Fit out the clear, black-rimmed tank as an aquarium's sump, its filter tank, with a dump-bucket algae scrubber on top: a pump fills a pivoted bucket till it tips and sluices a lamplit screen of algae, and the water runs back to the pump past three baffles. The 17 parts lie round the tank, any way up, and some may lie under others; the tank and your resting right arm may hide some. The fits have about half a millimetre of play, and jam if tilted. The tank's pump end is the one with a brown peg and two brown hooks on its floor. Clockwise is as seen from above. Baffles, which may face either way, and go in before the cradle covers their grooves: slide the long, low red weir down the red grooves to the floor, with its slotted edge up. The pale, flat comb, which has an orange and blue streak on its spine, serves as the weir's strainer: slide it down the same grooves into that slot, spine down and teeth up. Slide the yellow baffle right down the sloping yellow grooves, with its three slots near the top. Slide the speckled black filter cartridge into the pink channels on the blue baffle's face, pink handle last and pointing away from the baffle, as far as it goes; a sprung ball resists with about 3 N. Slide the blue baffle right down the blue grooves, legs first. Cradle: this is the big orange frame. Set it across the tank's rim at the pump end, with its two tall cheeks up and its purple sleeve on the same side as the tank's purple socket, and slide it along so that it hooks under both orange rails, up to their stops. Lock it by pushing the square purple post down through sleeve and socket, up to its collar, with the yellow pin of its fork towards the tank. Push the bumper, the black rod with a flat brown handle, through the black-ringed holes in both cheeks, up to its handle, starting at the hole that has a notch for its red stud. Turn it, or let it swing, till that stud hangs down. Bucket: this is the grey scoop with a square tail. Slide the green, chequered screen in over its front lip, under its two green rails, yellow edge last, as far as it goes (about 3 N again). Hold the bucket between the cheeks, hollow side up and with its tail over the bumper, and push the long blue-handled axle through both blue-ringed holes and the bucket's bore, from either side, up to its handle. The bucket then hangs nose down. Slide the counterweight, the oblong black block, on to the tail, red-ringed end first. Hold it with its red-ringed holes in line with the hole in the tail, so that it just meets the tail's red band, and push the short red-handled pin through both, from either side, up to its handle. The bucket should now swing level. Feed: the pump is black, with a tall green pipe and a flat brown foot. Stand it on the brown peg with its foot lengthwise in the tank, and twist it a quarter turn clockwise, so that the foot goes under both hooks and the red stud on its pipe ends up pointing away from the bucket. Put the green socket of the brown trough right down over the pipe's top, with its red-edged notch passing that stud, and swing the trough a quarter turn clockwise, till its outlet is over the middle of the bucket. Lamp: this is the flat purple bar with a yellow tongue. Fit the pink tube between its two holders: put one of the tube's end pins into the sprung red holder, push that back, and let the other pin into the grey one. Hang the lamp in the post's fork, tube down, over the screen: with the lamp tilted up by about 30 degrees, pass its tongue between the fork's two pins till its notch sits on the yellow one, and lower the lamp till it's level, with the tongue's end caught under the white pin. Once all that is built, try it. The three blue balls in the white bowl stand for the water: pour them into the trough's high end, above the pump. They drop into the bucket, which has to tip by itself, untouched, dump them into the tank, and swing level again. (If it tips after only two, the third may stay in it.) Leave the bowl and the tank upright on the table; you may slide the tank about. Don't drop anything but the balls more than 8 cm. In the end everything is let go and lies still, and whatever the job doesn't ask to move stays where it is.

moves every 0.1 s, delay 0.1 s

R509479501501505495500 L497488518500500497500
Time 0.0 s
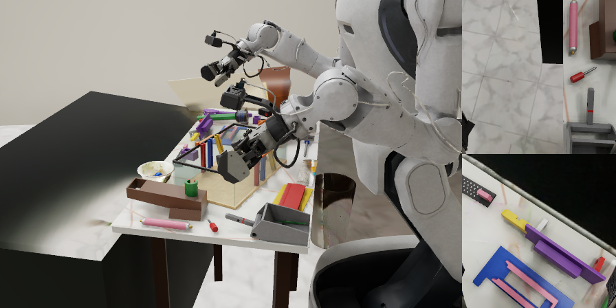C523 R484601627424556468461500592121e603596637 L500597457420558512516502599121e612594484

R518458501502511490500 L494476537499501495500
R519439498503511491500 L489465549499502496500
R519439498503511491500e474454586 L490467548499502495500e477494483
R519441501505511491500 L490466548499502495500e481485451
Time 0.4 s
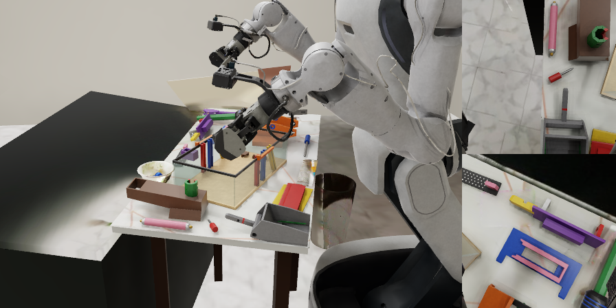C523 R492587627430568479477506597121e596591645 L498589471425565512516500599121e606593482

R523444507509511488500e477370622 L492468546497503494500
R526441509510513487500e475350595 L492469546496503494500
R527436512510515486500e478347563 L493470543495503494500
R520450516509513490500e489385534 L494474537495503495500
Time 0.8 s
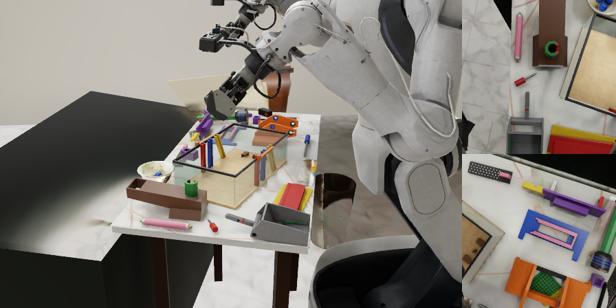C523 R499569624438578487487506599121e587559678 L495576491431571513517498599121e595579457

R515464521506513493500e501420518 L493477529496502496500
R512472523503513495500e508443511 L494479528497501497500
R508480520501510497500e510463507 L494479528498501497500
R504486515500507499500e509478504 L494479529498502496500
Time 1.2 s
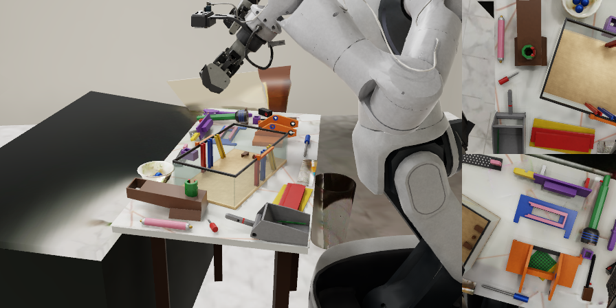C523 R503560625444583497495500600121e583535685 L493568504436576512519499598121e579557444

R500491508501503501500 L493479526498501497500e468450501
R499496502 L495485515
L495487512498500499500
L497490515
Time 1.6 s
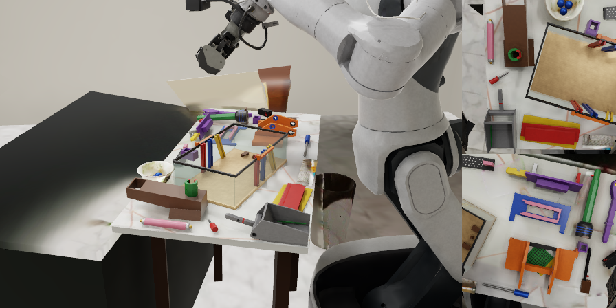C523 R504557628444583500499500600121e585531686 L491561513440579512520500598121e568542444

L497488517499501498500
L498491514e488477506
L497492510500500499500
L497493508
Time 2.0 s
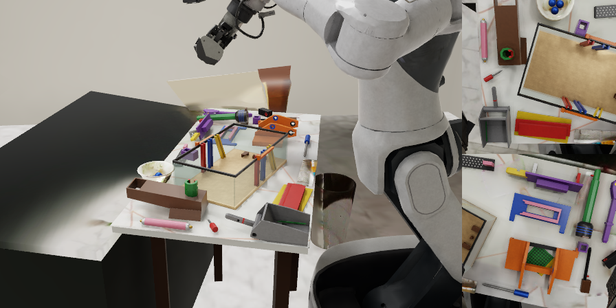C523 R504557628444583500499500600121e585531686 L490558519442581512520500598121e563534446

L498495507500500499500e495484503
L499496507e496480502
L498496502
L498497502499500499500
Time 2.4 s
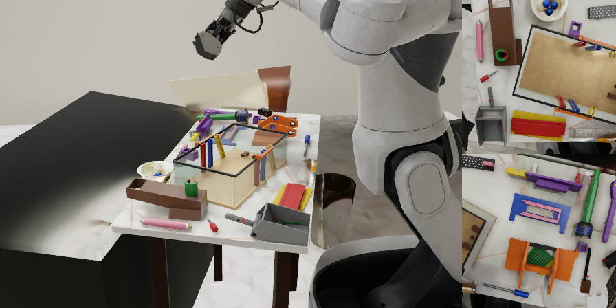C523 R504557628444583500499500600121e585530686 L490556522443581512521500598121e561528448

L499497504
Re503495501 L499497505e498483501
Re503495501 L500498503e500485499
R500497502 L498498498
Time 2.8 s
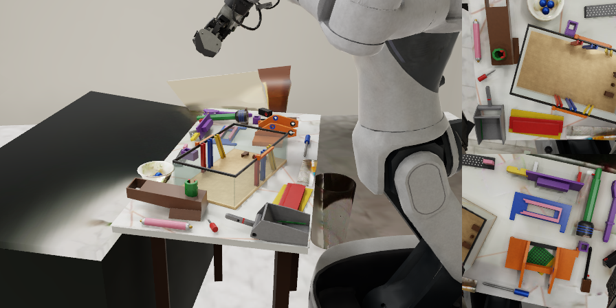C523 R504557628445583500499500600121e585530686 L490555524444582512521500598121e560525448

hold
hold
hold
hold
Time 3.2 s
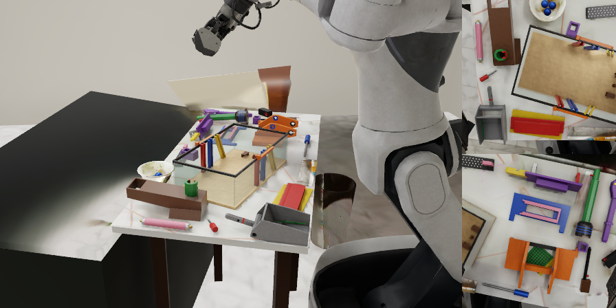C523 R504557628444583500499500600121e585529686 L489554524444582512521500598121e560524448

hold
hold
hold
R496507487499497498460 L501499498504497499500
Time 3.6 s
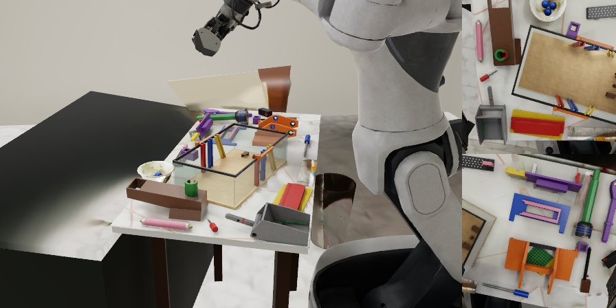C523 R504557629444583500499500600121e585529686 L489554523444582512521500598121e560524448

R492515474498493496460 L502498496509495498500
R490519467498491494465 L502497495511494498500
R494514477499494495485 L502498497507496498500e508496492
R495514477499494496495 L502499497507497498500e508495492
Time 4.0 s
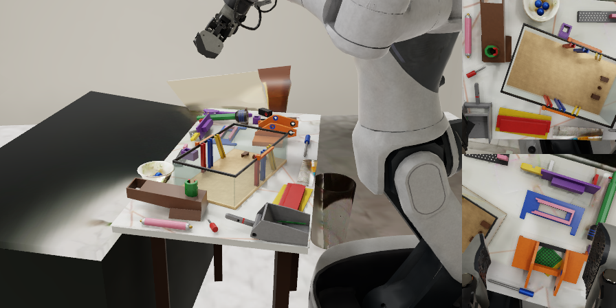C523 R501561620448585494491502600079e578531683 L490554522445582517514489598121e562526446

R495517472499493495500 L502499495508495499500
R494520466499492494500 L502501494510494498500
R496513477499494496500e483495491 L503501498507496498500
R498514477499494496500e485492492 L502503497507496498500
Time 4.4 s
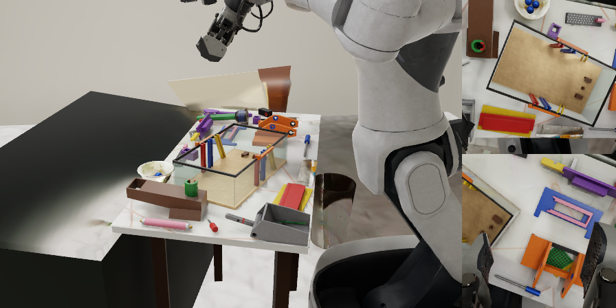C523 R499568609455588488482504598076e569533679 L490554520446581522507478597121e566527443

R497514474500494496500 L503504497509495498500
R498517467500492495500 L503507495511494498500e520477482
R499512477500494496500 L503505497507495499500e517465484
R501514477500494496500 L502506492506493499500e516476486
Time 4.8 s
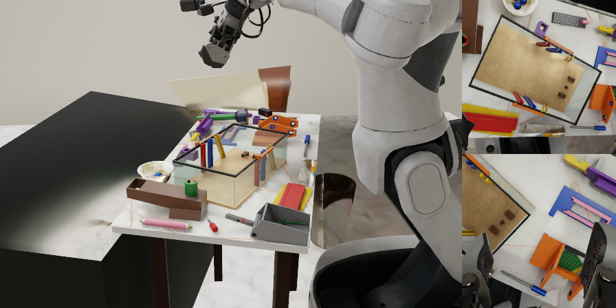C523 R498573599461590484474506596076e562531675 L491555520447579530501465594121e569528440

R502517471501493496500e480496485 L501508490508493498500
R503520465501492495500e477495481 L503511494510494497500
R501511478501495497500 L503508497507497498500
R502511478500495497500 L503510498507497498500
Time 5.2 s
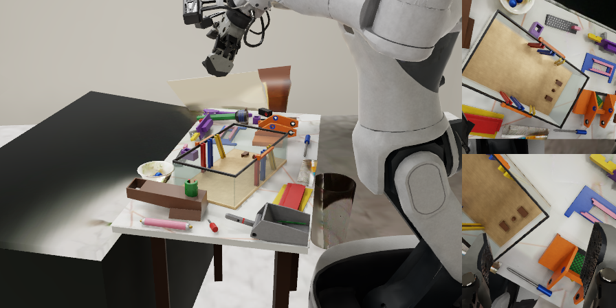C523 R499579588468593481465507594076e554531669 L491558517446577534492455589121e575526435

R504515472501493496500 L503513497509495498500
R507520467501491495500 L504517495510494498500
R505514477501494497500e487495485 L503511497507496499500e512503494
R507514478501495497500e487493485 L503513497507496498500e512500494
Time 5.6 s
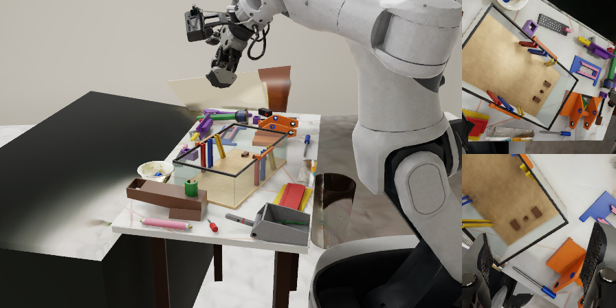C523 R501585578474594479457508590076e548532662 L492563516445574539485445582121e580531433

R507514474502493497500 L503516496509495498500
R510517468502492496500 L504522495510494497500
R507512477501495497500 L503515497507496498500
R509513478501494498500 L503508499504499499500
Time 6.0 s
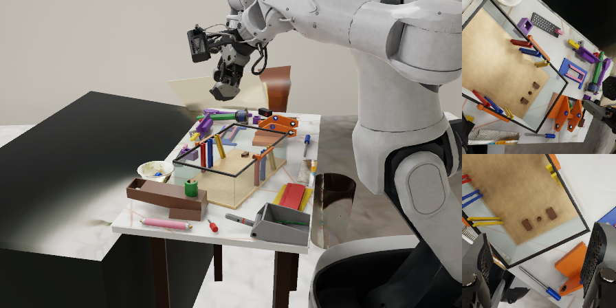C523 R503590568480596479450509586076e542531655 L493569514444570544478436574121e584533431

R511516474502493497500 L502503500503499499500e504495498
R515520468502491496500e485499472 L501504499e503494498
R510513478501494498500e490496480 L501503499
R509511480502495499500
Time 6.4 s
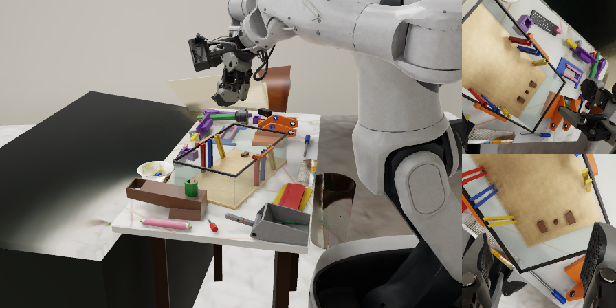C523 R508596558486597478442510581076e538532647 L493571514444570545476434571121e586533430

R512513475502493498500
R517517470503491497500
R512513480502494498500
R514513480502494499500 Le501492499
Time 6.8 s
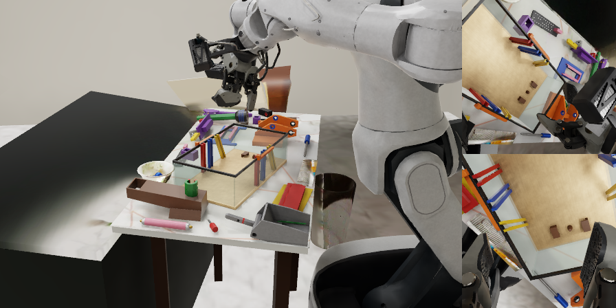C523 R512600549490597480435509576076e535533638 L493572514444570545476434571121e586532430

R516515476502493498500 Le500491499
R521518471503491498500
R514512480502495499500e496499477
R516512481502494499500
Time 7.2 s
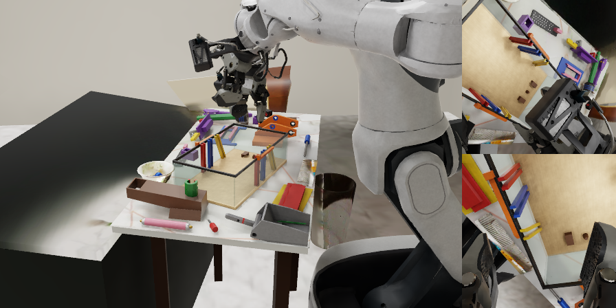C523 R518606540493598482429508570076e532535628 L493572514444570545476434571121e586531430

R517513478503493499500
R522515473503491499500
R517511481502494499500 Le500492499
R518511483502494499500 Le500491499
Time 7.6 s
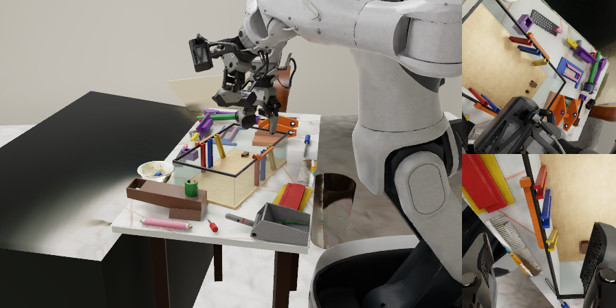C523 R525610532496599484423507563076e531535618 L493572514444570545476434571121e586530430

R521514479502492500500
R527517475503490500500
R518511483502494499500
R517514487503493499500
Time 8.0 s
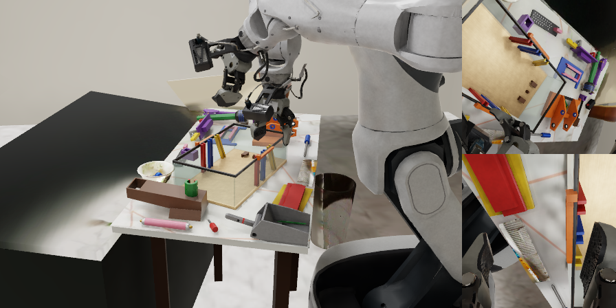C523 R533615524498599487417505555076e532537609 L493572514444570545476434571121e586529430

R520521487504491500500
R526525485505489500500
R521525491505490500500e507505475
R514523497504492500500 Le500492499
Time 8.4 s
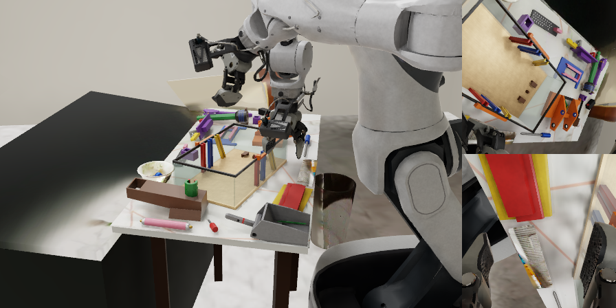C523 R539622519499600491411503546076e534539600 L493572514444570545476434571121e586528430

R510519500504493500500 Le500491499
R508516499503495500500
R507513499502496500500
R506511500502496500500
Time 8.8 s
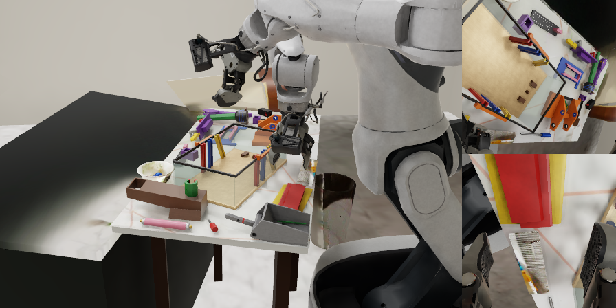C523 R544630518500600496407501536076e536541594 L493572514444570545476434571121e586527430

R504509500502497500500
R503506500
R503506500501498500500
R503507501
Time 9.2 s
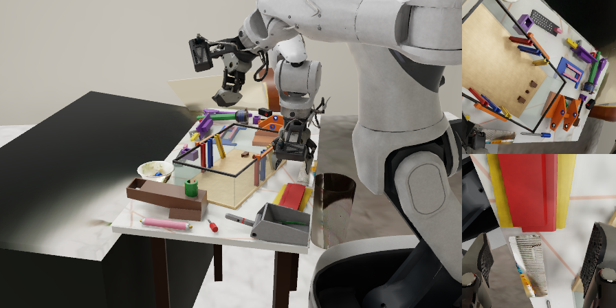C523 R545632518500600498406500533076e537542593 L493572514444570545476434571121e586526430

R503508501502498500500
R502506501 Le500493500
R502503500 Le500493500
hold
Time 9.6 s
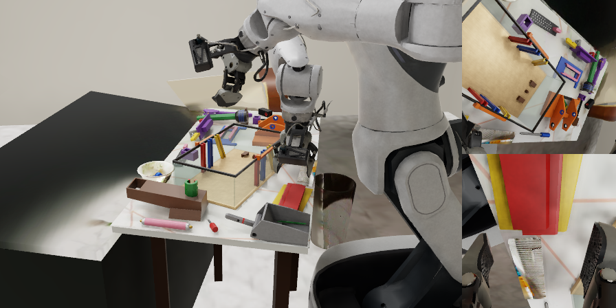C523 R546635519500600499405500531076e537543591 L493572514444570545476434571121e586525430

hold
hold
hold
hold
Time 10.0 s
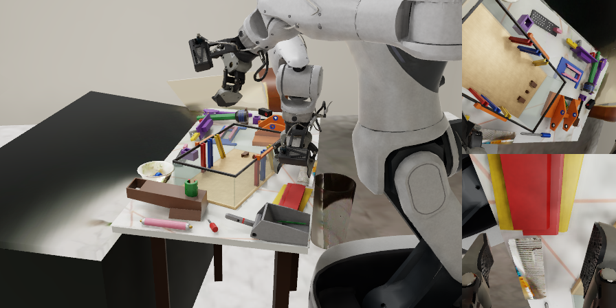C523 R546635519500600499405500531076e537543591 L493572514444570545476434571121e586525430

hold
hold
hold
R501510500
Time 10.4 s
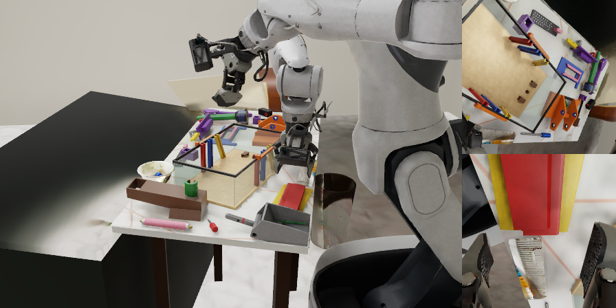C523 R546635519500600499405500531076e537544591 L493572514444570545476434571121e586524430

R502517499
R503517499500499500500
R502514499
R501512499
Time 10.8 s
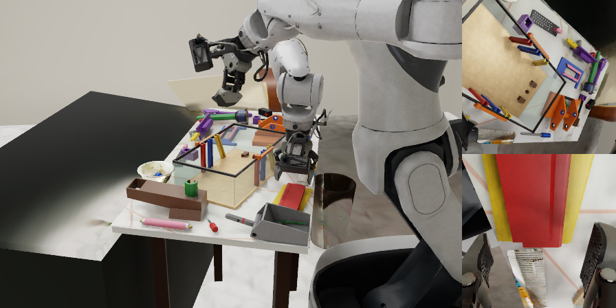C523 R547640519499600500405499530076e539546590 L493572514444570545476434571121e586524430

R501510500
R501508499
R501506499e503510502
R501506499e503511502
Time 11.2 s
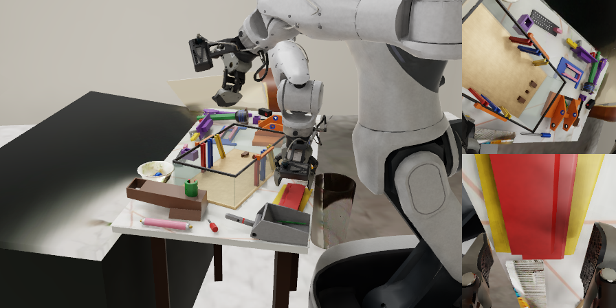C523 R547644519499600500405499530076e539548590 L493572514444570545476434571121e586524430

R502506499
R500507500
R499505500
R500503500
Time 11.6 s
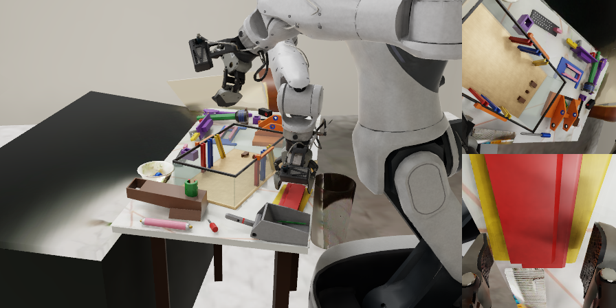C523 R547647518499600500405499530076e541552590 L493572514444570545476434571121e586524430

hold
hold
hold
R500500499500500500460
R500500499500500500460
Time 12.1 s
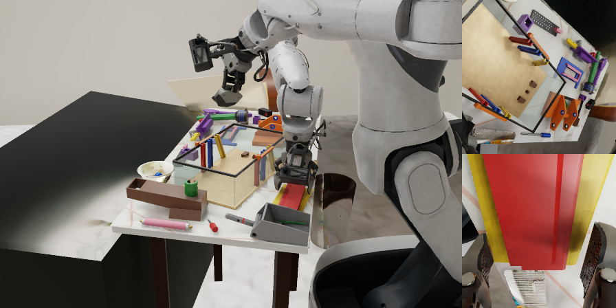C523 R547647518500600500404500530071e541552590 L493572514444570545476434571121e586524430

R499500501500500500461
R497501503500500500475
R497501503500500500475
R497501503501501500475
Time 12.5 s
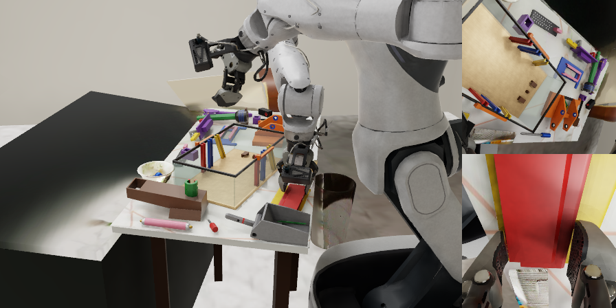C523 R548646517500600499404501529051e541552590 L493572514444570545476434571121e586524430

R498501503
R498501503
R498501502
R498501502
R498501502
R499501502
R499501502
R499501502
R499501502
R499501502
R499501502
R499501502
R499501502
R499495502
R499489502
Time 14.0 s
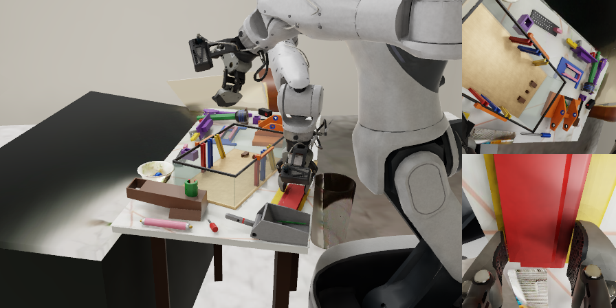C523 R547646518500600499404500530051e541552590 L493572514444570545476434571121e586524430

R499482501
R500477499
R500473499
R500471499
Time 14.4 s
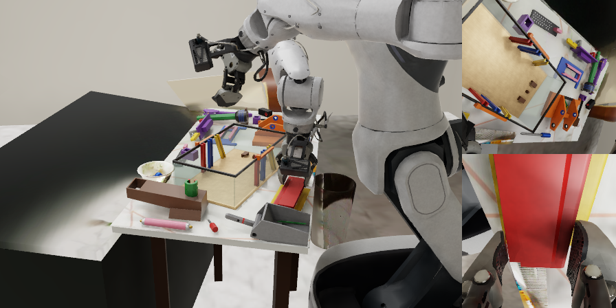C523 R547641519500600500405500530051e539549591 L493572514444570545476434571121e586524430

R499481498
R499492498
R501498500
R501498500
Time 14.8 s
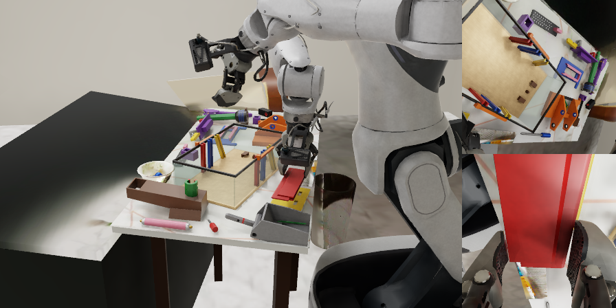C523 R547635518500600500405500530051e538546591 L493572514444570545476434571121e586524430

R501498500
R501498500
R501498500
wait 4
R498489510499500500490 L500500500501500500460
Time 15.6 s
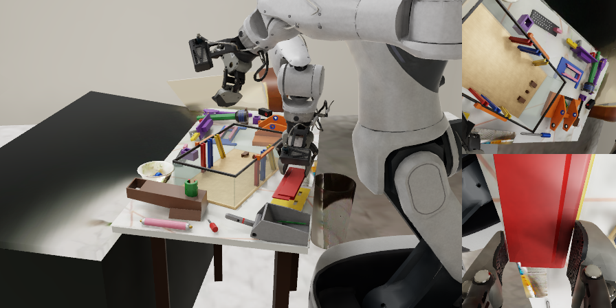C523 R547634518500600500405500530051e537545593 L493572514444570545476434571121e586524429

R497479520497501499490 L500500500501500500460
R494474526497502498490 L500501500500500500460
R495483518 L500500500500500500460
R494483519498502499490 L500500500500500500460
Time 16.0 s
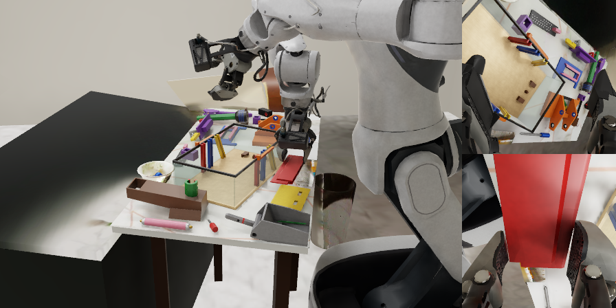C523 R546627525502600497405503531051e534541602 L493571514444569546476434571071e586524429

R495479524497502499490e493482531 L500500500500500500468
R491476528497502498490e493479537 L500500500500500500484
R492484519 L500500500500500500494
R491485519498502499490
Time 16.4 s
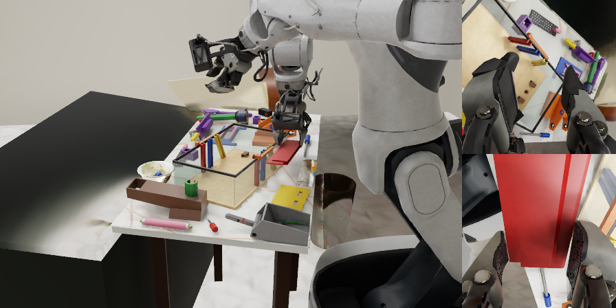C523 R545619534504600494406506533051e532535613 L493571514444569546476434571032e586524429

R492482524497502498490 Le499493500
R488478529496503498490 Le499493500
R492485520497502499490
R490487520497502499490
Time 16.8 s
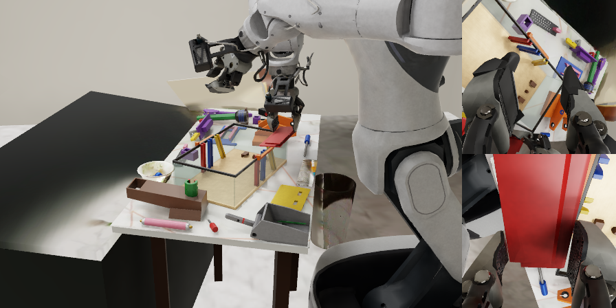C523 R542612543507599490407510535051e532532626 L493572514444569546476434571031e586523429

R489485525497502498490e506486533
R485481530496504498490e510484539
R488487520498503500490
R487489520498502499490
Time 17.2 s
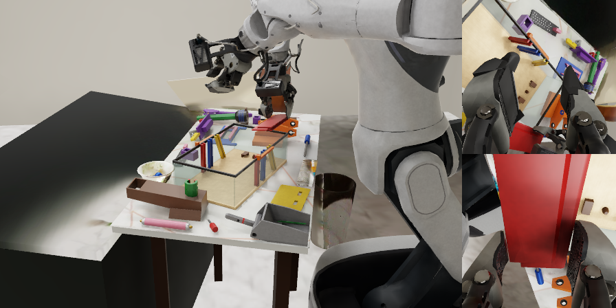C523 R538606552509598485408514537051e535528638 L493571514444569546476434571031e586523429

R486486524496502497490
R481484530495504497490
R487489521497503499490
R485489519497503499490
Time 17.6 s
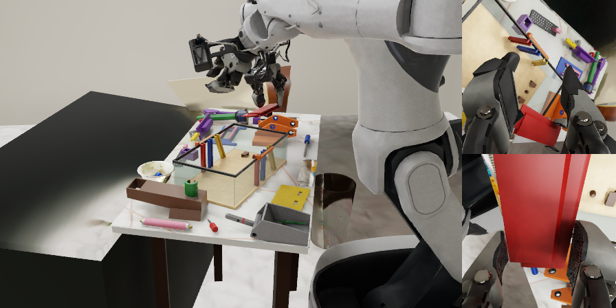C523 R533601561512597480410519539051e539526650 L493571514444569546476434571031e586523429

R483487522496503497490 Le499494500
R476485527495505497490e517492525 Le499493500
R482490519497504498490e511491516
R480489518497504499490
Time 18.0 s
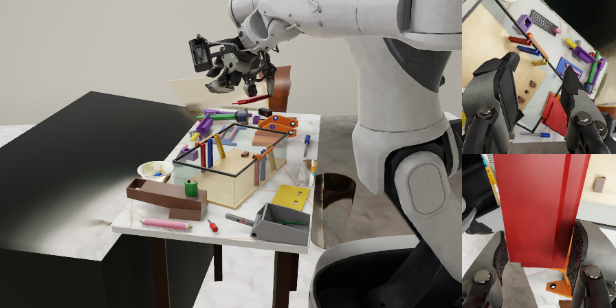C523 R528597569515596475412525540051e544524657 L493571514444569546476434571031e586521429

R478486519496503497490
R472484523495505497490
R480489515496504498490
R479489513496504498490
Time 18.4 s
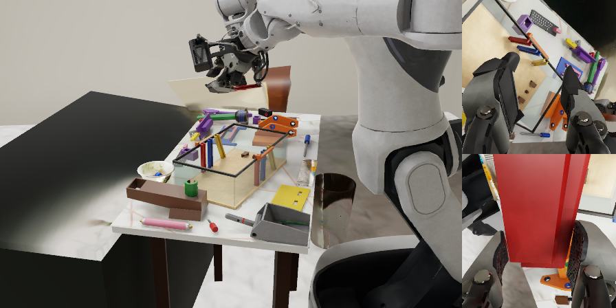C523 R519591577518593469415530542051e548523663 L493571514444569546476434571031e586521429

R475485513495504497490e503492502
R468481516494506496490e502491501
R478488511497504498490
R477489505496504498490
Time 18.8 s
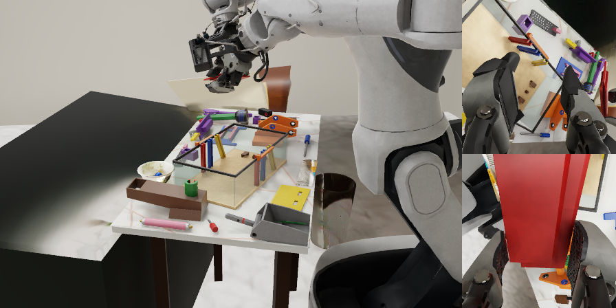C523 R510585582520590461418538544051e549521664 L493571514444569546476434571031e586521430

R474484501494504496490
R466481501493506495490
R468485491492506494490
R469490482492506494490e483495476 Le499494501
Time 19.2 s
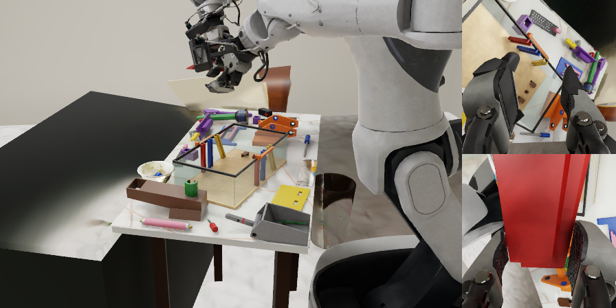C523 R500578582523585452424546545051e547520660 L493571514444569546476434571031e586521430

R473493479493505495490e483495474 Le499494501
R478500475494505496490 L496496512
R483506469494504496490 L492493524
R487512467494504495490 L491491530
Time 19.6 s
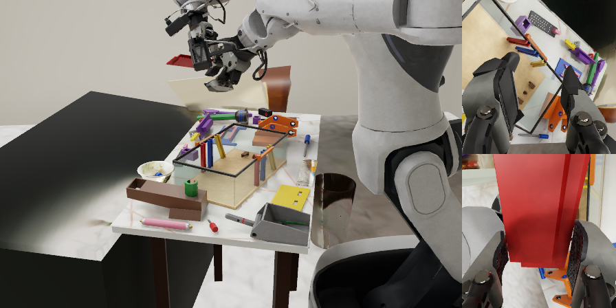C523 R490575573525577441431556545051e541520651 L492571517444569545475434571031e583520431

R491516467494503496490 L490501527
R495520468495503496490 L490510525
R497523468496503496490 L492516524
R498516479498502498490 L495511515
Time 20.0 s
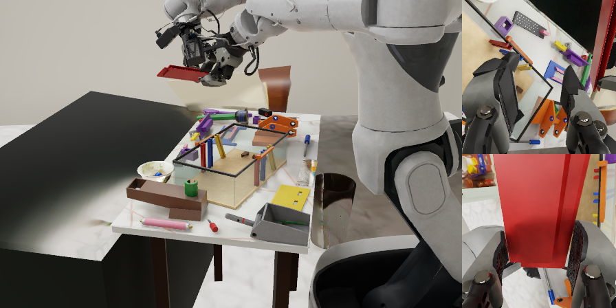C523 R486581561526571434436563543051e536525643 L488572527444569546476434571031e574521436

R500515483498501498490 L496511510
R500516483e496505487 L494513508
R501518482498501498490e496505487 L495515508
R501515486 L496512506
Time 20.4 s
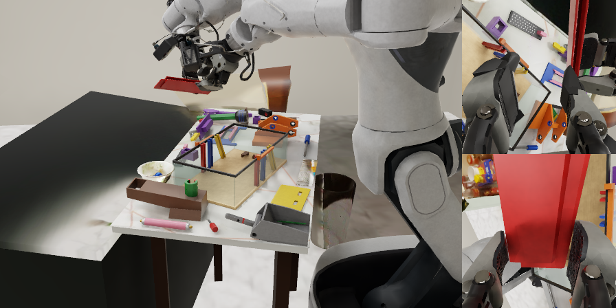C523 R486587553526568432438566542051e534528638 L486576532444569546476433571031e569523439

R500512490 L496509504
R501510492499501499490 L497508504
R500509493 L498507502e496494504
R500507495 L498505501e497493503
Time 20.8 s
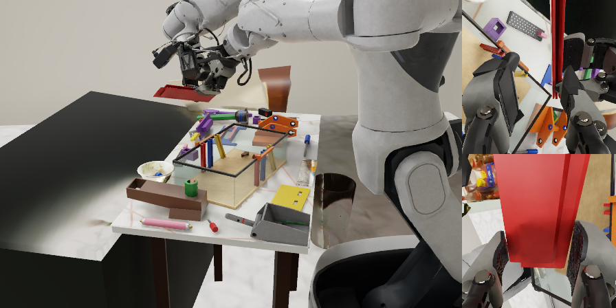C523 R486591549526567431439567542051e533530634 L485579535444569546476433571031e567524441

R500506495 L498503500
R500507495 L498502500
R500508495 L498503500
R501507495499500499490 L498503500
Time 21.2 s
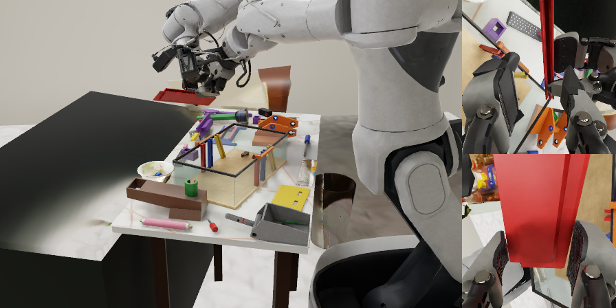C523 R486592547526567430440568542051e533531633 L484580535444569546476434571031e566523442

R500505497 L499502500
R500503499
L499501498
L499501498
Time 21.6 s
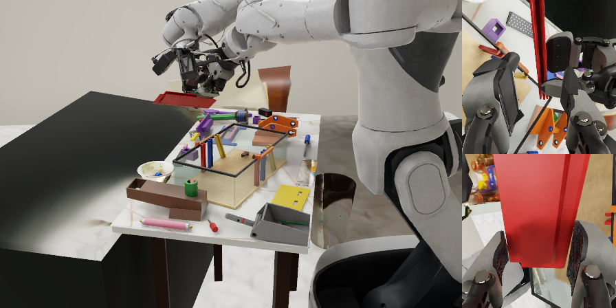C523 R486594546527566430440568542051e533532632 L484581536444569546476434571031e566523443

hold
hold
hold
hold
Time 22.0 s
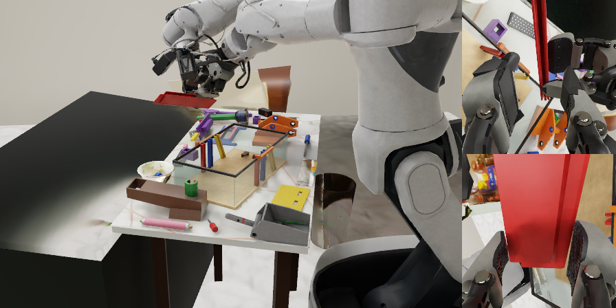C523 R486594546527566430440569542051e533532632 L484581535444569546476434571031e565523443

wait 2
L494505503501498499500
L489510506502497498500
L492509506
L493507505501499499500
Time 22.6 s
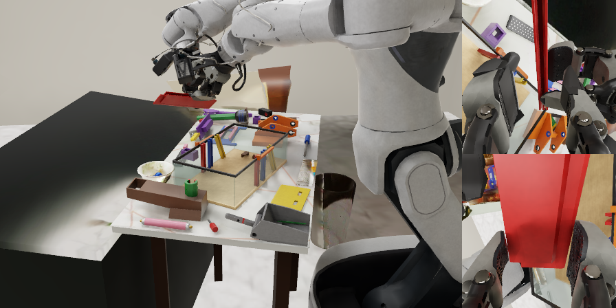C523 R487594546527566430440569542051e533532632 L481583536444570545473433569031e563524445

L493506505
L494507505500499500500
L497504503
L498504503
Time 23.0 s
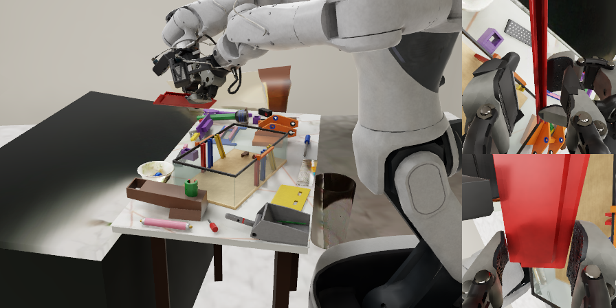C523 R487594546527566430440569542051e533532632 L479585538444569545472433569031e561525447

L497505503
L496506504
L496506503
L497505502
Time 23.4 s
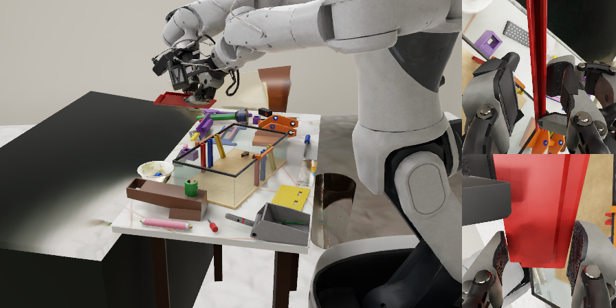C523 R487594546527566430440569542051e533532632 L477587539444569545472433569031e560526448

L500504501
L501502501
hold
hold
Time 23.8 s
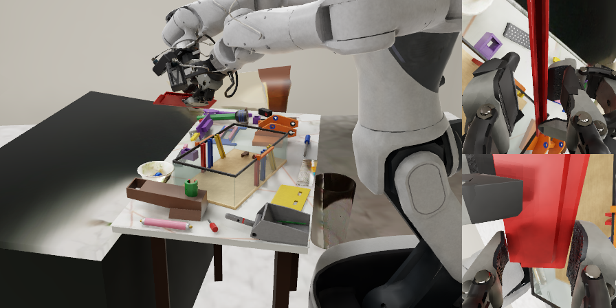C523 R487594546527566430440569542051e533532632 L477588540443569545472433569031e560526449

L501501501500500500469
L501501501500500500469
L500500501500500500482
L500499501500500500490
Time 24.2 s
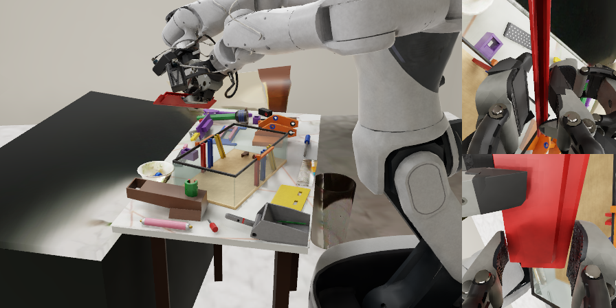C523 R486594546527566430440569542051e533532632 L477588540443569545472433569011e559527449

L500500501500500500490
L500500501500500500490
hold
L500500500
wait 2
R500500500500500500518
R500500500500500500518
R500500500500500500515
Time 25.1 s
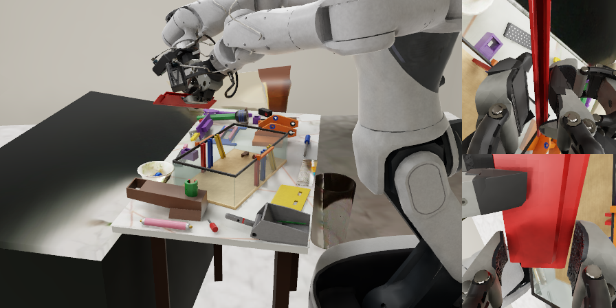C523 R486594546527566430440569542058e533532632 L477588540444570544472433569011e559527449

hold
hold
hold
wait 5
R497492510500501501540
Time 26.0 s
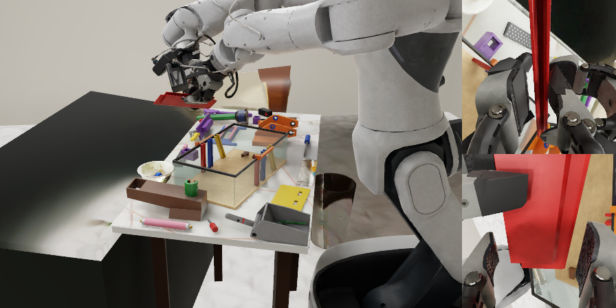C523 R486594546527566430440569542067e533532632 L477588540444570545472433569011e559527449

R494485519500501501540
R494483530500501505540
R498486535500502508522
R501492525500502506510
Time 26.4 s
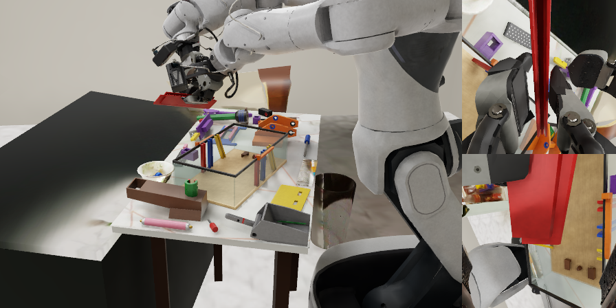C523 R485589554523567429438566542114e535529639 L477588540444570544472433569011e559526449

R505499525500502509500 L506504500496506498490
R511504529499503514500 L511508501491511496490
R510503526499502509500 L506506499493508498490
R512503525500503510500 L507506500493509498490
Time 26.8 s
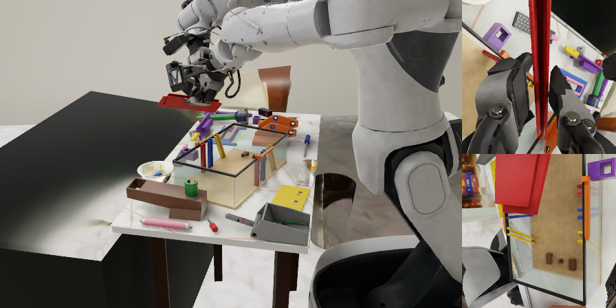C523 R487589562512569428430557543120e541526652 L479590540449574545475438574011e559524450

R513505525499504516500 L511511499490512496490
R520506527499504517500e539509544 L512511500488513496490
R520507524499504517500e540512539 L512511499488513496490
R521507517498504517500 L512511499488514496490
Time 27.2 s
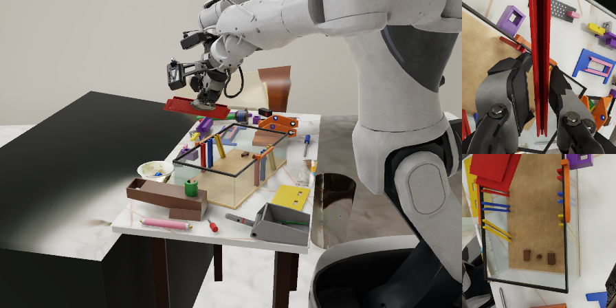C523 R492591572491569428421539547120e554527669 L485594540462582542487450586011e556519453

R522509514498504517500 L512511499488514496490
R523509509498503516500 L512510499488514496490
R524509505499504516500 L512511499488514496490
R524509500499504517500 L511511499488514496490
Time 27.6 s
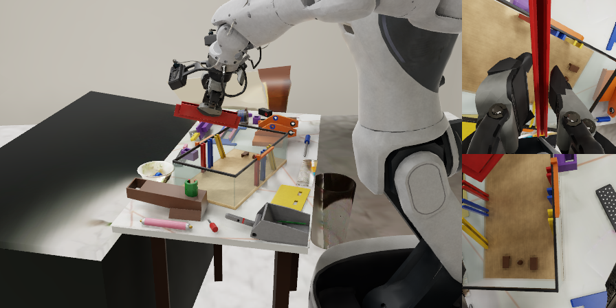C523 R499593577470562427416518551120e567531679 L490598540476591534503465594011e553513460

R526510495498503516500 L512511499488514496490
R526511491499503516500 L511511499488514497490
R527511487499504516500 L512511499488514496490
R529510480498503516500 L512511499487514496490
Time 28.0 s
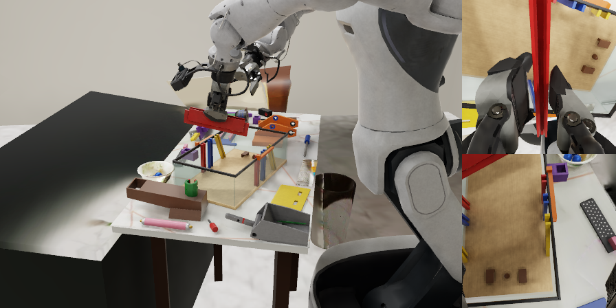C523 R506596575449549429417496556120e574534682 L496603540487597523521480596011e549509469

R530512476499502515500 L511511499487514496490
R530512471499502514500 L511511499489513496490e493501521
R528511469499501513500e477530481 L509511499490511497490e494504517
R523510475499500508500e484527484 L507508500494508498490
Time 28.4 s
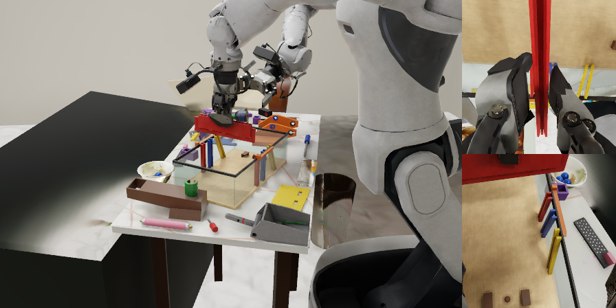C523 R514598566435534432424476561120e569540678 L501607539496600508539494592011e546507478

R518509480499501505500 L505508501496505499490
R513506483499501506500 L503510498497503499490
R513506483500500505500 L503510500497503499490
R510506486500500505500 L502508499497502499490
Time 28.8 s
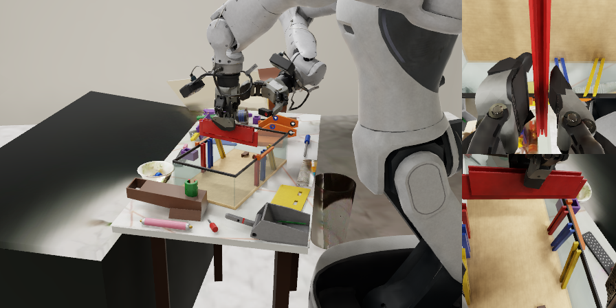C523 R520600558430525433429469563120e563549672 L503610540498600503546498589011e545508481

R508505489500500504500e502520492 L502507499
R507505492500500502500e507520496 L501506499499502500490
R505505495500501501500 L501505499
R503504496 L501504500499501500490
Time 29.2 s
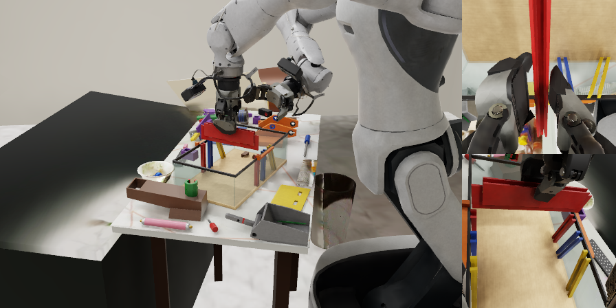C523 R523601554429521433431465563120e562556669 L503612540499600501548499588011e545509483

R503503495500501502500e506514497 L500505500
R504503495e510517497 L500505500
R505505495500501501500 L500505499
R503503497 L500504499
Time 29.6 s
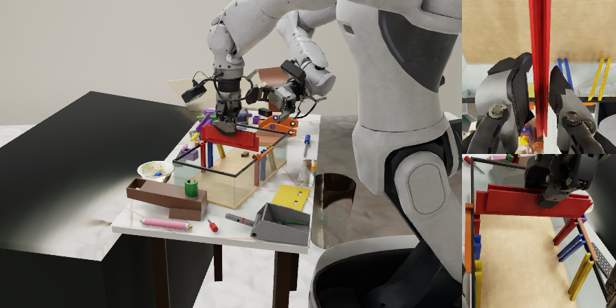C523 R524601552428518434432463563120e564560667 L504613540500600501548500588011e544510484

R501502499 L499503499
R500502501
R500502501
R500502501
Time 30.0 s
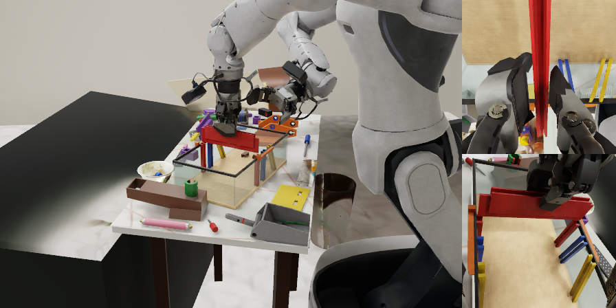C523 R524601551427518434433462563120e564561666 L504614539500600500548500588011e544511484

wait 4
L500502500
L500505500
L500506500
L500506500
L500506501499500500490
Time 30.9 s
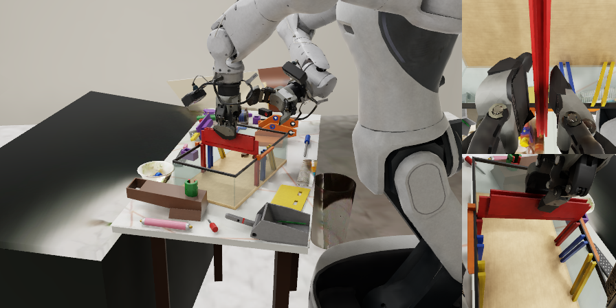C523 R524602551427518434433462563120e564561666 L503616539499600500548500588011e544512484

L500506500
L500504500
hold
hold
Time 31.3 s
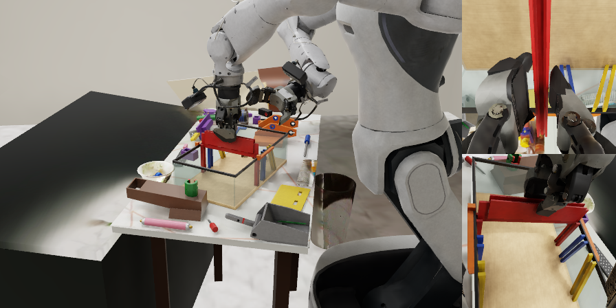C523 R524602551427518434433462563120e564561666 L503618540499600499548501588011e544513485

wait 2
L500504500
L500509500
L500513499
L500514499
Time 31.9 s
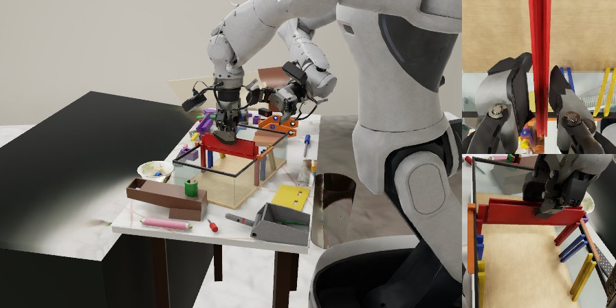C523 R524602551427518434433462563120e564561666 L503620540499600499548501588011e543514486

L500517500
L500521500
L500522499
L500520499
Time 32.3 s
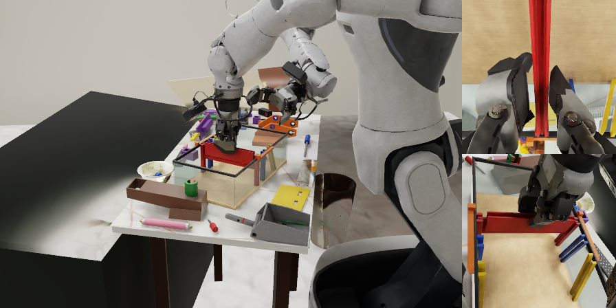C523 R524602551427518434433462563120e564561666 L503627540499600499548501588011e543519487

L500514500
L500512500
L500510500
L500509499
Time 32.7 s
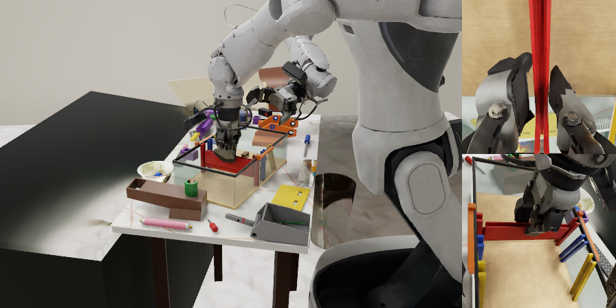C523 R524602551427518434433462563120e564561666 L503633540499600499548501588011e543523488

L500508499
L500506500e500510500
L500506500e500510500
L500506500
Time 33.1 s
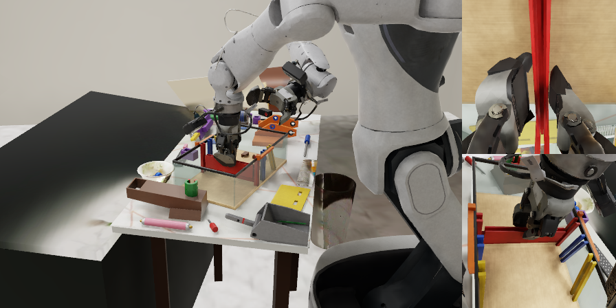C523 R524602551427518434433462563120e564561666 L503636540499600499549501587011e543526489

L500505500
L500503500
hold
hold
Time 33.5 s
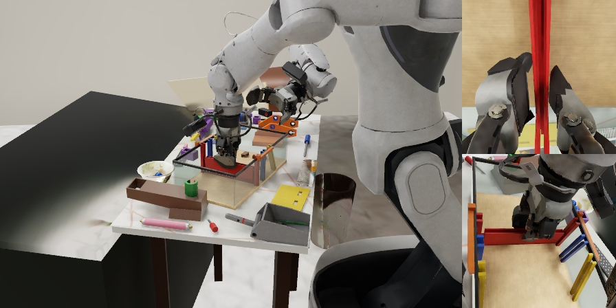C523 R524602551427518434433462563120e564561666 L503637540499600499548501588011e543527489

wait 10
L500502500499500500514
L500502500499500500512
L500501500500500500509
hold
hold
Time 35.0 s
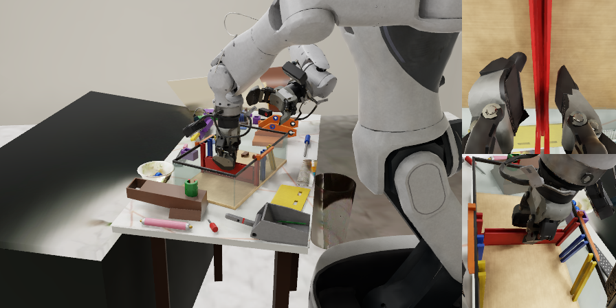C523 R524602551427518434433462563120e564561666 L503638539499600499548502588022e543527489

hold
hold
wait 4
R507501498504500493460 L500489500
R513501496508500486460 L500478500
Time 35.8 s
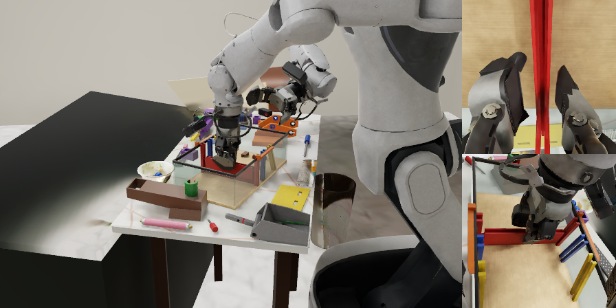C523 R525603552427521435432463563114e563561666 L503637540499600499549501587022e543526489

R516495492508498486460 L498468501501499500500
R514494491507498488479e500503498 L498464503502498499500
R509495493505499492491e506509499 L497472502
R510497495504499492500 L496472505504498499500
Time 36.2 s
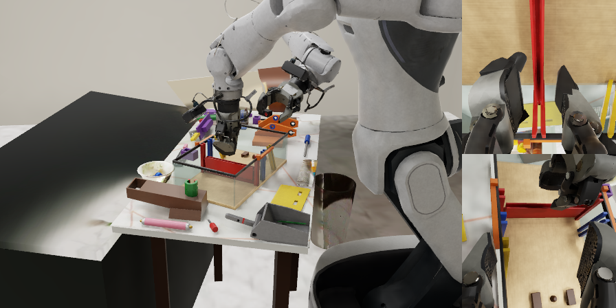C523 R530604550434543438425468558070e561559665 L503625540501600501547499588022e543520486

R513500495507498489500 L497468507507496497500e503494484
R511497493506498491500 L494468508508496497500e503496484
R509495492506498492500e494508489 L493469511510495497500
R512500493508497490500e494510486 L494468513512494496500
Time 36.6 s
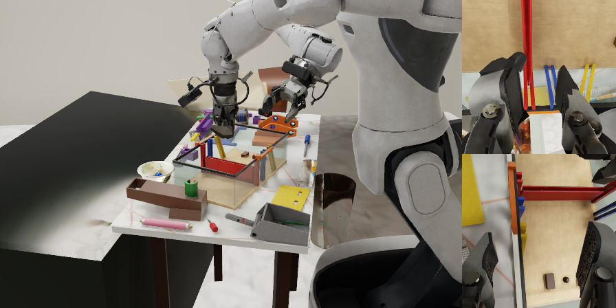C523 R534605549441556442421474555069e559560663 L502615543504600508544491589022e544517481

R511500493506498491500 L492472510509494497500
R512501492507498491500 L492473510510494496500
R513504492510497489500 L493470514513493494500
R507501492506497494500e491506483 L492478509509494496500
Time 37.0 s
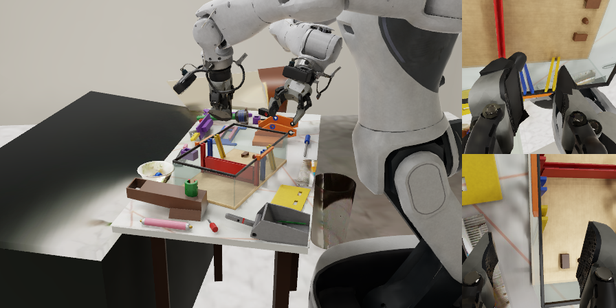C523 R540608548454573450415480549069e555563657 L501602549510596526535472589022e545516477

R506503492507497494500e491506482 L493480510510495496500e501509493
R514511495511497489500 L494475515513493495500e502512491
R515513491513496488500 L490473516516491494500
R514515491513495489500 L491475517516492493500
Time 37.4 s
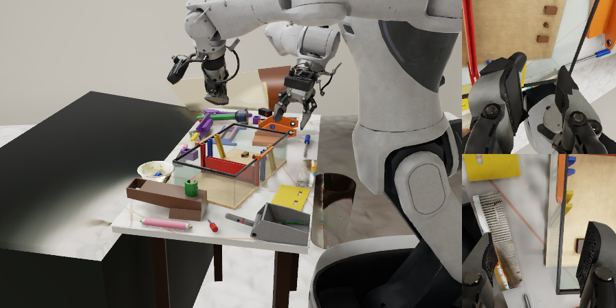C523 R545612547467586460411486543069e550565648 L498592555513589543525455586022e546519474

R513518491513495490500 L491480516515492493500
R513522492514495490500e479489465 L491481516515492494500
R514526492514495490500e480487463 L491485516515492494500
R510525493513495493500 L492488514514492494500
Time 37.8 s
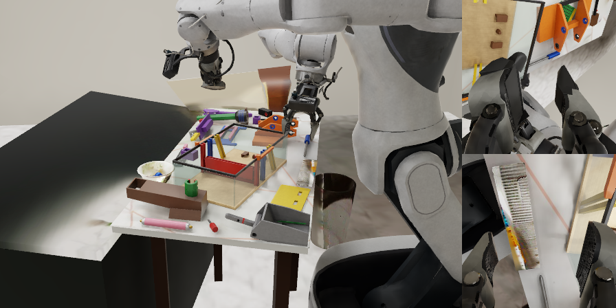C523 R552621544485596477406494535069e544564635 L495583562516576563511435576022e546523473

R507518495509497495500 L494493509509494496500
R507515495507497496500 L497498503504497498500
R507516497506497496500e491489481 L498499501
R508515497506498496500e490485481 L498500500
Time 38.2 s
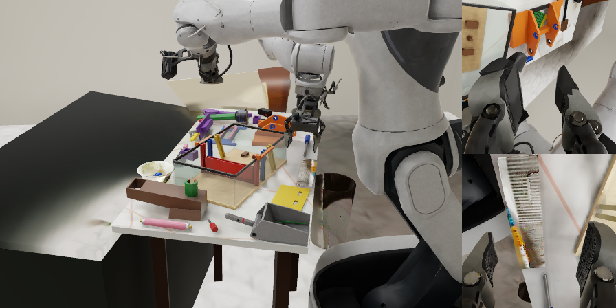C523 R555629543494599489405497530069e541563626 L494580565515568572503427569022e546526472

R501510498505498499500 L498499500501499499500
R501508497503498499500
R502507498503499498500e494489488
R503507498503499498500e492485487 L500500501
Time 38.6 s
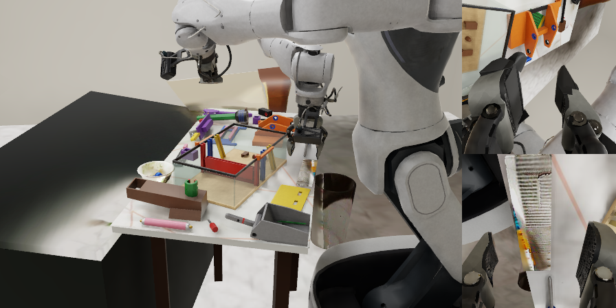C523 R557633543498600496404499528069e539560620 L493580565515567572502427568022e546527472

R498503498
R500503498501499500500
R501505499502499499500
R502506499e494485488
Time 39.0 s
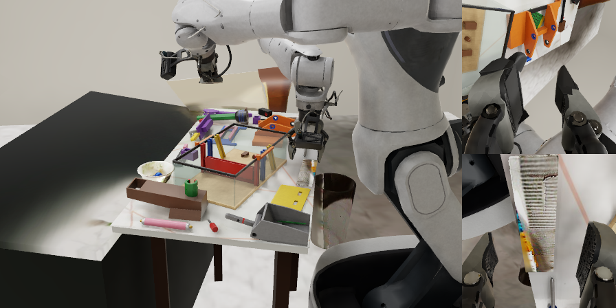C523 R557635542499600499404499527069e537556617 L493580566515567573502427568022e546527472

R503503499e494485490
R496499500
R497499499
hold
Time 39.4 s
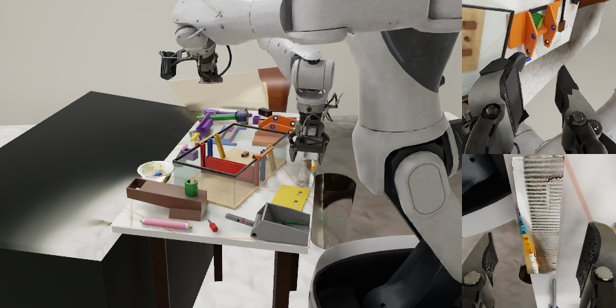C523 R558636542500600500404500526069e536554614 L493580566515567573502427568022e546527472

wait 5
R501509499500499500500
R501516498501498500500
R503517500
R503514499e500498494
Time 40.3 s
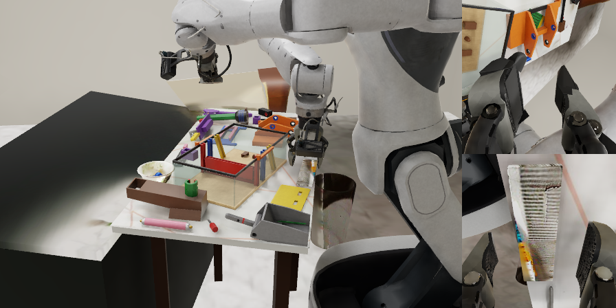C523 R558639542499600500403499525069e536554613 L493580566515567573502427568022e546527472

R503512500500499499500e499496494
R499509501
R499507501
R501505500
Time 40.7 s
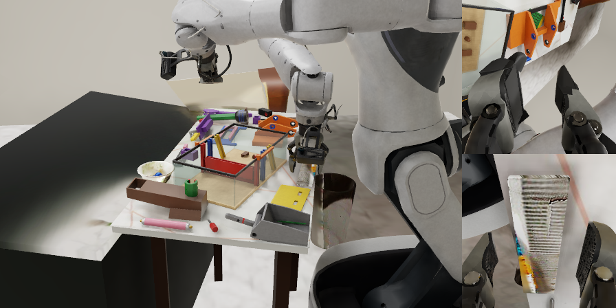C523 R558644541500600500403500524069e536554611 L493580566515567573502427568022e546527472

R502506500
R502507500
R502508500
R502506500e499498497
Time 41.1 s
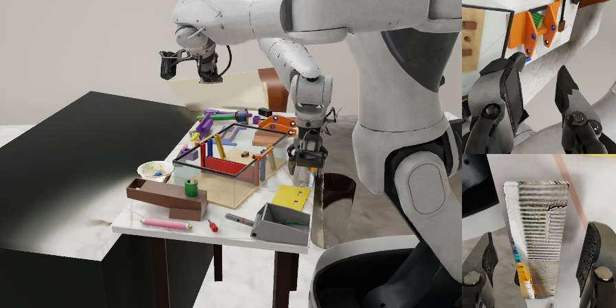C523 R558647541500600500403500524069e537555611 L493580566515567573502427568022e546527472

R502503500e499496497
hold
hold
hold
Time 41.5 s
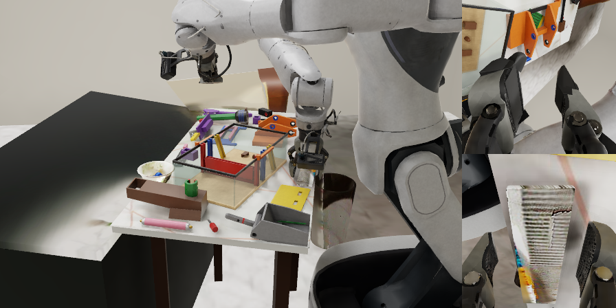C523 R559648541500600500403500523069e536555610 L493580566515567573502427568022e546527472

hold
R500500500500500500460
R500500500500500500460
R500500500500500500463
R499498501500500500481
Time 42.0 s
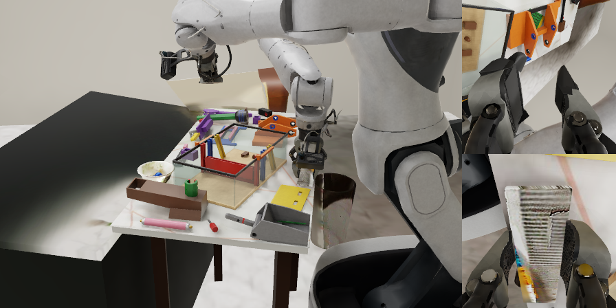C523 R558647541500600500403500524039e536554610 L493580566515567573502427568022e546527472

R500498501500500500482
R500499501500500500482
hold
hold
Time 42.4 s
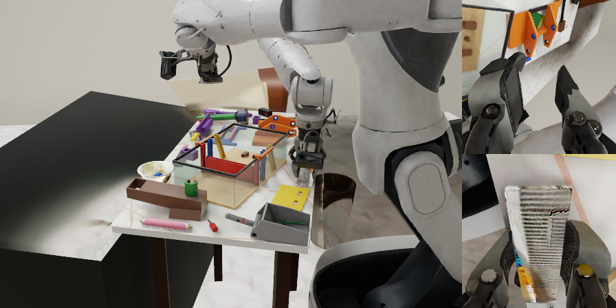C523 R558647541500600500403500524039e536554610 L493580566515567573502427568022e546527472

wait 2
R499494501
R496489501
R492484501
R491481501
R489478501
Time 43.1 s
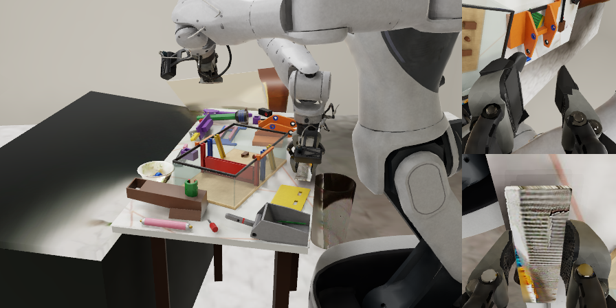C523 R556643542500600501403500524039e535551612 L493580566515567573502427568022e546527472

R487477501
R491485501
R496494500e498491500
Re499495499
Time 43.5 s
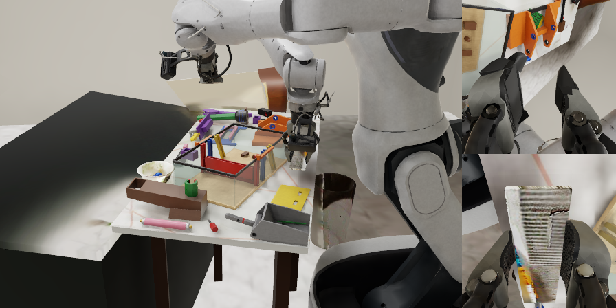C523 R553636543500600500403500524039e534547614 L493580566515567573502427568022e546527472

hold
hold
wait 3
R500486500499498501490
R500471501498495502490
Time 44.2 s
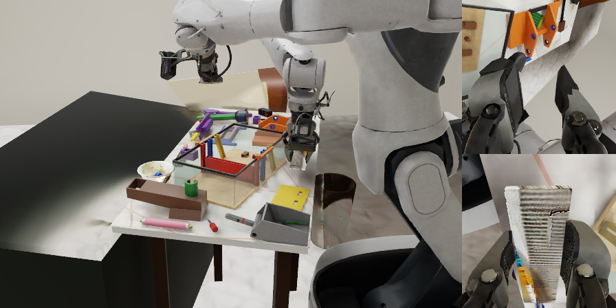C523 R553635543500600500403500523039e533545614 L493580566515567573502427568022e546527472

R498462500498494502490
R497473500499496501490
R496473500498496502490e496473504
R496468502498494503490e497467506
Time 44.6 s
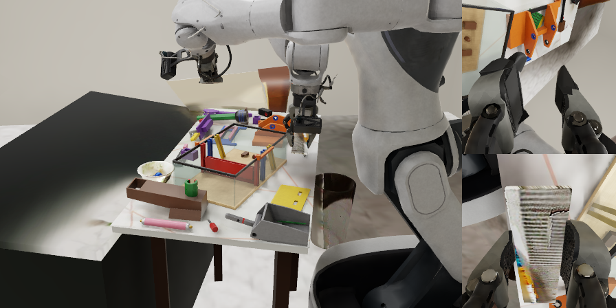C523 R553623543498600498401499516039e532538615 L493580566515567573502427568022e546527472

R493462502497493504490
R495473502498496503490
R494473503497495503490
R493468505497492503490e502468513
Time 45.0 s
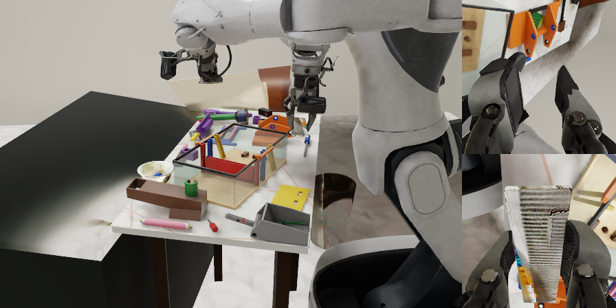C523 R552611544495600495400495508039e531528618 L493580566515567573502427568022e546527472

R491462506496491504490e504462516
R491475504498494504490
R491476506497493504490
R489471509496490504490
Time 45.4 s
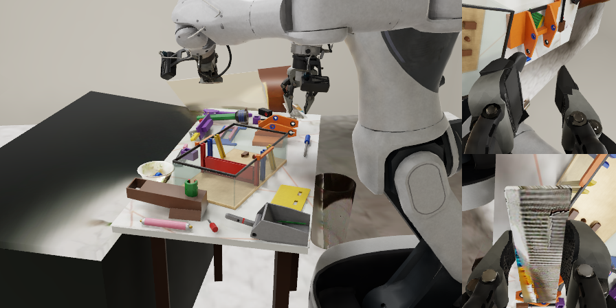C523 R550601545492599491400492499039e532518623 L493580566515567573502427568022e546527472

R487469509496490505490e510474526
R484470512495489506490e513474531
R481470515494486507490
R484479513496491505490
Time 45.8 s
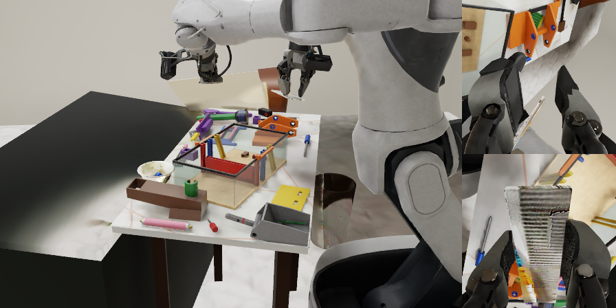C523 R545589550488598482403484479039e536509634 L493580566515567573502427568022e546527472

R484480514496491505490
R481478517495487506490
R483482514495491504490
R483483515495491504490
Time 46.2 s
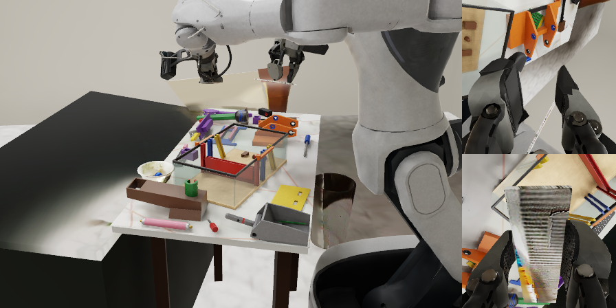C523 R539581556485596475410476465039e542507648 L493580566515567573502427568022e546527472

R480480518494487505490
R482483515495492504490
R482483516495492505490
R480481518495487506490
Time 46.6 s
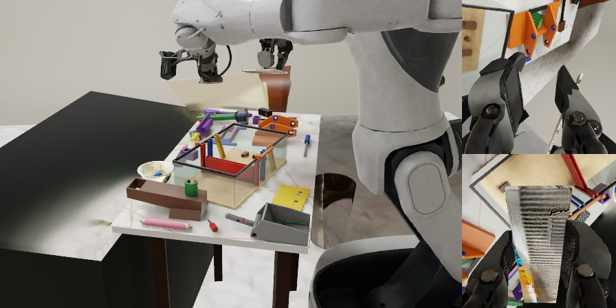C523 R533575561484593466418468452039e549509661 L493580566515567573502427568022e546527472

R483484515496492504490
R481484516495492504490
R479481519494487506490
R482487516495493503490
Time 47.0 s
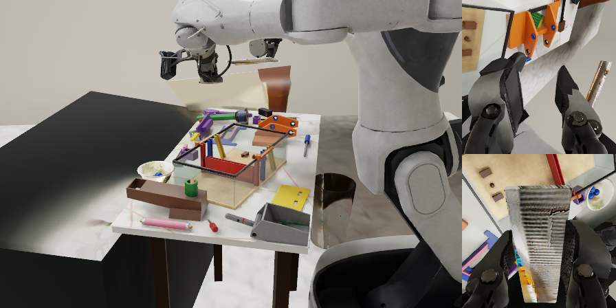C523 R527568567484589458432459439039e557513669 L493580566515567573502427568022e546527472

R484490515495492503490
R481489518495486505490
R476494523494485506490
R476498526494483508490e522491511
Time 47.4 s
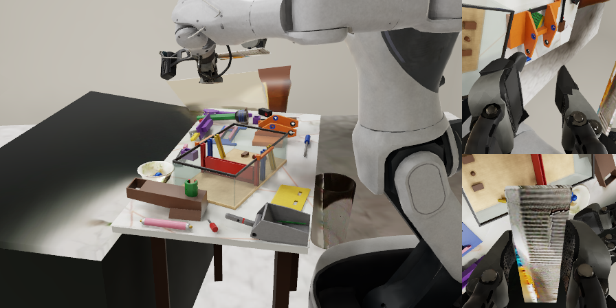C523 R521564572487585448445451433039e564513675 L493580566515567573502427568022e546527472

R478513526494481508490e516509512
R481527524494480507490
R488539519495483505490
R494544514497488503490
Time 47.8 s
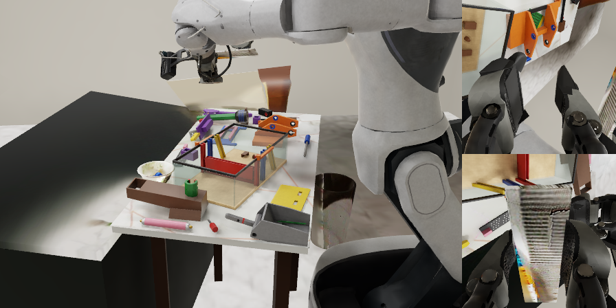C523 R513568578491579439469439427039e569514678 L493580566515567573501427568022e546527472

R498541509497491501490
R498538506497493501490
R498540505498495501490
R500541503499495501490
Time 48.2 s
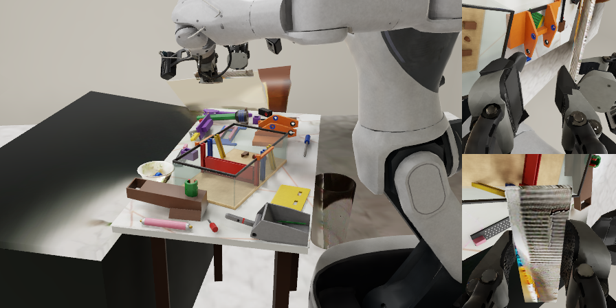C523 R511584581496575434483435426039e568518678 L493580566515567573501427568022e546527472

R501529503500496500490
R501519502
R500514501499498500490
R500510501 L501508508
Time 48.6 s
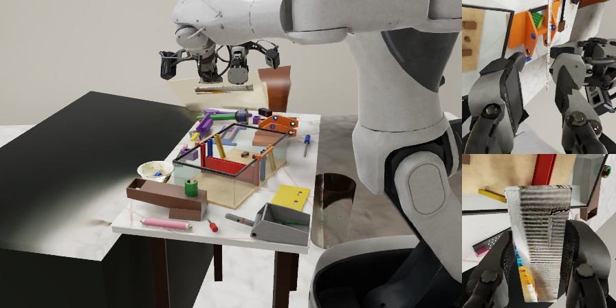C523 R511594582499574433487434426039e566520677 L493580566515567573501427568022e546527473

R500505502 L502513514
L504515516501500500500
L503513512
L502509508
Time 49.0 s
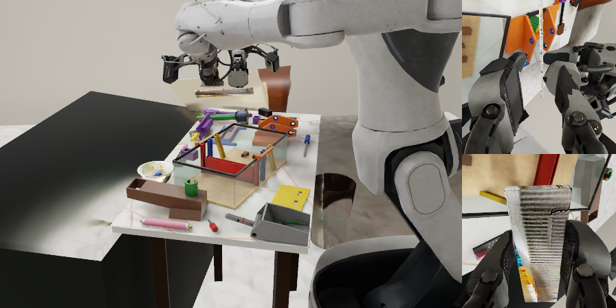C523 R511595582499574433488433426039e565521677 L494584571515567573501426567022e545529475

L501507507
L500507506
L501507505
L501506504
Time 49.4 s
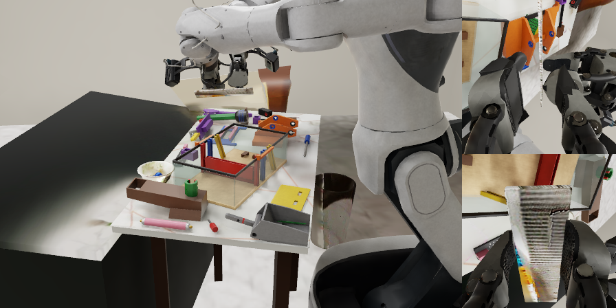C523 R511596582499574433488433426039e565521677 L494587574515566573501426567022e545531477

L501506504
L501507505
L500506504
L500504502
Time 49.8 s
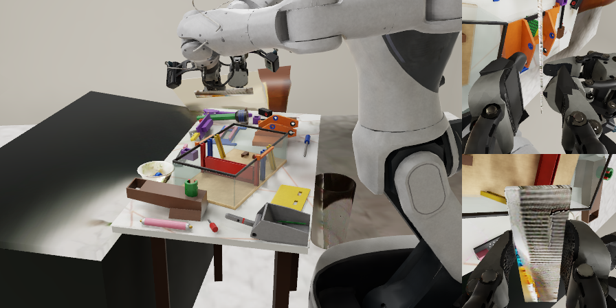C523 R511596582499574433488433426039e565521677 L495589576515566573501426567022e545532478

hold
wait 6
L500504506501499500500
L501508511
L502507510
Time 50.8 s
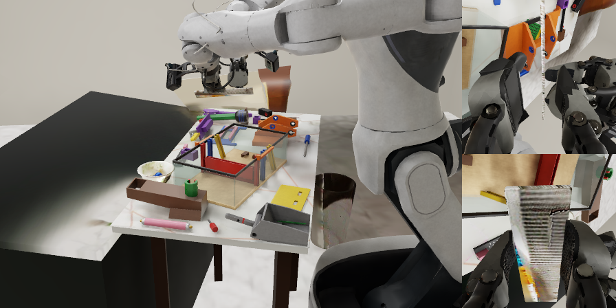C523 R511595582499574433488433426039e565521677 L495591577514566574501426567022e545533479

L501505508501499501500
L500506507
L502506507
L501503505
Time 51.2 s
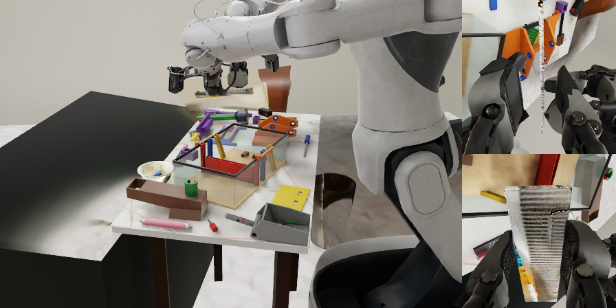C523 R511595582499574433488433426039e565521677 L495593580513566574501425566022e545535481

L500503504
L500504504
L501505505
L501505505
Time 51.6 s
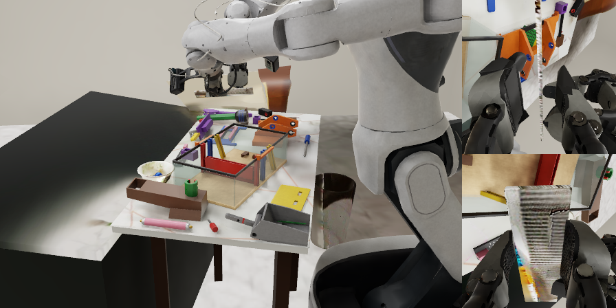C523 R511595582499574433488433426039e565521677 L496595582513566574501425566022e545536482

L500503504
L499501502
hold
hold
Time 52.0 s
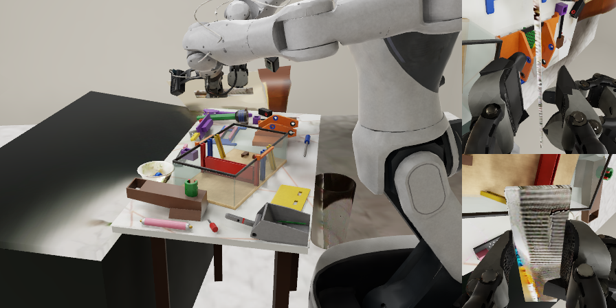C523 R511595582499574433488433426039e565521677 L496596584513566574501425566022e544536484

hold
hold
L500500499500500500478
L500500500500500500478
L500500500500500500489
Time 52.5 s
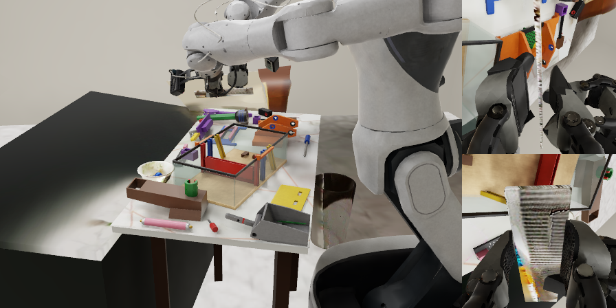C523 R511595582499574433488433426038e565521677 L496596584513566574501425566007e544536484

hold
hold
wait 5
R500501500500500500518
R500500500500500500518
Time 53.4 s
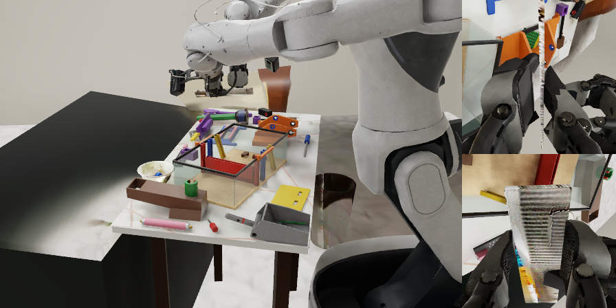C523 R511595582499574433488433426039e565521677 L496596584512566574501425566003e544536484

R500500500500500500515
hold
hold
hold
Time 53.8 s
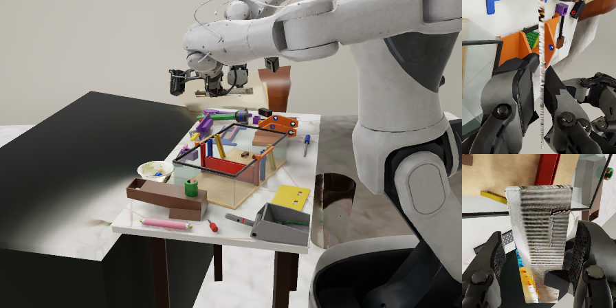C523 R511596582499574433488433426055e565521677 L496596584513566574501425566003e544536484

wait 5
R501491507501500500540
R501482514501500500540
R505477507503499502540
R509478497505498503534
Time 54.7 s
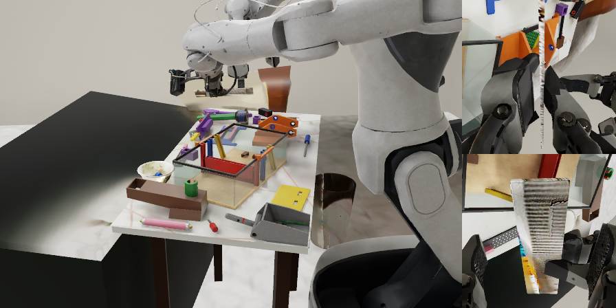C523 R512592585500576435487435425092e567520678 L496596584513566574501425566003e544536484

R515483480506496504522 L502503490495503502498
R516490471508496504510 L503507481490505504498
R519493469508495503500 L501507479489505505498
R518494469508494504500 L501507479489506504498
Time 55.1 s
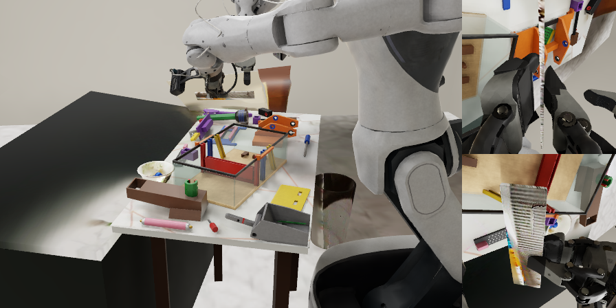C523 R517587578499582443492443418120e565516676 L497597579513572568507431572003e544534483

R518495468509494504500 L502507479488506504498
R520496466509494504500 L501508479488505505498
R520496466509494504500 L503507479489506505498
R521497466509494503500 L503508477488506505498
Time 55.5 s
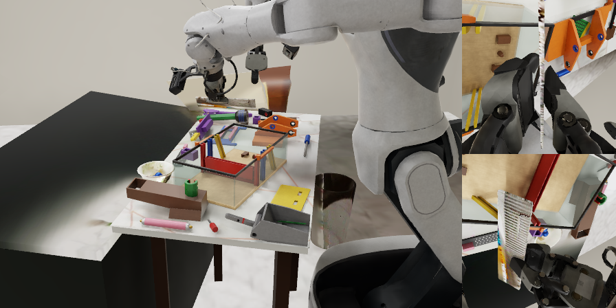C523 R524585566497588453500453412120e555510667 L497600571514583555517444581003e544528483

R521497466509494504500 L502507477488506505498
R516499475506495503500e484477466 L502508474486507506498e500492497
R511500484503496501500e493475475 L502510469484508507498e500491497
R502500496503499502500 L504509470484508506498
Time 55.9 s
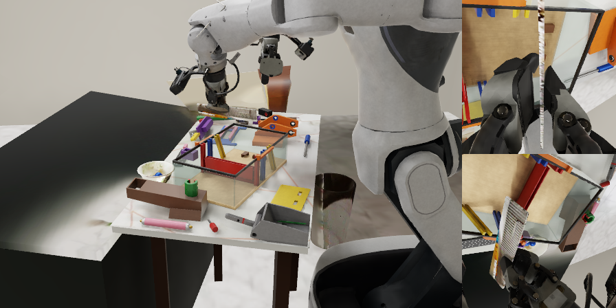C523 R531584555497592461507461408120e547503654 L498604561511592537529462588003e544524482

L504510468483509507498
L503510470484508507498
Re506480492 L503509475486507505498
Re507475490 L502507480489506504498
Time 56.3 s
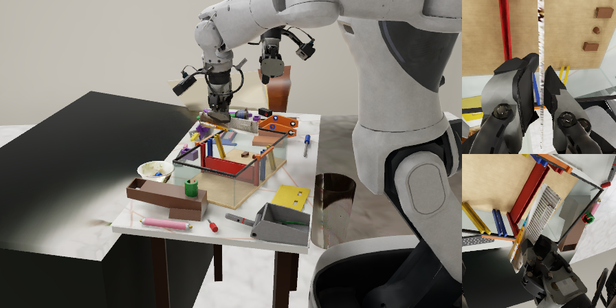C523 R531584554496593462507463408120e547499651 L499608549505599514542485590003e544519482

R498500503 L502508486492504503498
L502509490495503502498e500504499
L501509492496502502498e500505499
Re507481491 L502508494497501501498
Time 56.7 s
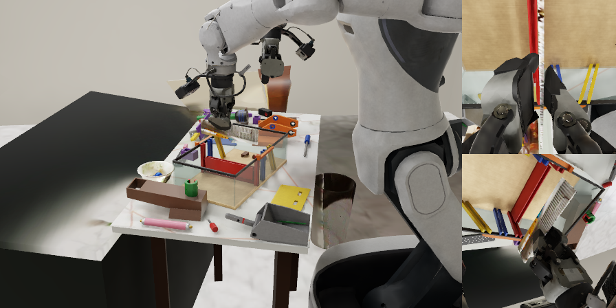C523 R530584554495593463508464407120e548495650 L500611543501600504547496588003e544518482

Re508478489 L501506494497501501498
R498499502 L500506495497501501498
L500507498
L500508499
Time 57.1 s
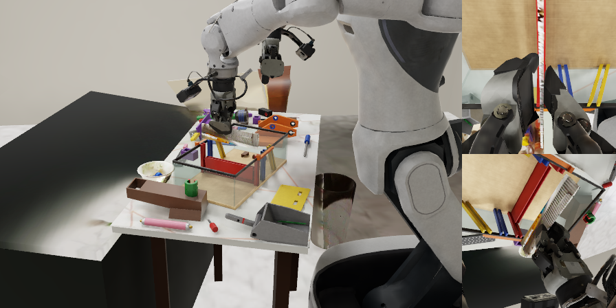C523 R531584554496593463508464407120e550490647 L500613541500600500548500587003e544518482

L500507499
Re504489494 L499504499
Re504490494
hold
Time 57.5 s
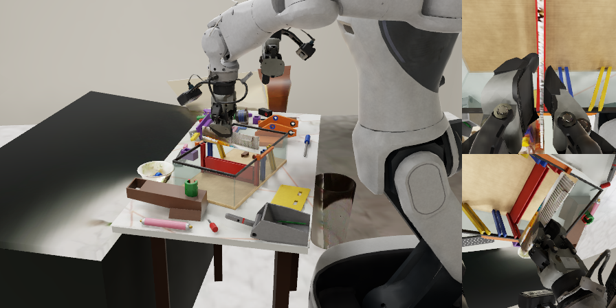C523 R531584554496593463508463407120e550489646 L500615541500600500548500587003e543519483

hold
hold
hold
hold
hold
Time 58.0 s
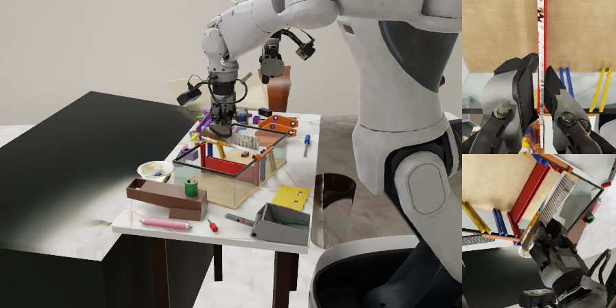C523 R531584554496593463508463407120e551488646 L500615541500600500548500588003e543520483

hold
hold
L500502500
L500504501
L500503500
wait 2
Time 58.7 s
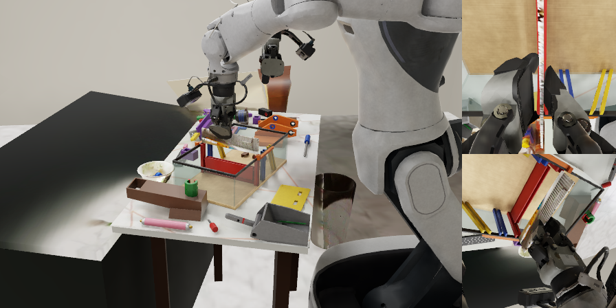C523 R531584554496593463508463407120e551488646 L500616541500600500549500587003e543520483

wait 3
L500502500500500501498
L500505500
L501505500
L501505500
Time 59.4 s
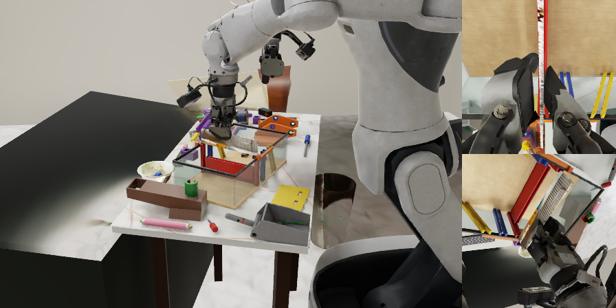C523 R531584554496593463508463407120e551488645 L500617541499600500549501587003e543520483

L500506500
L501505500
L501502500
hold
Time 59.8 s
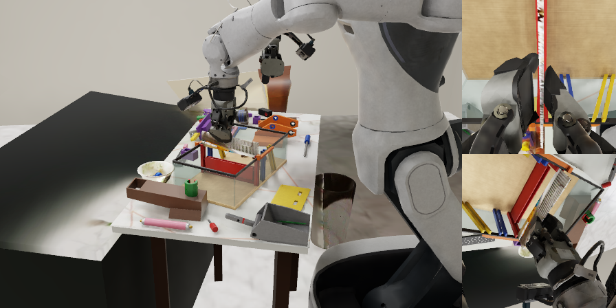C523 R531584554496593463508463407120e551488645 L500619541499600500549501587003e543522483

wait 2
L500505500
L500509499
L500512499
L500512499500499499498
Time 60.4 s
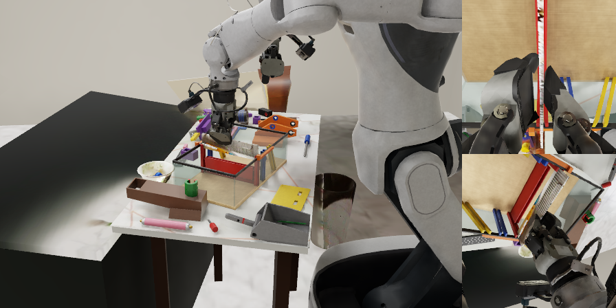C523 R531584554496593463508463407120e551488645 L500621541499600500549501587003e543523484

L500512499
L500510499
L500509499
L500508499
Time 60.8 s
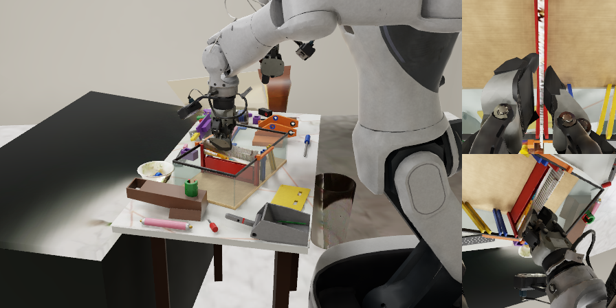C523 R531584554496593463508463407120e551488645 L500625541499600500548500588002e543526485

L500506499
L500506499
L500507499
L500506499
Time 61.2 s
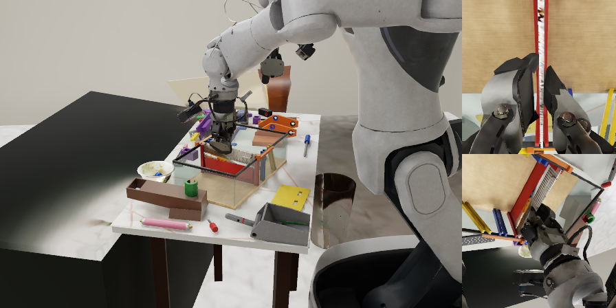C523 R531584554496593463508463407120e551488645 L500628541499600500548500588002e543527485

L500503499
hold
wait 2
L500501499500500500514
L500501500500500500512
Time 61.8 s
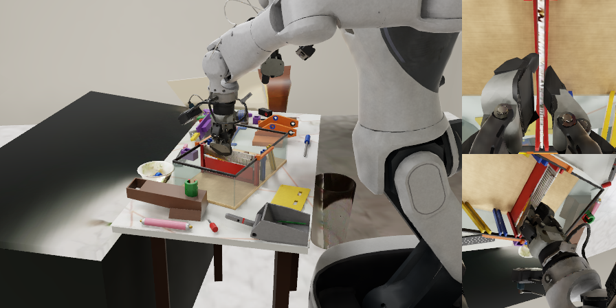C523 R531584554496593463508463407120e551488645 L500629541499600500548500588003e543528486

L500501500500500500509
hold
hold
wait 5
R506507491502492501460 L500487500
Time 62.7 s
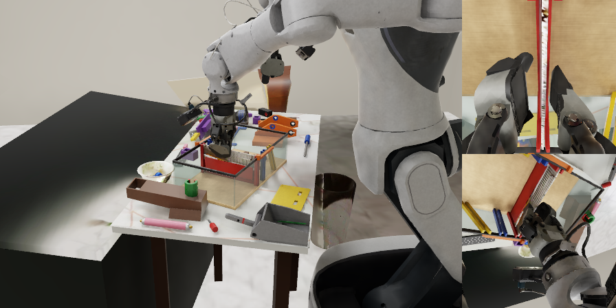C523 R531584554496593463508463407120e550487644 L500629541499600500548501588013e543527486

R511514482505484502460 L500475500
R514518478506482502460 L498466502502499501500
R514519478506482502460 L497463504504499501500
R511514485504488502460 L498473503503499501500
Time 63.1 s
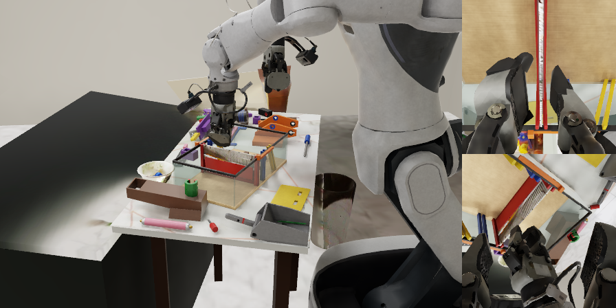C523 R534589548500595468527470409070e547487635 L500620542499600502548499588013e543523483

R511516484504487502460 L495474507507497503500
R512521480505483503473 L495471512512495504500e506500475
R510516486504489501486 L494479508509496503500e505502481
R511518486504489501500 L495483510511496503500
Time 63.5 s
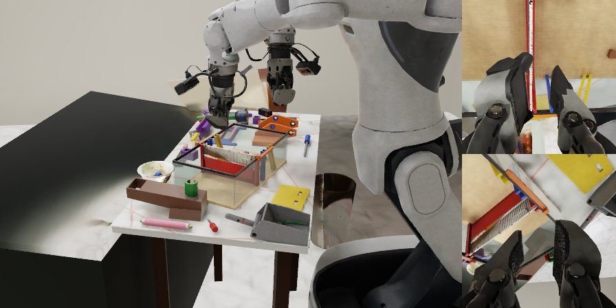C523 R538595541502597474545476414023e543488622 L497609545494599512544492589013e545519476

R511523482505484502500 L494479515514495504500
R511519486504488501500 L495483510511496503500
R510520487504489502500 L496484510510496503500
R510525483505486503500 L495480514513495504500
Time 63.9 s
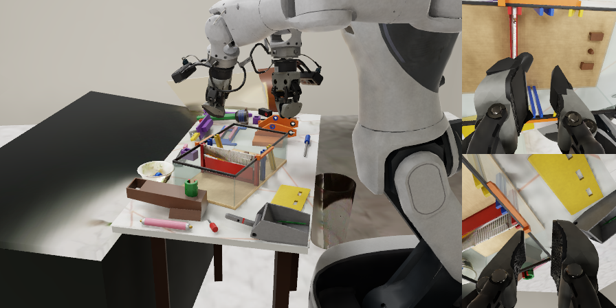C523 R542602535504598480560482422021e542491610 L495601550487595527540480589013e547521470

R511522486504488501500 L494482511511496503500
R511523486504488501500e497517473 L495484510511496503500
R510528484505486502500 L494481513513495504500
R512526485504488501500 L496483511511495503500e507514488
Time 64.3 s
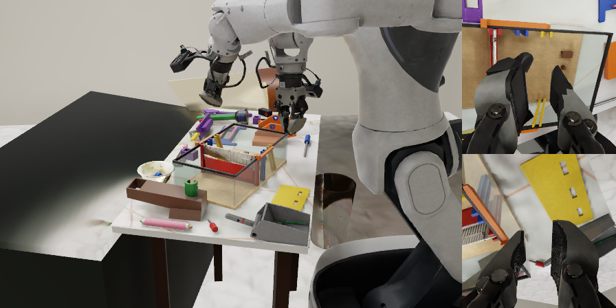C523 R545611529503599487574489433021e541496598 L492594555480588542536467587013e549523464

R511526486504488501500 L496483510511496503500e506516489
R510529485504487502500e499529474 L495481513513496503500
R511529485504488502500e498532478 L494482511512495503500
R513526486503490500500 L496486510510496503500
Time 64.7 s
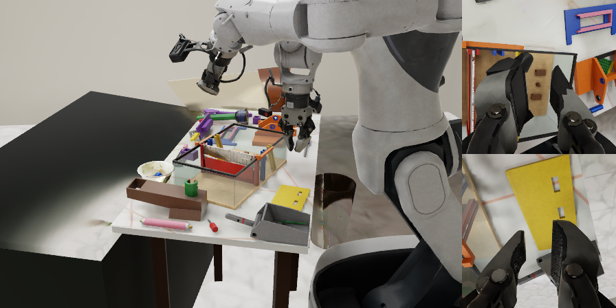C523 R548621524502600493585495447021e542504587 L489586560472579555532454583013e552528460

R510522488502491500500 L497489508508497502500
R507519491503493501500e500525489 L498490506507498501500
R506516493502494501500e497526495 L498491505506498501500
R509513492501496499500 L498493504504498501500
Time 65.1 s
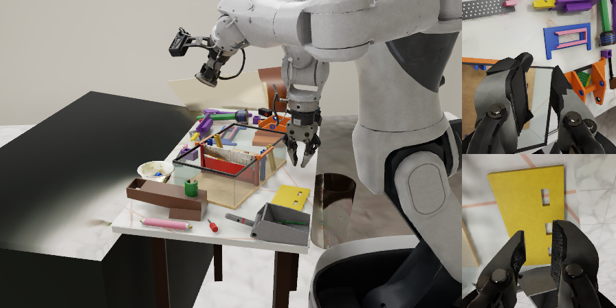C523 R550629520500600498590499457021e542512581 L488581563467572561531447579013e553531458

R506510494501496500500 L499495504503499501500
R504508495501497500500e497518500 L499496503503499501500
R503505498e493519507 L500498501
R505505497499500499500 L501498501502499500500
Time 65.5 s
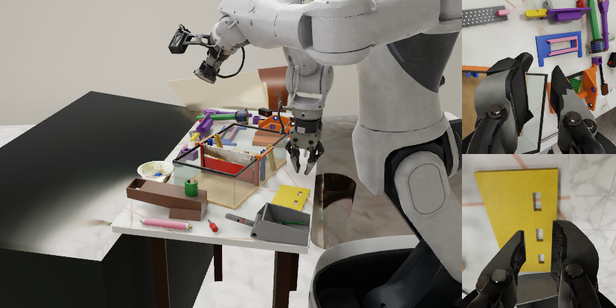C523 R552633518500600500593500462021e542519579 L487579565465568564530444577013e554532458

R503506497500498500500 L500497502
R502507496 L500497502502499500500
R502507497501498500500e498518503 L499497502503499500500
R502504498e496516505
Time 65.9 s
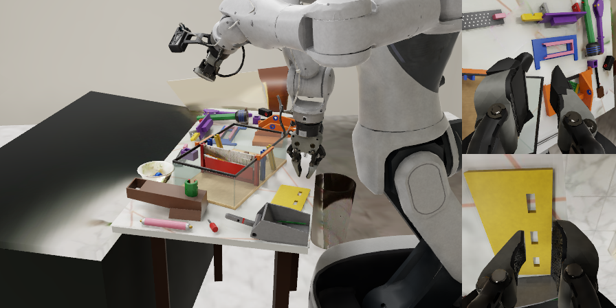C523 R553635517500600500594500465021e541523579 L486577565463566565530442576013e554533458

R504502498
hold
hold
hold
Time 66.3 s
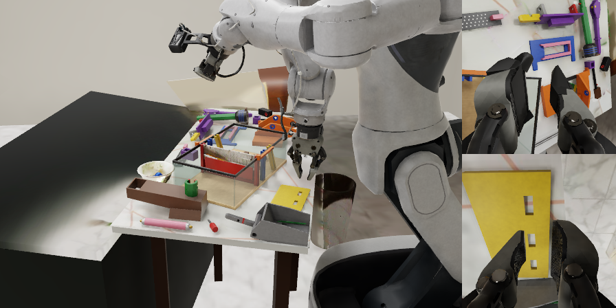C523 R553636517500600501594500465021e541527580 L486577566463565566529441575013e554534457

R501509499499499500500
R501516498
R502517499500498500500
R502514499e500522503
R501512499e499523506
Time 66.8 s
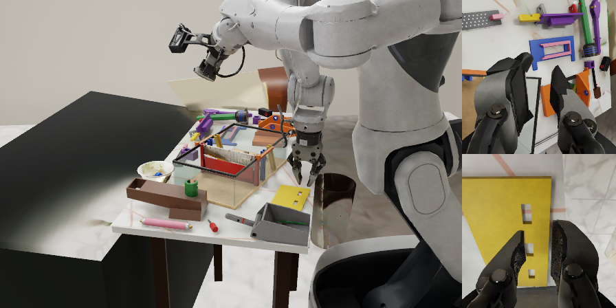C523 R553641516499600500594500467021e541530580 L486577566463565566529441575013e554534457

R504511500
R503509500
R501506500
R500506500
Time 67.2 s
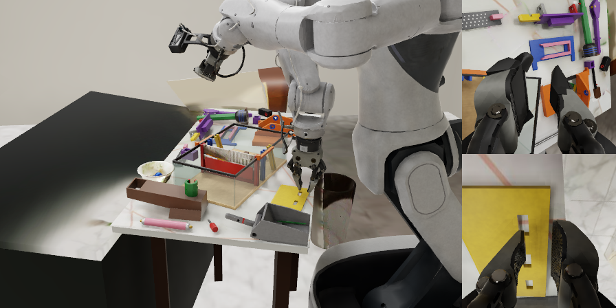C523 R554645516500600500594500467021e541536581 L486577566463565566529441575013e554534457

R500507499
R501508500
R501506500e501509501
R501503500e500507502
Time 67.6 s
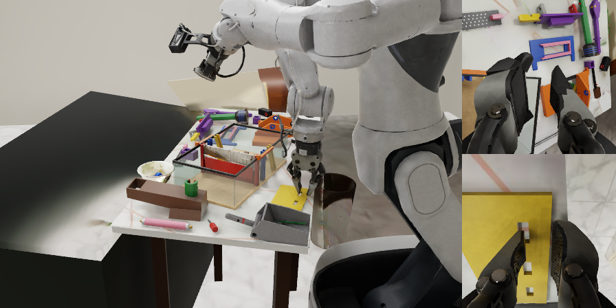C523 R553647516500600500594500467021e541538580 L486577566463565566529441575013e554534457

hold
hold
hold
hold
R500500500500500500480
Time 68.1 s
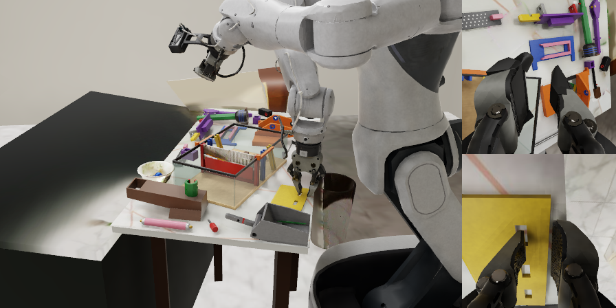C523 R554647516500600500594500467021e541539581 L486577566463565566529441575013e554534457

R500500500500500500480
R500500500500500500485
R500500500500500500485
R500500500500500500485
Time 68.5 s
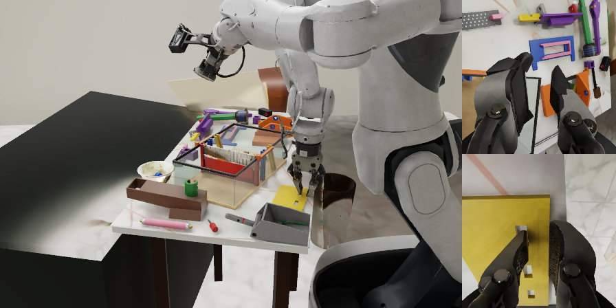C523 R554647516500600500594500467016e541539581 L486577566463565566529441575013e554534457

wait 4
R500494500
R500488500
R500482499
R499479499
R499475500
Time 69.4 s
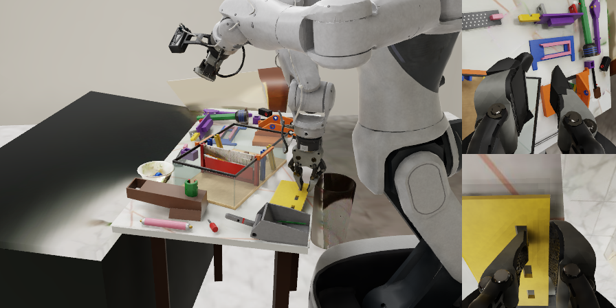C523 R554643516500600500594500467016e540536582 L486577566463565566529441575013e554534457

R499473500
R499483500
R499493500
hold
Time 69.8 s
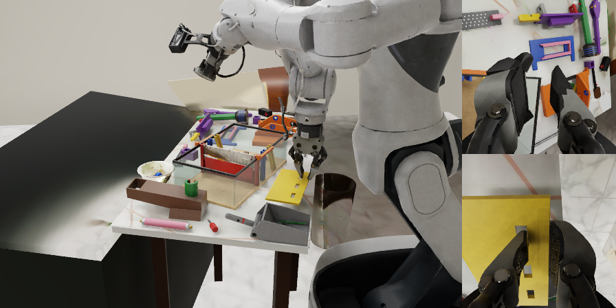C523 R554635516500600500594500467016e539531583 L486577566463565566529441575013e554534457

hold
hold
R507487505494496498490 L500500500499500500512
R514476510488492496490 L500500500499500500512
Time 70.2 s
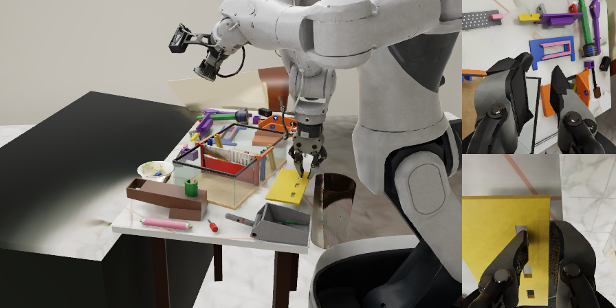C523 R554634516501600498595499468016e539531585 L486577566463565566529441575015e554534457

R509480510490494497490 L500500500500500500508
R501479513490499500490
R498473516487500500490
R498476515490500500490e493479535
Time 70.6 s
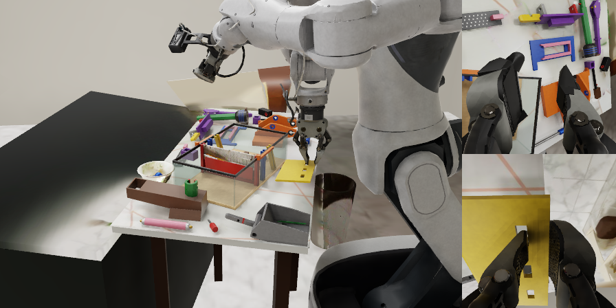C523 R558626520504598483596492475016e534526597 L486577565463565566529441575025e554533457

R489481517492502501490e496478532
R482481521492504503490
R478482524492505503490
R477487524494505503490
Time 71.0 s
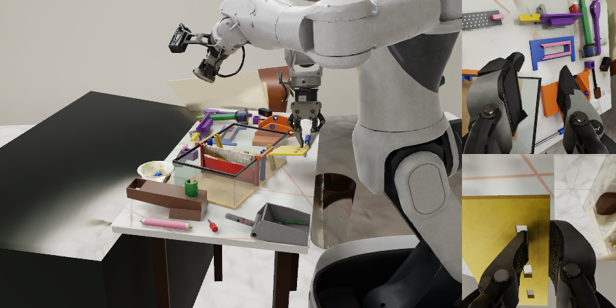C523 R553617527501595470596490473016e532519612 L486577565463565566529441575025e554533457

R474492526497506503490e504482531
R472494527498506503490e506481528
R481495517499503503490
R483497519499504501490
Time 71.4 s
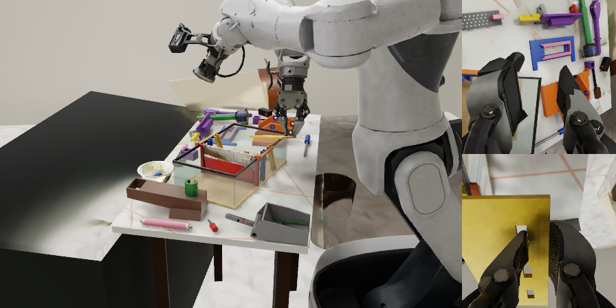C523 R544614536495594466594492466016e533513625 L486577565463565566529441575025e554533457

R482498524499505501490
R476499531499508501490
R485499520499505501490e507488515
R487499522499506499490e508488516
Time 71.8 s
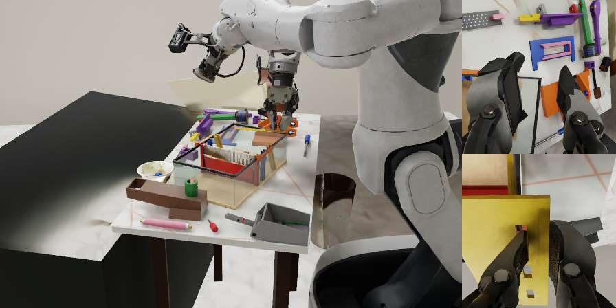C523 R537613545492593465591493460016e535511635 L486577565463565566529441575025e554533457

R487499529499507498490
R484500535499509497490
R490500523499506498490
R492500523498508497490
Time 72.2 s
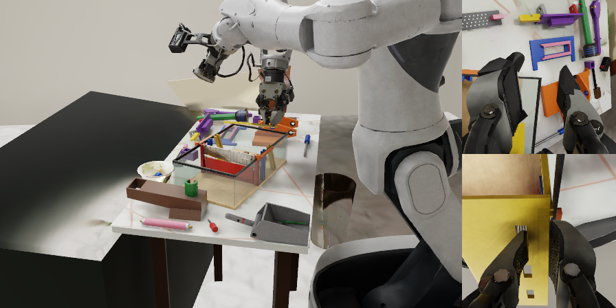C523 R532613556492593464587489451016e540508644 L486577565463565566529441575025e554533457

R493499530497510495490
R491499533497512495490e519497532
R493498534496514494490e523499534
R496497535494515493490
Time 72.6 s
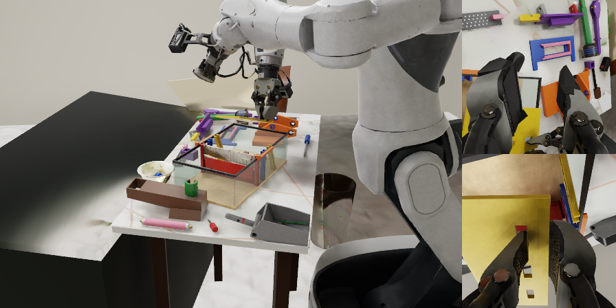C523 R530613567493592462578482440016e546509655 L486577565463565566529441575025e554533457

R497498523495510496490
R499497519495511496490
R500495522492514494490
R497493521489516493490
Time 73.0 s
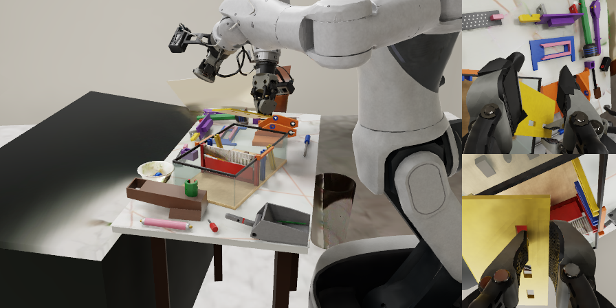C523 R529612577493590456566471430016e555511667 L486577565463565566529441575025e554534457

R494491516488516495490
R490490508489512497490 L513505506
R488490502489509499490 L526510512
R484491500490508500490 L534512516
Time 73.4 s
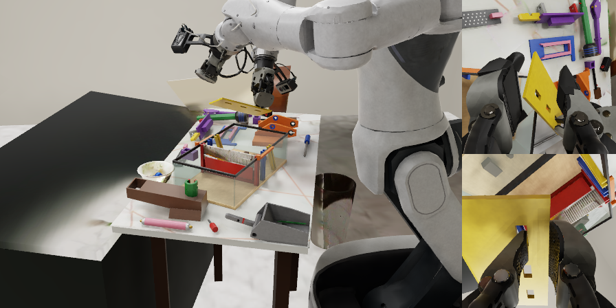C523 R527609582490582444550456425016e567516677 L489578567463565566529441575025e554534457

R489494501494506500490 L523509510
R484492500492506501490 L518511512
R480488497489507502490 L516514513
R478490499490507502490 L519515516
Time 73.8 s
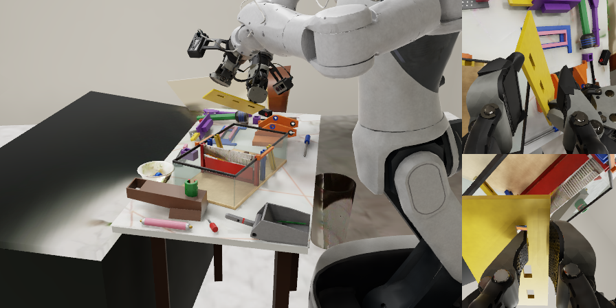C523 R521605581484575436544447427016e571519680 L498582572463565566529441575025e555538457

R482492500491506502490 L510509510
R485493501493505502490 L502505505
R488495501494504501490 L498503502
R489496501495503501490 L497503501
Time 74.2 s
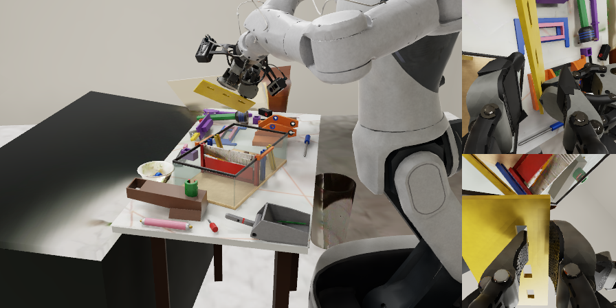C523 R514601581477566429540440431016e573521681 L502586576464565566529440575025e554540459

R491497502496503501490 L498502501
R492497501497503501490 L498501501
R493497500497502500490 L499501501
R495498500 L499501500
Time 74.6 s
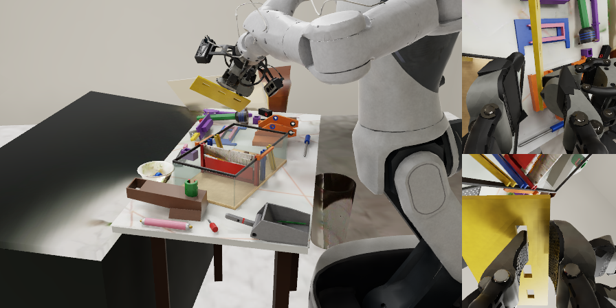C523 R511599581473562426538436433016e573522682 L502586576464565566529440575025e554541460

R495499502498502500490e503505502 L498501500
R495499502497503501490e504506502 L498501500
R496501502498502500490
R498501501
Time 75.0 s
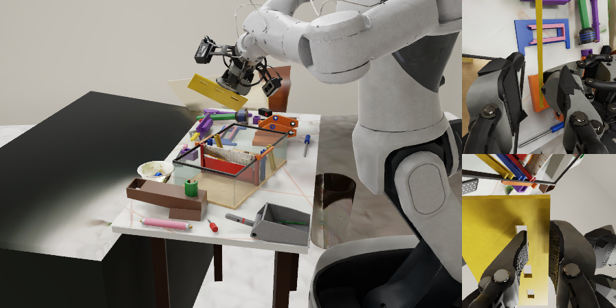C523 R509599582471559425537434434016e574523682 L501586576463565566529441575025e554541460

hold
hold
hold
L496506505
L492510510
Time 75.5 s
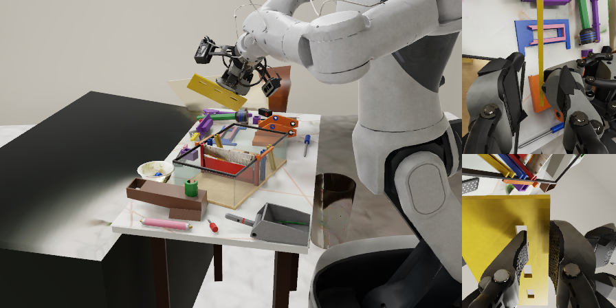C523 R509599582471559425537434434016e574523682 L501587577463565566529441575025e554541461

L495509508
L496507507
L495507507
L496508507
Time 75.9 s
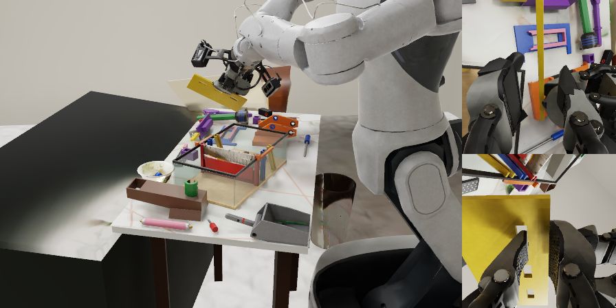C523 R509599582471559425537434434016e574523682 L499590580463565566529441575025e552542464

L497505504
L498504504
L498504504
L498505505
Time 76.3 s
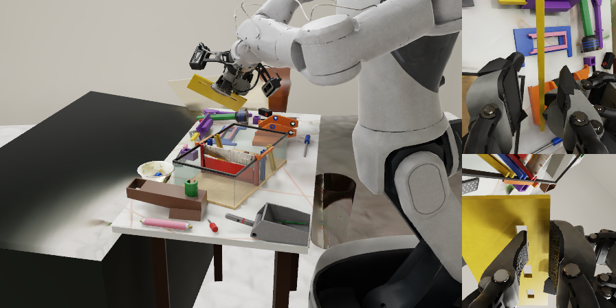C523 R509599582471559425537434434016e574523682 L497592582463565566529441575025e551543467

L497506505
L498505504
L499503502
hold
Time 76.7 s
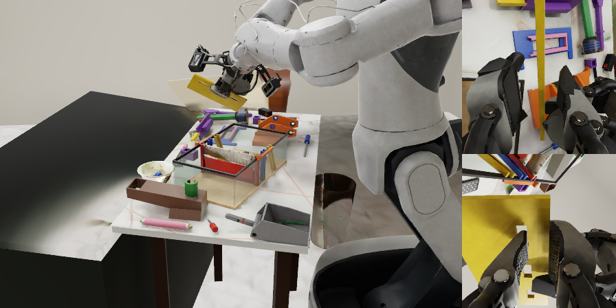C523 R509599582471559425537434434016e574523682 L496594584463565566529441575025e551544469

hold
hold
hold
L500500500499500500475
L500500500499500500475
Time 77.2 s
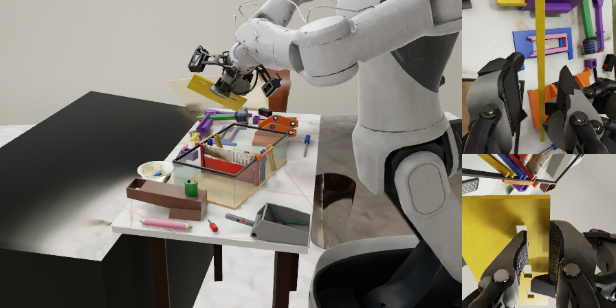C523 R509599582471559425537434434016e574523682 L496594584463566566529441575020e551544469

L500499500500500500486
hold
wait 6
R500500500500500500514
R500500500500500500505
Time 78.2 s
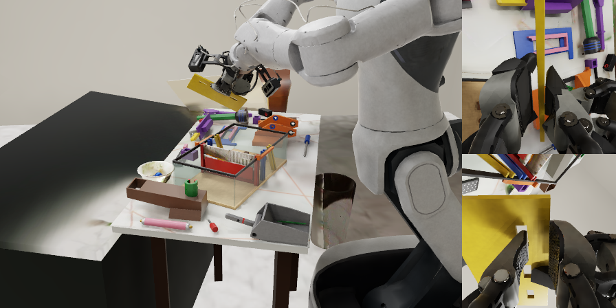C523 R509599582471559425537434434017e574523682 L496594584463566566529441575005e551544469

hold
hold
hold
hold
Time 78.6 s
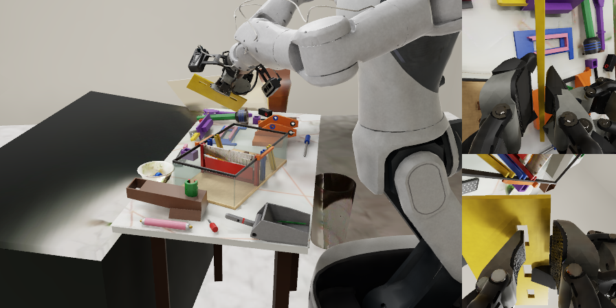C523 R509599582471559425537434434021e574524682 L496594584463566566529441575005e551544469

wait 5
R502497505
R504493510
R507484519
R509477526
R503482518
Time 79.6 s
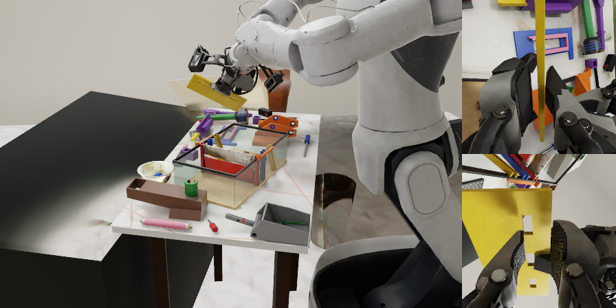C523 R512596587473560425537435434021e581526685 L496594584463566566529441575005e551544469

R498490506498502502500
R500497500
R500498499
hold
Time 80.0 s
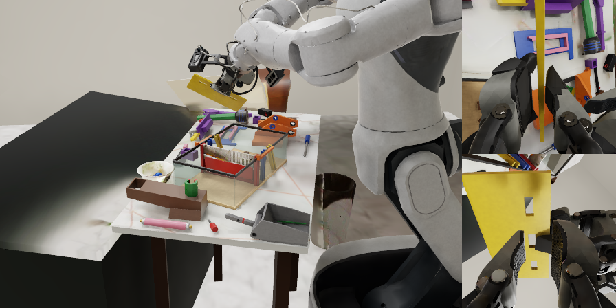C523 R512593591471559425536434434021e588529687 L496594584463566566529441575005e551544469

hold
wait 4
R506501489507501497540 L505504486495505496496
R512503478515503495540 L509507473491509492496
R517500468517501495540 L505508463489510491496
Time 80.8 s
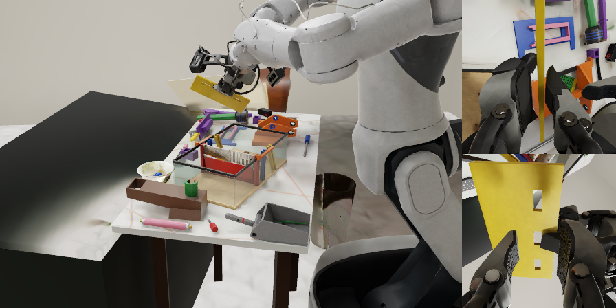C523 R513594589470565430532438428042e585527685 L499595581470570565531443576005e550542468

R518500467518500495540 L504508463490510491496
R517501469518500495540 L505508464490510491496
R518502468518500494540 L505508463489510491496
R518504469519501494527 L505508463489510491496e499491499
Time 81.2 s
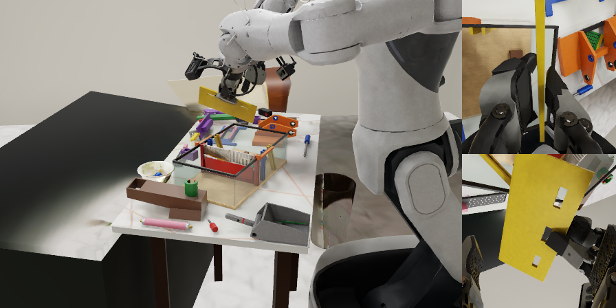C523 R518594578474583450523455413100e567515676 L503598568491581558536449578005e550533465

R518504467519500495514e447478445 L504508463489510491496e499494501
R516503468517500495500 L505508468491509491496
R513503472514500495500 L504508474492507493496
R509502478510500496500 L503507480493505495496
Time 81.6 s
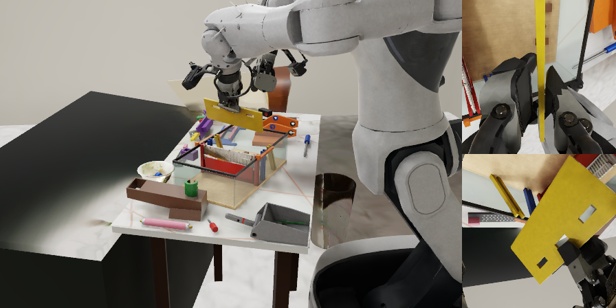C523 R525595567480595474516477404120e548506657 L507601555511588546541454579005e549530465

R507502483509501497500e486478457 L502508487495504497496
R506502486508501498500e492473458 L502508492497503498496
R502500489507500500500 L502508494498502498496
R501500492506500499500 L502507495498501498496
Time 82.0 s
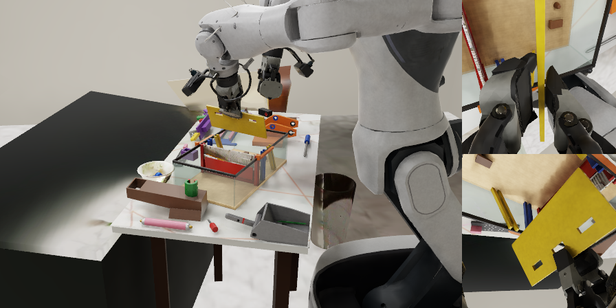C523 R528596560485598486514488402120e542499640 L508603550517590540544457579005e548529467

R502500492505501499500e501482472 L502507495498501498496
R502500493504501499500e503479472 L502507496
R499500495504500500500 L501506496498501499496
R500500495504501500500 L501506498
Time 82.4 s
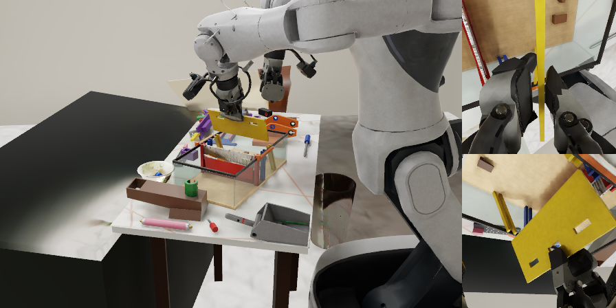C523 R530596557486599493513494401120e541493630 L509605549520590538544457579005e548530468

R502501495504501499500e506484475 L500506499
R501500495e506485481 L500505499
R497499500 L499503499
L499502499
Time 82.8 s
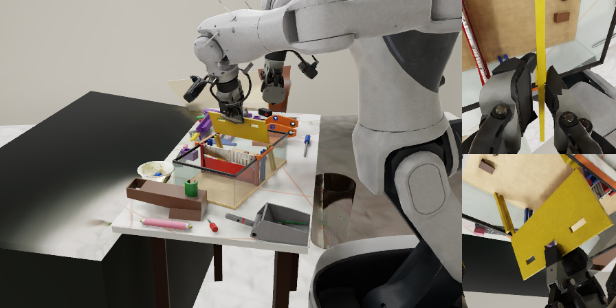C523 R530596556487599496513498401120e543489623 L510607549520591537545458579005e548530469

L499502498
L499502498
L499502498
L499501498
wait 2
L500502500
L500504501
L500503501
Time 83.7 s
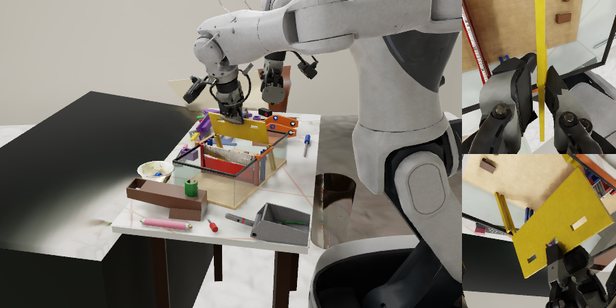C523 R530596556487599497512498401120e543489623 L509608549520591537545458579005e548530469

hold
hold
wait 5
L501500501501499500496
hold
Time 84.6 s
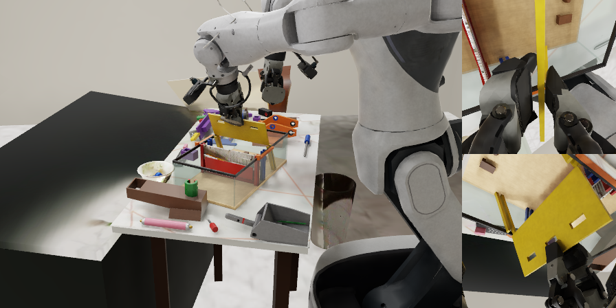C523 R530596556487599497512498401120e543489623 L509608549520591537544458579005e548531469

hold
hold
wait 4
L501503501
L501505502
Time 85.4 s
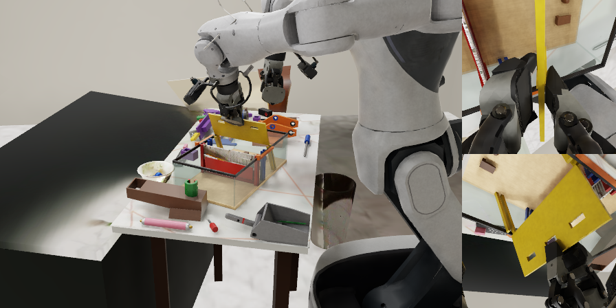C523 R530596556487599497512498401120e543489623 L509608550520591538544458579005e548531468

L502504502
L502505502
L501507502
L501506502
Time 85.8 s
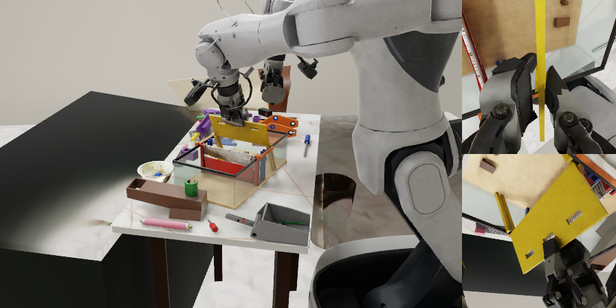C523 R530596556487599497512498401120e543489623 L510609550520590538544457579005e548532469

L500503500
hold
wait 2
L501505502500501499496
L502510503
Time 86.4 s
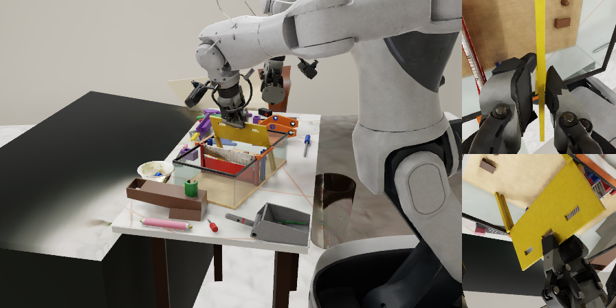C523 R530596556487599497512498401120e543489623 L510611551520590538544457579005e548533469

L503514505
L504515506
L505519508
L505522509
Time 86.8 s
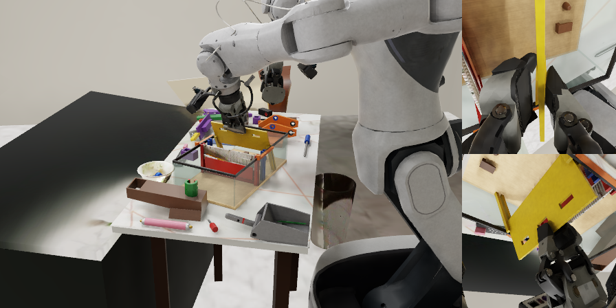C523 R530596556487599497512498401120e543489623 L511616553521590538544457579005e547535472

L506522509
L505520508
L504514506
L503511504
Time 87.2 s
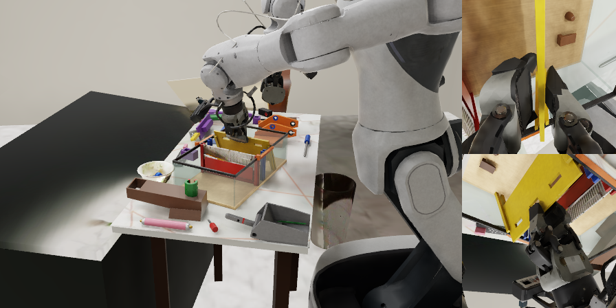C523 R530596556487599497512498401120e543489623 L513624556521590538544457579005e547540475

L503510504
L503510504
L502508503
L502507503
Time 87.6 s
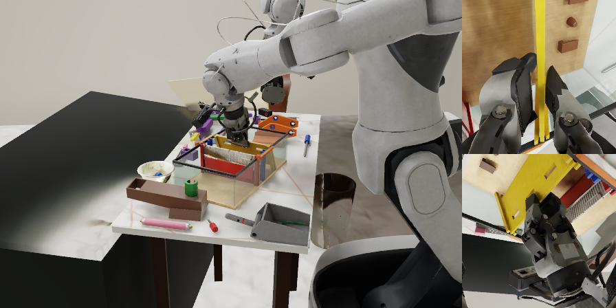C523 R530596556487599497512498401120e543489623 L514628558521590538544457579005e547542476

L502507503e502509502
L502507503e502509502
L502506503
L501503501
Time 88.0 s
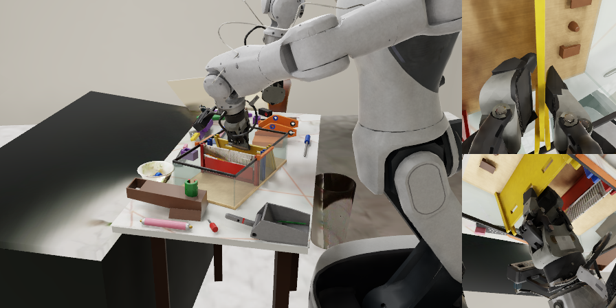C523 R530596556487599497512498401120e543489623 L514630559521590538544457579005e548544477

hold
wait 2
L500501500500500500514
L500501500500500500512
L500500500500500500509
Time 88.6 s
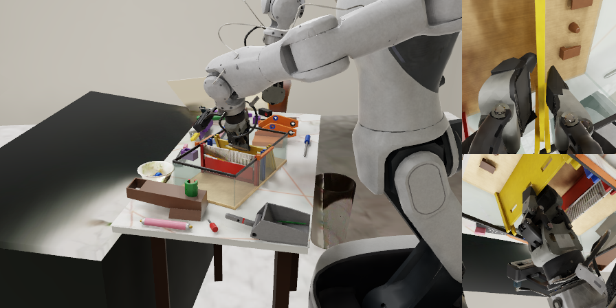C523 R530596556487599497512498401120e543489623 L515631559521590538544457579011e548545478

L500500500
hold
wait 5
R494503514501493499460 L498490497
R488505527501486499460 L496480492
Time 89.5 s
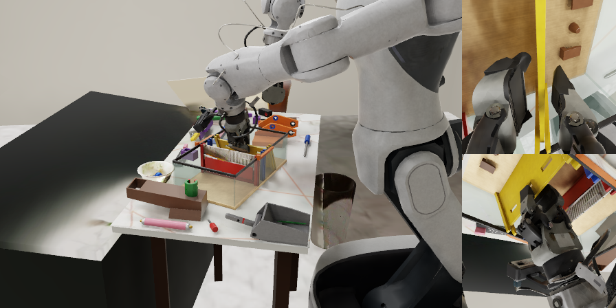C523 R530596557487599497515499401114e543488624 L515631559521590538544457579016e548544477

R491505523501491499460e510487509 L495483493
R492505522501492499479e513482501 L494479492501499501500
R489505526502488500491 L494471489501499502500
R489506528502489500500 L491470488
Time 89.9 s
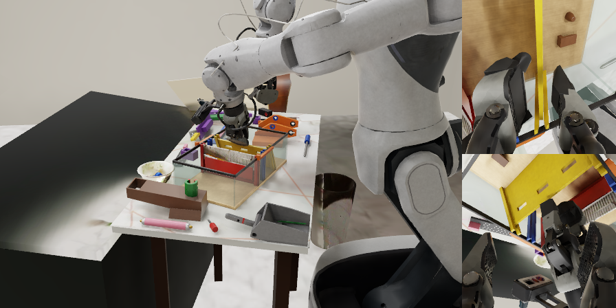C523 R526599565490599496531499405070e546485628 L513623556520590538544457579016e548541473

R491506524501490499500 L492470490503498503500
R491508524501490499500 L492468489504498505500e509493476
R490508525502490499500 L489465487505497507500e511493474
R494505516501494499500 L494477493503498504500
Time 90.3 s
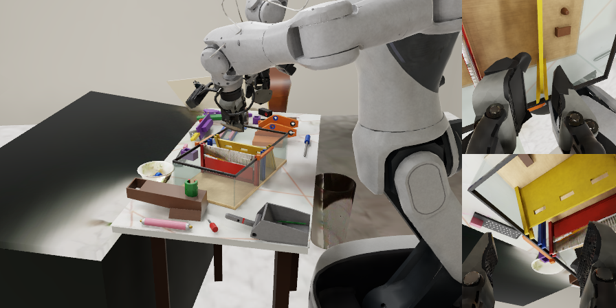C523 R522602575492600496546500411069e548484631 L509611551514590542545456578016e550536465

R492506516501494500500 L493478493503498504500
R491509520501490500500 L492471492505498506500
R489511525501489499500 L488464488506496509500
R493506516500494499500 L494477492504498505500
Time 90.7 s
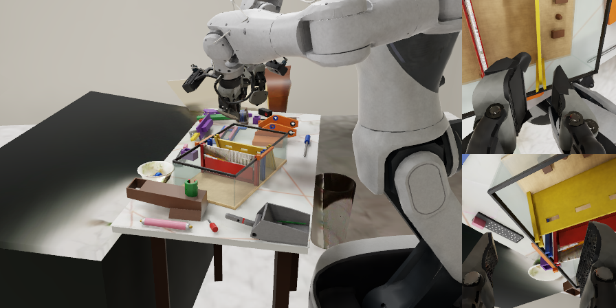C523 R519604581492600496556501417069e549484633 L507602548507588547546456577016e553533459

R493507517501494499500 L495477493504498505500
R492511520501490499500 L493471491505497507500
R489514525501490499500 L489464488506496508500e515499481
R494510516501494499500 L493477492504498505500e510503489
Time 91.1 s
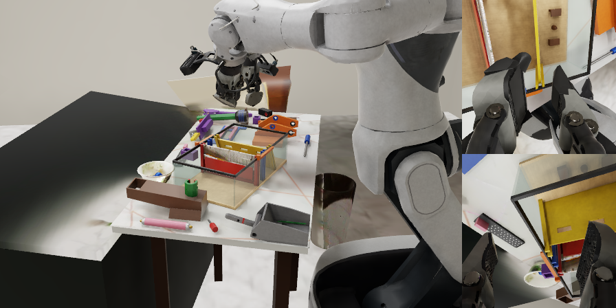C523 R516607588494600496567501425069e549484635 L504591545497585552547455576016e558530452

R495510516501494499500 L494478493504498505500
R493514520501490499500 L493472491505498506500
R491517526501489499500 L489464488506497508500
R494511516500494499500 L493477492504498505500
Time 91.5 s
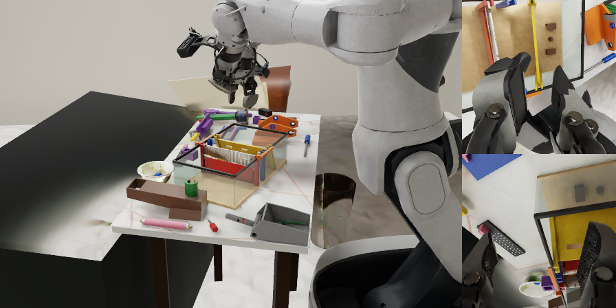C523 R512613597496600497577502436069e547487637 L500579541486580558549454574016e563530446

R494512515501494499500 L494477493504498505500
R492516519501490499500 L493471491505497507500
R491520525501489499500 L490464488506496508500
R495513516500494499500 L494477492504498505500e508502493
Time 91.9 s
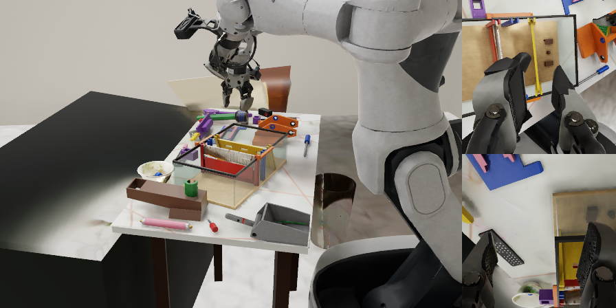C523 R509618604497600498585502447069e546490637 L497568537477574563550454573016e567528442

R495514516501494499500 L493477493503498505500e507504494
R492518519501490499500 L493472491505498506500
R491522525501489499500 L490465488506497508500
R496515516500494499500e493505487 L494478491504497505500
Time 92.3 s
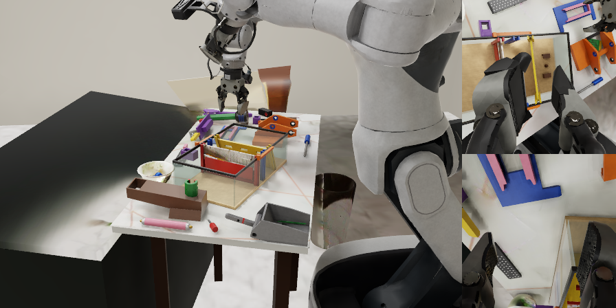C523 R506623611498600499590501456069e544493638 L494559534470569566552454572016e570528439

R496516516501494499500e491505482 L495478493504498505500
R492519520502489499500 L493471491505497507500
R491523525502489498500 L490465487505496508500
R496516516501494499500e491511484 L494477492503498505500
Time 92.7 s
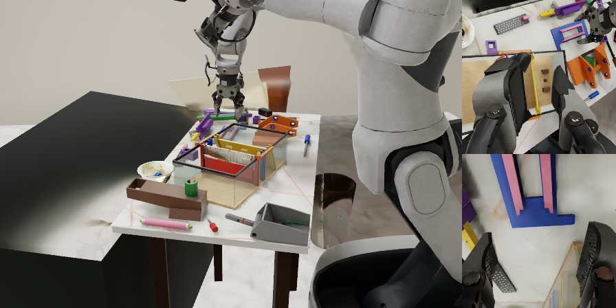C523 R503630619499600500596501470069e540497634 L490547530460561569553454571016e574527436

R499509508e494503478 L495480494503499504500
R501504504501497499500 L494480493504498504500
R500504503 L493478491504497505500e504504498
R500503502e497501481 L495483493503498504500e503505498
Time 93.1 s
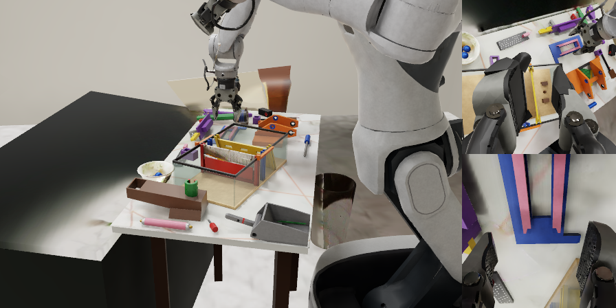C523 R502634623500600500597500475069e538500628 L488538527455554571555454570016e576526435

R501503501e496500475 L497488495502499503500
R501502503 L497490496502499502500
R501502502 L497491497
R501502501500499500500e498502483 L498493497501499501500
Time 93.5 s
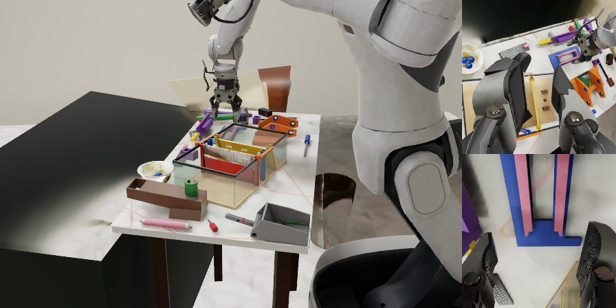C523 R501634623500600500597500475069e537500622 L487533526451550571555454570016e577527434

R501502500e498502478 L498493497501499502500
R502501502 L498493497
R503501501 L498493498502500502500
R503501500e499503485 L498494498
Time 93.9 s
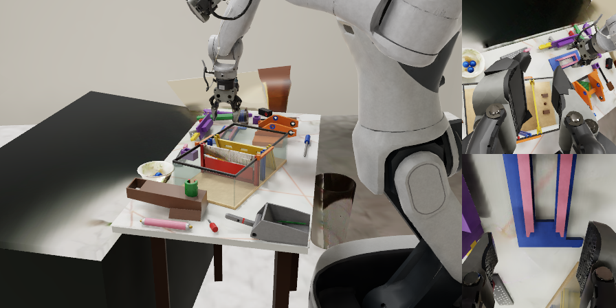C523 R501634623499600500597501476069e536500617 L486531525450548572556455570016e577527434

R502501499e499502484 L499497497
R501501501
hold
hold
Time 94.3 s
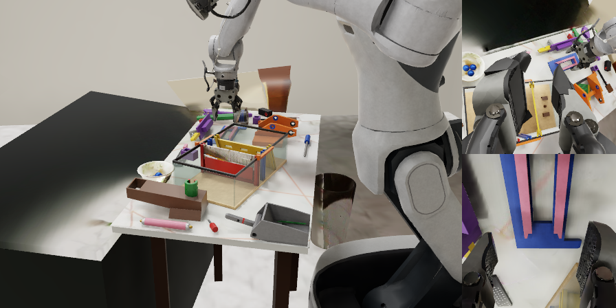C523 R502635623500600500597500476069e536500615 L486529525449547572556455569016e578527434

hold
hold
hold
hold
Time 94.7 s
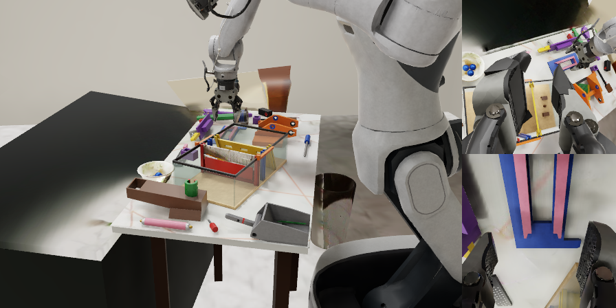C523 R502635623500600500597500476069e536501614 L486529524449547572556454569016e578527434

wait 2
R501509499
R501516499500499499500
R502516499
R501513498e496514484
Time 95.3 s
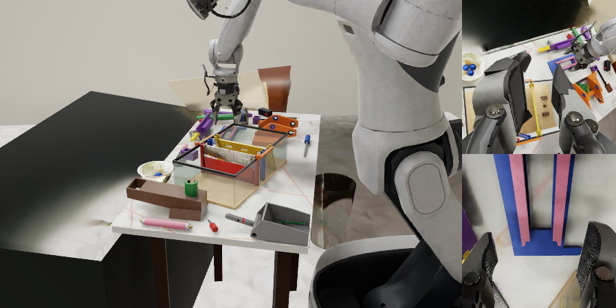C523 R502638623501600500597500476069e535504613 L486529524449547572556454569016e578527434

R501512499e497513481
R501510501502498500500
R500508501
R499505500
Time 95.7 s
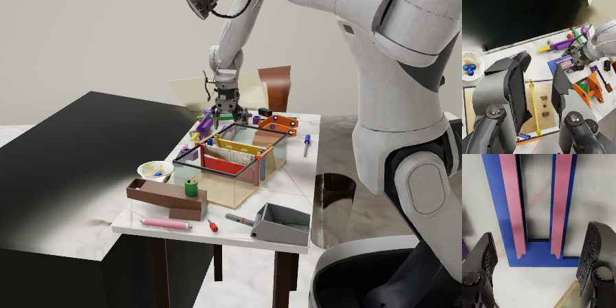C523 R502642623501600500597499477069e534508609 L486529524449547572556454569016e578527434

R500505500e499508489
R499506500e499509487
R500508501
R500505501
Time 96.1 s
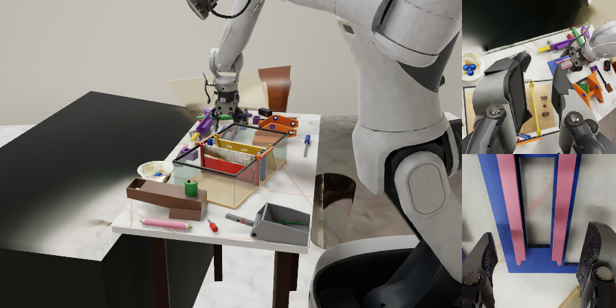C523 R502645623500600500597500477069e534511606 L486529524449547572556454569016e578527434

R500502501
hold
Re500502496
Re500502496
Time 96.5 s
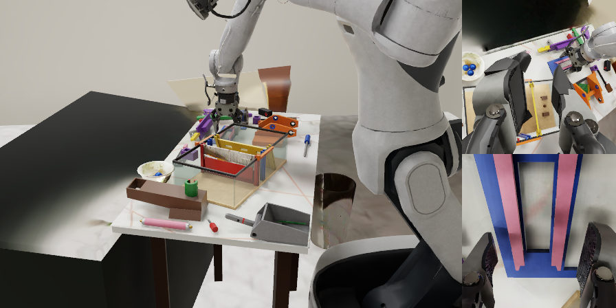C523 R502646623501600500597500477069e534512605 L486529524449547572556454569016e578527434

hold
hold
hold
R500500499500500500460
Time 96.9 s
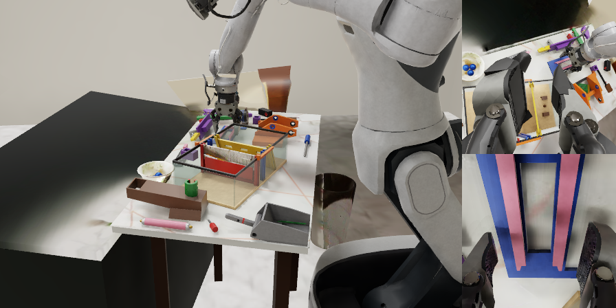C523 R502646623500600501597500477069e534512605 L486529524449547572556454569016e578527434

R500500499500500500460
R500500500500500500463
R500500500500500500478
R500500500500500500478
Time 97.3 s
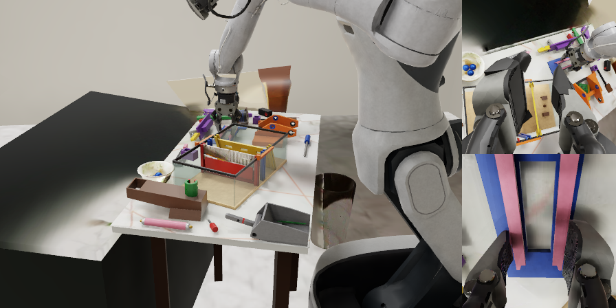C523 R502646623500600501597500477043e534512604 L486529524449547572556454569016e578527434

R500500500500500500478
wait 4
R500494500
R500489500
R499482500
R499478500
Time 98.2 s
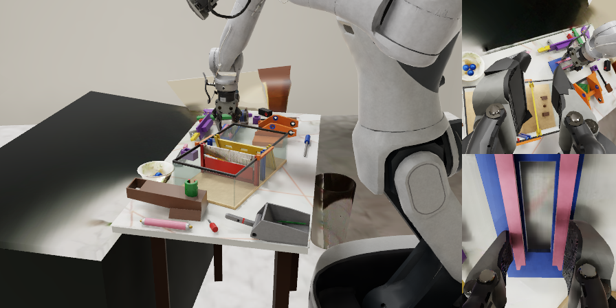C523 R503643623501600501597499477043e534510604 L486529524449547572556454569016e578527434

R499474501
R499472501
R498482501
R498493500
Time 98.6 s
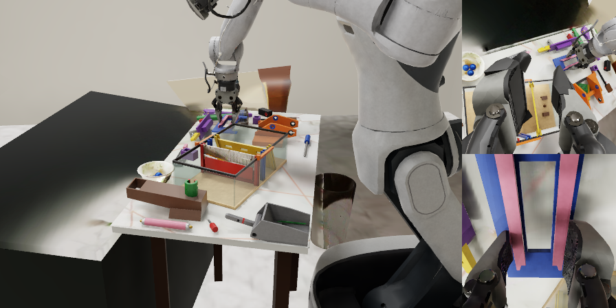C523 R502634623501600501597499477043e537503603 L486529524449547572556454569016e578527434

hold
hold
R499485495493505499490
R497471489487510498490
R493464489486513499490
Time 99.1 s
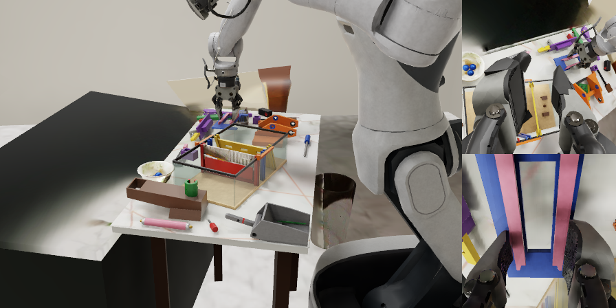C523 R503630621502600494596496473043e538500605 L486529524449547572556454569016e578527434

R494464489485514498490
R494466489485514498490
R493467490486514498490
R494468489486514497490
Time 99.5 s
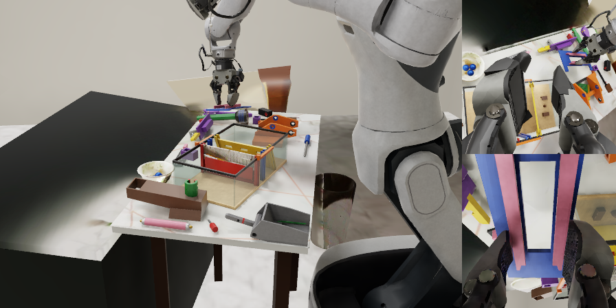C523 R501617616503596473589485457043e541492613 L486529524449547572556454569016e578527434

R495469490486514497490
R495470491487514497490e511486529
R495471490487514497490e512486531
R494471486486515496490
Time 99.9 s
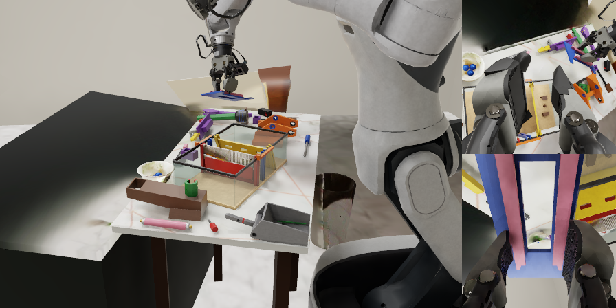C523 R499605611501589455578471445043e544486621 L486529524449547572556454569016e578527434

R495473487487515495490
R496475490488514495490e511492523
R497476490488514495490e514492532
R495474487486515496490
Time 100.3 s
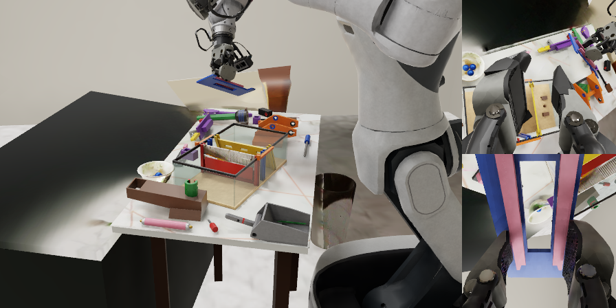C523 R498594606496580440562455436043e548483628 L486529524449547572556454569016e578527434

R496476487486514495490
R497478489488514494490e513496525
R497478488488514494490e516496530
R497477486486514494490
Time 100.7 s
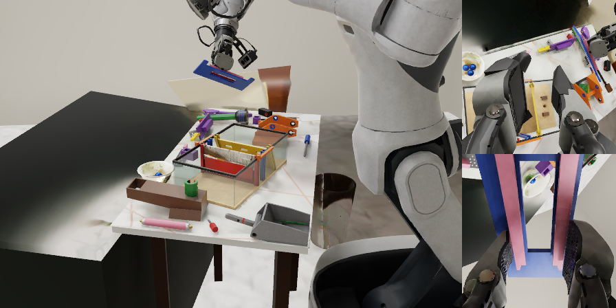C523 R496585602488569429544439434043e553481638 L486529524449547572556454569016e578527434

R497478487487514493490
R497480488488514493490e517502530
R497480487488514493490e520504536
R497478485486514493490
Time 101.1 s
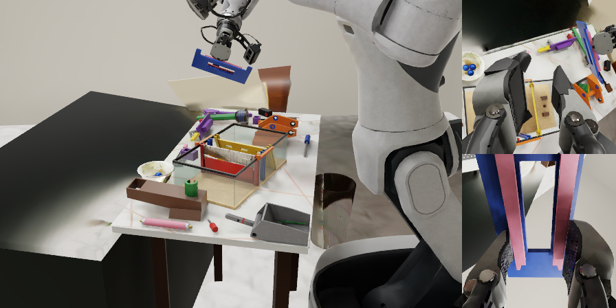C523 R494578597478558422524425438043e559480647 L486529524449547572556454569016e578527434

R497480485487513492490
R497482486488513492490
R497483487489513492490e513503518
R498484487489513491490e513504517
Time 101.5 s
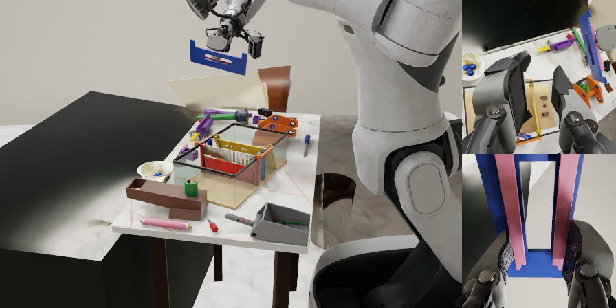C523 R492571592468548418502414449043e564481654 L486529524449547572556454569016e578527434

R497482486487514491490
R497484486488513491490
R498486486489513491490
R497486486489513491490
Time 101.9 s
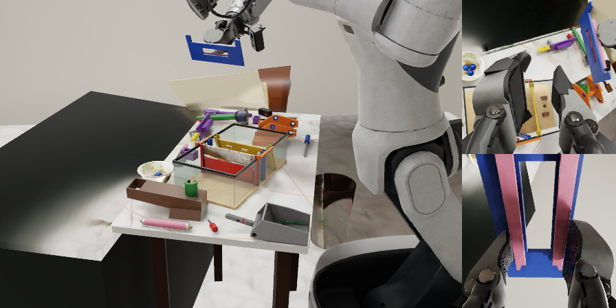C523 R491565587457540419481408465043e568482659 L486529524449547572556454569016e578527434

R498487486489512490490
R498487486489512490490
R498488485489512490490
R498489485489511490490
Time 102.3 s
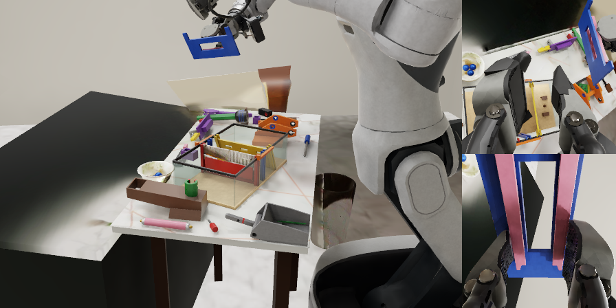C523 R489561583447535423463409484043e570483662 L486529524449547572556454569016e578527434

R498489486489511489490
R498490486489511488490
R499491485489511489490
R498492485489511489490
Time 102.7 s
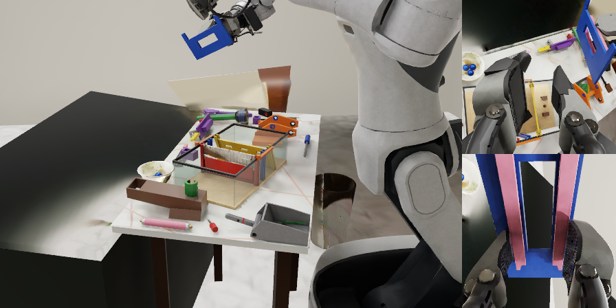C523 R487557578439533428447415506043e570484663 L486529524449547572556454569016e578527434

R499493485489510488490e496511507
R499493485489510488490e495511506
R498493484489510487490
R498494484489509487490
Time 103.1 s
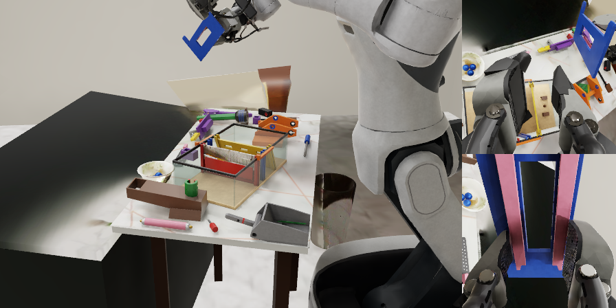C523 R486555573433534434436428528043e569487665 L486529524449547572556454569016e578527434

R498494484489509488490
R497495485489509487490
R498496484489508487490
R496496485489508487490
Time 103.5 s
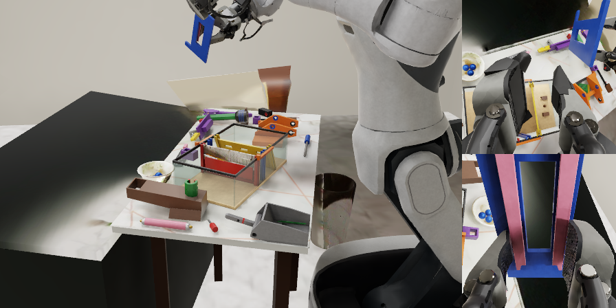C523 R485553567431537438429447548043e565490664 L486529524449547572556454569016e578527434

R496496485489508487490
R496496485489508487490e488512498
R496496485488508487490e487513498
R496497485487508486490
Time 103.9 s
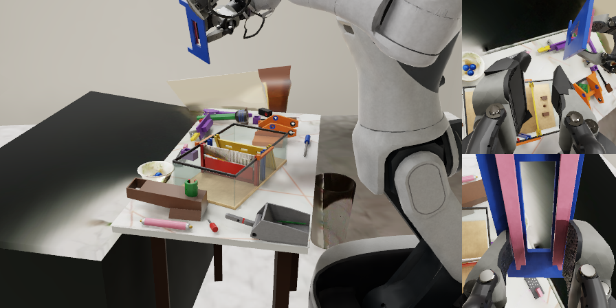C523 R484552562431541440428470563043e561493663 L486529524449547572556454569016e578527434

R495497485488507486490
R495498484488506487490
R495498484488506487490
R495498484488505486490
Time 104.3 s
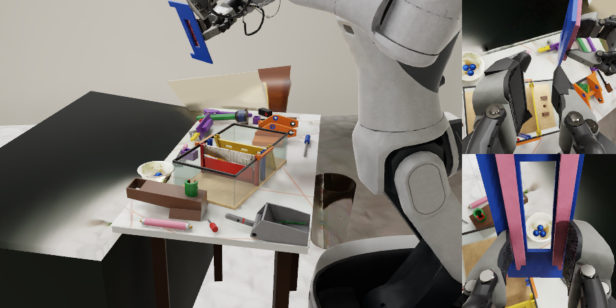C523 R482552556433544440432497573043e556496661 L486529524449547572556454569016e578527434

R495497484487505486490
R495498485487505487490e488517497
R495499486488504489490e489517498
R496500490491502491490
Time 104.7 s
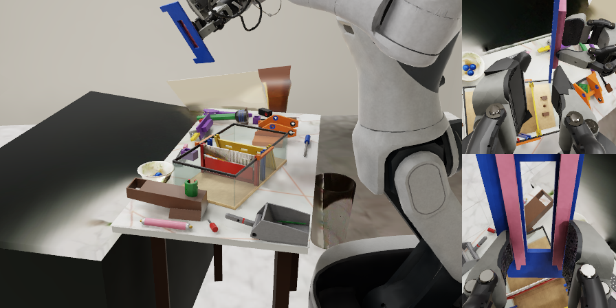C523 R481551549438546437439523576043e552501659 L486529524449547572556454569016e578527434

R496499492493502493490
R497499492494502494490
R497499492494501495490
R497499493494501494490
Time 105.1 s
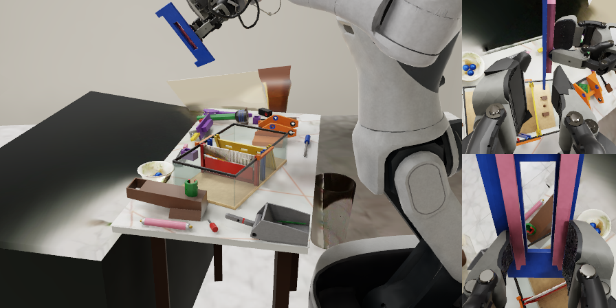C523 R480551546441546434444536575043e550504658 L486529524449547572556454569016e578527434

R497498495495501495490
R497498495496501497490
R498499495496501497490
R499499497497501498490
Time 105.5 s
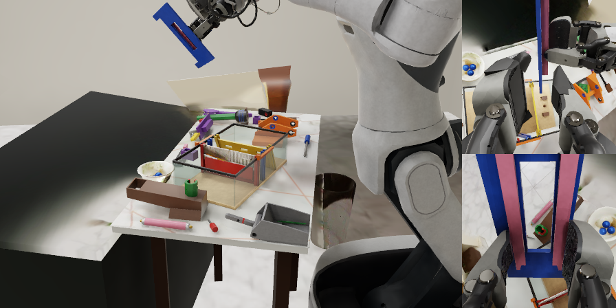C523 R479551544443546431448544573043e548505658 L486529524449547572556454569016e578527434

R499499499
R498499500
hold
R499498500
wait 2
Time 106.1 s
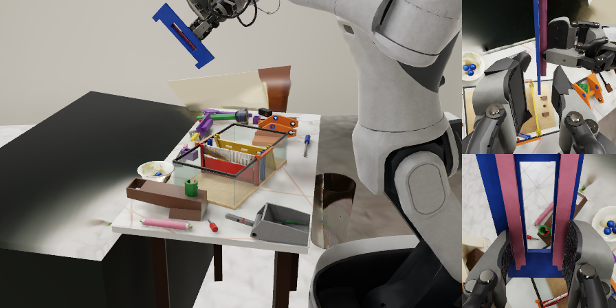C523 R479551543444545431449546572043e548506657 L486529524449547572556454569016e578527434

hold
hold
L494505508500500500519
L490510515500500500519
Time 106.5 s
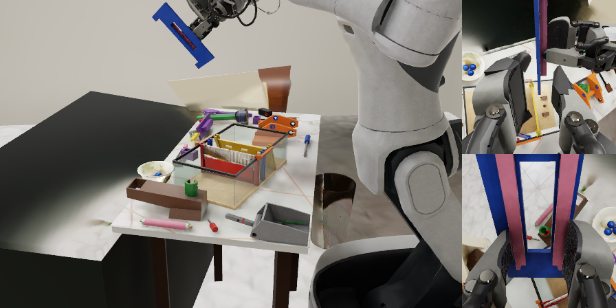C523 R479551543444545431449546572043e548506657 L485529525449547572556454569019e577527434

L490512517499500499512
L492510514
L494505510
L495504508
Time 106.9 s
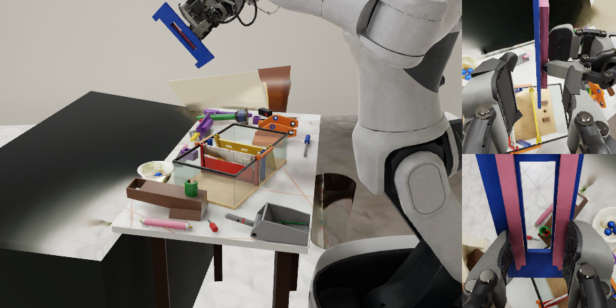C523 R479551543443545431449546572043e548506657 L482533530449548572556455570034e573528437

L495504506
L496504506
L496504506
L496504506
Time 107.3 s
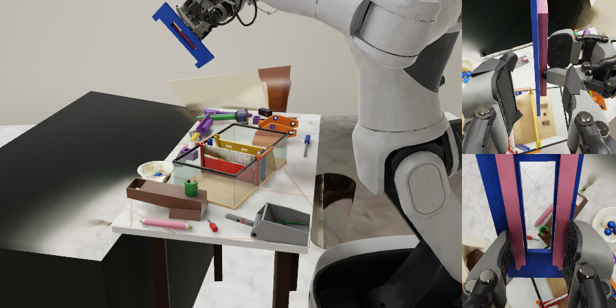C523 R479551543443545431449546572043e548506657 L480534532449548572556455570034e571528438

L496505506
L496504505
L498503503
L499501501
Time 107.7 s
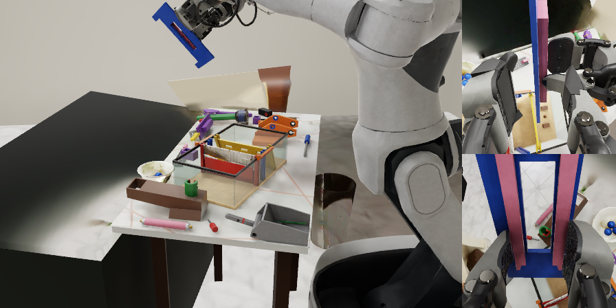C523 R479551543443545431449546572043e548506657 L479535534449548572556455569034e569529440

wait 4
L494504507
L490507512
L493506510
L495505507
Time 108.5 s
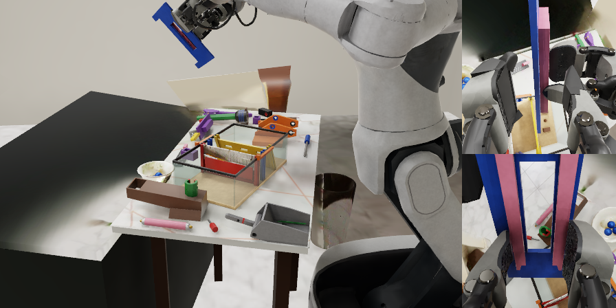C523 R479551543443545431449546572043e548506657 L477537537449548572556455570034e567529442

L494505507
L495506508
L496503505
L497503504
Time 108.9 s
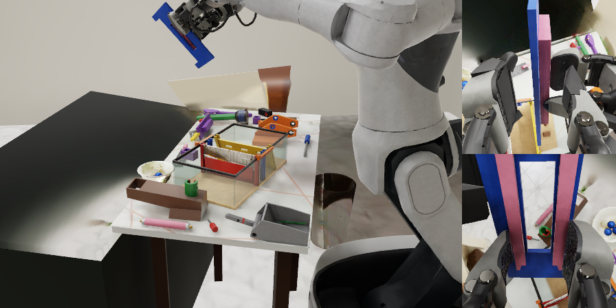C523 R479551543443545431449546572043e548506657 L474539540449548572556455570034e564530444

L497503505
L497503506
L496504505
L497503504
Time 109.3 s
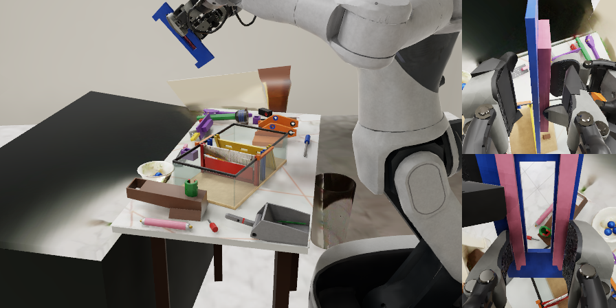C523 R479551543443545431449546572043e548506657 L473540542449548572556455570034e563530445

L499502503
hold
hold
hold
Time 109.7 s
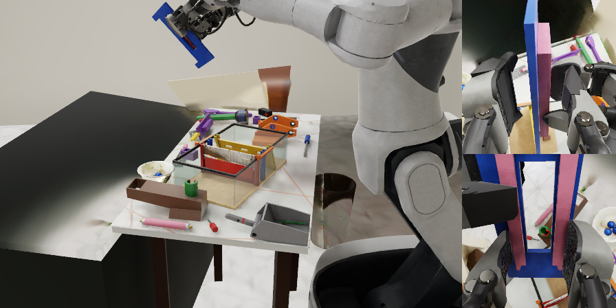C523 R479551543443545431449546572043e548506657 L473541543449548572556455570034e562530446

L500500500501500500466
L500500500501500500466
L500500500500500500479
L500499500500500500486
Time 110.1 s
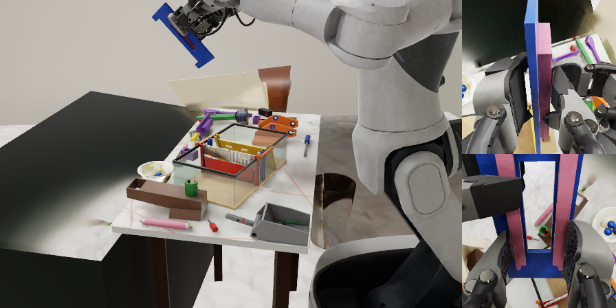C523 R479551543443545431449546572043e548506657 L473541543449548572556454569015e562531446

L500499499500500500486
L500500499500500500486
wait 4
R500500500500500500518
R500500500500500500518
R500500500501500500515
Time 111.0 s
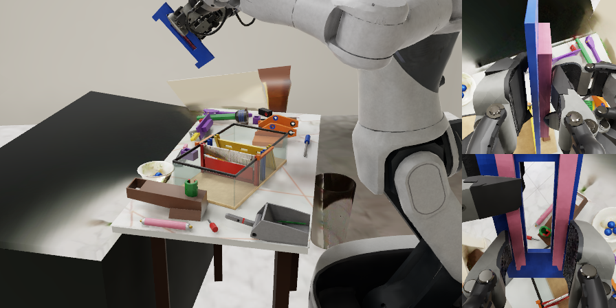C523 R479551543443545431449546572044e548506657 L473541542449548572556454569015e563531446

hold
hold
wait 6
R507494510
R515488519
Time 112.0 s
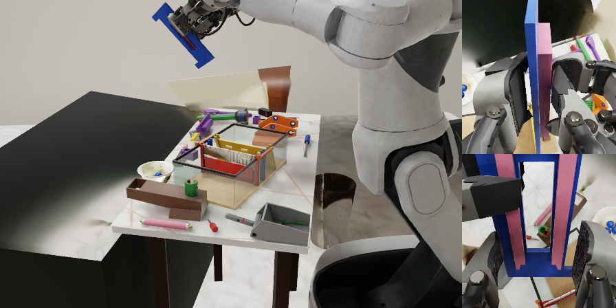C523 R480551544444546431449546573059e549506658 L473541542449548572556454570015e563531446

R519483526499501500500
R519482528499502499500
R514487521
R508490517498505496500
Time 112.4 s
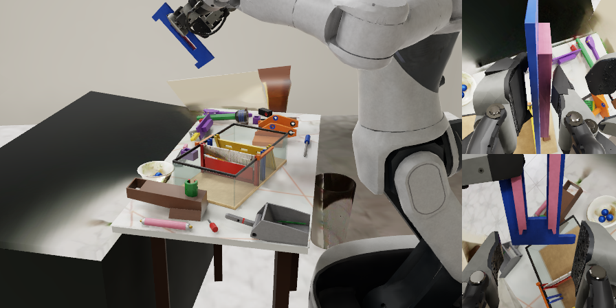C523 R486545553443546432450547573059e556505666 L472541542449548572556454570015e563531446

R506493518498508492500
R501494515497511490500e505507507
R496497512496513489500e499507502
R494503510496513488500
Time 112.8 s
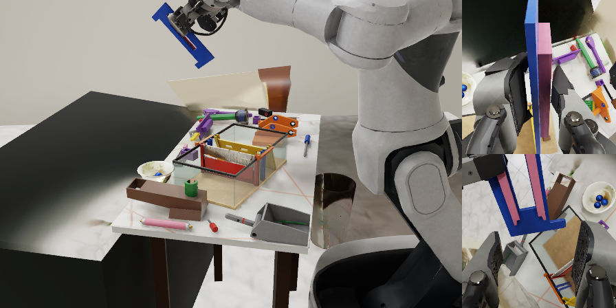C523 R488543560440552439467554577059e560506670 L472541542449548572556454570015e563531446

R492506511497513488500
R493508510497514488500
R493509510497514488500
R494512509497513488500
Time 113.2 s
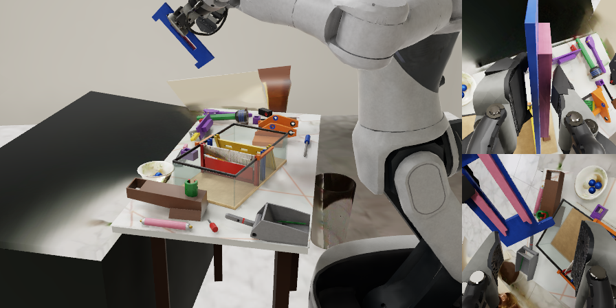C523 R485545565439560448493561579059e558507669 L473541542449548572556454570015e563531446

R493514510497513488500
R493517510497514487500e496492493
R492518510497514487500e496489492
R491518512498514488500
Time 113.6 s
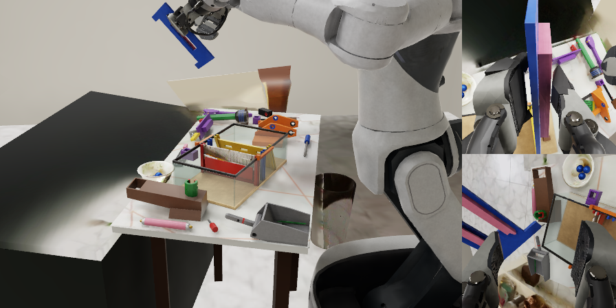C523 R483552569442569457521564574059e556507666 L472541542449548572556454570015e563531446

R492519512498514488500
R493524512497514488500
R493527511497514488500e495494492
R494528511498513488500e495492491 L498489511498499501490
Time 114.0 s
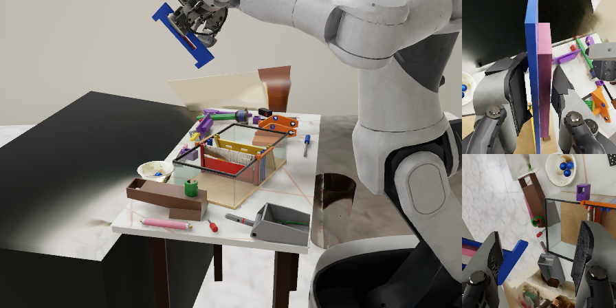C523 R480559573447577465546561564059e554506664 L472541542449548572556454570015e562530447

R493524511499511490500 L497478521496498502490
R494518508499508493500 L499477522497499503490
R495524508499510491500 L497484524496498503490
R495529509498512489500 L495488529494496503490
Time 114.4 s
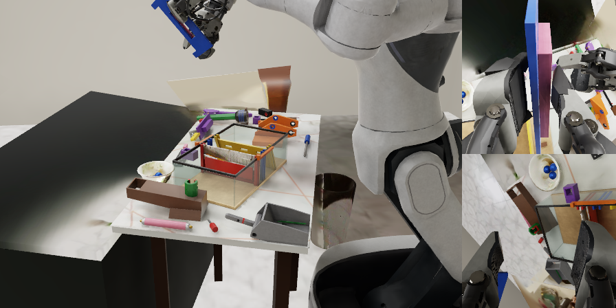C523 R478568577453583470563555554059e551504661 L471534549446549568554458573015e558527451

R496524508499509492500 L498490526495498503490
R496525508499508492500e494500493 L498499526495498503490
R496529508498510490500e493501491 L494508528494496503490
R496525509499509492500 L499508528495499502490e487502523
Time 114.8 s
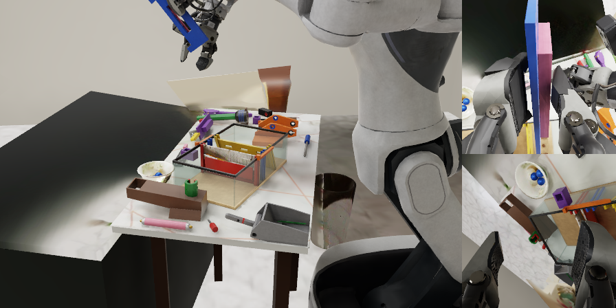C523 R476578579461588473577547543059e549506658 L469532559440551562552466579015e553523458

R495527509499509492500 L499504513e494504512
R495533509498511490500 L498502502
R496529509499509492500
R497530508499508492500
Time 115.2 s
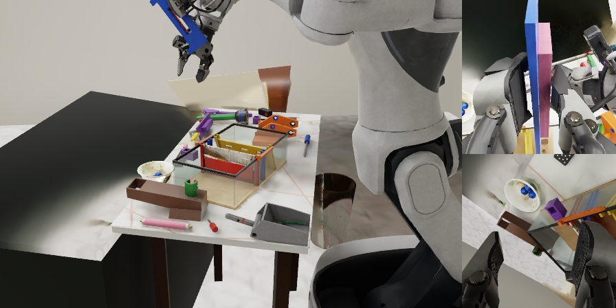C523 R474588583468592476587538530059e545508655 L469534565439553560552469580015e550523464

R496534508498510491500
R497533509499509491500
R498532508499509491500
R497535508498510491500
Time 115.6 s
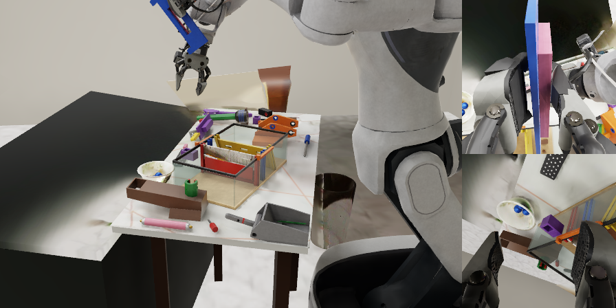C523 R473599585476594476594529518059e542513652 L469534565439553560552469580015e550523464

R497536509499509492500
R498536508499509491500
R497537507498510491500
R497538508499509491500
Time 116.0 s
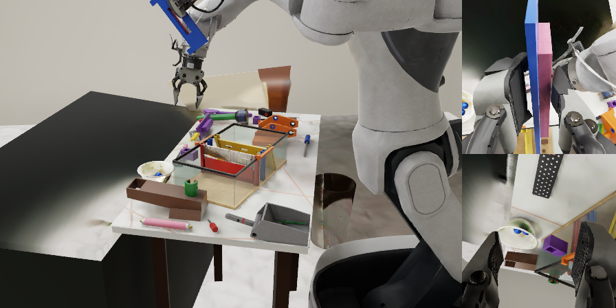C523 R471612588484596476598518504059e539520648 L469534565439553560552469580015e550523464

R499535507499508492500e494530491
R499530505499507494500e497529493
R500525504499506494500
R500520504499504495500
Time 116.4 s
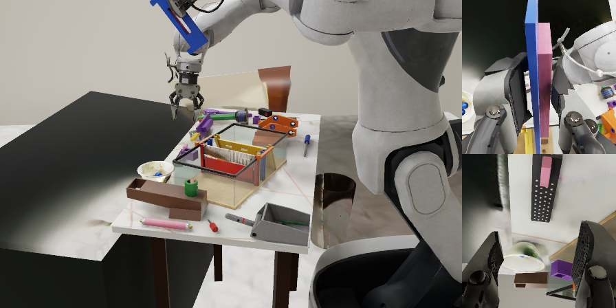C523 R470624591491597476599508493059e537529644 L469534565439553560552469580015e550523464

R499515502499503497500
R500513502500503497500
R501511501500502498500e501515498
R501509501500501498500e502515500
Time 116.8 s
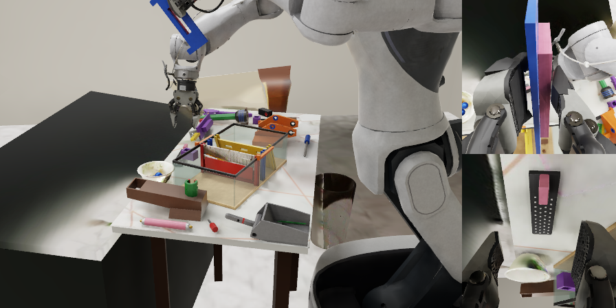C523 R469629592494597475599503489059e536534641 L469534565439553560552469580015e550523464

R502509501499502498500
R500509503500503498500
R500509501
R501507501
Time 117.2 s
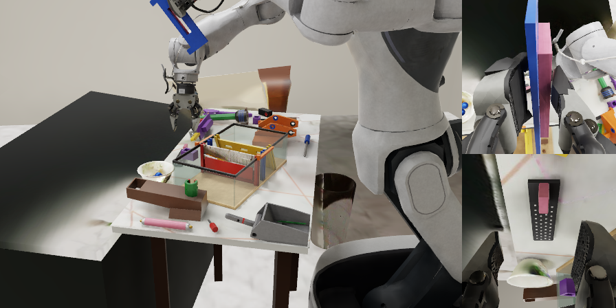C523 R469632592495597475599501486059e536537641 L469534565439553560552469580015e550523464

R501504500
R501502500e502507501
R501502500e502507501
R502503501
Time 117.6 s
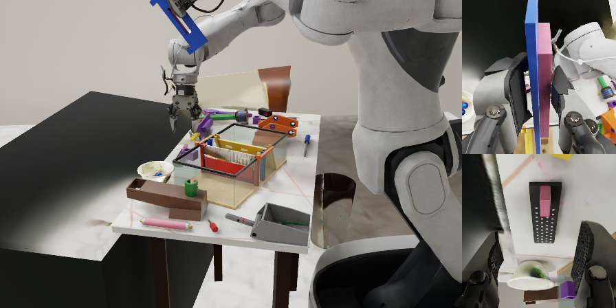C523 R468633592496597475599501486059e536539640 L469534565439553560552469580015e550523464

R502503502
hold
hold
hold
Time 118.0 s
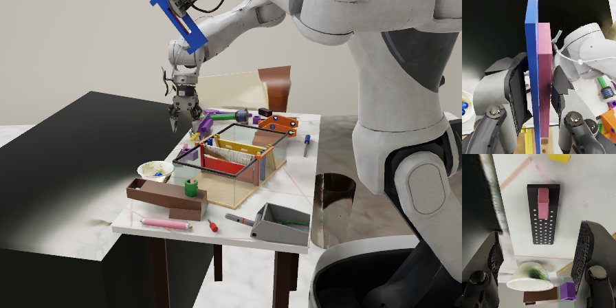C523 R469633592496597475599501486059e536540640 L469534565439553560552469580015e550523464

hold
hold
hold
R501509497499500499474
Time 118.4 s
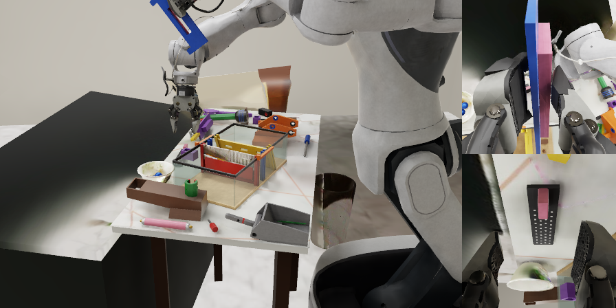C523 R469633592496597475599501486059e536540640 L469534565439553560552469580015e550523464

R501516495499500499474
R502516495500499500483
R501513495
R500511496
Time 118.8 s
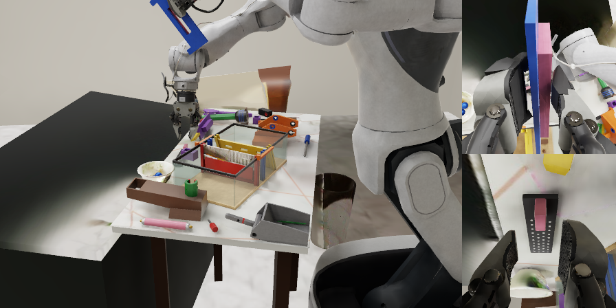C523 R469638591496597474599500487034e536543638 L469534565439553560552469580015e550523464

R500510497
R500508497
R500506498
R500506498
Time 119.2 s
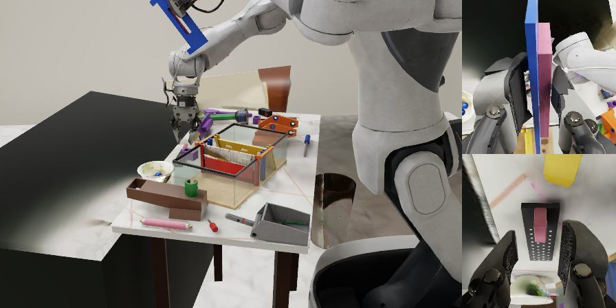C523 R469641590496597474599500487034e536545636 L469534565439553560552469580015e550523464

R500506498
R500507497
R500505498e501508496
R500503499
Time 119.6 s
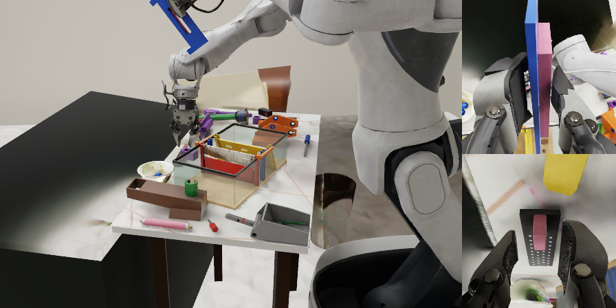C523 R469644589496597475599500487034e536546634 L469534565439553560552469580015e550523464

hold
hold
hold
hold
R500500500500500500466
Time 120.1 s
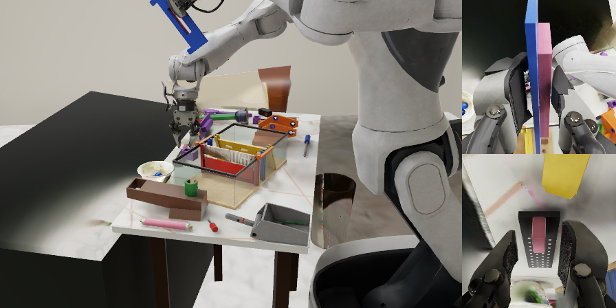C523 R469644589496597474599500487034e536548634 L469534565439553560552469580015e550523464

R500500500500500500466
R500500500500500500479
R500500500500500500491
R500500500500500500491
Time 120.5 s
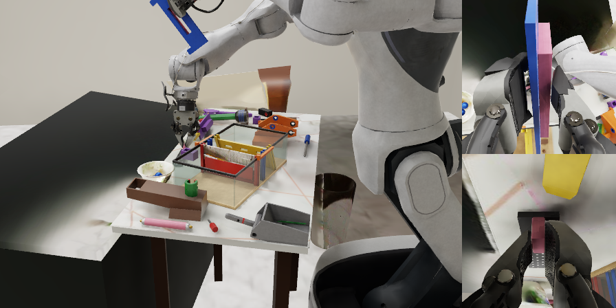C523 R469644589496597475599500487010e536547634 L469534565439553560552469580015e550523464

R500500500500500500491
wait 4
R500494500
R500488500
R499481499
R498477499
R498473499
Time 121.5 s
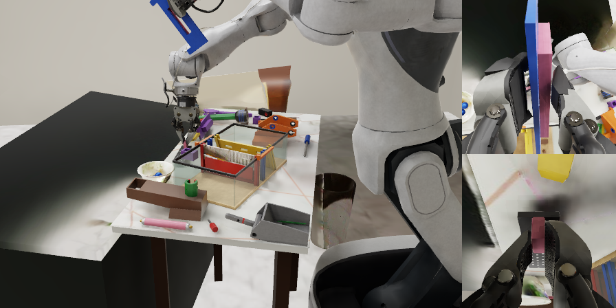C523 R470640589497597475599500487010e536545636 L469534565439553560552469580015e550523464

R497471500
R497481499
R498492499e501501503
Re501504502
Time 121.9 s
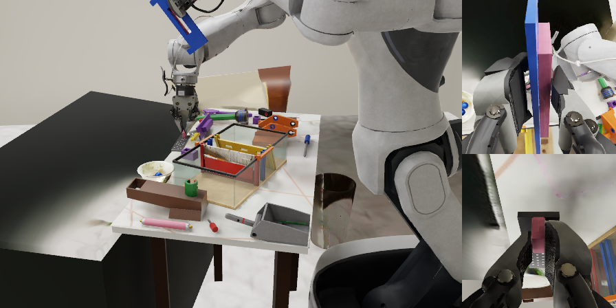C523 R469632589496597475599500487010e536541639 L469534565439553560552469580015e550523464

hold
hold
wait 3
R503495499495503500491 L498503515497498502490
R507490497491505500491 L496505529494496504490
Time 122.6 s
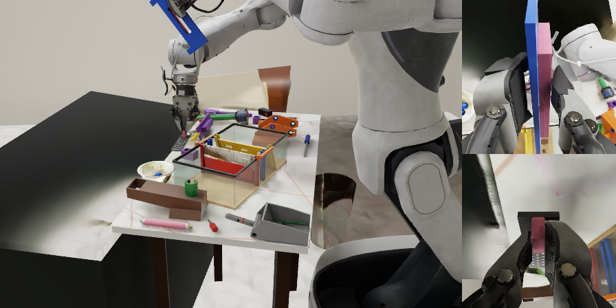C523 R469632589496596473599500486010e537542641 L468534565438553558551470581015e549523465

R508487498490506500491 L499506540493497505490
R505491499493504500491 L498503527495498503490
R507487498489506501491 L499502518497499502490
R510481495485509501491e521508533 L497501512497498502490
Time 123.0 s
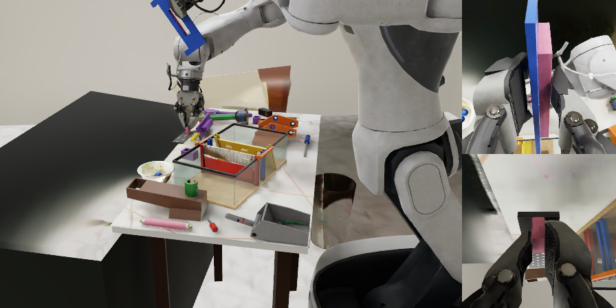C523 R472629588495593464598498481010e540541648 L468536577434554552549478584015e545521475

R514480497483510500491e526511536 L499502509
R515481496482510500491 L500500504
R515481497482510500491
R515481498483509501491
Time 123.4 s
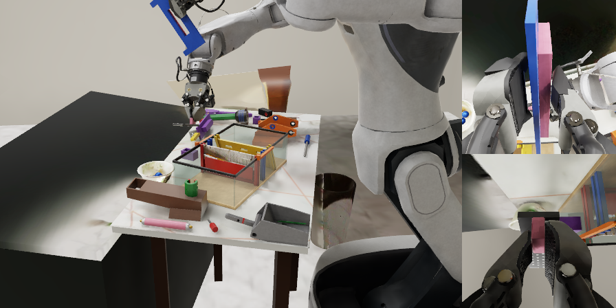C523 R477619585486580442594493467010e550544661 L467536580432554550548481586015e544520478

R515481498484509501491
R515481497483510500491e529510522
R515481497483510500491e529511520
R515482497483510500491
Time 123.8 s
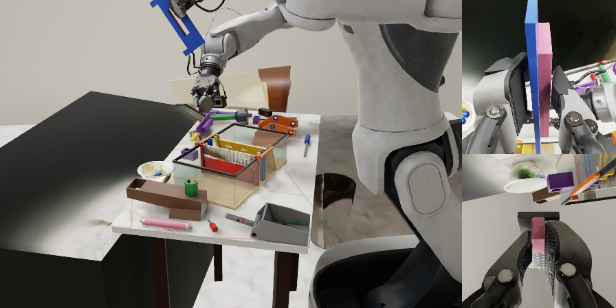C523 R482610583476564427589485458010e560546671 L467536580432554550548481586015e544520478

R516482497483509500491
R515482497483509500491
R515483497484510500491
R516482497484510500491
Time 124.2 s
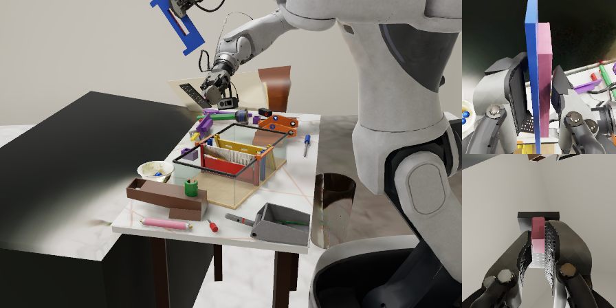C523 R487602581465544417583474451010e569547677 L467536579432554550548481586015e544519478

R516482497483509500491e522504509
R515482497483509500491e520505508
R516483497483510499491
R517483496483509499491
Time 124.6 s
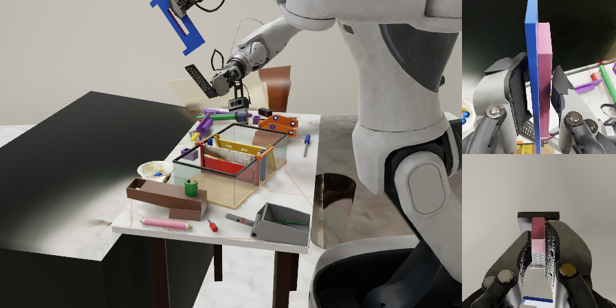C523 R492593579453523415576463447010e577547680 L467536579432554550548481586015e544519478

R515483496484508500491
R512486496486508500491
R509491497490506499491
R506493497493503499491
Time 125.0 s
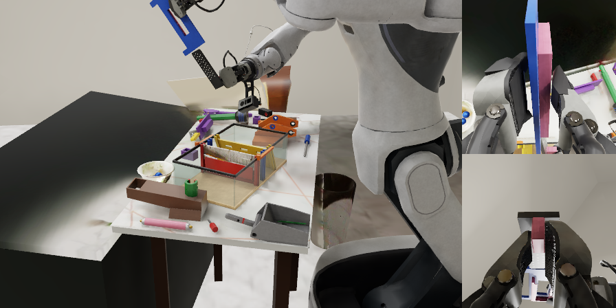C523 R497586578443505418571452448010e582549682 L467536579432554550548481586015e544519478

R502491498495503500491
R500491498495503500491
R500492498496502500491
R500493498496502499491
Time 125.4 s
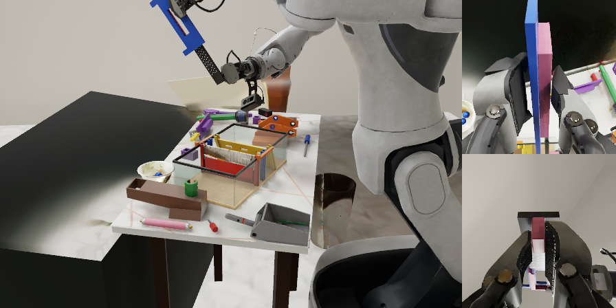C523 R498583577440499420569449449010e585552681 L467536579432554550548481586015e544519478

R500495498497501500491
R499497499
R497497499
R496497500
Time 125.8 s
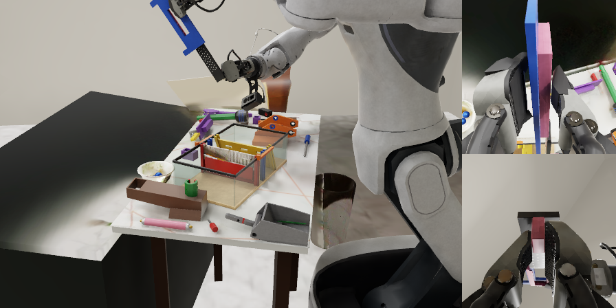C523 R498581577439496421568447450010e587555681 L467536579432554550548481586015e544519478

R497499500
Re504505499
hold
hold
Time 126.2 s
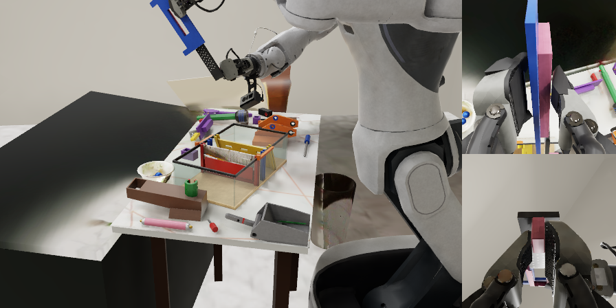C523 R497580576439496421568447450010e587556680 L467536579432554550548481586015e544519478

hold
hold
hold
hold
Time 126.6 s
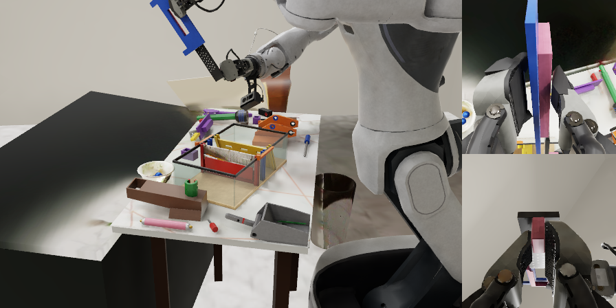C523 R497580577439496421568447450010e587556680 L467536579432554550548481586015e544519478

hold
hold
R498498500
R496496499500499499491
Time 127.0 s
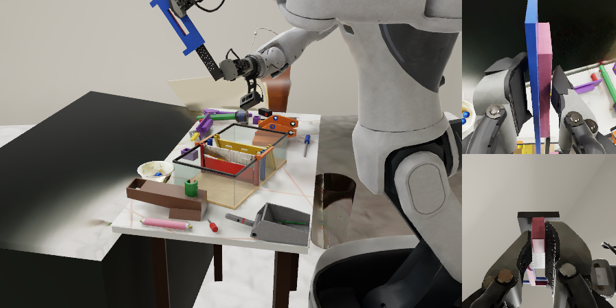C523 R497580577439496421568447450010e588557680 L467536579432554550548481586015e544519478

R495495499
R495496499
R498499499
hold
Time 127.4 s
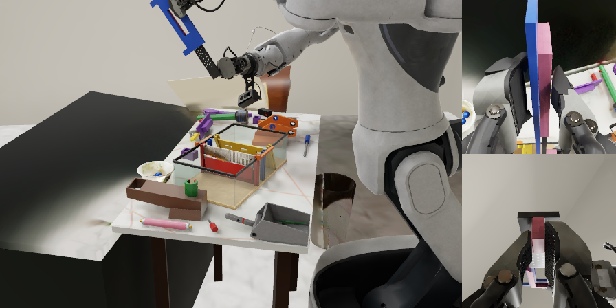C523 R495578576439497421568447450010e588559679 L467536579432554550548481586015e544519478

hold
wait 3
R500500500501499500491
hold
hold
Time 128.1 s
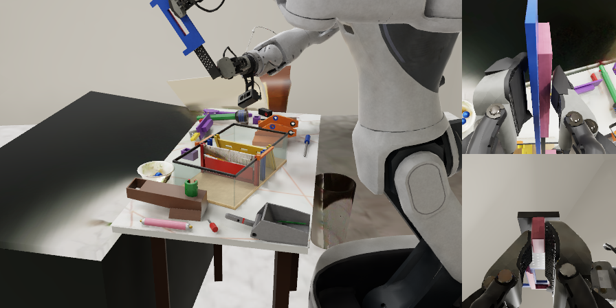C523 R495579576440497420568447450010e588559679 L467536579432554550548481586015e544519478

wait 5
R500499499500499501491
hold
hold
Re503505498
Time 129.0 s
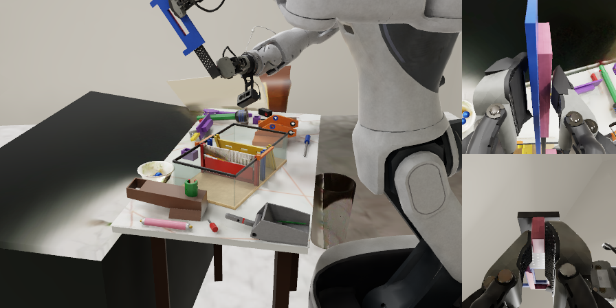C523 R495578576440497420569447451010e588559679 L467536579432554550548481586015e544519478

Re503505498
hold
hold
hold
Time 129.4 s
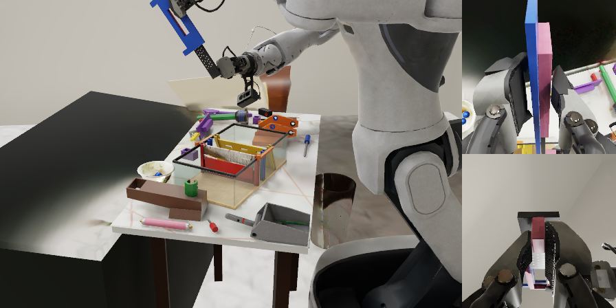C523 R495578576441497420569447451010e589560679 L467536579432554550548481586015e544519478

hold
R499498500
R497497500499501500491
R496495501
R496494501
R495493501e505510496
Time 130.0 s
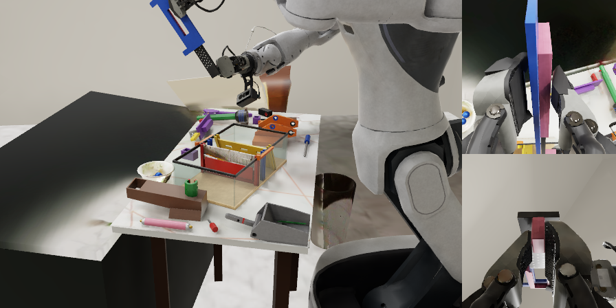C523 R494577576440496420569447451010e589561678 L467536579432554550548481586015e544519478

R496493501e506512495
R497494501
R497494501
R497494500
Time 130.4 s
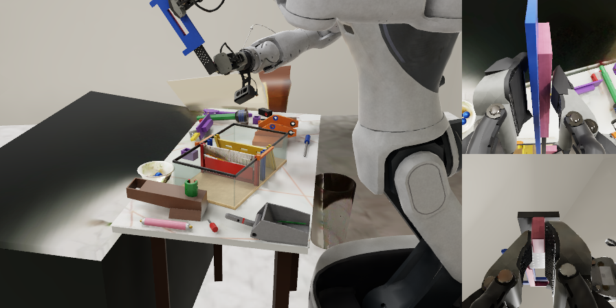C523 R492575577440496420569447450010e591564677 L467536579432554550548481586015e544519478

R497493500e505511494
R498495500e505510495
R499497500
hold
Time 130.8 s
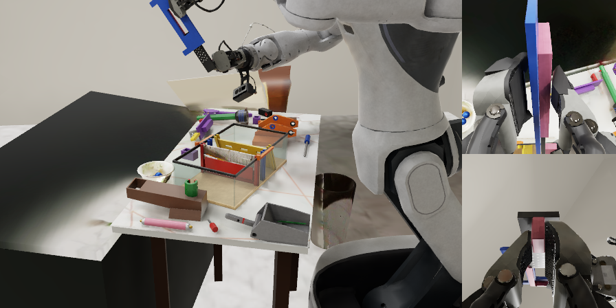C523 R491574577440497420569447451010e591566676 L467536579432554550548481586015e544519478

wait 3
R497493501
R493488502
R491485502
R490484502
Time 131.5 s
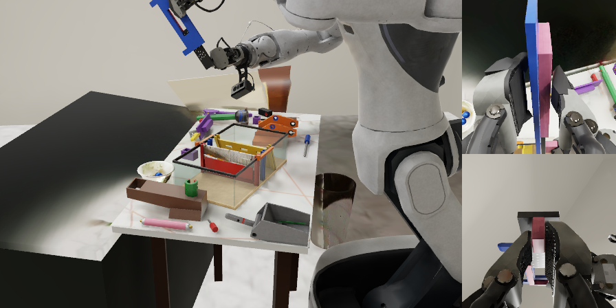C523 R490571577440497420569447451010e592568674 L467536579432554550548481586015e544519478

R490485502e503522483
R490485502e501522482
R490485503
R490485503
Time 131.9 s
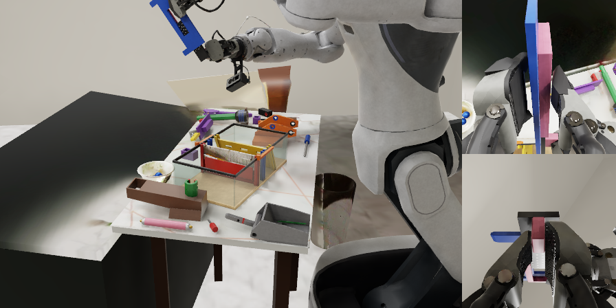C523 R486566578440497420569447451010e592576668 L467536579432554550548481586015e544519478

R489484503e495516483
R489483503e494518480
R489482502
R489483502499500500491
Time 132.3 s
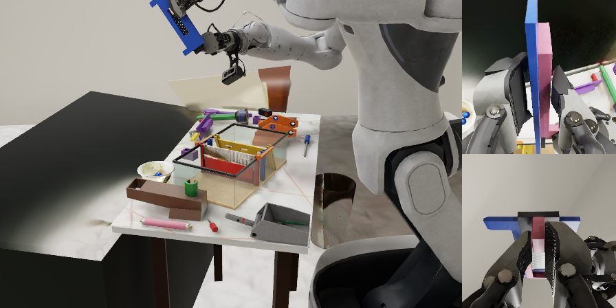C523 R483560579440497420569447451010e590581663 L467536579432554550548481586015e544519478

R491486502e491511483
R492487502e493514480
R493489502
R494490502
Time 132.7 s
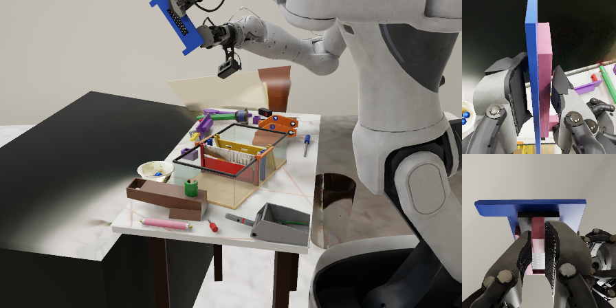C523 R479556579441497420569446451010e587584658 L467536579432554550548481586015e544519478

R497494501e497507488
R499496501e499508489
R499497501
R499498500
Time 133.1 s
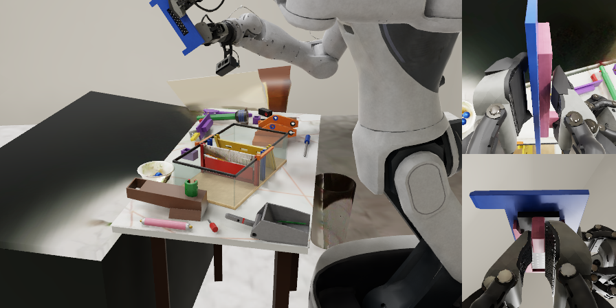C523 R479554580441497420569446451010e586586655 L467536579432554550548481586015e544519478

R499498500
R499498501
R499498501
R499498501
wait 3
R500499500499500500514
R500499500499500500514
R500500500500500500511
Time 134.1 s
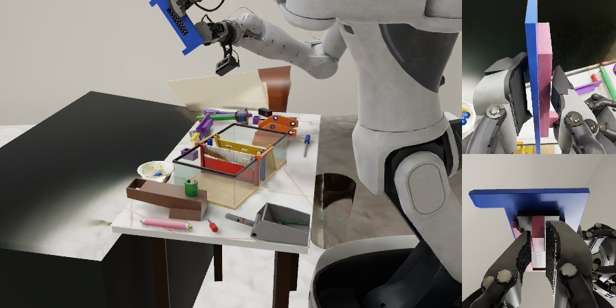C523 R478553580440496420569446451016e586586654 L467536579432554550548481586015e544519478

R502504498 L499498500
R501503498 L499498500
R501503498
R501502499
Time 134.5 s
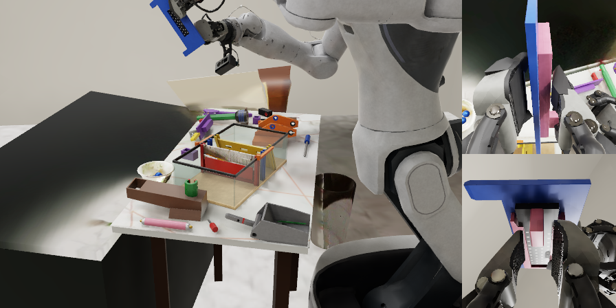C523 R478553580440496420569446451022e586586654 L467536579432554550548481586015e544520478

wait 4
R504501506
R508501511
R510501515e514510490
R510501514e513513483
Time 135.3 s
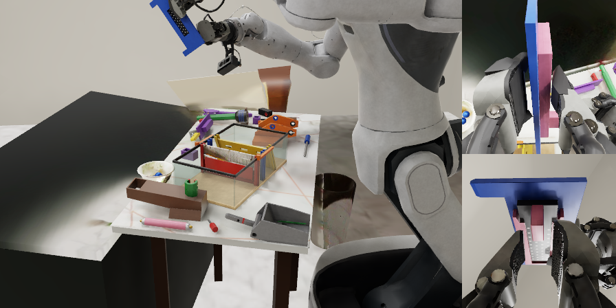C523 R480554582441497420569447451022e588586655 L467536579432554550548481586015e544520478

R507498512
R506499510
R506500508e506510483
R505500507e504513477
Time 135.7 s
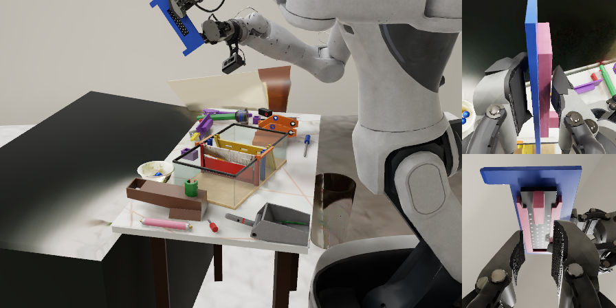C523 R484555587441497420569447451022e592590651 L467536579432554550548481586015e544520478

R503496506
R503497506
R504499506e503508483
R503500504e500510477
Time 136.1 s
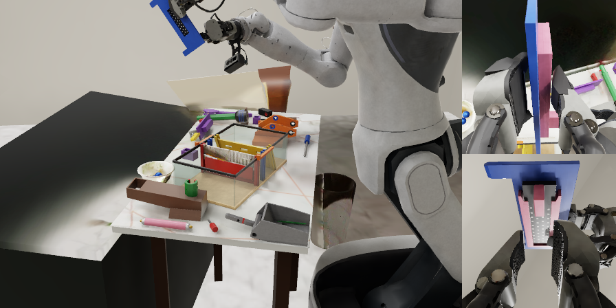C523 R485555589441497420569446451022e594593646 L467536579432554550548481586015e544520478

R500497502
R500496501
R500497501
R500498500
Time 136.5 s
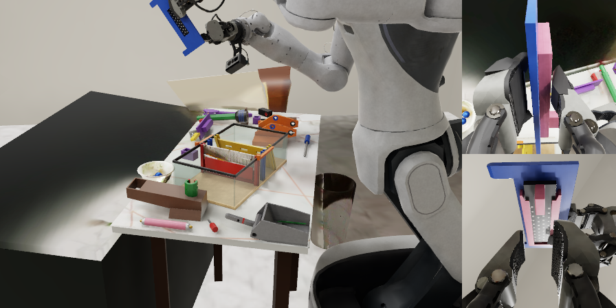C523 R486555590440497420569446451022e594595641 L467536579432554550548481586015e544519478

hold
hold
R506507496504499497540 L507513495497501496490
R513516492508497493540 L514526490493501491490
R516520490509497492540e504503493 L516531488492501490490
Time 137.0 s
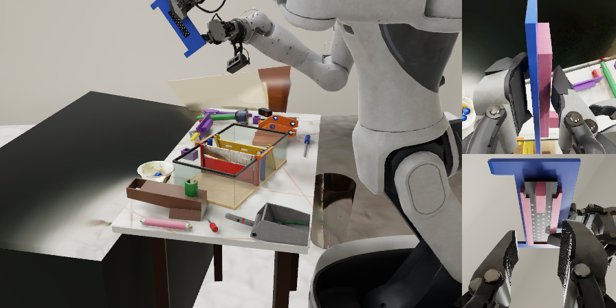C523 R487556589441501419568446450043e594595641 L468539578434558549548482586015e545519478

R516521490509497492540e504505487 L516530489492501490490
R516519489508497492540 L517532487492501489490
R515518491508497493540 L516530488492501490490
R516521490509497492526 L516531487492501490490
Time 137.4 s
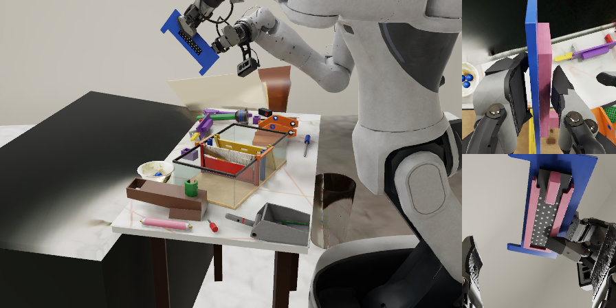C523 R493563585445516418564445446094e595595640 L474550574443570543547484587015e545518477

R517522490510497491512e502499503 L517532487492502490490e500505500
R517520489509497492500e501499503 L516531488492502490490e499506501
R516519489508497493500 L516531488492501490490
R517522489509496492500 L516532488492501489490
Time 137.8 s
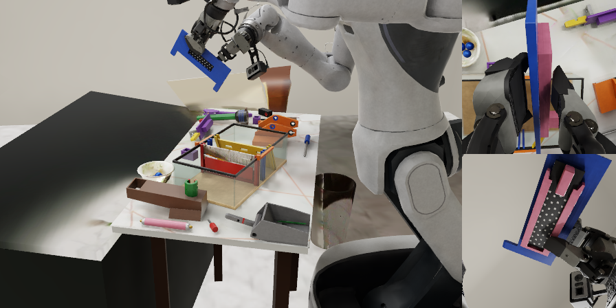C523 R499572581451534419560445441120e596594642 L481563568456583535547488588015e545519476

R516521490509496492500 L517531488492501490490
R516520490510497492500e496490520 L517531488492501490490
R517520490510497492500e494488524 L518533488491501489490
R517520491510496492500 L517532489492501489490
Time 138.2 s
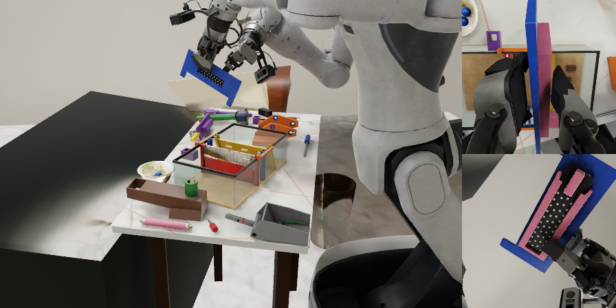C523 R506580577460549423555446437120e595592647 L487574563468591525547492588015e545520477

R516520491510496492500 L517531489492501489490
R516519490510497492500 L518533487492501489490
R516518490509497493500e487485520 L517531488492501490490
R516519490509496493500e485482523 L518532488492501490490
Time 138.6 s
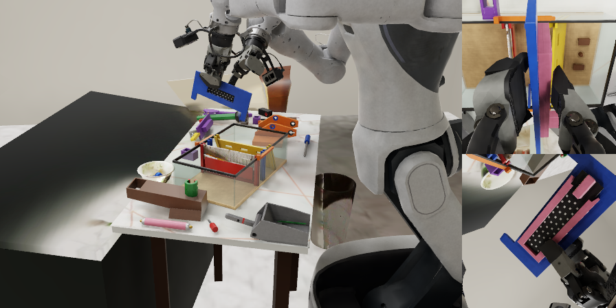C523 R512588573470563429552448432120e591589651 L493586559482597515547495588015e544521480

R516521493510496492500 L517531489492502490490
R514519493509497493500 L516529489493501490490e498499510
R508512495505498496500e487488511 L510518493496500494490e499494508
R508510496505498496500e487486513 L505514494496500497490
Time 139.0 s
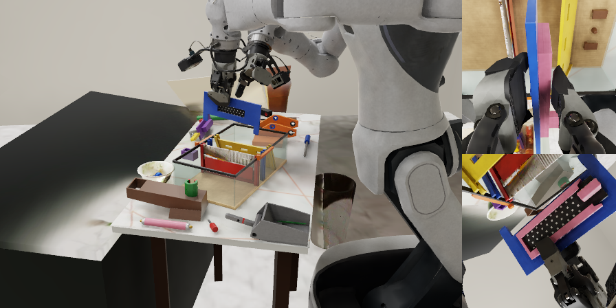C523 R518595569479573435550451429120e585585656 L500597555495600507548497588015e543523484

R507513499507499495500 L505515495497501497490
R508511496505498496500 L507516496497501496490
R506509496504499496500e489491506 L507514496497500496490
R505508497503499497500e489489508 L506511497498500497490e499495506
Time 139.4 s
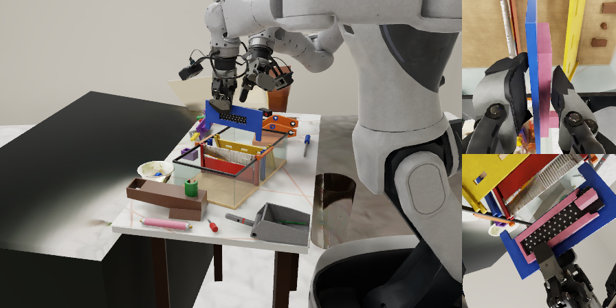C523 R521599568485578440549453427120e581581659 L501602553498600503548498587015e543523485

R503507500504499498500 L505510497e499492505
R504507499503499498500 L502508496498500499490
R503505498502499498500 L503506497
R504506498502500498500e493493504 L503506499
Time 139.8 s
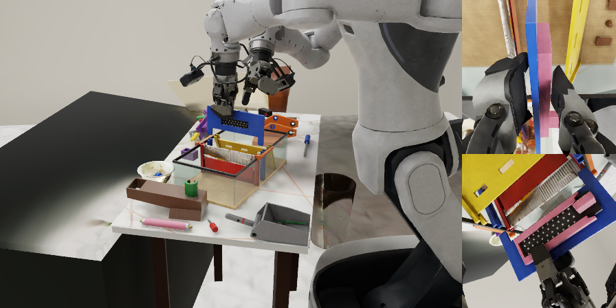C523 R523601567488581443549454425120e578579660 L502605552500600501548499587015e543521487

R503506498503500498500e491491505 L503508499
R502505501 L503507499
L502504499e500496504
L502502500e500495504
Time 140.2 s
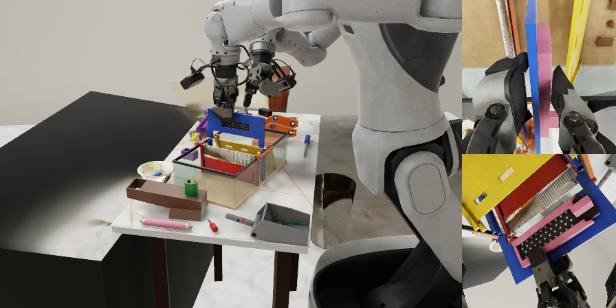C523 R524602566490583445548456424120e575577661 L502607552501600501548498588015e543522487

hold
hold
L501501499
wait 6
L500502500
L500505500
L500506500
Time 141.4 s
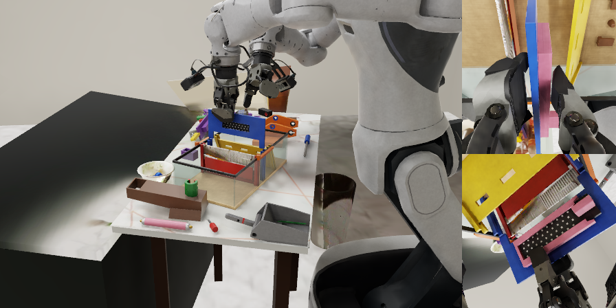C523 R524603566490583445548456424120e575577661 L502608552501600501548499588015e543521488

L500507501
L499506501
L499506501
L499504500
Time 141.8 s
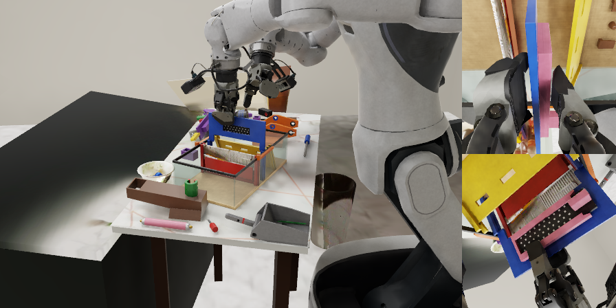C523 R524603566490583445548456424120e575577661 L503610552501600501548499588015e543522488

L500502500
Le500496501
hold
hold
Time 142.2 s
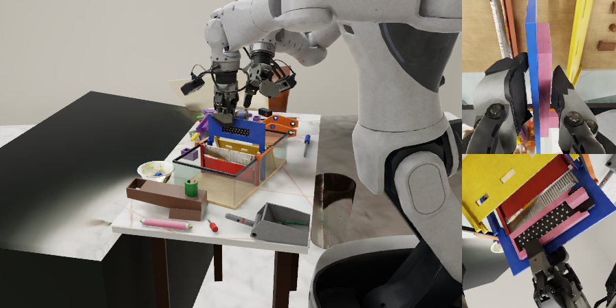C523 R524603566490583445548456424120e575577661 L502611552501600501548499588015e543522489

hold
hold
L500505500
L500509500
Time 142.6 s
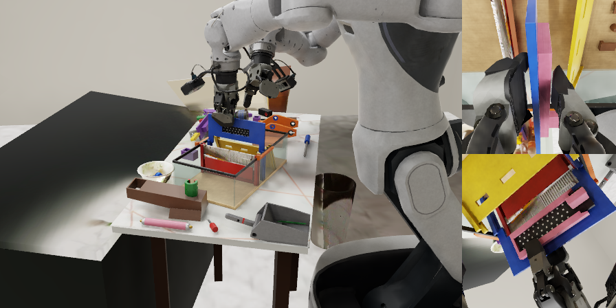C523 R524603566490583445548456424120e575577661 L502611552501600501548499588015e543522489

L500513500
L500515500
L500519500
L500522500
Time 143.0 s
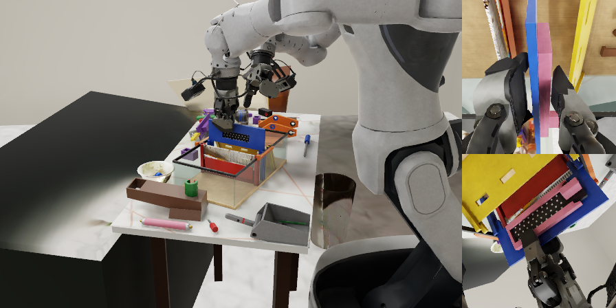C523 R524603566490583445548456424120e575577661 L502616553501600501548499587015e542525490

L500523500
L500520500
L501516499
L501514499
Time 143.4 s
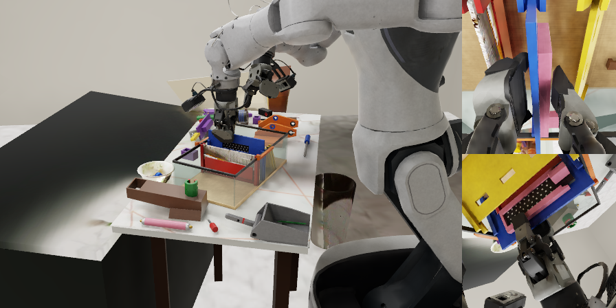C523 R524603566490583445548456424120e575577661 L502624553501600501548499587015e543529491

L500512500
L500511500
L500509500
L500507500
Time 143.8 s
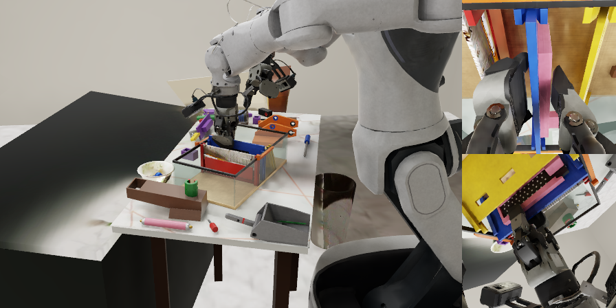C523 R524603566490583445548456424120e575577661 L502628553501600501548499587015e543532492

L500507500
L500508500
L501507500
L501504500
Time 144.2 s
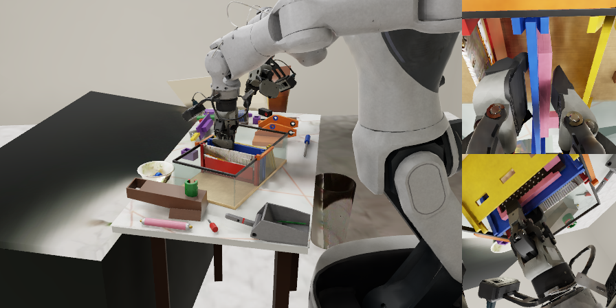C523 R524603566490583445548456424120e575577661 L502630553501600501548499587015e543533493

L500502500
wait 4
L500501500500500500514
L500501500500500500512
L500501500500500500510
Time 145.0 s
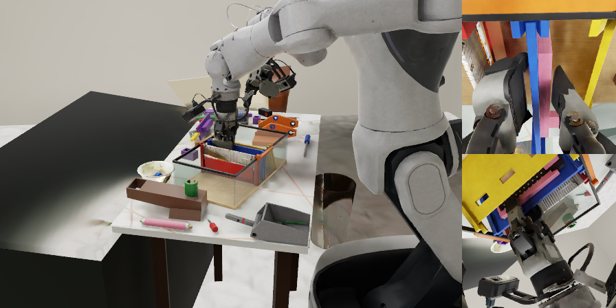C523 R524603566490583445548456424120e575577661 L502631552501600501548499587021e543534493

hold
hold
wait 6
R506501514504494501460 L500489500
R511503528508488502460 L500479499
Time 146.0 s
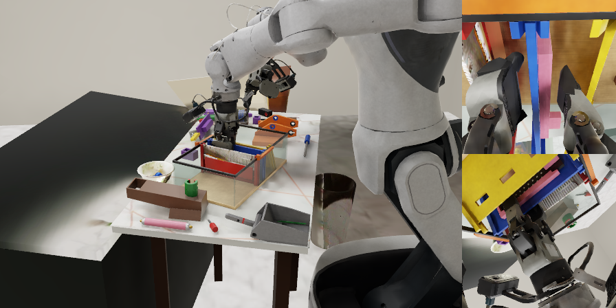C523 R525603567491584446549456425114e576576662 L503631552501600501548499587026e543533493

R507501526507491502460 L499481499
R507503526507491503460 L500480494
R511505530508487503463e505476522 L502475489
R510505526507490502477e504477520 L500477490
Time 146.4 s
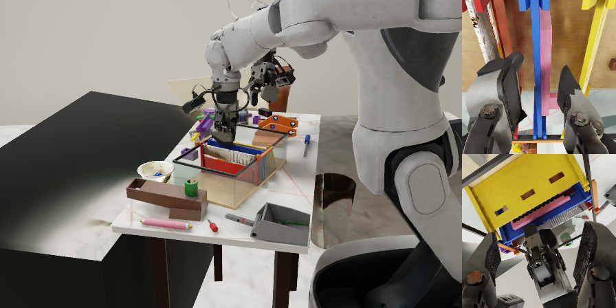C523 R529605578497588453562465430056e577570668 L503623551501600501549499587026e543529490

R507507526507491503492 L501485480
R510509528508488503500 L504491469
R510510527508490502500 L503493468
R511512527508490502500 L502496479
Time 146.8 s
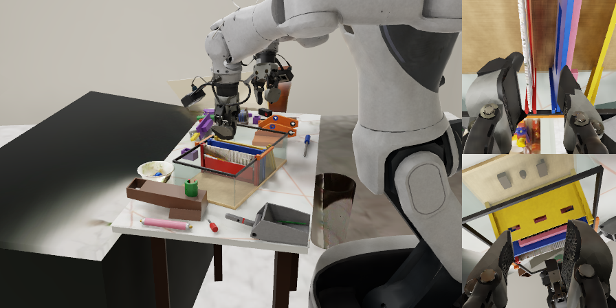C523 R533608588500593463573475437041e580562675 L503617543501600501548498588026e544524482

R513515530509488502500e509475516 L502499487e503502488
R512514526508490502500e507476514 L501500491e502503491
R510514526507490502500 L502501496
R510517528508488503500 L502500499
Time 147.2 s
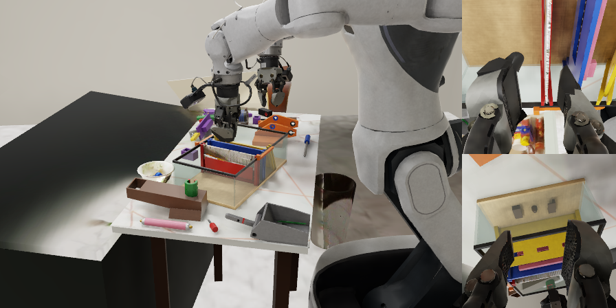C523 R537613599502596473583483447041e583554680 L503616538501600501548499588026e545523476

R511518527508490502500 L501500499
R513519525507490501500
R513521527508489501500
R513521527508489501500
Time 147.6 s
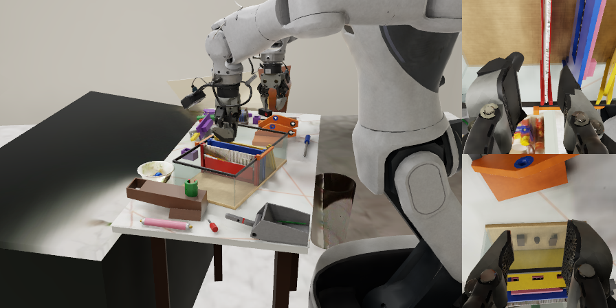C523 R540620610502599484591492459041e587548683 L504616538501600501548499587026e545523476

R512519522506490501500
R511517519505492501500
R509515515504494501500
R508512512504495500500
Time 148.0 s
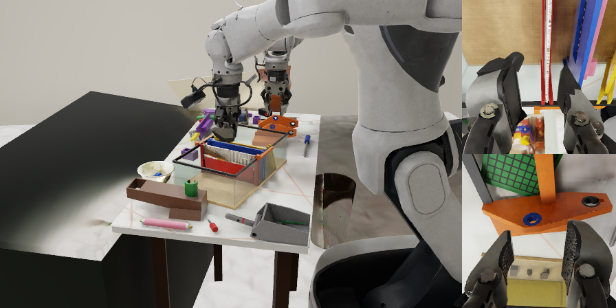C523 R544628619501600493595497470041e589544685 L504616537501600501548499588026e545523476

R507510509503496500500
R505508508502496500500
R504507507501497500500
R502504504
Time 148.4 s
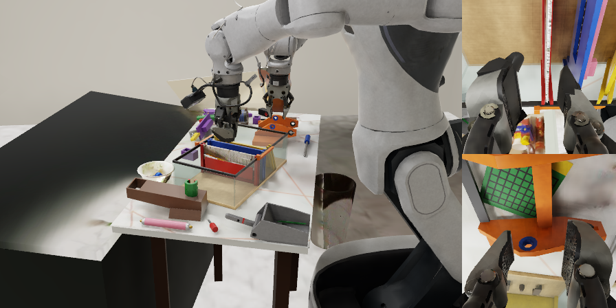C523 R546631623501600497597499476041e590543685 L504616537501600501548499588026e545523476

R503504503501499500500
R502504504501498500500
R503505504501497500500
R503506505502498500500
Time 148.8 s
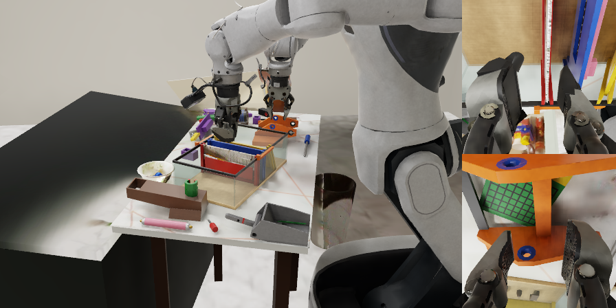C523 R546633624500600498598499478041e591542686 L504616537501600501548499588026e545523476

R503504503
R502502500
hold
hold
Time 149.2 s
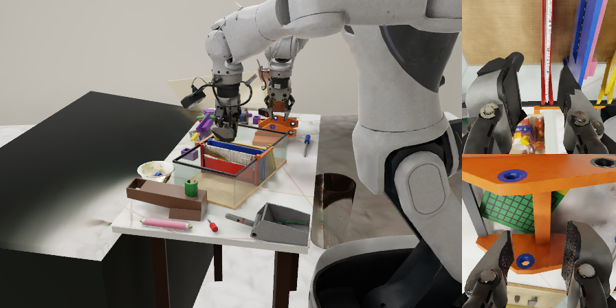C523 R547634625500600500598500479041e591543686 L504616537501600501548499588026e545523476

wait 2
R501509499500499500500
R501516499
R503516498499499499500
R502513498
R501511499
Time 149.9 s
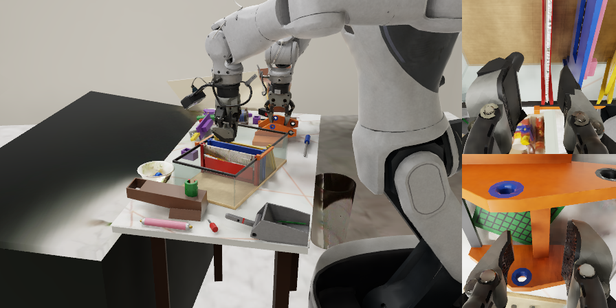C523 R547639625500600500598500481041e591545685 L504616537501600501548499587026e545523476

R501510499
R501508499
R501505499
R501505498
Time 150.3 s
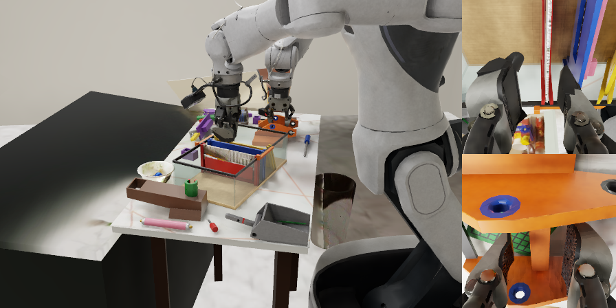C523 R548643625500600500598500481041e591548684 L504616537501600501548499587026e545523476

R500507499
R501508499
R501505499
R501502499
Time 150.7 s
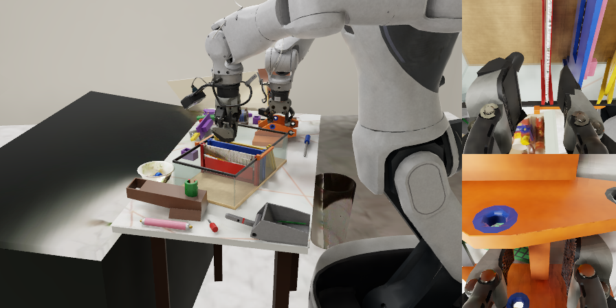C523 R548645625501600500598499481041e591549684 L504616537501600501548499587026e545523476

hold
hold
hold
R500500499500499500460
R500500499500499500460
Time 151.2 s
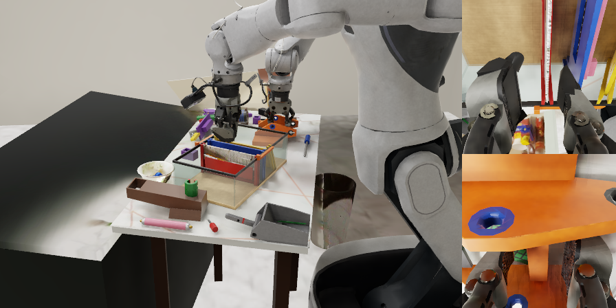C523 R548645625501600500598499481035e591549684 L504616537501600501548499587026e545523476

R499500499500500500472
R499500500500500501484
R499500500500500501484
R500500500500500500484
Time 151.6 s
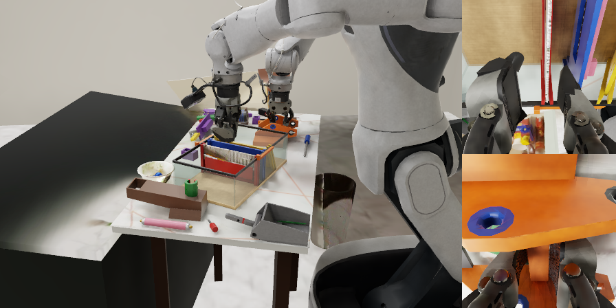C523 R548645625500600500598500481017e591549684 L504616537501600501548499587026e545523476

hold
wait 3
R500494500
R500488500
R498481500
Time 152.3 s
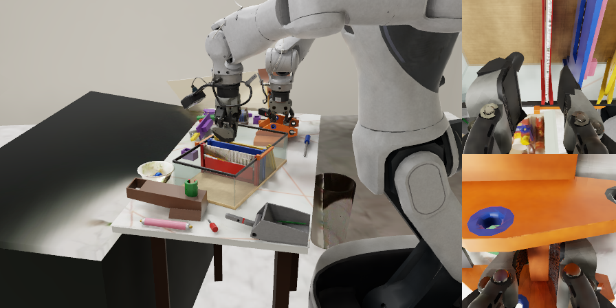C523 R549644625501600500598499481018e591549684 L504616537501600501548499587026e545523476

R497477500
R497474500
R497473500
R496483500
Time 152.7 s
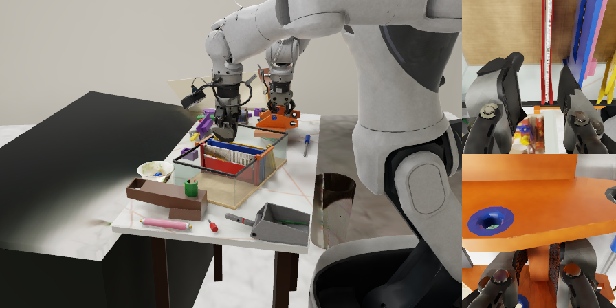C523 R549636625502600500598498481017e591544685 L504616537501600501548499587026e545523476

R496493501
R498498500
R499498499
R499498499
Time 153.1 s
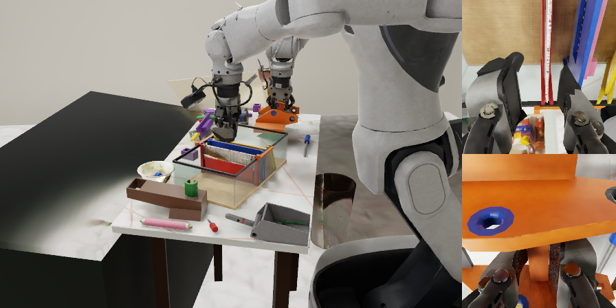C523 R548633625501600500598499481017e591542686 L504616537501600501548499587026e545523476

R499498499
R499499500
R499499499
hold
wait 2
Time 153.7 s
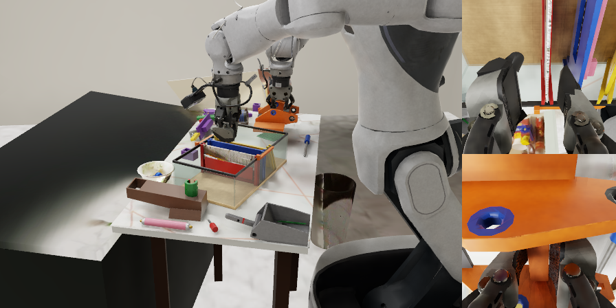C523 R548633625500600500598499481017e591541686 L504616537501600501548499587026e545524475

hold
R499486496500494500490 L500495498506498501540
R497471493500487500490 L500490496512496502540
R493468493500487501490 L499488494512495502540
R490471488500486502490 L500487495513495503540
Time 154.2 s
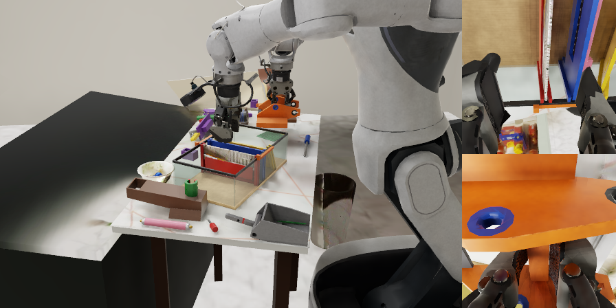C523 R548626623502600500600498492017e590541686 L503613536499599511545491589064e548524469

R489472481500483501490 L500484495516495504540
R491480482499488501490 L500489494511496502536
R487485477498489502490 L500489495511496502520
R487486473499485501490 L501486497514495503508
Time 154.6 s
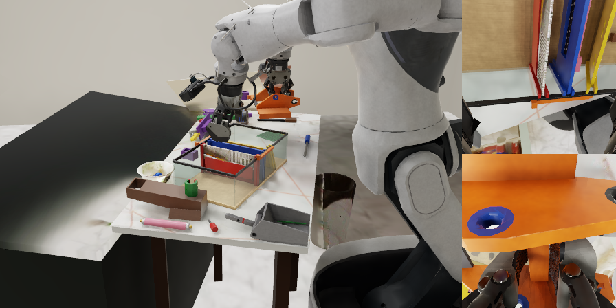C523 R545617618501600500599499512017e586545684 L503608534494596528541477588115e554525456

R487488475499487501490 L500489494511495502500
R484487477500487502490 L500489495511496502500e519511479
R482487473500486501490 L500487496513495503500e522513477
R483488474500487501490 L499489494512495503500
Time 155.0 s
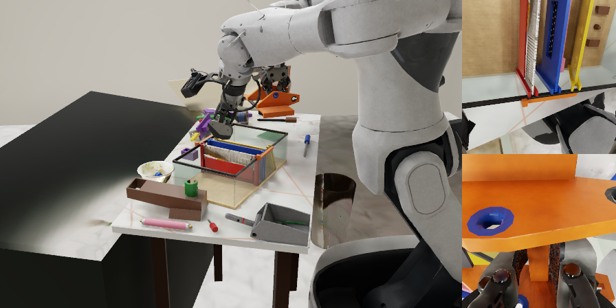C523 R541612607502600499595499530017e574545679 L503603533488589544536463586120e561528447

R482488473500487502490 L501489495512496502500
R483488470500485501490 L500487495513495502500
R485490471500486501490 L499488494512495502500
R484491471500486501490 L500488495512495503500
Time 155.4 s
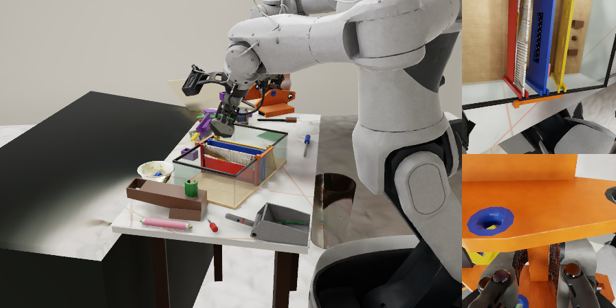C523 R536608598501600499588499547017e561542673 L503599531482581556533451581120e569531440

R484491469501485500490e468484472 L500486494514494503500
R486493474501488501490e473482476 L500489494511495502500
R486496475500485501490 L499488493513495502500
R485500473500482501490 L500483494517494504500
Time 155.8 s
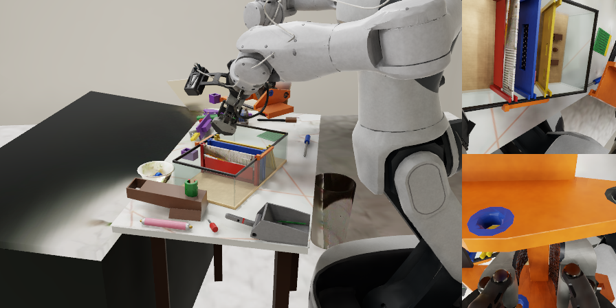C523 R530605585501600500576499565017e548535662 L503593529474567570530437572120e578533434

R487510473500481500490 L499490491512494502500
R491518478500482500490e477432463 L501496495506497500500
R490515494503487501490e485444472 L500497500
R489515502503491502490e492471480
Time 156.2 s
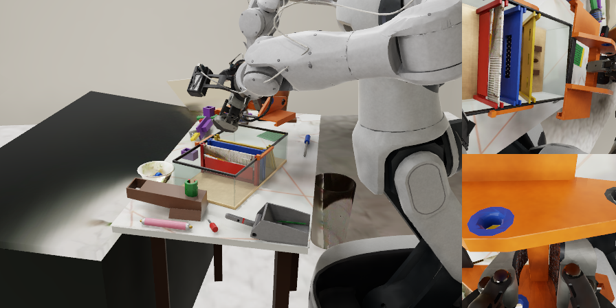C523 R528609575502600497559501581017e541526652 L503589527469556577528428564120e584534431

R492516502502494502490
R498516500501495500490
R501514499501496499490
R500512500
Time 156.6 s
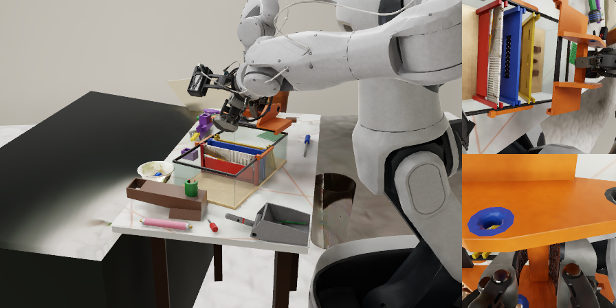C523 R525614575500600499551500586017e538520647 L503589527469556577528428563120e584534431

R500510500500498500490e497491490
R500509500e497487489
R497505502
R497505501
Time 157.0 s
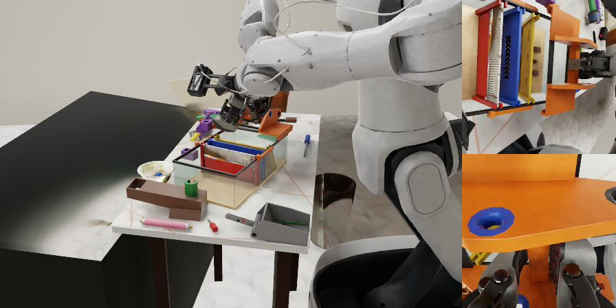C523 R526618575501600499549500587017e537517644 L503589527468555577527428563120e584534431

R498506500e498490490
R500507501500499500490e498486487
R498503503
R497501502
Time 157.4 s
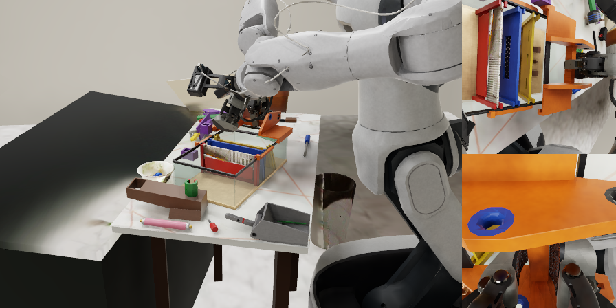C523 R525620574501600499548501588017e537515641 L503589527468555577527428563120e584534431

hold
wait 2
R498502501501501500490
R498503501
R498503501e499492492
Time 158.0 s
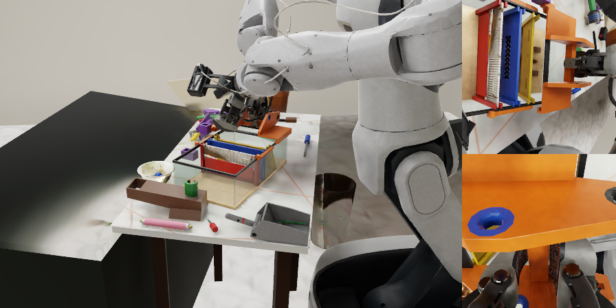C523 R525620575500600500548500588017e536514640 L503589527468555577527428563120e584534431

R499502501e499492492
R498499502
R499499500
hold
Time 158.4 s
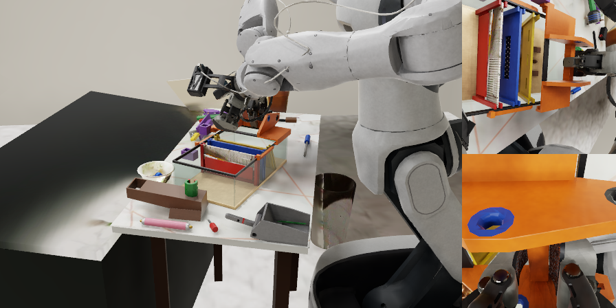C523 R525621575500600500549500587017e536512638 L503589527468555577527428563120e584534431

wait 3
R499503500
R499506500
R500508500e498493488
R502507500e498488485
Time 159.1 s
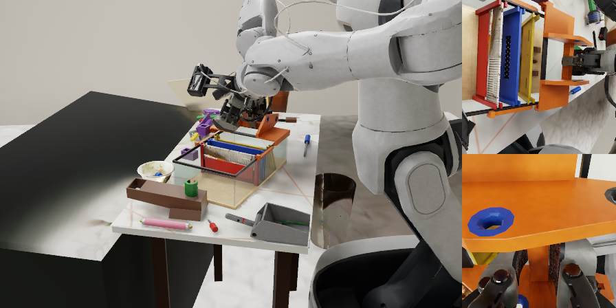C523 R524622575500600500549500587017e536512637 L503589527468555577527428563120e584534431

R499505501
R499505500
R500503500
R501502500e500495493
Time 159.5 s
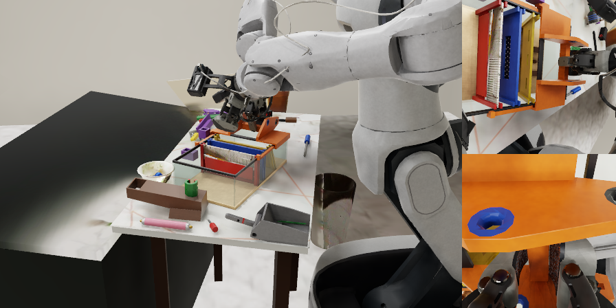C523 R524624574500600500549500587017e536509634 L503589527468555577527428563120e584534431

Re500495493
hold
hold
hold
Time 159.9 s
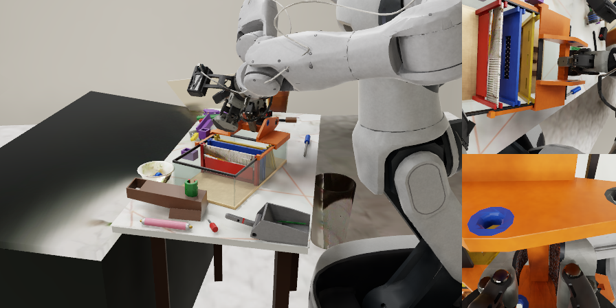C523 R524624574500600500549500587018e536508632 L503589527468555577527428563120e584534431

R500501499
R499500498
R498500496
R497501494e500491485
R497501493e500489482
R500500500
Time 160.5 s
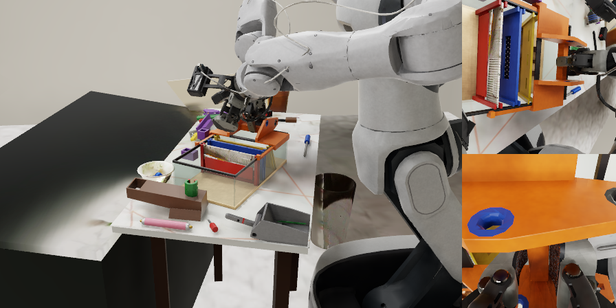C523 R523624573501600500549500587018e535507630 L503589527468555577527428563120e584534431

R500500500500500500490
R501500502
hold
hold
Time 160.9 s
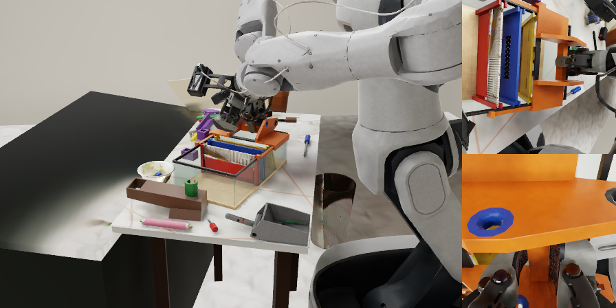C523 R523624573500600500549500587018e536505628 L503589527468555577527428563120e584534431

R500500500
R500500499
R499501497
R498501495e500494488
R497500493e500493485
R495500493
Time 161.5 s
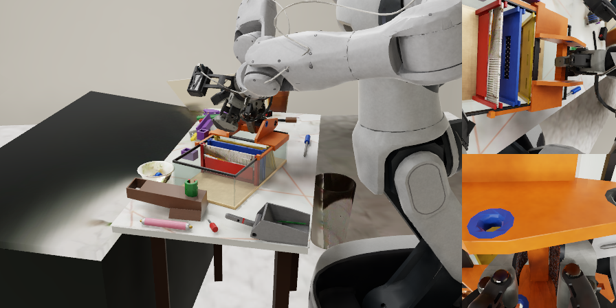C523 R523624572501600500550500587018e535505626 L503589527468555577527428563120e584534431

R495500492
R495500492
R495500492
R495500492e501495486
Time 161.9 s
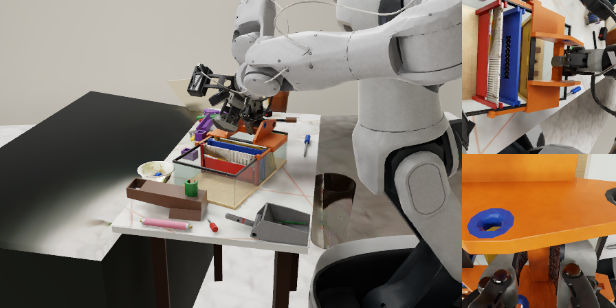C523 R521624569501600500549499587018e535504622 L503589527468555577527428563120e584534431

R495500492e501494484
R495500493
R497500495
R498500497
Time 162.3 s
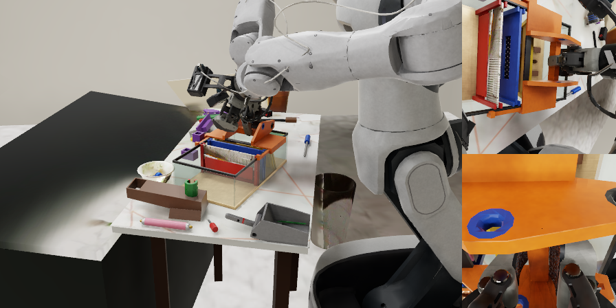C523 R520624567501600500549500587018e535503618 L503589527468555577527428563120e584534431

hold
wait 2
R496500494
R494500490
R493500488
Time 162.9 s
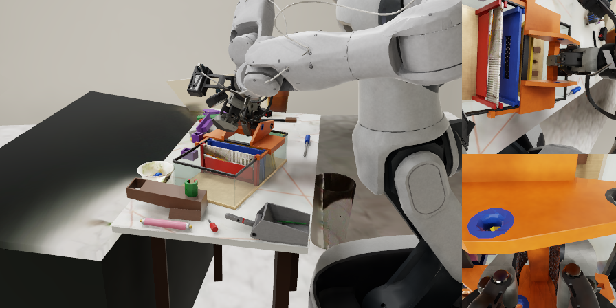C523 R519624565501600500549499587018e535503617 L503589527468555577527428563120e584534431

R493501488
R493501487e501499482
R493500487e502497480
R492500488
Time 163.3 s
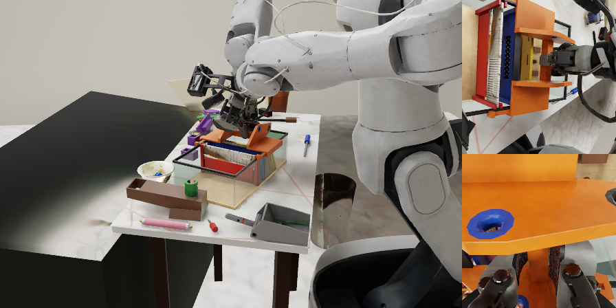C523 R517624561502600500550499587018e535504613 L503589527468555577527428563120e584534431

R500500500
R500500500500500500490
R502500504
hold
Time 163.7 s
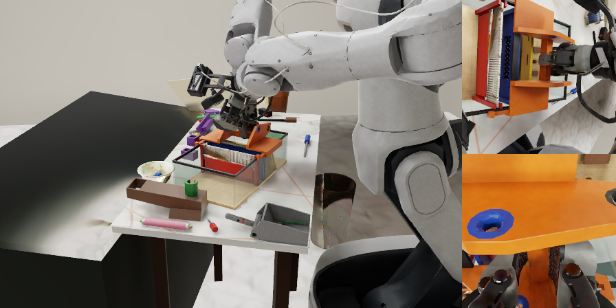C523 R517624561502600500549499587018e535504612 L503589527468555577527428563120e584534431

hold
hold
R498500495
R495500491
R494500489
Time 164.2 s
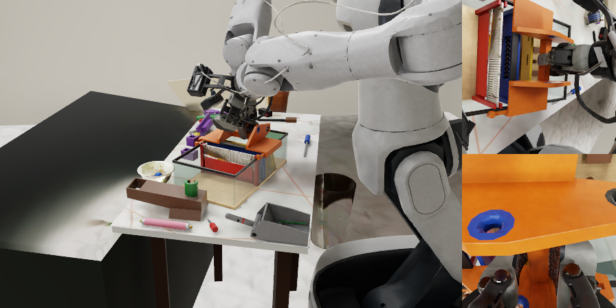C523 R516624560502600501549498587018e535505611 L503589527468555577527428563120e584534431

R494500490e503497485
R495500492e504495485
R495500492499499501490
R495500492
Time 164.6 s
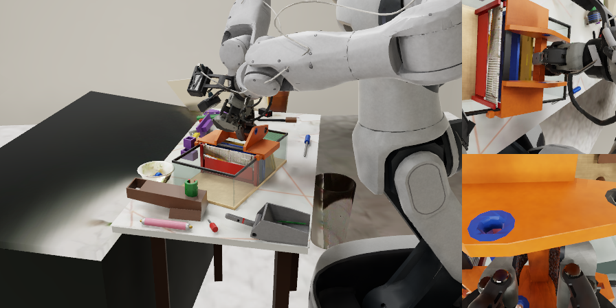C523 R514624556502600501549498587018e536504606 L503589527468555577527428563120e584534431

R497500495
R497500494e504496488
R497500494e504495486
R498500497
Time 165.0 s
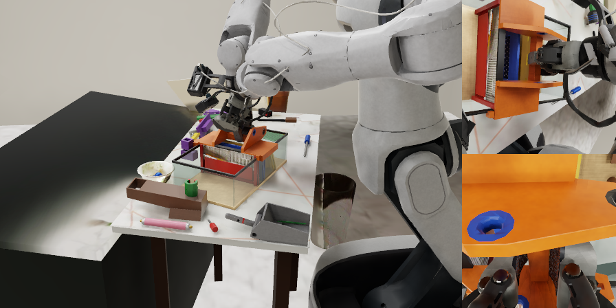C523 R513624554502600500549499587018e536504604 L503589527468555577527428563120e584534431

hold
hold
hold
R500500500500500501514
R500500500500500501514
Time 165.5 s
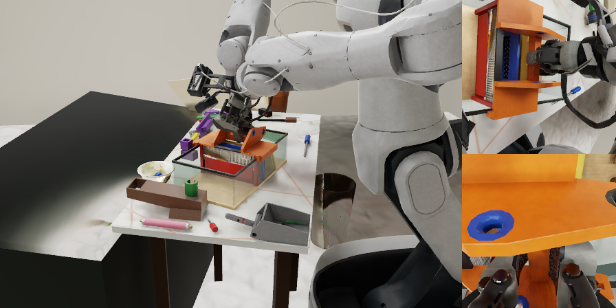C523 R513624554502600500549499587018e537504602 L503589527468555577527428563120e584534431

R500500500500500500512
hold
hold
hold
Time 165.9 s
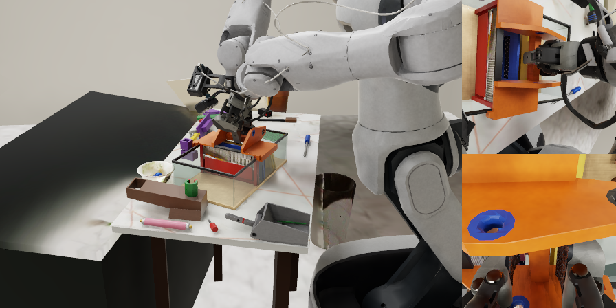C523 R513624553502600500549499587030e537503602 L503589527468555577527428563120e584534431

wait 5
R500488500500500500506
R500476500500500500506
R498466505
R498462511499499500500
R496470522499498499500e512472517
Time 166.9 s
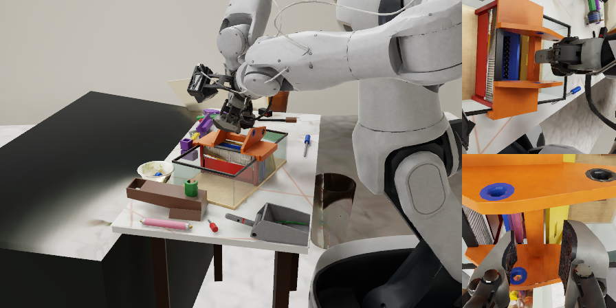C523 R513615555502600501549498587036e539497605 L503589527468555577527428563120e584534431

R495479529498497499500e511477518
R495486533
R496490534500499499500
R497493535499498498500
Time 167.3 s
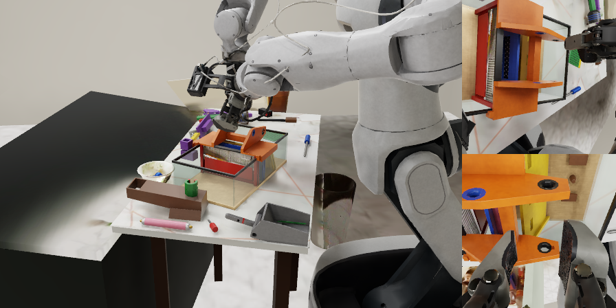C523 R511607566503600499545499589036e542489612 L503589527468555577527428563120e584534431

R497495537499498497500
R498496525e507491507
R498498525499499499500e507490504
R497498532500497499500
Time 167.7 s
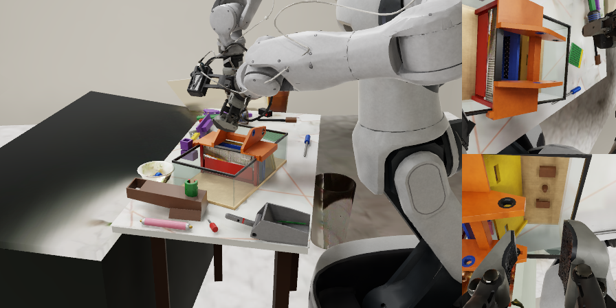C523 R510606579506600498543499590036e544487620 L503589527468555577527428563120e584534431

R497499538500498498500
R498499525
R498500525499499498500
R498501530499498498500
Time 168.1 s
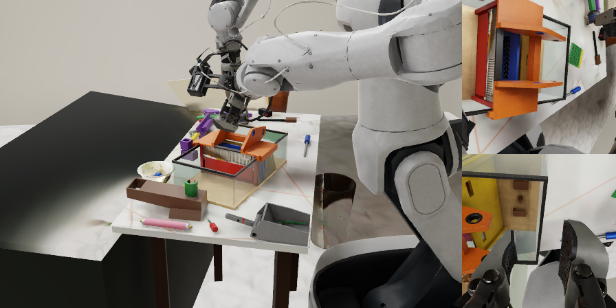C523 R509605591508600498540498592036e546485626 L503588527468555577527428563120e584534431

R496502538499499498500
R497501525
R497502525499499499500
R497503530499498499500
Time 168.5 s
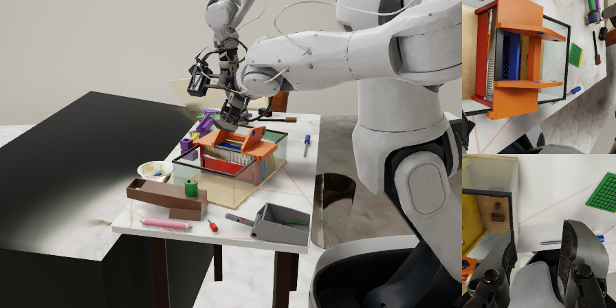C523 R508606602511599497537498593036e547486632 L503588527468555577527428563120e584534431

R495505538500499498500
R496503525
R497505524499499499500e500507516
R498507529499497498500e500510520
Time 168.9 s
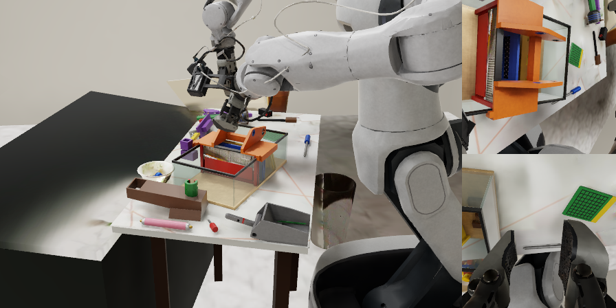C523 R506607614513599498534498594036e547487636 L503589527468555577527428563120e584534431

R497509536499499498500
R498507524
R499508525499499498500
R498510529499497497500
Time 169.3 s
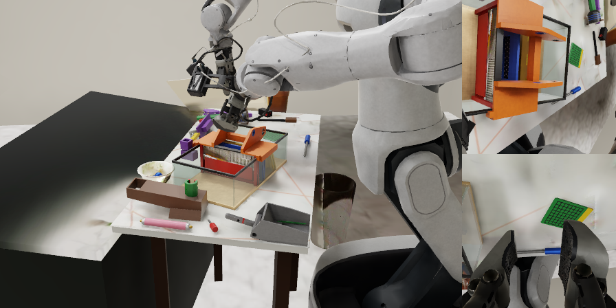C523 R505610626515599497531499595036e547490642 L503588527468555577527428563120e584534431

R497513537
R499509524500499499500
R499510524499499498500e499513513
R498512529499498498500e498517515
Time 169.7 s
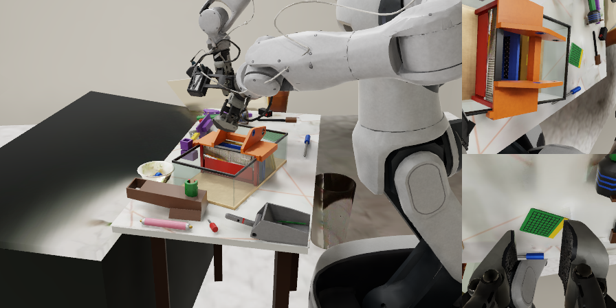C523 R504613637517598497528498596036e547494646 L503588527468555577527428563120e584534431

R497516535499499498500
R499511523
R499512524500499498500
R498514528499498498500
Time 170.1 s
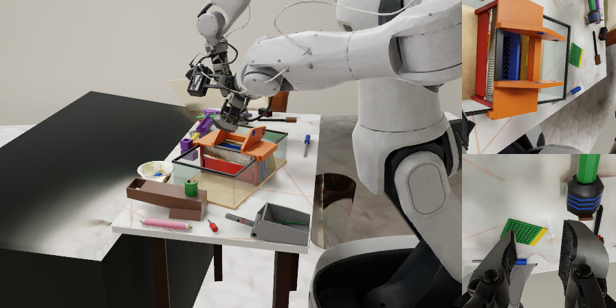C523 R503618648519598496526499597036e546500650 L503588527468555577527428563120e584534431

R498518535500498498500
R500513524
R500514523500499498500e499519510
R499516527e499525511
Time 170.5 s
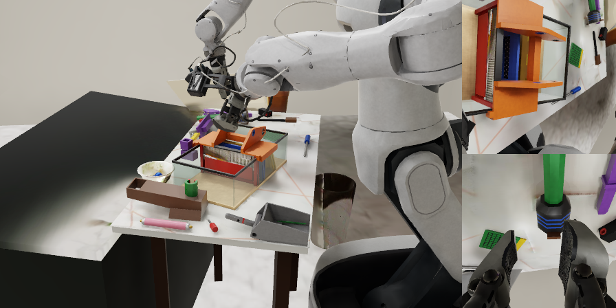C523 R502623659522598496523499597036e544507652 L503588527468555577527428563120e584534431

R498520533499499498500
R500515522
R499514520500499499500
R499513518
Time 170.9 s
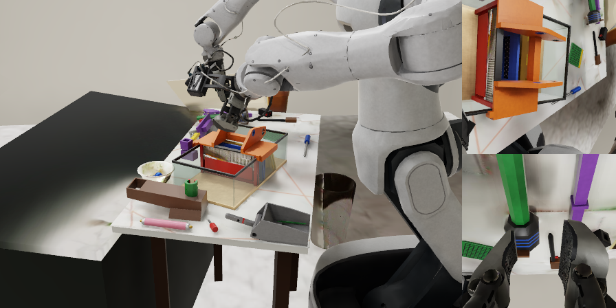C523 R501628669524597496521499598036e543517655 L503588527468555577527428563120e584534431

R500514520500499499500
R500512516
R500510512
R500508510500499499500
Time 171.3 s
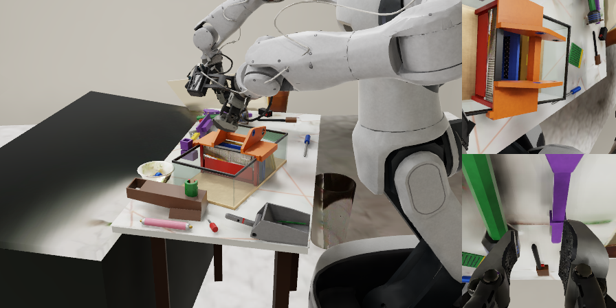C523 R500633676524597496519499598036e542524655 L503588527468555577527428563120e584534431

R501506507
R500505505
R500504503
R500504504
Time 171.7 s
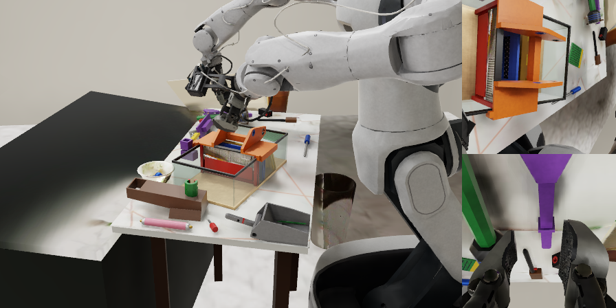C523 R500635679525597496518499598036e542528655 L503588527468555577527428563120e584534431

R500505505
R500505505
R501504503
R501502500
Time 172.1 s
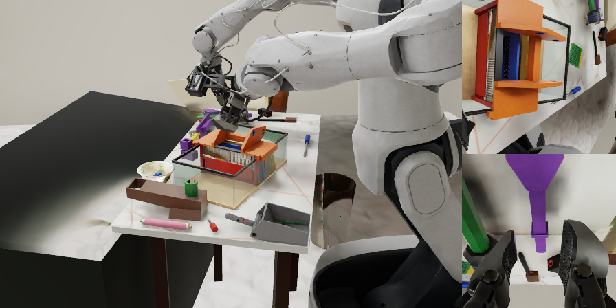C523 R500636681525597497518499598036e542531655 L503588527468555577527428563120e584534431

hold
hold
R504509498499499499500
R506516497
R507516497500498499500
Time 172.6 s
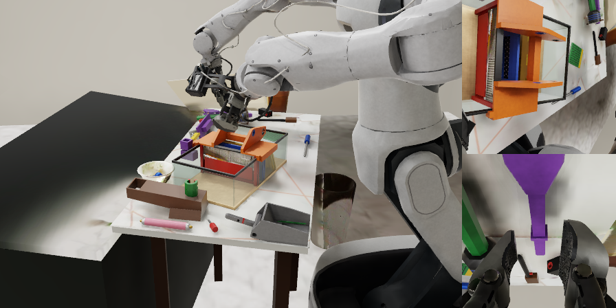C523 R500637681525597496518499598036e542532654 L503588527468555577527428563120e584534431

R504513497
R504512498
R504511499
R502509498
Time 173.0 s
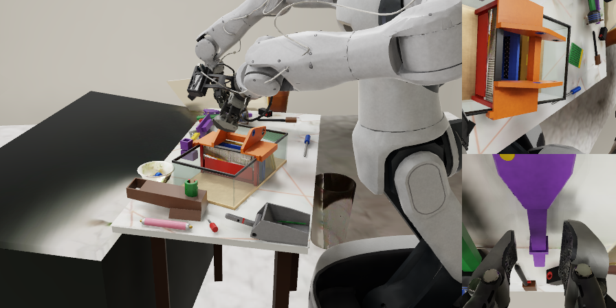C523 R503643680526596497516499599036e542536654 L503588527468555577527428563120e584534431

R501506498
R501505498
R501506499
R502508499
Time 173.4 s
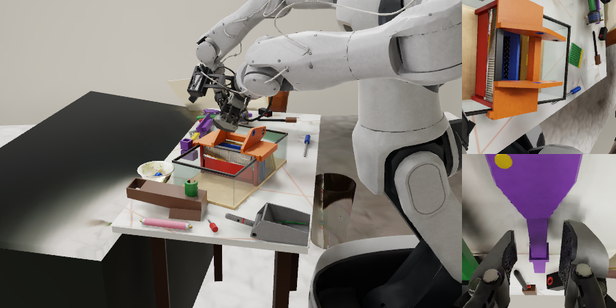C523 R503645680526596497516499599036e542537654 L503588527468555577527428563120e584534431

R501506499
R500503499
hold
hold
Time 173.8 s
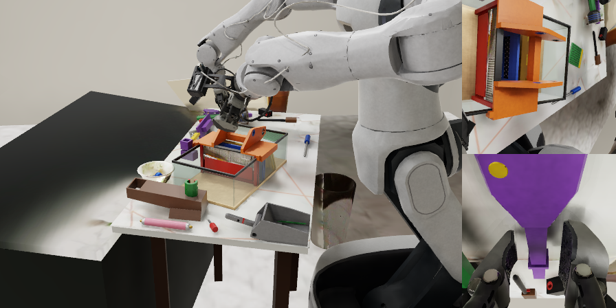C523 R504647680526596497516499599036e542539653 L503588527468555577527428563120e584534431

hold
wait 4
R500500499499500500465
R500500499499500500465
R501500501500500500477
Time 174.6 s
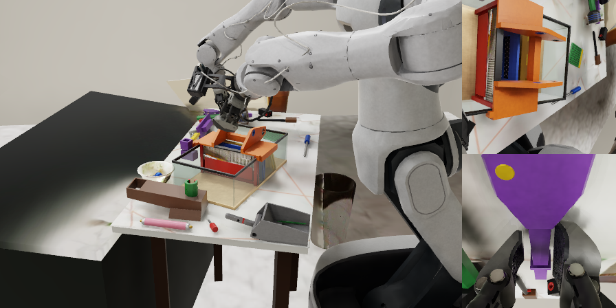C523 R503647680526596496516500599019e542539653 L503588527468555577527428563120e584534431

R501500501500500500486
R501500500500500500486
R501500500500500500486
hold
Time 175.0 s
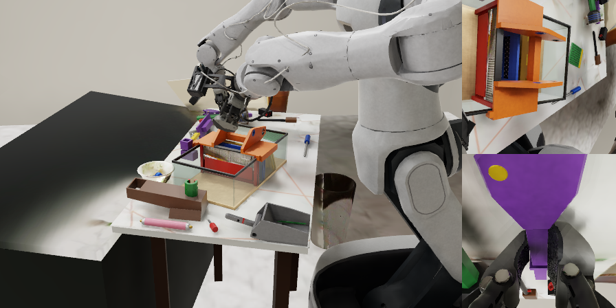C523 R503647680526596496516500599015e542539653 L503588527468555577527428563120e584534431

hold
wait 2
R500494501
R500488501
R498482500
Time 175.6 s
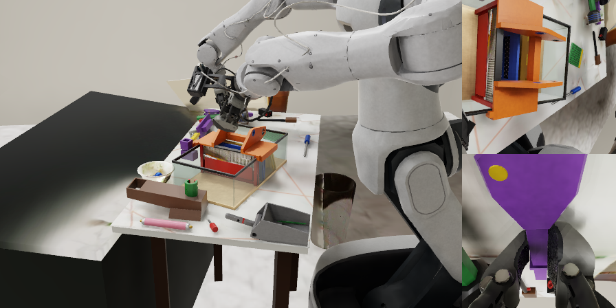C523 R504646680527596496516500599015e542537654 L503588527468555577527428563120e584534431

R497478499
R497475500
R497472500
R497482500
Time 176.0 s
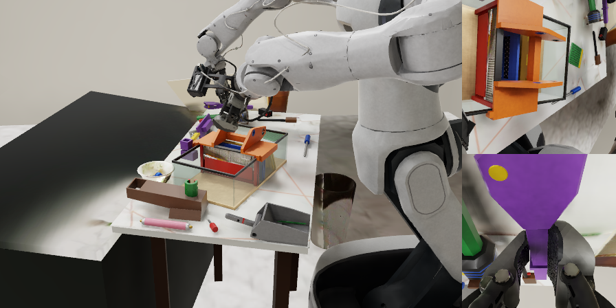C523 R504638680527596496516500599015e543529656 L503588527468555577527428563120e584534431

R497492499
hold
hold
R497490488498497503490 L498502501498499506500
R494481476496495507490 L496504503497499511500
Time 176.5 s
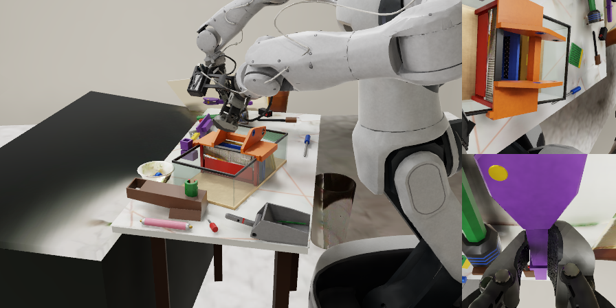C523 R504634679526597496515500599015e544524657 L502588527467555577529429564120e584534431

R491476469495494510490 L499506504497499511500
R493482479497497507490 L500505502498499507500
R494483478496497506490 L500505502498499507500
R493481474496495508490 L497506502497498510500
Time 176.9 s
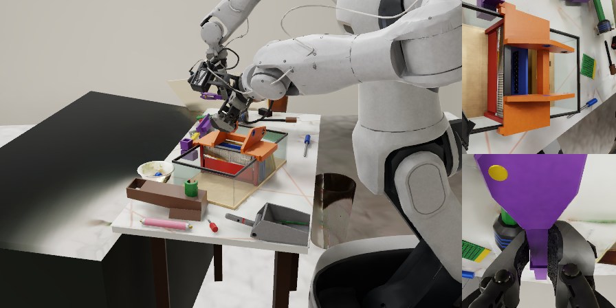C523 R501628670516598493508506599015e547512659 L501589528458552574537436567120e585534431

R492477469495494510490e519476512 L498507504496498511500
R494483479496496507490e515485511 L500505503498499507500
R493484477495496507490 L500505504498500507500
R492482472495494509490 L498506504497499510500
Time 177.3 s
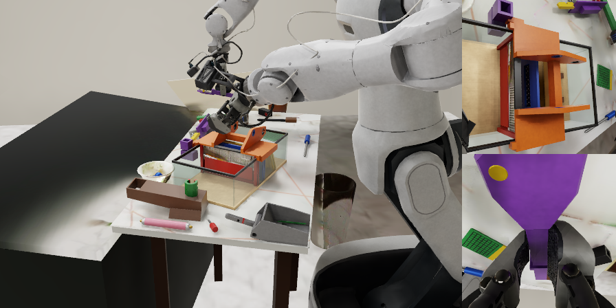C523 R499621661506599488501512599015e552505662 L499591529449549571544444570120e586536431

R491479467495494510490 L499507505497498511500
R495485479497496507490 L501505504498499507500
R495486479496496507490e512494508 L500505504498500507500
R493484473495495509490e514494510 L497505504497499511500
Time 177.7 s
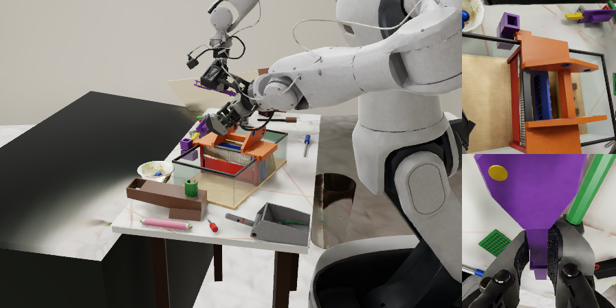C523 R497615650496598483492517598015e557499663 L498593530441544568550453573120e585538431

R491480465494494510490 L498507505497498511500
R494486477496496506490 L501506505498499506500e501510502
R494487478497496507490 L500505505498500507500e501511503
R492485473496494510490 L497504504497499511500
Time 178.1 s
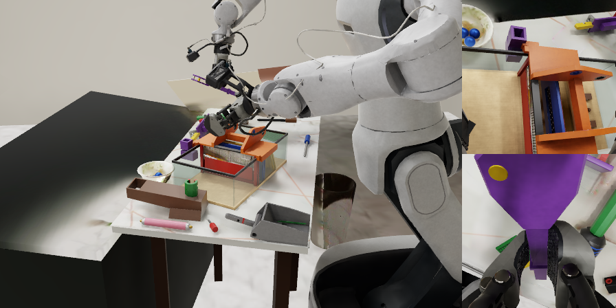C523 R494610640487596477483521596015e561497666 L497594531434538565554463576120e585541432

R492482466494493510490 L497506504497498512500
R491482465494493510490e509502508 L498508504496498512500
R491483464494493511490e508504509 L498509505496498512500
R492484465494494511490 L498508505497498511500
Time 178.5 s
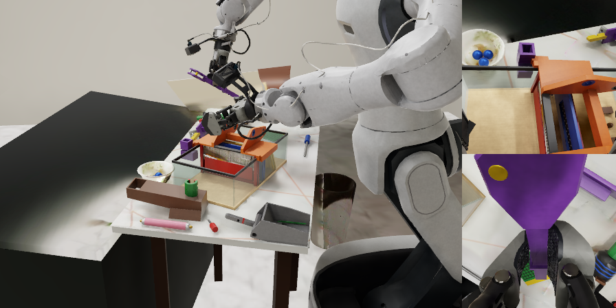C523 R491604628477592469471524593015e564496668 L495595533426528562557478579120e584545434

R493485466495494510490 L498508505497498511500
R492485465495493510490 L497508504496498512500
R492486466494493510490 L497508505496499512500
R493489465494493510490e499508504 L499507503498499508500
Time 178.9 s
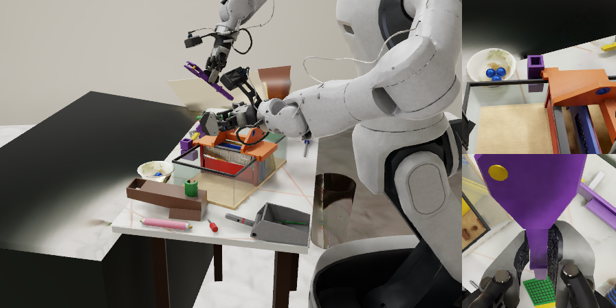C523 R488598614466585460459526588015e565497669 L493597534420517558558492581120e582550437

R494491464495493511490e497510503 L500505502499499504500e501509504
R495491466494493510490 L500504501499500502500
R495492466494493509490 L499502500
R493492465495493510490
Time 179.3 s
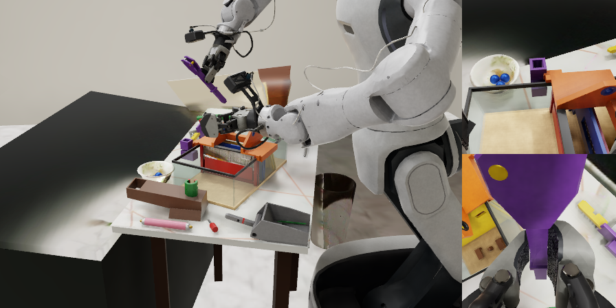C523 R485594601458576450447525581015e564499669 L493599535419513557558497582120e581553439

R495493466495493509490
R495495465495493509490e488510496
R494496464495493510490e486513495
R495496466495494509490
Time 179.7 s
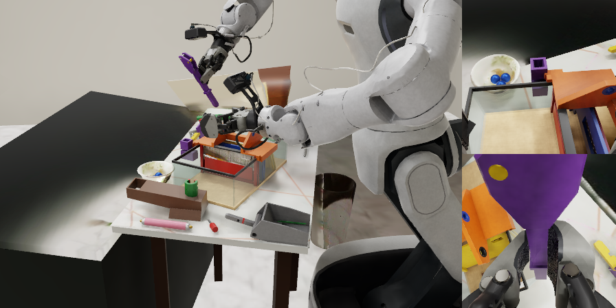C523 R482590587453565440436522574015e559502667 L493599535419513557558497582120e581553439

R495497467495494509490
R493497465495493511490
R494499467495493510490
R494501467495493509490
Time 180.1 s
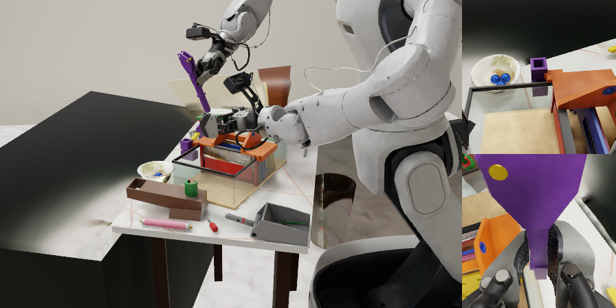C523 R479588574450553431427517566015e553506663 L493599535419513557558497582120e581553439

R493500465495493510490e482519486
R494501466496493509490e483519487
R494502467495494509490
R493503468495494509490
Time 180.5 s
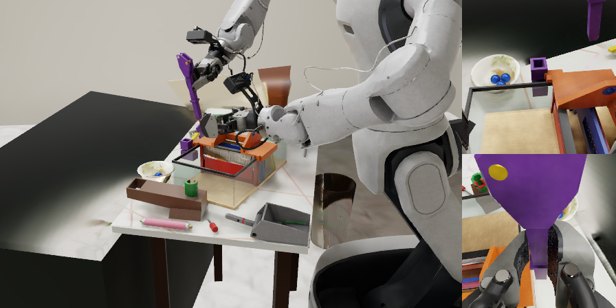C523 R476588561451541424419510558015e546511657 L493599535419513557558497582120e581553439

R495504471496494508490
R497503481497496505490
R498506485498497504490
R497507487498498504490
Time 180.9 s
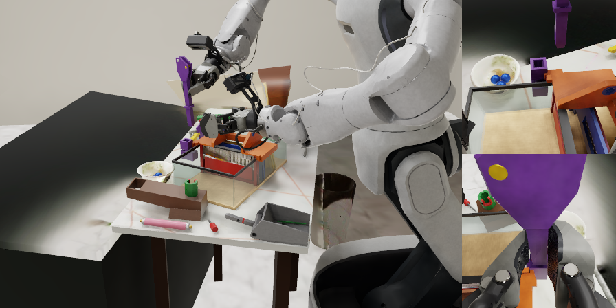C523 R475589551452532418415504552015e541516651 L493599535419513557558497582120e581553439

R498507488498498503490e494514493
R498506490499498502490e496512495
R497504492499499502490
R498503492499499502490
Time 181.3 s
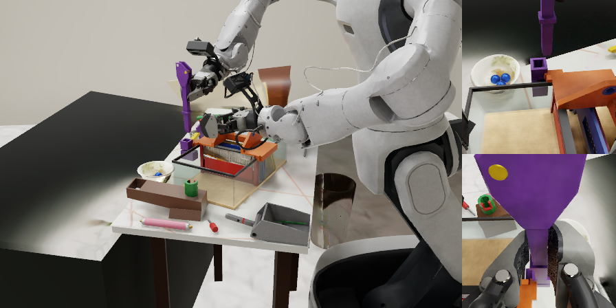C523 R474592547453529416413502549015e539520648 L493599535419513557558497582120e581553439

R499503494
R499504496
R498505498
R499504499
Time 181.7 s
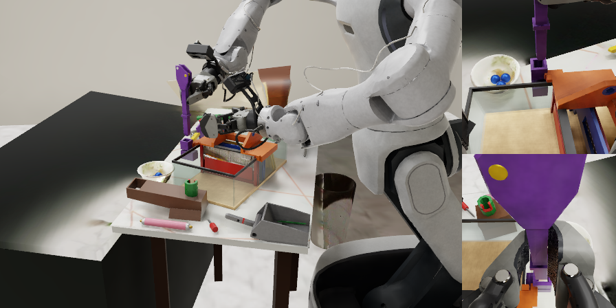C523 R474593546454528416413501549015e538522647 L493599535419513557558497582120e581553439

R499502499
hold
hold
hold
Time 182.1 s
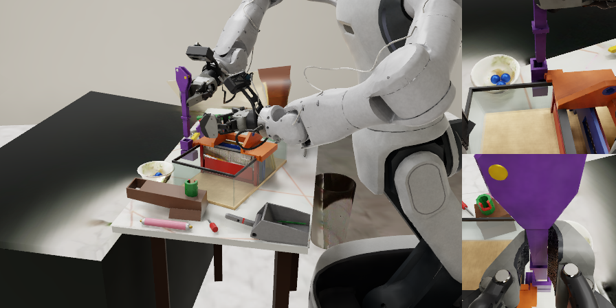C523 R473594545454528416413501549015e538523646 L493599535419513557558497582120e581553439

hold
R499501499499500501490
R500503499
R500503500
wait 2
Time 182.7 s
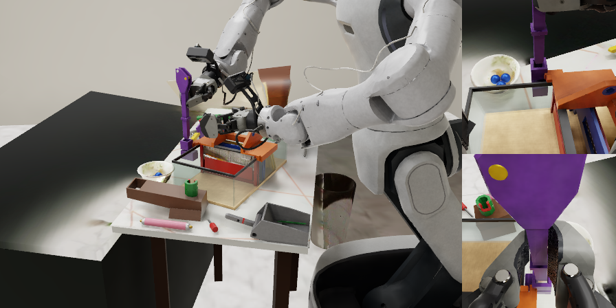C523 R473595545453527416413501549015e537524646 L493599535419513557558497582120e581553439

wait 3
R500503500
R500506500
R501508500
R501508500
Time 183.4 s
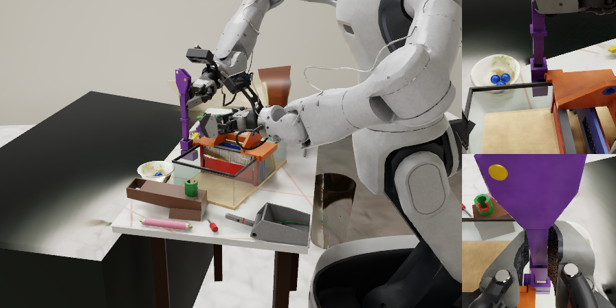C523 R473596545453527416413501549015e537525646 L493599535419513557558497582120e581553439

R500508500
R500509500
R501506500
R501503501
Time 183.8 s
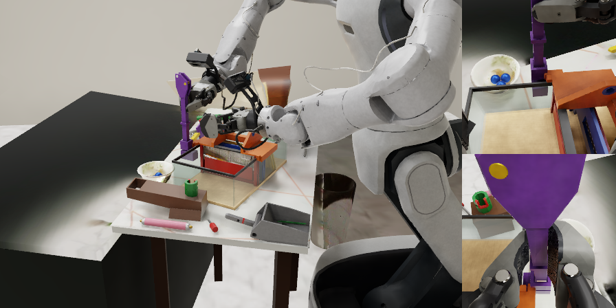C523 R473598545453526416413501549015e537526645 L493599535419513557558497582120e581553439

hold
hold
R500505501
R500509500499500501490
R500512500
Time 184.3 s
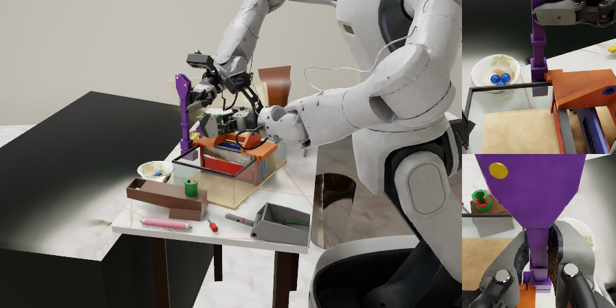C523 R473599545453526416413500549015e537527644 L493599535419513557558497582120e581553439

R501513500
R501512500
R500512500
R500512500
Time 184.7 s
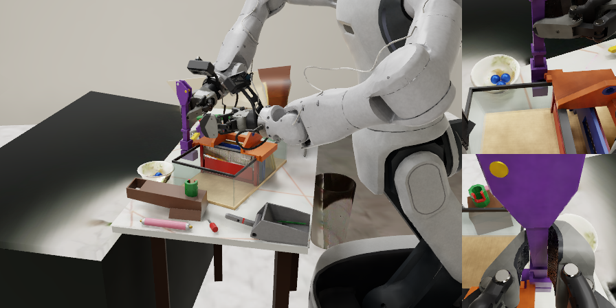C523 R473604545453525415413500549015e536530643 L493599535419513557558497582120e581553439

R500511500
R501508501
R501507501
R500508500
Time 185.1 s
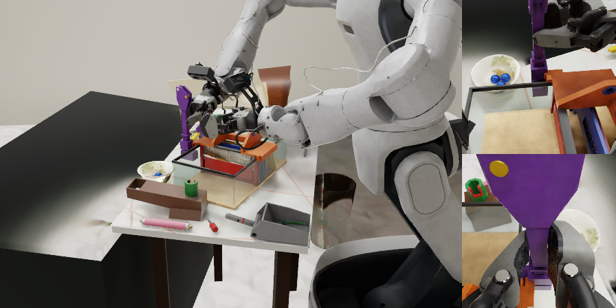C523 R473607545453525415413500549015e536533642 L493599535419513557558497582120e581553439

R500507500
R500506500e501508502
R500507500e502509502
R500506501
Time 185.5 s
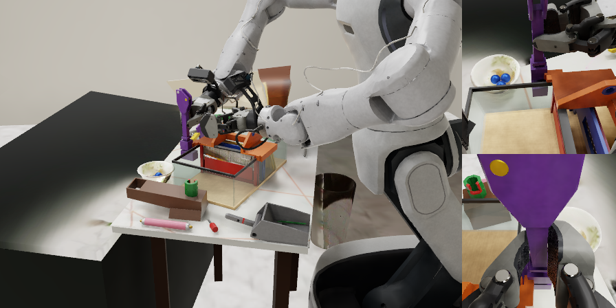C523 R473609545453525415412500548015e536535642 L493599535419513557558497582120e581553439

R501505501
R501504501
R501503501
R501503501
R501503501
R501502501
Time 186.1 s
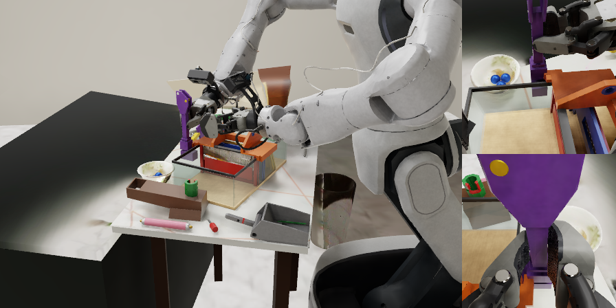C523 R473610545453525415413500549015e536536642 L493599535419513557558497582120e581553439

hold
hold
R500500500499501500514
R500500500499501500514
R500500500500500500512
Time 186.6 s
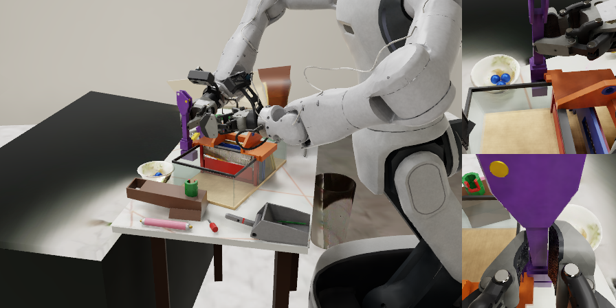C523 R473610545453525416413500549020e536536642 L493599535419513557558497582120e581553439

hold
hold
hold
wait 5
R506497511500500500526
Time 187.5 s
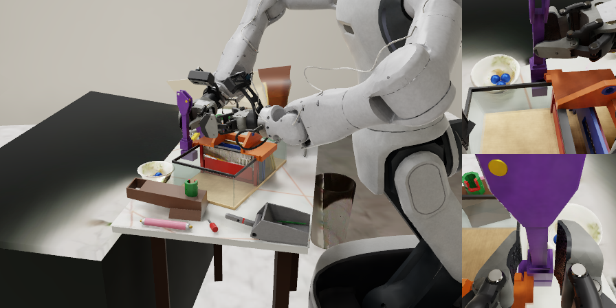C523 R473610545453525416413500549027e536536643 L493599535419513557558497582120e581553439

R512494522500500500526
R516494531501502497517
R518495533502503495500
R516495527502503496500
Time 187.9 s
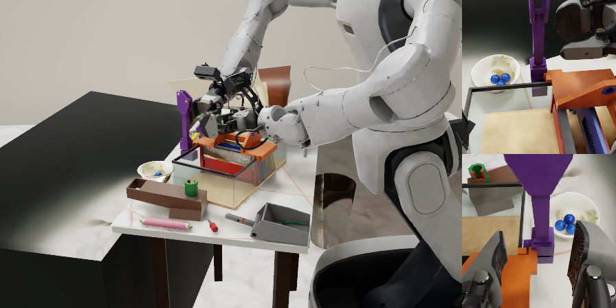C523 R478609552453526416413501549053e539533648 L493599535419513557558497582120e581553439

R516497527503505494500e518492529
R520499529505506491500e522491532
R518498528504506491500
R518498527504506491500
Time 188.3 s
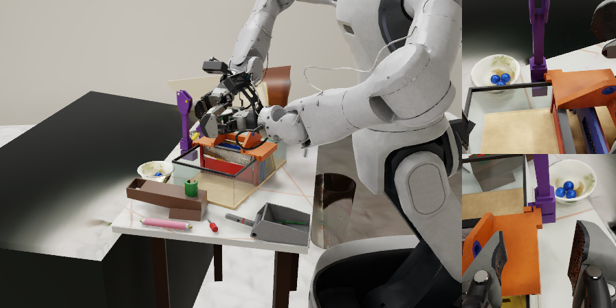C523 R486608564451537421417507555053e547528661 L493599535419513557558497582120e581553439

R520501529505507490500
R519500526504506491500
R519500526504506491500
R520501529505507489500
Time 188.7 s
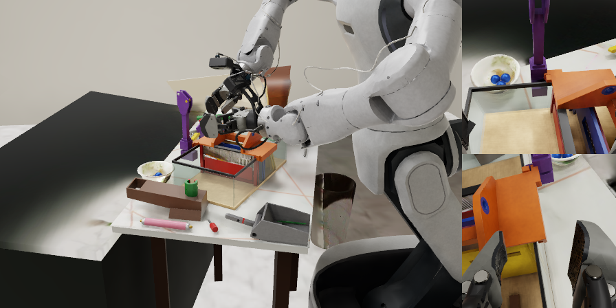C523 R494609575450549428423514563053e555524670 L493599535419513557558497582120e581553439

R519501527504507490500e530500523
R518500526504507491500e532504522
R520502528505507490500
R518501525504507491500
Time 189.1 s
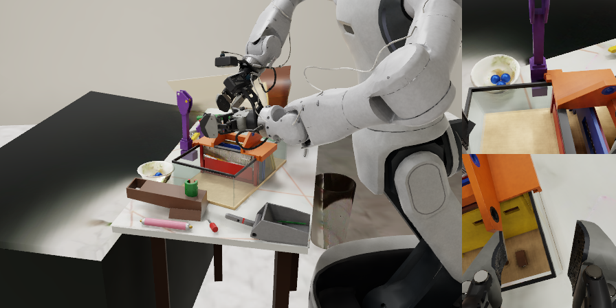C523 R503611586453562437432520571053e566523678 L493599535419513557558497582120e581553439

R518502526504507491500
R520504528505507490500
R518503525504507491500
R518502524503507491500
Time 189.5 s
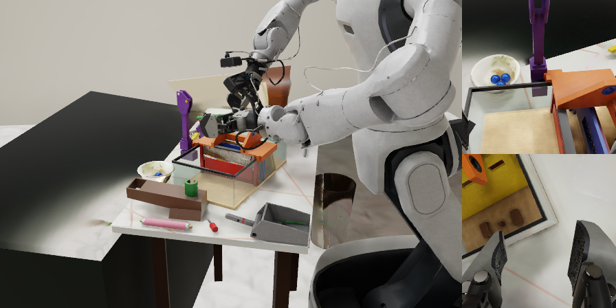C523 R511613597457573447442523578053e579525684 L493599535419513557558497582120e581553439

R520504527504507490500
R517504525504507491500
R517504524504507491500
R519505526504507490500
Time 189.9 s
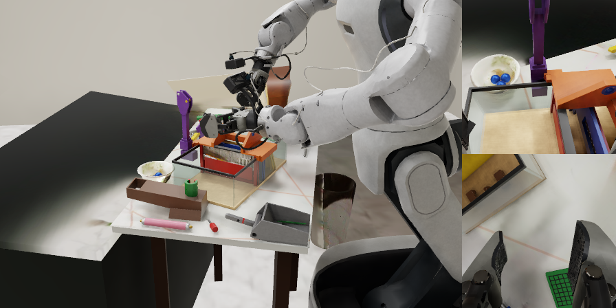C523 R518615606463581455451525584053e591531687 L493599535419513557558497582120e581553439

R517504524503507492500
R517505524504507492500
R521508526505507490500e519504499
R520508525504507490500e515500500
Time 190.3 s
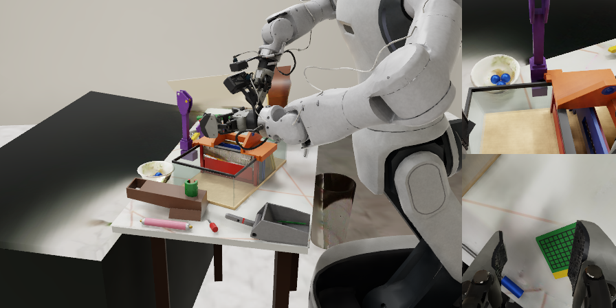C523 R527617618472589465464524590053e603539687 L493599535419513557558497582120e581553439

R522510526505506489500
R523511528505507489500
R519510526505507491500
R520511526505507490500
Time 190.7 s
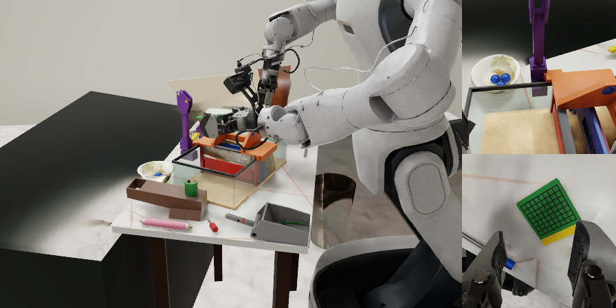C523 R535621628483595473475522594053e609540687 L493599535419513557558497582120e581553439

R522512528505507489500
R520511528505507490500
R520512527505507490500
R521513528506507489500
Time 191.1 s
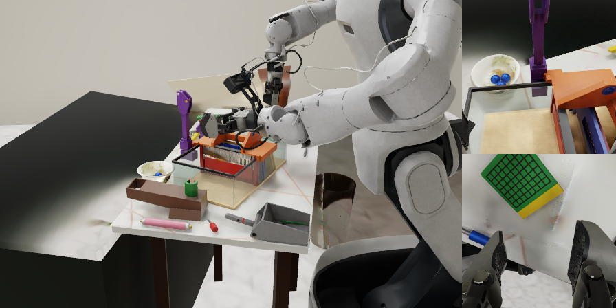C523 R542624637493598480486519597053e612541686 L493599535419513557558497582120e581553439

R521512528505506490500
R521512527505506490500
R523514528506507489500e497489502
R522513527506507490500e494487503
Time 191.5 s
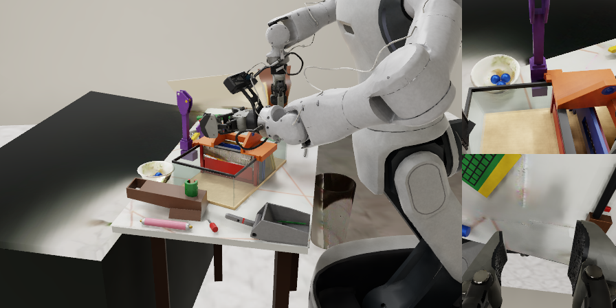C523 R551629649507599488498512599053e614540686 L493599535419513557558497582120e581553439

R519512524505505491500
R516510520504504492500
R513508516503504493500
R512507513502503495500
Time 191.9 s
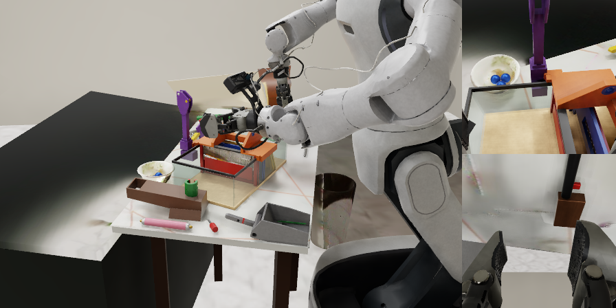C523 R557633657516598493505506600053e612537687 L493599535419513557558497582120e581553439

R510506510502502496500
R509505508502502496500e495494501
R507504507502502497500e494494501
R505503507501501498500
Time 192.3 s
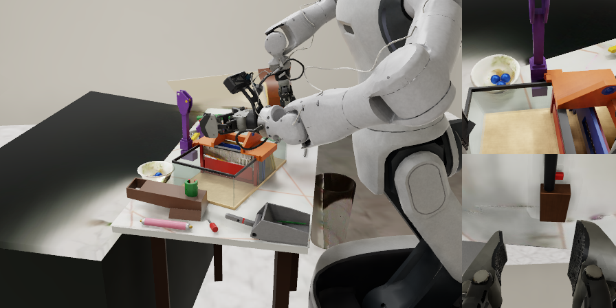C523 R561635661522597495510503600053e611536687 L493599535419513557558497582120e581553439

R505503506501501497500
R505504506501501497500
R506504506501501497500
R505503504
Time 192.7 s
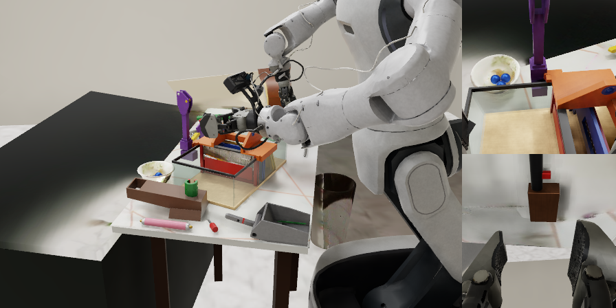C523 R562636663525597496511501599053e610535688 L493599535419513557558497582120e581553439

R503501502
R502501500
R502501501
R502501501
R502500501
hold
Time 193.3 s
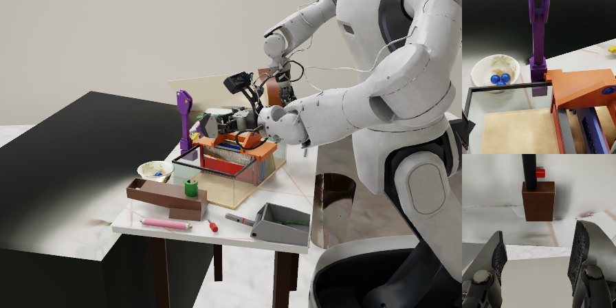C523 R563637664526596496511501599053e609535688 L493599535419513557558497582120e581553439

hold
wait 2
R504508499
R508514498
R510514498
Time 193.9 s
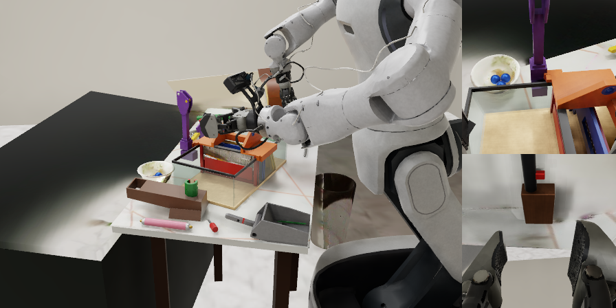C523 R564639664526597496511501599053e609535688 L493599535419513557558497582120e581553439

R507511499
R504510500
R503509500501500500500
R503508500
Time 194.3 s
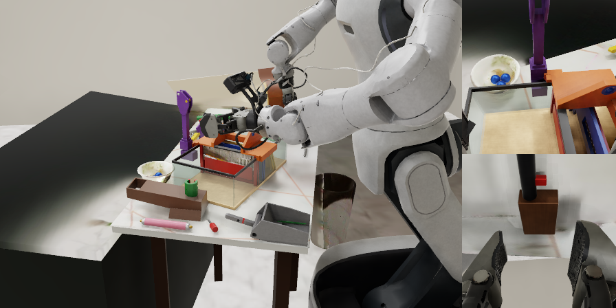C523 R566643663526596496511501599053e608535688 L493599535419513557558497582120e581553439

R503505499
R502505500
R501506500
R502507500
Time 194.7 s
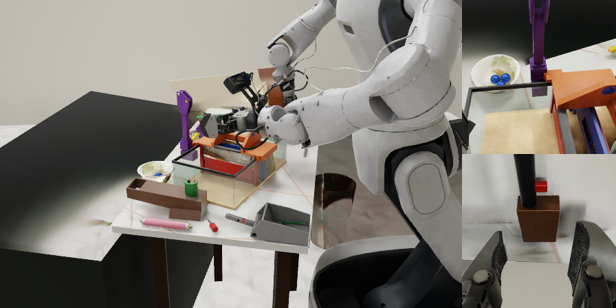C523 R567645663526597497511500599053e607534688 L493599535419513557558497582120e581553439

R502505500
R501502500
hold
hold
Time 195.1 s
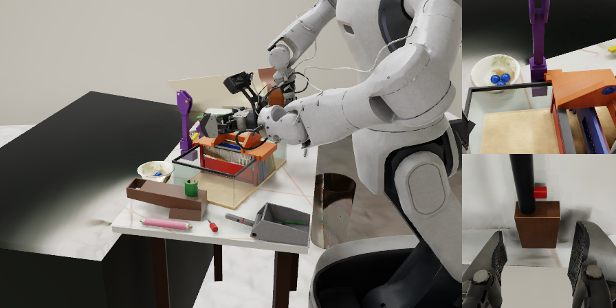C523 R568647663526596497511500599053e606534688 L493599535419513557558497582120e581553439

hold
R500500500500500500460
R500500500500500500460
R500500500500500500460
R500500500500500500472
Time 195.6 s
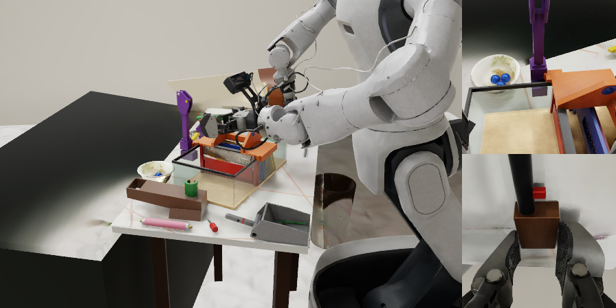C523 R568647663526596497511500599030e606534688 L493599535419513557558497582120e581553439

R500500500500500500472
R500500500500500500472
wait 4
R500494500
R500489500
R499483499
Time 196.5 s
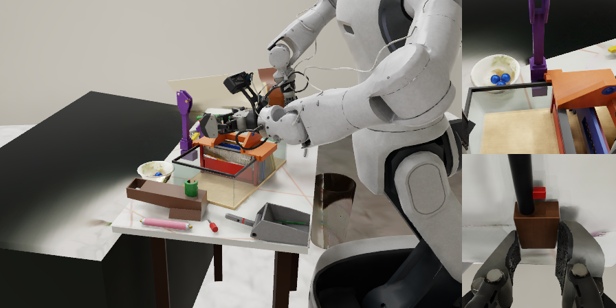C523 R568646663527596497511500599029e607534688 L493599535419513557558497582120e581553439

R499479499
R499476499
R499474499
R499484499
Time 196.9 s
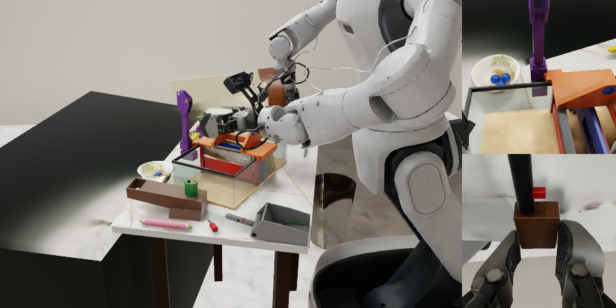C523 R568637663527596497511500599029e613534687 L493599535419513557558497582120e581553439

R499494500e500495500
Re497495501
hold
hold
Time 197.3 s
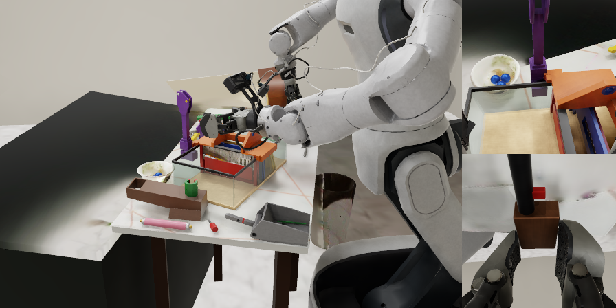C523 R568634663526596497512500599029e614533687 L493599535419513557558497582120e581553439

hold
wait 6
L504500500503499493500
L508501500505498486500
L511499500507498483500
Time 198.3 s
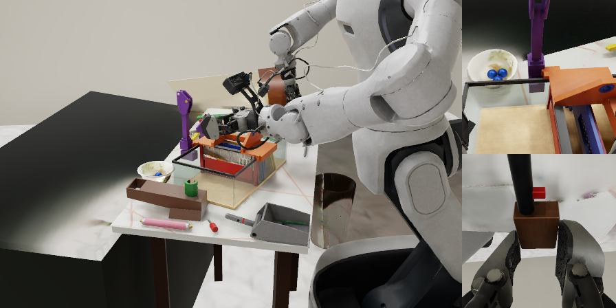C523 R568634663526596497511500599029e614533687 L493600535419515557557494582120e582553439

L511498500507498483500
L510498500507498483500
L510498500507498483500
L510498500507498484500
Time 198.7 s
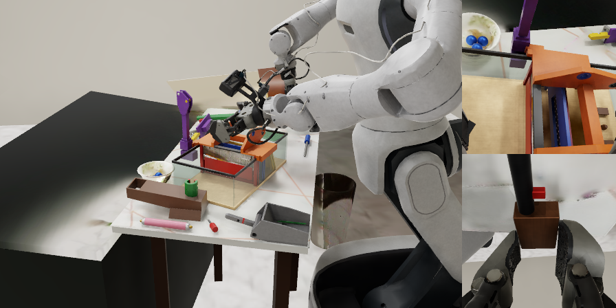C523 R568634663526596497511500599029e614533687 L499601535424532557548469582120e584550436

L510498500507498484500
L510498500507498483500
L510498500507498483500e508500496
L510497500507498483500e508501497
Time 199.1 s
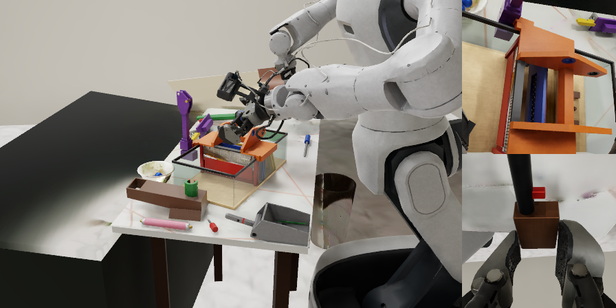C523 R568634663526596497511500599029e614533687 L503601535432544559536450579120e586548434

L510499499507497483500
L510499499507498483500
L511500499507498483500
L510499499507498483500
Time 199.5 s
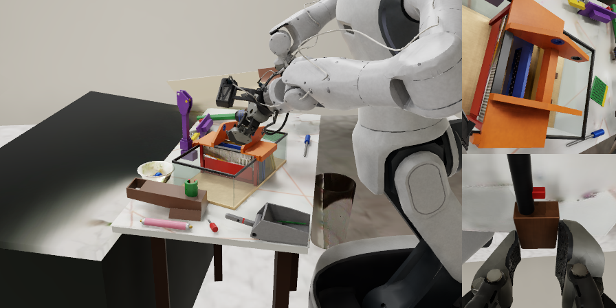C523 R568634663526596497511500599029e614533687 L507601536442553561521437575120e588547433

L510499499507498483500
L508499498506497483500
L508500498506497483500
L508499499506498485500
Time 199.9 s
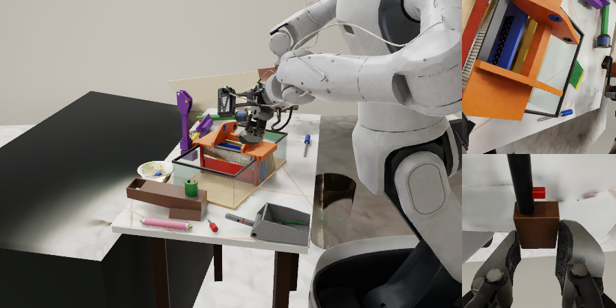C523 R568634663526596497511500599029e614533687 L513601536456561566498426567120e589546432

L507499498505498486500
L505499498504498490500
L504499498504498491500e503505501
L506501498504499489500e503506501
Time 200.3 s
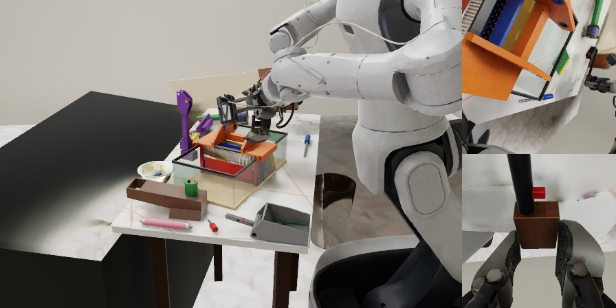C523 R568634663526596497511500599029e614533687 L515601536465563569484423562120e589546432

L506501499505499488500
L504500500504499491500
L502500500502499495500
hold
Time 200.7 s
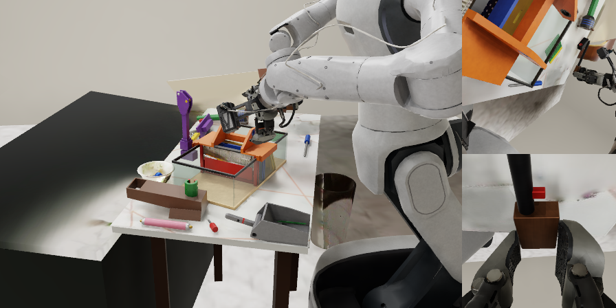C523 R568634663526596497511500599029e615533687 L518601535474563573471423557120e589547433

hold
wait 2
R494478498
R488455495500502500490
R480445492501503502490
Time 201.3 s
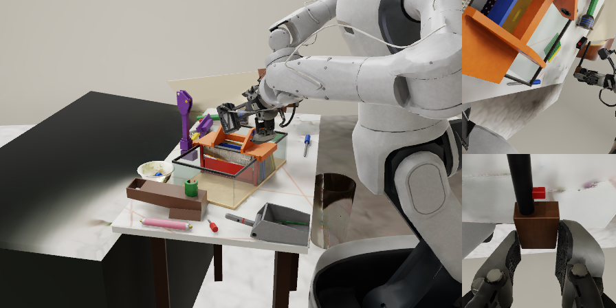C523 R568629662528596497512500599029e615532687 L518601535474563573470423556120e589548433

R479445490501503502490e494480502
R478448484500502502490e483464503
R482451479501501501490
R484458470501502500490
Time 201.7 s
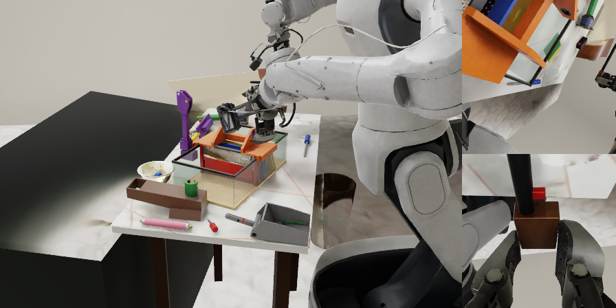C523 R559607657525597495517501598029e613525687 L518601535474563573470423556120e589548433

R484462463501502499490
R487474463501501499490
R490482464501501499490e468487497
R492487465500501499490
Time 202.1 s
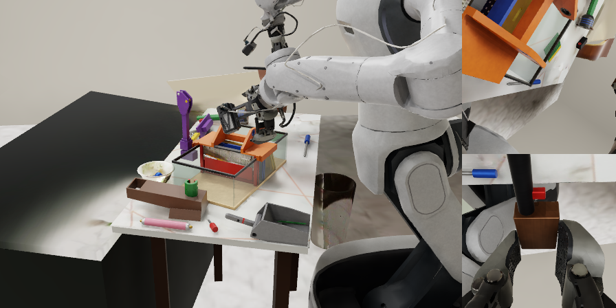C523 R552593643524597495522500598029e602516687 L518601535474563573470423556120e589548433

R496494479
R497496478500500499490
R496494470500502500490e473465487
R496494464
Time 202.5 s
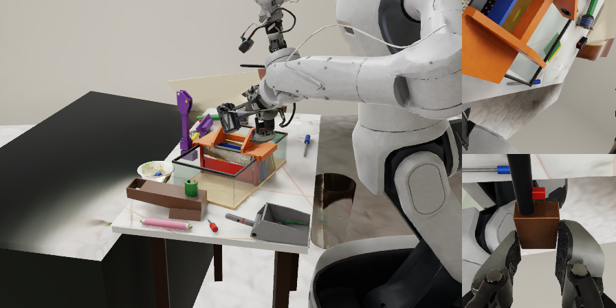C523 R550590634524597495524499597029e594515686 L518601535474563573470423556120e589548433

R497497481503500499490e475446475
R498498482504500499490e475460475
R496496473503502500490
R495495468
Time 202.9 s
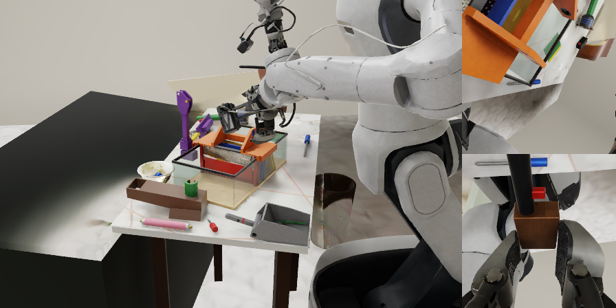C523 R548587620524597492527501596029e583495677 L518601535474563573470423556120e589548433

R498498480
R498498480502500500490e484480477
R497497470501502501490e481478472
R495496467502501501490
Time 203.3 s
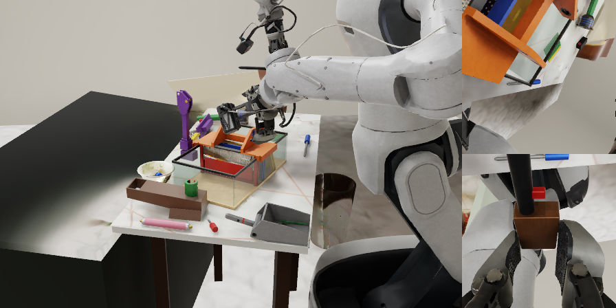C523 R548586608524597492529500596029e574487668 L518601535474563573470423556120e589548433

R497498479
R498498477501501501490e489482472
R498496470e489475463
R497496467502501502490
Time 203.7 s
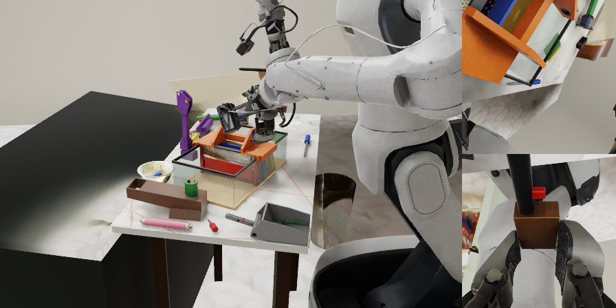C523 R548584597524597492532500595029e568481658 L518601535474563573470423556120e589548433

R496498479
R499498477e497481463
R499497469500502500490e499476453
R498496468502502502490
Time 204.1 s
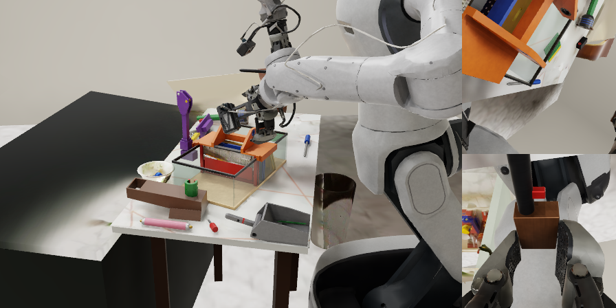C523 R548583585524597491534500594029e564474644 L518601535474563573470423556120e589548433

R497498479
R499498477e506486461
R501498469501502501490e508485452
R501499466502502502490
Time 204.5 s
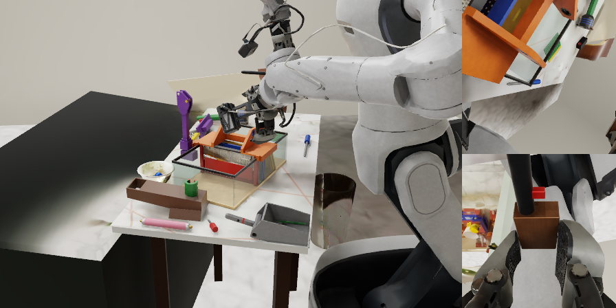C523 R549582573524597491536500593029e565468629 L518601535474563573470423556120e589548433

R499500478
R502502477501501501490e508495467
R505504470e510495458
R505506466501501502490
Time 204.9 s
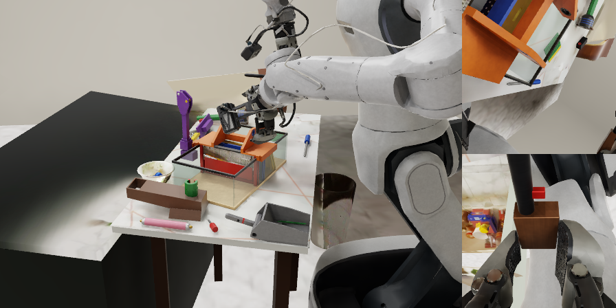C523 R550582562523597491539499592029e566466615 L518601535474563573470423556120e589548433

R502504478
R504509481501501502490
R508515475501503501490
R512520471501502501490
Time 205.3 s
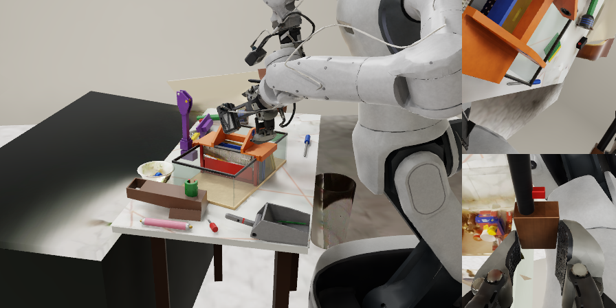C523 R553585552522597491542499591029e568466603 L518601535474563573470423556120e589548433

R512525477
R512530482501501501490
R512532485501502501490e477521487
R507520492e473517503
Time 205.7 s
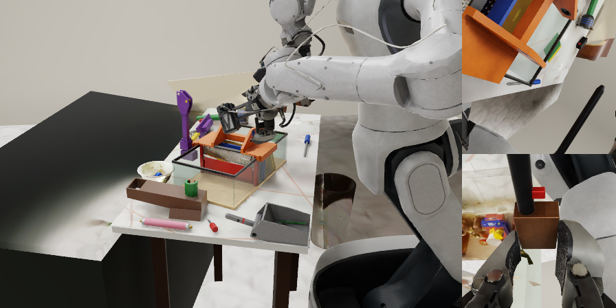C523 R557595543519598491545499589029e567471592 L518601535474563573470423556120e589548433

R511520492
R509528492499502499490
R511533495e475526493
R507524498e474524503
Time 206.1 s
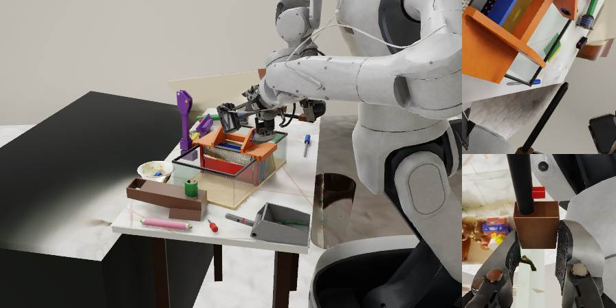C523 R561605540519598490546500589029e559478590 L518601535474563573470423556120e589548433

R507518496
R503518497499501500490
R501518501e480521507
R501515502e477523513
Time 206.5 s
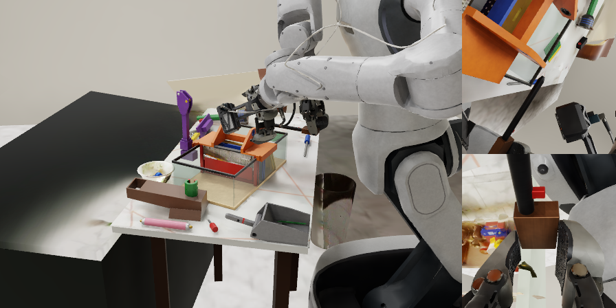C523 R563613539519598490547499588029e551485589 L518601535474563573470423556120e589548433

R503510498
R502508497
R499507499500501501490e486517511
R498508500e483520514
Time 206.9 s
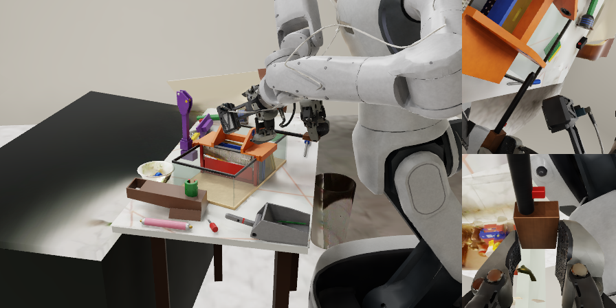C523 R564617539520597490547499588029e546491592 L518601535474563573470423556120e589548433

R502504498
R498503499
R494502501e491510512
R495501501e492509511
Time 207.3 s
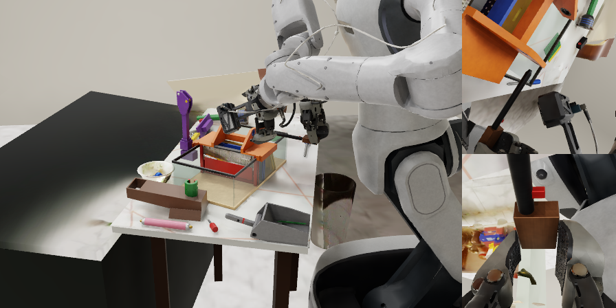C523 R564619540519598491547499588029e541497596 L518601535474563573470423556120e589548433

R498500499
R498500499
R498500499
R498500499
R498500499
hold
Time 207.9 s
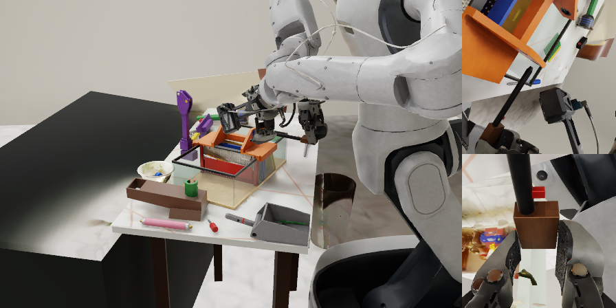C523 R563620540519598490548499588029e540499598 L518601535474563573470423556120e589548433

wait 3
R497500502499500499490
R494500503
R492500504
R493500503e495505510
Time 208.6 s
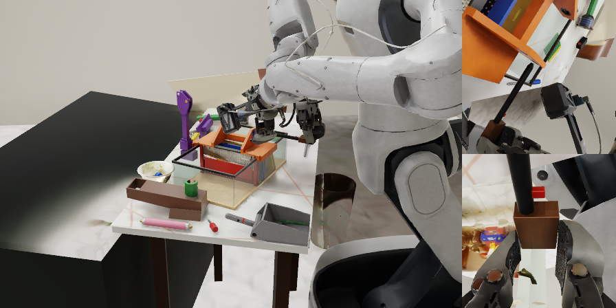C523 R561620541520597490547500588029e539499600 L518601535474563573470423556120e589548433

R494500503e495505510
R494499502
R492499503
R491500503
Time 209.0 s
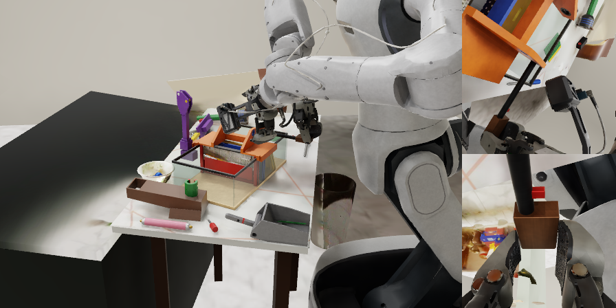C523 R560620542521597490547499588029e538500602 L518601535474563573470423556120e589548433

R491500502
R492499502
R492499502
R491500503
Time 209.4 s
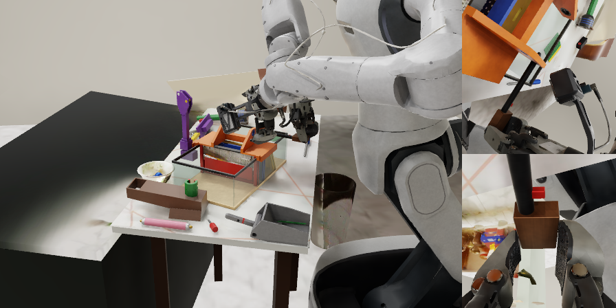C523 R558620543521597490547499588029e538500604 L518601535474563573470423556120e589548433

R491500503
R494500501
R497499500
R498499499
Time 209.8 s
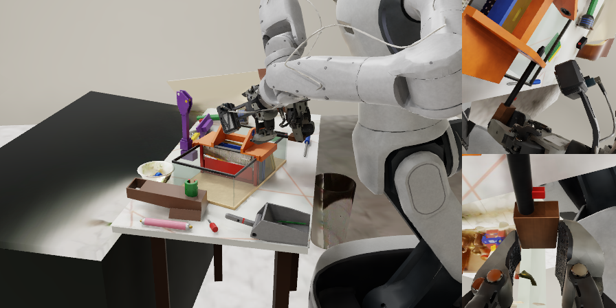C523 R555620545520597490548499588029e537500605 L518601535474563573470423556120e589548433

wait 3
R493499503
R486500506
R482500508
R482500508500501500490
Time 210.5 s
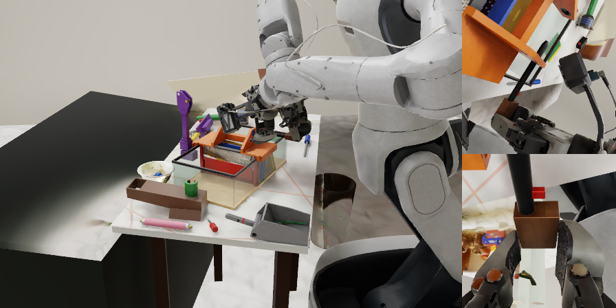C523 R552620546521597490547499588029e537500607 L518601535474563573470423556120e589548433

R483500508
R483500508
R490500505
R491500504
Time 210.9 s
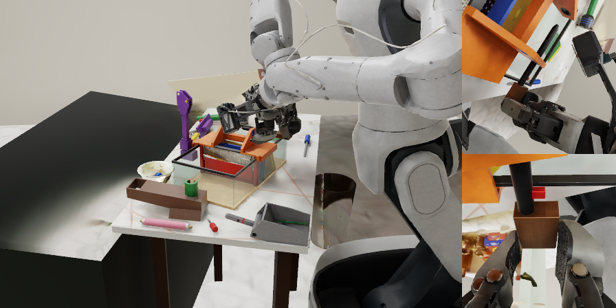C523 R546619549521597490548499588029e537501610 L518601535474563573470423556120e589548433

R491500505
R490501505
R493501504
R494501503
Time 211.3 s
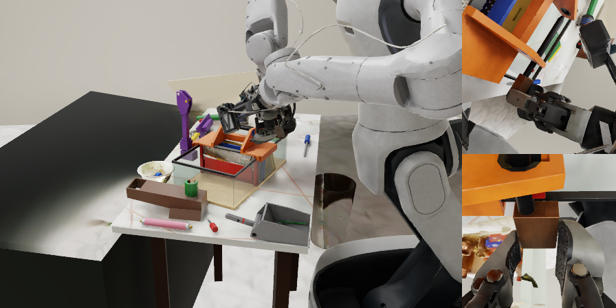C523 R543619551521597490548499588029e536501612 L518601535474563573470423556120e589548433

R494500503e502496498
R495500503e502495497
R493501504
R494501503
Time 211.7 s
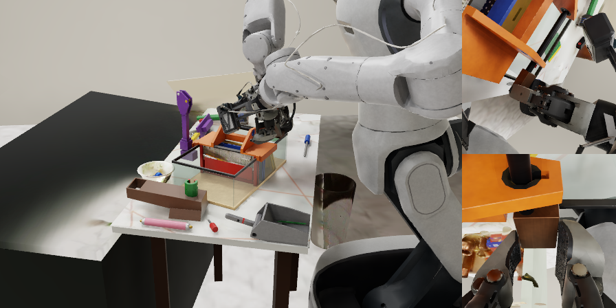C523 R541619552521597489548499588029e537500612 L518601535474563573470423556120e589548433

R496501502
R498500501
R498500501
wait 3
R497501502
R495501503
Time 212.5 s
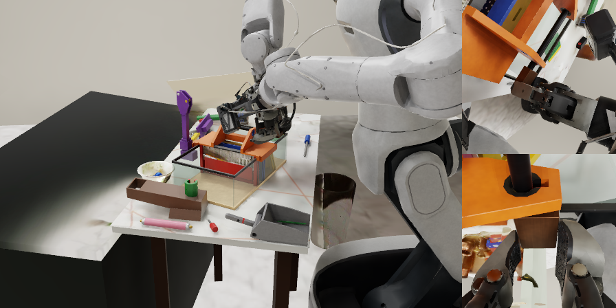C523 R540619552521597489548499588029e537500612 L518601535474563573470423556120e589548433

R493501503
R492501504
R492501504
R492501504e502496497
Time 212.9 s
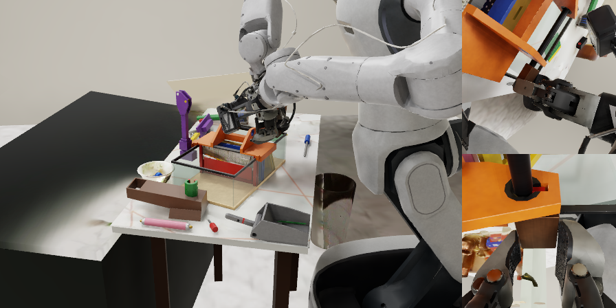C523 R539619553521597489548499588029e537500613 L518601535474563573470423556120e589548433

R494501503e502495496
R496501502
R497501502
R497501502
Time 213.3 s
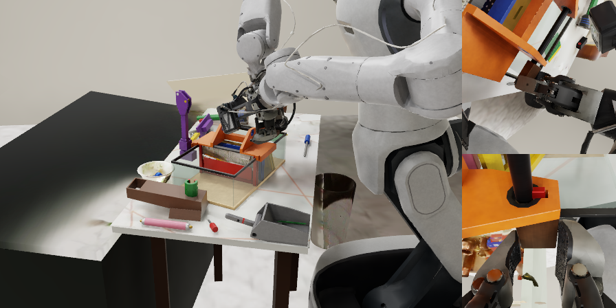C523 R538619554522597489548499588029e537499612 L518601535474563573470423556120e589548433

R497501502
R497501502
R497501502
R497501502
R497501502
R497501501
R498501501
R498501502
R497501502
R496501502
R495501502
R496501502
R496501502
R497501502
R497501502
R497501501
R498501501
R498501501
R498501501
R498501501
R498501501
R498501501
R498501501
R498501501
R498501501496499502490
R499501500491499505490
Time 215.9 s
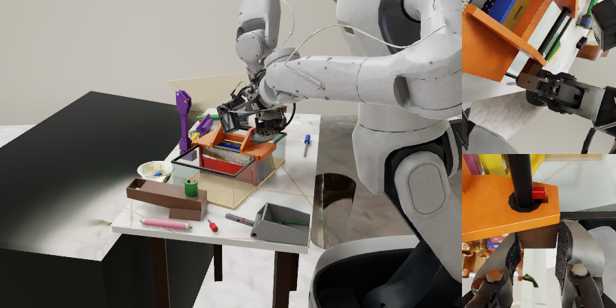C523 R537619554521597488548500588029e537499613 L518601535474563573470423556120e589548433

R499502500489500506490
R500501501490501506490
R499501501490501506490
R500501501489500506490
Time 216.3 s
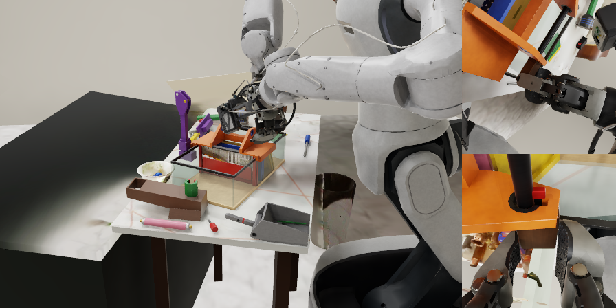C523 R536620554513596474547517587029e537499621 L518601535474563573470423556120e589548433

R500501501494500503490
hold
hold
hold
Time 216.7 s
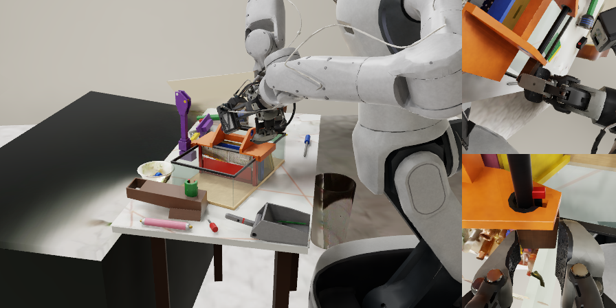C523 R536620554509594467546525585029e537500625 L518601535474563573470423556120e589548433

R500501501500501500516
R500501501500501500516
R500501501500500500514
R503500499
R503500499
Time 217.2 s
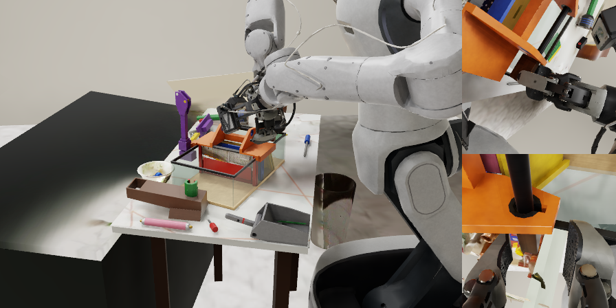C523 R536620554508594467546525585044e537500626 L518601535474563573470423556120e589548433

R502500500
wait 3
R500494502
R499487504
R496472509
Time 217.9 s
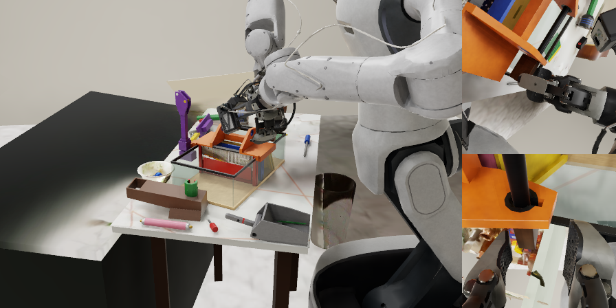C523 R536619555510594467546525585044e538499627 L518601535474563573470423556120e589548433

R494461513
R493472508
R495488501
R500498499
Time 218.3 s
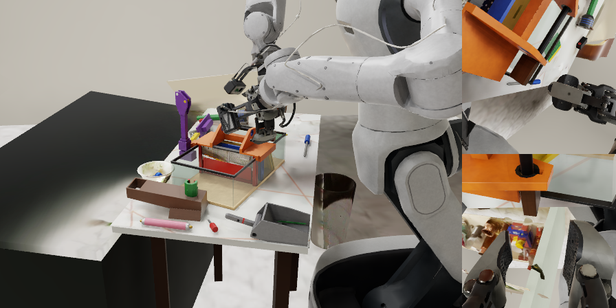C523 R535609558509594467546525585044e543492632 L518601535474563573470423556120e589548433

hold
hold
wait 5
R505500510502506498482 L505501485494503501500
R510500520503512495482 L509501470488507503500
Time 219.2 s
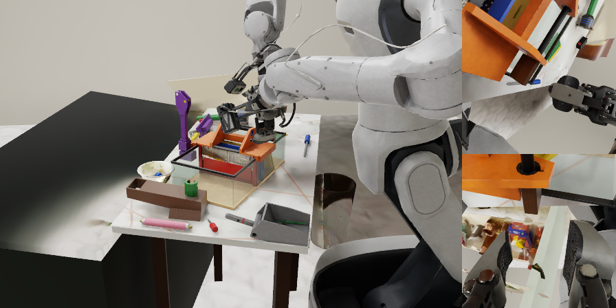C523 R536608559509594467548525584041e543492633 L519601535475564572471424558120e590547432

R510501519502510495488 L506500472489505503500
R509502519502511495500 L506502473489505503500
R511502522503514494500 L510504469486508503500
R509502519503511495500 L507503473489506502500
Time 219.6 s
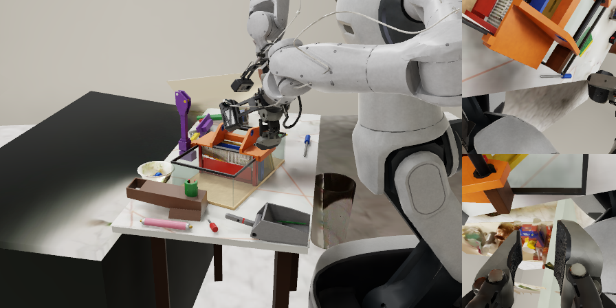C523 R540609566511594469563518576027e545490638 L522603523479575563480434572120e593541429

R509503519503510495500 L507505474490505502500
R511504522503513494500 L509509469487507503500
R510504519502511495500 L508507473489506503500
R510505518502511496500 L508508474489506503500
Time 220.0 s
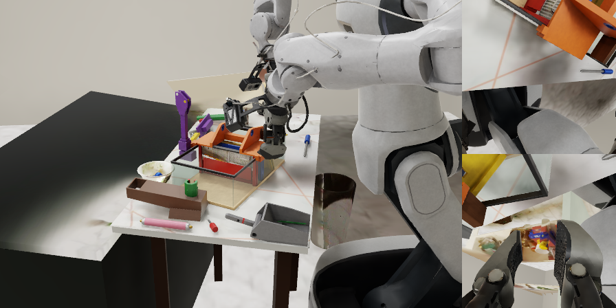C523 R544610573513595471574510566027e547490642 L525605512481583552488445583120e595537427

R511506521503513495500 L509512470487507502500
R511506520503511494500 L508511473489505502500
R509507519502510495500 L508512474490505502500
R510508520503512495500 L510515471488507502500
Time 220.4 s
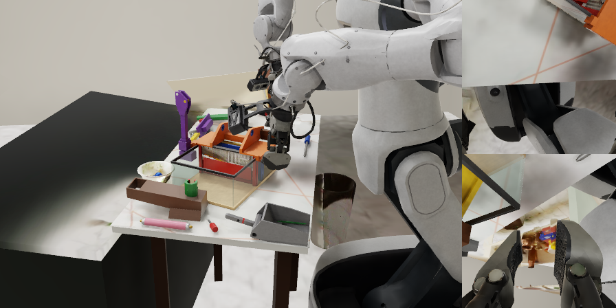C523 R548612581516595472585502553027e550490647 L528610500481590538498461592120e599533426

R511508519503512494500 L509514473489506502500
R510508519502511495500 L509516474489506502500e510501498
R510510520503512495500 L509519472488507502500e510502499
R511510519503512494500 L510519474489506502500
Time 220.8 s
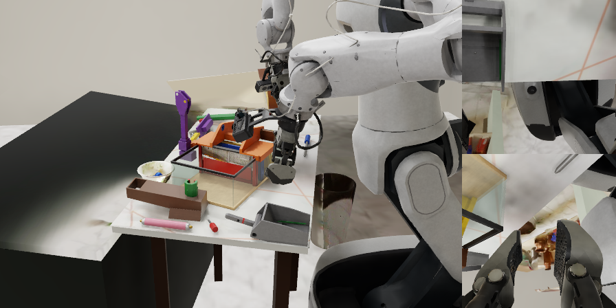C523 R552615589518595473592493538027e552492652 L531616488481595524508477597120e602532425

R511511519502511494500e506511518 L510520473489505502500
R511512520502511495500e507513520 L511522473489506502500
R513512519502512494500 L510523473489506502500
R515515522503514493500 L508518479492504501500
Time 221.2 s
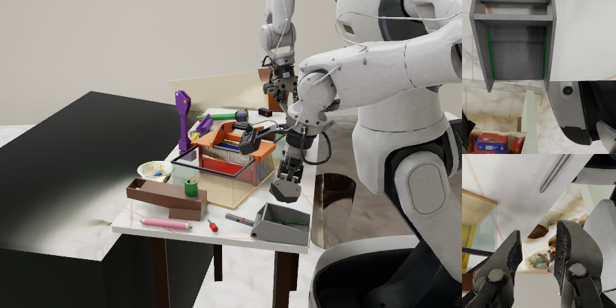C523 R555619595520594473596487525027e554495657 L534623479479597512516492598120e605532425

R516519527504516492500 L506513486495503500500
R511514519503511494500 L503506493
R510515518503511495500e508516518 L502502497
R511517520503512495500e511518521
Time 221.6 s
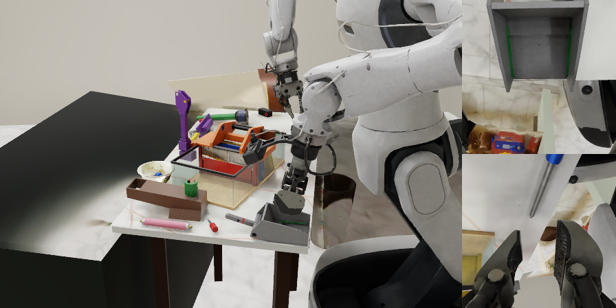C523 R561625604524593473597477505027e556499663 L536628473478597505521500598120e606532425

R512515518502512494500
R508513515502510496500
R506513513502508497500
R507511512502507496500
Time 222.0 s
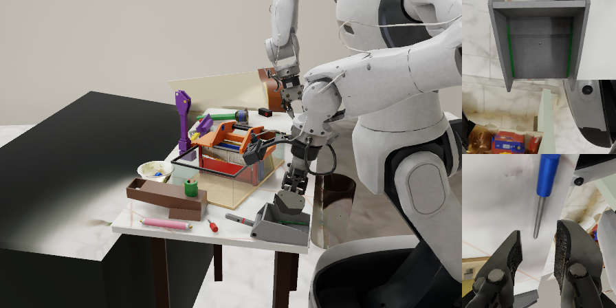C523 R564630611525593472595471490027e559504668 L536628472478597505521500598120e606532425

R506509510501506497500e510512513
R505508508501504498500e512513514
R504506506500504498500
R503506506500504498500
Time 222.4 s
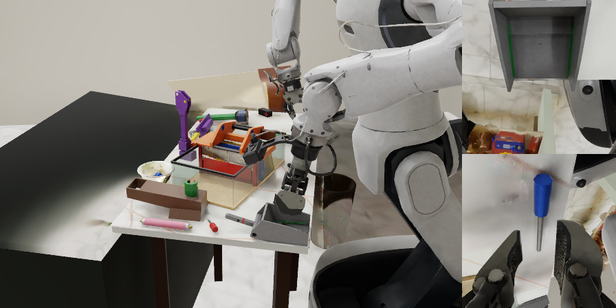C523 R567634614527592472593468483027e562508672 L536628472478597505521500598120e606532425

R502504505
R502504504501502499500
R502505504501503499500e508509508
R503505505501503499500e510510510
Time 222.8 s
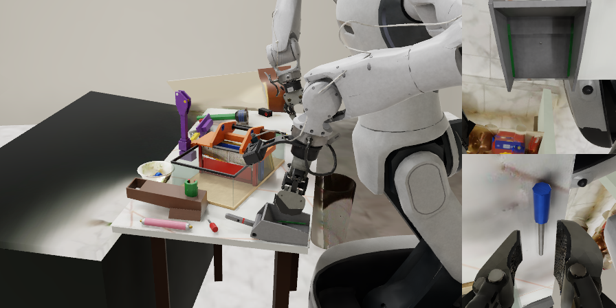C523 R567635616527592472592466480027e563509673 L536628472478597505521500598120e606532425

R501503502
R500502501
R500501502
R501501502
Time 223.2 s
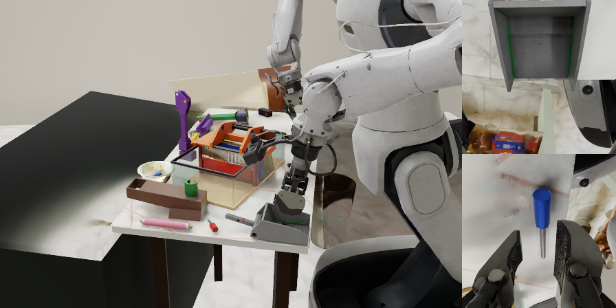C523 R568636616527592472591466477027e565511675 L536628472478597505521500598120e606532425

hold
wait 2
R503509498
R505515495500499500500
R508514494
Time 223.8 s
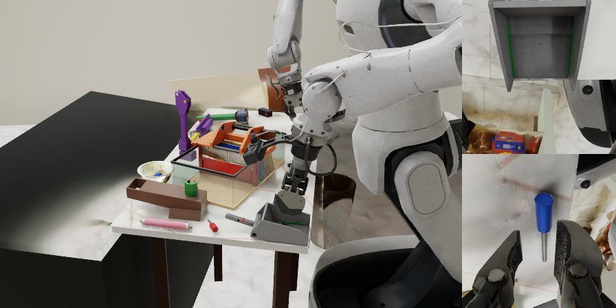C523 R568637616527592472591466477027e565512675 L536628472478597505521500598120e606532425

R507512495e499516502
R505510496e501515503
R504509496
R503508497
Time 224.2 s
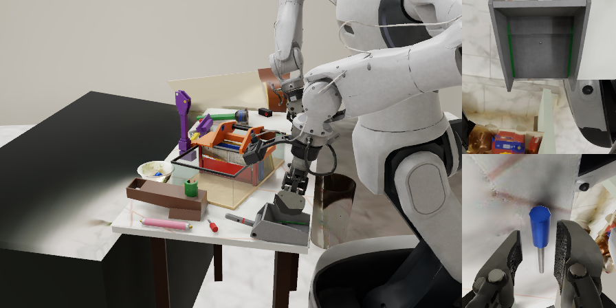C523 R570642614528592472591466478027e563518676 L536628472478597505521500598120e606532425

R502505498
R502505498
R502506498e502508502
R502507498e502510503
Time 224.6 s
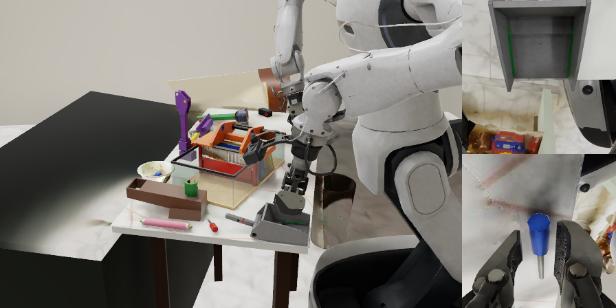C523 R571645613528592472591466478027e562521675 L536628472478597505521500598120e606532425

R502505498
R502502499
hold
hold
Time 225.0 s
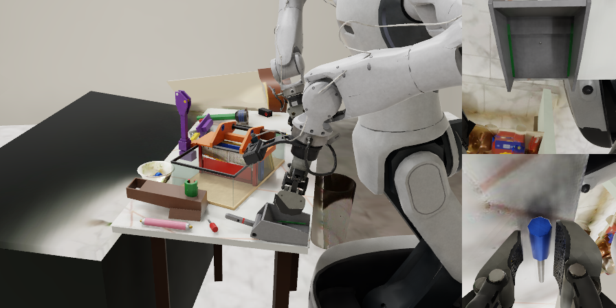C523 R571646613528592472592466478026e563523676 L536628472478597505521500598120e606532425

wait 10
R501501501500500500475
R501501501500500500475
R501501500500500500484
R501501500500500500484
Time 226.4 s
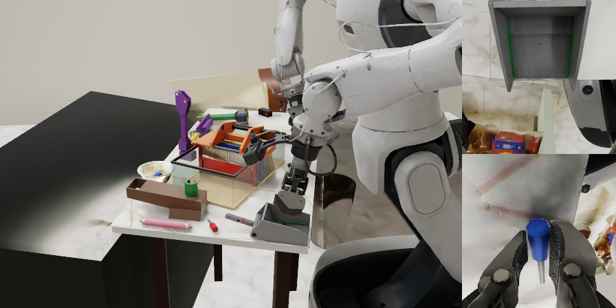C523 R571646613527592472592466478017e563523676 L536628472478597505521500598120e606532425

R501500500500500500484
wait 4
R500494500
R500488500
R498482498
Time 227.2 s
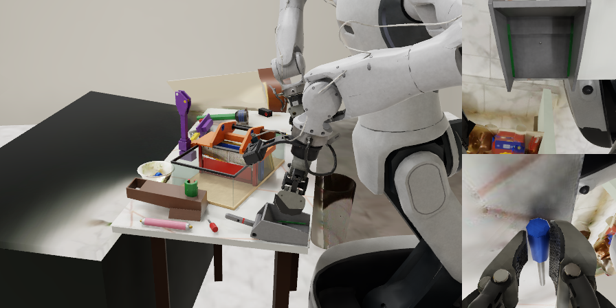C523 R572645614528592472591466478017e564522676 L536628472478597505521500598120e606532425

R498478498
R497475497e524491512
R497473497e527492513
R496482495
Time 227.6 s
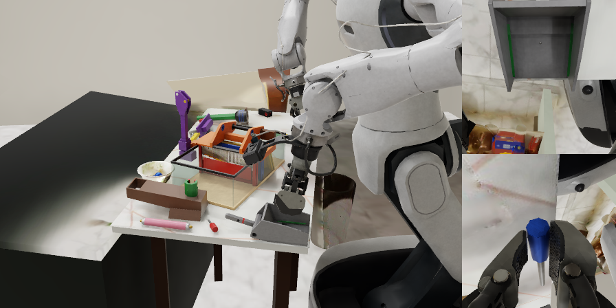C523 R572637614529592473591465479017e570518680 L536628472478597505521500598120e606532425

R496493496
R498498499
hold
hold
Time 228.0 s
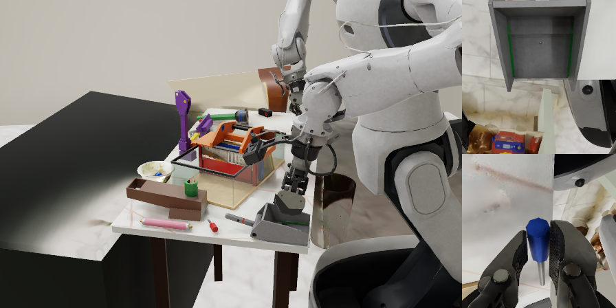C523 R572634613527592472592466478017e574517681 L536628472478597505521500598120e606532425

hold
hold
L499504500
L498507500
L498509500
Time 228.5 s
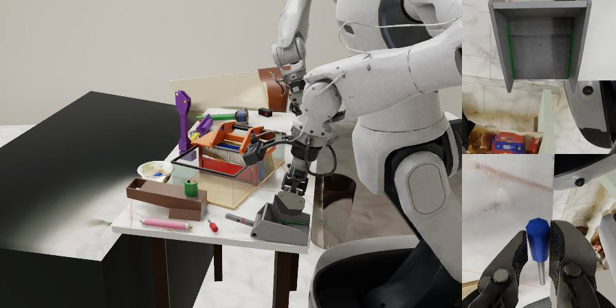C523 R571634613527592472592466478017e574517681 L536629472478597505521500598120e606532425

L498508501
L499508501
L498508500
L499507500
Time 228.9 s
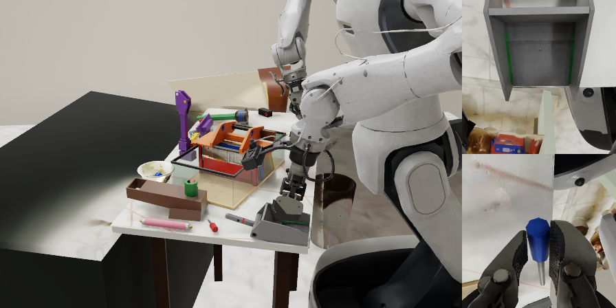C523 R571634613527592472592466478017e574517681 L535632473478597505521500598120e604534425

L499503500
hold
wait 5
L498509500
L496516500
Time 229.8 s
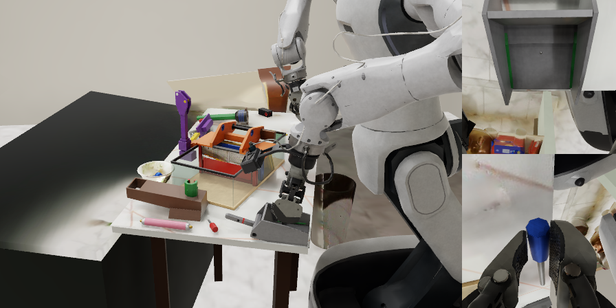C523 R571634613527592472592466478017e574517681 L534634473478597505521500598120e603535426

L497516501
L498513501
L498512501
L499511500
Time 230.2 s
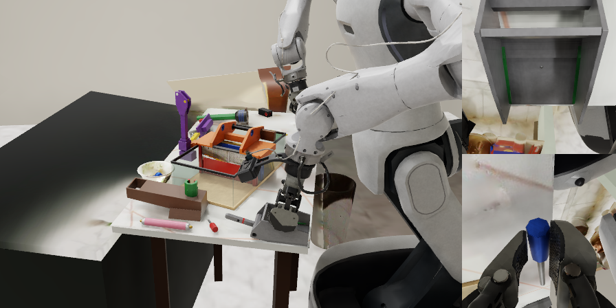C523 R571634613527592472592466478017e574517681 L533639473478597505521500598120e601538426

L499509500
L500505500
L500505500
L499506500
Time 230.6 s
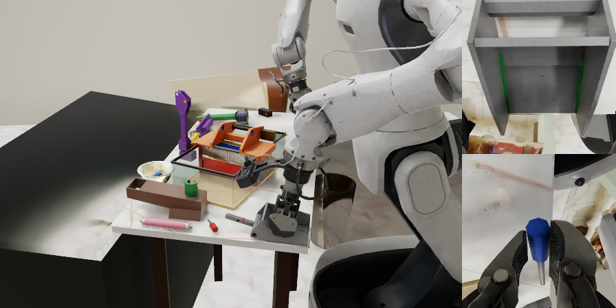C523 R571634613527592472592466478017e574517681 L532642473478597505521500598120e600540427

L499508501
L499506501
L500503500
hold
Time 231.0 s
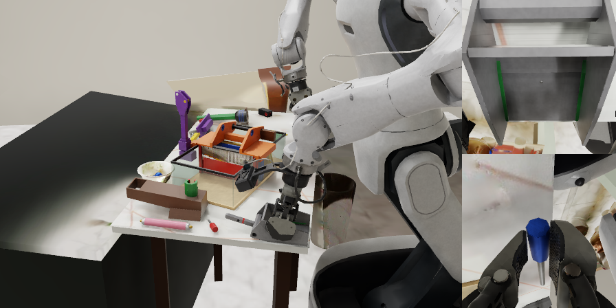C523 R571634613527592472592466478017e574517681 L532644473478597505521500598120e599541428

hold
hold
L500500500500500501460
L501500500500500501460
L501500500500500500460
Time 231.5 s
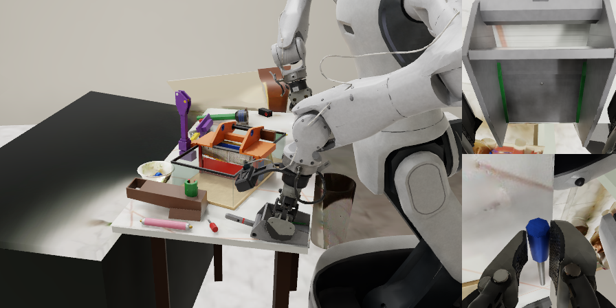C523 R571634613527592472592466478017e574517681 L532644473477597505521500598101e599541428

L501500500499500500471
L501500500500500500471
L500500500500500500471
hold
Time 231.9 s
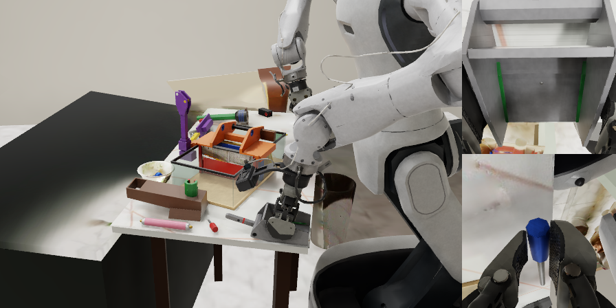C523 R571634613527592472592466478017e574517681 L532644473477597505521500598094e599541428

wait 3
L500494500
L500489500
L499482501
L498477501
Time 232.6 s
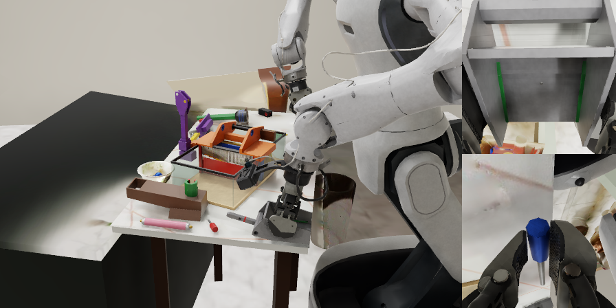C523 R571634613527592472592466478017e574517681 L533642473478598504521501598094e600539427

L497473501
L497472501
L497482502
L498492502
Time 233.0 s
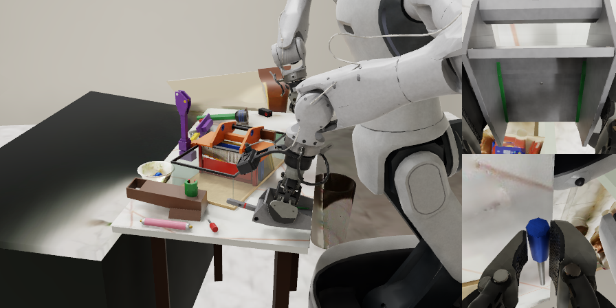C523 R571634613527592472592466478017e574517681 L533634473478598504521501598094e602536426

L499498501
L499498501
L499498501
L499498501
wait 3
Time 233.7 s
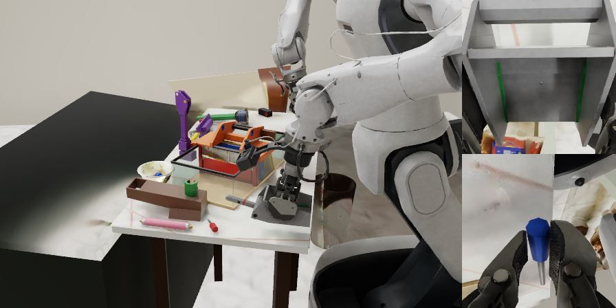C523 R571634613527592472592466478017e575516681 L532632473477597504521501598094e603535426

hold
R484486507498495503490 L498485503501508500490
R468471514496491507490 L497471506503516501490
R458470515496491511490 L493470506502515503490
R462474514498493510490 L493478506501512502490
R467477512498493508490 L494481509502512501490
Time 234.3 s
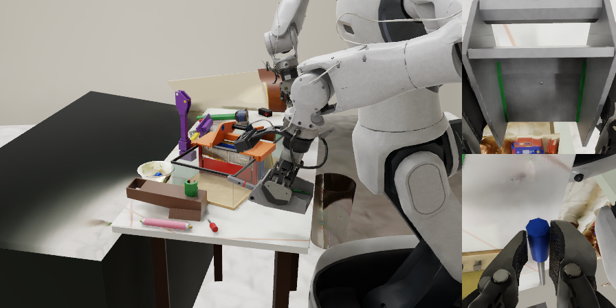C523 R562624617524592469596472491017e578509681 L531623476478597512539498592094e604532425

R479486509499496506490 L495488505501507501490
R478487508499496506490 L495490507501507502490
R474483507497493506490 L495489512502511501490
R466479508497492508490 L492486514502512501490
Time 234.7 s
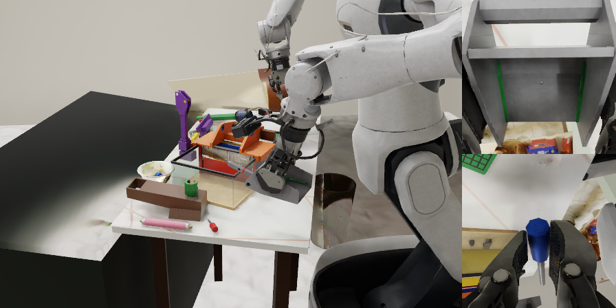C523 R553617620519593468598480501017e581503680 L530618479479596517552496586094e604531425

R477487506499496506490 L493491508501507501490
R477488504498496506490 L493492511501507501490
R472484503497493507490 L492491515502511501490
R464481503497492509490e496492495 L489488519503512502490
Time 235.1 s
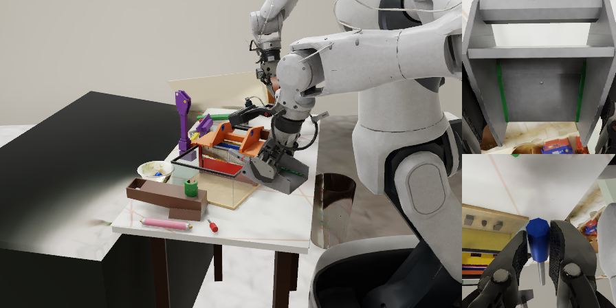C523 R544611621515593467599488510017e583502680 L528614484481596522563495577094e601531425

R464483501496492509490e491491493 L489489520502512502490
R465486502497491508490 L488489523502513501490
R468488500497492508490 L488489522502512501490
R467489496496492508490e487496493 L487489522502512501490
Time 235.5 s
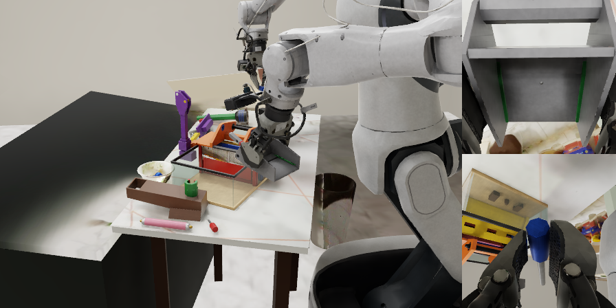C523 R530604622508593463597501524017e580501679 L524609493484595528577493564094e595534427

R466490493495491508490e481490488 L487488525503513501490e479512509
R470493497498491507490 L487489524503512502490e481512509
R471496494498492508490 L488490524503512502490
R467496489496491509490e477493484 L488491526502513501490
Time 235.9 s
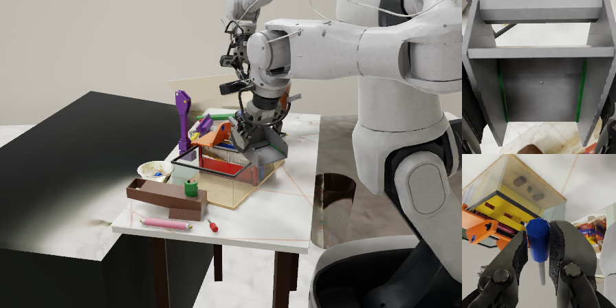C523 R517600619502591458592514535017e574500676 L520604502489593534587493549094e587537431

R470497489496492507490e476489481 L487490524502511501490
R472501491499491506490 L488490524502511501490
R470502486498490508490 L488489524502513501490
R471502485497491508490 L488489524503512501490
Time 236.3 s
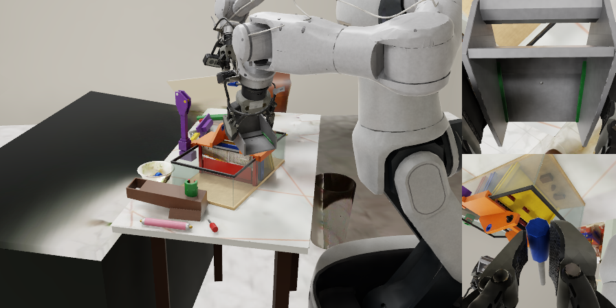C523 R505598614497588453585527545017e566498670 L515601512494592538595493532094e578539435

R473505483497492507490 L488491523502511501490
R471507481497491507490 L488492523502512501490
R472507480497491507490 L489491524503512501490
R472509479497491507490 L489493521502512501490
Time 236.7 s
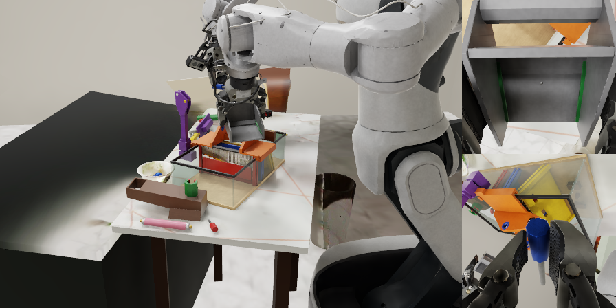C523 R493599606493585448575539554017e557501664 L511597521500591542599494514094e569539442

R474511477497491506490 L490494520502512501490e479492517
R474512476497491506490 L491495521502512501490e480490517
R485509486499495504490 L494497512501507500490
R485510486499495504490 L495499511501507500490
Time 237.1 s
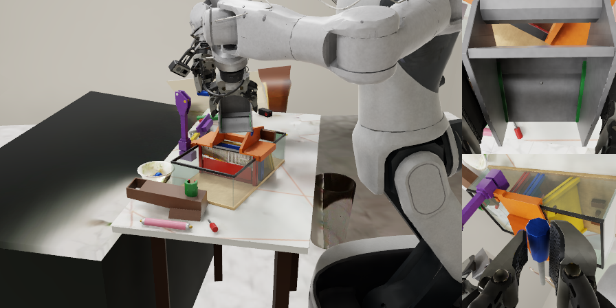C523 R483602598492582443564548560017e548506657 L508594529506590544600495497094e562537448

R480512480498493506490 L493501512502510501490
R477514474497492506490 L493501517502512501490
R487510483498495503490 L495500511501507500490e490494512
R487511484499496503490 L495503509501507500490e487452509
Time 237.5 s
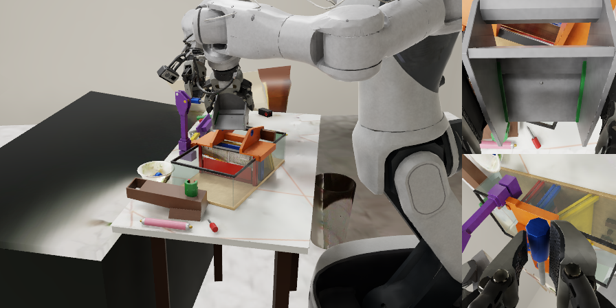C523 R475606590491579439555555563017e542511650 L506594533511589545599496483094e557535454

R481513478498494505490 L494506507501509501490
R488511483499495504490 L495507498498509501490e483403537
R488512483499495504490 L490508491497510502490e485414552
R491507489499497503490 L488505486497507502490e492440542
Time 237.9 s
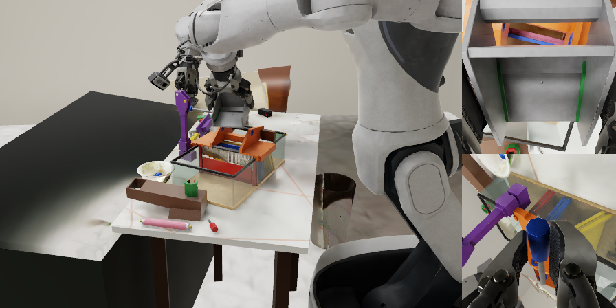C523 R469609584490577437548559565017e537517643 L506595541516586548596497474094e552516461

R491511482498496503490 L489510488497509502490e492465540
R489513479498495504490 L491515493498510503490
R489514477498494504490 L497517500500510501490
R494509484499496502490 L499511502500506500490e494502517
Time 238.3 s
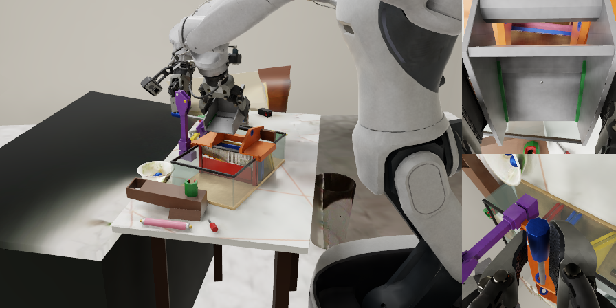C523 R465613577490575434541563566017e534522638 L503599539520587545592499461094e548504474

R498505493 L498513500499503500490
R502502497 L498514499500503501490
R502501498 L499515499501503500490
R502501498 L500512502501503500490e496500516
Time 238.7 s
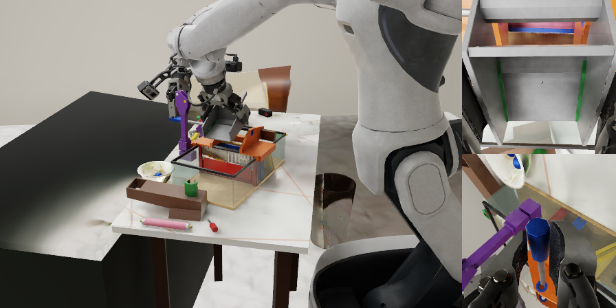C523 R464615574491574434539564566017e533525634 L503604539522587544589500455094e546506478

Re499495495 L500509502e497495519
R501499499e499494494 L500508498
L498507498499501500490
L499507500
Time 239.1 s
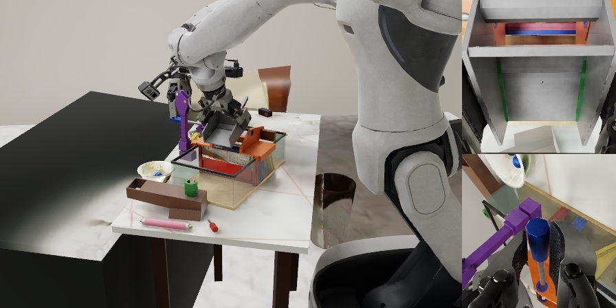C523 R465615573490574434539564566017e533524633 L503607540523587544588500453094e545506483

L500508500e498499514
L500506500e499495516
L499503498
L498501498
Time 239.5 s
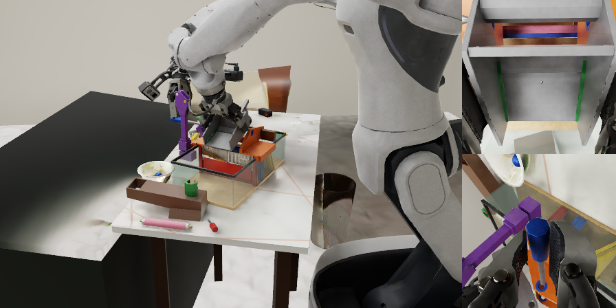C523 R465615573491574434538564566017e533524633 L503610540524587544588499452094e545507487

hold
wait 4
L500501499499500498490
L501503498498500496490
L501505498498500497490
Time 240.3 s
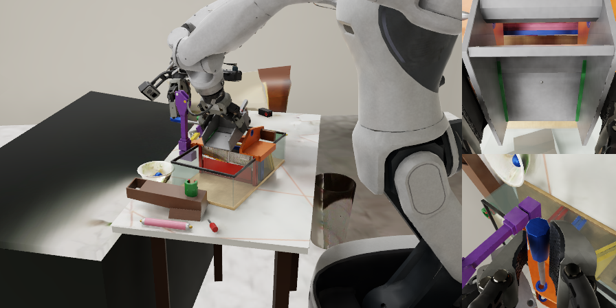C523 R465615573491574434538564566017e533524633 L503610540525587543588498453094e545507488

L501505499e499500513
L500503500e499498516
L498502498
L498503498501500502490
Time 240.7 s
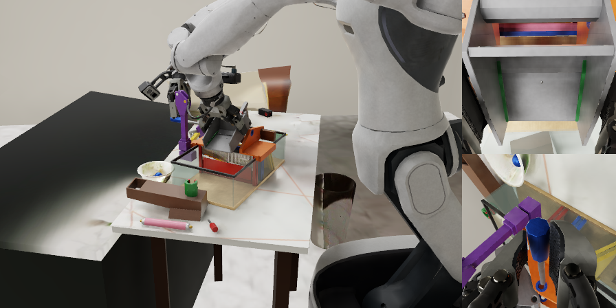C523 R465615573491574434538564566017e533524633 L503611540527586542588496453094e544507492

L499503500502500504490
L500504499502500503490e501495505
L500504500e500497509
L500506499
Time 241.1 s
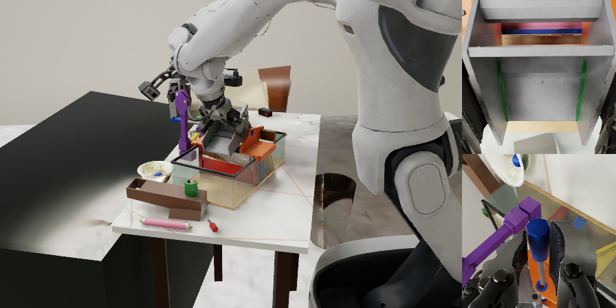C523 R465615573491574434538564566017e533524633 L503613539524586545588500452094e544507492

L500507499
L500506500
L500506500
L500506500e499502508
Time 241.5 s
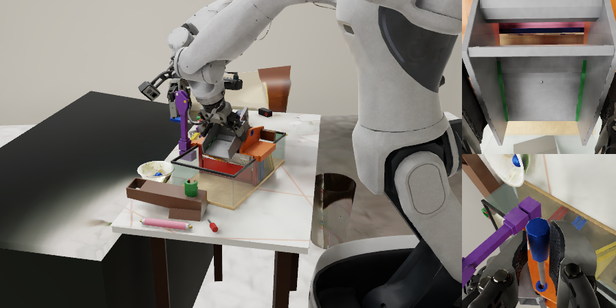C523 R465615573491574434538564566017e533524633 L503615539524586545588501452094e544508494

L500506500e500502509
L500504499
hold
hold
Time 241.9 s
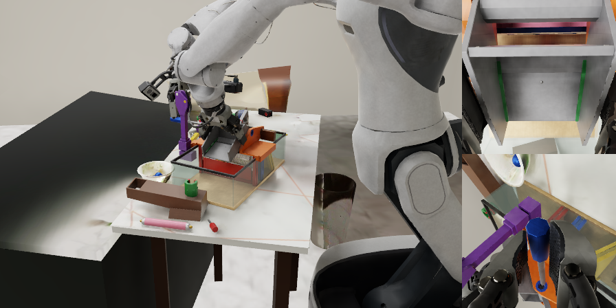C523 R465615573491574434538564566017e533524633 L503617539523586544588501452094e544509496

hold
R502500498
R504500497
R506499496
R503499498
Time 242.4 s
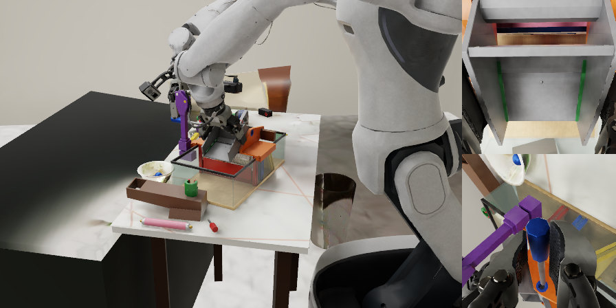C523 R466615572491574434538564567017e533523633 L503617539524586544588500452094e544509496

hold
hold
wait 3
R504500499
R508500497 L500499500
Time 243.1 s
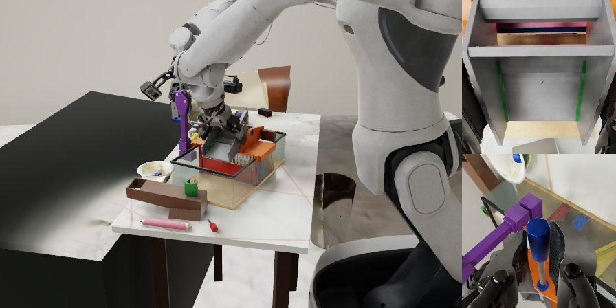C523 R466615572491574434538564567017e533522634 L503617539524586544588500452094e544509496

R510499495
R510499495
R511500494
R511500494 Le501497507
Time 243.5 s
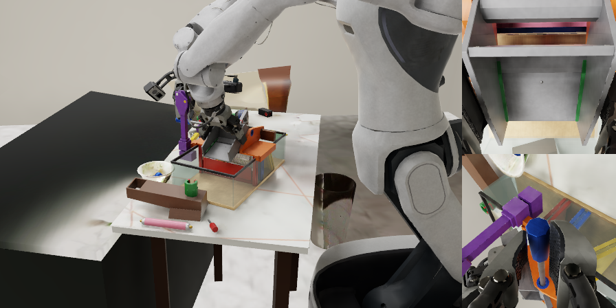C523 R470614570490574434538564566017e534520635 L503617539524586544588500452094e544509496

R508500496 Le501497508
R507500497
R507500497e500494496
R507500497e500493495
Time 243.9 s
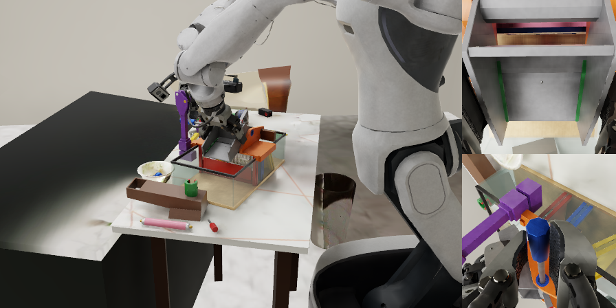C523 R473615568490574434539564566017e534518636 L503617539524586544588500452094e544509498

R507500496
R508500496
R507500496
R503500498
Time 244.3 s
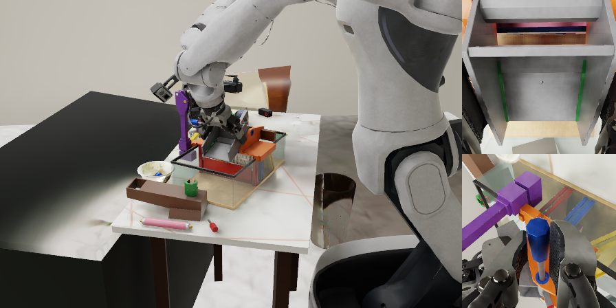C523 R475614567490574434538564566017e534516635 L503617539524586544588500452094e544509498

hold
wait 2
R506500497
R513500494
R517500491
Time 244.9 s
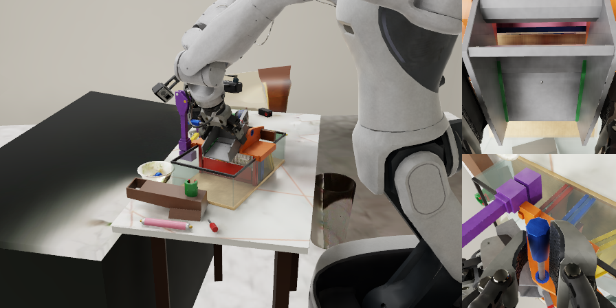C523 R477614566490574434538564566017e535515635 L503617539524586544588500452094e544508498

R517500491
R517500492
R517500492
R516500492
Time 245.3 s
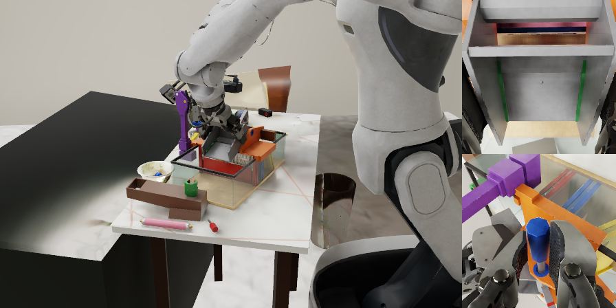C523 R483615563490574434538564566017e536512636 L503617539524586544588500452094e544508498

R514500493
R512500494
R509500495
R508500496
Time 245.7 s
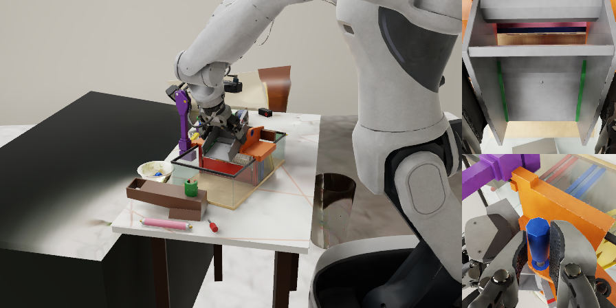C523 R487614560490574434538564566017e536510637 L503617539524586544588500452094e544508498

R508500496 Le501498505
R508500496 Le501498505
R508500496
R508500496
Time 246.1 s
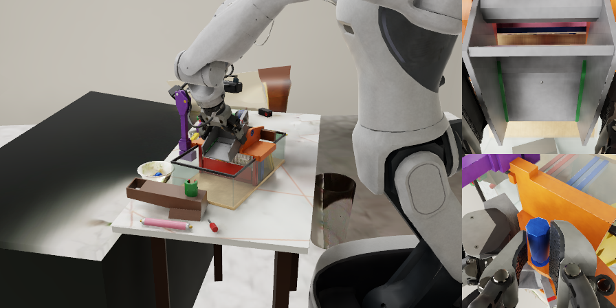C523 R490614559490574434538564566017e536510637 L503617539524586544588500452094e544508499

R506500498
R503500499
hold
hold
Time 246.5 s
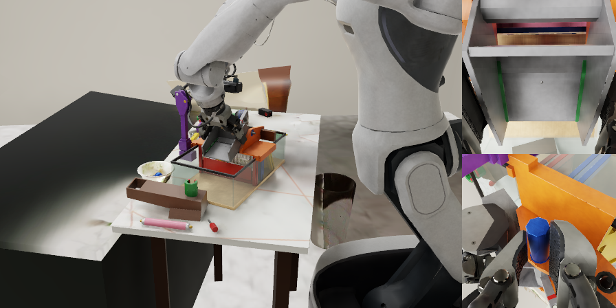C523 R491614559490574434538564566017e536509637 L503617539524586544588500452094e544508499

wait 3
R501501499500499500514 L500500500500499501514
R501501500500499500514 L500500500500499501514
R501500500500499500512 L500500499500500500511
hold
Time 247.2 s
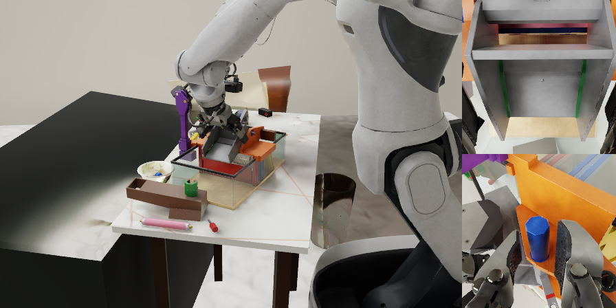C523 R492614558491574434538564567029e536509637 L503617539523587545588501453105e544508499

hold
hold
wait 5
R501491509 L497489494
R502482519 L494479487
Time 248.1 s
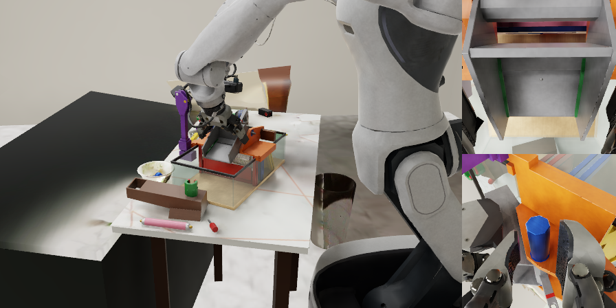C523 R492614559491574434537564567030e537509638 L503616539523586545588501453106e544507499

R501480529501501499500 L491480478499496501500
R502483534 L493487473498493502500
R502487530501502499500 L496493475498494501500
R503493531501502498500 L497501474499493502500
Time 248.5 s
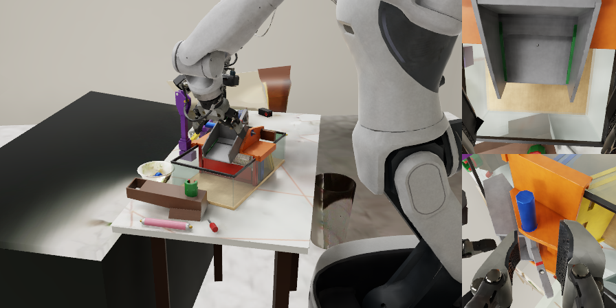C523 R493608568492575434538563568030e541504643 L500611532520587545590501457106e545502495

R504498534501502498500e513499523 L498509470498490503500
R504502539501503497500e513502525 L501513465497488502500
R503500525500502498500 L501508477498492501500
R502501525501502498500 L500509477498492501500
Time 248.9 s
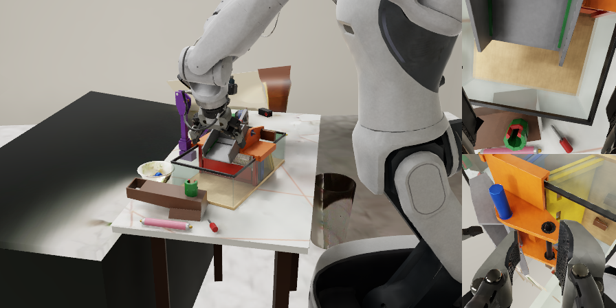C523 R495608582493576436542560568030e546503652 L499613519510589544595504470106e547500489

R503501531501501498500 L499512472498490502500
R503503539502502497500 L501516465498488502500e503502475
R500502527 L501511476498492501500e503502480
R501502526501502499500 L501511479499492501500
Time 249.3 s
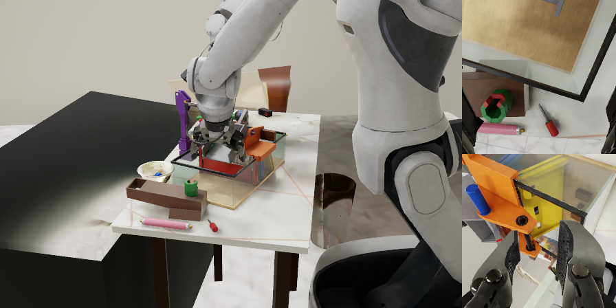C523 R497609594496578437545557568030e549503657 L499618508501591542598506483106e547500483

R503502532501502498500 L499513475499490503500
R503503539502502497500e513506518 L502517465498488502500
R501501527e510505514 L503512476498492501500
R500501525500503499500 L502511477498492501500
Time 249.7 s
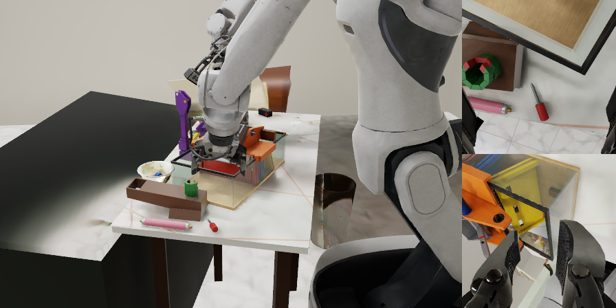C523 R499610606498580439548554569030e552504661 L498623498493591540599510497106e549501476

R502502531501502498500 L500513472498490502500
R503504539502502497500 L501517464497488502500e506509475
R501502527 L502512476498491501500e505507480
R500501523501502499500 L501510482500493501500
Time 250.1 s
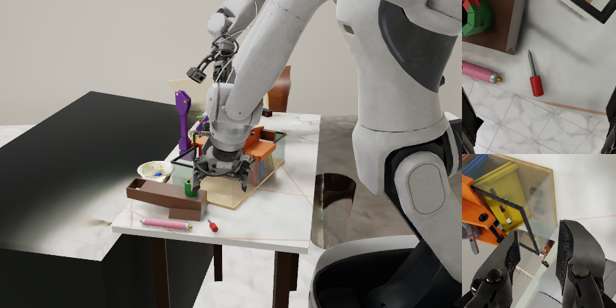C523 R500612618500580441551551569030e555505665 L498629486485592535599513510106e550503470

R501501523 L499510482499493502500
R501502524501502499500 L500510479498492502500
R501501520 L501508483499494501500
R501500516501501499500e505505507 L502507486500496500500
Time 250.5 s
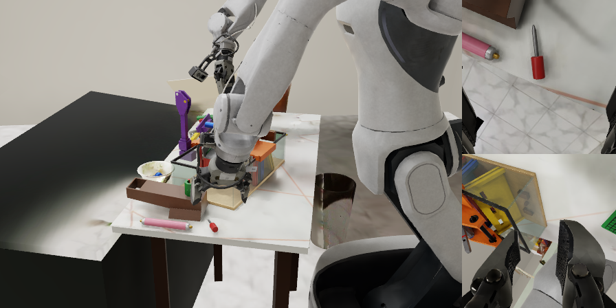C523 R501612627500581441553550569030e557506667 L497632479479592532597516520106e551505466

R500500513 L500506488499496501500
R499500508 L499504491499497501500
R500500505500501499500 L501503495
R501501505 L501503494500498500500e503503493
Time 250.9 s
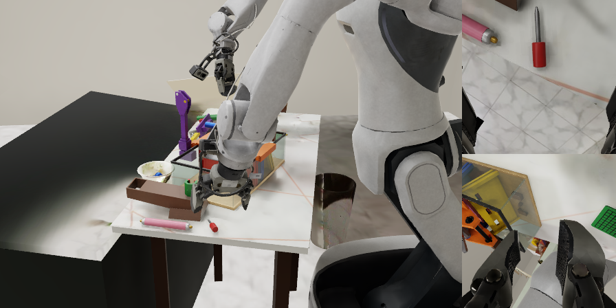C523 R501612631501582442553549569030e558507669 L498634475476592530596517524106e551507464

R501501507 L499503493500497501500e503503492
R501501508 L499503493
R501501508 L499502494499498501500
R500501505 L499501496
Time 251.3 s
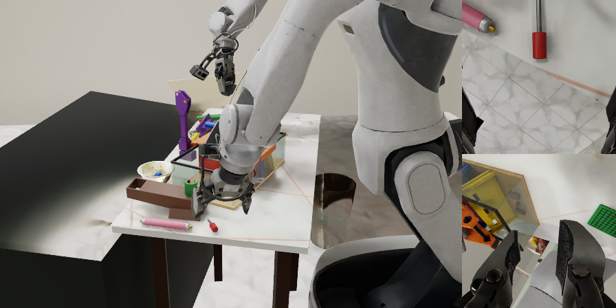C523 R501613634501582442554548569030e558508669 L498635472475592529595517527106e552508462

R500501502
hold
hold
hold
L498508502500500500460
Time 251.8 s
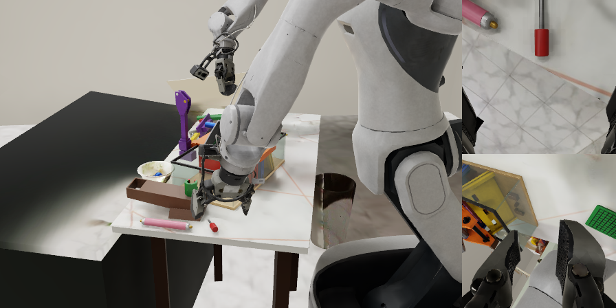C523 R501613634501582442554548569030e558508669 L498635472474592528594518528106e552508462

L496515504500500500460
L496516506501501500460
L496512506501501500463
L496510505500501500475
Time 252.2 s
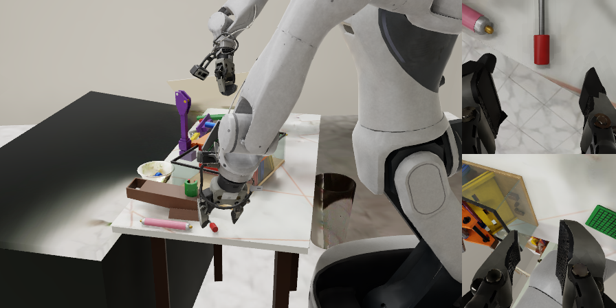C523 R501613634501582442554548569030e558508669 L496640472474592529594518528057e551512463

L497509505500501500488
L497508505
L498505504
L498504504
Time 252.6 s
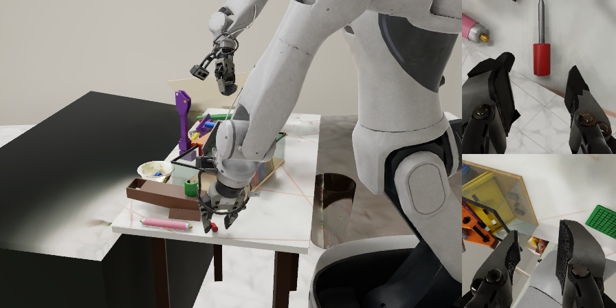C523 R501613634501582442554548569030e558508669 L496644473474592529594518528038e550516464

L497505503
L497507504
L498505504
L500502503
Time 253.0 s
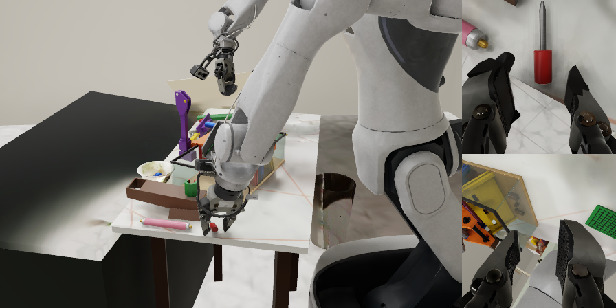C523 R501613634501582442554548569030e558508669 L495646474474592529594518528038e550518464

L499500502
L499500502
L499500502
L499500502
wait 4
L500500500500500500462
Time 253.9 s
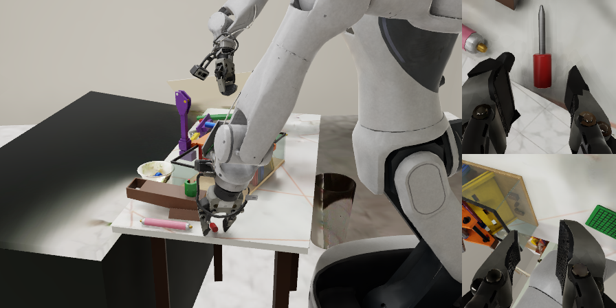C523 R501613634501582442554548569030e558508669 L495646474474592529594518527038e549518465

L500500500500500500462
L500500500500500500475
L500500500500500500488
L500500500500500500488
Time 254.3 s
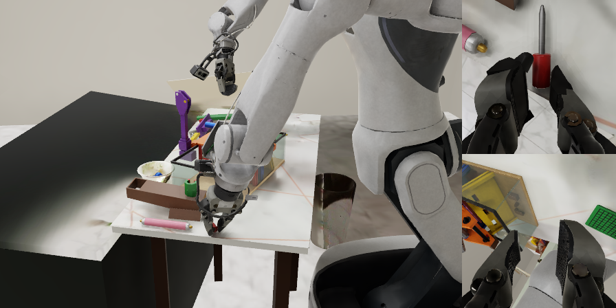C523 R501613634501582442554548569030e558508669 L495646475474592529594518527013e549518465

L500500500500500500488
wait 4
L500494500
L500488500
L500482499
L501479497
L501476498
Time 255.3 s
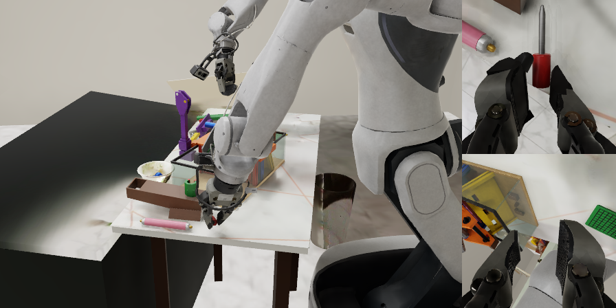C523 R501613634501582442554548569030e558508669 L495641475474592529595518527013e550514464

L500474498
L500484498e507487492
L500494497e505496493
hold
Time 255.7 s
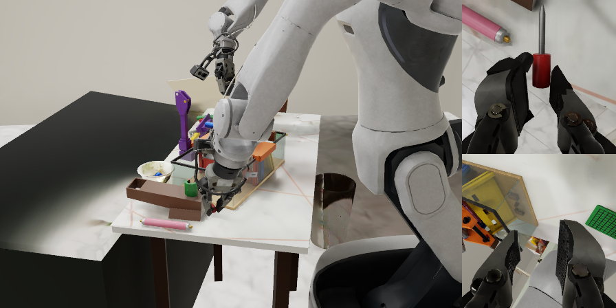C523 R501613634501582442554548569030e558508669 L494633475474592529595518527013e552507463

hold
hold
R508505513502502497522 L505489508503497498490
R515510525503503494522 L508478517505494496490
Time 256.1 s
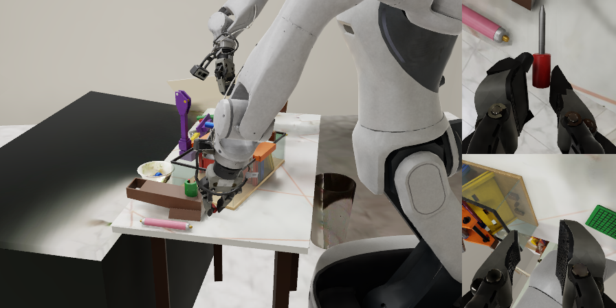C523 R502613635501582443555547569034e558508669 L495633475475592529594517528013e553506462

R517512532504503493514 L507471521506494497490
R516513532504503493500 L508472522506494497490
R517514532504503493500 L509473521506493496490
R518513532505503493500 L509473522506493496490e514482491
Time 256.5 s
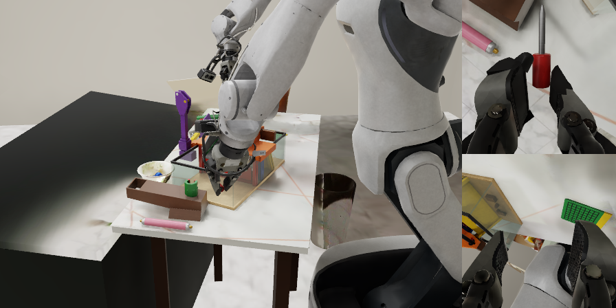C523 R508617645506584446561540569052e559510670 L498624482477591534593510537013e556499461

R518513531505503493500 L509474523506493496490e515484490
R518513531504504493500e504511506 L510475525507493496490
R518513532504504493500e504513506 L510476525507493496490
R517513531504504493500 L511478525507493496490
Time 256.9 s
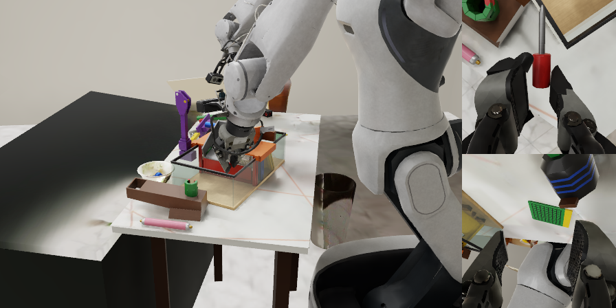C523 R516623659513586451568528568052e560513672 L503613493479589540588499548013e561492459

R517513531504503493500 L512480526507493496490
R518513531504503493500 L512481525507492495490
R519513532504503493500 L511484525507492495490
R519513532504503492500 L511486526507492496490e509496492
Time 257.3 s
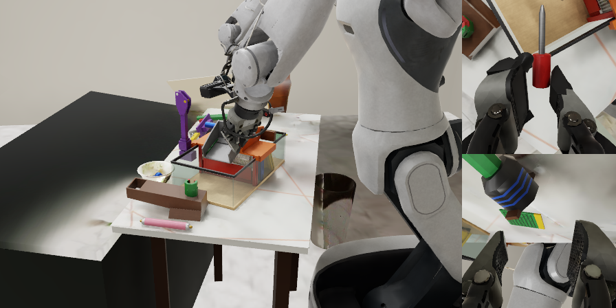C523 R522627671519587454573518566052e559518673 L508605503480586547582488557013e565487458

R518513531504503493500 L512488525507493496490e509498491
R510509519503502496500 L507492516505496497490
R509507515502501497500 L505494512503496497490
R509507515502501496500 L506495513503495497490
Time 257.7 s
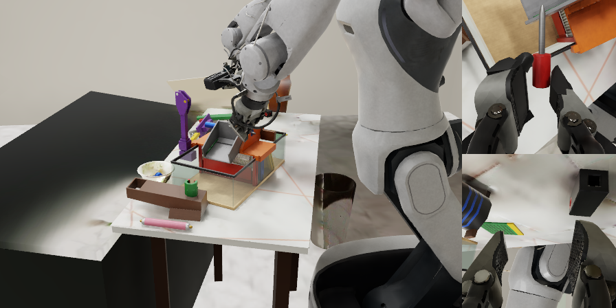C523 R529631681525587458577509564052e558524673 L512601511481583552575479562013e567486456

R509507517503502496500 L507496514504496498490
R507506514502501497500 L506497511503497498490
R505504510501501498500 L504497509503497498490
R504504508501501498500 L503498508
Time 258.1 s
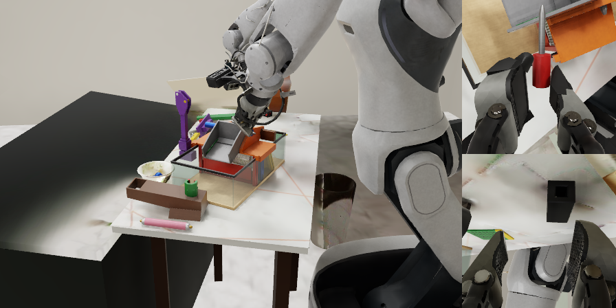C523 R532634687528587459578504562052e558528672 L514600516480581555571473565013e568485456

R504503507 L503499506501498499490
R503503506501500498500 L503498505
R501502503 L501499503501499499490e502502496
R501502503 L501499503e501503495
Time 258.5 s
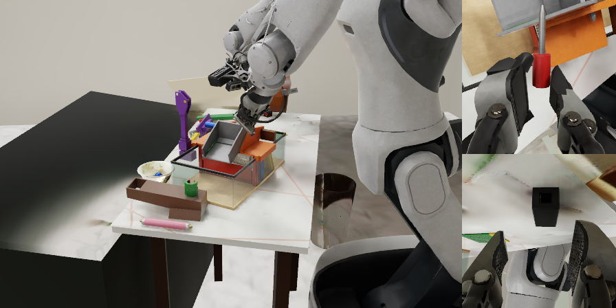C523 R534635689530587460579501561052e557531672 L515599519480581556570471566013e568485456

R502502504501500499500 L501500503501498499490
R502502505 L501500503
R501501502
hold
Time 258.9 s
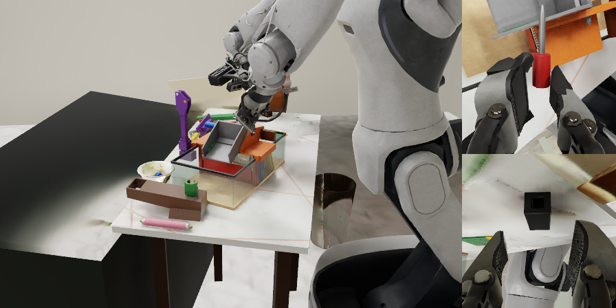C523 R535636691531587461579500561052e557533672 L515599520480580557568470566013e568486455

hold
hold
R502507495
R505513491500499500500
R506513490
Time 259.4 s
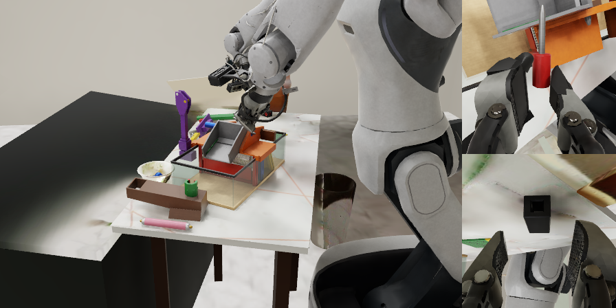C523 R535637690531587461579500561052e557533672 L515599520480580556568470567013e568486455

R505511492499498500500
R504509494
R503509495
R503507495
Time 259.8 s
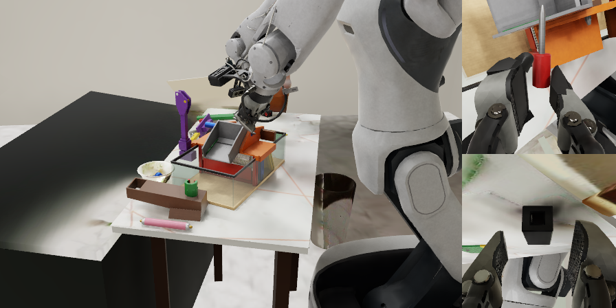C523 R537642688531587461578500563052e557534671 L515599520480580556568470567013e568486455

R502505497
R502504497
R501506497
R502507496
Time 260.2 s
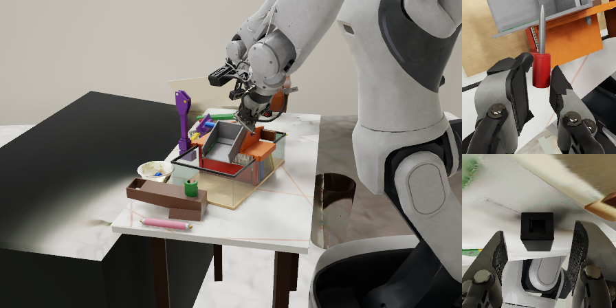C523 R538644686531587461578500563052e557534671 L515599520480580556568470567013e568486455

R502505497
R501502498
hold
hold
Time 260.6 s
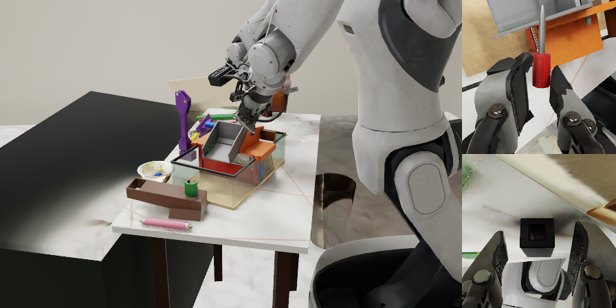C523 R538645686532587461578500563052e557535671 L515599520480580556568470567013e568486455

hold
R500501500500500500460
R500501500500500500460
R500500500500500500460
R499500501500500500473
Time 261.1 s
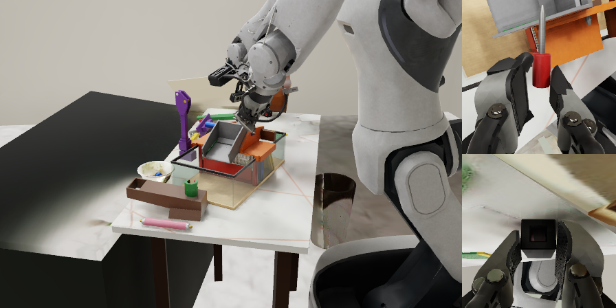C523 R538645685532586461578500563028e557535671 L515599520480580556568470567013e568486455

R500500501500500500473
R500500500500500500473
hold
hold
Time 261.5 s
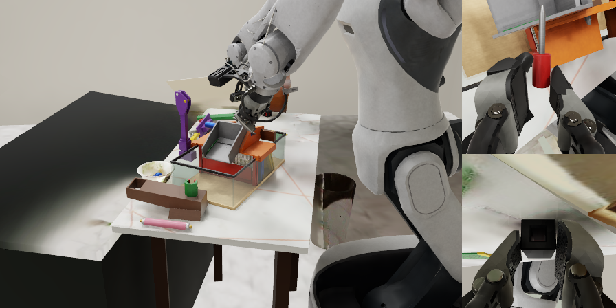C523 R538645686532587461578500563028e557535671 L515599520480580556568470567013e568486455

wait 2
R500494500
R500488500
R499482501
R499479500
R498475500
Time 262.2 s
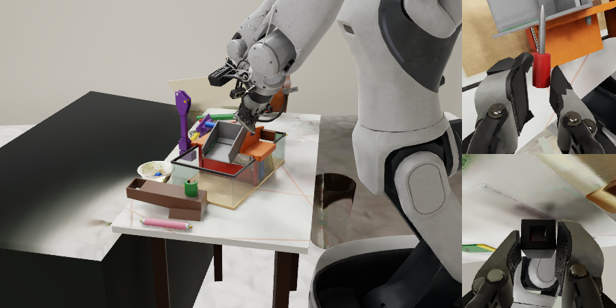C523 R538642685532586461577500563028e557531672 L515599520480580556568470567013e568486455

R498473500
R498483500
R499494499
R501499500
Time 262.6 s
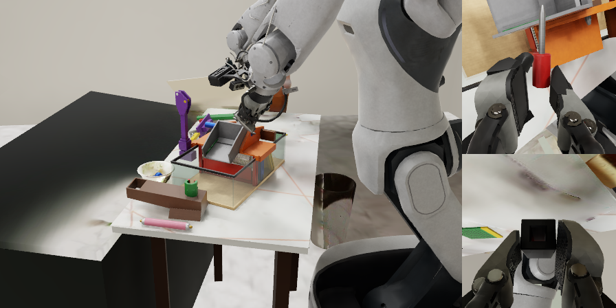C523 R538633685531587461578500563028e560523674 L515599520480580556568470567013e568486455

hold
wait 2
R499494500504494501490 L507495513504496498490
R498489500507489502490 L514491526508492495490
R495488496506489503490 L515491526508493495490
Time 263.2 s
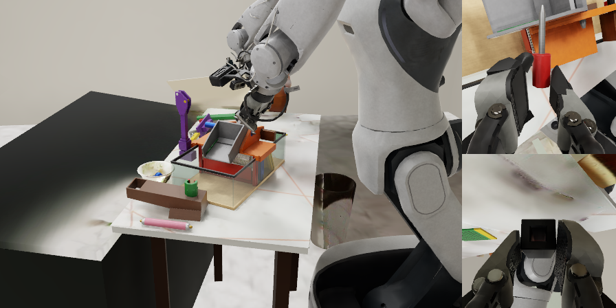C523 R539632686533588466574498567028e560521674 L517598523480579558564466569013e568486455

R494488496506489503490 L514497526508493496490
R496488497507487503490 L515501530509491495490
R496489496505489502490 L516503525507493495490
R496490496505489502490 L514509523507494495490e492519494
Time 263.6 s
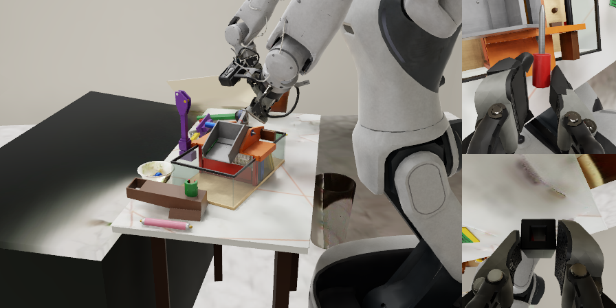C523 R537628686534592480562494578028e560511671 L523597534478573564553454571013e567489454

R497490498506487503490 L514515526508492495490e487526495
R497490496505488503490 L515516526508493495490
R496489496506488504490 L513518525507494495490
R496489496507486505490e507479495 L509522526506493495490
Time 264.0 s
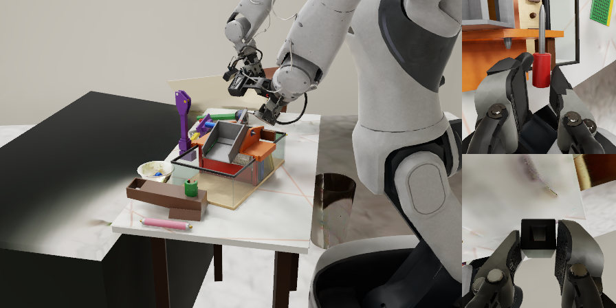C523 R537625685533594493549489586028e560504669 L528602543475568569542443571013e562497453

R497491495504489504490e507484497 L507519520504495496490
R496491494504488505490 L503509511502499498490
R497489496506484506490 L496502504e498507499
R496487493506482506490 L496500502e500505498
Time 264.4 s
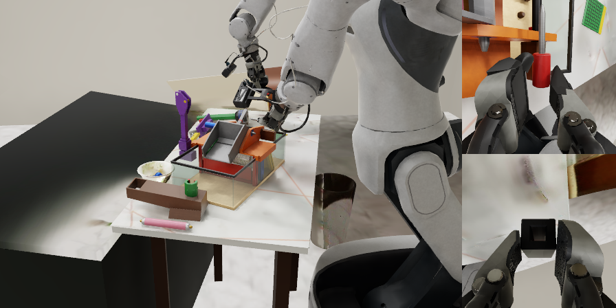C523 R535621684526596507533484593028e562496666 L530608549475566571536438570013e557504456

R496487493506482506490 L497500501
R496488493505482507490
R497488493505482507490e514482496
R498489493505482507490e515483497
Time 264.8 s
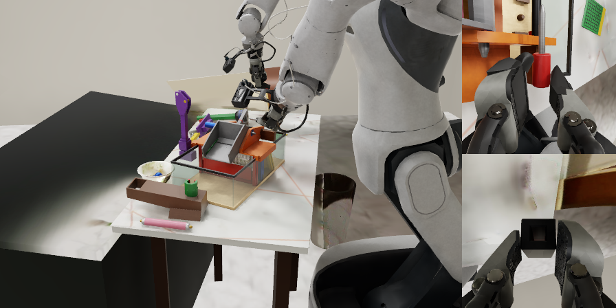C523 R534617682513597521510478597028e565488662 L529608550475566571536438570013e557505455

R497490491503482508490
R498490491503482508490
R498490492503482508490
R498491492503483508490
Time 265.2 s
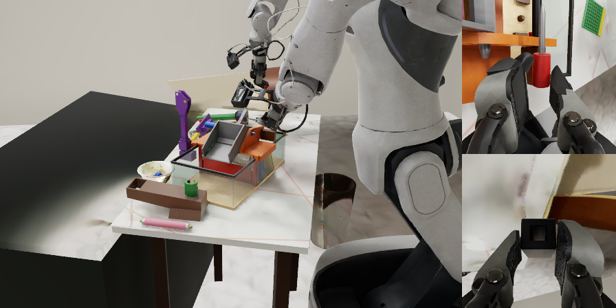C523 R532613680495596527487472595028e570482660 L529608550474566571536438570013e557505455

R498491492503483508490
R499491491502482507490
R499492491502482507490
R498492491502482508490e513493500
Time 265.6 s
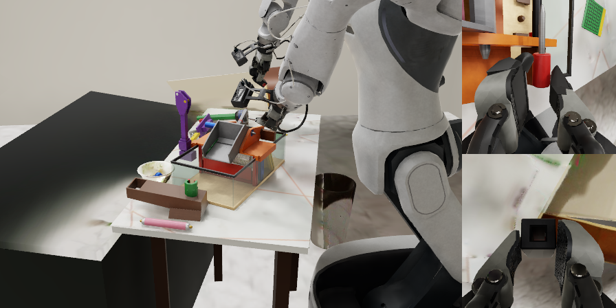C523 R530610676477594527466466588028e574477658 L529608550474566571536438570013e557505455

R499492491502482508490e513494501
R499493490500483508490
R499494490500483507490
R499494491501482507490
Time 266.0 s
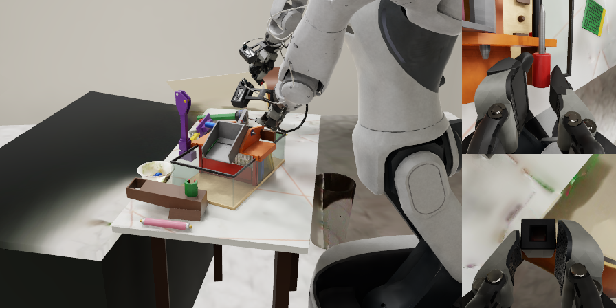C523 R529607672460589520448460575028e578475658 L529608550474566571536438570013e557505455

R499494491501482507490
R500494491500483507490
R500494490500483507490
R500495490500482506490
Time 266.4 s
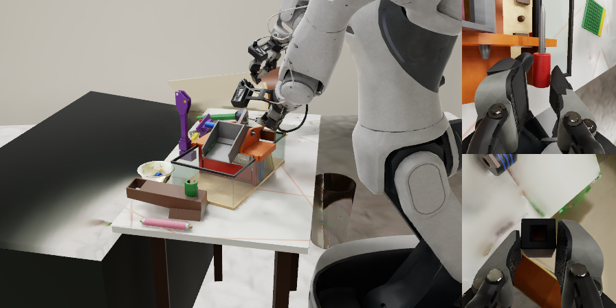C523 R528605669448585510436454561028e578474657 L529608550474566571536438570013e557505455

R500496490500482506490e503502505
R499496492500482506490e503504507
R498495490499482506490
R497495490499482506490
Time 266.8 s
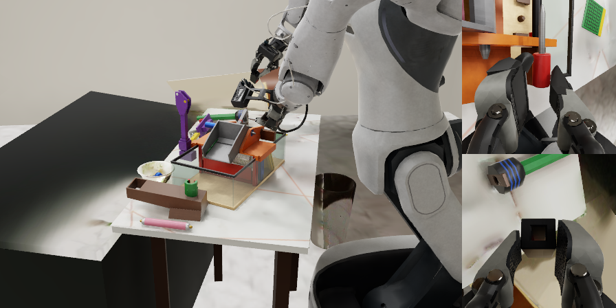C523 R527602663439579491425447540028e579475658 L529608550474566571536438570013e557505455

R498497490500482506490
R499498491500483505490
R500499492500486504490
R500498494500489503490
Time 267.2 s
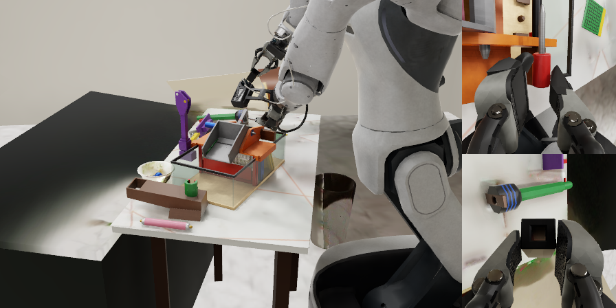C523 R526600658437573475422440521028e578476660 L529608550474566571536438570013e557505455

R500500497499494501490
R499500497500494502490e502503505
R500499494500491502490
R499498494499491503490
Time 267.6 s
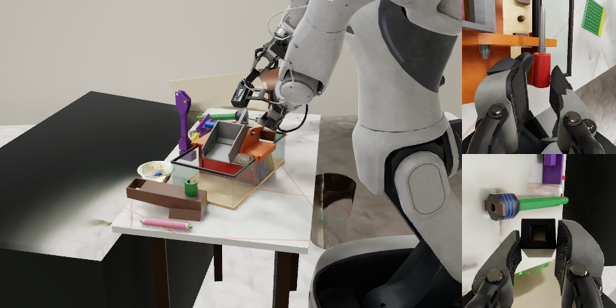C523 R526600656438572467422438512028e577478661 L529608550474566571536438570012e557505455

R498497495500491503490
R499499497500495501490
hold
hold
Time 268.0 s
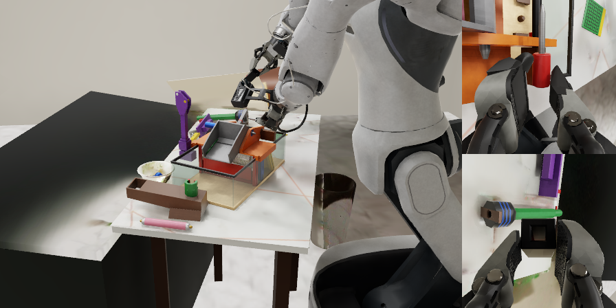C523 R526599654440570462423436505028e577478662 L529608550474566571536438570012e557505455

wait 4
R500499494500492502490
R499498488500483504490
R499498486500481505490
R498498486500481505490
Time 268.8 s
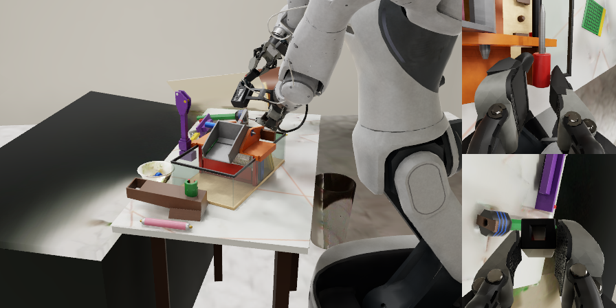C523 R526598651444568452426433493028e576480662 L529608550474566571536438570012e557505455

R499498485500481504490
R498498486500481504490
R499498485501480504490
R498498485501480504490e499506505
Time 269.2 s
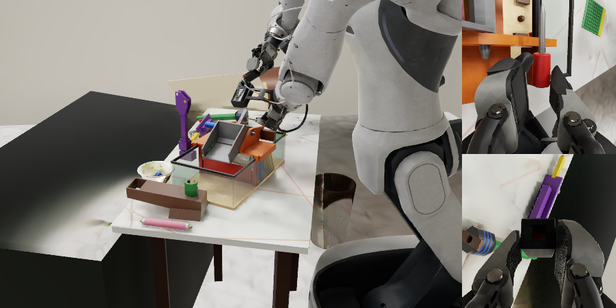C523 R525597644455565438435429473028e573482663 L529608550474566571536438570012e557505455

R498498484501481504490e500506506
R497497484501481505490
R497497483501481505490
R499499483502481504490
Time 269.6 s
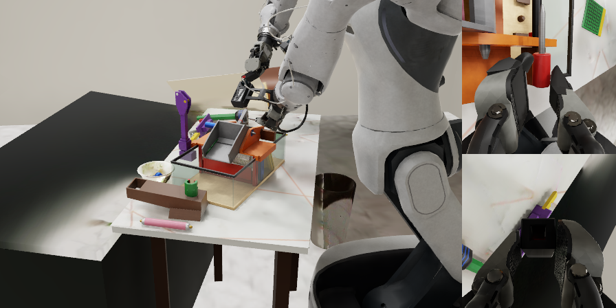C523 R525597638471564429449427455028e572484664 L529608550474566571536438570012e557505455

R499499482503480504490
R499499482503480504490e496503500
R498499482503481504490e498503501
R497497481503481504490
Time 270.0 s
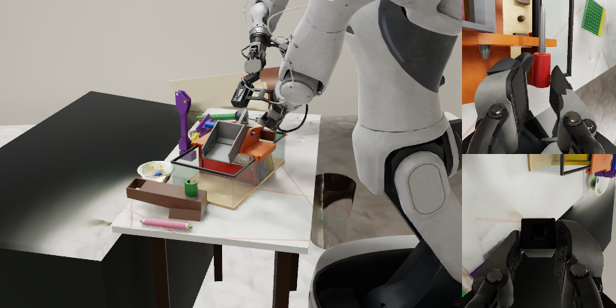C523 R525596631488566426468427440028e568485662 L529608550474566571536438570012e557505455

R498498480504481504490
R499499480505481504490
R499499480505481504490e492499492
R498499480505480505490e493499493
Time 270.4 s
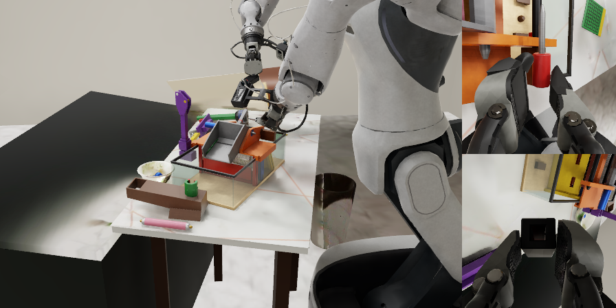C523 R525596623505570429490430430028e564485659 L529608550474566571536438570012e557505455

R497498479505481505490
R498499478506482505490
R499500478507482505490
R500500477507481505490
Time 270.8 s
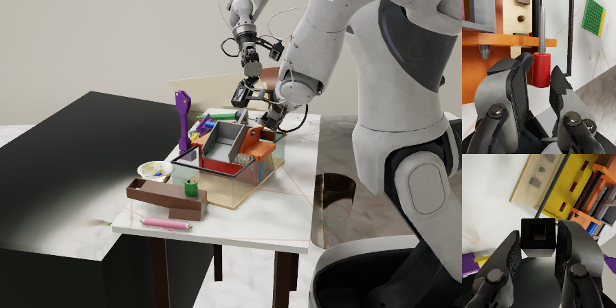C523 R524595615518577438514436425028e561483653 L529608550474566571536438570012e557505455

R500500476508481505490e492493480
R500500476508482506490e493493479
R500499474507483506490
R501500475508483506490
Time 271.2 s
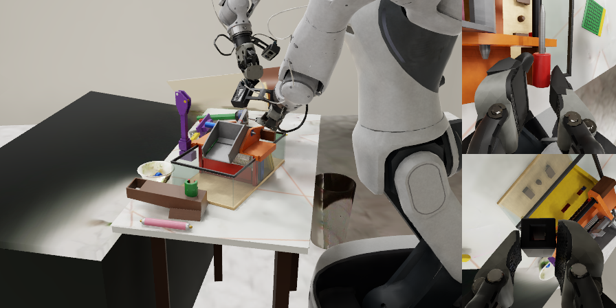C523 R524595606525585453538447425028e557480644 L529608550474566571536438570012e557505455

R501500475509483507490
R501500474510483508490
R501500473510483508490
R500499473510483508490
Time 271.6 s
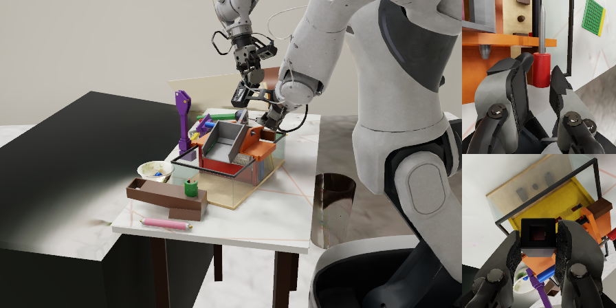C523 R524596596525592471560461430028e556476632 L529608550474566571536438570012e557505455

R500499473510484509490
R500499472510485510490
R500500472510486511490
R500500474509487510490
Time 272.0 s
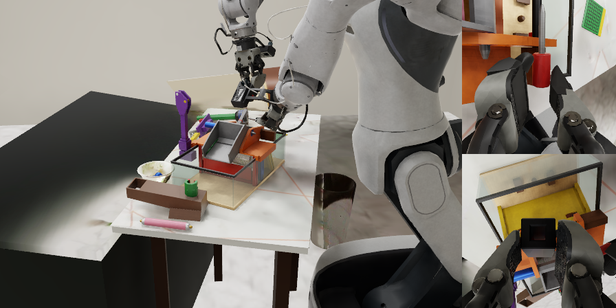C523 R523596586517598489578480440028e557473618 L529608550474566571536438570012e557505455

R501500482507491507490e505497481
R499501486505494505490e502500487
R499501488503495504490
R498502489503496504490
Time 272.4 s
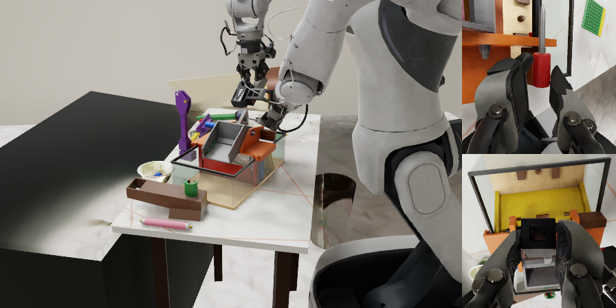C523 R523596579509600499585492448028e559471609 L529608550474566571536438570012e557505455

R498502490503497503490
R498501491502497502490
R499501493502497502490
R499501496
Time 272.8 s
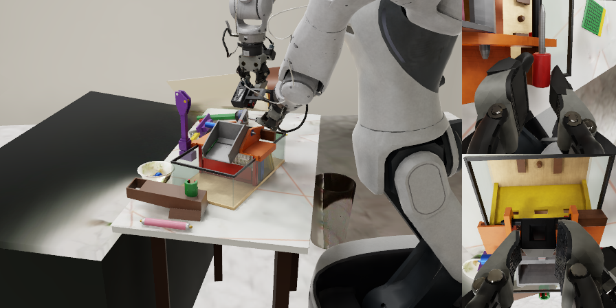C523 R522597575505600503587497452028e559472604 L529608550474566571536438570012e557505455

R498502496e495503503
R497503496e493504505
R498503495
R498501498
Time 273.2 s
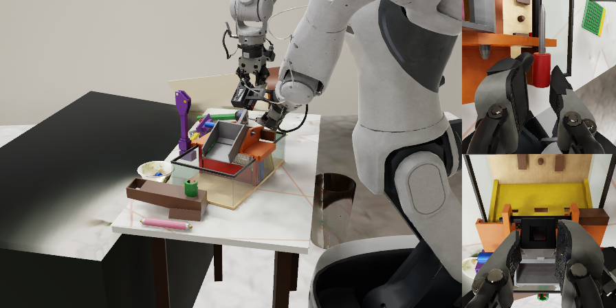C523 R522598573503600504588499453028e558473604 L529608550474566571536438570012e557505455

hold
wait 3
R500501499
R499503499
R500502499
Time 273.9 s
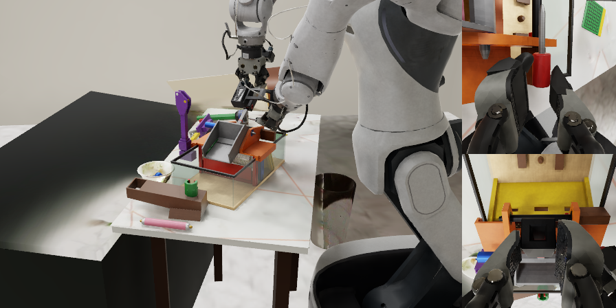C523 R521598572503600504588499453028e557474604 L529608550474566571536438570012e557505455

hold
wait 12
R499501497501500500490
R498503495
R498504494
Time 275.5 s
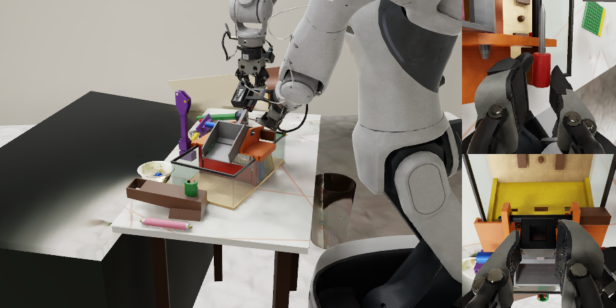C523 R521598572503600505588500453028e557474603 L529608550474566571536438570012e557505455

R498504496
R497504495e491508503
R497505494e489509504
R497506492
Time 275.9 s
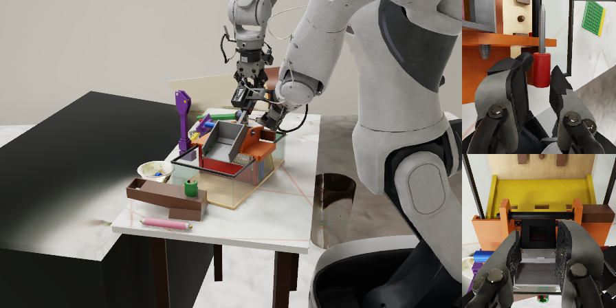C523 R520600570503600506588500453028e555476602 L529608550474566571536438570012e557505455

R496506492
R496506493
R497506493
R498505494e491509502
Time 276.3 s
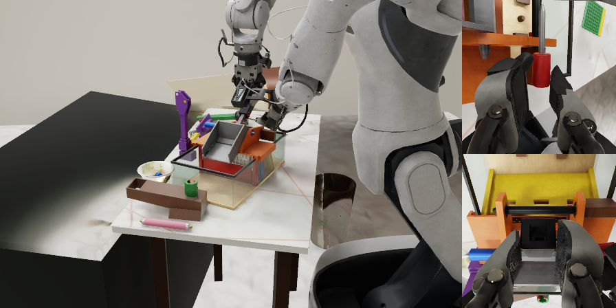C523 R518602567503600505588500453028e552479602 L529608550474566571536438570012e557505455

R498505495e491509504
R498505494
R497504494
R498503497
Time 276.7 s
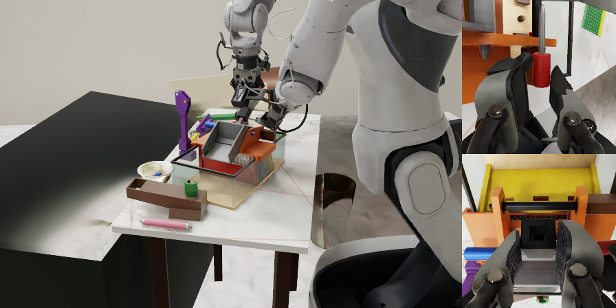C523 R517603565503600505588500453028e550481602 L529608550474566571536438570012e557505455

hold
hold
hold
R500501499
hold
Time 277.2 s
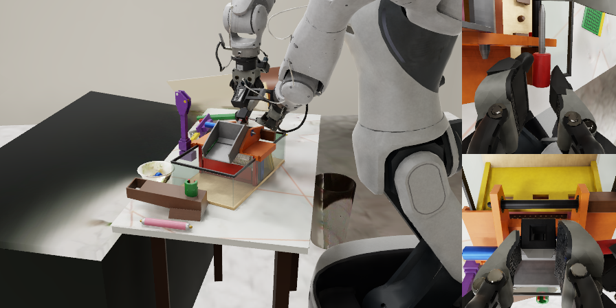C523 R517604564503600505588500453028e550482602 L529608550474566571536438570012e557505455

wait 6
L499501501
L497502502
L497501502
hold
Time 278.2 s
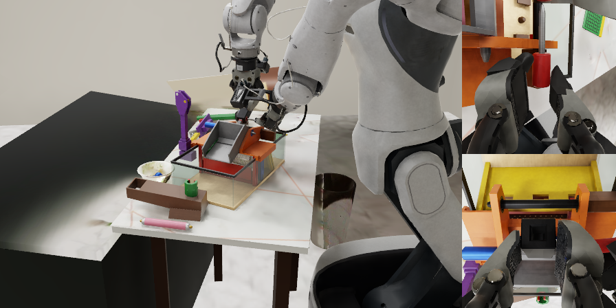C523 R517604564503600505588500453028e550482601 L528608550474566571536438570012e557505456

hold
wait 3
L498500501500499500490
L496500502
L494500503
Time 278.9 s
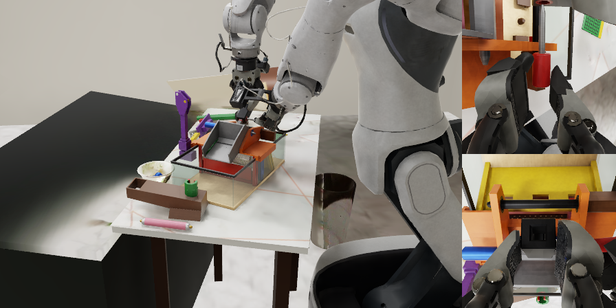C523 R517604564503600505588500453028e550482601 L528608551474566571535438570012e557506456

L494500503
L493499502
L492499502
L492499502
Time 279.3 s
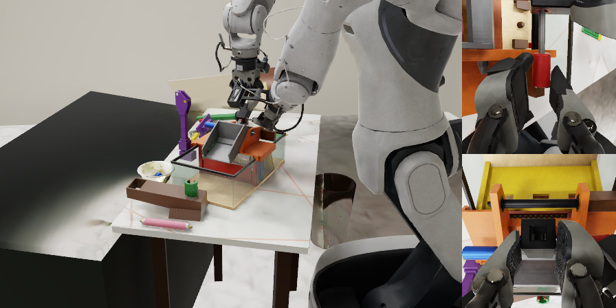C523 R517604564503600505588500453028e550482601 L527609552475566571535438570012e556506457

L492499502
L494499501
L497499500
L498499499
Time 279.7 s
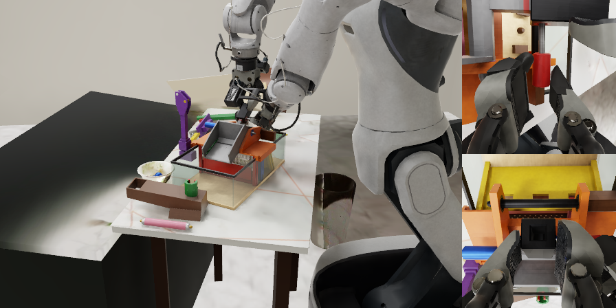C523 R517604564503600505588500453028e550482601 L525608553474566571535438570012e555506458

L498499499
L498499499
L498499499
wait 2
L496500501
L494500503
L493500503
L494500503
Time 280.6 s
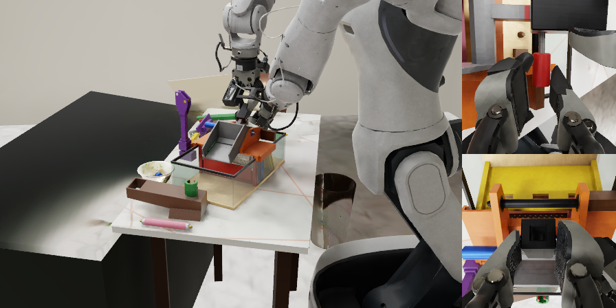C523 R517604564503600505588500453028e550482601 L523608553474566571535438570012e555506459

L494501504
L494501504
L497501502
hold
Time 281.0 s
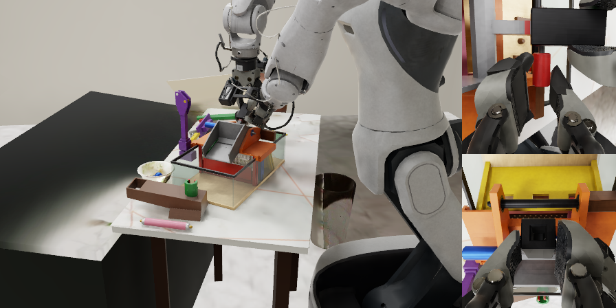C523 R517604564503600505588500453028e550482601 L521608554474565571535438570012e554506460

hold
hold
L500501500501500500514
L501501500501500500508
L501500500500500500505
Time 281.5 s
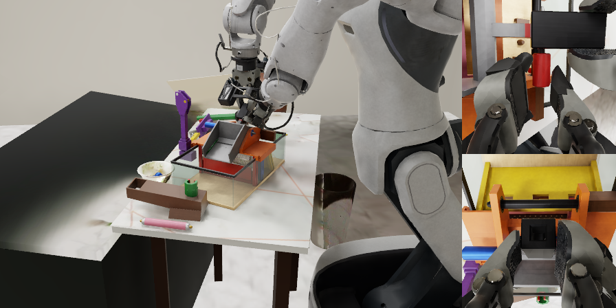C523 R517604564503600505588500453028e550482601 L520608555474565571535438570017e554507460

hold
hold
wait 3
L502500499
L504499497
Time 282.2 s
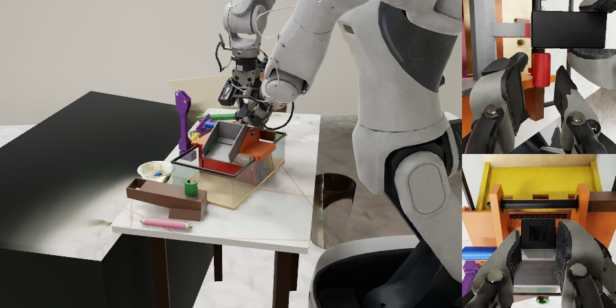C523 R517604564503600505588500453028e550482601 L521608555474565571535438570020e554507460

L503499498
hold
hold
hold
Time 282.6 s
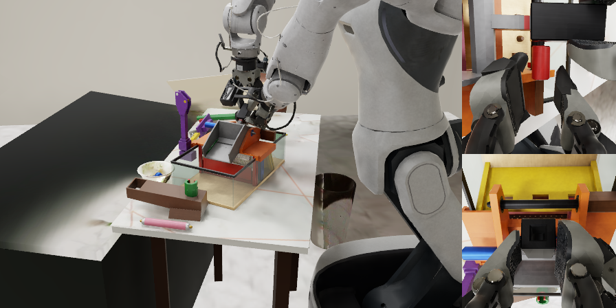C523 R517604564503600505588500453028e550482601 L522608554474565571535438570020e554506459

L499500500500499500480
L499500500500499500480
L500500500500500500490
L500500500500500500490
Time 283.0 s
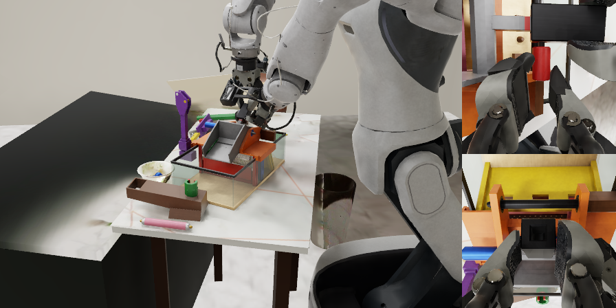C523 R517604564503600505588500453028e550482601 L522608554474565571535438570011e554506459

L500500500500500500490
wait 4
L498500501
L496501502
L496501502
L498501501
hold
hold
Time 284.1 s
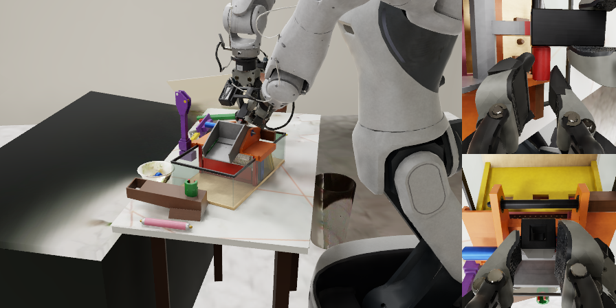C523 R517604564503600505588500453028e550482601 L521608555474565571535438570011e554507460

hold
hold
L499500500500500499514
L499500500500500499510
L499500500500500500507
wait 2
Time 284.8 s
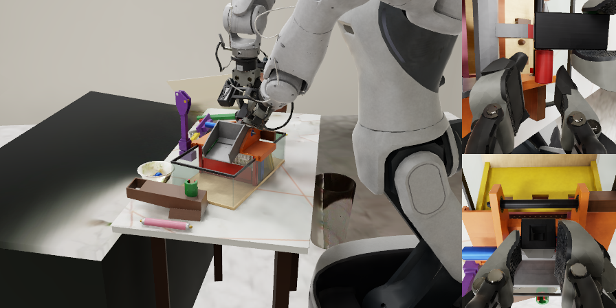C523 R517604564503600505588499453028e550482601 L520608554474565571535438570020e555506459

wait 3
L503494494
L505488488
L508478474
L512469465
L506479476
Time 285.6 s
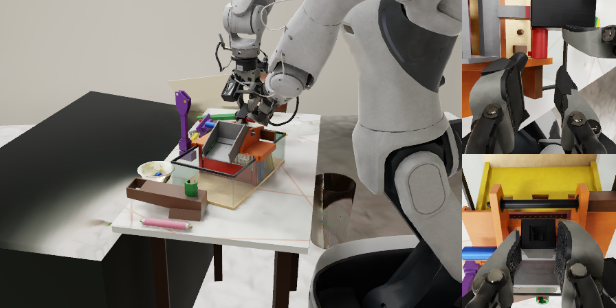C523 R517604564503600505588499453028e550482601 L524602548475565571535437570020e559502454

L500492491e511499488
L500500498e503504495
hold
hold
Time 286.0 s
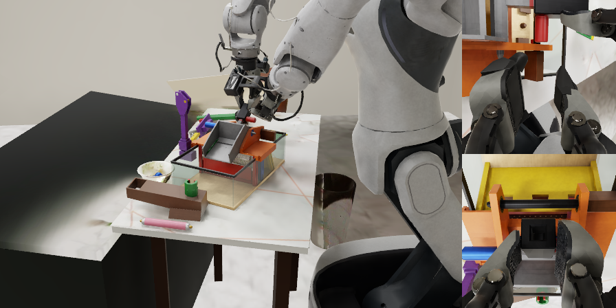C523 R517604564503600505588499453028e550482602 L525598544474565571535438570020e565500449

hold
R500503501494500503490
R501506503489500506490
R502508506487500507490
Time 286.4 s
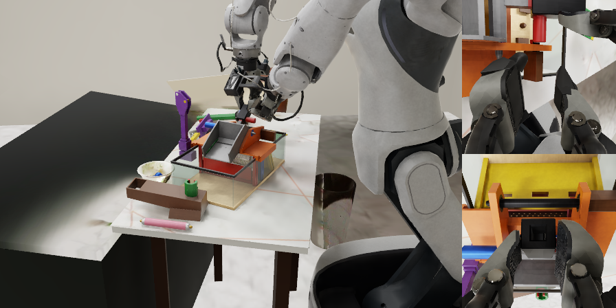C523 R517605564500600500588500453028e550481604 L525598544474565571535438570020e565500449

R502508505487500507490
R502508505488501506490
R502508504488501506490
R501505503493500504490
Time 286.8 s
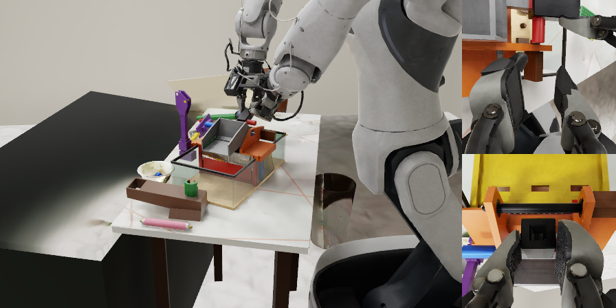C523 R518609565490598482589500453028e549480612 L525598544474565571535438570020e565500449

R501505503493500503490
R500506502492500504490
R502507503492501504490
R501507502492501504490
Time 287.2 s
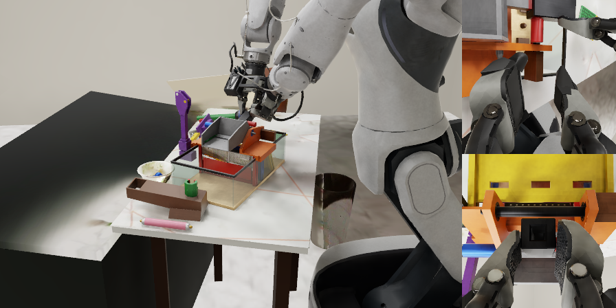C523 R518611565484594471589500454028e548481617 L525598544474565571535438570020e565500449

R501507502492500504490
R501507502492500504490
R501505502495501502490
R501503502
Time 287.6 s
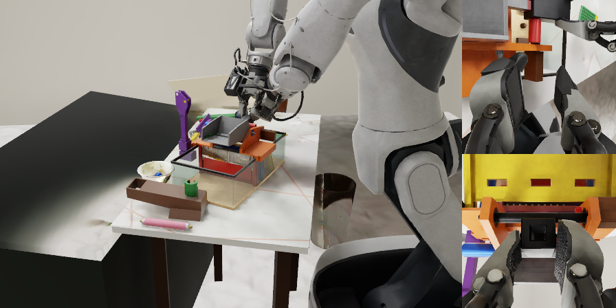C523 R518613566479590461588501453028e546484621 L525598544474565571535438570020e565500449

hold
hold
hold
hold
hold
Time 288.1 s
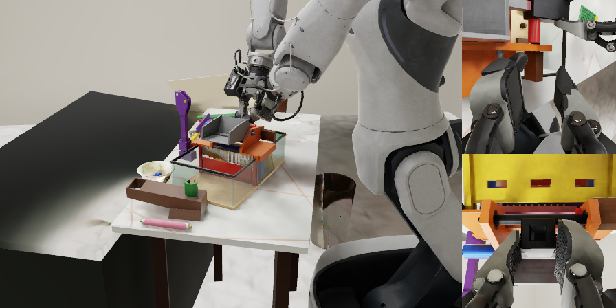C523 R518613566478589460588500453028e545485621 L525598544474565571535438570020e565500449

hold
hold
R500500500500500500514
R500500500500500500512
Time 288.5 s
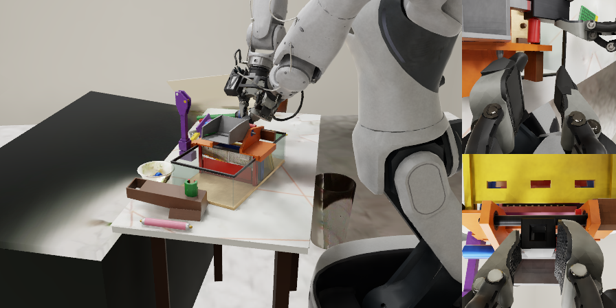C523 R518613566478589460588500453028e545485622 L525598544474565571535438570020e565500449

R500500500500500500510
hold
hold
hold
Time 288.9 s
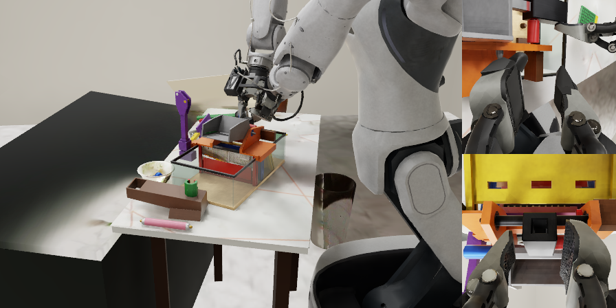C523 R518613566478589460588500453039e546484622 L525598544474565571535438570020e565499449

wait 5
R503489506500500500540 L497493494498504507500
R506478511500500500540 L494487488495507513500
R508478522502501499540 L491483485494508515500
R509484530504502498529 L492483484494509515500
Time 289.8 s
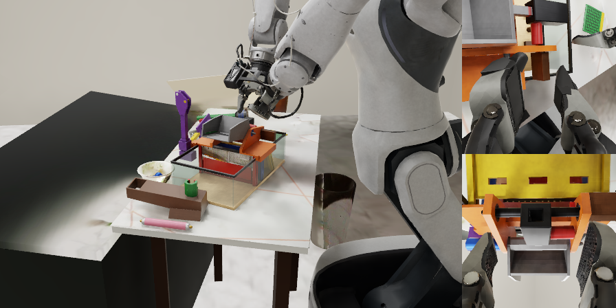C523 R520609569480590461588499453076e549481624 L523595541471565570547446570020e568497448

R510499533505504497517 L493486486495508513500
R510510532506504497507 L494488488496506511500
R511516533506504496500 L495489490496506510500e513497491
R511517532506504496500 L495489490496505510500e513498491
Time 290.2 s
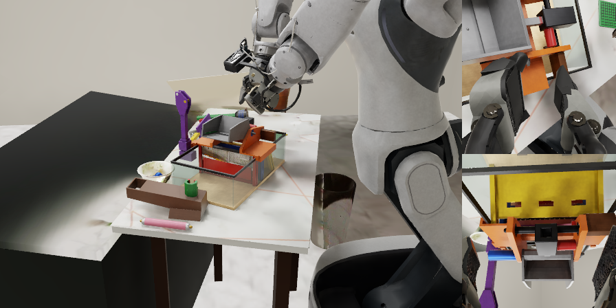C523 R524609581482593468586499449098e553477628 L521590536467565569563461567020e573493445

R512519532506504496500 L495489491497505510500
R512520532506504495500 L495489491497506509500
R508514522504503496500 L497493493498504506500
R508513521505503497500 L496493492497503506500
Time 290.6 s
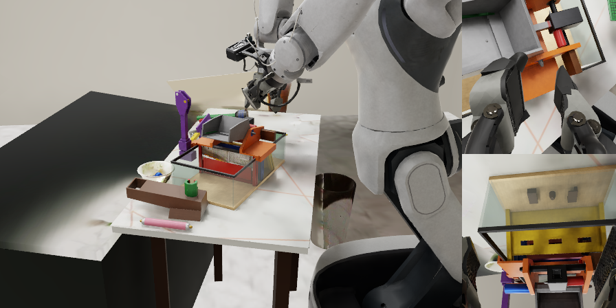C523 R529616593486596476583498445098e551480629 L519586533465563569573473563020e577491443

R508516526506503497500 L495491491496504508500
R511520532506504496500e491512506 L495489491496505510500
R507514523504503497500e494509506 L497493494498504506500
R507513522504503497500 L497493493498504506500
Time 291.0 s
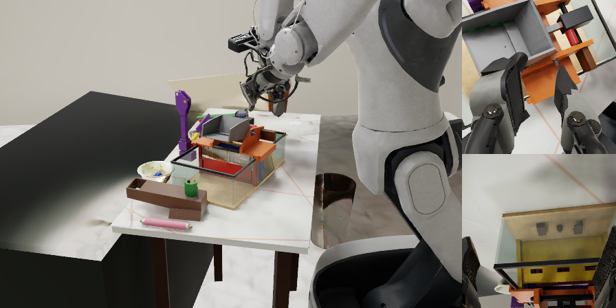C523 R533622603490598483581499441098e548483629 L517583529462563568579484559020e581490442

R508516527506503496500 L495491491497505509500e511501493
R511520532507504496500 L494489490497505510500e513502492
R507514522504503497500 L497493493498503506500
R507512519503502497500 L498497496
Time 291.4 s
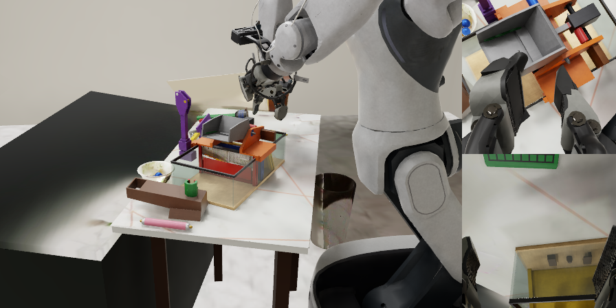C523 R536628612493599490579499438098e545487630 L516579527460561568584495554020e584490440

R505512520504502498500 L500498498499501501500
R506512520504503498500 L500499498
R504509516503502498500
R503507513503502498500 L500500499500501501500
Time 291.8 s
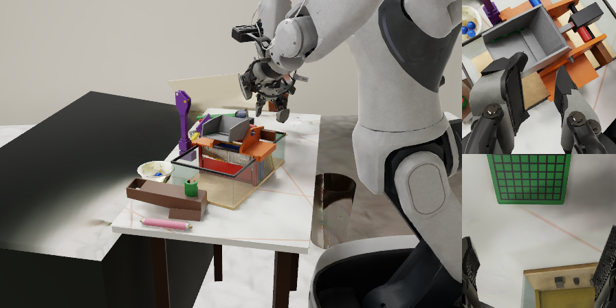C523 R539633620497600495577499436098e543491631 L515578526459561568585498553020e585489439

R502506511503502499500 L500499499
R502506509 L499499498
R501504506
R500503506501501499500
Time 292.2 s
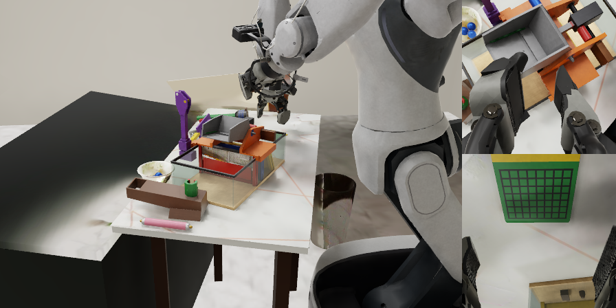C523 R541635623499600498575500434098e542493631 L515578525459561568585499552020e585489439

R500503506
R501504507502501499500
R501504507
R499502505
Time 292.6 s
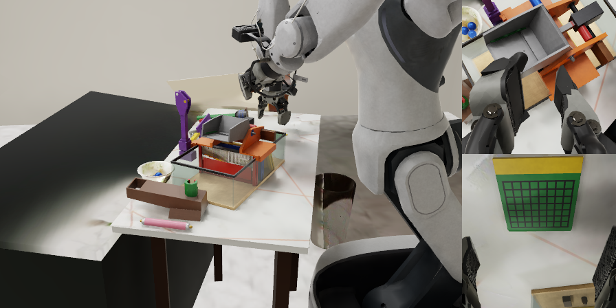C523 R541637625500600499575499434098e541494632 L515578525459561568585499552020e585489439

R499501503
hold
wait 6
R500509499
R501516498
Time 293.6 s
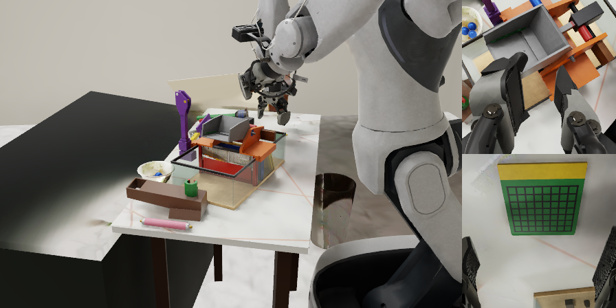C523 R541638626500600500575500433098e541495632 L515578525459560568585499552020e586489439

R503516497500499500500
R503513498
R502511498
R501510499
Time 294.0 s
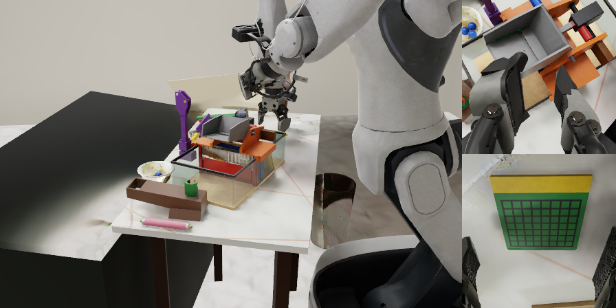C523 R542643626500600500575501434098e538501632 L515578525459560568585499552020e586489439

R501508499
R500505499
R500505498
R500506498
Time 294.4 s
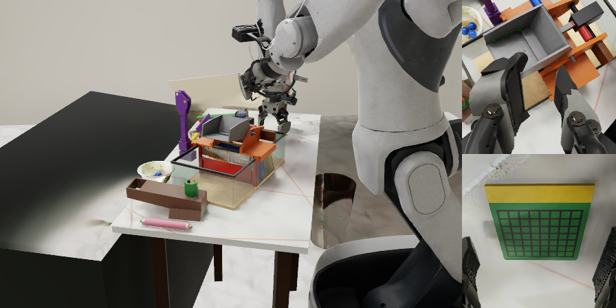C523 R542646626500600500575500434098e537504632 L515578525459560568585499552020e586489439

R500507499
R500505499
R500503499
hold
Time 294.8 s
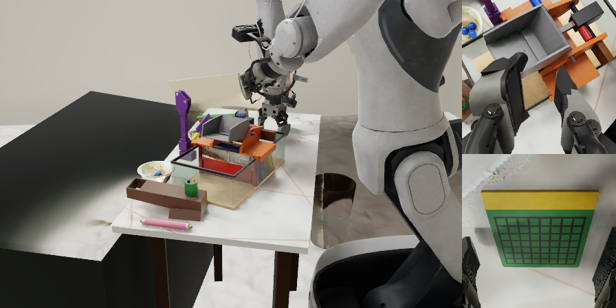C523 R542648626500600500575500434098e536506632 L515578525459560568585499552020e586489439

hold
hold
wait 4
R500500500500500500460
R500500500500500500460
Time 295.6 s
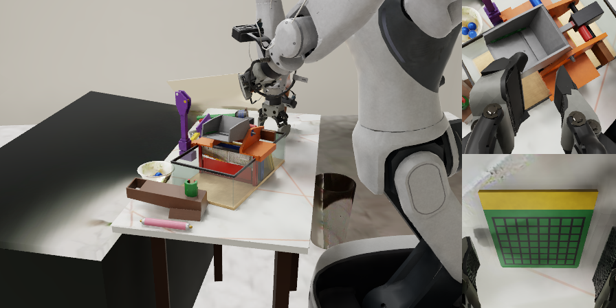C523 R542648626500600500575500434093e536506632 L515578525459560568585499552020e586489439

R500500500500500500460
R501499500500499499475
R502499500500499499477
R502499500500500499477
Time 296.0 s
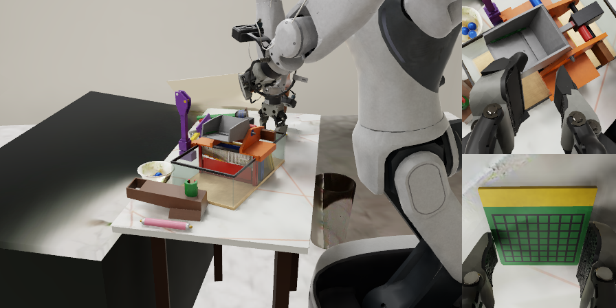C523 R541648626500600500575500434069e536505632 L515578525459560568585499552020e586489439

R501499500500500500477
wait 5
R500494501
R500488501
R500482500
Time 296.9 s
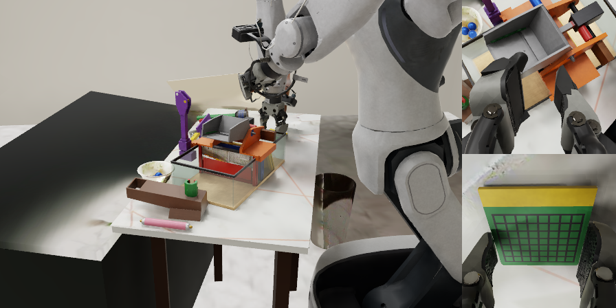C523 R542647626500600500575500434069e537504632 L515578525459560568585499552020e586489439

R500479500
R499476500
R499475501
R498484500
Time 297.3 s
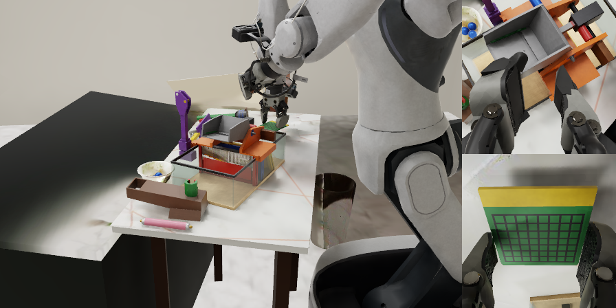C523 R542638626500600500575500434069e540496631 L515578525459560568585499552020e586489439

R499494500
hold
hold
hold
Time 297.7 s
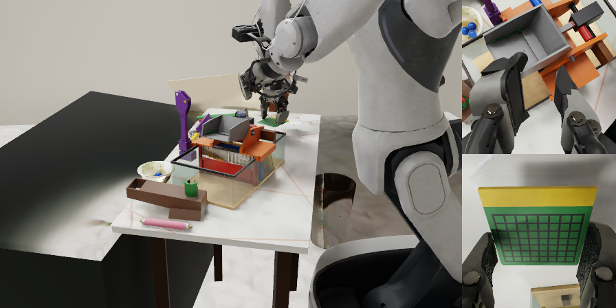C523 R542635626500600500575500434069e542492631 L515578525459560568585499552020e586489439

hold
R495491490499507498490 L496501495497504507500
R490482479498515497490 L493502490495508513500
R487485480498510499490 L494502491496505509500
R487484480498510499490 L494502491496505509500
R487481477498516497490 L493502490495508513500
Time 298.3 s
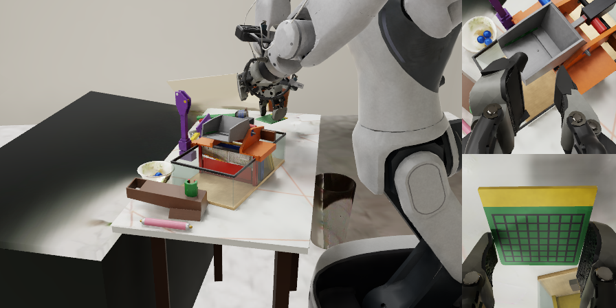C523 R540630620504600499564496423069e545488632 L513578522457558569589514544020e586490438

R487486481498510499490 L494502491496505509500
R487486480498510499490 L494503491496505509500
R488482476497516497490 L492502490495508514500e503509494
R487486481497510500490 L494503491496505509500e503508494
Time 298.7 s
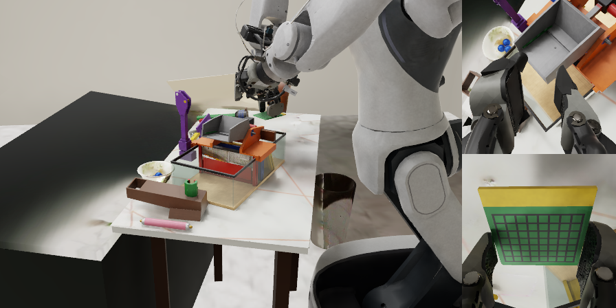C523 R537624612508600495548492413069e547485632 L511579519454555570589532533020e586491438

R487487481498510499490 L494502492497505509500
R488483476498516497490 L492501490495508514500
R482480470497518498490 L491503486494509515500
R483480470497518497490 L492504486493509515500
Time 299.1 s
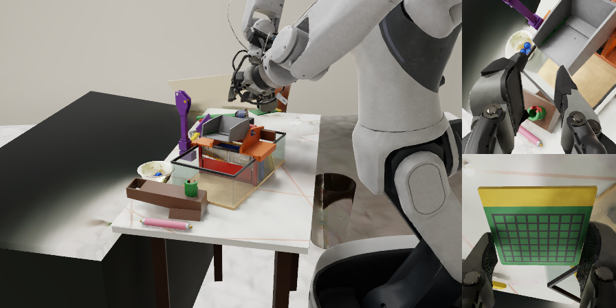C523 R532617603510599491529488405069e549483633 L508579515452552571584549521020e587494436

R483481470497518497490 L491504486493509516500
R483482470497518497490 L491504487494509515500
R484483470497518497490e499503504 L491504486494509515500e498509497
R484484470497518497490e498504504 L491504487493510515500e498510497
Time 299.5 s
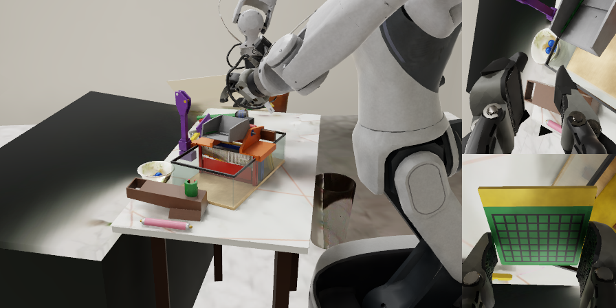C523 R526610592512598485501484401069e550482633 L504580510451547573572569504020e586495436

R485485469497518497490 L490503487494509516500
R485486470497518497490 L490502487494509516500
R485487470497517497490 L491503487494509515500
R485488471497517497490 L491503487493510516500
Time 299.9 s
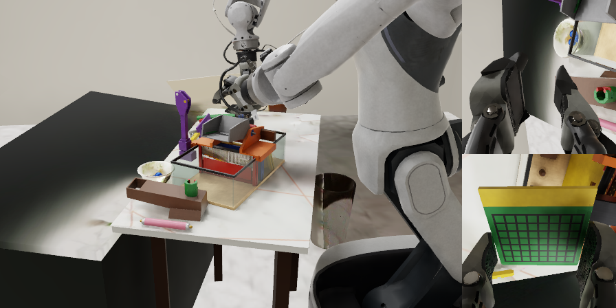C523 R521604580512597477473481405069e549483632 L500581504451542576553584488020e584498435

R485489471497518497490 L491504488493510516500
R485489471498518496490 L491504488494510515500
R485490471498518496490 L491503488494510515500
R485491470498518497490e494505491 L490503487493509516500
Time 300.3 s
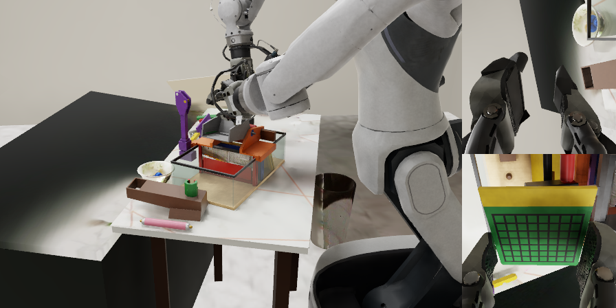C523 R515599569511595471448480417069e548484629 L497582499453538580530592474020e581501436

R486492471498518497490e495505490 L491503488493509516500e493511500
R487492471497518496490 L491504488493510515500e493513500
R486493472497517497490 L490503488494510516500
R486494472498517497490 L490503488494509516500
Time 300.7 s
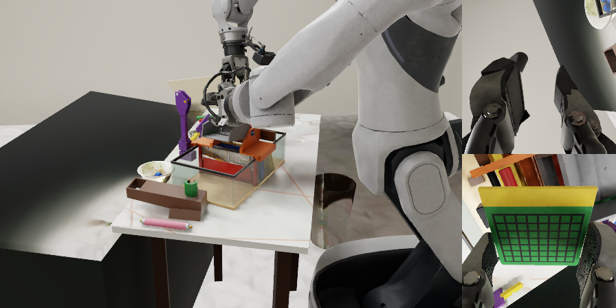C523 R510595557507593465426481435069e546485624 L493582494456535583503593462020e578505436

R486495471498518496490 L489506496495507512500
R486496471498518496490 L488507502496506510500e491516502
R486497471498518497490 L491506508498504506500e496515499
R486497471498517497490 L493503508
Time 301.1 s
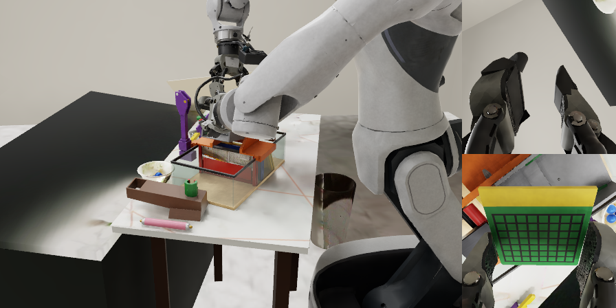C523 R504593546503592460411484458069e545485616 L489585493459534585483589457020e574509438

R486498471498517497490 L497501506
R486498471498518496490 L499500503
R487499471498518496490 Le505507495
R487500471498517497490 Le507508494
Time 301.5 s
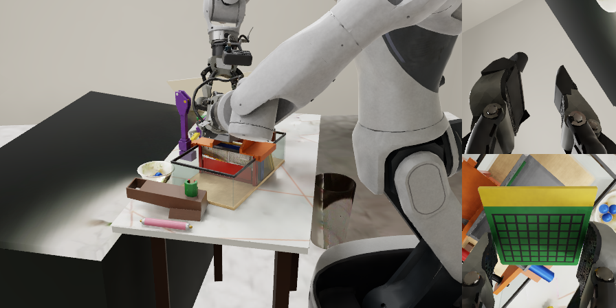C523 R498591534496590457402489484069e544487608 L488585494459533585482588457020e574511437

R488501471498517496490e493514486
R488502470498518496490e492517487
R488502471497517496490
R491502474497514496490
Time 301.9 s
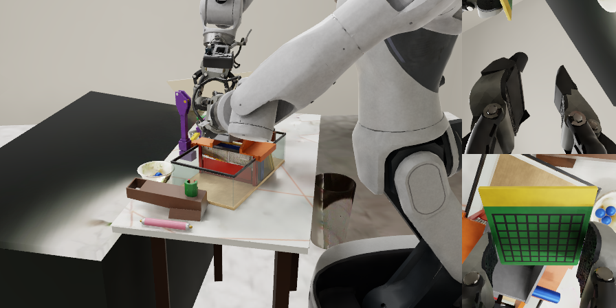C523 R493591523490590457401494511069e542492602 L488585494459533585482589457020e575513436

R493502481498511497490 Le506507495
R494503484499509498490 Le507508495
R495503487499508498490
R496502488499507499490
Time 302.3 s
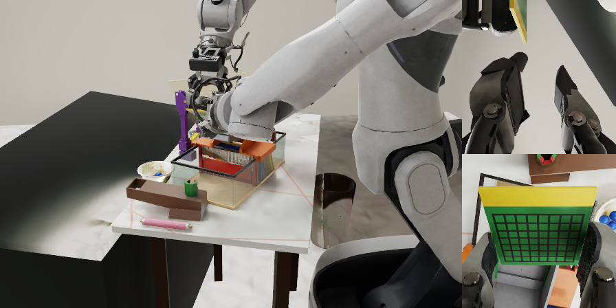C523 R490592516486589457404498527069e541497598 L488585494459533585482589457020e576514435

R496502490499505499490e495512500
R497501491499504499490e494512501
R498501492499505498490
R498501495499504498490
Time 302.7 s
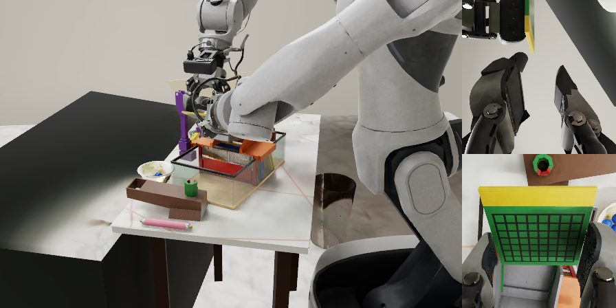C523 R488592513483589457406499534069e540500596 L488585494459533585482589457020e576515435

R498501494499503499490 Le505506496
R497502494499504499490 Le505506496
R499501495
R500501498
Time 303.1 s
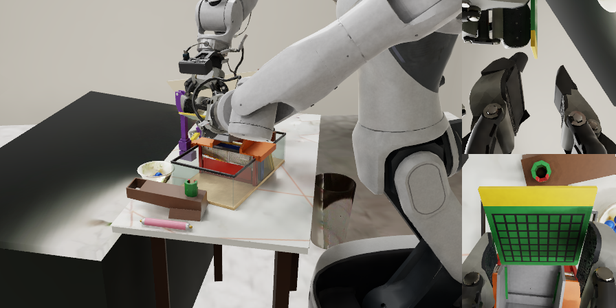C523 R487592511482588457408500538069e539502595 L488585494459533585482589457020e577516434

Re497504503
Re497504503
hold
hold
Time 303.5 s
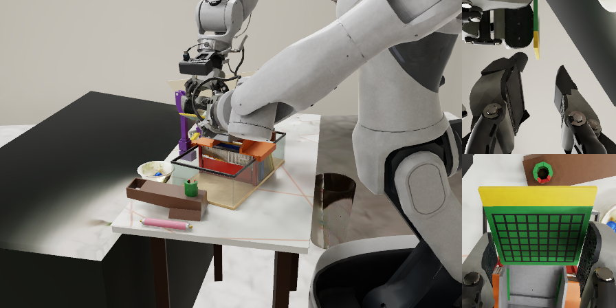C523 R487593510483588457408501539069e539502596 L488585494459533585482589457020e577516434

hold
hold
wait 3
L496501508
L492502514
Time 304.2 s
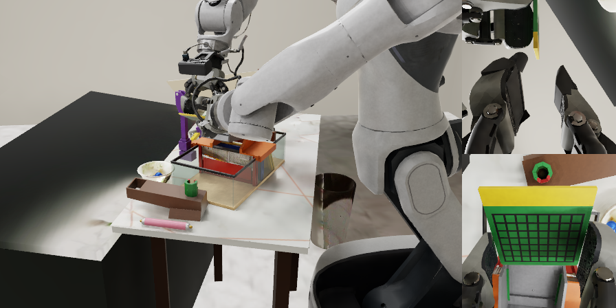C523 R487593510483588457408501539069e539503596 L488585495459533585482589457020e577516434

L493501513
L494501510
L493502509
L494502510
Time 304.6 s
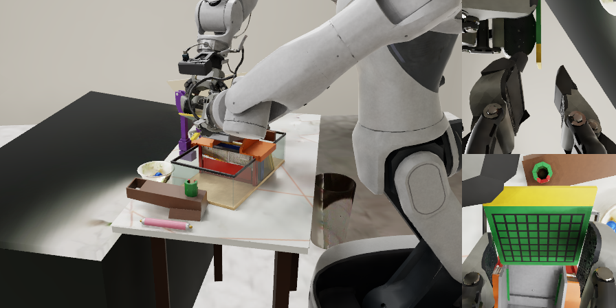C523 R487593510483588457408501539069e539503596 L486586499459533585482588457020e575517436

L496501506e498506501
L496501505e499506500
L496501505
L496502505
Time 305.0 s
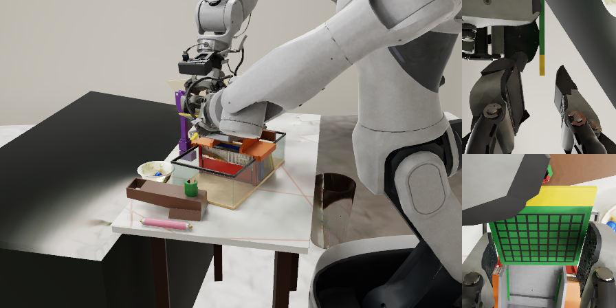C523 R487593510483588457408501539069e539503596 L484587502459533585482589457020e573518437

L496502506
L496502506
L498501503
hold
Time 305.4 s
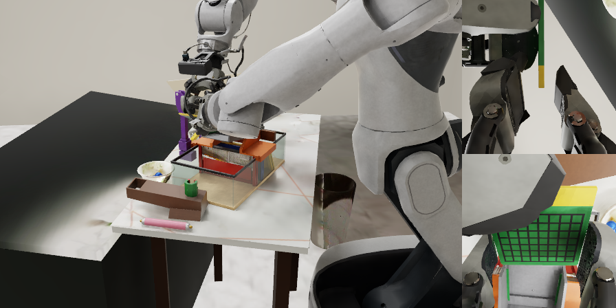C523 R487593510483588457408501539069e539503596 L483588504459533585482589457020e572519438

hold
hold
hold
L499500500500501500480
L499500500500501500480
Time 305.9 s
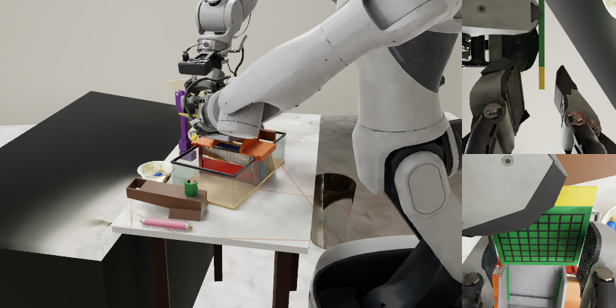C523 R487593510483588457408501539069e539503596 L483588504459533585482589457015e572519438

L499500501500500500491
hold
hold
hold
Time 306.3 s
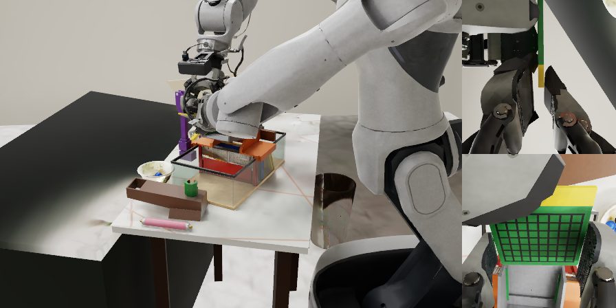C523 R487593510482588457408501539069e539503596 L483588504459533585482589457003e571519438

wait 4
R501500500500500500518
R501500500500500500518
R500500500500500500515
hold
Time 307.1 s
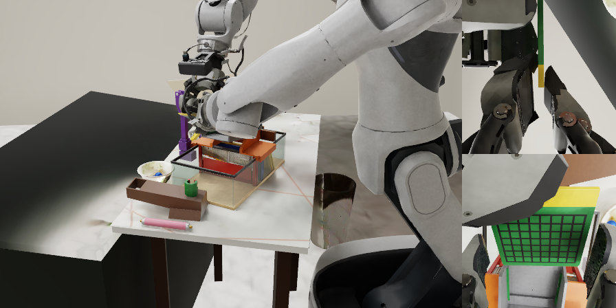C523 R487593510483589457408501539084e539503596 L483588504459533585482589457003e571519438

hold
hold
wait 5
R501495503500500500535
R502489505500500500535
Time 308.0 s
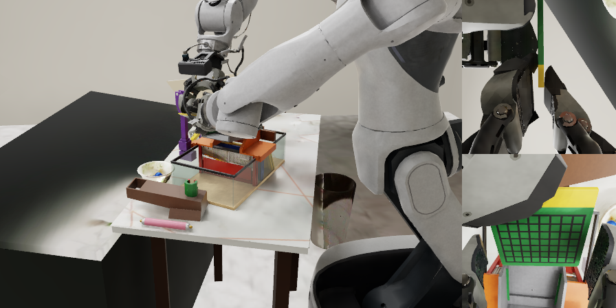C523 R487593510483589457408501539091e539502596 L483588504459533585482589457003e571519438

R504477511500500500524
R506469515500500500506
R503476511
R501489505 L500513499506502498498
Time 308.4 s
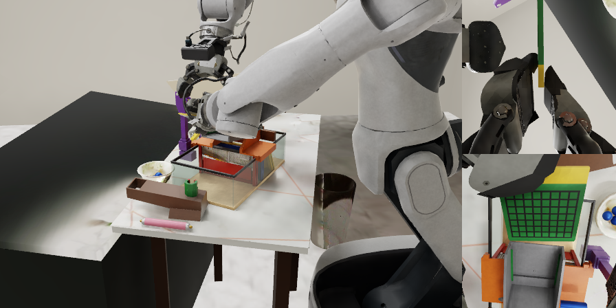C523 R489584514483588457408501539120e540496600 L483588504459533585482589457003e571520439

R502499502 L500524498511504495498
R502501501 L500525498507503495498
L499521500506502496498e495530507
L499517502508502497498e496533508
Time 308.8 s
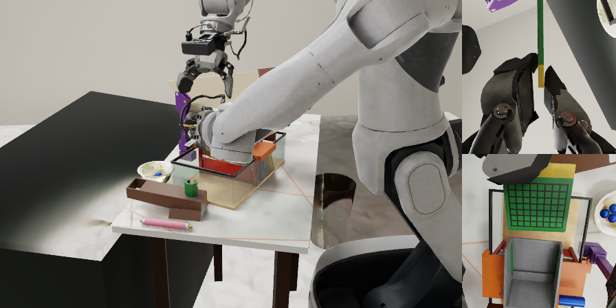C523 R489583515482588457408501539120e541495602 L483594504464527590485593467003e567526441

L501519501507502497498
L500513501504501498498
L500509504503501499498
L502507506503501499498
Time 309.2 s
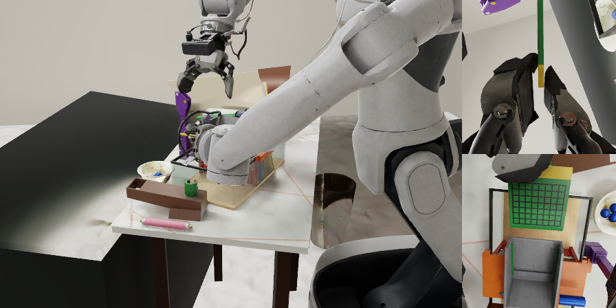C523 R489583515483588457408501539120e541495602 L483600504468520593488596476003e565537445

L503507506
L502506505502501499498e504513501
L502505505e504514501
L501505505503500500498
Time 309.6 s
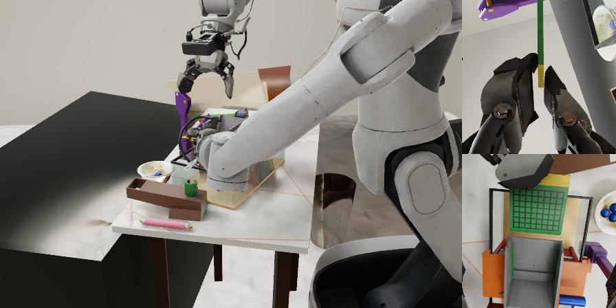C523 R489583515483588457408501539120e541495602 L484603506470518594489597478003e565541446

L501503503
L501502503
L501501504
L501500503
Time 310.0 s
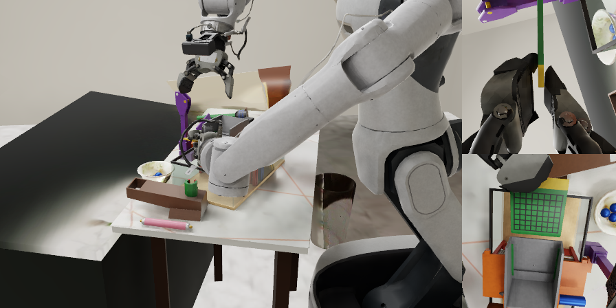C523 R489583515483588457408501539120e541495602 L485604506469516594490597480003e566544447

L501500502
hold
hold
L501502503
L502503506
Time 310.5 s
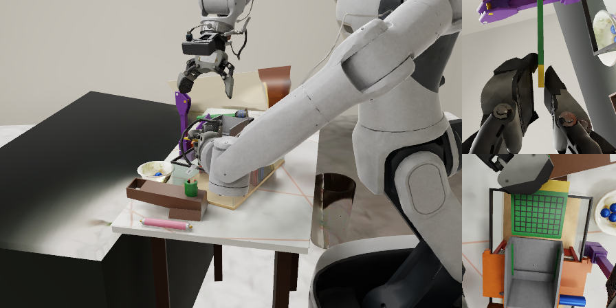C523 R489583515483588457408501539120e541495602 L485604507469516594489597480003e566544447

L504504507
L505503508
L504503507
L504503506
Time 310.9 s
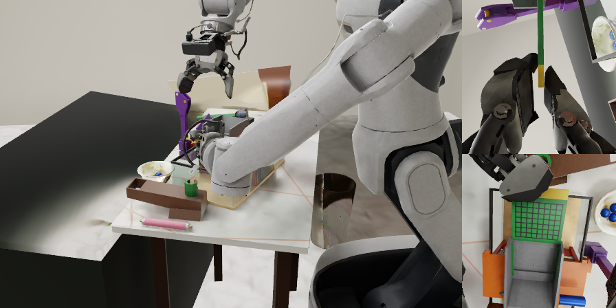C523 R489583515483588457408501539120e541495602 L486605510469515594489598480003e566544446

L503502506e506506497
L504502506e507507496
L503500506
L503501507
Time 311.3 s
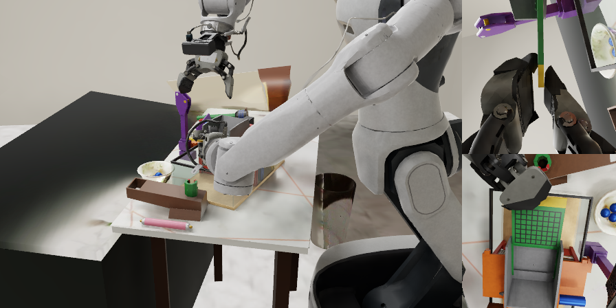C523 R489583515483588457408501539120e541495602 L487606512470516594489597480003e567545446

L503502506
L504502506
L504502506
L504502506
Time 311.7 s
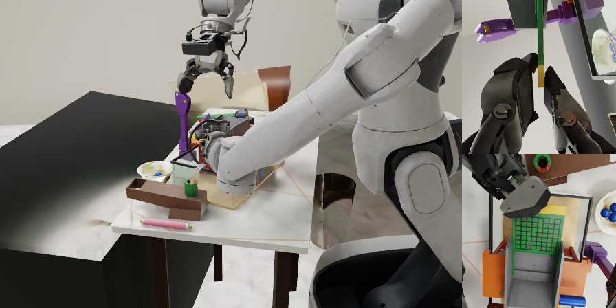C523 R489583515483588457408501539120e541495602 L489607514469515594489598481003e568545445

L503502504e506506498
L502501502e506506498
hold
hold
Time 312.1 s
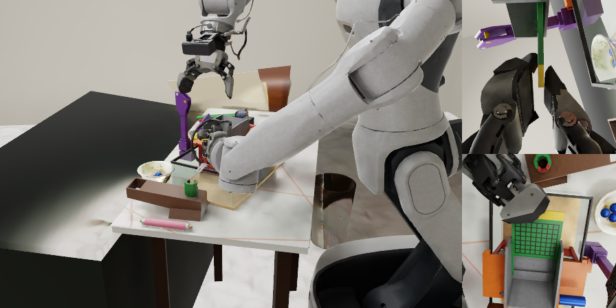C523 R489583515483588457408501539120e541495602 L489607516470515594489597480003e569547445

hold
hold
L502501503
L503502506500500499498
L504503508
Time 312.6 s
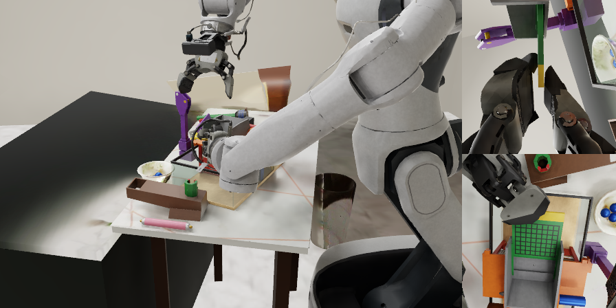C523 R489583515483588457408501539120e541495602 L490607517469515594489598480003e569547444

L505503508
L505503509
L505503508499501499498
L503503505
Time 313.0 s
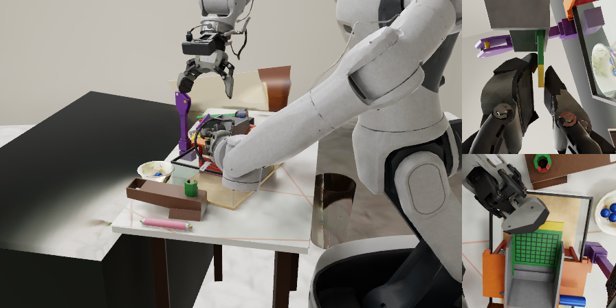C523 R489583515483588457408501539120e541495602 L491608520470516594490598480003e570547444

L503502505e505506499
L504502506e506507498
L503501505
L503502505
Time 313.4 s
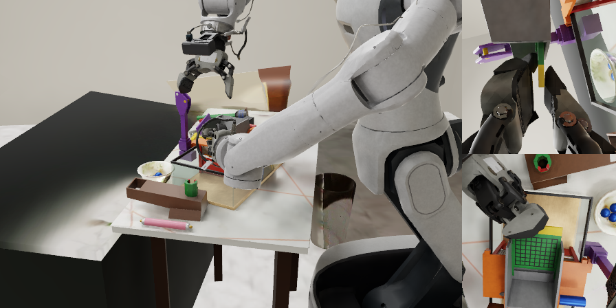C523 R489583515483588457408501539120e541495602 L492609521470517594490597480003e571548444

L503502506
L503502505
L502501502
L502501502
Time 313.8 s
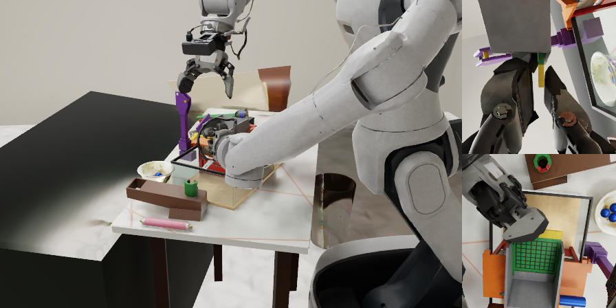C523 R489583515483588457408501539120e541495602 L493609523470516594490597480003e571548444

L502502502
L502502502
L502501502
L502501502
L502501502
L502501501
L502501501
L501501502
L501501501
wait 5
L501500501500500500514
L501500501500500500514
L500500501500500500511
L496498497
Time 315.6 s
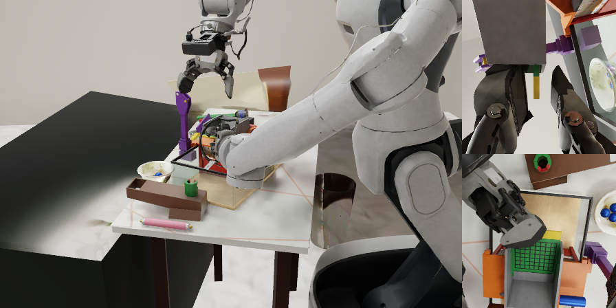C523 R489583515483588457408501539120e541495602 L494609524471517594491598480014e571549444

L497498497
L497498497
L498499498
L498499499
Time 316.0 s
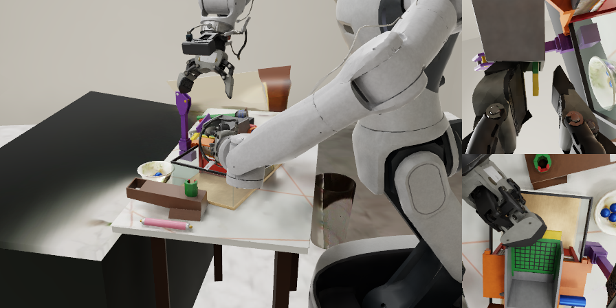C523 R489583515483588457408501539120e541495602 L494610523471517594491597479016e571548444

hold
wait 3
R501502515501504498460 L502498493
R502505530502507497460 L505496486
R501506538503509496460 L506496481
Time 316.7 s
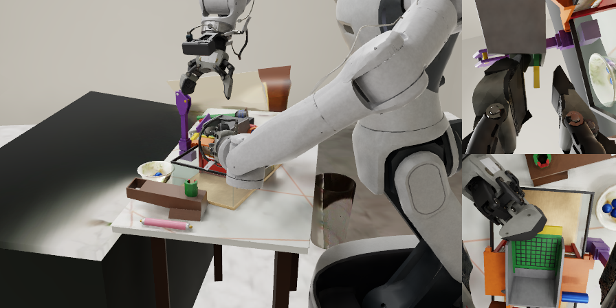C523 R490584518483589458409502542100e541494604 L494609521470517594491597479016e572548443

R501503525502506497460 L505497488
R501503525501506498469 L504492490499501499500
R502505532502508497483 L505485490498502498500
R502507539502510496495 L505481486498502498500
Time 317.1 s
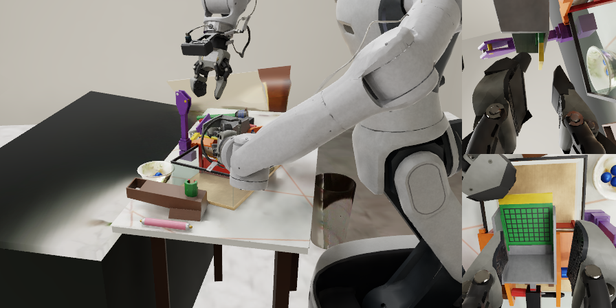C523 R491585530483591462414505551050e541491611 L496607516471518594492597478016e574546440

R501504525501506498500 L504487491e509494492
R501505525501506498500 L502481497497502499500e508492492
R502506531502508497500e500501522 L502473501495504497500
R502508538503510496500e501502527 L500464500495504498500
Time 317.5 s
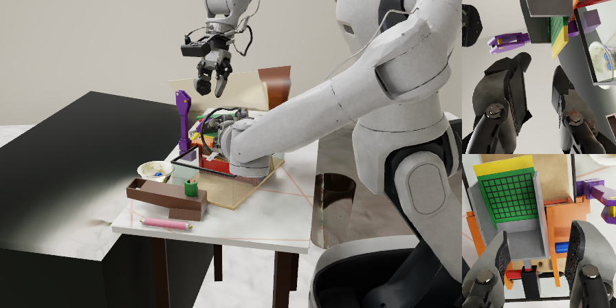C523 R491588542482593466420507560047e542490618 L497600513474523594495597474016e577541437

R502505524501506497500 L500475500497503499500
R503506524501506497500 L501476502496503498500
R502508531502508496500 L502471503494504497500
R502509538502509496500 L500462504494505498500
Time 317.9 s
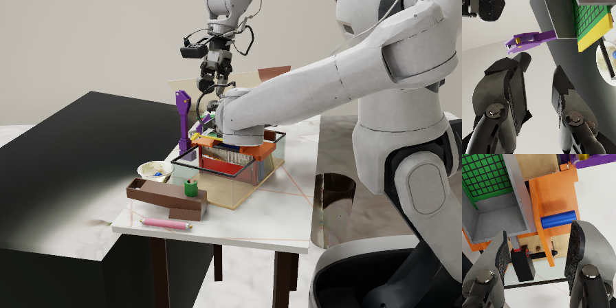C523 R493590553484594471428509568047e543490626 L497589513479531593497595468016e579535434

R501506525501506498500 L499474503496503499500
R501506525501506498500 L500474503496503499500
R502508530502508497500 L502471503495504496500
R502511537502510496500 L499462504494505497500
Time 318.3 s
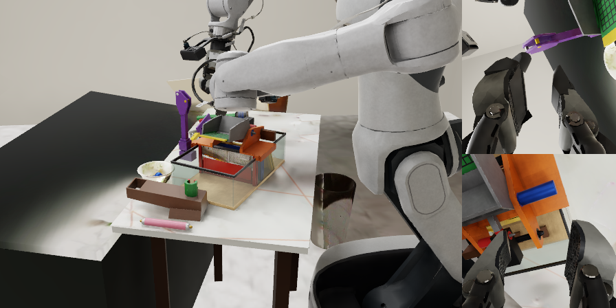C523 R493593565485595474435510575047e544490632 L497578513485538591500592461016e578529434

R502507525501506497500 L499474503496504499500
R502507525501506497500 L499474504496504499500e495495503
R502509530502508497500 L500472502495504497500e493493504
R503512537503510496500 L498462505495505498500
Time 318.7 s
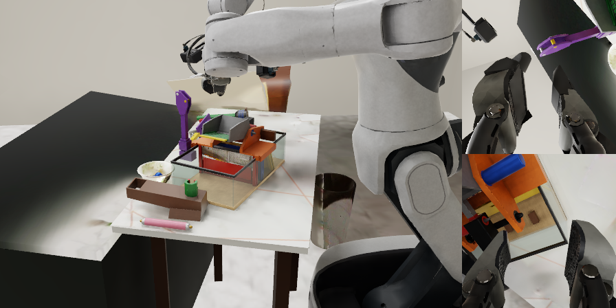C523 R494597576487597478444511582047e545490638 L497566514492545589501589455016e576525434

R502508525501506497500e503507517 L499475503496503498500
R502508525501506497500e503508518 L499474503496503499500
R503511529501508497500 L500471502494504497500
R504514536502509496500 L498464504493505497500
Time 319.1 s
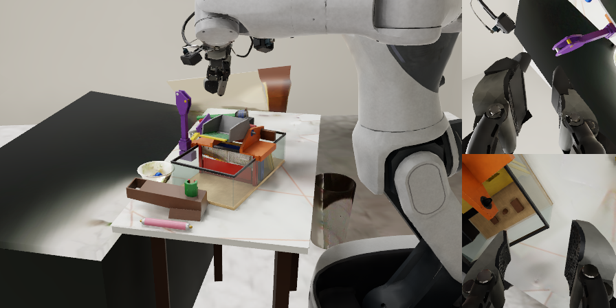C523 R495600588489598481453511588047e547492644 L497555515498551586503586449016e573520437

R503509525502506497500 L498475503496503499500
R501509525502506497500 L499487502498501500500
R501510529502508497500 L500495500
R502513537502510497500 L500494501498501499500
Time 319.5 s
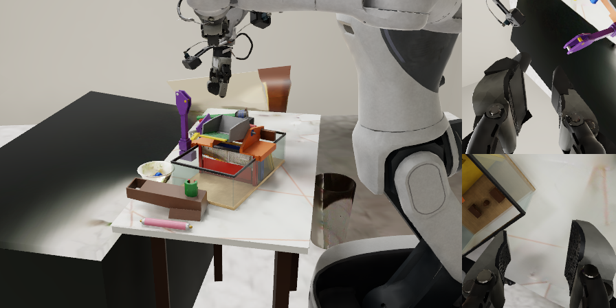C523 R497604599492599485462511592047e548494649 L496546516502555583503583445016e570515439

R501509525501506498500 L500496501
R501509525501506498500
R501512530502508497500 L501502500
R502515537503510496500 L501502500
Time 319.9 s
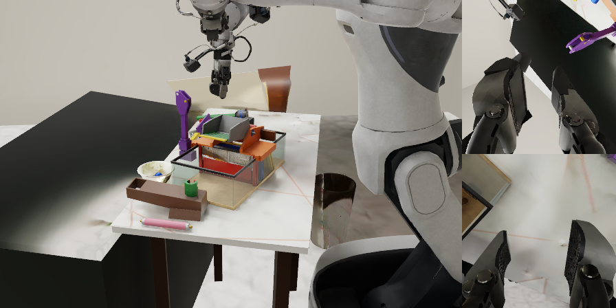C523 R497608610494599488472510596047e550496653 L496544516502556583503583444016e569514440

R501511524502506497500e503511512 L501502500
R502511524501506497500e503512513 L501502500e500493501
R502513528501508497500 Le500492501
R503516536502510496500
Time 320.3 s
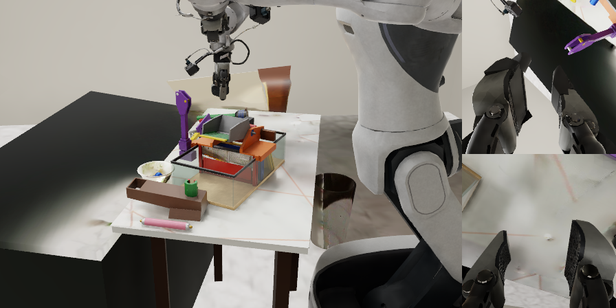C523 R498613620497600491482509598047e551500658 L496545516503556583503582444016e569513440

R503512525501506497500
R502512525501506498500
R502515529502508497500
R503518536503509496500
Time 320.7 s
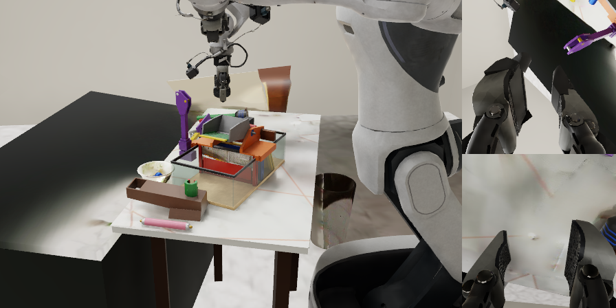C523 R499617631500600492493508599047e552502661 L496545516503557582503582443016e569512440

R503512524502506497500
R503512524502506497500
R503515529502508497500
R504519536502509496500e501517509 Le500493501
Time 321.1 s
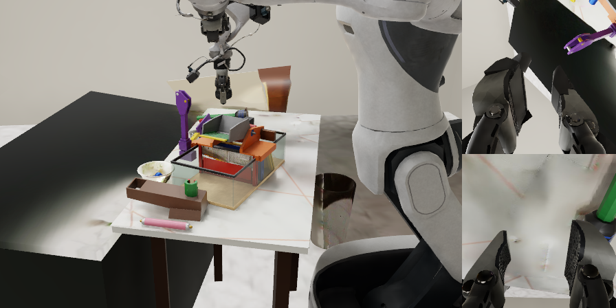C523 R500622640503600495501505600047e552505662 L496545516503556582503582443016e570512440

R503513525501506497500e501514507 Le500493501
R502512521501505498500
R501511520501505498500
R502512521502505498500
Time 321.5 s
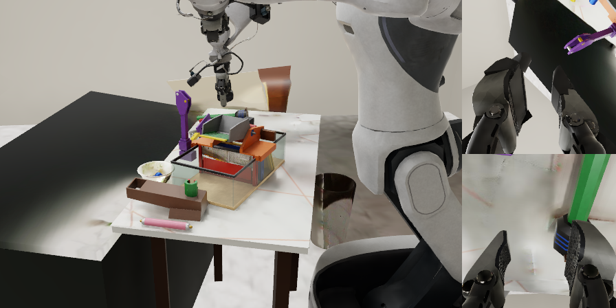C523 R501627651507600496510503599047e552510664 L496545516503557582503582443016e570511441

R502510518502504498500
R502508514501504498500
R502507512501503498500
R502506510
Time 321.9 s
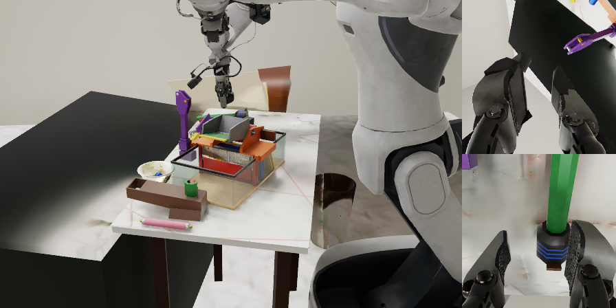C523 R501631658510600497517501599047e552513665 L496545516503556582503582443016e570510441

R501504507500502499500
R501504507 Le500494502
R501504508501502500500 Le500493502
R501504507
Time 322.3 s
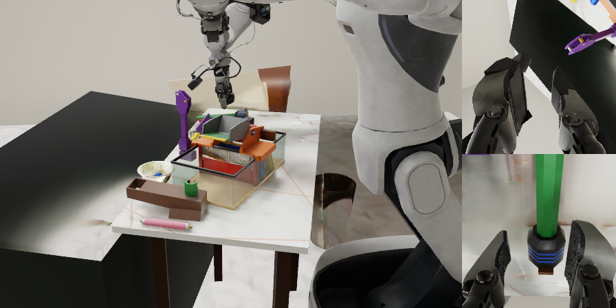C523 R502632660511599497519501598047e551515665 L496545516503556583503583444016e570510441

R501504507501501499500
R501503505
R500502503
hold
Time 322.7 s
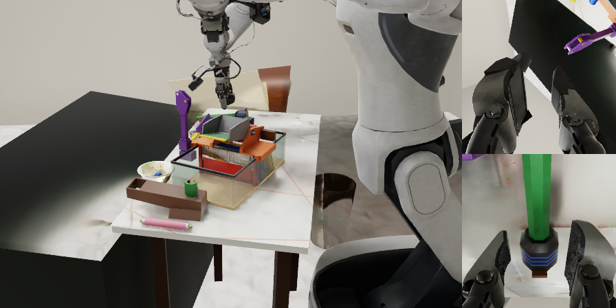C523 R502633662511599498521500598047e551516665 L496545516503556582503582443016e570509441

hold
hold
hold
R503510499
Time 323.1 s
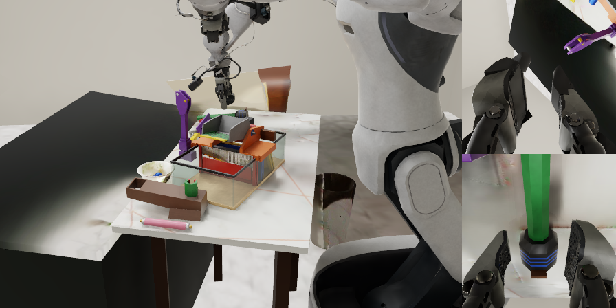C523 R502633662511599498521499598047e551516665 L496545516503556582503582443016e570509441

R505517498
R505517498
R503513499
R501512499
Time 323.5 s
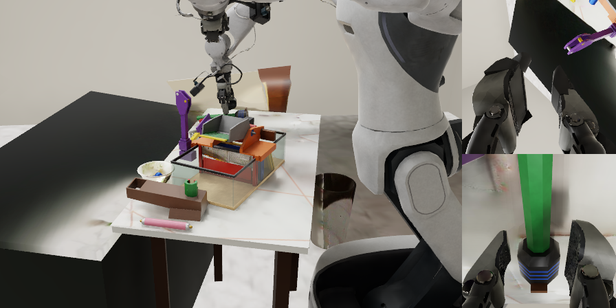C523 R504639662512599498521499598047e550519664 L496545516503556582503582443016e570509441

R501511499
R501509499499500501500
R500505500
R501505501
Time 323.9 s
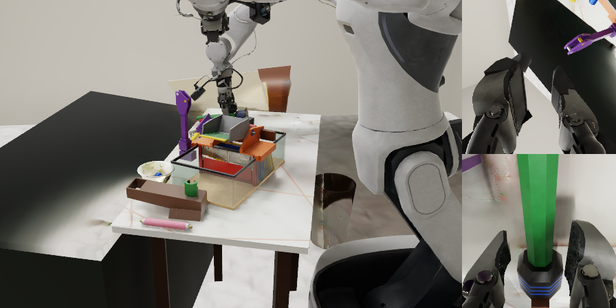C523 R504642661511599498520500598047e549521664 L496545516503556582503582443016e570509441

R500506500
R500508500
R500506500
R500503500
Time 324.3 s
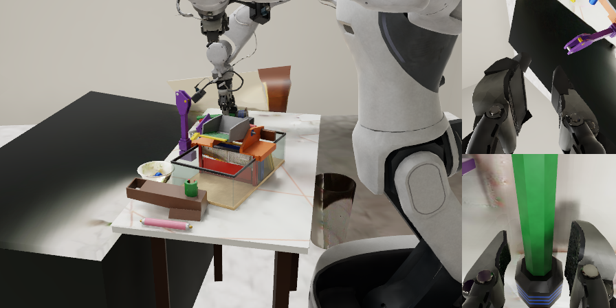C523 R504645662511599497521500598047e549522663 L496545516503556582503582443016e570509441

hold
hold
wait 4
R500500500500500500460
R500500500500500500460
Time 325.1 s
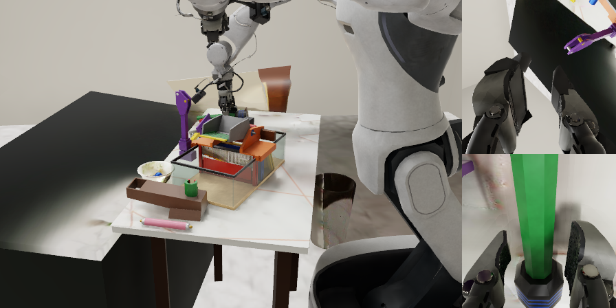C523 R504645662511599497521500598041e549523663 L496545516503556582503582443016e570509441

R500500500500500500466
R500500500500500500477
R500500500500500500477
R500500500500500500477
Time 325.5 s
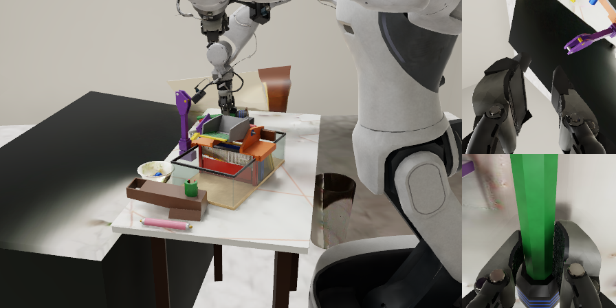C523 R504645662511599497521500598024e549523663 L496545516503556582503582443016e570509441

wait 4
R500494500
R500488500
R500482500
R500479501
R500475501
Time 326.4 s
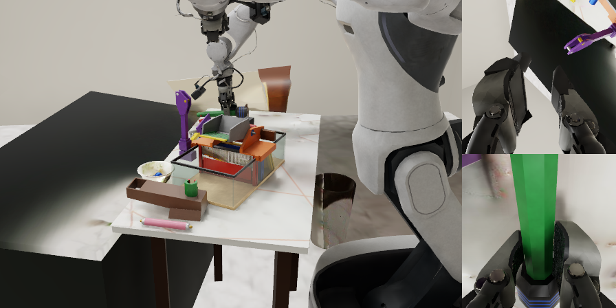C523 R504642661511599497521500598024e550520664 L496545516503556582503582443016e570509441

R499473500
R499482500
R499493500
R502499501
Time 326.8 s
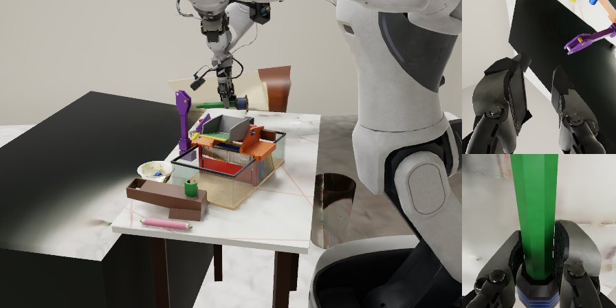C523 R504633661510599497521501598024e553515666 L496545516503556582503582443016e570509441

hold
hold
hold
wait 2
R499490488499494501490 L501507511500500500522
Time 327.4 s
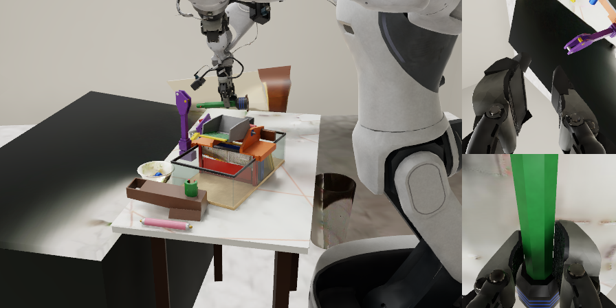C523 R504633662511599497521501598024e553514666 L496545516503556582503582443016e570509441

R498481476497489503490 L501514521501500500522
R497478471496488505490 L503517524501501499514
R497478472496489505490 L503514519
R498478471495488505490 L502511516
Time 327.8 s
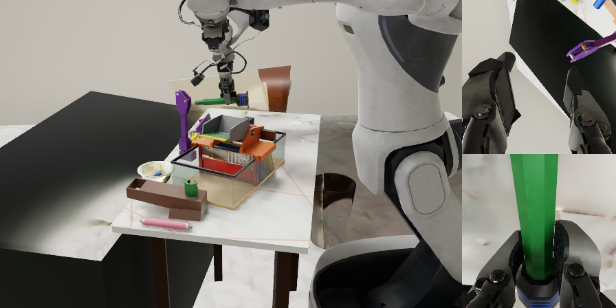C523 R504626653507600495507504600024e555510667 L496549523502556583503583444037e568510442

R497479473496489505490 L502509513
R497479473496489505490 L501505507
R497479471495487505490 L501502502
R497481473496488504490
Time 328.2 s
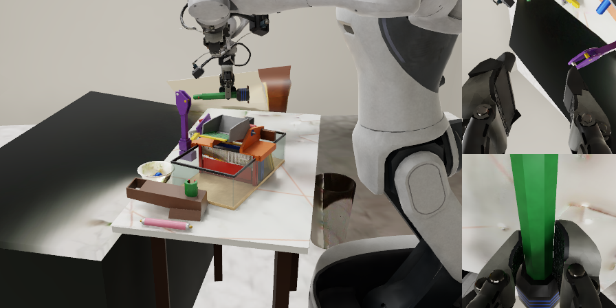C523 R504618643502599490490510599024e558505668 L497552527503556583503583444037e567511443

R496480472496489504490
R496479470496487505490e506496503
R497481473496488505490e506497504
R498481471495489505490
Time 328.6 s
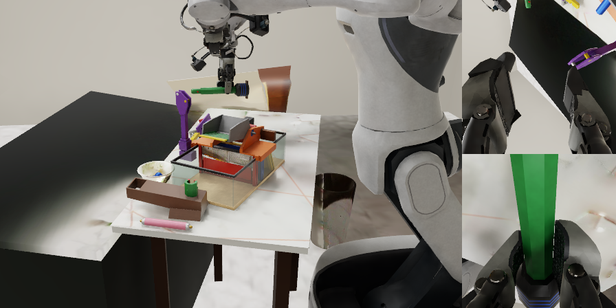C523 R502611632499599485472514595024e560502668 L497552527503556583503583444037e567511443

R498480469495487505490
R497482472496489505490
R496483473496489505490
R497482469496487505490
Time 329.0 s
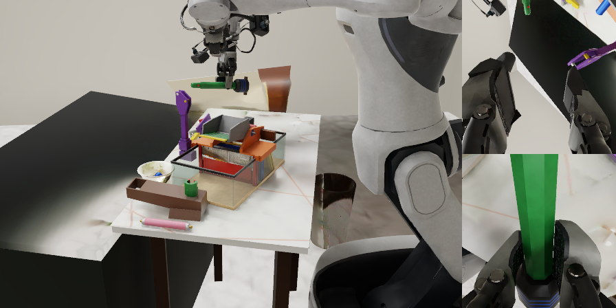C523 R502604621496598479457517589024e561500668 L497552527503556583503583444037e567511443

R497483473496489504490
R497484472496488505490
R497483469496486506490
R498485472496488504490
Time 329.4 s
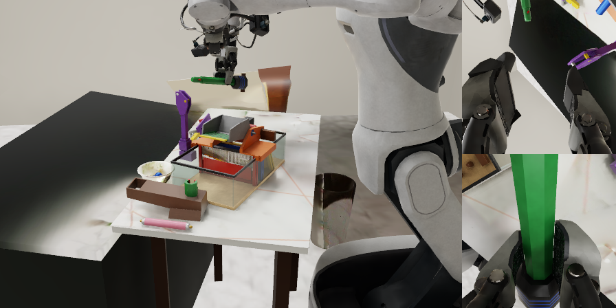C523 R501599612494596473444519580024e561498666 L497552527503556583503583444037e567511443

R497485473496489504490e496500497
R497484469496487505490e495501496
R498487473496489504490
R499488473496489504490
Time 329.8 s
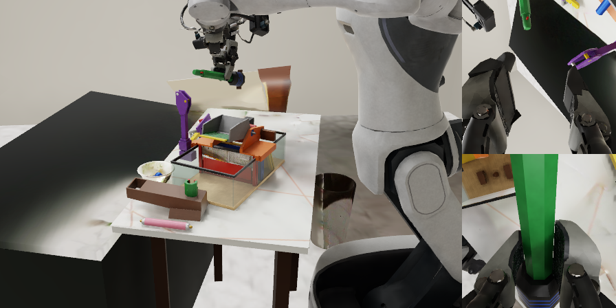C523 R500592600493594467429519568024e559497665 L497552527503556583503583444037e567511443

R499487469496487505490
R498488473496489504490
R498489473496489504490
R497488469496487505490
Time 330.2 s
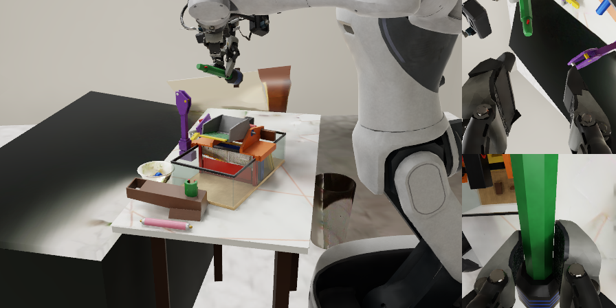C523 R500587588494591460417517552024e557496661 L497552527503556583503583444037e567511443

R498489473496489504490
R498490473496489504490
R497489468496487505490
R498491473496489504490
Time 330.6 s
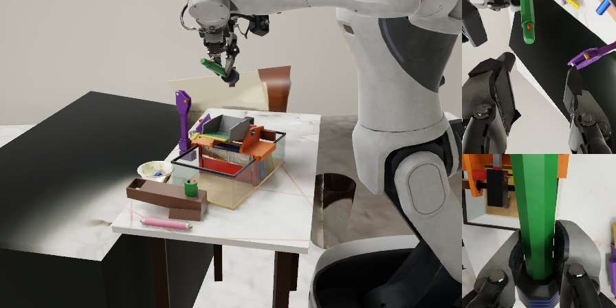C523 R499582577496589454408514537024e554495657 L497552527503556583503583444037e567511443

R498492473496489504490
R498492472496488504490
R498491473496489504490
R498494478497491503490
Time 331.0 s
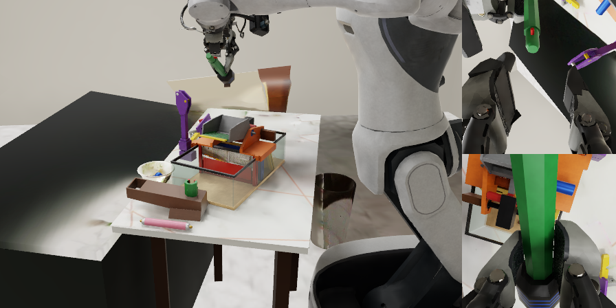C523 R498578567498586449403510520024e550495652 L497552527503556583503583444037e567511443

R499495481497493503490
R499495482497494503490
R499496486498495502490
R499497488499496501490
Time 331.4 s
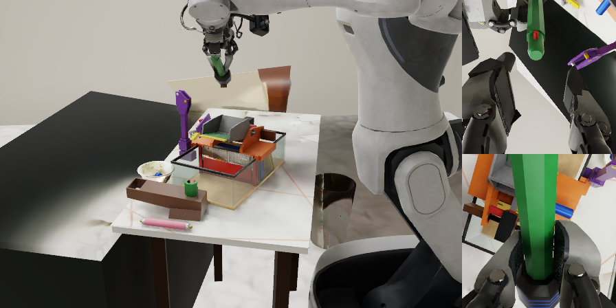C523 R498576560500584446401506510024e548495649 L497552527503556583503583444037e567511443

R499498490499496501490 Le500495502
R500498491498496501490 Le500495502
R500498494
R499498493499498500490
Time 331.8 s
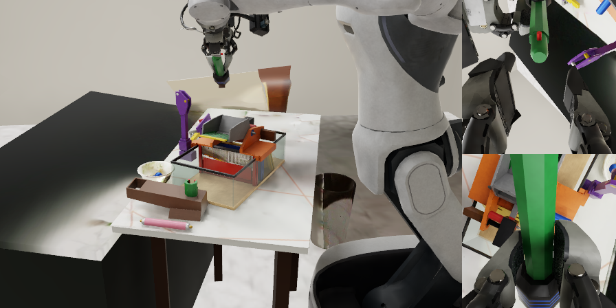C523 R498576557501584445400505505024e546495647 L497552527503555583503583444037e567510443

R499498492499498501490
R500498492498498501490e497505499
R500499495
R500500498
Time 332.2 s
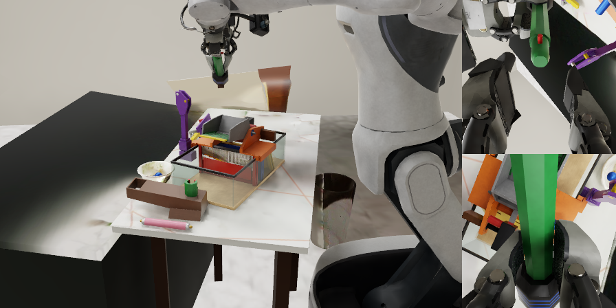C523 R498575555502583445400504502024e546496646 L497552527503556583503583444037e567510443

hold
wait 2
L499505508
L499509514500501501500
L501508512
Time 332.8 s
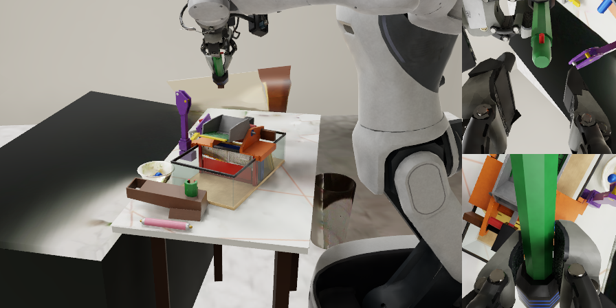C523 R498575554502583444400504502024e545497646 L496553529502556583502583444037e566510444

L501507509
L500507509
L501507509
L501505506
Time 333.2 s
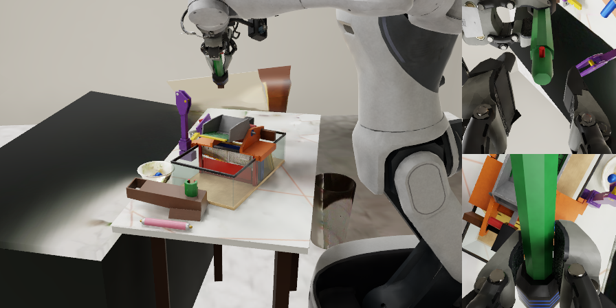C523 R498575554502583444400504502024e545497646 L496556533503556583502583444037e564511445

L501504505
L501504506
L501504507
L501504506
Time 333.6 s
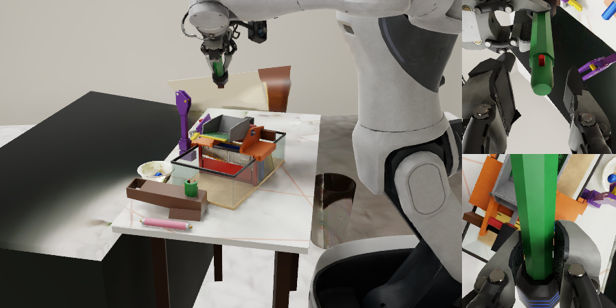C523 R498575554502583444400504502024e545497646 L496557535503556583502583444037e564511446

L501504505
L501503503
hold
hold
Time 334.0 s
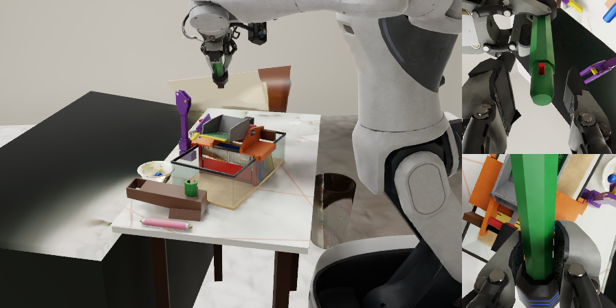C523 R498575554502583444400504502024e545497646 L496558537503556583502583444037e563512446

hold
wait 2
L500500500501500500463
L500499500501500500463
L499499500500500500476
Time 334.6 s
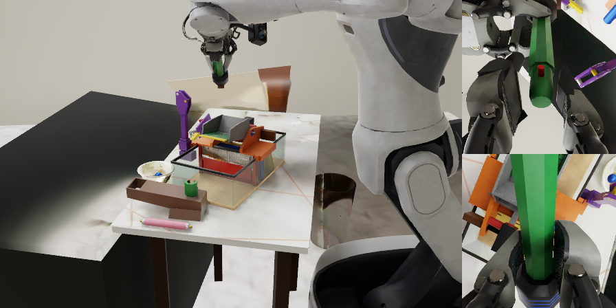C523 R498575554502583444400504502024e545497646 L497559537503555583502583445022e563512446

L499499499500500500482
L499499499500500500482
L499499499500500500482
L499500500
hold
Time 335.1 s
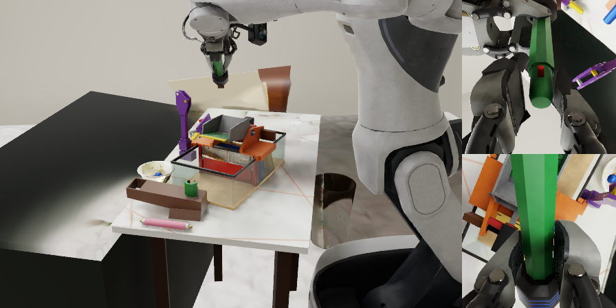C523 R498575554502583444400504502024e545497646 L497559537504555583502583445019e563512446

hold
hold
R500500500501500500518
R501500500501500500518
R501500500500500500516
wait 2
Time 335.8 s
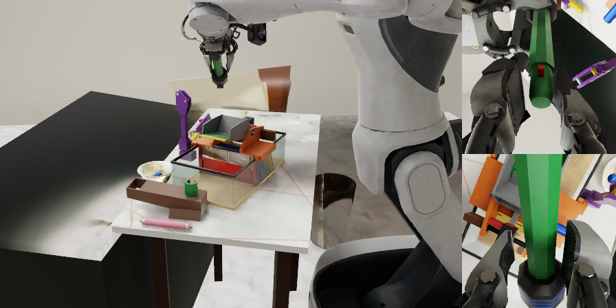C523 R498575554502583444400504502041e545497646 L496559537503555583502583445019e563512447

hold
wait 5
R499488506500500500540
R499475511500500500540
R497468518498502499540
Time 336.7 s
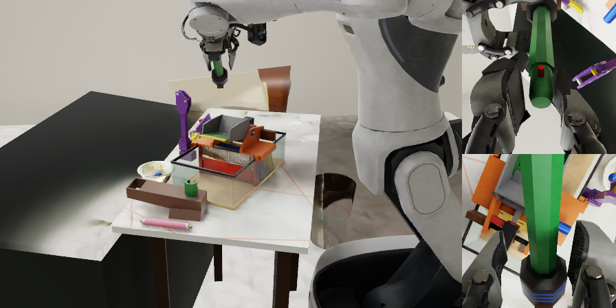C523 R498572556503583444400505502062e546496647 L496559537503555583502583445019e563512447

R497468522496504498540
R497474521496504498537
R499481525494505497522 L505493505496495498490
R502486532492507495508 L510487510492491496490
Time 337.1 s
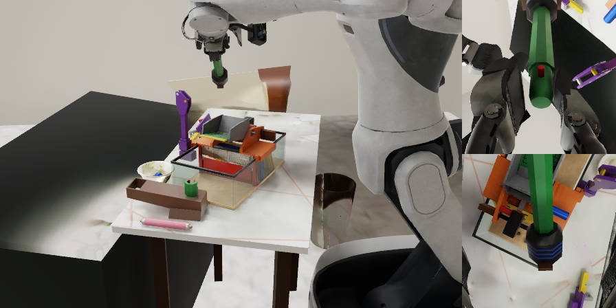C523 R498561563503580440400508505116e552494654 L497559537502557582504582443019e563511446

R501490533492507495500e518517533 L513482511493493497490
R503498531491507495500e518523533 L512484510493492497490
R507506532489508493500 L511485511492490496490
R508510531491508493500 L511485511493492496490
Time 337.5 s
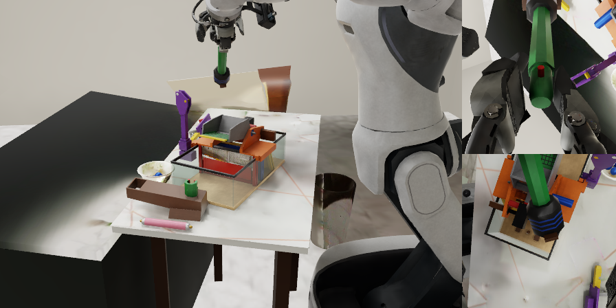C523 R499558576502572430402515513120e560500666 L501554541496566575517574436019e565506446

R508516528491507494500 L511487511493493497490
R510520526490507494500 L511490512493492496490
R511524527491508493500 L512490513493492496490
R512526524491508493500 L511492512492492497490
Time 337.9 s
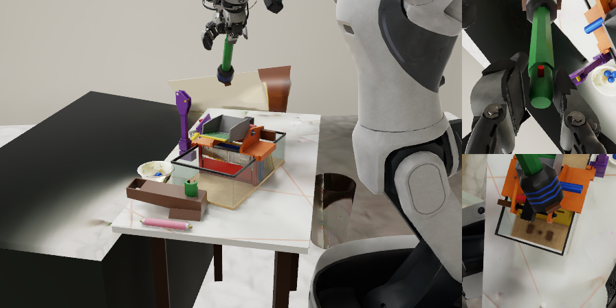C523 R502564587500562422406525521120e568510676 L505550545491574566531565431019e566501447

R513528521491507493500 L512493512492492497490e500476513
R514530521491507493500 L512494513493492496490e501471516
R509519513494505496500e515521509 L506497505495495498490
R509520511494505495500 L506499505494495498490
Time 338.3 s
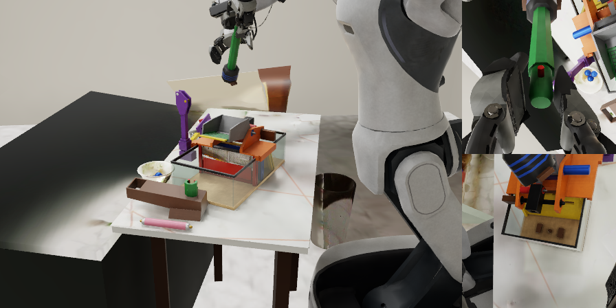C523 R507574595496553415410535526120e577520683 L510548550489581558542557429019e566493452

R512525511492506494500 L509501507492492496490
R515533515491507493500 L512500512492492496490e505465526
R516534511491508493500 L511502511492491496490e509459532
R516535508490509492500 L510503508490490496490
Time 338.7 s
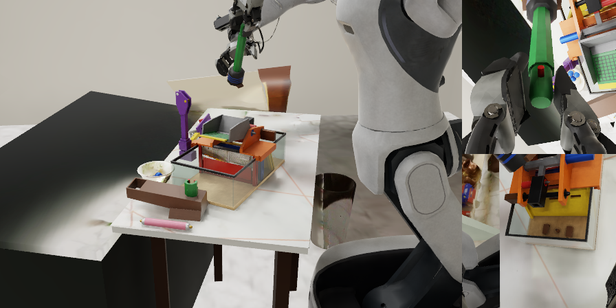C523 R511583599492543410415544529120e582526685 L514548554488587548553547430019e566484459

R516532506491507493500 L509504508491492496490
R517534503492507492500 L509506509491491496490
R515535499491508492500 L509507510490489496490e514468546
R515533497492506492500 L508506509491492497490e515471544
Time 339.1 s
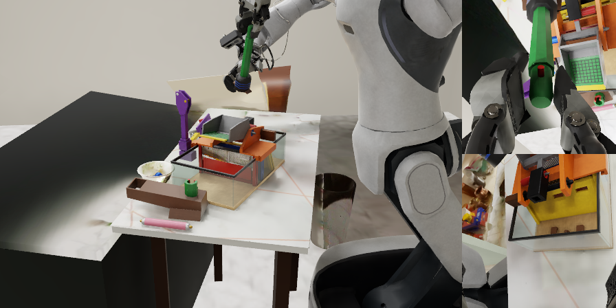C523 R515593600486532406421553531120e585530686 L518550558489592537564535432019e568474471

R514533492493505492500 L506507507491492498490
R513534487492506493500 L506510508491490497490
R515536486493506493500 L508511509491491497490
R514536483494505493500e461509481 L507512508492491497490
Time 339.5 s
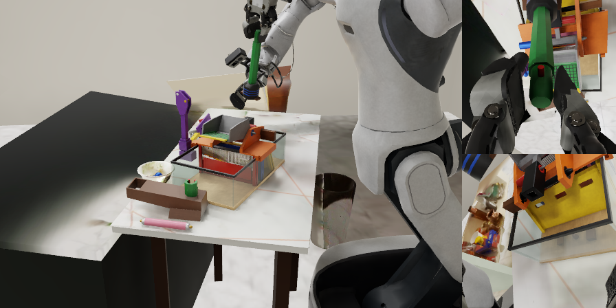C523 R519606596477520405430565531120e576532683 L524555563491597522576521438019e574464491

R511534480493505493500e456512476 L507513509492491496490
R512536477494503493500 L507514509492491496490
R510525485497501495500 L503508505495494499490
R509517490500498497500 L504512505494494499490
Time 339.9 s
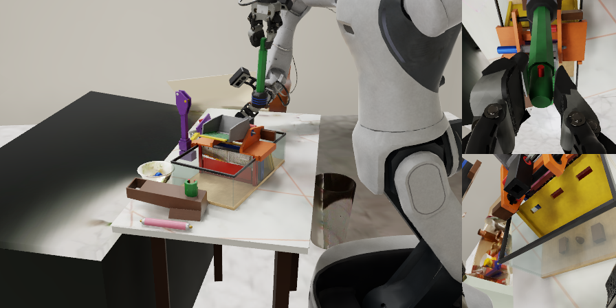C523 R522617589470512405438573529120e561536674 L528561566495599511584510446019e576463506

R502510494499501499500e476501479 L506518507493492497490e492510521
R503509495e478501480 L506518507493494497490e486512513
R504506496 L503515507498497498490
R500502499 L502514505500498499490
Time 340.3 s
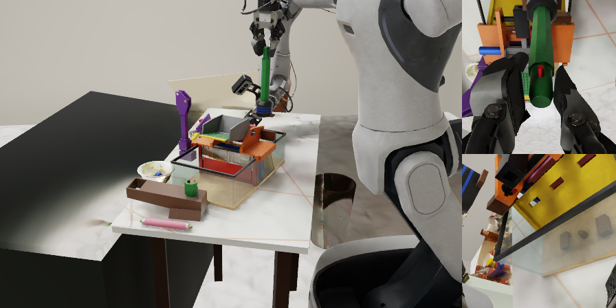C523 R524621587470511405440574528120e553537667 L530567568498600502588503453019e574466513

L501513502
Re488496487 L501511501499499499490e481512490
Re486496485 L500508501e478513486
R501502499 L502506504501499498490
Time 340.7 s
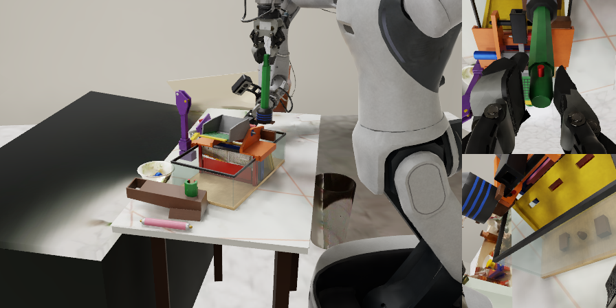C523 R523621587469511405440575528120e551537665 L530572569498600500589502454019e570469513

L501505503
L499505501e488509492
Re489497487 L499506500e485511489
Re488497486 L500505501
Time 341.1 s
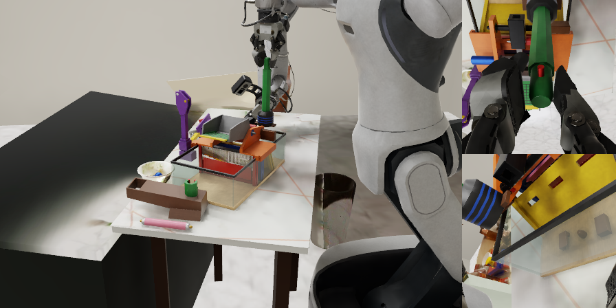C523 R523621587470512405440574529120e549536663 L531575569499600500589501455019e565472510

R501501499 L500502501
hold
hold
hold
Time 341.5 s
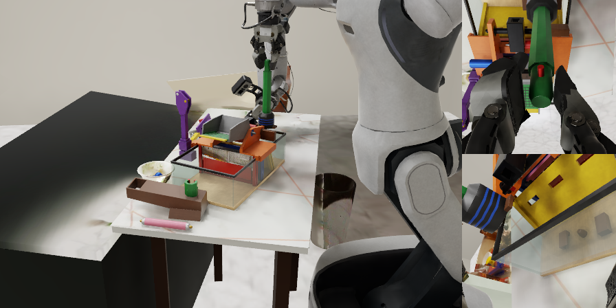C523 R524621587470512405439574528120e547536661 L531576570500600501589500455019e563474509

hold
hold
hold
hold
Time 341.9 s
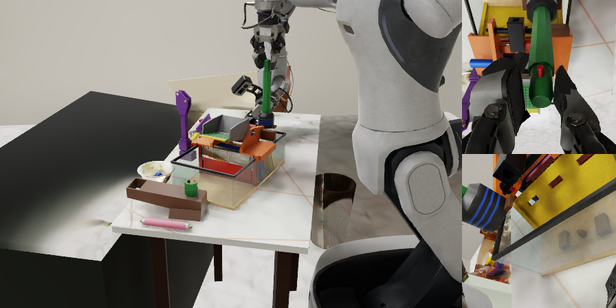C523 R523621587470512405439574528120e546535660 L531576570500600501589501455019e563474508

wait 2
L500507500
L500515500
L501520500
L502521499e484517495
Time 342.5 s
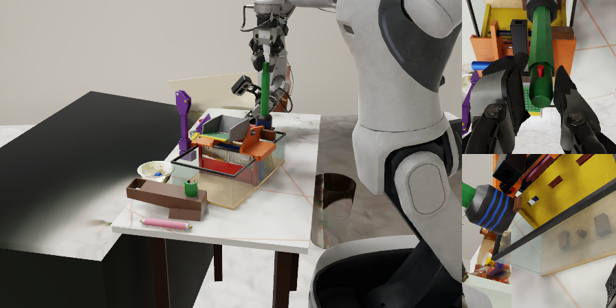C523 R523621587470512405439574528120e546535660 L530579570499600502589502455019e562476508

L502521499e483519493
L503520500500499499490
L501513500500493500490
L499508500499487500490
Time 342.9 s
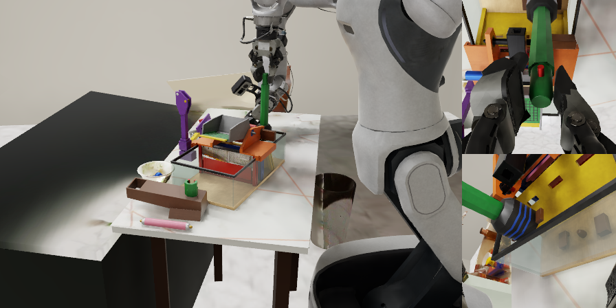C523 R523621587470512405439574528120e546535660 L530586570499600502591502458019e557481507

L498505499499485499490e493509498
L496504500499485500490e492510495
L498503502501485499490
L498503502501485499490
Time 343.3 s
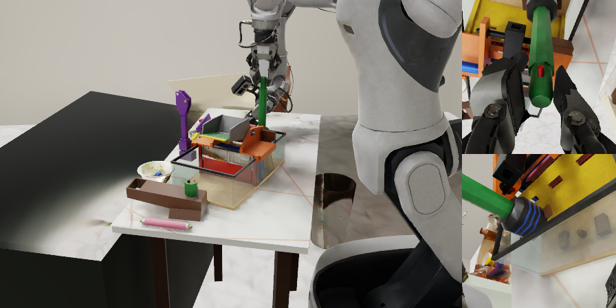C523 R523621587470512405439574528120e546535660 L528588570498600500598502478019e555484507

L497503501500485500490
L496504500499485500490
L497505500499485499490e492512496
L497505500500485500490e491513493
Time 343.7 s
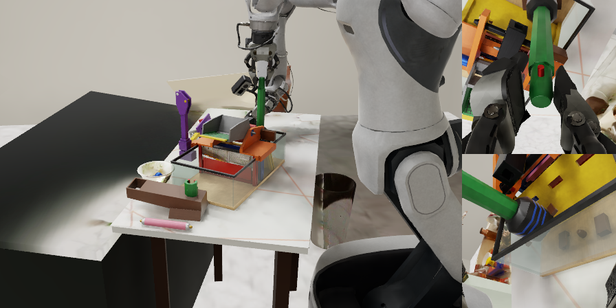C523 R523621587470512405439574528120e546535660 L527589571498600500600502500019e554485508

L499504502501485499490
L499503502500485499490
L497503501500485499490
L497504501500485500490e494510497
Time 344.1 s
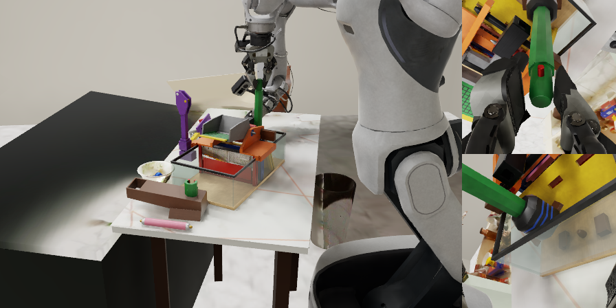C523 R523621587470512405439574528120e546535660 L525590572498600501597501523019e552489507

L497504500499485500490e493511496
L500504502500485499490
L499503503501485499490
L499503502501485499490
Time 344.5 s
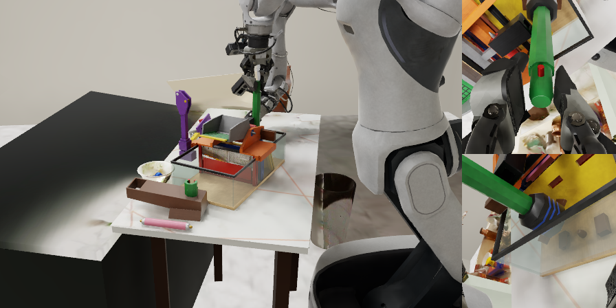C523 R523621587470512405439574528120e546535660 L524591572498600500590502545019e550492506

L498503502500485500490
L498504502500485500490
L499504503500485500490e494512497
L499504502500485499490e493514495
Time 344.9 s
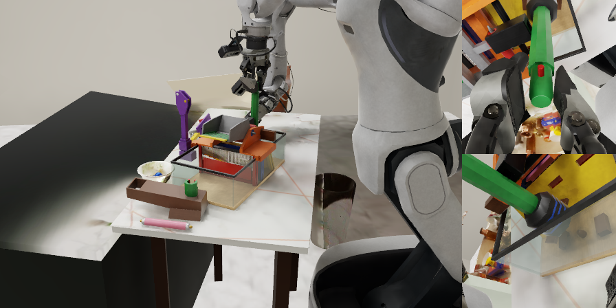C523 R523621587470512405439574528120e546535660 L522593572498600499577502564019e549494506

L500503503501486499490
L499503502501485499490
L498503503501485499490
L497503502500485500490
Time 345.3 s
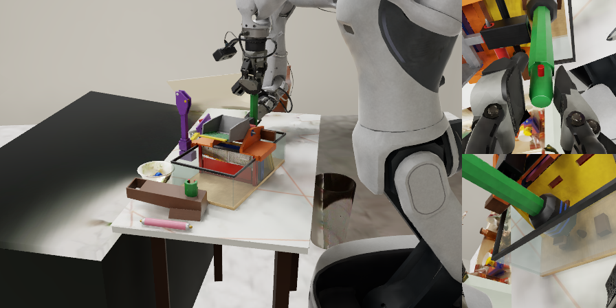C523 R523621587470512405439574528120e546535660 L522594573499600500561501579019e547498505

L499505502500488500490
L501508503500492500490e496511499
L501506502500496499490e497509499
L502506502
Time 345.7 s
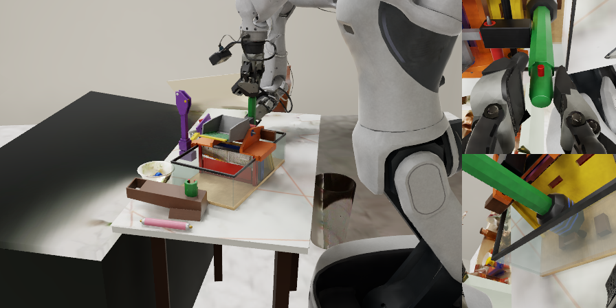C523 R523621587470512405439574528120e546535660 L521596573498600499548502588019e546501505

L501506501
L502508501
L501508501
L501505500
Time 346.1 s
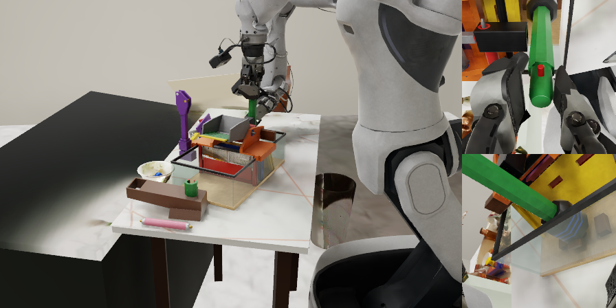C523 R523621587470512405439574528120e546535660 L521598574499600500547501588019e546503505

L500503500
hold
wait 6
L500503500
L500506499
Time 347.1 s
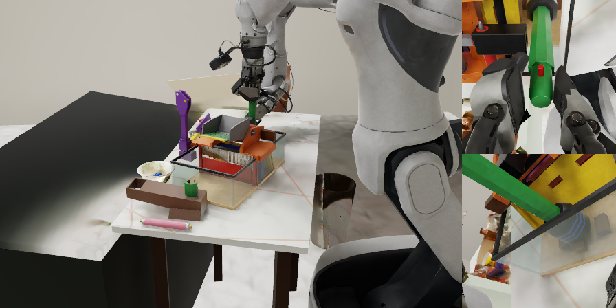C523 R523621587470512405439574528120e546535660 L521599574499600499548501588019e546503506

L500504499
L500504500
L500505500
L500507500
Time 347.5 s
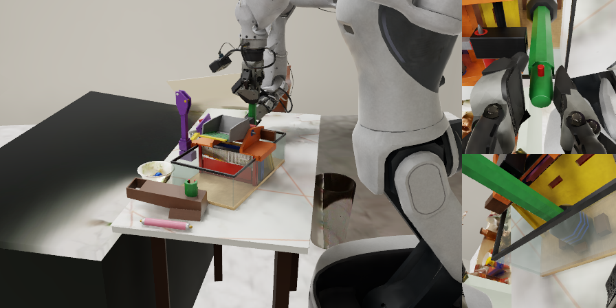C523 R523621587470512405439574528120e546535660 L521601574499600499548501588019e545505506

L500507500
L500504500
hold
hold
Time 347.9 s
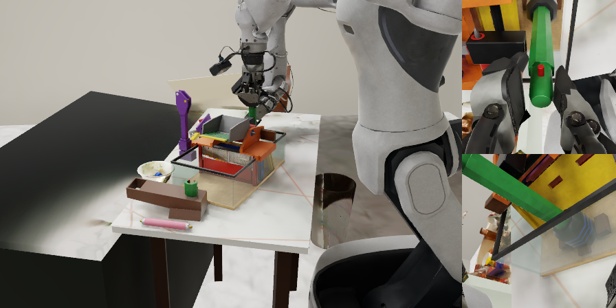C523 R523621587470512405439574528120e546535660 L521603574499600499548501588019e545506506

hold
L500500500500507500490
L500499500500513500490
L500499499500515500490
L500500499500515500490
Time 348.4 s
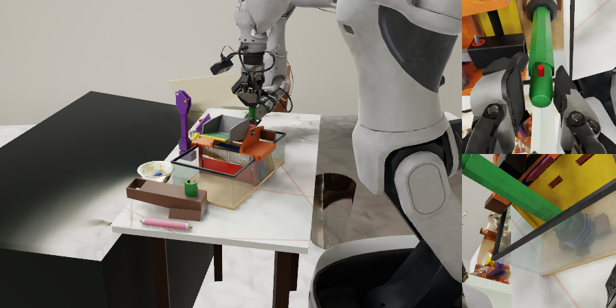C523 R523621587470512405439574528120e546535660 L521603574499600500556501583019e545505506

L500500499499516501490
L500500500499516501490e499504498
L500499499499515500490e498506496
L500499499500515499490
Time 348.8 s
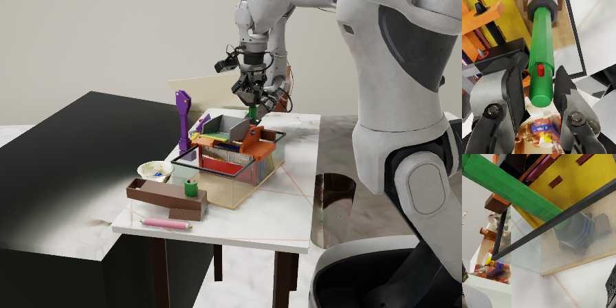C523 R523621587470512405439574528120e546535660 L521603574498600499576502565019e546505507

L500500499500515500490
L500500499500515500490
L501500499500515500490
L500500499500515500490
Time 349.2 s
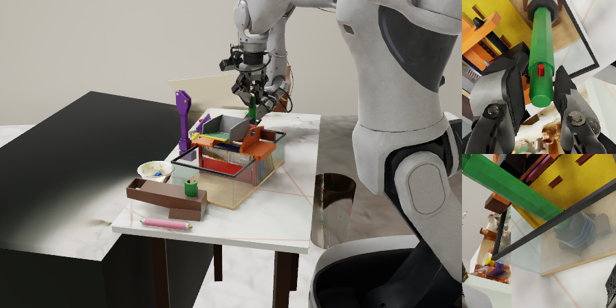C523 R523621587470512405439574528120e546535660 L521603574499600500589501546019e545505506

L500500499499515500490e498506496
L500500499499515500490e497508495
L500499500500515500490
L500500500500515500490
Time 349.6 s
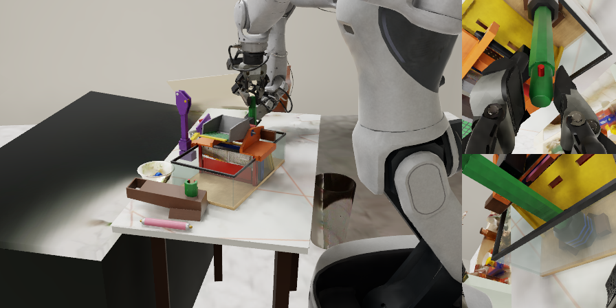C523 R523621587470512405439574528120e546535660 L521603574498600500597502525019e545507506

L500500500500515500490
L500500499500515500490
L500500499500516500490e498506496
L500500499500516500490e498508495
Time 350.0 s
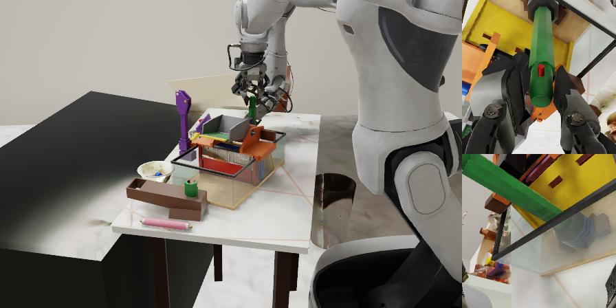C523 R523621587470512405439574528120e546535660 L521603574498600500600502502019e545507506

L500500500500515500490
L500500500500515500490
L500500500500515500490
L500499500500515500490
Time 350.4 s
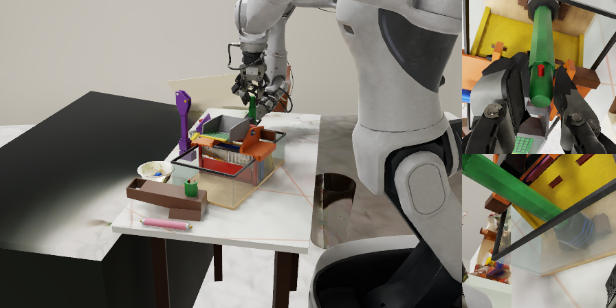C523 R523621587470512405439574528120e546535660 L521603574499600501598501478019e544509505

L500500500500515500490e498507496
L500500500500515500490e498509495
L500500500500515500490
L500500500500515500490
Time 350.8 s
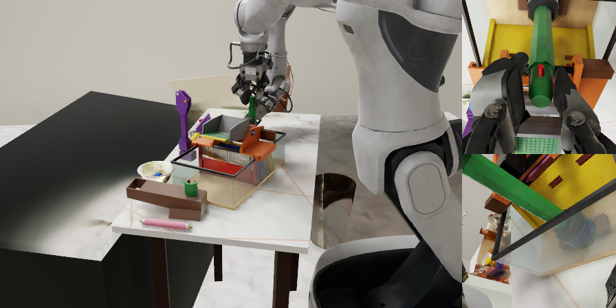C523 R523621587470512405439574528120e546535660 L521603574499600500590501456019e544510504

L500500500500508500490
hold
hold
hold
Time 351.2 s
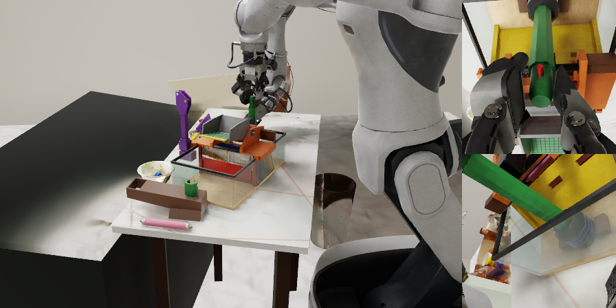C523 R523621587470512405439574528120e546535660 L521603574499600500585501448019e544511504

L500500500500500500516
L500500500500500500516
L500500500500500500514
hold
hold
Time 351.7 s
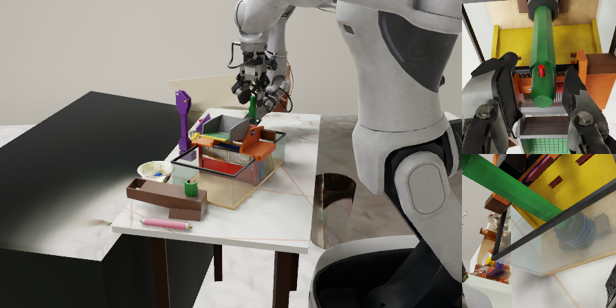C523 R523621587470512405439574528120e546535660 L521603574499600501585501448034e544511504

hold
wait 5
R507478497498497507500 L500487499500500500524
R514457495497494514500 L500474498500500500524
R512447494496494517500 L495467491501499500515
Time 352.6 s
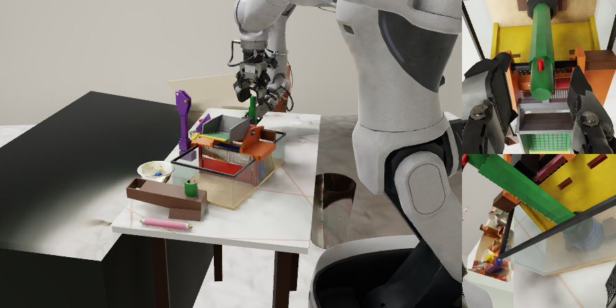C523 R526616586473509404433570525120e548533662 L521600573499600500585501448049e544509502

R507447494495494517500 L491468483502498500500
R502455494496495515500 L486477474503496499500e501493469
R498463495497496513500e515485514 L485486470503496499500e500501467
R498468495497496512500e515489512 L485492470503496498500
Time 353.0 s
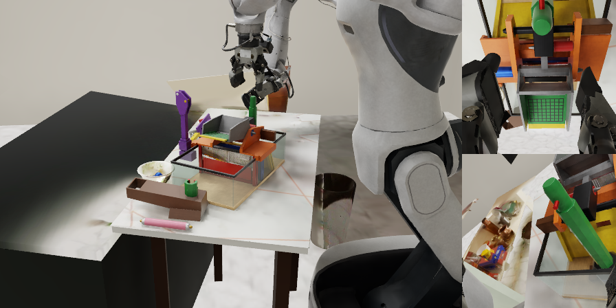C523 R529598583481499402418554516120e553523668 L517589566499600503587502451058e545504494

R494470495497496512500 L486496470502496498500
R492472494497496512500 L485499469503496499500
R491471494497496512500 L485501467503496499500
R494481496498497508500 L491502479502497499500
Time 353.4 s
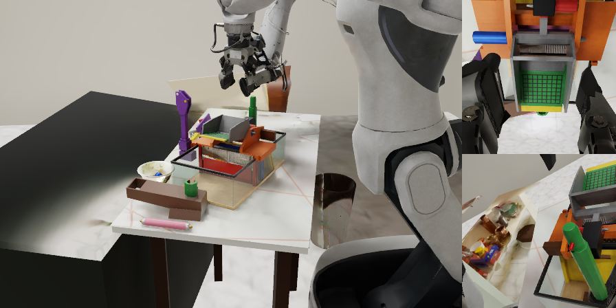C523 R527587581488493401409541508120e556519670 L510587553501600507590503456058e546505482

R491482496498497508500 L491504480502497499500
R488480495498496510500e502499502 L489507475502497498500
R484476493498495512500e502498501 L484508467503495498500
R489484497499498508500 L490506480502497499500e503511485
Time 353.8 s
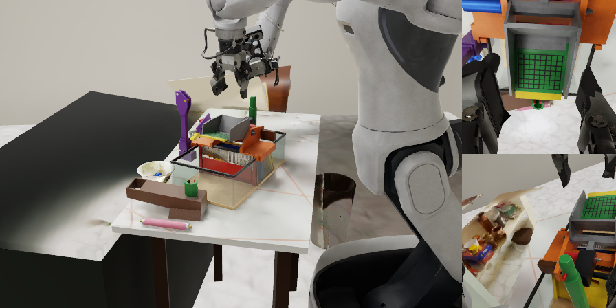C523 R523579579494489401404529502120e557518670 L505589543502599510591503460058e547507474

R487485496498498508500 L490507480502497499500
R483483494498496510500 L489510477503497498500
R479480492498495512500 L484513468503495498500
R487488495499497507500 L490509480501496499500
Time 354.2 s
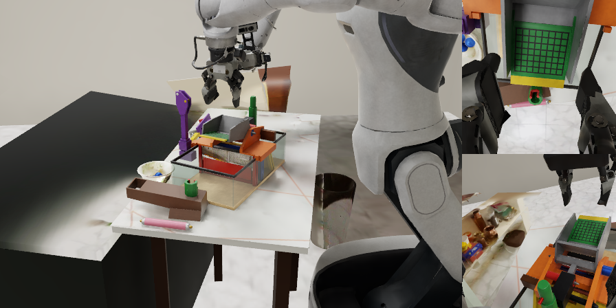C523 R517572577500486401401515497120e555517669 L500592534503599515593502464058e549510469

R484490495499497507500e495506496 L488508475498497500500e503480506
R478487494498495510500e491509493 L487514475502497499500
R471483492497496512500 L484518466501496499500
R482491494499497507500 L490511476499497500500
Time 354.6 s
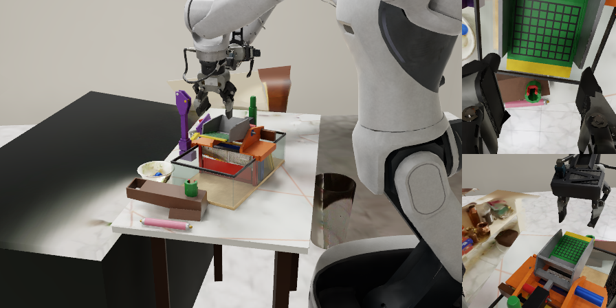C523 R509566575508484402400502492120e552518666 L495597525504598518595502468058e550503470

R482492494499497507500 L491512480500498499500
R474490493499496509500 L488517478502497499500
R468487490498495511500e482513479 L486521469501496499500
R480493493499497507500e490513488 L493515481501497499500
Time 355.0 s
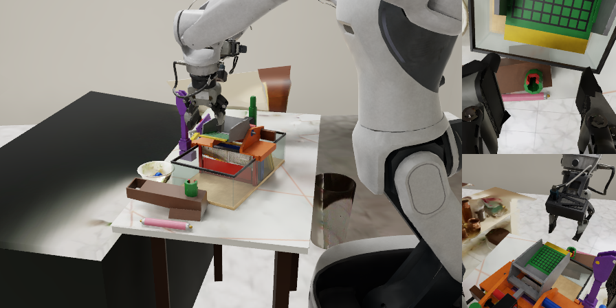C523 R500561573515483403401490487120e546520660 L490603516504598519596502472058e549503471

R489498496499499503500 L492516481500497499500
R494500498500499502500 L489520480502497499500e495513505
R493499498 L488525473501497499500
R495499499 L493517481
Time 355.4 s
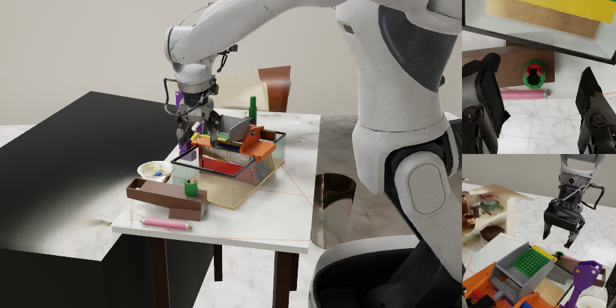C523 R495559571518483403402484485120e543523656 L486610507504597522597502476058e548508472

R498501499 L495515486501498499500
L493515487502498499500e495511509
L493516484501497499500e495511511
L495513487
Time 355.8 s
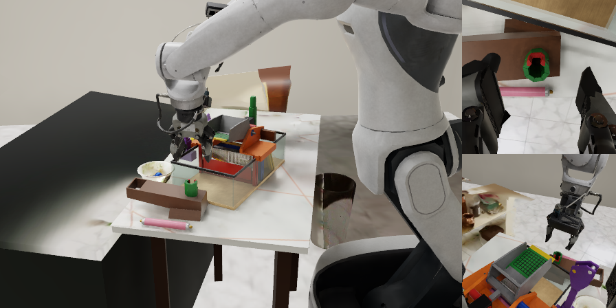C523 R494559571518483403403484485120e543523655 L483616501504597524598501479058e547513473

L496511489
Re502505503 L497509493500499499500
Re502505503 L498507495
L498506497e497502511
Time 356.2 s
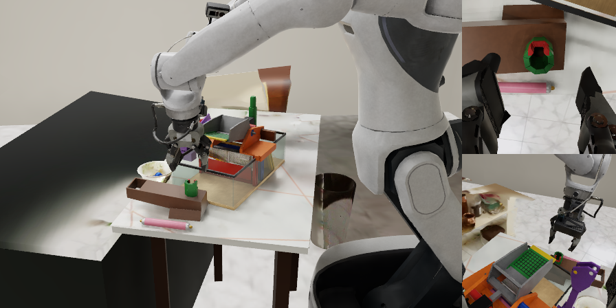C523 R494559571519483403403484484120e543524655 L481619497504597524598501481058e546517475

L498505497e496501512
L498505494500500500500
L497505494
L499505496
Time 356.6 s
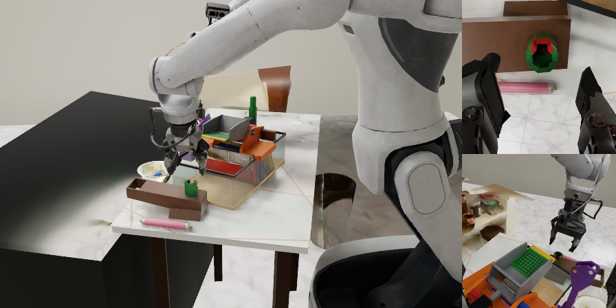C523 R494559571518483403403484484120e543524656 L480621496504597525598501481058e545518477

L499503498e498501507
Le498498507
hold
hold
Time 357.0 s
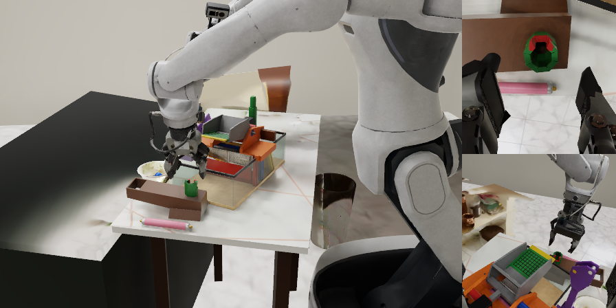C523 R494559571518483403403484484120e543524656 L480623495505597525598500481058e544520479

hold
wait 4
L501508502
L501515504
L503517504
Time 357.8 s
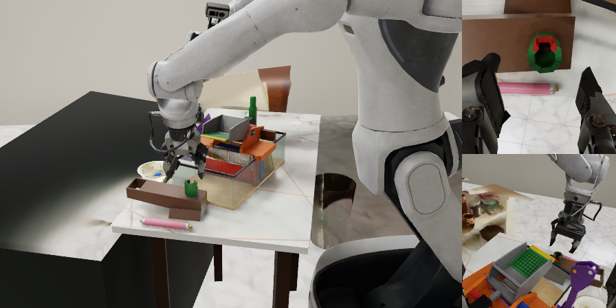C523 R494559571518483403403484484120e543524656 L480624496504597525598501481058e544521479

L502514503
L501511503
L501510503
L501509503e498505509
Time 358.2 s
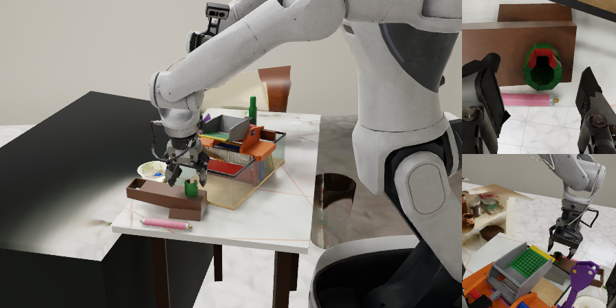C523 R494559571518483403403484484120e543524656 L480629497504597525598501481058e544525481

L501506501e498502509
L502506498
L501507499
L502508502
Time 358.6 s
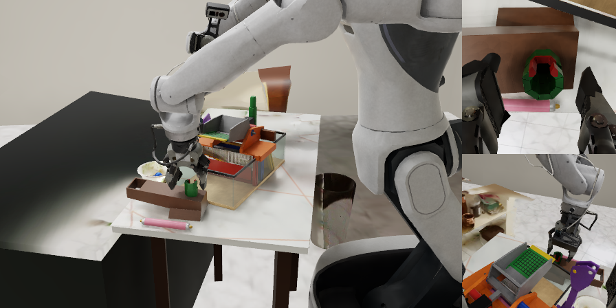C523 R494559571518483403403484484120e543524656 L480631497504597525598501481058e543526483

L502506502
L501503500
hold
hold
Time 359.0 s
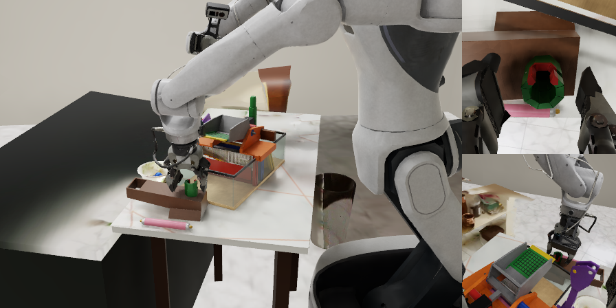C523 R494559571518483403403484484120e543524656 L481633498504597525598501481058e543528484

hold
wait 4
L500500500500500500460
L500500500500500500460
L500500500500500500465
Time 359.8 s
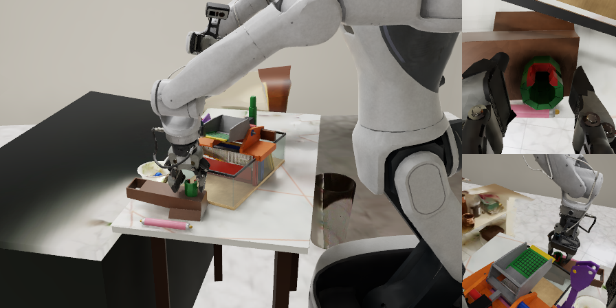C523 R494559571518483403403484484120e543524656 L481633498504597525598500481040e543528484

L500500500500500500479
L500500500500500500479
L500500500500500500479
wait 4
L498494500
L495488500
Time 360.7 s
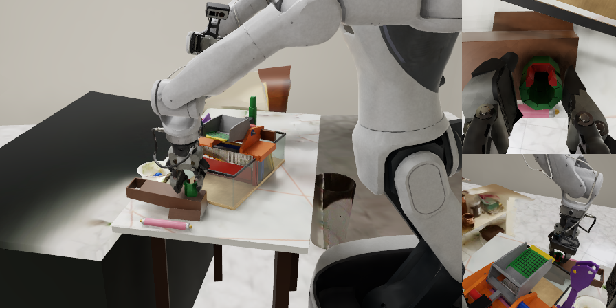C523 R494559571518483403403484484120e543524656 L481633498505597525598500481033e543527484

L493482500
L492480500
L494476500
L495472500
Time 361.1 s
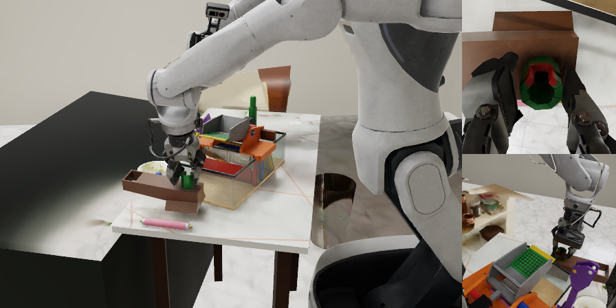C523 R494559571518483403403484484120e543524656 L479627498505597525598500481033e543525484

L496481499
L498493499
hold
hold
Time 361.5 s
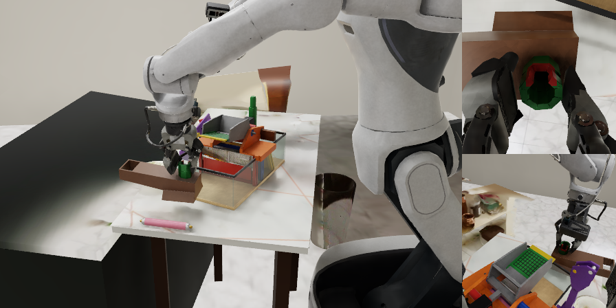C523 R494559571518483403403484484120e543524656 L478621498505597525598500481033e543520484

hold
hold
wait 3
R503497486500500501470 L503487494504504504490
R507495471500500501470 L506474488507509509490
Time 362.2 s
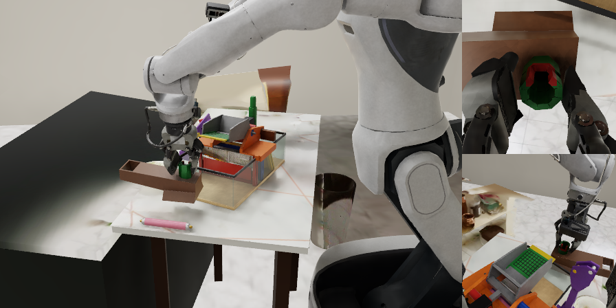C523 R494559570518484403402484485115e543524656 L478620498504596526598502480033e544519482

R508493472499498501480 L506474487506507507490
R507493477 L508473491507507507490
R504494477 L510470491509510510490
R504495484 L507478492506506506490
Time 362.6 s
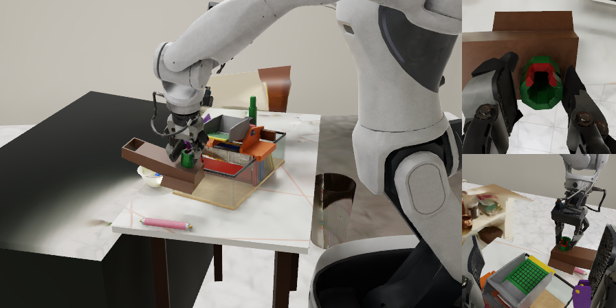C523 R496558561518484403403483484091e542523654 L480610493495593536593517469033e548506474

R503497494 L506479494506506506490
L508475497509510510490
L509470495510511512490
L509471498510511511490
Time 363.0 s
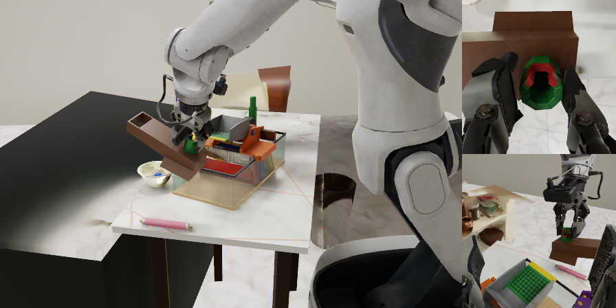C523 R497557558519483403403483484091e541523653 L483600491489587547586533460033e554498466

L509473502510511511490
L508475503510511511490
L509477507510511511490
L508479509510511512490
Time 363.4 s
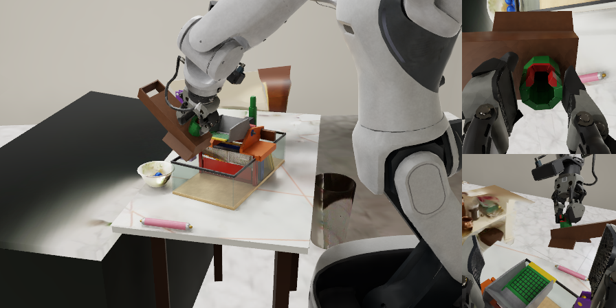C523 R497557558519483403403483484091e541523653 L486589492484577561571552453033e560494458

L508480514510512512490e512503482
L508481516510512511490e510506484
L507483521511512511490
L507486522511512511490
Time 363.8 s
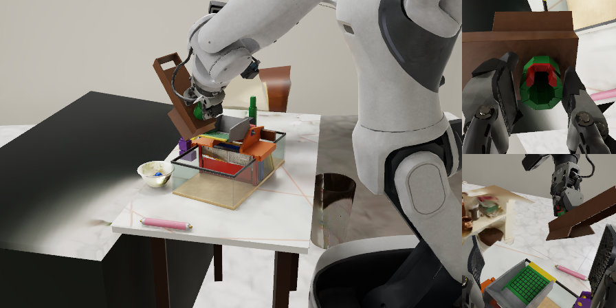C523 R497557558519483403403483484091e541522652 L489581497483564575552570451033e565495452

Re499496497 L507488525511511511490
Re499496497 L507490527510511511490
L508492531510512511490
L507493533510512511490
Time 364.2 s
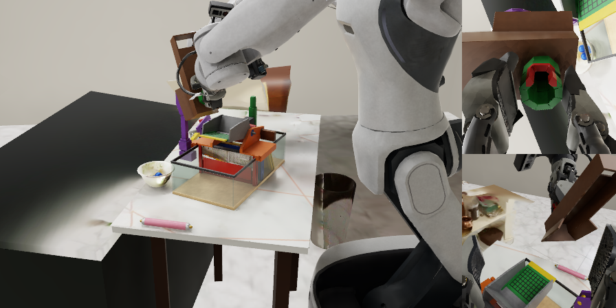C523 R496557558519484403403483484091e541522652 L492576507486550586531584456033e564498450

L507495535510512511490
L506497538510512511490e489520503
L504499524506507506490e493515501
L503499525506507506490
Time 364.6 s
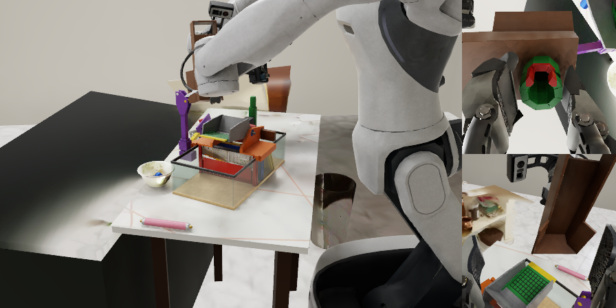C523 R497557558519483403403483484091e541522652 L494574520494536593511593465033e561504451

L502499531507508509490
L504501530506508507490
L503502524505506505490
L501502521504506505490
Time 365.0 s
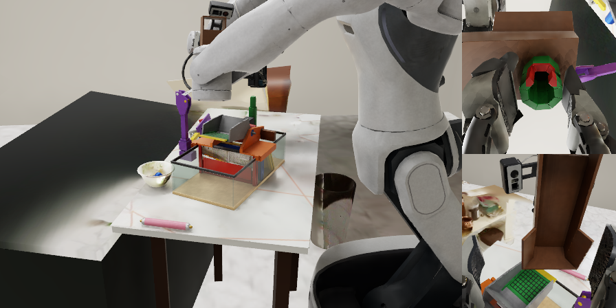C523 R497557558519484403403483484091e541522652 L495573531500528596498596472033e557509454

L502502520504505504490
L502501517503504503490
L502501513502503503490
L501500511502503503490e498510500
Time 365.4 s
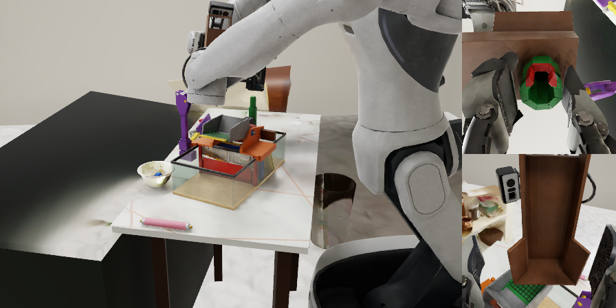C523 R497557558519483403403483484091e541522652 L496574537504523597491597477033e554512457

L500501509502502502490e499511499
L499499506
L499500505501501501490
L500500507501502502490
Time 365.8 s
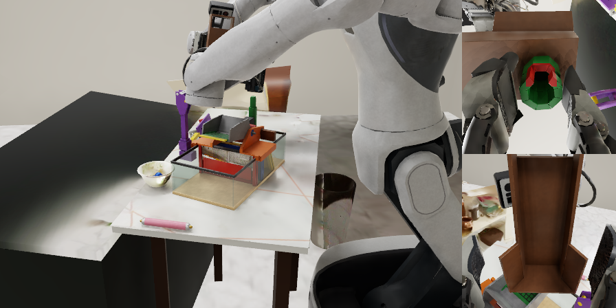C523 R497557558519483403403483484091e541522652 L496574540506521598489597480033e554515458

L501501509502502502490
L501501507
L501500504
L500499502
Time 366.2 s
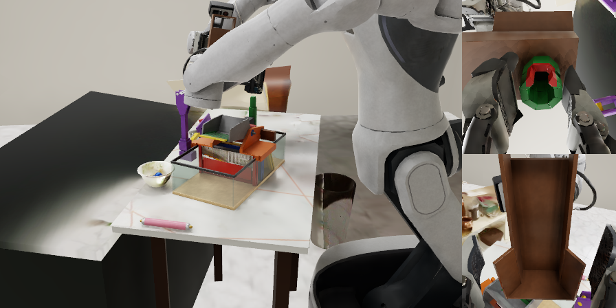C523 R497557558519483403403483484091e541522652 L496575542507520598487597481033e553516459

Le501504498
hold
hold
hold
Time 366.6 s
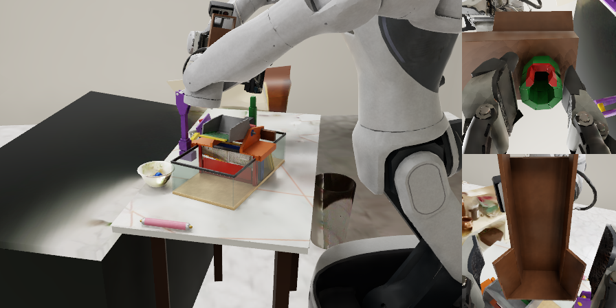C523 R497557558519483403403483484091e541522652 L496574543508520598486597482033e553517458

hold
R502499491
R503498484500501500500
R505498486
R504498489
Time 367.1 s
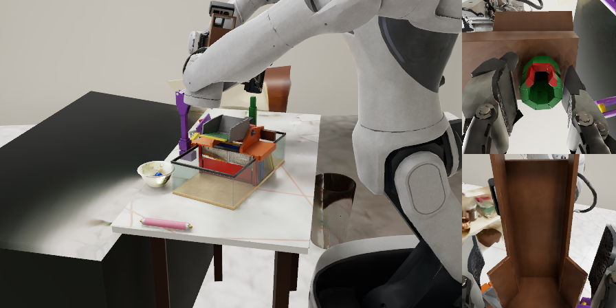C523 R497557554518483403403483485091e540521651 L496574543508519598486597482033e553517458

R502498489
R503498488500500501500
R503499492
R503499494
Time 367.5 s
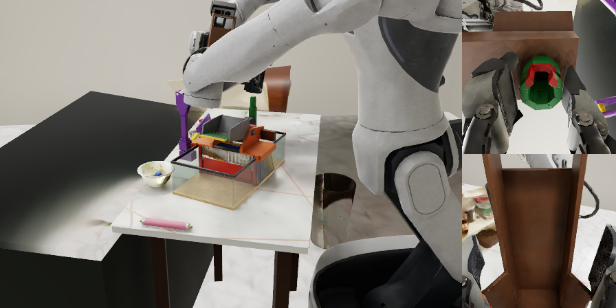C523 R498556551518483403403482485091e540521650 L496574543508519598486597482033e553517458

R502499494
R502498492
R502498492
R502499493
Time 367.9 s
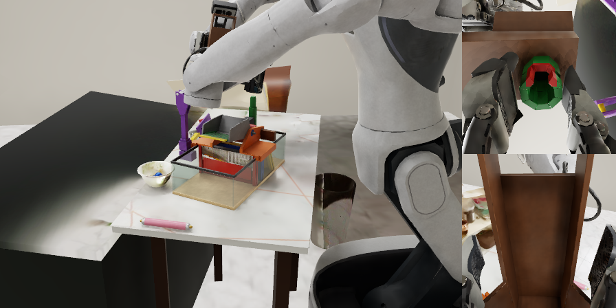C523 R498556548518483403403482485091e539520649 L496574543508519598486597482033e553517458

R501499496
Re498496496
Re499496497
hold
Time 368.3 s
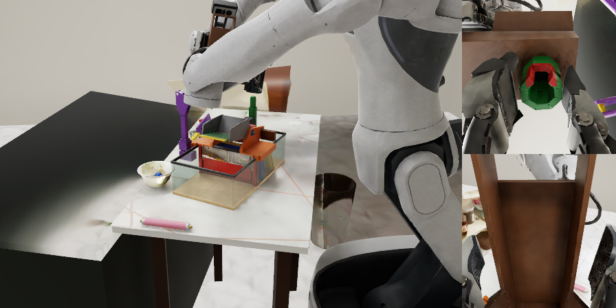C523 R498555547518483403403482485091e539520648 L496574543508519598486597482033e553517458

hold
hold
R501501500500500500460
R501501500500500500460
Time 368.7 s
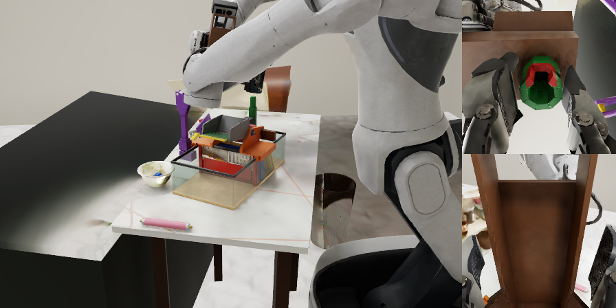C523 R499555547518483403403482485085e539519647 L496574543508519598486597482033e553517458

R500501500500500500463
R500500500500500500478
R500500500500500500478
R500500500500500500478
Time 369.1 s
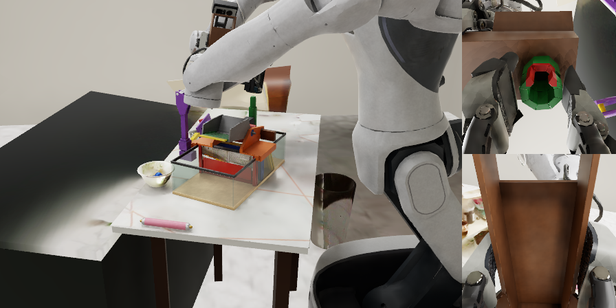C523 R499555547518483403403482485064e539519647 L496574543508519598486597482033e553517458

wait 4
L500500500500500500518
L500500500500500500518
L500500500500500500515
hold
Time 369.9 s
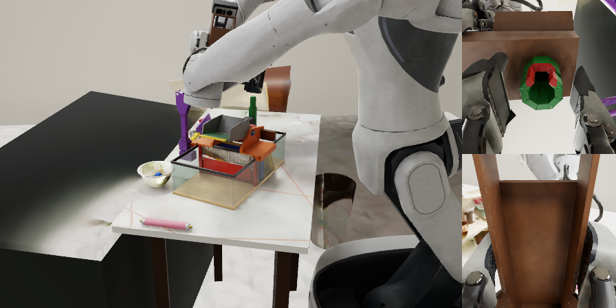C523 R499555547518483403403482485064e539519647 L496574543508519598486597482049e553517458

hold
hold
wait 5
L499498487500500500540
L499495475500500499540
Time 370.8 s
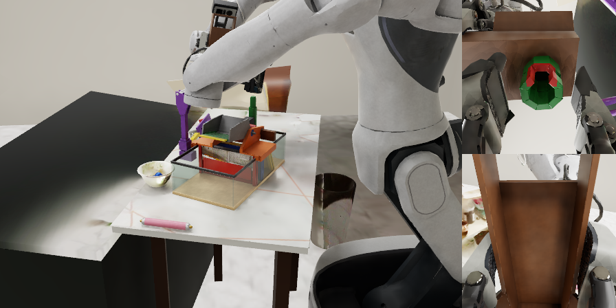C523 R499555547518483403403482485064e539519647 L497574542508519598486597482056e553517458

L503493472502498495540
L510493477505498492539
R506505503507498504490 L521496488507498488527e515509479
R513509505514495508490 L526498497509497484513e517511479
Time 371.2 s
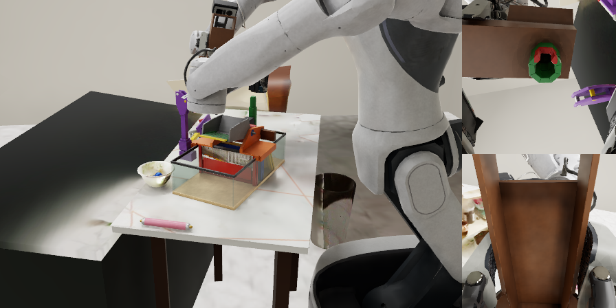C523 R499556547519486403403481484064e539518648 L499572533507515599495599486113e557518452

R515507506516494510490 L530500502510497483500
R515506506515495511490 L530502503510497483500
R516507506516495511490 L530505503510497482500
R516507507516494510490 L530508502510497482500
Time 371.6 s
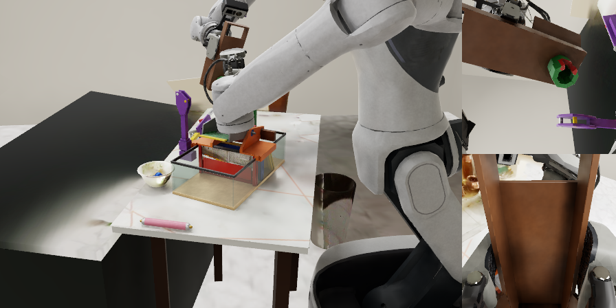C523 R506561549527511404408474471064e542510649 L511572533505499600519598500120e563522445

R516506506516494510490 L530510502509497482500
R515507506516494511490 L531512502509497482500e517519486
R517506505516494511490 L531514502509497482500e517522488
R516507505516494510490 L530514502510496482500
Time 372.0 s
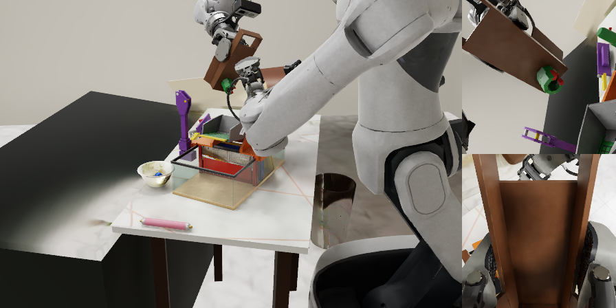C523 R512565552530537412415469457064e545500650 L523575534498486599543589513120e569528440

R517507506516493510490e511470488 L529516503510496482500
R516508506516494510490e512469485 L530519502510497482500
R516509506517494511490 L531522502510497482500
R517508505517494510490 L531523502509497482500
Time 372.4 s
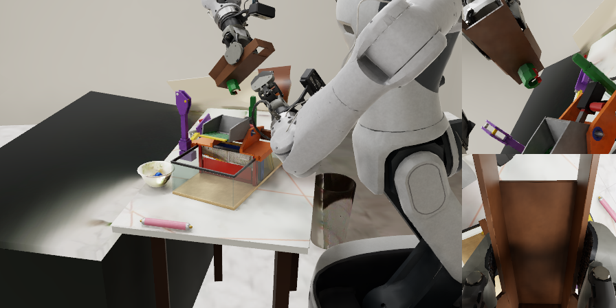C523 R518570555530561427423470443064e550490646 L534582535488474596562573528120e574536438

R511503503510496506490 L520515501506499489500e511519498
R510504503509496506490 L519515502506499489500e512521499
R512508506513495508490 L521519501508497486500
R511504503510496506490e511480481 L519517501505498489500
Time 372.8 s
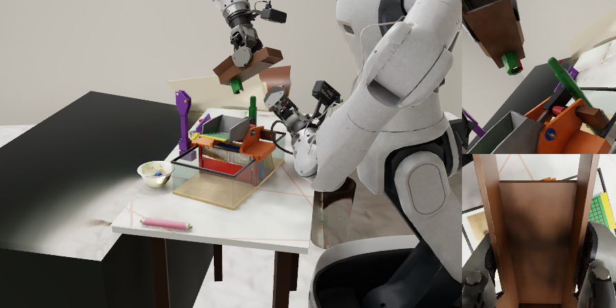C523 R523573557527576440430473434064e553482641 L543589536479467592574557537120e577544437

R511504503510496507490e513478477 L511510502503499494500
R513509506515495509490 L506506501502499496500
R517510506517493510490 L505504501
R517509506517493511490 L502502500e507505498
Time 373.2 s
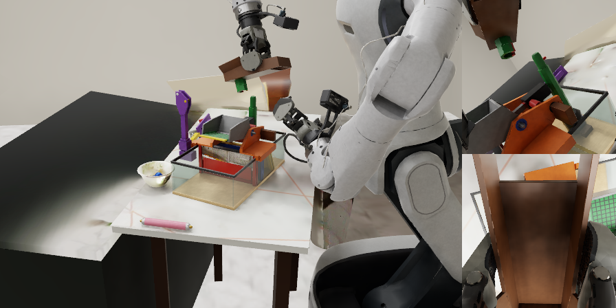C523 R527575558523586454436477427064e558474634 L547593536475465590578548540120e579548438

R517509506517493511490 Le508505498
R517509507517493510490
R516509507517493510490
R515509506516494510490e527486456
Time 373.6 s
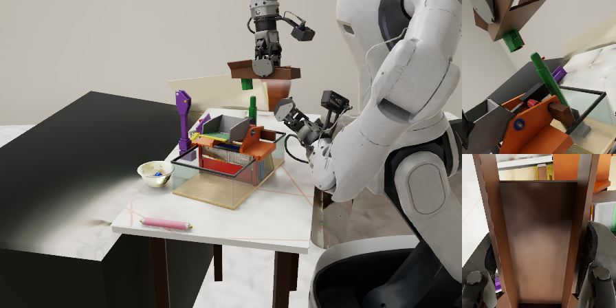C523 R534580561511597480446489416064e566466620 L548593536474465590578548541120e581550438

R510506504511496506490e521490467
R505507504507497504490
R503508503505498503490
R505509502505498503490
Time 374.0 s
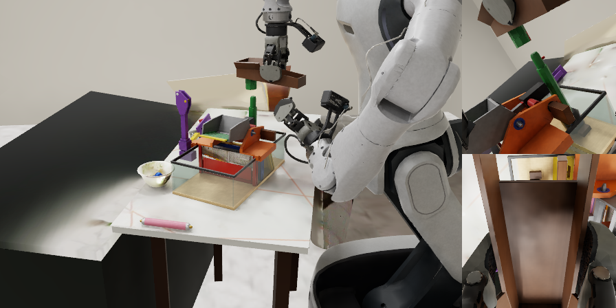C523 R537583563504600494451497413064e572463608 L547593536474465590578548540120e581550437

R504507501504499503490 Le507504498
R503506501504499502490 Le507504498
R501504501
R501505500
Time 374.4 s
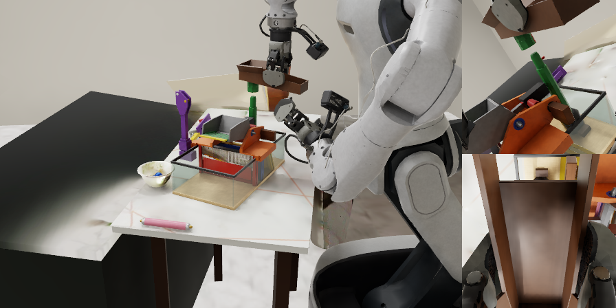C523 R539586564501600500453500412064e573463604 L547593536474465590578548541120e583551437

R500506500
R500506500
R500504501
Re496501504
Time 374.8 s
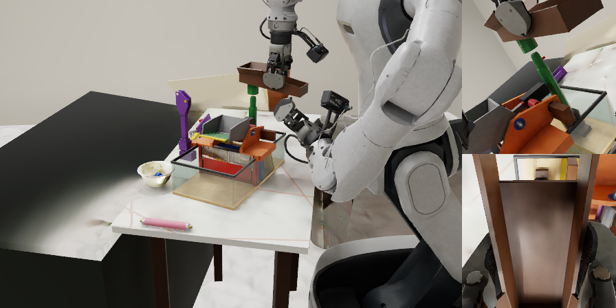C523 R539587563501600500453500412064e573464603 L547593536474465590578548541120e583551437

Re497501504
hold
hold
hold
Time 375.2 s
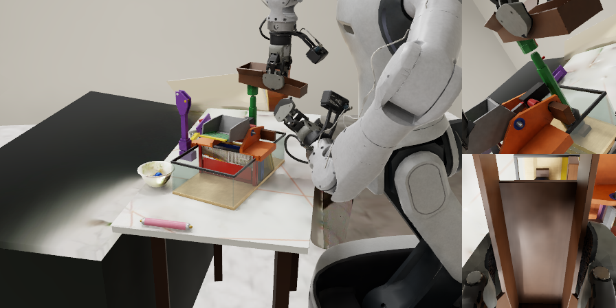C523 R539588564500600500453500412064e572464603 L547593536474465590578548540120e583551437

R501501499
R501502499499500500490
hold
hold
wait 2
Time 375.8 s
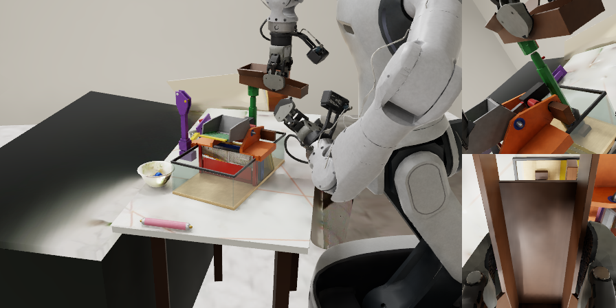C523 R539588563501600499453500412064e572464603 L547593536474465590578548540120e583551437

hold
hold
R500500501
R500500502500499499490
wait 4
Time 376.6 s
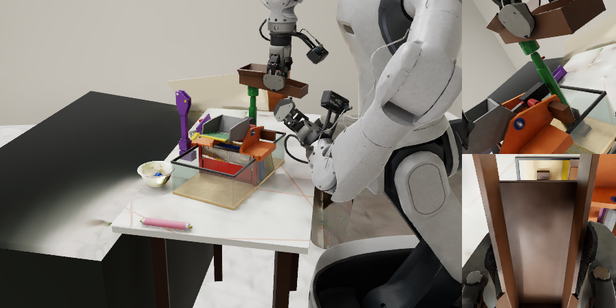C523 R539588564501600500454500411064e571465604 L547593536474465590578548540120e583551437

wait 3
R499503500
R499505499
R500507499
R500507500
R500507501
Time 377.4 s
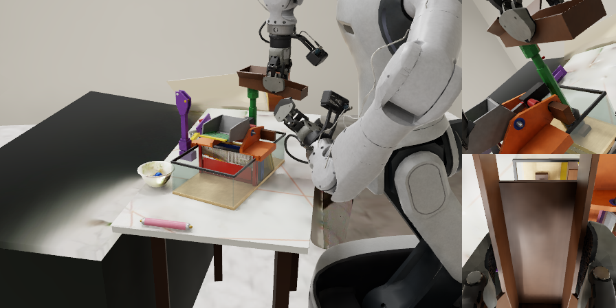C523 R539590563501600499454500411064e570465603 L547593536474465590578548540120e583551437

R500508501e490505503
R500509501e489506504
R501509500
R501508499
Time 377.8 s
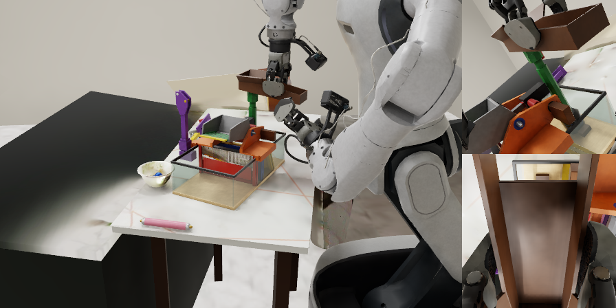C523 R539593564501600499454500411064e567467603 L547593536474465590578548540120e583551437

R500508500
R500506501
R500506501e491505505
R500507500e489506506
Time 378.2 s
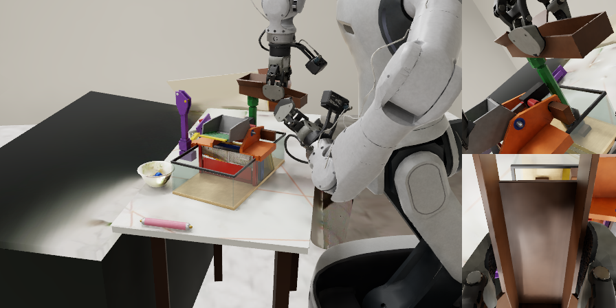C523 R539595564502600499454500411064e565468603 L547593536474465590578548540120e583551437

R501506499
R501502499
hold
hold
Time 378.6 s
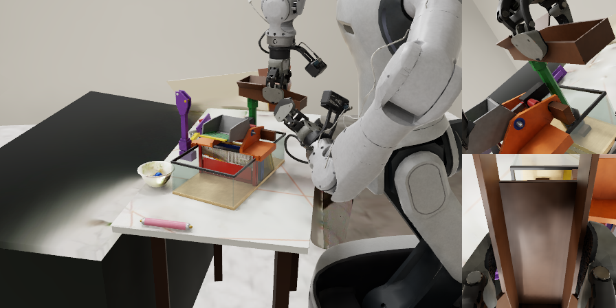C523 R539597564501600500453500412064e562470604 L547593536474465590578548540120e583551437

hold
R498500496500507500490
R495500492500513500490
R493500491500515500490
R492500492501515501490e496504496
R492500493501515501490e493505499
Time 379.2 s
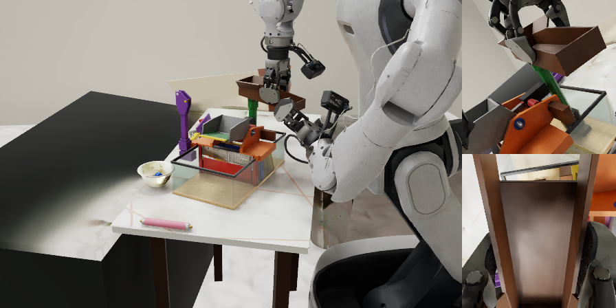C523 R537597561501600499438500422064e563470601 L547593536474465590578548540120e583551437

R492500491500515500490
R491500491499515500490
R490500493500515500490
R490500495501515500490e492506501
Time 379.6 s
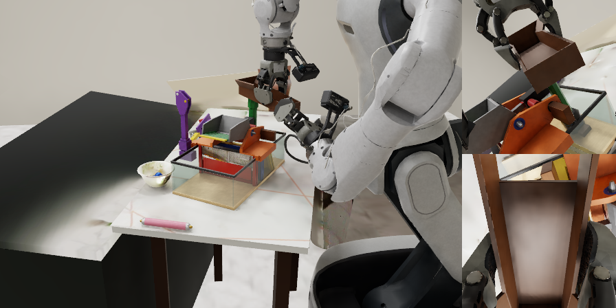C523 R535597558501600498424500435064e561472599 L547593536474465590578548540120e583551437

R489500494501515501490e489507504
R490500493499515500490
R490500494499515500490
R488501496500516500490
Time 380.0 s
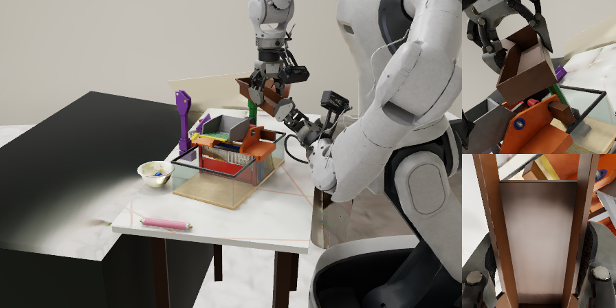C523 R530597555501600498410500456064e558474599 L547593536474465590578548540120e583551437

R489501497501515500490e490508504
R488500497501515501490e487509508
R490500496499515500490
R489500497499515500490
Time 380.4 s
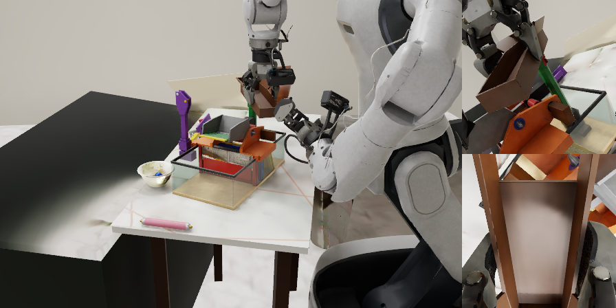C523 R526597554500600499403500478064e555476600 L547593536474465590578548540120e583551437

R488500499500516500490
R488500499501516500490e490508505
R488500500501515500490e489509508
R489500499499515500490
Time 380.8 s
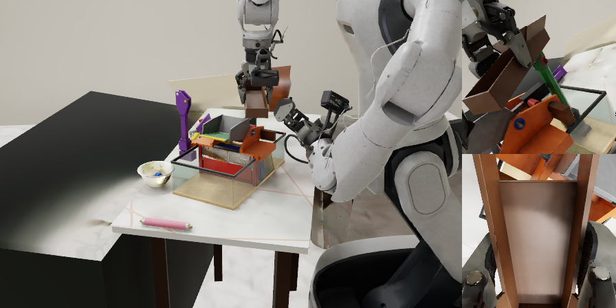C523 R522597554500600500400500500064e553478600 L547593536474465590578548540120e583551437

R489500500499515500490
R488500502500515500490
R488500503500516500490
R493500502500509500490e494505506
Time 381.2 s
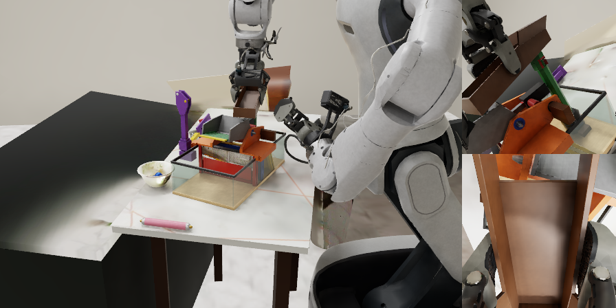C523 R517597554500600499403500522064e551480602 L547593536474465590578548540120e583551437

R494500502500508500490e494505507
R494500501500510500490
R493500502500510500490
R493500503500509500490
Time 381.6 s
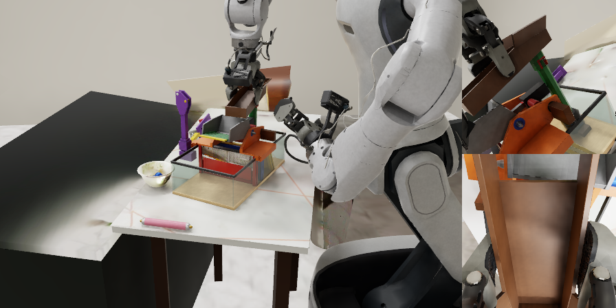C523 R515597555499600499407500535064e549482603 L547593536474465590578548540120e583551437

R493500503500509500490
R493500503500510500490
R495500502500507500490
R498500501
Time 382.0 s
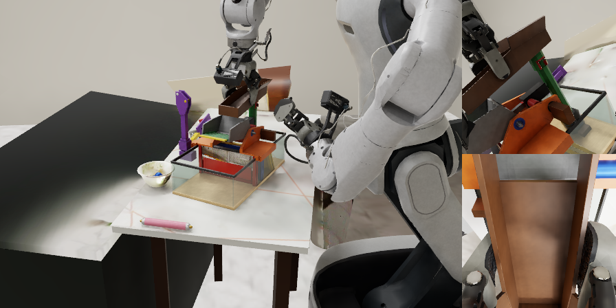C523 R512597556499600499412500547064e548483604 L547593536474465590578548540120e583551437

hold
hold
hold
R499500501500500500514
R499500501500500500514
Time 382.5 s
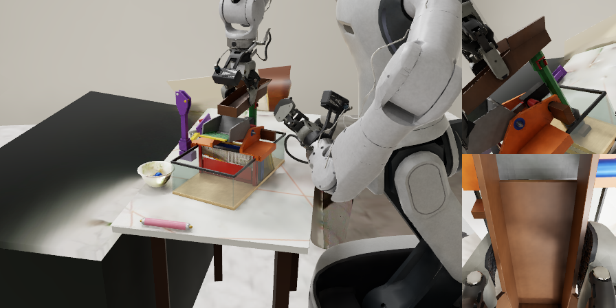C523 R512597556499600499412500548065e548483604 L547593536474465590578548540120e583551437

R499500500500500500511
hold
hold
hold
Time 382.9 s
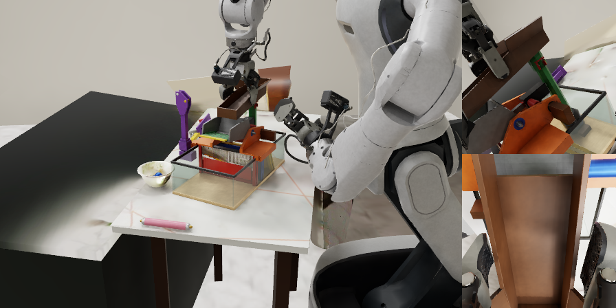C523 R512597556499600499413500548077e548483604 L547593536474465590578548540120e583551437

hold
hold
hold
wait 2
R501493500 L496485498498496494460
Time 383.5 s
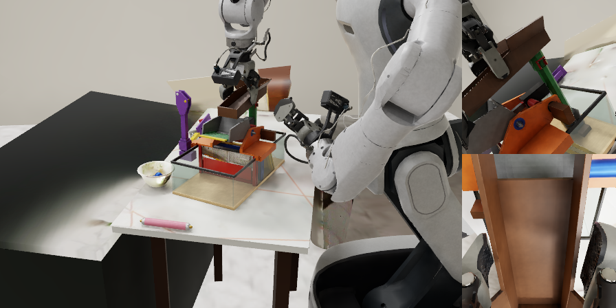C523 R512597556499600499412500548077e548483604 L547593536474465590578548540120e584550436

R501486500 L492471497495492488460
R500488499 L495475497497494492460
R499477500 L492480495497494493460
R501463501 L486482493495492488460
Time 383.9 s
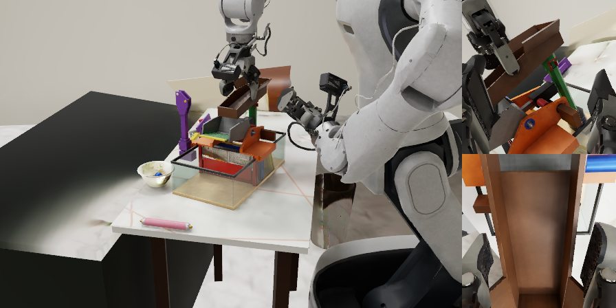C523 R512593556500600500412500548077e550481605 L545586535463474589580541545070e590542431

R498471499 L481481489494490486464
R497488498 L478485487494490487480
R500498499 L473491485494490487492
L470494485494490487500
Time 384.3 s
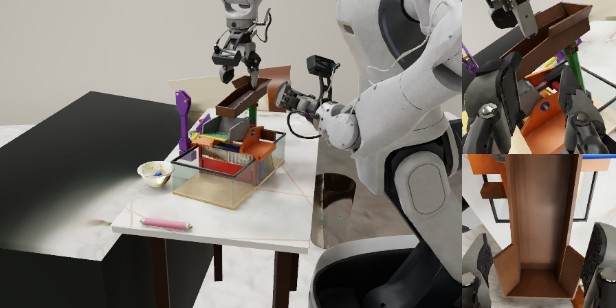C523 R512585556499600500412500548077e553477607 L538581531450489586581530551028e598533426

L468497484494490488500
L468500484494490488500
L479499490497494493500
L480501491497495493500
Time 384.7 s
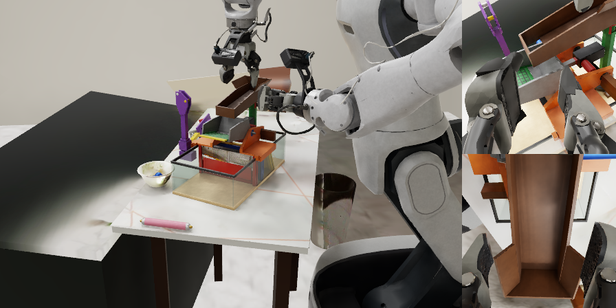C523 R512585556500600499412500548077e553477607 L524582524437510577577519561027e604528425

L473508486495492489500e501501500
L478503488496494493500e501502500
L479507489497494493500
L474514486495492489500
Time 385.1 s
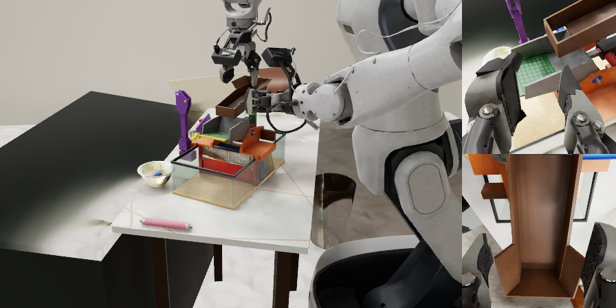C523 R512585556499600499412500548077e553477607 L516585520432522570573513567027e604528425

L477509489496494492500
L478509491496494493500
L475517488495493490500
L480513491496495492500
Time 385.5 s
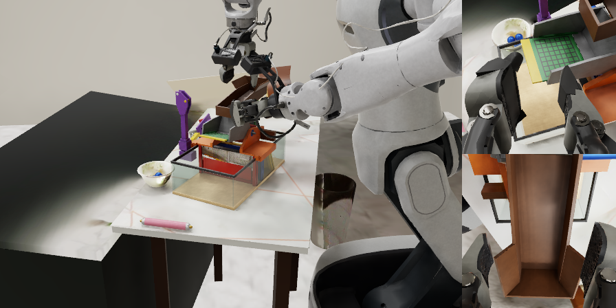C523 R512585556499600499412500548077e553477607 L507591514430537561568507573027e599528425

L481516492496494492500
L480523491495492490500
L483518493496494492500
L485520494496494492500
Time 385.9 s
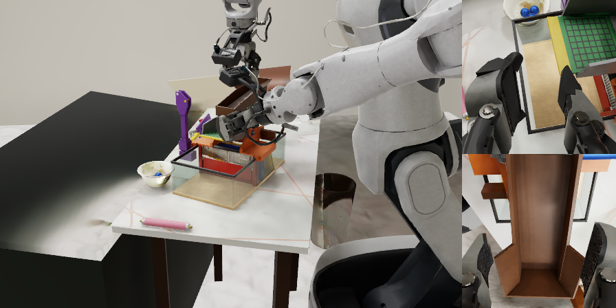C523 R512585556499600499412500548077e553477607 L499599510430550552561504579027e593530427

L485526493496493490500e483511508
L488523496496494491500e485512507
L492520498497495493500
L495519500498496494500
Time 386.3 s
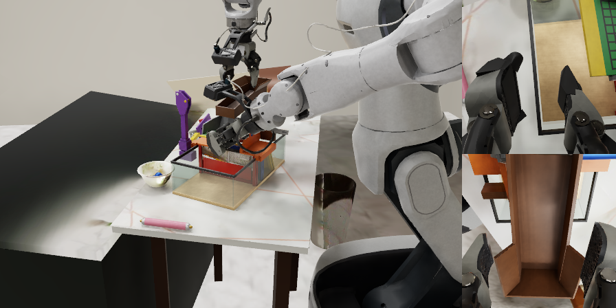C523 R512585556499600499412500548077e553477607 L494608508433561542554501584027e586533430

L497517499498496495500
L497514499498497496500
L498512500498498496500
L498510499499498497500
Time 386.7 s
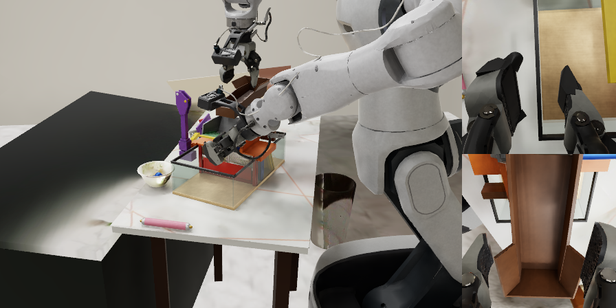C523 R512585556499600499412500548077e553477607 L493614507435567537550501587027e583535432

L499508500499499498500
L499506500
L500506500499499498500
L500508500499498497500
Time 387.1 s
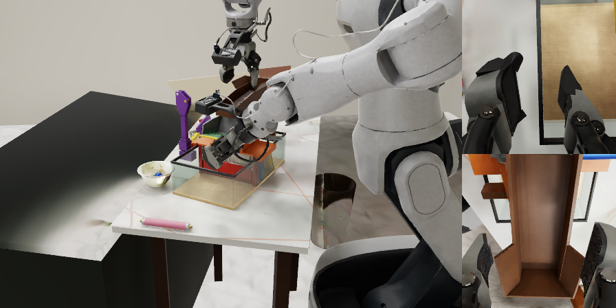C523 R512585556499600499412500548077e553477607 L492617507437569535549501587027e581536433

L500508500
L500505501
L500503500
hold
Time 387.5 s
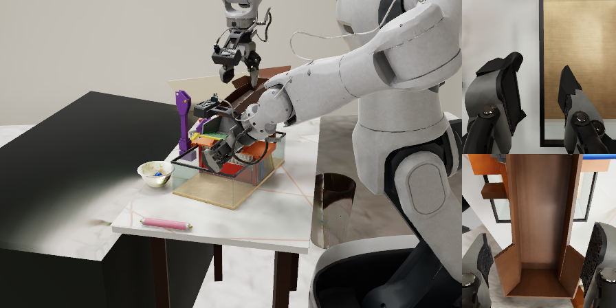C523 R512585556499600499412500548077e553477607 L492619506438571534547500588027e579536434

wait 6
L495506503
L490511505
L492510505
L493508504
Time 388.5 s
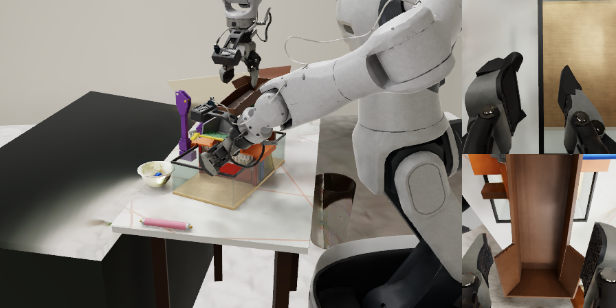C523 R512585556499600499412500548077e553477607 L490622508438571534547500588027e577538436

L494508504
L494507503
L495505502
L495504502
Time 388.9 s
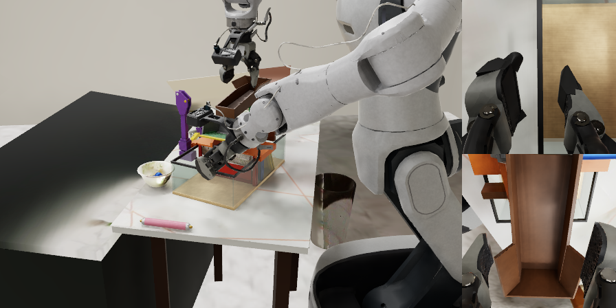C523 R512585556499600499412500548077e553477607 L487625509438571534547500588027e575540438

L495504503
L495505503
L495504503
L497501502
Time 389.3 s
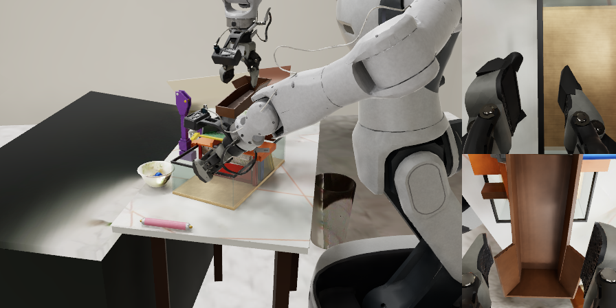C523 R512585556499600499412500548077e553477607 L486627510438571533547500588027e573541439

L498499501
hold
hold
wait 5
L500500500500500500473
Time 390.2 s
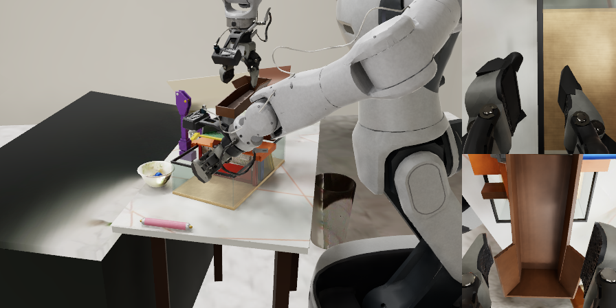C523 R512585556499600499412500548077e553477607 L485627510438571534547500588027e572541440

L500500500500500500473
L500500500500500500485
hold
hold
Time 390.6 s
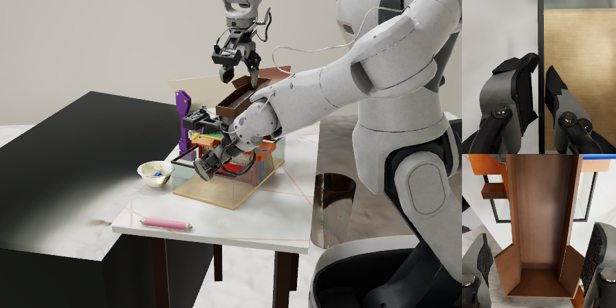C523 R512585556499600499412500548077e553477607 L485627510438571533547500588005e573541440

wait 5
L502499502
L504498503
L505498504
L506497506
L507497508
L507496510
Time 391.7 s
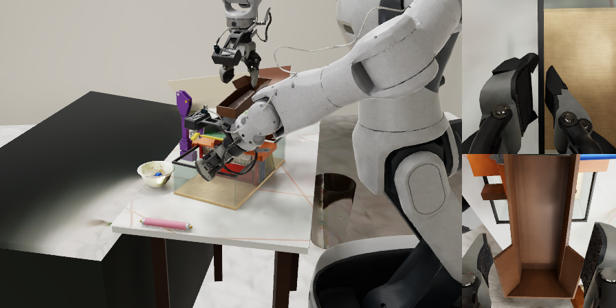C523 R512585556499600499412500548077e553477607 L486627510437571532546501589005e573541440

L508497512
L509497514
L510497515
L510497515
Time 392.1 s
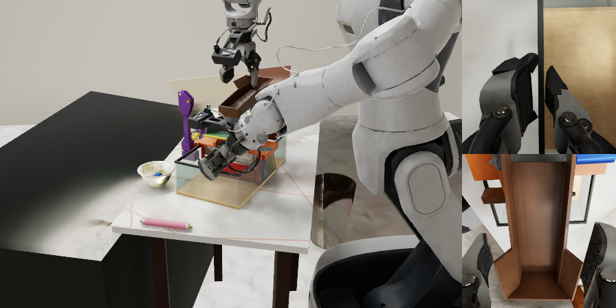C523 R512585556499600499412500548077e553477607 L488627511437571531545501589005e573541439

L510497515
L510497515
L510497515
L510497515
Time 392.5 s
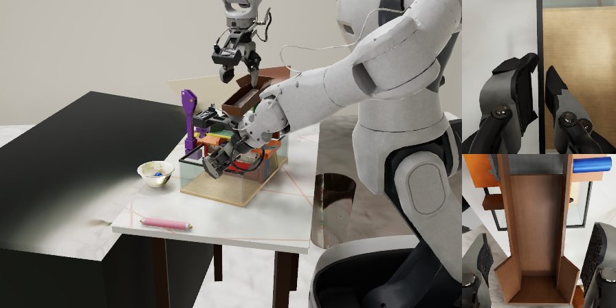C523 R512585556499600499412500548077e553477607 L491627513437571531545501589005e573542439

L510497515
L510497516
L510497516
L510497516
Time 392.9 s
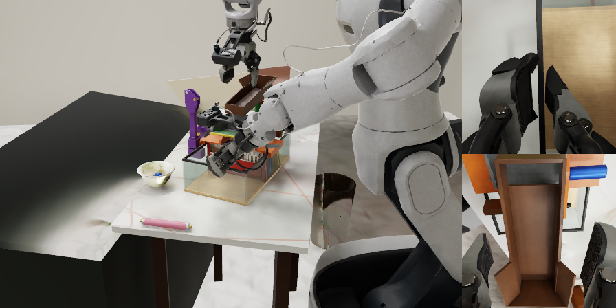C523 R512585556499600499412500548077e553477607 L493627515437571531545501589005e574542439

L508497514
L504498511
L501499507
L498500505
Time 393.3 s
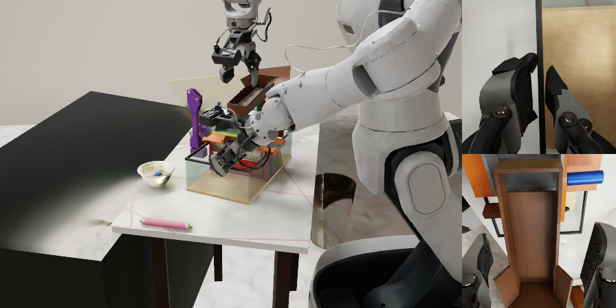C523 R512585556499600499412500548077e553477607 L494627516437571531545501589005e574542439

L497500503
L498500502
L500500502
hold
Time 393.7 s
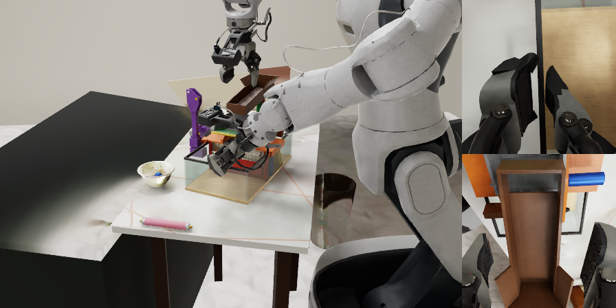C523 R512585556499600499412500548077e553477607 L493627517438571533547500588005e573542440

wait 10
L500500502500500500518
L500500502500500500518
L500500501500500500514
hold
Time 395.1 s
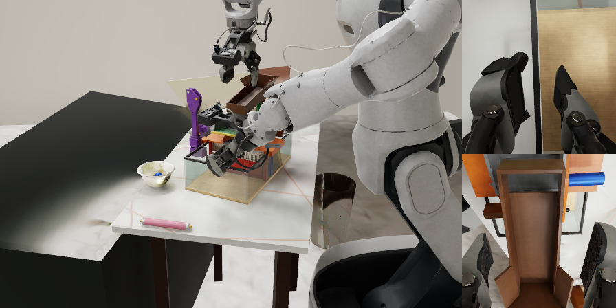C523 R512585556499600499412500548077e553477607 L493627518438571534547500588020e573542440

hold
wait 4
L505494497
L511488494
L522476489
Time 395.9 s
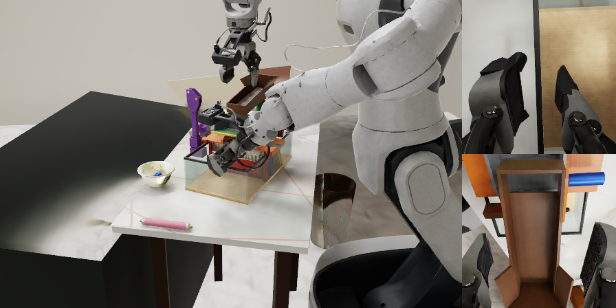C523 R512585556499600499412500548077e553477607 L495626517438571533547500588022e575541438

L530467485
L520478490
L506492497
hold
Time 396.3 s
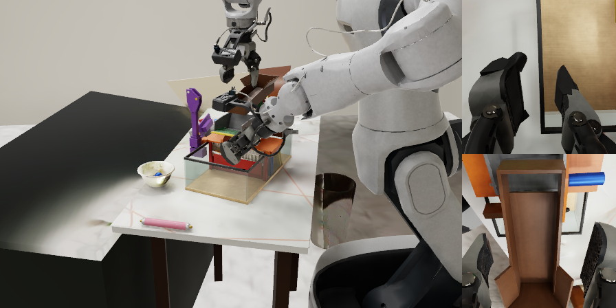C523 R512585556499600499412500548077e553477607 L502617512437571533547500588022e582536432

hold
hold
R507505507501499500514
R513510514501497499514
R515513516502497499509
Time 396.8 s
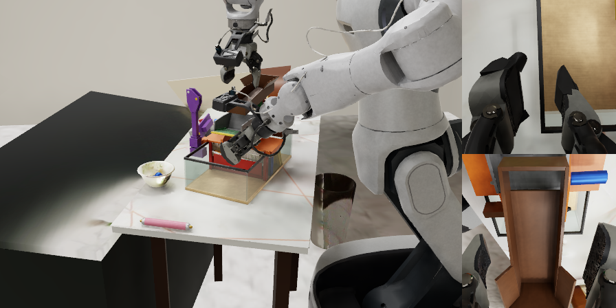C523 R514586557500600500412500547085e553477607 L503617512438571533547500588022e582536432

R512511513502498499500
R508507508
R504508506
R502509505
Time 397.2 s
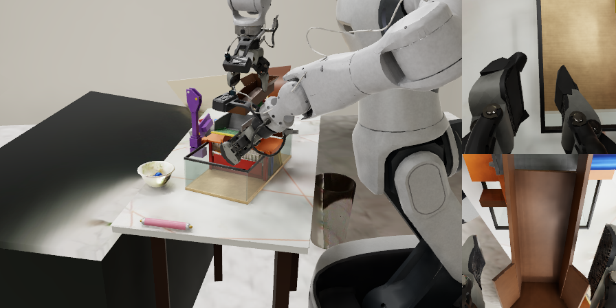C523 R518590562501600501411500545090e553476609 L503617512438571533547500588022e582536432

R503509504500499500500
R503507503
R502506502
R500507501
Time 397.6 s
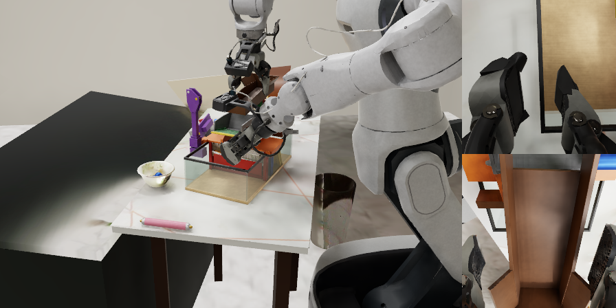C523 R519592563500600501410500544090e553477609 L503617512438571533547500588022e582536432

R500508501
R500509501
R500507500
R500504500
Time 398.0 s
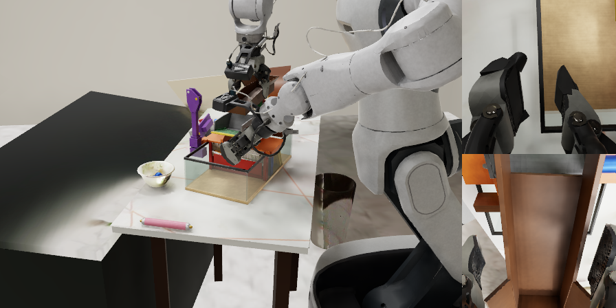C523 R519595563501600501410500544090e552478609 L503617512438571533547500588022e582536432

hold
hold
hold
R499501500501500500474
R500500500501500500474
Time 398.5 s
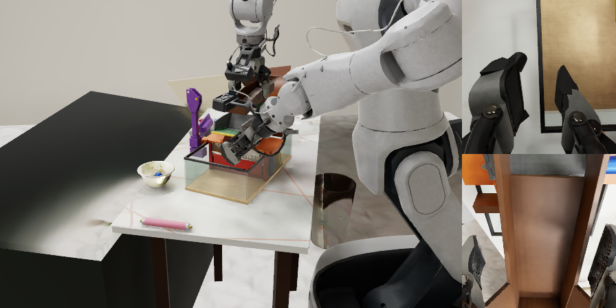C523 R519596563501600501410500544086e551478608 L503617512438571533547500588022e582536432

R500500501500500500483
hold
hold
hold
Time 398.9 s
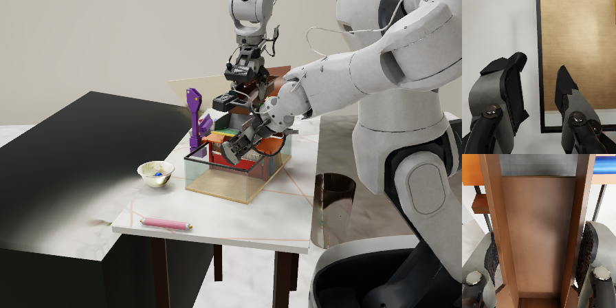C523 R519596563501600502410500544065e551478608 L503617512438571533547500588022e582536432

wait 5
R500500500500500500516
R500500500500500500516
R500500500500500500511
hold
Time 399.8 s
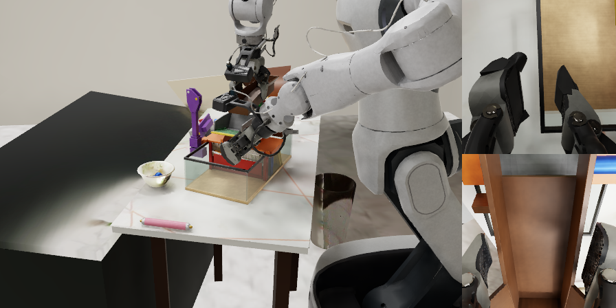C523 R519596563501600502410500544080e551478608 L503617512438571533547500588022e582536432

hold
hold
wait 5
R500491500 L490500489498498496519
R499482499 L479499479497495491520
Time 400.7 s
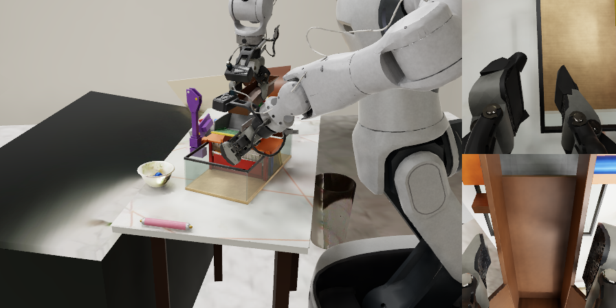C523 R519596563501600502410500544081e552478608 L503617512439572533547500588025e582535432

R498480498 L472495475497494492513
R492481500 L471497476496494492500
R487480503 L472503475496494491500
R485481503 L473502477497494492500
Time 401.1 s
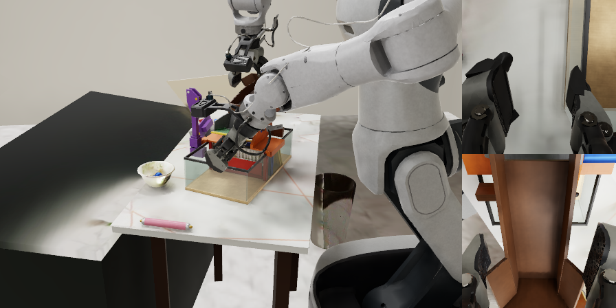C523 R518589564501600502410500543081e554476610 L494618503448582525540498591041e577533435

R478487507500499500500 L474507476497494492500
R471493510 L473511476496494492500
R469497512e488511510 L475511477496494492500e483508515
R470501514499499500500e486514512 L477513479497495492500e483511516
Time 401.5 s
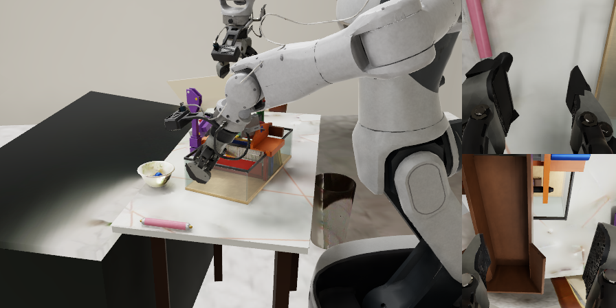C523 R509584567501600502409500542081e553476612 L485622493457589517533498594041e570534440

R470504516 L477518479497495492500
R469506518499499500500 L478520479497494492500
R472509521 L479521480497495492500
R474512523500499499500 L480524479497495492500
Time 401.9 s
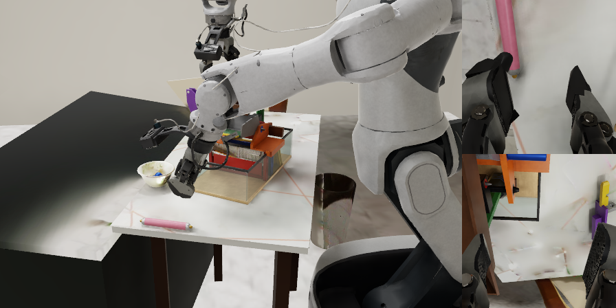C523 R497585574501600501408500539081e548481616 L476628486467594510527499596041e563537448

R477513523 L482523480497495493500
R484517525499499499500 L489515487498496496500
R490520528499498500500 L495508493499497498500
R494520528500498499500 L498504497
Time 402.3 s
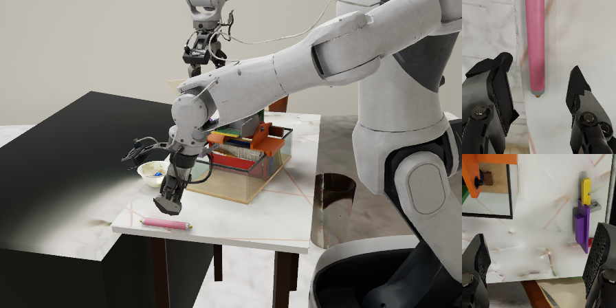C523 R489590583501600501407501536081e544486620 L470635480474596506523500597041e556541457

R502522526e495511520 L499503498
R507524526499499499500e497510523 L500502499
R512524524498498499500
R513521520
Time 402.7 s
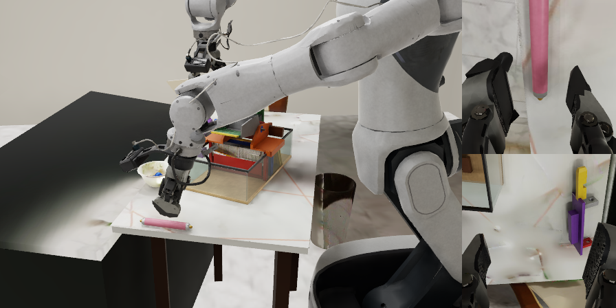C523 R489598594501600500406501533081e543490627 L469636479475597505522500598041e555542458

R513517515
R512514512500499499500
R510511510
R507509508
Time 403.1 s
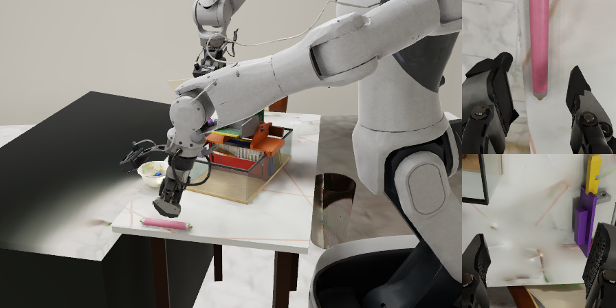C523 R493605600502600500405502532081e543491632 L469636479475597506522500598041e555542458

R505507506
R504506505
R504505505
R503504503
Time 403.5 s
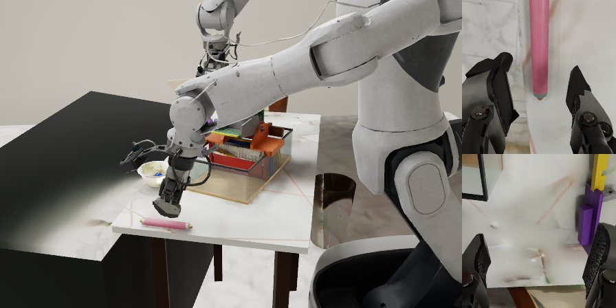C523 R495607602502600500405502532081e543491633 L469636479475597506522500598041e555542458

R504504503
R504504503500499500500
R504504503
R502502501
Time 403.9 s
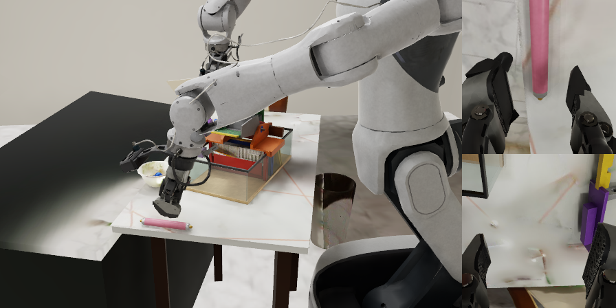C523 R497609604502600500405502531081e544491634 L469636479475597506522500598041e555542458

hold
hold
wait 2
L497508500
L495515500
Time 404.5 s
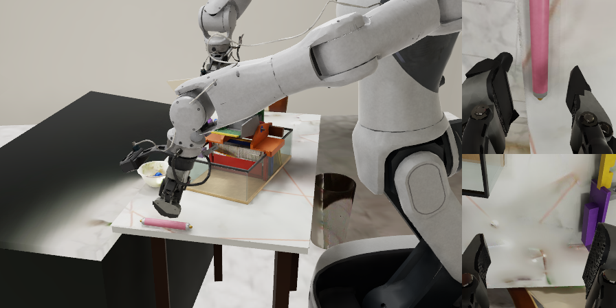C523 R497609604502600500405502531081e544491634 L469637479475597506522500598041e555542459

L497516500
L498513500
L497510500
L497509501
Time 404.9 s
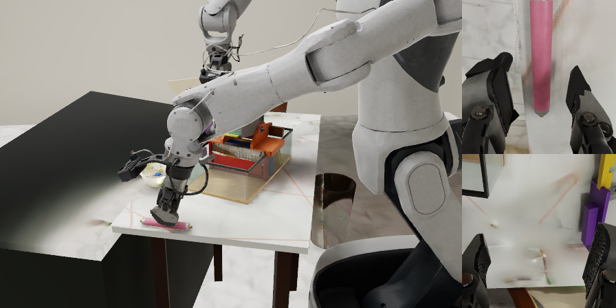C523 R497609604502600500405502531081e544491634 L468642479475597506522500598041e554545463

L498508500
L499505500
L499505500
L498506500
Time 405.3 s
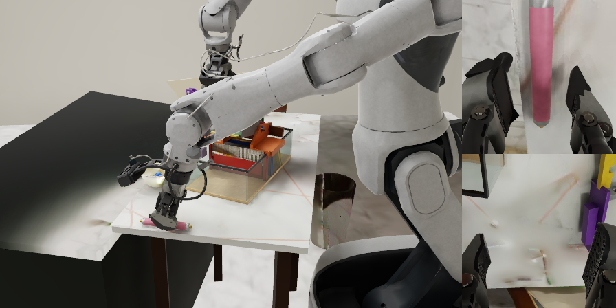C523 R497609604502600500405502531081e544491634 L467645479475597506521500598041e553547467

L499507500
L499505500
hold
hold
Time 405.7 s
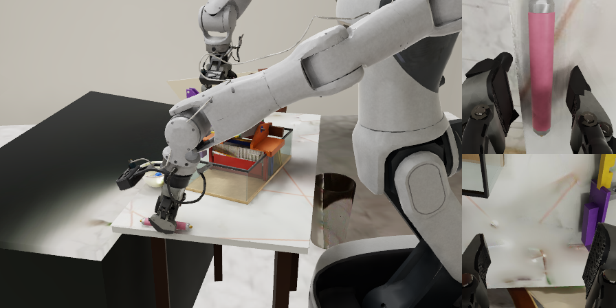C523 R497609604502600500405502531081e544491634 L466647479475597506521500598041e552549469

hold
hold
L500500500500501500460
L500500500500501500460
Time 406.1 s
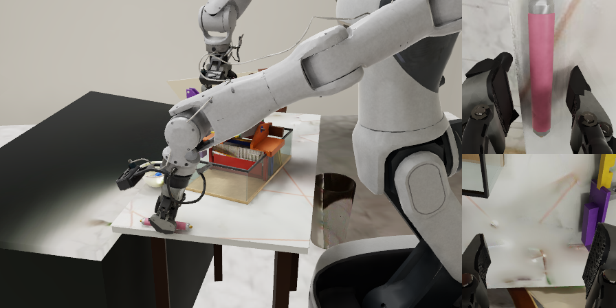C523 R497609604502600500405502531081e544491634 L466647479475597506521500598041e552549469

L500500500500500500472
L500499500500500500484
L500499500500500500484
L500500500500500500484
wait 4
L500494500
L500488500
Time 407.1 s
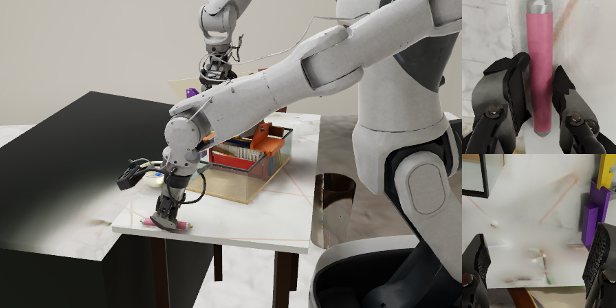C523 R497609604502600500405502531081e544491634 L467647480475597506522500598017e552549469

L499481500
L499478501
L499475501
L499473502
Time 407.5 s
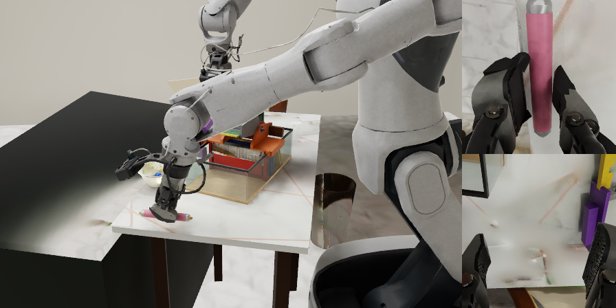C523 R497609604502600500405502531081e544491634 L467640479475597505522501598017e553545464

L499483502
L499493502
hold
hold
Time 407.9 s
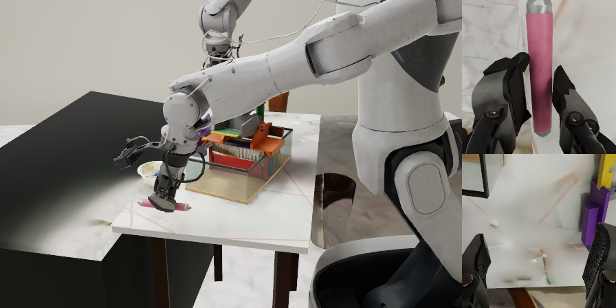C523 R497609604502600500405502531081e544491635 L466634479475597505522500598017e554541461

hold
R494508511500499500480 L498495504500504503490
R488517522500498499480 L496490507500508506490
R486523529500499499487 L494487508500509508490
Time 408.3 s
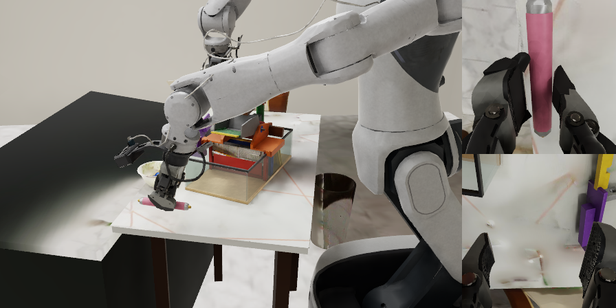C523 R495611606502600500404502529069e543493635 L466633480472596507526501597017e554541460

R491516519 L497491504500506505490
R491515519500499499500 L497491505499506505490
R487518522499498500500 L495489506499508507490
R485523529500498500500 L495487508500509508490
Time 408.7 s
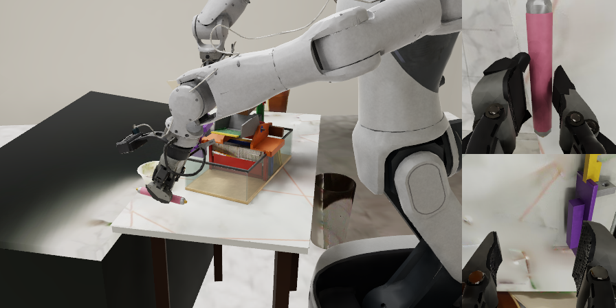C523 R491617615503600499404503527062e541499638 L464629483465593509535504594017e556539456

R492516520 L497492504500506505490
R491515519e496518508 L497492505499506505490
R488518522499498500500e496523509 L496489507499508507490
R486523527 L495487509500510508490
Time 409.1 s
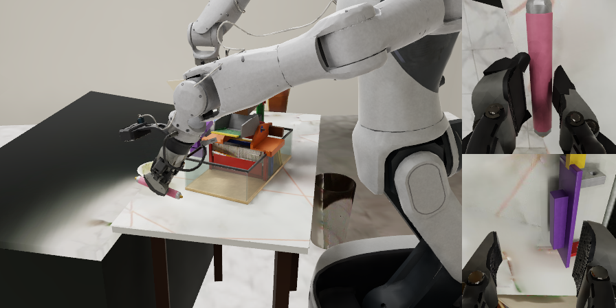C523 R487623622503600500403503524062e539505640 L462626485459590512542507590017e558537453

R491516519500500499500 L497492505500506505490
R494510512 L496489506499508507490
R494507508500499500500 L493483510499512511490
R497505505 L493481511500513512490
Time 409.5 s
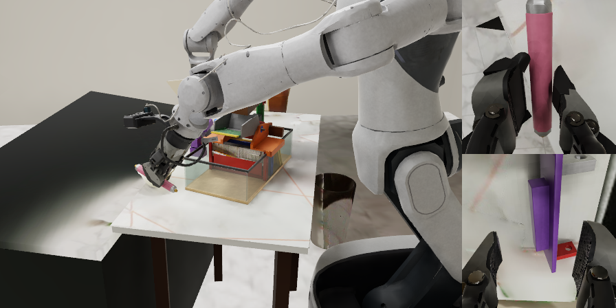C523 R483630630503600499403504523062e537512642 L460620488450585518553514583017e560535450

R499502502 L494484510500512510490e508501492
L496488507499509508490
L496490507500507506490
L498492506500506505490
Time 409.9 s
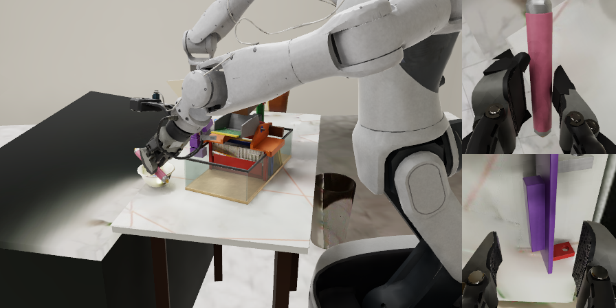C523 R483631631503600499403503522062e537513642 L458614492442577526563523574017e562535447

L497492504500505505490
L498494504500504504490
L498495504500504504490
L498495504500505503490
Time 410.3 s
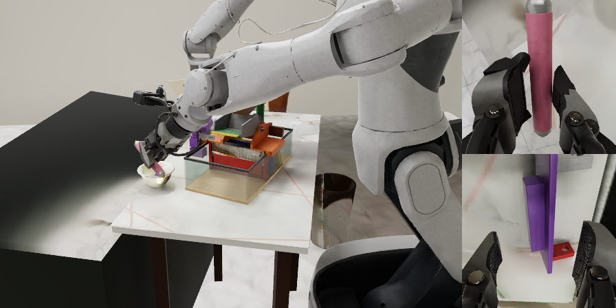C523 R482631631503600499403503522062e537513642 L457611494439573530566527570017e563534446

L499495503500504503490
L498495501499503503490
L499498501
hold
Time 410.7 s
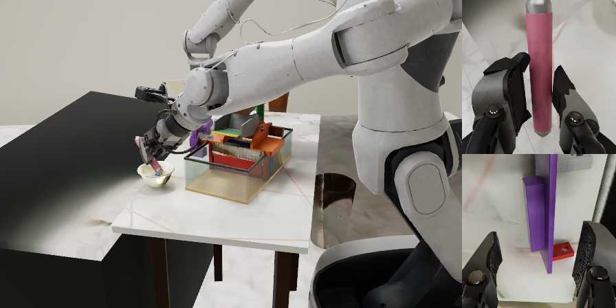C523 R482631631503600499403503522062e537514642 L456609495438571532569530567017e563534446

hold
hold
R501509499
R502516498500499500500
R504517498
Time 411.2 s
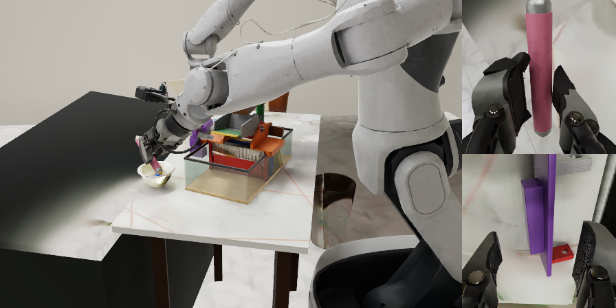C523 R482633631503600499403503522062e537515642 L456609495438571533569530566017e563534446

R502513498
R501511499
R500510499
R501509499
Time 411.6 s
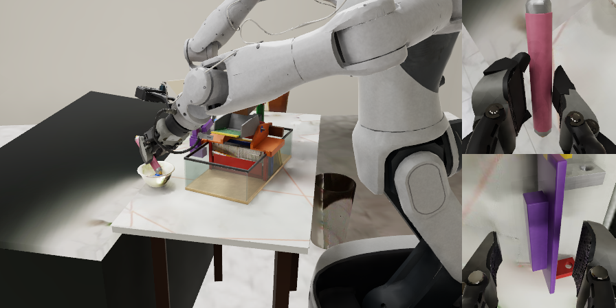C523 R483638631503600499402504522062e536518641 L456609495438571533569530566017e563534446

R500505499
R500505499
R499506499
R500507499
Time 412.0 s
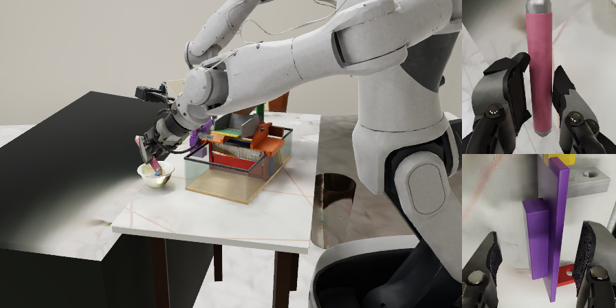C523 R483640631503600499402504522062e536520640 L456609495438571533569530566017e563534446

R500505499
R500502499
Re498498495
Re498498495
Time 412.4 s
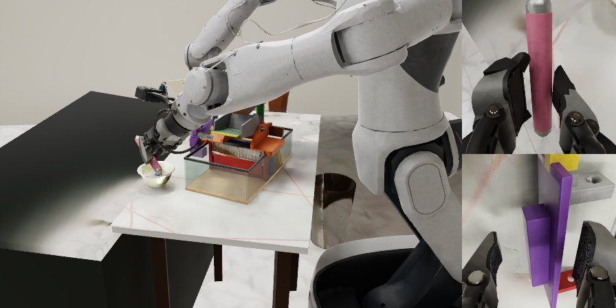C523 R484642631504600499402504522062e535521640 L456609495438571533569530566017e563534446

hold
hold
hold
hold
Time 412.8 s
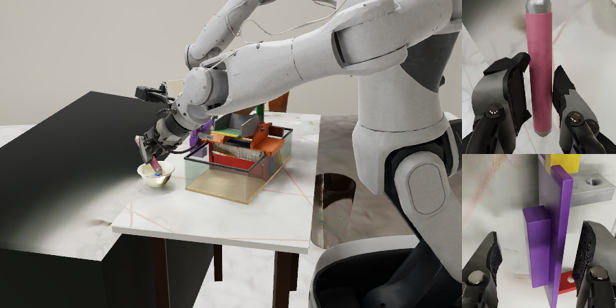C523 R484642630503600499402504521062e535521639 L456609495438571533569530566017e563534446

hold
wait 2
R500500500500499500460
R500500500500499500460
R501500500500500500464
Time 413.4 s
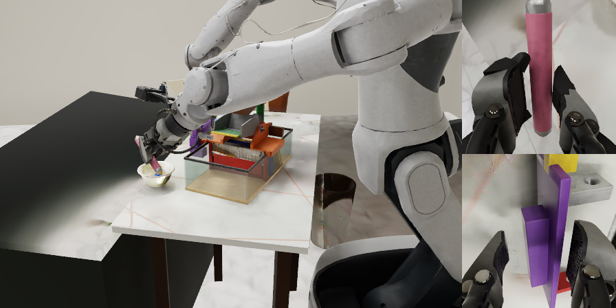C523 R483642631503600499402503521041e535521639 L456609495438571533569530566017e563534446

R501500500500500500483
R500500500500500500491
R500500501500500500491
R500500501500500500491
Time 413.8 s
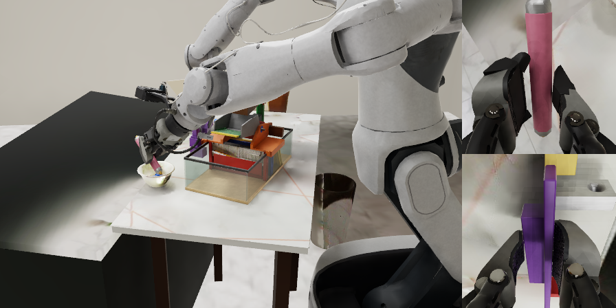C523 R484642630503600499402503521023e535520639 L456609495438571533569530566017e563534446

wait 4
R500495500
R500489500
R499482500
R499478500
R499475499
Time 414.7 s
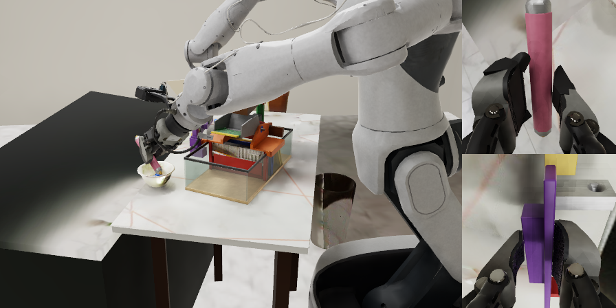C523 R484637631503600499402504521023e536517640 L456609495438571533569530566017e563534446

R499474499
R499483499
R499493500
hold
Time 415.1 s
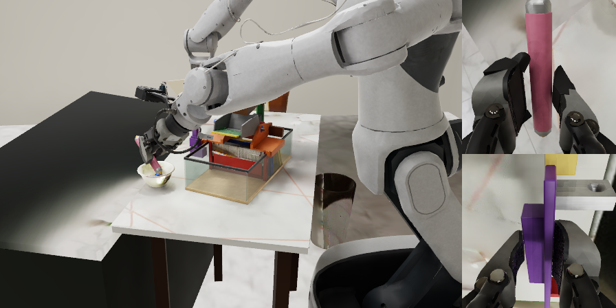C523 R483629630503600499402503521023e538511641 L456609495438571533569530566017e563534446

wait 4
R502487493498495502490 L505494504500504503490
R503474486496490504490 L509489509499509506490
R501468483495490505490 L511488510499510506490
R500467482495489506490 L512487511499511506490
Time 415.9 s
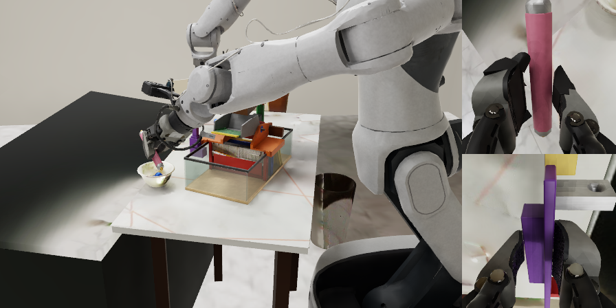C523 R484624628501600496401501512023e540506643 L458606498437568537572534560017e565533444

R501466481494488506490 L513485511499512507490
R501471483495490505490 L511487509499510506490
R502471482495489506490 L511487510499510507490
R503470479494487506490 L513485512498512508490
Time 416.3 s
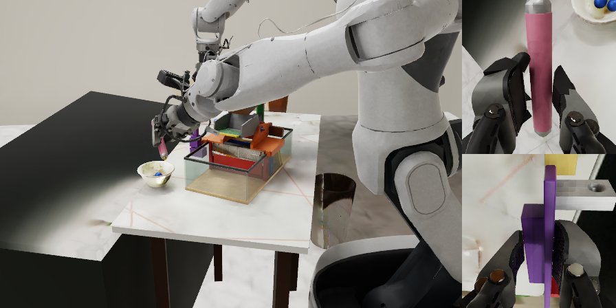C523 R485612621494599490400494496023e546498648 L462601502437562546577543547017e568531441

R501475483495490505490 L511489509499510506490
R501475483495489506490 L511487510499510506490
R503472479494486506490 L514485512498513508490
R502479483495490504490 L510488509499509506490
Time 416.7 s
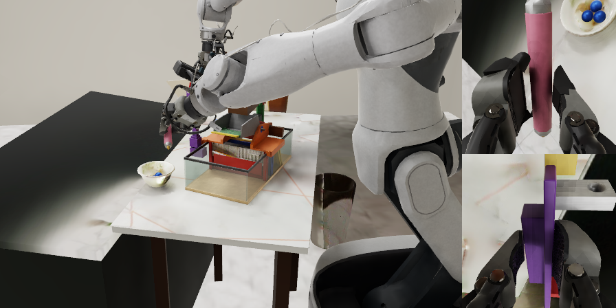C523 R486602614489598482403485480023e551493652 L467595507439557555579552533017e571529438

R501479483495490505490 L510488509499509506490e507502495
R504476479494486507490 L514484513499513508490e508501494
R504472473492484508490 L516479516499515510490
R504474474492484508490e511492506 L516480515498516510490
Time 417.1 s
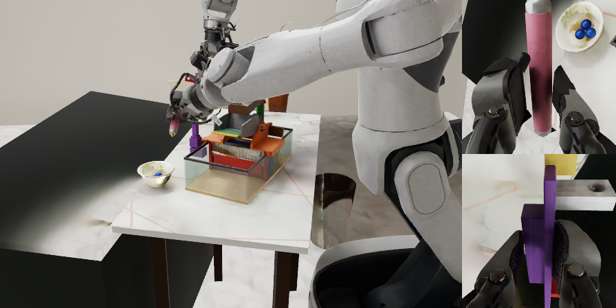C523 R487593607486595472410476464023e556491656 L472590512444552564577561518017e573529437

R503476474493484508490e509492503 L517480516498516510490
R504478476494483508490 L516481515498515510490
R504480475493483507490 L516481515498515510490
R504482475493484507490 L516480515499516510490
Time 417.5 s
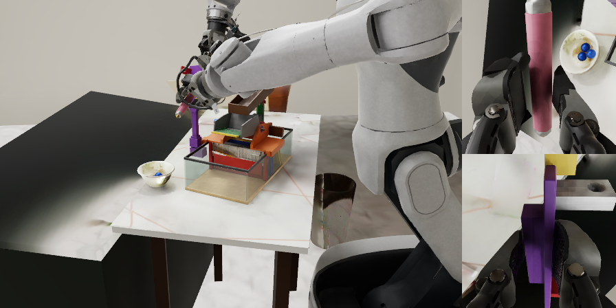C523 R489584596484590460424462446023e559489659 L479582519453547575570572499017e575526435

R504484475493484508490 L516480515499516510490
R505485475493483508490 L515480515498515510490
R505487475493483507490 L515480516498515510490
R505489475493484507490 L516479517498516510490e498499502
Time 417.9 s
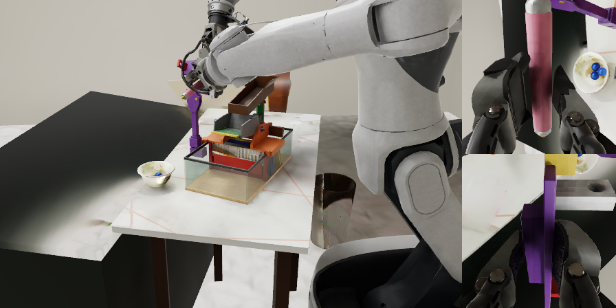C523 R491577587485584447444449435023e560490660 L486574525465543583556581482017e575524436

R504491476493484507490 L516480517498516510490e497500502
R504492476494484507490 L515479517499515510490
R504494477494484507490 L515480516499515510490
R505495476494483507490 L515478516499516511490
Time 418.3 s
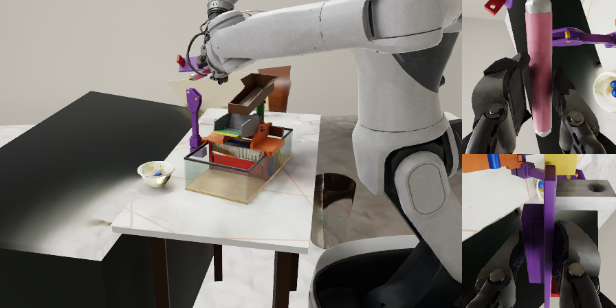C523 R493573577490577437466438429023e558492659 L493567532480541589539587469017e573523437

R505496476494483507490 L514479516499516511490
R505496475494483507490 L514480516498515510490
R505498476494484507490 L510488516498512508490
R505499476493484507490 L507494517499510507490
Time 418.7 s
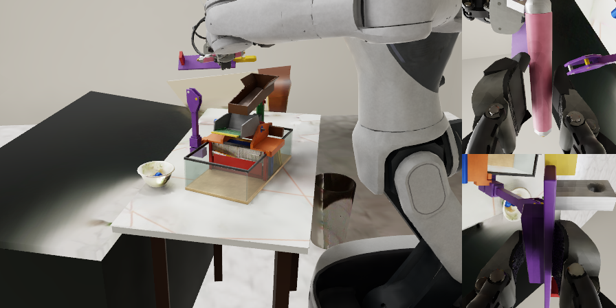C523 R495571567499570429491429430023e554494656 L499559538494542591518590460017e570520439

R505500476494483506490 L502501512500506504490
R505500476494483507490 L499503506
R504500476494484507490 L498503502
R504501480495486505490
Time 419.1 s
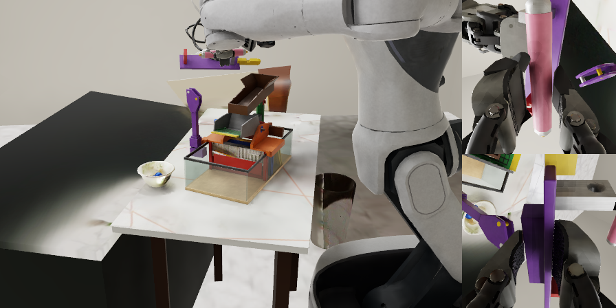C523 R497570557509563423515423438023e548497651 L500559542498542591511590459017e567520442

R503502485497490504490
R502502487497492504490
R503501488497492503490
R502501490498494502490
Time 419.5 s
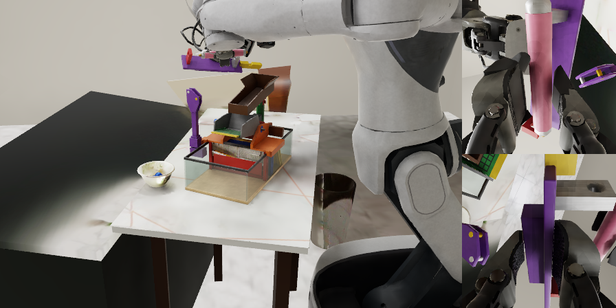C523 R498570552516560422528421445023e544499647 L500560542499542591511590459017e567520442

R502501492498495502490
R502500492498494502490
R502500493498495502490
R501501493498496502490
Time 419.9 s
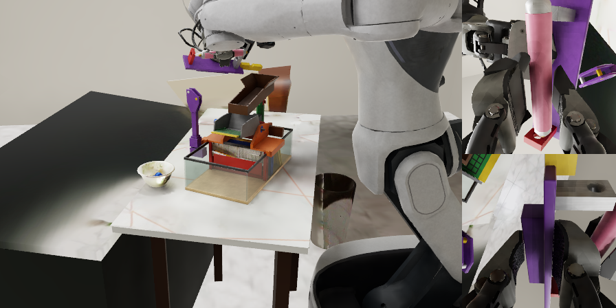C523 R499570549520559422534421449023e543500644 L500560542498542591511590459017e567520442

R501501494499496502490
R501501496
R501500498
hold
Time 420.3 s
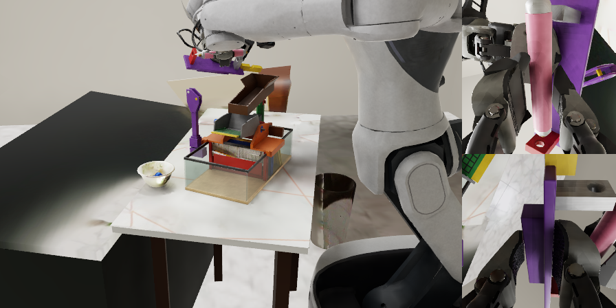C523 R499570547522558422538421452023e541501643 L500560542498542591511590459017e567520442

hold
L497499499499499502490
L494499498499499504490
L494498498
L494499497
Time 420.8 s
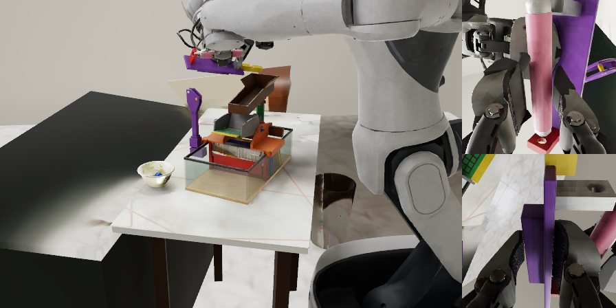C523 R499570547522558422538421452023e541501643 L499560542497542591509590458017e567520442

L495498498
L495499498499499501490
L494499498
L494499498499498502490
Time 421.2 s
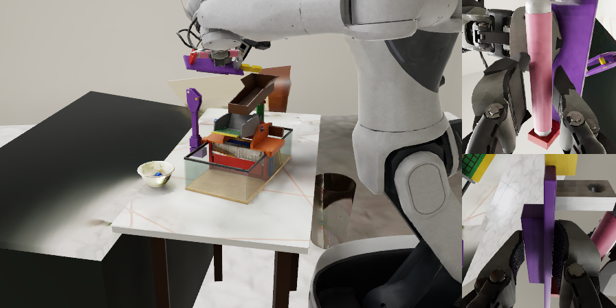C523 R499570547522558422538421452023e541501643 L497559541496543590508590458017e566520442

L494499497
L494499497499499502490
L495499498
L497499498
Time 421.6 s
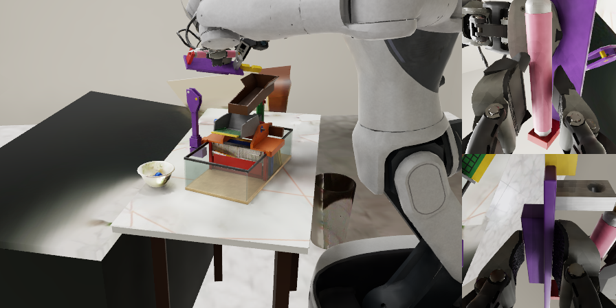C523 R499570547522558422538421452023e541501643 L495559541494543590507590457017e566520442

L498499499
L498499499
L498499499
L498499499
L498499499
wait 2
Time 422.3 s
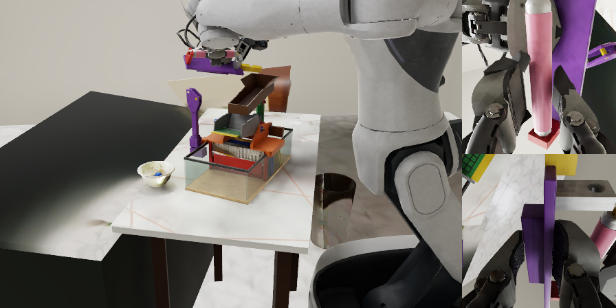C523 R499570547522558422538421452023e541501643 L495559541493544590507590457017e566520442

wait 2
L500501500500498503490
L499503501499496505490
L500503502498496505490
L500503501498497505490
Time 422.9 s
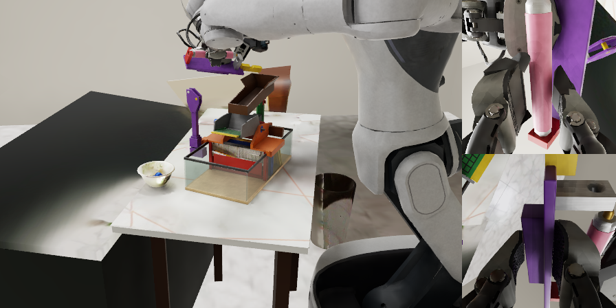C523 R499570547522558422538421452023e541501642 L494560541488544589504590456017e567520441

L500504501498497506490
L500504501498496506490
L501502501499497503490
L502501500
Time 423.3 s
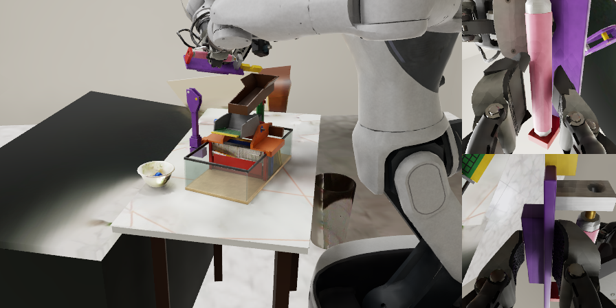C523 R499570547522558422538421452023e541501642 L493561541480545587499589453017e569520440

hold
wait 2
L502501501
L504501502500501500490
L506501502
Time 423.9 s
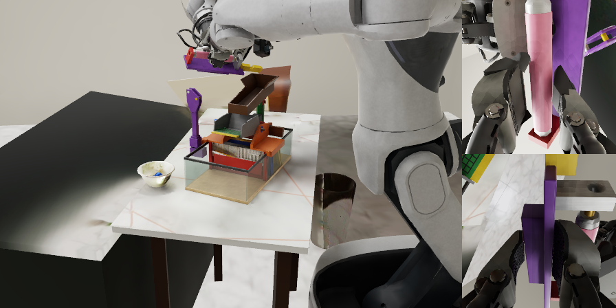C523 R499570547523558422538421452023e541501642 L494561542479545587499588453017e570520439

L507501503
L505501502
L502501501
hold
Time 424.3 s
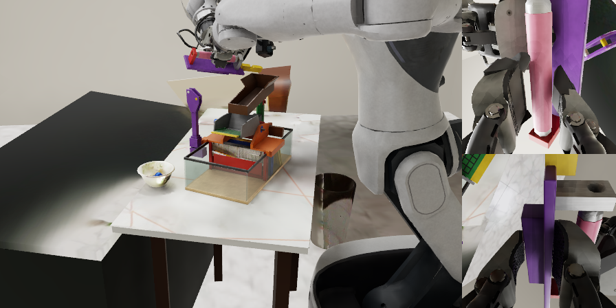C523 R499570547523558422538421452023e541501642 L495561542480545587499588453017e570520439

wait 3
L501501501500501499514
L501501501500501499505
hold
L502500501
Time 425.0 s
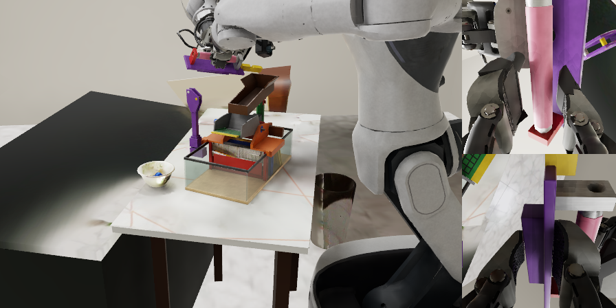C523 R499570547523558422538421452023e541501643 L495561542480546587499588453023e570520439

L502500501
hold
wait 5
L500500500500500500507
L500500500500500500507
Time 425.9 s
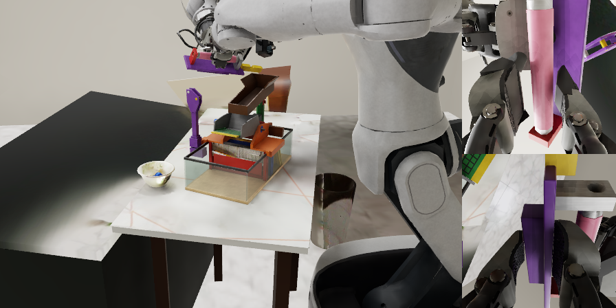C523 R499570547523558422538421452023e541501643 L496561542480546587499589453023e570520439

L500500500500500500505
hold
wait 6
L502494489500499500510
L505488477500499500510
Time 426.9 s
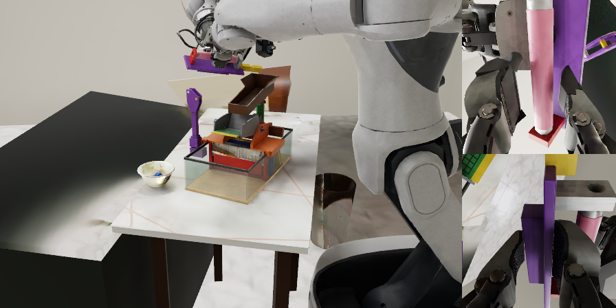C523 R499570547523558422538421452023e541501643 L496561542481546587499588453030e571519439

L503484472500496498506
L501483475500494495500
R498493500495503494490 L498484485500491491500
R496486499490507488490 L494486492500488489500
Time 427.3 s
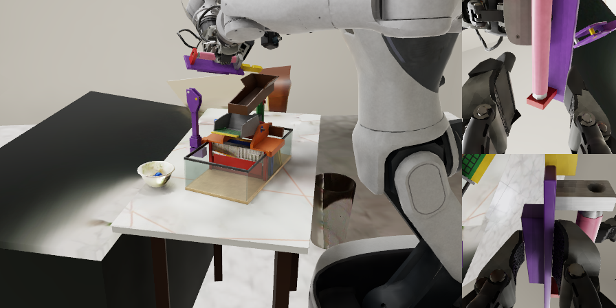C523 R499569546523557421537420453023e541502643 L497556532479547585509588453037e576517435

R494484501489509486490 L494487498500487488500
R495484501489508486490 L493489499500486487500
R495484501489508485490 L493489500500486487500
R494485501489508485490 L494489501500486488500
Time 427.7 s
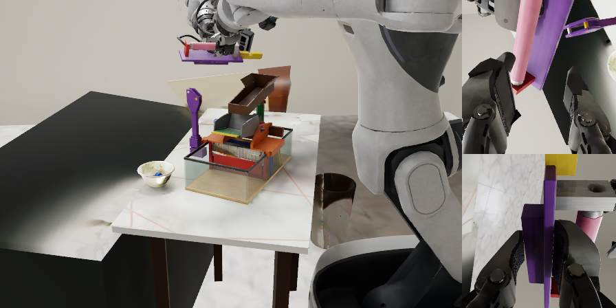C523 R498563546523539411515408464023e541507647 L495553531472553580535583457037e577515434

R494486502489508485490 L494488501500487488500
R495487501489508485490 L494489501500487487500
R496487501490507484490 L492489500500486487500
R497488501490507484490 L492489499500486487500
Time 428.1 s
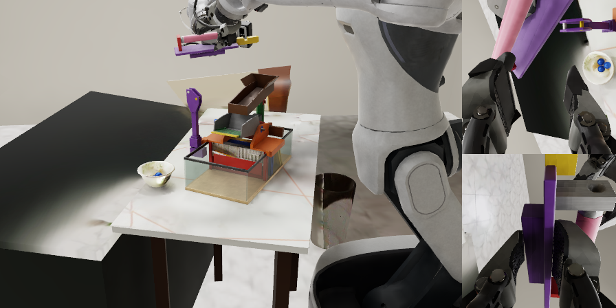C523 R495557546519520404491403478023e542512651 L493549531468559574559574467037e576513436

R496488501490507484490 L492489499500486487500
R497489501490506484490 L492489499500486487500
R497489500490506484490 L493490499499487487500
R496490500491506484490 L493491499499487487500
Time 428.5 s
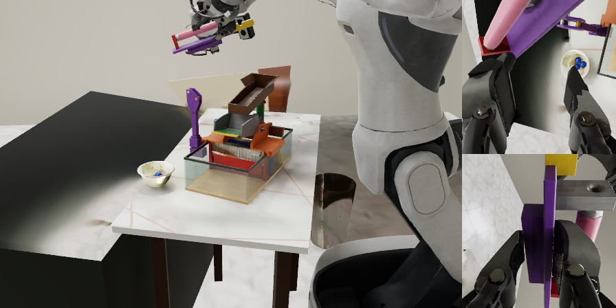C523 R493552546512503401468406494023e543516654 L491545531467566568578559481037e573509439

R496491501491505483490 L492490499499486487500
R497491501491505483490 L491490498499486487500e495475514
R497492501491505483490 L492491498499486487500e495475515
R497491500491505483490 L491491497499485487500
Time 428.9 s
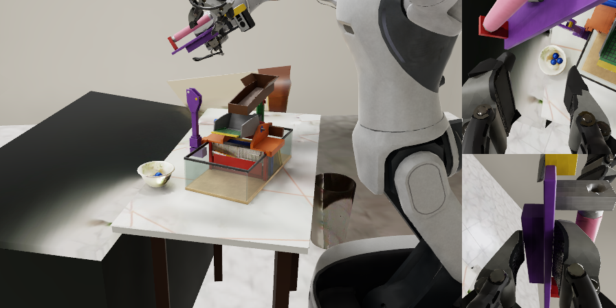C523 R491548546502488401446416509023e543520656 L489542532469573561591541497037e570501444

R497492500491505483490e501500502 L492491498499485487500
R498492500491504483490e501498501 L492491498499486487500
R498494500492504484490 L492491498499486486500
R498493500491504484490 L492491497499486487500
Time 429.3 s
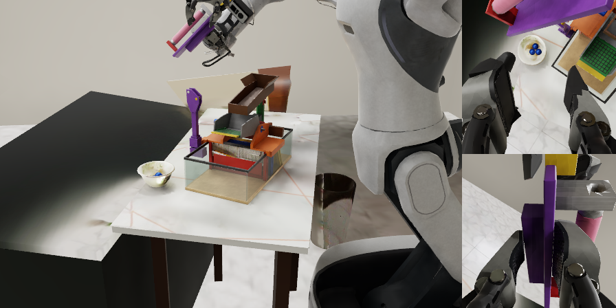C523 R489545546491478403430432522023e544521657 L487539532472578556596524514037e568494449

R497494501491503483490 L492491498499486487500
R497495500491503482490e500498500 L492491498499486486500
R497494500491503482490e500496499 L492491498499486486500e488498518
R499495499492502484490 L492491498499485487500e488499518
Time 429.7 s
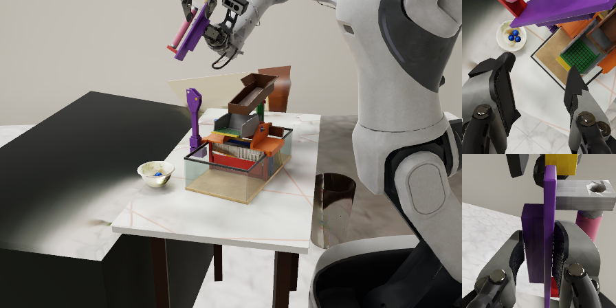C523 R486543547477468408417458536023e545523658 L485536531480585549594502535037e563489458

R498494499492503484490 L493491501501486487500
R497495500491503483490 L493492500500487487500
R498496500491502482490e500496499 L493499501500488489500
R498497500491502482490e499494498 L493505505500490491500
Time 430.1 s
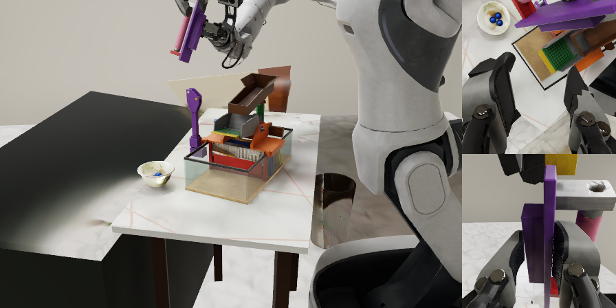C523 R485541547464465413411484543023e545523659 L482532532487588546584485553037e559488465

R499496498492501484490 L496509504499495494500
R499495498491501484490 L497509503e499496508
R497496500491502483490 L499506500e502493504
R498498500491502482490e500495499 L499502498
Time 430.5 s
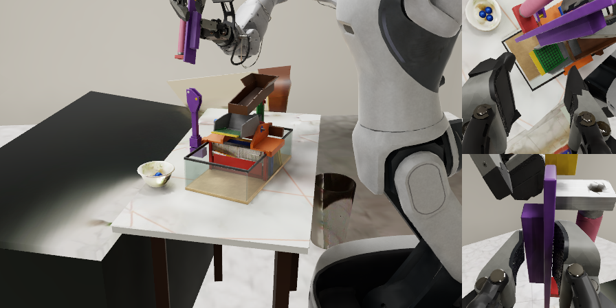C523 R483541547453465419412512546023e545522659 L481535534491589545579479558037e557489470

R498498500491502483490e499493497
R499496498491501484490
R498496499490501484490
R497497499490501483490
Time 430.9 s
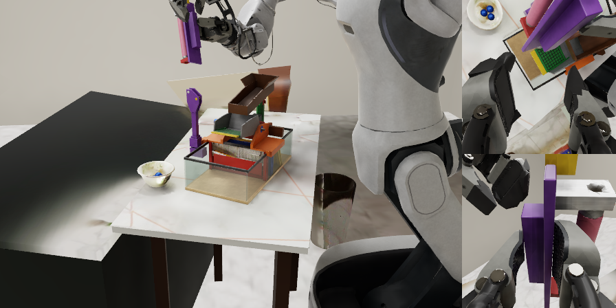C523 R481541547441469425421539546023e545521658 L481535533490589545579480558037e557487471

R497500500491501483490e499494498 Le504492503
R498499500491501483490e499491497 Le504491504
R498498499491501484490 L499500498
R498498498491501484490
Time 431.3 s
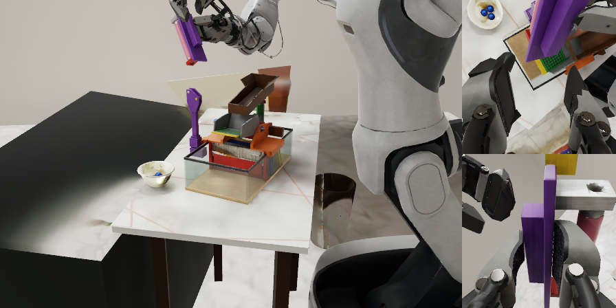C523 R479542547432476431435564541023e545520658 L481535533490589545579480558037e558486471

R497498499491502484490
R497499499490502484490
R497500499490501483490e499493498
R497501500490501483490e500491498 Le504493504
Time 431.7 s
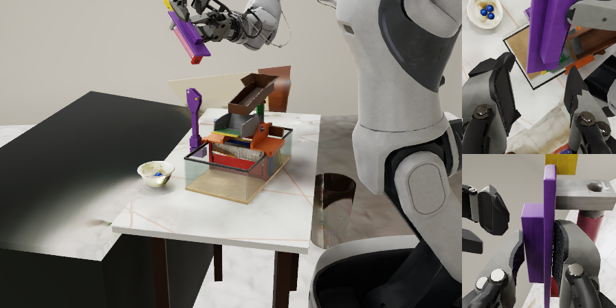C523 R477543547425486435455583533023e545520658 L481536533490589544579480558037e558486472

R497499499491502485490 Le504492504
R497499498491502484490 L500500498
R498499498490501484490
R498501499490502484490
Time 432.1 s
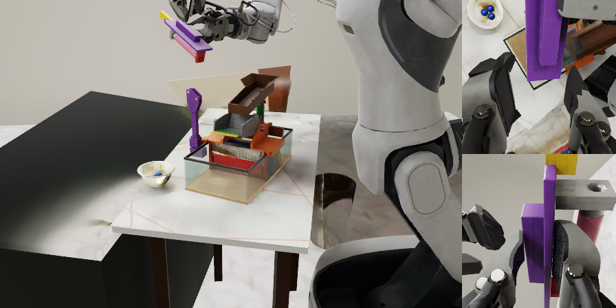C523 R476544547421495439476594524023e545518658 L481535533490589544579480558037e558484473

R496502500491503483490e500495499
R496502499491502484490e500492498
R496499499491502485490
R495500500491503484490 Le503494504
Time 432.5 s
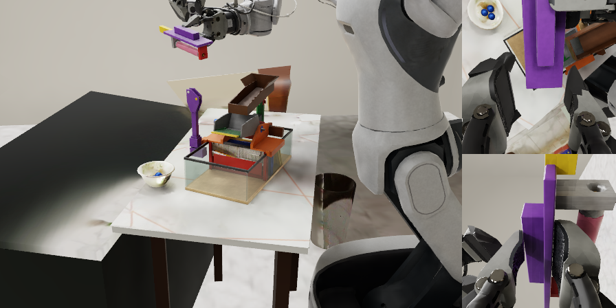C523 R475547547420508441501599512023e545517658 L481535533490589545579480558037e559484473

R496498500493502490490 Le503493505
R497498501496501495490
R497500502e500492498
R498498501e500491498
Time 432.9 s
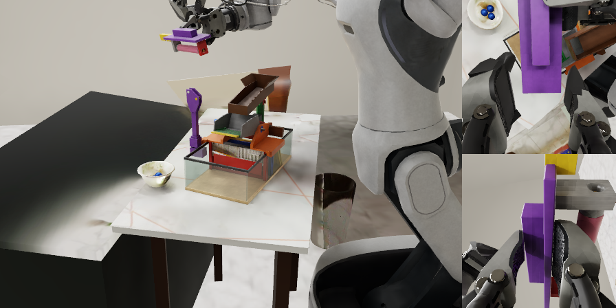C523 R474548547420516442518598502023e545517658 L481535533490589545579480558037e559482474

R498496500
R499497500
R499498501
R499498501
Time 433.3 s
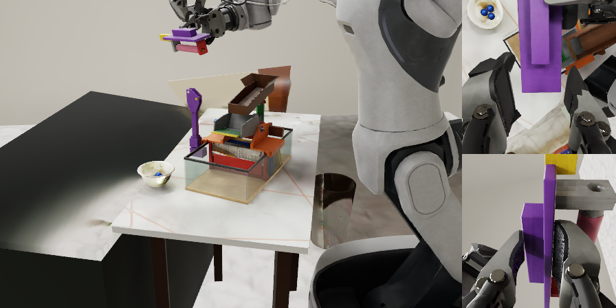C523 R473547547420516442518598502023e545515657 L481535533490589545579480558037e559482474

hold
hold
hold
hold
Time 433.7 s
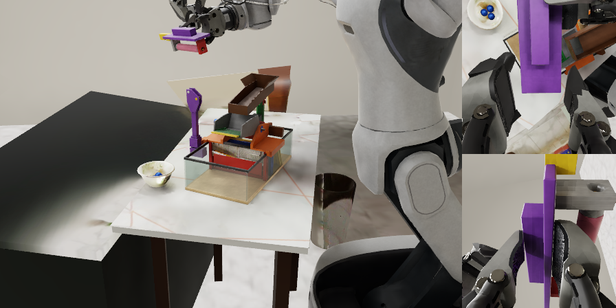C523 R473547547420516442518598502023e545515657 L481535533490589545579480558037e559482474

hold
L498508504
L497514507
L499514505
L499511503
L498510504
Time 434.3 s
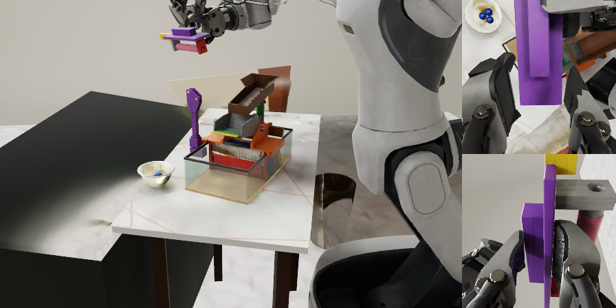C523 R473547547420516442518598502023e545515657 L480539536490589545579480558037e558483475

L499511504
L500508502
L499507501
L499507502
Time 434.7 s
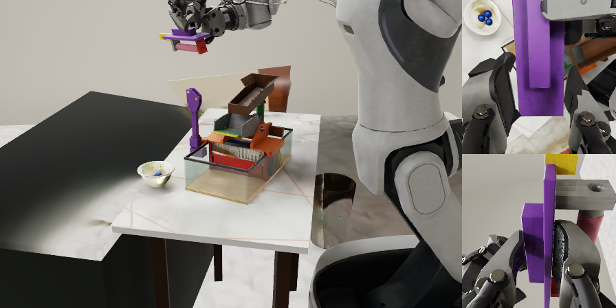C523 R473547547420516442518598502023e545515657 L480542537490589545579480558037e557484476

L499508502
L499508502
L499507502
L500505501
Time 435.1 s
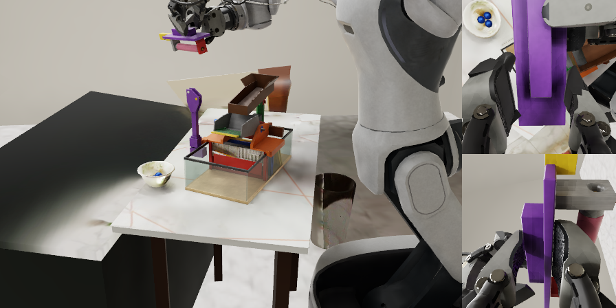C523 R473547547420516442518598502023e545515657 L479544538490589545579480558037e557485476

L500502500
hold
hold
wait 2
L500501499499499500463
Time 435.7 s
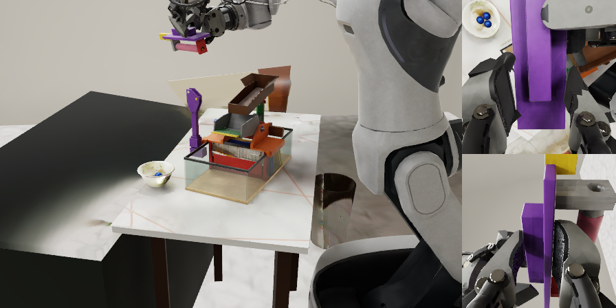C523 R473547547420516442518598502023e545515657 L479545539490589545579480558037e557485476

L500501499499499500463
L500500500500500500476
L500500500500500500482
L500500500500500500482
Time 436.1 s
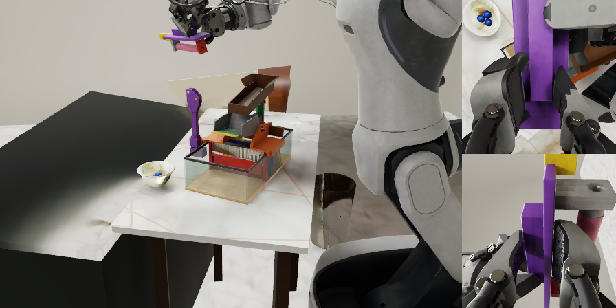C523 R473547547420516442518598502023e545515657 L479545538490589544578480559019e557485476

L500500500500500500482
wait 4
R500500500500500500518
R500500500500500500518
R500501500500500500514
hold
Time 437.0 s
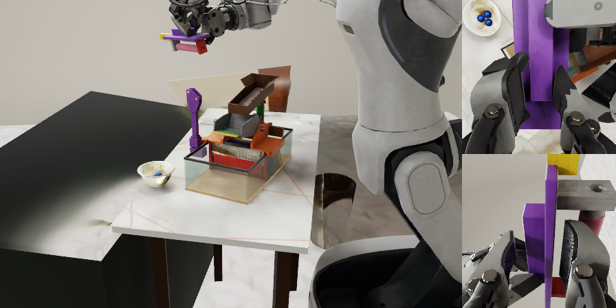C523 R473547547420516442518598502038e545515657 L479545538490589544579480559019e557485476

hold
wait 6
R505499503
R510498507
R514497509
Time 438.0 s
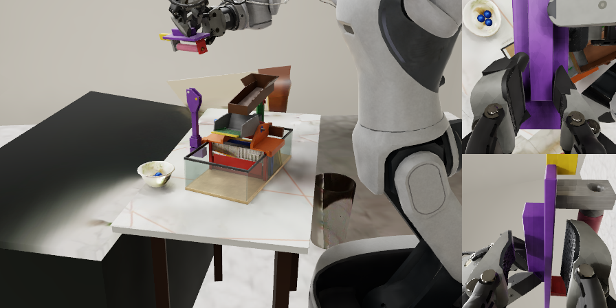C523 R474547548420516442518598502040e546515658 L479545538490589544579480559019e557485476

R513497509
R511497508
R508497507
R507497505
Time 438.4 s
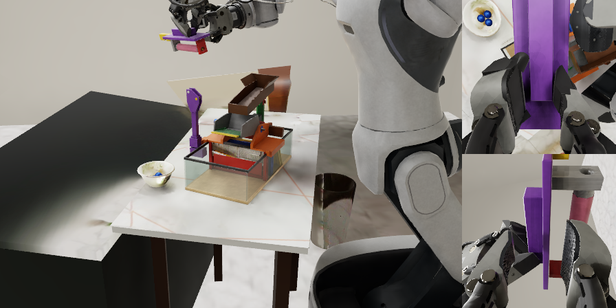C523 R479546551420516442518598502040e549515662 L479545538490589544579480559019e557485476

R507498504
R507498504
R506498504
R505497504
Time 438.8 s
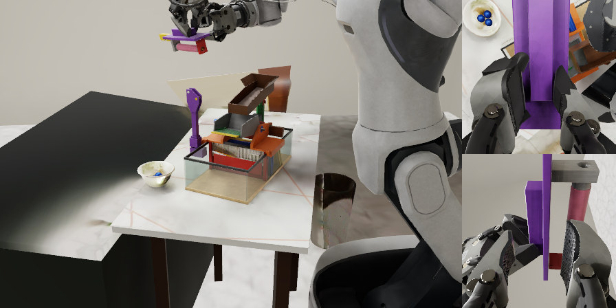C523 R481546553420516442518598502040e551515664 L479545538490589544579480559019e557485476

R504498502
R502499501
hold
hold
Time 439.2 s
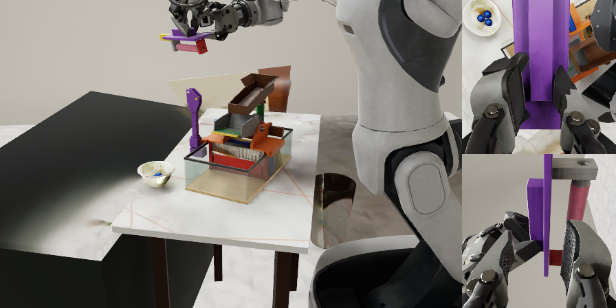C523 R482545554420516442518598502040e552515665 L479545538490589544579480559019e557485476

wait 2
R501488500504498507540
R501478500507496514540
R500477501508496517540
R500483502508496517540
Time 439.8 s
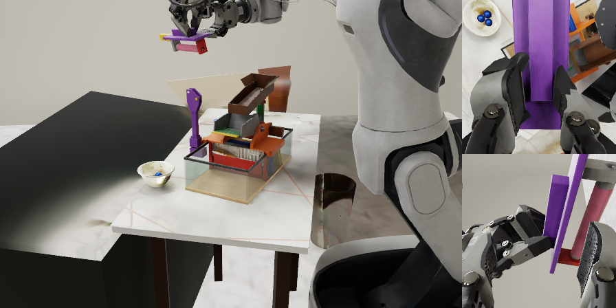C523 R482541553420511440508599507070e553514666 L479545538490589544579480559019e557485476

R501490503508496516538
R501495504508496516524
R500501505509496516509
R499504505509496515500
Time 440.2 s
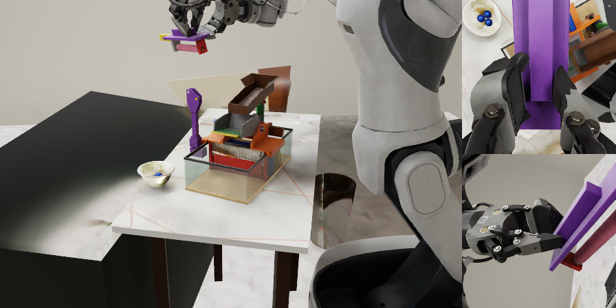C523 R483536554424497435479596520119e555513667 L479545538490589544579480559019e557485476

R499508506508497515500
R499510506508497516500
R499515507508497515500 L514496499495496497490
R499517507508496515500 L527492498490491494490
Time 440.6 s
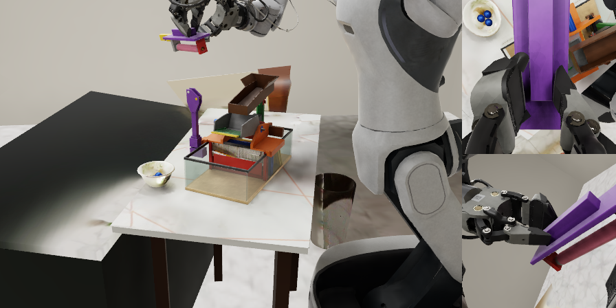C523 R484537555430487430455585529120e555514668 L480546538490590543577480560019e557484476

R499519508509496515500 L534490499488491494490
R498520508509497515500 L533493498487491494490
R499520508508497515500 L534500498487491494490
R500520507508497515500 L534505498488491494490
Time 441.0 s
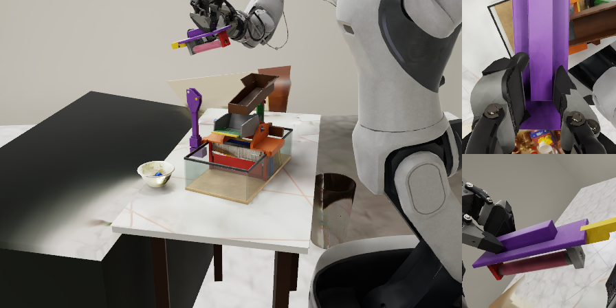C523 R485543558439480423435567535120e555516668 L493544537494596526566485574019e563476479

R500521507509497515500 L534511497488491493490
R499520506509496515500 L533515498487491494490
R498513504505498509500 L521511499492496496490
R499514504505498509500 L519514499493496496490
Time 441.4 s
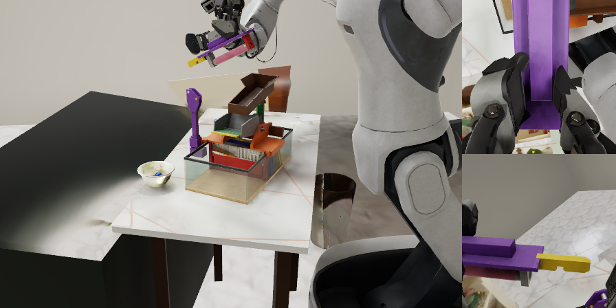C523 R485550560448477418420548538120e553518667 L506548536500600509555492583019e567471483

R502516504507496513500 L521520498491492495490
R499514504505498508500 L518516500493496496490
R499513504505498509500 L507515502495498498490
R501515504507497514500 L502519503495496498490
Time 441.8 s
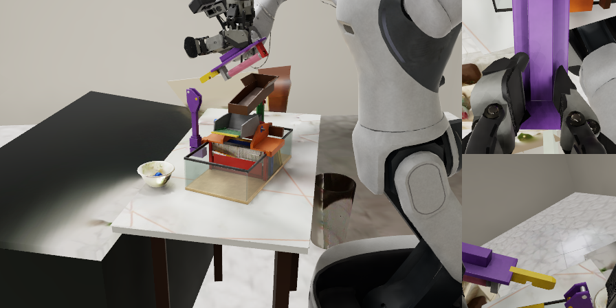C523 R486554562455476414413532537120e552520666 L512554536505600499548498588019e567470486

R499520506509497516500 L501516504497497498490
R500521505509496516500 L498507503
R500521505509496516500 L496501501e502498508
R499521504508496516500e489500487 L498501500e503496509
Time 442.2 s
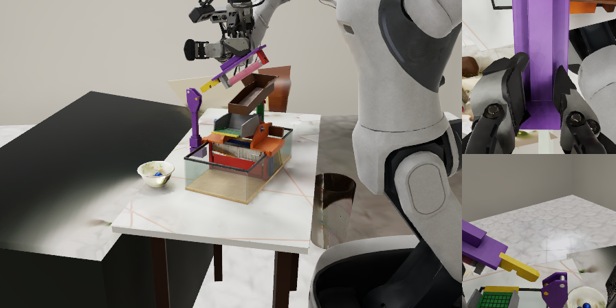C523 R487561563465477409406506534120e549522664 L513559537508600496546500589019e565471490

R500521503508496516500e488500485 L498499499
R501524502510496516500
R500526502509496516500
R499525502508496514500
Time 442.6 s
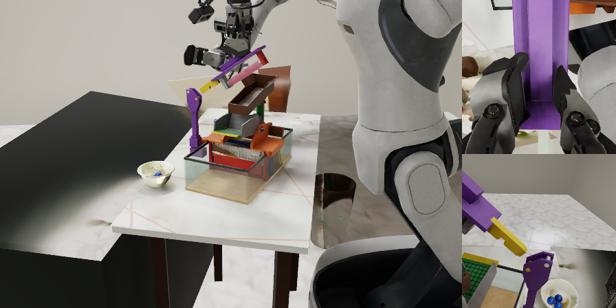C523 R487569565476481405406480528120e546523659 L512559537507600496545500589019e565470492

R500518500505498509500
R500514500504498507500
R500514500504498506500e493501489 Le504496507
R499513500504499506500e493501489 Le504496508
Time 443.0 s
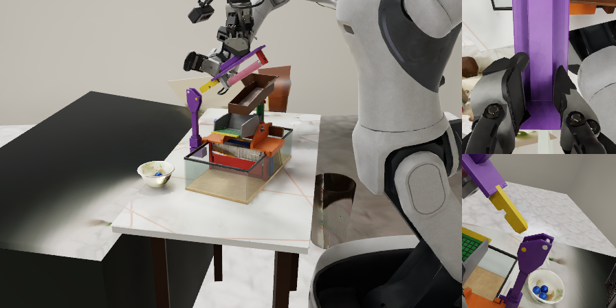C523 R487575565482485403409465522120e543525656 L512559537507600497545500589019e566470492

R501511499503498505500
R500508500502498504500
R500510500502499504500
R500507500502500503500
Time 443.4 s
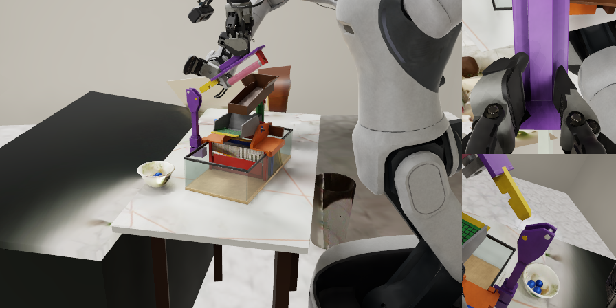C523 R487579566485488402411458519120e541526653 L512559537507600496545500589019e566470493

R500507500502499502500
R500507500502499503500
R500506499 Le503497507
R500503499 Le503497507
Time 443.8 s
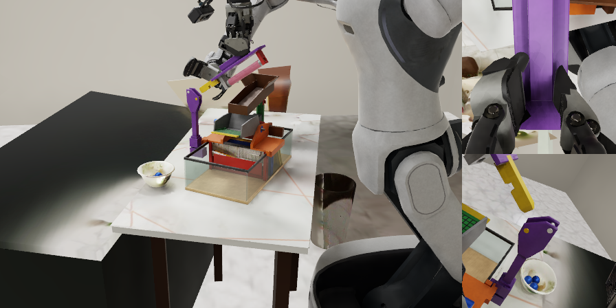C523 R487581566486490401413454517120e541527652 L512559537507600497545500589019e567469494

hold
hold
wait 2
L498503501
L495505503500500502490
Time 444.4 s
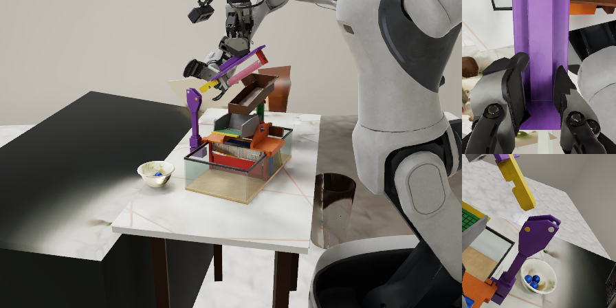C523 R487582566486490401413453517120e540527652 L512559537507600496545500589019e567469495

L494506504
L495506503
L494506503
L493506503
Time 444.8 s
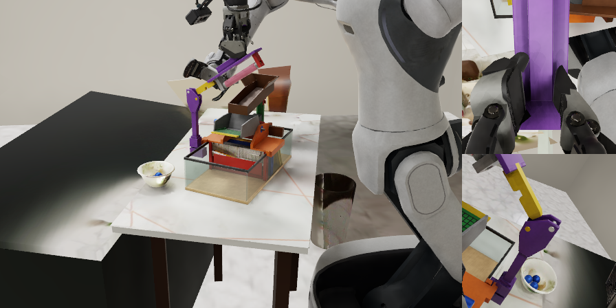C523 R487582566486490401413453517120e540527652 L510561538505600497545501589019e566470496

L493507503
L492507503
L492507503
L493506503
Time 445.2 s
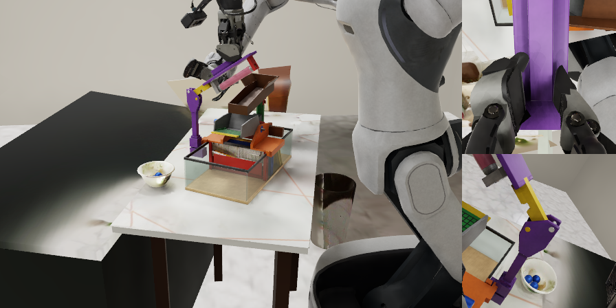C523 R487582566486490401413453517120e540527652 L506563540505600497545501589019e563472498

L495506503
L497504501
L497503501
L496504502
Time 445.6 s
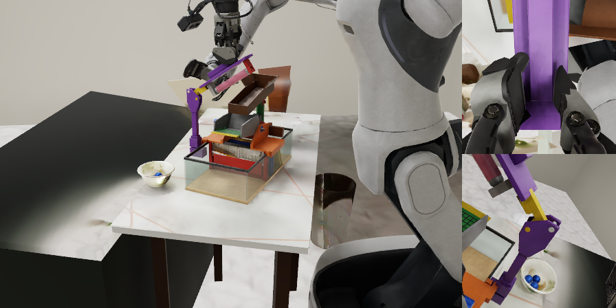C523 R487582566486490401413453517120e540527652 L504565541505600497545501589019e561475500

L496505502
L496505501
L498503501e500501507
Le501499506
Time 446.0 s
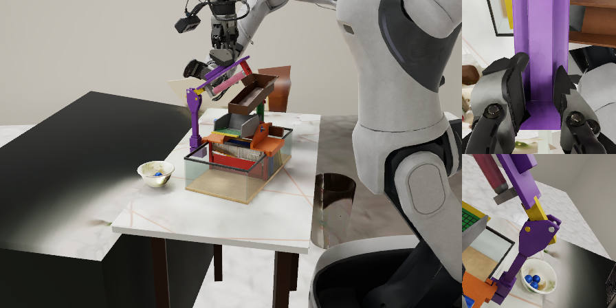C523 R487582566486490401413453517120e540527652 L503567542505600497545501589019e560476501

hold
hold
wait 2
L501501499
L501502499
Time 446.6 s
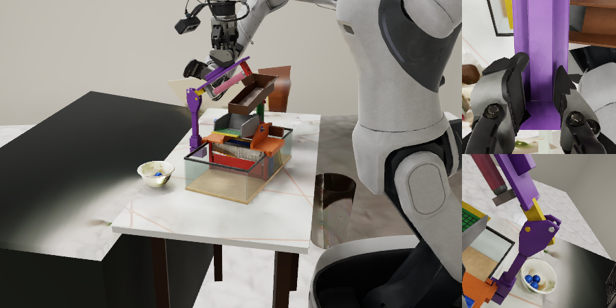C523 R487582566486490401413453517120e540527652 L503567542505600496545501589019e560476502

L503504498
L503504498
L505506497502500503490
L506508496503500506490
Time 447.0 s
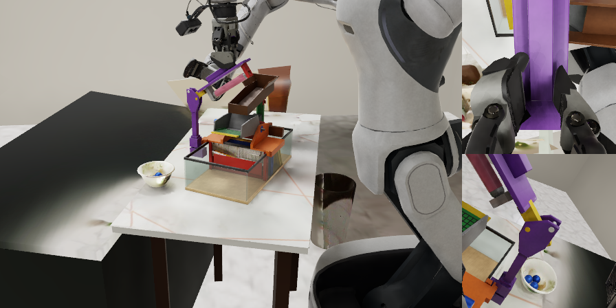C523 R487582566486490401413453517120e540527652 L503568541505600496546501589019e561476502

L511511495504500509490
L513513495506500512490
L513514494506500513490
L512515494506500512490
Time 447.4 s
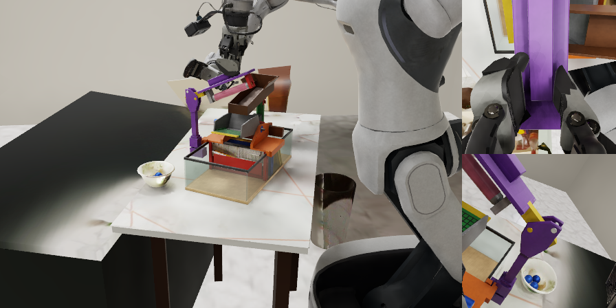C523 R487582566486490401413453517120e540527652 L506573540489599504545501589019e566470494

L511516495506501512490
L510516495507501513490
L508510497504500507490e501502482
L507509497503500505490e499504484
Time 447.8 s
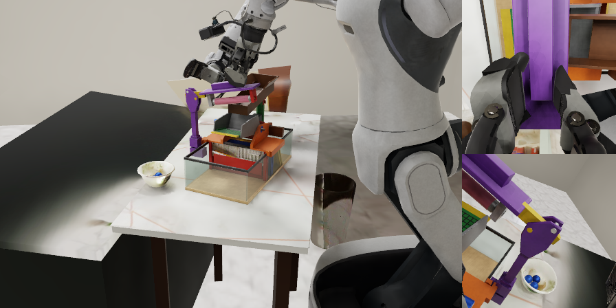C523 R487582566486490401413453517120e540527652 L509579538471595513545501589019e570467486

L504510500504500508490
L507513498504500507490
L505508498502500503490
L504507498502500503490
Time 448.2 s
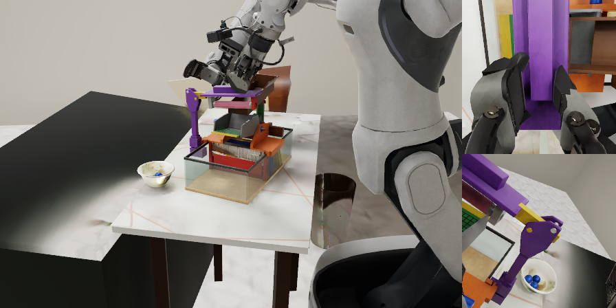C523 R487582566486490401413453517120e540527652 L510582538462591518545501589019e569469482

L502507499502500505490
L504509498502500504490
L504508498502500504490
L504508498503500505490
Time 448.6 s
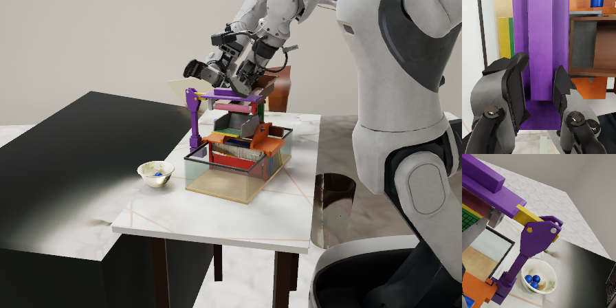C523 R487582566486490401413453517120e540527652 L510584538456587521544501590019e568470480

L504506499502500503490
L503504499
L501502499
L501501499
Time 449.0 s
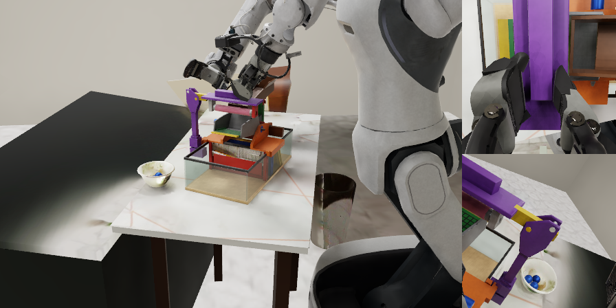C523 R487582566486490401413453517120e540527652 L511586537453585523544501590019e568471479

hold
L502501499
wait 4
L500501500500500500514
L500500500500500500514
L500500500500500500511
hold
hold
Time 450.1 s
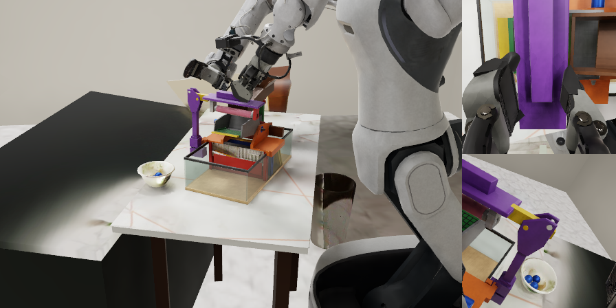C523 R487582566486490401413453517120e541527652 L511586537453585522544501590031e568471478

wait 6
R499500515 L504492498
R497500530 L508484496
R495502534 L508483496
R495501534 L501484495502498500500
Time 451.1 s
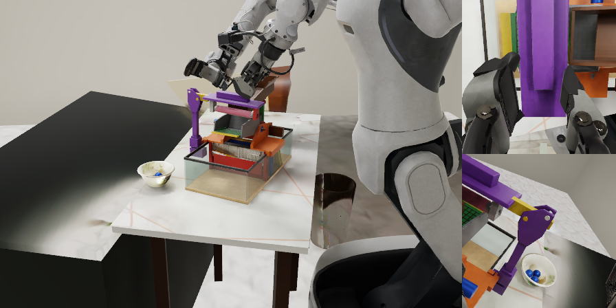C523 R487582572487489401413454516120e542527654 L513582536453585522544501590031e571469476

R496500536 L495484493504497499500
R495500534 L492486493504496499500
R495501533 L480495492505494499500
R495501536e510508513 L471503492507492498500
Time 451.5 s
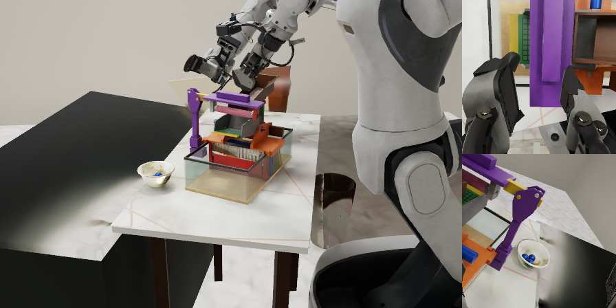C523 R486582585487489401413454516120e544528658 L511577534453585524541496591031e574468472

R496502534e510510513 L471507491507491498500e485519485
R496500520 L473512492507492498500e483522486
R498501507 L471517494508493498500
R500500502 L468519493507492498500
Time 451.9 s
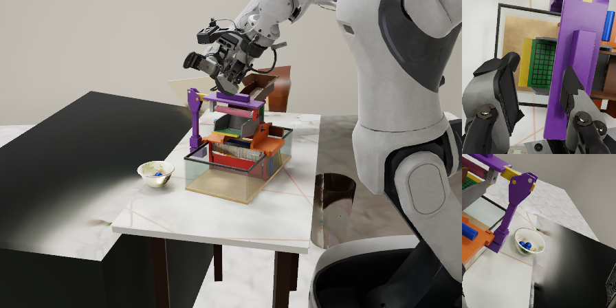C523 R484582595486490401413453517120e547530661 L500580531452583527530486594031e569474468

L481513494504494498500
L483515496504495499500
L478520496506495499500
L473526493506493498500e481530494
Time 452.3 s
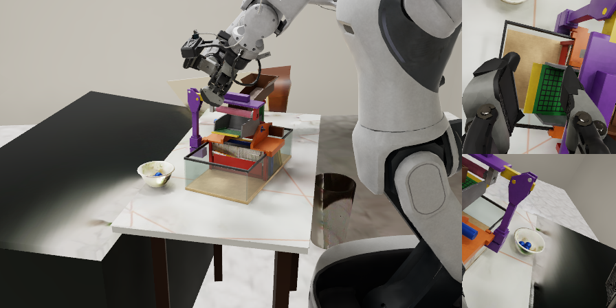C523 R484582595486490401413453517120e547530661 L490586529451582530522479595031e563481467

L484518495503495498500e488521494
L485518497504496499500
Re503504504 L480522498505495499500
Re503504504 L476529494505494498500
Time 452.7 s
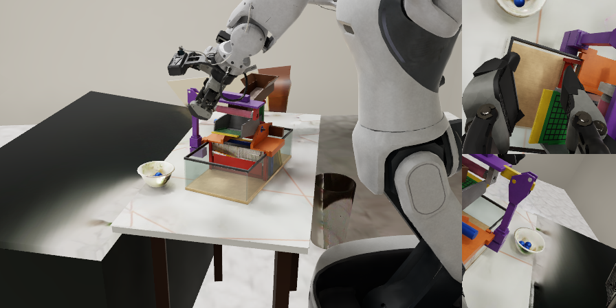C523 R484582595487490401413453516120e547530662 L482594527450581531514472595031e558490465

L486519498504497499500
L487520497503496499500
L482525497504495499500
L479531496505495499500e488534500
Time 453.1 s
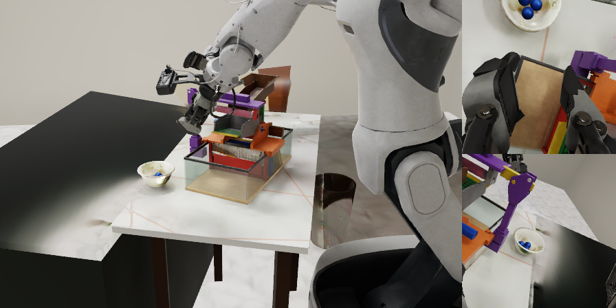C523 R484582596486490401413453517120e548531662 L475603525450580532508467594031e553499466

L488520498504497499500e493524498
L489521498504497499500
L483525498504496499500
L482532496504495498500
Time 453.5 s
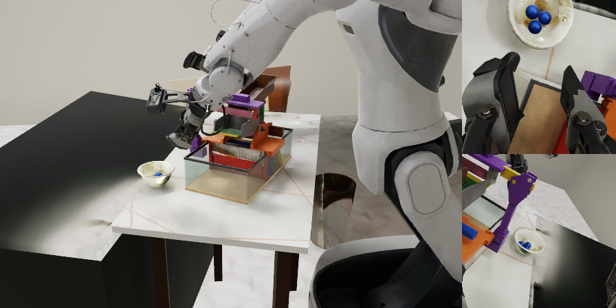C523 R484582595486490401413453517120e548531662 L469613523448579534503462592031e550509467

L489521499503497499500
L491518499502497499500
L490518500503497499500
L491519500503498499500e498524502
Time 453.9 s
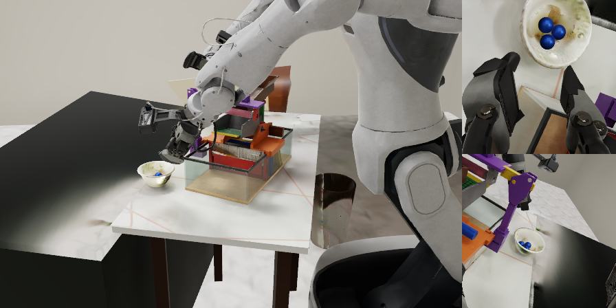C523 R484582595486490401413453517120e548531662 L464621522448578535498458591031e547518470

L493516500502498499500e499521501
L493512500502498500500
L494510499
L496508501501499500500
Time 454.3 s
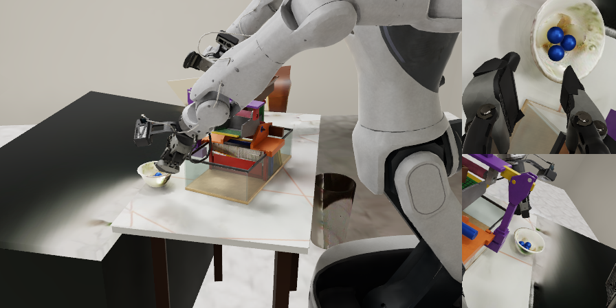C523 R484582595486490401413453517120e548531662 L461627521447577535495456590031e547525471

L497506501
L497506502502499499500
L497506501
L497506501
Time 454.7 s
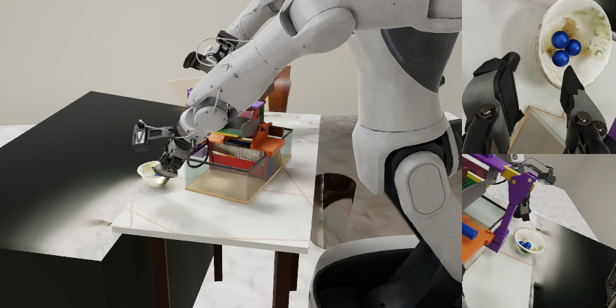C523 R484582595486490401413453517120e548531662 L459630521447577535494455589031e546528472

L498504501
L499502502
hold
L500500502
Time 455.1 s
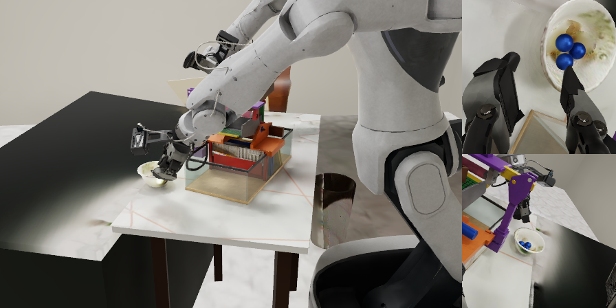C523 R484582595486490401413453517120e548531662 L459631521447577535493455589031e546530473

L500499502
L500499502
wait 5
L495507503
L491512505
L493513505500499500500
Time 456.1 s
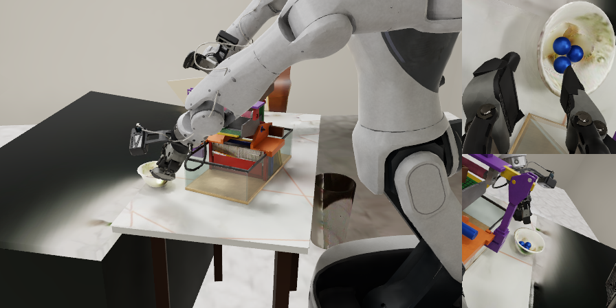C523 R484582595486490401413453517120e548531662 L457633522448577536494454589031e546532474

L494511504
L494509503
L495508503
L496507502
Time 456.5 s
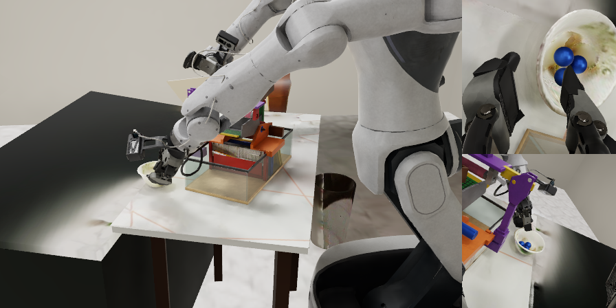C523 R484582595486490401413453517120e548531662 L455636524447577536493454589031e546537479

L498504501
L498504501
L496505501
L496506502
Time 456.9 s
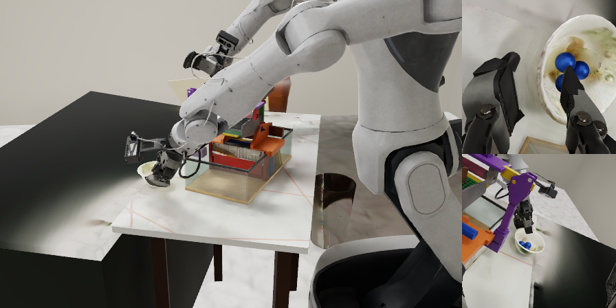C523 R484582595486490401413453517120e548531662 L453638524447577536493454589031e546539481

L498504501
hold
hold
hold
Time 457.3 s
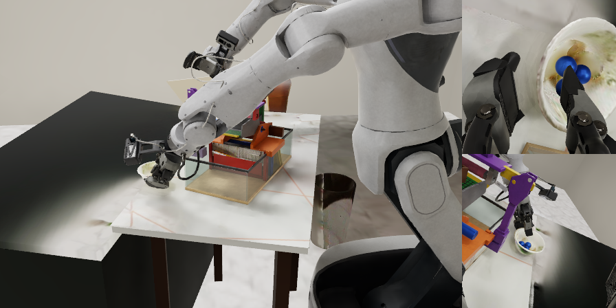C523 R484582595486490401413453517120e548531662 L453639525447577536493454589031e546541483

hold
L500500500500500500469
L500500500500500500469
L500500500500500500482
L500500499500500500493
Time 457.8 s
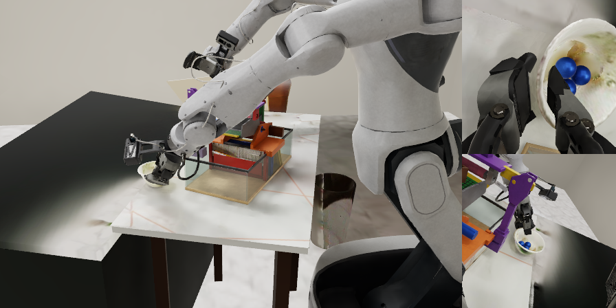C523 R484582595486490401413453517120e548531662 L453639525447577536493454589008e546541483

L500500499500500500493
L500500500500500500493
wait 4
L500495500
L500489500
L499481499
L497476499
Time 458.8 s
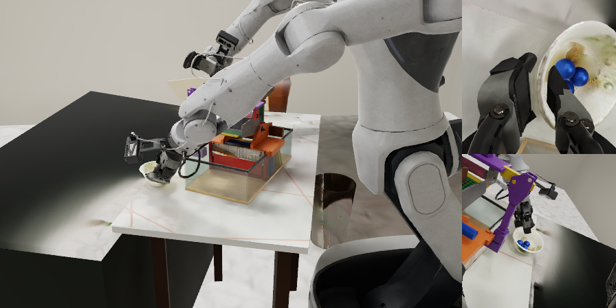C523 R484582595486490401413453517120e548531662 L454638525448578536493455589008e545539481

L496472500
L497471501
L497480501
L498491500
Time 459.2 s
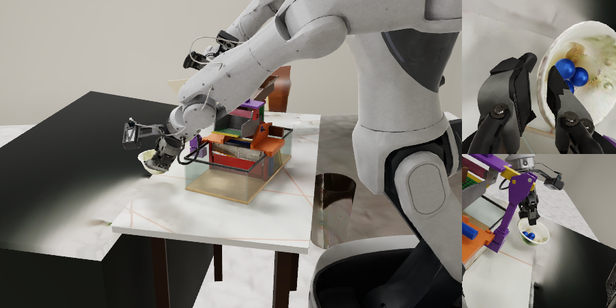C523 R484582595486490401413453517120e548531662 L453629525448578536493455589008e545532478

L499498500e501502496
L499498500
L499498500
hold
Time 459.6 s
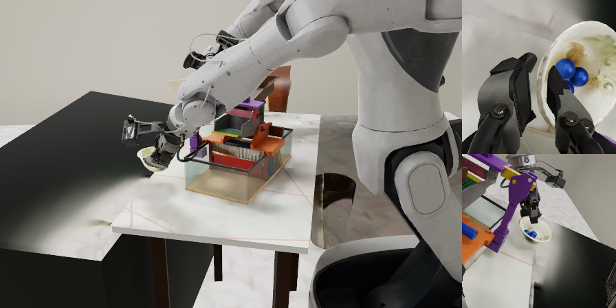C523 R484582595486490401413453517120e548531662 L453627525448577536493454589008e545531477

hold
hold
L497485504500503501493
L495471509500506501493
L493461511501507501493
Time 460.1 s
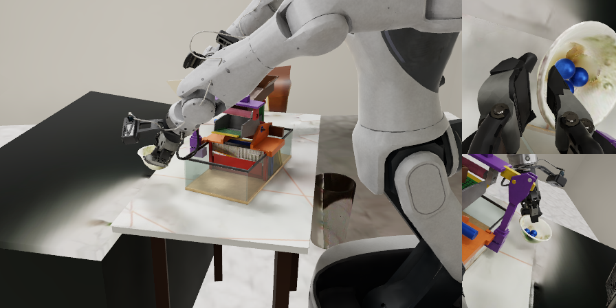C523 R484582595486490401413453517120e548531662 L453626525448577536494454589008e545530476

L495473507500504500493
L496475507500505500493
L498471510500507500493
L494463512500508501493e501488498
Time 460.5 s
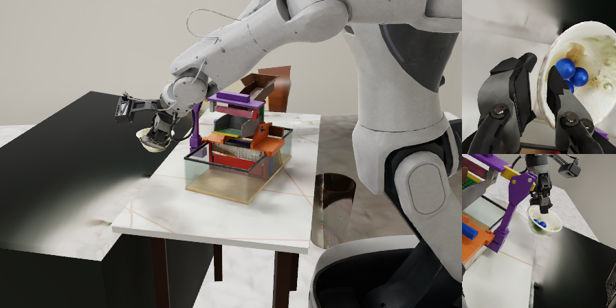C523 R484582595486490401413453517120e548531662 L452613529452577541502454589008e545523476

L496474509500505501493e501494498
L497474509501505500493
L499471511501508500493
L496463514501509501493
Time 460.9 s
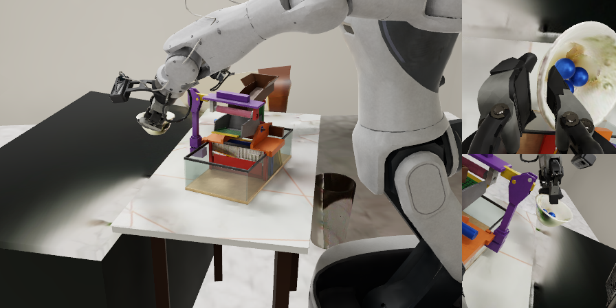C523 R484582595486490401413453517120e548531662 L451602533457577546511454588008e545519476

L497475510500505501493
L499476511500506501493
L503472515500510500493
L502465519500511500493
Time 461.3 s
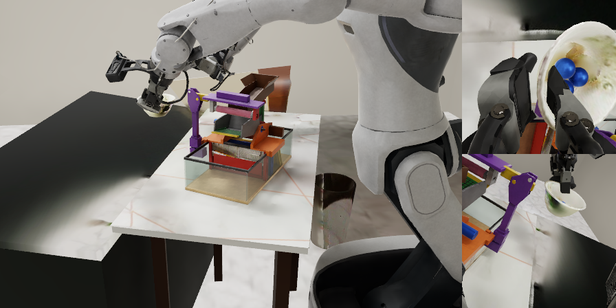C523 R484582595486490401413453517120e548531662 L451591538462577551521453586008e545515478

L499476512500507501493e499499505
L502479513501508501493e499501504
L508476518501511499493
L508472521501512500493
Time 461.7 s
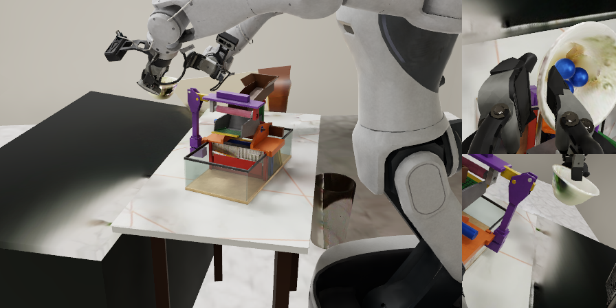C523 R484582595486490401413453517120e548531662 L453581544470577556533453582008e544514481

L511474523501513501493
L515478524501514500493
L514482521500512500493
L517485522501512500493
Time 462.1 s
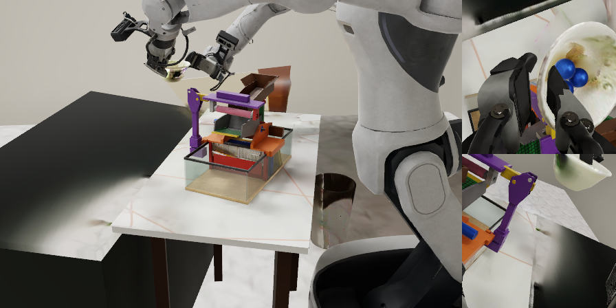C523 R484582595486490401413453517120e548531662 L458572552480576561546452575008e544512486

L522488524501513500493
L521490523501512500493
L524493523500512500493
L527496523500513500493
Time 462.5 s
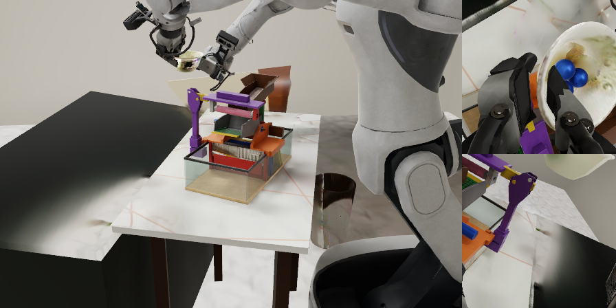C523 R484582595486490401413453517120e548531662 L466567562492576565560452564008e544510490

L529498524500513499493e499503502
L529501522500512499493e499505499
L531501523502512499493
L532503521501512499493
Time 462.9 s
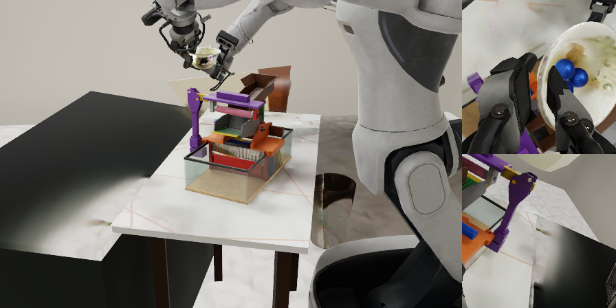C523 R484582595486490401413453517120e548531662 L478567571504576565570452552008e544510491

L520502513501508500493
L520503513500507500493
L526505516500509500493
L531505519501510500493
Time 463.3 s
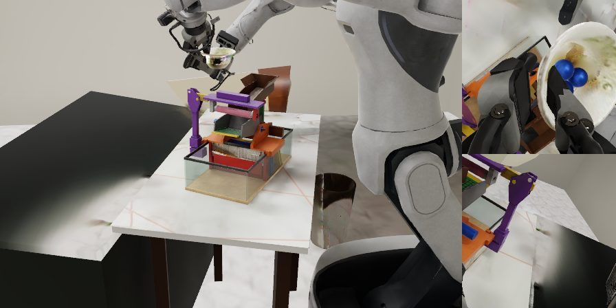C523 R484582595486490401413453517120e548531662 L488568576512575565576451542008e544510491

L522503514501507500493
L517504510500505500493
L514506508500504500493
L515507508500504499493e499508499
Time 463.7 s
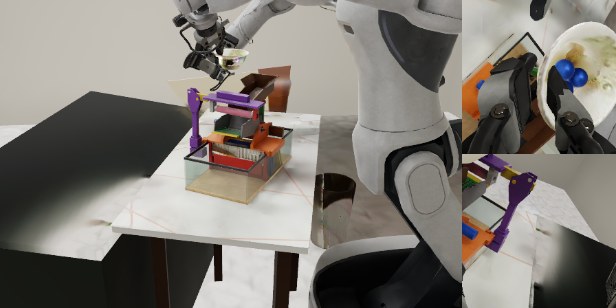C523 R484582595486490401413453517120e548531662 L496570581518575564580451535008e544509491

L512507506500504499493e498509500
L510504506501503499493
L507503504
L507503505500502500493
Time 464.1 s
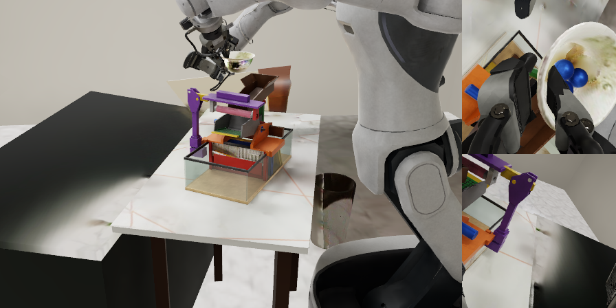C523 R484582595486490401413453517120e548531662 L501572584522575563581451531008e543511491

L506503503
L503505502
L502507501
L500506500
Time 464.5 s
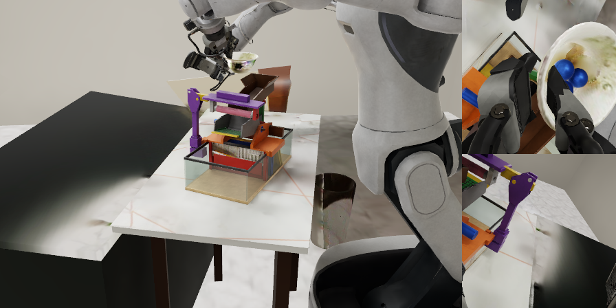C523 R484582595486490401413453517120e548531662 L502573585522575562582451529008e543511491

L501504500
L501502501
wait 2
L500498501504500507493
L499494501508500513493
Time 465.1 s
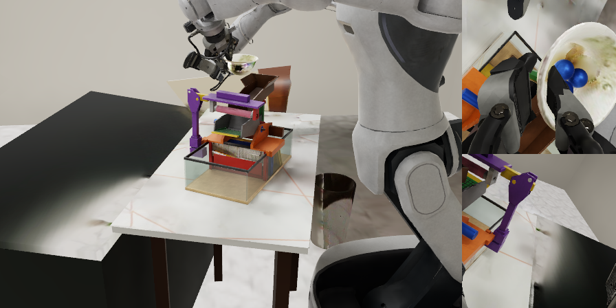C523 R484582595486490401413453517120e548531662 L502574585523575562582451530008e543512491

L501490497508500515493
L502490497508499516493
L504491497508499516493
L505492497508500516493
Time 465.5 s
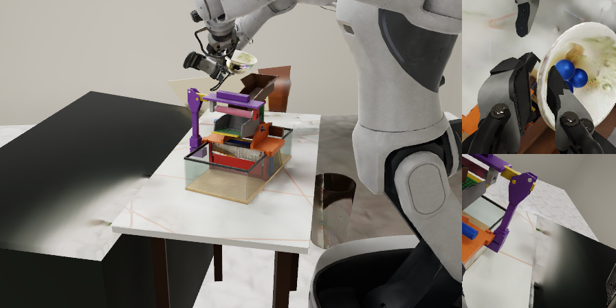C523 R484582595486490401413453517120e548531662 L502571585504569572592469525008e546508479

L505493497508500516493e508504472
L505493497508500516493e508508472
L507493497509500516493
L508493497509500516493
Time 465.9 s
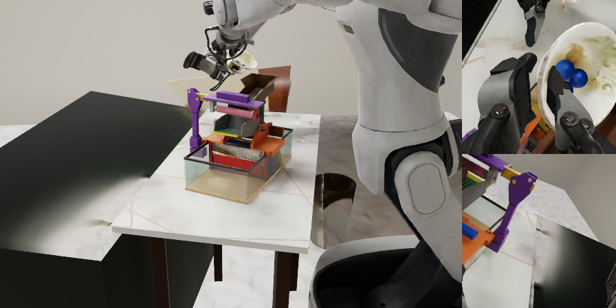C523 R484582595486490401413453517120e548531662 L503568584488559580597489523008e549508468

L509496496509500515493
L509498496509499515493
L509498496507499514493
L509498496506500512493
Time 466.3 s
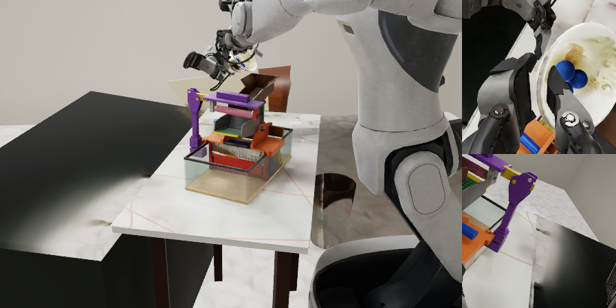C523 R484582595486490401413453517120e548531662 L505566583475544586597509524008e553511460

L507497496506500511493e506513488
L506499496505500510493e505514489
L507498497506500509493
L507497497506499509493
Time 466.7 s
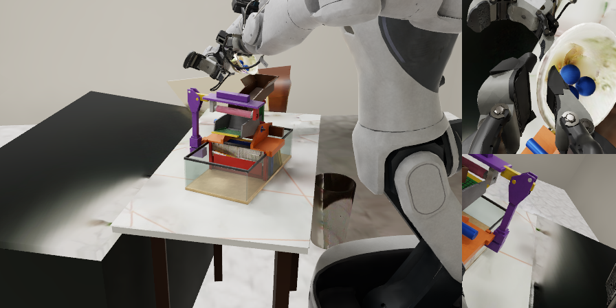C523 R484582595486490401413453517120e548531662 L508565582468532589594523525008e555516456

L507499496505499509493
L508499497505500509493
L507500497505500510493
L507500496505500510493
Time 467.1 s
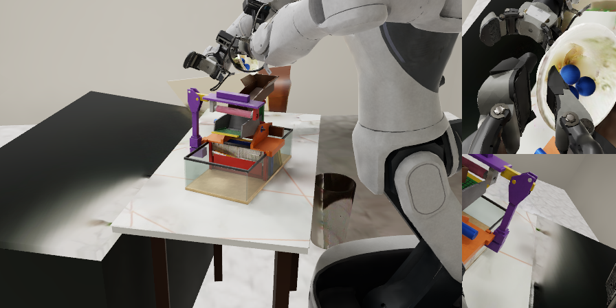C523 R484582595486490401413453517120e548531662 L510563581464520591590534528008e556519453

L507500496505500509493
L507499496505499509493
L508499496505499509493
L509499496505500509493
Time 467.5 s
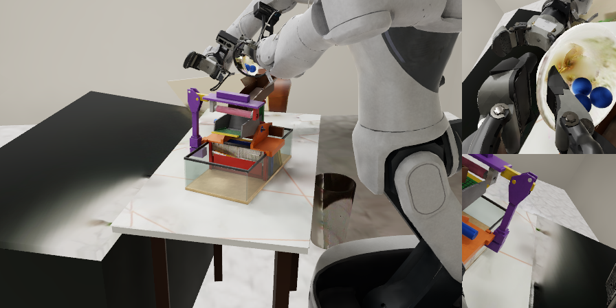C523 R484582595486490401413453517120e548531662 L513563579461508592584545532008e557523452

L508499496505500509493e504515495
L508500496505500509493e504516496
L507499496506499509493
L507499496505499510493
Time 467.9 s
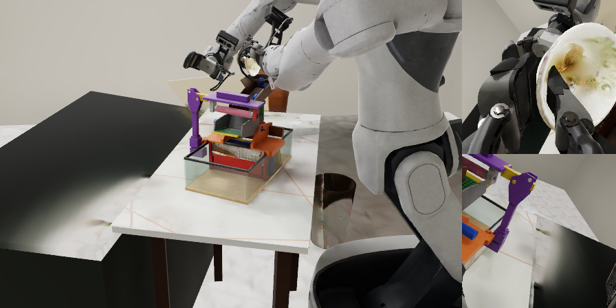C523 R484582595486490401413453517120e548531662 L516561578461496592577553535008e558528451

L507502495505500510493
L507502496505500509493
L504503498502499505493
L505502498502500505493
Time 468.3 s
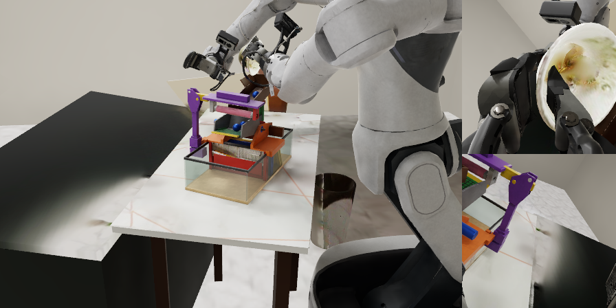C523 R484582595486490401413453517120e548531662 L519561576462484591569560540008e559532451

L506500497504500507493
L505503498503500505493
L505503498503499505493
L505501497504499508493
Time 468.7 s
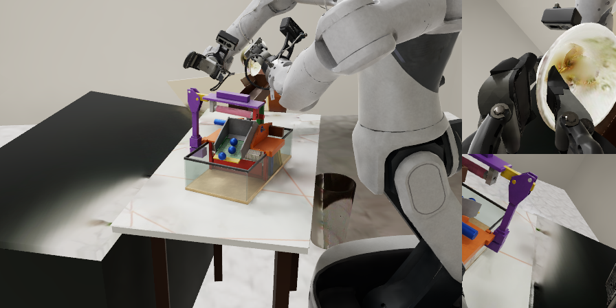C523 R484582595486490401413453517120e548531662 L521561575463477590564564543008e559534451

L505503498502500505493e505514499
L501503499e505510497
L498500499
hold
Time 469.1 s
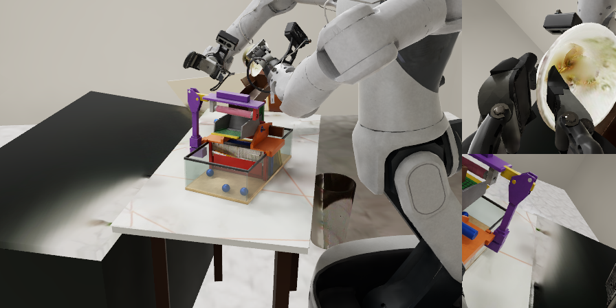C523 R484582595486490401413453517120e548531662 L522561575464472589560566544008e560538451

hold
hold
hold
hold
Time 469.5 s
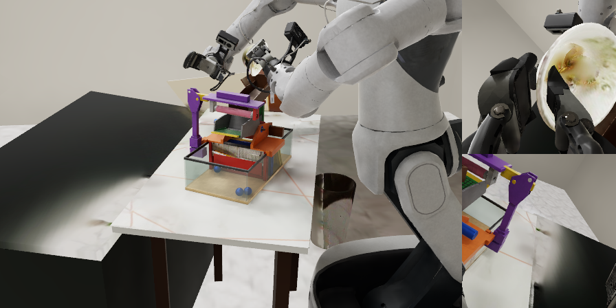C523 R484582595486490401413453517120e548531662 L522561575464472589560566545008e560538451

hold
hold
hold
hold
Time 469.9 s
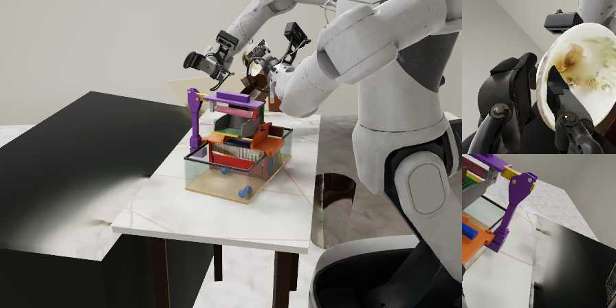C523 R484582595486490401413453517120e548531662 L522561575464472589560567545008e560538451

hold
hold
hold
hold
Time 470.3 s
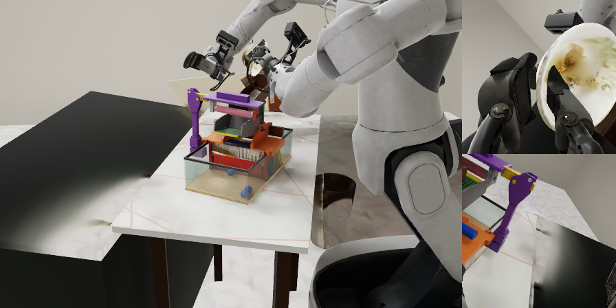C523 R484582595486490401413453517120e548531662 L522561575464472589560567545008e560538451

hold
hold
hold
hold
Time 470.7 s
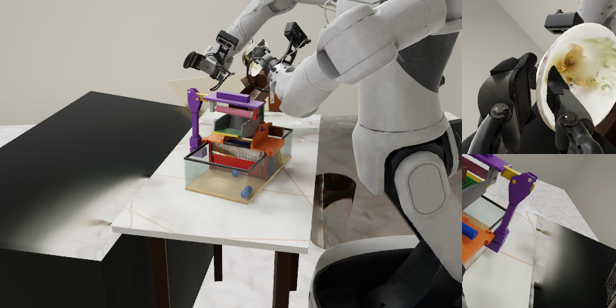C523 R484582595486490401413453517120e548531662 L522561575464472589560567545008e560538451

hold
hold
hold
hold
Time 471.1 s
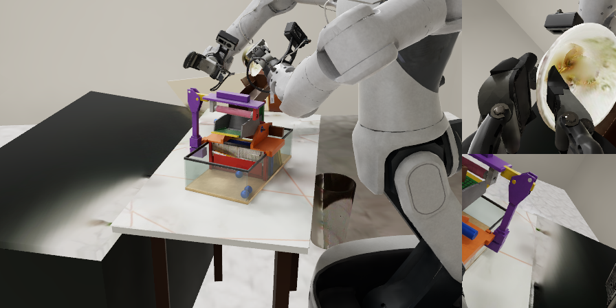C523 R484582595486490401413453517120e548531662 L522561575464472589560567545008e560538451

hold
hold
hold
hold
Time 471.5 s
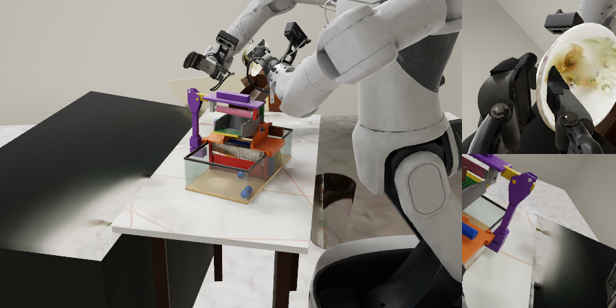C523 R484582595486490401413453517120e548531662 L522561575464472589560567545008e560538451

hold
L495499503497500493493
L489498505493501486493
L488493506492501484493
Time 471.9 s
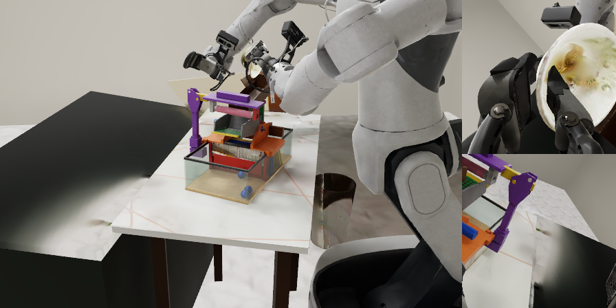C523 R484582595486490401413453517120e548531662 L520562575462479590565563542008e560537451

L487493506492500484493
L489495507492501483493
L488496507492501483493
L488496506491501484493
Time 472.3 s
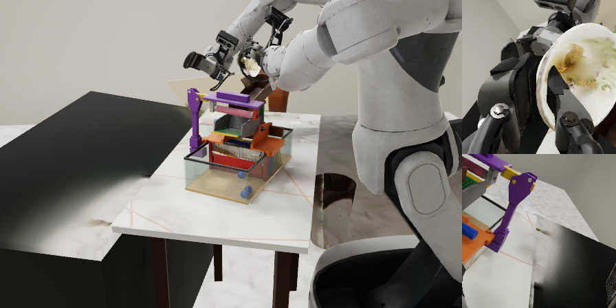C523 R484582595486490401413453517120e548531662 L515562578460501592580549534008e559529450

L489496507491501484493e498490502
L488496507492501484493e496492504
L488495507493501484493
L488497506492501484493
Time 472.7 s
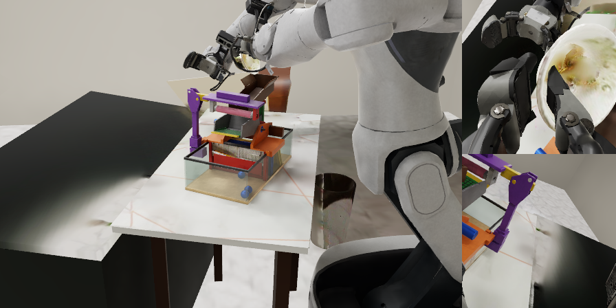C523 R484582595486490401413453517120e548531662 L511563580465523591591531528008e558524451

L488496506492500484493
L489497506491500484493
L491497506491501484493
L491498506492501484493e490494517
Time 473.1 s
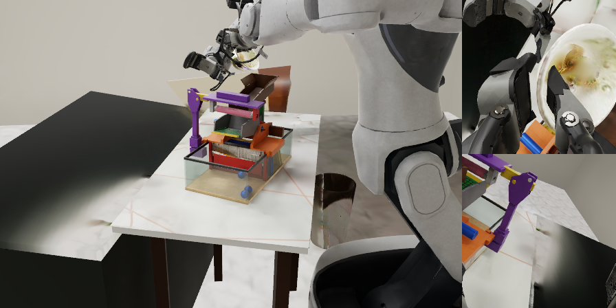C523 R484582595486490401413453517120e548531662 L507563582474542587596511524008e554519456

L491499505492501483493e489496519
L492499505492501483493
L492499505492500483493
L490500505493499485493
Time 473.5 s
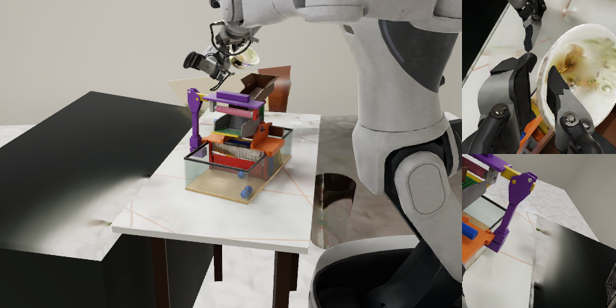C523 R484582595486490401413453517120e548531662 L504564584488558580597489523008e550516464

L488501505494498486493
L477502504498494490493
L468502504502489493493
L464505499504486495493e496518507
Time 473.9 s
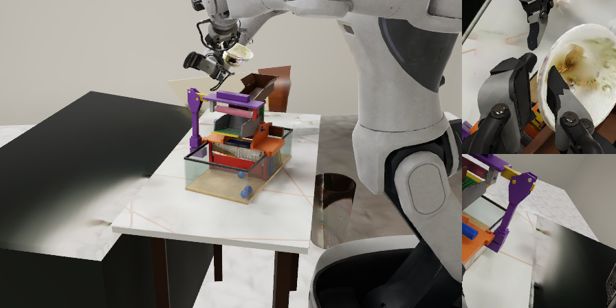C523 R484582595486490401413453517120e548531662 L499565585495565576593475528008e547515472

L465506497505486497493e498520503
L471506497505489498493
L472508495504489498493
L470510491504487498493
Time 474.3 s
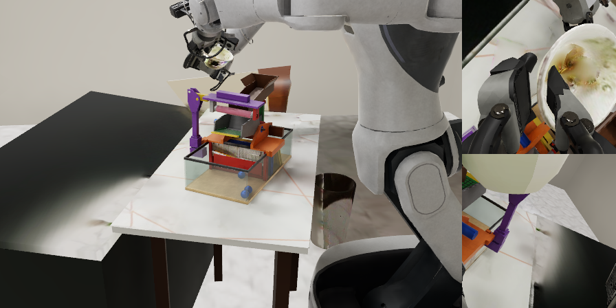C523 R484582595486490401413453517120e548531662 L483567584482560578583468545008e546521474

L473509490503488498493
L475512487503488497493
L474514485503487496493
L476516484503488496493e501517499
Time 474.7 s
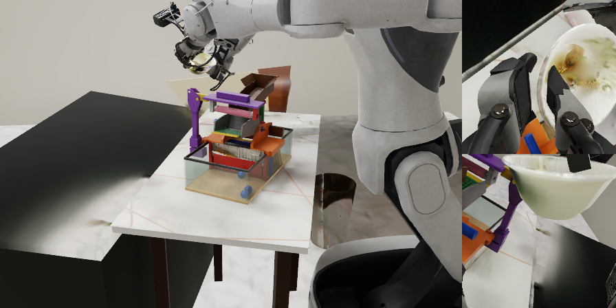C523 R484582595486490401413453517120e548531662 L472572579470558575573463558008e546525474

L477517482502488496493e502518498
L479519480502488496493
L478520479502487496493
L481521478502488496493
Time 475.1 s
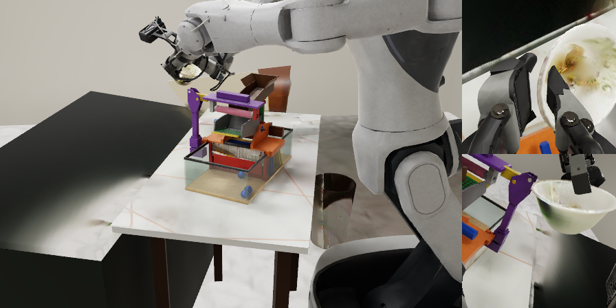C523 R484582595486490401413453517120e548531662 L462579571460558571559458569008e546531474

L483522477502488495493
L484523476501488495493
L490515484501493497493
L492516485501493497493
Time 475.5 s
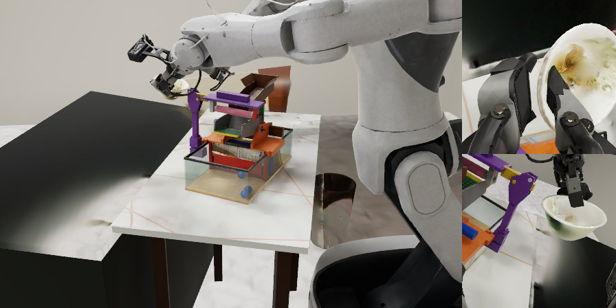C523 R484582595486490401413453517120e548531662 L455588562453560564545453576008e547535473

L490521480501491496493
L490526475500489495493
L493518482500492496493
L496518483500493496493e504513498
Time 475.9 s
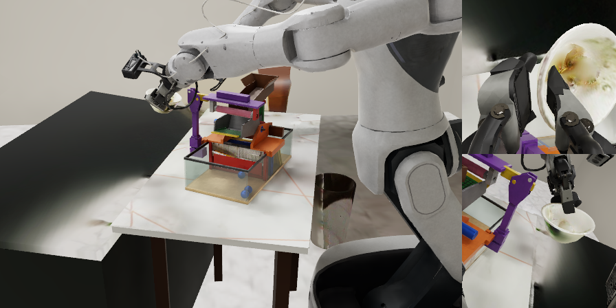C523 R484582595486490401413453517120e548531662 L452596554448563558532451581008e548539472

L495522479500492495493e505515498
L495528475501490494493
L496519482500493497493
L499519483500493497493
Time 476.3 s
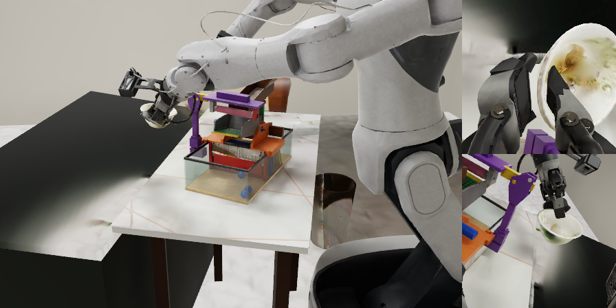C523 R484582595486490401413453517120e548531662 L450605546446566552519450584008e549544472

L500523480500492495493
L500529475500491494493
L499519482500494496493
L501519483499494496493
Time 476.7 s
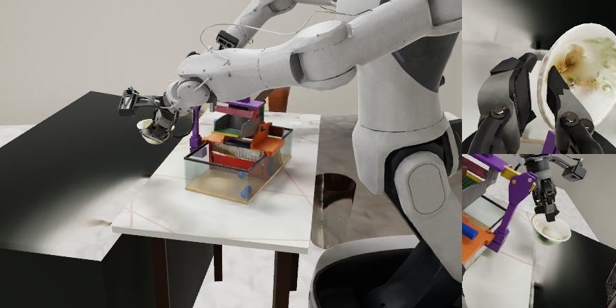C523 R484582595486490401413453517120e548531662 L450614538445570546507449586008e551547471

L503523480499492496493
L505529477499491495493
L503519485500495496493
L502518488500496497493
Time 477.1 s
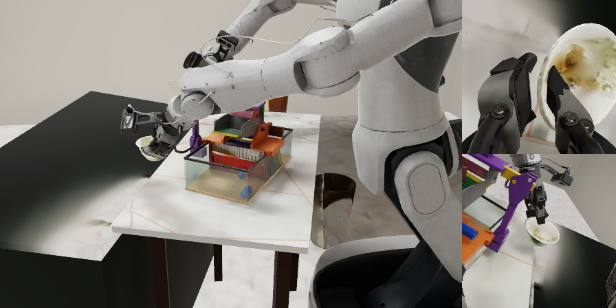C523 R484582595486490401413453517120e548531662 L451623530445574539495451587008e552550471

L502521489500496498493e504513504
L504524490500496497493e505514505
L503513496501498498493
L501510500
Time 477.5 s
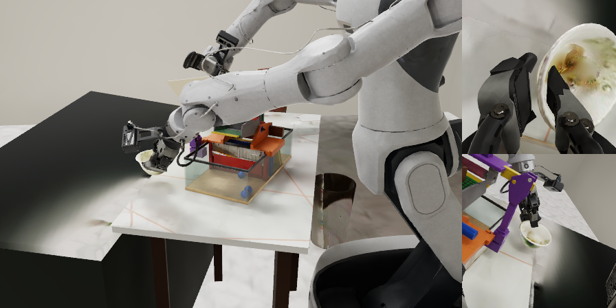C523 R484582595486490401413453517120e548531662 L452631525446576536489451587008e554554472

L500511502
L501514500
L500511500499499500493
L500506500
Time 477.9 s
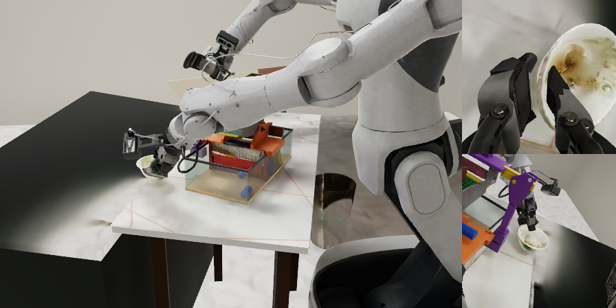C523 R484582595486490401413453517120e548531662 L452635525446576536488451586008e554556474

L500505502
L500506501
L501508502
L501507501
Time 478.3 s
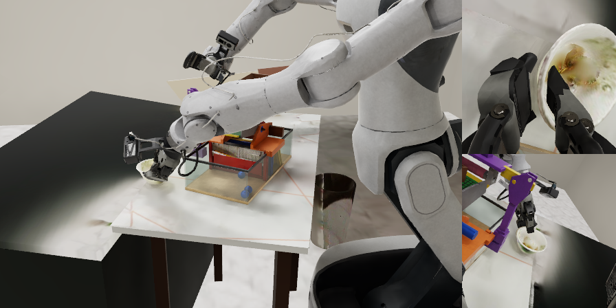C523 R484582595486490401413453517120e548531662 L452637525446577535487452587008e554557476

L500505502
L500503501
L500502501
L500502501
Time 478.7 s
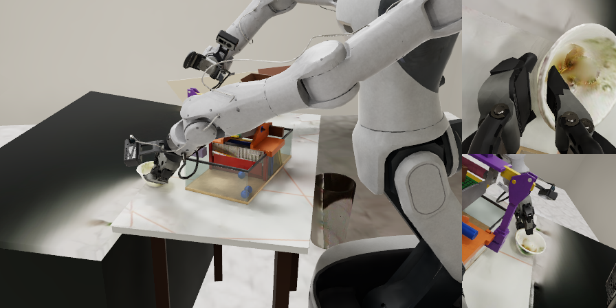C523 R484582595486490401413453517120e548531662 L452639525446576535488451587008e554557477

L501502501
L501502501
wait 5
L501501500500501500514
L501501500500501500514
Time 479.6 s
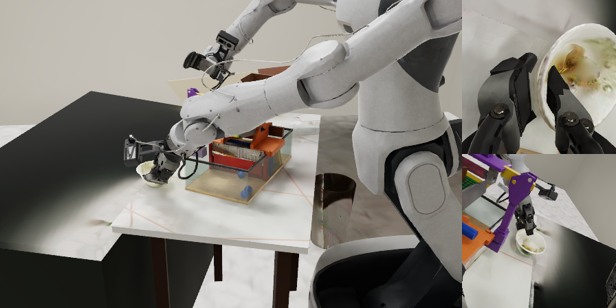C523 R484582595486490401413453517120e548531662 L451639526446576535488451587009e554557477

L501500500500500499511
L498497500
L498497500
L498497500
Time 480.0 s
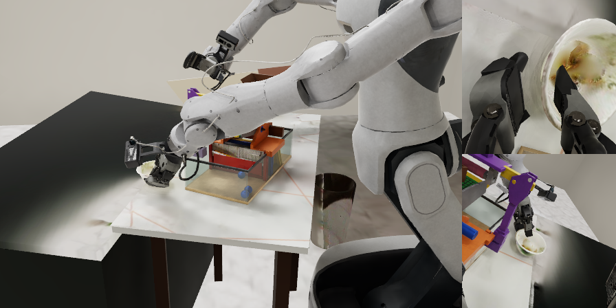C523 R484582595486490401413453517120e548531662 L452640526447577535488452587020e554558478

L499498500
hold
hold
L504494497
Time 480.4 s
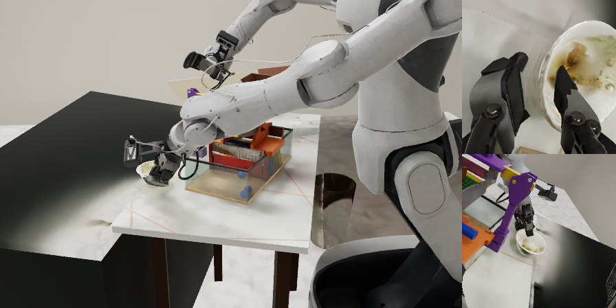C523 R484582595486490401413453517120e548531662 L452640526446577535488452587020e554557477

L509487494
L513479490
L516475489
L523466485
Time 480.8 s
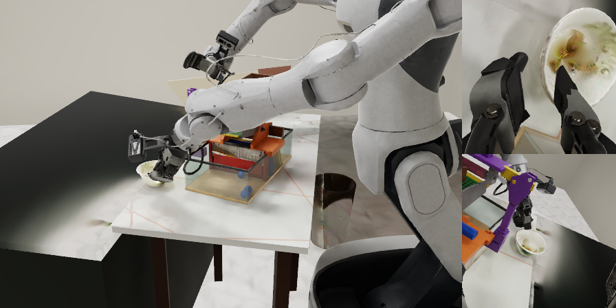C523 R484582595486490401413453517120e548531662 L456634523447577535487452587020e556555468

L528459482
L517472489
L504489497e507501491
Le503505500
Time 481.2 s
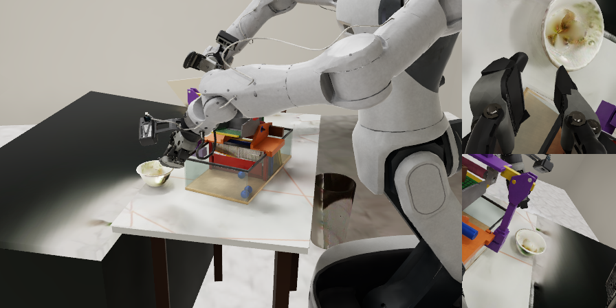C523 R484582595486490401413453517120e548531662 L464622517446577535488452587020e562551454

L501501501
L501502501
L501501501
hold
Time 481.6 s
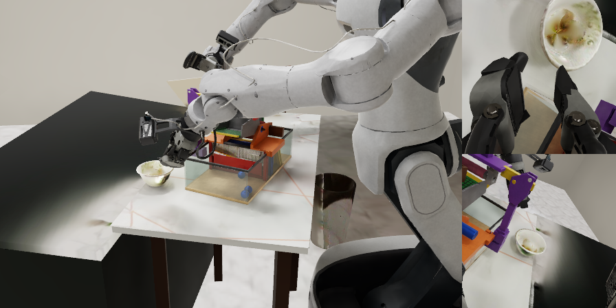C523 R484582595486490401413453517120e548531662 L464622517446577535488451587020e563552454

hold
hold
hold
hold
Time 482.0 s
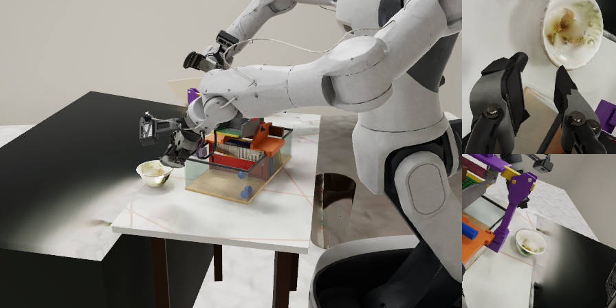C523 R484582595486490401413453517120e548531662 L464622517446577535488452587020e563552454

hold
hold
hold
hold
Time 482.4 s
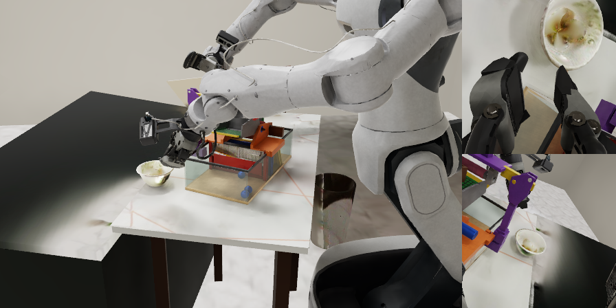C523 R484582595486490401413453517120e548531662 L464622517446577535488452587020e563552454

hold
hold
hold
hold
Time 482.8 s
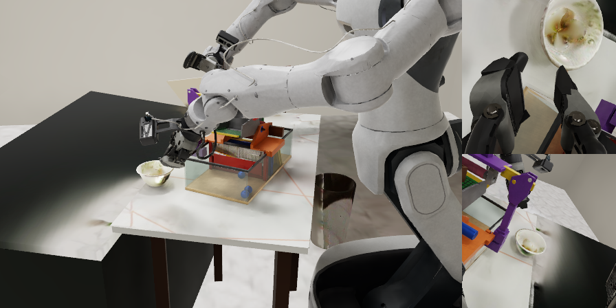C523 R484582595486490401413453517120e548531662 L464622518446577535488452587020e563552454

done
